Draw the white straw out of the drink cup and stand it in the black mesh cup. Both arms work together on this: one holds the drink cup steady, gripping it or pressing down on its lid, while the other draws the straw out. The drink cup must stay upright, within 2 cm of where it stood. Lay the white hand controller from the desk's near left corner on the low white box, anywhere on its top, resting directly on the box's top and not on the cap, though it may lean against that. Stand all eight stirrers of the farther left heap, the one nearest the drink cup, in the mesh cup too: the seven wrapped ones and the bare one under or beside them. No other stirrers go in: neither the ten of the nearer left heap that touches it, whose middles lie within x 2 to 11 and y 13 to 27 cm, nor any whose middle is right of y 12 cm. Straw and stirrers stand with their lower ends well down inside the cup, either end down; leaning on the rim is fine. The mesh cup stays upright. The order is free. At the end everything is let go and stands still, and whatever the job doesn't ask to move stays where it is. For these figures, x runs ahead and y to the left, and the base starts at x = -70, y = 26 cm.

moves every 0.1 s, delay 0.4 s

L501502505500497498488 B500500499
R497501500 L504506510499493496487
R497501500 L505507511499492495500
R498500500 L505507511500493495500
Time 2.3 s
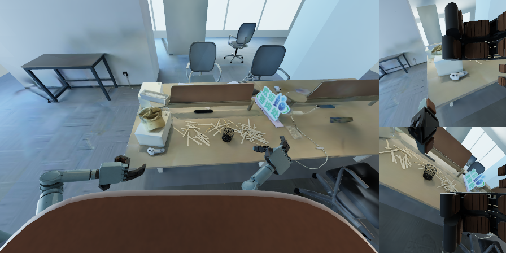C548 R607654351475572565404489475145e600620255 L405669329464544582593506537147e392624245 E500548

R497500500 L504507511499493495489
R497501499 L504507511499492495489
R499500500 L505506512500492495500
L505507511499493495500
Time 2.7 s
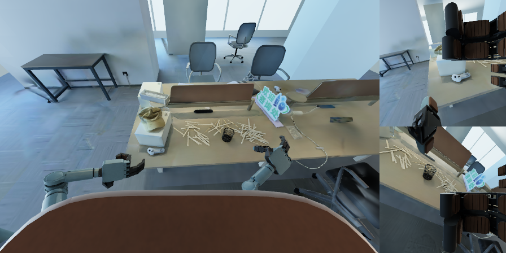C548 R607654351475572565404489475145e600620255 L406671334458547578588501547133e395624247 E500548

L505507511499493496489
L505507511499493496489
L505507511499493495500
L505506511500492495500
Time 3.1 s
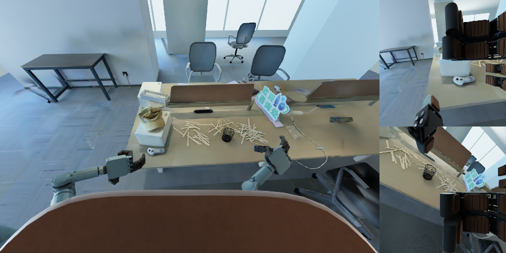C548 R607654351475572565404489475145e600620255 L407673340453550572582495557121e399624249 E500548

L505506510500492495489
L506507510499493495489
L506507511499493495500
L505507511499493495500
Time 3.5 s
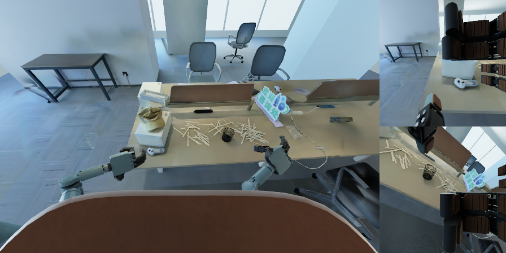C548 R607654351475572565404489475145e600620255 L408675345448553567574490566110e403624252 E500548

L505507511499493495489
L505507511499492495489
L506507511499492495500
L506506510500493496500
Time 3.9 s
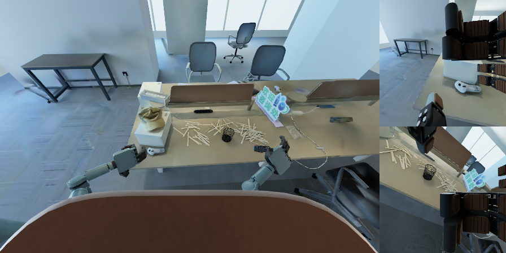C548 R607654351475572565404489475145e600620255 L409677350445558560566486574098e407623255 E500548

L505504506500496497500
L505505505499497497489
L504506507499495497489
L505505507499495496500
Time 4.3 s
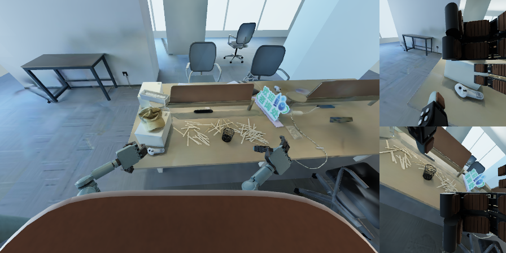C548 R607654351475572565404489475145e600620255 L410679355442561554556482581087e409621258 E500548

L505505506499496496500
L504504506499496497500
L505504505499497498500
L504504503500498498500
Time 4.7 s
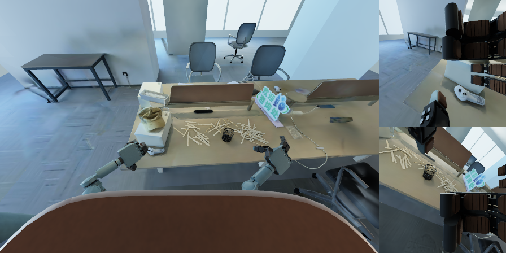C548 R607654351475572565404489475145e600620255 L411681359441564549549480585075e411620261 E500548

L504503503500497498488
L504504503499497498488
L504504502499498498500
L504503502500498498500
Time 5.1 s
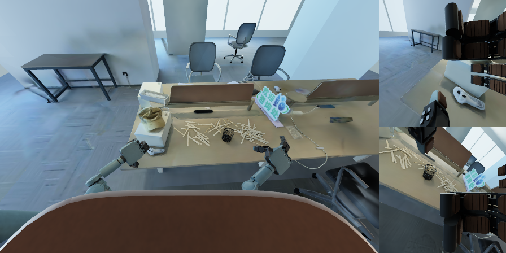C548 R607654351475572565404489475145e600620255 L411682362441566546544478587075e412619264 E500548

L504503502
L504503502499498499500
L504503502
L504503501499499498500
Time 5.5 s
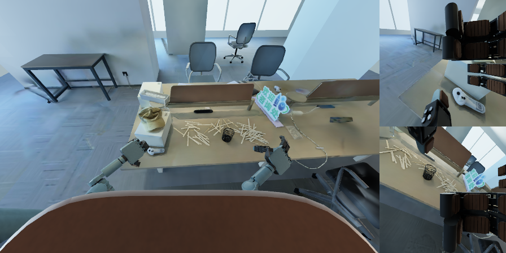C548 R607654351475572565404489475145e600620255 L411683363441567544539477589063e413618266 E500548

L503503501
L504503501500499499500
L504502501
L503503501499499499500
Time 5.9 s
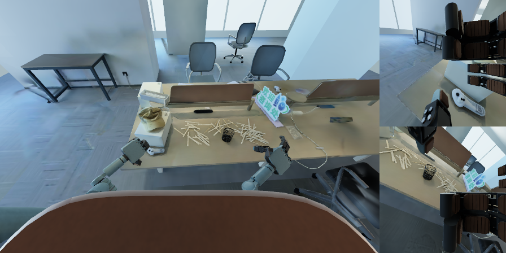C548 R607654351475572565404489475145e600620255 L412683364440568542537477590063e413617267 E500548

L503503501
L504502500500499499500
L504502500500498499500
L504503500
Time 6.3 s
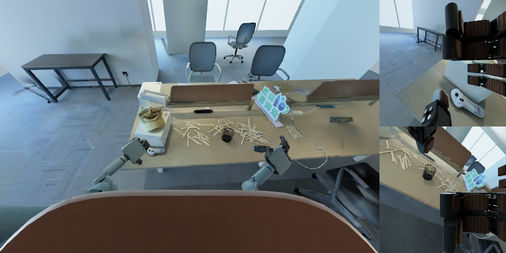C548 R607654351475572565404489475145e600620255 L412684365441569541535476591063e413616268 E500548

L504503501499499499500
L504503501
L504502500
L503502499
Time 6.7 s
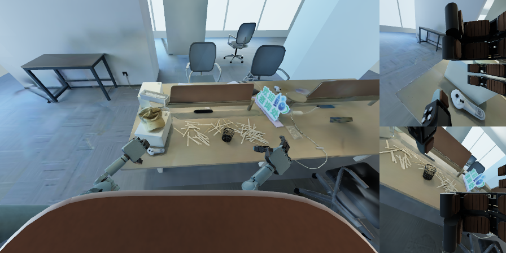C548 R607654351475572565404489475145e600620255 L412684366440570540533476591063e413616269 E500548

L503502499
L503502499
L502501499
hold
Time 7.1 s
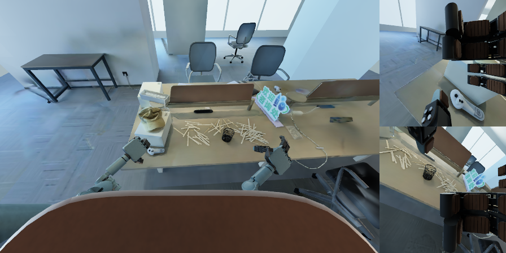C548 R607654351475572565404489475145e600620255 L413684367440570539532476592063e413615270 E500548

hold
L504505502500499499510
L507509504500497499510
L508510505500497500505
L508510504500498500500
L508509505500497499500
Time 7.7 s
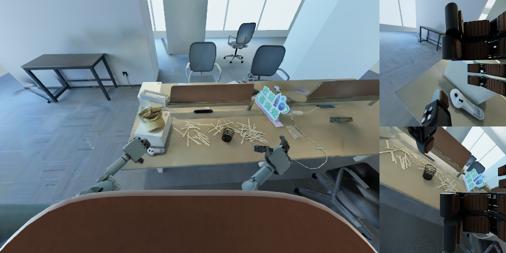C548 R607654351475572565404489475145e600620255 L413685367440570539531476592065e412615271 E500548

L507507505500497498500
R500502500 L508510504500498499511
L507511504500498500511e502509504
L508511504500498500505e503509504
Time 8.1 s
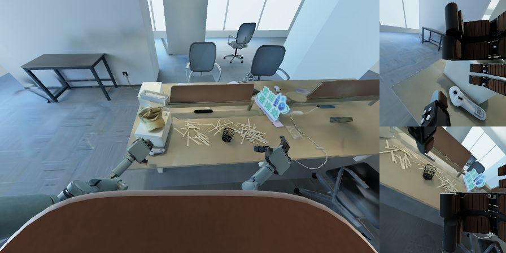C548 R606654351474572564404489474145e600621254 L417690369438570536527476593071e407612279 E500548

R501497499 L508510504500498500500
R500496499 L507509504
R500496500 L506508503500498500500
R500496500 L504507502
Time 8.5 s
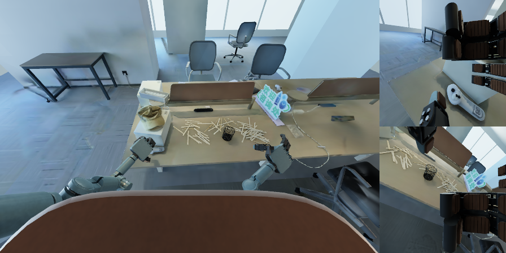C548 R610656353475572565404489475145e606626256 L424694374438570535525476594080e412615284 E500548

R500495499 L505506502500499500510
R500495500 L504506503500498500510
R500496500 L505506503500498500505
R501497500 L504506502
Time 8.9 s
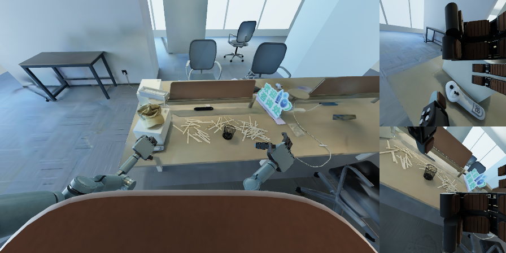C549 R605652348475572565404489475145e603626250 L422694369436570533522476595080e410615278 E500548

R501497500 L503505501
R500496500 L503504501501499500500
R500496500 L503504502
L503505501
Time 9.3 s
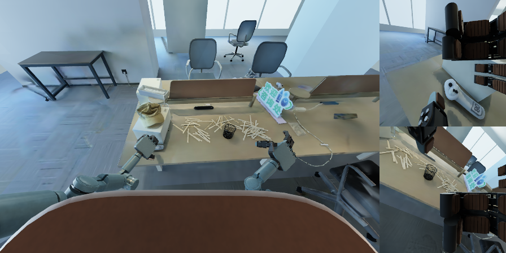C548 R607649352475572565404489475145e606626254 L425693374435570531520476595088e413614283 E500548

L502503501
R500498500 L501503501500499499500
R500498500 L501503501
L502503501
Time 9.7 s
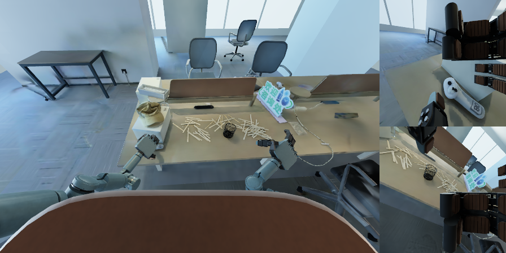C548 R611645351474572565404489474145e611624253 L429691373434569530518475595089e417612282 E500548

L502503501500499500500
L502503501
L501502501
L501503501
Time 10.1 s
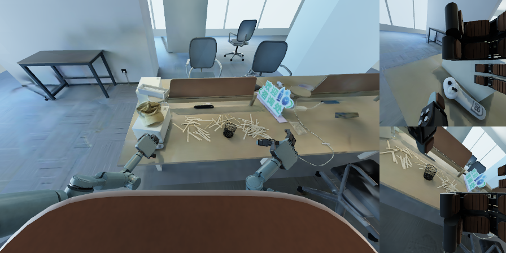C548 R609641353475572565404489475145e609621255 L428688377435569531518475595089e413609286 E500548

L501503501
L502502500500499500500
L502502501
L502503501
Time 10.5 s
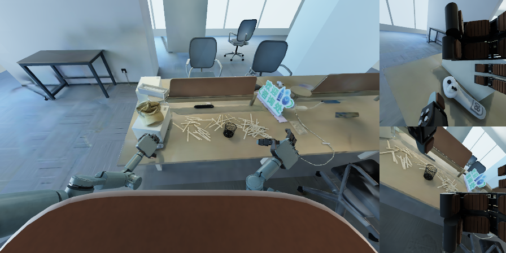C548 R609640353475572565404489475145e609621255 L429688378435569530518475595089e413609286 E500548

L501503501
L501502501
hold
hold
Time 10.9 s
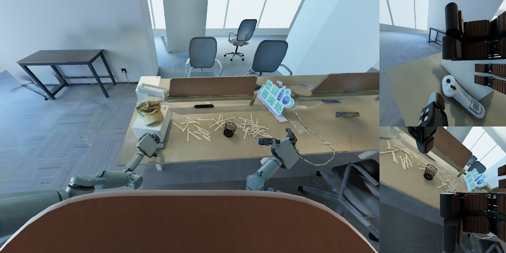C548 R609643350475572564404488475145e609625253 L430692376434569530517476595089e414612284 E500548

hold
hold
hold
hold
L501507501500499500500
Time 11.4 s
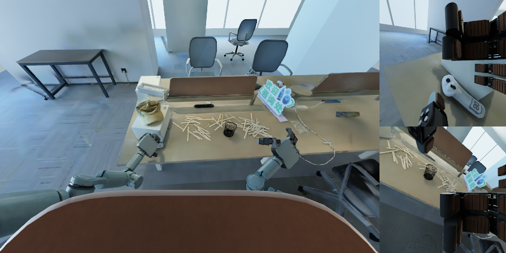C548 R609642350475572564404488475145e610625253 L430691376434569530517475595089e414612284 E500548

L502512502500498501500
L503514503
L503514503501499500500
R500498500 L503515503
R500496500 L502510502
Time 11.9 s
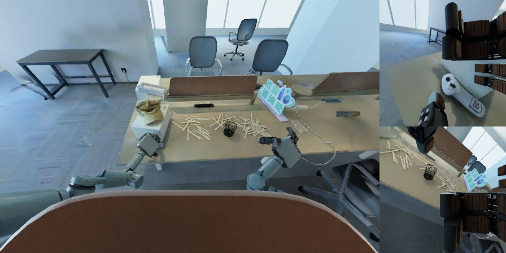C548 R609641350475572564404489475145e610626253 L431692376434569529516476596089e415613284 E500548

R500495499 L500509501
R500493499 L500512502
R500494500 L500514503
R500495500 L500511502
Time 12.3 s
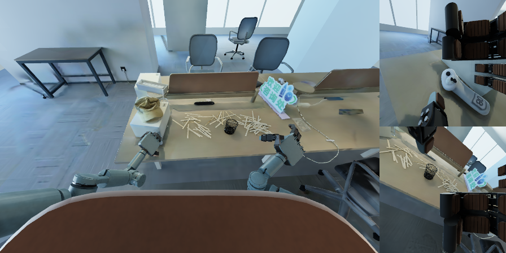C548 R608635349475572565404488476145e610625252 L432689377433569529516475595089e416611285 E500548

R500495499 L500509501
R500494499 L499506501
R500495500 L500504500
R501495500 L500505500500499500484
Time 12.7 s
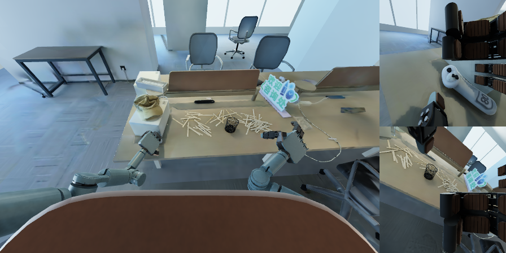C548 R607630350475572564404488475145e610624254 L430689378433569529515475596089e414611285 E500548

R500496500 L500507500500499500484
R500497500 L500506500500500500480
R500498500 L500505500500500500483
R500498500 L500505500501500500480
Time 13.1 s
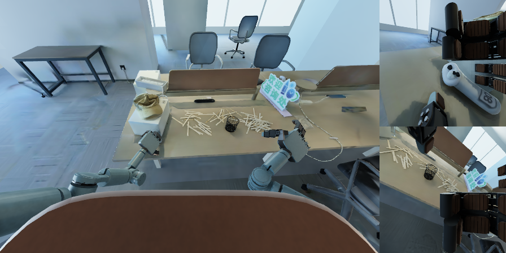C548 R608626353475572564404488475145e612623257 L431688380433569528514475596079e416610287 E500548

R500498500 L500506500502500499483
L500504500501500499474
L499502499500500500475
R500497500 L500500500500500500479
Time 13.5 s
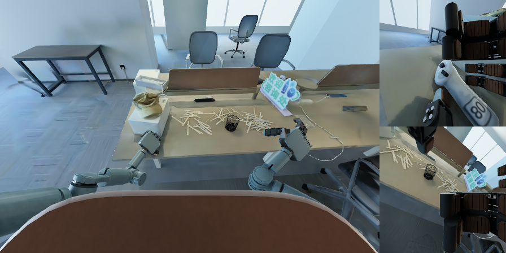C548 R609622352474572564404488475145e613621258 L432686379433569528514475596042e417608286 E500548

R500498500 L501501500500500501480
L500501500500500500480
L499495500
L500489500
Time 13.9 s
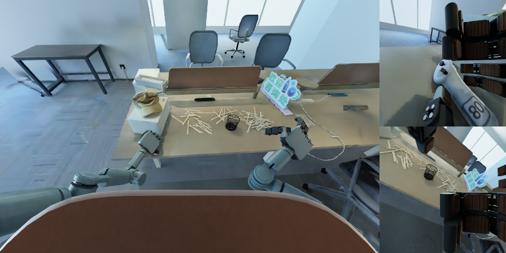C547 R610621351475572564404488475145e614622256 L434686378433569529514473595039e419609285 E500548

L500485500
L500485500
L500484500
R500503499 L500490500
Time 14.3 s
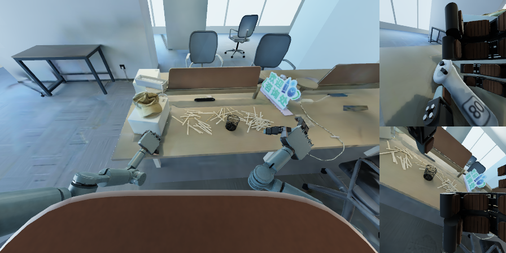C547 R611620351475572565404489475145e614620256 L433685378434569529514473595039e419608285 E500548

R500504499 L500497500
R500506500
R500505500
R500504500
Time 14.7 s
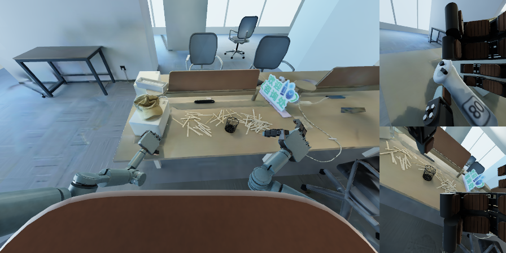C548 R607626350475572565404489476145e610623255 L430687378434569529514473595039e415610285 E500548

hold
hold
hold
hold
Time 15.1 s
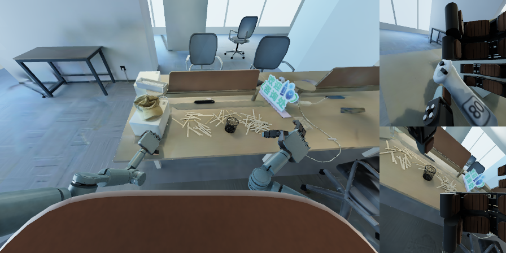C548 R607627350475572565404489476145e610623254 L430687378434569529514473595039e414610285 E500548

hold
L502498501e501499501
L506496502501502500490e499498502
L512492504502504500490e495497504
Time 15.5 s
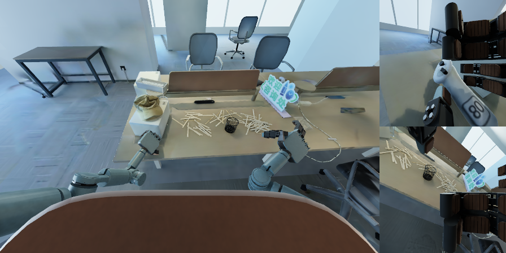C548 R607628350475572565404489476145e610624254 L430687378434569529514473595039e414610285 E500548

L517488505503506500490e493495506
L522485505503508500490e491494508
L525482504503509500490e489492510
L528480501504510500490e486491510
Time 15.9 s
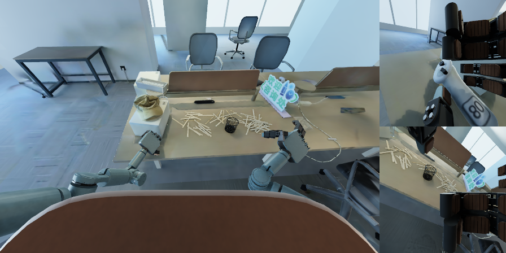C548 R607628350475572565404489476145e610624254 L433686379434568532517472595039e413610286 E500548

L530480497504511501490e485491510
L529480493504512501490e484489510
L528479488503512500490e482487511
L526480483502512501490e481486511
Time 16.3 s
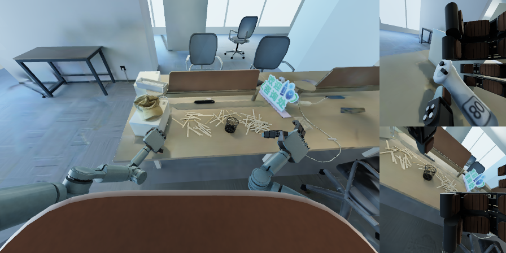C548 R607628350475572565404489476145e610624254 L442680380439567542528468591039e409607289 E500548

L523481478502513501490e480485511
L520482473502512501490e480484510
L515483469501511502490e480483509
L511484465499511501490e479482509
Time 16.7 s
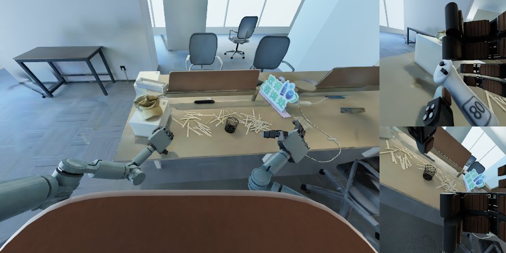C548 R607628350475572565404489476145e610624254 L457670375448563558546464581039e401602294 E500548

L507485463499511501490e479481507
L502486462498509501490e480481506
L499485462497508501490e480481505
L495485462497507501490e480481504
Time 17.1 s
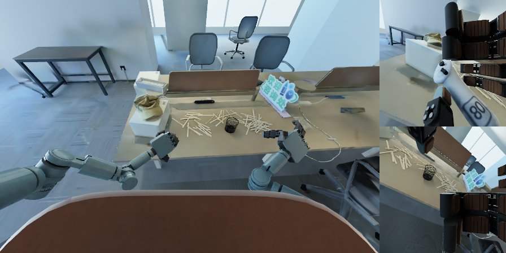C548 R607628350475572565404489476145e610624254 L465663361458561567561464570039e392594298 E500548

L493485463497505501490e481482502
L492484466496505501490e483483501
L492484469496504500490e484483501
L492485472497502500490e486486500
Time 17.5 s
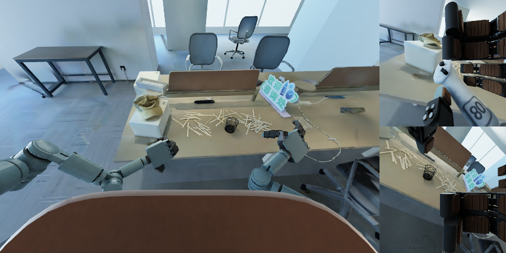C548 R607628350475572565404489476145e610624254 L465657343466563570570467563039e384587300 E500548

L492486476496502500490e487487499
L494487480497502500490e489488499
L495489485498501500490e492491499
L496492489e494493499
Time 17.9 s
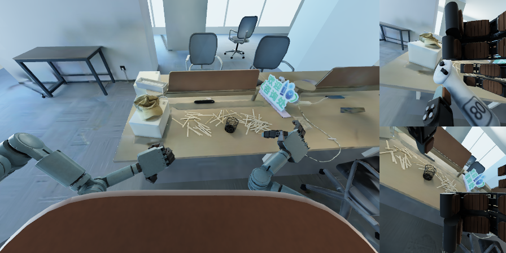C548 R607628350475572565404489476145e610624254 L462651331469565569574471561039e378581300 E500548

L497495495e497496500
L499498498e498498500
hold
hold
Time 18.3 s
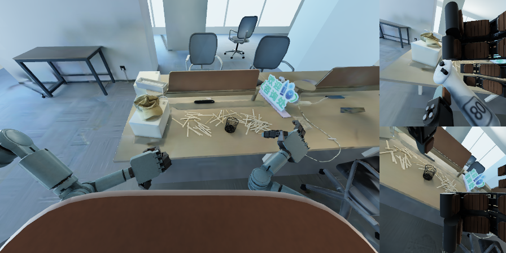C548 R607628350475572565404489476145e610624254 L459646322471568567575474560039e373577300 E500549

hold
hold
B505502500
B509505500
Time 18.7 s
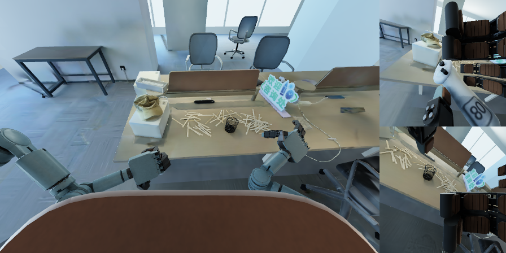C548 R607628350475572565404489476145e610624255 L459646322471568567575474560039e372576300 E500548

B513507500
B516509500
B517509500
B517509500
B517509499
B517509500
B517509500
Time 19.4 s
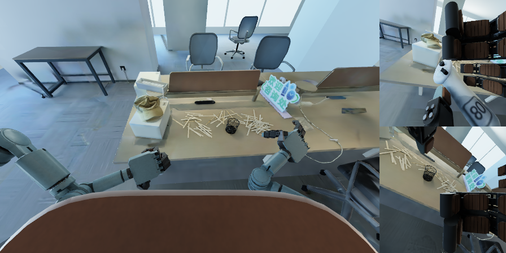C548 R611629351476572565404489476145e614625255 L462647323471568567576474560039e376577302 E500549

B517509500
B517509500
B517509500
B517509500
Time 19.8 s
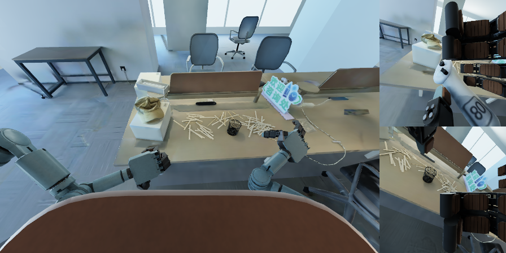C548 R611625352475572565404489475145e614621257 L463643323470568567575474560039e377573301 E500549

B517509500
B517509499
B517509499
B517509500
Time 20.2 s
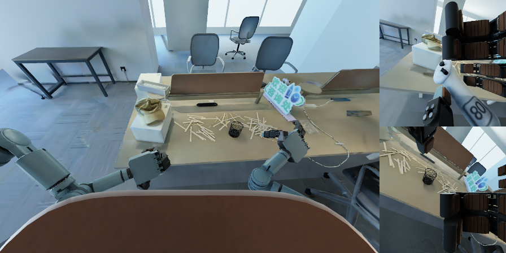C549 R609629352474572565404489474145e614625256 L462647321470568566574474561039e376577297 E500548

B517509500
B517509500
B516509500
B516509500
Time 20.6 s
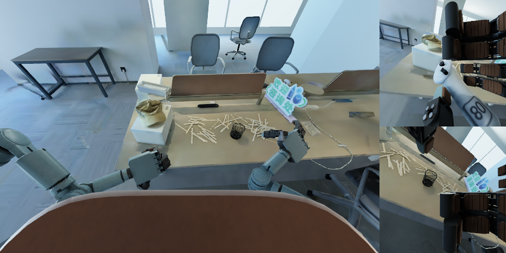C548 R607627349475572565404489476145e610623254 L459645321471568567575474560039e373575299 E500548

B516509499
B517509500
B517509500
B517510500
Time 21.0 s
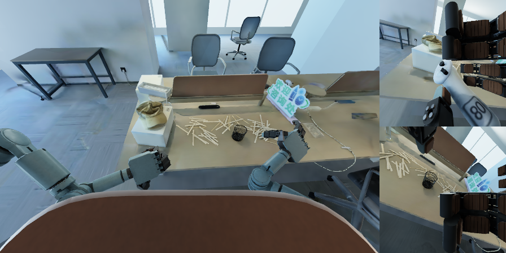C548 R608627350476572565403489477145e610623254 L459645323471568567576474559039e373575302 E500548

B517510500
B517510500
B517509499
B517509499
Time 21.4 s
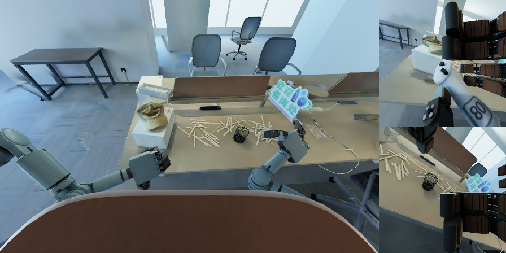C548 R608627353475572565404489475145e611622257 L460645324470568567575474560039e374575302 E500548

B517509500
B517509500
B517509500
B517509500
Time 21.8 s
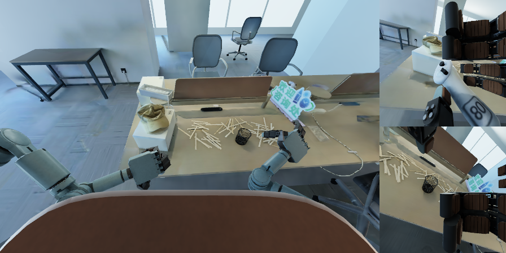C549 R611628350476572565403489476145e613624254 L462646322471568567576474559039e376576301 E500548

B517509499
B517509499
B517509500
B517509500
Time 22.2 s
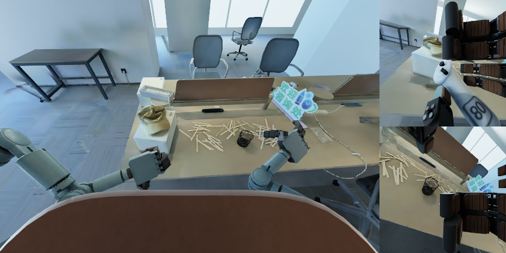C548 R611628349476572565403489477145e613624253 L462646322471568567576474559039e376576301 E500548

B517509500
B517509500
B517509500
B517509499
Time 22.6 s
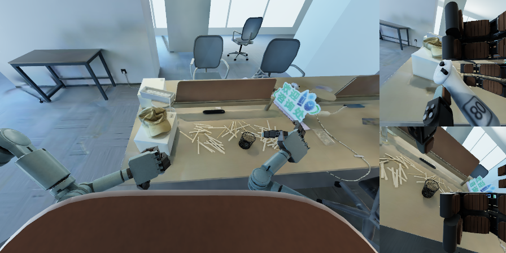C549 R614628350476572565403489476145e616624254 L465646322471568567576474560039e379576301 E500548

B517509500
B517509500
B517509500
B517510500
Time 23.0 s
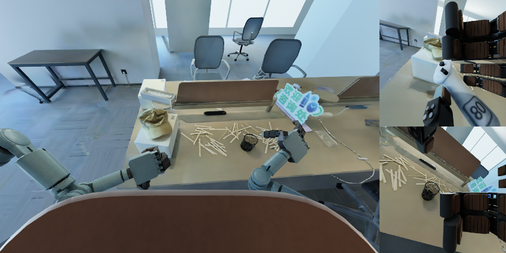C548 R605630353475572565404489476145e608625257 L457648324471568567576474560039e371578303 E500548

B517510499
B517510499
B517509500
B517509500
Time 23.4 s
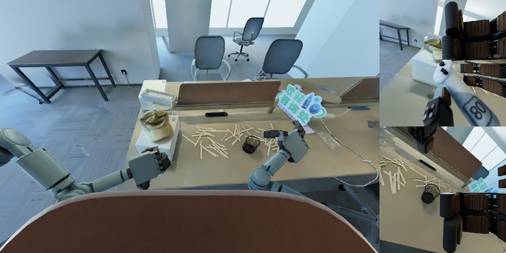C548 R609627350476572565403489477145e611623254 L460645323471568567576474559039e374575302 E500548

B517509500
B516509500
B516509500
B516509500
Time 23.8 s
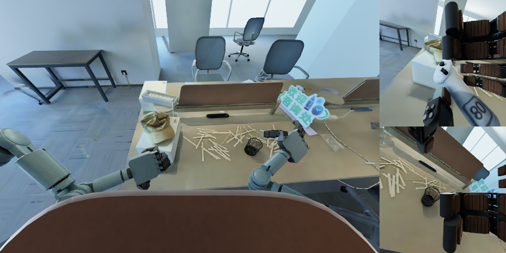C548 R611626351476572565403489477145e613621255 L462643324471568567576474559039e376574303 E500548

B517509500
B517509499
B517509499
B517509500
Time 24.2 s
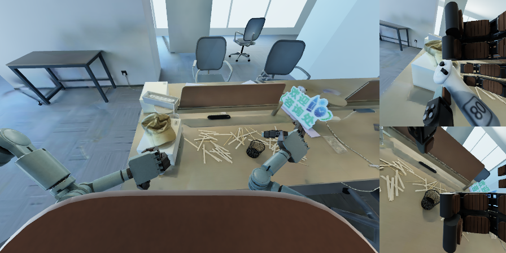C549 R611632352475572565404489475145e614627257 L462649323470568567575474560039e376580301 E500548

B517509500
B517509500
B517509500
B517509500
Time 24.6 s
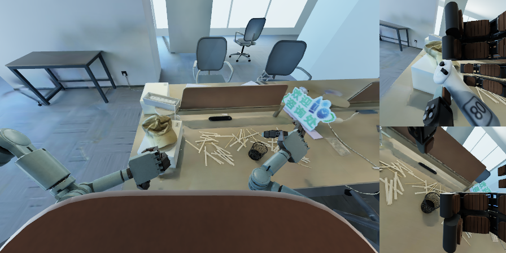C548 R607626352475572565404489476145e610622256 L459644324471568567576474560039e373574302 E500548

B517509500
B517509499
B517509499
B517509500
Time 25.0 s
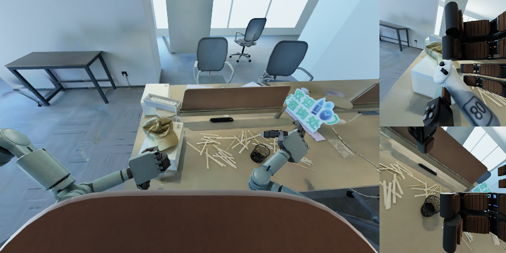C548 R607628351475572565404489475145e611623255 L459645322470568567575474561039e373575299 E500548

B517509500
B517509500
B517510500
B517510500
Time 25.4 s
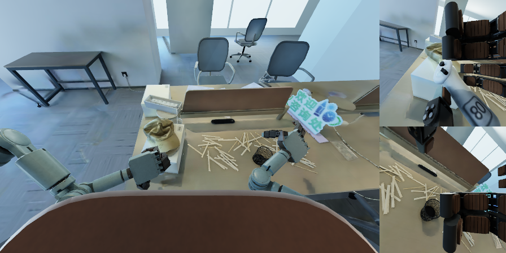C548 R610626353476572565403489476145e612622257 L462644325471568567576474559039e375574304 E500548

B517509499
B517509499
B517509500
B517509500
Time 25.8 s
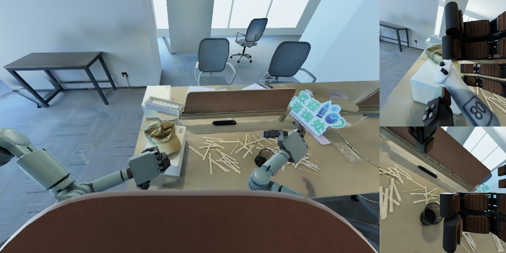C548 R607625352475572565404489476145e610621256 L459643323471568567576474560039e373573302 E500548

B517509500
B517509500
B516509500
B516509500
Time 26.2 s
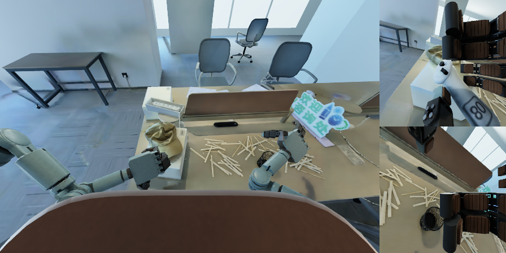C548 R607627352475572565404489476145e610623256 L458645324471568567575474560039e372575302 E500548

B516509499
B517509499
B517509500
B517509500
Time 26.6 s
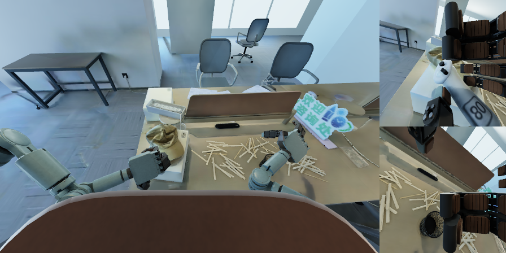C548 R611627350475572565404489475145e614623254 L462645321470568567575474560039e376575299 E500548

B517509500
B517509500
B517510500
B517510500
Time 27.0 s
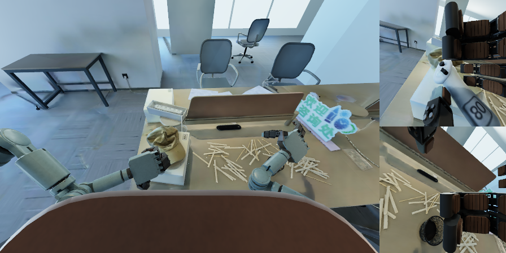C548 R604625354476572565404489476145e606621258 L455643326471568567576474560039e369573305 E500548

B512507500
B508504500
hold
hold
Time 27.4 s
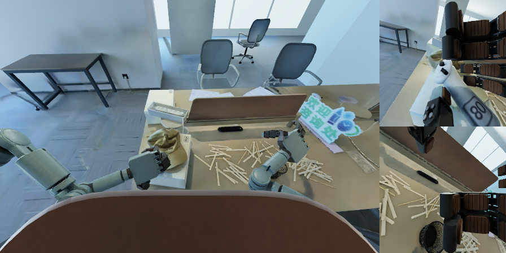C548 R608628351475572565404489476145e612623255 L460645323471568567575474560039e374576300 E500548

hold
hold
L500505500
L500511499499500500490
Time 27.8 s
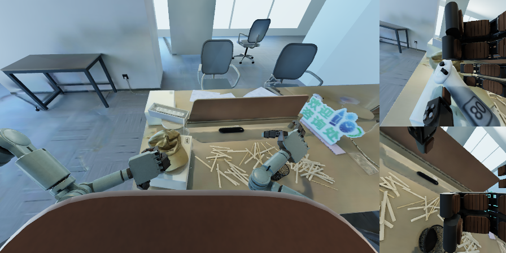C549 R610627349475572565404489475145e614623253 L462645319470568567575474561039e376576296 E500548

L499514499
L499513499
L500513498
L500511498
L500509499
L500509500
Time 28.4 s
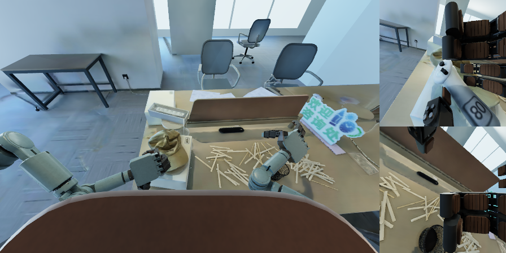C549 R610627349475572565404489475145e614623253 L462650319470569566575474561039e377579296 E500548

L500507500
L500506500
L500505500
L500503500
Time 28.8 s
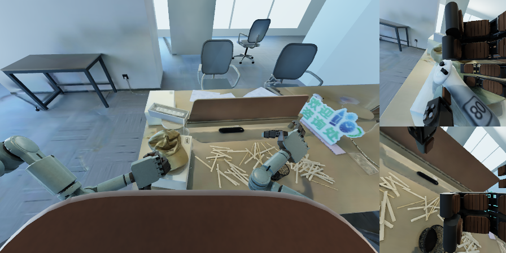C549 R610627349475572565404489475145e614623253 L462655318470569566575474561039e378582295 E500548

hold
hold
L498499499500500501520
L496498498499500501520
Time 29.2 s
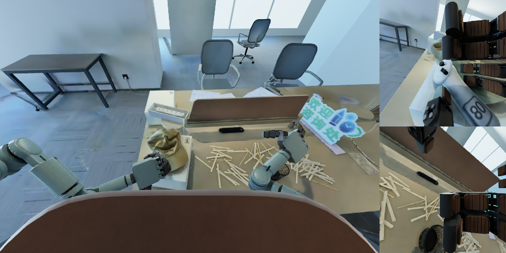C549 R610627349475572565404489475145e614623253 L462657318470569566575474561039e379584295 E500548

L497493498499500500519
L499488500500500500508
L500490501
L500490501
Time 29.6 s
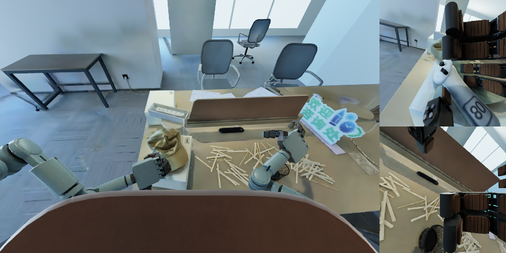C549 R610627349475572565404489475145e614623253 L462657318470569566575474561043e379583295 E500548

L500487500
L499486500
L499486500
L500486500
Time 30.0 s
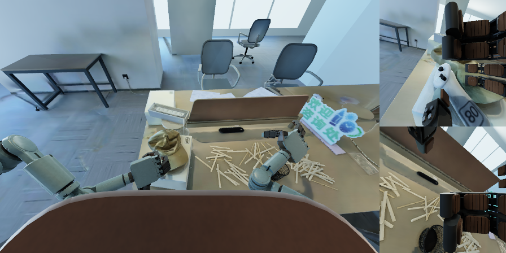C549 R610627349475572565404489475145e614623253 L461652318470569566575475561053e377580295 E500548

L500486500
L500486500
L500488501e490496497
L500494501e492500496
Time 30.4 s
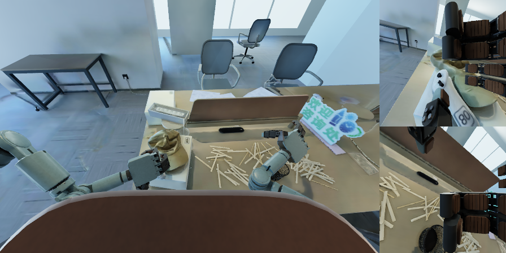C549 R610627349475572565404489475145e614623253 L461647318470569566575475561053e375576296 E500548

hold
hold
hold
R498501502499499500500e500499501
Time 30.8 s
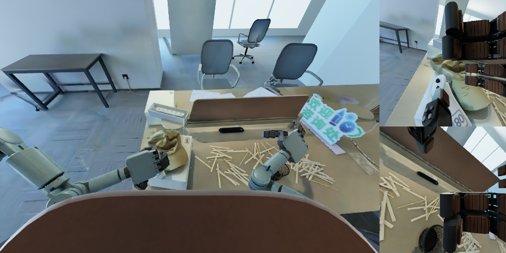C549 R610627349475572565404489475145e614623253 L461641318470569566575475561054e373573296 E500548

R494506506495497500500e500499504
R487512511491495499500e499497508
R479517517488491499500e498496512
R473522520484488499500e498495515
R467525520482486498500e497493518
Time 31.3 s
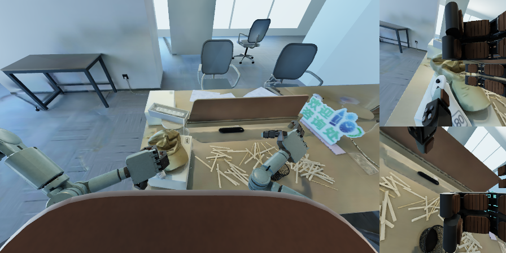C549 R609629350473575561404488473145e614622254 L461641318470569566575475561054e372573295 E500548

R461525520481483497500e496492520
R457525518479480496500e496490522
R453524514479478495500e496488524
R451520511481476494500e495486524
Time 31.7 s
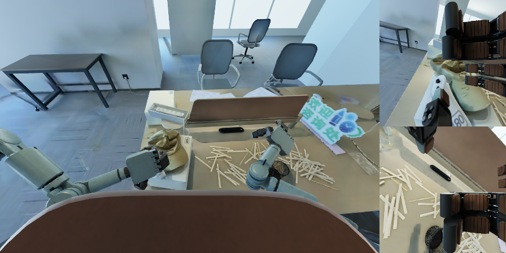C549 R597640358467588535410482460145e613620260 L461642318470569566575475561054e372573295 E500548

R451517508482474493500e495485524
R452513504484473493500e495484524
R453508501486472494500e496482523
R456504500488472494500e496481523
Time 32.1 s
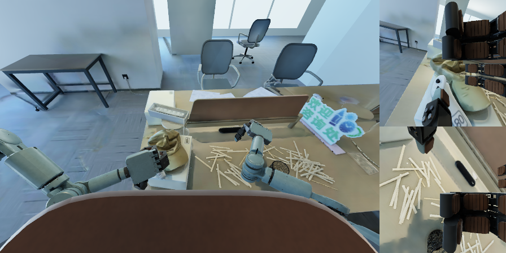C549 R577652364471595493426473439145e611615270 L461642318470569566575475561054e372573295 E500548

R460499499491473495500e495481522
R463496498493474495500e495481520
R467493498495475496500e495481518
R470490499497478497500e496481516
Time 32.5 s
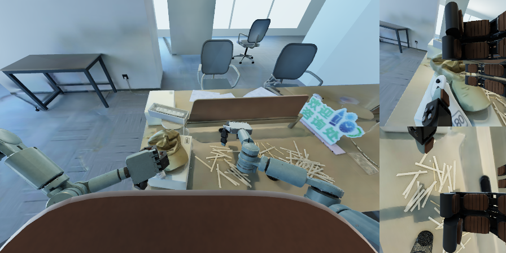C549 R556657364493592461454463420145e609608280 L461642318470569566575475561054e372573295 E500548

R474489500499481498500e495482515
R477488501500482499500e497484512
R481489501500486499500e497486510
R485490501501490500500e498489507
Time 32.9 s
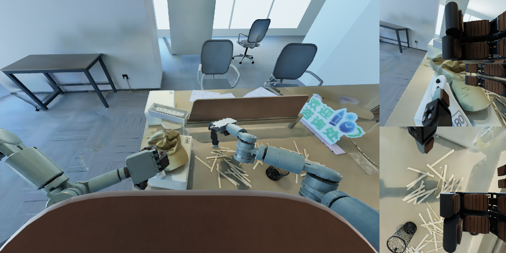C549 R541655362516588455484457411145e607600288 L461642318470569566575475561054e372573295 E500548

R490492501501492500500e500492505
R495496500501495500500e500496503
R498498500e501499501
hold
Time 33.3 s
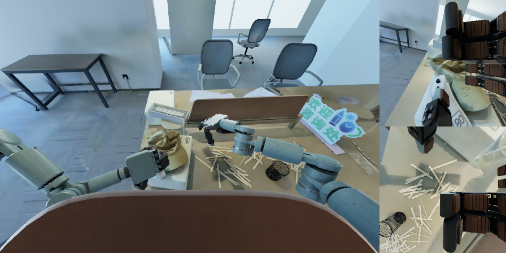C549 R533651362526588460503457410145e605595292 L461642318470569566575475561054e372573295 E500548

hold
hold
hold
R498502503500498502500 L500494502500499499500
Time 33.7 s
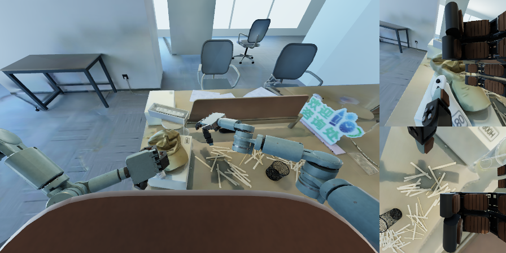C549 R531650362529588462509458409145e605593293 L461642318470569566575475561054e372572295 E500548

R496503505501495504500 L501489504
R497504505502494503500 L502487505499498500500
R497505505502494503500 L502486505
R496504505502495504500 L502487505500499499500e491497497
R499503503501497502500 L501492504e490503495
R499503502500497501500 L501496506499498499500
R497503504501496503500e497502499 L503495511498497498500
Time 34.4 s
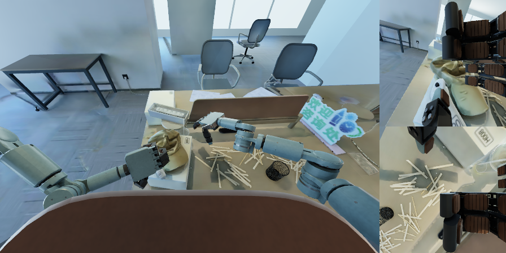C549 R528651365527591468520462410145e605593293 L461637320469570564573475563054e371570296 E500548

R497503505502495503500e497502499 L504495512498496498500
R496504503501496503500 L504495512499496498500
R497503504501496503500 L504495511499497498500e498504499
R498503504501496503500 L503495510499497499500e497504498
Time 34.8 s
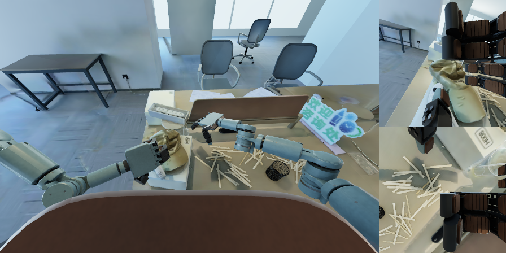C549 R528652366526592470525464410145e605593293 L462634322468571563572474565054e370570295 E500548

R500502503501497501500 L502497507
R499502502501498501500 L502497506499498499495
R498501503501497502500 L502497507499497499495
R499502503501497501500 L503498507
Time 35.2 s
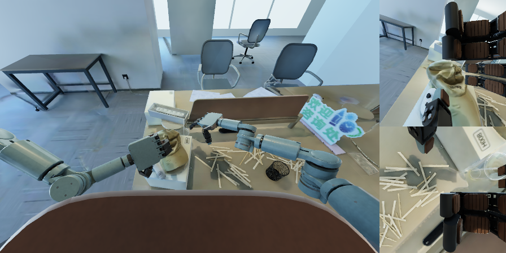C549 R526654367522594474534467412145e604592294 L464632328467573559567474570054e371570296 E500548

R500501503501498500500 L503498507499498499500e498504498
R499502502500498501500 L502497506e497506498
R499501502 L501499505499499499500
R500501502501499501500 L501499505499498499500
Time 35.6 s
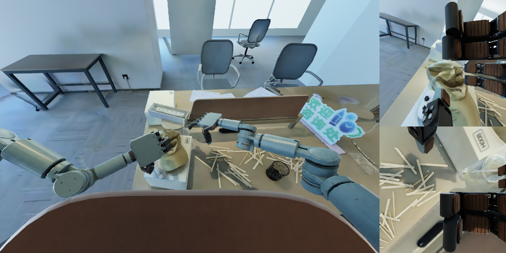C549 R525655369522595477539469413145e603590295 L465631330466574557564474572050e371571296 E500548

R499501501501498501500 L501498504
R500501501 L502498504
R499502501500499501500 L502499504500499499500
L501499503
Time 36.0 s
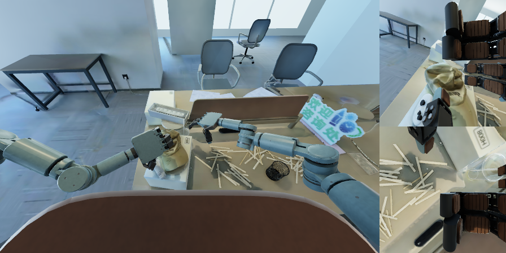C549 R525655370521595477540470413145e602589296 L465630333465576556562474574050e371572296 E500548

R500501501501499500500 L501499502
Re496505497 L501499503499499500500
R500500501500499500500 L501499503
R500501501 L501499502
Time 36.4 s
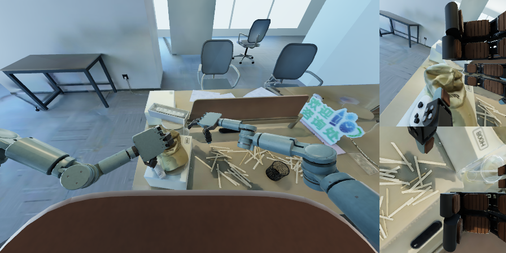C549 R525656370520595478543471414145e600589296 L466630334465576555561474575050e372572296 E500548

R499501500500499500500 L500499502500499499500
R499500501500499501500 L500499503
R500501501501499501500 L501499502
R500501500 L501499502
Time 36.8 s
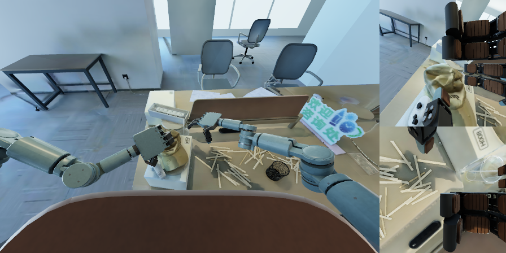C549 R525657371520596479543472414145e599590296 L466630335465577554560474576050e372572296 E500548

R499500500500499501500 L501499502500499500500
R499500501 L501498502
R499501501500498500500e491504497 L501499502499499499500
Re490505497 L501499503
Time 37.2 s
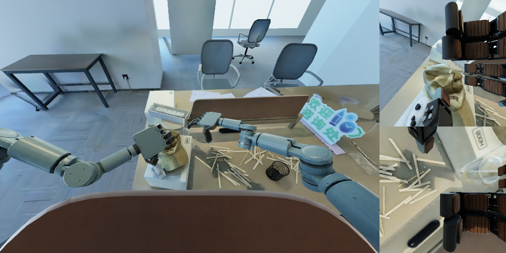C549 R525656371519596480545473415145e598590295 L466629336465577553559474576050e373572297 E500548

hold
hold
hold
hold
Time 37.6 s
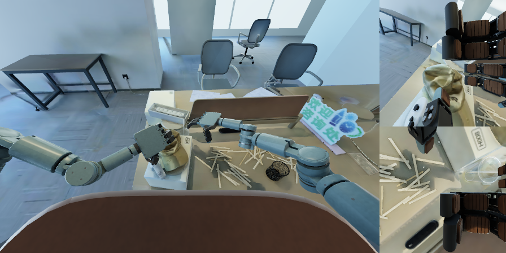C549 R524656372519596481546474415145e596591295 L467629337465578552558474577050e373572297 E500548

hold
hold
hold
R496500499 L502498505499498499500
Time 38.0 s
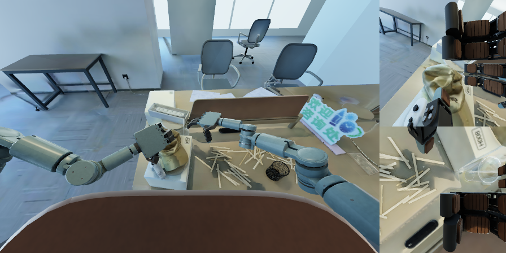C549 R524656372519596481547474415145e596591295 L467629337465578552558474577050e373572297 E500548

R491499498 L503497511499496499500
R489499497 L504496512499496499500
R489499497 L504496512498497498500
R489499497 L505496513498497498500
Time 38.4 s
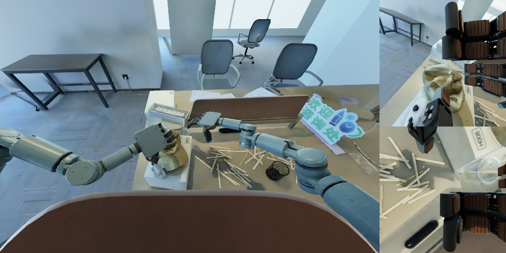C549 R523656371519596481547474416145e595591294 L467629338464578551557475578050e374572297 E500548

R489499497 L504497513499496498500
R492499497 L504497510499497498500
R495500499 L504498510499497499500e512491506
R496499500 L504498513499496499500e514490507
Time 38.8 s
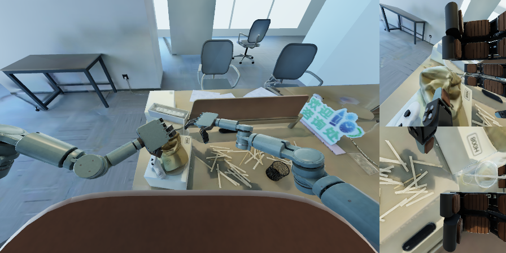C549 R519656370519596481547474416145e593592294 L468628343464580547552475582050e377571299 E500548

R497499500 L505497513499496499500
R498500499 L504498513498496498500
R498500499 L504498513498497498500
R497500500e493504496 L504498513499496498500
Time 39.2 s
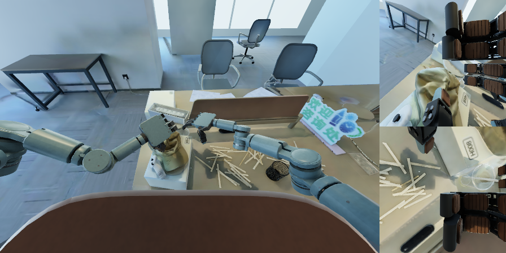C549 R516656369519596481547474416145e590592294 L470627349463582543546476585050e381569301 E500548

R497500500e492504496 L504498510499497499500e512493504
R497500499 L504500509499497499500e513491504
R497499499 L504500512499496498500
R497499499 L505500513498497498500
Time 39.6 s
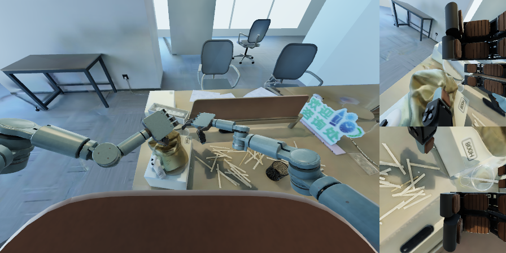C549 R515656369519596481547474416145e590592293 L472626354463584539541477588050e385568302 E500548

R497500499 L504500513499497499500
R496500499 L504501513499496498500
R496500498 L505501513498496498500e515493503
R497499498 L504500510498497499500e515490503
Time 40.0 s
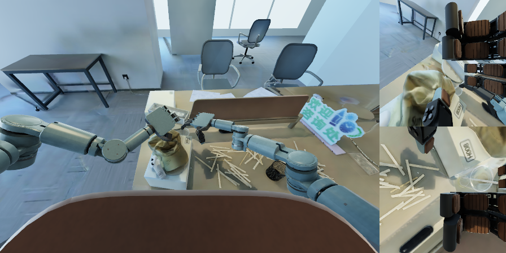C549 R514656369519596481547474415145e588593292 L473626360463586535535478591050e390567304 E500548

R497499499 L504498511500497499500
R497500499 L504500512499496498500
R496500499 L504501512498496498500
R496499499 L504501513498496499500e516494502
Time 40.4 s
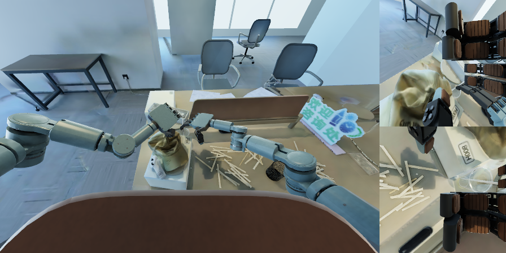C549 R512656368519596481547474416145e587593292 L475627365464588531529480593050e395566304 E500548

R497499498 L504501513498496499500e518492502
R497500498 L505499513499497498500
R497500499e495502497 L504500510499497499500
R497499499 L503500510499497499500
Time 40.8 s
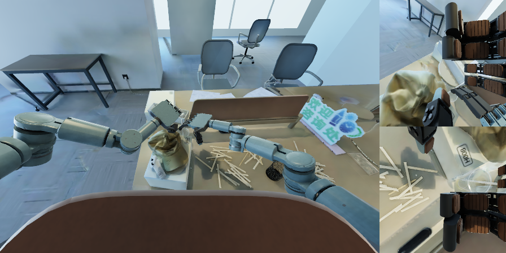C549 R511656368519596481547474416144e586593292 L476628371464590526522482596050e400566305 E500548

R497499498 L505501512499496498500
R498500498 L504501513499496498500e519493500
R498500497 L505501512498497498500e520491499
R498500497 L504499513499496500500
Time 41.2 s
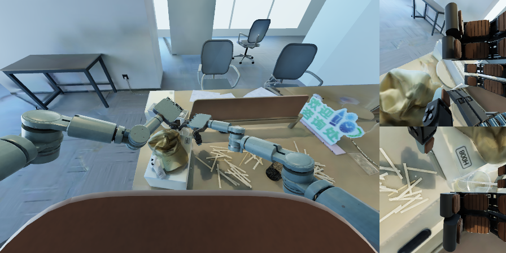C549 R510656367519596481547474416144e585594291 L478627375465591523518482597050e405564305 E500548

R498499498 L504500513499496498500
R498499499 L504500510499497498500
R504503498 L502501504e511495499
R510506497 Le507493499
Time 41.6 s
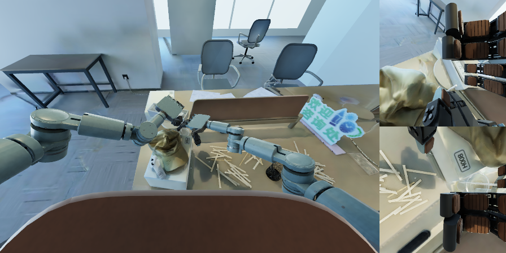C549 R508656366519596481547474416144e586594291 L480628382467593518510484598050e412563305 E500548

R511506497
R511505497
R508504498
R506503503499500500500
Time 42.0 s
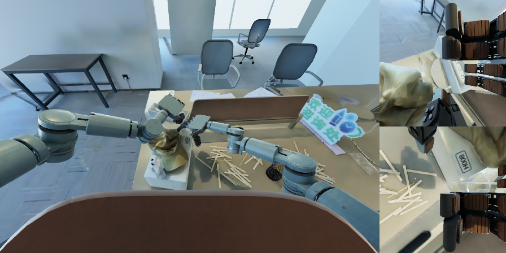C549 R510657365519596481547474416144e588595291 L481629384468593516508486599050e416563305 E500548

R506503506498500499500
R506502508498501498500
R504502507
R504502506499500499500
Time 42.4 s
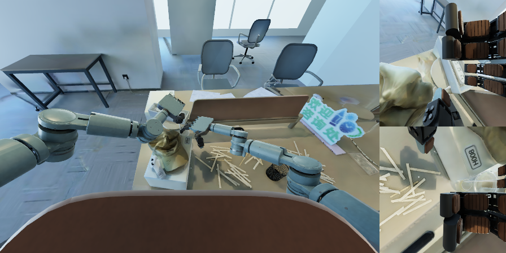C549 R513660364519596480547473416144e591596291 L481629384468593516508486599050e416563305 E500548

R504501505e485503498
R504501506500500498500
R502503504499500499500
R502501503
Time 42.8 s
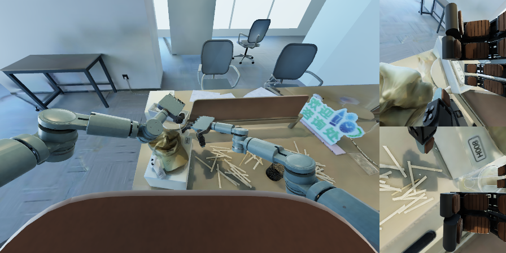C549 R516661367519595476546469417144e586595291 L481629384468593516508486599050e416563305 E500548

R501503502
R500504500 L500497500
R500505500 L500497500
R500504501 L500498500
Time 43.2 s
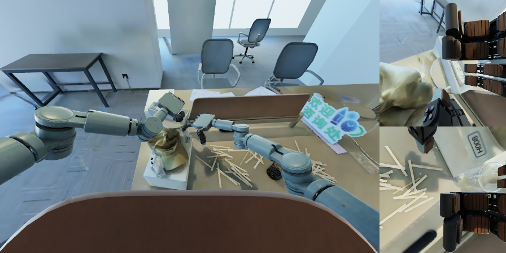C548 R516659373521595475545468416144e582594295 L480627389468593517508485599050e415562310 E500548

R501504501
R500503500
R500503500e498493503
R500503500e498493504
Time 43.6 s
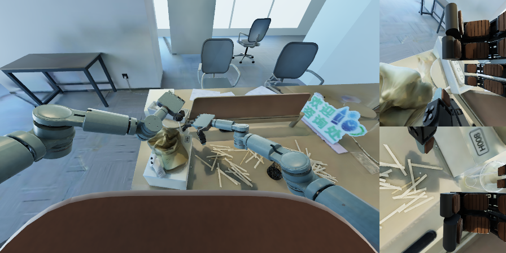C548 R518657369520595475544468416144e583592291 L483623385468593517509485599050e416559307 E500548

R502502501 L500498500
R500501500
R501501500
R500502500
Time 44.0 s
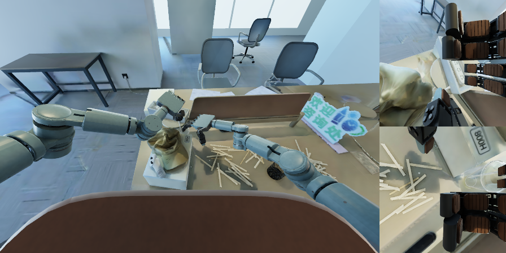C548 R517658369520595475544469416144e582591291 L483623385468593517509485599050e416558307 E500548

R500502500
R500501500
R500501501
R500501501e493495502
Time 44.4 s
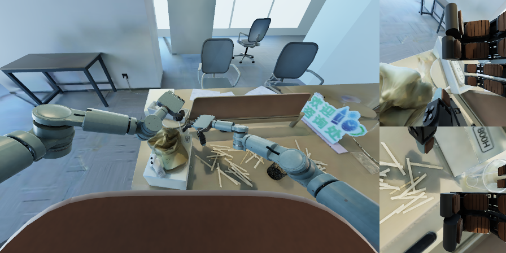C548 R518659369520595475544469416144e582590292 L483623385468593517509485599050e416558307 E500548

Re494496501
Re495497500
hold
hold
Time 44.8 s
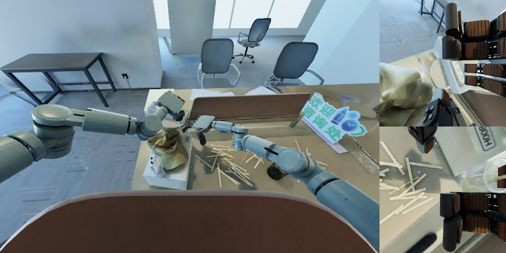C548 R518660369520595475544469416144e582590292 L483623385468593517509485599050e416558307 E500548

hold
hold
hold
hold
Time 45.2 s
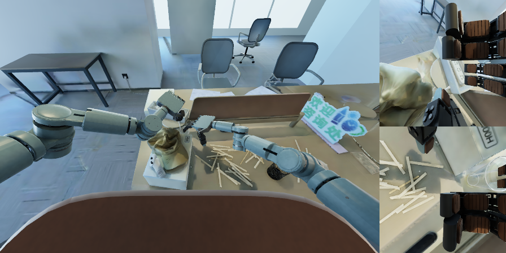C548 R518660369520595475544468416144e581589293 L483623385468593517509485599050e416558307 E500548

hold
hold
R501494499
R502488499
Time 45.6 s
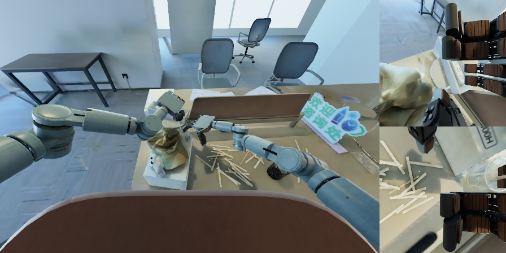C548 R518660369520595475544468416144e581589293 L483623385468593517509485599050e416558307 E500548

R502485499
R502487499
R496490497 L500502499
R491492495501500501500 L500504500
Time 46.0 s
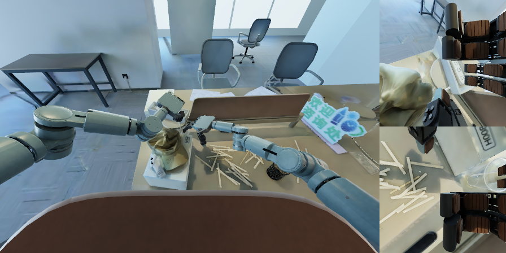C548 R516661373521595476545469416144e580590297 L480626389468593516508485599050e415561310 E500548

R489493495502499501500e485526478 L500506500
R490494495502499501500e484531478 L500505499
R492501495505498499500 L501507500
R492497496 L499504500
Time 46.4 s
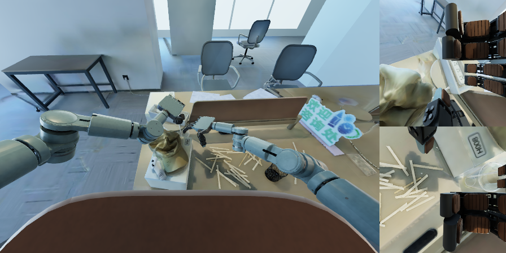C548 R517663370521595476545469416144e579592294 L481630387468593516508486599050e416564308 E500548

R493498496501499501500 L500501500
R494498497
R496499498
R496500500
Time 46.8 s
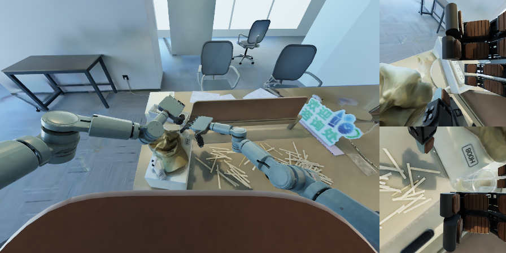C548 R513660368519596479546472415144e575600287 L481631387468593516509486599050e416565308 E500548

R495500500
R494500498
R496500499
R496501499
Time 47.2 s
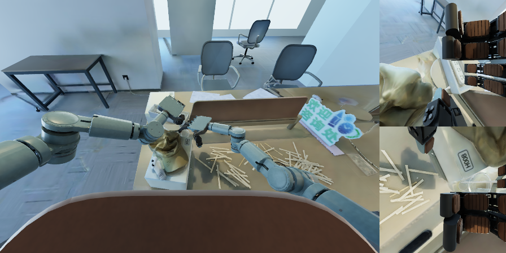C548 R510660367519596480547473416144e573600286 L481631387468593516509486599050e416565308 E500548

R496500499
R496500499
R496501499
R497500499
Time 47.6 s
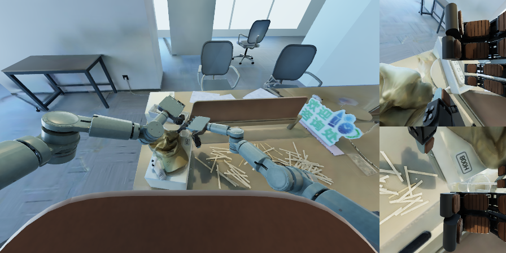C548 R509659367519596480547473416144e573600286 L481631387468593516509486599050e416565308 E500548

R497500500
R497501500
R498500499
R498500499
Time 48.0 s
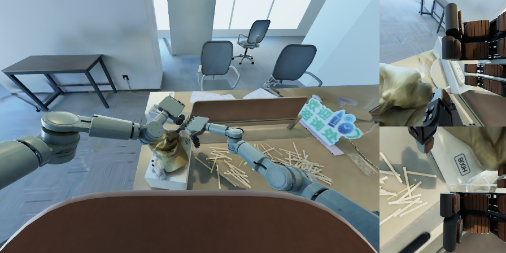C548 R507659367519596480547473416144e572599286 L481631387468593516509486599050e416565308 E500548

R498500499
R498500499
R498501500
R497501499
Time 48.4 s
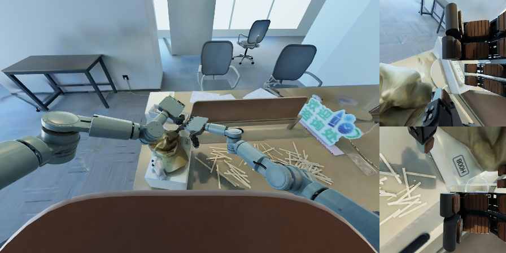C548 R506659367518596480547473416144e571599286 L481631387468593516509486599050e416565308 E500548

R497500499
R498500499
R498500499
R498501499
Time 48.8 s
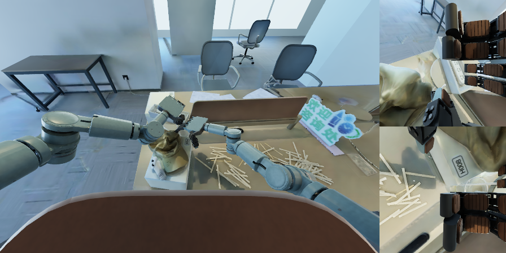C548 R505659366519596480547473416144e571599286 L481631387468593516509486599050e416565308 E500548

hold
hold
hold
hold
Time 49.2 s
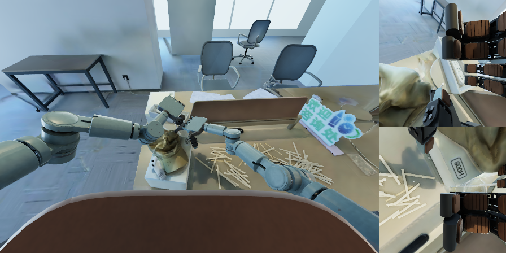C548 R504659366518596480547474416144e571599286 L481631387468593516509486599050e416565308 E500548

R505502501
R511503502
R513503503
R514504503
R509503502
R507504503
R508505505499501499500
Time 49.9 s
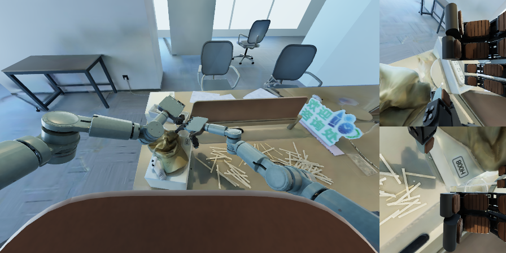C548 R506659366518596480547474416144e572599286 L481631387468593516509486599050e416565308 E500548

R508504506
R507504505498500499500
R506503504
R506501505498501500500
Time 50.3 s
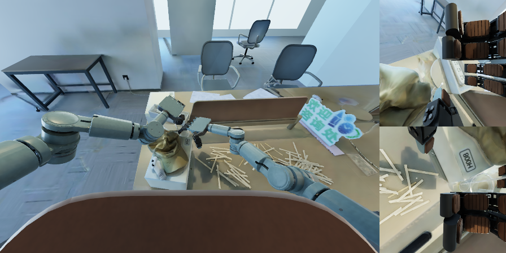C548 R511662368519596479546473416144e574599288 L481631387468593516509486599050e416565308 E500548

R506502504
R505502503499500499500
R504503503
R504503504499501500500
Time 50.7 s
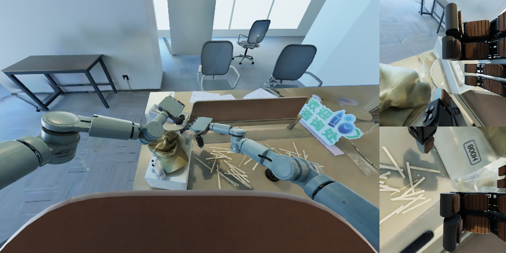C548 R514663370520595477546470416144e577594293 L481631387468593516509486599050e416565308 E500548

R502502502
R501503501
R500504500
R500504500
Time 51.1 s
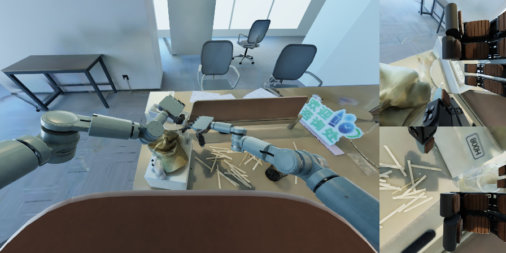C548 R516663371520595475545469416144e578591295 L481630387468593517509485599050e416565308 E500548

R500504500
R500504501e495507498
R500503500
R501504500
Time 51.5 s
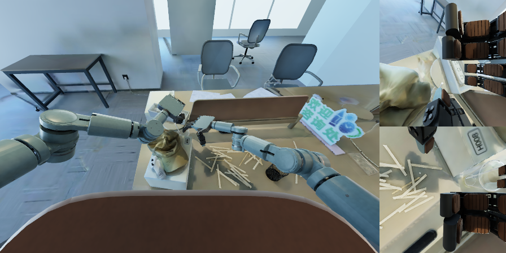C549 R516662369520595475545468416144e579590294 L481629384468593516508485599050e417564304 E500548

R500503500
R500502500
R500503500
R500503501
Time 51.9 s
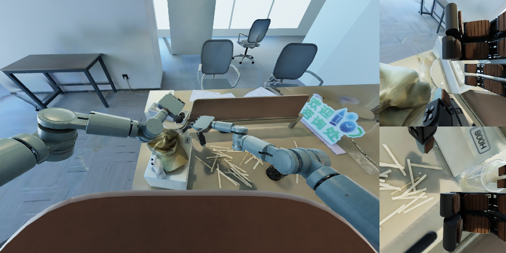C549 R516662369520595475545468416144e578590293 L481628384468593516508485599050e416562305 E500548

R500503500
R500503500
R500503501e494505499
R500503500e494506498
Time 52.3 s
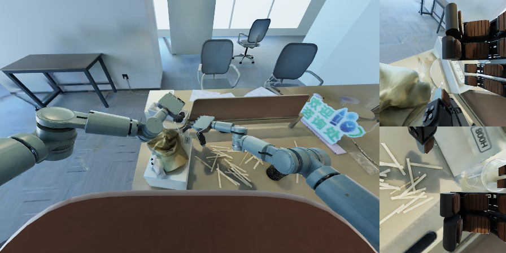C548 R516664373520595475544468416144e576591298 L480628389468593516508485599050e415563310 E500548

R500503500
R500502500
hold
hold
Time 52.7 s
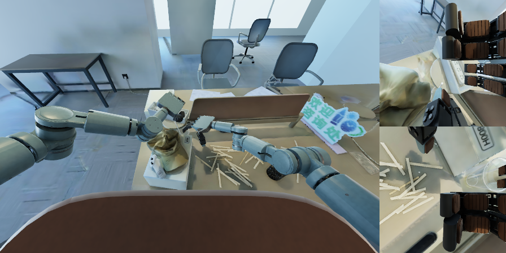C548 R516663373520595475544468416144e576591297 L480627389468593517508485599050e415562310 E500548

hold
hold
R501501500
R501502500
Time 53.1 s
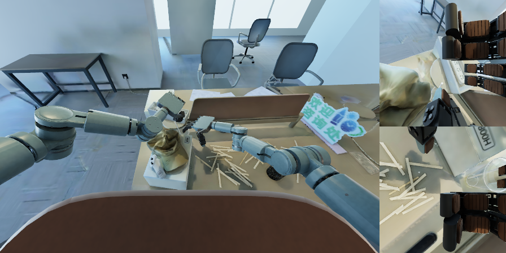C548 R516664373520595475544468416144e575591297 L480626389468593516508485599050e415562310 E500548

R501502500
R501502500
R501502500
R501502500
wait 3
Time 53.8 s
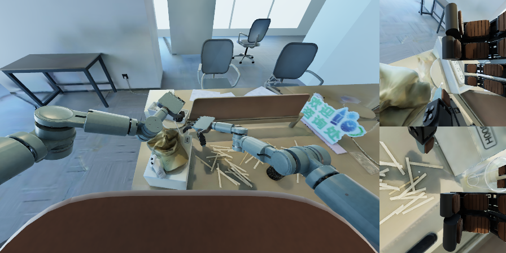C548 R516664373520595475544468416144e575591297 L480626389468593516508485599050e415562310 E500548

R501501500
R501502500
R501502500
hold
hold
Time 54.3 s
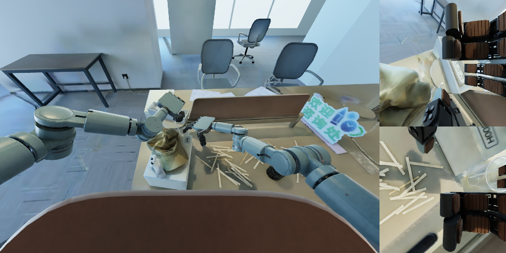C548 R516665373520595475544468416144e575591297 L480626389468593516508485599050e415562310 E500548

hold
hold
R500502500
R501502499
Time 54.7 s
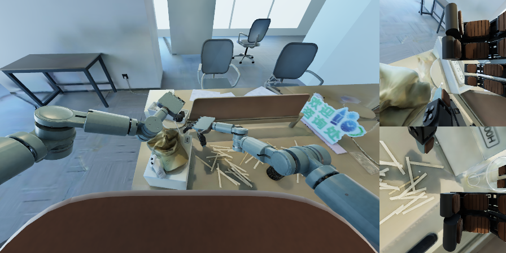C548 R517665373520595475544468416144e575591297 L480626389468593516508485599050e415562310 E500548

hold
hold
hold
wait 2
R501502500
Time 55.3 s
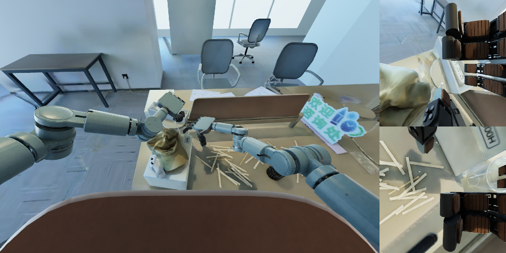C548 R517665373520595475545469416144e575591297 L480626389468593516508485599050e415562310 E500548

R501502500
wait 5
R500502499
R501503499
R501502500
hold
hold
hold
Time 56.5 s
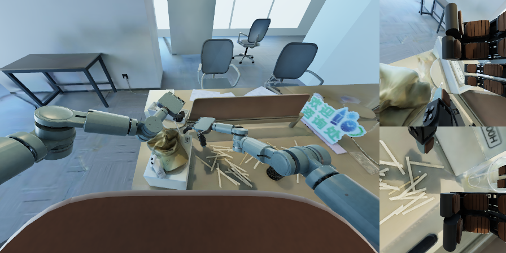C548 R517665373520595475545469416145e575591297 L480626389468593516508485599050e415562310 E500548

hold
R501501499
R501502499
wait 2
Re501505498
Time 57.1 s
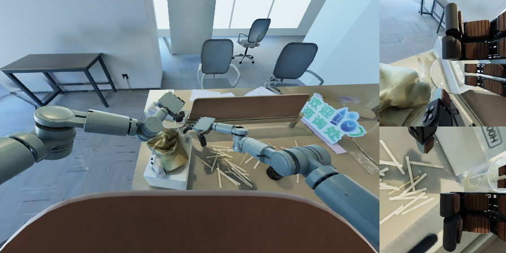C548 R517665373520595475545469416145e575592297 L480626389468593516508485599050e415562310 E500548

Re500505498
R501502500
hold
hold
hold
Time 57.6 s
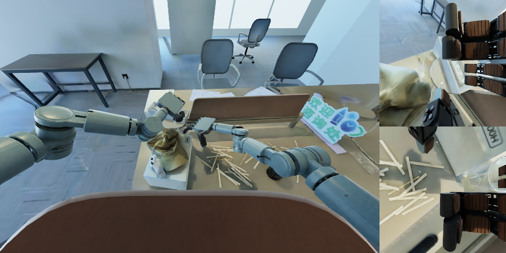C548 R517666372520595475545469416145e575592297 L480626389468593516508485599050e415562310 E500548

hold
hold
L497506502502499499487
L495511504504499498487
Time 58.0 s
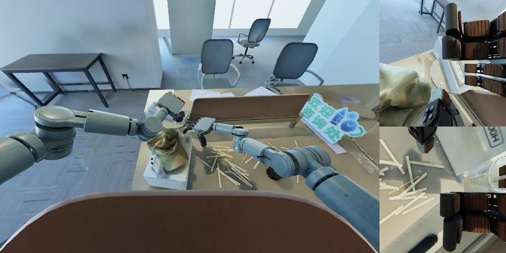C548 R517666372520595476545469416145e575593296 L480626389468593516508485599050e415562310 E500548

R500501499 L495514503504498499500
R501501500 L495514504504498499500
R501501500 L495514504504498498500
L496510502503498499500e508508497
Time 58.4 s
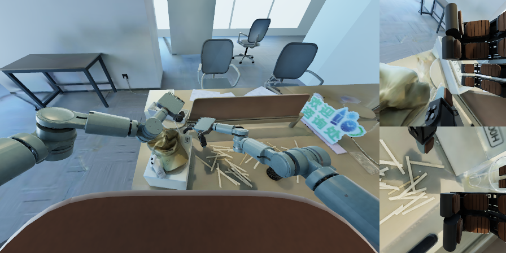C548 R517666372520595475545469416145e575593296 L480628389470593519507482598034e415565309 E500548

L498511501502499499494e510506497
L497512503503499499494
L496513503503499499500
L497512502503499499500
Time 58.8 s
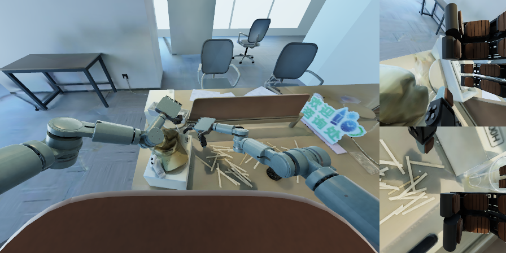C548 R517666372520595476545469416145e575593296 L477634391471593523503477597034e417572308 E500548

L498511501502499499500
L499507500
L500506500
L501507500e511505495
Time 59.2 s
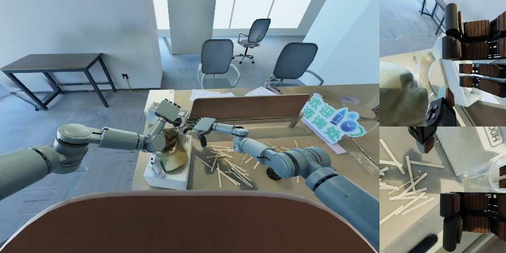C548 R517666372520595476545469416145e576593296 L476637393472592527501472596028e419576307 E500548

L501508500501499500500e512506495
L502507500
L502508499
L501506499
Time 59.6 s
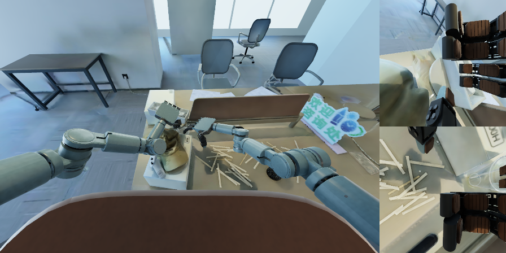C548 R517666372520595476545469416145e576593296 L475641393472592528500471596029e421579305 E500548

L500505500
L501505500
L501504499
L501504499
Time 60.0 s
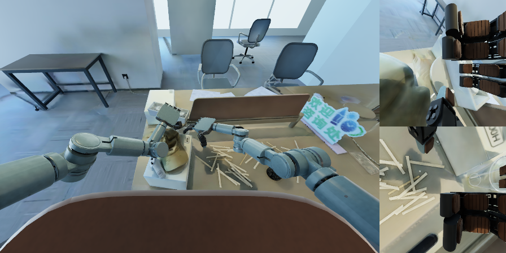C548 R517666372520595476545469416145e576593296 L476643393472592529500470595029e425582303 E500548

L501504500
L501504500
L501503500
L501503499
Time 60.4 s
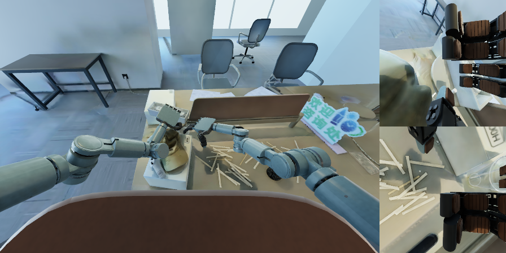C548 R517666372520595476545469416145e576593296 L476645393472592529500470595029e426583302 E500548

L501503499
L501503500
L501503500
L500503500
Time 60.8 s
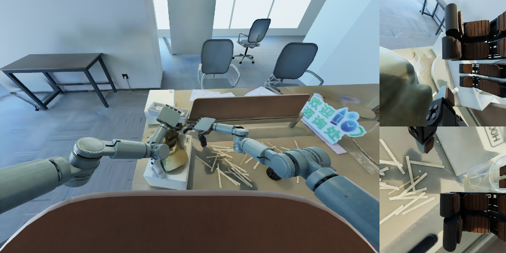C548 R517666372520595476545469416145e576593296 L476647393472592529500470595029e427585301 E500548

L500502500
L501503499
L501503499
L501503500
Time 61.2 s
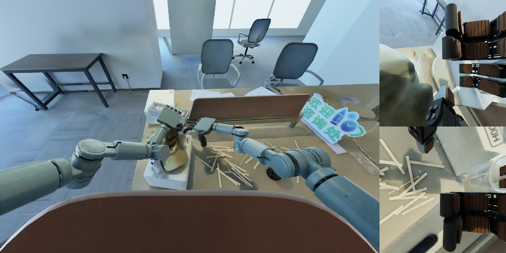C548 R517666372520595476545469416145e576593296 L476647393472592529500470595029e428586300 E500548

L501502500
hold
hold
hold
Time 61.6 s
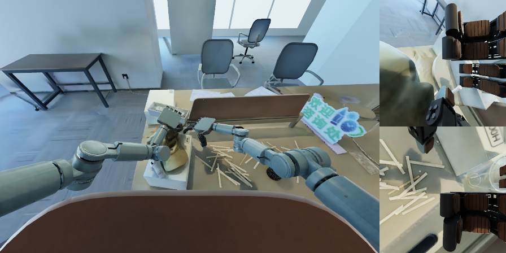C548 R517666372520595476545469416145e576593296 L477648393472592529500470595029e429587300 E500548

hold
L501501500
L501502499
hold
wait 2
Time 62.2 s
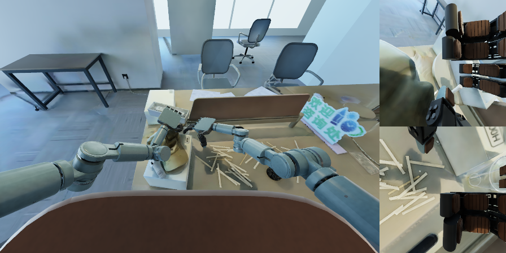C548 R517666372520595476545469416145e576593296 L477649392472592529500470595029e429587299 E500548

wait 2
L501500500
L501501500
L501501500501500500477
L501500500500500500477
hold
L500500500500500499505
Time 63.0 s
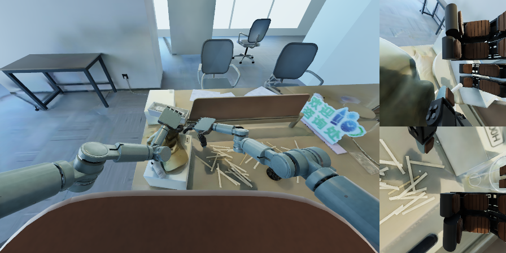C548 R517666372520595476545469416145e576593296 L477649392472592529500470595029e430587299 E500548

L500501500500500500505
hold
L500498500
L499495500
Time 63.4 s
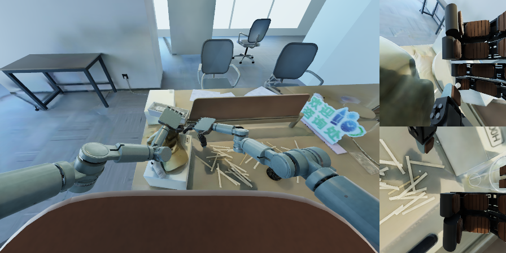C548 R517666372520595476545469416145e576593296 L478649392473592529500470595003e430587299 E500548

L498491501
L497488501
L497490501
L498490501
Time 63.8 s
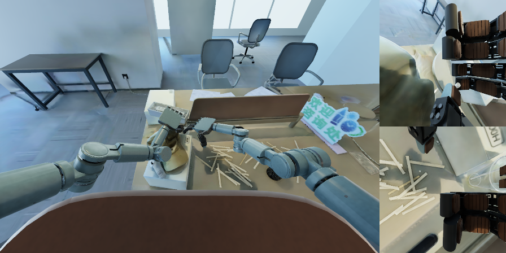C548 R517666372520595476545469416145e576593296 L478648392472592529500470595004e429586300 E500548

L497488501
L497486502
L497486502
L498490501
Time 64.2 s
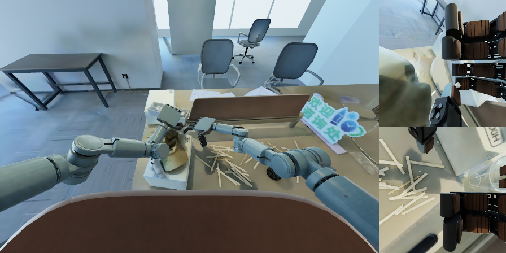C548 R517666372520595476545469416145e576593296 L477644392472592529500470595004e426582303 E500548

L498491501
L497488501
L496487501
L497487502
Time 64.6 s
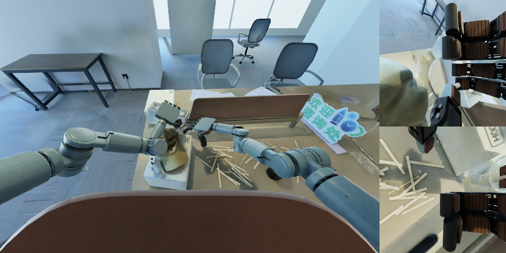C548 R517666372520595476545469416145e576593296 L476638393472592529500470595004e422577305 E500548

L498490502
L497490501
L497488501
L497487501
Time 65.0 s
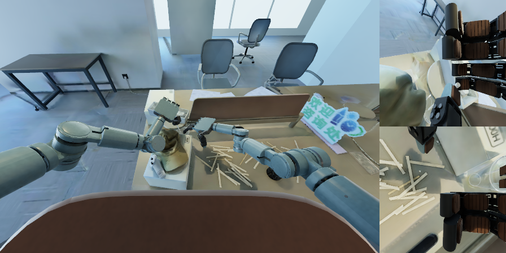C548 R517666372520595476545469416145e576593296 L474633393472592529500470595004e419572307 E500548

L497487501
L498490501
L498490501
L497488501e489495502
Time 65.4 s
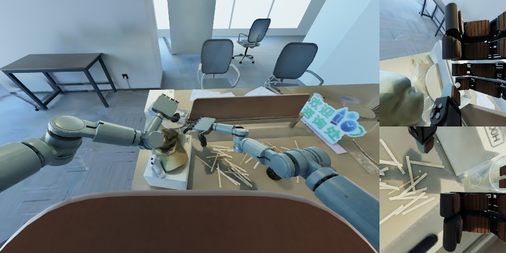C548 R517666372520595476545469416145e576593296 L473628393473592529500470595004e417568309 E500548

L497487502e488495503
L497488501
L498491501
R500499500 L499491501
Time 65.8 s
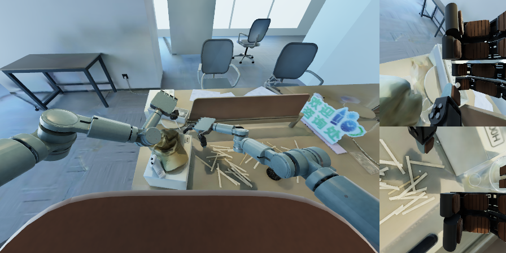C548 R517666372520595476545469416145e576593296 L472622394472592529500470595004e415564309 E500548

R500497500 L499490500
R500496500e504514492 L500491500
R501497500 L500492500
R501498500 L500493500e494500501
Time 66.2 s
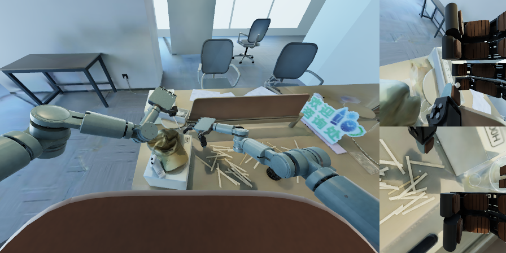C548 R517666372520595475545469416145e576594296 L471618394472592529500470595004e412561310 E500548

R500497500 L500493501e493501501
R502493499 L500492500
R505490497 L500489500
R507490497 L500487501
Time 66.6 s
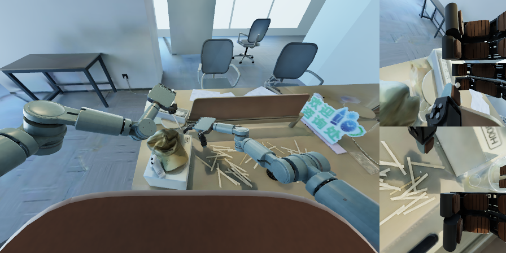C548 R517665372520595475545468416145e577598293 L471614394472592529500470595004e411558310 E500548

R507488497 L500487500
R505493498 L500492500
R502499500e497501497 L500498501
Re496499498 Le497505500
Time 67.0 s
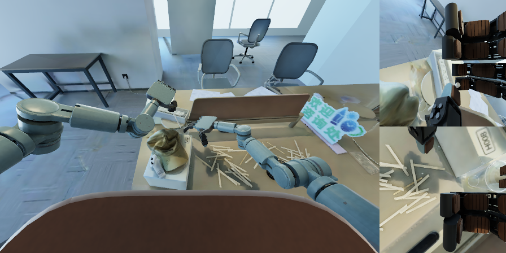C548 R519660371520595475545468416145e579603291 L471609394472592529500470595004e408556311 E500548

Le497505500
hold
hold
hold
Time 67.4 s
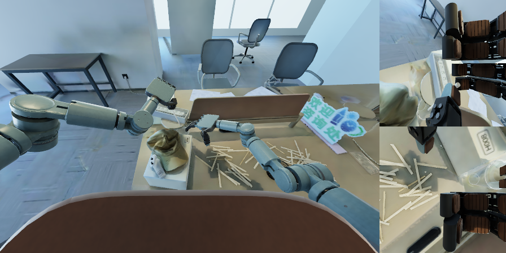C548 R521658371521595476545469416145e581605289 L471607394472592529500470595004e408554311 E500548

hold
hold
hold
hold
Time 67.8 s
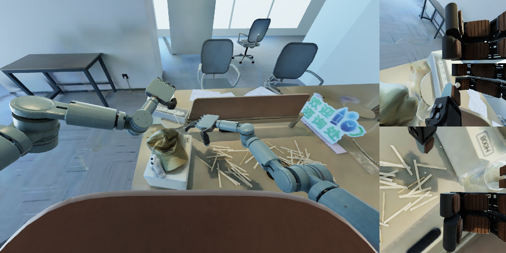C548 R520659371520595475545469416145e580605289 L471607394472592529500470595004e407555311 E500548

R503501502e500500500
R510505505499503499500e502499502
R520509508497506499500e505499503
R529512511496507498500e508496505
R534514511495508498500e510494507
R536515510494509498500e512493507
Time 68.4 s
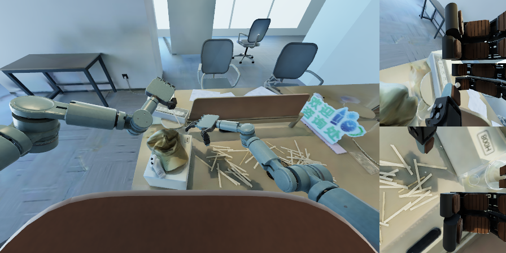C548 R522659371520595474543468416145e581604290 L471607394472592529499470595004e407555311 E500548

R536516507493509499500e514492508
R535514504494507499500e516491508
R530511501494506500500e518490507
R523507500494505502500e520489508
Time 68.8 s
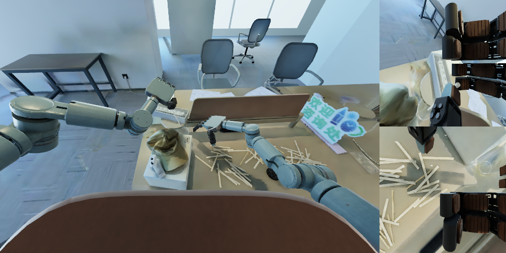C548 R536666376520591464532460414145e585602292 L471607394472592529499470595004e407555311 E500548

R517501500495504503500e522489507
R513496500497502503500e522491505
R508489503500501505500e521492504
R504486503501500505500e520493503
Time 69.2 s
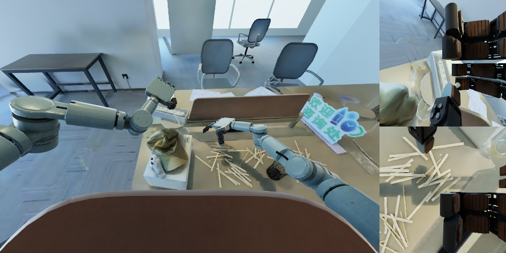C548 R548671376517588455524452415145e591599295 L471607394472592529499470595004e407555311 E500548

R502483505502500504500e518493502
R502482506503499503500e515495501
R501483506503499503500e511496501
R501486505502500502500e509497501
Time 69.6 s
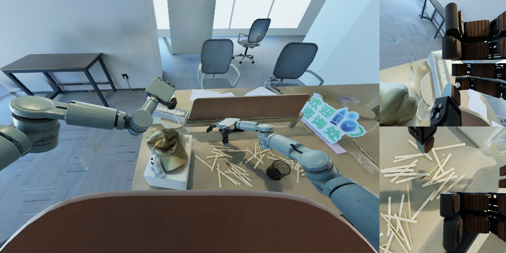C548 R553668377511587452525451416145e601594297 L471607394472592529499470595004e407555311 E500548

R501492503e505498500
R500497502e501499500
hold
hold
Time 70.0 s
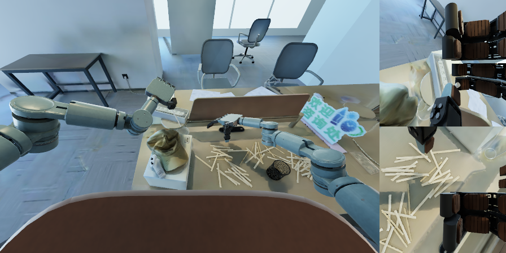C548 R554661379508589456528455415145e607592298 L471607394472592529499470595004e407555311 E500548

hold
hold
R499502499e501502499
R497505497e502503498
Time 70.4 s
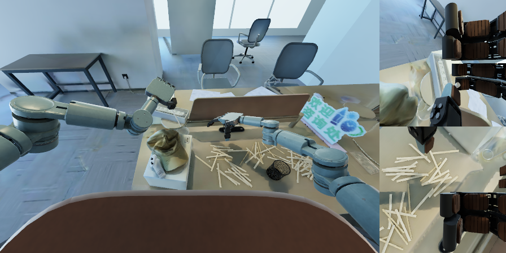C548 R554660380508590456528456415145e608592298 L471607394472592529499470595004e407555311 E500548

R494508494500501499500e504503497
R491511491500501498500e506505496
R488511489500501498500e505505496
R486510488500502497500e506506495
R485506487501502497500e507507494
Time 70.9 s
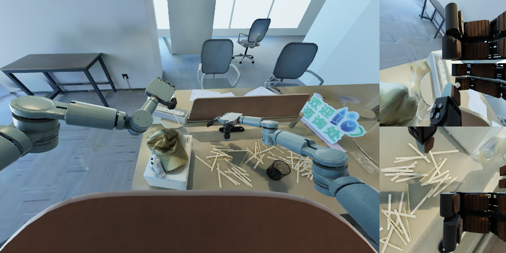C548 R553661379508590457527456414145e608592298 L471607394472592529499470595004e407555311 E500548

R485500487502502497500e509507493
R485494488503503497500e509507493
R488488491506503497500e509508492
R490482492507504497500e509510491
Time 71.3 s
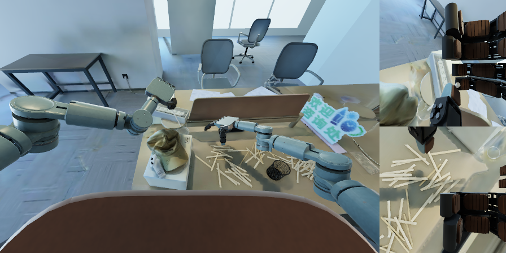C548 R547665374512590457522456413145e612595295 L471607394472592529499470595004e407555311 E500548

R493477493506505498500e509509491
R497472495507505499500e509508491
R501470497507506500500e509507491
R504469498507507500500e508506492
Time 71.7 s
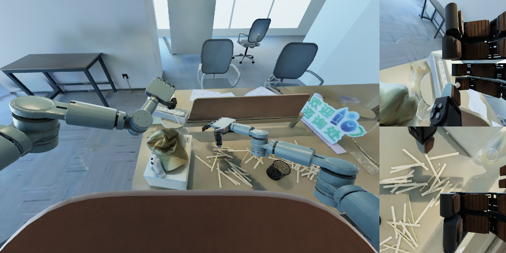C548 R542660370515592464514462409145e616598292 L471607394472592529499470595004e407555311 E500548

R506472498507506500500e507505493
R507476498505505500500e506504494
R507483498503504500500e504503496
R503490499502502501500e503502497
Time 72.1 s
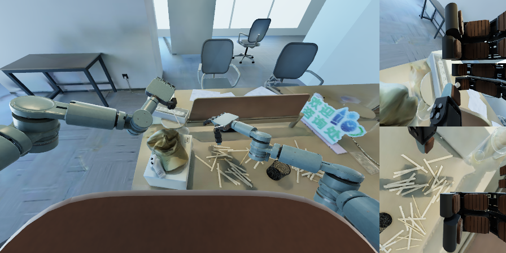C548 R543647369513595473505472404145e619601289 L471607394472592529499470595004e407555311 E500548

R501497500e501502499
hold
hold
hold
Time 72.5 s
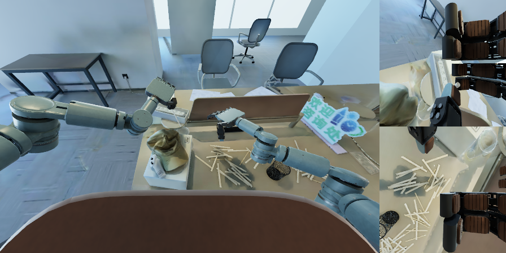C548 R545639368512597478500478402145e621602287 L471607394472592529499470595004e407555311 E500548

hold
B500496495
B500491490
B499486487
B499483484
B499482483
B498481482
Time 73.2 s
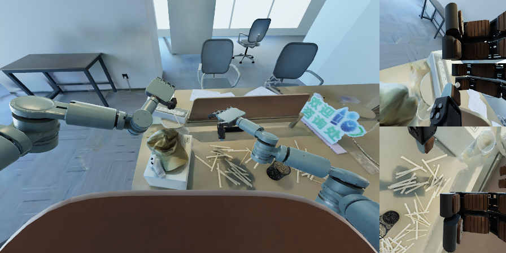C548 R546639368512597478499478402145e622602286 L472607394473592529500470595004e408555311 E500548

B498481482
B497481482
B497481483
B497482483
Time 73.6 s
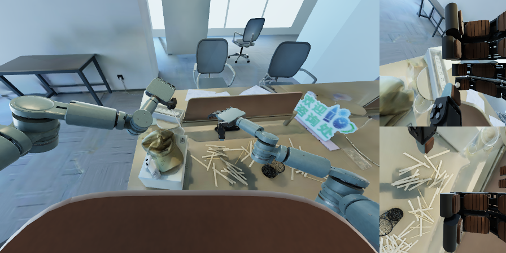C548 R547637366512597478499478402145e623600284 L473605392473592529500470595004e409553308 E500548

B497482483
B497482482
B498482482
B498481482
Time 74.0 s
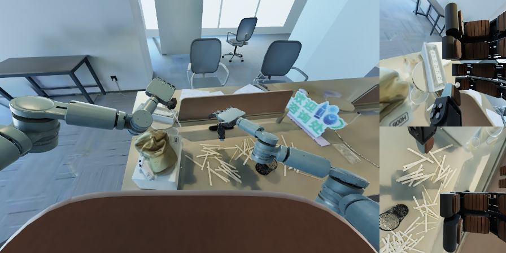C548 R544636367511597478498478402145e618599284 L470605394473592529501470595004e405552311 E500548

B498481482
B497481483
B497481483
B497482483
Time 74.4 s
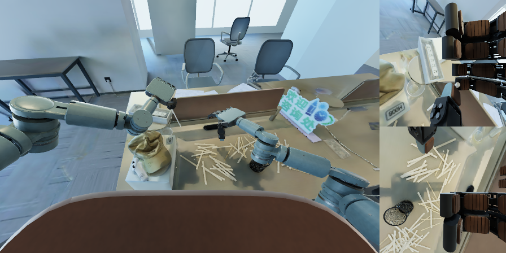C548 R546636366511597478499478402145e621600284 L472605393473592529500470595004e407553310 E500548

B497482483
B497482482
B497481482
B498481482
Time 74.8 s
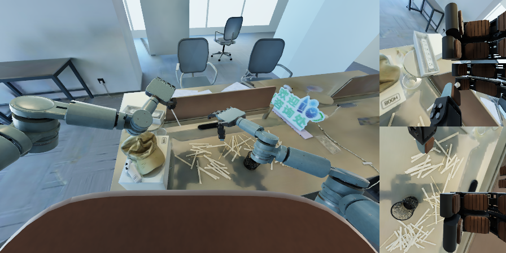C548 R546638368511597478499478402145e621601286 L472607395473592529500470595004e407554311 E500548

B498481482
B498481483
B497482483
B497482483
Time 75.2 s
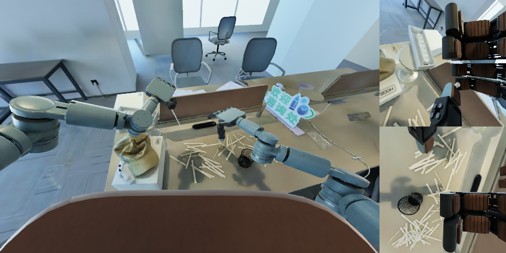C548 R545636367511597478498478402145e620600284 L471605394473592529501470595004e406552311 E500548

B497482482
B497481482
B498481482
B498481482
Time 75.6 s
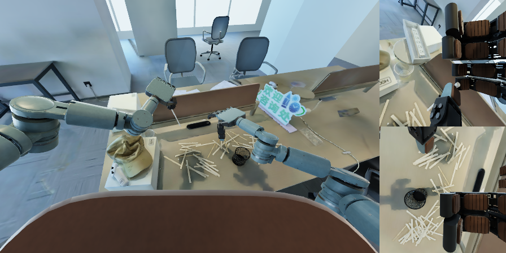C548 R546639365512597478500478402145e622602284 L472607391472592528499470595004e408555307 E500548

B498481483
B497481483
B497481483
B497481483
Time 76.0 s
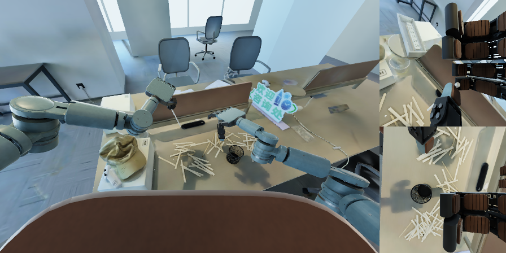C548 R550636366511597478497478402145e624599283 L476605394473592529501470595004e411552311 E500548

B498482482
B498482482
B498482482
B497481482
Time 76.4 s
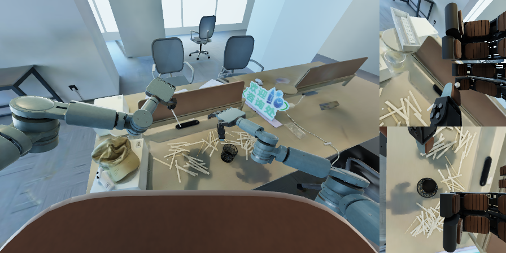C549 R547641364511597478499478402145e622604282 L473609391473592529500470595004e408557308 E500548

B497481483
B497481483
B497481483
B498481483
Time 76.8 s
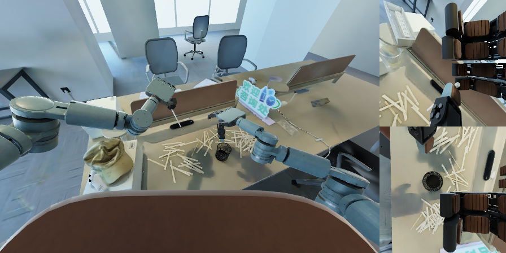C548 R546640367512597478500478402145e623603285 L472608392472592528499470595004e409556308 E500548

B498481482
B498481482
B498481482
B497482482
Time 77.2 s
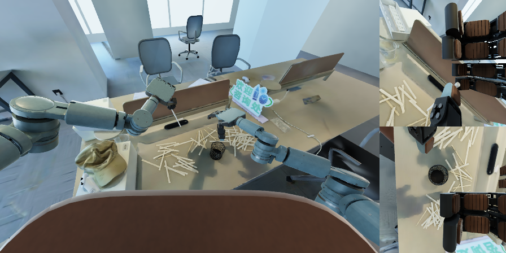C548 R545639365512597478499478402145e621602283 L471607391473592529500470595004e407555308 E500548

B497482483
B497482483
B498481483
B498481482
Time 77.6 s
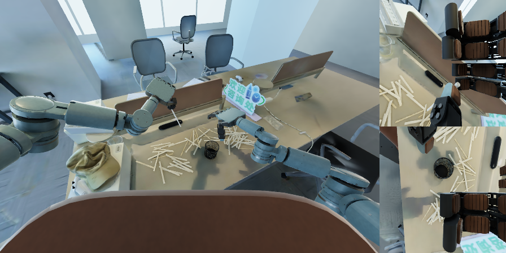C548 R547637367511597478498478402145e622600284 L473605393473592529500470595004e408553311 E500548

B498481482
B498481482
B498481482
B498481483
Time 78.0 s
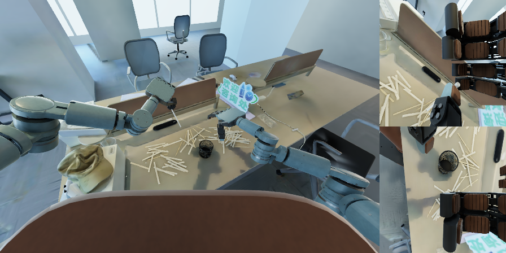C548 R548636368511597478499478402145e623600286 L474605394473592529500470595004e409553311 E500548

B497481483
B497481483
B497481483
B498481482
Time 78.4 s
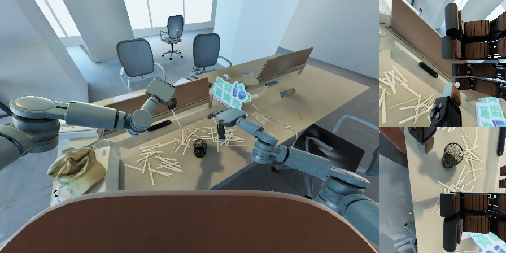C548 R547637366511597478498478402145e621601283 L473606394473592529501470595004e408554311 E500548

B498481482
B498481482
B498481482
B498481483
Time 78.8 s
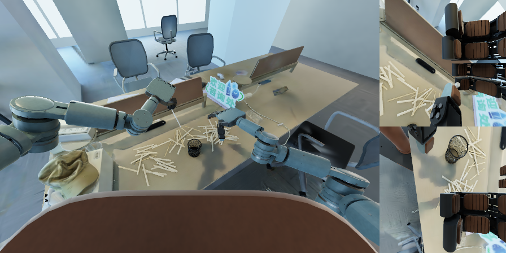C548 R547636365511597478497478402145e621599282 L473604393473592529502470595004e408552311 E500548

B498481483
B498481483
B498481482
B497481482
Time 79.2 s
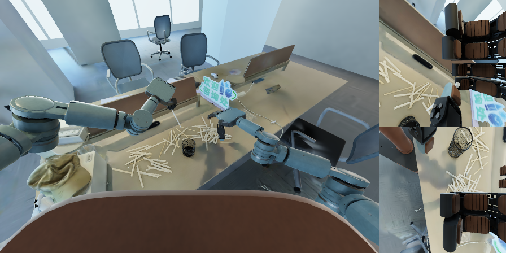C548 R546639364512597478500478402145e622602283 L471607390472592528499470595004e408555306 E500548

B497481482
B498486487
B499491492
hold
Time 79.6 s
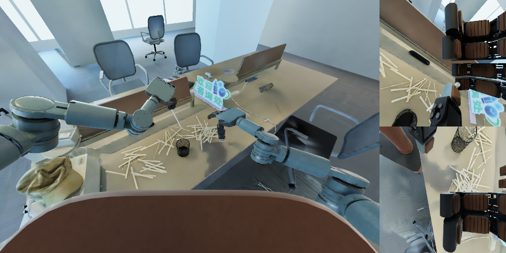C548 R547638371511597478497478402145e621601287 L474606398473592529502470595004e408554316 E500548

hold
hold
hold
hold
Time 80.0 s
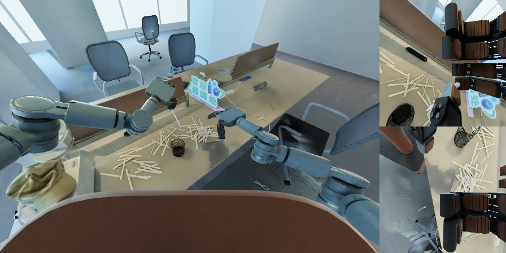C548 R547638367511597478499478402145e623601285 L473606393473592529500470595004e409554310 E500548

L502504496500501502500
L505508492499501504500
L506509490498501505500
L506509490497501505500
L506509491498501504500
L506508491498501504500e501507500
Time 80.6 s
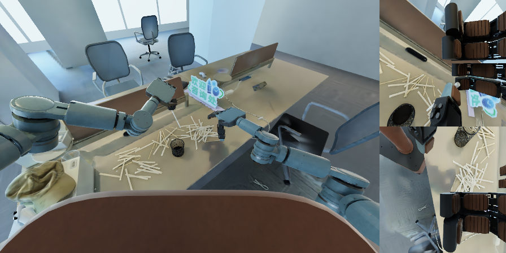C548 R547638367512597478499478402145e623601285 L473607392471591529501470595004e409554309 E500548

L503505495498500503500e497508501
L503506495498500502500
L505510492498501504500
L506510492498501504500
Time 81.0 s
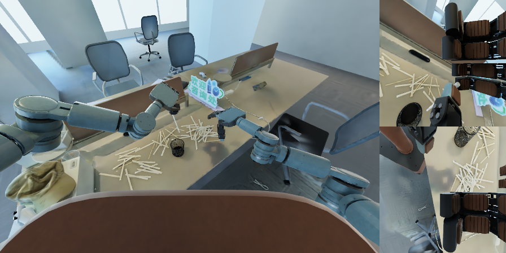C548 R547638367512597478499478402145e623601285 L476611388464589526505474596004e411554309 E500548

L506510492498501504500
L505510492498501505500
L505509492498501504500
L504510495497501502500e499509500
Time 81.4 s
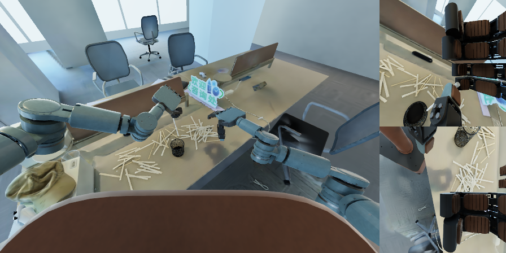C548 R547638367512597478499478402145e623601285 L478615384459588523507477597004e412556309 E500548

L503513498496501502500e497511500
L502515498496501501500
L502514498497501501500
L502514498497501502500
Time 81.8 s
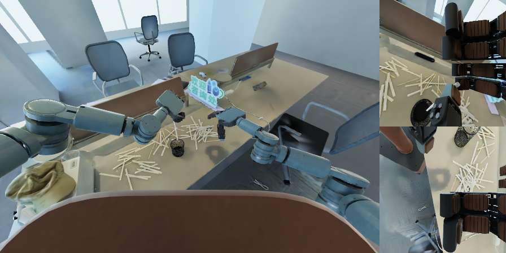C548 R547638367512597478499478402145e623601285 L480619381453586521510482598004e415557309 E500548

L502512499497500502500
L501511501497500500500
L500513502497501499500
L499514503497500500500
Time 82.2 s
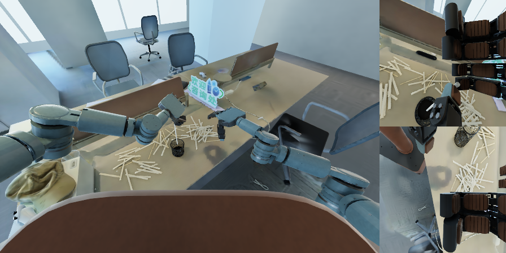C548 R547638367512597478499478402145e623601285 L480625381452586518512486598004e415560309 E500548

L499513503497500500500
L500513503496501499500
L499514504496501499500
L499511503e508499499
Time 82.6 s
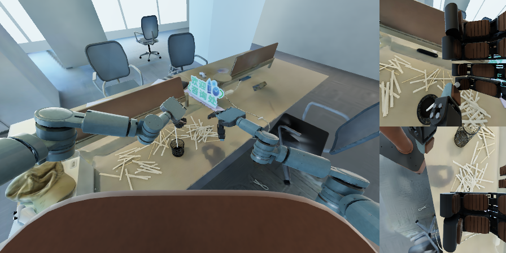C548 R547638367512597478499478402145e623601285 L480631382451586513512492599004e416563309 E500548

L499511503497500500500e510497498
L499511505496501500500
L500513505496500499500
L499514505495500499500
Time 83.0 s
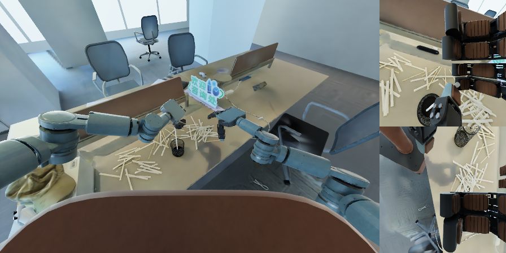C548 R547638367512597478499478402145e623601285 L480636382453588509513497599004e416565308 E500548

L500513505495501499500
L499511505496500500500e512499497
L499511505496500499500e514498497
L499510507496501499500
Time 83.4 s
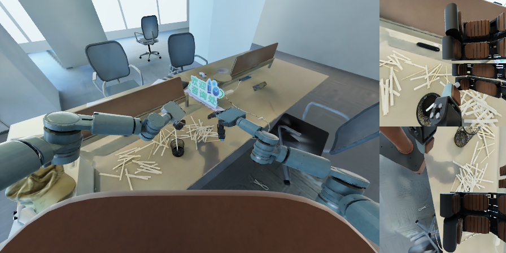C548 R547638367512597478499478402145e623601285 L480642385454589503514504599004e420565308 E500548

L499512506495501500500
L500513505495501499500
L500512506495501499500
L499509504496500500500e519505492
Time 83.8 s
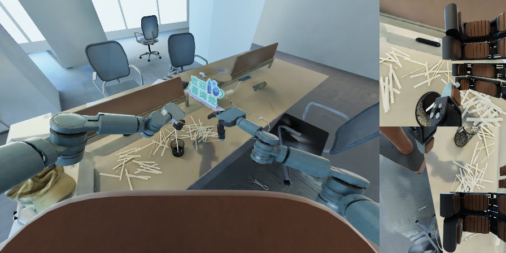C548 R547638367512597478499478402145e623601285 L480647387455589498515510598004e424566306 E500548

L499505502e515502494
L500504501
L500503500
hold
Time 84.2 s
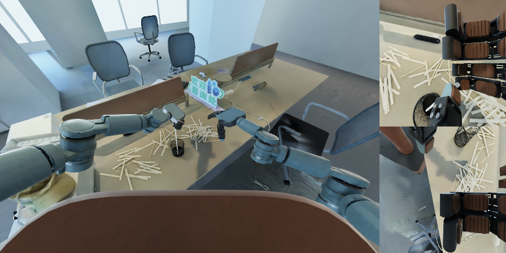C548 R547638367512597478499478402145e623601285 L480651389457590492516517597004e428569305 E500548

L500501500500500500530
L500501500500500500530
L500500500500500500512
hold
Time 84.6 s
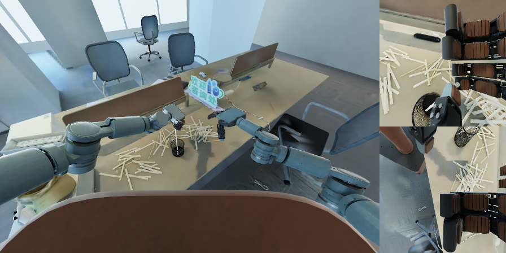C548 R547638367512597478499478402145e623601285 L480653389456589492516517597004e432570303 E500548

hold
hold
L500495500500500500509
L500489500500500500509
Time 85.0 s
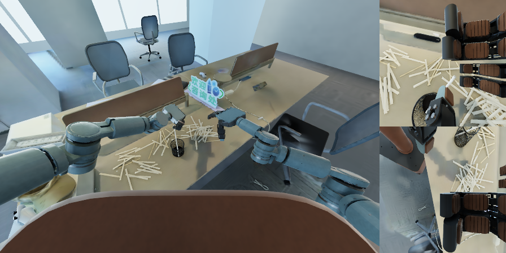C548 R547638367512597478499478402145e623601285 L480653389456589491516517597030e432569303 E500548

L500490501
L499490501
L500487500
L500486500
L499486501
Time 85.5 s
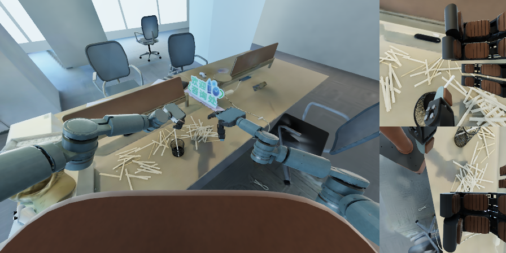C548 R547638367512597478499478402145e623601285 L480650389456589491516518597038e431567304 E500548

L499486501
L500491501
L500491501
L500488500
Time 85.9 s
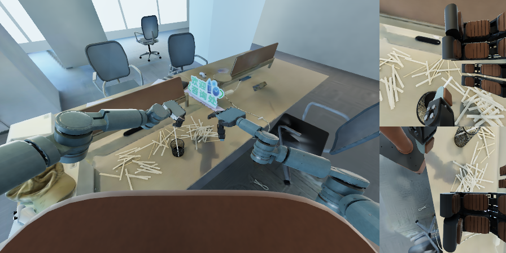C548 R547638367512597478499478402145e623601285 L480644389456590491516517597038e429561305 E500548

L499486500
L498486501
L500484500
L499485501
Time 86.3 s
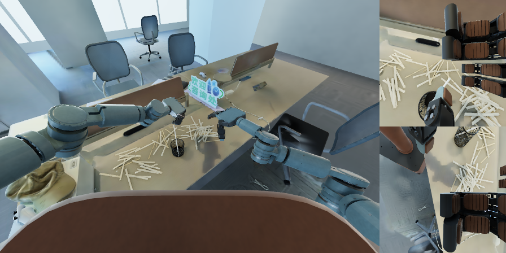C548 R547638367512597478499478402145e623601285 L480640389457590492517517597038e429557305 E500548

R500502499e499499497 L500491499
R500504500 L499497501e505497497
R500504500
R500503500
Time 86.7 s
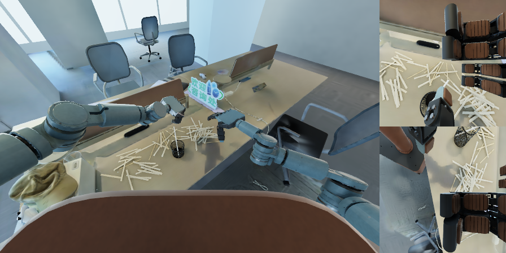C548 R544640367512597478498478402145e619602283 L477637390457590492518517597038e427554305 E500548

R500502500
hold
hold
hold
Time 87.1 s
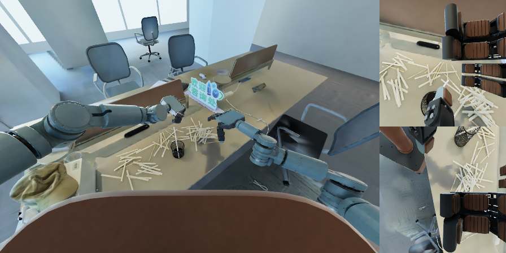C548 R548643368512597479500478402145e623604285 L480638390457590492517517597038e434555303 E500548

hold
L500493500500500500500
L500487500
L499486501
L500485500
L500485500
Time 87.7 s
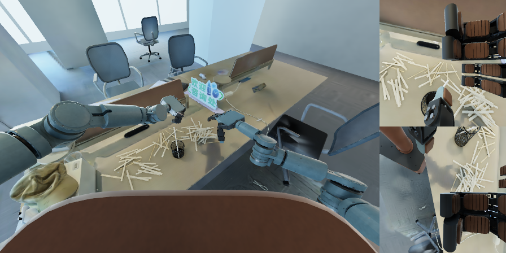C548 R548643368512597479500478402145e623604284 L481637390457590492517517597038e434553303 E500548

R500502499 L500485499
R500504499 L500485500
R500506500 L500488500
R500506498 L500493500
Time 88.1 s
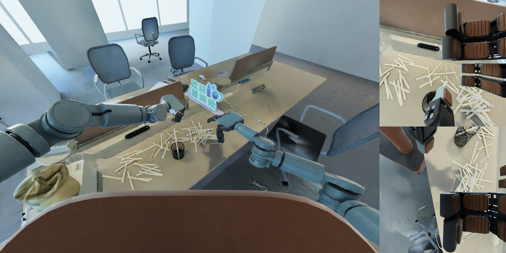C548 R545645365511597479498479402145e618605279 L478635388457590493518517597038e431552302 E500548

R500507499
R500506500
R500504500
R500502500
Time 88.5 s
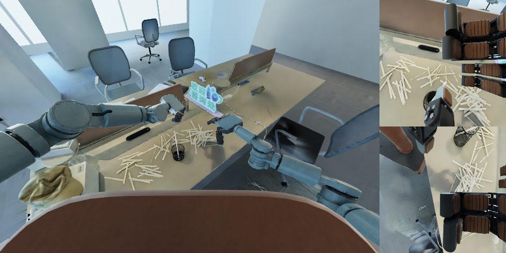C548 R543650367511597478497478402145e613607278 L476635391457590493519517597038e428552305 E500548

hold
hold
hold
hold
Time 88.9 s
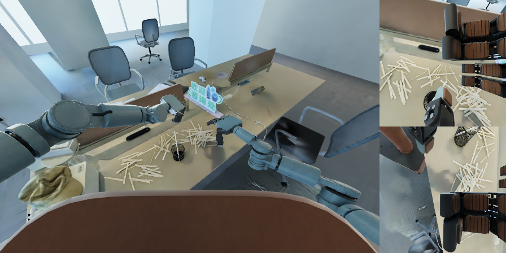C548 R543651367511597478497478402145e613608278 L476635391457590493520517597038e428552305 E500548

hold
L499500494501502500500
L497500488503503501500
L497500486502502498500
L497500486502503498500
L496500487503504500500
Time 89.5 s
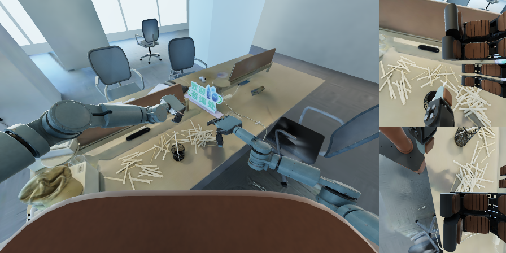C548 R543651367511597478497478402145e612608278 L476635390456590494521516597038e426552305 E500548

L497501487503504500500
L497501491502503501500
L497500490502503501500
L497500488503503500500e478506504
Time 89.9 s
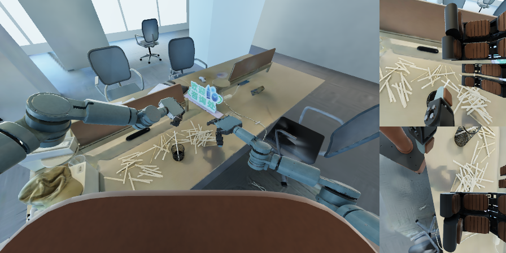C548 R543651367511597478497478402145e612608278 L474635385456590501525512596038e415550310 E500548

L496501487502504500500e477508503
L496501486502504499500
L496500487503503500500
L496501486503504501500
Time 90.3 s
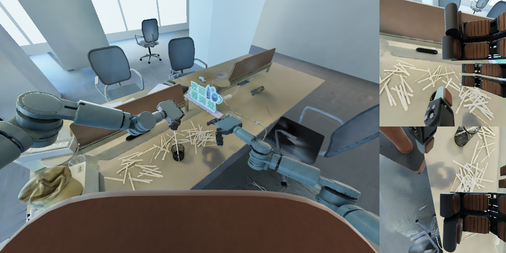C548 R543651367511597478497478402145e612608278 L473635379454589509531507595038e407551311 E500548

L497500491502503500500e484509501
L497500492502502500500e483511500
L497501487502503500500
L496501486503504500500
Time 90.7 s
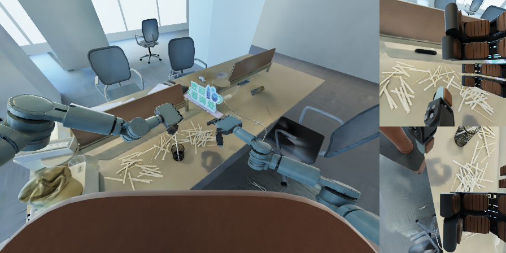C548 R543651367511597478497478402145e612608278 L472635373456588515537503593038e400553312 E500548

L496501487503504500500
L496501486503504501500
L496500487503504501500e484511498
L497501491502503500500e485512498
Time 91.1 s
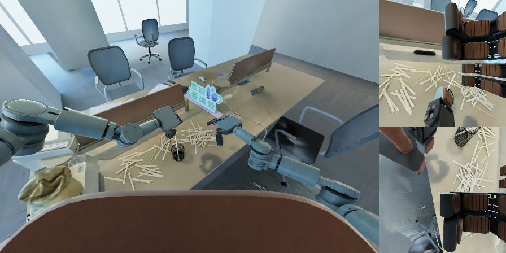C548 R543651367511597478497478402145e612608278 L470635369456587521542499591038e394556312 E500548

L497502490501502499500
L497500488503503501500
L497500487503504501500
L497501486503504500500e485510496
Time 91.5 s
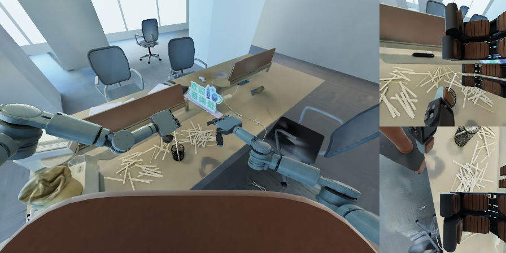C548 R543651367511597478497478402145e612608278 L469636364456586528546495588038e389559312 E500548

L496501487503504500500e484512496
L496501486502504500500
L497500491
L497501491502502500500
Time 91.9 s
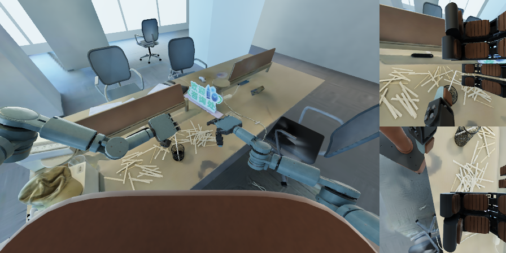C548 R543651367511597478497478402145e612608278 L468636359457584534551492585038e385561311 E500548

L497500488503504500500
L496501486503504501500
L496501487503504501500e487510494
L497501486503504500500e485512494
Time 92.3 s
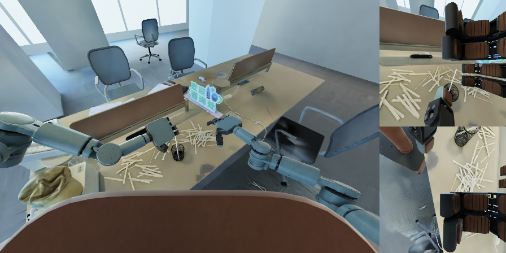C548 R543651367511597478497478402145e612608278 L466636354459583539555489582038e380564310 E500548

L496501486503503500500
L497501491
L497500491502503500500
L497500488503504500500
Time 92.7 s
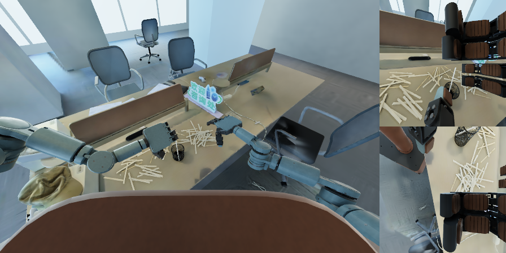C548 R543651367511597478497478402145e612608278 L465636348462580547561484577038e375567308 E500548

L496501487503504501500
L496501487503504500500e488508493
L496501488502503500500e487510492
L496501488502503500500
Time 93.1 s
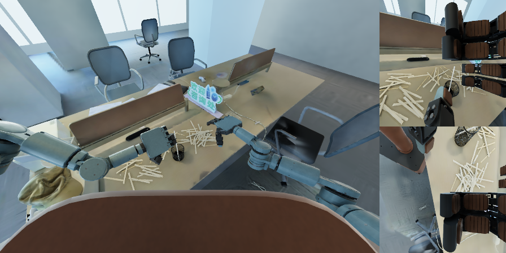C548 R543651367511597478497478402145e612608278 L463636343464578552565482574039e372569306 E500548

L497501490502503500500
L497501491502502501500
L498500492502502501500
L498500492501502500500
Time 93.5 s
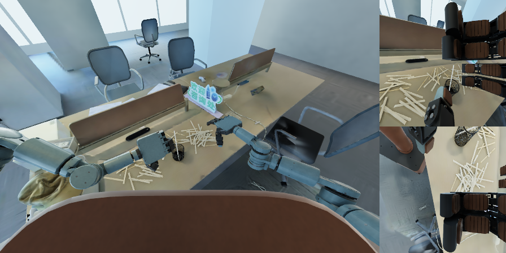C548 R543651367511597478497478402145e612608278 L462637338467575557569478569039e368572304 E500548

L498500493501502500500
L498500494502502500500
L499500495
L499501495501501500500
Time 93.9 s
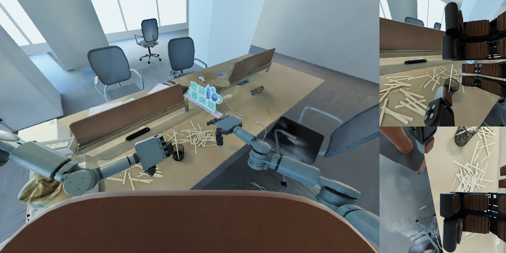C548 R543651367511597478497478402145e612608278 L461637334468573560572477566039e366573303 E500548

L499500496
L498500496501501501500
L499500496
L499500497500501500500
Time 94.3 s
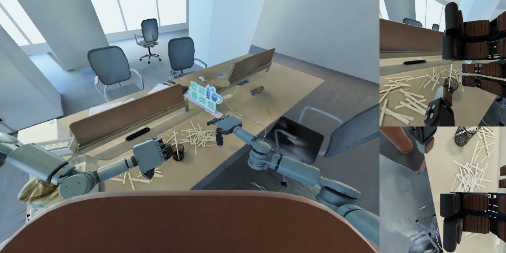C548 R543651367511597478497478402145e612608278 L461637332469572563573476563039e365574302 E500548

L499499497
L499499498501501500500
L500500498
L499500498
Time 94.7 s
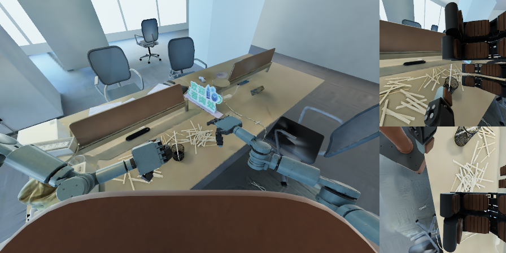C548 R543651367511597478497478402145e612608278 L460637330470570564575475562039e364574301 E500548

L499500498501501500500
L499500497
L499500497
L499500498
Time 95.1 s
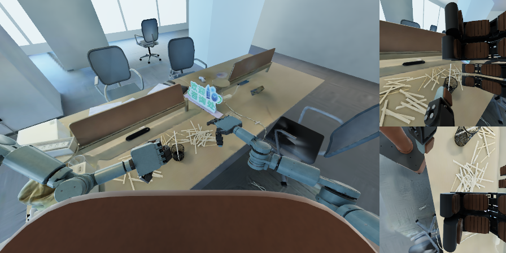C548 R543651367511597478497478402145e612608278 L460637329471570565575475561039e363574301 E500548

L500500498500501500500
L500500498
L499499498501501500500
L499500498
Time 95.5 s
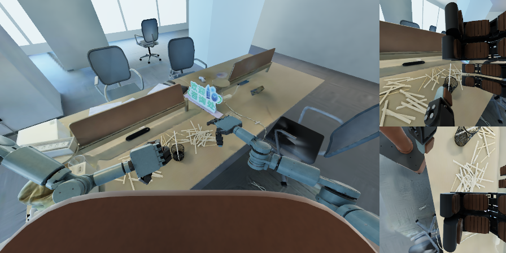C548 R543651367511597478497478402145e612608278 L459637328471570566576475560039e363574301 E500548

hold
hold
hold
hold
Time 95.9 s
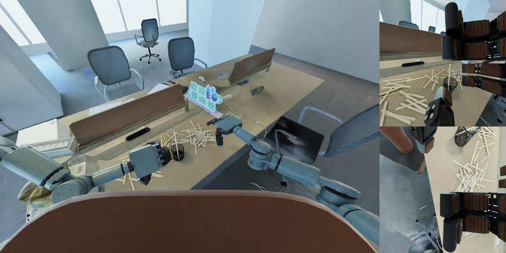C548 R543651367511597478497478402145e612608278 L459637327472569567577474558039e362574300 E500548

B499505505
B499510509
B499514512
B500518515
B500519516
B501519517
B501519517
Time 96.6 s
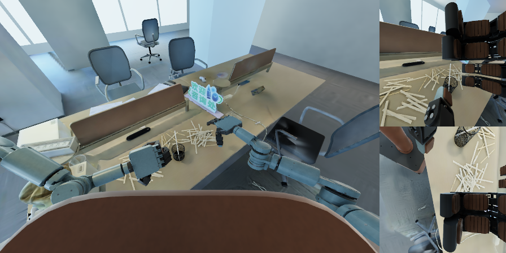C548 R542651367511597478498478402145e612608278 L459637327472569567577474559039e362574300 E500548

B501519517
B500519517
B500519517
B500519517
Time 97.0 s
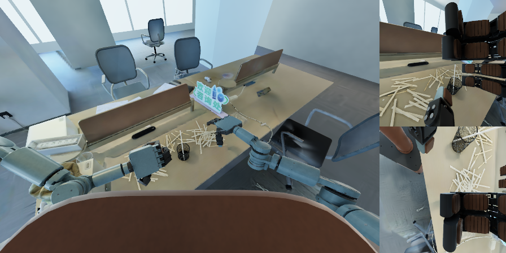C548 R540650364512597479499478402145e612606276 L458636323471569567576474560039e362573294 E500548

B501519517
B501519517
B501519517
B501519516
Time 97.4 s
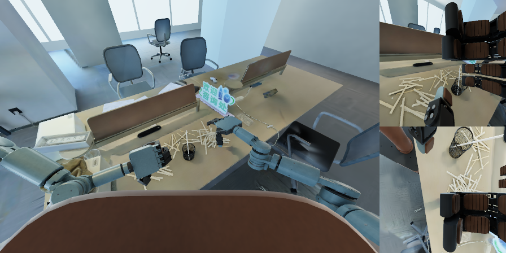C548 R544653367512597479501478402145e617609280 L462639324470569566575474561039e366576294 E500548

B501519517
B501518516
B500518517
B500518517
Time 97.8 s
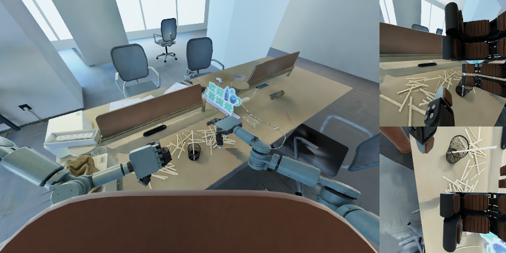C548 R544652366512597479500478402145e616608278 L462638324471569567575474560039e365575295 E500548

B500519517
B501519517
B501519517
B501519517
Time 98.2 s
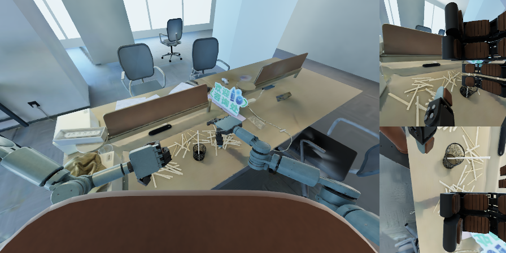C547 R547651367512597479500478402145e618608280 L464637325471569567575474560039e368574296 E500548

B501519517
B501519517
B501519517
B501519517
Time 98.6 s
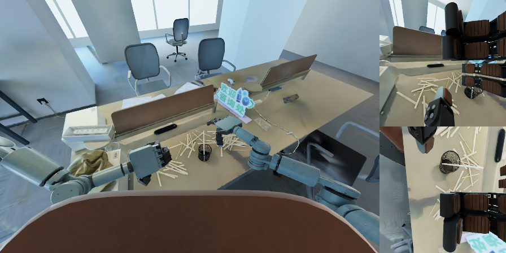C547 R545652368512597479499478402145e617609281 L463638327471569567576474560039e366575298 E500548

B500519517
B500518517
B500518517
B501518517
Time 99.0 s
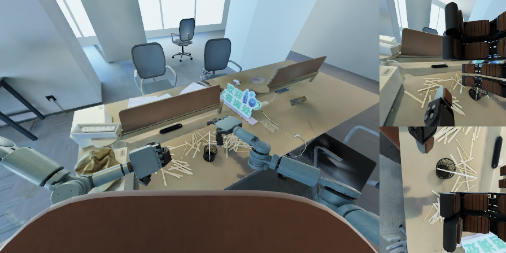C548 R543653365512597479501478402145e616609279 L461639322470569566574474561039e365576291 E500548

B501519516
B501519516
B501519517
B501519517
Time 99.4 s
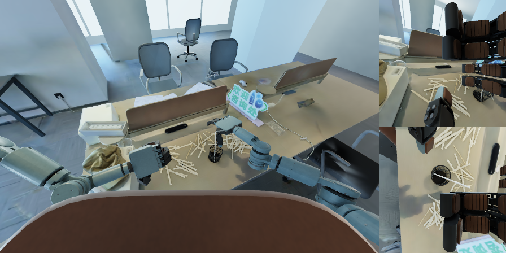C549 R544655370512597479501478402145e617611283 L462640327470569566575474561039e366577296 E500548

B501519517
B501519517
B501519517
B501518517
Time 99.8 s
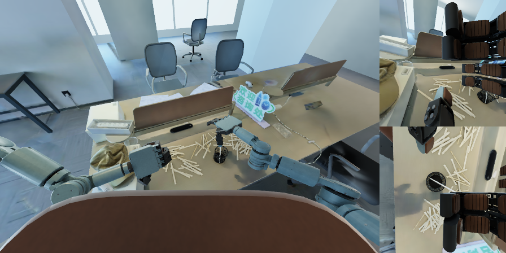C547 R537653372512597479500478402145e609609284 L455638330471569567576474560039e358575301 E500548

B501518517
B501518517
B501519517
B501519516
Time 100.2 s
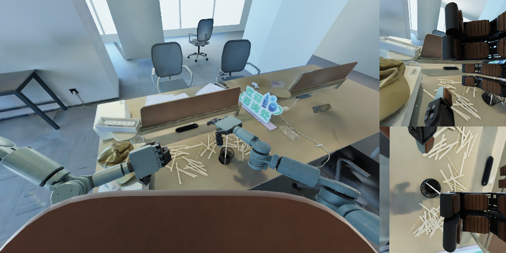C548 R543652367512597479500478402145e616608280 L461638325471569567575474560039e365575296 E500548

B501519517
B501519517
B501519517
B501518517
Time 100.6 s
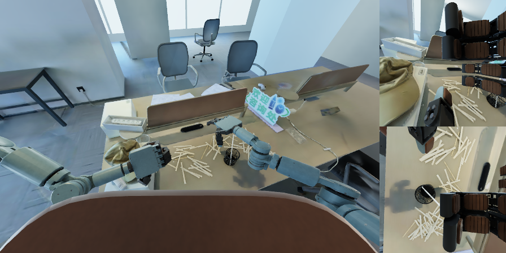C548 R542649369512597479499478402145e613606282 L459635328471569567576474560039e363572299 E500548

B500518517
B500518517
B501519517
B501519516
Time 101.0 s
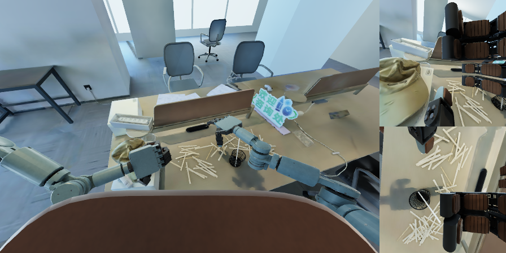C547 R544651368512597479500478402145e616607280 L462637326471569566575474560039e366574296 E500548

B501519516
B501519517
B501518517
B501518517
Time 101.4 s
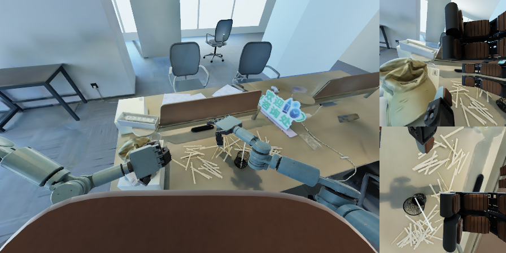C548 R543652366512597479500478402145e615608278 L460638324471569567575474560039e364575295 E500548

B501518517
B501518517
B501519517
B501519517
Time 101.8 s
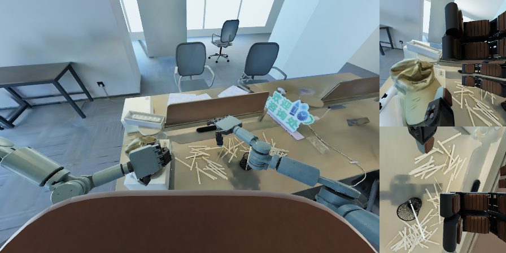C547 R544650369512597479500478402145e617606282 L462636328471569567575474560039e366573298 E500548

B501519517
B501519516
B501518516
B501518517
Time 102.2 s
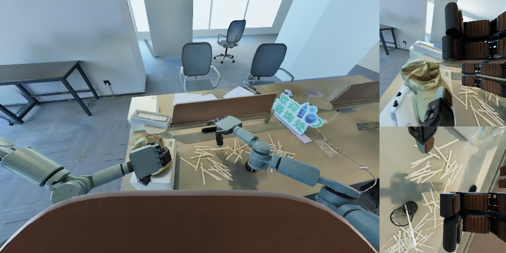C548 R545650367512597479500478402145e618606279 L463636325471569566575474560039e367573295 E500548

B501518517
B501518517
B501519517
B501519517
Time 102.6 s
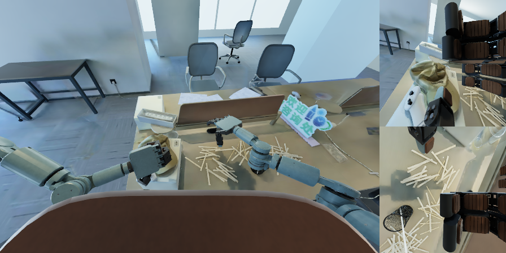C548 R545651365512597479500478402145e617607278 L463637323471569566575474560039e366574294 E500548

B501519517
B501518517
B501518516
B501513512
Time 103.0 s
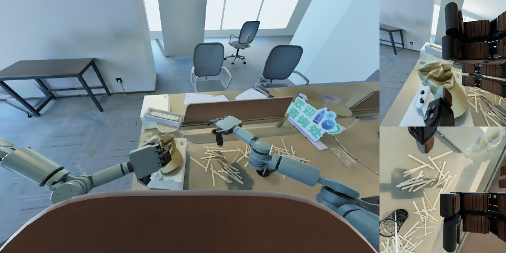C549 R542652364512597479501478402145e615609278 L460638321470569566575474561039e364575291 E500548

B501508507
hold
hold
hold
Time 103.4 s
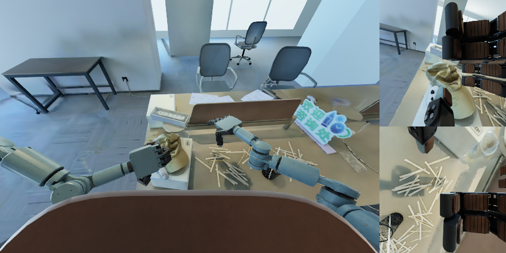C549 R543658367512597479501478402145e617614281 L461644325470569566575474561039e366581295 E500548

hold
R501511502498500498500e497498503
R507533507493499496500e490494510
R514542512490500494500e487490515
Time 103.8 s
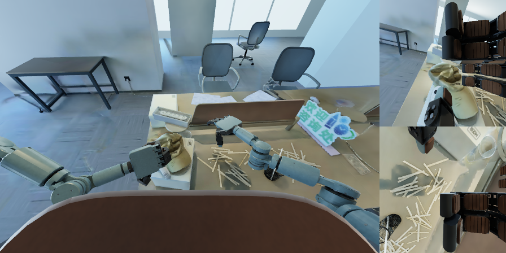C549 R545658367512597479500478402145e616614281 L463644325470569566575474561039e367581295 E500548

R515530512492501495500e488491513
R507510506497501498500e495496505
R501500502
hold
hold
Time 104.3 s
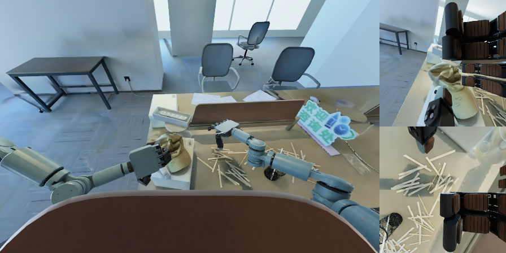C549 R549672370518593468498468405145e614612284 L463644325470569566575474561039e367581295 E500548

hold
hold
R498506496500498500500e499504496
R493522484499493500500e495512488
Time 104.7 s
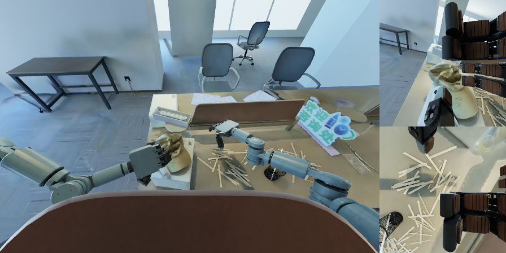C549 R550673371519592467497467406145e612612284 L463644325470569566575474561039e367581295 E500548

R490542467496487499500e490521478
R488556452494484499500e486525471
R487560441492485500500e486524469
R489553441492487500500e488518473
R492533459494492501500e492511482
R498513484498497500500e495505492
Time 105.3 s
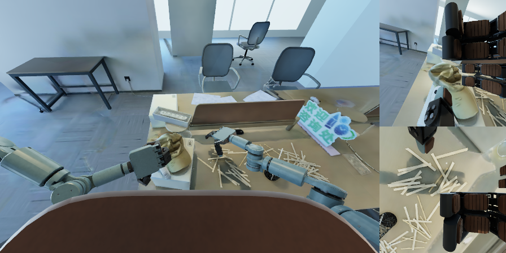C549 R546689359526591467515463408145e609618278 L463644325470569566575474561039e367581295 E500548

R500502498
hold
hold
hold
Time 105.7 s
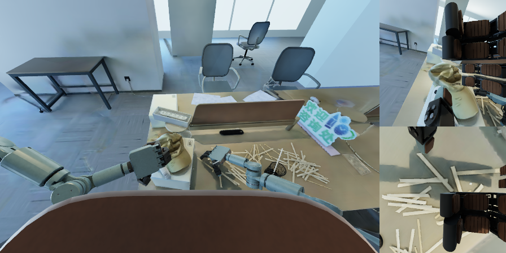C549 R543705341531588464526456414145e606624269 L463644325470569566575474561039e367581295 E500548

R501501499
R501503499
R501503499
R500502499
R500502499
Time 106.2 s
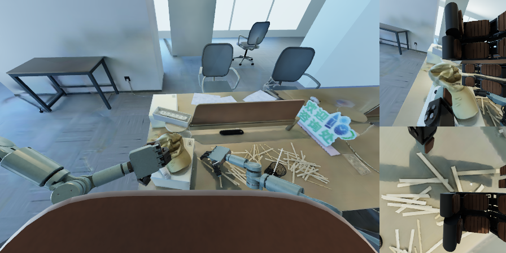C549 R543704342531588464526456414145e605625269 L463644325470569566575474561039e367581295 E500548

R500502499
R500502499
R500502499
R500502499
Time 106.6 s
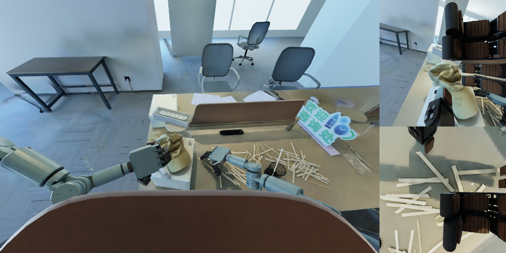C549 R543706341531588464526456414145e604625268 L463644325470569566575474561039e367581295 E500548

hold
R501501499
R501502499
R500502499
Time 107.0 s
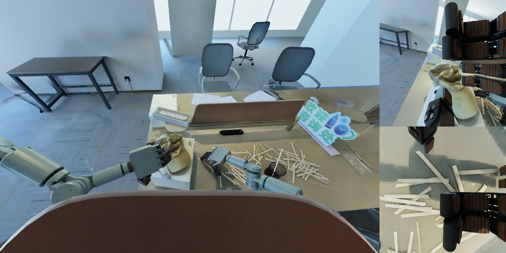C549 R543707341531588464526456414145e603626268 L463644325470569566575474561039e367581295 E500548

R499502500
hold
R500501500
hold
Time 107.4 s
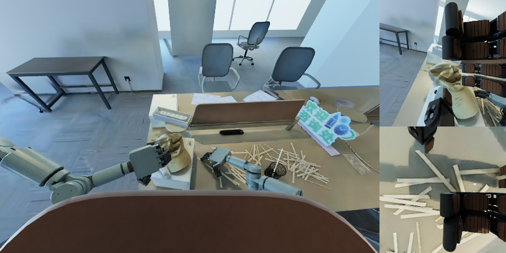C549 R544707341531588464526456414145e602626267 L463644325470569566575474561039e367581295 E500548

hold
hold
hold
R500501499
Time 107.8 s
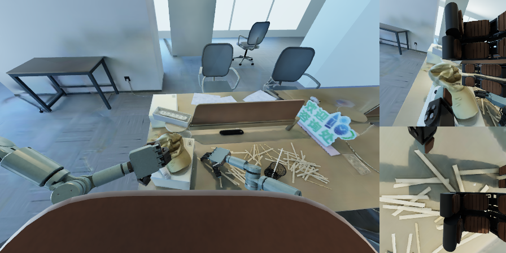C549 R543708341531588464527456414145e601626267 L463644325470569566575474561039e367581295 E500548

R500502499
hold
hold
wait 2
R501501498
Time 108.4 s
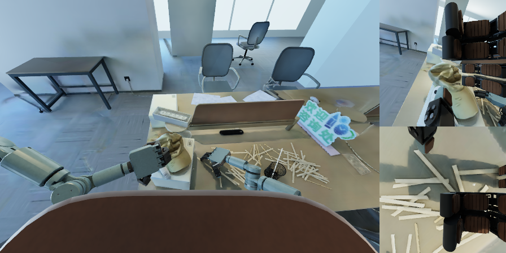C549 R543708341530588465527456414145e601626267 L463644325470569566575474561039e367581295 E500548

R501502498
R500502499
hold
hold
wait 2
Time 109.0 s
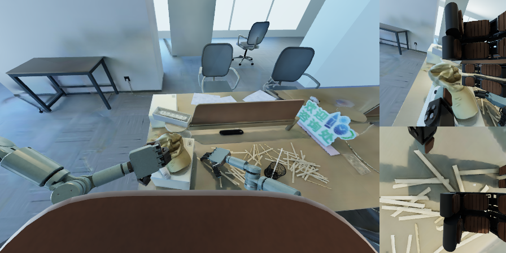C549 R543708341530589465527457414145e601626267 L463644325470569566575474561039e367581295 E500548

hold
hold
hold
hold
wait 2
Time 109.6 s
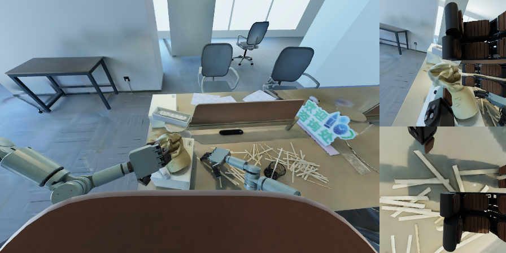C549 R543708341530589465527457414145e600626267 L463644325470569566575474561039e367581295 E500548

hold
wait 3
R501501498
R501502498
R500502498
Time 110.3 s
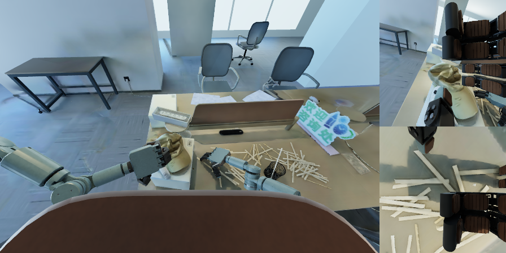C549 R543708341530589465527457414145e600626267 L463644325470569566575474561039e367581295 E500548

R500502499
R501502499
R501502499
hold
B501501506
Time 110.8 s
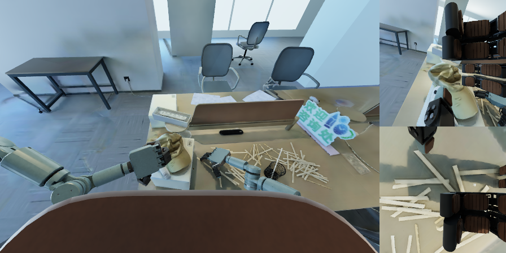C549 R543708341530589465527457414145e600626266 L463644325470569566575474561039e367581296 E500548

B501501508
B501501511
B501501512
B501501508
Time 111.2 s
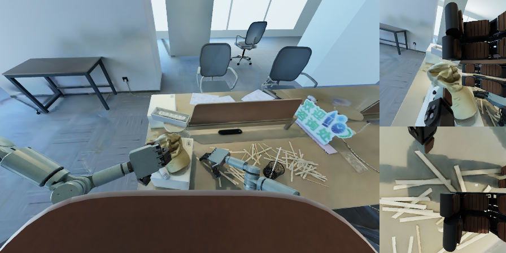C549 R542709340530589464527456414145e600626266 L463644325471569566575474560039e366581295 E500548

B501501506
B501501506
R496499498499499500500 B501501508
R491498497499498499500 B501501509
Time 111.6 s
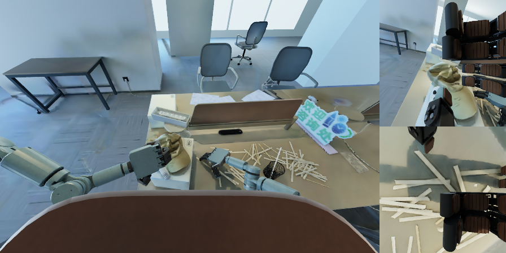C549 R542708341530589465527457414145e600626266 L463644325470569566575474561039e367581295 E500548

R492499493500500499500 B501501507
R494501488500504500500 B501501505
R493501486500505500500 B501501505
R494501489499503500500
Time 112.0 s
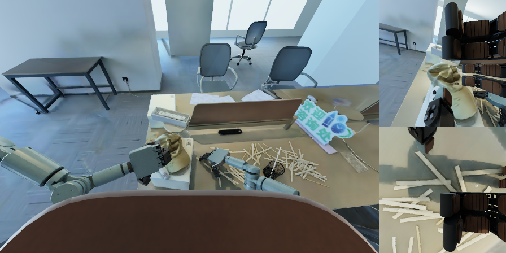C549 R541708340531588464528456415145e600627266 L462644325470569566575474561039e366581295 E500548

R493501490499506501500
R491501490500510500500
R488500489499511501500
R487500488499511501500
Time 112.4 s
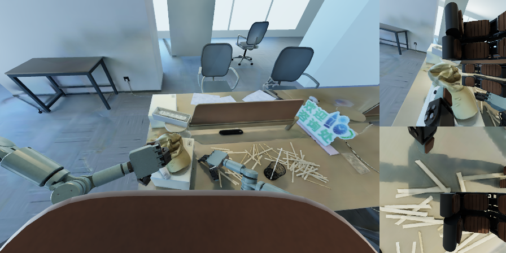C549 R538708336530588463523456413145e598629260 L463644325470569566575474561039e366581295 E500548

R487500488499511501500
R487500489499511501500
R487500489500511501500
R491500493499507502500
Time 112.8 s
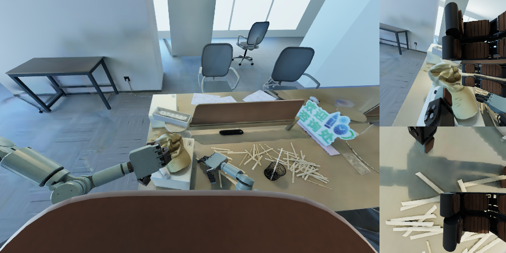C549 R536709332525588460511456411145e590631252 L463644325470569566575474561039e367581295 E500548

R495500496
hold
hold
hold
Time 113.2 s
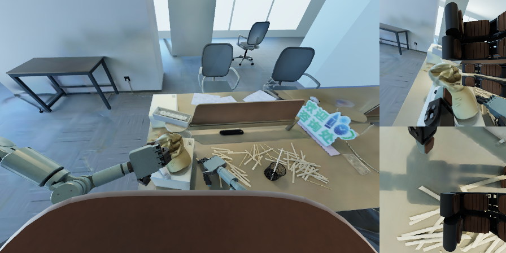C548 R530704329516588455495456411145e571625241 L462639327472569567576474559039e366576299 E500548

R500494500
R500488500
R505489502
R509492505
R510493506
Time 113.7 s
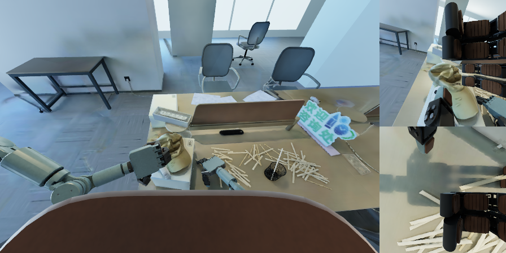C548 R530704328516588454495455411145e571625241 L462639327472569567576474559039e366576299 E500548

R510492505
R508494504
R504497502e511501504
Re507501503
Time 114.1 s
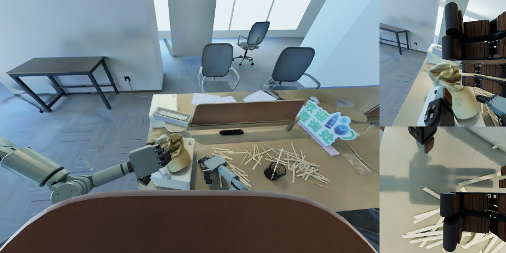C548 R533700330516588454495455411145e578627242 L462639327472569567576474559039e366576299 E500548

hold
hold
hold
R498498504501499500500e502500503
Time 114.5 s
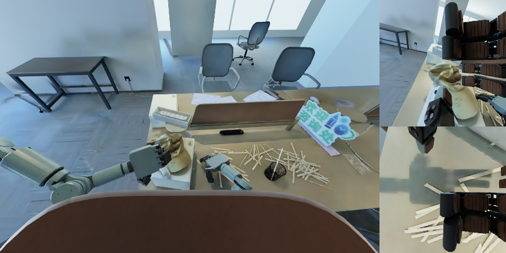C548 R535698330515587454495454411145e582627243 L462639327472569567576474559039e366576299 E500548

R495495511504496501500e508500510
R492492518506491502500e515499519
R493493519506488501500e521497527
R497496517504487501500e525495531
R506503511502485498500e526492532
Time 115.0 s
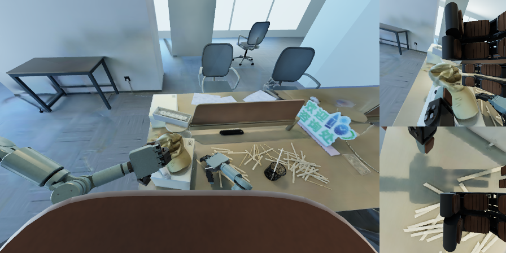C548 R534697332516588456497456410145e584627245 L462639327472569567576474559039e366576299 E500548

R514508506499487497500e525490530
R521512502497490495500e522489526
R523511500496493495500e518490521
R515507499496496497500e511493513
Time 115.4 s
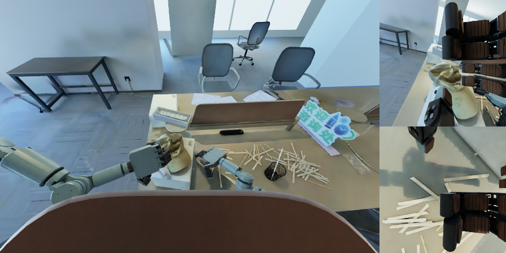C548 R531695339520592465517462409145e594625257 L462639327472569567576474559039e366576299 E500548

R508503501499498498500e503497505
R502500502
hold
hold
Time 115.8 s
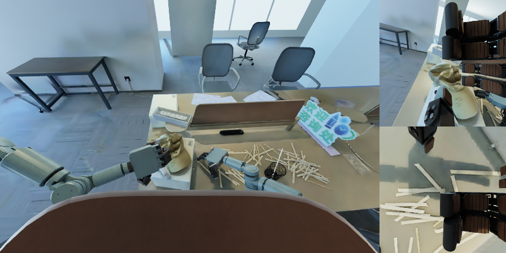C548 R539700339529588462525455414145e601622265 L462639327472569567576474559039e366576299 E500548

hold
R500504499
R501509498
R500507497
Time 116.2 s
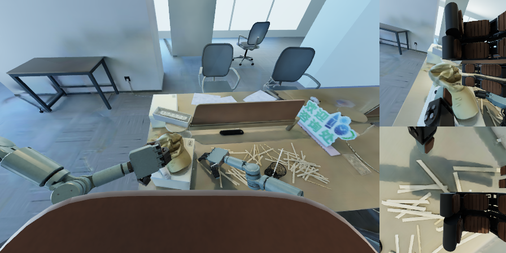C548 R540700339530588463525455414145e602622266 L462639327472569567576474559039e366576299 E500548

R498504497
R499503498
R499502498
R500502497
R500502497
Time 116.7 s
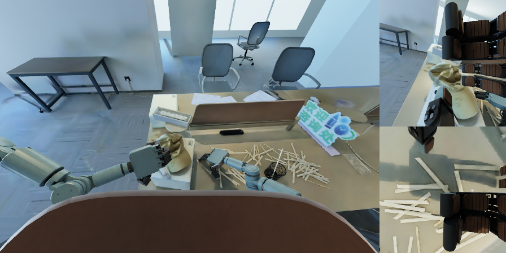C548 R540703339531588464525456414145e599623264 L462639327472569567576474559039e366576299 E500548

R500502497
R499501497
R498501492500502500500
R498501487500503500500
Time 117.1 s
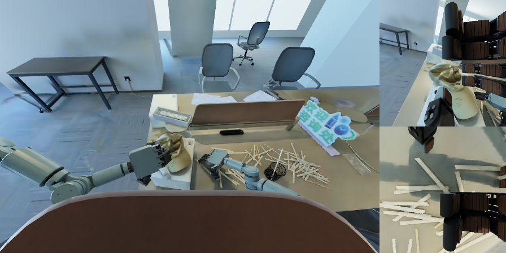C548 R540703338530588464525456414145e598623263 L462639327472569567576474559039e366576299 E500548

R497501485500502500500
R498501486500503500500
R497500487
R496500487500504500500
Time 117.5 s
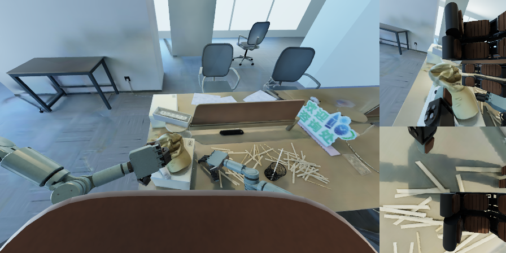C548 R538704335529588463523456413145e598624260 L462639327472569567576474559039e366576299 E500548

R495500487500507499500
R495500486499507500500
R494500487500506500500
R495500488500506500500
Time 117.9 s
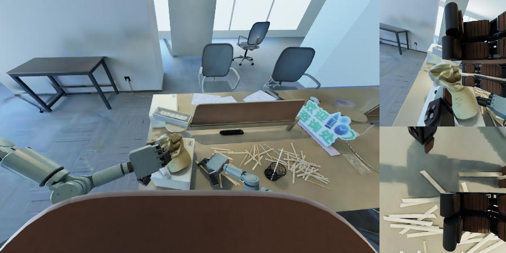C548 R538704329527588462519456412145e599626254 L462639327472569567576474559039e366576299 E500548

R494500487499506501500
R495500487500507500500
R495500486500507500500
R494500485499507501500
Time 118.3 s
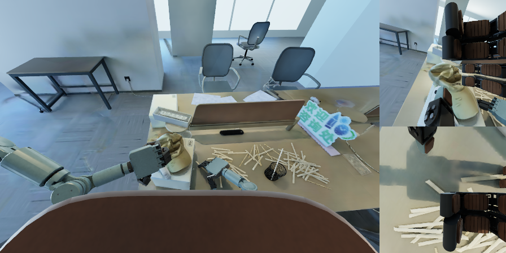C548 R536704324524588459510456411145e597628247 L462639327472569567576474559039e366576299 E500548

R495500486500507500500
R497500492500504500500
R499500491500502500500
R500500488500504500500
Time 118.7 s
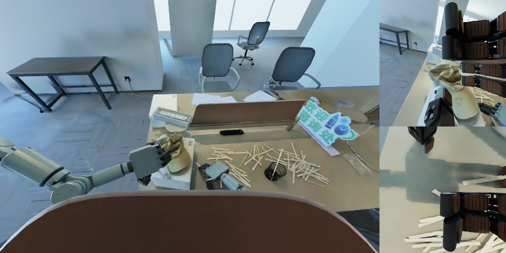C548 R533704318519588457500456410145e592628239 L462639327472569567576474559039e366576299 E500548

R500500486499505500500
R500500485500504500500
R500501485500504500500
R501501486500504500500
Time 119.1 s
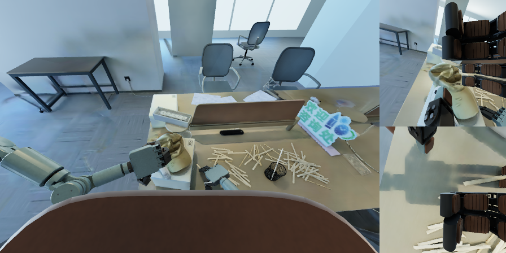C548 R533704314516588456494456410145e589628233 L462639327472569567576474559039e366576299 E500548

R500500488500504500500
R502500488500503500500
R502500487500503500500
R502500486500504499500
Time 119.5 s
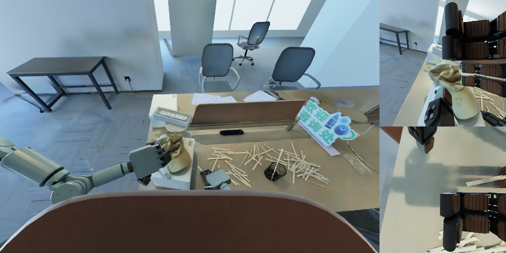C548 R533704308513588455488456411145e589628228 L462639327472569567576474559039e366576299 E500548

R502500485499504500500
R502500485499503500500
R502500486500503500500
R502500486500503500500
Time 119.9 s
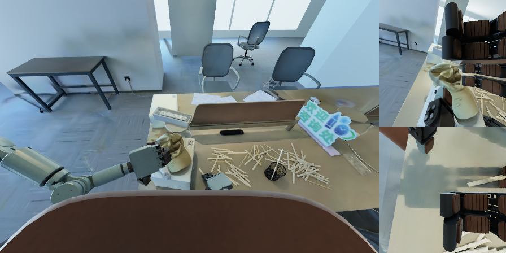C548 R534704302510588454482457412145e589627222 L462639327472569567576474559039e366576299 E500548

R502500487500503500500
R502500487500503500500
R502500487500503500500
R502500486500504500500
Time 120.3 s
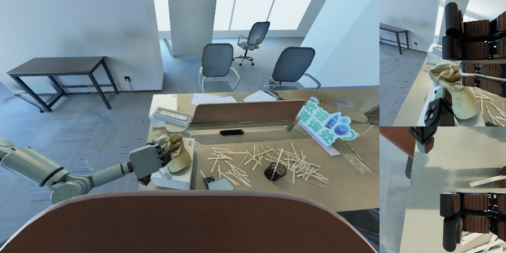C548 R534704296508588453478456413145e589626217 L462639327472569567576474559039e366576299 E500548

R503501486500504500500
R502501486500503500500
R502500486500503499500
R502500486499503500500
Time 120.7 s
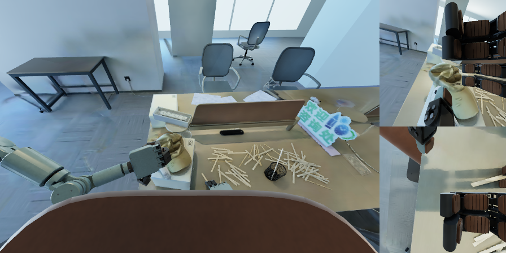C548 R535704291505588453473456414145e589624213 L462639327472569567576474559039e366576299 E500548

R502500487499503500500
R502500488500503500500
R501500489500503500500
R501500490
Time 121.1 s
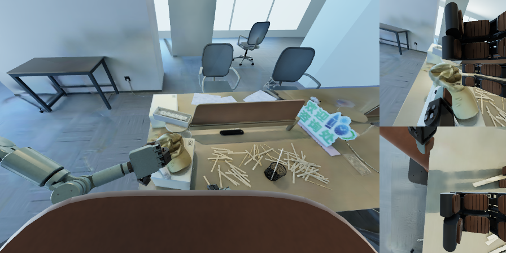C548 R536704286503588453469456416145e589623210 L462639327472569567576474559039e366576299 E500548

R501500491500502500500
R502500492
R501500493500502500500
R501500494
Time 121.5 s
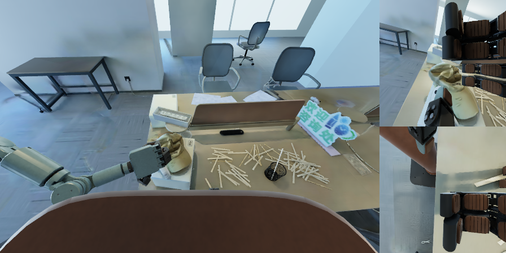C548 R537704280500588453465456417145e589622207 L462639327472569567576474559039e366576299 E500548

R501500494
R501500495500501500500
R500500495
R500500495500501500500
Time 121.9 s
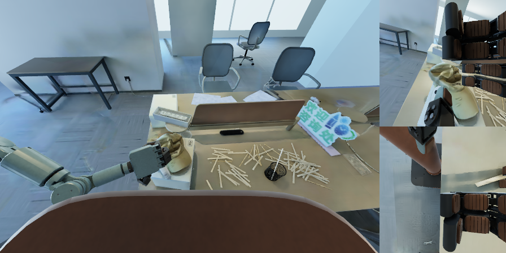C548 R537704277499588453463456418145e589621205 L462639327472569567576474559039e366576299 E500548

R501500496
R501500497499501500500
R500499497
R500499497
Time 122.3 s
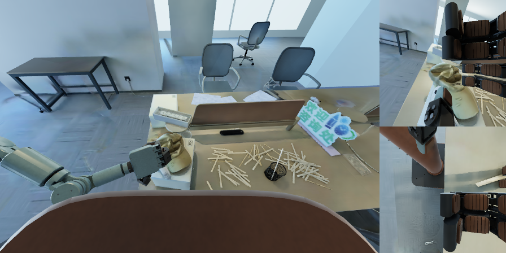C548 R538704275498588453462456419145e589620204 L462639327472569567576474559039e366576299 E500548

R500500497500501500500
R500500497
R500500497
R500500498
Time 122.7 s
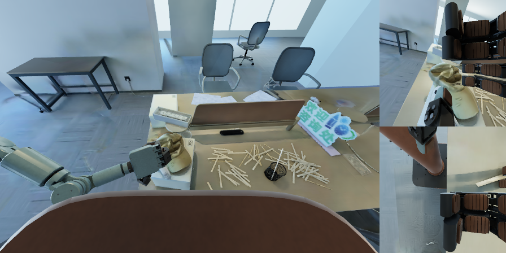C548 R538704274498588453461456419145e589620203 L462639327472569567576474559039e366576299 E500548

R500500498500501500500
R501500497
R501500497
R500500498
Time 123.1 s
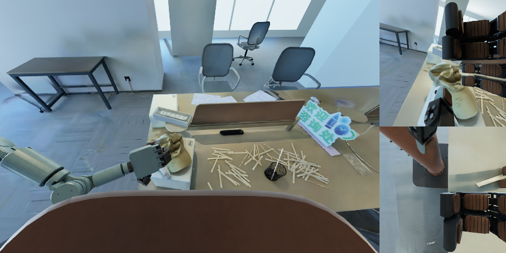C548 R538704273497588453460456420145e589619202 L462639327472569567576474559039e366576299 E500548

R500500497500501500500
R500500497
hold
hold
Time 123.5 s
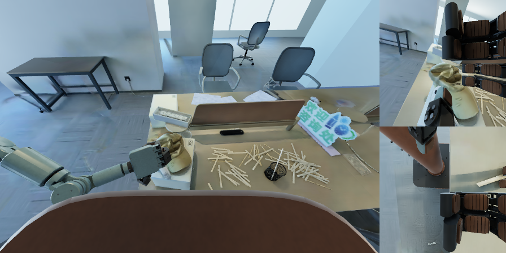C548 R538704272497588453459456420145e589619202 L462639327472569567576474559039e366576299 E500548

hold
hold
R500496500
R500493500
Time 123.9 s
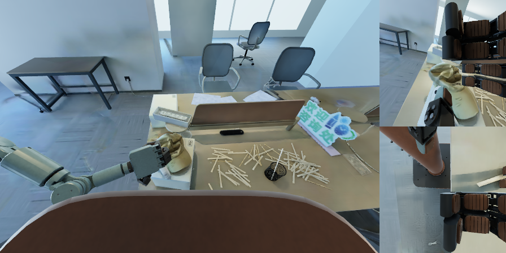C548 R538704272497588453459456420145e589619201 L462639327472569567576474559039e366576299 E500548

R503493505500497500500
R505493510500494500500
R506494511500495500500
R505495510500495500500
R503496507500496500500
R503498507500497501500
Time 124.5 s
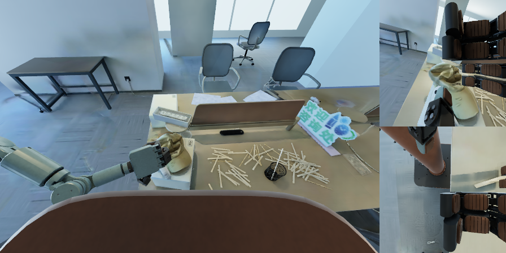C548 R539702272499588452462455419145e590618200 L462639327472569567576474559039e366576299 E500548

R504499508500496501500
R505499508501495500500
R504499507501496500500
R504499507500496500500
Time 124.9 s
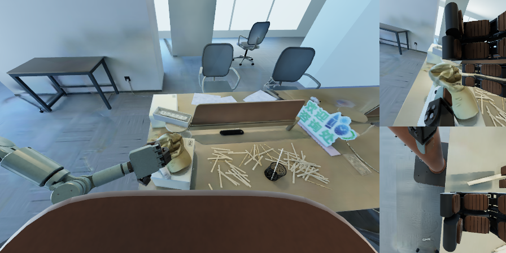C548 R540700276502588452468455416145e594619201 L462639327472569567576474559039e366576299 E500548

R503499506500497500500
R502499505500498500500
R502499504500498500500
R502499504500498500500
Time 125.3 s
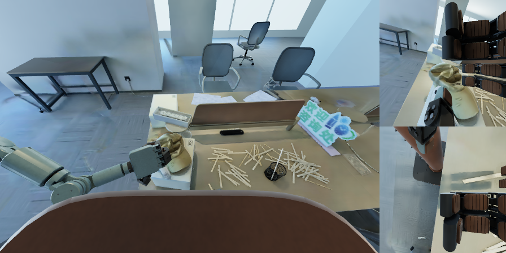C548 R542700279505588453475455414145e597620202 L462639327472569567576474559039e366576299 E500548

R502500504500498500500
R502499504500498500500
R502499504
R501499503500499500500
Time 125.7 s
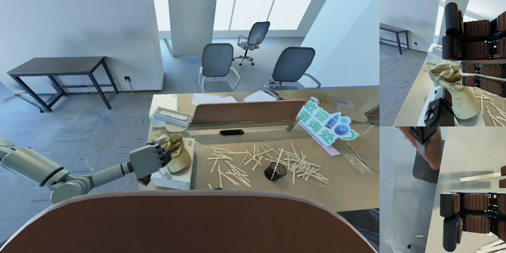C548 R543700281507588453477455413145e598621203 L462639327472569567576474559039e366576299 E500548

R501500503500498500500
R502500503
R502499503500499500500
R501499502
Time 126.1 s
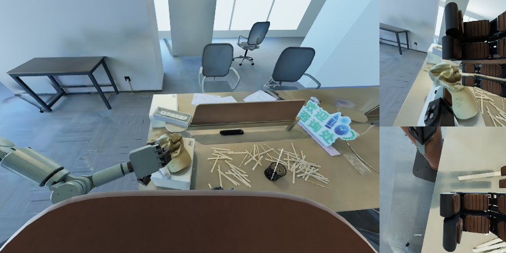C548 R544700282509588453480455413145e599621204 L462639327472569567576474559039e366576299 E500548

R501499502500499500500
R501500502500498500500
R501500503
R502499503501499500500
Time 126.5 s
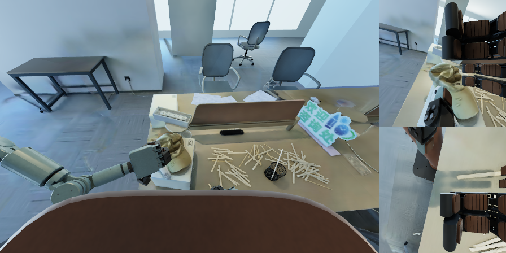C548 R544700283510588453481455413145e600621205 L462639327472569567576474559039e366576299 E500548

R501499502
R501500502500498500500
R501499502
R501499502
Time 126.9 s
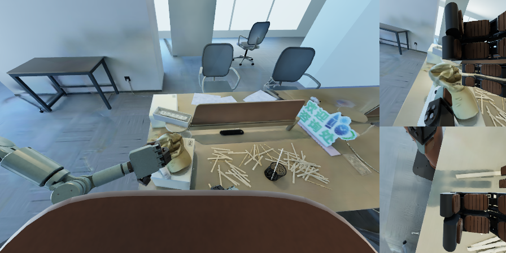C548 R545700284510588453483455412145e600622205 L462639327472569567576474559039e366576299 E500548

hold
hold
hold
hold
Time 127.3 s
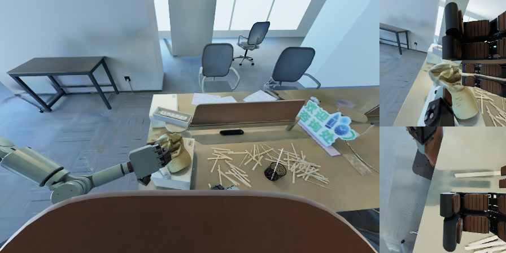C548 R545700285511588454485455412145e602622206 L462639327472569567576474559039e366576299 E500548

R503504501
R506509501
R505508500
R502504499
R500503498
R500503498
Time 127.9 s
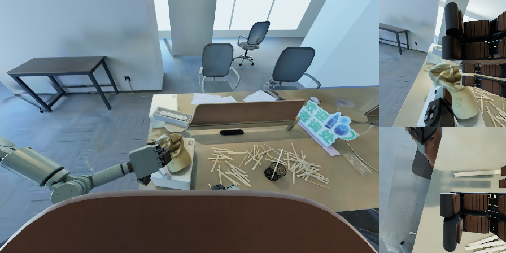C548 R547701286510588454484455412145e602622207 L462639327472569567576474559039e366576299 E500548

R500502497
R500501497
R500501498
R500501497
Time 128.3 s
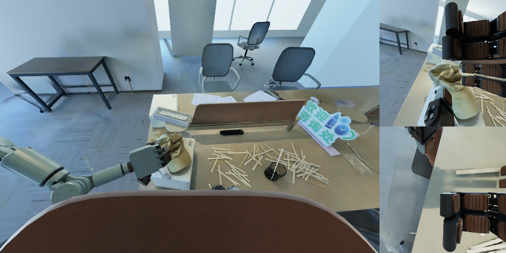C548 R547703285511588454485456412145e604622208 L462639327472569567576474559039e366576299 E500548

R498501492500501500500
R496501488500502500500
R496500487500503500500
R496500488
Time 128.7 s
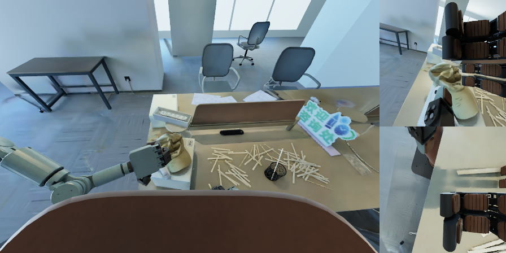C548 R547703284511588454485456411145e604622208 L462639327472569567576474559039e366576299 E500548

R497500491500501500500
R496500493500504500500
R494500492500506500500
R493500492499505500500
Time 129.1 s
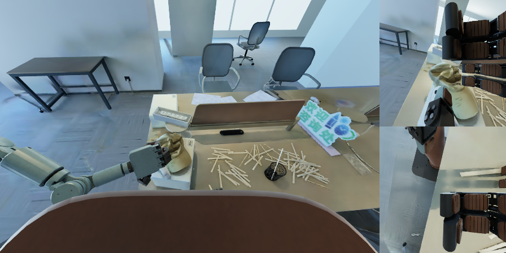C548 R546704279509588454482456412145e603621206 L462639327472569567576474559039e366576299 E500548

R494500493499504500500
R495499494500504500500
R496500495500504500500
R496500496
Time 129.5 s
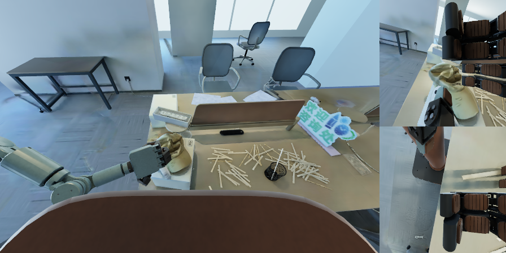C548 R544704276506588454476456413145e601621204 L462639327472569567576474559039e366576299 E500548

R497500496500502500500
R497500496500503500500
R496499497500503500500
R496499497500503500500
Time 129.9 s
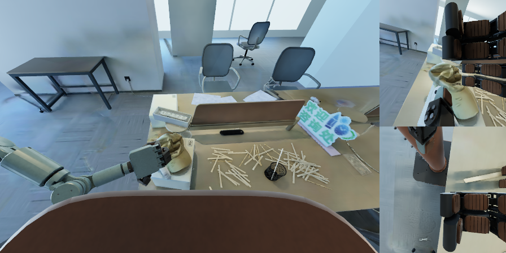C548 R542704274503588453471456415145e597620202 L462639327472569567576474559039e366576299 E500548

R497500497
R498500497500502500500
R498500497
R497500498500501500500
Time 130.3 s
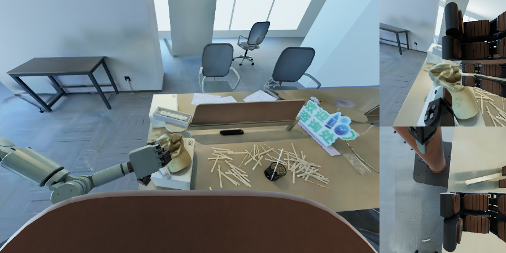C548 R541704273501588453467456417145e595619202 L462639327472569567576474559039e366576299 E500548

R498499498500502500500
R498499498
R498500498500501500500
R498500498500502500500
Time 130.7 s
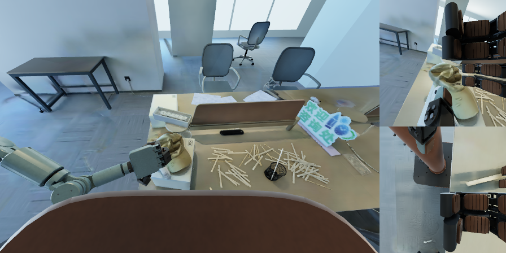C548 R540704272500588453465456417145e593619201 L462639327472569567576474559039e366576299 E500548

R498500498
R498500498500501500500
R498500498500502500500
R498499498
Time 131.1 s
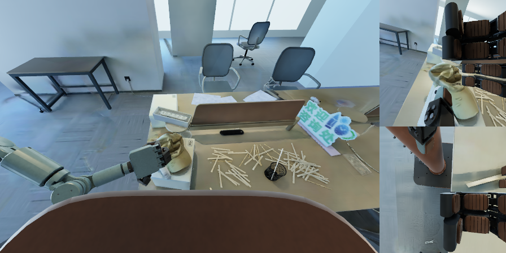C548 R539704271499588453463456418145e592619201 L462639327472569567576474559039e366576299 E500548

R498499498500501500500
hold
hold
hold
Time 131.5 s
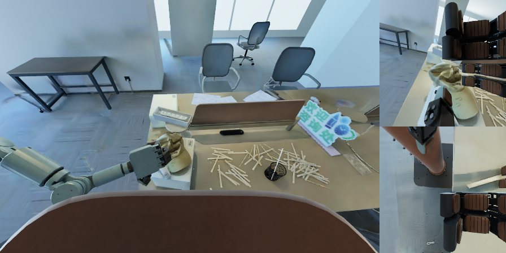C548 R538704270498588453461456419145e591619201 L462639327472569567576474559039e366576299 E500548

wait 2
R500497500
R500493500
R502493504500498500500
R505495508500495500500
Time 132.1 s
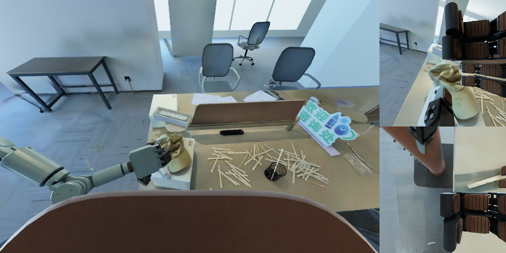C548 R538704270498588453460456419145e590618200 L462639327472569567576474559039e366576299 E500548

R506496509500495500500
R506497508500496500500
R505497507500496500500
R505497507500496500500
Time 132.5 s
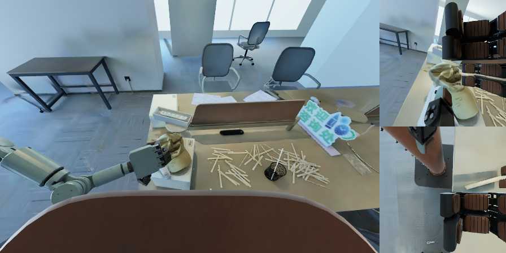C548 R538701270499588453463456418145e591618200 L462639327472569567576474559039e366576299 E500548

R504498506500496500500
R504499505500497500500
R504499505500497500500
R503499505
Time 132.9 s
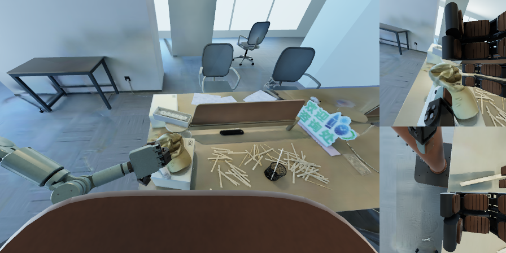C548 R540700274503588452469455416145e595619200 L462639327472569567576474559039e366576299 E500548

R503500505500498500500
R502500504500497500500
R502500503
R502500503500498500500
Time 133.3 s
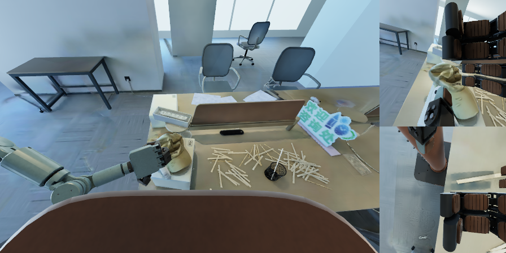C548 R542700276505588452473455415145e597619201 L462639327472569567576474559039e366576299 E500548

R502499503
R502499503
R502500502500499501500
R502500502500498500500
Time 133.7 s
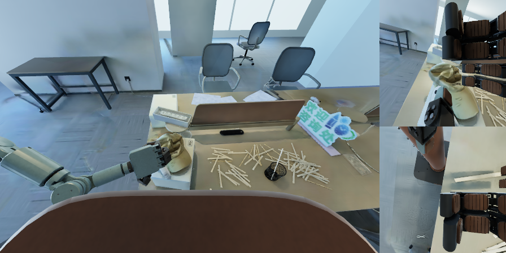C548 R543700277507588453477455414145e598620202 L462639327472569567576474559039e366576299 E500548

R502500503
R501500502500499500500
R502500502
R501499502500499500500
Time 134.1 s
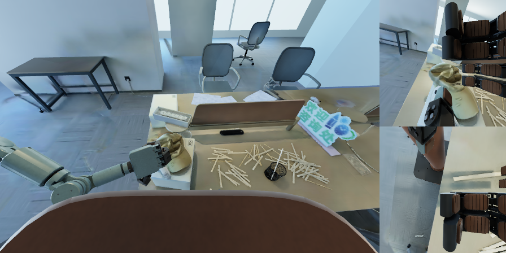C548 R543700278508588453478455413145e600620202 L462639327472569567576474559039e366576299 E500548

R501499502
R502500502500499501500
R502500502500498500500
R502500503
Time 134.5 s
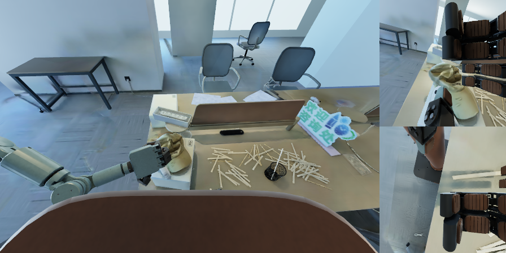C548 R544700279509588453479455413145e600620203 L462639327472569567576474559039e366576299 E500548

R500500502
hold
hold
hold
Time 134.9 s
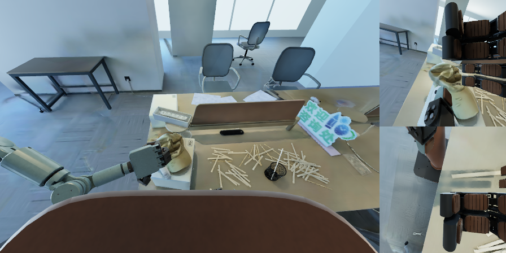C548 R545700280510588453481455413145e601620203 L462639327472569567576474559039e366576299 E500548

hold
R501504500
R502509499
R502506499
R501502500
R501503499
R501503498
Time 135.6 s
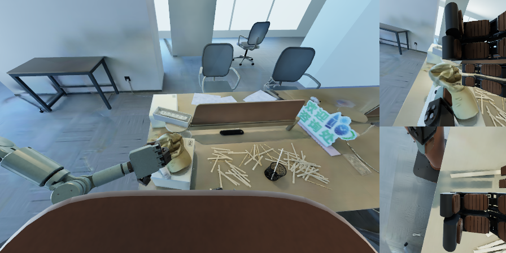C548 R545701280509588453481455413145e602621204 L462639327472569567576474559039e366576299 E500548

R501502498
R500502498
R500502498
R501501497
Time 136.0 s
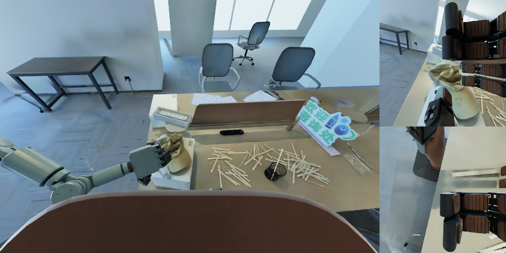C548 R545703280509588453481455413145e603621205 L462639327472569567576474559039e366576299 E500548

R501501497
R501501496
R502501494
R502500493
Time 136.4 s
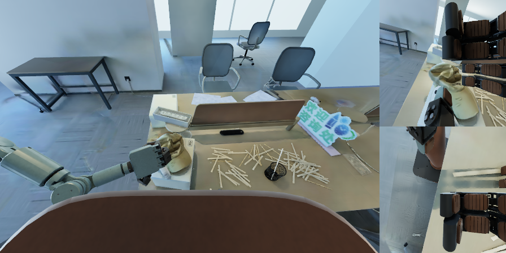C548 R545703279509588453481456412145e603621205 L462639327472569567576474559039e366576299 E500548

R501500494
R501500495
R502500495
R501500495
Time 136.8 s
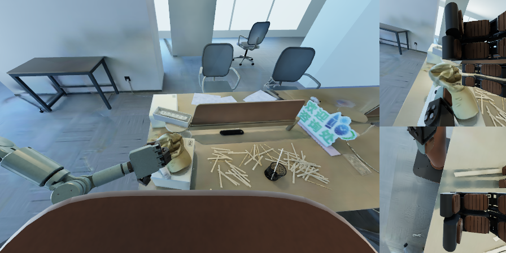C548 R546704277509588454481456412145e604621205 L462639327472569567576474559039e366576299 E500548

R501500496
R501500497
R501500497
R501500497
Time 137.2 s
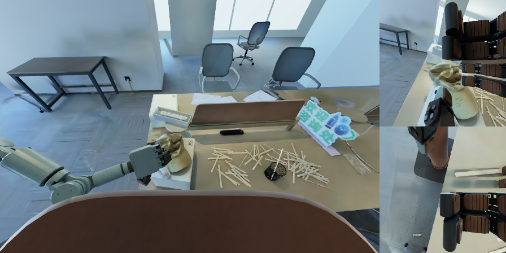C548 R546704275509588454481456412145e605620204 L462639327472569567576474559039e366576299 E500548

R501500497
R500500497
R500500498
R501500498
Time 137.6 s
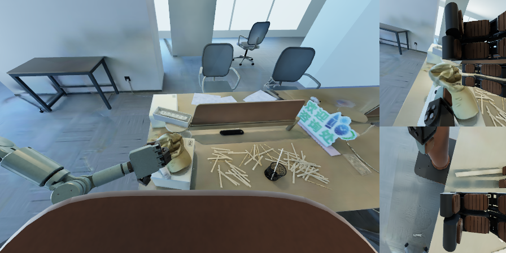C548 R547704274509588454481456412145e606620203 L462639327472569567576474559039e366576299 E500548

R501500497
R501500497
R501500498
R500500498
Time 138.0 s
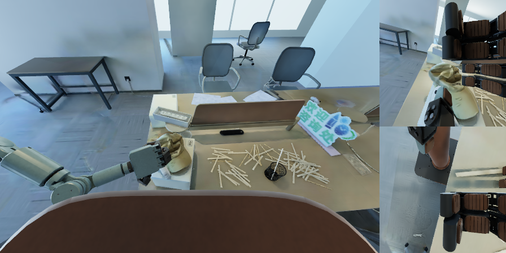C548 R547704273509588453481456412145e606619203 L462639327472569567576474559039e366576299 E500548

R500500498
R501500497
hold
hold
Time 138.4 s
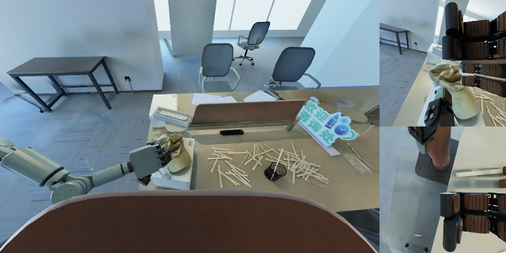C548 R547704272509588454481456412145e607619202 L462639327472569567576474559039e366576299 E500548

hold
hold
R496500496500503500500
R493500493500505500500
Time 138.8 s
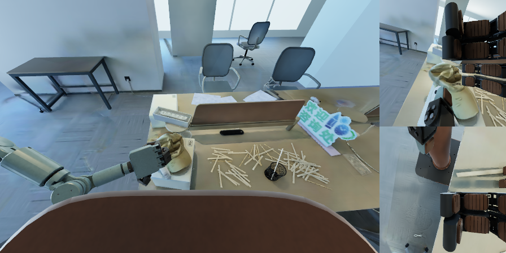C548 R547704271509588453481456412145e606619202 L462639327472569567576474559039e366576299 E500548

R492499493500506500500
R493499494500505501500
R494500494500504501500
R495500494500505500500
R494500495500504500500
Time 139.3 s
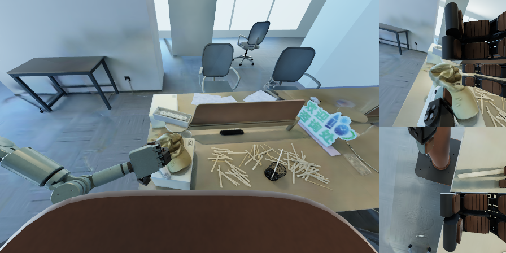C548 R546704269507588453475456414145e604618201 L462639327472569567576474559039e366576299 E500548

R494500496500503500500
R496499496500503500500
R496499496500503500500
R497500497500503500500
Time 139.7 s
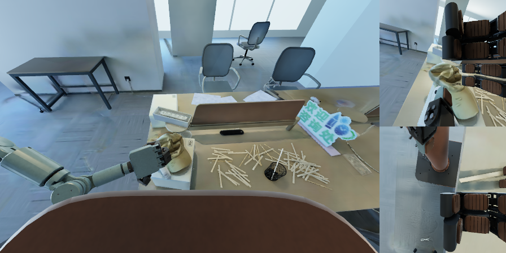C548 R544704267503588453470456415145e600618199 L462639327472569567576474559039e366576299 E500548

R497500498
R497500497500502500500
R497500497
R498500498500502500500
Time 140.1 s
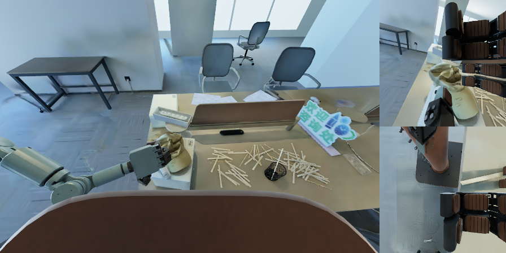C548 R542704265501588453466456417145e597618199 L462639327472569567576474559039e366576299 E500548

R498499498
R498499498500501500500
R498500499500502500500
R498500499
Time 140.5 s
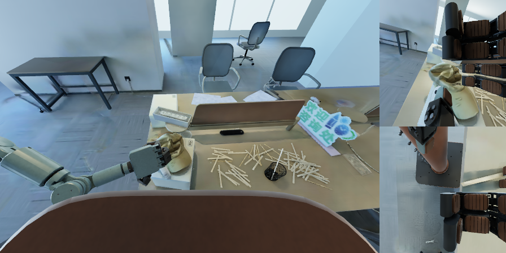C548 R541704264500588453464456418145e595617198 L462639327472569567576474559039e366576299 E500548

R498500498500501500500
R498500498
R498500498499502500500
R498499499
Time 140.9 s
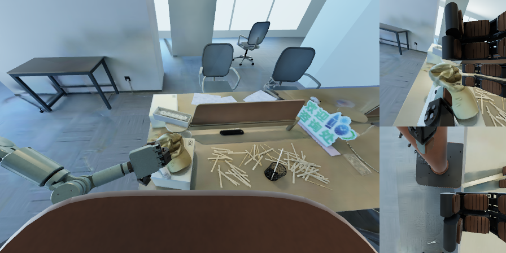C548 R540704263499588453462456419145e593617198 L462639327472569567576474559039e366576299 E500548

R498499499
R499500498500502500500
R498500498
hold
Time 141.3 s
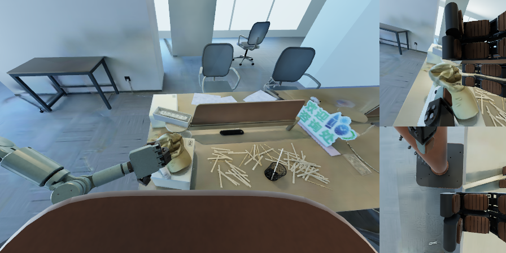C548 R539704262498588453460456420145e592617198 L462639327472569567576474559039e366576299 E500548

hold
hold
hold
hold
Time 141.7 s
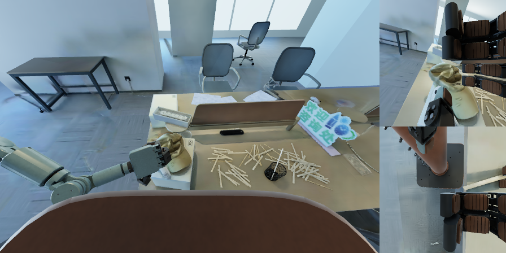C548 R539704262497588453459456420145e591617197 L462639327472569567576474559039e366576299 E500548

R500496500
R500493500
R504494497
R508495494500499500500
R508496494
R508496495500499500500
R507496495500498500500
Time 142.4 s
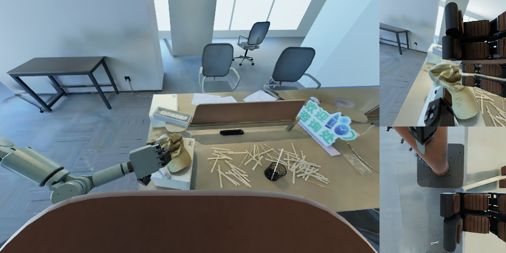C548 R539702261497588453459456420145e591616196 L462639327472569567576474559039e366576299 E500548

R506497495
R505498496
R505499497500499500500
R505499497
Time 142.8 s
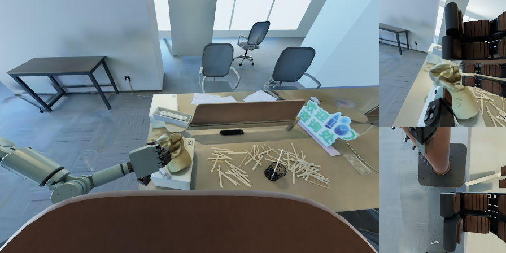C548 R542700259498588452460455420145e595614194 L462639327472569567576474559039e366576299 E500548

R504499497
R503500497500499500500
R504500497
R504499498
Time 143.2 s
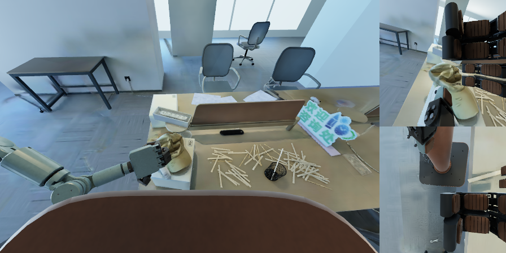C548 R544700257498588452461456419145e598613192 L462639327472569567576474559039e366576299 E500548

R502499498501499500500
R502500498
R503500498
R503500499
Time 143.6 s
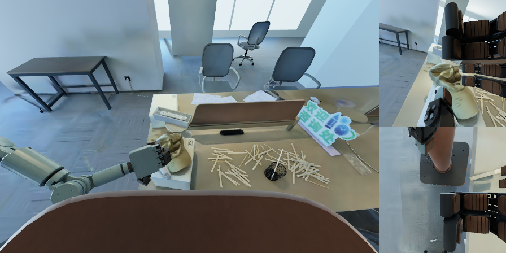C548 R546700256499588452462456419145e600613192 L462639327472569567576474559039e366576299 E500548

R502500499
R502499499
R502499499500499500500
R502500499
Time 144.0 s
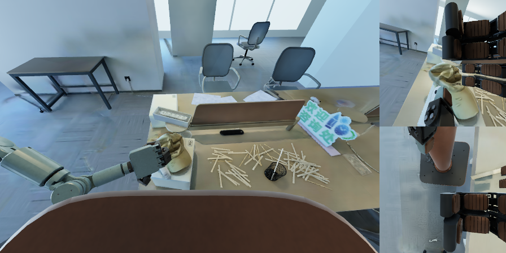C548 R547700255499588453463456418145e601612191 L462639327472569567576474559039e366576299 E500548

R502500499
R502500498
R501499499
R501499499
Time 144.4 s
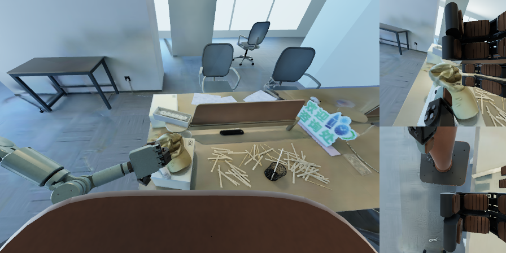C548 R548700255499588453463456418145e602612191 L462639327472569567576474559039e366576299 E500548

R502500498500499500500
hold
hold
hold
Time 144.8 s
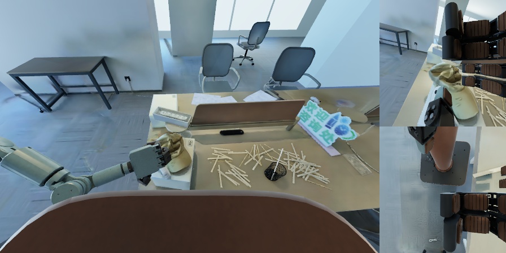C548 R549700254499588453463456418145e603612191 L462639327472569567576474559039e366576299 E500548

hold
R500504499
R501509499
R501508499
R500504499
R499503499
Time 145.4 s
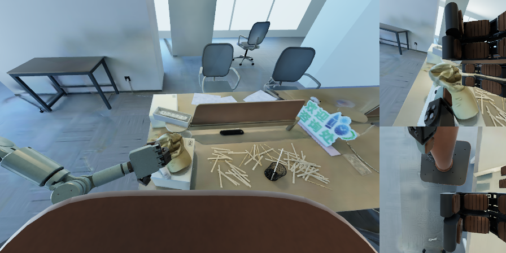C548 R549700254500588453464456418145e604612191 L462639327472569567576474559039e366576299 E500548

R498502499
R498502499
R498502499
R498501499
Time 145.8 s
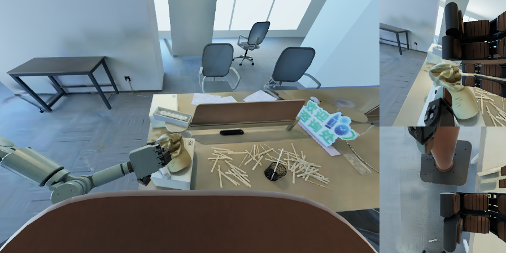C548 R549703253500588453464456418145e603613192 L462639327472569567576474559039e366576299 E500548

R498501499
R495501498
R492500498
R492500498
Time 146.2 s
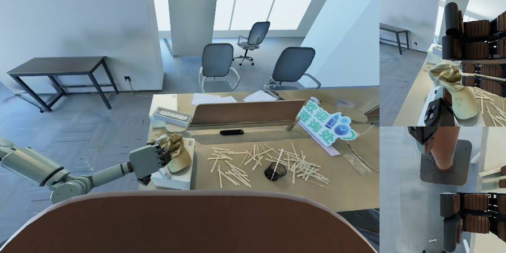C548 R548704252500588453464456418145e603613193 L462639327472569567576474559039e366576299 E500548

R493500499
R494500499
R496500499
R496500499
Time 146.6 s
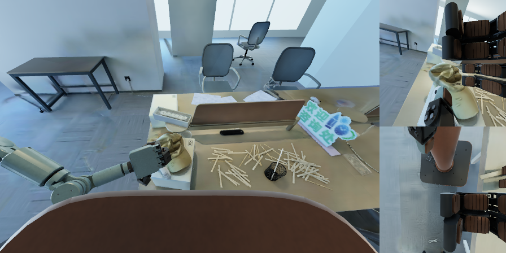C548 R546704252500588453464456418145e601613193 L462639327472569567576474559039e366576299 E500548

R495500499
R495500499
R496500500
R497500499
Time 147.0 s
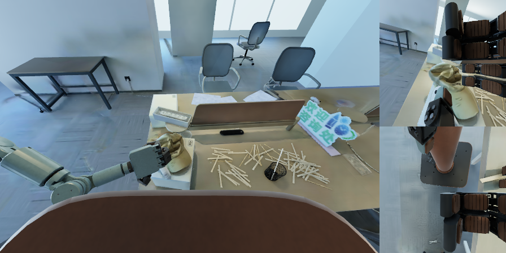C548 R544704251500588453464456418145e599614193 L462639327472569567576474559039e366576299 E500548

R497500499
R497500499
R497499499
R498499500
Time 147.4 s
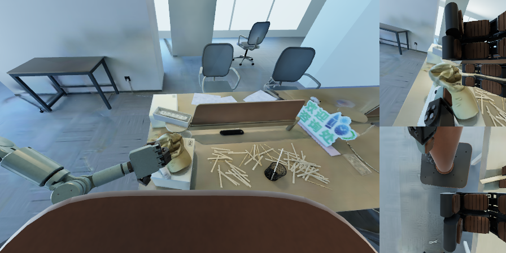C548 R542704251500588453464456418145e598614193 L462639327472569567576474559039e366576299 E500548

R498500500
R498500499
R498500499
R497500499
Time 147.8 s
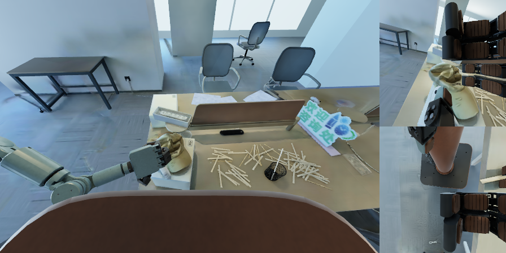C548 R541704251500588453464456418145e597614194 L462639327472569567576474559039e366576299 E500548

R497500500
R498500500
R498500499
R498500499
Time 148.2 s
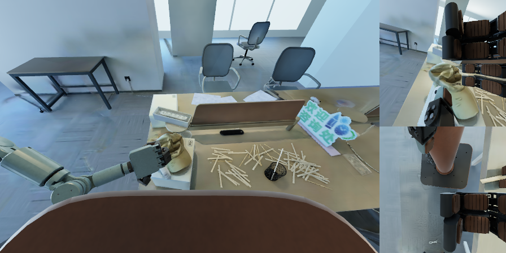C548 R540704250500588453464456418145e596614194 L462639327472569567576474559039e366576299 E500548

hold
hold
hold
hold
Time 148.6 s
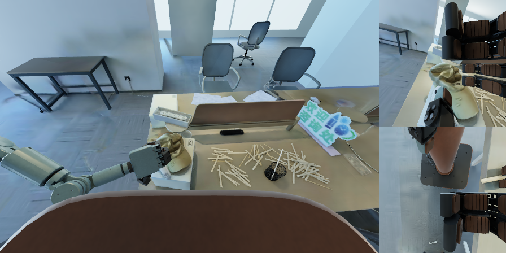C548 R539704250500588453464456418145e595614194 L462639327472569567576474559039e366576299 E500548

hold
R499496500
R499493500
R500493506
R501495511499498500500
R502496512
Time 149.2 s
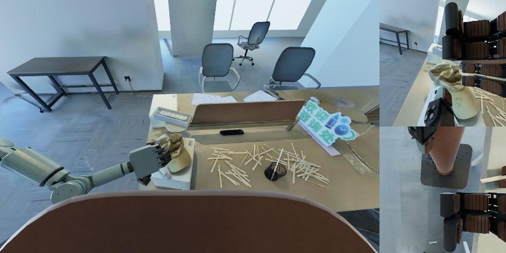C548 R539704250500588453464456418145e595614194 L462639327472569567576474559039e366576299 E500548

R502496512500499500500
R501497511
R501497510501499500500
R501497508
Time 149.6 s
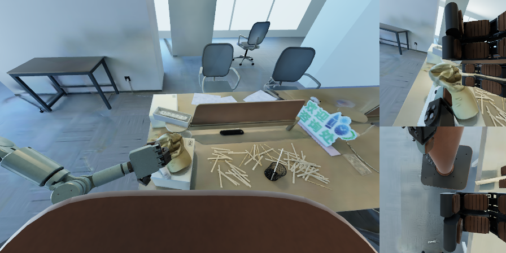C548 R538701253501588452466455417145e595614193 L462639327472569567576474559039e366576299 E500548

R501498507500499500500
R501499507
R501500507500499501500
R501500506
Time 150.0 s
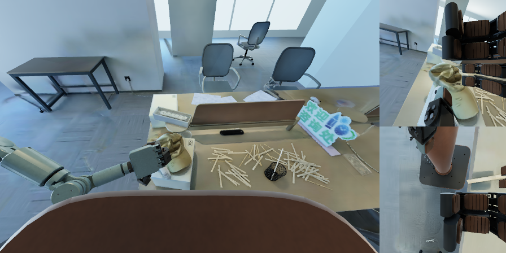C548 R539700258502588453467456416145e596615194 L462639327472569567576474559039e366576299 E500548

R501500506
R501499505500499500500
R501499505
R501500504
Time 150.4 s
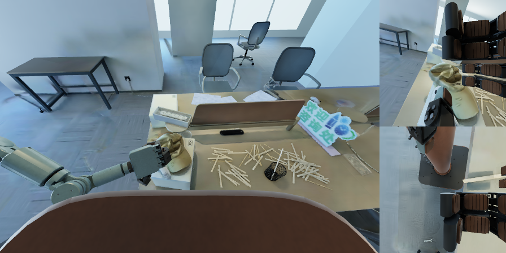C548 R539700260502588453469455416145e597615195 L462639327472569567576474559039e366576299 E500548

R500500504
R500500504
R501499503500499500500
R501499502
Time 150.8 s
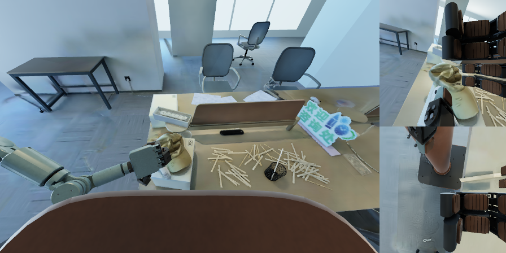C548 R539700262503588453470455416145e597616196 L462639327472569567576474559039e366576299 E500548

R500500503
R500500503
R501499502
R501500502
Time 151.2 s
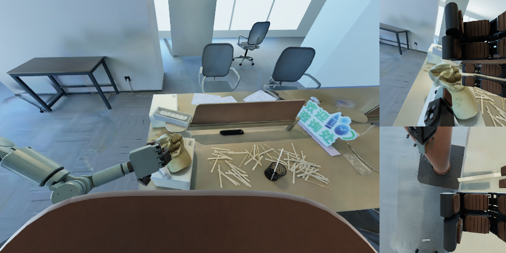C548 R539700263503588453471455415145e598616196 L462639327472569567576474559039e366576299 E500548

R500500503
R500500503
R501500502500499500500
R501499502
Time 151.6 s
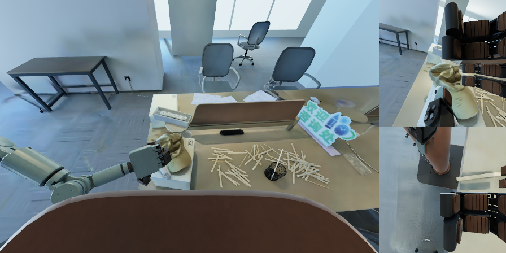C548 R539700264503588453471455415145e598616197 L462639327472569567576474559039e366576299 E500548

R500499503
hold
hold
hold
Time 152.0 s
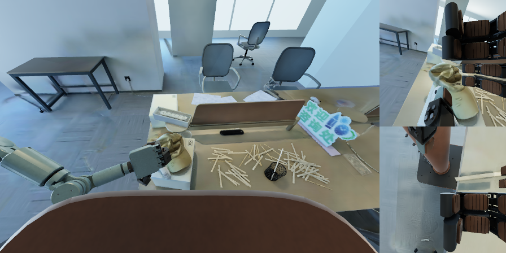C548 R539700265504588453471455415145e598617197 L462639327472569567576474559039e366576299 E500548

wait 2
R502505500
R504510500
R502507499
R501504499
R500503498
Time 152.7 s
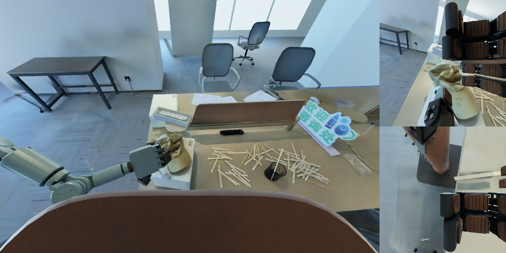C548 R540700266503588453471455415145e598617198 L462639327472569567576474559039e366576299 E500548

R500502498
R501502498
R501502497
R501501497
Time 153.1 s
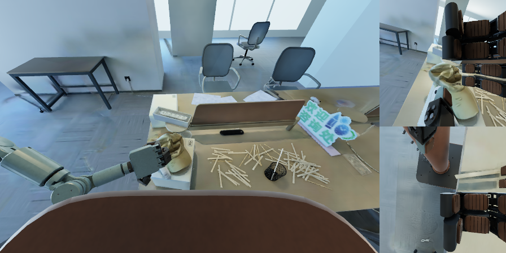C548 R540703266503588453471455415145e599618199 L462639327472569567576474559039e366576299 E500548

R501501497
R501501494
R501500492
R501500492
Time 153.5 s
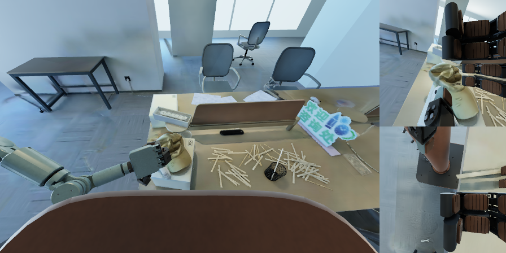C548 R541703265503588453471455415145e599618199 L462639327472569567576474559039e366576299 E500548

R502500492
R502500493
R501500495
R500500495
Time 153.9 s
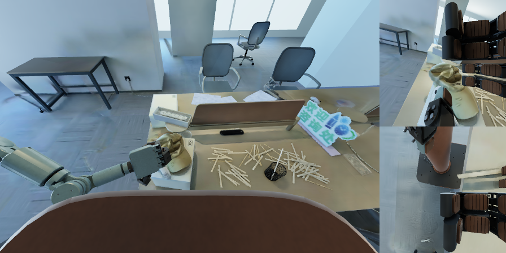C548 R541704262503588453471456415145e600617198 L462639327472569567576474559039e366576299 E500548

R501500495
R501500495
R501500495
R501500496
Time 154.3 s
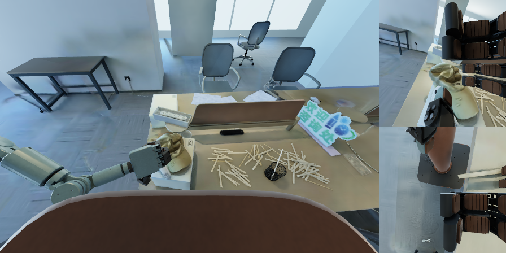C548 R542704260503588453471456415145e601617197 L462639327472569567576474559039e366576299 E500548

R501500496
R500500496
R500500497
R501500498
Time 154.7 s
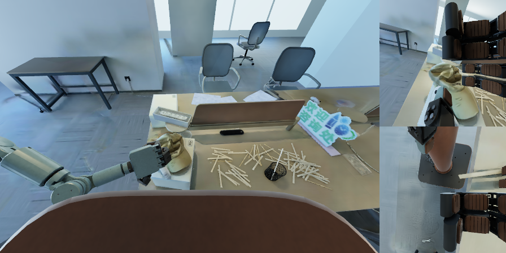C548 R542704258503588453471456415145e601616197 L462639327472569567576474559039e366576299 E500548

R501500498
R500500497
R500500497
R500499498
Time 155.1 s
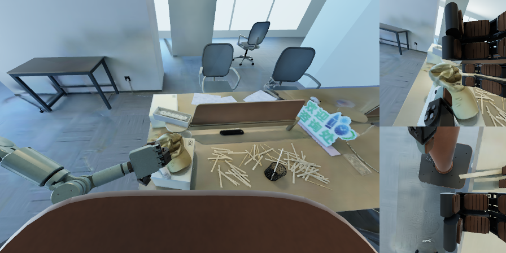C548 R542704257503588453471456415145e601616196 L462639327472569567576474559039e366576299 E500548

R501499498
R500500497
R500500497
R501500498
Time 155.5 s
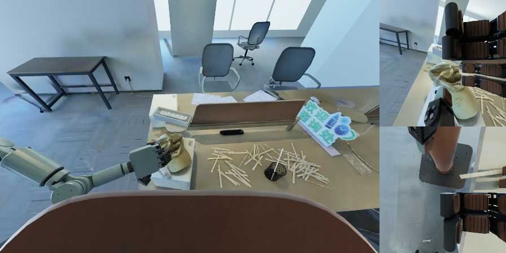C548 R543704256503588453471456415145e602616196 L462639327472569567576474559039e366576299 E500548

R501500498
R500500498
hold
hold
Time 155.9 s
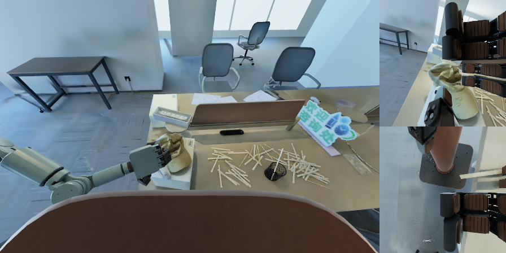C548 R543704255503588453471456415145e602615195 L462639327472569567576474559039e366576299 E500548

hold
hold
R500495501
R500491502
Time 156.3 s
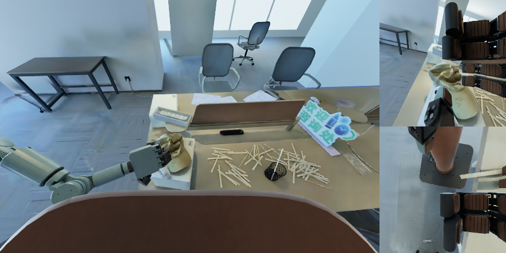C548 R543704254503588453471456415145e602615195 L462639327472569567576474559039e366576299 E500548

R499489502
R499488502
R503490498499507505481
R507493493498514509481
R508495493498514509480
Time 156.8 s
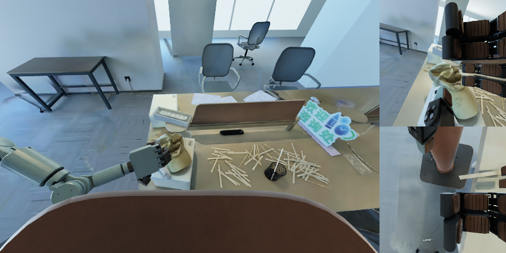C548 R543701255504588453472456415145e603614194 L462639327472569567576474559039e366576299 E500548

R507496494498514510482
R507498495498514510479
R507498495498514510482
R506499496498515510479
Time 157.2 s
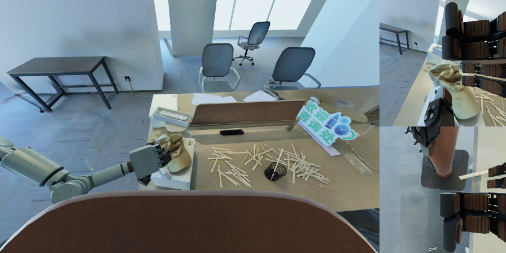C548 R544698253489587452465451420117e604612191 L462639327472569567576474559039e366576299 E500548

R506500496498515510482
R505500497498514510479
R505501497498514509482
R504502498498514509480
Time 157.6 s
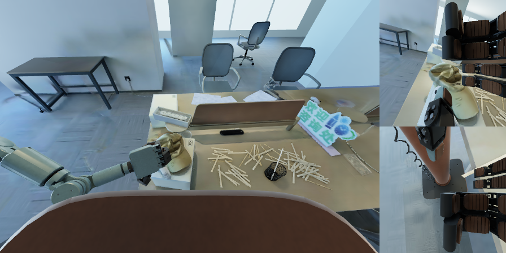C548 R547696251463582455457442431078e605609188 L462639327472569567576474559039e366576299 E500548

R503502498497514510482
R503503499497515510500
R503504500498515510500
R503504500498514510500
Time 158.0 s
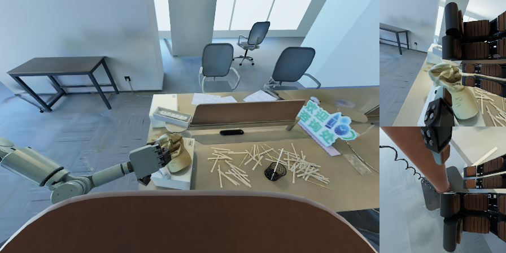C548 R549697250439571465452432445033e605608187 L462639327472569567576474559039e366576299 E500548

R502505500498514510500
R501506501498515510500
R501507501498515510500
R501507502498514510500
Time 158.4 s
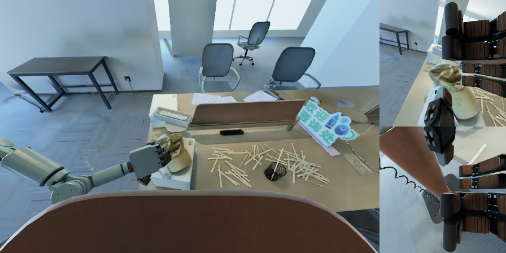C548 R551698250421558480453422459028e603607186 L462639327472569567576474559039e366576299 E500548

R501508503498514509500
R500509504498515510500
R499509504498514510500
R499509504498514510500
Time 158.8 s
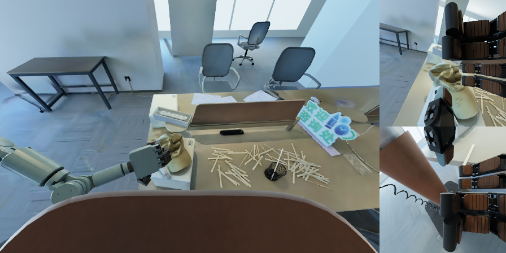C548 R551700250411546496457414471028e601608186 L462639327472569567576474559039e366576299 E500548

R498510505498514510500
R499506503499507505500
R499505503499506504500
R499508504498510507500
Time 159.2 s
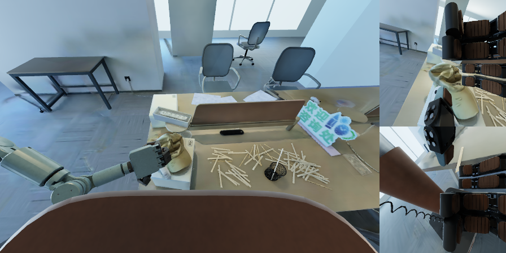C548 R551705252406529519468407484028e597610188 L462639327472569567576474559039e366576299 E500548

R498508504499509506500
R499504502500505503500
R499503502499504503500
R499505503499506504500
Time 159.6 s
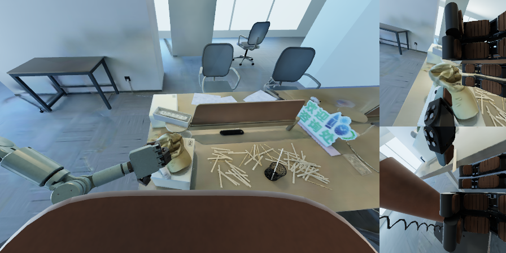C548 R551708253407520531476404490028e594612190 L462639327472569567576474559039e366576299 E500548

R499505503499506504500
R499504503499505504500
R499504503500504503500
R499503502500503502500
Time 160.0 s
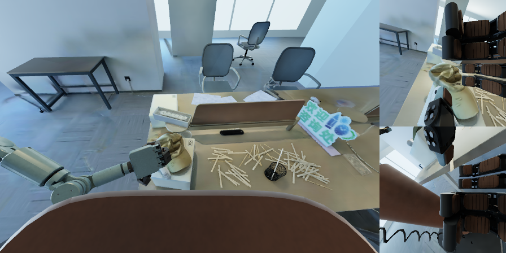C548 R550710255410515540481402493028e592613192 L462639327472569567576474559039e366576299 E500548

R499503502499502502500
R499503501499503502500
R499502502500503502500
R499502502
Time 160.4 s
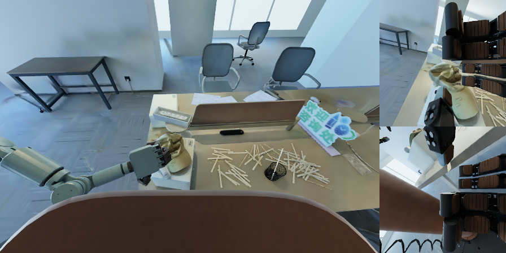C548 R550712256412511546485401495028e591614193 L462639327472569567576474559039e366576299 E500548

R499502502500502501500
R499502501
R499502501500502501500
R500502501
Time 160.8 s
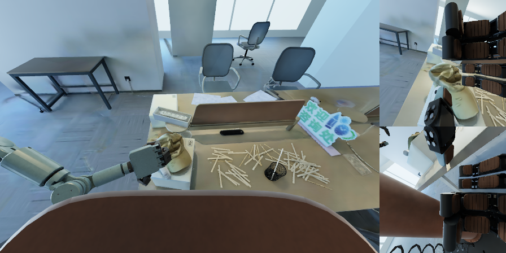C548 R549713256413509548487401496028e590615194 L462639327472569567576474559039e366576299 E500548

R500502501499501501500
R500502502499502502500
R499501502
R499501501500502501500
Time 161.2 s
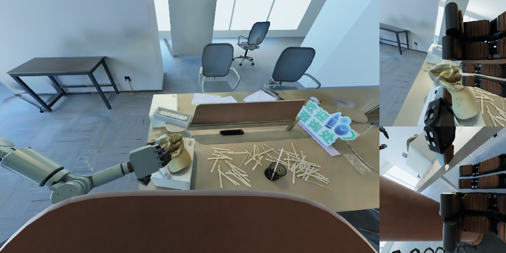C548 R549714257414508551489401496028e589615195 L462639327472569567576474559039e366576299 E500548

R500502501
R499502501500501501500
R499502502500502502500
hold
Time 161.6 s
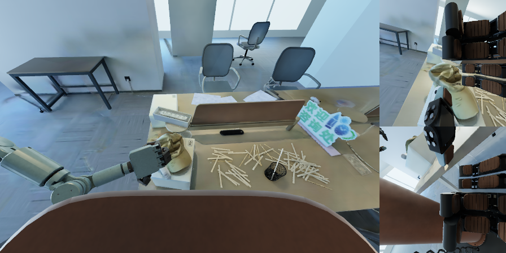C548 R549715257416506553491400497028e589616196 L462639327472569567576474559039e366576299 E500548

hold
hold
hold
hold
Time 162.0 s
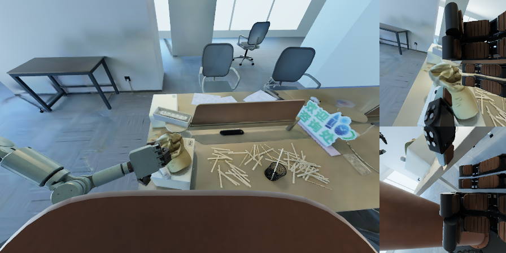C548 R549716258417505555493400498028e588616197 L462639327472569567576474559039e366576299 E500548

R498500502
R495500503
R495500503
R495500503
R496500503
R496500503
R497500502
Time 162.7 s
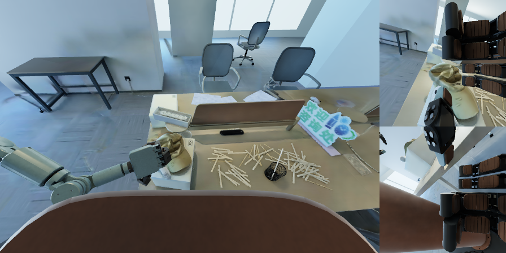C548 R547716259417504556493400498028e587617198 L462639327472569567576474559039e366576299 E500548

R497499502
R497499502
R498500502
R498500501
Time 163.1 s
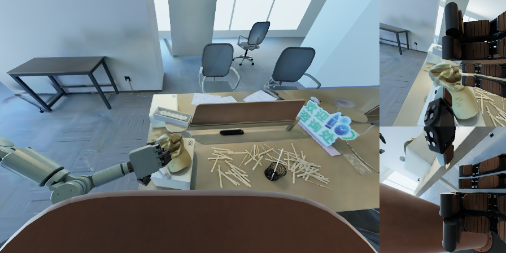C548 R546716260417504556493400498028e586617199 L462639327472569567576474559039e366576299 E500548

R498500501
R498500502
R498500502
R498500501
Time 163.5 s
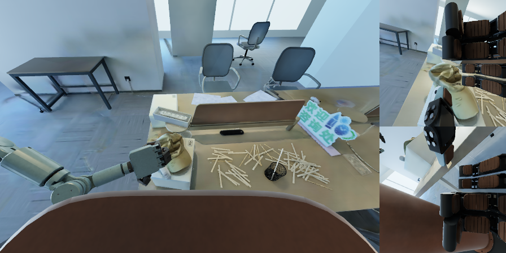C548 R545716260417504556493400498028e585617199 L462639327472569567576474559039e366576299 E500548

R498500501
R498500501
R498500501
R498499502
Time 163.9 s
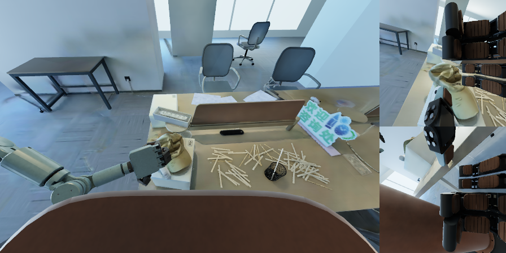C548 R544716261417504556493400498028e584617200 L462639327472569567576474559039e366576299 E500548

R498499502
R498500501
hold
hold
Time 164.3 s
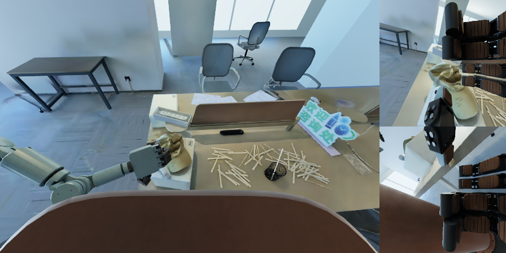C548 R543717261417505556493400498028e584618200 L462639327472569567576474559039e366576299 E500548

hold
hold
hold
R500500502
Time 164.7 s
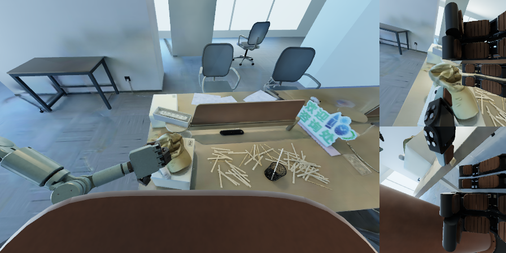C548 R542716262417505556493400498028e583618201 L462639327472569567576474559039e366576299 E500548

R499500504
R499500502500500500477
R499499500500500500477
hold
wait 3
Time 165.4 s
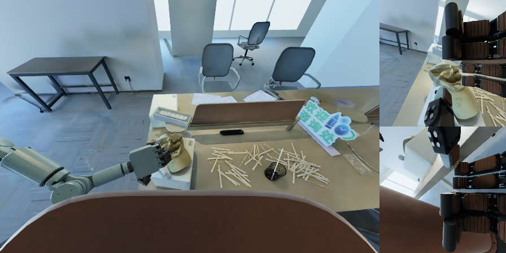C548 R542716263417504555493400498004e583618201 L462639327472569567576474559039e366576299 E500548

R500494500
R500488500
R502487499500497500500
R502487497500493500500
R503486497500493500500
R504487497500493500500
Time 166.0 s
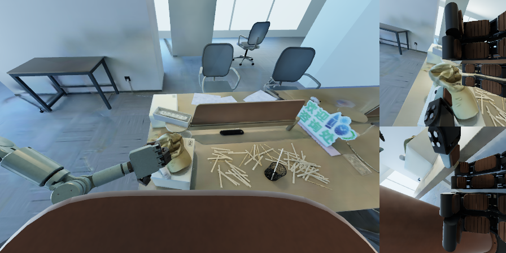C548 R541714263417504555493400498004e584617199 L462639327472569567576474559039e366576299 E500548

R503491498500495500500
R503490499500494500500
R503487500500491500500
R505487500500491500500
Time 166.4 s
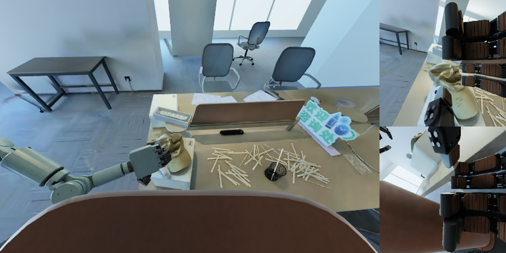C548 R542709262411505546493400497004e587614194 L462639327472569567576474559039e366576299 E500548

R504489500500493501500
R504489501500492501500
R505488503500490500500
R506487504500490500500
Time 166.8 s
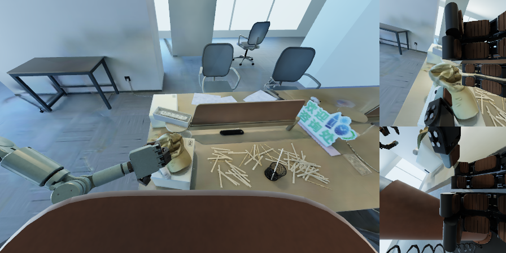C548 R543703262406505533493400496004e593612190 L462639327472569567576474559039e366576299 E500548

R504491503500493500500
R505492505500494500500
R505491507500490500500
R506489508501489501500
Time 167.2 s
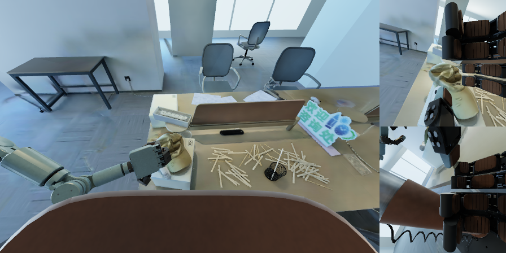C548 R544699262402505520494400496004e598610188 L462639327472569567576474559039e366576299 E500548

R504493506501494500500
R503497504500498500500
R502498503500497500500
R502498503500497500500
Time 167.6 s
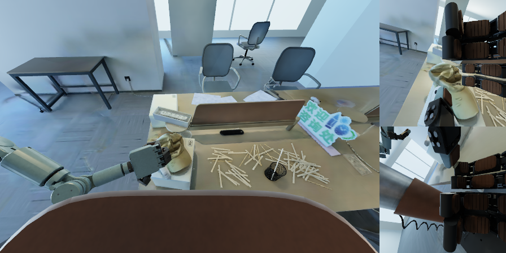C548 R546695264400505506495400496004e604610188 L462639327472569567576474559039e366576299 E500548

R502498503500497500500
R502498503
R501498502500498500500
R501498502
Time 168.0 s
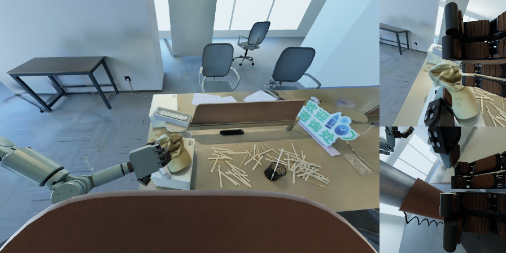C548 R547694266400505500495400495004e608610190 L462639327472569567576474559039e366576299 E500548

R502498502500498500500
R501499502
R501499502500498500500
R501498502
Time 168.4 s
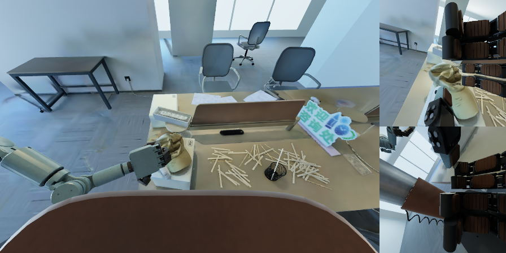C548 R548693267400505497495400495004e610611191 L462639327472569567576474559039e366576299 E500548

R501498502500499500500
R501499502500498500500
R501499502
R501498502500498500500
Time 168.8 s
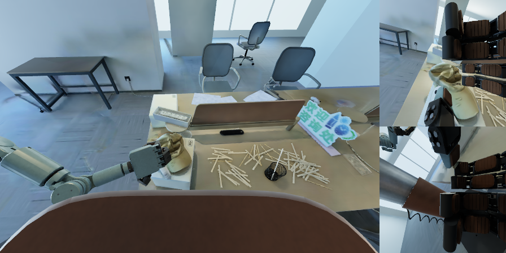C548 R549692268400505494495400495004e612612193 L462639327472569567576474559039e366576299 E500548

R501498502
R501499502501499500500
hold
hold
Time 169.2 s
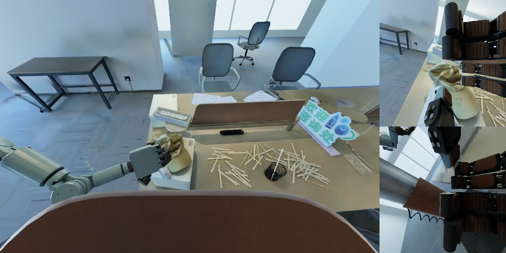C548 R549692268401505491496400495004e613612193 L462639327472569567576474559039e366576299 E500548

hold
hold
R500499502501498500500e503501503
R499498509504493499500e508504510
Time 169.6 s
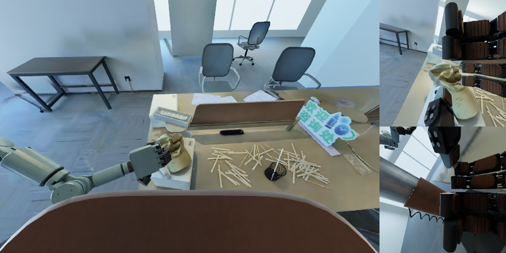C548 R549691269401505490496400494004e614612195 L462639327472569567576474559039e366576299 E500548

R499496518509486497500e513508518
R500494527514479495500e519509526
R503493532518474493500e524509534
R508492537521471490500e529507541
R516493540523468486500e532503547
R524493543524466483500e533497550
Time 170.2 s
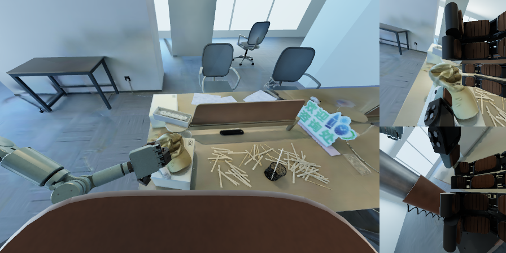C548 R548690276405512470494402480004e620615203 L462639327472569567576474559039e366576299 E500548

R535493547525466480500e534490552
R546491552525466477500e534483551
R556488554524467474500e533476548
R564481556523470473500e532469542
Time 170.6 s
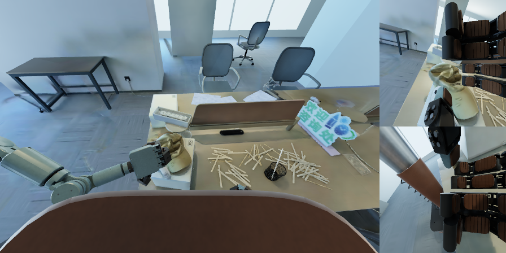C548 R554687292436545438495417445004e633615221 L462639327472569567576474559039e366576299 E500548

R571476556522473472500e529464535
R575470554519477473500e526462527
R576465549517480473500e523461520
R573461543516483475500e520462513
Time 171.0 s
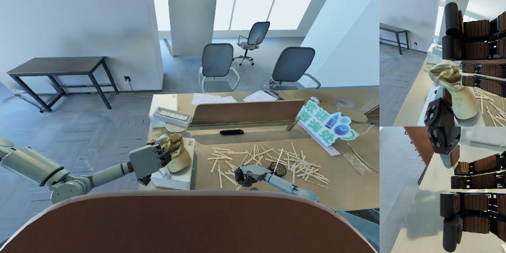C548 R578682315496582444504444417004e647606241 L462639327472569567576474559039e366576299 E500548

R565460535512488479500e516466507
R556463527509491482500e512471503
R546468521508492485500e509478500
R533476513505495490500e506484498
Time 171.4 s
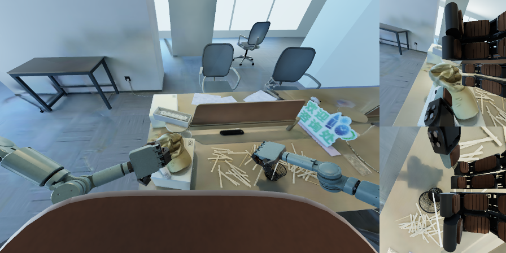C548 R611667336546585474515464408004e657591250 L462639327472569567576474559039e366576299 E500548

R519486506503498494500e504491498
R507495502e501497499
hold
hold
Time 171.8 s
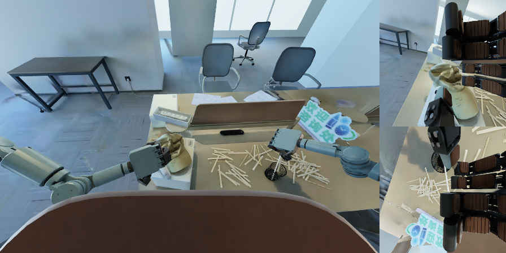C548 R630654345566575490519470406004e661581251 L462639327472569567576474559039e366576299 E500548

hold
hold
R496500502
R491500504
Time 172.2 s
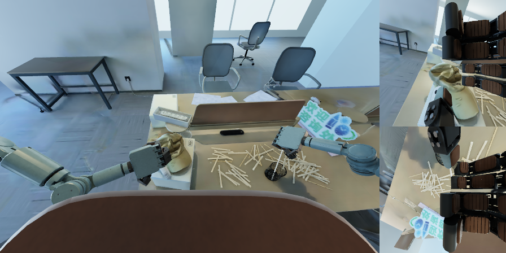C548 R632653345568573490518471406004e662580251 L462639327472569567576474559039e366576299 E500548

R494505502
R499510498
R500514495
R501514495
R501514495
R500510497
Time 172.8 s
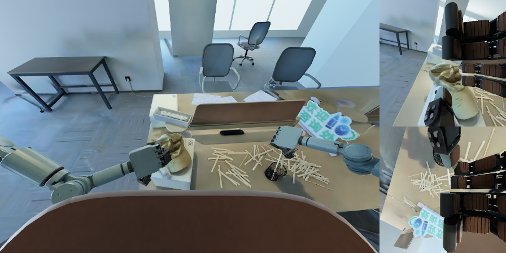C548 R630655346568573491519471406004e661581252 L462639327472569567576474559039e366576299 E500548

R500510497
R501512496
R501514495
R500514496
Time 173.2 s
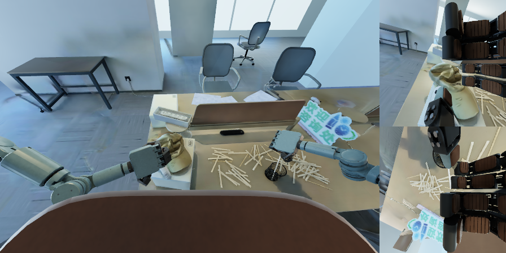C548 R631660344568573491518471406004e660585250 L462639327472569567576474559039e366576299 E500548

R500514496
R500510496
R500510496
R501512496
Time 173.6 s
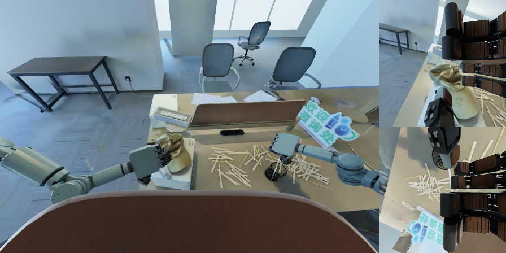C548 R631665343568572491518472406004e658589249 L462639327472569567576474559039e366576299 E500548

R501514496
R500514496
R500513496
R500510497
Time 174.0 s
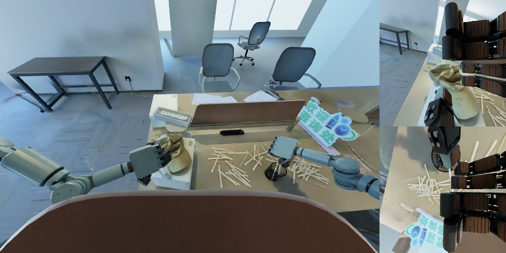C548 R632669342568572491518471406004e657593247 L462639327472569567576474559039e366576299 E500548

R500504498
hold
R500500500499499500527
R499500500499499500527
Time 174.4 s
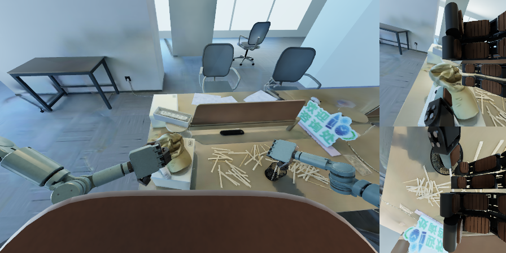C548 R632675340568573491518471406004e655597246 L462639327472569567576474559039e366576299 E500548

R500499501500500500511
hold
hold
hold
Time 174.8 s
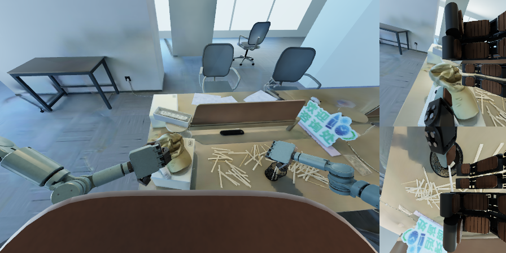C548 R632676340568573491519470406027e654598246 L462639327472569567576474559039e366576299 E500548

R500494500500500500521
R500488500500500500521
R501492500500500500509
R501492500500500500540
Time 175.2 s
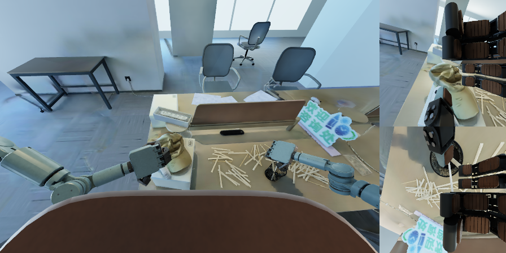C548 R632676340568573491519471406027e655597246 L462639327472569567576474559039e366576299 E500548

R500488500500500500540
R501486500501500500522
R501487500500500500509
R500487500500500499540
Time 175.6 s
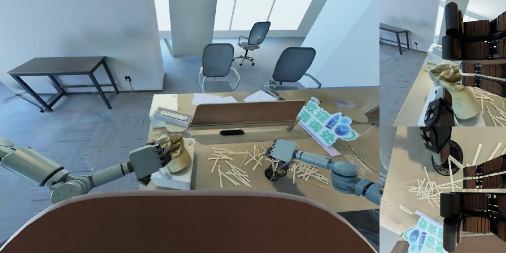C548 R632672339567573490519470406071e656594246 L462639327472569567576474559039e366576299 E500548

R501486501501500499540
R501486500500499500527
R501486500500500500514
R501491501500500500505
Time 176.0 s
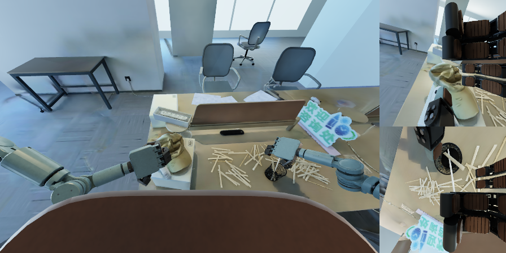C548 R632666340568573490518471406116e659590246 L462639327472569567576474559039e366576299 E500548

R501497501
hold
hold
hold
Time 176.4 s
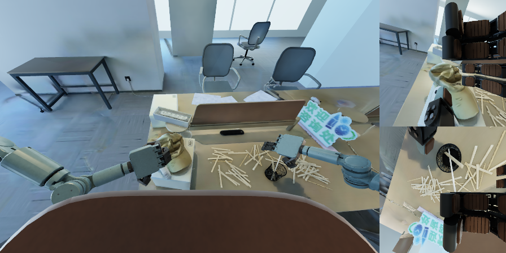C548 R632661340567573491519471406142e661586246 L462639327472569567576474559040e366576299 E500548

R497501502500501501500e499501502
R487505509500503504500e495508508
R474510518501506507500e488517516
R460514526501508510500e481524523
R448516531500509513500e474527530
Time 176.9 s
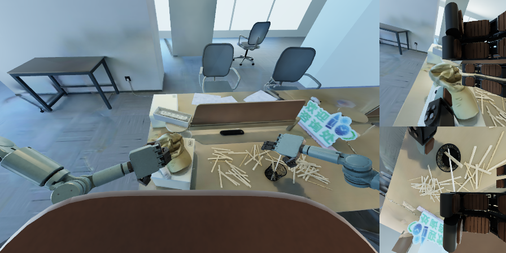C548 R632661340567574491519471406142e660587248 L462639327472569567576474559040e366576299 E500548

R437515534499509514500e467527535
R427513533498509514500e461525538
R422508532498509513500e455522538
R420504529498508512500e451518536
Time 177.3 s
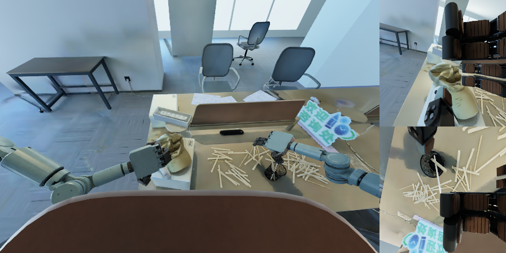C548 R616667351554583484511474404142e652595256 L462639327472569567576474559040e366576299 E500548

R417500522496507512500e449513533
R423496518497506509500e450507530
R430493512497505507500e454503524
R442491508498503504500e461500518
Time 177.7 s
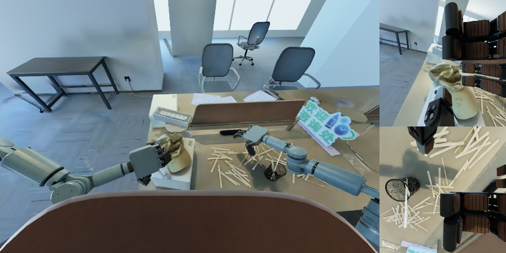C548 R584672365532591474502472404142e634604272 L462639327472569567576474559040e366576299 E500548

R456492504499502504500e471498513
R475495502e484498507
R492498501e494499502
R498499501
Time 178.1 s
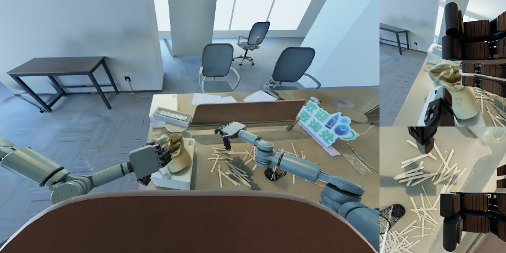C548 R555670371520592467497467406142e616607282 L462639327472569567576474559040e366576299 E500548

hold
hold
hold
R500504497499502500500e499502498
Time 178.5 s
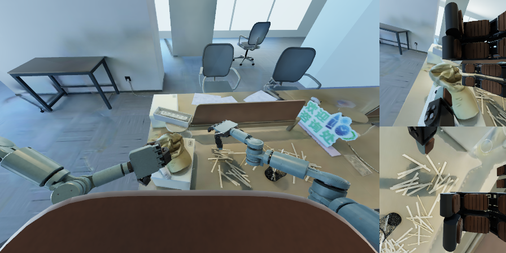C548 R548669371518593467497467406142e610607285 L462639327472569567576474559040e366576299 E500548

R499515489497506500500e495507493
R498528478495510500500e490514487
R497537468494514500500e485519480
R495541461494517501500e481522475
R494541455494519501500e479523470
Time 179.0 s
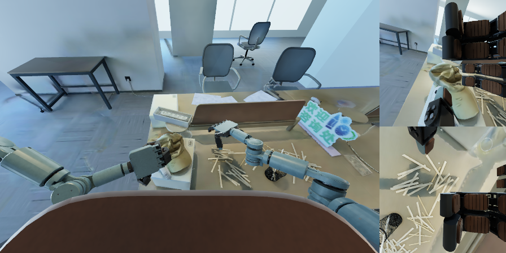C548 R548671370517592465492466406142e609609283 L462639327472569567576474559040e366576299 E500548

R495536452496520500500e478521468
R495530451498519501500e479518466
R496523454499518501500e480515467
R497516461499516501500e482510472
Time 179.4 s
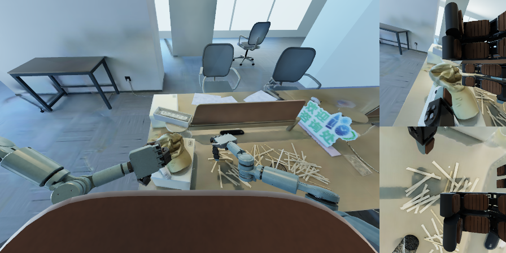C548 R547688354505589454468458415142e602617273 L462639327472569567576474559040e366576299 E500548

R496509470500512501500e487507478
R498505482500506500500e492503487
R499502493e498501495
hold
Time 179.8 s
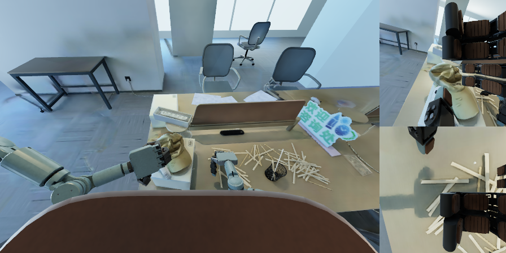C548 R546698335490588454447456428143e594623261 L462639327472569567576474559040e366576299 E500548

hold
hold
hold
R500505499
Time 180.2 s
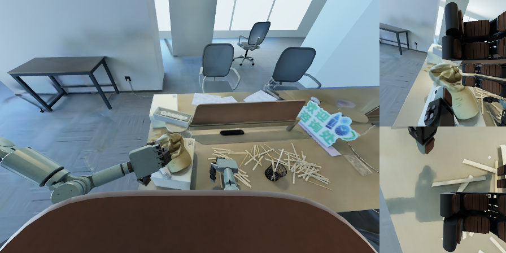C548 R545699330487588454443456431143e591625256 L462639327472569567576474559040e366576299 E500548

R500510498
R499508499
R499504499
R499503499
R498503499
R497502499
R497502499
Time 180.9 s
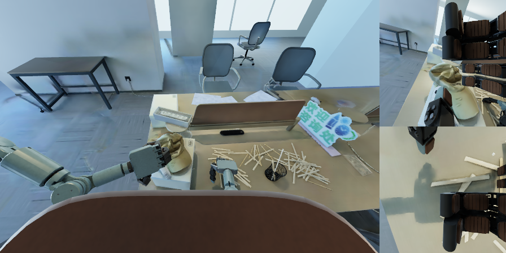C548 R546702330487588455442456431143e590625256 L462639327472569567576474559040e366576299 E500548

R497502499
R497502498
R492502498
R488501497500498500500 B501500505
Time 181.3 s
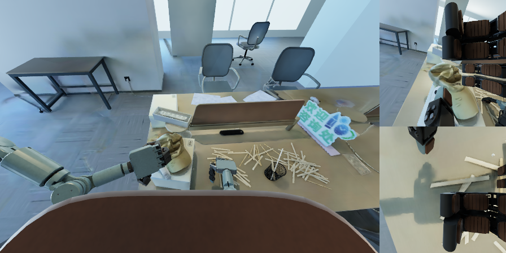C548 R545703330487589455442457431143e589625257 L462639327472569567576474559040e366576299 E500548

R486501497 B501500508
R486501498500498500500 B501500511
R488500498 B501500511
R489499498500497500500 B501500508
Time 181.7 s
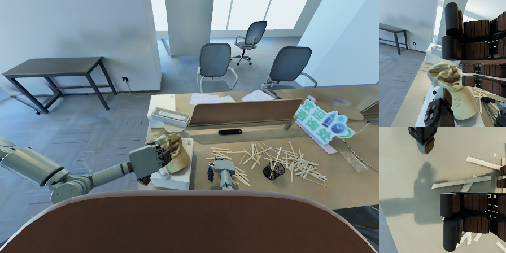C549 R542708329488589455444457429145e587629257 L463644325471569566575474560040e366581295 E500548

R487500497500495500500
R487500497500494500500
R487500497500494500500
R487500498500495500500
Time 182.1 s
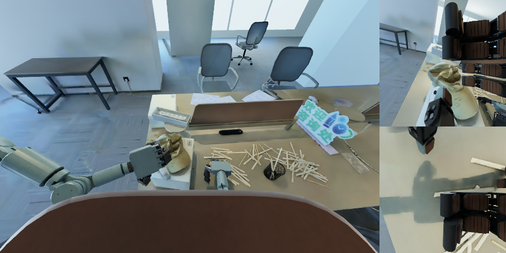C548 R536704329489588455446456428145e582623257 L462639327471569567576474560040e366576299 E500548

R491499499
R491499497500496500500
R489500495500494500500
R489500495500494500500
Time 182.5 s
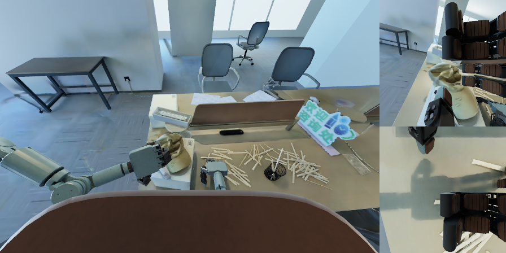C548 R530704328493588454452457424145e581623257 L462639327472569567576474559040e366576299 E500548

R490500496500494500500
R492500497500495500500
R495500498
R498500496500496500500
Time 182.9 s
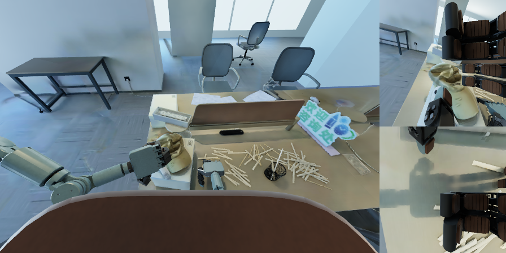C548 R527704326496589454457457421145e580623258 L462639327472569567576474559040e366576299 E500548

R499500493500494500500
R500500493500495500500
R500500494500495500500
R500500495499495500500
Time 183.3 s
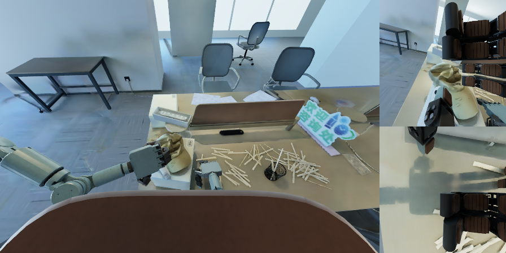C548 R523704325500588453463457418145e581623257 L462639327472569567576474559040e366576299 E500548

R500500495499496500500
R500501496500497500500
R501501496500497500500
R501500496500497500500
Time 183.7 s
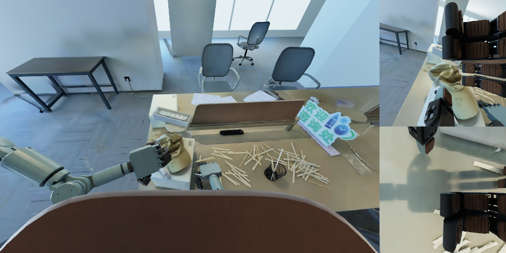C548 R523704322504588453470456415145e584624257 L462639327472569567576474559040e366576299 E500548

R502500496
R501500497500498500500
R501500498
R501500498500498500500
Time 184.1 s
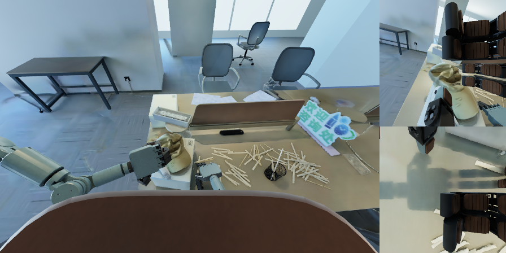C548 R523704320506588453474456414145e587624257 L462639327472569567576474559040e366576299 E500548

R501500497
R501500498500498500500
R500500498
R501500498500499500500
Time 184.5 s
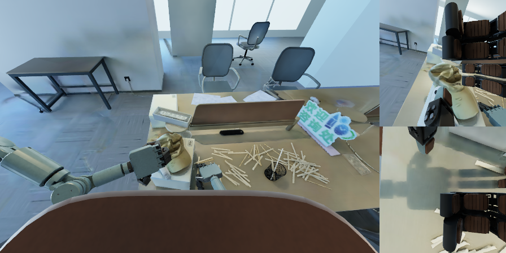C548 R523704319507588454477456413145e589625256 L462639327472569567576474559040e366576299 E500548

R501501497500498500500
R501501497
R501500497500498500500
R501500497
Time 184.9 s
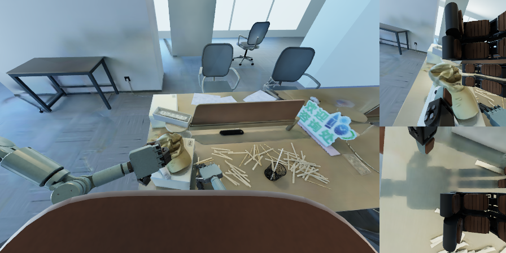C548 R523704318508588454479456413145e590625256 L462639327472569567576474559040e366576299 E500548

hold
hold
hold
hold
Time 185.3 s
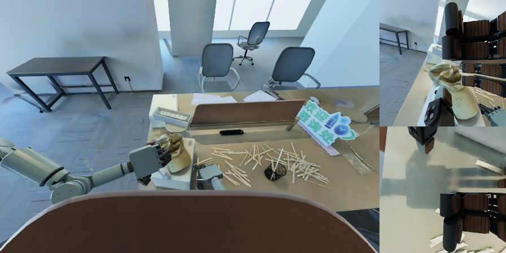C548 R523704317509588454481456412145e592625256 L462639327472569567576474559040e366576299 E500548

hold
R500496500
R500493500
R500494503500499500500
R500496505
R500497506
R500497506
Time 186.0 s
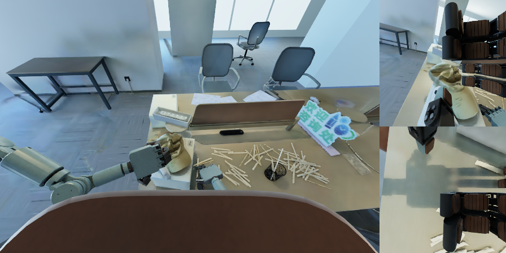C548 R524703317510588454482456412145e592625256 L462639327472569567576474559040e366576299 E500548

R500498505500499500500
R500498505
R500498504
R500498504
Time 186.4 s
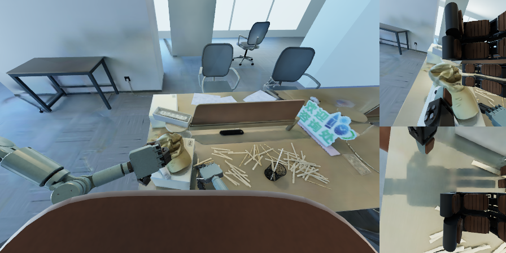C548 R524702318510588454482456412145e593625256 L462639327472569567576474559040e366576299 E500548

R500498504
R500498503
R500498503
R500499503500499500500
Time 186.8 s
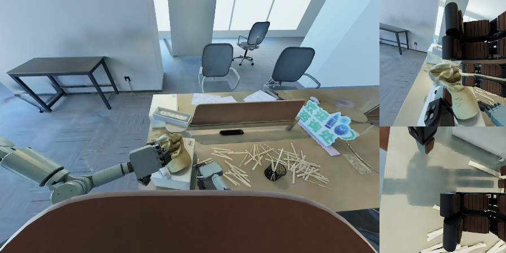C548 R524701320511588454483456412145e593625258 L462639327472569567576474559040e366576299 E500548

R500499502
R501499502
R500498503
R500498503
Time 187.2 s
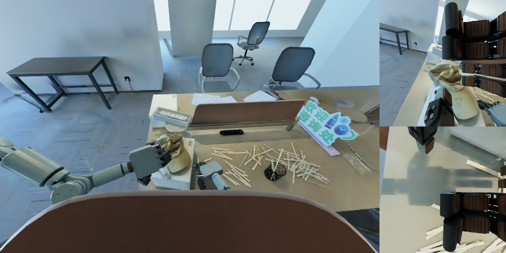C548 R523700321511588454484456412145e593624258 L462639327472569567576474559040e366576299 E500548

R500499502
R500499502
R500498503
R500498503
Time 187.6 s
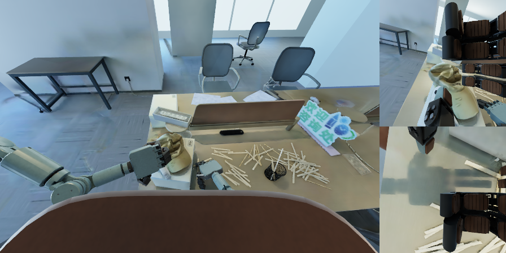C548 R524700322511588454484456412145e593624259 L462639327472569567576474559040e366576299 E500548

R500499502
hold
hold
hold
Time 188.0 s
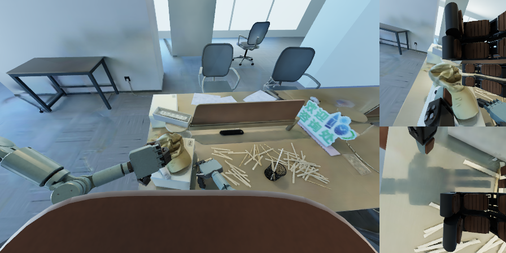C548 R524700323511588454484456412145e593624259 L462639327472569567576474559040e366576299 E500548

hold
R501504500
R502509499
R502508499
R501504499
R500503498
R500503497
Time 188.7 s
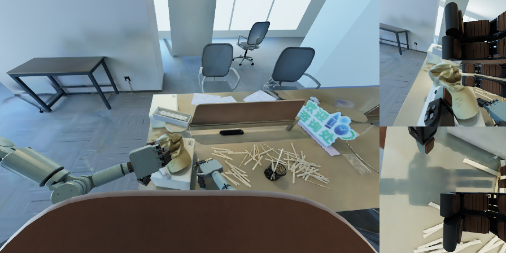C548 R525702323511588454484456412145e593624260 L462639327472569567576474559040e366576299 E500548

R500502497
R500501497
R501501497
R500502497
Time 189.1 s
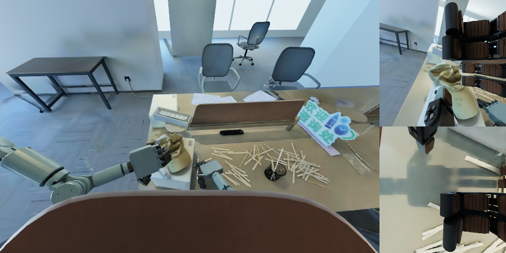C548 R525703323511588454484456412145e593624259 L462639327472569567576474559040e366576299 E500548

R500501492
R501500488
R501501486
R501501486
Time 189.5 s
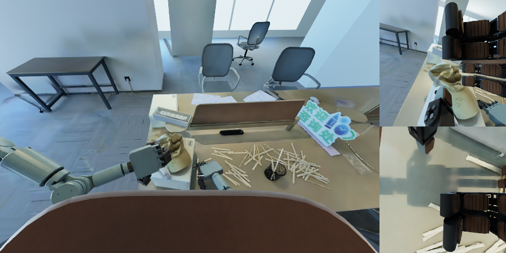C548 R525703322511588455484456411145e593624258 L462639327472569567576474559040e366576299 E500548

R501501485
R501500487
R501500487
R501500486
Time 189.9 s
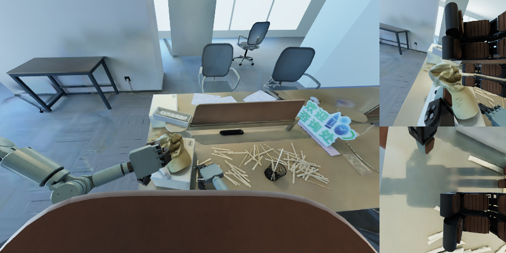C548 R525704316511588454484456412145e594625255 L462639327472569567576474559040e366576299 E500548

R501500486
R501501486
R501500486
R501500486
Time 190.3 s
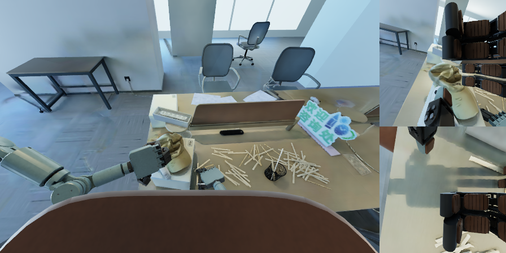C548 R525703310511588454484456412145e596626252 L462639327472569567576474559040e366576299 E500548

R501501486
R500500491
R500500490
R501500487
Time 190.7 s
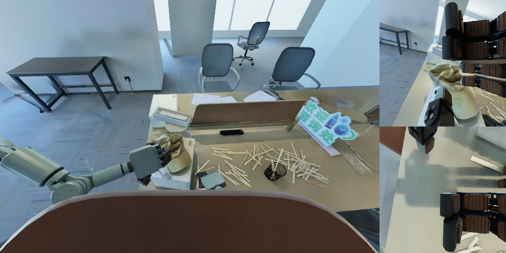C548 R525703305511588454484456412145e597627248 L462639327472569567576474559040e366576299 E500548

R501500486
R501500486
R501500485
R501500486
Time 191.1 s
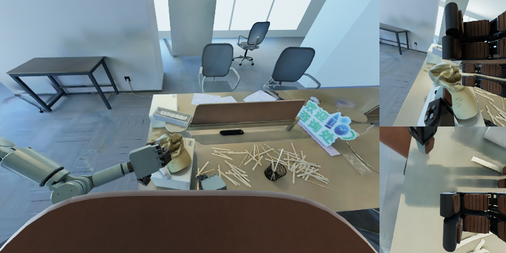C548 R525704301511588454484456412145e598627246 L462639327472569567576474559040e366576299 E500548

R501500486
R501500489
R500500489
R501500487
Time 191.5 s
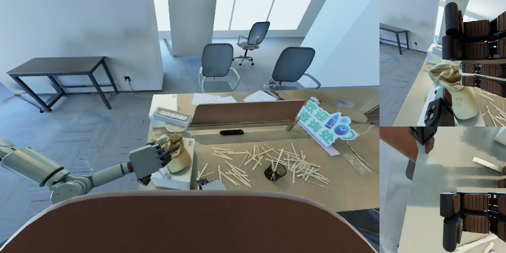C548 R526703295511588454484456412145e600628242 L462639327472569567576474559040e366576299 E500548

R501500486
R501500486
R500500486
R501500486
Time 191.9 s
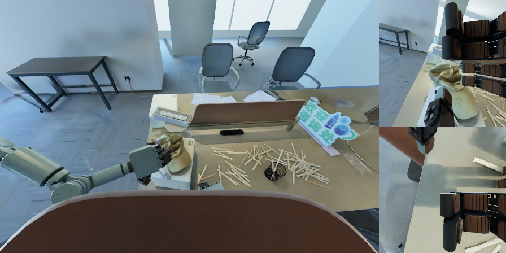C548 R526703289511588454484456412145e600628239 L462639327472569567576474559040e366576299 E500548

R501500485
R501500489
R503500490
R505500488
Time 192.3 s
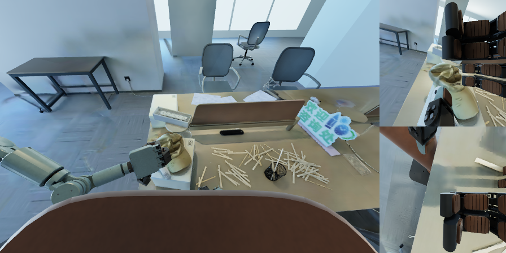C548 R526703283511588454484456412145e601628236 L462639327472569567576474559040e366576299 E500548

R505501487
R505501487
R506500487
R505500488
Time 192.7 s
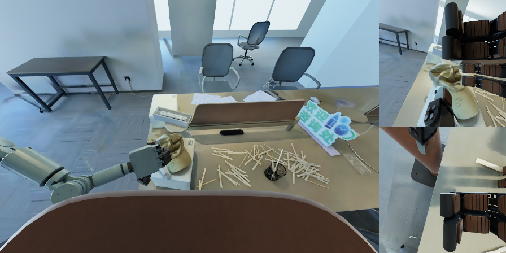C548 R528703278511588454484456412145e603628232 L462639327472569567576474559040e366576299 E500548

R504500491
R506500494
R508500495
R508500496
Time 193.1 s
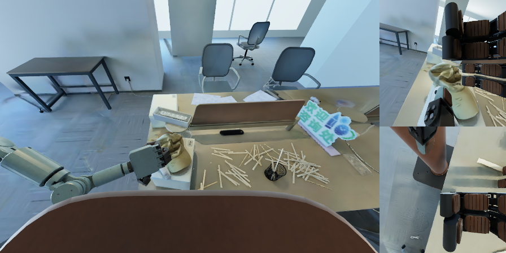C548 R529703273511588454484456412145e605627230 L462639327472569567576474559040e366576299 E500548

R507500497
R506500497
R506500497
R505500498
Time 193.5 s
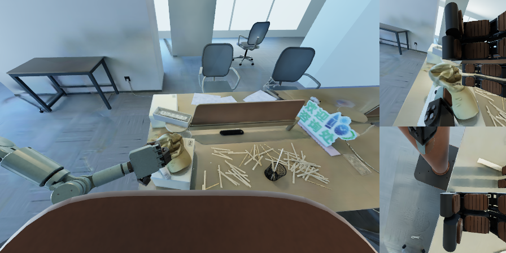C548 R532703270511588454484456412145e608627228 L462639327472569567576474559040e366576299 E500548

R505501498
R504500498
R504500498
R504500498
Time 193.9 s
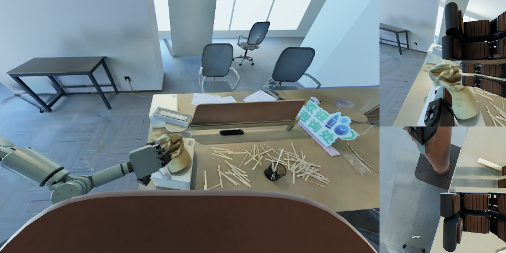C548 R535703269511588454484456412145e610626227 L462639327472569567576474559040e366576299 E500548

R503500499
R503500499
R503500499
R502500499
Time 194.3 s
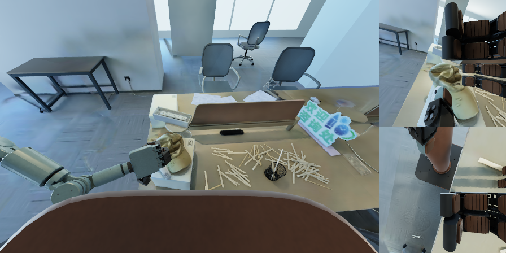C548 R536703268511588454484456412145e611626227 L462639327472569567576474559040e366576299 E500548

R502500499
R502500499
R502500499
R503500499
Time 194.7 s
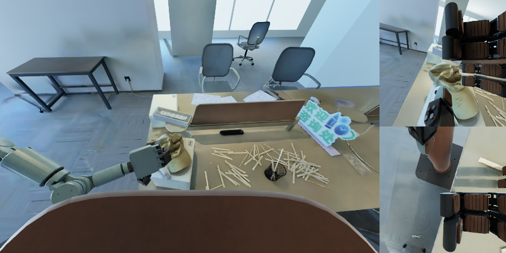C548 R537703268511588454484456412145e612626227 L462639327472569567576474559040e366576299 E500548

R503500499
R502500499
R502500499
R502500499
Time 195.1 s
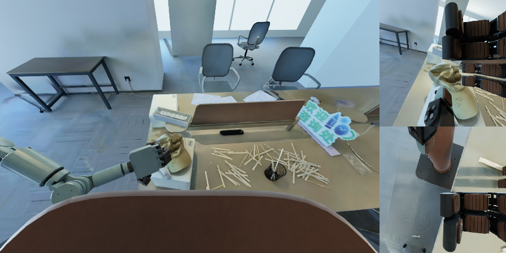C548 R538703268511588454484456412145e613625227 L462639327472569567576474559040e366576299 E500548

R502500499
hold
hold
hold
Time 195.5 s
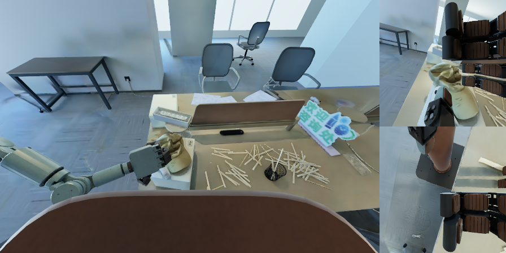C548 R539703267511588454484456412145e614625226 L462639327472569567576474559040e366576299 E500548

hold
R500496500
R500493500
R499495502
R498496506
R497497506
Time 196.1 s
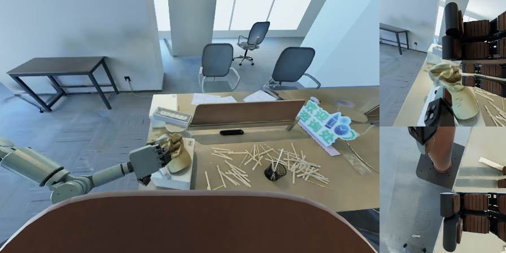C548 R540703267512588454484456411145e614625226 L462639327472569567576474559040e366576299 E500548

R497498506
R498498505
R498498505500501500500
R498498504
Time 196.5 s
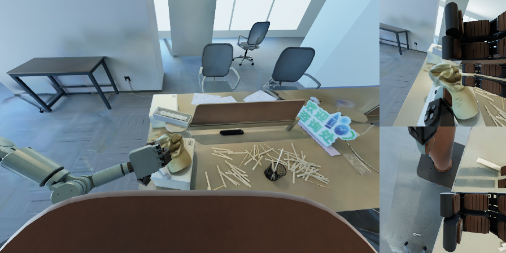C548 R540702268512588454484456412145e614625226 L462639327472569567576474559040e366576299 E500548

R498498504
R498498504
R499498503500501501500
R499498503
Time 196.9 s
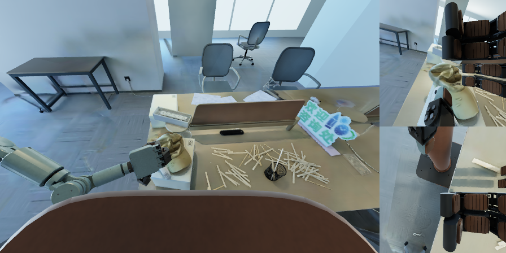C548 R539701270512588454483456412145e614625227 L462639327472569567576474559040e366576299 E500548

R499499503
R499499502
R499499502
R499499502
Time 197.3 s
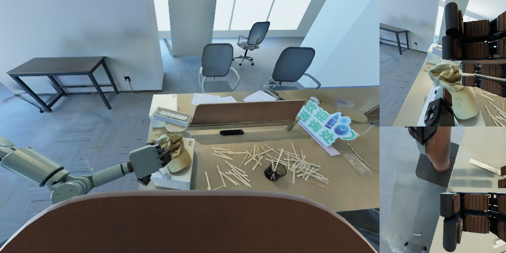C548 R539701271511588454483456412145e613625227 L462639327472569567576474559040e366576299 E500548

R499499502
R499499502
R499499503500501500500
R499499503
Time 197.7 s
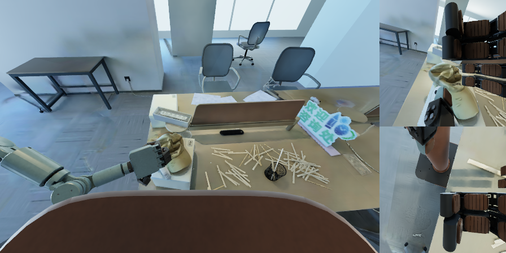C548 R538700272511588454483456412145e613625228 L462639327472569567576474559040e366576299 E500548

R499498502
R499499502
R499499502
hold
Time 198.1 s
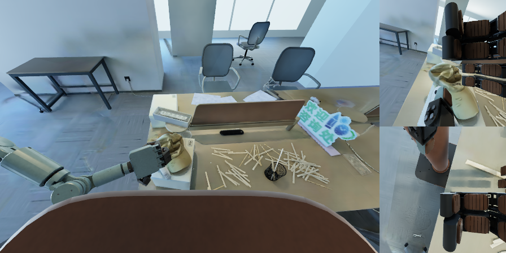C548 R538700273510588453482455412145e613626228 L462639327472569567576474559040e366576299 E500548

hold
hold
hold
R499505500
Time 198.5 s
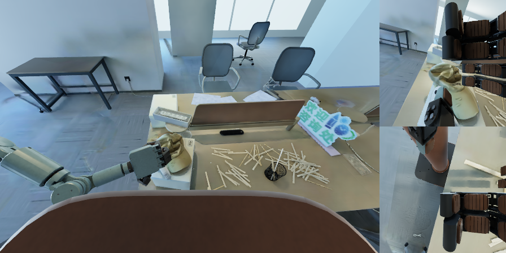C548 R537700274510588453482456412145e612626228 L462639327472569567576474559040e366576299 E500548

R498510499
R499508499
R500504499
R500502498
R500502498
R500502497
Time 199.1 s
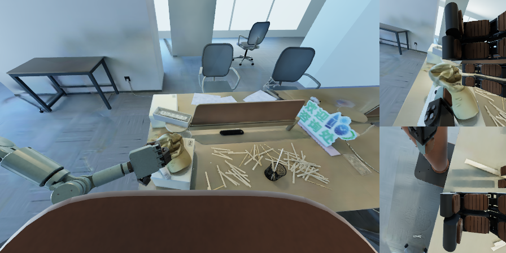C548 R537702274510588453482455412145e611626229 L462639327472569567576474559040e366576299 E500548

R500502497
R500502497
R500501497
R501501492
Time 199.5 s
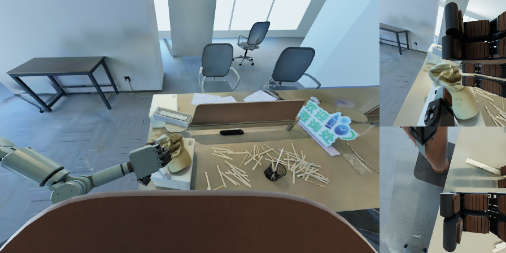C548 R537703273510588454482456412145e611626229 L462639327472569567576474559040e366576299 E500548

R502500487
R502500486
R502501485
R501501489
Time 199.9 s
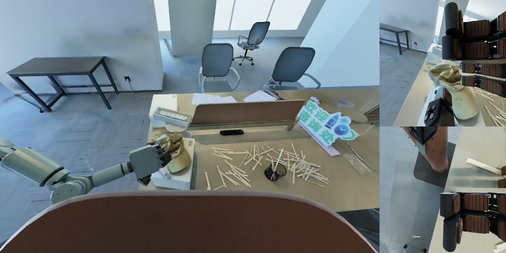C548 R537703272509588454482456412145e611626228 L462639327472569567576474559040e366576299 E500548

R501500490
R502499488
R502500486
R502500487
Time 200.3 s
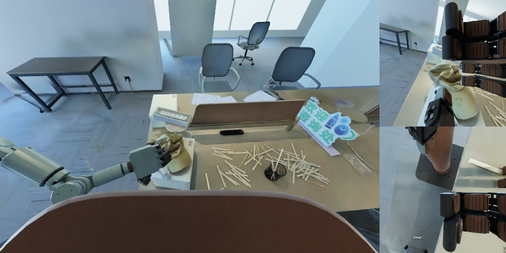C548 R537704266509588454482456412145e611626225 L462639327472569567576474559040e366576299 E500548

R502500489
R501500490
R501500492
R501500493
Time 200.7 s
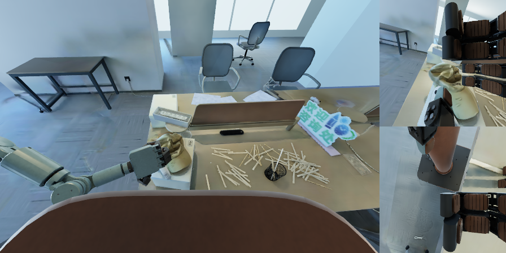C548 R538704261509588454482456412145e612625223 L462639327472569567576474559040e366576299 E500548

R501500492
R501500492
R501500493
R501500494
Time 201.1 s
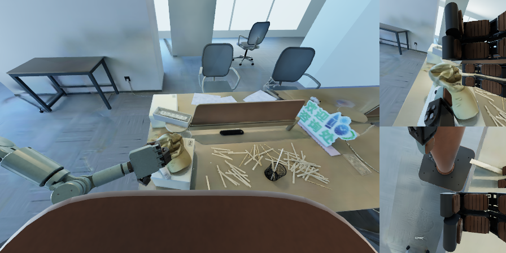C548 R538704257509588454482456412145e612625221 L462639327472569567576474559040e366576299 E500548

R501500495
R501500495
R500500496
R500500496
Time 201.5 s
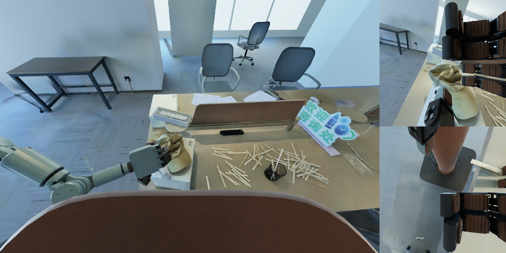C548 R539704254509588454482456412145e612624220 L462639327472569567576474559040e366576299 E500548

R501500496
R501500497
R500500497
R500500497
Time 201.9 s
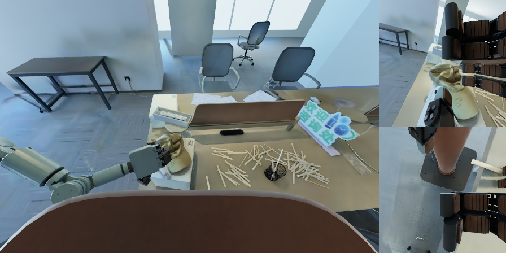C548 R539704253509588454482456412145e612624219 L462639327472569567576474559040e366576299 E500548

R500500497
R501500497
R501499497
R500500498
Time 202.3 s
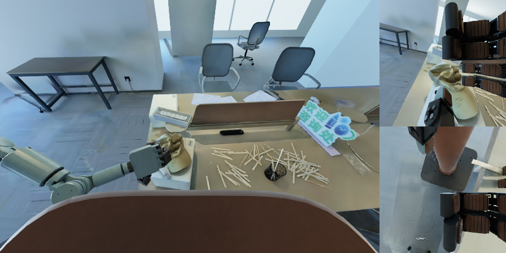C548 R539704252509588454482456412145e612624218 L462639327472569567576474559040e366576299 E500548

R500500498
R500499497
R500500497
R500500497
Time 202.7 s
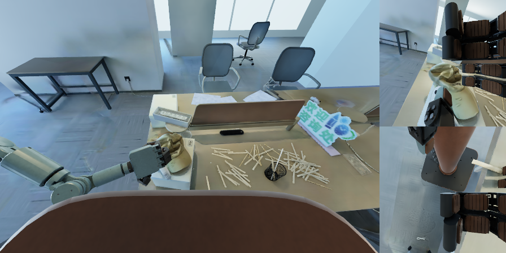C548 R539704251509588454482456412145e612624218 L462639327472569567576474559040e366576299 E500548

R501500497
hold
hold
hold
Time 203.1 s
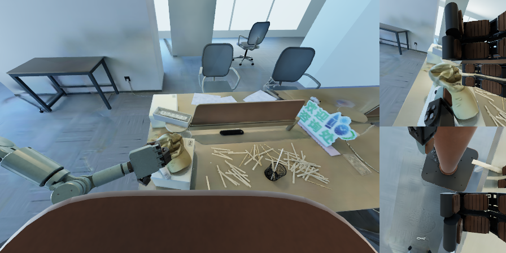C548 R539704250509588454482456412145e612624217 L462639327472569567576474559040e366576299 E500548

hold
R499495501
R499491502
R499489502
R499488502
R502491499499507504482
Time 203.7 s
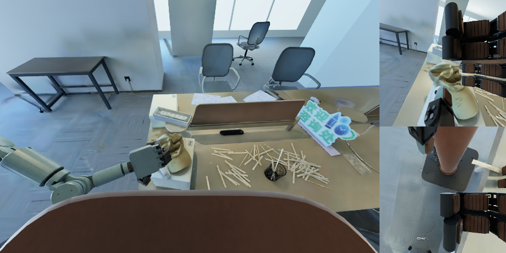C548 R539703249510588454483456412145e613623217 L462639327472569567576474559040e366576299 E500548

R504493495498514509482
R504495494497515509481
R504497495497515509483
R503497496498515509481
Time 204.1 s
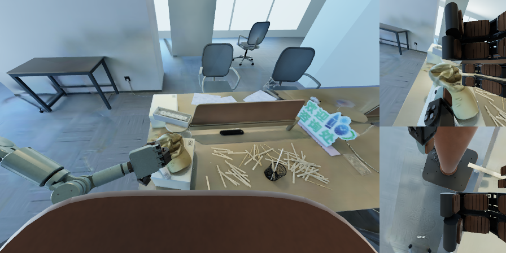C548 R539698249505588453480454413129e614623215 L462639327472569567576474559040e366576299 E500548

R504498496497514509483
R502499497497514509480
R502500498498514509483
R501500497497515509481
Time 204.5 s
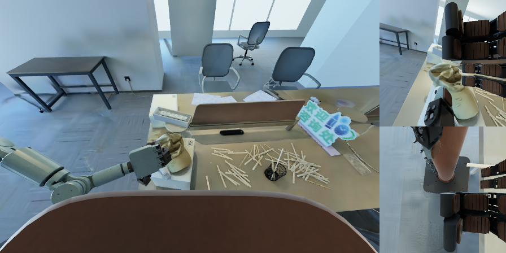C548 R541697247483585451468448421101e614621212 L462639327472569567576474559040e366576299 E500548

R502500498497515509483
R501501499498514509481
R501502499497514509483
R500502499497515509491
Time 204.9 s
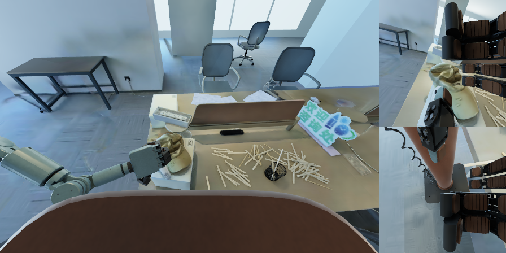C548 R542696246456578455459439433058e613620208 L462639327472569567576474559040e366576299 E500548

R500503499497514509494
R499504500497514510500
R500504501498515509500
R499504501498515509500
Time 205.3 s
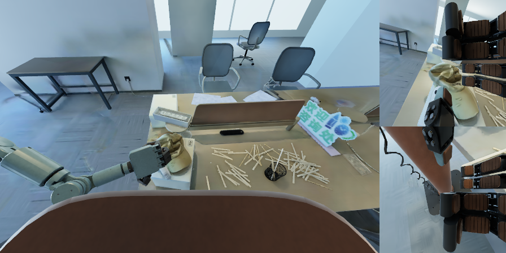C548 R542697246436568466455430445032e611619205 L462639327472569567576474559040e366576299 E500548

R498506501497514509500
R498506503497514509500
R497506503497514509500
R497507503497514509500
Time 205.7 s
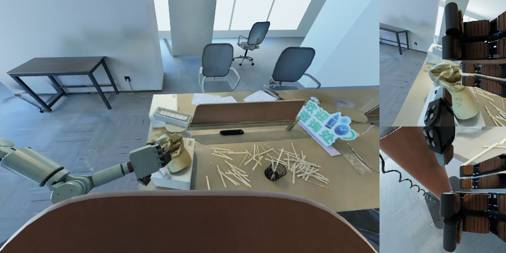C548 R542698247421557479455422457029e608619203 L462639327472569567576474559040e366576299 E500548

R497508503497515509500
R496509504497515509500
R495509504497514509500
R496509505498514509500
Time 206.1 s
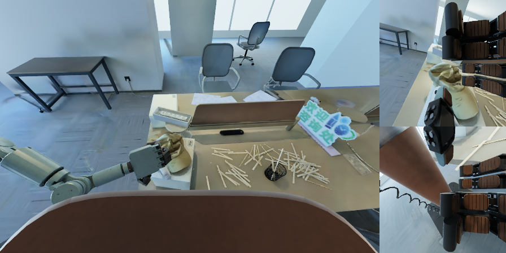C548 R541702248409542498460413472030e603619202 L462639327472569567576474559040e366576299 E500548

R496509506498514509500
R497505504498508505500
R497505503499506504500
R496507504499509506500
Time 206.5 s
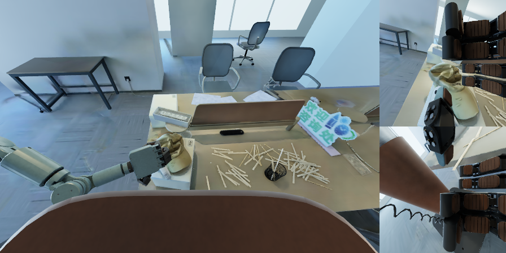C548 R539706249406528519469406485030e597619202 L462639327472569567576474559040e366576299 E500548

R496507504498509506500
R498504502499505503500
R498503502499504502500
R497504504499506504500
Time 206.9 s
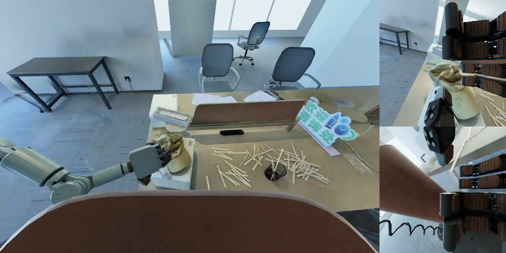C548 R538709251407520531476403491030e593620203 L462639327472569567576474559040e366576299 E500548

R497504504499506504500
R498505503499505503500
R498504502499504503500
R499502502500503502500
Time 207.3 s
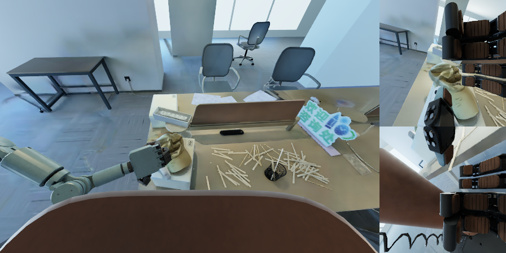C548 R537710252409516538480402494030e590620204 L462639327472569567576474559040e366576299 E500548

R499502502500503502500
R498503502499503502500
R498503502499503502500
R498502502
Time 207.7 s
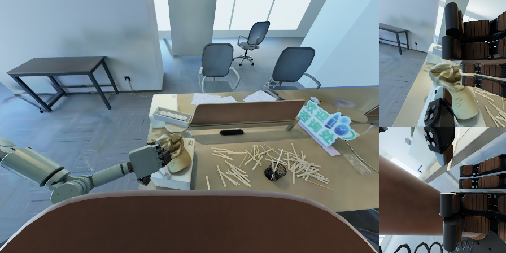C548 R536713253412512545485401497030e588620206 L462639327472569567576474559040e366576299 E500548

R499502502500502501500
R499502502
R499501501500501501500
R499501501500502501500
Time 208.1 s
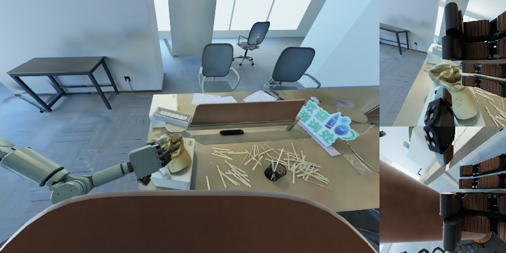C548 R535714254413510548487401498030e587621206 L462639327472569567576474559040e366576299 E500548

R499502501500502501500
R499501501499502502500
R499501501
R499502501500502501500
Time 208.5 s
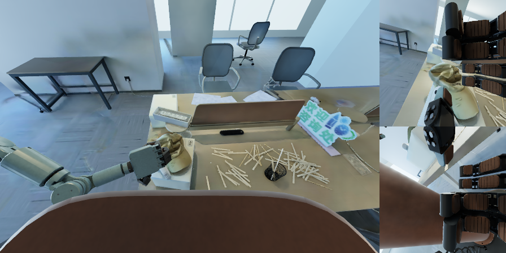C548 R535715255414509551489401499030e585621207 L462639327472569567576474559040e366576299 E500548

R499502502
R499501502500501501500
R499501501500502501500
R499501500
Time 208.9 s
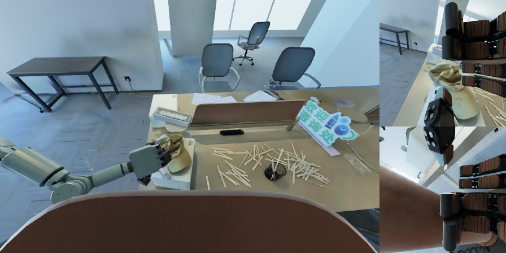C548 R535716255416507554491400500030e584621208 L462639327472569567576474559040e366576299 E500548

hold
hold
hold
hold
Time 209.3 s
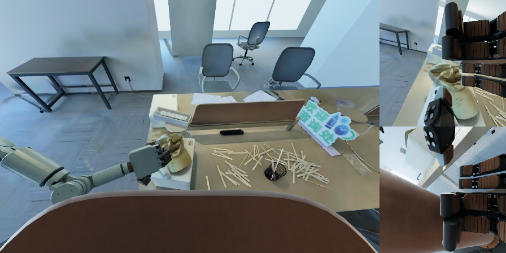C548 R535716256417507555492400500030e583621208 L462639327472569567576474559040e366576299 E500548

R498500502
R495500504
R494500504
R495500503
R495500502
R495500503
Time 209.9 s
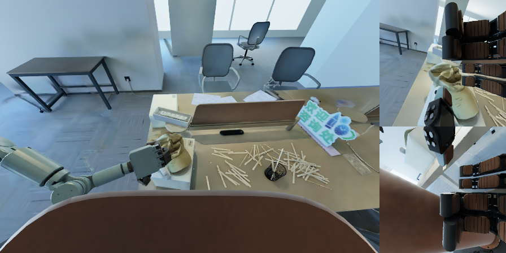C548 R534716256417507556492400500030e582621209 L462639327472569567576474559040e366576299 E500548

R497499502
R497499501
R497500502
R497500502
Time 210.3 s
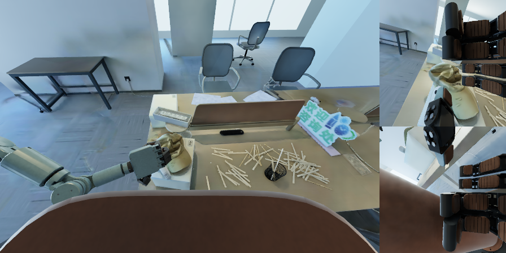C548 R532717257417507556492400500030e580621210 L462639327472569567576474559040e366576299 E500548

R497500501
R498500501
R498500502
R498500502
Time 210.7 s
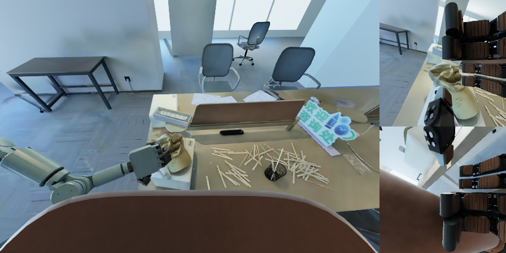C548 R530716258417507556492400500030e579621211 L462639327472569567576474559040e366576299 E500548

R498499501
R498499501
R498500501
R497500501
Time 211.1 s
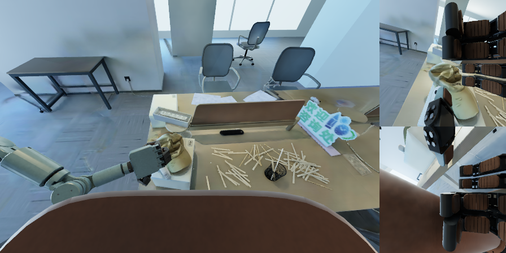C548 R530717259417507556492400500030e577621211 L462639327472569567576474559040e366576299 E500548

R497500501
R498500501
R498500502
R498499502
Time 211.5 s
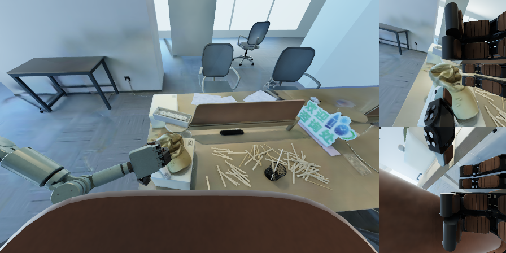C548 R529717259417507556492400500030e577621212 L462639327472569567576474559040e366576299 E500548

R499499501
hold
hold
hold
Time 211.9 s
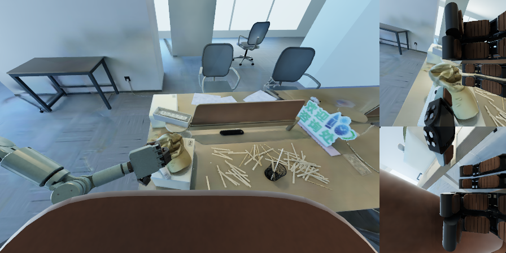C548 R528717260417507556492400500030e575620212 L462639327472569567576474559040e366576299 E500548

hold
R500500501
R500500501500500500476
R500500500500500500476
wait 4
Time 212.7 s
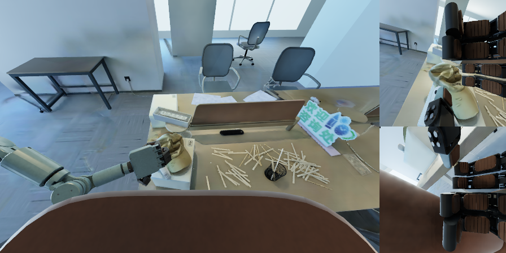C548 R528717260417507556492400500004e575620213 L462639327472569567576474559040e366576299 E500548

R500494500
R500487500
R501486499500497501500
R503487497499493501500
R505487497500493500500
R504487498500493500500
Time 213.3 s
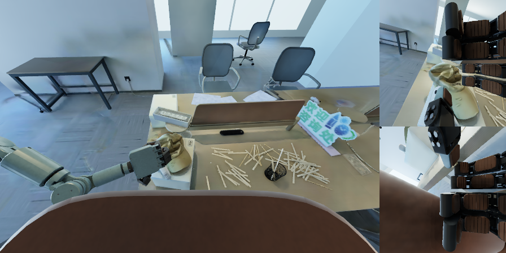C548 R527714261417506555492400500004e578621211 L462639327472569567576474559040e366576299 E500548

R502491498500495500500
R503491499500494500500
R503488500500491500500
R505486501500492501500
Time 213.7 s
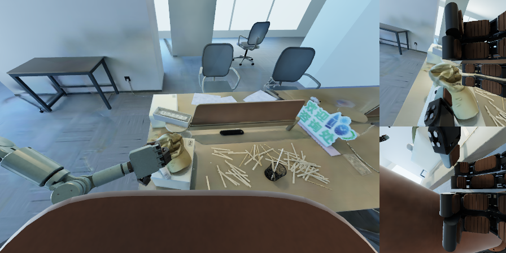C548 R528708259411507545492400500004e587621207 L462639327472569567576474559040e366576299 E500548

R504489500500492500500
R505489502500492500500
R505488503500490500500
R506487504501490500500
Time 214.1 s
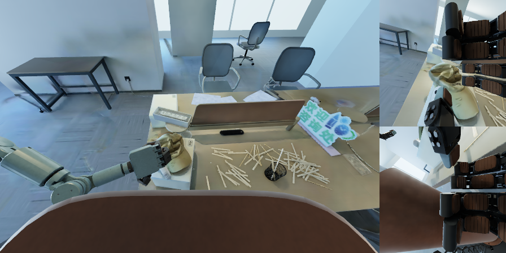C548 R529703259406506533493400499004e594621205 L462639327472569567576474559040e366576299 E500548

R505492503500494500500
R505493504500493501500
R505490507500489501500
R508490508500489500500
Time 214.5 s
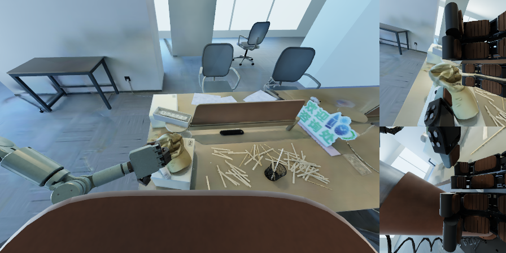C548 R530699260402507521492400497004e602620204 L462639327472569567576474559040e366576299 E500548

R505494505500495500500
R503498504500498500500
R502498503500497500500
R502497503500497500500
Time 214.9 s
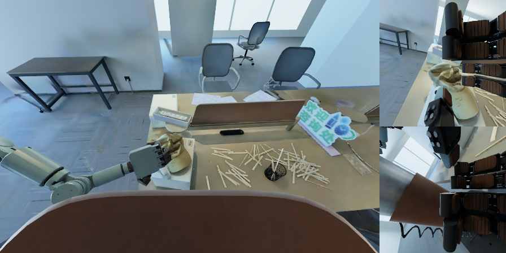C548 R532695261400506506493400497004e609620205 L462639327472569567576474559040e366576299 E500548

R502498503500497500500
R502498503
R501498503500498500500
R501499502
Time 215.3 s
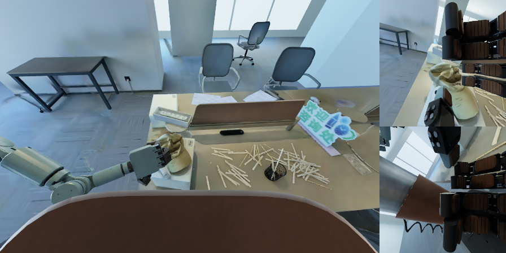C548 R533694263400506500494400497004e613620207 L462639327472569567576474559040e366576299 E500548

R502499502500498500500
R501499502
R501498503501499500500
R502499502501498500500
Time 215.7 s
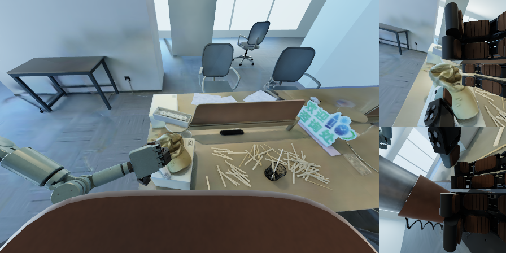C548 R534693264400506497494400497004e614620208 L462639327472569567576474559040e366576299 E500548

R502499501
R501498502500498500500
R501499502
R501499503500498500500
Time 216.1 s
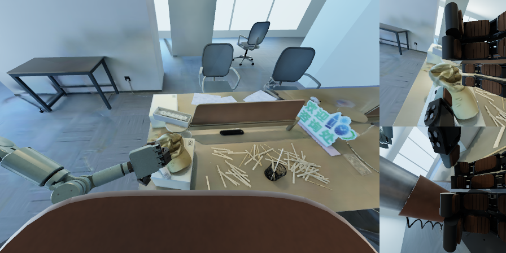C548 R534693265400506494494400496004e616620209 L462639327472569567576474559040e366576299 E500548

R501499502
R501499502
hold
hold
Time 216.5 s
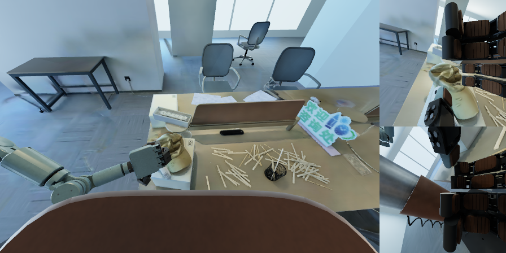C548 R535692266401507490494400496004e617620210 L462639327472569567576474559040e366576299 E500548

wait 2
R500498504502498500500e503500503
R500494515507493500500e507501510
R500488530514487499500e512502519
R500481541521482497500e517502528
R501476547526477495500e522500536
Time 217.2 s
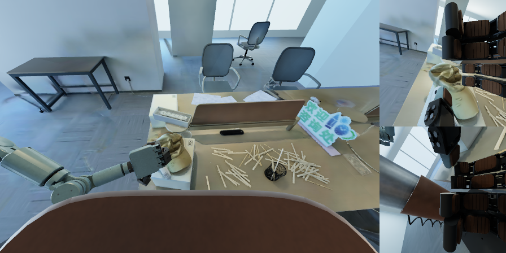C548 R535692267401507489494400495004e618620212 L462639327472569567576474559040e366576299 E500548

R503474548529471492500e526496541
R508473546532467488500e528491545
R515476544533465483500e530484548
R524482541533464478500e531478547
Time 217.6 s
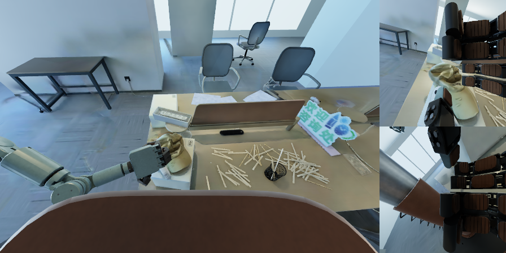C548 R534685281406515469495405469004e624620221 L462639327472569567576474559040e366576299 E500548

R536487540533465473500e531471544
R551493541531466468500e530465540
R565495544528469464500e529460533
R580495549526473461500e527458526
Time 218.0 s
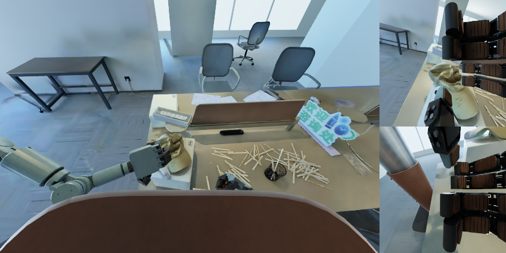C548 R540673302445561442509435424004e638613242 L462639327472569567576474559040e366576299 E500548

R589490549522478460500e524458517
R598483551519483460500e521459510
R598476546515488462500e518462504
R594469540513492465500e515467499
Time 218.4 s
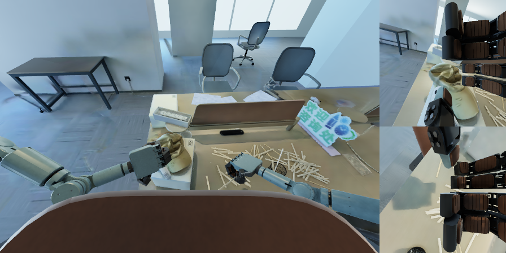C548 R563672317507592462523461411004e649600255 L462639327472569567576474559040e366576299 E500548

R583468531509496470500e512473496
R570469524507498475500e509478496
R551475515505499483500e506485495
R529484509503500491500e504492496
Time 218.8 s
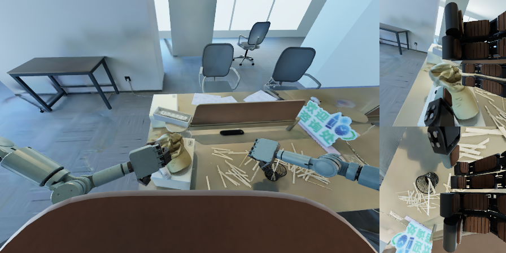C548 R609663338571570496525470408004e658582259 L462639327472569567576474559040e366576299 E500548

R510495503e501497499
hold
hold
hold
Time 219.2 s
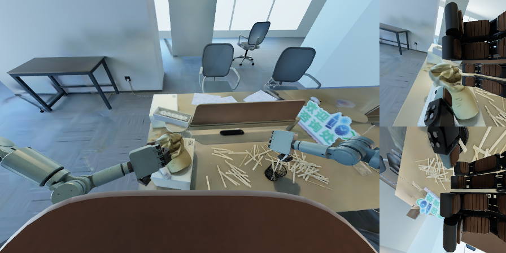C548 R631653345587549503519471406004e661575258 L462639327472569567576474559040e366576299 E500548

hold
R497500502
R494500504
R497505501
R500511497
R501513496e499510496
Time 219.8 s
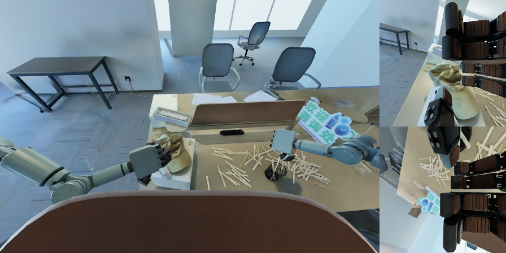C548 R633652346588548502518471406004e661575258 L462639327472569567576474559040e366576299 E500548

R501513496e498510496
R501514495
R501510497
R501510496
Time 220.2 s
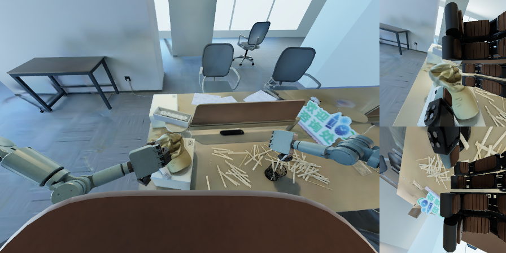C548 R632655346588548503519472406004e661577258 L462639327472569567576474559040e366576299 E500548

R501513496
R501514496
R501513496
R501513496
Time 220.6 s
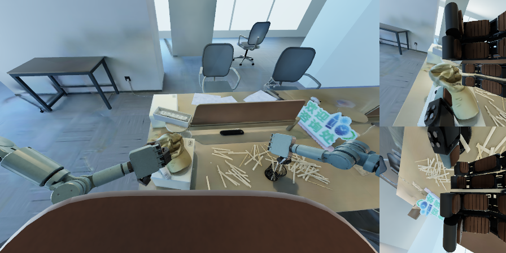C548 R633659345588548503518472406004e660579257 L462639327472569567576474559040e366576299 E500548

R501510497
R501510496
R501512496
R501513496
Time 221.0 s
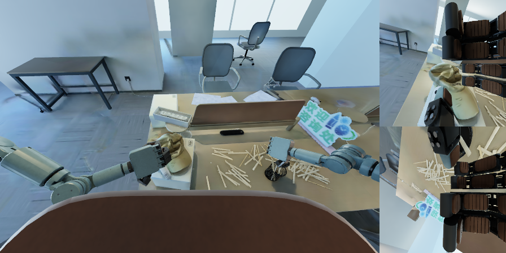C548 R633666343588548503518471406004e659581257 L462639327472569567576474559040e366576299 E500548

R501514496
R501514495500499499500
R501510496
R500504498
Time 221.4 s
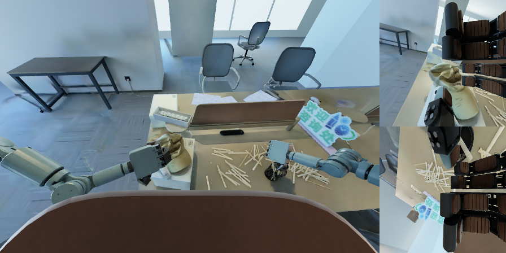C548 R634671342588548503518471406004e659583257 L462639327472569567576474559040e366576299 E500548

hold
R500500501500500500528
R500500501500500500528
R500500500500500500511
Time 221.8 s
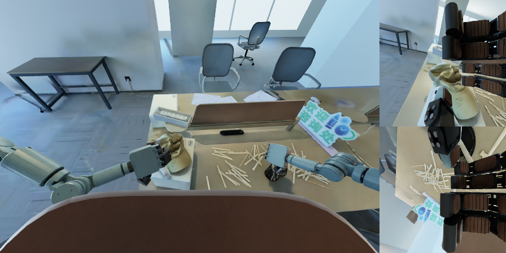C548 R634675340588547503519471406004e658585257 L462639327472569567576474559040e366576299 E500548

hold
hold
hold
R500494500500500500521
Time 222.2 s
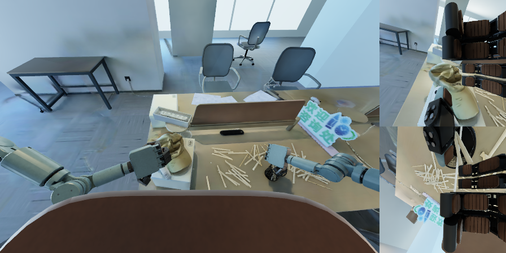C548 R634675340588547503519471406027e658585257 L462639327472569567576474559040e366576299 E500548

R500488500500500500521
R500492500500500501509
R500492500500500500540
R501487500500500499540
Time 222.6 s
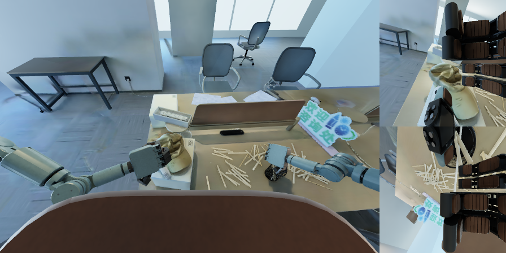C548 R634675340588547503519471406039e658585257 L462639327472569567576474559040e366576299 E500548

R500485501500500500521
R501487500500500500508
R501487501500500500540
R500486501500500500540
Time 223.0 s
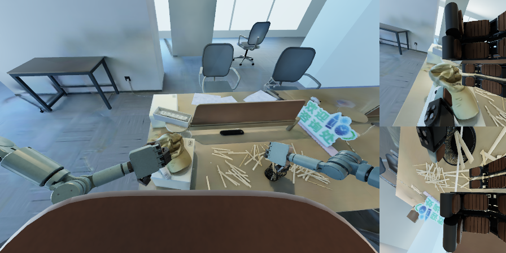C548 R634670340588547503519471406078e659583256 L462639327472569567576474559040e366576299 E500548

R500486501500500501528
R500486500500500500515
R501491500500501500506
R500496501
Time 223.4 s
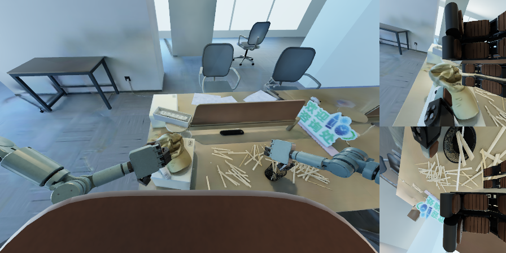C548 R634665340588547503519470406122e661580255 L462639327472569567576474559040e366576299 E500548

hold
hold
hold
R494502500500499501500e499502500
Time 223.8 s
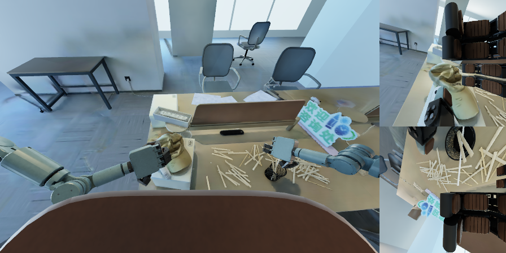C548 R634660340588548503519471406142e661578254 L462639327472569567576474559040e366576299 E500548

R475506499501496505500e497506503
R451511497501494510500e494511506
R431514494501492515500e490517509
R416513490502491519500e487522510
R408510484501494522500e483528509
R403506480501496524500e479531508
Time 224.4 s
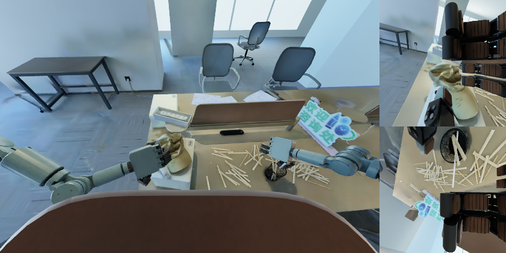C548 R623662340584554507525473407142e660582255 L462639327472569567576474559040e366576299 E500548

R407503475499501526500e476532507
R415499474498504524500e473534503
R425499473496508523500e470535498
R437502470493512519500e468535494
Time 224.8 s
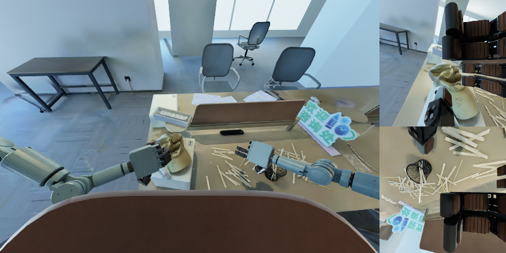C548 R584666335560578517541489409143e653593259 L462639327472569567576474559040e366576299 E500548

R450507468490514515500e466532490
R458512464487514512500e467529487
R467515462486513507500e467525485
R474517461485512504500e470521484
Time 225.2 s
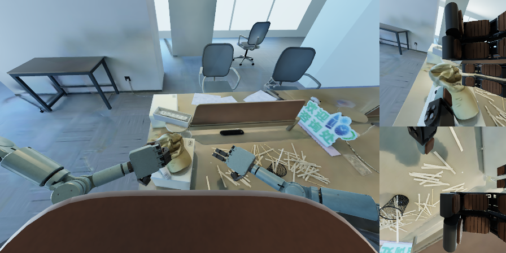C548 R552666325534594509531498405143e640607259 L462639327472569567576474559040e366576299 E500548

R481516462486510502500e473516485
R485513465488507500500e478512487
R489510473491505499500e483508490
R493505484494503500500e490505494
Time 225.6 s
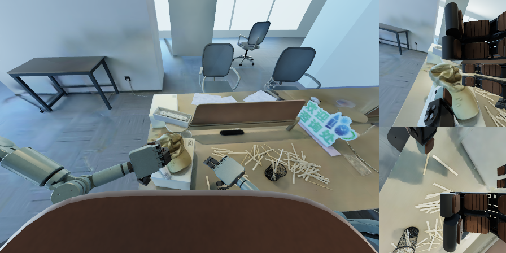C548 R538673309522596483511481402143e627618254 L462639327472569567576474559040e366576299 E500548

R497501494e497501498
hold
hold
hold
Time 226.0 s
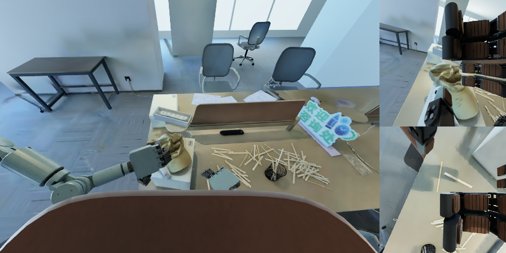C548 R533677298521593468503467406143e619623249 L462639327472569567576474559040e366576299 E500548

hold
R503506495499501500500e501500496
R510520483496506501500e503501487
R518535468493511501500e504502476
R523542457492512501500e505501469
R522539452493511502500e506499468
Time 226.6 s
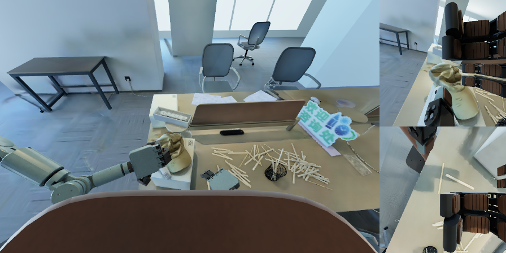C548 R533678297520593468502467406143e619623248 L462639327472569567576474559040e366576299 E500548

R519531456495508501500e505498473
R513519471497504500500e503498483
R505507488e502499493
R501501498
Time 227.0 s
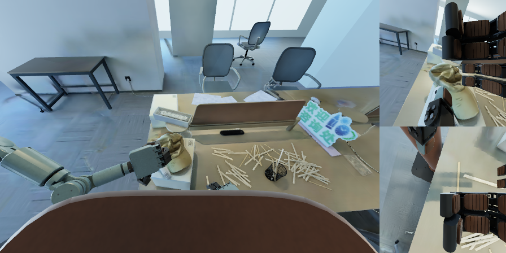C548 R540692282509589456489457410143e620624239 L462639327472569567576474559040e366576299 E500548

hold
hold
hold
R502505497
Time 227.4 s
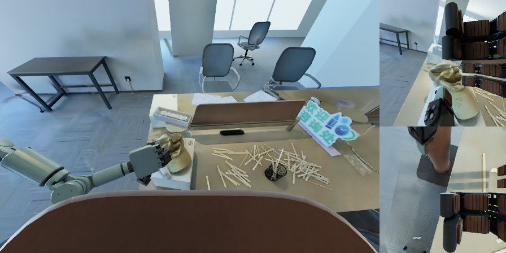C548 R544699272506588452484453413143e621623232 L462639327472569567576474559040e366576299 E500548

R504509494
R504508495
R502505499
R501503500
R500503499
R500503499
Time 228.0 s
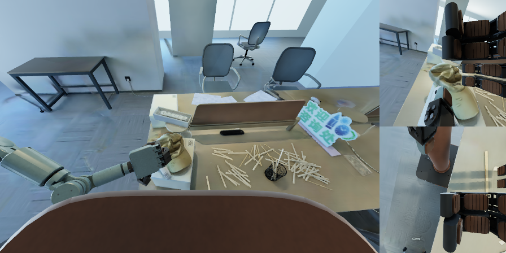C548 R545701271506588452484454413143e621623232 L462639327472569567576474559040e366576299 E500548

R500503499
R501502499
R501502499
R500502498
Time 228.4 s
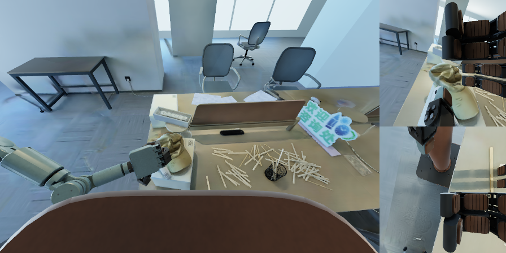C548 R546703270506588452484454413143e621623232 L462639327472569567576474559040e366576299 E500548

R500501498
R501502498
R502501496500498500500
R503501493500497500500
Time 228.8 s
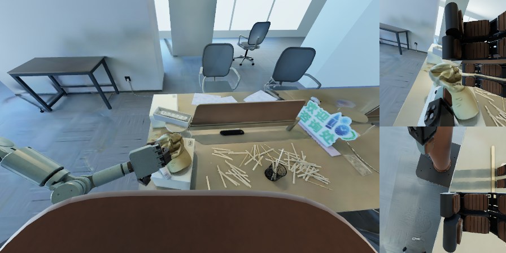C548 R546704270506588453484454413143e621623232 L462639327472569567576474559040e366576299 E500548

R503501493500497500500
R502500494500497500500
R502500495
R502500496499498500500
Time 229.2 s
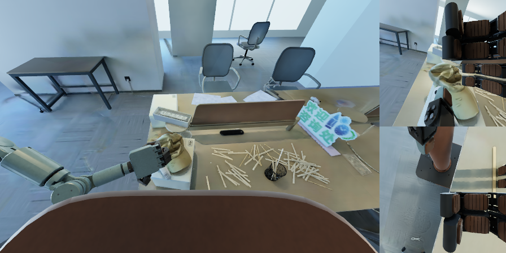C548 R546704269507588453486454412145e622623232 L462639327471569567576474559040e366576299 E500548

R502500496
R502500496500498500500
R501500496
R501500497
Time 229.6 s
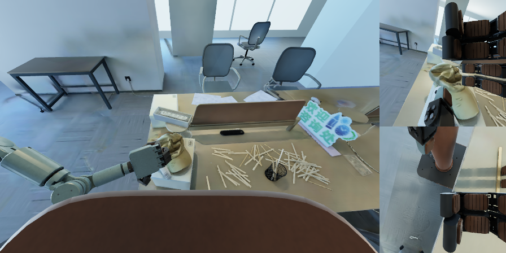C548 R547704267509588453489454412145e624622232 L462639327472569567576474559040e366576299 E500548

R501500497500499500500
R501500497
R501500498500499500500
R501500497
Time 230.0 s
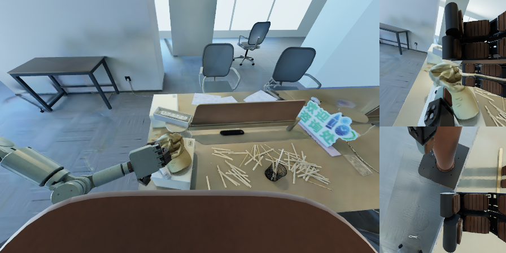C548 R548704265510588453491454412145e625622232 L462639327472569567576474559040e366576299 E500548

R501500497500499500500
R501500498
R501500498500499500500
R501500497
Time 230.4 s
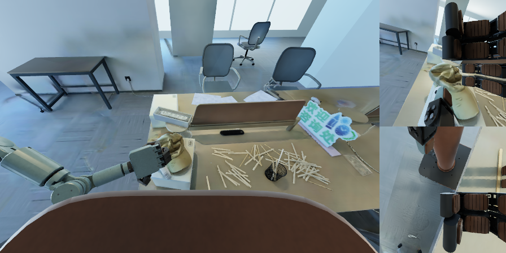C548 R548704264510588453492454412145e626622231 L462639327472569567576474559040e366576299 E500548

R501500497500499500500
R501500497
R501500498500498500500
R500500499
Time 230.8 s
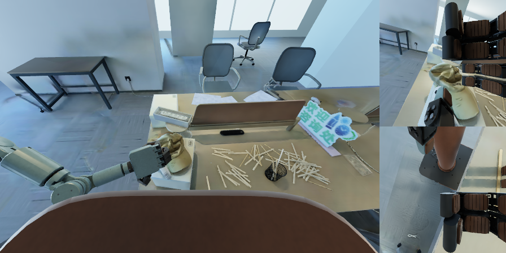C548 R549704263511588454493454411145e626621231 L462639327472569567576474559040e366576299 E500548

hold
hold
hold
hold
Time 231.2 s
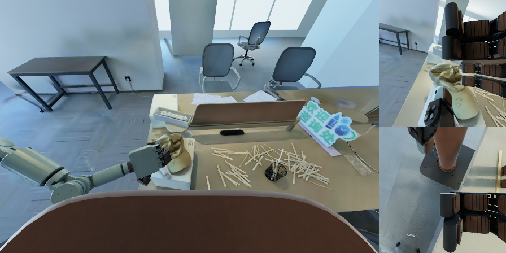C548 R549704262512588454495454411145e627621231 L462639327472569567576474559040e366576299 E500548

R504500495500496500500
R508500490500492500500
R510500490500491499500
R506500494500495499500
R507500495500495500500
R510500493500491500500
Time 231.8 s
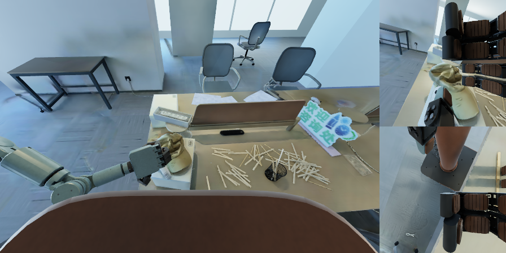C548 R550704260514588455501454411145e629620232 L462639327472569567576474559040e366576299 E500548

R512500494500490499500
R513500495500490500500
R513500495500490500500
R514501495501489499500
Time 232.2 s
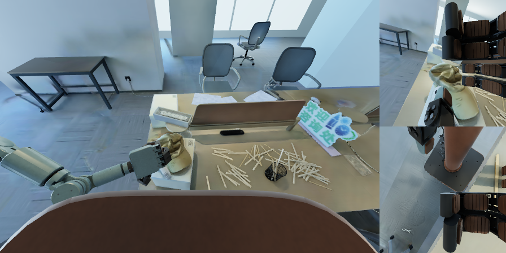C548 R553704256519588456510454412145e634617234 L462639327472569567576474559040e366576299 E500548

R513500496501489500500
R514500496500490499500
R512500498500492499500
R505495500500497500500
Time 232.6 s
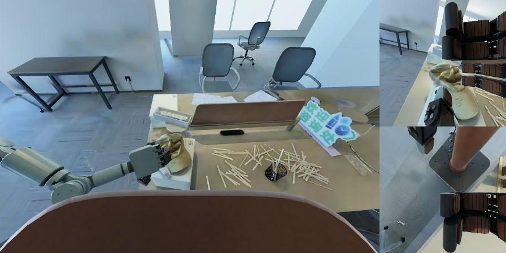C548 R558704254525588459523453414145e640613237 L462639327472569567576474559040e366576299 E500548

R501491502
R498490501
R498489501
R500491499498507503485
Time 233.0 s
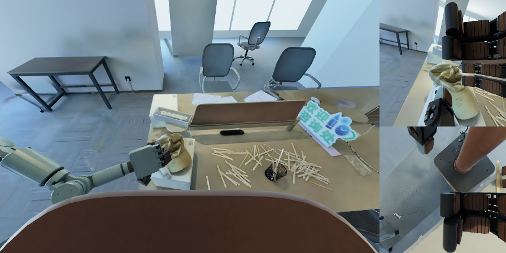C548 R563704252531587463534453418145e644609241 L462639327472569567576474559040e366576299 E500548

R501493496496514507485
R501495495495516507484
R500497496495516507486
R499497496495515508484
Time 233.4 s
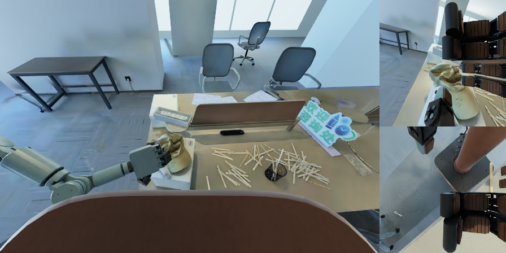C548 R562699253527588460531453417132e646608240 L462639327472569567576474559040e366576299 E500548

R500498497495515507486
R499499497495516507483
R498499497495515507485
R499499497494515507483
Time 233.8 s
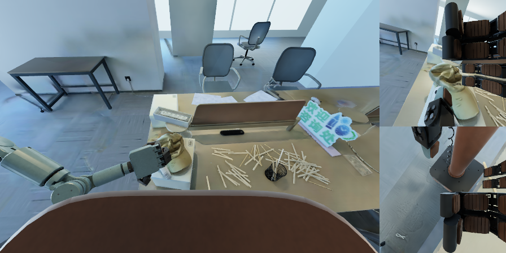C548 R562697251505586449516449415104e646608235 L462639327472569567576474559040e366576299 E500548

R498500498494516507486
R498500499495516507484
R497500498495515507486
R497501498495515507484
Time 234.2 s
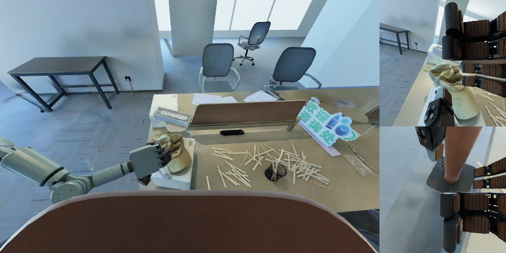C548 R562697250484581444503444417077e644609231 L462639327472569567576474559040e366576299 E500548

R497501499495516507486
R497502499495516507490
R496502500495516507492
R496502500495515507500
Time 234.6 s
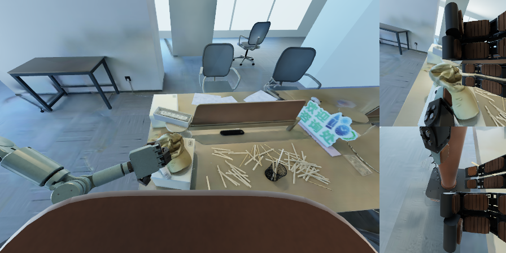C548 R561697250461574444490437423047e641611227 L462639327472569567576474559040e366576299 E500548

R496503500495515507500
R495504501495516507500
R495504501495516507500
R495504501494515507500
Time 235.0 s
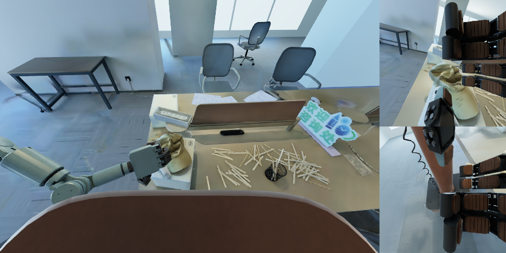C548 R559698250440564452479429433030e637613222 L462639327472569567576474559040e366576299 E500548

R494504502494515508500
R494505502495516508500
R494506502495516507500
R494506503495515507500
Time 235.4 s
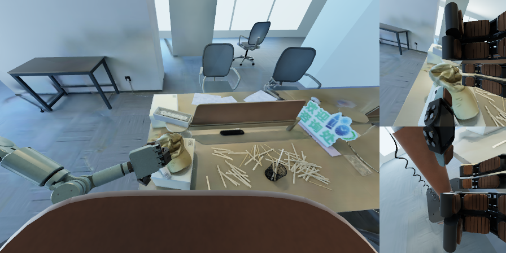C548 R557700250421551466472420447030e631616217 L462639327472569567576474559040e366576299 E500548

R494506503495515507500
R493506504495516507500
R492507504495516507500
R493508504495515507500
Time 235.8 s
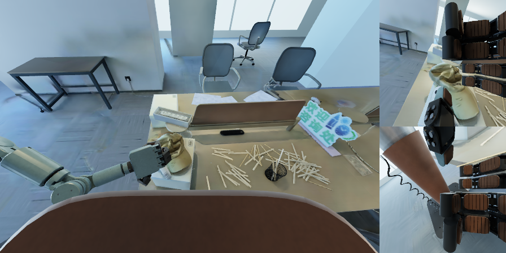C548 R555702252409538484471413460030e624618214 L462639327472569567576474559040e366576299 E500548

R493508504494515507500
R492508505494516507500
R492507505496515507500
R495504503497508504500
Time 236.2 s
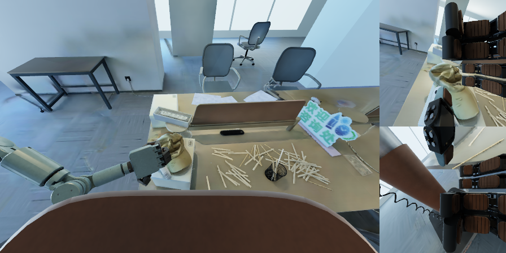C548 R552705254404527505473407475030e617620212 L462639327472569567576474559040e366576299 E500548

R496504503497507503500
R495506504497510505500
R494506503497509505500
R497503502498506502500
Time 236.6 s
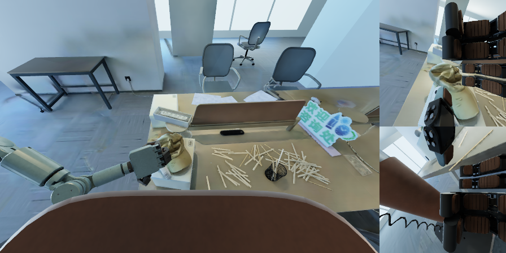C548 R549708255404519522478403486030e610622211 L462639327472569567576474559040e366576299 E500548

R497503502499505502500
R497504503498506503500
R496504503498506503500
R497503503498506503500
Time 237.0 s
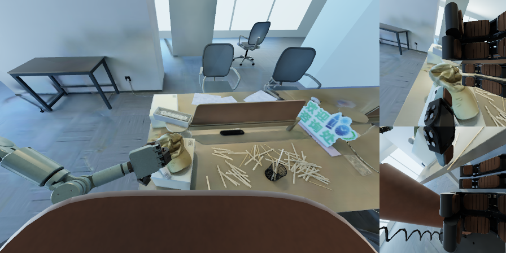C548 R548711256407514533482402493030e606622210 L462639327472569567576474559040e366576299 E500548

R497503502498505502500
R498502502499504501500
R498502502499503501500
R498502502499503502500
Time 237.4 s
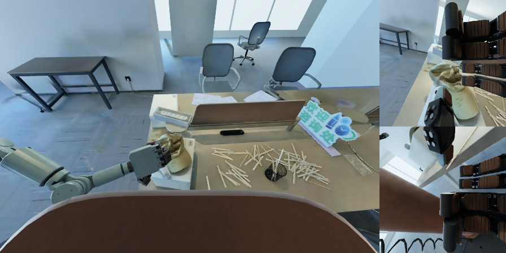C548 R547712257410512541486401497030e603623211 L462639327472569567576474559040e366576299 E500548

R498502502499502502500
R499502502499502501500
R499502502500503501500
R498501501
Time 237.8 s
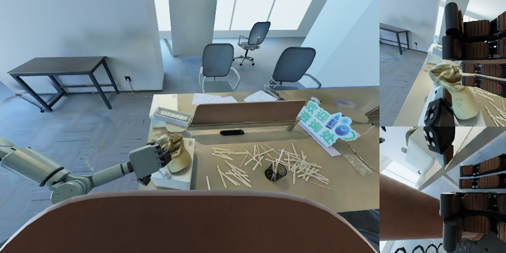C548 R545714258412510547489401500030e601623211 L462639327472569567576474559040e366576299 E500548

R498501501499501500500
R499501501499502501500
R499501502500503501500
R499502501499502501500
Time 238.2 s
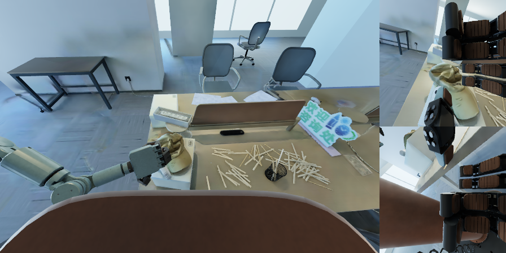C548 R545715259414509550490400501030e599623211 L462639327472569567576474559040e366576299 E500548

R499501501
R500501502500502501500
R499502501499503501500
R498502501
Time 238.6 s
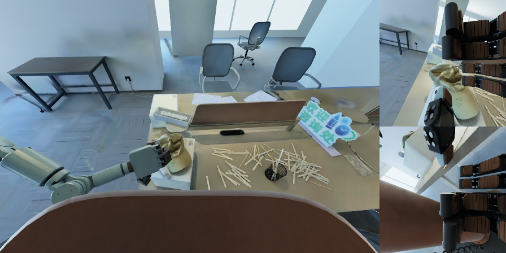C548 R544715259415508552492400503030e598624212 L462639327472569567576474559040e366576299 E500548

R499501502500502501500
hold
hold
hold
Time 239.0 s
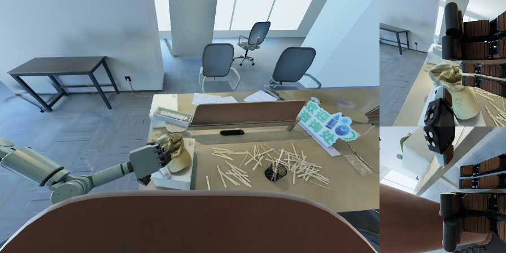C548 R544716259417508555493400504030e597624212 L462639327472569567576474559040e366576299 E500548

hold
R498499502
R495499504
R495500505
R496500504
R497500504
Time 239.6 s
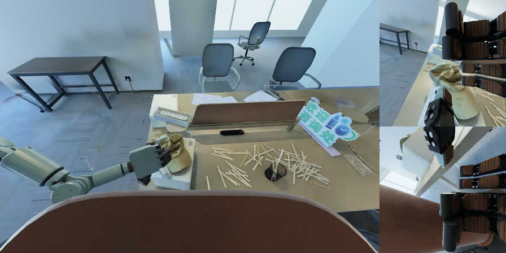C548 R543716260417507556494400504030e596624212 L462639327472569567576474559040e366576299 E500548

R497500504
R497500503
R498500502
R498499502
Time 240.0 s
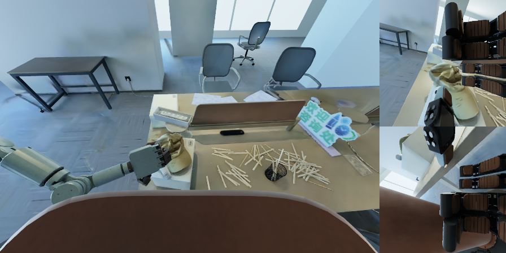C548 R542716262417507556494400504030e595624213 L462639327472569567576474559040e366576299 E500548

R498499502
R498500502
R498500502
R498500502
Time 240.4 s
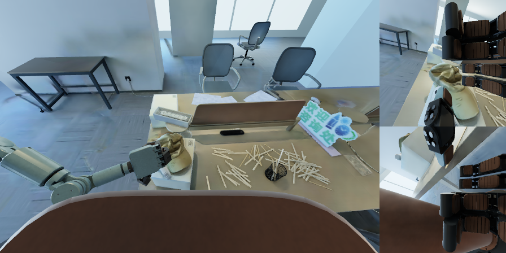C548 R541716263417507556494400504030e594624214 L462639327472569567576474559040e366576299 E500548

R498500502
R498500502
R499500502
R498499502
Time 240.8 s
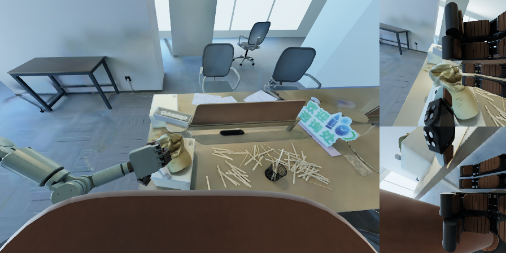C548 R540716264417507556494400504030e593624215 L462639327472569567576474559040e366576299 E500548

R498499501
R498500501
R499500502
R499500502
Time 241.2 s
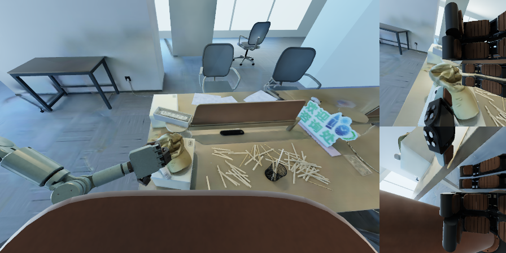C548 R539716264417507556494400504030e592625215 L462639327472569567576474559040e366576299 E500548

hold
hold
hold
hold
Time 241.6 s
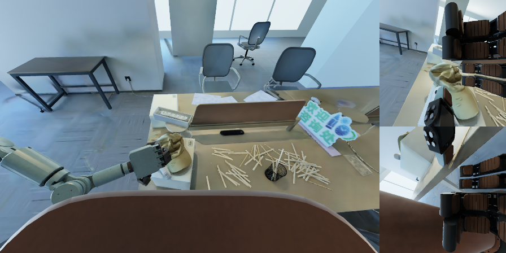C548 R538716265417507556494400504030e592625215 L462639327472569567576474559040e366576299 E500548

hold
hold
R500500499
R500499499499500500475
R500499500499500500476
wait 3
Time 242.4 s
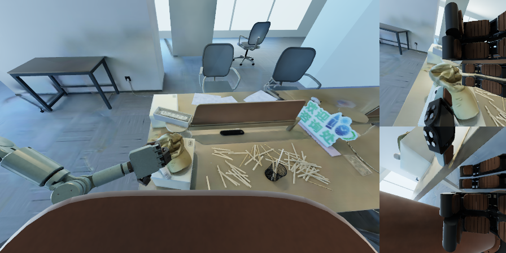C548 R538717265417508556494400505005e591625215 L462639327472569567576474559040e366576299 E500548

R500494500
R500488500
R501486498500496500500
R502487497500493500500
R504487498500493500500
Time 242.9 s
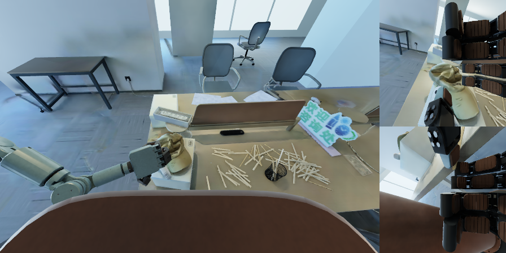C548 R538716265417507556494400505004e592625215 L462639327472569567576474559040e366576299 E500548

R503487498500492500500
R503491498500495500500
R503490499500494500500
R503487500500491500500
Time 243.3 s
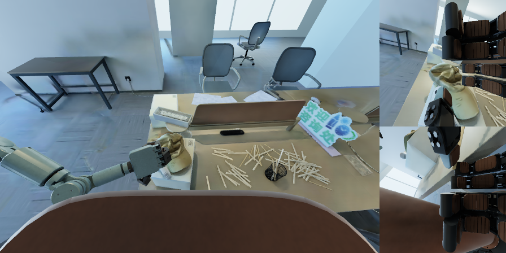C548 R538709265413508548494400504004e598624213 L462639327472569567576474559040e366576299 E500548

R505487501500491500500
R505489501500492501500
R505489502500492501500
R505488503500490500500
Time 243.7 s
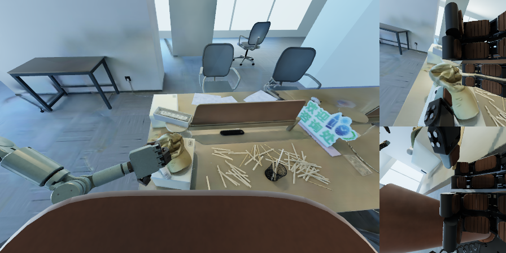C548 R539705264408508539493400504004e604623212 L462639327472569567576474559040e366576299 E500548

R506487504500490500500
R505491503500494500500
R505493505500493500500
R505491507500489500500
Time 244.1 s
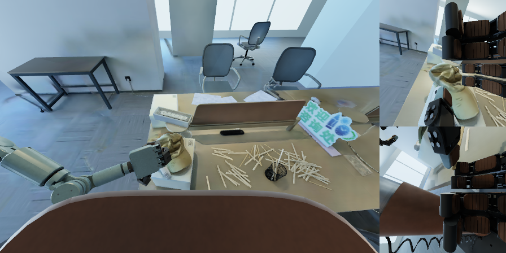C548 R540700264403507525493400503004e613622213 L462639327472569567576474559040e366576299 E500548

R507489509500489500500
R505493505500494500500
R503497504501498500500
R502498503500497500500
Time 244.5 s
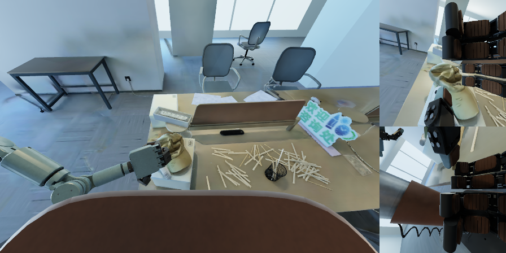C548 R543696266401508509492400502004e620620215 L462639327472569567576474559040e366576299 E500548

R502497504500497500500
R502497504500497500500
R502498503
R502498503500498500500
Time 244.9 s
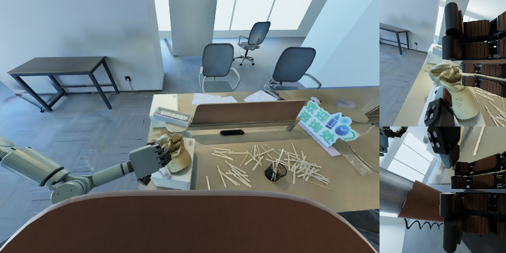C548 R544694268400508501492400501004e625620218 L462639327472569567576474559040e366576299 E500548

R501498502
R502499502500498500500
R501499502
R501498502500499500500
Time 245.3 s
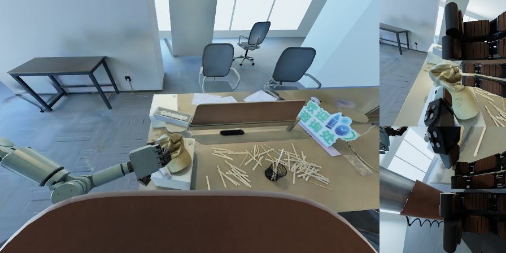C548 R545693269400508497492400501004e626619220 L462639327472569567576474559040e366576299 E500548

R501498502500498500500
R502499502
R501498502500498500500
R501498502
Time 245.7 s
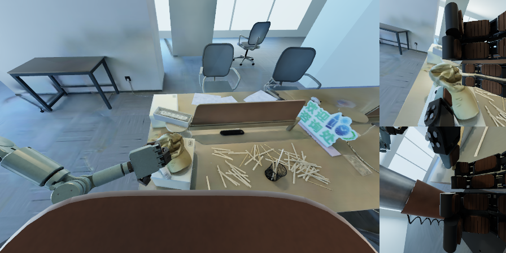C548 R545693269400508495492400501004e628619221 L462639327472569567576474559040e366576299 E500548

R501498503500498500500
R501499502
R501499502
hold
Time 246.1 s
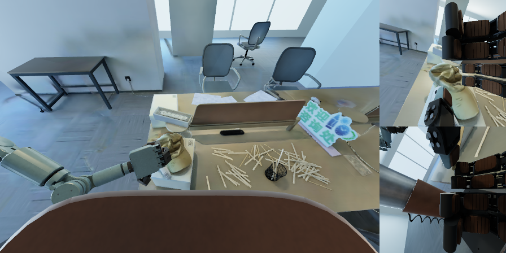C548 R546692270401508492492400501004e629619222 L462639327472569567576474559040e366576299 E500548

hold
hold
hold
R501499500501498500500e502499501
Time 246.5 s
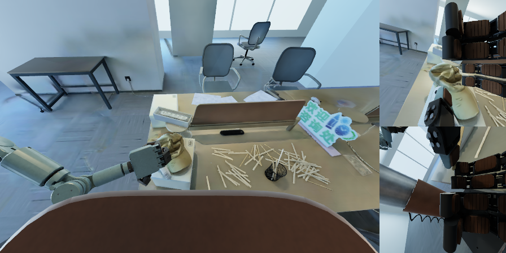C548 R546692271401508490492400501004e630618223 L462639327472569567576474559040e366576299 E500548

R501499501502496499500e503499503
R502500503503494498500e503499505
R502499504504490497500e505498507
R503499505505488495500e506498509
R505499506507486494500e508497511
R507499507508483493500e510496513
R509500508509480492500e511495515
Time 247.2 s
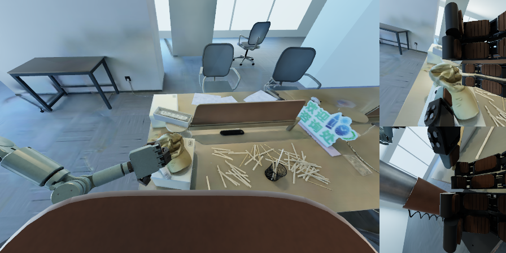C548 R547692272402510483490401497004e631618224 L462639327472569567576474559040e366576299 E500548

R512500509510479491500e512494516
R516501510510478489500e512493516
R519501512511477487500e512491517
R523501514512476486500e513490518
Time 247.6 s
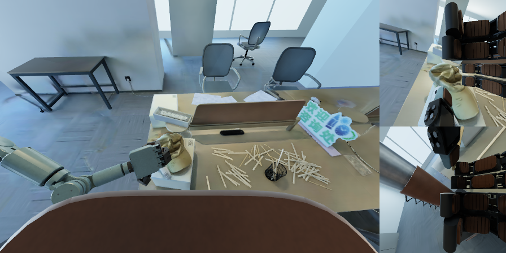C548 R549692274411523461482403483004e634617229 L462639327472569567576474559040e366576299 E500548

R527502515512474484500e514488517
R531501518513475483500e514487517
R534499521513475482500e514485517
R538498523513474480500e514484516
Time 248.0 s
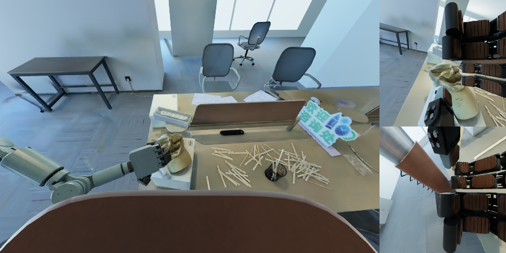C548 R558693279440549436475413457004e640613237 L462639327472569567576474559040e366576299 E500548

R539496526513475480500e514483515
R542494529513475478500e513483514
R543490531513475477500e513482513
R543486532513477477500e513481511
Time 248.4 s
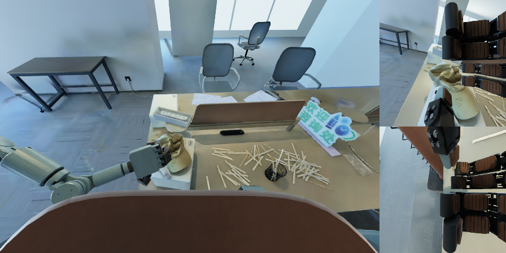C548 R571693286480571432474429434004e645608244 L462639327472569567576474559040e366576299 E500548

R544484533513478477500e512480509
R542481533512478477500e512480508
R542477533511479476500e511480506
R539475533511481476500e510481504
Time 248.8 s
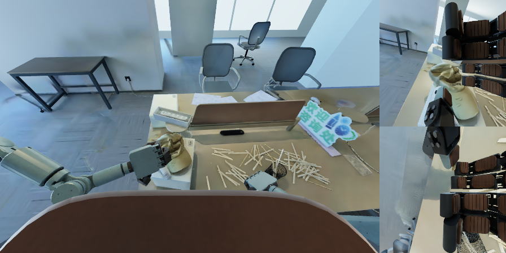C548 R592689301538580453486455412004e652599250 L462639327472569567576474559040e366576299 E500548

R536473531511482477500e509482503
R533471529510483478500e509481501
R530471527509485479500e508482500
R527471525508486480500e507484499
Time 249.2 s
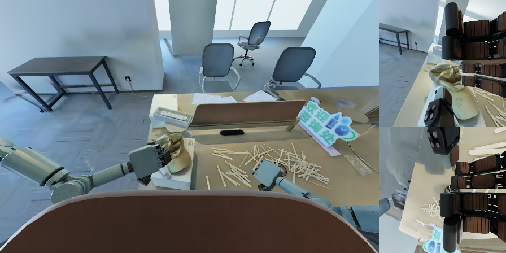C548 R608681314573566482502472404004e656592253 L462639327472569567576474559040e366576299 E500548

R524471522508487481500e507485498
R521473519507488482500e506486497
R518475517506489483500e505488497
R514477514506491486500e504489497
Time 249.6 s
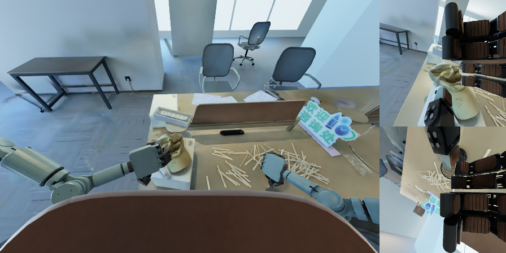C548 R622668326592538512519482404004e659585253 L462639327472569567576474559040e366576299 E500548

R512480512505492488500e504491497
R510483509503494490500e503492497
R507487507503496492500e502494497
R504491505502496494500e501496498
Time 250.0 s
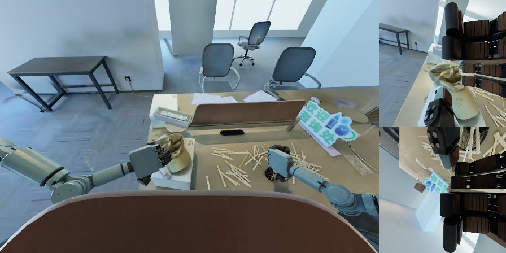C548 R630656334594510531532485407004e662579252 L462639327472569567576474559040e366576299 E500548

R503495502501498496500e501497498
R502498500e501499499
hold
hold
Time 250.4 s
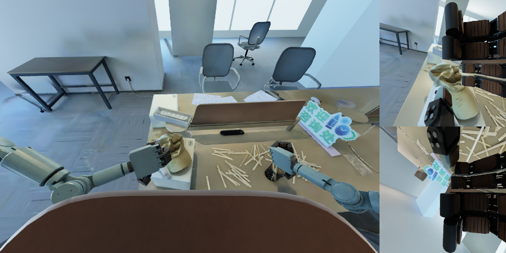C548 R633650338592495540539485409004e663577251 L462639327472569567576474559040e366576299 E500548

hold
hold
R498500501499495502500
R496500503499491504500
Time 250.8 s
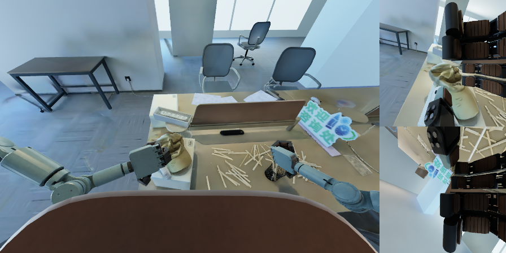C548 R634648339591492540539485409004e663575250 L462639327472569567576474559040e366576299 E500548

R499499504499491503500
R500498503500492501500
R500497504501493500500
R498499503500494502500
R498497504500494501500
R499497504500494500500
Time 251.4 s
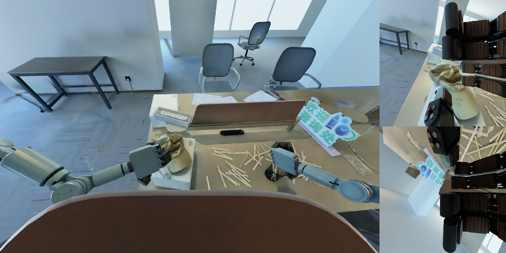C548 R632649339585499552552486416004e664573249 L462639327472569567576474559040e366576299 E500548

R499496504501494500500
R499497503501495501500
R499498503501496501500
R499499502500497501500
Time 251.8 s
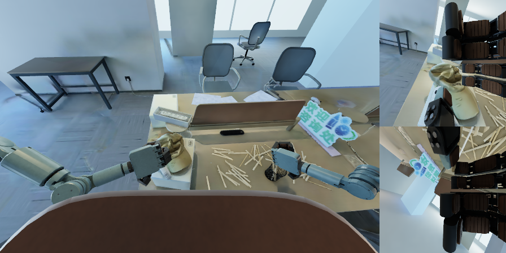C548 R631650340581503558558487420004e665570249 L462639327472569567576474559040e366576299 E500548

R499499502500496501500e500501497
R499499502500496501500e500501496
R499500501500495500500
R498499502500495501500
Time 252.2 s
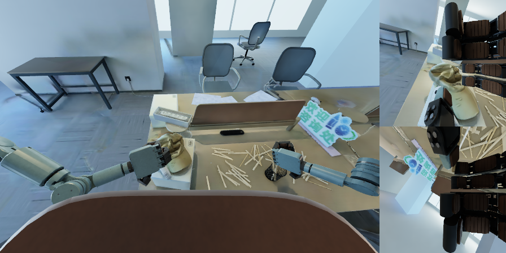C548 R630650341577505563563488424004e665568250 L462639327472569567576474559040e366576299 E500548

R498498503500496501500
R499499502500496501500
R499500502500496501500
hold
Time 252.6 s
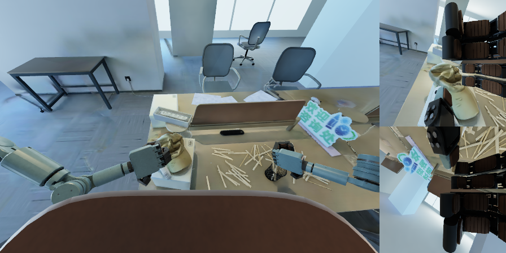C548 R629649341572508569570490429004e665568250 L462639327472569567576474559040e366576299 E500548

hold
hold
hold
hold
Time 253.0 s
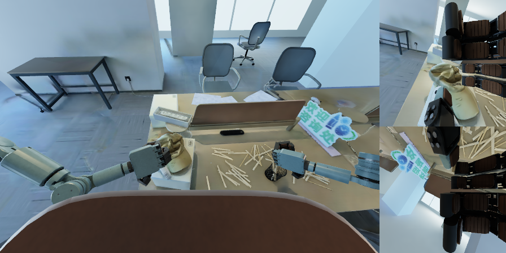C548 R629650342569510572573490432004e665567250 L462639327472569567576474559040e366576299 E500548

R502502503499499503500
R504504506498498506500
R505504506497499505500
R504503505497499503500
R503503504498499503500
R504502504498499503500e498500506
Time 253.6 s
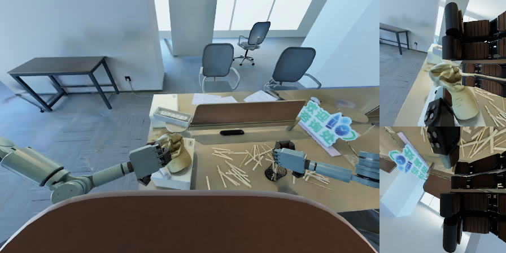C548 R630650343568512573574493433004e665567251 L462639327472569567576474559040e366576299 E500548

R503504504498499503500
R502502504499499503500
R502502503498499503500
R503502503
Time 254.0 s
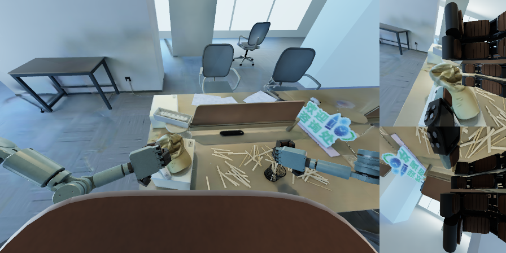C548 R631654345565520573575495434004e664569255 L462641327471569567576474559040e366577299 E500548

R502501502500500501500
R501501502499500502500
R502501502
R502501502499499501500
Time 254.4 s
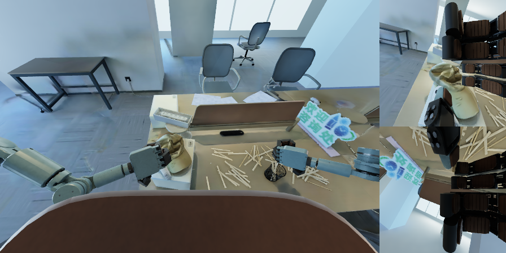C548 R633654347564524573576497435004e663569258 L462641327472569567576474559040e366578299 E500548

R501502501499499502500
R501501502
R501501502499500501500
R501501501499500502500
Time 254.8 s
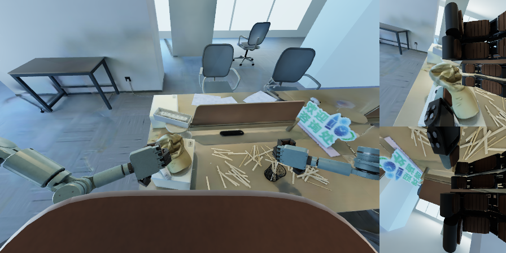C548 R633655347563527573576498435004e662570259 L462641327472569567576474559040e366578299 E500548

R501501501e500504499
R501501501499500501500
R501501501
R502501502499499501500
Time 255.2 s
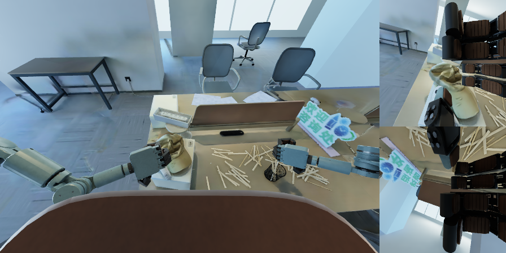C548 R634655348562528573577499436004e662570260 L462641327472569567576474559040e366578299 E500548

R501501501499499502500
R501501501
R501501501
hold
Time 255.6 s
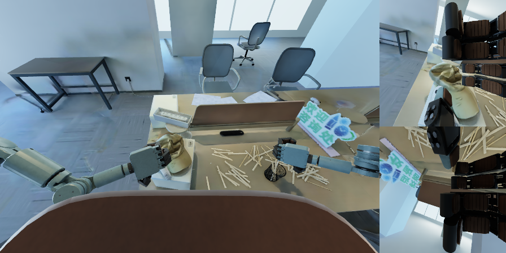C548 R634656349561531573577500436004e661571261 L462641327472569567576474559040e366578299 E500548

hold
hold
hold
R500505498
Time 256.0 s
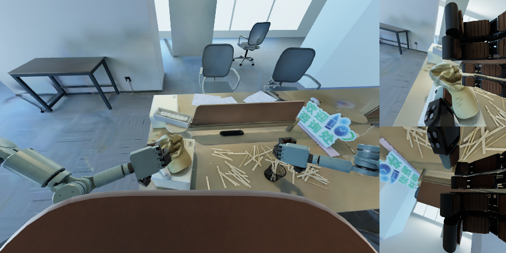C548 R635656350560531573577500436004e661572262 L462641327472569567576474559040e366578299 E500548

R501511496
R501513495
R501513495
R500513495
R500509497
R500509497
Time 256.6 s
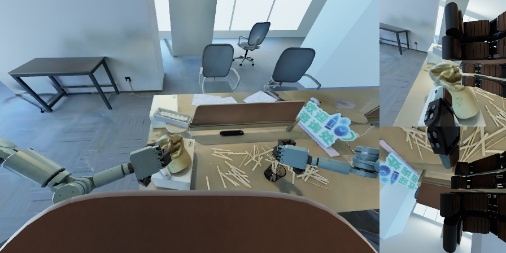C548 R635660348560531573577500436004e660574263 L462641327472569567576474559040e366578299 E500548

R501511496
R501513495
R500513495
R500513495
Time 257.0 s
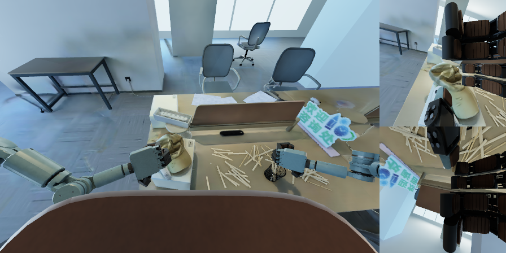C548 R635664347560531573577500436004e659577264 L462641327472569567576474559040e366578299 E500548

R501508496
R500508496
R500511496e494507507
R501513495e493508508
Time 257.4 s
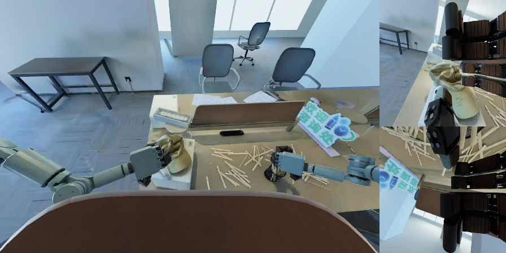C548 R635669345560531573577500436004e657580265 L462641327472569567576474559040e366578299 E500548

R501513496
R500513496
R500508497
R500503498
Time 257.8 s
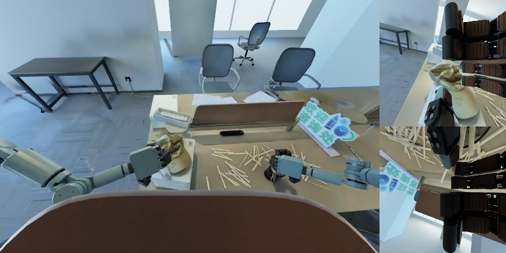C548 R636674343560531573577500436004e655583266 L462641327472569567576474559040e366578299 E500548

hold
R500500500500500501527
R500499500500500501527
R500500500500500500511
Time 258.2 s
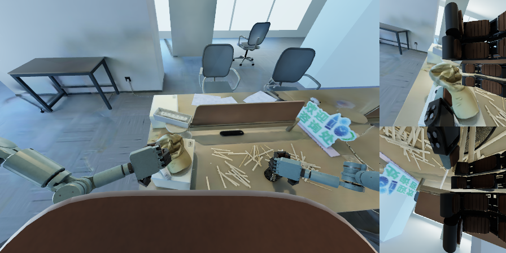C548 R636678342560531573577500436004e653587267 L462641327472569567576474559040e366578299 E500548

hold
hold
hold
R500493500500500500521
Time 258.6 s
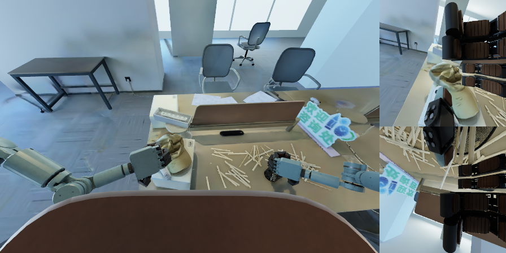C548 R636678342560531573577501436027e653587267 L462641327472569567576474559040e366578299 E500548

R500487500500500500521
R501491501500500500508
R501491501500500500540
R500487500500500500540
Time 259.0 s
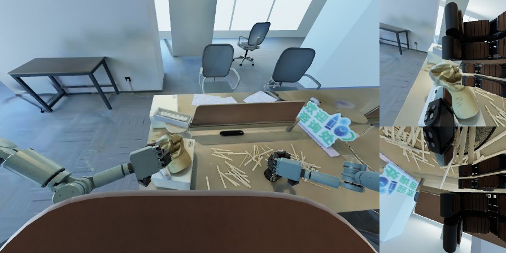C548 R636678342560532573577501437034e653587267 L462641327472569567576474559040e366578299 E500548

R500486500500501500521
R501487501500501500509
R501486501500500500540
R501485501500500500540
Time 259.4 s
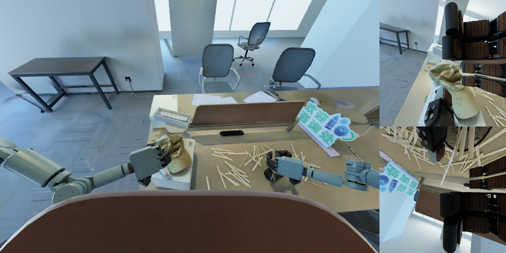C548 R635673341560532573577500437084e656582265 L462641327472569567576474559040e366578299 E500548

R501485501501500500528
R500485500501500500514
R500491500500500500506
R501496501
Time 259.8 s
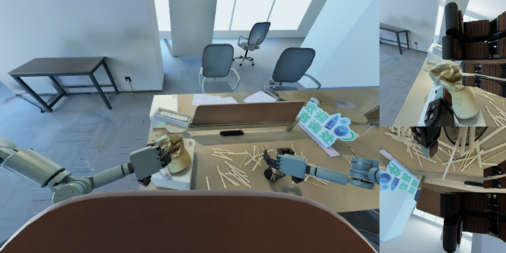C548 R636667342560532573577500436129e659577263 L462641327472569567576474559040e366578299 E500548

hold
hold
hold
hold
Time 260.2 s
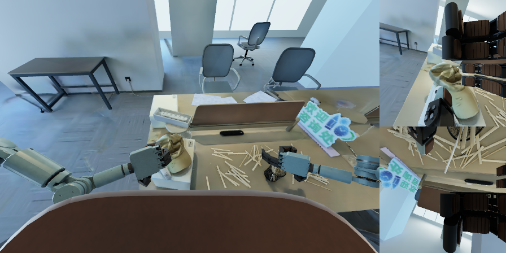C548 R636663342560532573577500436142e661574261 L462641327472569567576474559040e366578299 E500548

R497500500e499501501
R490500502500500503500e498503503
R481500504501500506500e496506505
R472501506501501507500e494509507
R463502506501501510500e492511509
R456502506501502512500e490515510
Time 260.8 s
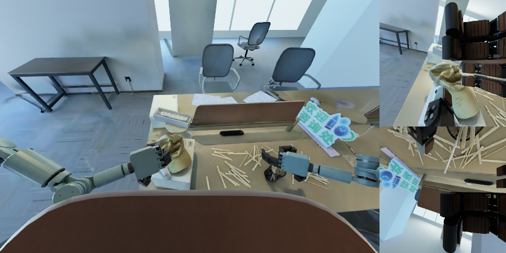C548 R635663342560532573577501436142e660575261 L462641327472569567576474559040e366578299 E500548

R451503505500503514500e488517510
R446503503500504516500e486521510
R445504502498506517500e484523508
R444505499496508518500e482525506
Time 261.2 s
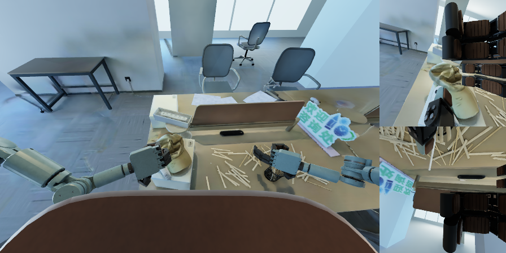C548 R622663345557538573575513435142e658579264 L462641327472569567576474559040e366578299 E500548

R445506497496509519500e479528505
R447509494494511520500e477530502
R450512490491513519500e476530498
R454515486489514519500e475530494
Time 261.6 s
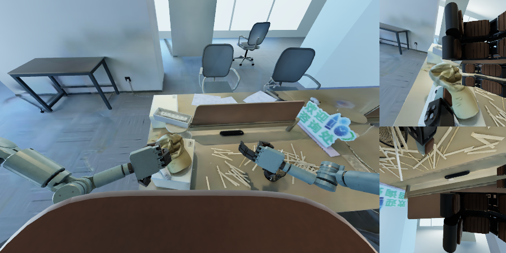C548 R596665347552554566561531427142e650590268 L462641327472569567576474559040e366578299 E500548

R458518483487515518500e473530491
R461522478484516517500e472529488
R463525473482516516500e471527485
R466528468481516514500e471526483
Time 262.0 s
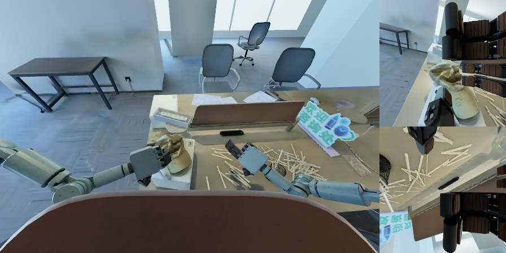C548 R577669345546572552538537415142e641601268 L462641327472569567576474559040e366578299 E500548

R469529464480516512500e471523481
R469530460479514511500e472520479
R470529457479513510500e473517479
R473526456480512509500e475514479
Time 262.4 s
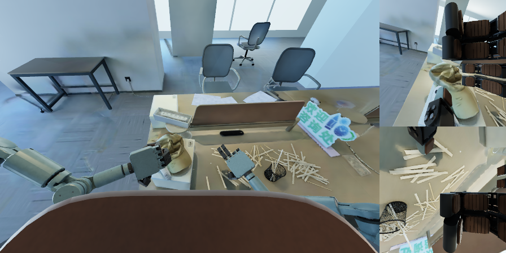C548 R561679335535591521507520402143e629614263 L462641327472569567576474559040e366578299 E500548

R474522456481510508500e478511480
R476518458482508506500e480508482
R479514463484507505500e483506484
R483510470488505504500e487504487
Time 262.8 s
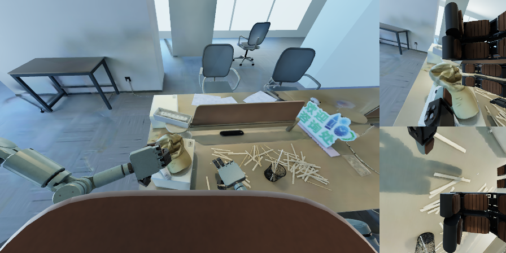C548 R547694316519596481483484403143e616623254 L462641327472569567576474559040e366578299 E500548

R487506477491503503500e491502491
R493503487495502502500e495501495
R497501496e498500498
hold
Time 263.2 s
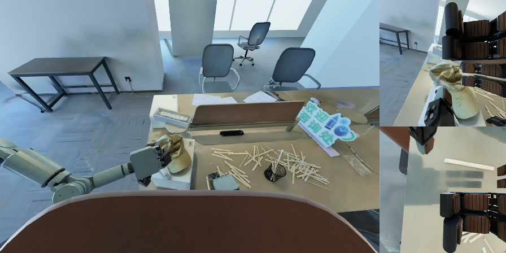C548 R539700301509591459475462411143e609626248 L462641327472569567576474559040e366578299 E500548

hold
hold
hold
R501504499
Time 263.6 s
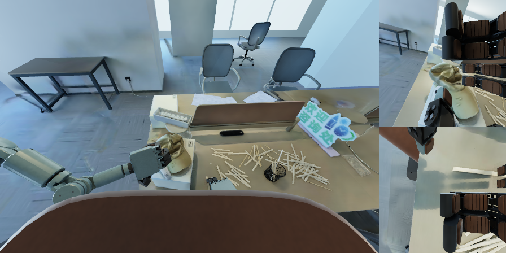C548 R536701296506588453474456414143e607627245 L462641327472569567576474559040e366578299 E500548

R501509498
R501507499
R501504499
R500503498
R500502498
R501502498
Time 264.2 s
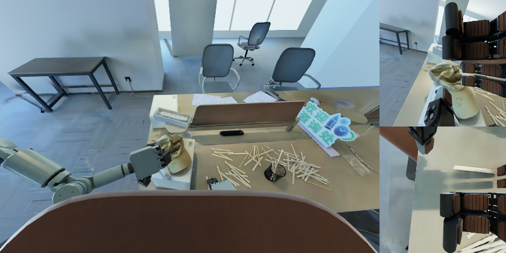C548 R537704296506588453474456414143e607627245 L462641327472569567576474559040e366578299 E500548

R500502497
R500502497
R501501497
R501500492
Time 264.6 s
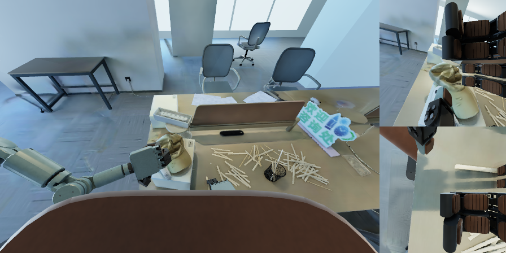C548 R537705295506588453474456414143e606627245 L462641327472569567576474559040e366578299 E500548

R501500487
R502501486
R502500486
R502500486
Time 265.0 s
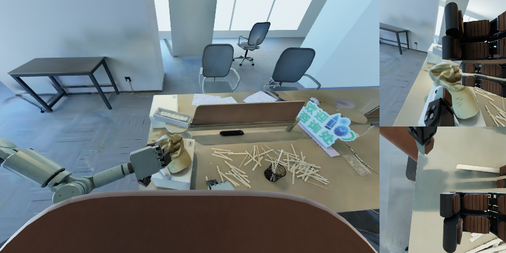C548 R537705294505588454474456414145e606627244 L462641327472569567576474559040e366578299 E500548

R501500488
R501500487
R502500486
R502500486500501500500
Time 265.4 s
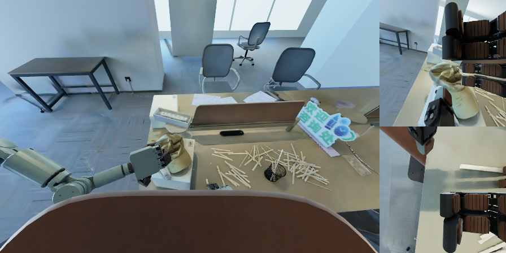C548 R537706288505588453474456414145e607627241 L462641327472569567576474559040e366578299 E500548

R501500486
R501500486
R502500486
R502500486
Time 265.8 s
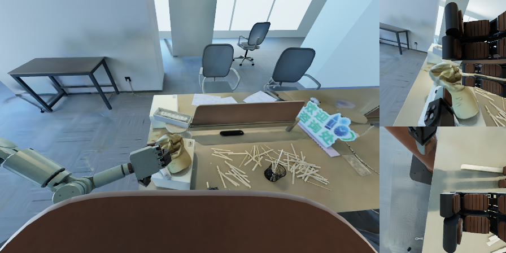C548 R538706282505588453474456414145e608627238 L462641327472569567576474559040e366578299 E500548

R501500491
R501500491
R501500488499501500500
R501500486
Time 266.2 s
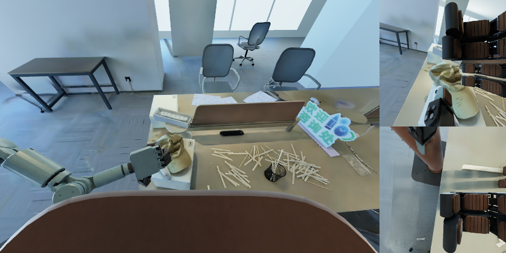C548 R539706276505588454473456414145e608627234 L462641327472569567576474559040e366578299 E500548

R502500486
R502500486
R502500486
R501500486
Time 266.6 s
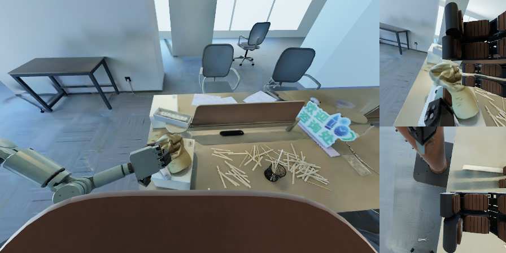C548 R539706272504588453473456415145e609627232 L462641327472569567576474559040e366578299 E500548

R501500490
R501500491500501500500
R501500490
R501499491
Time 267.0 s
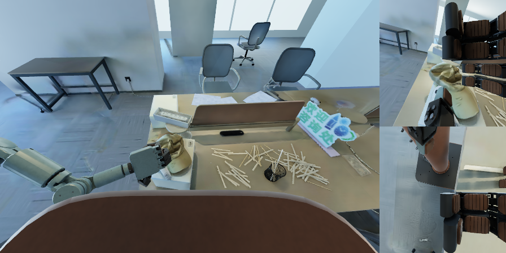C548 R539706266504588453473456415145e609626229 L462641327472569567576474559040e366578299 E500548

R501499492
R501500492
R500500493
R501500494
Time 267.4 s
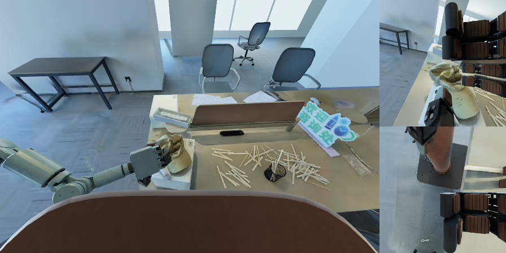C548 R540706262504588453472456415145e609626226 L462641327472569567576474559040e366578299 E500548

R501500495
R500500495
R500499496
R501499496
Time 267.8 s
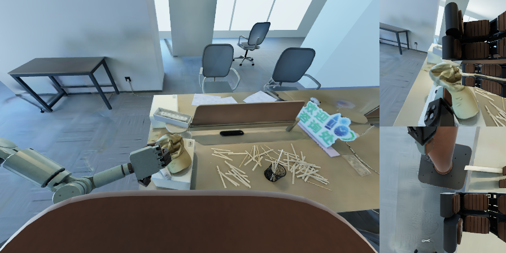C548 R540705259504588453472456415145e609626225 L462641327472569567576474559040e366578299 E500548

R501500497
R500500497
R500500497
R501500497
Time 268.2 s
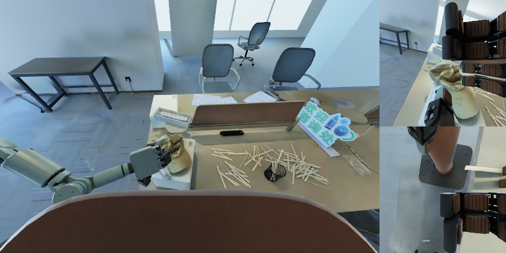C548 R540705257504588453472456415145e609626224 L462641327472569567576474559040e366578299 E500548

R500500497
R500499497
R500499498
R500500498
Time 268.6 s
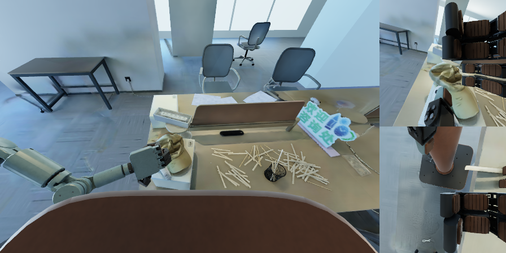C548 R540706256504588453472456415145e609626223 L462641327472569567576474559040e366578299 E500548

R500500497
R501500498
R501500498
R500499497
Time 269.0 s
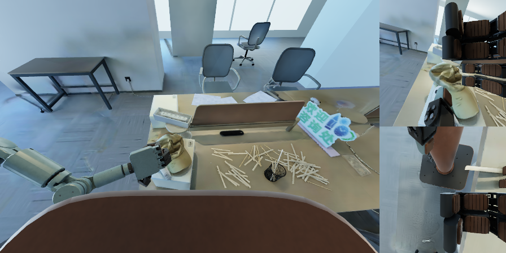C548 R540706255504588453472456415145e609626223 L462641327472569567576474559040e366578299 E500548

R500499497
hold
hold
hold
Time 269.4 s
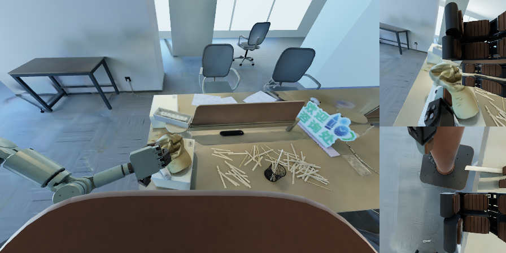C548 R541705253504588453472455415145e609625222 L462641327472569567576474559040e366578299 E500548

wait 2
R500500496
R501500492
R500495496
R499491500
R499489502
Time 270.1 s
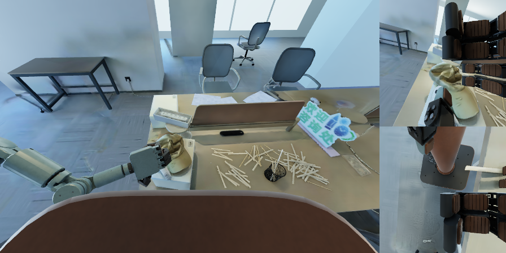C548 R541705253504588453472455415145e609625222 L462641327472569567576474559040e366578299 E500548

R500488502
R503490498499508505481
R505493494498515509481
R506495493498514509480
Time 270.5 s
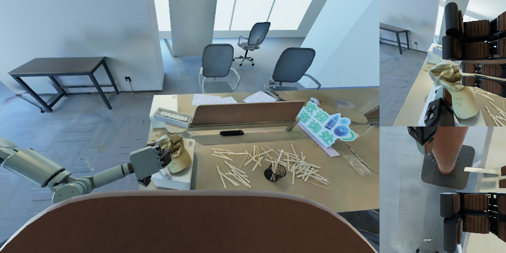C548 R541703251504588453472456415145e610625220 L462641327472569567576474559040e366578299 E500548

R505496495498514510482
R505498495498515510479
R505498496498515510482
R504499496498514509479
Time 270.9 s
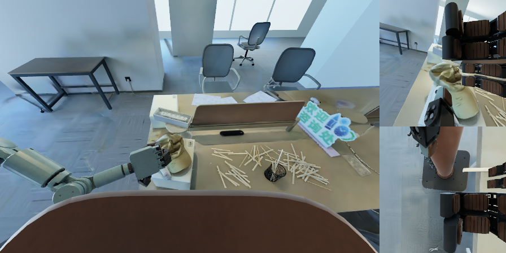C548 R542699250486587452463450421110e611624217 L462641327472569567576474559040e366578299 E500548

R504500496498514509482
R503500497498515510479
R503500498498515510482
R502501498497514510479
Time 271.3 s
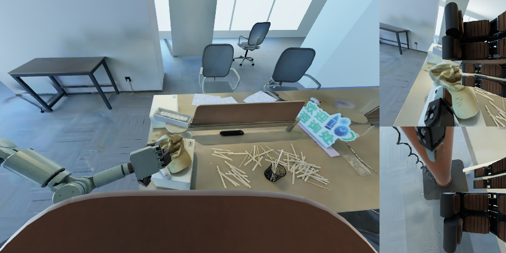C548 R544698249464582455456442431078e612622213 L462641327472569567576474559040e366578299 E500548

R502503499497514509482
R502503499498515509500
R501503499498515510500
R501505500498514510500
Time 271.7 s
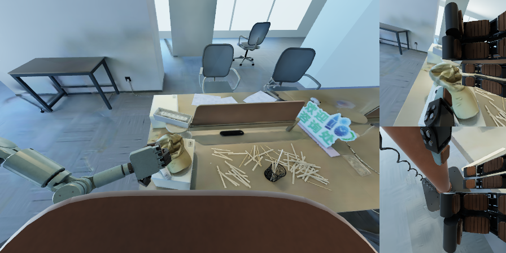C548 R545698248439571465451432446033e612621209 L462641327472569567576474559040e366578299 E500548

R500505501498514510500
R500505501498514510500
R499506502497515510500
R499508503497515509500
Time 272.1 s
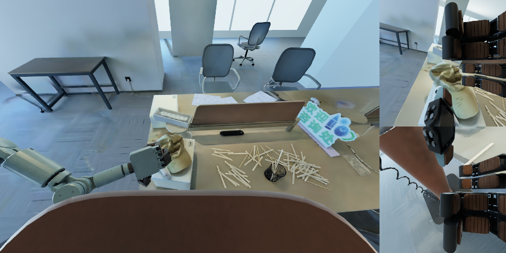C548 R546700248424561478451423458028e610620207 L462641327472569567576474559040e366578299 E500548

R498508503498514509500
R498508503498514510500
R498509504498514510500
R497510504498514510500
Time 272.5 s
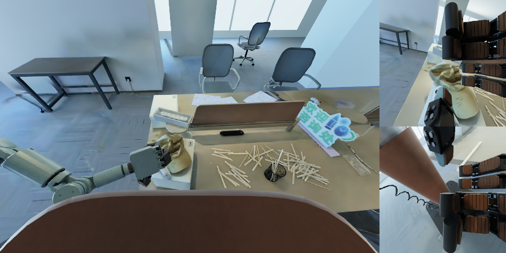C548 R546703249411545498457414473028e607620205 L462641327472569567576474559040e366578299 E500548

R496510505498514510500
R497506503498508505500
R498505502499506504500
R498507504499510506500
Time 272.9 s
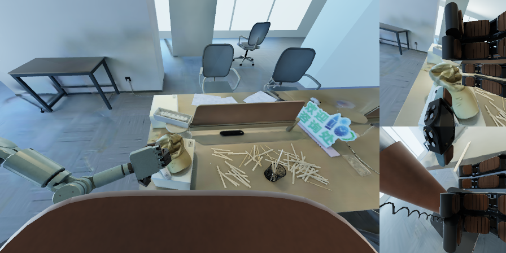C548 R545707250406530518467407485028e602620205 L462641327472569567576474559040e366578299 E500548

R498507504498509506500
R497503502499505504500
R498503502500504503500
R498505503499506504500
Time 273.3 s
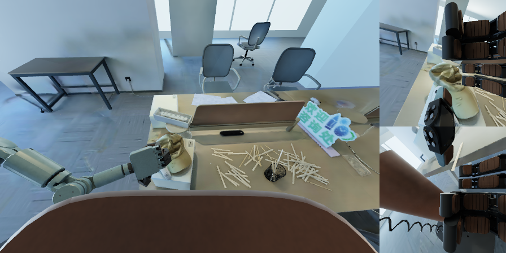C548 R544710252408522532474404491028e599621206 L462641327472569567576474559040e366578299 E500548

R498505503499505503500
R498504503500505503500
R498504503499505504500
R498503502499503503500
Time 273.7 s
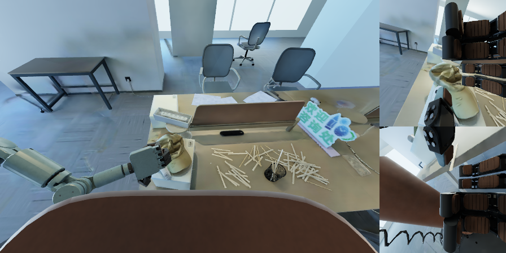C548 R543712253409517538480402494028e597621206 L462641327472569567576474559040e366578299 E500548

R499502502500503501500
R499503502500503501500
R499503501500502502500
R499502501500502502500
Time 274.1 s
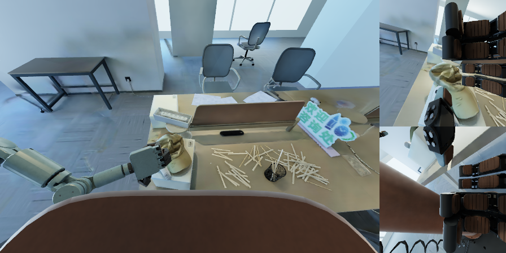C548 R542714254412512545485401497028e594622208 L462641327472569567576474559040e366578299 E500548

R499502502499502501500
R499501502499502501500
R499501502
R499502501500501501500
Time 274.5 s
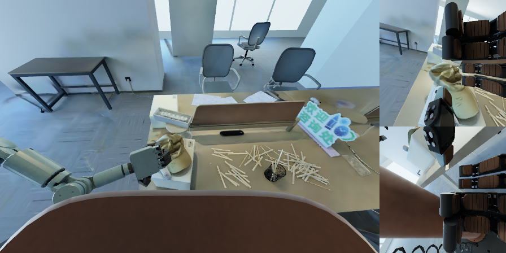C548 R542715254413510549487401497028e593622208 L462641327472569567576474559040e366578299 E500548

R499501501500502502500
R499501501
R499502501500502501500
R499501501
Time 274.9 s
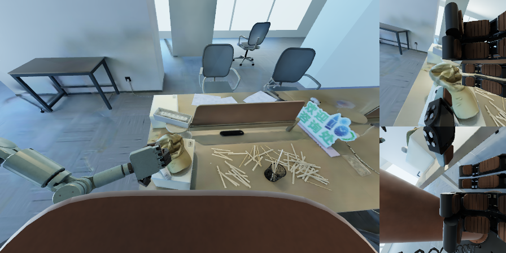C548 R542717255415509551489401498028e591622209 L462641327472569567576474559040e366578299 E500548

R499501501500501501500
R499502501500502502500
R499502501
R499501501499501501500
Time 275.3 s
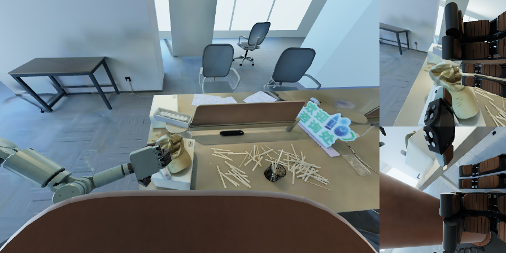C548 R541717256416508554490400499028e590622209 L462641327472569567576474559040e366578299 E500548

hold
hold
hold
hold
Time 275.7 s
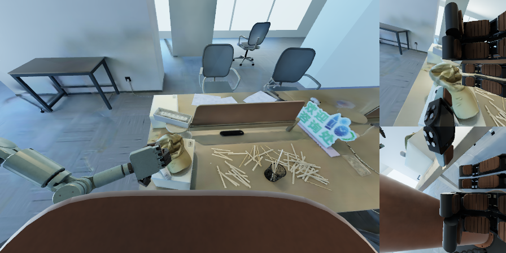C548 R541718256417506555492400499028e590623210 L462641327472569567576474559040e366578299 E500548

R497499502
R494499504
R494500504
R495500504
R495499503
R496499503
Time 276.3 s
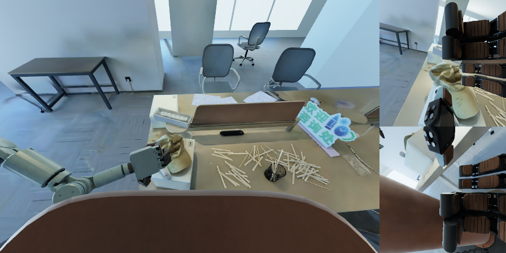C548 R540718257417506556493400500028e589623210 L462641327472569567576474559040e366578299 E500548

R497500502
R497500502
R497499502
R497499502
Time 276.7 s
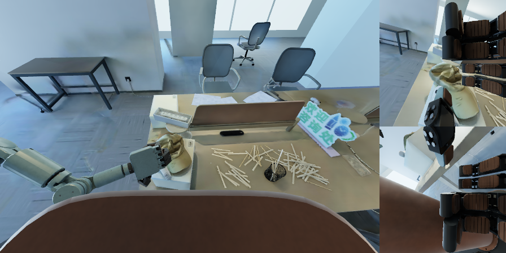C548 R538718258417506556493400500028e587623211 L462641327472569567576474559040e366578299 E500548

R497500501
R497500501
R498499502
R498499502
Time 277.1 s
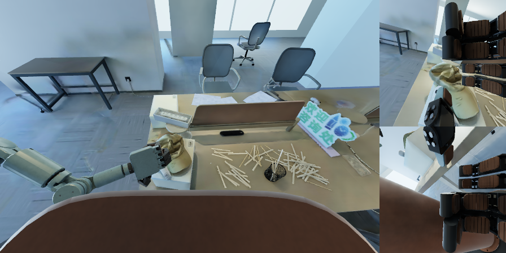C548 R537718259417506556493400500028e586623212 L462641327472569567576474559040e366578299 E500548

R498500501
R498500501
R498500501
R498499502
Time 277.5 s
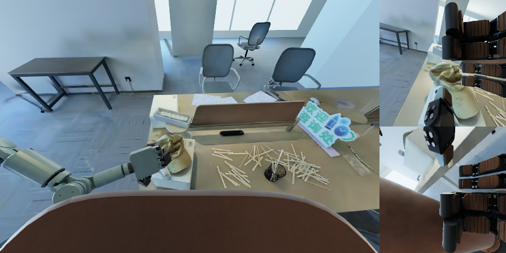C548 R536718260417506556493400500028e585623213 L462641327472569567576474559040e366578299 E500548

R498499501
R498500501
R498500501
R498499502
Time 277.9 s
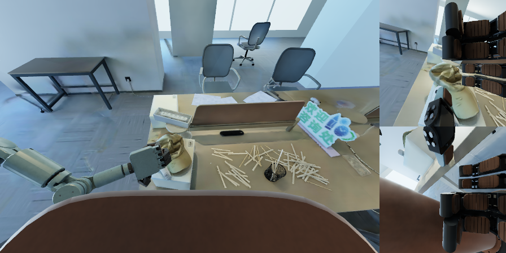C548 R535718260417506556492400500028e584623213 L462641327472569567576474559040e366578299 E500548

R498499501
hold
hold
hold
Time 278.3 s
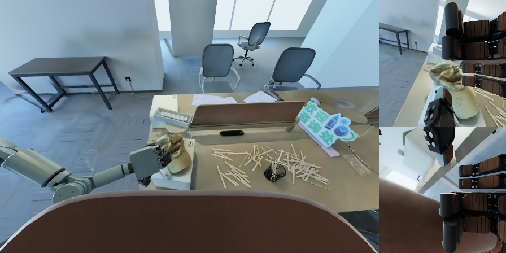C548 R534718261417506556493400500028e583623213 L462641327472569567576474559040e366578299 E500548

hold
R501500499
R502500498
R501499499500500500477
R500499500500500500477
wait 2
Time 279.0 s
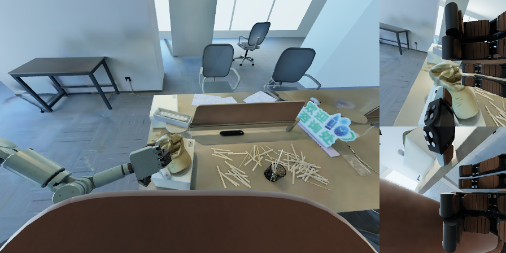C548 R534718261417506556493400500028e583623213 L462641327472569567576474559040e366578299 E500548

hold
hold
R500494499
R500488500
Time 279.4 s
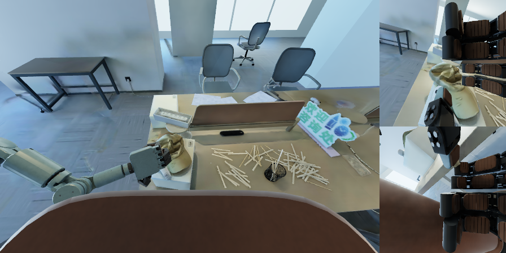C548 R534718261417506556493400500004e583623213 L462641327472569567576474559040e366578299 E500548

R501486499500497500500
R502486498500493500500
R503487497500492500500
R504487497500493500500
R503490498500495500500
R503490500500494500500
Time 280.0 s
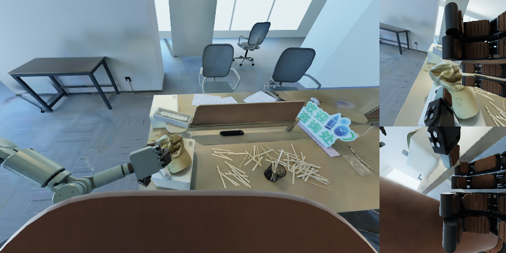C548 R534713260414506551493400499004e589623211 L462641327472569567576474559040e366578299 E500548

R503488500500491500500
R505487500500491501500
R504488501500493501500
R505489502501492500500
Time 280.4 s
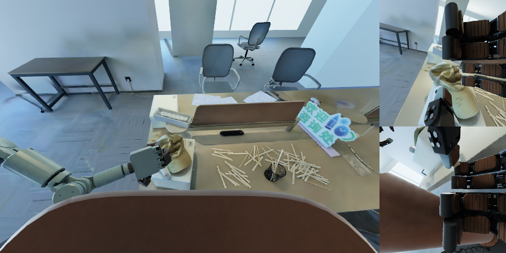C548 R535708260410506542492400499004e596622209 L462641327472569567576474559040e366578299 E500548

R505488503500490500500
R506488504500490500500
R504491503501493500500
R505492505500493500500
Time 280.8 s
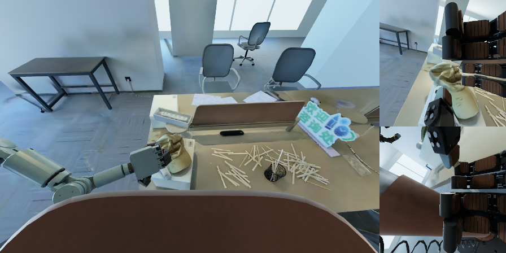C548 R536703260404506528493400497004e606621208 L462641327472569567576474559040e366578299 E500548

R506490507500490500500
R507490508500489500500
R504494505500494500500
R502496504500498500500
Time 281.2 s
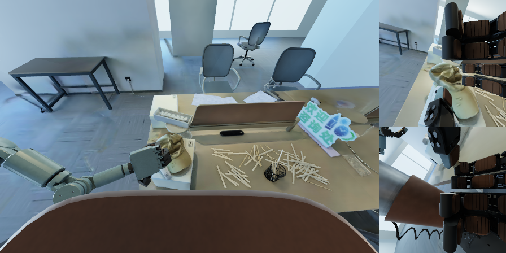C548 R538698260401506513493400497004e614620209 L462641327472569567576474559040e366578299 E500548

R502497503500497500500
R502497504500497501500
R502498503500497500500
R502498503501498500500
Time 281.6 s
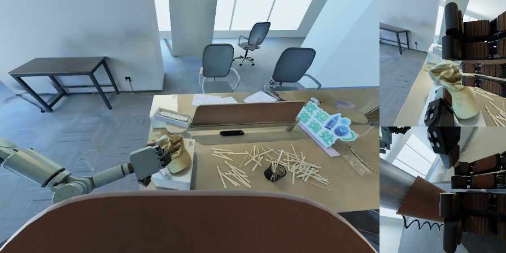C548 R540696263400507503493400496004e620619212 L462641327472569567576474559040e366578299 E500548

R502498503500498500500
R502499502
R501498503500498500500
R501498502
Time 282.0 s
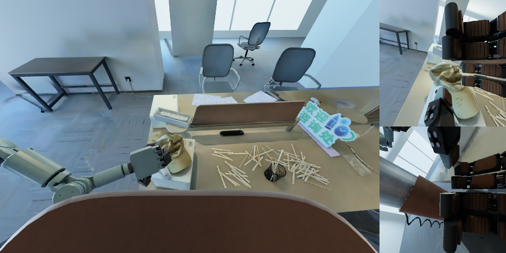C548 R540695264400506498494400496004e622619213 L462641327472569567576474559040e366578299 E500548

R501499502500499500500
R501499502500498500500
R501498502
R502498502500498500500
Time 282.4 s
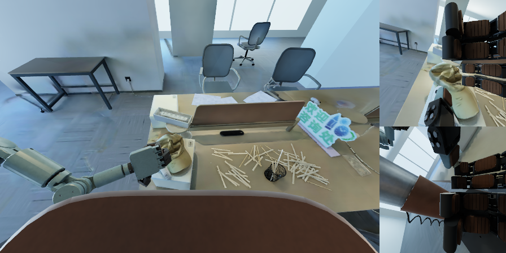C548 R541694265400506495494400496004e623619214 L462641327472569567576474559040e366578299 E500548

R501499502
R501499503501498500500
R501498502
R502499501
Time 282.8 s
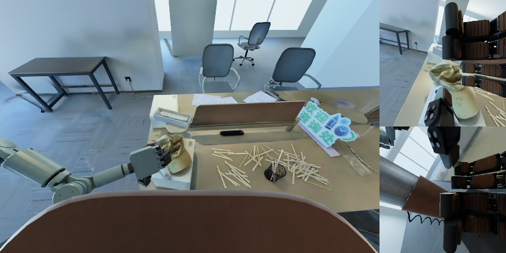C548 R541694265401506492494400496004e624619215 L462641327472569567576474559040e366578299 E500548

hold
hold
hold
hold
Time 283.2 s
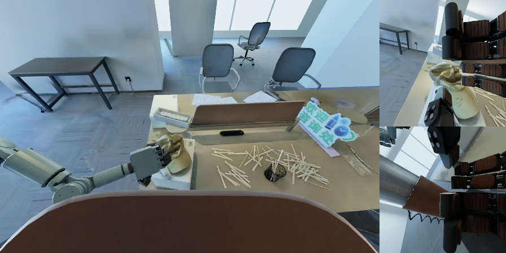C548 R542694266401506490494400495004e626619216 L462641327472569567576474559040e366578299 E500548

R500499501500498500500e502500502
R501500504501496499500e503499505
R502500508503493499500e505499507
R503501511505488498500e508499510
R506502514507485496500e509498513
R508501517509483495500e511498516
R510501520510480494500e513496518
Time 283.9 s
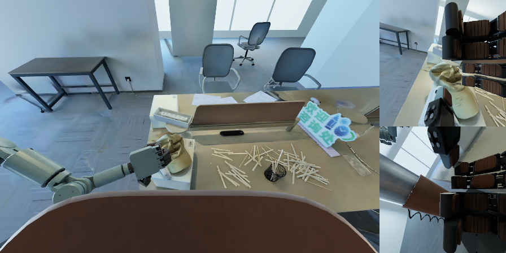C548 R542693267401507486494400493004e627618218 L462641327472569567576474559040e366578299 E500548

R515502522511478492500e514495520
R519501525513477491500e516493521
R523500527514475490500e517491522
R529499530515474488500e518489523
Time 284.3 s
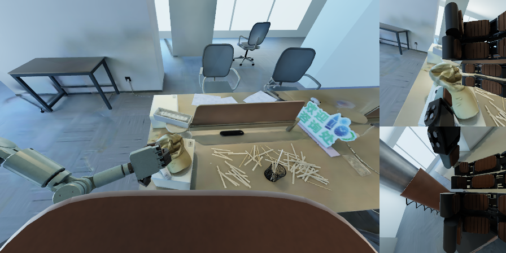C548 R545694274410518459491403478004e632617224 L462641327472569567576474559040e366578299 E500548

R534498533515473486500e517487523
R538496536516472485500e517486522
R542493538517473485500e517484521
R546491539517473483500e517482520
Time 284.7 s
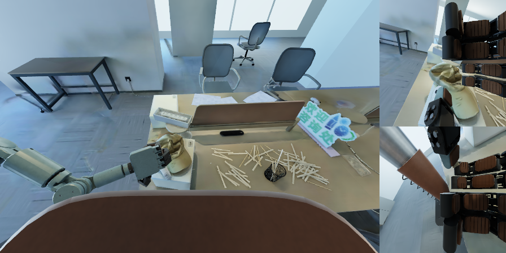C548 R555695285437542435489412454004e639614234 L462641327472569567576474559040e366578299 E500548

R549487542517474482500e516480519
R551482543516475482500e516479517
R552478542516475481500e515479514
R550474542516477482500e514478512
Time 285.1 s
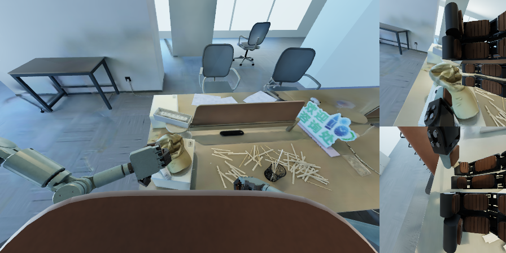C548 R573693301482570431496429430004e646607242 L462641327472569567576474559040e366578299 E500548

R550471541516478482500e513479509
R550469539515479481500e512479507
R544467535513481484500e511478507
R542466533513482484500e510480504
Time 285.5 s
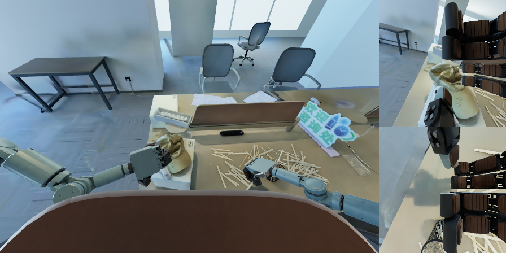C548 R595684319528583452509448415004e653598249 L462641327472569567576474559040e366578299 E500548

R537466528512485486500e509482502
R534467525510486487500e508484501
R529470520508488488500e506487500
R524473517508490490500e505489499
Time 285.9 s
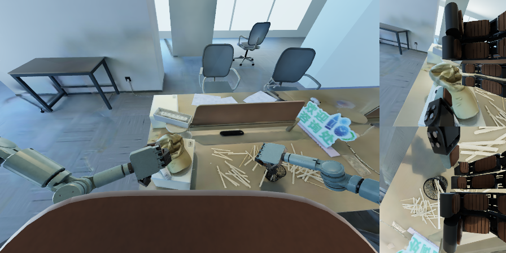C548 R613672333558579481523461411004e657591251 L462641327472569567576474559040e366578299 E500548

R518478513506493493500e504490499
R513484509504495495500e503493499
R507490505503497497500e502496499
R502496501e501498500
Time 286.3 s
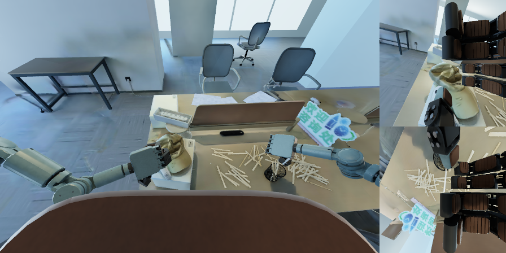C548 R627660342574567505535468412004e660585252 L462641327472569567576474559040e366578299 E500548

R500498501
R499499501
hold
hold
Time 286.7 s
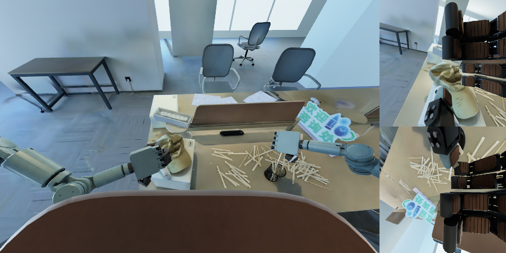C548 R632654345578561513538471412004e661582251 L462641327472569567576474559040e366578299 E500548

hold
R494499501
R488499502
R492499502
R498505499
R501511497
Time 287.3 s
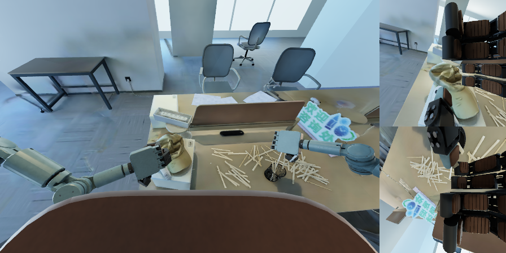C548 R632654346578561513538471412004e661582251 L462641327472569567576474559040e366578299 E500548

R501513495
R501513495
R500514495
R500511497
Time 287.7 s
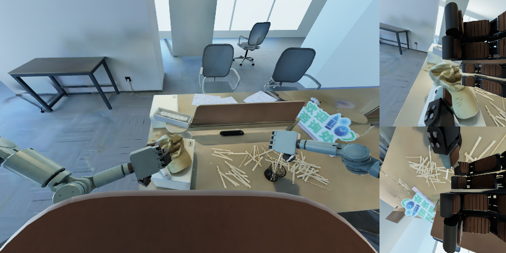C548 R629656346578561514538471412004e660583252 L462641327472569567576474559040e366578299 E500548

R500510497
R501511496
R501513495
R501514496499499500500
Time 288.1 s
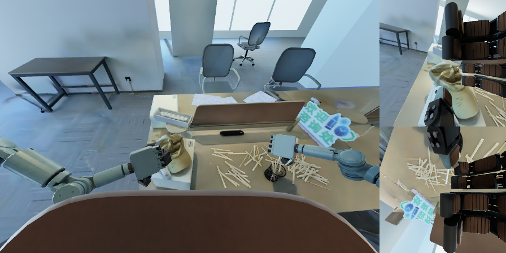C548 R630661344578561514538471412004e659587250 L462641327472569567576474559040e366578299 E500548

R501513496
R500509497
R500510496
R501512496
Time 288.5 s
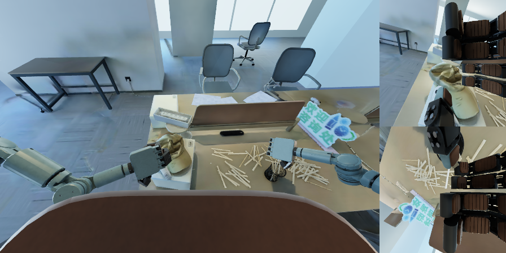C548 R630666343578561514539471412004e658589249 L462641327472569567576474559040e366578299 E500548

R501513496
R501513496
R500513496
R500510496
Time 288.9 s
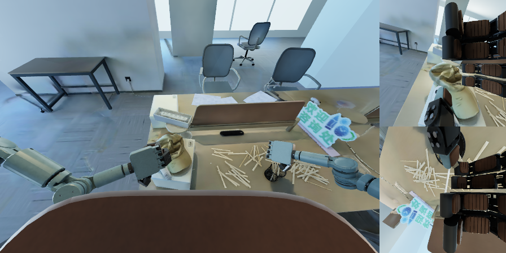C548 R631671341578560515539471413004e657593248 L462641327472569567576474559040e366578299 E500548

R500504498
hold
R499500500500500500527
R499500500500500500527
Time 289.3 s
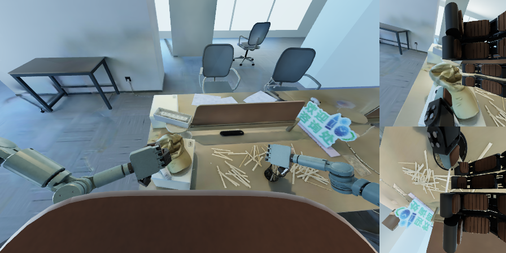C548 R631677340578561515539470413004e655596247 L462641327472569567576474559040e366578299 E500548

R500499500500500500511
hold
hold
hold
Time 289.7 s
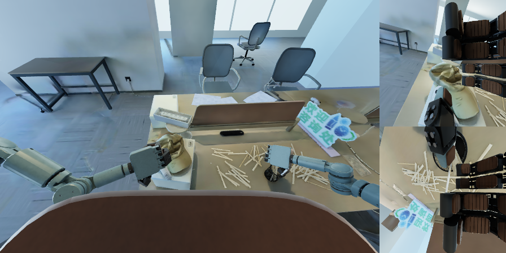C548 R631677339578561514539470413027e655597247 L462641327472569567576474559040e366578299 E500548

hold
R500494500500500500521
R500488500500500500521
R501492500501500499508
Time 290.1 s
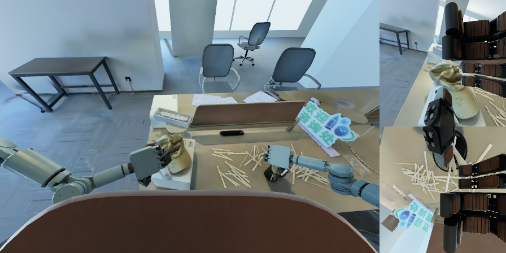C548 R631677339578561514539470413028e655596247 L462641327472569567576474559040e366578299 E500548

R501491500501500499540
R500487500500500500540
R501486501500499500522
R501487501500500500508
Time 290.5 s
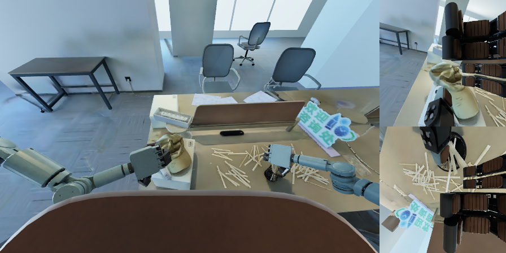C548 R631674340578561514539471413047e656594247 L462641327472569567576474559040e366578299 E500548

R501486501500500500540
R500486500500499500540
R500486500500500499527
R501485501500500499514
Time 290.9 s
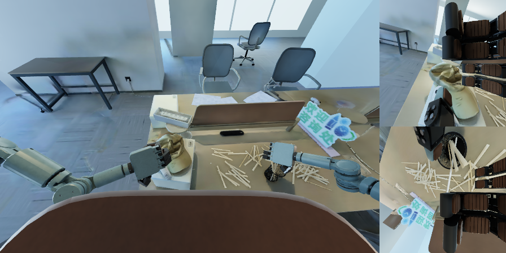C548 R631670339578561514539470413091e658591247 L462641327472569567576474559040e366578299 E500548

R501490501501500500505
R501497501
hold
hold
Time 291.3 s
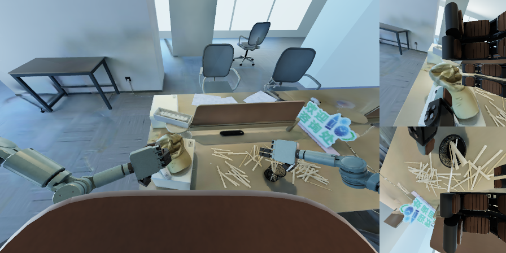C548 R631664339578561514539470413140e660587247 L462641327472569567576474559040e366578299 E500548

hold
R497501502500501501500e499501502
R488505509500504504500e494508508
R474510518499508509500e488517516
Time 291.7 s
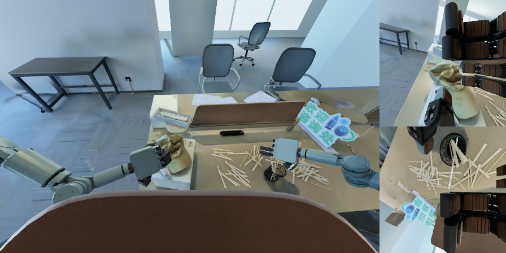C548 R631662340578561514539471413142e660586247 L462641327472569567576474559040e366578299 E500548

R461514526499512513500e481523524
R450516531499514515500e474527529
R439516533498515517500e467528533
R429513534496516518500e460526536
R422510531495515518500e454522537
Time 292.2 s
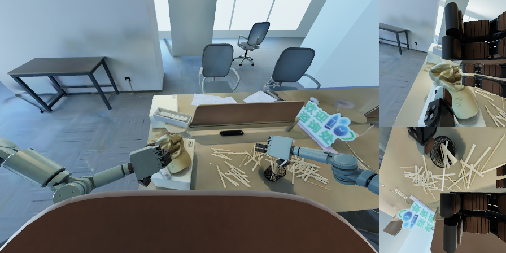C548 R621666347571570504531474408142e654593254 L462641327472569567576474559040e366578299 E500548

R421504529496514515500e451518535
R421500524496513514500e449512532
R422497517495511514500e450508527
R431493513495510511500e453503523
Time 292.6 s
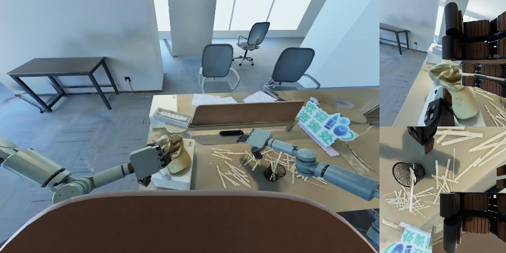C548 R592673361547587484513475404142e639603268 L462641327472569567576474559040e366578299 E500548

R442491509496508508500e460500517
R457492505498505506500e471499512
R475495502499503503500e484498506
R491498501e494499502
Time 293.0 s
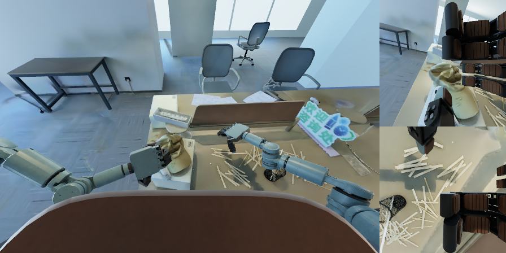C548 R560672370525592470500469405142e619608280 L462641327472569567576474559040e366578299 E500548

hold
hold
hold
hold
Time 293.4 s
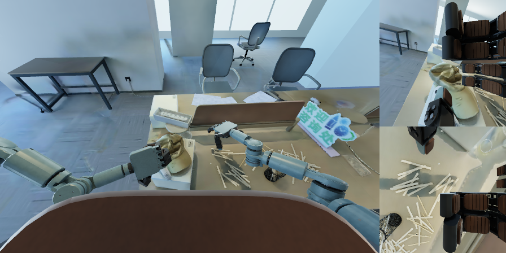C548 R548670371518593467496467406142e609608284 L462641327472569567576474559040e366578299 E500548

R500505498499502501500e497502498
R499519494496510501500e486507495
R497536488493519501500e471512491
R494546479491525502500e460515486
R494549471492528501500e454515480
R492544465495529500500e451512476
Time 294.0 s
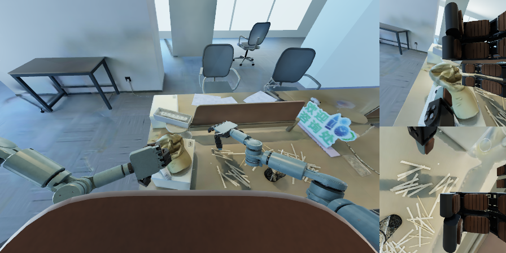C548 R549674371514592463489464407142e605609283 L462641327472569567576474559040e366578299 E500548

R491535461498527500500e453508474
R492525462500523500500e459504475
R494516469500517499500e468501480
R496508480501509499500e480499488
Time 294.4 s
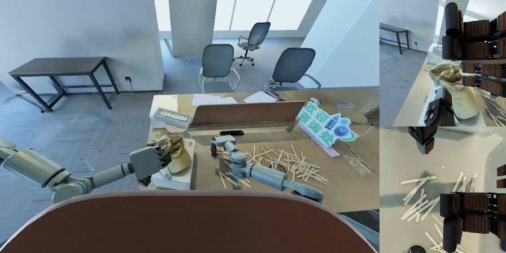C548 R547694360492588452452455425142e588614276 L462641327472569567576474559040e366578299 E500548

R497502492e494500495
hold
hold
hold
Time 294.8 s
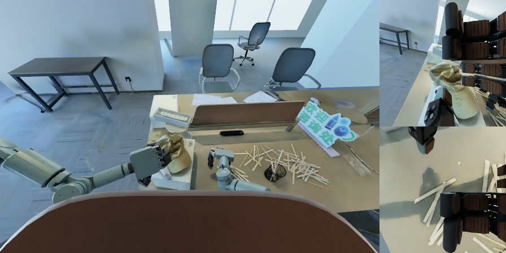C548 R544701347481588458434456439142e574616268 L462641327472569567576474559040e366578299 E500548

hold
R501504500
R501509499
R500507499
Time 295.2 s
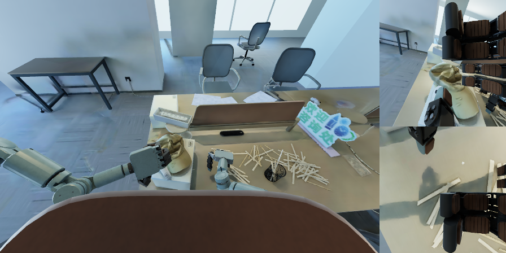C548 R544701347481588457434456439142e572616267 L462641327472569567576474559040e366578299 E500548

R499503500
R498502500
R497502500
R497501499
R497501499
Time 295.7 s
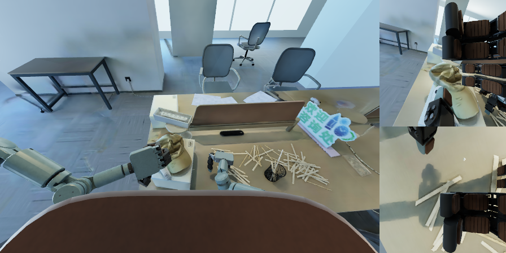C548 R545705346480588457433456440143e569615267 L462641327472569567576474559040e366578299 E500548

R497501500e493498500
R497502500
R493501500500498499500
R487501499500497500500
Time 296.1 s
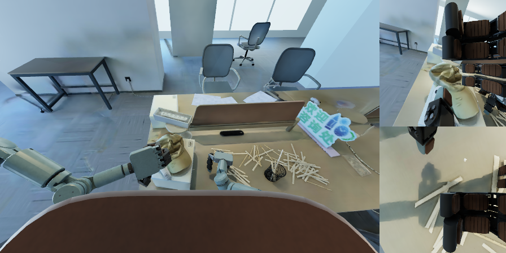C548 R544705346480588457433456440144e564613266 L462641327472569567576474559040e366578299 E500548

R486501499500497500500
R491501499
R500500500500500500500
R500500500500500500500 L500498500
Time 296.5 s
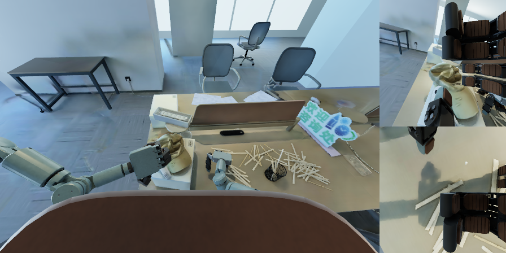C548 R542704346481588457434457439144e562612266 L462640327472569567576474559040e366577299 E500548

R498500499
hold
hold
hold
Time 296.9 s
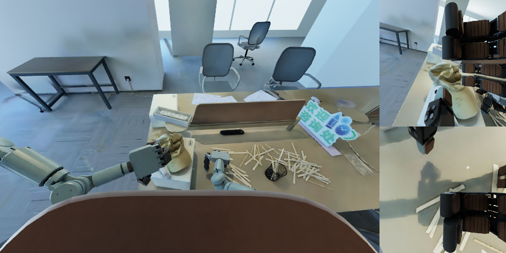C548 R539702344483589457435457437144e561610263 L462638324472569567576474560040e365575296 E500548

Re506503502
Re508504503
Re504500504
Re503500504
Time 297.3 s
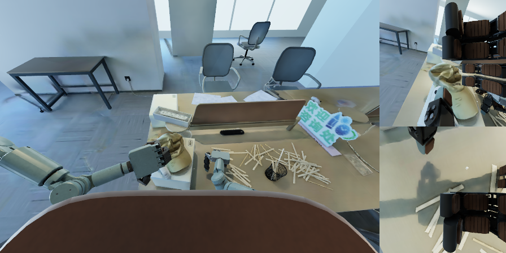C548 R539702344483589457436457437144e560610263 L462638324472569567576474560040e365575296 E500548

R499502499e504500504
R500502499e504501504
hold
hold
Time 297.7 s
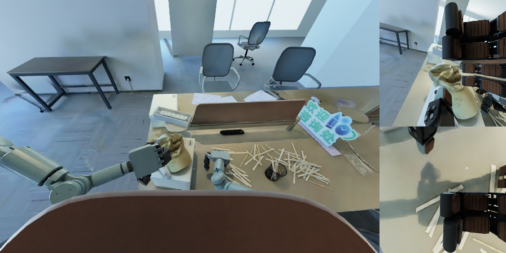C548 R539702344482589457435457437144e560610262 L462638324472569567576474560040e365575296 E500548

hold
hold
hold
hold
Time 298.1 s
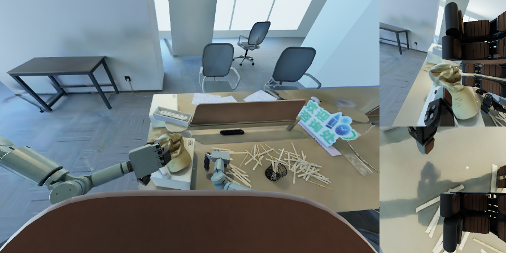C548 R539702344483589457436457437144e561610263 L462638324472569567576474560040e365575296 E500548

hold
R500500501e502501501
R500500503e506503503
R501498506502499500500e512505506
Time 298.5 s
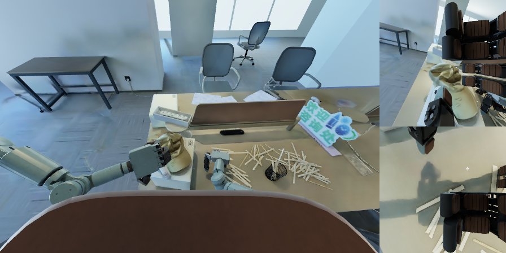C548 R538702344482588457436457437144e561610263 L462638324472569567576474560040e365575296 E500548

R502498507503499501500e517506508
R504498506e521507510
R506497505501499501500e522506510
R507497502e527506511
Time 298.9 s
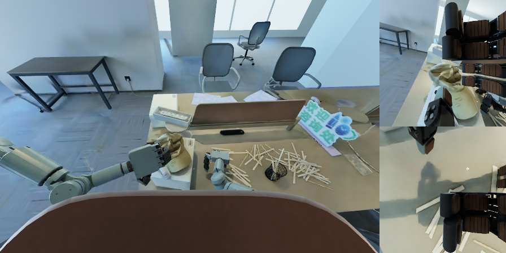C548 R538701345483589458436457436144e564611264 L462638324472569567576474560040e365575296 E500548

R510498498e528504512
R513499495e530503511
R514499492499499499500e530502510
R515499489498498499500e529501509
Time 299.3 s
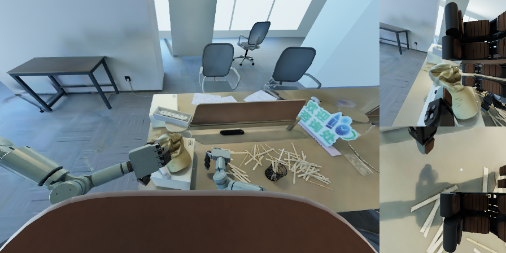C548 R540700347481590460437458434144e574614268 L462638324472569567576474560040e365575296 E500548

R514500487497499499500e527500507
R514501487497500499500e521500505
R510501490e516500504
R507502493498500499500e510500502
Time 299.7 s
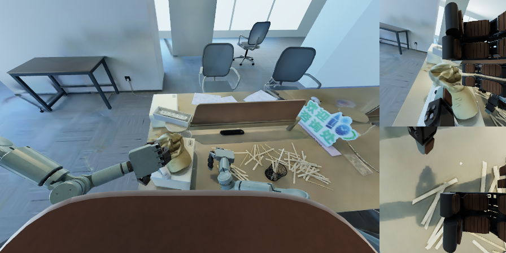C548 R545698344483589459438458434144e586615273 L462638324472569567576474560040e365575296 E500548

R504503495e504500501
R501503497
R501503497
R501503497
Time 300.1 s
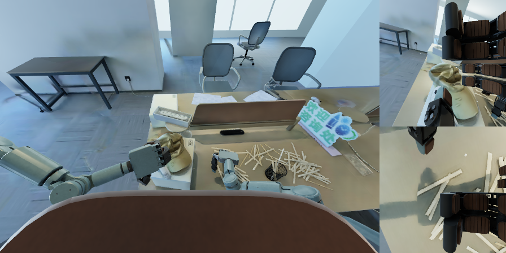C548 R549697341484589457438457435144e593614274 L462638324472569567576474560040e365575296 E500548

R501503497
R501503497
R500502498
hold
hold
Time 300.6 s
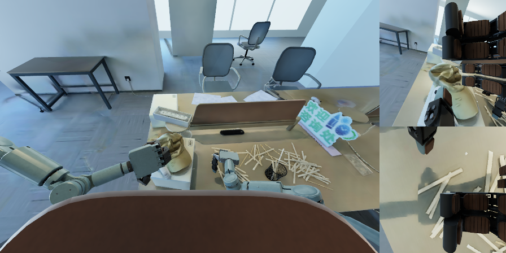C548 R550698341484589456438457435144e593614275 L462638324472569567576474560040e365575296 E500548

hold
R500505496
R499509492
R499507494
R500505498
R499504499
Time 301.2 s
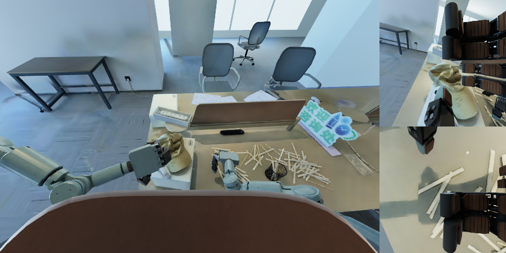C548 R550698340484588456438456435144e593614275 L462638324472569567576474560040e365575296 E500548

R498503499
R497503500
R497503500
R498503499
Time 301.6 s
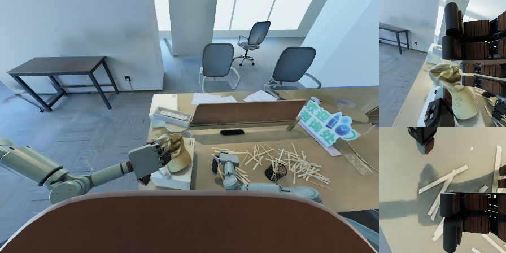C548 R550701338484588456437456435144e592615273 L462638324472569567576474560040e365575296 E500548

R497502499
R497502499
R492502498500498500500
R487501497500496500500
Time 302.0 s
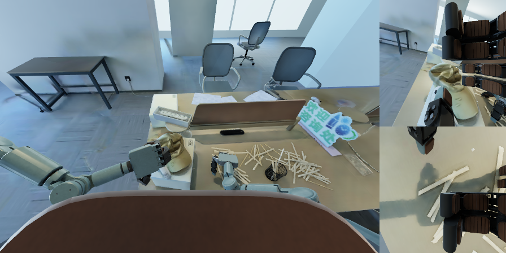C548 R549701338484589456438457435144e590615273 L462638324472569567576474560040e365575296 E500548

R486501497500495501500
R491501496500491500500
R495500495500486500500
R495500493500486500500
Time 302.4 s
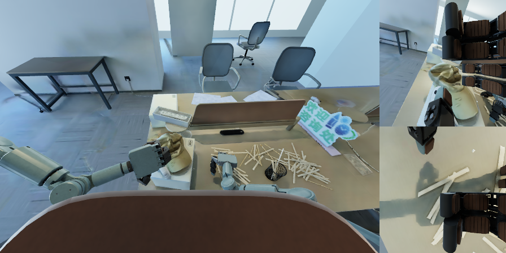C548 R546702338485589456439457433145e590615273 L462638324472569567576474560040e365575296 E500548

R494501490500488500500
R494501490500490500500
R493501491500492500500
R492501491500493500500
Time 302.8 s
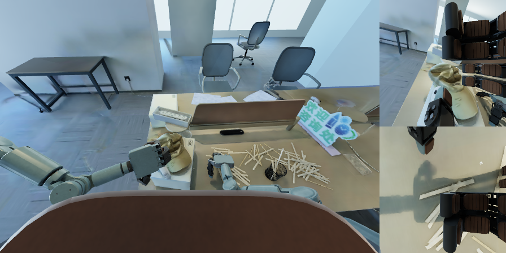C548 R542702335493589454452457424145e593615274 L462638324472569567576474560040e365575296 E500548

R493501492500494500500
R494501493499495500500
R495500493500495499500
R494500493500496500500
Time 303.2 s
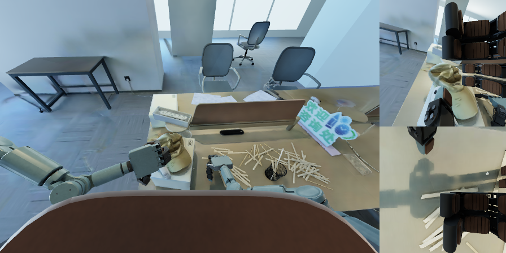C548 R538702331499589454463457418145e597615274 L462638324472569567576474560040e365575296 E500548

R496501495500497500500
R497501496500497500500
R496501495500497500500
R496501496500497500500
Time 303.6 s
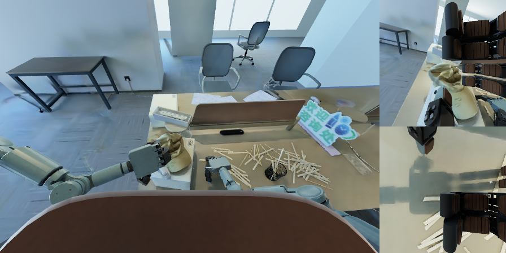C548 R535702328503588453469456416145e598615274 L462638324472569567576474560040e365575296 E500548

R496501496
R497500497500498500500
R497500497500497500500
R497501497
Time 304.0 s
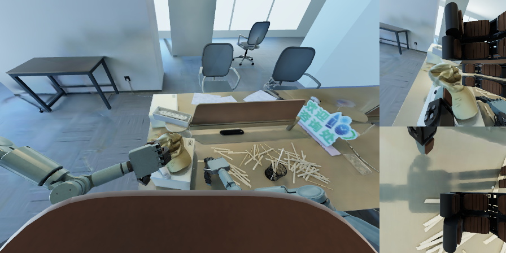C548 R534702326505588454473457414145e598615274 L462638324472569567576474560040e365575296 E500548

R498501497500498500500
R498501497
R498501498
R499500498500499500500
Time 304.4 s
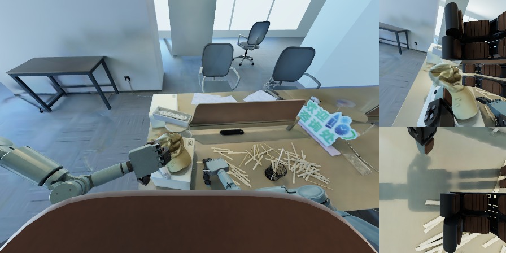C548 R533702325506588454475456413145e598615274 L462638324472569567576474560040e365575296 E500548

R499500498
R498501498500498500500
R498501498
R499501498
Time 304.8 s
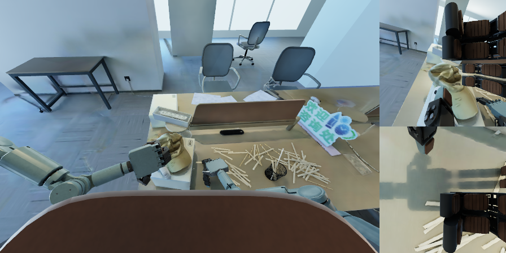C548 R532702324507588454477456413145e598615274 L462638324472569567576474560040e365575296 E500548

R498500498500499500500
R498500498
R498501498500498500500
R499501499
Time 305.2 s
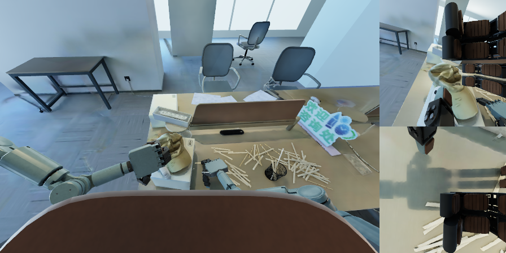C548 R531702324508588454479457412145e599615274 L462638324472569567576474560040e365575296 E500548

R499501499
hold
hold
hold
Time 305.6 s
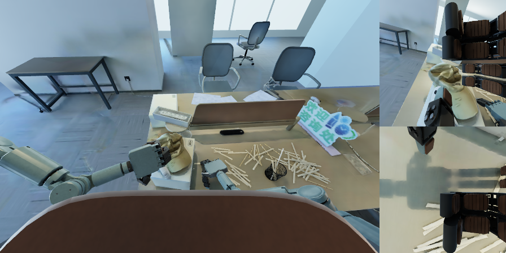C548 R531702323509588454481457412145e599615274 L462638324472569567576474560040e365575296 E500548

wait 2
R500495499
R500490499
R497491505499504501500
R494492509499509502500
R493493508500509501500
R494497505500506501500
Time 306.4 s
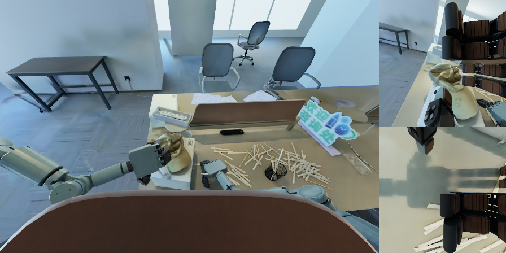C548 R530701321510588454482456412145e599615274 L462638324472569567576474560040e365575296 E500548

R495499504500505501500
R497500504500505501500
R497500504500504501500
R497500504500504500500
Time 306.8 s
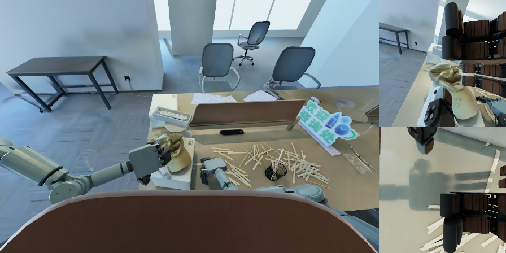C548 R528698325503588453472455415145e595615275 L462638324472569567576474560040e365575296 E500548

R497500503500504501500
R498500502
R498500502500502500500
R498500503500503500500
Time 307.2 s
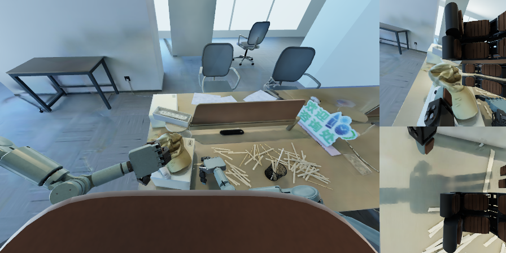C548 R527698327499588453467455417145e592615274 L462638324472569567576474560040e365575296 E500548

R498500502500503500500
R498500502
R498500502500502501500
R499500502
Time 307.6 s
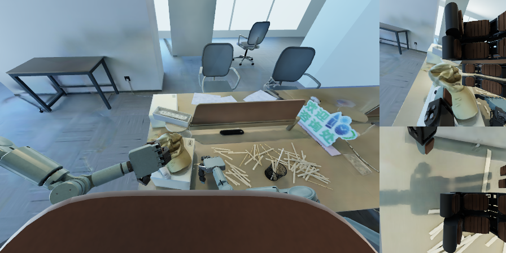C548 R526697328497588453464455418145e590615274 L462638324472569567576474560040e365575296 E500548

R499500502500502500500
R498500502500503500500
R498500502
R498500502500502501500
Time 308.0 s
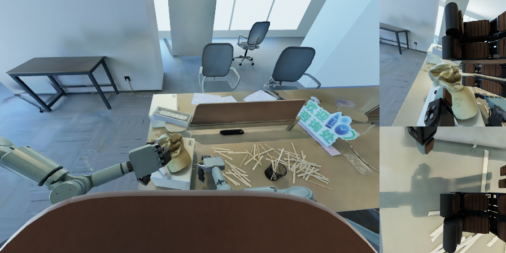C548 R526697328494588453461455420145e588615273 L462638324472569567576474560040e365575296 E500548

R499500502500503501500
R498500502
R498500502500502500500
hold
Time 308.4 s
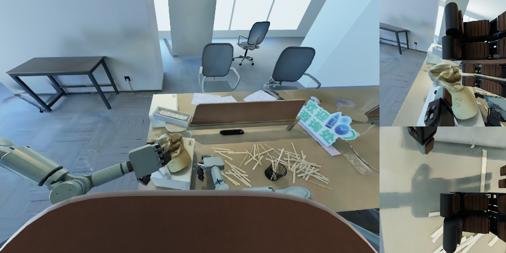C548 R525697329492588453459454421145e586615273 L462638324472569567576474560040e365575296 E500548

hold
hold
hold
R499505497
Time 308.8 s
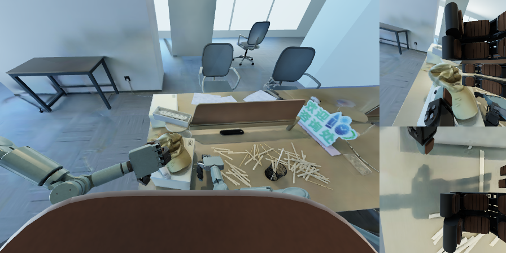C548 R525697330491588453457454422145e584615272 L462638324472569567576474560040e365575296 E500548

R496510494500502500500
R496510494
R498506497
R500504500
R500504499
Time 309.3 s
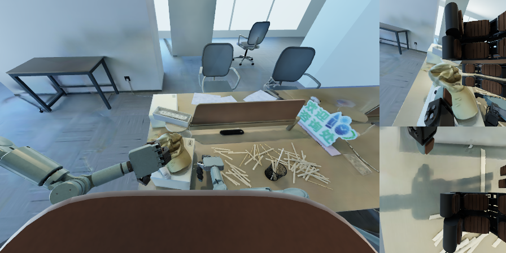C548 R524698329490588454456454423145e583615272 L462638324472569567576474560040e365575296 E500548

R500504498
R500504498
R500503498
R500502497
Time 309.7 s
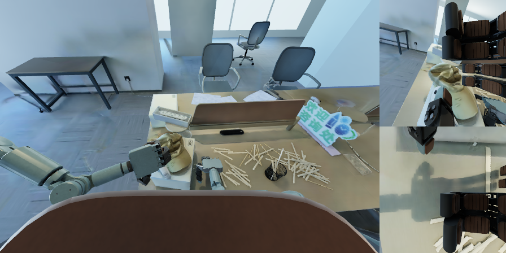C548 R524701328490588454455454423145e580615270 L462638324472569567576474560040e365575296 E500548

R500502496
R500503496
R500502497
R500501492
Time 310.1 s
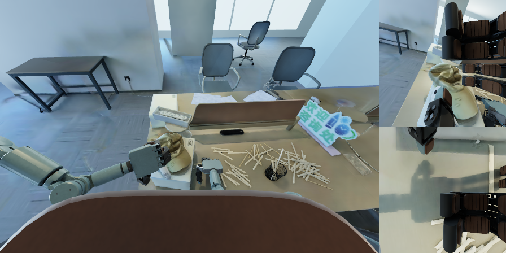C548 R524702327490588454455454423145e580616269 L462638324472569567576474560040e365575296 E500548

R500501487
R500501486
R501501486500499500500
R501501486
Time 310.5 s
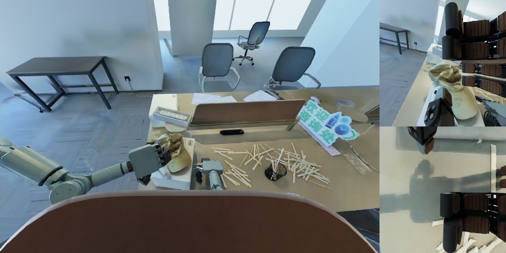C548 R523703325489588454455455423145e580616268 L462638324472569567576474560040e365575296 E500548

R501501490
R500501489499499500500
R500501487499498500500
R501501486
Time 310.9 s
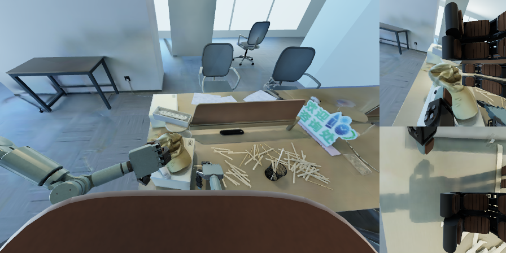C548 R523703320490588454456455423145e582618267 L462638324472569567576474560040e365575296 E500548

R501501486500499500500
R500501489
R501501489500498500500
R501500486
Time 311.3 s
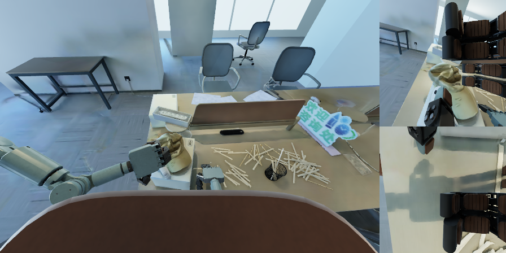C548 R524703314491588453457454422145e584619265 L462638324472569567576474560040e365575296 E500548

R501501486
R501501486500498500500
R501501488
R501501489
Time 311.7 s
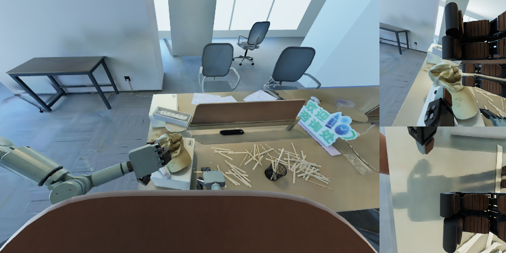C548 R524703308492588453459454421145e587620263 L462638324472569567576474560040e365575296 E500548

R501501487500498500500
R502501486
R502501486500499500500
R501501488500498500500
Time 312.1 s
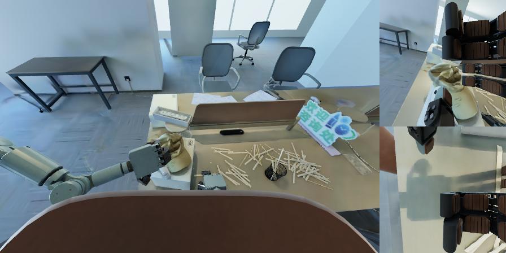C548 R524703304492588453460454420145e588621262 L462638324472569567576474560040e365575296 E500548

R502500488
R502500487499498500500
R502501487
R503501487500498500500
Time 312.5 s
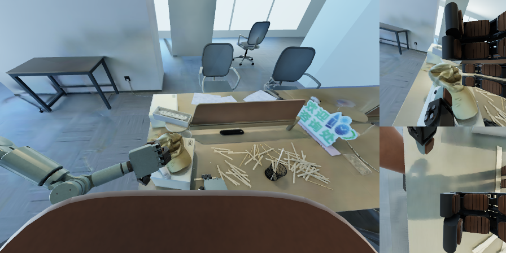C548 R525703298494588453463455419145e590622259 L462638324472569567576474560040e365575296 E500548

R502501488
R503501488500498500500
R503501487500497500500
R503501486500497500500
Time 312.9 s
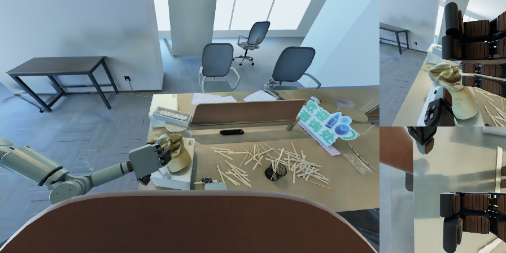C548 R526703293495588453465454418145e592623258 L462638324472569567576474560040e365575296 E500548

R503501486500497500500
R503501489
R504500489500498500500
R504501487500496500500
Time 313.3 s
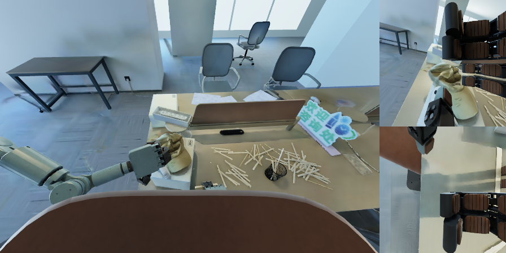C548 R527703286497588453468454417145e595624256 L462638324472569567576474560040e365575296 E500548

R505501487500496499500
R505501487500497499500
R504501488500497500500
R506501488500496500500
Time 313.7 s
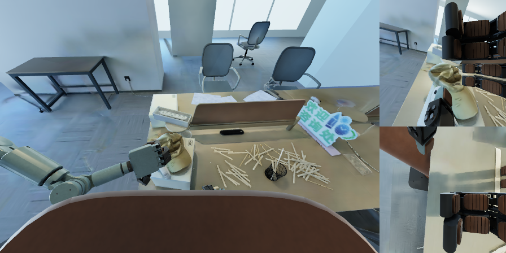C548 R528703281499588453472454415145e598625254 L462638324472569567576474560040e365575296 E500548

R507500488499495500500
R507501488499495500500
R507501488500495500500
R507501489500495500500
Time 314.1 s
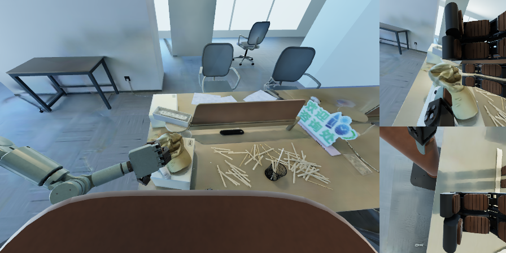C548 R530703276502588453476455414145e601625253 L462638324472569567576474560040e365575296 E500548

R508501489500495500500
R509501489500495500500
R509501490500495500500
R508501492500495499500
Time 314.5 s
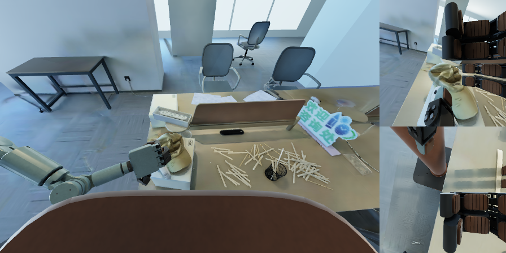C548 R533703271505588453483454413145e605624253 L462638324472569567576474560040e365575296 E500548

R507501493500495499500
R506500493500496500500
R505500495
R505501496500497500500
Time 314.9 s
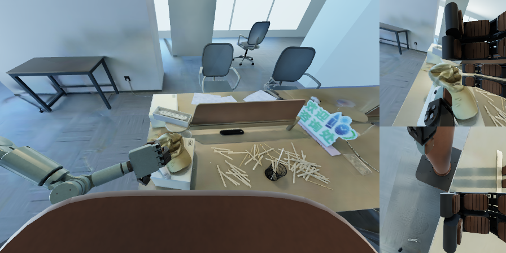C548 R536703266510588453491454412145e610624253 L462638324472569567576474560040e365575296 E500548

R505501495500496500500
R505501496500497500500
R505501496500497500500
R505501496
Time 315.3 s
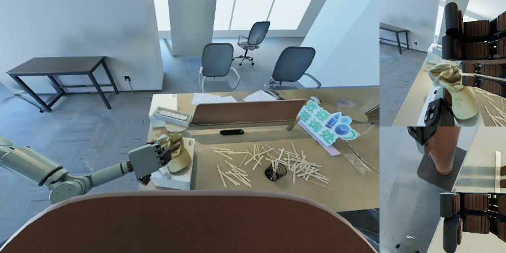C548 R538702264512588454495454411145e613623253 L462638324472569567576474560040e365575296 E500548

R504501497500498500500
R503501498
R503501499500498500500
R503501498
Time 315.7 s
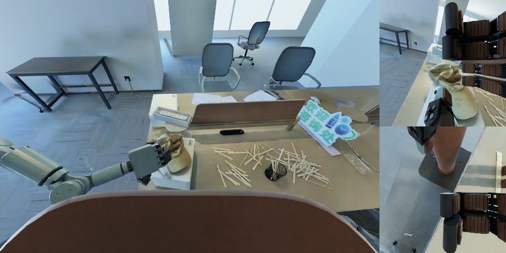C548 R540703262514588454499454411145e616622254 L462638324472569567576474560040e365575296 E500548

R503501498500499499500
R502500498500498499500
R502500498
R502501499
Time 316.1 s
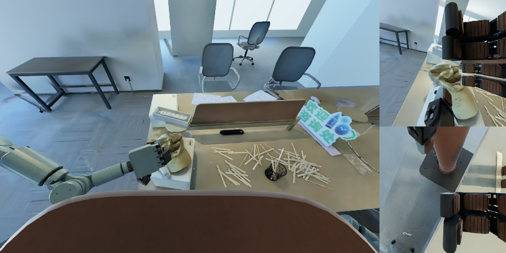C548 R541703261515588455502454411145e617622254 L462638324472569567576474560040e365575296 E500548

R502501499500499500500
R502501499
R502501498500499500500
R502500498
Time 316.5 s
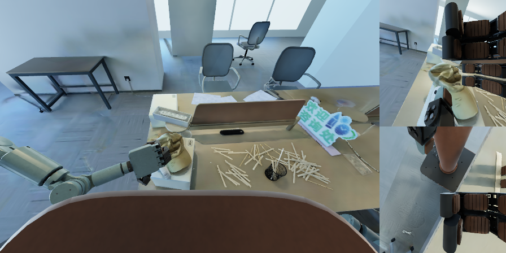C548 R542702260516588455503454411145e618621255 L462638324472569567576474560040e365575296 E500548

R502501499500498500500
R502501499
R503501499
R502501498500499500500
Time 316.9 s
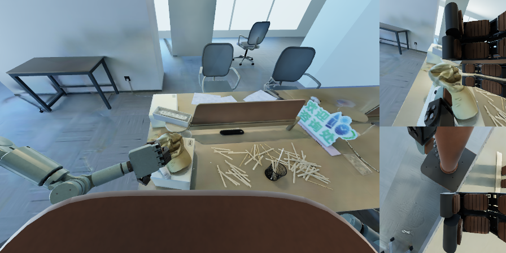C548 R543702259517588455505454411145e619621255 L462638324472569567576474560040e365575296 E500548

R502501498
hold
hold
hold
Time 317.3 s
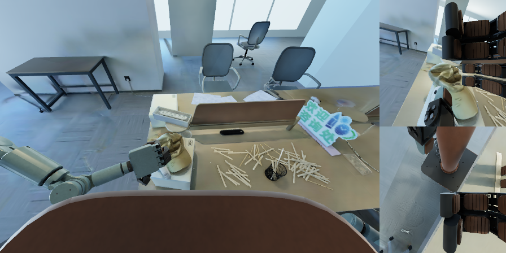C548 R544702259518588456507454411145e620620255 L462638324472569567576474560040e365575296 E500548

hold
R505500498500497500500
R511500495500494500500
R513500494500493500500
R513500495500493500500
R513501495500494499500
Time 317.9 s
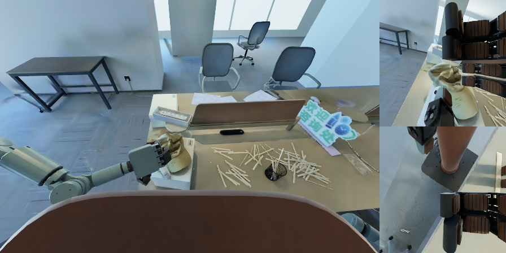C548 R545703258519588456509454412145e622620255 L462638324472569567576474560040e365575296 E500548

R514501496500494499500
R514500496500494500500
R514501496501494500500
R514501496500493500500
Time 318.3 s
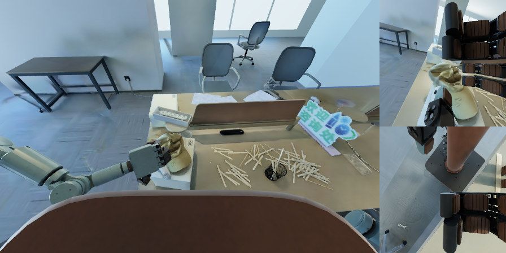C548 R550702255523588458517454413145e627617257 L462638324472569567576474560040e365575296 E500548

R511501497500494500500
R511501499501495500500
R513501497500494499500
R514500498500494499500
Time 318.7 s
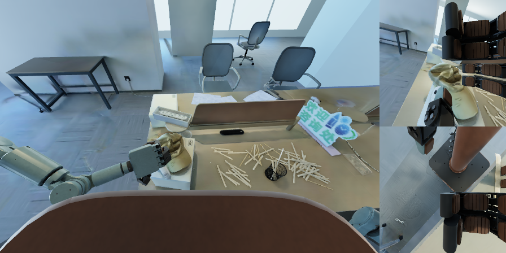C548 R556702252528588461527454416145e632614259 L462638324472569567576474560040e365575296 E500548

R510500499500496500500
R504496501
R499492502
R498490501
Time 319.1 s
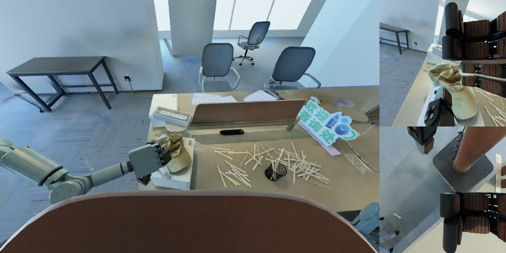C548 R561702251531587463534453419145e636610260 L462638324472569567576474560040e365575296 E500548

R498489501
R499492499498507503486
R500494496496514507486
R501496495495515507485
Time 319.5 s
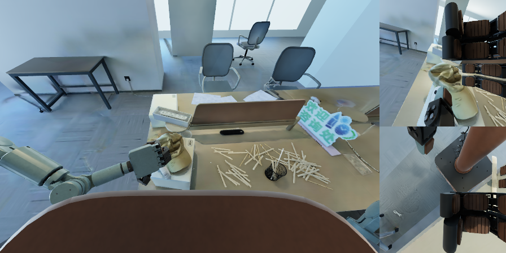C548 R562700251532587464536453419145e638608261 L462638324472569567576474560040e365575296 E500548

R500498495495515507486
R500499496495515507485
R500499496495514506487
R499499497495515506484
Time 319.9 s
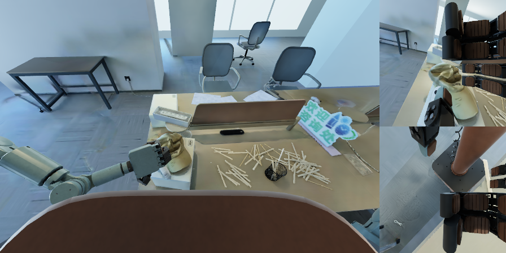C548 R561696250518587455526451416119e640608257 L462638324472569567576474560040e365575296 E500548

R498499497495515507486
R498500497495515507484
R499500497495515507487
R498500497495515507485
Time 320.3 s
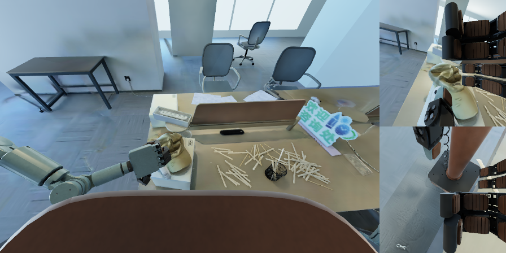C548 R561695249497584446511447416090e640610251 L462638324472569567576474560040e365575296 E500548

R498501498495514506486
R497502498495514507484
R497502498495515507487
R496502498495515506484
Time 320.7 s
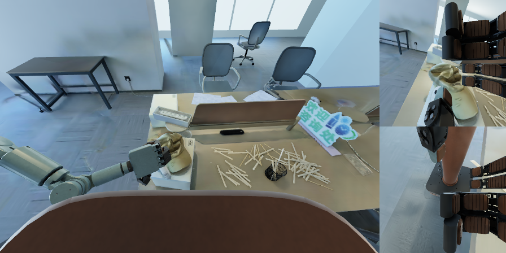C548 R561695248476579443499441419067e639613246 L462638324472569567576474560040e365575296 E500548

R496502499495515507486
R496502499495515507500
R496503499495515506500
R496504500495515507500
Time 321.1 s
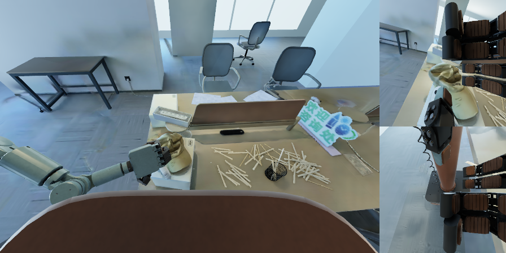C548 R559695248452570446486434427032e636616241 L462638324472569567576474560040e365575296 E500548

R495504500495515507500
R495504500495515507500
R495504501495514507500
R495505501495514506500
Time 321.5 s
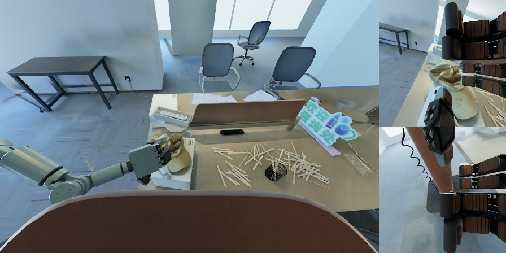C548 R558696248433559455477426437028e632618235 L462638324472569567576474560040e365575296 E500548

R495506501495515507500
R494506502495515507500
R494506502495515506500
R493506502495515507500
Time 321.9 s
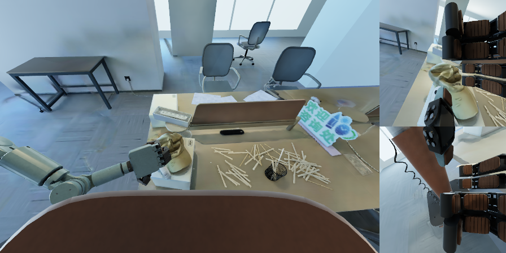C548 R556698248420549466473420447028e628620231 L462638324472569567576474560040e365575296 E500548

R493507503495515507500
R493507503495515507500
R493507503495515507500
R493508504495515507500
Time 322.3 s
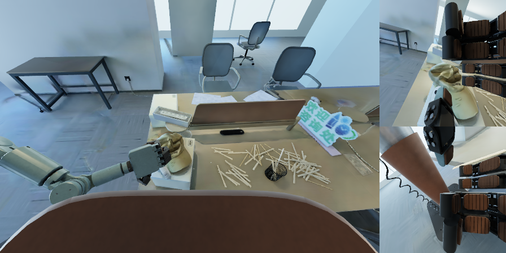C548 R554700249409538484471413461029e623622227 L462638324472569567576474560040e365575296 E500548

R492509504495515507500
R492509504495514506500
R493508504496513506500
R495505503497509504500
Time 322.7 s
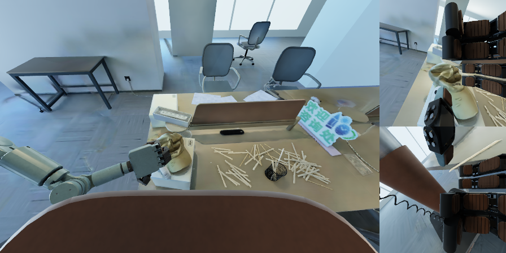C548 R551704251403525507474406476029e616624224 L462638324472569567576474560040e365575296 E500548

R495505502497507503500
R495506504497509505500
R495505504497509504500
R497503502498506502500
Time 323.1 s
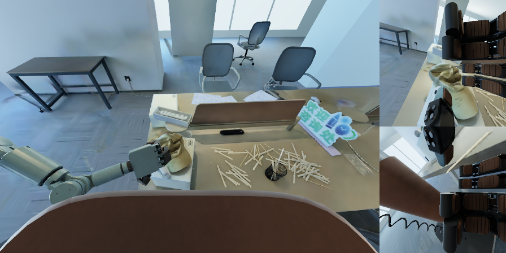C548 R548707253405518524478403487029e610625222 L462638324472569567576474560040e365575296 E500548

R497503502499505502500
R497505502499506503500
R496505502498506503500
R497504502498505502500
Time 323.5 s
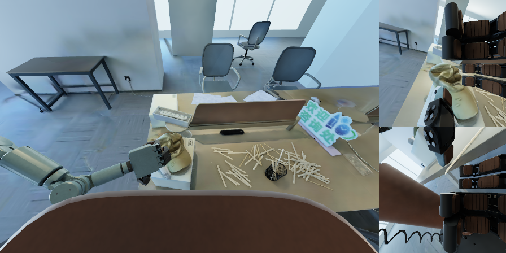C548 R547709254407514535483402493029e607626222 L462638324472569567576474560040e365575296 E500548

R497503503499505502500
R498503502499503502500
R498502501499502502500
R498502502499503501500
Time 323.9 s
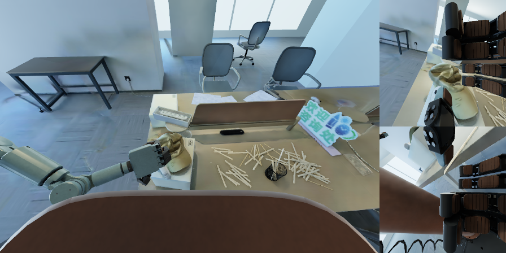C548 R546711255410512542486401497029e604626221 L462638324472569567576474560040e365575296 E500548

R498503502499503501500
R498502502499503501500
R499502502
R499502501500502501500
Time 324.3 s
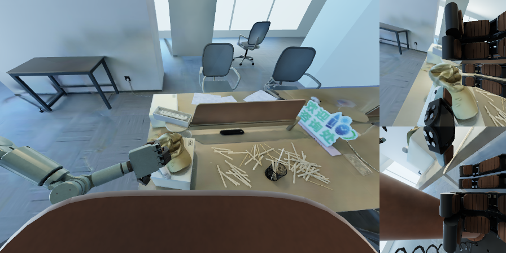C548 R544712255412510547489401499029e603626221 L462638324472569567576474560040e365575296 E500548

R499502501499502501500
R498502501499502501500
R499502502
R499502501499502501500
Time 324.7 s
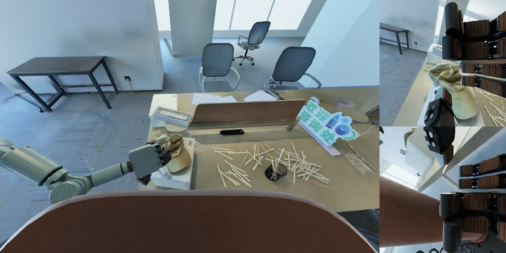C548 R544713256414509550490400501029e601626221 L462638324472569567576474560040e365575296 E500548

R498502502
R498502501500502501500
R499502501500502501500
R499502501499502501500
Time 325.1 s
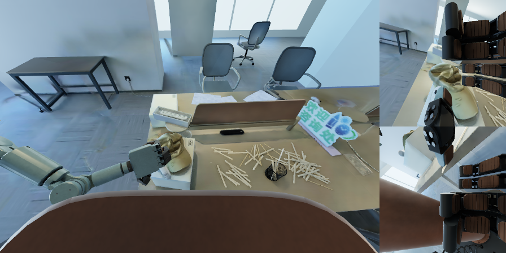C548 R544714256415509552491400502029e600626221 L462638324472569567576474560040e365575296 E500548

R499501501
hold
hold
hold
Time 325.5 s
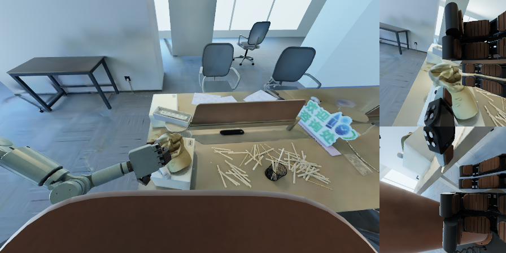C548 R543714256416508554493400503029e599626221 L462638324472569567576474560040e365575296 E500548

hold
R497501502
R495501503
R494500503
R494500503
R495500503
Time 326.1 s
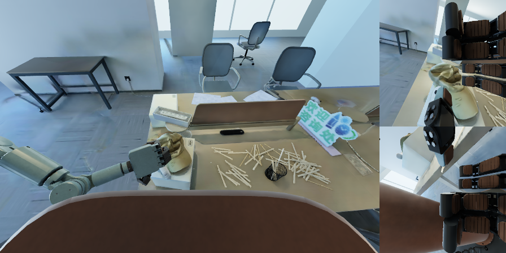C548 R542715257417508555493400504029e598626222 L462638324472569567576474560040e365575296 E500548

R496500502
R497500502
R497501502
R496501501
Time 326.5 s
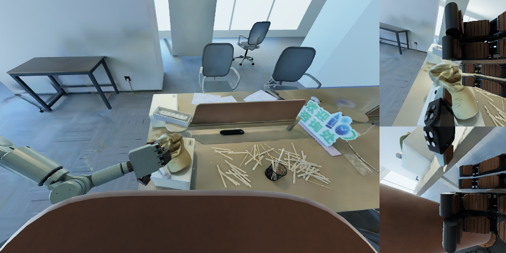C548 R540715258417508555493400504029e596626222 L462638324472569567576474560040e365575296 E500548

R496500501
R497500502
R498500502
R498500501
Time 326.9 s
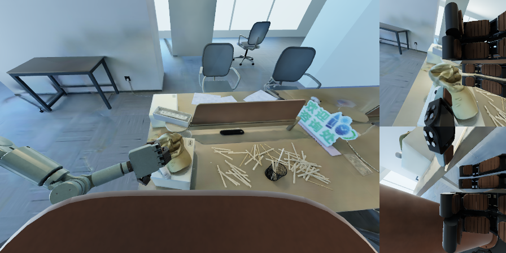C548 R539715259417508555493400504029e595626223 L462638324472569567576474560040e365575296 E500548

R498500501
R498501501
R498501501
R498500501
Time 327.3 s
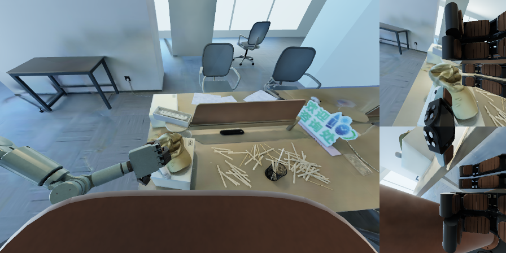C548 R538715259417508555493400504029e594626223 L462638324472569567576474560040e365575296 E500548

R497500501
R497500501
R498500501
R498501501
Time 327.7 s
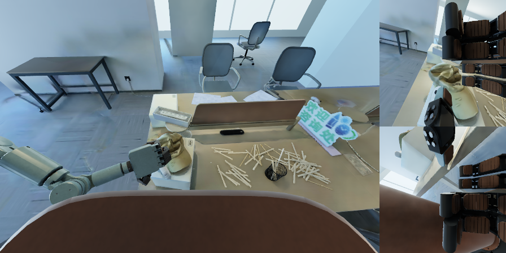C548 R537715260417508555493400504029e593626223 L462638324472569567576474560040e365575296 E500548

R498501501
hold
hold
hold
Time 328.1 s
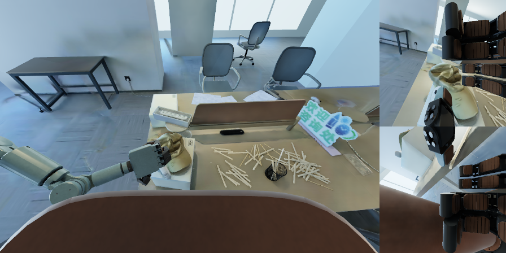C548 R536715260417508555493400504029e592626223 L462638324472569567576474560040e365575296 E500548

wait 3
R500500500500500500477
R499500500500500500476
hold
hold
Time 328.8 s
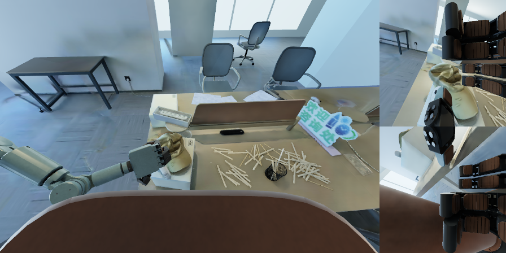C548 R536715260417508555493400504029e592626223 L462638324472569567576474560040e365575296 E500548

hold
hold
R500494500
R500488500
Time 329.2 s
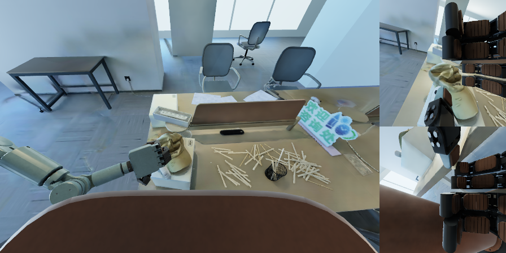C548 R535715260417508555493400504004e592626223 L462638324472569567576474560040e365575296 E500548

R502488499500497500500
R503488498500493500500
R503488498500492500500
R503488498500492500500
R503491498500495500500
R503491499500494501500
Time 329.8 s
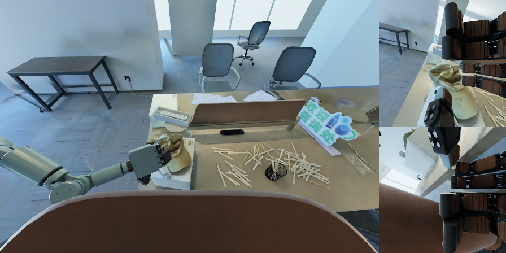C548 R535709260414508550493400504004e596626223 L462638324472569567576474560040e365575296 E500548

R503488500500491501500
R505488501500491500500
R503490501500493500500
R504490503500492500500
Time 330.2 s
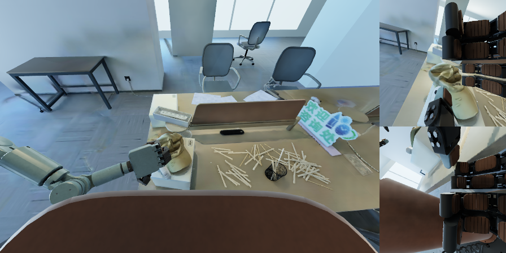C548 R536704258409507540493400503004e604626224 L462638324472569567576474560040e365575296 E500548

R505488503500489500500
R506488504500490500500
R505493503500494500500
R504493505501493500500
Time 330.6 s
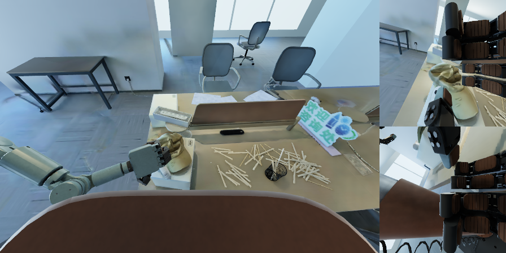C548 R537699259404508527493400503004e612625226 L462638324472569567576474560040e365575296 E500548

R505491507500489500500
R507490508500489500500
R505494506501494500500
R503499504500498500500
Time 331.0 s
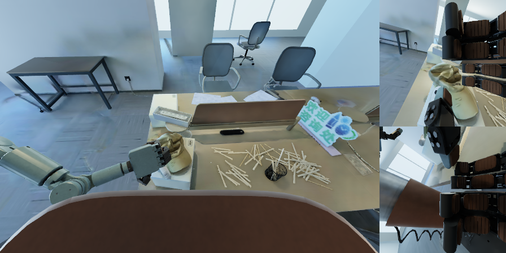C548 R539695260401508513492400501004e620623230 L462638324472569567576474560040e365575296 E500548

R502499503500497500500
R502498503500497500500
R502499503500497500500
R502499503
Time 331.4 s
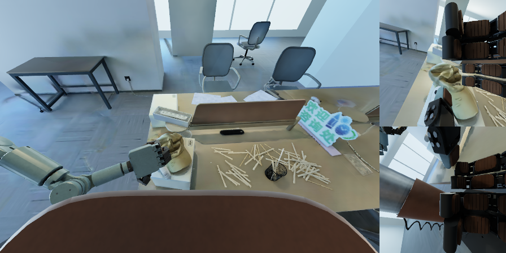C548 R541692263400508502492400500004e625621234 L462638324472569567576474560040e365575296 E500548

R502499502500498500500
R501499502
R501499502500498500500
R501499502
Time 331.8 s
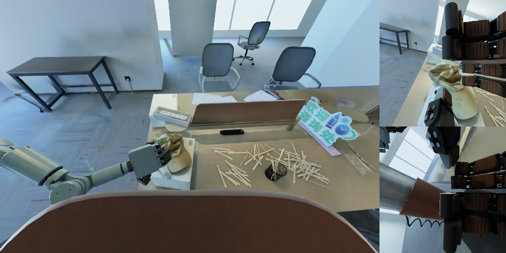C548 R542692264400508498492400500004e627620235 L462638324472569567576474560040e365575296 E500548

R501500502500498500500
R501500501
R502499502500499500500
R501499502500498500500
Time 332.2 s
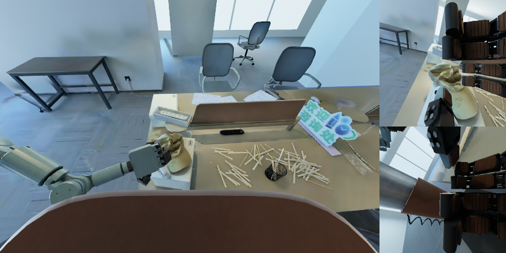C548 R542691265400508495492400500004e629620237 L462638324472569567576474560040e365575296 E500548

R501499503
R501499502500498500500
R501500501
R501500502
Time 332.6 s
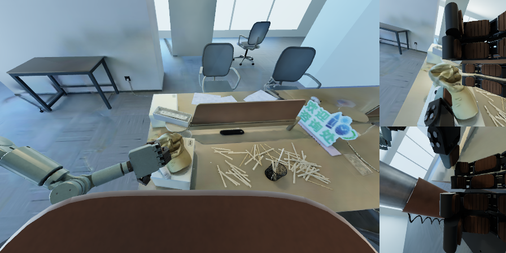C548 R543691265401508492492400500004e630619238 L462638324472569567576474560040e365575296 E500548

hold
hold
hold
hold
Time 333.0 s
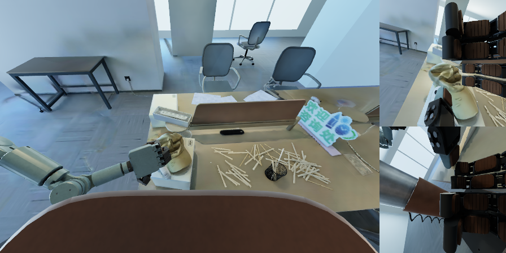C548 R543690266401508490492400500004e631618239 L462638324472569567576474560040e365575296 E500548

R500500500500499500500e501500501
R500500502501497500500e502499502
R500500505503495499500e503498502
R501499507504493499500e504498502
R501498509505491499500e506496503
R502498511506489498500e506496504
R503498512507488497500e507495505
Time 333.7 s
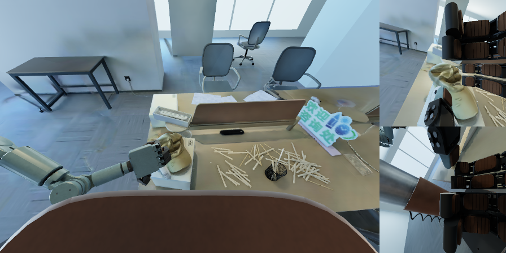C548 R543690267401508486492400498004e632618239 L462638324472569567576474560040e365575296 E500548

R504498514508486496500e508494506
R506497515509483496500e510493506
R508497516511482495500e511492506
R511498517512481493500e510492506
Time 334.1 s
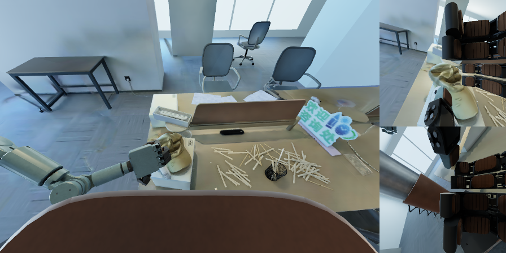C548 R543689271405513470490401487004e635616241 L462638324472569567576474560040e365575296 E500548

R513497518512480492500e511491506
R516497520513480490500e511490506
R519498521515479489500e511490506
R522498521515477488500e512488505
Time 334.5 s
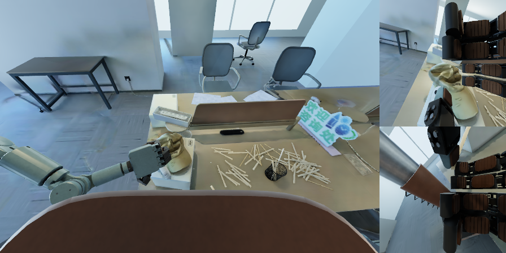C548 R546688276417525450489405471004e638613243 L462638324472569567576474560040e365575296 E500548

R526498523516476486500e513488505
R529497525517477485500e512487505
R532497526516477483500e512487504
R535495528517476482500e512486503
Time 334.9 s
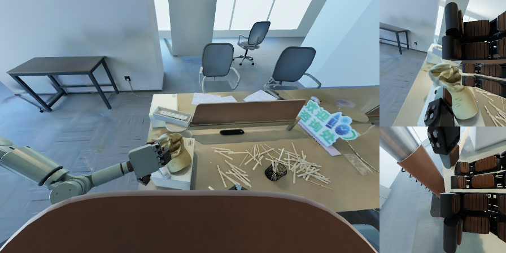C548 R554686286449553432489418444004e644608246 L462638324472569567576474560040e365575296 E500548

R537493529517476482500e512486503
R540493531517477480500e512485502
R540490531517477479500e510486502
R542487532516478478500e511486501
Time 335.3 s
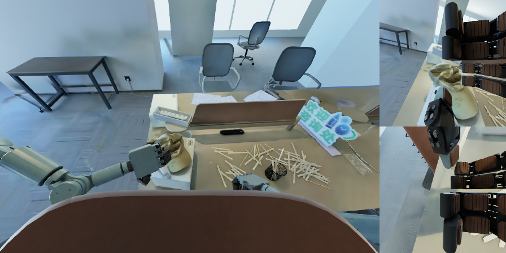C548 R566685295486576436495435424004e648603247 L462638324472569567576474560040e365575296 E500548

R542485533516479478500e510486500
R540482532516479479500e510486499
R540480531515480478500e509486499
R539479530514481478500e508487499
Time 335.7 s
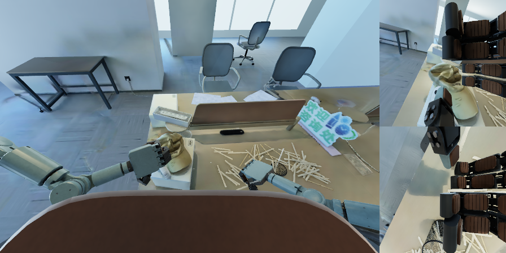C548 R584681309533586462509457410004e653596248 L462638324472569567576474560040e365575296 E500548

R536477528512482479500e508487498
R535476527512483479500e507488498
R530477523510485481500e506489497
R529476522510485480500e506489498
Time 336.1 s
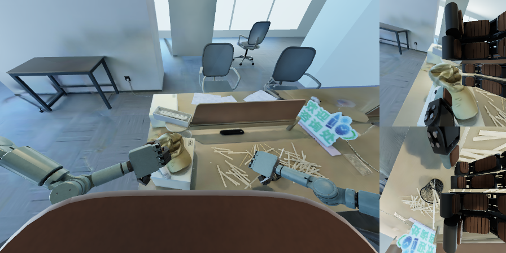C548 R601673323568573499528473408004e657590248 L462638324472569567576474560040e365575296 E500548

R527476521509486482500e505492494
R524479518508488484500e504492496
R519483512506491487500e504490498
R516483510505491488500e504493498
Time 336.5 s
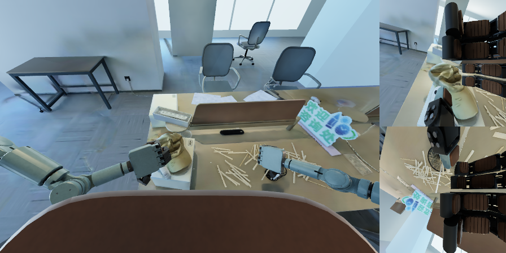C548 R617661335584541534546477414004e660584247 L462638324472569567576474560040e365575296 E500548

R513486509504492490500e503495497
R510489507503495492500e502496498
R507493504502497495500e501497499
R504494504502497496500e501498499
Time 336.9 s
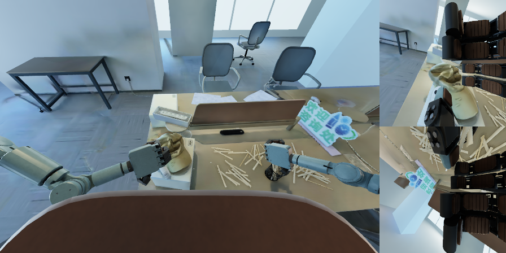C548 R626653341584518552555474421004e662581246 L462638324472569567576474560040e365575296 E500548

R502499500e500500500
hold
hold
hold
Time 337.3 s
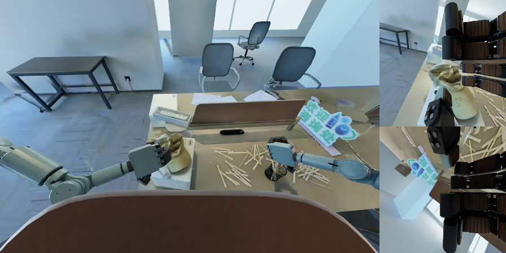C548 R629649344581509557557472423004e662580245 L462638324472569567576474560040e365575296 E500548

hold
R495501498
R491501497
R495505497
R500510497
R501514496
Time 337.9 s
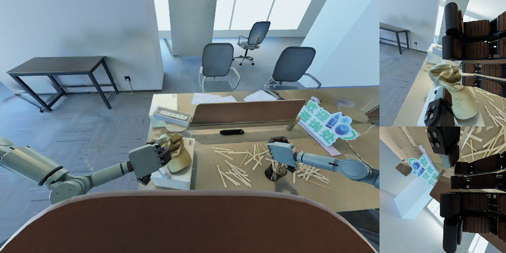C548 R629649344582508557557472423004e662580245 L462638324472569567576474560040e365575296 E500548

R501514496
R501515495
R500512496
R500512495
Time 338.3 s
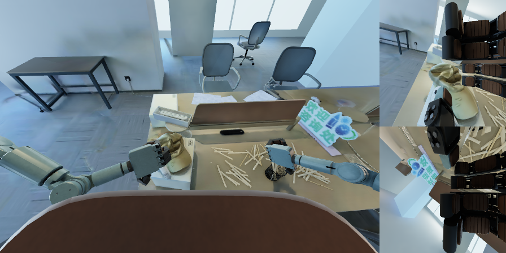C548 R628652342581507558557472423004e662580245 L462638324472569567576474560040e365575296 E500548

R501513496
R501515495
R501515495
R501515495
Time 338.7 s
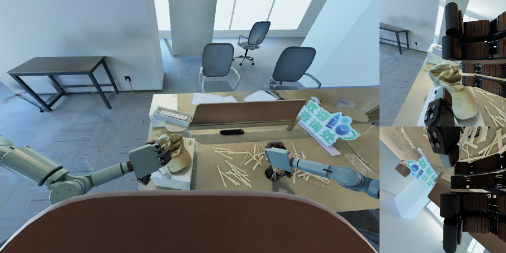C548 R628657341581507558557472423004e661585243 L462638324472569567576474560040e365575296 E500548

R500512496
R500511496e490519489
R501513496e488522486
R502514496499500501500
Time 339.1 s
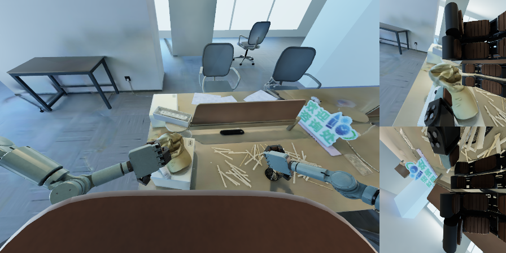C548 R629663339581507558557472423004e658592239 L462638324472569567576474560040e365575296 E500548

R501515496
R501514496
R500511496e487516490
R500505498e491512493
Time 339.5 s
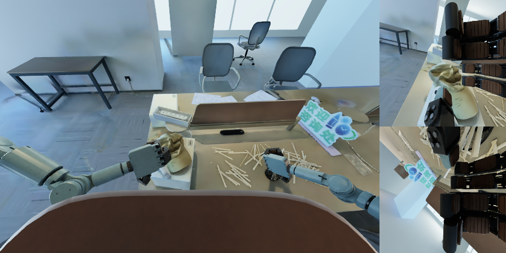C548 R630668338581508558558472423004e654599235 L462638324472569567576474560040e365575296 E500548

hold
R500501500500500500528
R500501500500500500528
R499500500501500500511
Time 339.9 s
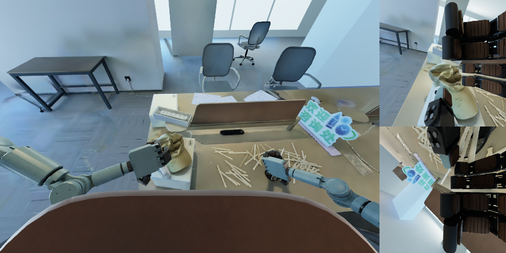C548 R630672337581508558558471423004e651603232 L462638324472569567576474560040e365575296 E500548

hold
hold
hold
R500494500500500500521
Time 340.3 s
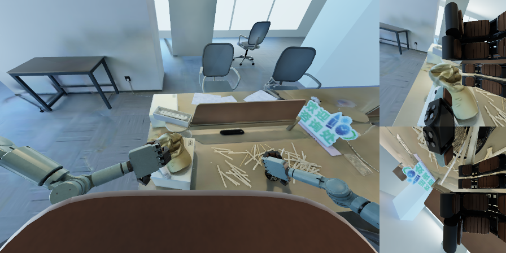C548 R630672337581508558558472423027e650604232 L462638324472569567576474560040e365575296 E500548

R500488500500500500521
R501492501500500499509
R501492501500500499540
R500488500501499500540e503497497
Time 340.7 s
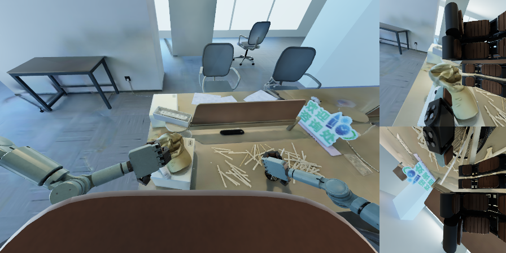C548 R630672336581509557557472423039e650603232 L462638324472569567576474560040e365575296 E500548

R500486501501499500521e502498496
R500488500500500500508
R500488500500500499540
R500486501501500500540
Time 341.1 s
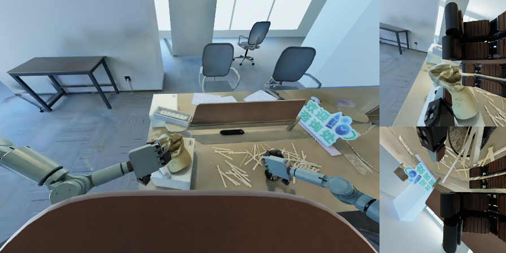C548 R630667337581508558557472423085e653600232 L462638324472569567576474560040e365575296 E500548

R500485501501499499528
R500487500500500500515
R500490501501499499506
R501497500
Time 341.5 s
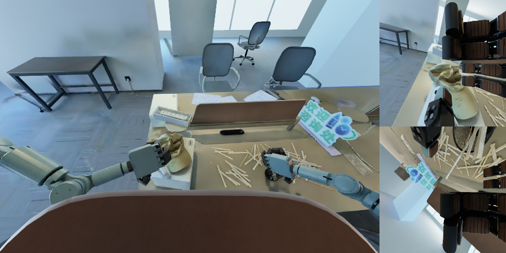C548 R630663336582509557557471423122e655597232 L462638324472569567576474560040e365575296 E500548

R500500501
hold
hold
hold
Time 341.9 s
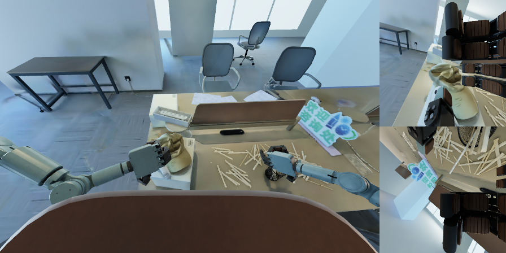C548 R630658336581508558557471423142e657594233 L462638324472569567576474560040e365575296 E500548

hold
R498502500500501502500e499502500
R494507502499505507500e496506503
R487515504498510512500e492512507
R480520506498514517500e488517510
R474525508497518522500e484520512
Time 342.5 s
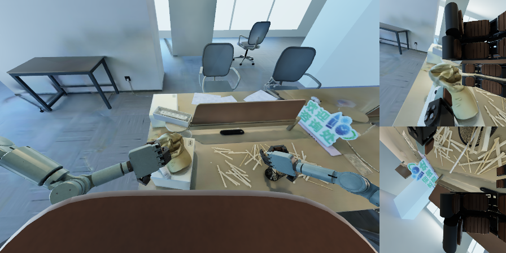C548 R630657337581508557557472423142e657594233 L462638324472569567576474560040e365575296 E500548

R469531508496522525500e480523516
R462534508495524526500e475525518
R456537506493526528500e471525521
R453535507493527527500e467525522
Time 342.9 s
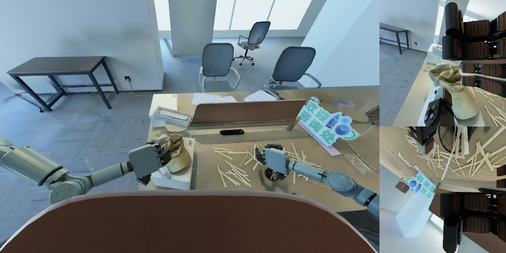C548 R622666339587533537544483412142e652601237 L462638324472569567576474560040e365575296 E500548

R449536505491529527500e462524523
R446534503491529526500e460520524
R445529502492529523500e458516524
R447524502493528520500e457513524
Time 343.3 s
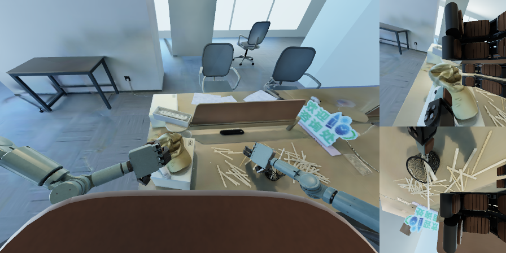C548 R605682342571570497510486402142e640611246 L462638324472569567576474560040e365575296 E500548

R450519501494527518500e457509522
R455514501495526514500e457506521
R459508501497523511500e458502519
R465503501499521509500e462500516
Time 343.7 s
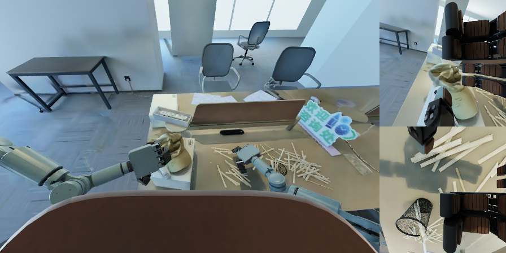C548 R585694343536587465476472407142e625618255 L462638324472569567576474560040e365575296 E500548

R471499501500519506500e465498513
R477496502500516504500e469497511
R483496502501513503500e476497508
R488496501501509502500e483497505
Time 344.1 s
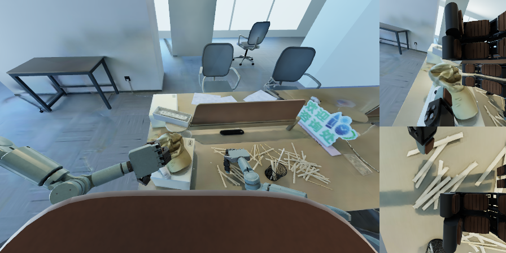C548 R567700343499588453449459424142e607620263 L462638324472569567576474560040e365575296 E500548

R493497500501504501500e491498503
R497499500e496500501
hold
hold
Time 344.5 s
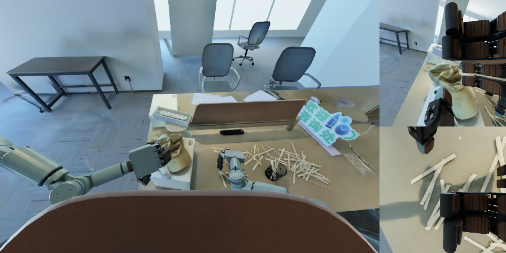C548 R558698343482588456434456439142e595619268 L462637324472569567576474560040e365575296 E500548

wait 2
R500505500
R501510499
R500508498
R499505499
R498503500
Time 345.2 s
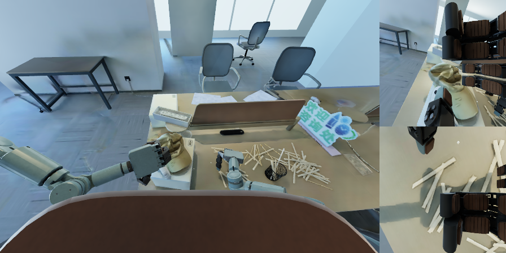C548 R557699344480588457434456439142e593618268 L462637324472569567576474560040e365575296 E500548

R498503500
R497503499
R497502499
R497502499
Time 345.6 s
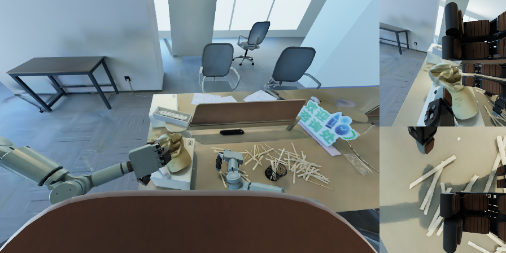C548 R557701344481588457434456439142e591618268 L462637324472569567576474560040e365575296 E500548

R497502499
R492501499500498500500
R488500499500496500500
R487501499499496500500
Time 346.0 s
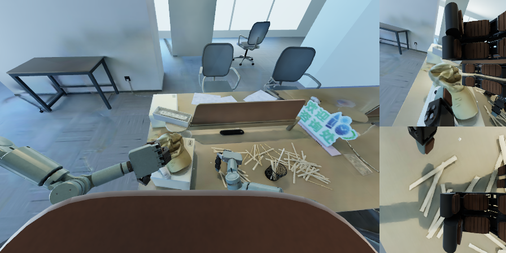C548 R556702344481588458434456439143e590618268 L462637324472569567576474560040e365575296 E500548

R490501500
R490499499500492500500
R489500496500486500500
R496501498500492500500
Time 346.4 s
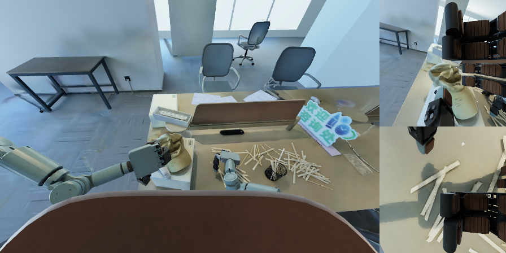C548 R552702343482588457436456437145e588618268 L462637324472569567576474560040e365575296 E500548

R498501497500490500500
R494500494500484500500
R499501497500491500500
R500501497500492500500
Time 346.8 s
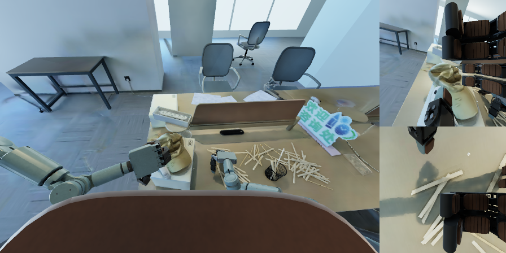C548 R548702342488588454445456429145e591618268 L462637324472569567576474560040e365575296 E500548

R498500495500488500500
R499501495500490500500
R499501496501491499500
R498500496500490499500
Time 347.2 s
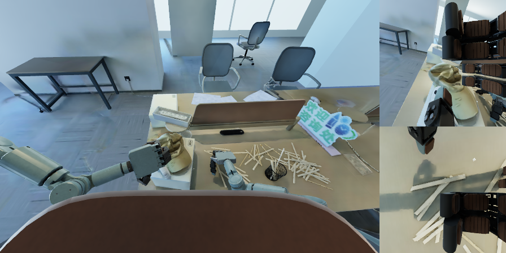C548 R546702340497588453459456420145e597618269 L462638324472569567576474560040e365575296 E500548

R498500495500491500500
R499501496500493500500
R500501497500493500500
R499501497500494500500
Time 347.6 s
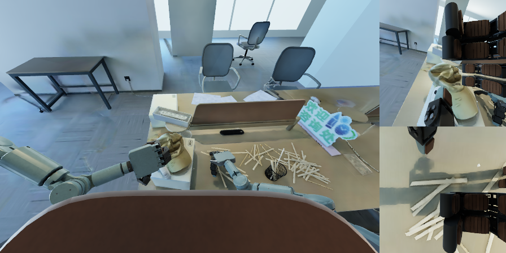C548 R544702338505588453472456415145e602617269 L462637324472569567576474560040e365575296 E500548

R500501497500494499500
R499500498500494500500
R499500498500495500500
R499501498500496500500
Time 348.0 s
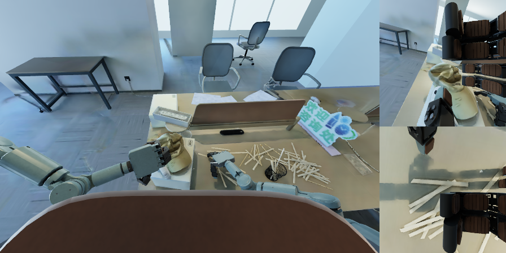C548 R544702337509588454481456412145e606616270 L462638324472569567576474560040e365575296 E500548

hold
R500500499500497500500
R499500498500495500500
R500501498500496500500
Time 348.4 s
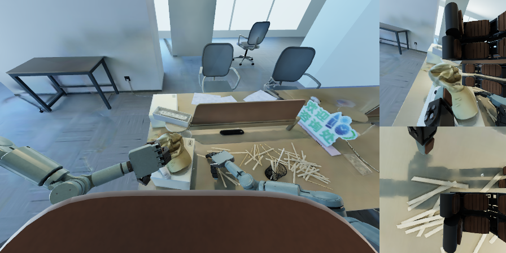C548 R543702336513588455488456411145e607616271 L462638324472569567576474560040e365575296 E500548

R500501498500496500500
R500500498500495499500
R499500498500496499500
R499501498500496500500
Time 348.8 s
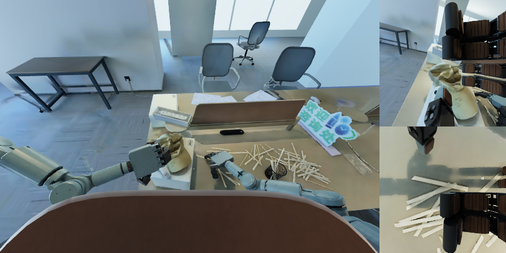C548 R542702335515588455494456411145e609615272 L462638324472569567576474560040e365575296 E500548

R499501498500496500500
hold
hold
hold
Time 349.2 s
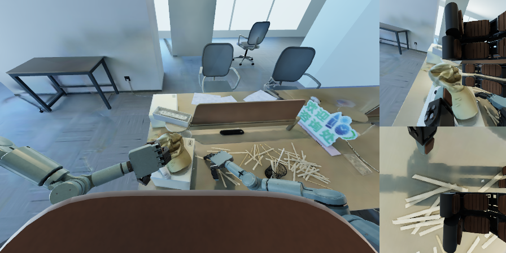C548 R541702334518588456500456410145e610614272 L462638324472569567576474560040e365575296 E500548

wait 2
R500495500
R500490500
R495491501500504501500
R490493503500509501500
R487494502499511502500
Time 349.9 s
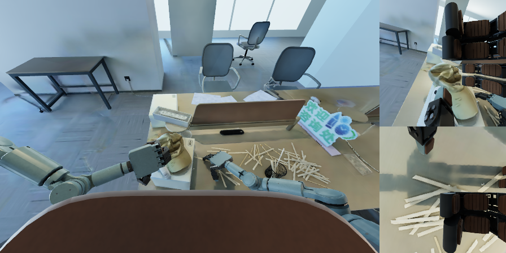C548 R542702333520588457501456410145e610614273 L462638324472569567576474560040e365575296 E500548

R490497500499507502500
R491499500500506501500
R489499502500509501500
R488499501500509501500
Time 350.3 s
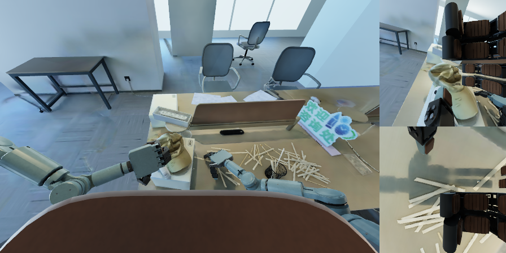C548 R540699335516588455493456411145e609614273 L462638324472569567576474560040e365575296 E500548

R490500501500507501500
R490500501499507501500
R492500501499507500500
R492499501500506501500
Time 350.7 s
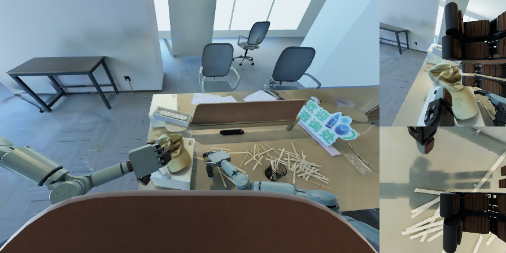C548 R535697335508588454481456412145e602616272 L462637324472569567576474560040e365575296 E500548

R493499501500505501500
R494500501500504500500
R495500501500504500500
R495500500500503501500
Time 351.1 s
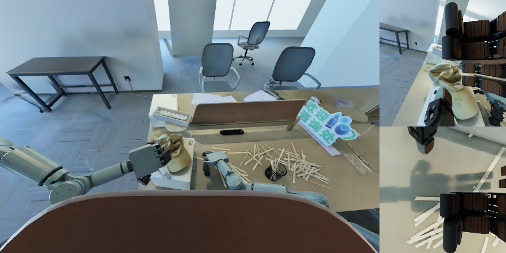C548 R532697336502588453473455415145e596617271 L462637324472569567576474560040e365575296 E500548

R496500500500503501500
R497500501500503500500
R496500501500503500500
R496500500500503500500
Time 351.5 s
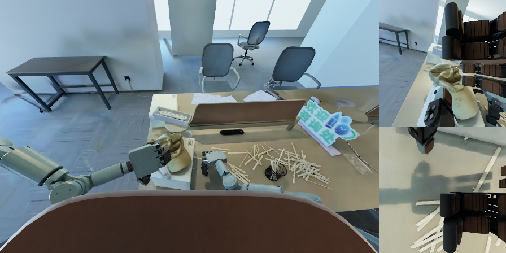C548 R530697336499588453468455417145e591617270 L462637324472569567576474560040e365575296 E500548

R496500500500503501500
R497500500
R498500500500502500500
R498500501
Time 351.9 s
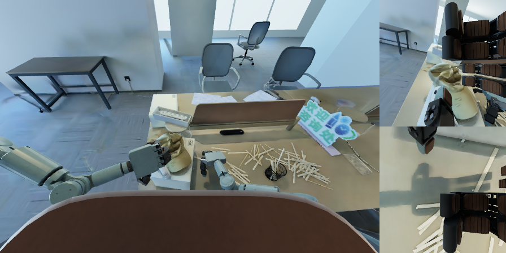C548 R529697337496588453464455418145e589617270 L462637324472569567576474560040e365575296 E500548

R497500500499502500500
R497500500
R497500501500502500500
R497500501500503500500
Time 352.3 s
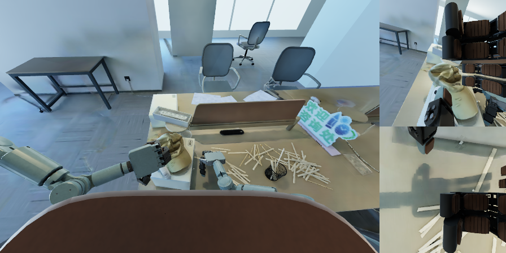C548 R528697337494588453462455419145e586617269 L462637324472569567576474560040e365575296 E500548

R497500500
R497500500500502501500
R498500501
R498500500
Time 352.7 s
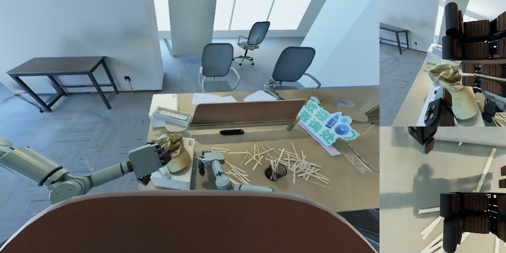C548 R527697337493588453459454421145e584617269 L462637324472569567576474560040e365575296 E500548

hold
hold
hold
hold
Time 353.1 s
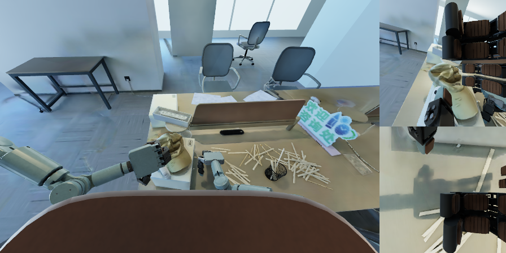C548 R526697337491588453458454422145e581616269 L462637324472569567576474560040e365575296 E500548

R497506501
R495511502500499500500
R495509502
R498505501
R500503500
R500504500
R500504499
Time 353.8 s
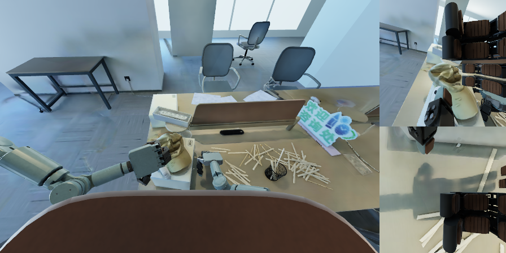C548 R524700338491588453458454422145e578616268 L462637324472569567576474560040e365575296 E500548

R500503497
R500503497
R500503497
R500502496
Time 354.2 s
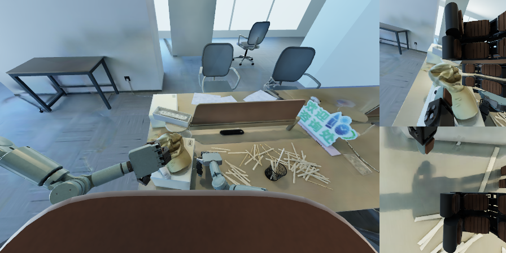C548 R524702338491588453458454422145e576615267 L462637324472569567576474560040e365575296 E500548

R501502496
R500502496
R500501492
R500501487
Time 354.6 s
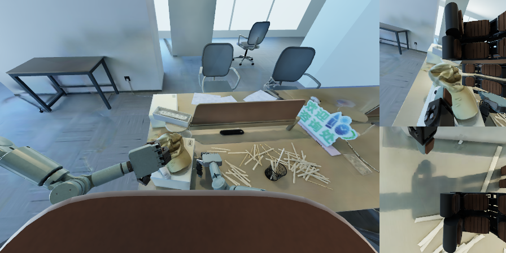C548 R524702337491588453458454422145e576616267 L462637324472569567576474560040e365575296 E500548

R499501485
R499501486
R500501486
R500500488
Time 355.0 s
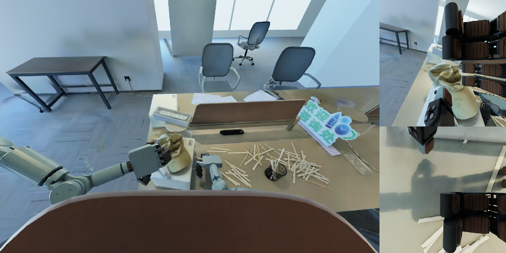C548 R524703333491588453458454422145e578617266 L462637324472569567576474560040e365575296 E500548

R500501487
R500501486
R500500486
R499501486500499500500
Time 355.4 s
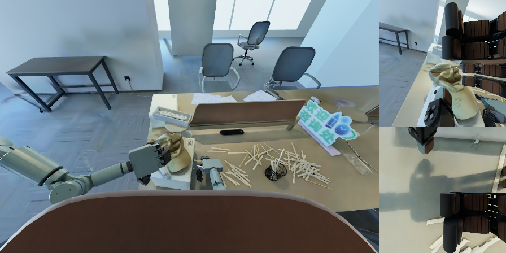C548 R524703328491588453458454422145e581619263 L462637324472569567576474560040e365575296 E500548

R499501486
R500500488
R500500488
R500501487
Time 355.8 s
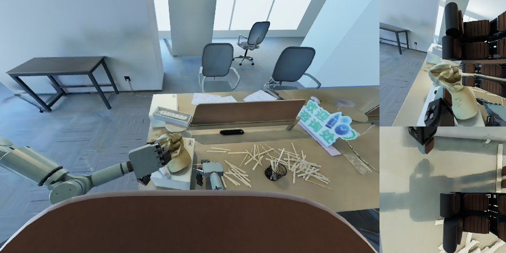C548 R524703322491588453458454421145e583620261 L462637324472569567576474560040e365575296 E500548

R500501486
R501501486500499500500
R500501488
R501501488
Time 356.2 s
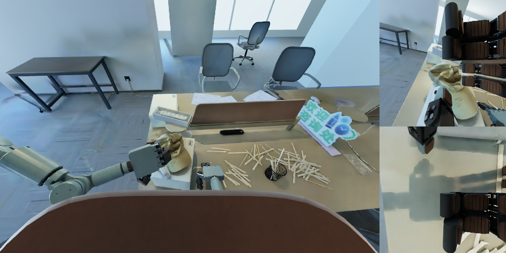C548 R524703316491588453459454421145e585622258 L462637324472569567576474560040e365575296 E500548

R501501486500499500500
R501500486
R501500486499499500500
R500501488
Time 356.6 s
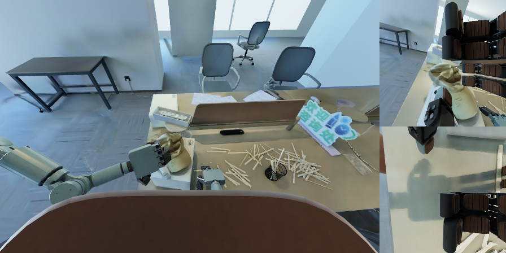C548 R524703311492588453459454421145e587623256 L462637324472569567576474560040e365575296 E500548

R501501488500499500500
R501501486
R501501486500498500500
R501500486
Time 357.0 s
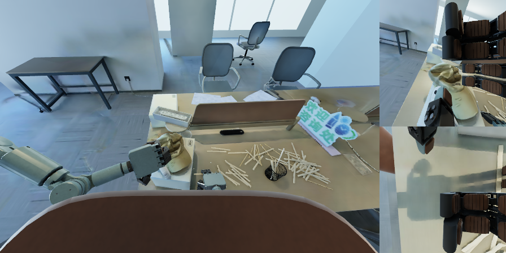C548 R524703305492588453460454421145e589624253 L462637324472569567576474560040e365575296 E500548

R501500488
R501501488500499500500
R502501487500498500500
R503501486500498500500
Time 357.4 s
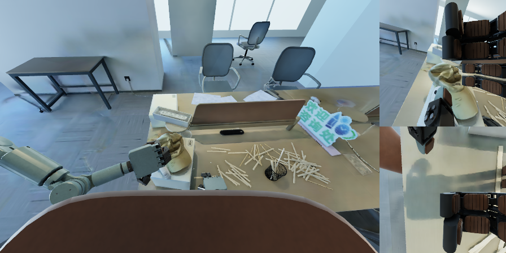C548 R524703299494588453463454419145e591625251 L462637324472569567576474560040e365575296 E500548

R502501486500498500500
R502501488499498500500
R502500488499498500500
R503500487500498500500
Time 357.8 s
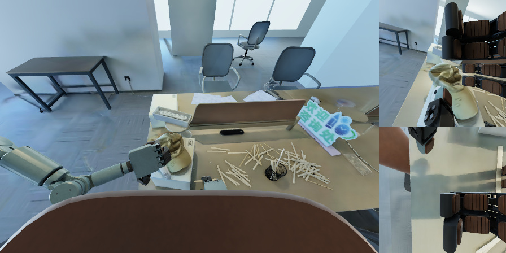C548 R525703294495588453464454419145e593626248 L462637324472569567576474560040e365575296 E500548

R503501486500497500500
R503501486500497500500
R503501488
R504501487500497499500
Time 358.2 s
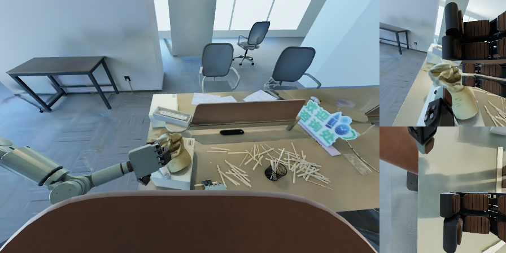C548 R526703288496588452467454418145e595626246 L462637324472569567576474560040e365575296 E500548

R504500486500496499500
R505500487500497500500
R505501487500496500500
R504501488500496500500
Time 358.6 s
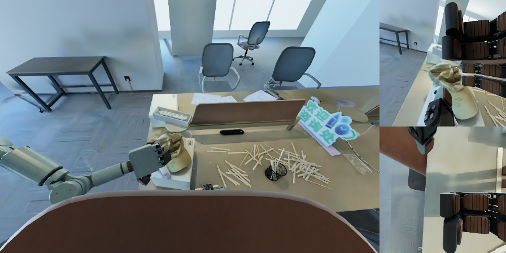C548 R527703283499588453470454416145e598627243 L462637324472569567576474560040e365575296 E500548

R505500488500496500500
R507500488500496500500
R507501488499496500500
R507501487499495500500
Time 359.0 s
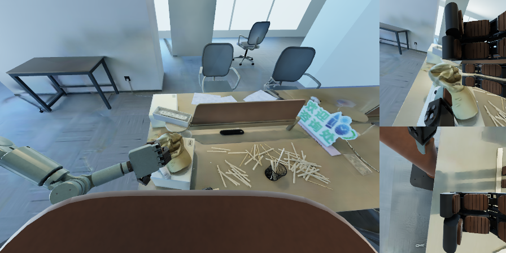C548 R529703277501588453475454415145e602627242 L462637324472569567576474560040e365575296 E500548

R507501488500495500500
R504501493
R505500493500497500500
R508500490500494500500
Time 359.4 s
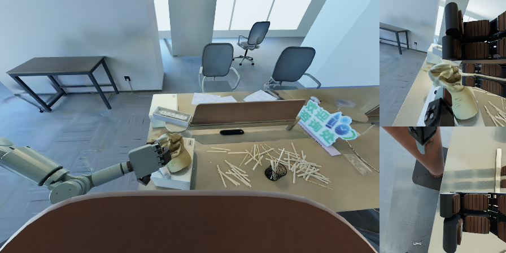C548 R532702272504588452481454413145e607626241 L462638324472569567576474560040e365575296 E500548

R509501490500494500500
R508501491500495500500
R508501492500496499500
R507501493500496499500
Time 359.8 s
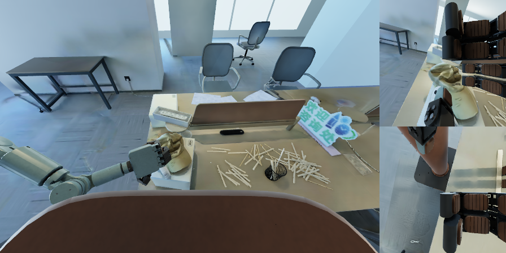C548 R534702268507588453486454412145e611626240 L462638324472569567576474560040e365575296 E500548

R505500494500497500500
R505500495500497500500
R505501495500497500500
R505501496500497500500
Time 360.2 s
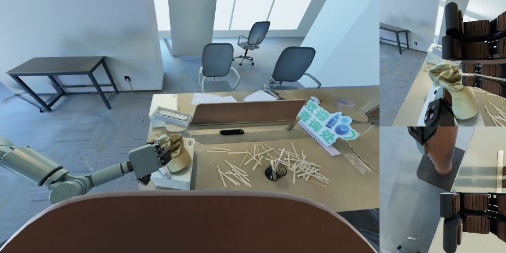C548 R537703264511588453493454412145e616624240 L462638324472569567576474560040e365575296 E500548

R505500496500497500500
R505501496500497500500
R504501497
R503500498
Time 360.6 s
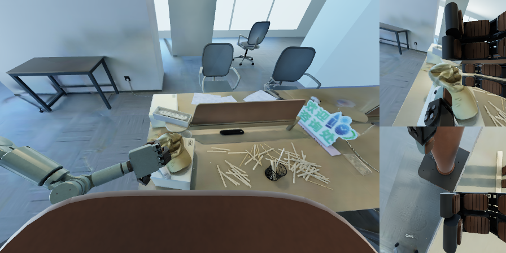C548 R539703262513588454497454411145e619623240 L462638324472569567576474560040e365575296 E500548

R503500498500498500500
R503501498
R503501498500498500500
R502500498
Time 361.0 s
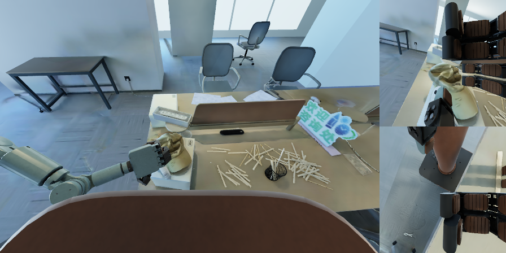C548 R540702261514588454500454411145e621623241 L462638324472569567576474560040e365575296 E500548

R502500498500499500500
R502501498
R502501498500499499500
R502500499500498499500
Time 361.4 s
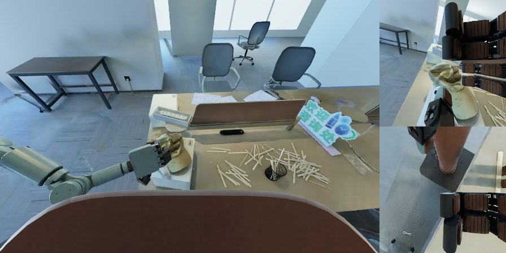C548 R542703260516588455502454411145e622622241 L462638324472569567576474560040e365575296 E500548

R502500499
R502501498500499500500
R502501498
R502500498500499500500
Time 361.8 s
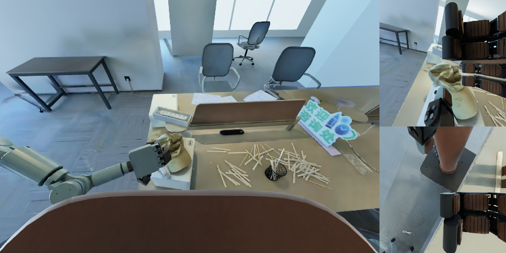C548 R542702259517588455504454411145e623622241 L462638324472569567576474560040e365575296 E500548

R502500499500498500500
R502501499
R502500499
hold
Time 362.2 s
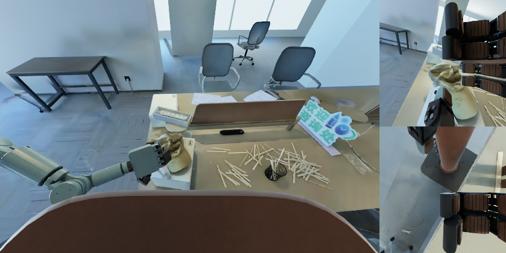C548 R543702259517588456505454411145e624621241 L462638324472569567576474560040e365575296 E500548

hold
hold
hold
R506501497500496500500
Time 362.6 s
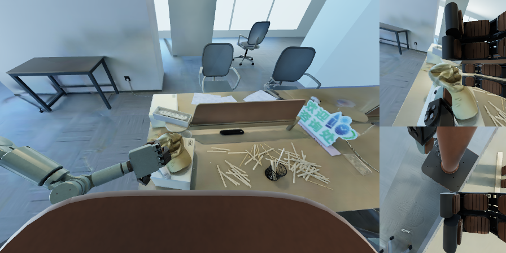C548 R544702258518588456506454411145e626621242 L462638324472569567576474560040e365575296 E500548

R511501494500493500500
R513501495500494500500
R513500495500494500500
R514500495500493499500
R509501497500496500500
R509501498500497500500
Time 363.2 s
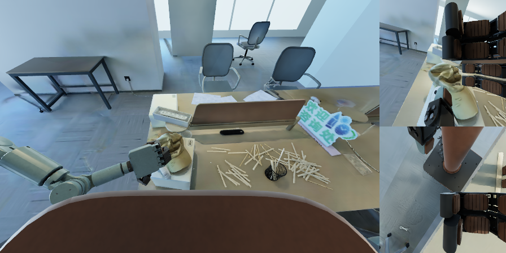C548 R547703256521588457513454412145e629619243 L462638324472569567576474560040e365575296 E500548

R512501496500494499500
R514501496500493500500
R514500496500494500500
R511500498500495499500
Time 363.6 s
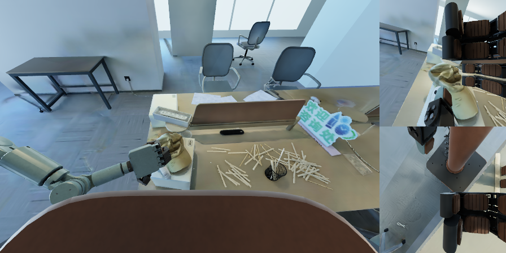C548 R551702254524588458519454414145e634616244 L462638324472569567576474560040e365575296 E500548

R511501498500495500500
R513501498500494500500
R515501498501493499500
R511500499501495500500
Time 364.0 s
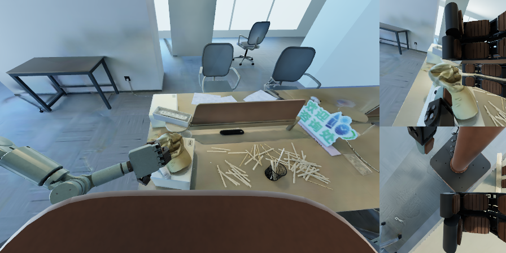C548 R557702252528587461528453416145e639612246 L462638324472569567576474560040e365575296 E500548

R504496501
R499491501
R498489501
R498489501
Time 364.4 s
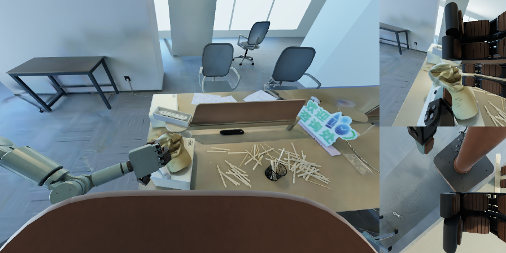C548 R562702251531588464536454419145e643609248 L462638324472569567576474560040e365575296 E500548

R499492498497507503486
R500494495495514506486
R501496495495515507485
R500498495495515507486
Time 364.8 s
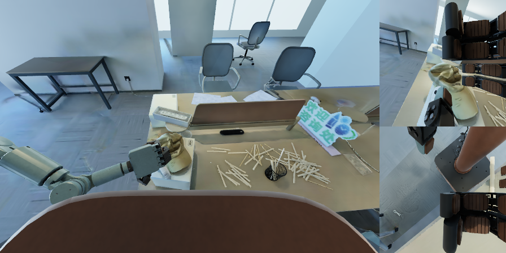C548 R561698251532588464536454419145e644607247 L462638324472569567576474560040e365575296 E500548

R500499496495515506484
R499498496495515507486
R499499496495514507485
R499500496495514506487
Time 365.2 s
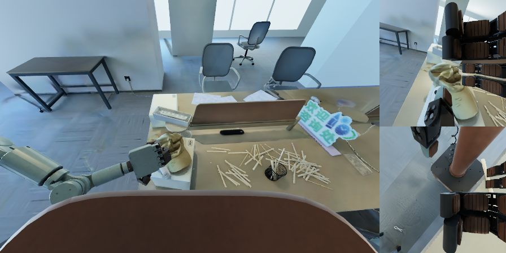C548 R561696250515587453524451416117e645607244 L462638324472569567576474560040e365575296 E500548

R498500497495515507484
R498500497495515507486
R498500497495515506485
R497501497495515507486
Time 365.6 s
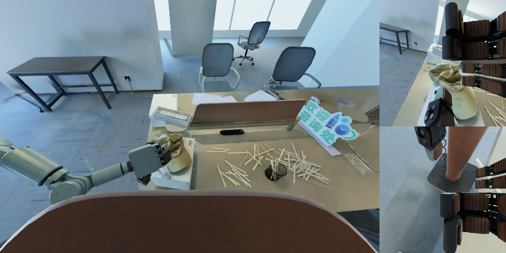C548 R561695249491583445508445417086e644609239 L462638324472569567576474560040e365575296 E500548

R497501498495515507484
R497501498495515507487
R497502498495515507485
R497503498495515506486
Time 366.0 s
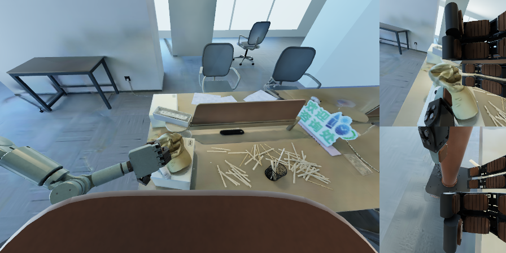C548 R560695248468576444494439421057e642611234 L462638324472569567576474560040e365575296 E500548

R496503499495514506500
R496503500495514507500
R496503500495515507500
R495504499495515507500
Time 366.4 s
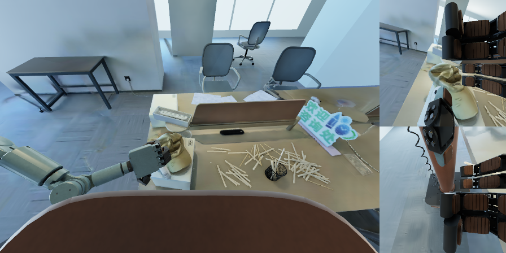C548 R559695248449568447484433428031e639613230 L462638324472569567576474560040e365575296 E500548

R494504500495515507500
R495504501495515507500
R495505501494515507500
R495506501494515507500
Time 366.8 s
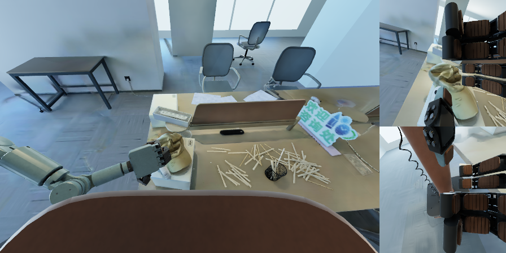C548 R557697248429557458476424439028e634616225 L462638324472569567576474560040e365575296 E500548

R494506501495515507500
R493506501495515507500
R493506502495515507500
R494507503495515506500
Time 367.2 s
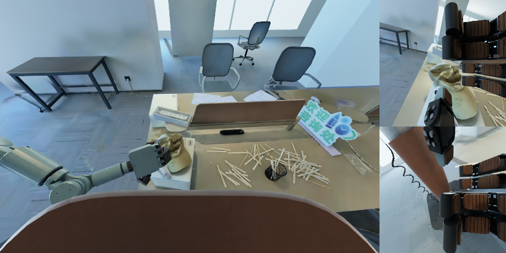C548 R555698249416546471472418451029e629618221 L462638324472569567576474560040e365575296 E500548

R493507503495515507500
R492507503495515507500
R493508503495514507500
R492508504495515507500
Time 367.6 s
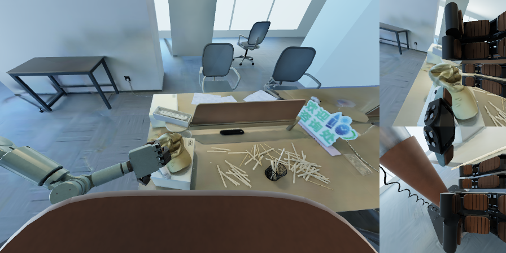C548 R553701250407535489471411464029e622620218 L462638324472569567576474560040e365575296 E500548

R492509504495515506500
R492508504495513507500
R495505502497508504500
R496504503498507503500
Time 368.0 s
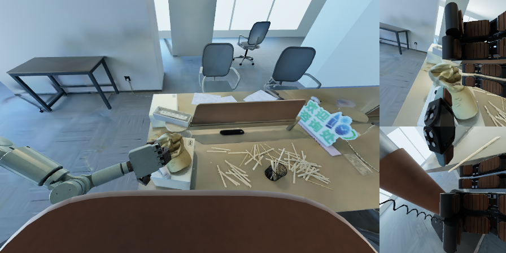C548 R550705252404523512475405479029e615622215 L462637324472569567576474560040e365575296 E500548

R495506503497509504500
R495506503497509504500
R497504502498506503500
R497503502498505502500
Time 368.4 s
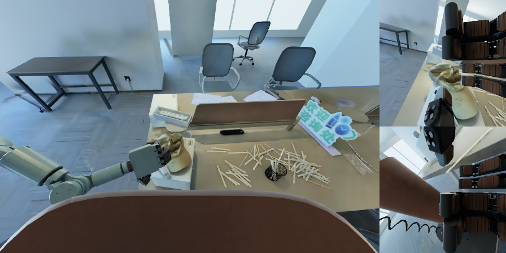C548 R547708253405517527480403488029e609623214 L462637324472569567576474560040e365575296 E500548

R496504502498506503500
R496504502498506503500
R497504502498505502500
R497504502499505502500
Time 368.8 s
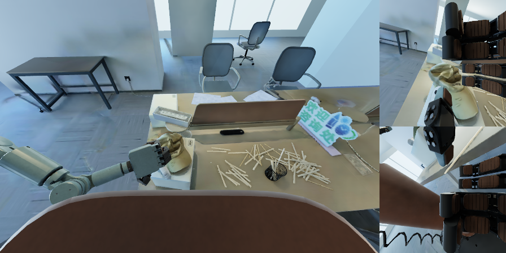C548 R546710254408513537483402494029e605624214 L462637324472569567576474560040e365575296 E500548

R498503502499504502500
R498502502499503502500
R498502502499503501500
R498503501499502501500
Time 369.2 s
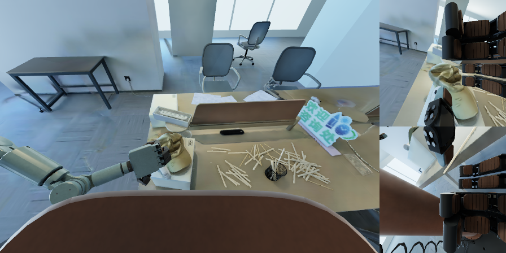C548 R545711255411511544487401498029e603624214 L462637324472569567576474560040e365575296 E500548

R498502501499502502500
R499502501
R499502501499502501500
R499502501499503501500
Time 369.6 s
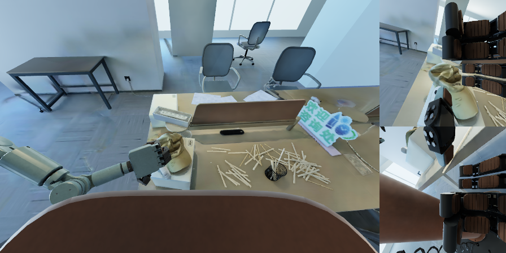C548 R544712255413510548489401500029e601624214 L462637324472569567576474560040e365575296 E500548

R499502501
R498502501500502501500
R498502501
R499502501499502501500
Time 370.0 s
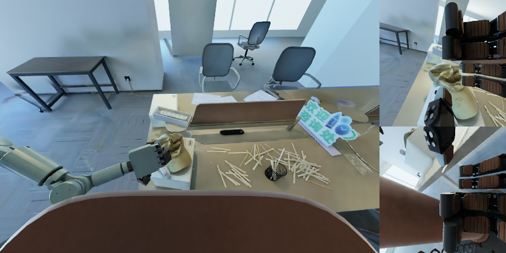C548 R543713255414509550491400502029e600624214 L462637324472569567576474560040e365575296 E500548

R499501502
R499501502499502501500
R499502501
R499502501500501500500
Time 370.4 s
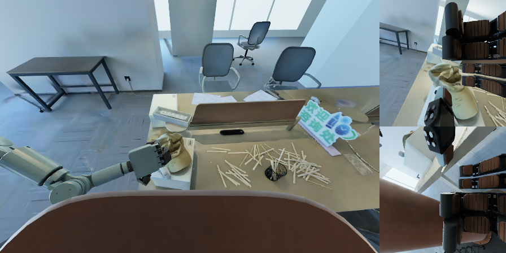C548 R543714256415508553492400503029e599624214 L462637324472569567576474560040e365575296 E500548

hold
hold
hold
hold
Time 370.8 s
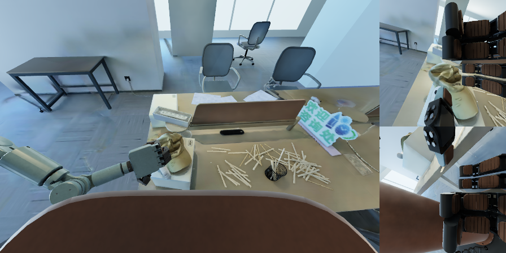C548 R542715256417508555493400504029e598624214 L462637324472569567576474560040e365575296 E500548

R497500502
R494500503
R493500503
R494500503
R495501502
R496501502
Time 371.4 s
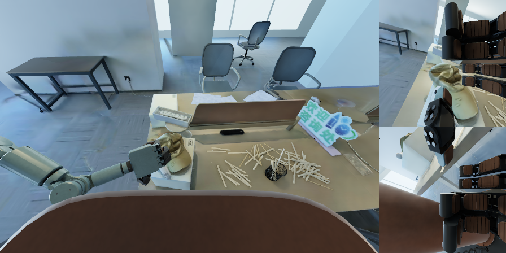C548 R541715257417508555493400504029e596625215 L462637324472569567576474560040e365575296 E500548

R496500502
R497500501
R497500501
R497500502
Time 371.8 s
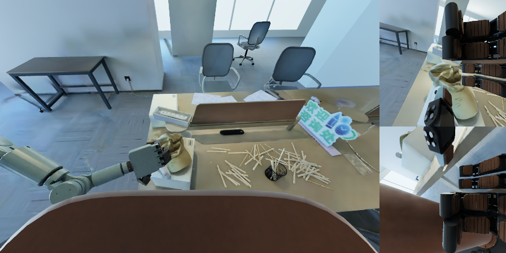C548 R539715258417508555493400504029e594625215 L462637324472569567576474560040e365575296 E500548

R497500502
R497500501
R497500501
R497500501
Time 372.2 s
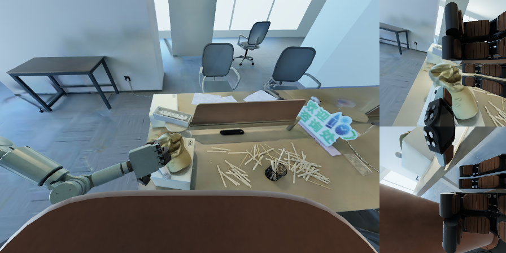C548 R538715259417508555493400504029e593625216 L462637324472569567576474560040e365575296 E500548

R498501501
R498501501
R498500501
R498500501
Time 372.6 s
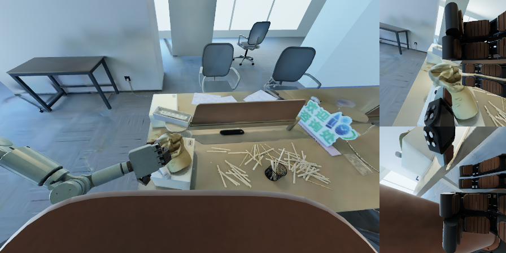C548 R537715259417508555493400504029e592625216 L462637324472569567576474560040e365575296 E500548

R498500501
R498500502
R497500502
R497500501
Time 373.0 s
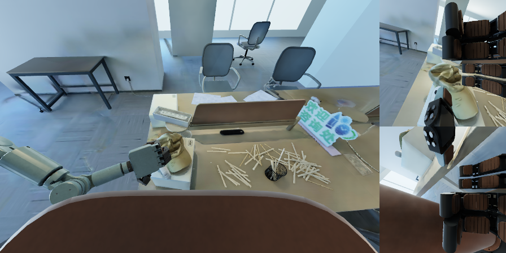C548 R536715260417508555493400504029e591625216 L462637324472569567576474560040e365575296 E500548

hold
hold
hold
hold
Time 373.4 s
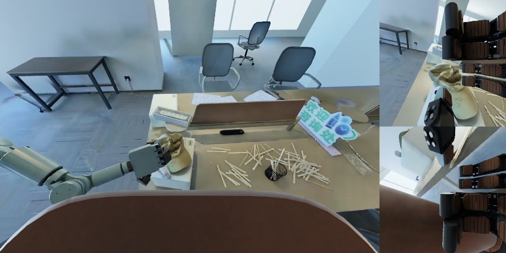C548 R535715260417508555493400504029e590625217 L462637324472569567576474560040e365575296 E500548

hold
hold
R500501500500500500477
R500501500500500500477
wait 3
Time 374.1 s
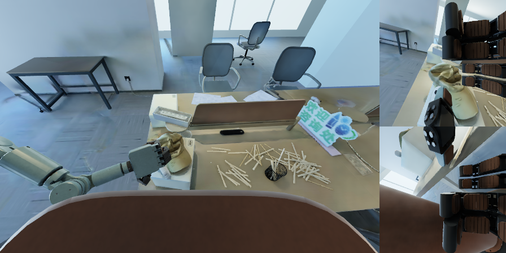C548 R535715260417508555493400504006e590625217 L462637324472569567576474560040e365575296 E500548

hold
R500494500
R500488500
R501487499500497501500
R502487497500493501500
R504488497500492500500
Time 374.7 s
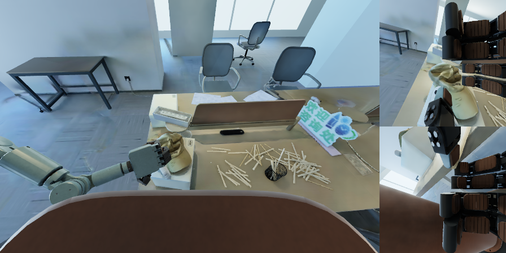C548 R535714261417508555493400504004e590625217 L462637324472569567576474560040e365575296 E500548

R504488498500493500500
R503491499500495500500
R503491499500494500500
R503488500500491500500
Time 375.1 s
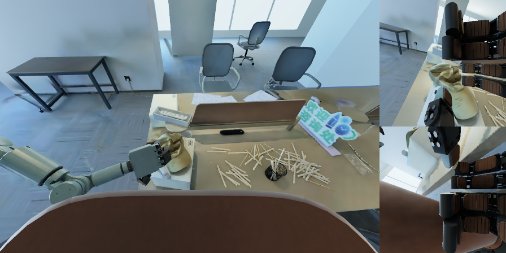C548 R534708260413507549494400503004e596625216 L462637324472569567576474560040e365575296 E500548

R505487501500491500500
R504489501500493500500
R504490502500492500500
R505489503500490500500
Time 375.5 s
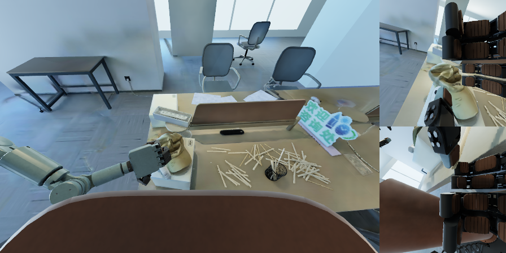C548 R535703259407508536493400503004e605624216 L462637324472569567576474560040e365575296 E500548

R506488504500489500500
R505492503500493500500
R505493505500494500500
R505491507500490500500
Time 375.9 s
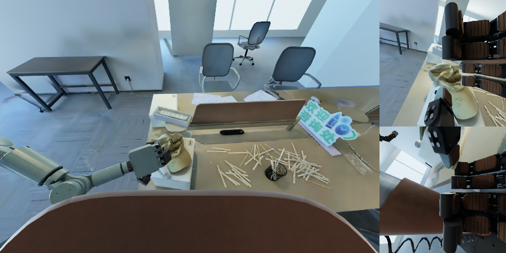C548 R537698259403508523492400502004e612623217 L462638324472569567576474560040e365575296 E500548

R507491509500489501500
R505495506500494500500
R503498504501498500500
R502498503500497500500
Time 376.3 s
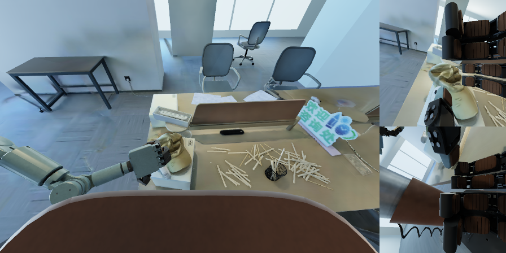C548 R539694261401508511492400501004e619622219 L462638324472569567576474560040e365575296 E500548

R503498503500497500500
R502498503500497500500
R502499503
R501499503500498500500
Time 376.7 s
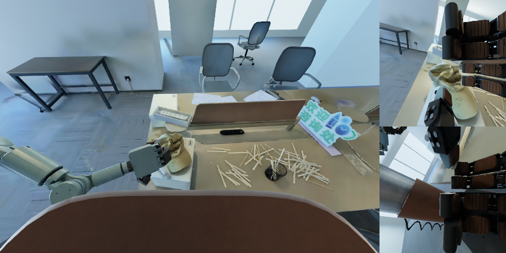C548 R540692263400507502493400501004e624621223 L462638324472569567576474560040e365575296 E500548

R501499502
R502499502500498500500
R501499502
R501499502500499500500
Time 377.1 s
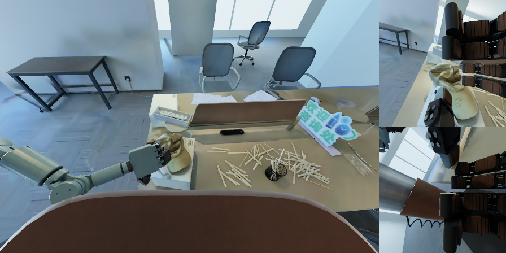C548 R541691264400508497492400501004e626620224 L462638324472569567576474560040e365575296 E500548

R501499502500498500500
R501499502501498500500
R501500502501498501500
R502500502
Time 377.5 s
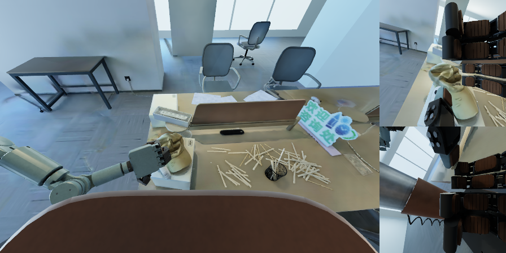C548 R542691265400508494492400500004e627620226 L462638324472569567576474560040e365575296 E500548

R502499502500498500500
R501499502
R501499502
hold
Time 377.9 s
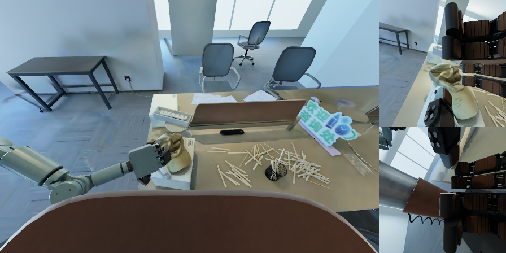C548 R542691266401507491493400499004e629619227 L462638324472569567576474560040e365575296 E500548

hold
hold
hold
R500500501500499499500e500500502
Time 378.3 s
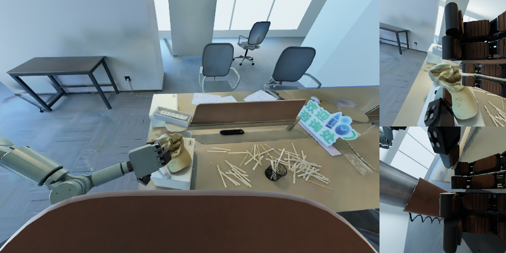C548 R542690266401507490493400499004e630619227 L462638324472569567576474560040e365575296 E500548

R500500503501497499500e501500503
R501499506503494499500e504499503
R502499508505491498500e505498505
R503499511507489498500e507497506
R505498513508487496500e508496508
R507498515509485495500e509496509
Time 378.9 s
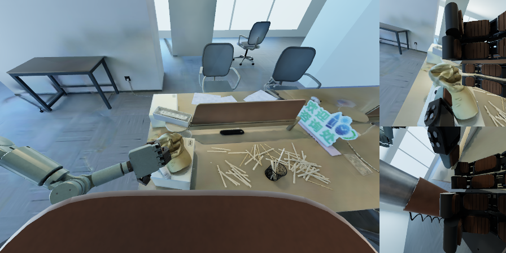C548 R542690267402508485492400497004e630618228 L462638324472569567576474560040e365575296 E500548

R507498516511483495500e510494509
R510498517512481493500e511494510
R513497519513479491500e512492511
R516497521514479490500e512491512
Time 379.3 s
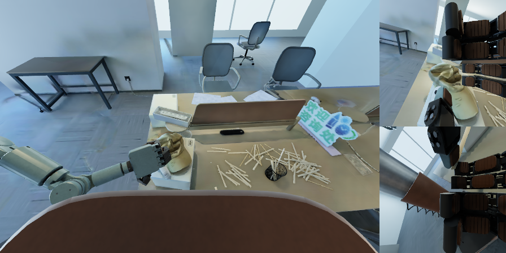C548 R544688272407516466490402483004e634616231 L462638324472569567576474560040e365575296 E500548

R520498522515477488500e513490512
R523498523516476486500e513489511
R526498525517476485500e513488511
R529497526517474484500e514487511
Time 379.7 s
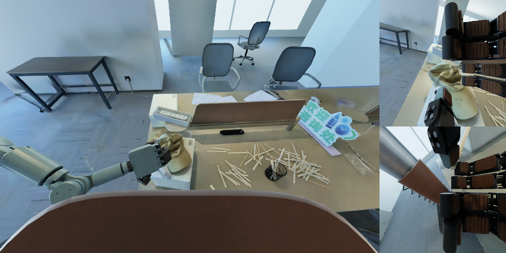C548 R548687279423533446487408463004e638614235 L462638324472569567576474560040e365575296 E500548

R533497527517474482500e514486510
R537495530518475480500e513485510
R539493532518475479500e513484509
R541491533518475478500e513484508
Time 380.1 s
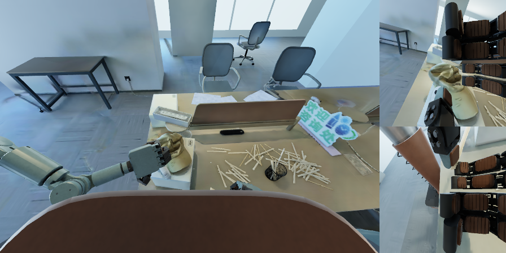C548 R560687290464566433490426433004e645608240 L462638324472569567576474560040e365575296 E500548

R543488535518476477500e513483506
R543486535518476477500e512484505
R544483535517477477500e512483504
R544480535516478475500e511483504
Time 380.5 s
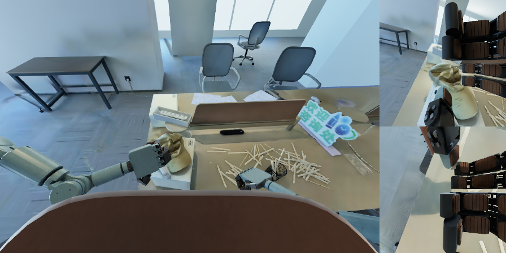C548 R577684303515586451501450413004e650601244 L462638324472569567576474560040e365575296 E500548

R541477534515479476500e510484503
R539476532514480477500e509484501
R538474531514481477500e508485500
R534473528512483478500e507486500
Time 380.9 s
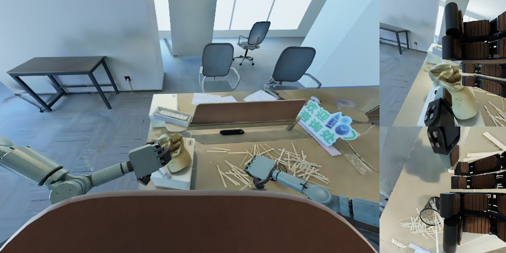C548 R594678316555582483519468407004e655594246 L462638324472569567576474560040e365575296 E500548

R532474526511484479500e507486500
R528475522509486482500e506489497
R525475520509487482500e505489499
R522478516508488483500e504490498
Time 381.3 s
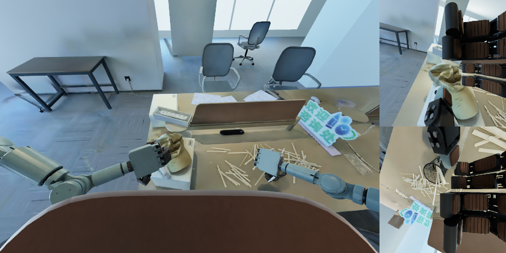C548 R614666332583550525541478411004e659587246 L462638324472569567576474560040e365575296 E500548

R518480515506490486500e504492498
R515483511504492489500e503493499
R511485509504494491500e502495498
R507491506503496494500e501497499
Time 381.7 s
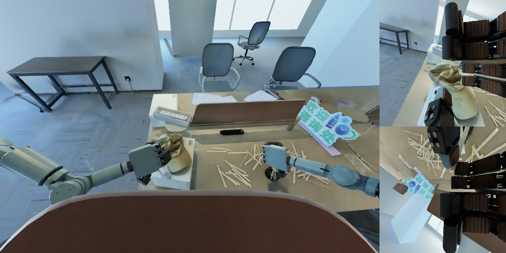C548 R624656339585522548553476419004e661582246 L462638324472569567576474560040e365575296 E500548

R504494505502497496500e501498499
R502498502e500499500
R500498501
hold
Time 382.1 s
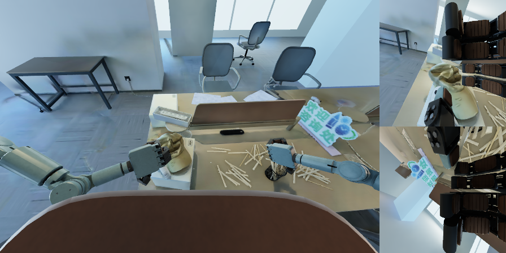C548 R629649343581507558557472423004e662580245 L462638324472569567576474560040e365575296 E500548

hold
hold
hold
hold
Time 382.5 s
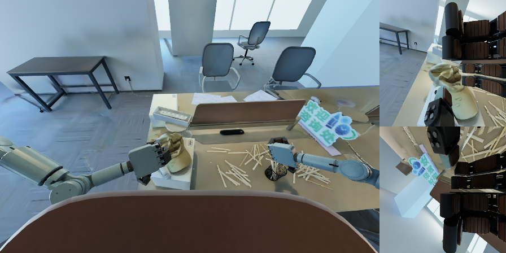C548 R630649343581507558557471423004e663579245 L462638324472569567576474560040e365575296 E500548

hold
R496500501
R492501501
R495505500
R500510498
R501515496
R501515495
R501515495
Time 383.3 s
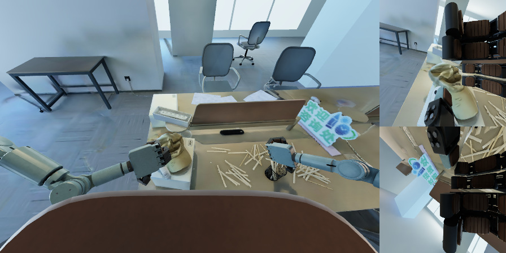C548 R628649344581506558557472423004e662579246 L462638324471569567576474560040e365575296 E500548

R500510497
R500509496
R501512496
R501515495e492521487
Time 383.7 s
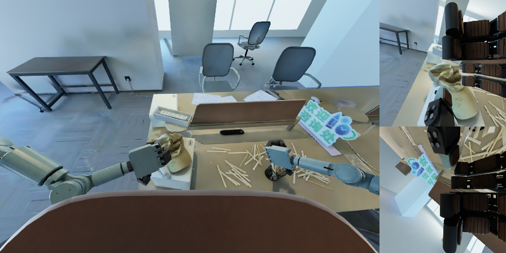C548 R629654343581505558557471423004e661583245 L462638324472569567576474560040e365575296 E500548

R500515495e491522486
R500515495501500501500
R500510497
R500510497
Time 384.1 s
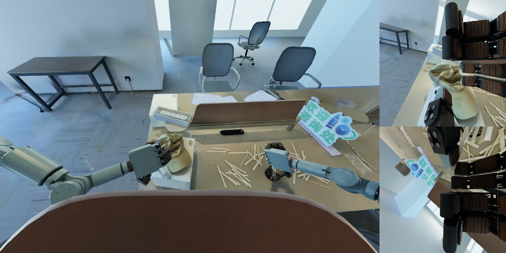C548 R629659342581505558557471423004e660587242 L462638324472569567576474560040e365575296 E500548

R501512496
R501514495
R501514496
R500514496e485520489
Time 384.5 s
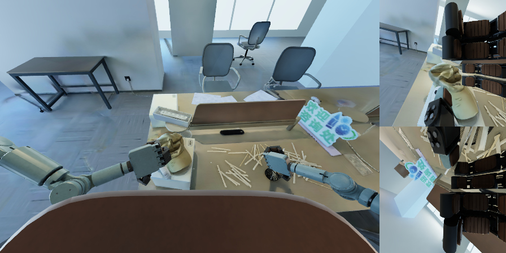C548 R630664340581505559558473423004e656596237 L462638324472569567576474560040e365575296 E500548

R500509497e487517490
R500504499
hold
R500500500500500500527
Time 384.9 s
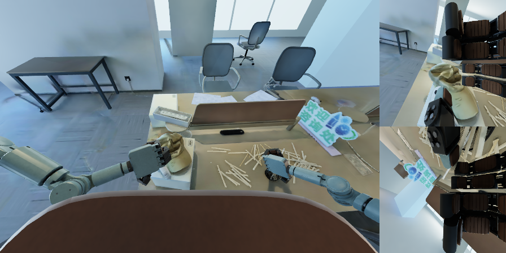C548 R630670339581505559558472423004e653601234 L462638324472569567576474560040e365575296 E500548

R500500500500500500527
R500500500500500500511
hold
hold
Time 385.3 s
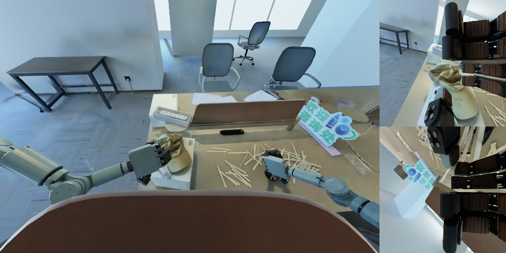C548 R630671338581506558558473423011e650604232 L462638324472569567576474560040e365575296 E500548

hold
R500494500500500500521
R499488500500500500521
R500492500500500499509
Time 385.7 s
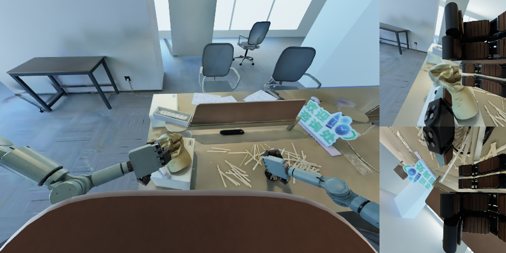C548 R630671338581506558558473423028e650604232 L462638324472569567576474560040e365575296 E500548

R501492500500499499540e501500498
R501488500500499500540e502498497
R500486502501500500521
R500487500501500499508
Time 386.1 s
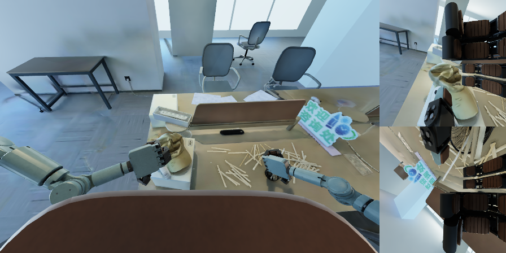C548 R630668338581507558557472423047e652601232 L462638324472569567576474560040e365575296 E500548

R500487500500500500540
R500487500500500500540
R501486501500500499527
R501486501500499499514
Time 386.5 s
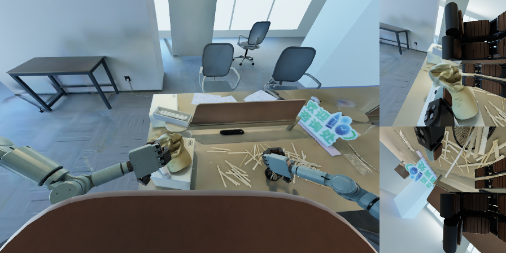C548 R630664338581506558557472423090e654599232 L462638324472569567576474560040e365575296 E500548

R501490501501499499506
R500497500
hold
hold
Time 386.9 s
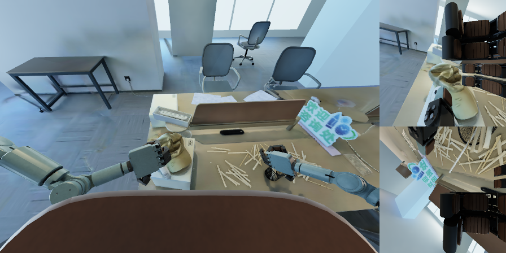C548 R630657338581506558557472423141e657595234 L462638324472569567576474560040e365575296 E500548

hold
R498504500499502503500e498503501
R491513502498507509500e494509505
R480524504496512517500e489516510
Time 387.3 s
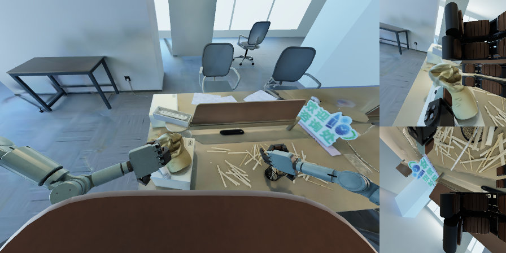C548 R630656338581506558557472423142e657594234 L462638324472569567576474560040e365575296 E500548

R470534505494517523500e483522515
R460542505492523528500e477526520
R449546506491526531500e471528525
R440547505489528532500e465529528
R432547503486529532500e460525533
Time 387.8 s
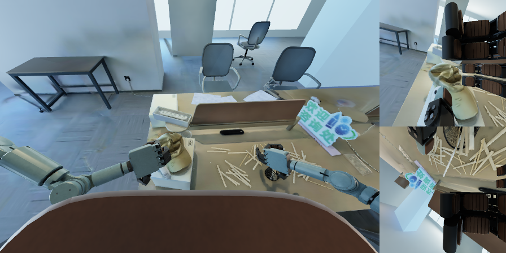C548 R624663339586525545550479416142e654598237 L462638324472569567576474560040e365575296 E500548

R430540507488529528500e454523534
R428535505488530526500e450518533
R431527506489529522500e448513532
R437518507491528518500e448507529
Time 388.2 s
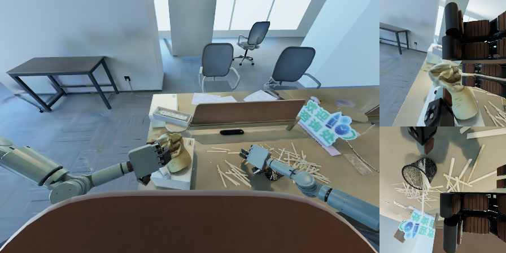C548 R601684341572569500518481404142e640610248 L462638324472569567576474560040e365575296 E500548

R444510509494526515500e450503526
R452503510497523512500e454499522
R462497512500520508500e459496517
R471494511501516506500e466495513
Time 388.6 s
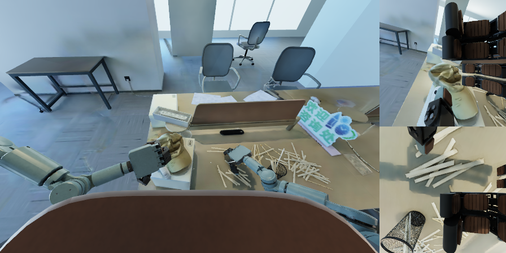C548 R572699343531586460482465408142e619617262 L462637324472569567576474560040e365575296 E500548

R480493509501511504500e476495509
R489495506501506502500e486497505
R495498502e495499501
hold
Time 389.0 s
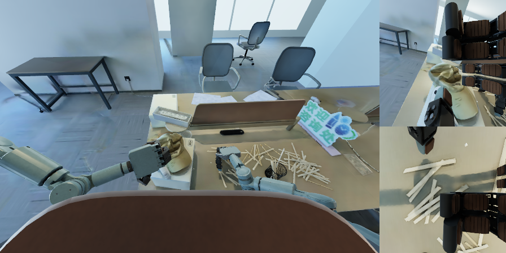C548 R552699348497588452456456422142e600617271 L462637324472569567576474560040e365575296 E500548

hold
hold
hold
R500505500
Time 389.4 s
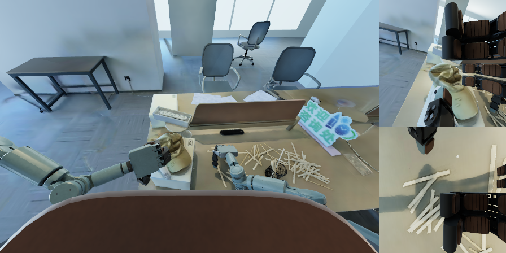C548 R550698350493588453453456424142e595616273 L462637324472569567576474560040e365575296 E500548

R501510500
R500508500
R499504499
R498503499
R498503499
R498502499
R498502499
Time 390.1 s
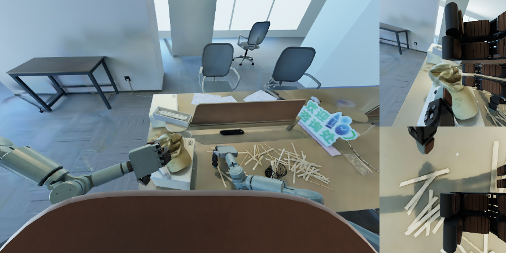C548 R550701350493588453453456424142e593616273 L462637324472569567576474560040e365575296 E500548

R497502498
R497502498
R493501496500499500500
R489501494500498500500
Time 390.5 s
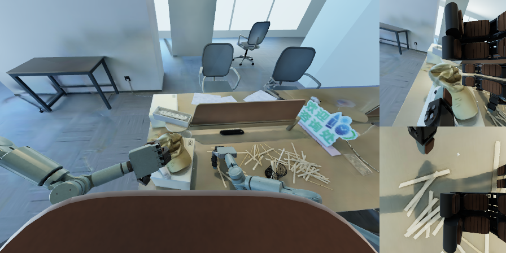C548 R549701350493588453453456424143e592616272 L462637324472569567576474560040e365575296 E500548

R488501493500498500500
R488500492500497500500
R488500493
R490501491500498500500
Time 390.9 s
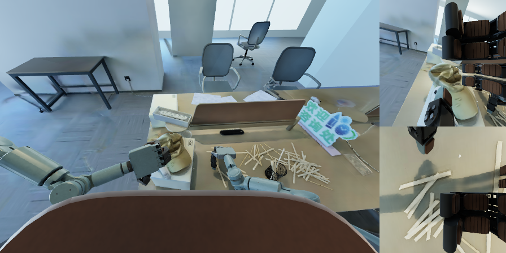C548 R547702349494588454453456423145e590616272 L462637324472569567576474560040e365575296 E500548

R490500489500496500500
R491500489500496500500
R492501489500497500500
R492501489500497500500
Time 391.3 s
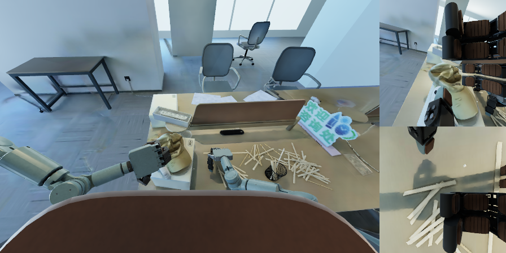C548 R542702345495588453456456422145e589616271 L462637324472569567576474560040e365575296 E500548

R492500490500497500500
R493500491500497500500
R494501492
R495501492500498500500
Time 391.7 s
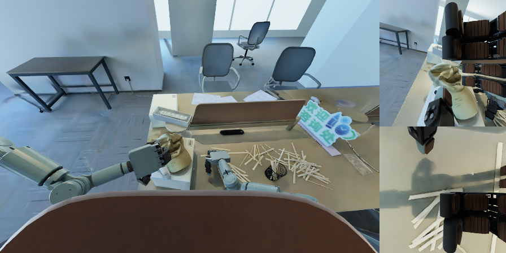C548 R537702340498588453461456419145e589617269 L462637324472569567576474560040e365575296 E500548

R495500492
R495500493499498500500
R496501494
R497500495
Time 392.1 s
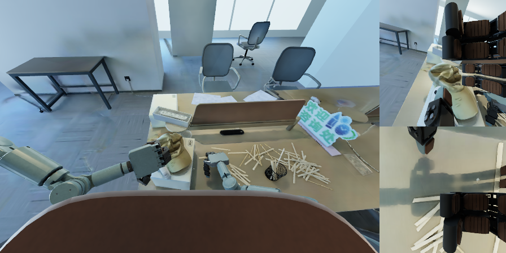C548 R534702336500588453464456418145e590618268 L462637324472569567576474560040e365575296 E500548

R497500495500499500500
R497501495
R497501496500499500500
R497500496
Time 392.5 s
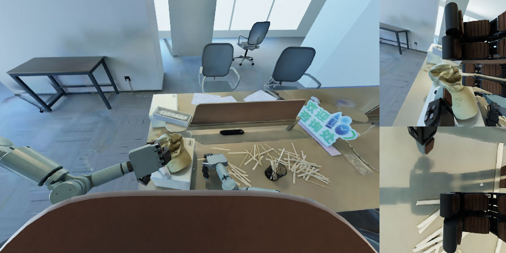C548 R533702334501588453465456417145e590619267 L462637324472569567576474560040e365575296 E500548

R498500497500499500500
R498500497
R498500497500499500500
R498501497
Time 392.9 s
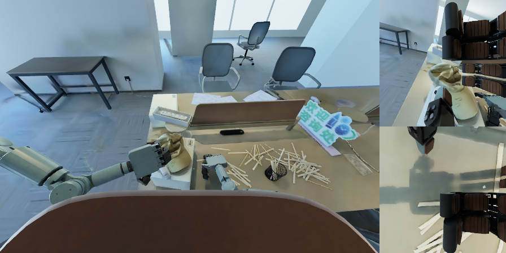C548 R532702332502588453466456417145e590619266 L462637324472569567576474560040e365575296 E500548

R499501498
R499500498
R498500498500499500500
R498501498
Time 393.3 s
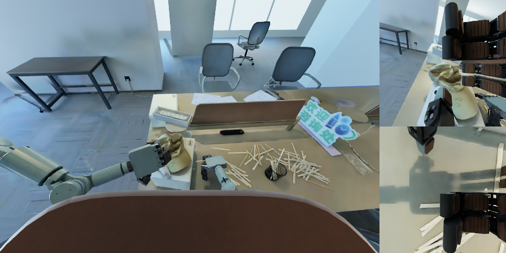C548 R531702331502588453467456416145e590619266 L462637324472569567576474560040e365575296 E500548

R499500498
R499500498
R498501497500499500500
R499500498
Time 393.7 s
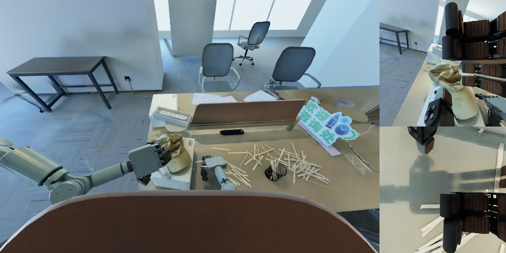C548 R530702330503588453468456416145e590619266 L462637324472569567576474560040e365575296 E500548

R499500498
R499501498
R499501498
hold
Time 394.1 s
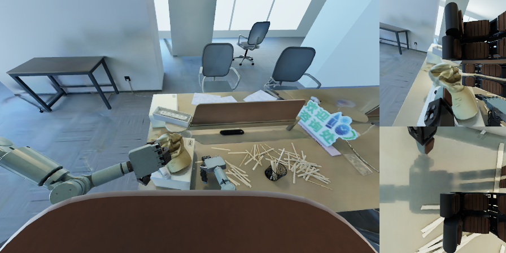C548 R530702329503588453469456416145e590620266 L462637324472569567576474560040e365575296 E500548

hold
hold
hold
R500495500
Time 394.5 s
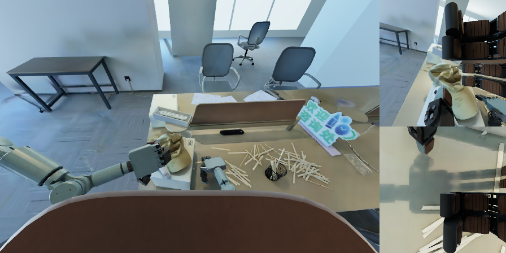C548 R530702329503588453469456416145e591620265 L462637324472569567576474560040e365575296 E500548

R500491500
R496495505500502502500
R493500511500504504500
R493500512499505504500
R495500508499504502500
R498501504
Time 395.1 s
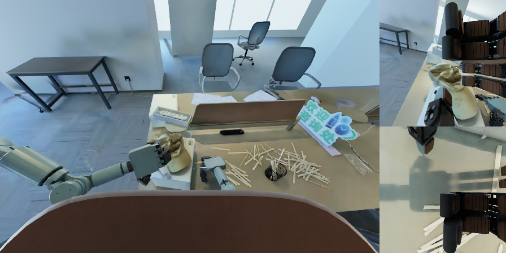C548 R529701328503588453469456416145e591620265 L462637324472569567576474560040e365575296 E500548

R500503501
R500504499
R500503499
R500503498
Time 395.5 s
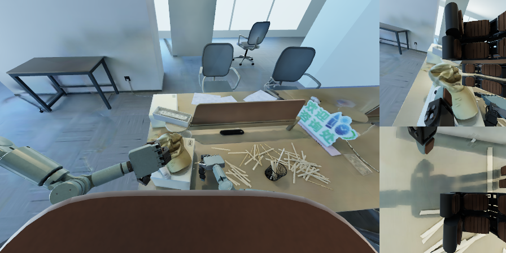C548 R527701332496588452466453418145e587619266 L462637324472569567576474560040e365575296 E500548

R501503497
R501502497
R500502497
R500502497
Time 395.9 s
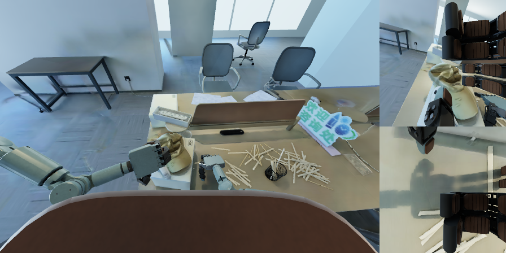C548 R527702332496588452466454418145e586619266 L462637324472569567576474560040e365575296 E500548

R501502496
R500501492
R499501487
R498501486500501500500
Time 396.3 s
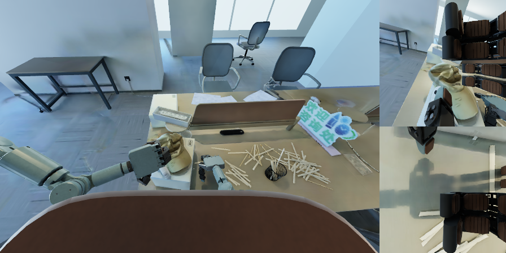C548 R527702332496588453466454418145e586619266 L462637324472569567576474560040e365575296 E500548

R497500486
R497500486500501500500
R498500487
R498500487
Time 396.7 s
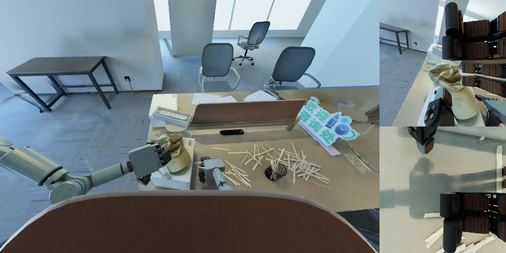C548 R527703327496588453465454418145e587620263 L462637324472569567576474560040e365575296 E500548

R498501487500501500500
R498501487
R497500486
R498500486500501501500
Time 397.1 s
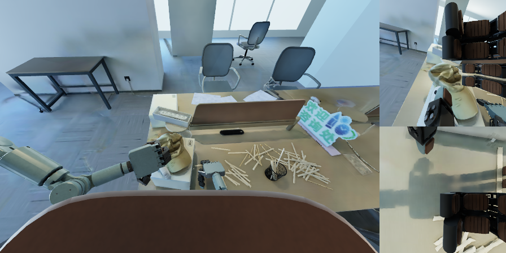C548 R525703321495588453464454418145e588622260 L462637324472569567576474560040e365575296 E500548

R498501487
R499501486
R499500486
R499500486
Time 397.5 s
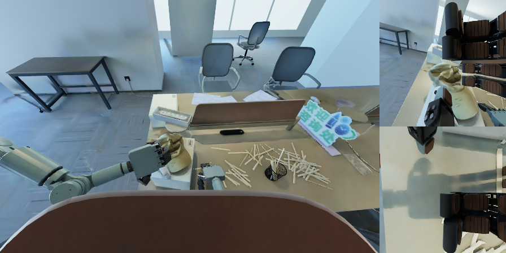C548 R525703316495588453463455419145e588623257 L462637324472569567576474560040e365575296 E500548

R499500487
R499501487
R499501486499499500500
R499500486
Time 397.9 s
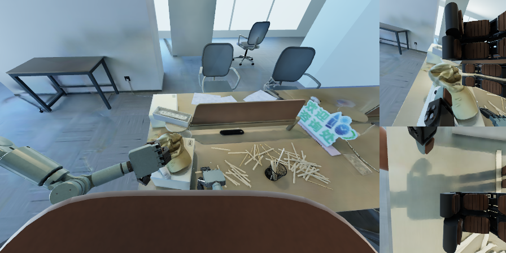C548 R524703309494588453463454419145e589624254 L462637324472569567576474560040e365575296 E500548

R500500487500499500500
R500500487
R500501487500499500500
R501501486
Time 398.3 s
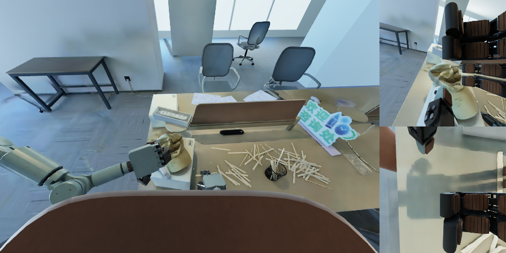C548 R524703303494588453464454419145e590625251 L462637324472569567576474560040e365575296 E500548

R501500486500498500500
R501500486
R501500487500499500500
R501501487500498500500
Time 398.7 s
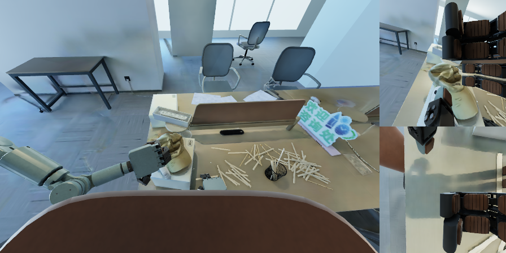C548 R524703298495588453465454418145e591626249 L462637324472569567576474560040e365575296 E500548

R502501486500497500500
R503500486
R503500487500498500500
R502501487500497500500
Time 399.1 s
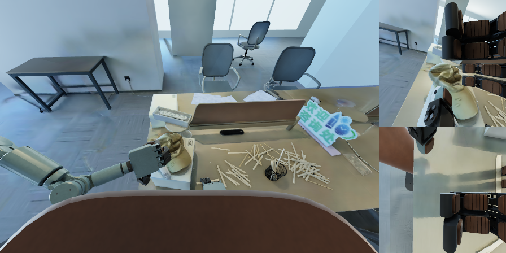C548 R524703292497588453467454417145e594626245 L462637324472569567576474560040e365575296 E500548

R503501487500497500500
R504500486500497500500
R504500487500497500500
R504501487499497500500
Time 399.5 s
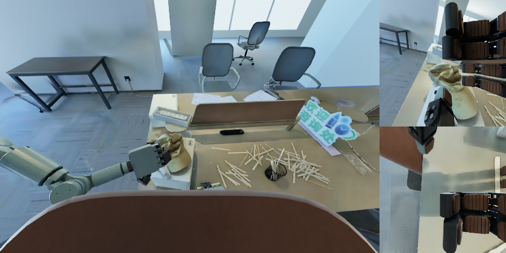C548 R525703286498588453470454416145e596627243 L462637324472569567576474560040e365575296 E500548

R504501487499497499500
R503500492
R504500492500497500500
R505500489500496500500
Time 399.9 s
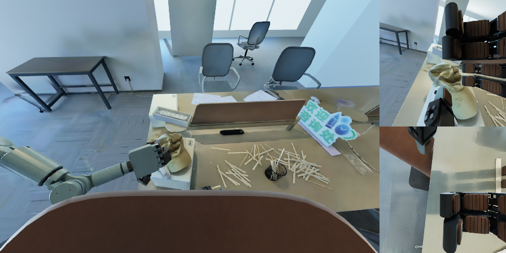C548 R527703280501588452475454415145e600627241 L462637324472569567576474560040e365575296 E500548

R506501488500496500500
R507501487500495500500
R507500487500495500500
R505500492
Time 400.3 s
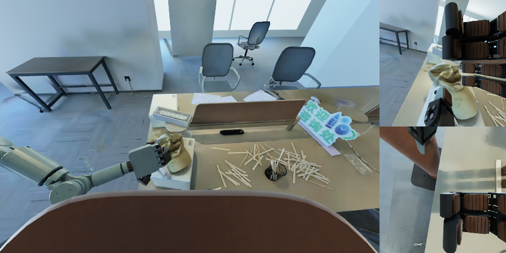C548 R528702276503588452478454414145e603627240 L462637324472569567576474560040e365575296 E500548

R506501492500497500500
R507501490500495500500
R508501489500495500500
R508500490500495500500
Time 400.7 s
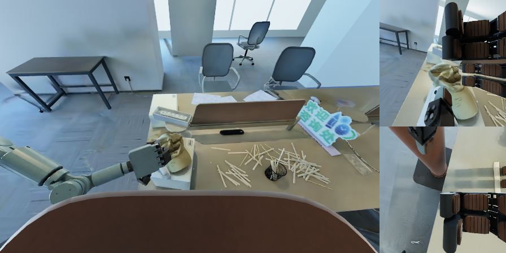C548 R530702271506588452484454413145e607626239 L462637324472569567576474560040e365575296 E500548

R508500491500495500500
R507500492500496500500
R505501494
R505501496500497500500
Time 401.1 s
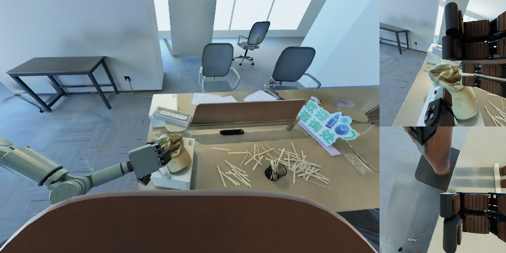C548 R533702267509588453490454412145e612626238 L462637324472569567576474560040e365575296 E500548

R505500495500496500500
R505500495500497500500
R505501496500497500500
R505501497
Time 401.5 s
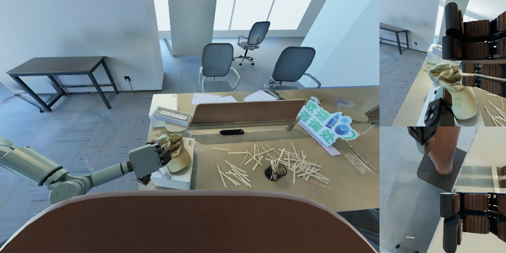C548 R536702263512588454495454411145e616625238 L462637324472569567576474560040e365575296 E500548

R504500497500498500500
R502500497
R503501498500499499500
R503500498500498500500
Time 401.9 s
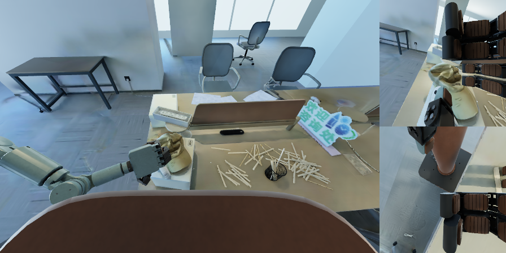C548 R538702261514588454500454411145e619624238 L462637324472569567576474560040e365575296 E500548

R503500497
R503501498500498500500
R502501499
R502500499
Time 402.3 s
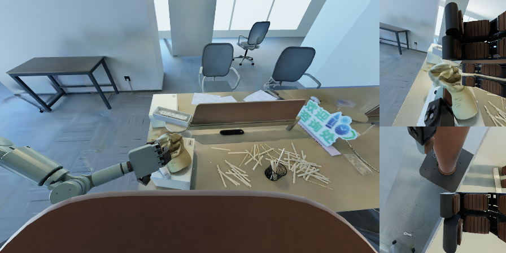C548 R539702260516588454502454411145e620623238 L462638324472569567576474560040e365575296 E500548

R502500499500499499500
R502500498
R502500498500499500500
R502501499
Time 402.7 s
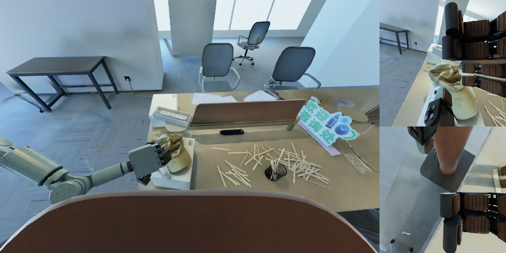C548 R540702259516588455504454411145e622623239 L462638324472569567576474560040e365575296 E500548

R502501499500499500500
R502500499
R502500498500499500500
R502500498
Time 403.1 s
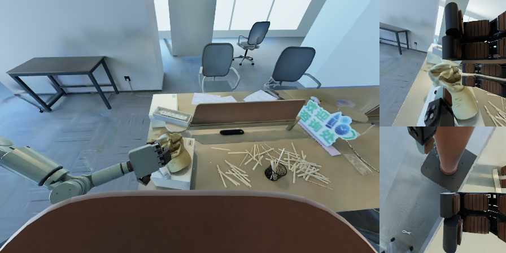C548 R541702258517588455505454411145e623622239 L462638324472569567576474560040e365575296 E500548

R502500499500498500500
hold
hold
hold
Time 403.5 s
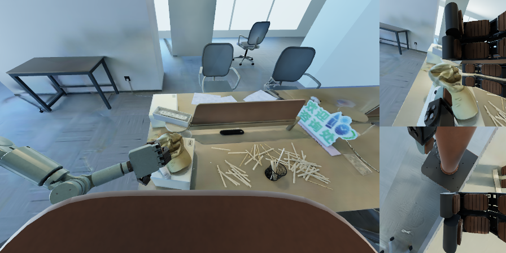C548 R541702258518588455506454412145e624622239 L462637324472569567576474560040e365575296 E500548

hold
hold
R500495500
R500489500
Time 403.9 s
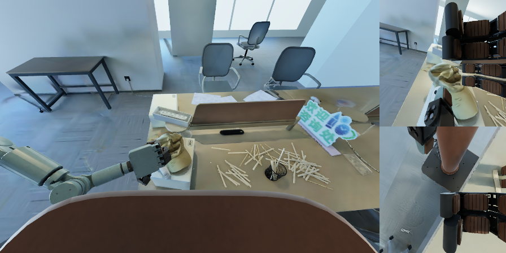C548 R542702258519588456507454412145e625621239 L462638324472569567576474560040e365575296 E500548

R504493505
R508499509500498500500
R509501511500497500500
R509501512500498500500
R509501512501497500500
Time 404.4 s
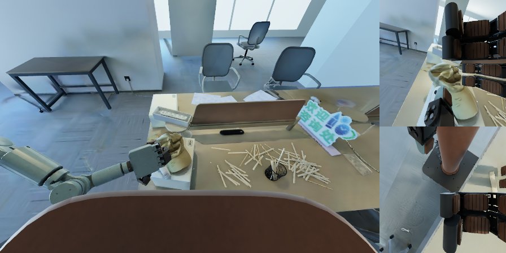C548 R542700257519587455508453412145e626621239 L462638324472569567576474560040e365575296 E500548

R507501509
R508501509500498500500
R508501511
R509501512501498499500
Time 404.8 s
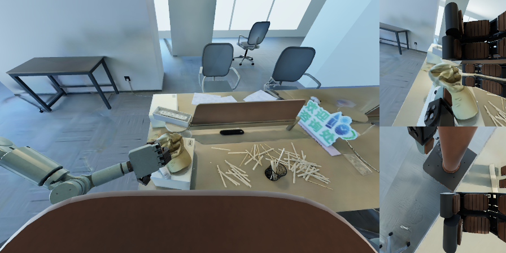C548 R546700262521587456512453412145e630618243 L462638324472569567576474560040e365575296 E500548

R509501511501497499500
R508501512500497500500
R507501510
R504502504
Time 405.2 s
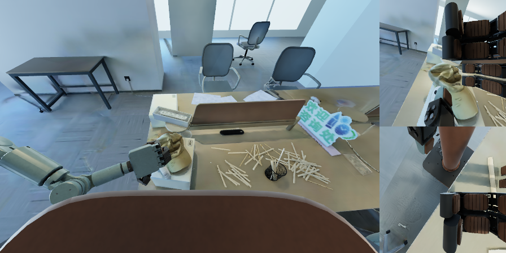C548 R549701266522587457514453413145e633616246 L462638324472569567576474560040e365575296 E500548

R502503500
R501503499
R501503499
R502502498
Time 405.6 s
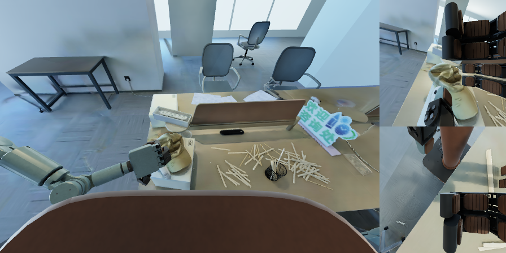C548 R552701270523587457517453413145e635614248 L462638324472569567576474560040e365575296 E500548

R502502498
R502502498
R502502498
R502501493
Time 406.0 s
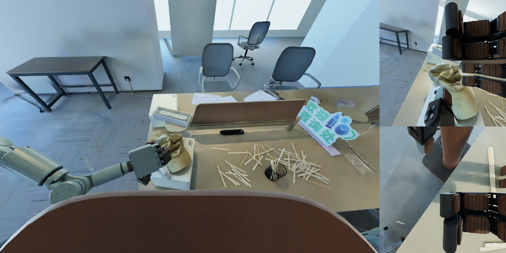C548 R552702270523588458517454413145e635614248 L462638324472569567576474560040e365575296 E500548

R502500488500501500500
R502500486
R501501486500502500500
R501501486
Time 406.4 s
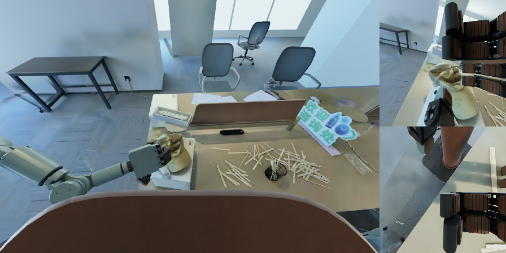C548 R553702268523588458517454413145e635614247 L462638324472569567576474560040e365575296 E500548

R502500485499501500500
R501500486499502500500
R501500486
R501500490
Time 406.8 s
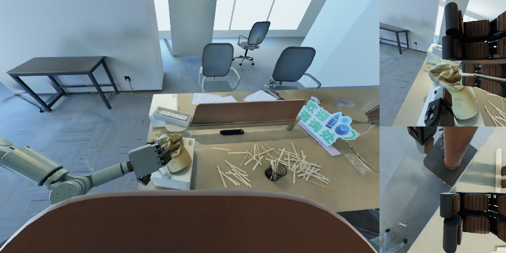C548 R554702262522588457514454412145e636615243 L462637324472569567576474560040e365575296 E500548

R505501492500497500500
R509501491500492500500
R512500491500491500500
R509500495501494500500
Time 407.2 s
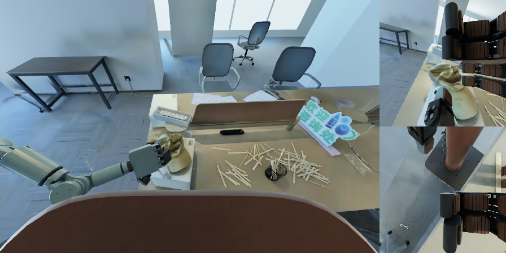C548 R554702257521588457512453412145e636615241 L462637324472569567576474560040e365575296 E500548

R510501496501492499500
R512501495500490500500
R513500496500490500500
R510500498501493499500
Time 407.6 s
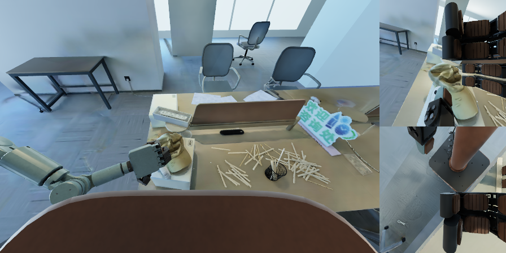C548 R558702253525588459522454414145e640612242 L462638324472569567576474560040e365575296 E500548

R503496501
R499492501
R498490502
R498489502
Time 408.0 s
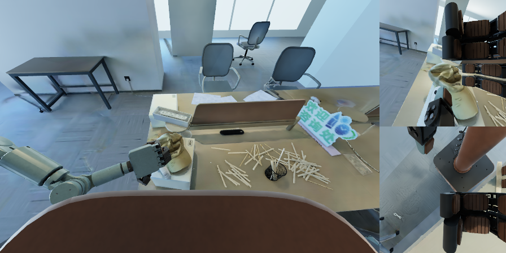C548 R562702251531588463534454418145e644609245 L462638324472569567576474560040e365575296 E500548

R499491498497508504485
R501493495495515507485
R501496495495515507484
R500498495495515507486
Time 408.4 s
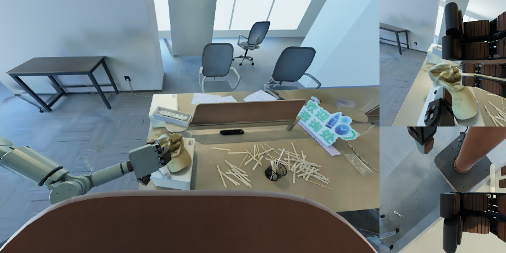C548 R562698251532588464534454418145e645607244 L462638324472569567576474560040e365575296 E500548

R500498496495515507483
R499498496494516507486
R499499497495516507484
R499500497495515507486
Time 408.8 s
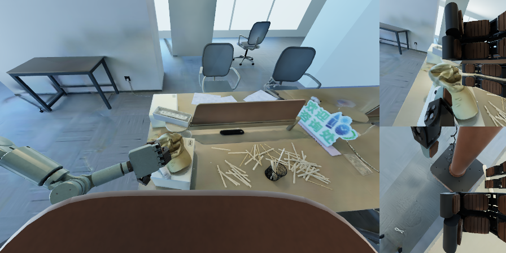C548 R562696250511587452520450415113e646607240 L462638324472569567576474560040e365575296 E500548

R499500497495515507483
R498500497495516507485
R497501497495516507484
R497501497495515507486
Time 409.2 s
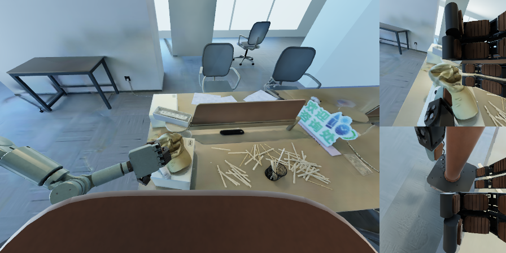C548 R562695249490583445506445416086e645608236 L462638324472569567576474560040e365575296 E500548

R497501498494515507483
R497502499494516507486
R496502499495516507491
R496502499495515507492
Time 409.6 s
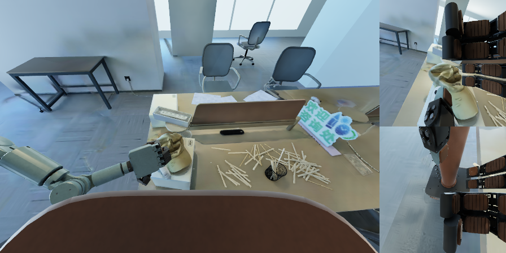C548 R560695248465575444491438422053e642611230 L462638324472569567576474560040e365575296 E500548

R496503500495515507500
R496504500495516507500
R495504500495516508500
R495504500495515507500
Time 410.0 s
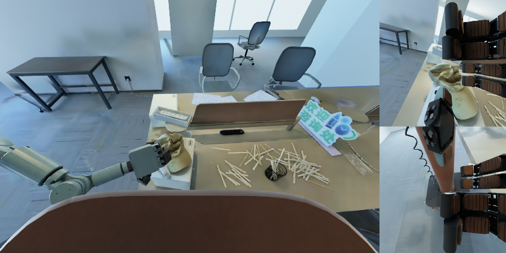C548 R559695247445566449482431430032e638613226 L462638324472569567576474560040e365575296 E500548

R495505501495515507500
R494505501495516508500
R494506501494516507500
R494506502494515507500
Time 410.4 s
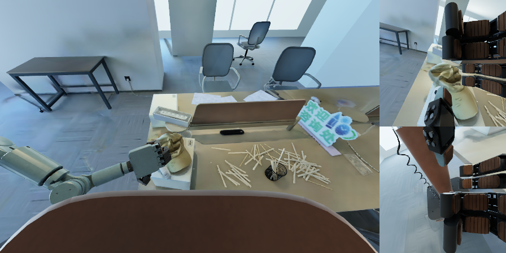C548 R557697248425554462473422443030e633616221 L462637324472569567576474560040e365575296 E500548

R493506503495515507500
R493506503495516507500
R493507503495516507500
R493508503495515507500
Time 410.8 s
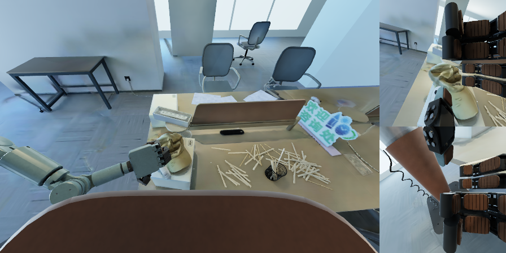C548 R555699249411541479471415457030e626618217 L462637324472569567576474560040e365575296 E500548

R493508503495515507500
R493507504495514507500
R494505502497509504500
R496504502497508503500
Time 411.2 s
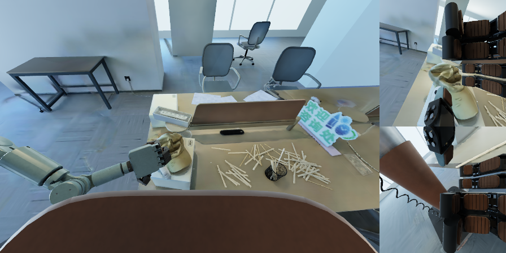C548 R552703251405530499472409471030e620620214 L462637324472569567576474560040e365575296 E500548

R495505503497509505500
R495505503497509505500
R497504502498506503500
R497504502498505502500
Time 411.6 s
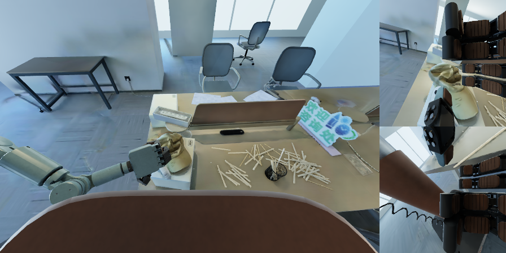C548 R550705252404523514475405481030e614622213 L462637324472569567576474560040e365575296 E500548

R497504502498506502500
R497503502498506503500
R497504502498505503500
R498503502499505502500
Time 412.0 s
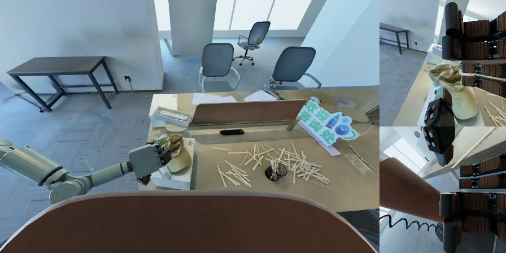C548 R549707253405518524478403488030e611622212 L462637324472569567576474560040e365575296 E500548

R498502502499504502500
R498502501
R499502501499502501500
R498502501499503501500
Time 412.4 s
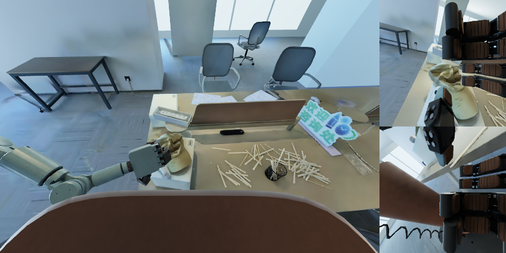C548 R548708253406515531481402491030e609623212 L462637324472569567576474560040e365575296 E500548

R498502501499503501500
R499502501499503501500
R499502501
R498502501499502501500
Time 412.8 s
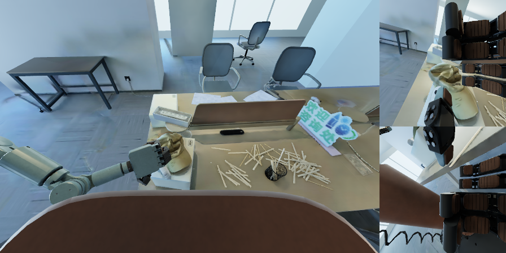C548 R547709254407514535483402494030e607623212 L462637324472569567576474560040e365575296 E500548

R499502502499503502500
R499501502
R499501501500502501500
R499502501499503501500
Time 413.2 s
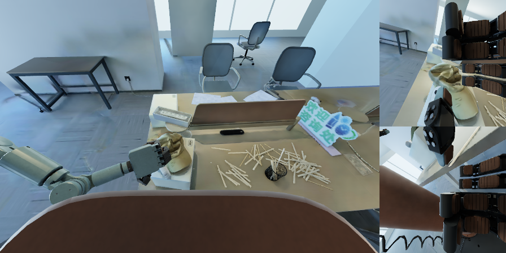C548 R546710254409513538484401496030e605623212 L462637324472569567576474560040e365575296 E500548

R499502501499502501500
R499502501499502501500
R499502501499503501500
hold
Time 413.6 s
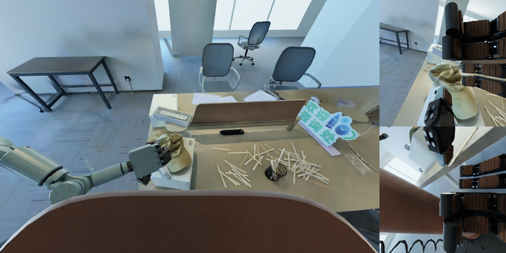C548 R546711254410511542486401497030e604623212 L462637324472569567576474560040e365575296 E500548

hold
hold
hold
R499502501500501501500
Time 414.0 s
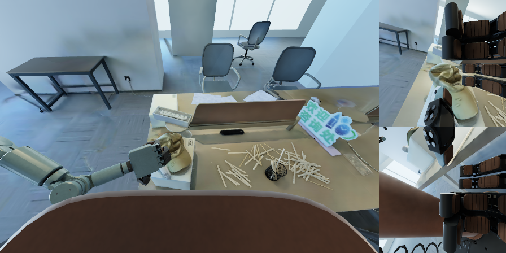C548 R545711255411511545488401499030e603623212 L462637324472569567576474560040e365575296 E500548

R498503502499502501500
R498502502499503501500
R498502501499503501500
R498502501499502501500
R499502502
R499502501500502501500
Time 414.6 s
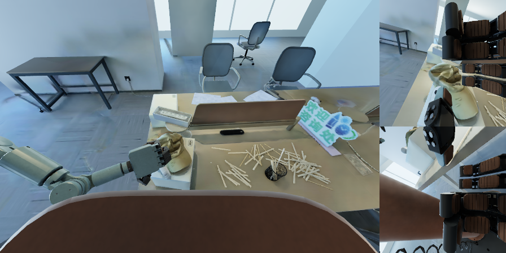C548 R545712255412510547489401500030e602624212 L462637324472569567576474560040e365575296 E500548

R499502501499503501500
R498502501
R498501501500502501500
R499501501
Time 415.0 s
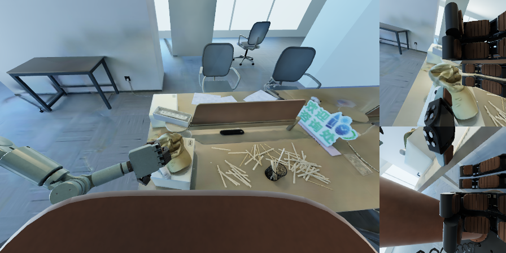C548 R544713256414509550491400501030e600624212 L462637324472569567576474560040e365575296 E500548

R499502501499502501500
R499502501
R498502501499502501500
R499502501
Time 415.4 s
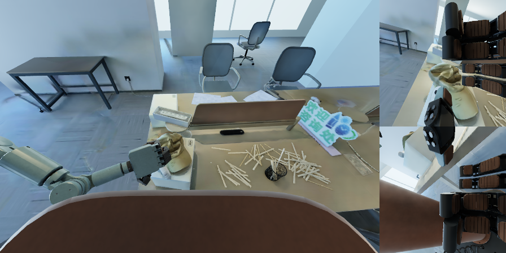C548 R544714256415508552492400502030e599624213 L462637324472569567576474560040e365575296 E500548

hold
hold
hold
hold
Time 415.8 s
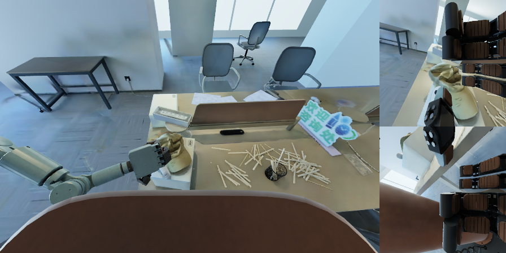C548 R543714256417508554493400504030e598624213 L462637324472569567576474560040e365575296 E500548

R497500502
R496500505
R495500505
R496501504
R496500504
R496500503
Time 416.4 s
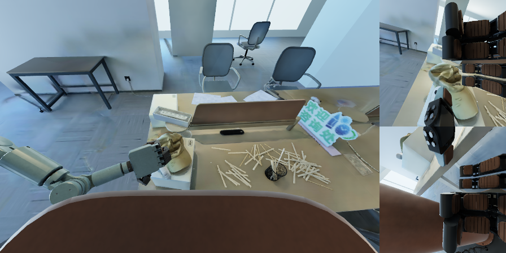C548 R542714257417508555493400504030e597624213 L462637324472569567576474560040e365575296 E500548

R497500502
R498500503
R498501503
R498500502
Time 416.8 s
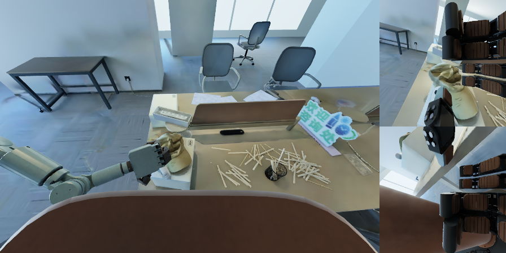C548 R541715259417508555494400504030e596624214 L462637324472569567576474560040e365575296 E500548

R498500502
R498501502
R498500502
R498500502
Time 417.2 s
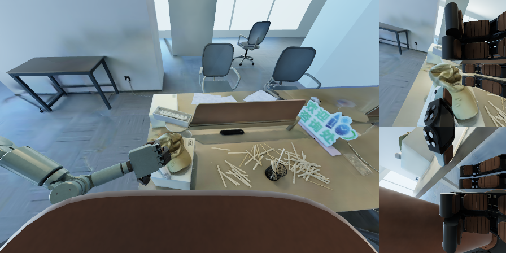C548 R540715260417508555493400504030e595625215 L462637324472569567576474560040e365575296 E500548

R498500502
R498500501
R498500502
R498500502
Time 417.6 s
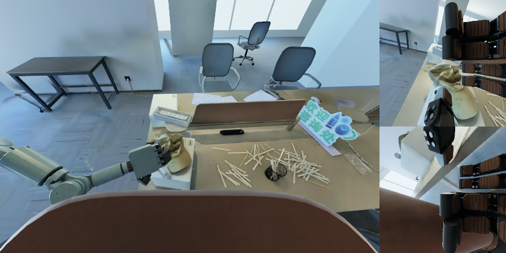C548 R539715261417508555494400504030e594625215 L462637324472569567576474560040e365575296 E500548

R499500502
R498501501
R498501501
hold
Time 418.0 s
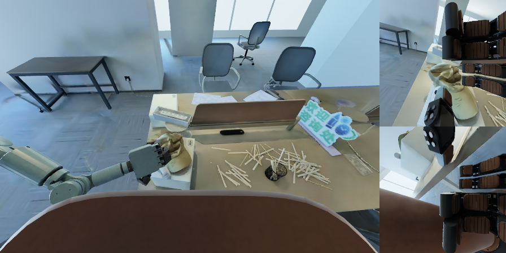C548 R538715261417508555494400504030e593625216 L462637324472569567576474560040e365575296 E500548

hold
hold
hold
hold
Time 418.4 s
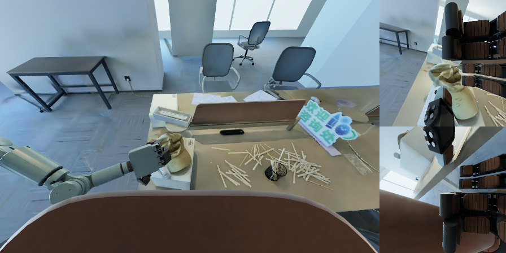C548 R538715262417508555493400504030e593625216 L462637324472569567576474560040e365575296 E500548

R500500501498501500500
R501500502497501500500
R501499503496500500500
R502500502495500499500
R502500502497501499500
R502500502497501499500
R501500502496500500500
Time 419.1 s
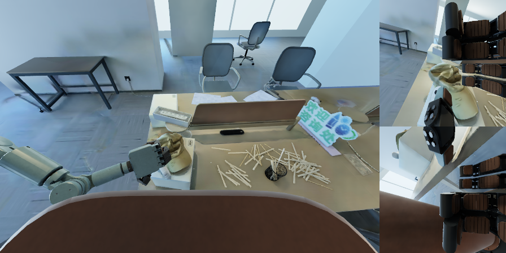C548 R537715262417510555493401508030e593625216 L462637324472569567576474560040e365575296 E500548

R501500502495500500500
R502500502495501499500
R502500502497501499500
hold
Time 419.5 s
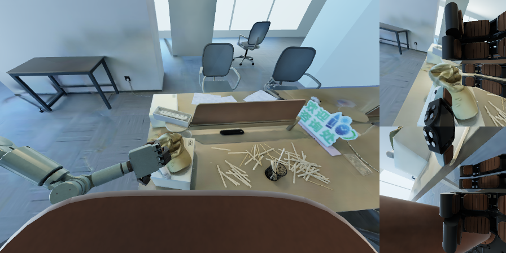C548 R538715263417514554492401513030e593625217 L462637324472569567576474560040e365575296 E500548

hold
hold
hold
hold
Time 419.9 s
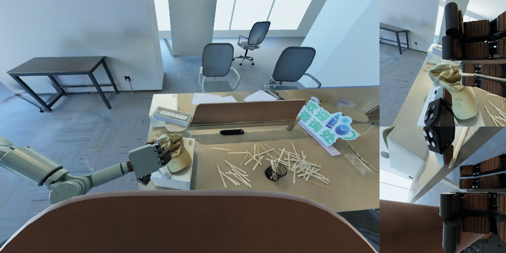C548 R539715264418518554491402518030e594625218 L462637324472569567576474560040e365575296 E500548

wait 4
R500500500499500500476
R500500500499500500476
hold
R500501500500500500505
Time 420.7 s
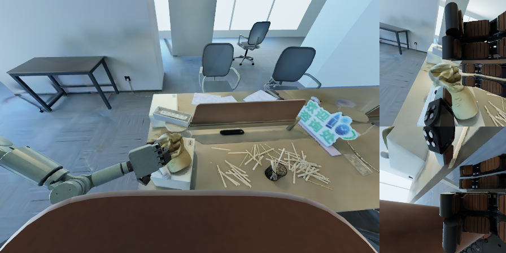C548 R539715264418518554491402518030e594625218 L462637324472569567576474560040e365575296 E500548

hold
hold
R500494500
R500488500
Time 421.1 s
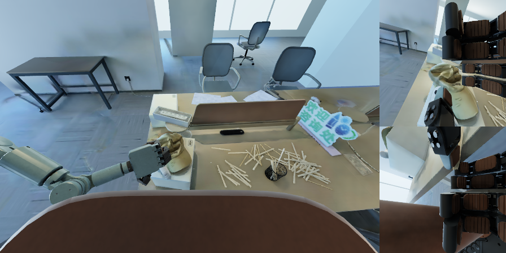C548 R539715264418518554491402519003e594625218 L462637324472569567576474560040e365575296 E500548

R501487499500496500500
R502488497500492500500
R503488498500492501500
R503488498500493500500
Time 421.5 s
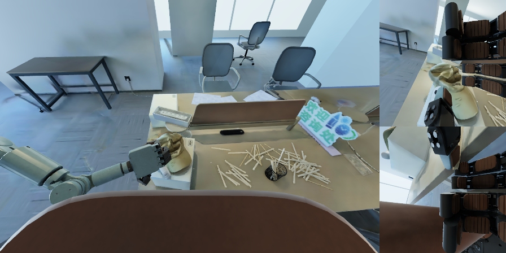C548 R539713264418518554491402519004e595625218 L462637324472569567576474560040e365575296 E500548

R503491498500495500500
R503491499500494500500
R504488500500491500500
R504487500500491501500
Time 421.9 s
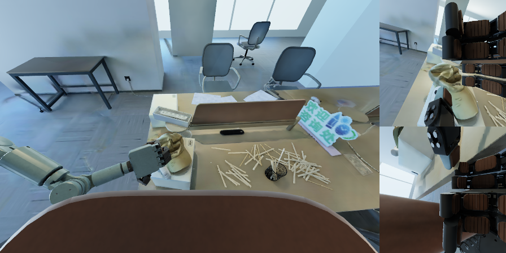C548 R539707264412518545489402518004e600625217 L462637324472569567576474560040e365575296 E500548

R503490501500493500500
R504491502500492500500
R504488503501490500500
R506488504501489500500
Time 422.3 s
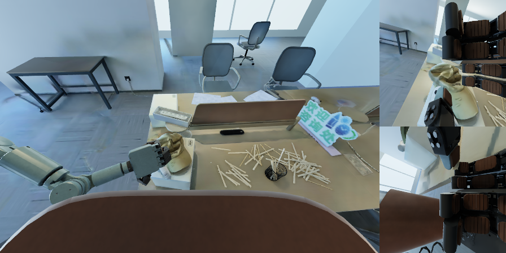C548 R540702263408518534487402517004e606624216 L462637324472569567576474560040e365575296 E500548

R504493503500493500500
R505494505500493500500
R505491506500490500500
R507490508500490500500
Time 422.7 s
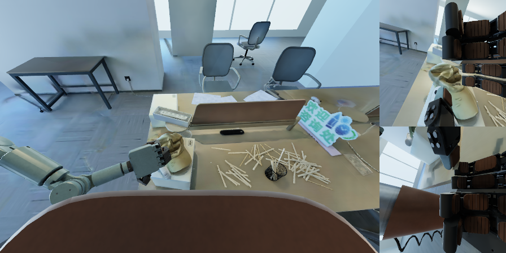C548 R542697264404518520485402514004e613623218 L462638324472569567576474560040e365575296 E500548

R504494505500494500500
R503498504500497500500
R502499503500496500500
R502499503500497500500
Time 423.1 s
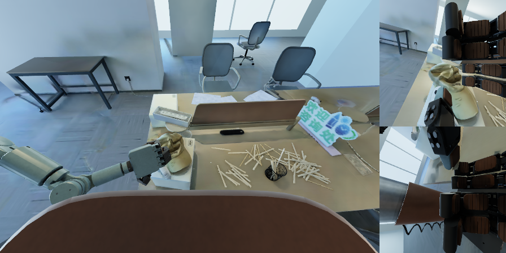C548 R544693266402518503483402512004e619622221 L462638324472569567576474560040e365575296 E500548

R502499503500498500500
R502499503500498500500
R501499502500498500500
R501499502500498500500
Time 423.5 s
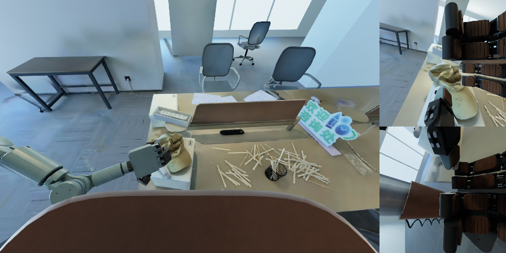C548 R545692267402518499482402511004e622622223 L462638324472569567576474560040e365575296 E500548

R501499502
R502500502500498500500
R501500502
R501499502500498500500
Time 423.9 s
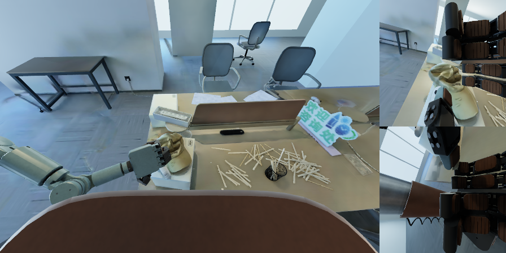C548 R545691268402518496482402511004e623621225 L462638324472569567576474560040e365575296 E500548

R501499501
R502500502500499500500
R501500502500498500500
R501499502
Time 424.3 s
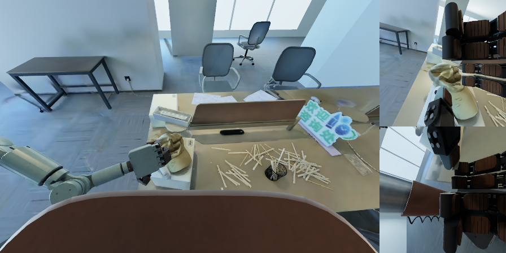C548 R546691269402518492481402510004e624621226 L462638324472569567576474560040e365575296 E500548

R501499502500498500500
R501500501
hold
hold
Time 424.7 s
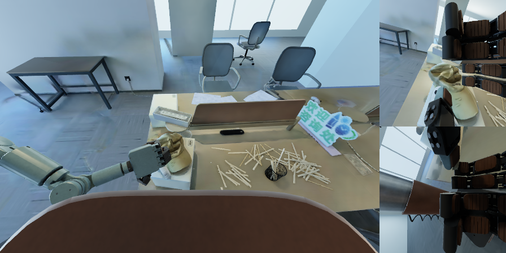C548 R546690270402518490481402510004e625621227 L462638324472569567576474560040e365575296 E500548

hold
hold
R500500501501499500500e501500501
R500500502502497499500e502500503
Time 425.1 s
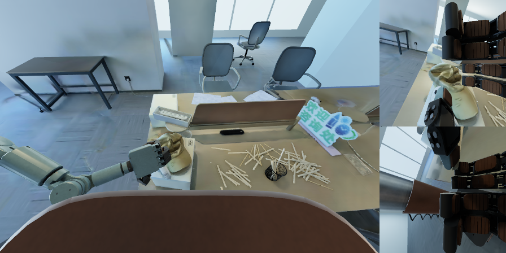C548 R547690270402518488481402509004e626621228 L462638324472569567576474560040e365575296 E500548

R501500504502493498500e503499505
R502499507504490498500e506498508
R503499509506488497500e508497510
R505500509507484496500e509496512
R506500511508482495500e510495514
R509500513509481493500e510494516
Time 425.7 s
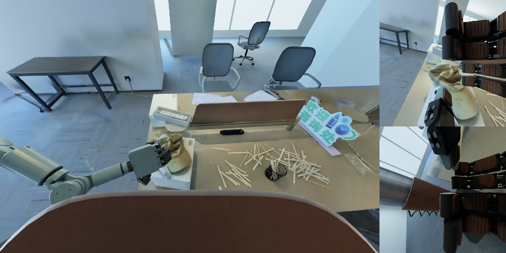C548 R547690271404520481479402505004e627620229 L462638324472569567576474560040e365575296 E500548

R512500515509478492500e512493518
R515500516510476490500e513491518
R519500518511476489500e513490519
R522500519511475488500e514488519
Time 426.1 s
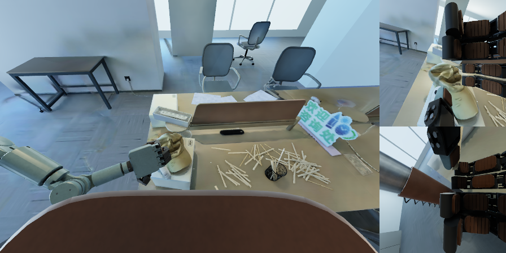C548 R550690276415532457472405486004e631618236 L462638324472569567576474560040e365575296 E500548

R526500521512474485500e514487519
R530500523512473484500e514485519
R533498525512472483500e515483518
R537496528513473481500e515482516
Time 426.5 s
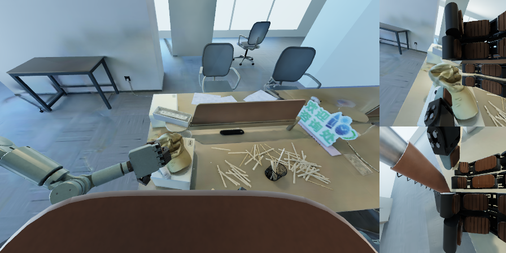C548 R558690283445553435467415459004e637613244 L462638324472569567576474560040e365575296 E500548

R539494530513474480500e515481515
R541492531512474479500e514480514
R543489534512474478500e514479512
R543486535512475478500e514479510
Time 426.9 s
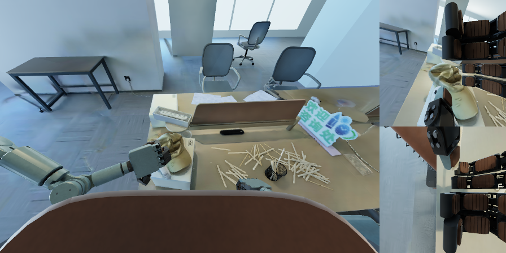C548 R570689292486572432470432434004e643607251 L462638324472569567576474560040e365575296 E500548

R543483535511477478500e513479508
R542479535511478477500e512479506
R540477534511479477500e511480505
R538475533510480478500e511480503
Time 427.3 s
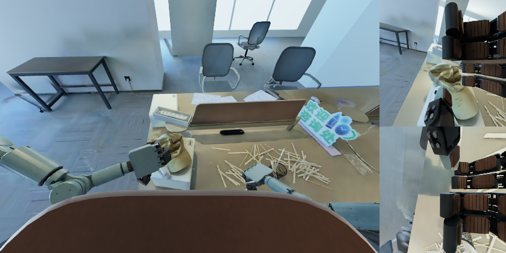C548 R588685306538579452483454413004e649599256 L462638324472569567576474560040e365575296 E500548

R535473532509481478500e510481501
R532473529509483479500e509483500
R529473526508484480500e508483499
R526474523507486481500e508485498
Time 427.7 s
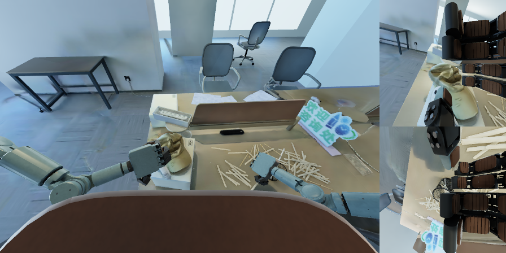C548 R609674323579560489506474404004e654589259 L462638324472569567576474560040e365575296 E500548

R522475521507487483500e507486497
R519477518506488484500e506487496
R516479515505490486500e505489496
R513482512504491488500e505491496
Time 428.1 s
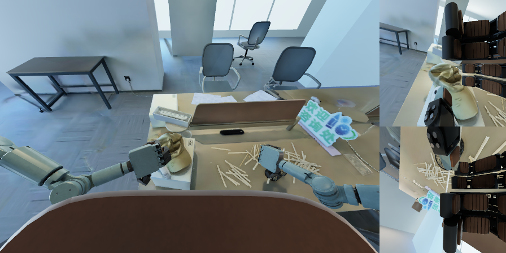C548 R621662335594531517524481405004e658581258 L462638324472569567576474560040e365575296 E500548

R511485510503493490500e504493496
R508488507502495493500e503494497
R506492505502496495500e502496498
R504496503501498497500e501498499
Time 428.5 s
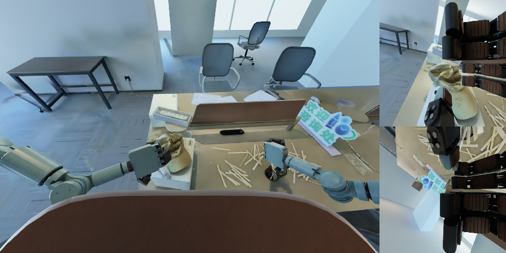C548 R628653341594510533535482408004e660577257 L462638324472569567576474560040e365575296 E500548

Re500500500
hold
hold
hold
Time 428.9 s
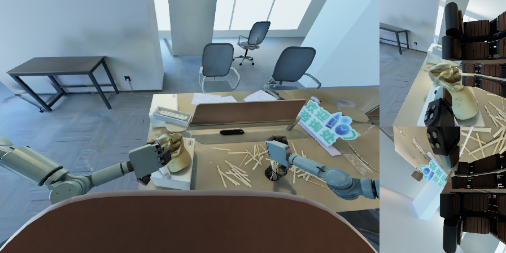C548 R630648345591499541540481410004e661575256 L462638324472569567576474560040e365575296 E500548

hold
R501501500501498503500
R502501502502497506500
R505500502502498505500
R504499502501498504500
R503500502501498504500
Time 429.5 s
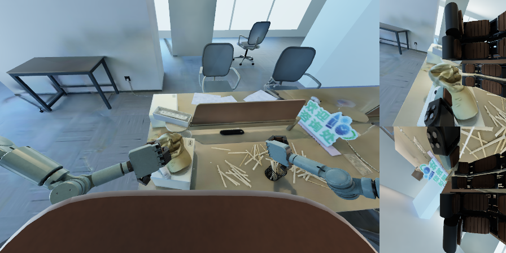C548 R630648345591502542542483411004e662574255 L462638324472569567576474560040e365575296 E500548

R503499503502497503500
R503499503502497503500
R503498504502498503500
R503498503502498503500e501498498
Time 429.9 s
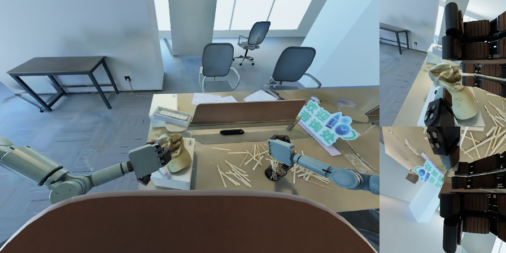C548 R631649345589509544545488412004e663574252 L462638324472569567576474560040e365575296 E500548

R502498502502498502500e501500497
R501499502502498502500
R502500502501498504500
R503499503501498504500
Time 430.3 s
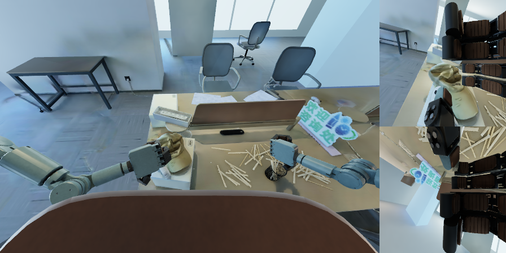C548 R632649346587515547549494413004e663572252 L462638324472569567576474560040e365575296 E500548

R503499503502498504500
R502499502502498504500
R502500501e500505494
Re500505494
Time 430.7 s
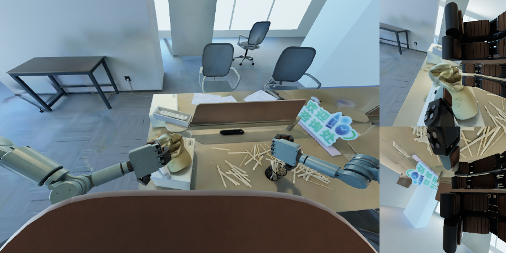C548 R632649346585519550551497414004e664571251 L462638324472569567576474560040e365575296 E500548

hold
hold
hold
hold
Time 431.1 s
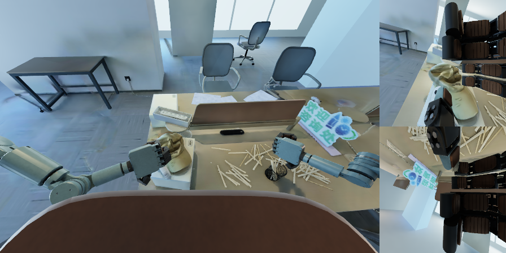C548 R634648347583521551552501415004e664571251 L462638324472569567576474560040e365575296 E500548

hold
hold
hold
R496500500
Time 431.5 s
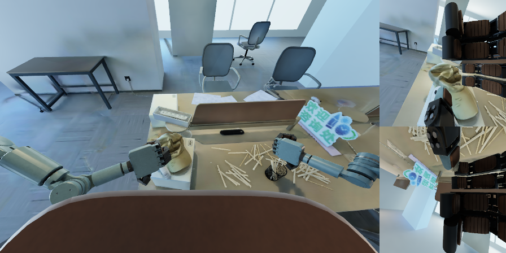C548 R634648347583521551552501415004e664571251 L462638324472569567576474560040e365575296 E500548

R492500500
R495507498
R500512496
R501514495
R501514495
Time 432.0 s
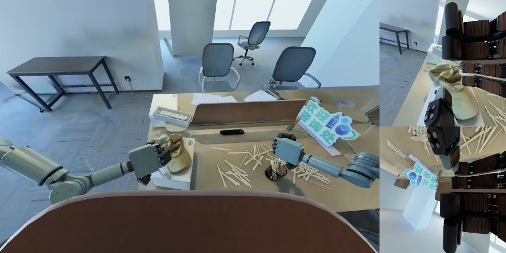C548 R633648347583521551552501415004e663572251 L462638324472569567576474560040e365575296 E500548

R501514495
R500510497
R500510497
R501513496
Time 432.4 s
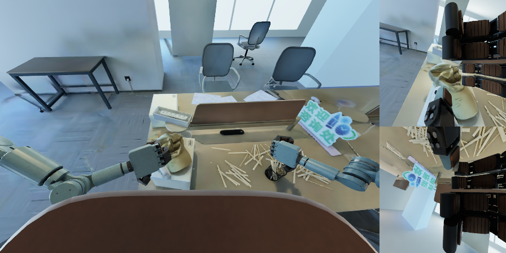C548 R632653346583521552553501415004e663574251 L462638324472569567576474560040e365575296 E500548

R501514495
R501514495
R501514495
R500510497
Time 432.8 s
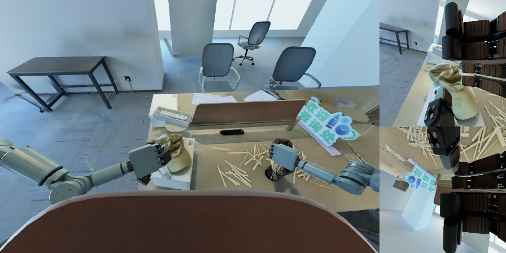C548 R633658344583521552553501415004e662577252 L462638324472569567576474560040e365575296 E500548

R500510497
R501513496
R501514495
R501514495
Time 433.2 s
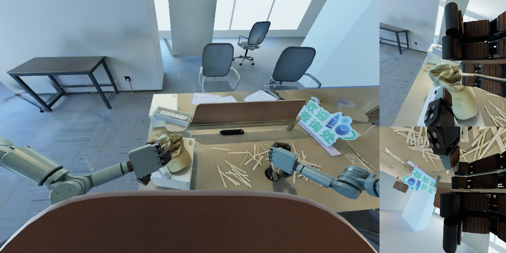C548 R633663343583521552553501415004e661580253 L462638324472569567576474560040e365575296 E500548

R501514496
R500510497
R499504498
hold
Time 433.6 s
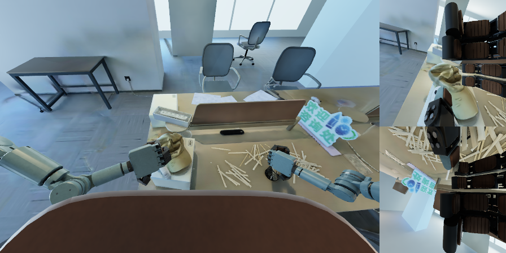C548 R633668341583521552553501415004e660582253 L462638324472569567576474560040e365575296 E500548

R500500500500500500527
R500500500500500500527
R500500500500500500510
hold
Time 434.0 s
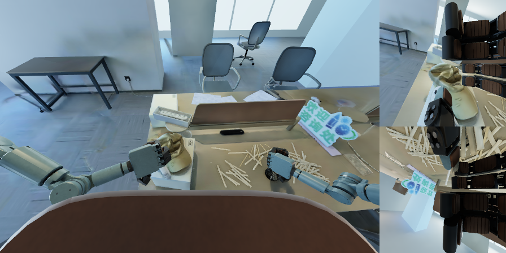C548 R633671340583521552553501415004e659584254 L462638324472569567576474560040e365575296 E500548

hold
hold
R501494500500500500521
R500489500500500500521
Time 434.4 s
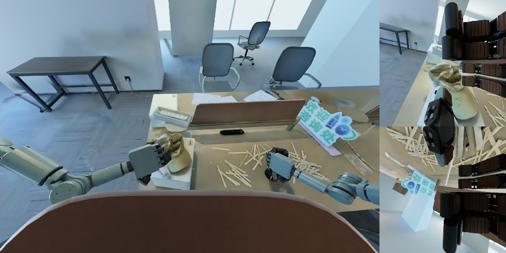C548 R633671340583521552553501415027e659584254 L462638324472569567576474560040e365575296 E500548

R501492501500500500508
R500492501500500501540
R500488500500500500540
R500486500500500500522
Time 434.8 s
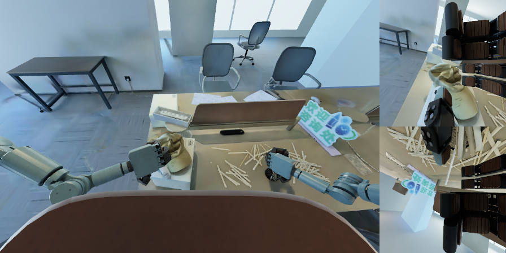C548 R633670340583521551553501415043e659583253 L462638324472569567576474560040e365575296 E500548

R501487500501500500509
R501487500501500500540
R500487500500500500540
R500486501500500500528
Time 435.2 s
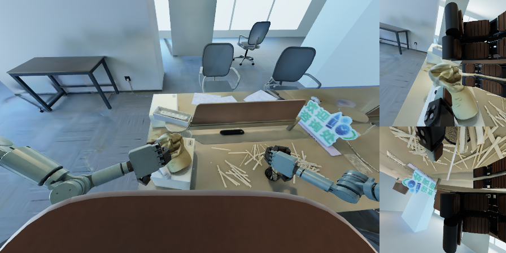C548 R633665340583522551553501415089e661579252 L462638324472569567576474560040e365575296 E500548

R500486501500500500514
R501491500500500500505
R500497500
hold
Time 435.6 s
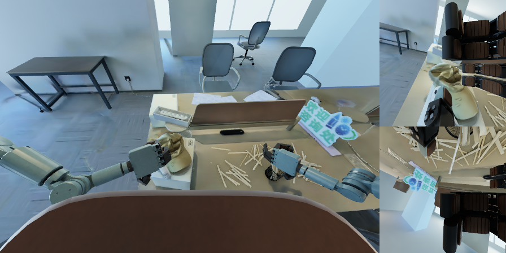C548 R633660340583522552553501415133e662577250 L462638324472569567576474560040e365575296 E500548

hold
hold
R499501501e500501501
R497502504500501502500e498504504
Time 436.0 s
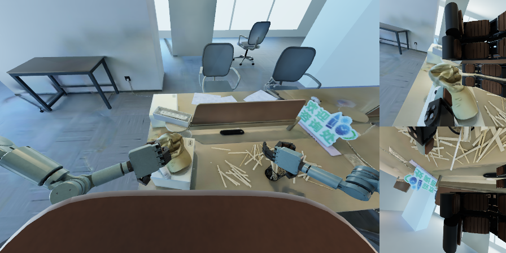C548 R633657340583522552553501415142e663575249 L462638324472569567576474560040e365575296 E500548

R493504508500503505500e496507507
R488506513499505507500e494511511
R484509516499506510500e492514514
R481510518499507512500e489517517
R477511520498509513500e487519518
R473512522498510515500e483521520
R471515522498511517500e480523521
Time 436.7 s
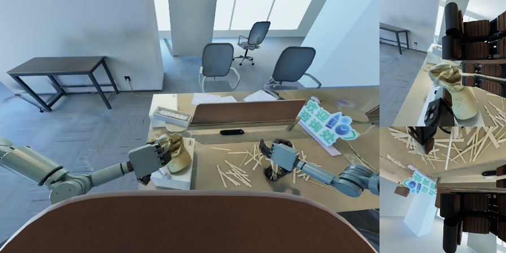C548 R629658345583531546546506411142e661579253 L462638324472569567576474560040e365575296 E500548

R469516522497512517500e477524520
R466517521496513518500e474524519
R464518520496514519500e471524519
R463519516495515519500e469524517
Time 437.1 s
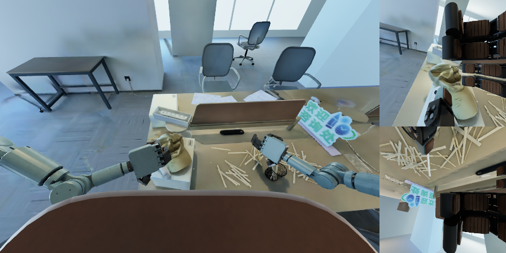C548 R619664355580551531529512405142e654587261 L462638324472569567576474560040e365575296 E500548

R462520513494515520500e467523514
R461522510493516520500e465522513
R461522506492516518500e463521511
R460523501492516519500e463519508
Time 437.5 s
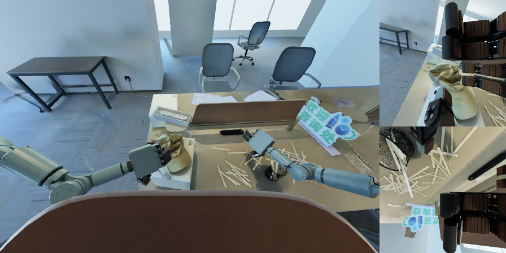C548 R606670363569572513506511401142e643596268 L462637324472569567576474560040e365575296 E500548

R460523497491516518500e463517506
R461523493490515516500e463514504
R461522490491514515500e465512502
R463520488491513514500e467510501
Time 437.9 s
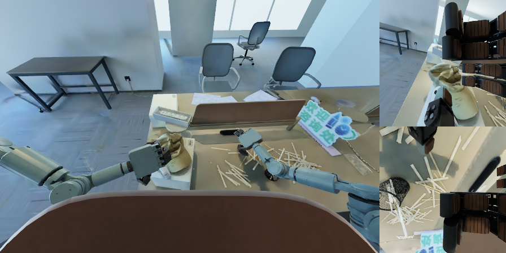C548 R589681366541590487476496403142e626606274 L462637324472569567576474560040e365575296 E500548

R466518486491512512500e471508499
R470516486491510511500e474506499
R473513486493508509500e478505498
R479510488494507507500e482503498
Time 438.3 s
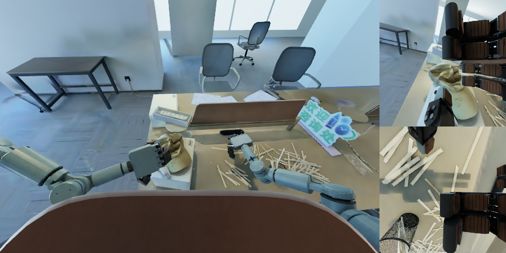C548 R573691363514593467458475413142e612612275 L462637324472569567576474560040e365575296 E500548

R483507491495505505500e487502499
R491504495498503502500e492501499
R496501498e497501499
hold
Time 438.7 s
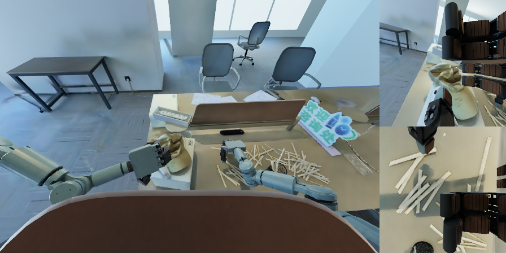C548 R562697357495589456452459423142e602614275 L462637324472569567576474560040e365575296 E500548

hold
hold
hold
hold
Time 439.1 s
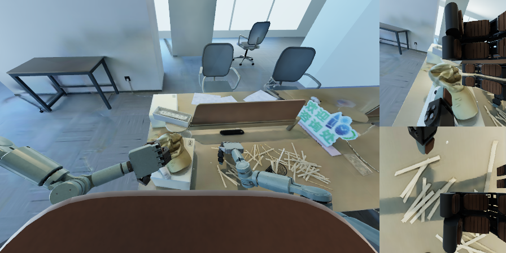C548 R560698356492588454450457425142e599615274 L462637324472569567576474560040e365575296 E500548

hold
R500505497
R500510495
R500509496
R499505499
R499503500
R498503499
R497502498
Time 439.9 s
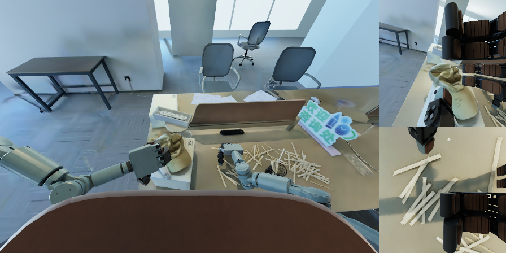C548 R560700354492588454450457425142e598615274 L462637324472569567576474560040e365575296 E500548

R497502499
R498502499
R497501498
R492501497499498501500
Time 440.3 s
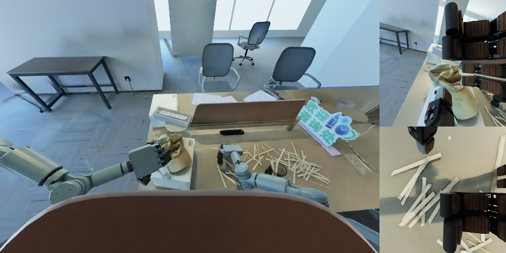C548 R559701354492588454450457425143e597615273 L462637324472569567576474560040e365575296 E500548

R488501497499497501500
R486501496500497500500
R486501496500497500500
R491501497
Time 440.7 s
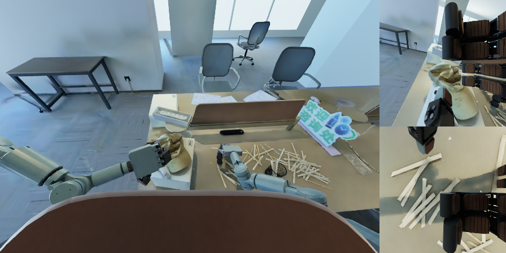C548 R559702354492589454450457425143e595615273 L462637324472569567576474560040e365575296 E500548

R492500495500497500500
R491500491500494500500
R491501490500494500500
R491501491500494500500
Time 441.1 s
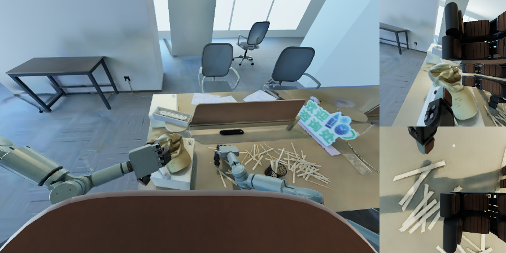C548 R553702353494588454453457423145e593615273 L462637324472569567576474560040e365575296 E500548

R491500492500495500500
R492500490500496500500
R493501489500496500500
R493501489500496500500
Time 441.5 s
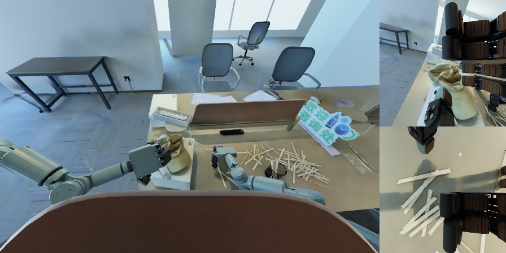C548 R549702349497588453460456420145e595616272 L462637324472569567576474560040e365575296 E500548

R493501488500496500500
R493500488500496500500
R493500489500497500500
R493501490500497500500
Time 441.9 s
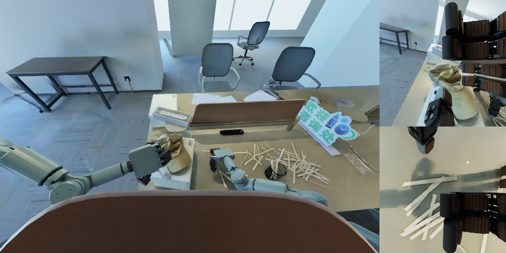C548 R544702344501588453466456417145e597617271 L462637324472569567576474560040e365575296 E500548

R495501493
R496500494500498500500
R495500492500497500500
R496500493
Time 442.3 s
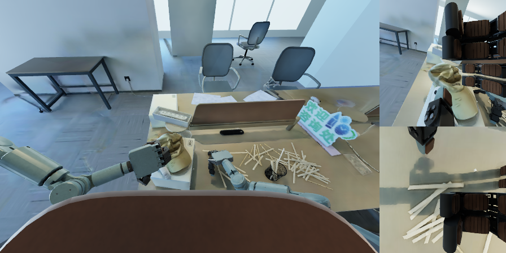C548 R541702340503588453470456415145e598617270 L462637324472569567576474560040e365575296 E500548

R496501493500498500500
R496501494
R497500495500498500500
R497500495
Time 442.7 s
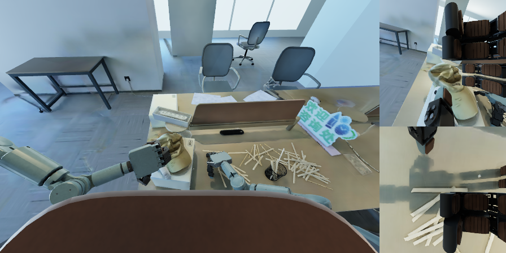C548 R539702337505588453473456414145e599618269 L462637324472569567576474560040e365575296 E500548

R498501496
R497501496499499500500
R497500496
R498500496500499500500
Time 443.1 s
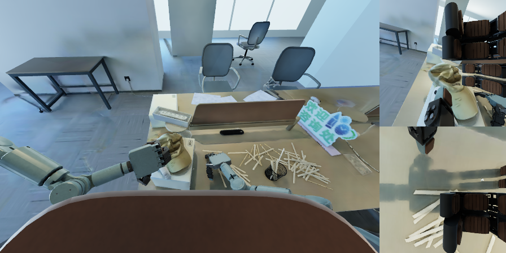C548 R538702334506588454476456413145e599618268 L462637324472569567576474560040e365575296 E500548

R498501496
R498500497500499500500
R498500498
R499500498500499500500
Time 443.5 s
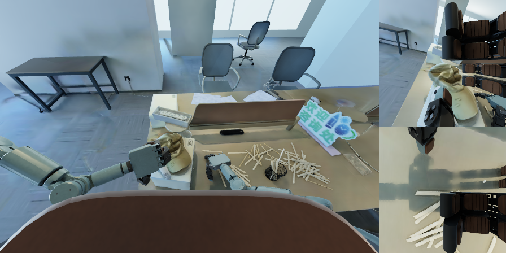C548 R537702333507588453476456413145e600619268 L462637324472569567576474560040e365575296 E500548

R499500498
R499501498
R499501498500499500500
R499500498
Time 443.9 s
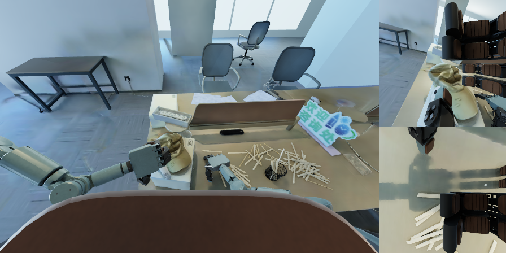C548 R536702331508588453478456413145e600619268 L462637324472569567576474560040e365575296 E500548

R498500497
R498501497
R499500498500499500500
R499500498
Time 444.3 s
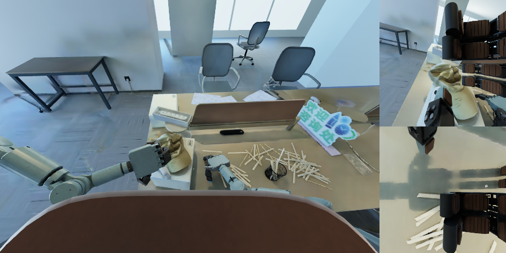C548 R535702331508588454479456413145e600619267 L462637324472569567576474560040e365575296 E500548

R499501498
hold
hold
hold
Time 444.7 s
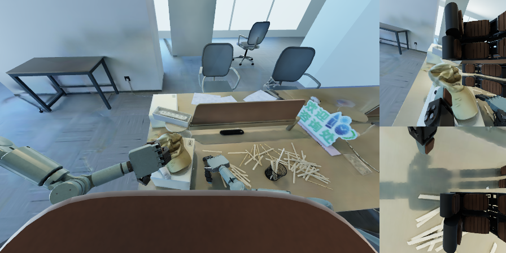C548 R535702330509588454479456413145e600619267 L462637324472569567576474560040e365575296 E500548

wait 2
R500496500
R500493500
R502494505
R505496510500502501500
R507496512500504500500
R507496512500504500500
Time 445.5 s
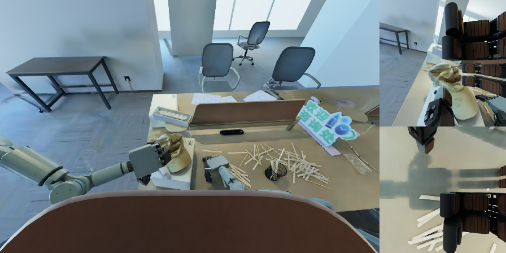C548 R535701329509588454480456412145e600619267 L462637324472569567576474560040e365575296 E500548

R506496512500504500500
R505496511
R504497511500503501500
R506499512500504501500
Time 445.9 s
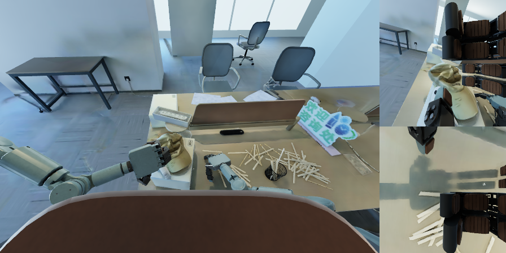C548 R537699333507588453476456414145e601618268 L462637324472569567576474560040e365575296 E500548

R507500512501503500500
R506499511501503500500
R505499510500503499500
R504500509500503500500
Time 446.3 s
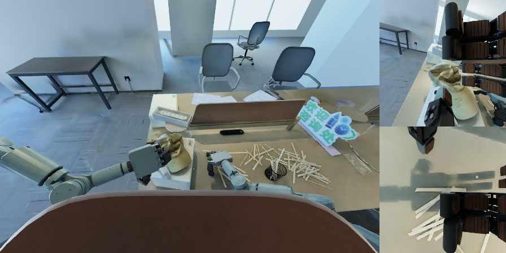C548 R540699337505588452472455415145e601617270 L462637324472569567576474560040e365575296 E500548

R503500507
R504500506500502500500
R503499506
R503499506500501500500
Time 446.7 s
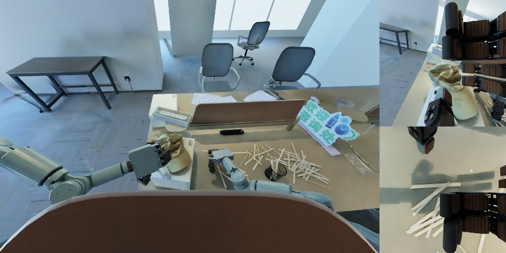C548 R542698342502588453468456416145e599617271 L462637324472569567576474560040e365575296 E500548

R503500506500502500500
R502500505
R502500504
R502500504500501500500
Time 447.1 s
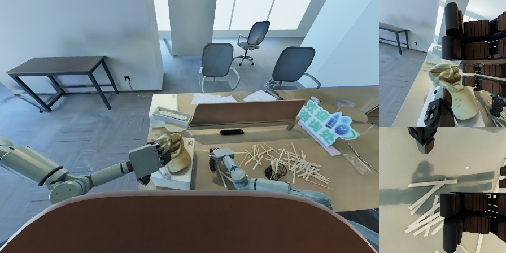C548 R544698344502588453466456417145e599616272 L462637324472569567576474560040e365575296 E500548

R502499504
R501499504500501500500
R502500504
R501500503500501500500
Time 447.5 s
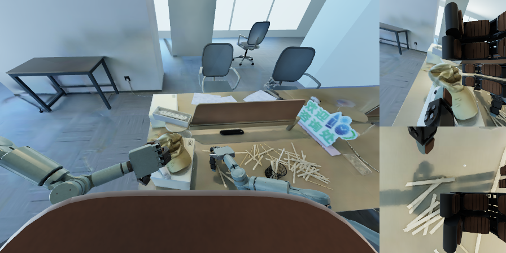C548 R545698346501588453465456418145e598616273 L462637324472569567576474560040e365575296 E500548

R501500502
R501500502
R501500502500501500500
R501499503
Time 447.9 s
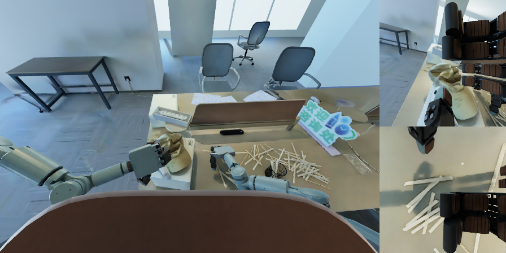C548 R546698348500588453464456418145e597615273 L462637324472569567576474560040e365575296 E500548

R501500503
R501500502
R501500502500501500500
R501500503
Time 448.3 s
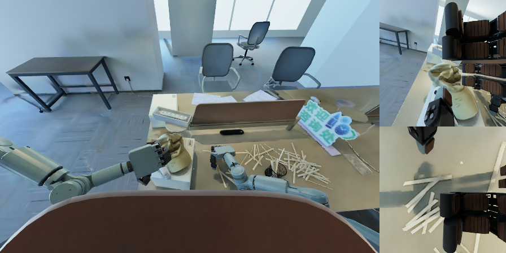C548 R546698348500588452463456418145e597615273 L462637324472569567576474560040e365575296 E500548

R501499502
R501500502
R501500502500501500500
hold
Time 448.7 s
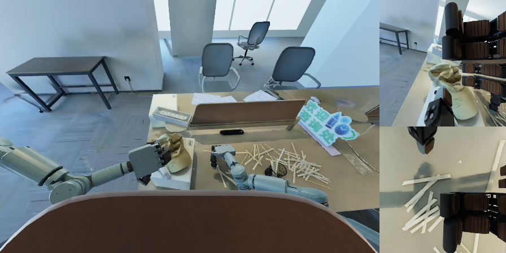C548 R547698350499588452462456419145e596615274 L462637324472569567576474560040e365575296 E500548

hold
hold
hold
R501505500
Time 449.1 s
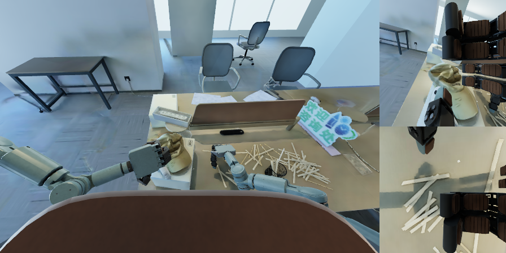C548 R547698350499588452461456419145e596615274 L462637324472569567576474560040e365575296 E500548

R501510500
R500508499
R499505499
R499504499
R499503499
R498502499
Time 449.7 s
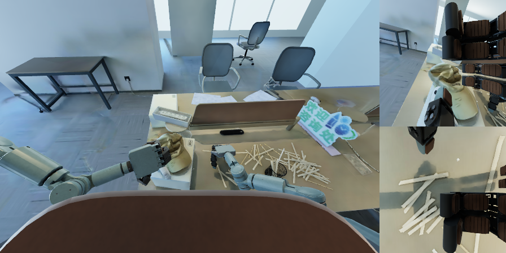C548 R547700351498588453461456419145e595615274 L462637324472569567576474560040e365575296 E500548

R498502498
R497502498
R497501498
R494501495
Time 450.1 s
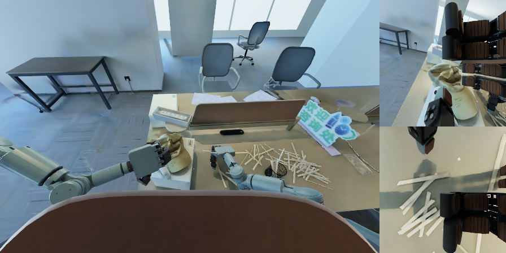C548 R547701350498588453461456419145e593615274 L462637324472569567576474560040e365575296 E500548

R490501493
R488500492500499500500
R488500491
R491501493500499500500
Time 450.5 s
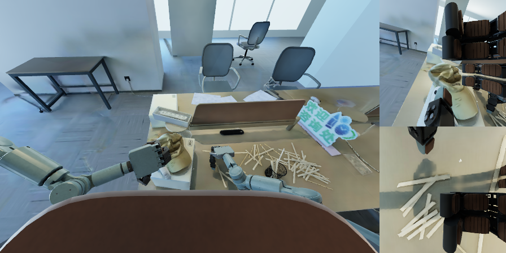C548 R545702349498588453460456419145e592615273 L462637324472569567576474560040e365575296 E500548

R493501493500498500500
R493500490
R492500489500498500500
R493501491
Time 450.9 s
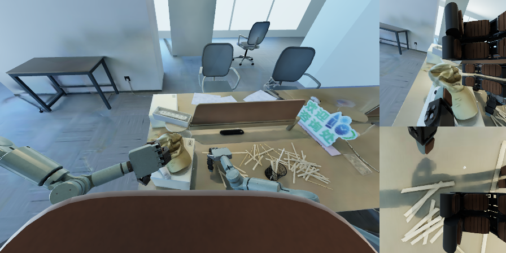C548 R541702346499588453461456419145e590616272 L462637324472569567576474560040e365575296 E500548

R494501492500499501500
R495500492
R497500495500499500500
R497500495
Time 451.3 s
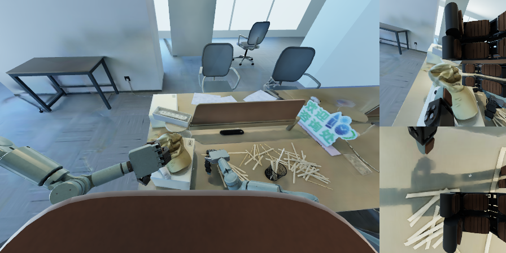C548 R537702342500588453464456418145e590617270 L462637324472569567576474560040e365575296 E500548

R497500494
R497501494500499500500
R498501495
R499500495
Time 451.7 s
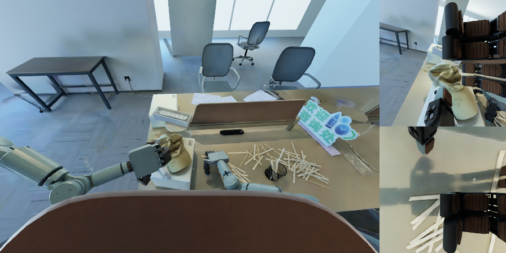C548 R535702339500588453465456417145e590617269 L462637324472569567576474560040e365575296 E500548

R498500496
R498501497500499500500
R498500496
R499500496
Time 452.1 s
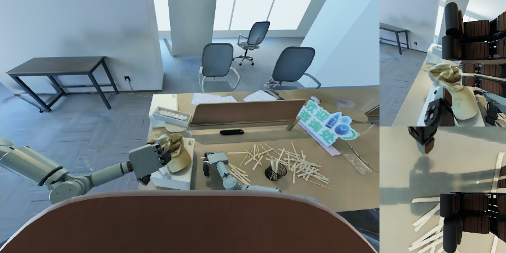C548 R534702336501588453466456417145e591618268 L462637324472569567576474560040e365575296 E500548

R499501497
R499501498
R499500498
R499500498
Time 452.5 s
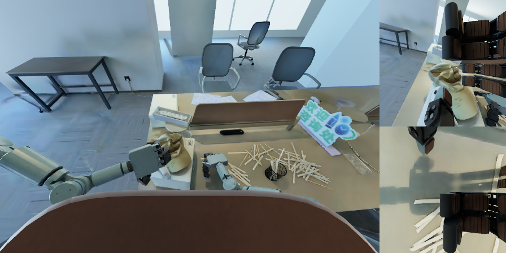C548 R533702335502588453467456416145e591618268 L462637324472569567576474560040e365575296 E500548

R499500498500499500500
R499500498
R499500498
R499500498
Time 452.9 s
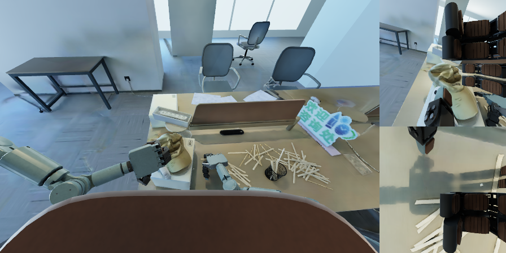C548 R533702334502588453467457416145e591619267 L462637324472569567576474560040e365575296 E500548

R499501497
R499501498
R499500498
R499500498
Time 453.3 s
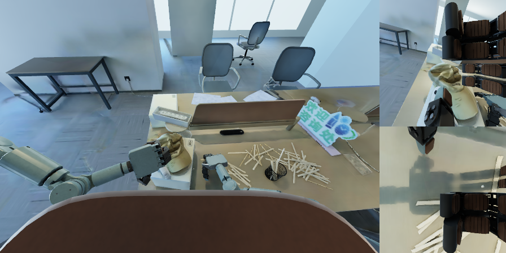C548 R532702333502588453468456416145e591619267 L462637324472569567576474560040e365575296 E500548

hold
hold
hold
hold
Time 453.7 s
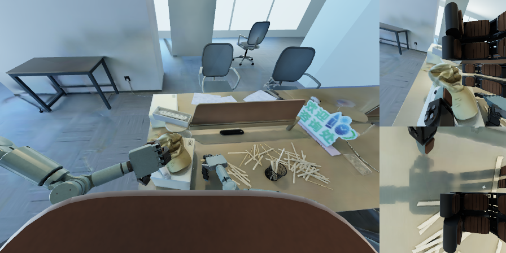C548 R532702333502588453468456416145e591619267 L462637324472569567576474560040e365575296 E500548

R500496499
R501491500
R504494499499504500500
R509498499500509500500
R509499498500510501500
R509500497500509500500
R505501498500505500500
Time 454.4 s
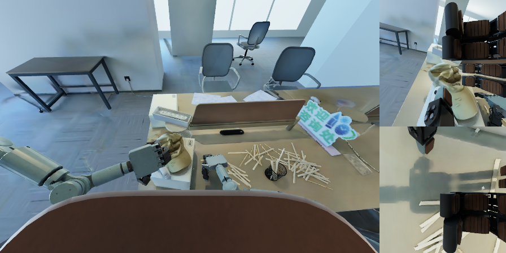C548 R533700332502588453467456416145e592619266 L462637324472569567576474560040e365575296 E500548

R500502499
R499503500
R499504500
R499503499
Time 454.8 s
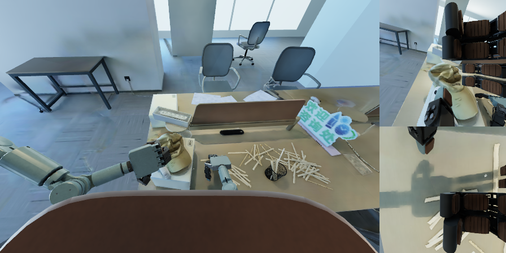C548 R537700331496588454456457422145e592620264 L462637324472569567576474560040e365575296 E500548

R498502499
R497502499
R497502498
R497502498
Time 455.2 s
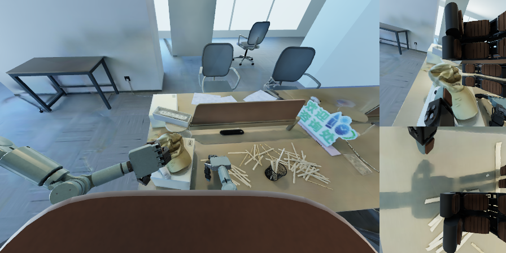C548 R537701331495588453456456422145e591620264 L462637324472569567576474560040e365575296 E500548

R497502499
R494501498
R492501497
R491501497
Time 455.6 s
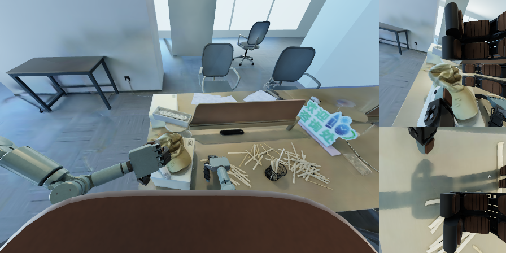C548 R536702331495588453455456422145e589620264 L462637324472569567576474560040e365575296 E500548

R492500498
R492500498
R494500498
R495500498
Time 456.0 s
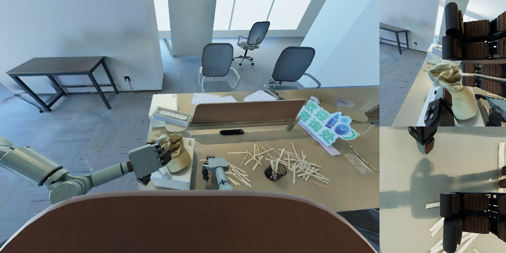C548 R533702330496589454455457422145e587620264 L462637324472569567576474560040e365575296 E500548

R495501499
R495500499
R495500498
R495501498
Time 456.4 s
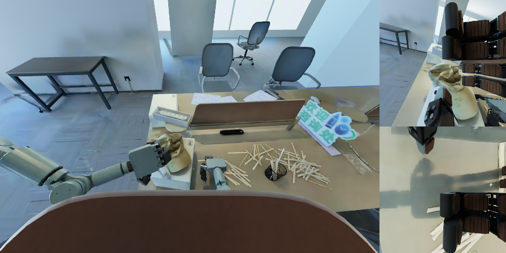C548 R530702329495588454456457422145e584620263 L462637324472569567576474560040e365575296 E500548

R496501499500499500500
R496500499
R497500498
R497500498
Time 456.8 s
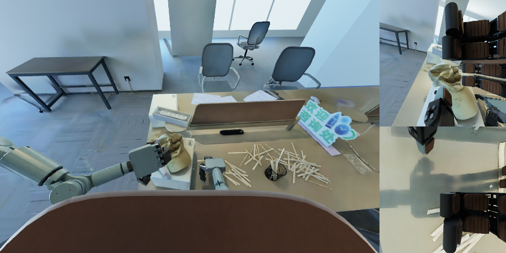C548 R529702329496589454455457422145e582619263 L462637324472569567576474560040e365575296 E500548

R497501499
R497500499
R498500499
R498501499
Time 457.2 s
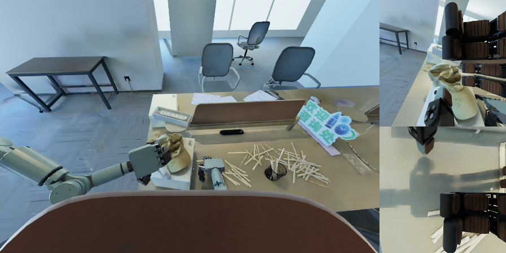C548 R528702329496589454456457421145e581619263 L462637324472569567576474560040e365575296 E500548

R497500499
R497500499
R497500499
R498500499
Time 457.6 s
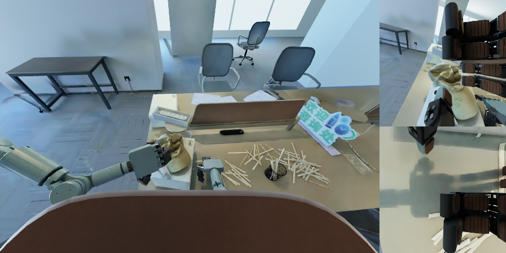C548 R526702328496589454456457421145e580619263 L462637324472569567576474560040e365575296 E500548

R498501499500499500500
hold
hold
hold
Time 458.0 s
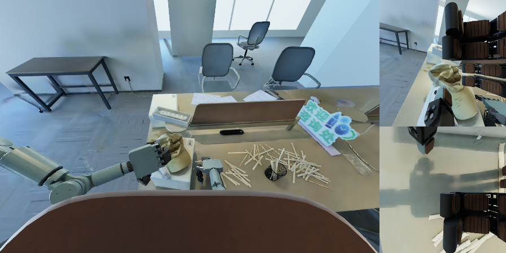C548 R525702328496589454456457421145e579619262 L462637324472569567576474560040e365575296 E500548

hold
R499495500
R499491500
R501495506500500502500
R503499512499499503500
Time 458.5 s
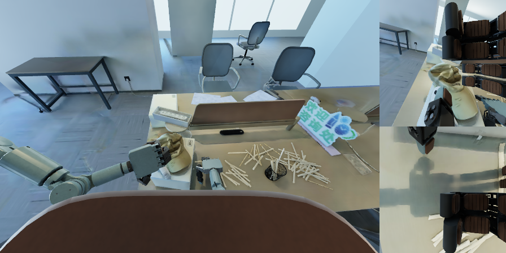C548 R525702328497589454457457421145e579619263 L462637324472569567576474560040e365575296 E500548

R504500514499499502500
R503500514500499502500
R502500510
R502502504
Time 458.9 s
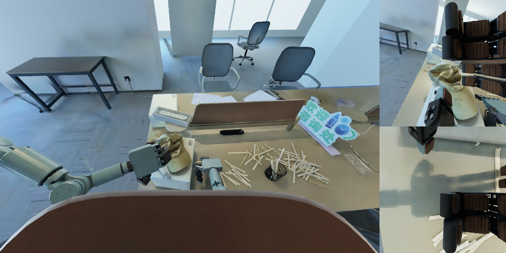C548 R524700329495588452459455421145e581619264 L462637324472569567576474560040e365575296 E500548

R500503501
R500503500
R500503499
R500503498
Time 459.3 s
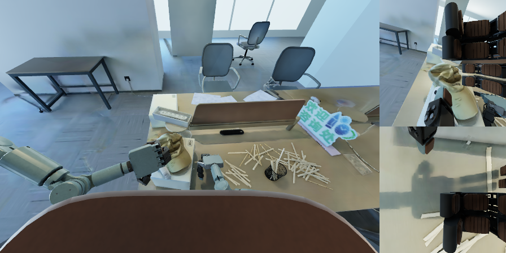C548 R526701333493588452460454421145e582618266 L462637324472569567576474560040e365575296 E500548

R500503497
R500503497
R501502496
R500502496
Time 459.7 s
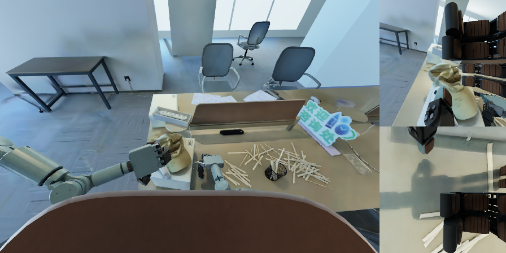C548 R526702334493588452460454421145e582618266 L462637324472569567576474560040e365575296 E500548

R500502496
R500501492500500501500
R499501487
R499501486
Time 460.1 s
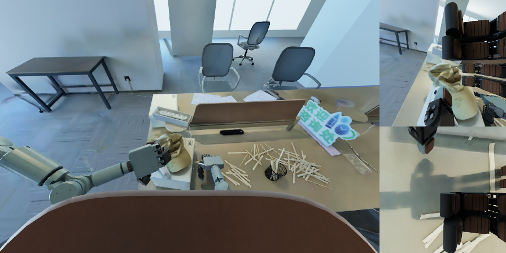C548 R526702333494588453460455420145e582618265 L462637324472569567576474560040e365575296 E500548

R499500486500501500500
R500500486
R499500487
R499500488
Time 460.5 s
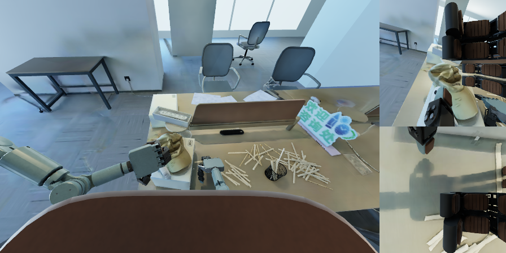C548 R526703328493588453460454420145e583620263 L462637324472569567576474560040e365575296 E500548

R499501487
R500501486500501500500
R500500485
R499500486
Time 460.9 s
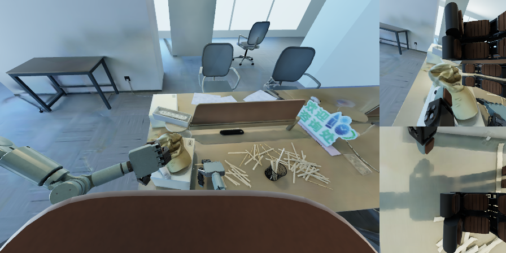C548 R526703323493588453460454421145e585621260 L462637324472569567576474560040e365575296 E500548

R499501487
R499501487
R499500486
R500500486
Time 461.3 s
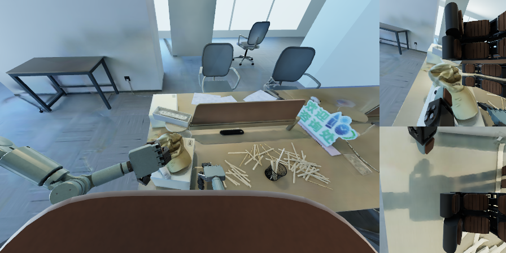C548 R525703316492588453459454421145e586623257 L462637324472569567576474560040e365575296 E500548

R500501487
R500501486
R500500486
R500500486499499500500
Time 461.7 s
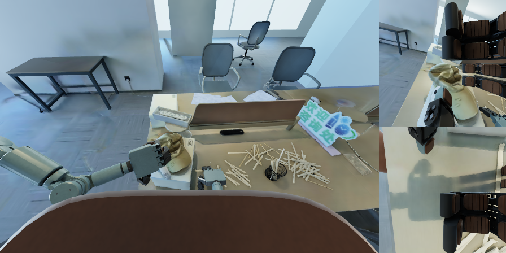C548 R525703310492588453459454421145e587624254 L462637324472569567576474560040e365575296 E500548

R500501486
R500501487500499500500
R500500486
R501500486500498500500
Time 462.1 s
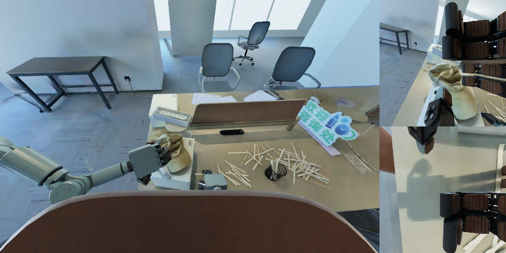C548 R525703305492588453459454421145e588625251 L462637324472569567576474560040e365575296 E500548

R501501486
R502501486500499500500
R501500486500498500500
R501500487
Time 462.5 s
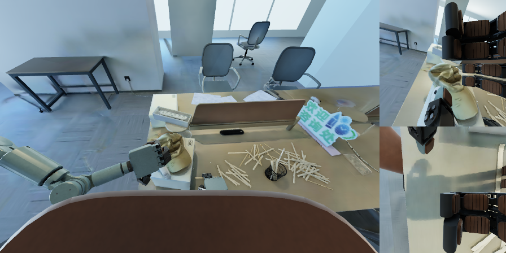C548 R525702299493588453461454420145e590625248 L462637324472569567576474560040e365575296 E500548

R502501487500498500500
R502501486500497500500
R503500486500497500500
R502500486
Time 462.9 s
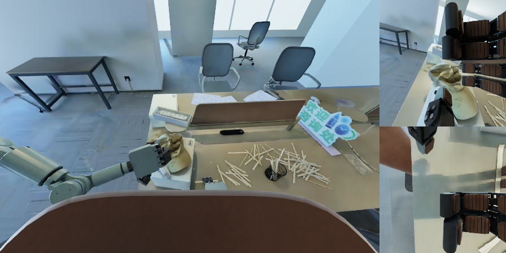C548 R526702293494588453463454419145e593626245 L462637324472569567576474560040e365575296 E500548

R503501486499498500500
R504501487499496500500
R504500487500496500500
R504500487500497500500
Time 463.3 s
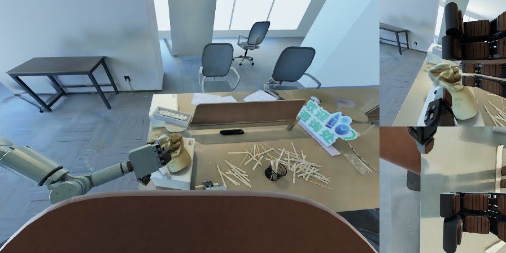C548 R527703287496588453466455418145e596627243 L462637324472569567576474560040e365575296 E500548

R504501487500497500500
R502501491
R503500492500497500500
R505500489500495500500
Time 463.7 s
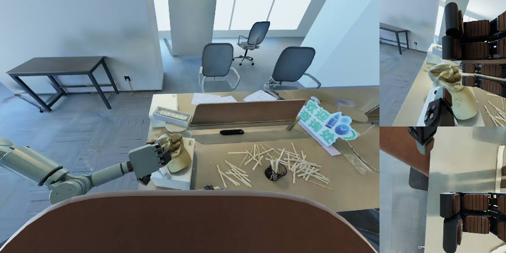C548 R528702282498588452470454416145e599627241 L462637324472569567576474560040e365575296 E500548

R507501487500495500500
R506501487500496500500
R506501488500496500500
R505500492500497500500
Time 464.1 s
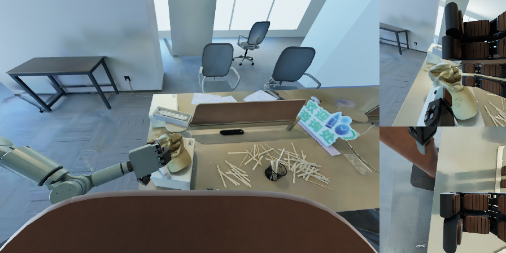C548 R530702277501588452475454415145e603627239 L462637324472569567576474560040e365575296 E500548

R506500492500496500500
R507500489500494500500
R508501489500494500500
R508501491500495500500
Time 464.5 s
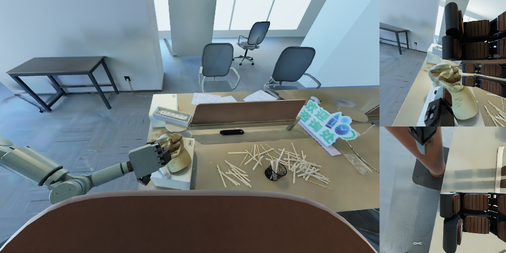C548 R532702272504588453480454413145e608626238 L462637324472569567576474560040e365575296 E500548

R508501492500495499500
R506500492500496500500
R504500494500497500500
R505501495500497500500
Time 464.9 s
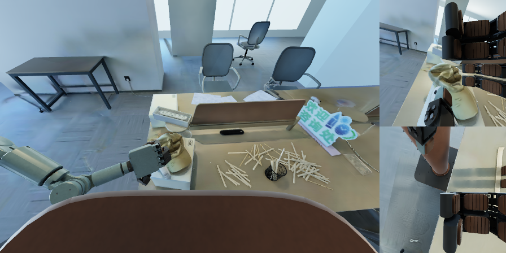C548 R535702268508588453487454412145e612625238 L462637324472569567576474560040e365575296 E500548

R505500495499497500500
R506500495500497499500
R505501495500497500500
R504501496500497500500
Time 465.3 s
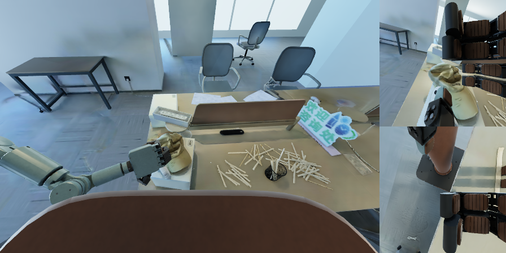C548 R537702265510588454492454411145e616625238 L462637324472569567576474560040e365575296 E500548

R504500497500497500500
R503500497
R503501498
R503500498500498500500
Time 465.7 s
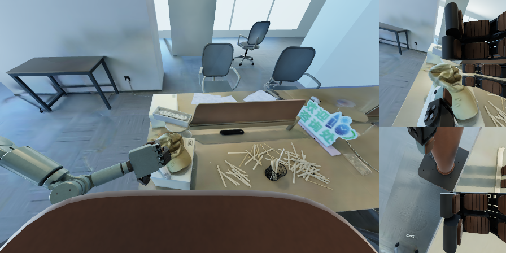C548 R539702263513588454497454411145e619624238 L462637324472569567576474560040e365575296 E500548

R503500497
R502501498500498500500
R502501498
R502500498
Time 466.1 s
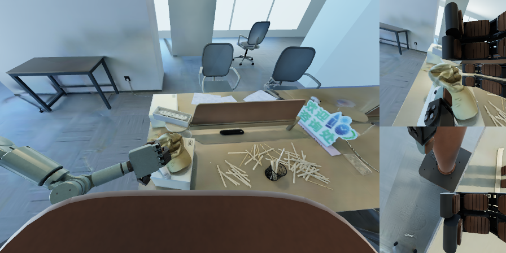C548 R540702261514588454499454411145e621623238 L462637324472569567576474560040e365575296 E500548

R502500499500499500500
R502500499
R502501498500499500500
R502501498500498500500
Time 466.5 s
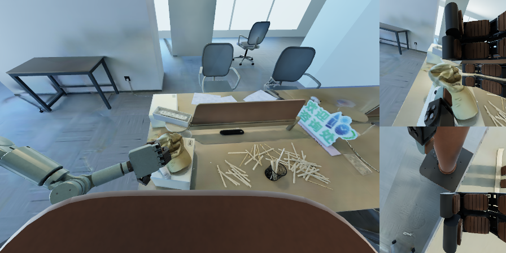C548 R541702261515588455501454411145e622622239 L462637324472569567576474560040e365575296 E500548

R502500499
R502500498
R502500498500499500500
R502500499
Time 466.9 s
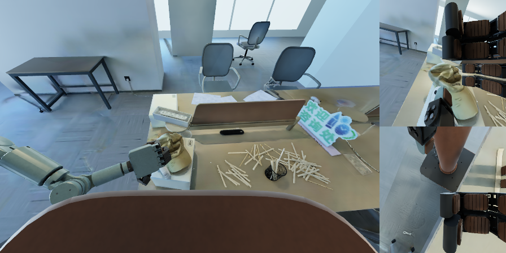C548 R542702260516588455503454411145e623622239 L462637324472569567576474560040e365575296 E500548

R502501499500498500500
hold
hold
hold
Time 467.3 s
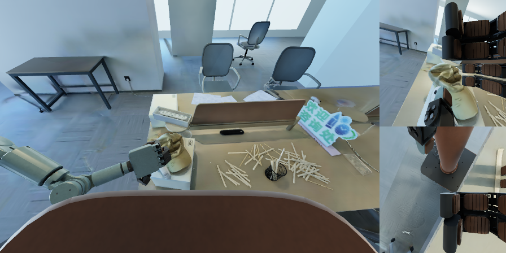C548 R543702259516588455504454411145e624621239 L462637324472569567576474560040e365575296 E500548

hold
hold
R506500497500497500500
R511500495500494500500
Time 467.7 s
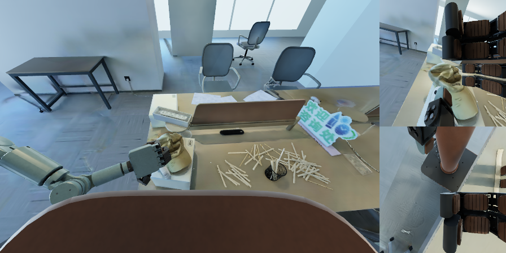C548 R543702259517588455505454411145e626621239 L462637324472569567576474560040e365575296 E500548

R514501495500493499500
R514500495500492499500
R511500497500494500500
R511501498500495500500
R513501497500494499500
R514501497501493499500
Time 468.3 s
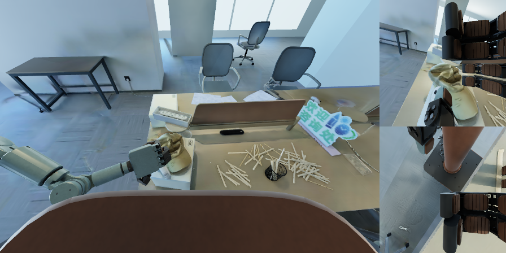C548 R547702256521588457513454412145e630618241 L462637324472569567576474560040e365575296 E500548

R514500496500493500500
R512500497500494500500
R513501499501495500500
R514501499500494500500
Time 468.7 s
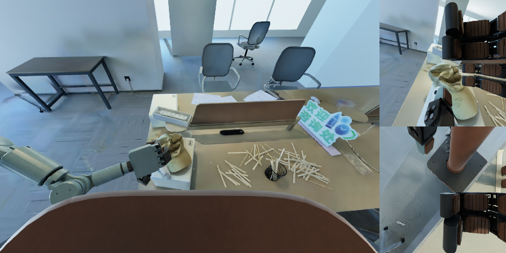C548 R553702254526588459523453415145e636615243 L462637324472569567576474560040e365575296 E500548

R515501498500493499500
R514500498501493499500
R508500500501496500500
R502496502
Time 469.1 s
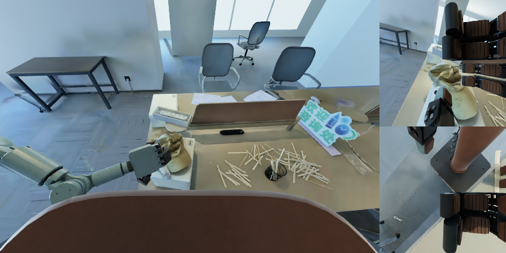C548 R558702253529588461531453417145e641611246 L462637324472569567576474560040e365575296 E500548

R499492501
R498490501
R498489502
R500491499497508503486
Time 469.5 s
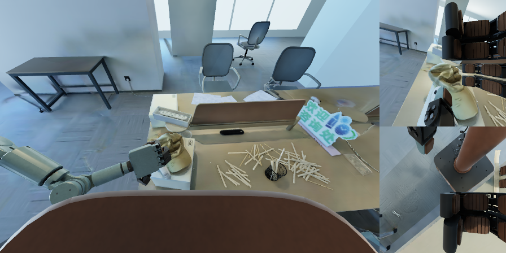C548 R562702252532588464536454419145e644608247 L462637324472569567576474560040e365575296 E500548

R501494495495514506486
R500496494495515507485
R500497495495515507486
R500498495495514506484
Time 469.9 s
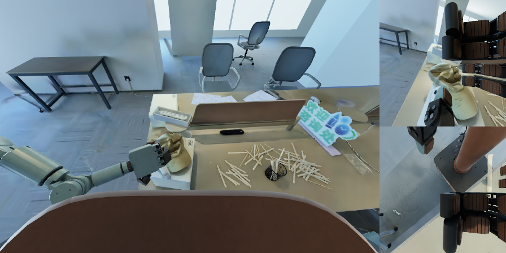C548 R561697253528588461533453418133e645607246 L462637324472569567576474560040e365575296 E500548

R499499496495515506487
R498499496495515507484
R498499496495515507486
R499500497495515507485
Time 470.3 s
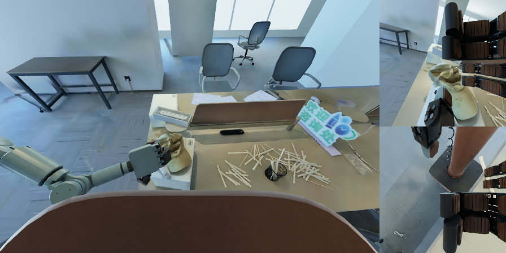C548 R561695251510586451520450416110e646607241 L462637324472569567576474560040e365575296 E500548

R498500497495515507487
R498501497495514506484
R498501497495514506486
R497501498495515507485
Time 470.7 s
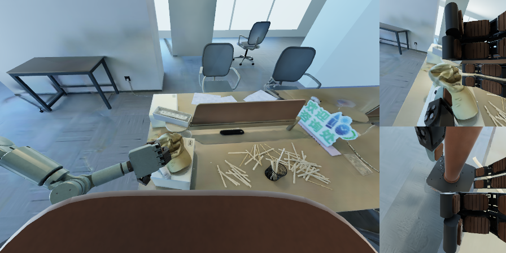C548 R560695250488582444506444417081e644609237 L462637324472569567576474560040e365575296 E500548

R497502497495515507487
R497502498495515506484
R496502498495515507486
R496503499495515507500
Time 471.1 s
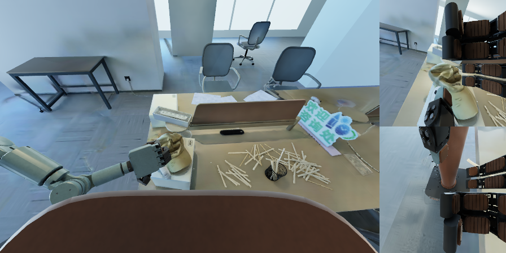C548 R559695249466575444493438422052e642611232 L462637324472569567576474560040e365575296 E500548

R496503499495515506500
R495503499495515507500
R495504499495514507500
R495504500495514507500
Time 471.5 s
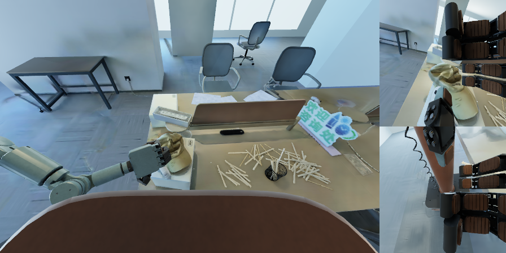C548 R558696248442564450481430431028e637614227 L462637324472569567576474560040e365575296 E500548

R494504501495515507500
R494505501495515506500
R494505501495515507500
R494505501495515507500
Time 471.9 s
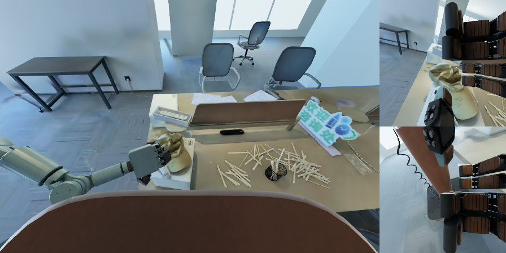C548 R556697248425553461475422442028e632617222 L462637324472569567576474560040e365575296 E500548

R494506501495515506500
R493507502495515507500
R493507502495515507500
R493507503495515507500
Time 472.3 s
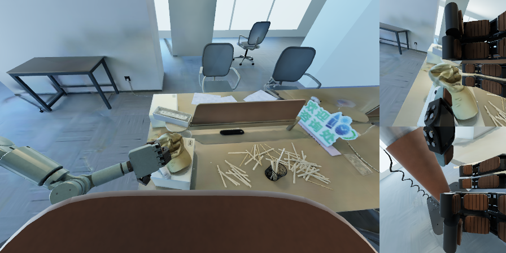C548 R553699249412542477471415455029e626619218 L462637324472569567576474560040e365575296 E500548

R493507503495515507500
R493508503495515507500
R492508503495515507500
R492508504495514506500
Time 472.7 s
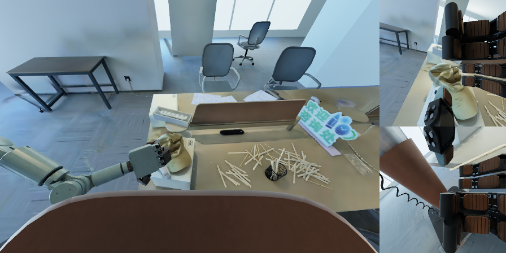C548 R551702250405532494472410467029e620621215 L462637324472569567576474560040e365575296 E500548

R492508504495513506500
R495505503497508504500
R496504502498507503500
R495506503497510504500
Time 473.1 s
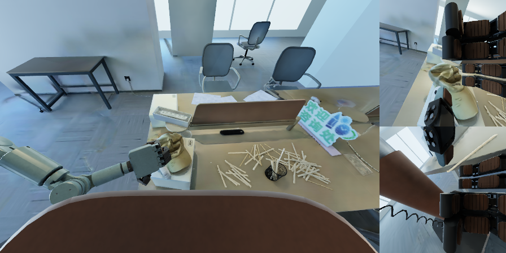C548 R548705252404522515476405481029e613622213 L462637324472569567576474560040e365575296 E500548

R494506503497509505500
R497504502498505503500
R498503502498504502500
R497504503498506503500
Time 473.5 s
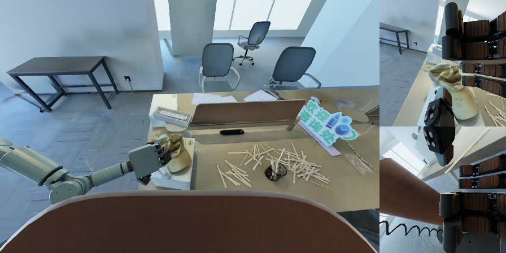C548 R546708253406516529480403489029e608623212 L462637324472569567576474560040e365575296 E500548

R496504502498506502500
R496504502498505502500
R497503502499505503500
R498502501499504502500
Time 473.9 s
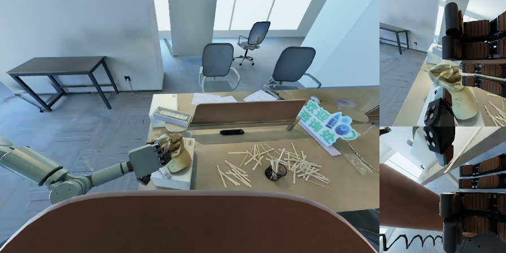C548 R545710254408512537484401495029e604623212 L462637324472569567576474560040e365575296 E500548

R498503501499503501500
R498503502499503501500
R498502502499502501500
R499502502499502501500
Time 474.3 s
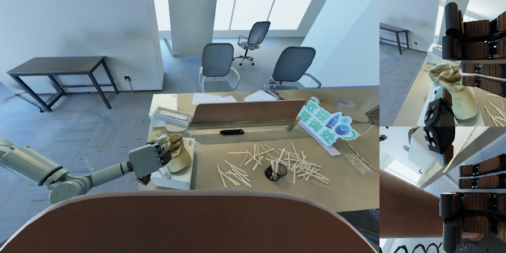C548 R543711255411510545488401499029e601624212 L462637324472569567576474560040e365575296 E500548

R499502501499502501500
R498502501500502501500
R499502501500502501500
R499502501499502501500
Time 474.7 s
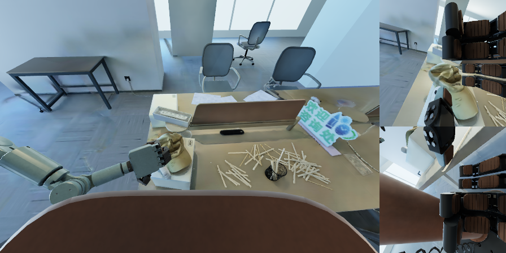C548 R542712255413510548490401501029e599624212 L462637324472569567576474560040e365575296 E500548

R499502501
R499501502500502501500
R498501502499503501500
R498502501
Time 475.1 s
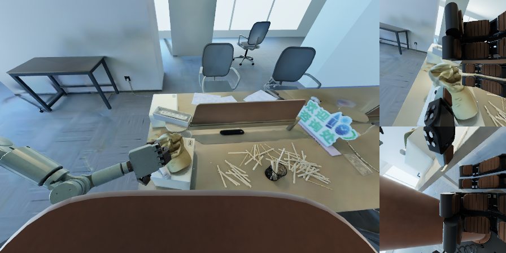C548 R542713255414509551491400502029e598624213 L462637324472569567576474560040e365575296 E500548

R499502501500502501500
R499502501
R499501501499501501500
hold
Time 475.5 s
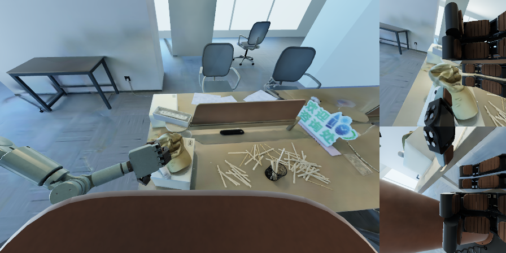C548 R541714256416508553492400503029e597624213 L462637324472569567576474560040e365575296 E500548

hold
hold
hold
R497500502
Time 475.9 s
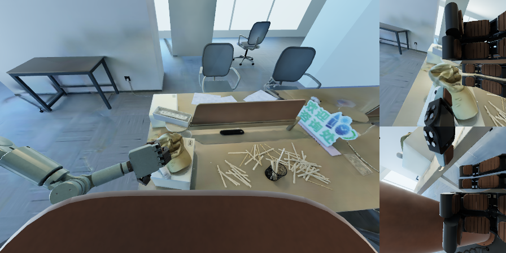C548 R541714256417507555494400504029e596624213 L462637324472569567576474560040e365575296 E500548

R494501504
R494501504
R494500504
R495500503
R496500503
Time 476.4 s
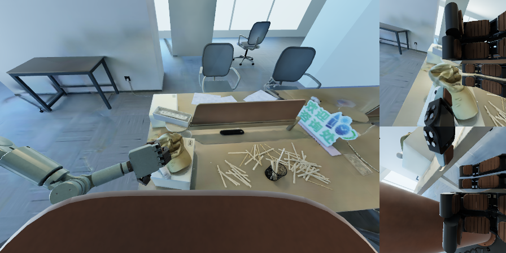C548 R540715257417507555494400504029e595624214 L462637324472569567576474560040e365575296 E500548

R497500502
R496500502
R497500502
R497500502
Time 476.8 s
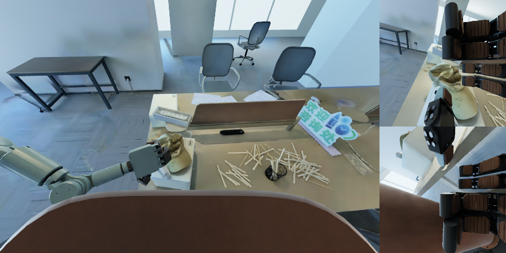C548 R538715258417507555494400504029e593624214 L462637324472569567576474560040e365575296 E500548

R497500502
R497500502
R498500502
R498500501
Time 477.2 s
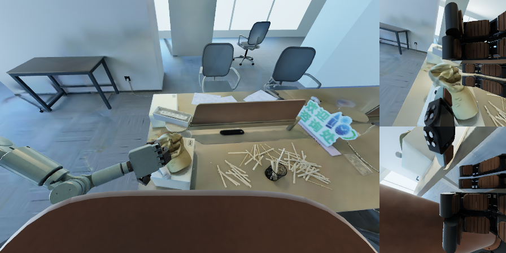C548 R537715259417507555494400504029e592624215 L462637324472569567576474560040e365575296 E500548

R498501501
R498501501
R498500502
R498500501
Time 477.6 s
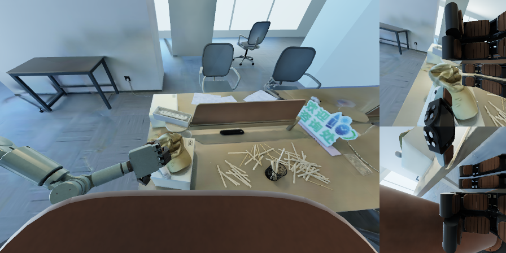C548 R536715260417507555494400504029e591624215 L462637324472569567576474560040e365575296 E500548

R498500501
R498500502
R498500502
R498500501
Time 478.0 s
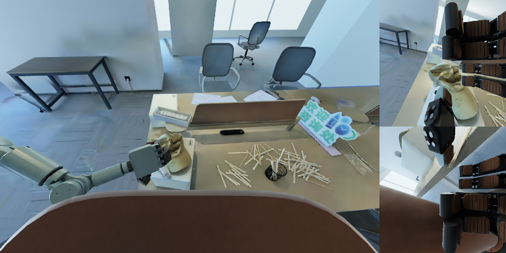C548 R535715261417507555494400504029e590625216 L462637324472569567576474560040e365575296 E500548

hold
hold
hold
hold
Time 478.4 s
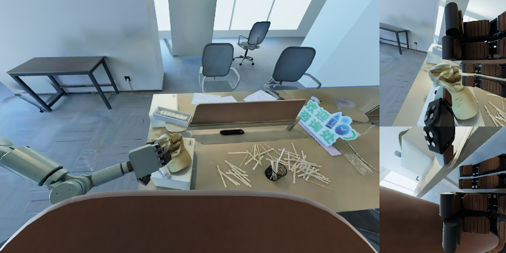C548 R534715261417507555494400504029e589625216 L462637324472569567576474560040e365575296 E500548

hold
hold
hold
R500500500500500500477
R500500500500500500477
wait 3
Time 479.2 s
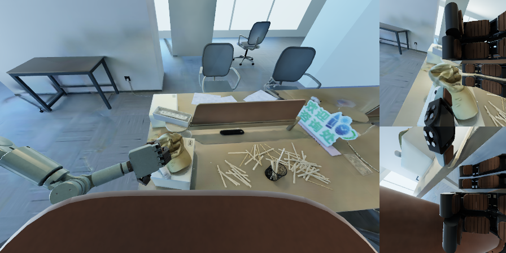C548 R534715261417507555494400504006e589625216 L462637324472569567576474560040e365575296 E500548

hold
hold
R500494500
R500488500
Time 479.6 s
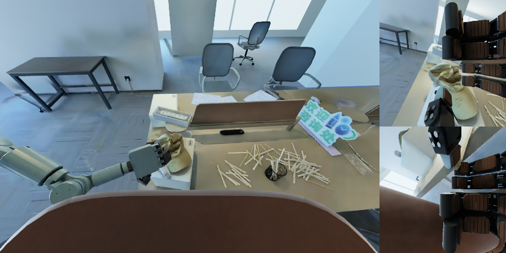C548 R534715261417507555494400504004e589625216 L462637324472569567576474560040e365575296 E500548

R501487499500497500500
R503488497500493500500
R504488497500492500500
R504487497500492500500
R503491499500495500500
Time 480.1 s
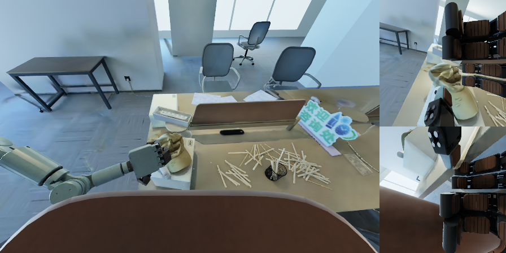C548 R533711262416507554494400504004e591624216 L462637324472569567576474560040e365575296 E500548

R503491500500495500500
R503488500500491500500
R505488500500491500500
R504489501500493500500
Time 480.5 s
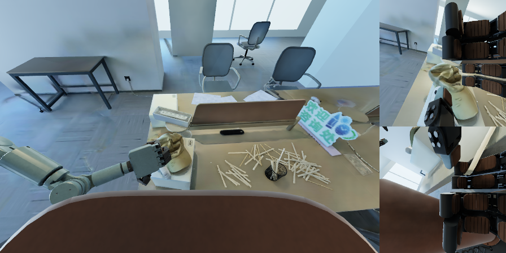C548 R534706260410507544493400503004e599624214 L462637324472569567576474560040e365575296 E500548

R504490502500492500500
R505488504500490501500
R506488504500489500500
R505492503500493500500
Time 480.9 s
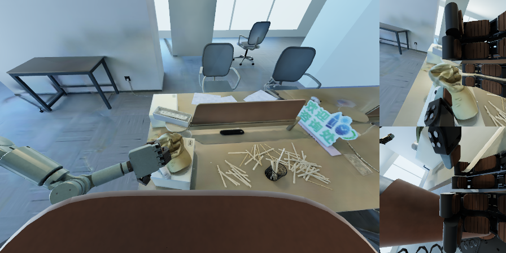C548 R535701259405508531493400503004e608624215 L462637324472569567576474560040e365575296 E500548

R504493505500493501500
R506491507500490500500
R507490509501490500500
R504494505501494500500
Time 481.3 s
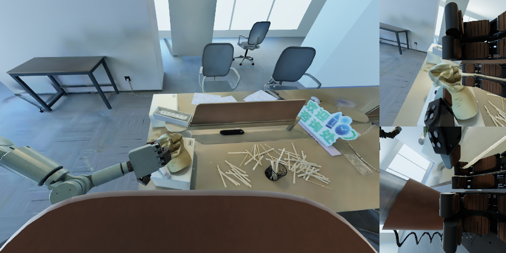C548 R537696261402508517493400502004e616622217 L462637324472569567576474560040e365575296 E500548

R503497503500497500500
R502498503500497500500
R503499504500497500500
R502499503
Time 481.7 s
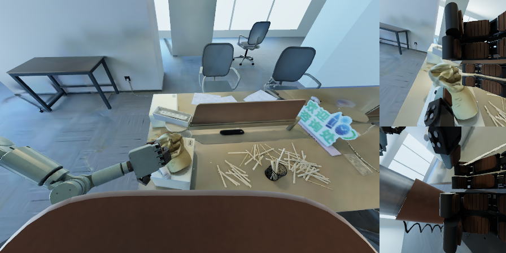C548 R539692264400508503492400500004e622621220 L462637324472569567576474560040e365575296 E500548

R502498503500498500500
R501498502500497500500
R502499503
R502499503500498500500
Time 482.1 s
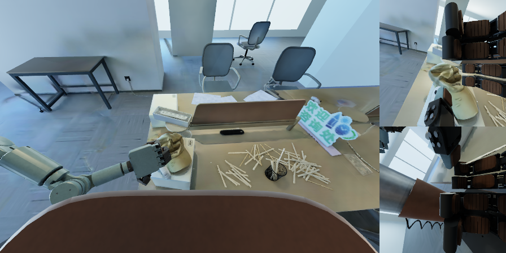C548 R540692264400507499493400501004e624621222 L462637324472569567576474560040e365575296 E500548

R501499502
R501499502500499500500
R501499502500498500500
R501499502
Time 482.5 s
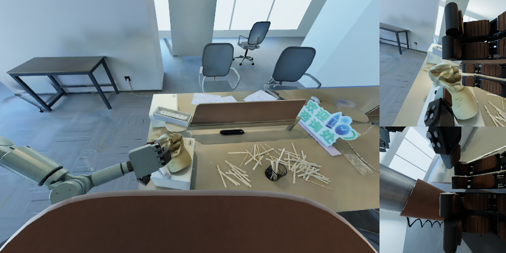C548 R540691265400508495492400501004e625620223 L462637324472569567576474560040e365575296 E500548

R502499502500498500500
R502499502
R501499503500499500500
R501499502500498500500
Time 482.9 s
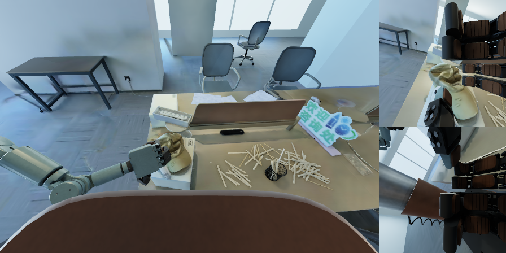C548 R541691266401508493492400500004e627620225 L462637324472569567576474560040e365575296 E500548

R501499502
hold
hold
hold
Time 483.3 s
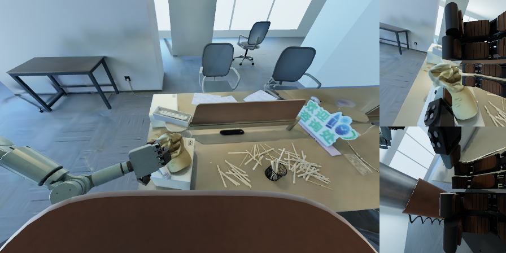C548 R541690267401508489492400500004e628619225 L462637324472569567576474560040e365575296 E500548

hold
R498504499499506501500
R496508497498513501500
R495510494497514501500
R494510495497514501500
R494510495497514501500
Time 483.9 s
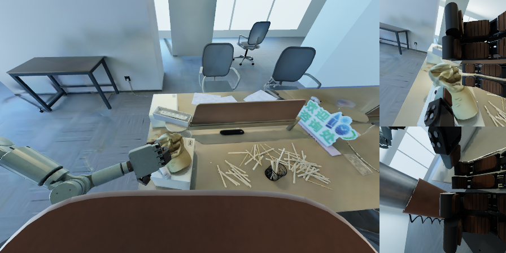C548 R541690268401507492493400500004e627620225 L462637324472569567576474560040e365575296 E500548

R494510495497514501500
R495511496497514500500
R495510497497513500500
R497506498498508500500
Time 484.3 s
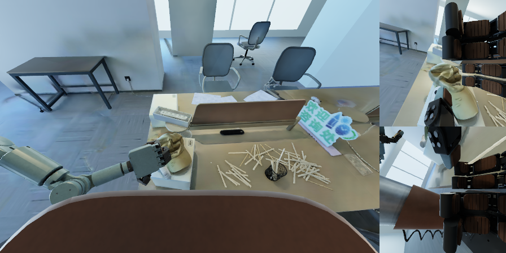C548 R540694266401506513495400506004e620622220 L462637324472569567576474560040e365575296 E500548

R497506498498507500500
R498508499498510500500
R497507499498509501500
R497506499498508500500
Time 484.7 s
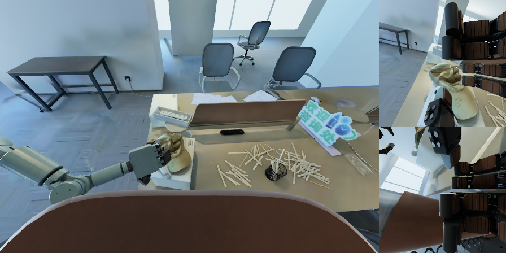C548 R538698265406506534497401510004e610624216 L462637324472569567576474560040e365575296 E500548

R498506499498509500500
R497506499498509500500
R498504499498505500500
R498503499
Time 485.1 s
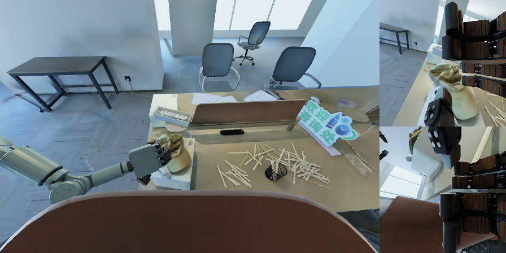C548 R537701265411507545499401513004e606624215 L462637324472569567576474560040e365575296 E500548

R500504500
R500505499
R500504499
R500503500
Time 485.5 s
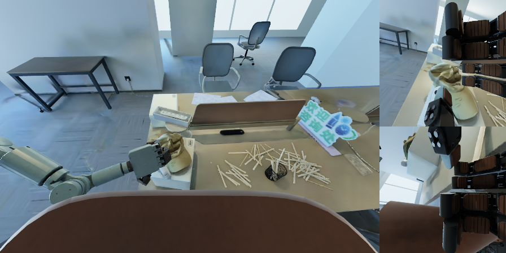C548 R536703264416508554501401516004e601624214 L462637324472569567576474560040e365575296 E500548

R499503500
R499503500
R500502500
R500502500
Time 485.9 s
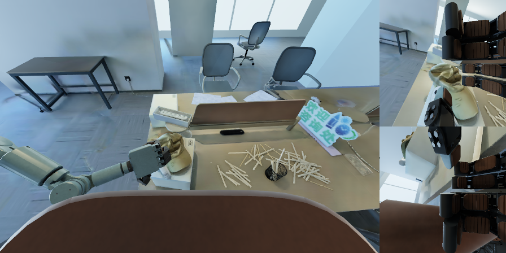C548 R537705264416509554501401516004e600624214 L462637324472569567576474560040e365575296 E500548

R500503499
R500502499
R499501500
R499502500
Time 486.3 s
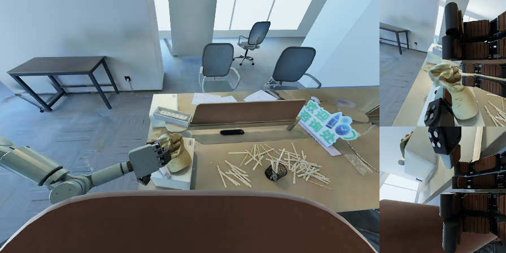C548 R537706264416509554501401516004e600624215 L462637324472569567576474560040e365575296 E500548

R500503500
R500503500
R500502500
R500502500
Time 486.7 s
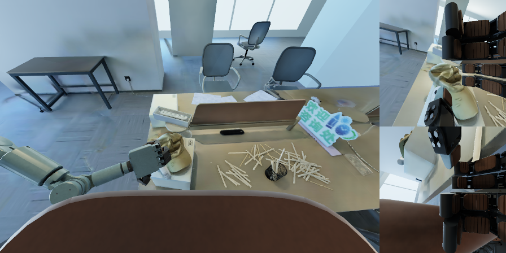C548 R537707264416508554501401516004e600625215 L462637324472569567576474560040e365575296 E500548

R500502500
hold
hold
hold
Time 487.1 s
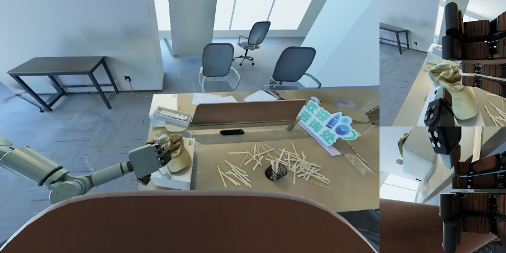C548 R537708264416509554501401516004e600625215 L462637324472569567576474560040e365575296 E500548

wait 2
R497501496
R495501492
R494500490500500500506
R494500490500500500506
R495500490
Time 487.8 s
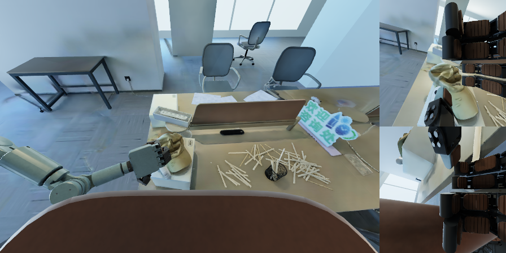C548 R536709263416509554501401516004e599625215 L462637324472569567576474560040e365575296 E500548

R497500494
R502503499499500498507
R506505501499500497507
R506505501499499498500
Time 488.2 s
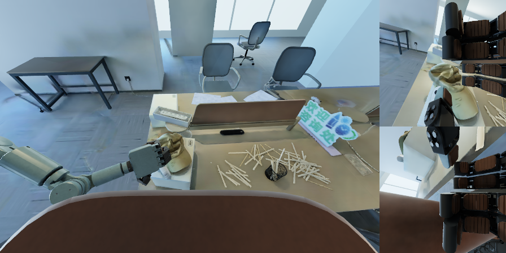C548 R534708259416508554501401516007e597624214 L462637324472569567576474560040e365575296 E500548

R505504501498499498500
R505504501498500498509
R504504501499500498509
R504503501
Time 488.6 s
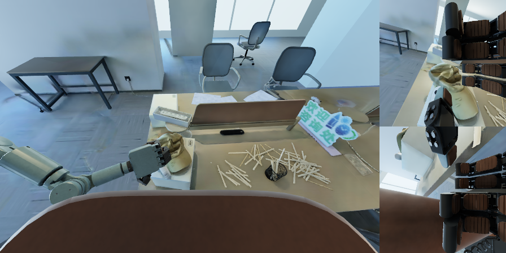C548 R535710258416511553498402518012e596624213 L462637324472569567576474560040e365575296 E500548

R504503501499500499500
R504503500
R503502500499500498500
R502502500
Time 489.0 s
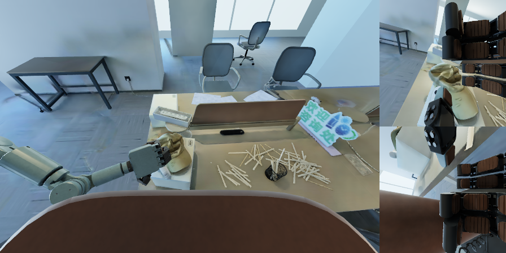C548 R537711259417515553495402520020e596624214 L462637324472569567576474560040e365575296 E500548

R502502501500500499508
R502502501500500499508
R502502501
R502501500499499500500
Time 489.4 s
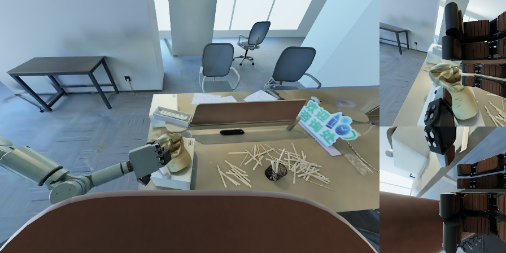C548 R538713259417518553493403521020e596624215 L462637324472569567576474560040e365575296 E500548

R502502500
R502502501500500499500
R502501500
R502501500499500499500
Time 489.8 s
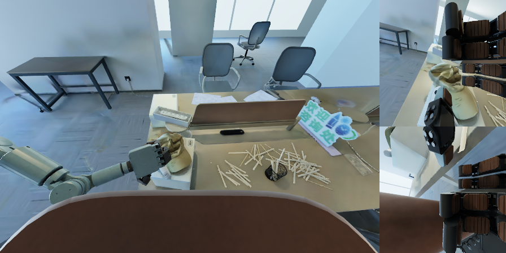C548 R539713259416519552492403522027e596625215 L462637324472569567576474560040e365575296 E500548

R502502500
R502502501
R502502501500500499500
R502502500
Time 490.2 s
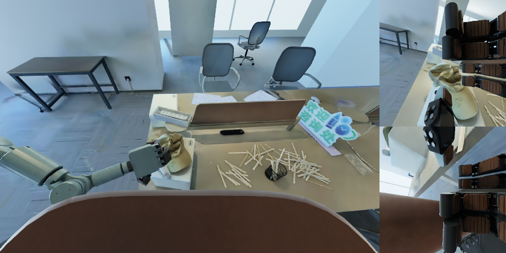C548 R540714259417520551490403523027e596625215 L462637324472569567576474560040e365575296 E500548

R501501500
hold
hold
hold
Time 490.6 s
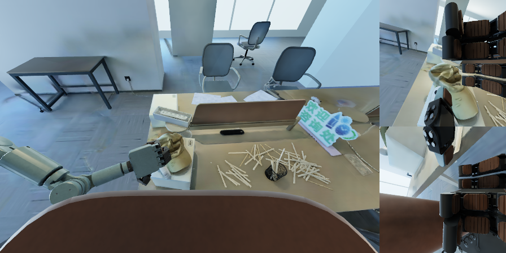C548 R541715259417521551490403523027e596625216 L462637324472569567576474560040e365575296 E500548

hold
R502500504498500500500
R503500507
R503500509498500501500
R504500509
R504500509499501500500
R503500508498501500500
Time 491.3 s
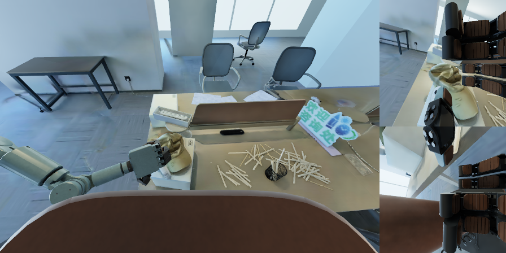C548 R541715260417522551490404525027e597625216 L462637324472569567576474560040e365575296 E500548

R502500505
R501500502
hold
R500500500500500500477
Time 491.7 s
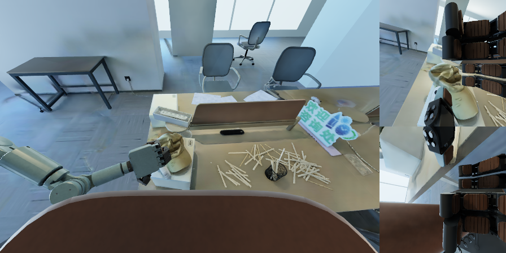C548 R543715264417523550490405528027e598625218 L462637324472569567576474560040e365575296 E500548

R500500500500500500477
hold
R500500500500500501505
hold
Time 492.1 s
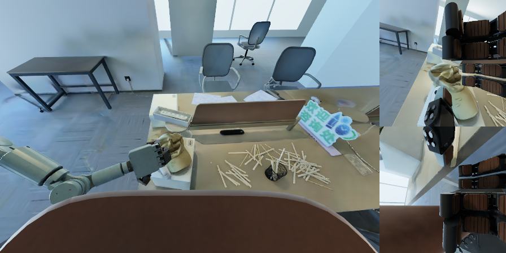C548 R543715264417523551490404528017e598626219 L462637324472569567576474560040e365575296 E500548

hold
R499500497501500500500
R498500495502500500500
R498501495502500500500
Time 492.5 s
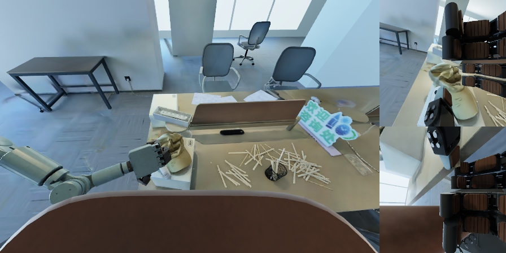C548 R543715265417523551491404528004e598626219 L462637324472569567576474560040e365575296 E500548

R498501495502500501500
R498500495502499501500
R498500495
R499500496501500500500
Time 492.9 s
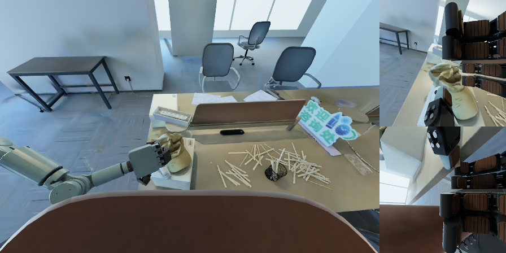C548 R543715264417522552490404526004e598625218 L462637324472569567576474560040e365575296 E500548

R499500497502501500500
R498501496
R498500496501499501500
R499500497
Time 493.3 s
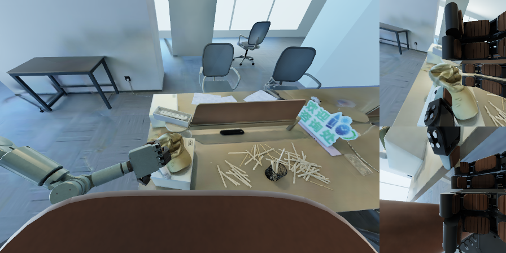C548 R542715262417520552491403523004e598625217 L462637324472569567576474560040e365575296 E500548

R499501497501500500500
R499500498
hold
R499500498501500501500
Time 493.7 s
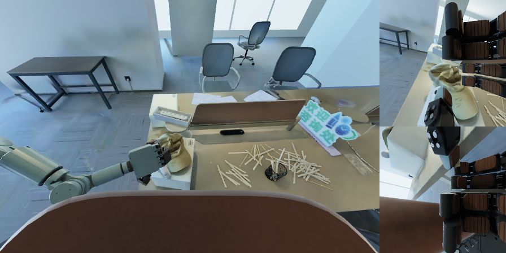C548 R541715261417519552492403521004e597625216 L462637324472569567576474560040e365575296 E500548

R499500497
R499500497501500500500
R499500498
R499501497501500501500
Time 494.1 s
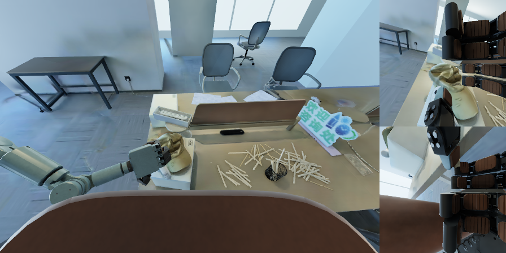C548 R541715260417518553492402520004e597625215 L462637324472569567576474560040e365575296 E500548

R499500498
R499500497
R499500498501500500500
hold
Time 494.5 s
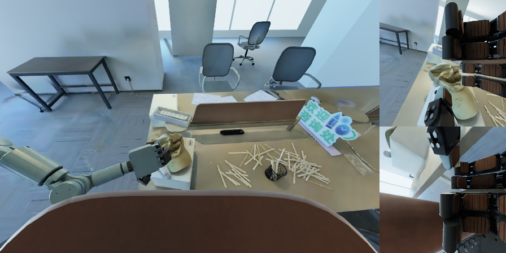C548 R541715259417516554492402518004e597624214 L462637324472569567576474560040e365575296 E500548

hold
R500501500500500501527
R500501500500500500527
R500500500500500500511
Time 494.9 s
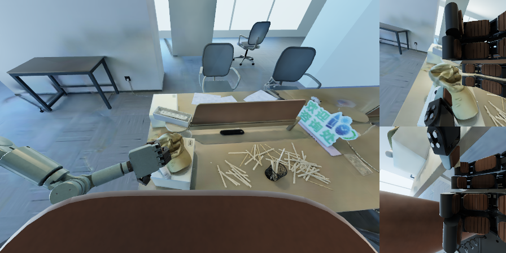C548 R541715258417516554492402517004e597624214 L462637324472569567576474560040e365575296 E500548

hold
hold
hold
hold
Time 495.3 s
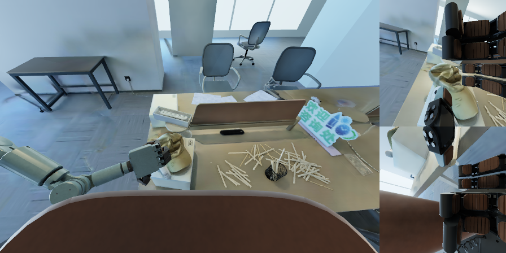C548 R541715258417516554492402517028e597624214 L462637324472569567576474560040e365575296 E500548

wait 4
R500500500501500500500
R501500502503500500500
R501500502
R501501502502500500500
R501500502503500500500
R501500502503500500500
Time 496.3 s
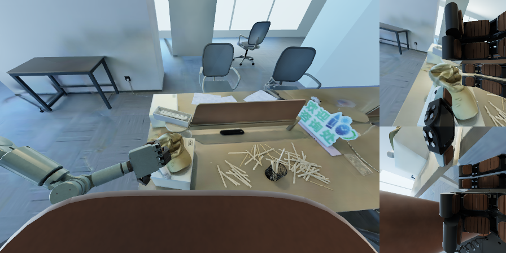C548 R540714259417514554493401515028e597624214 L462637324472569567576474560040e365575296 E500548

R501501502
R500500502502500501500
R500500502503500501500
R501501502503499500500
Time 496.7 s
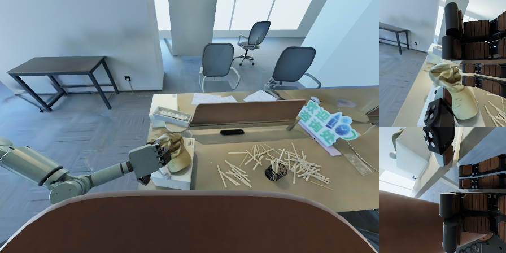C548 R541714260417512555493401512028e597624214 L462637324472569567576474560040e365575296 E500548

R501500502
R501500502502500500500
hold
hold
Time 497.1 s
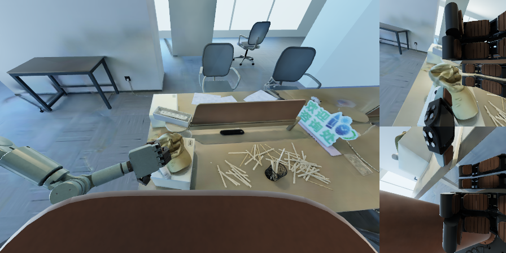C548 R541715260417510555494401509028e597624214 L462637324472569567576474560040e365575296 E500548

hold
hold
hold
R501500500
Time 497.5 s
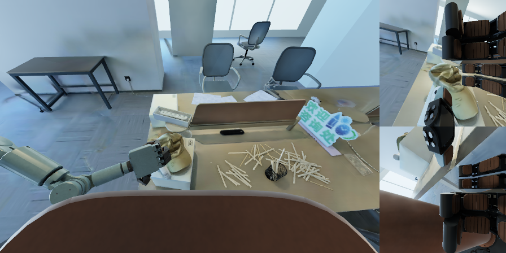C548 R542715261417509555494400507028e597624214 L462637324472569567576474560040e365575296 E500548

R502500501
R501500501501500500477
R500500500501500500477
hold
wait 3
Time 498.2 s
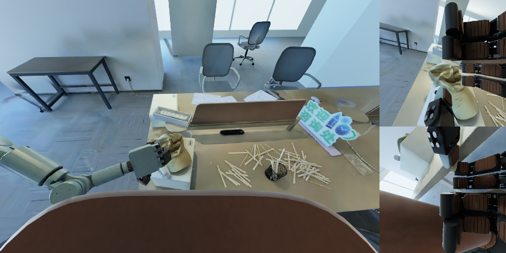C548 R542715261417508555494400506005e597624214 L462637324472569567576474560040e365575296 E500548

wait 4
R500500500500500500527
R500500500500500500527
R500500500500500500511
hold
hold
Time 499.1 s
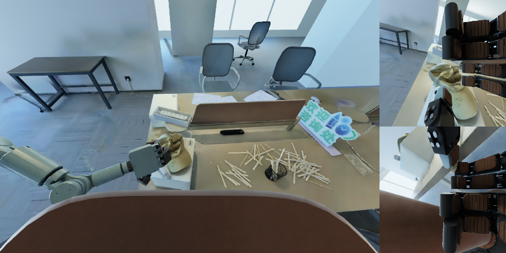C548 R542715261417508555494400506011e597624214 L462637324472569567576474560040e365575296 E500548

hold
R500501500500500500477
R500501500500500500477
hold
R501500500500500500505
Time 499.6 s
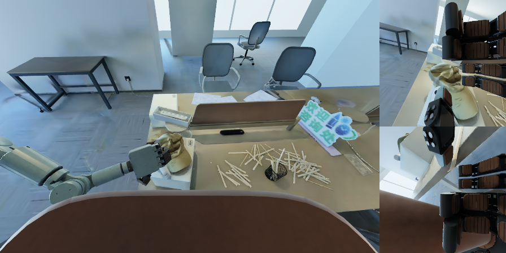C548 R542715261417508555494400505027e597624214 L462637324472569567576474560040e365575296 E500548

hold
hold
hold
hold
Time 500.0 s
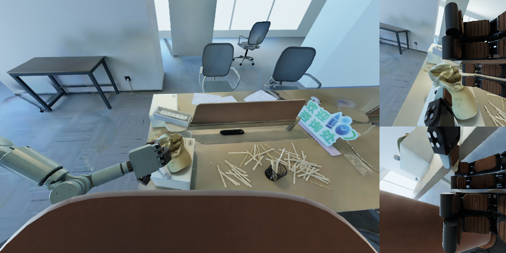C548 R542715261417508555494400505004e597624214 L462637324472569567576474560040e365575296 E500548

R500494500
R500488500
R500487499500497500500
R501487498500493500500
R503487497500492500500
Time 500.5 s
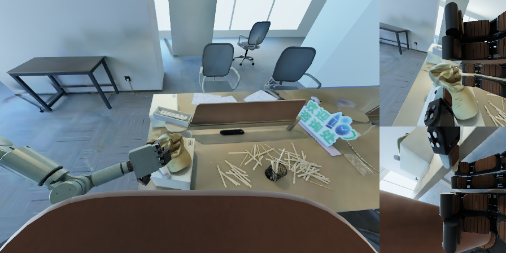C548 R542714261417508555494400505004e598624214 L462637324472569567576474560040e365575296 E500548

R504487497500493500500
R503491498500495500500
R503491500500494500500
R504488500500491500500
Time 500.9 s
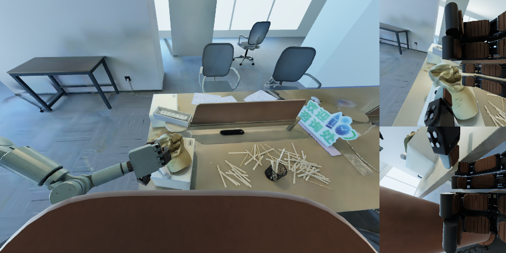C548 R542708260412508547493400505004e603623213 L462637324472569567576474560040e365575296 E500548

R505488500500491500500
R504490501500493500500
R504489502500492500500
R505488503500489500500
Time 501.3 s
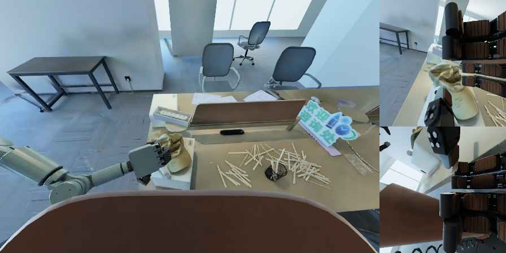C548 R543703260407508536493400504004e610622212 L462637324472569567576474560040e365575296 E500548

R506488504500489501500
R505492504500494500500
R505493505500494500500
R505491506500490500500
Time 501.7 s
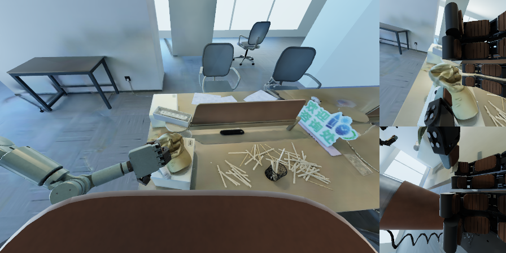C548 R544698260403509522492400503004e618621213 L462637324472569567576474560040e365575296 E500548

R507490508500489500500
R505494506500494500500
R504498504501497500500
R502498503500497500500
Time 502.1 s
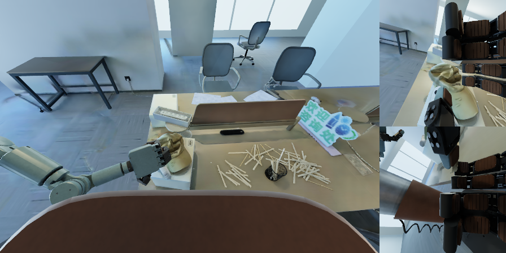C548 R546694261401509508492400503004e625619216 L462637324472569567576474560040e365575296 E500548

R502498504500497500500
R501498503
R502499502500498500500
R502499502500497500500
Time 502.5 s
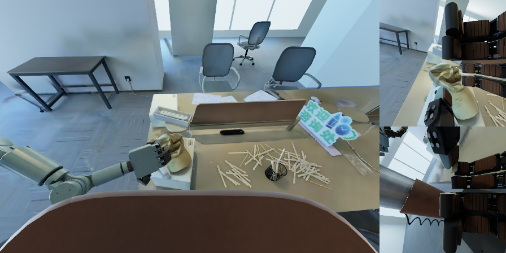C548 R548692263400508500492400502004e630617219 L462637324472569567576474560040e365575296 E500548

R502499503
R502499503500498500500
R501499502
R502499502500499500500
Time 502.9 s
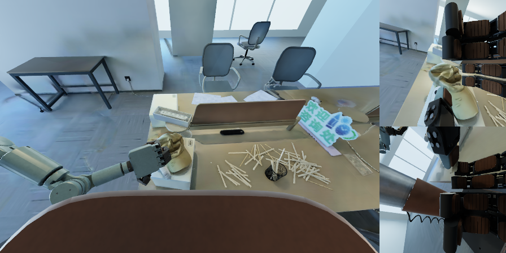C548 R548691264400508496492400501004e631617221 L462637324472569567576474560040e365575296 E500548

R501499502500498500500
R501499502
R501499502500498500500
R502499502
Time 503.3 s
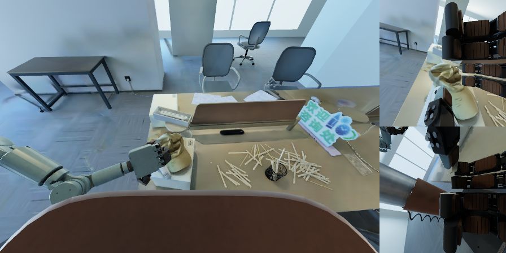C548 R549691265401508494492400501004e632616222 L462637324472569567576474560040e365575296 E500548

R502499503500498500500
R501499502
R501499502
hold
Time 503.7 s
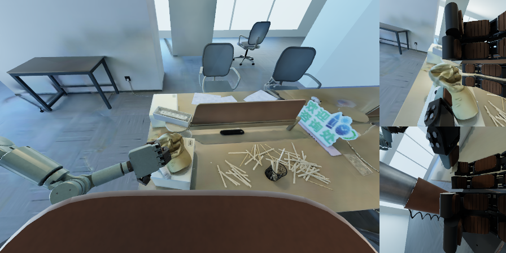C548 R549690266401508491492400501004e634616223 L462637324472569567576474560040e365575296 E500548

hold
hold
hold
R500500501500499500500e501500501
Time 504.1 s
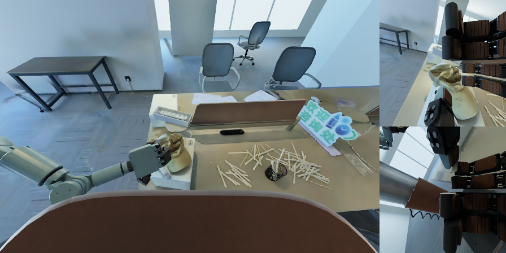C548 R549690267401508489492400501004e634615224 L462637324472569567576474560040e365575296 E500548

R501500502502496499500e502499502
R502499505503494498500e503499503
R503499508504492498500e505498505
R505499511506489497500e507497506
R507499513507486496500e508496507
R508499515509484495500e509495508
R512499516510483494500e510494509
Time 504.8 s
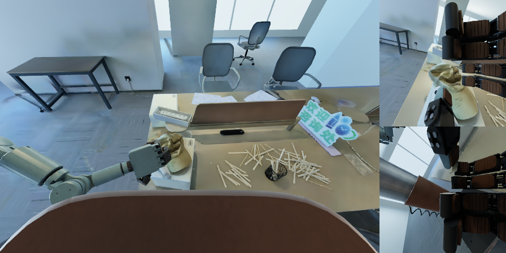C548 R550690268402510483490401497004e635615225 L462637324472569567576474560040e365575296 E500548

R514498517511481492500e511493510
R517498520512479490500e511492510
R519498522513478490500e512491510
R523498523514477489500e513489510
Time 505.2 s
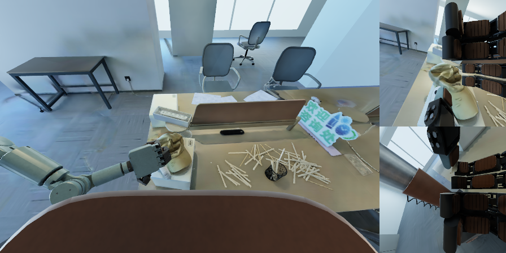C548 R553689274411521459486403480004e639612229 L462637324472569567576474560040e365575296 E500548

R527497523514476486500e513488510
R531496526515476484500e513488510
R533495528515475484500e513487510
R536494530515475482500e513486509
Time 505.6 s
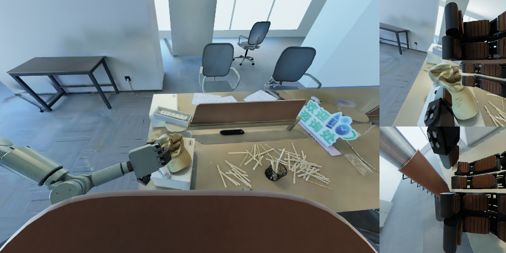C548 R560688282432541440482411459004e644609232 L462637324472569567576474560040e365575296 E500548

R539491531516476481500e512485508
R541489532516476481500e512484507
R543487534516476479500e512484507
R543483535516477478500e511485506
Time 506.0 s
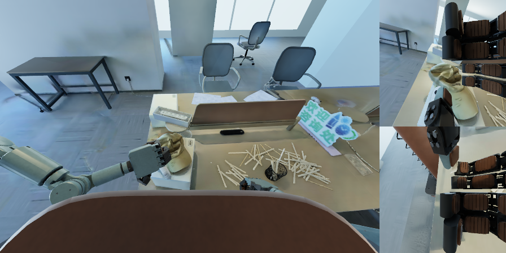C548 R576686294479572434484431430004e650603237 L462637324472569567576474560040e365575296 E500548

R542480535515477478500e510485505
R542478534514478478500e509485504
R540476534514480478500e509485503
R538474532513481479500e508486502
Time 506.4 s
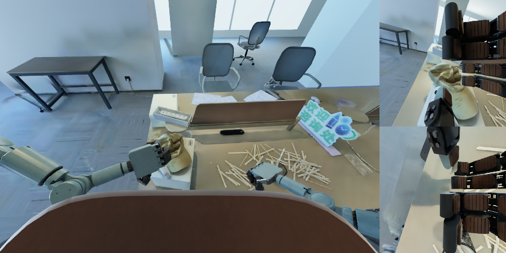C548 R592682307521585451495451413004e654597240 L462637324472569567576474560040e365575296 E500548

R535472530512482480500e508486501
R533472528512484480500e507487501
R529472525511485481500e506488500
R526473522509486483500e505489500
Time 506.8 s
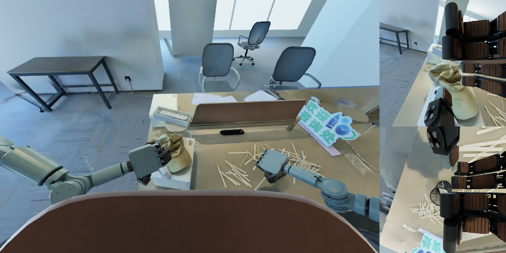C548 R610672321562577484514470406004e658590241 L462637324472569567576474560040e365575296 E500548

R523475520508488485500e504490499
R518478516507490487500e504490500
R514482512505492489500e503491500
R511485509504494491500e502494500
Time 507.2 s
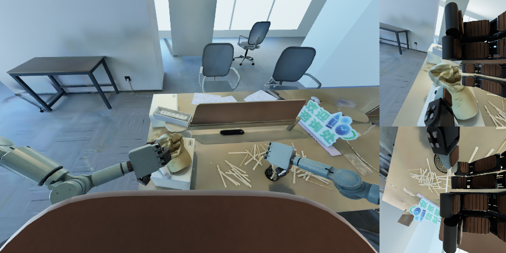C548 R623660333582555515531480407004e661584241 L462637324472569567576474560040e365575296 E500548

R508488507503495493500e502497499
R505493505502497496500e501498499
R502497502e500499500
hold
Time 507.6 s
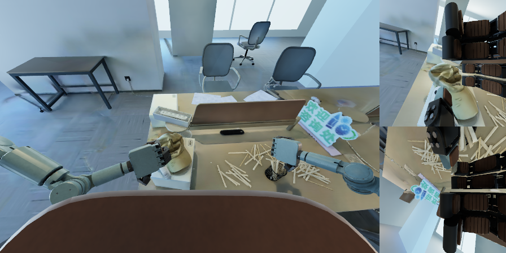C548 R631650340588534534541482411004e663581241 L462637324472569567576474560040e365575296 E500548

hold
hold
hold
R500501503499499502500
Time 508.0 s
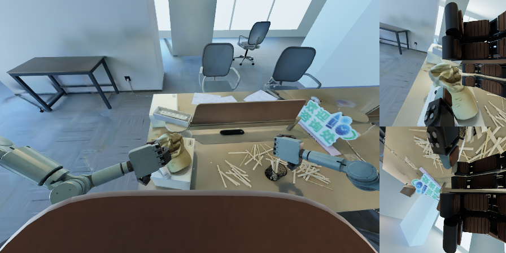C548 R633648341588531536543482411004e663581240 L462637324472569567576474560040e365575296 E500548

R499502505499498504500
R498503504499499504500
R498503502499499504500
R499501503500499503500
R499502503499499503500
R499501503499499503500
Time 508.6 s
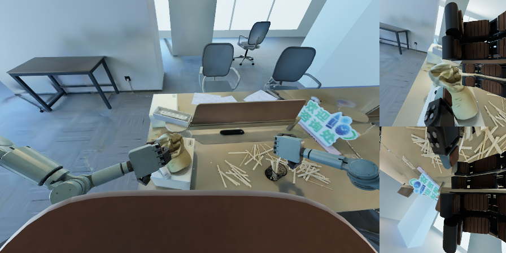C548 R633648343586533538545482413004e662583240 L462637324472569567576474560040e365575296 E500548

R500501503
R500501503500499502500
R499501502
R499501501499500502500
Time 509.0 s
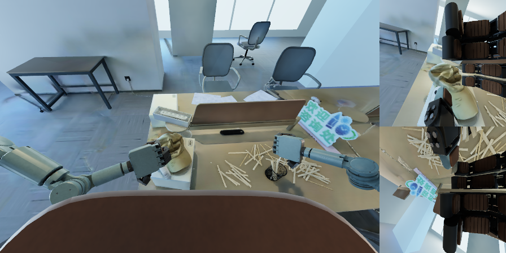C548 R632649344584539539548484414005e661586239 L462637324472569567576474560040e365575296 E500548

R499501502
R500501502500499501500e496509499
R500500502500498502500e496510498
R499501502
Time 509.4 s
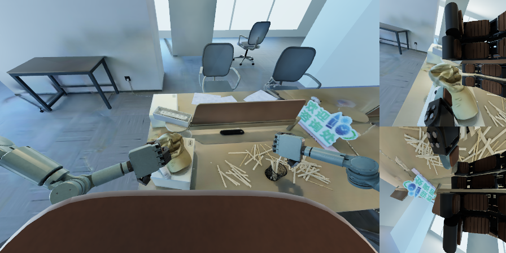C548 R632649345582540540549484414004e660587240 L462637324472569567576474560040e365575296 E500548

R499501502500500502500
R499501502500499502500
R499501502499499502500
R500501503
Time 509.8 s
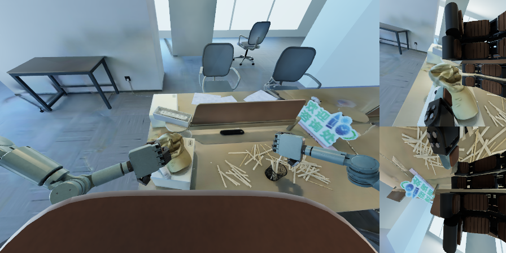C548 R632649346581543541551485415005e659590240 L462637324472569567576474560040e365575296 E500548

R500500502
Re498505498
Re498505498
hold
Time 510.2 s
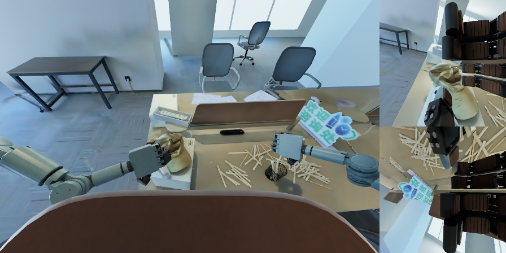C548 R632650346579545541552486416005e659591240 L462637324472569567576474560040e365575296 E500548

hold
hold
hold
R497500499
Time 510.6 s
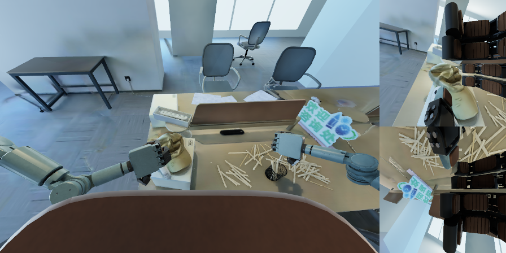C548 R632650347579545541552486416004e658592240 L462637324472569567576474560040e365575296 E500548

R495500497
R497506496
R500512496
R500514495
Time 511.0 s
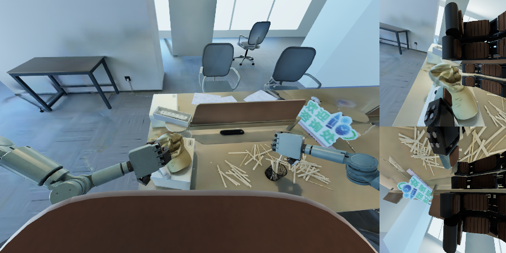C548 R632650347579545541552486416004e658592240 L462637324472569567576474560040e365575296 E500548

R500514495
R500514495e491515493
R500510496e491514494
R500510497
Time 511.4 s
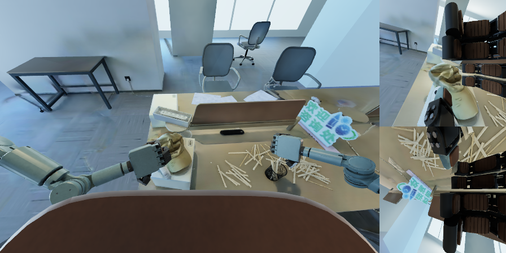C548 R631653345579545542552486416004e657594239 L462637324472569567576474560040e365575296 E500548

R500513496
R500514496
R500513496
R500513495
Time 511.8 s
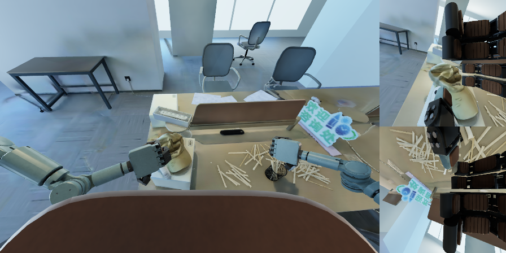C548 R631658344579545541552486416004e654599237 L462637324472569567576474560040e365575296 E500548

R500511496e489515495
R501511496e487516495
R501512497
R500514495
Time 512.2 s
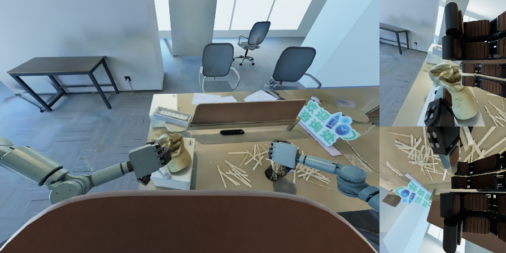C548 R631664342579545542552486416004e651603235 L462637324472569567576474560040e365575296 E500548

R500514495
R500514495
R500510496e487513497
R499505498e490510498
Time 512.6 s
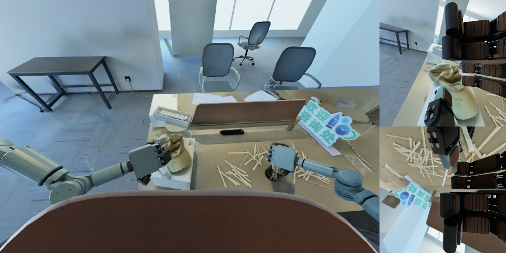C548 R632668341579545542552486416004e648607234 L462637324472569567576474560040e365575296 E500548

hold
R500501500500500501527
R500500500500500501527
R501500500500500500510
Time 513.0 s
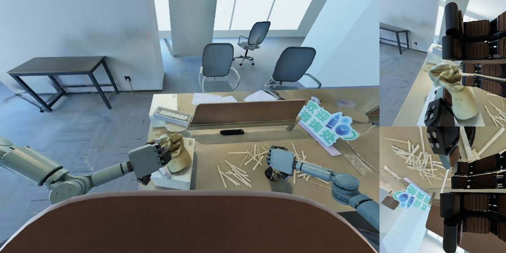C548 R632673339579545542552486416004e644611232 L462637324472569567576474560040e365575296 E500548

hold
hold
hold
R500494500500500500521
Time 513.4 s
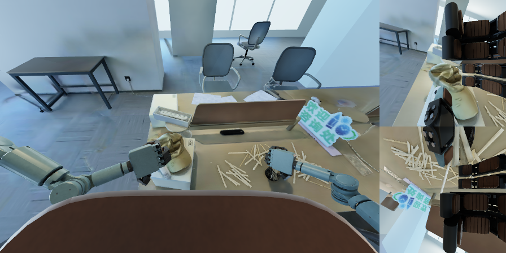C548 R632673339579546541552486416027e643611232 L462637324472569567576474560040e365575296 E500548

R500488500500500500521
R501492500500500500509
R500493500500500500540
R500489500500500500540e500501498
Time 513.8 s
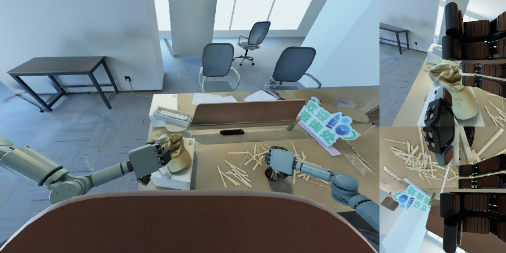C548 R631672339579546541552486416039e644611232 L462637324472569567576474560040e365575296 E500548

R501486500500499499522e500501498
R500486501501500500508
R500487501501500500540
R501487501500500500540
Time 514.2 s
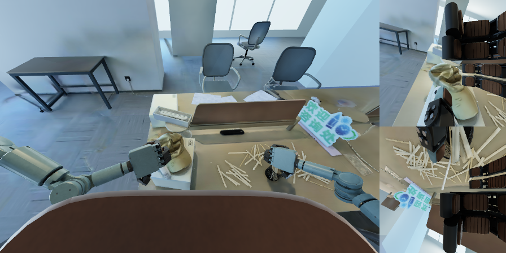C548 R632668339579546541552486416085e646610232 L462637324472569567576474560040e365575296 E500548

R501487500500500500527
R501486500500500499514
R500491500500500499506
R500497500
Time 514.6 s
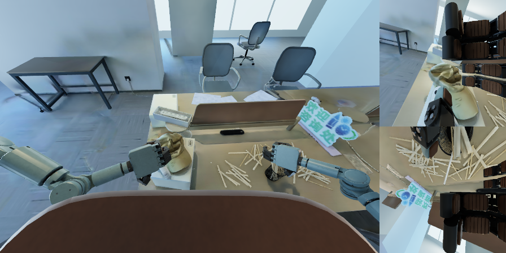C548 R631662339578547541552486416129e647608231 L462637324472569567576474560040e365575296 E500548

hold
hold
hold
R504496499
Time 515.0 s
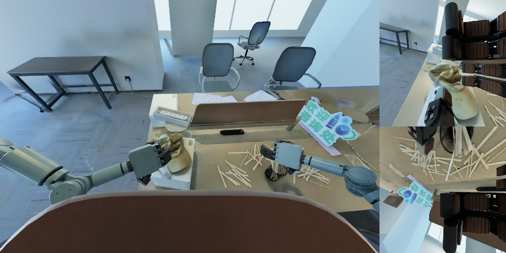C548 R631658339579546541552486416142e649606231 L462637324472569567576474560040e365575296 E500548

R507491498
R508488499
R508488499
R506492499
R507493498
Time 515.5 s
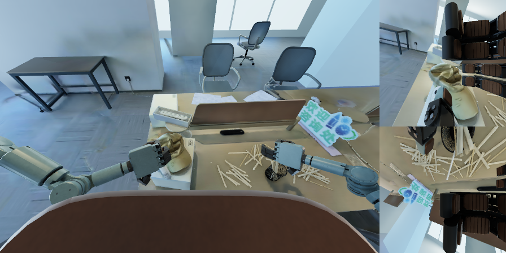C548 R633656338579546541552486416142e650605231 L462637324472569567576474560040e365575296 E500548

R509493497
R511492497
R511492497
R511492497
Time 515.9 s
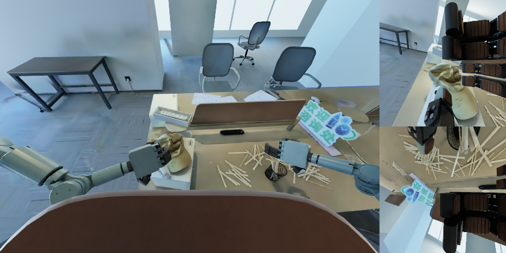C548 R635653338579546541552486416142e652603230 L462637324472569567576474560040e365575296 E500548

R511492498
R509494498
R508496498
R508497498
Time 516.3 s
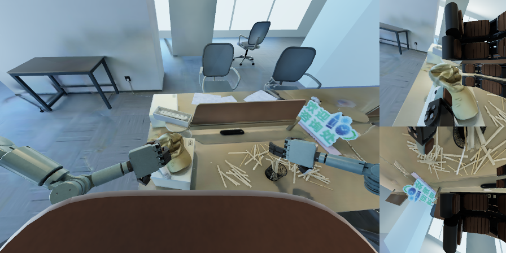C548 R640648336579546541552486416142e654600228 L462637324472569567576474560040e365575296 E500548

R507497499
R506497499
R506498499
R506498499
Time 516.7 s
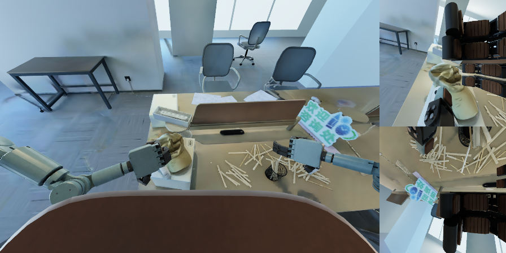C548 R644646336579546541552486416142e655599228 L462637324472569567576474560040e365575296 E500548

R505498499
R504499499
R504499499
R503498499
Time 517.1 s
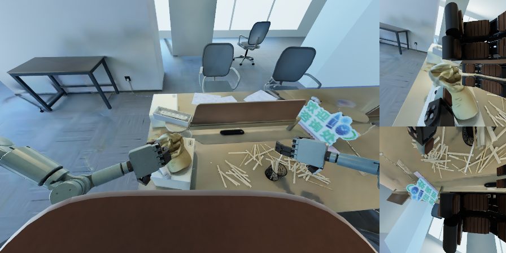C548 R646645335579546541552486416142e655598227 L462637324472569567576474560040e365575296 E500548

R503498499
R503499499
R503499500
R502499500e497505501
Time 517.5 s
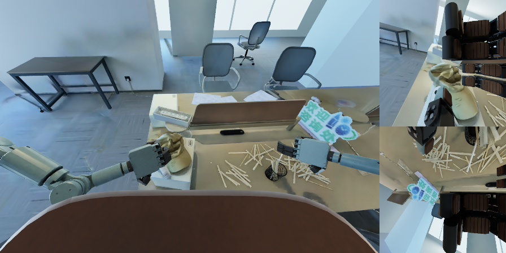C548 R648644335579546541552486416142e656598227 L462637324472569567576474560040e365575296 E500548

R502499500e497505500
R502499500
R502500499
R502499500
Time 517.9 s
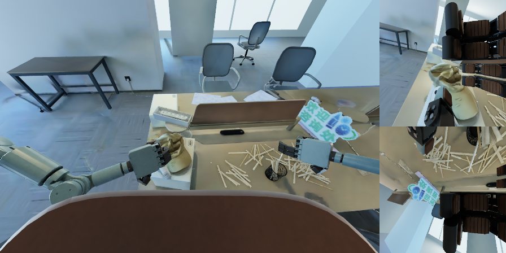C548 R650644334579546541552486416142e656597227 L462637324472569567576474560040e365575296 E500548

R502499500
R502500499
R502499499
R502499500
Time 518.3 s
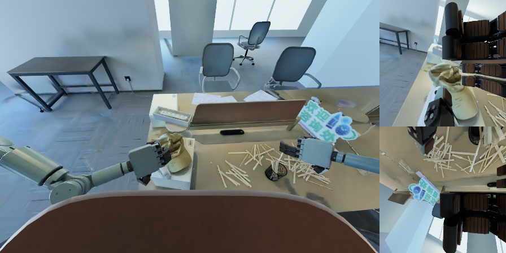C548 R650644334579546541552486416142e656598227 L462637324472569567576474560040e365575296 E500548

R502499500
hold
hold
hold
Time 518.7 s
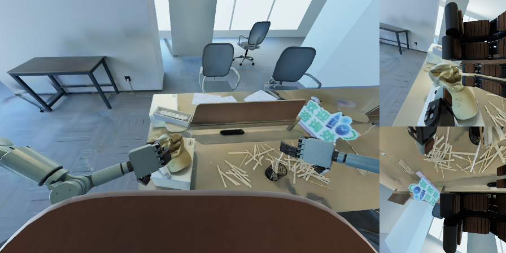C548 R651643334579546541552486416142e656598227 L462637324472569567576474560040e365575296 E500548

hold
hold
hold
hold
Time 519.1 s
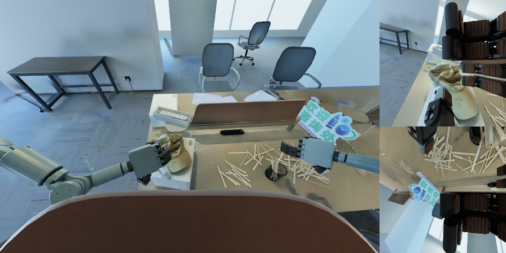C548 R651643334579546541552486416142e656598227 L462637324472569567576474560040e365575296 E500548

hold
hold
hold
hold
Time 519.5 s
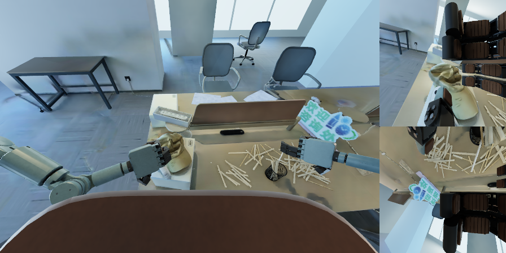C548 R651643334579546541552486416142e656598227 L462637324472569567576474560040e365575296 E500548

hold
hold
hold
hold
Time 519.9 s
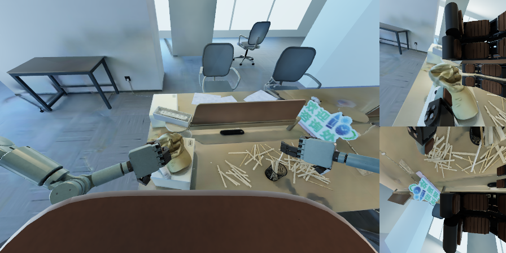C548 R651643334579546541552486416142e656598227 L462637324472569567576474560040e365575296 E500548

done
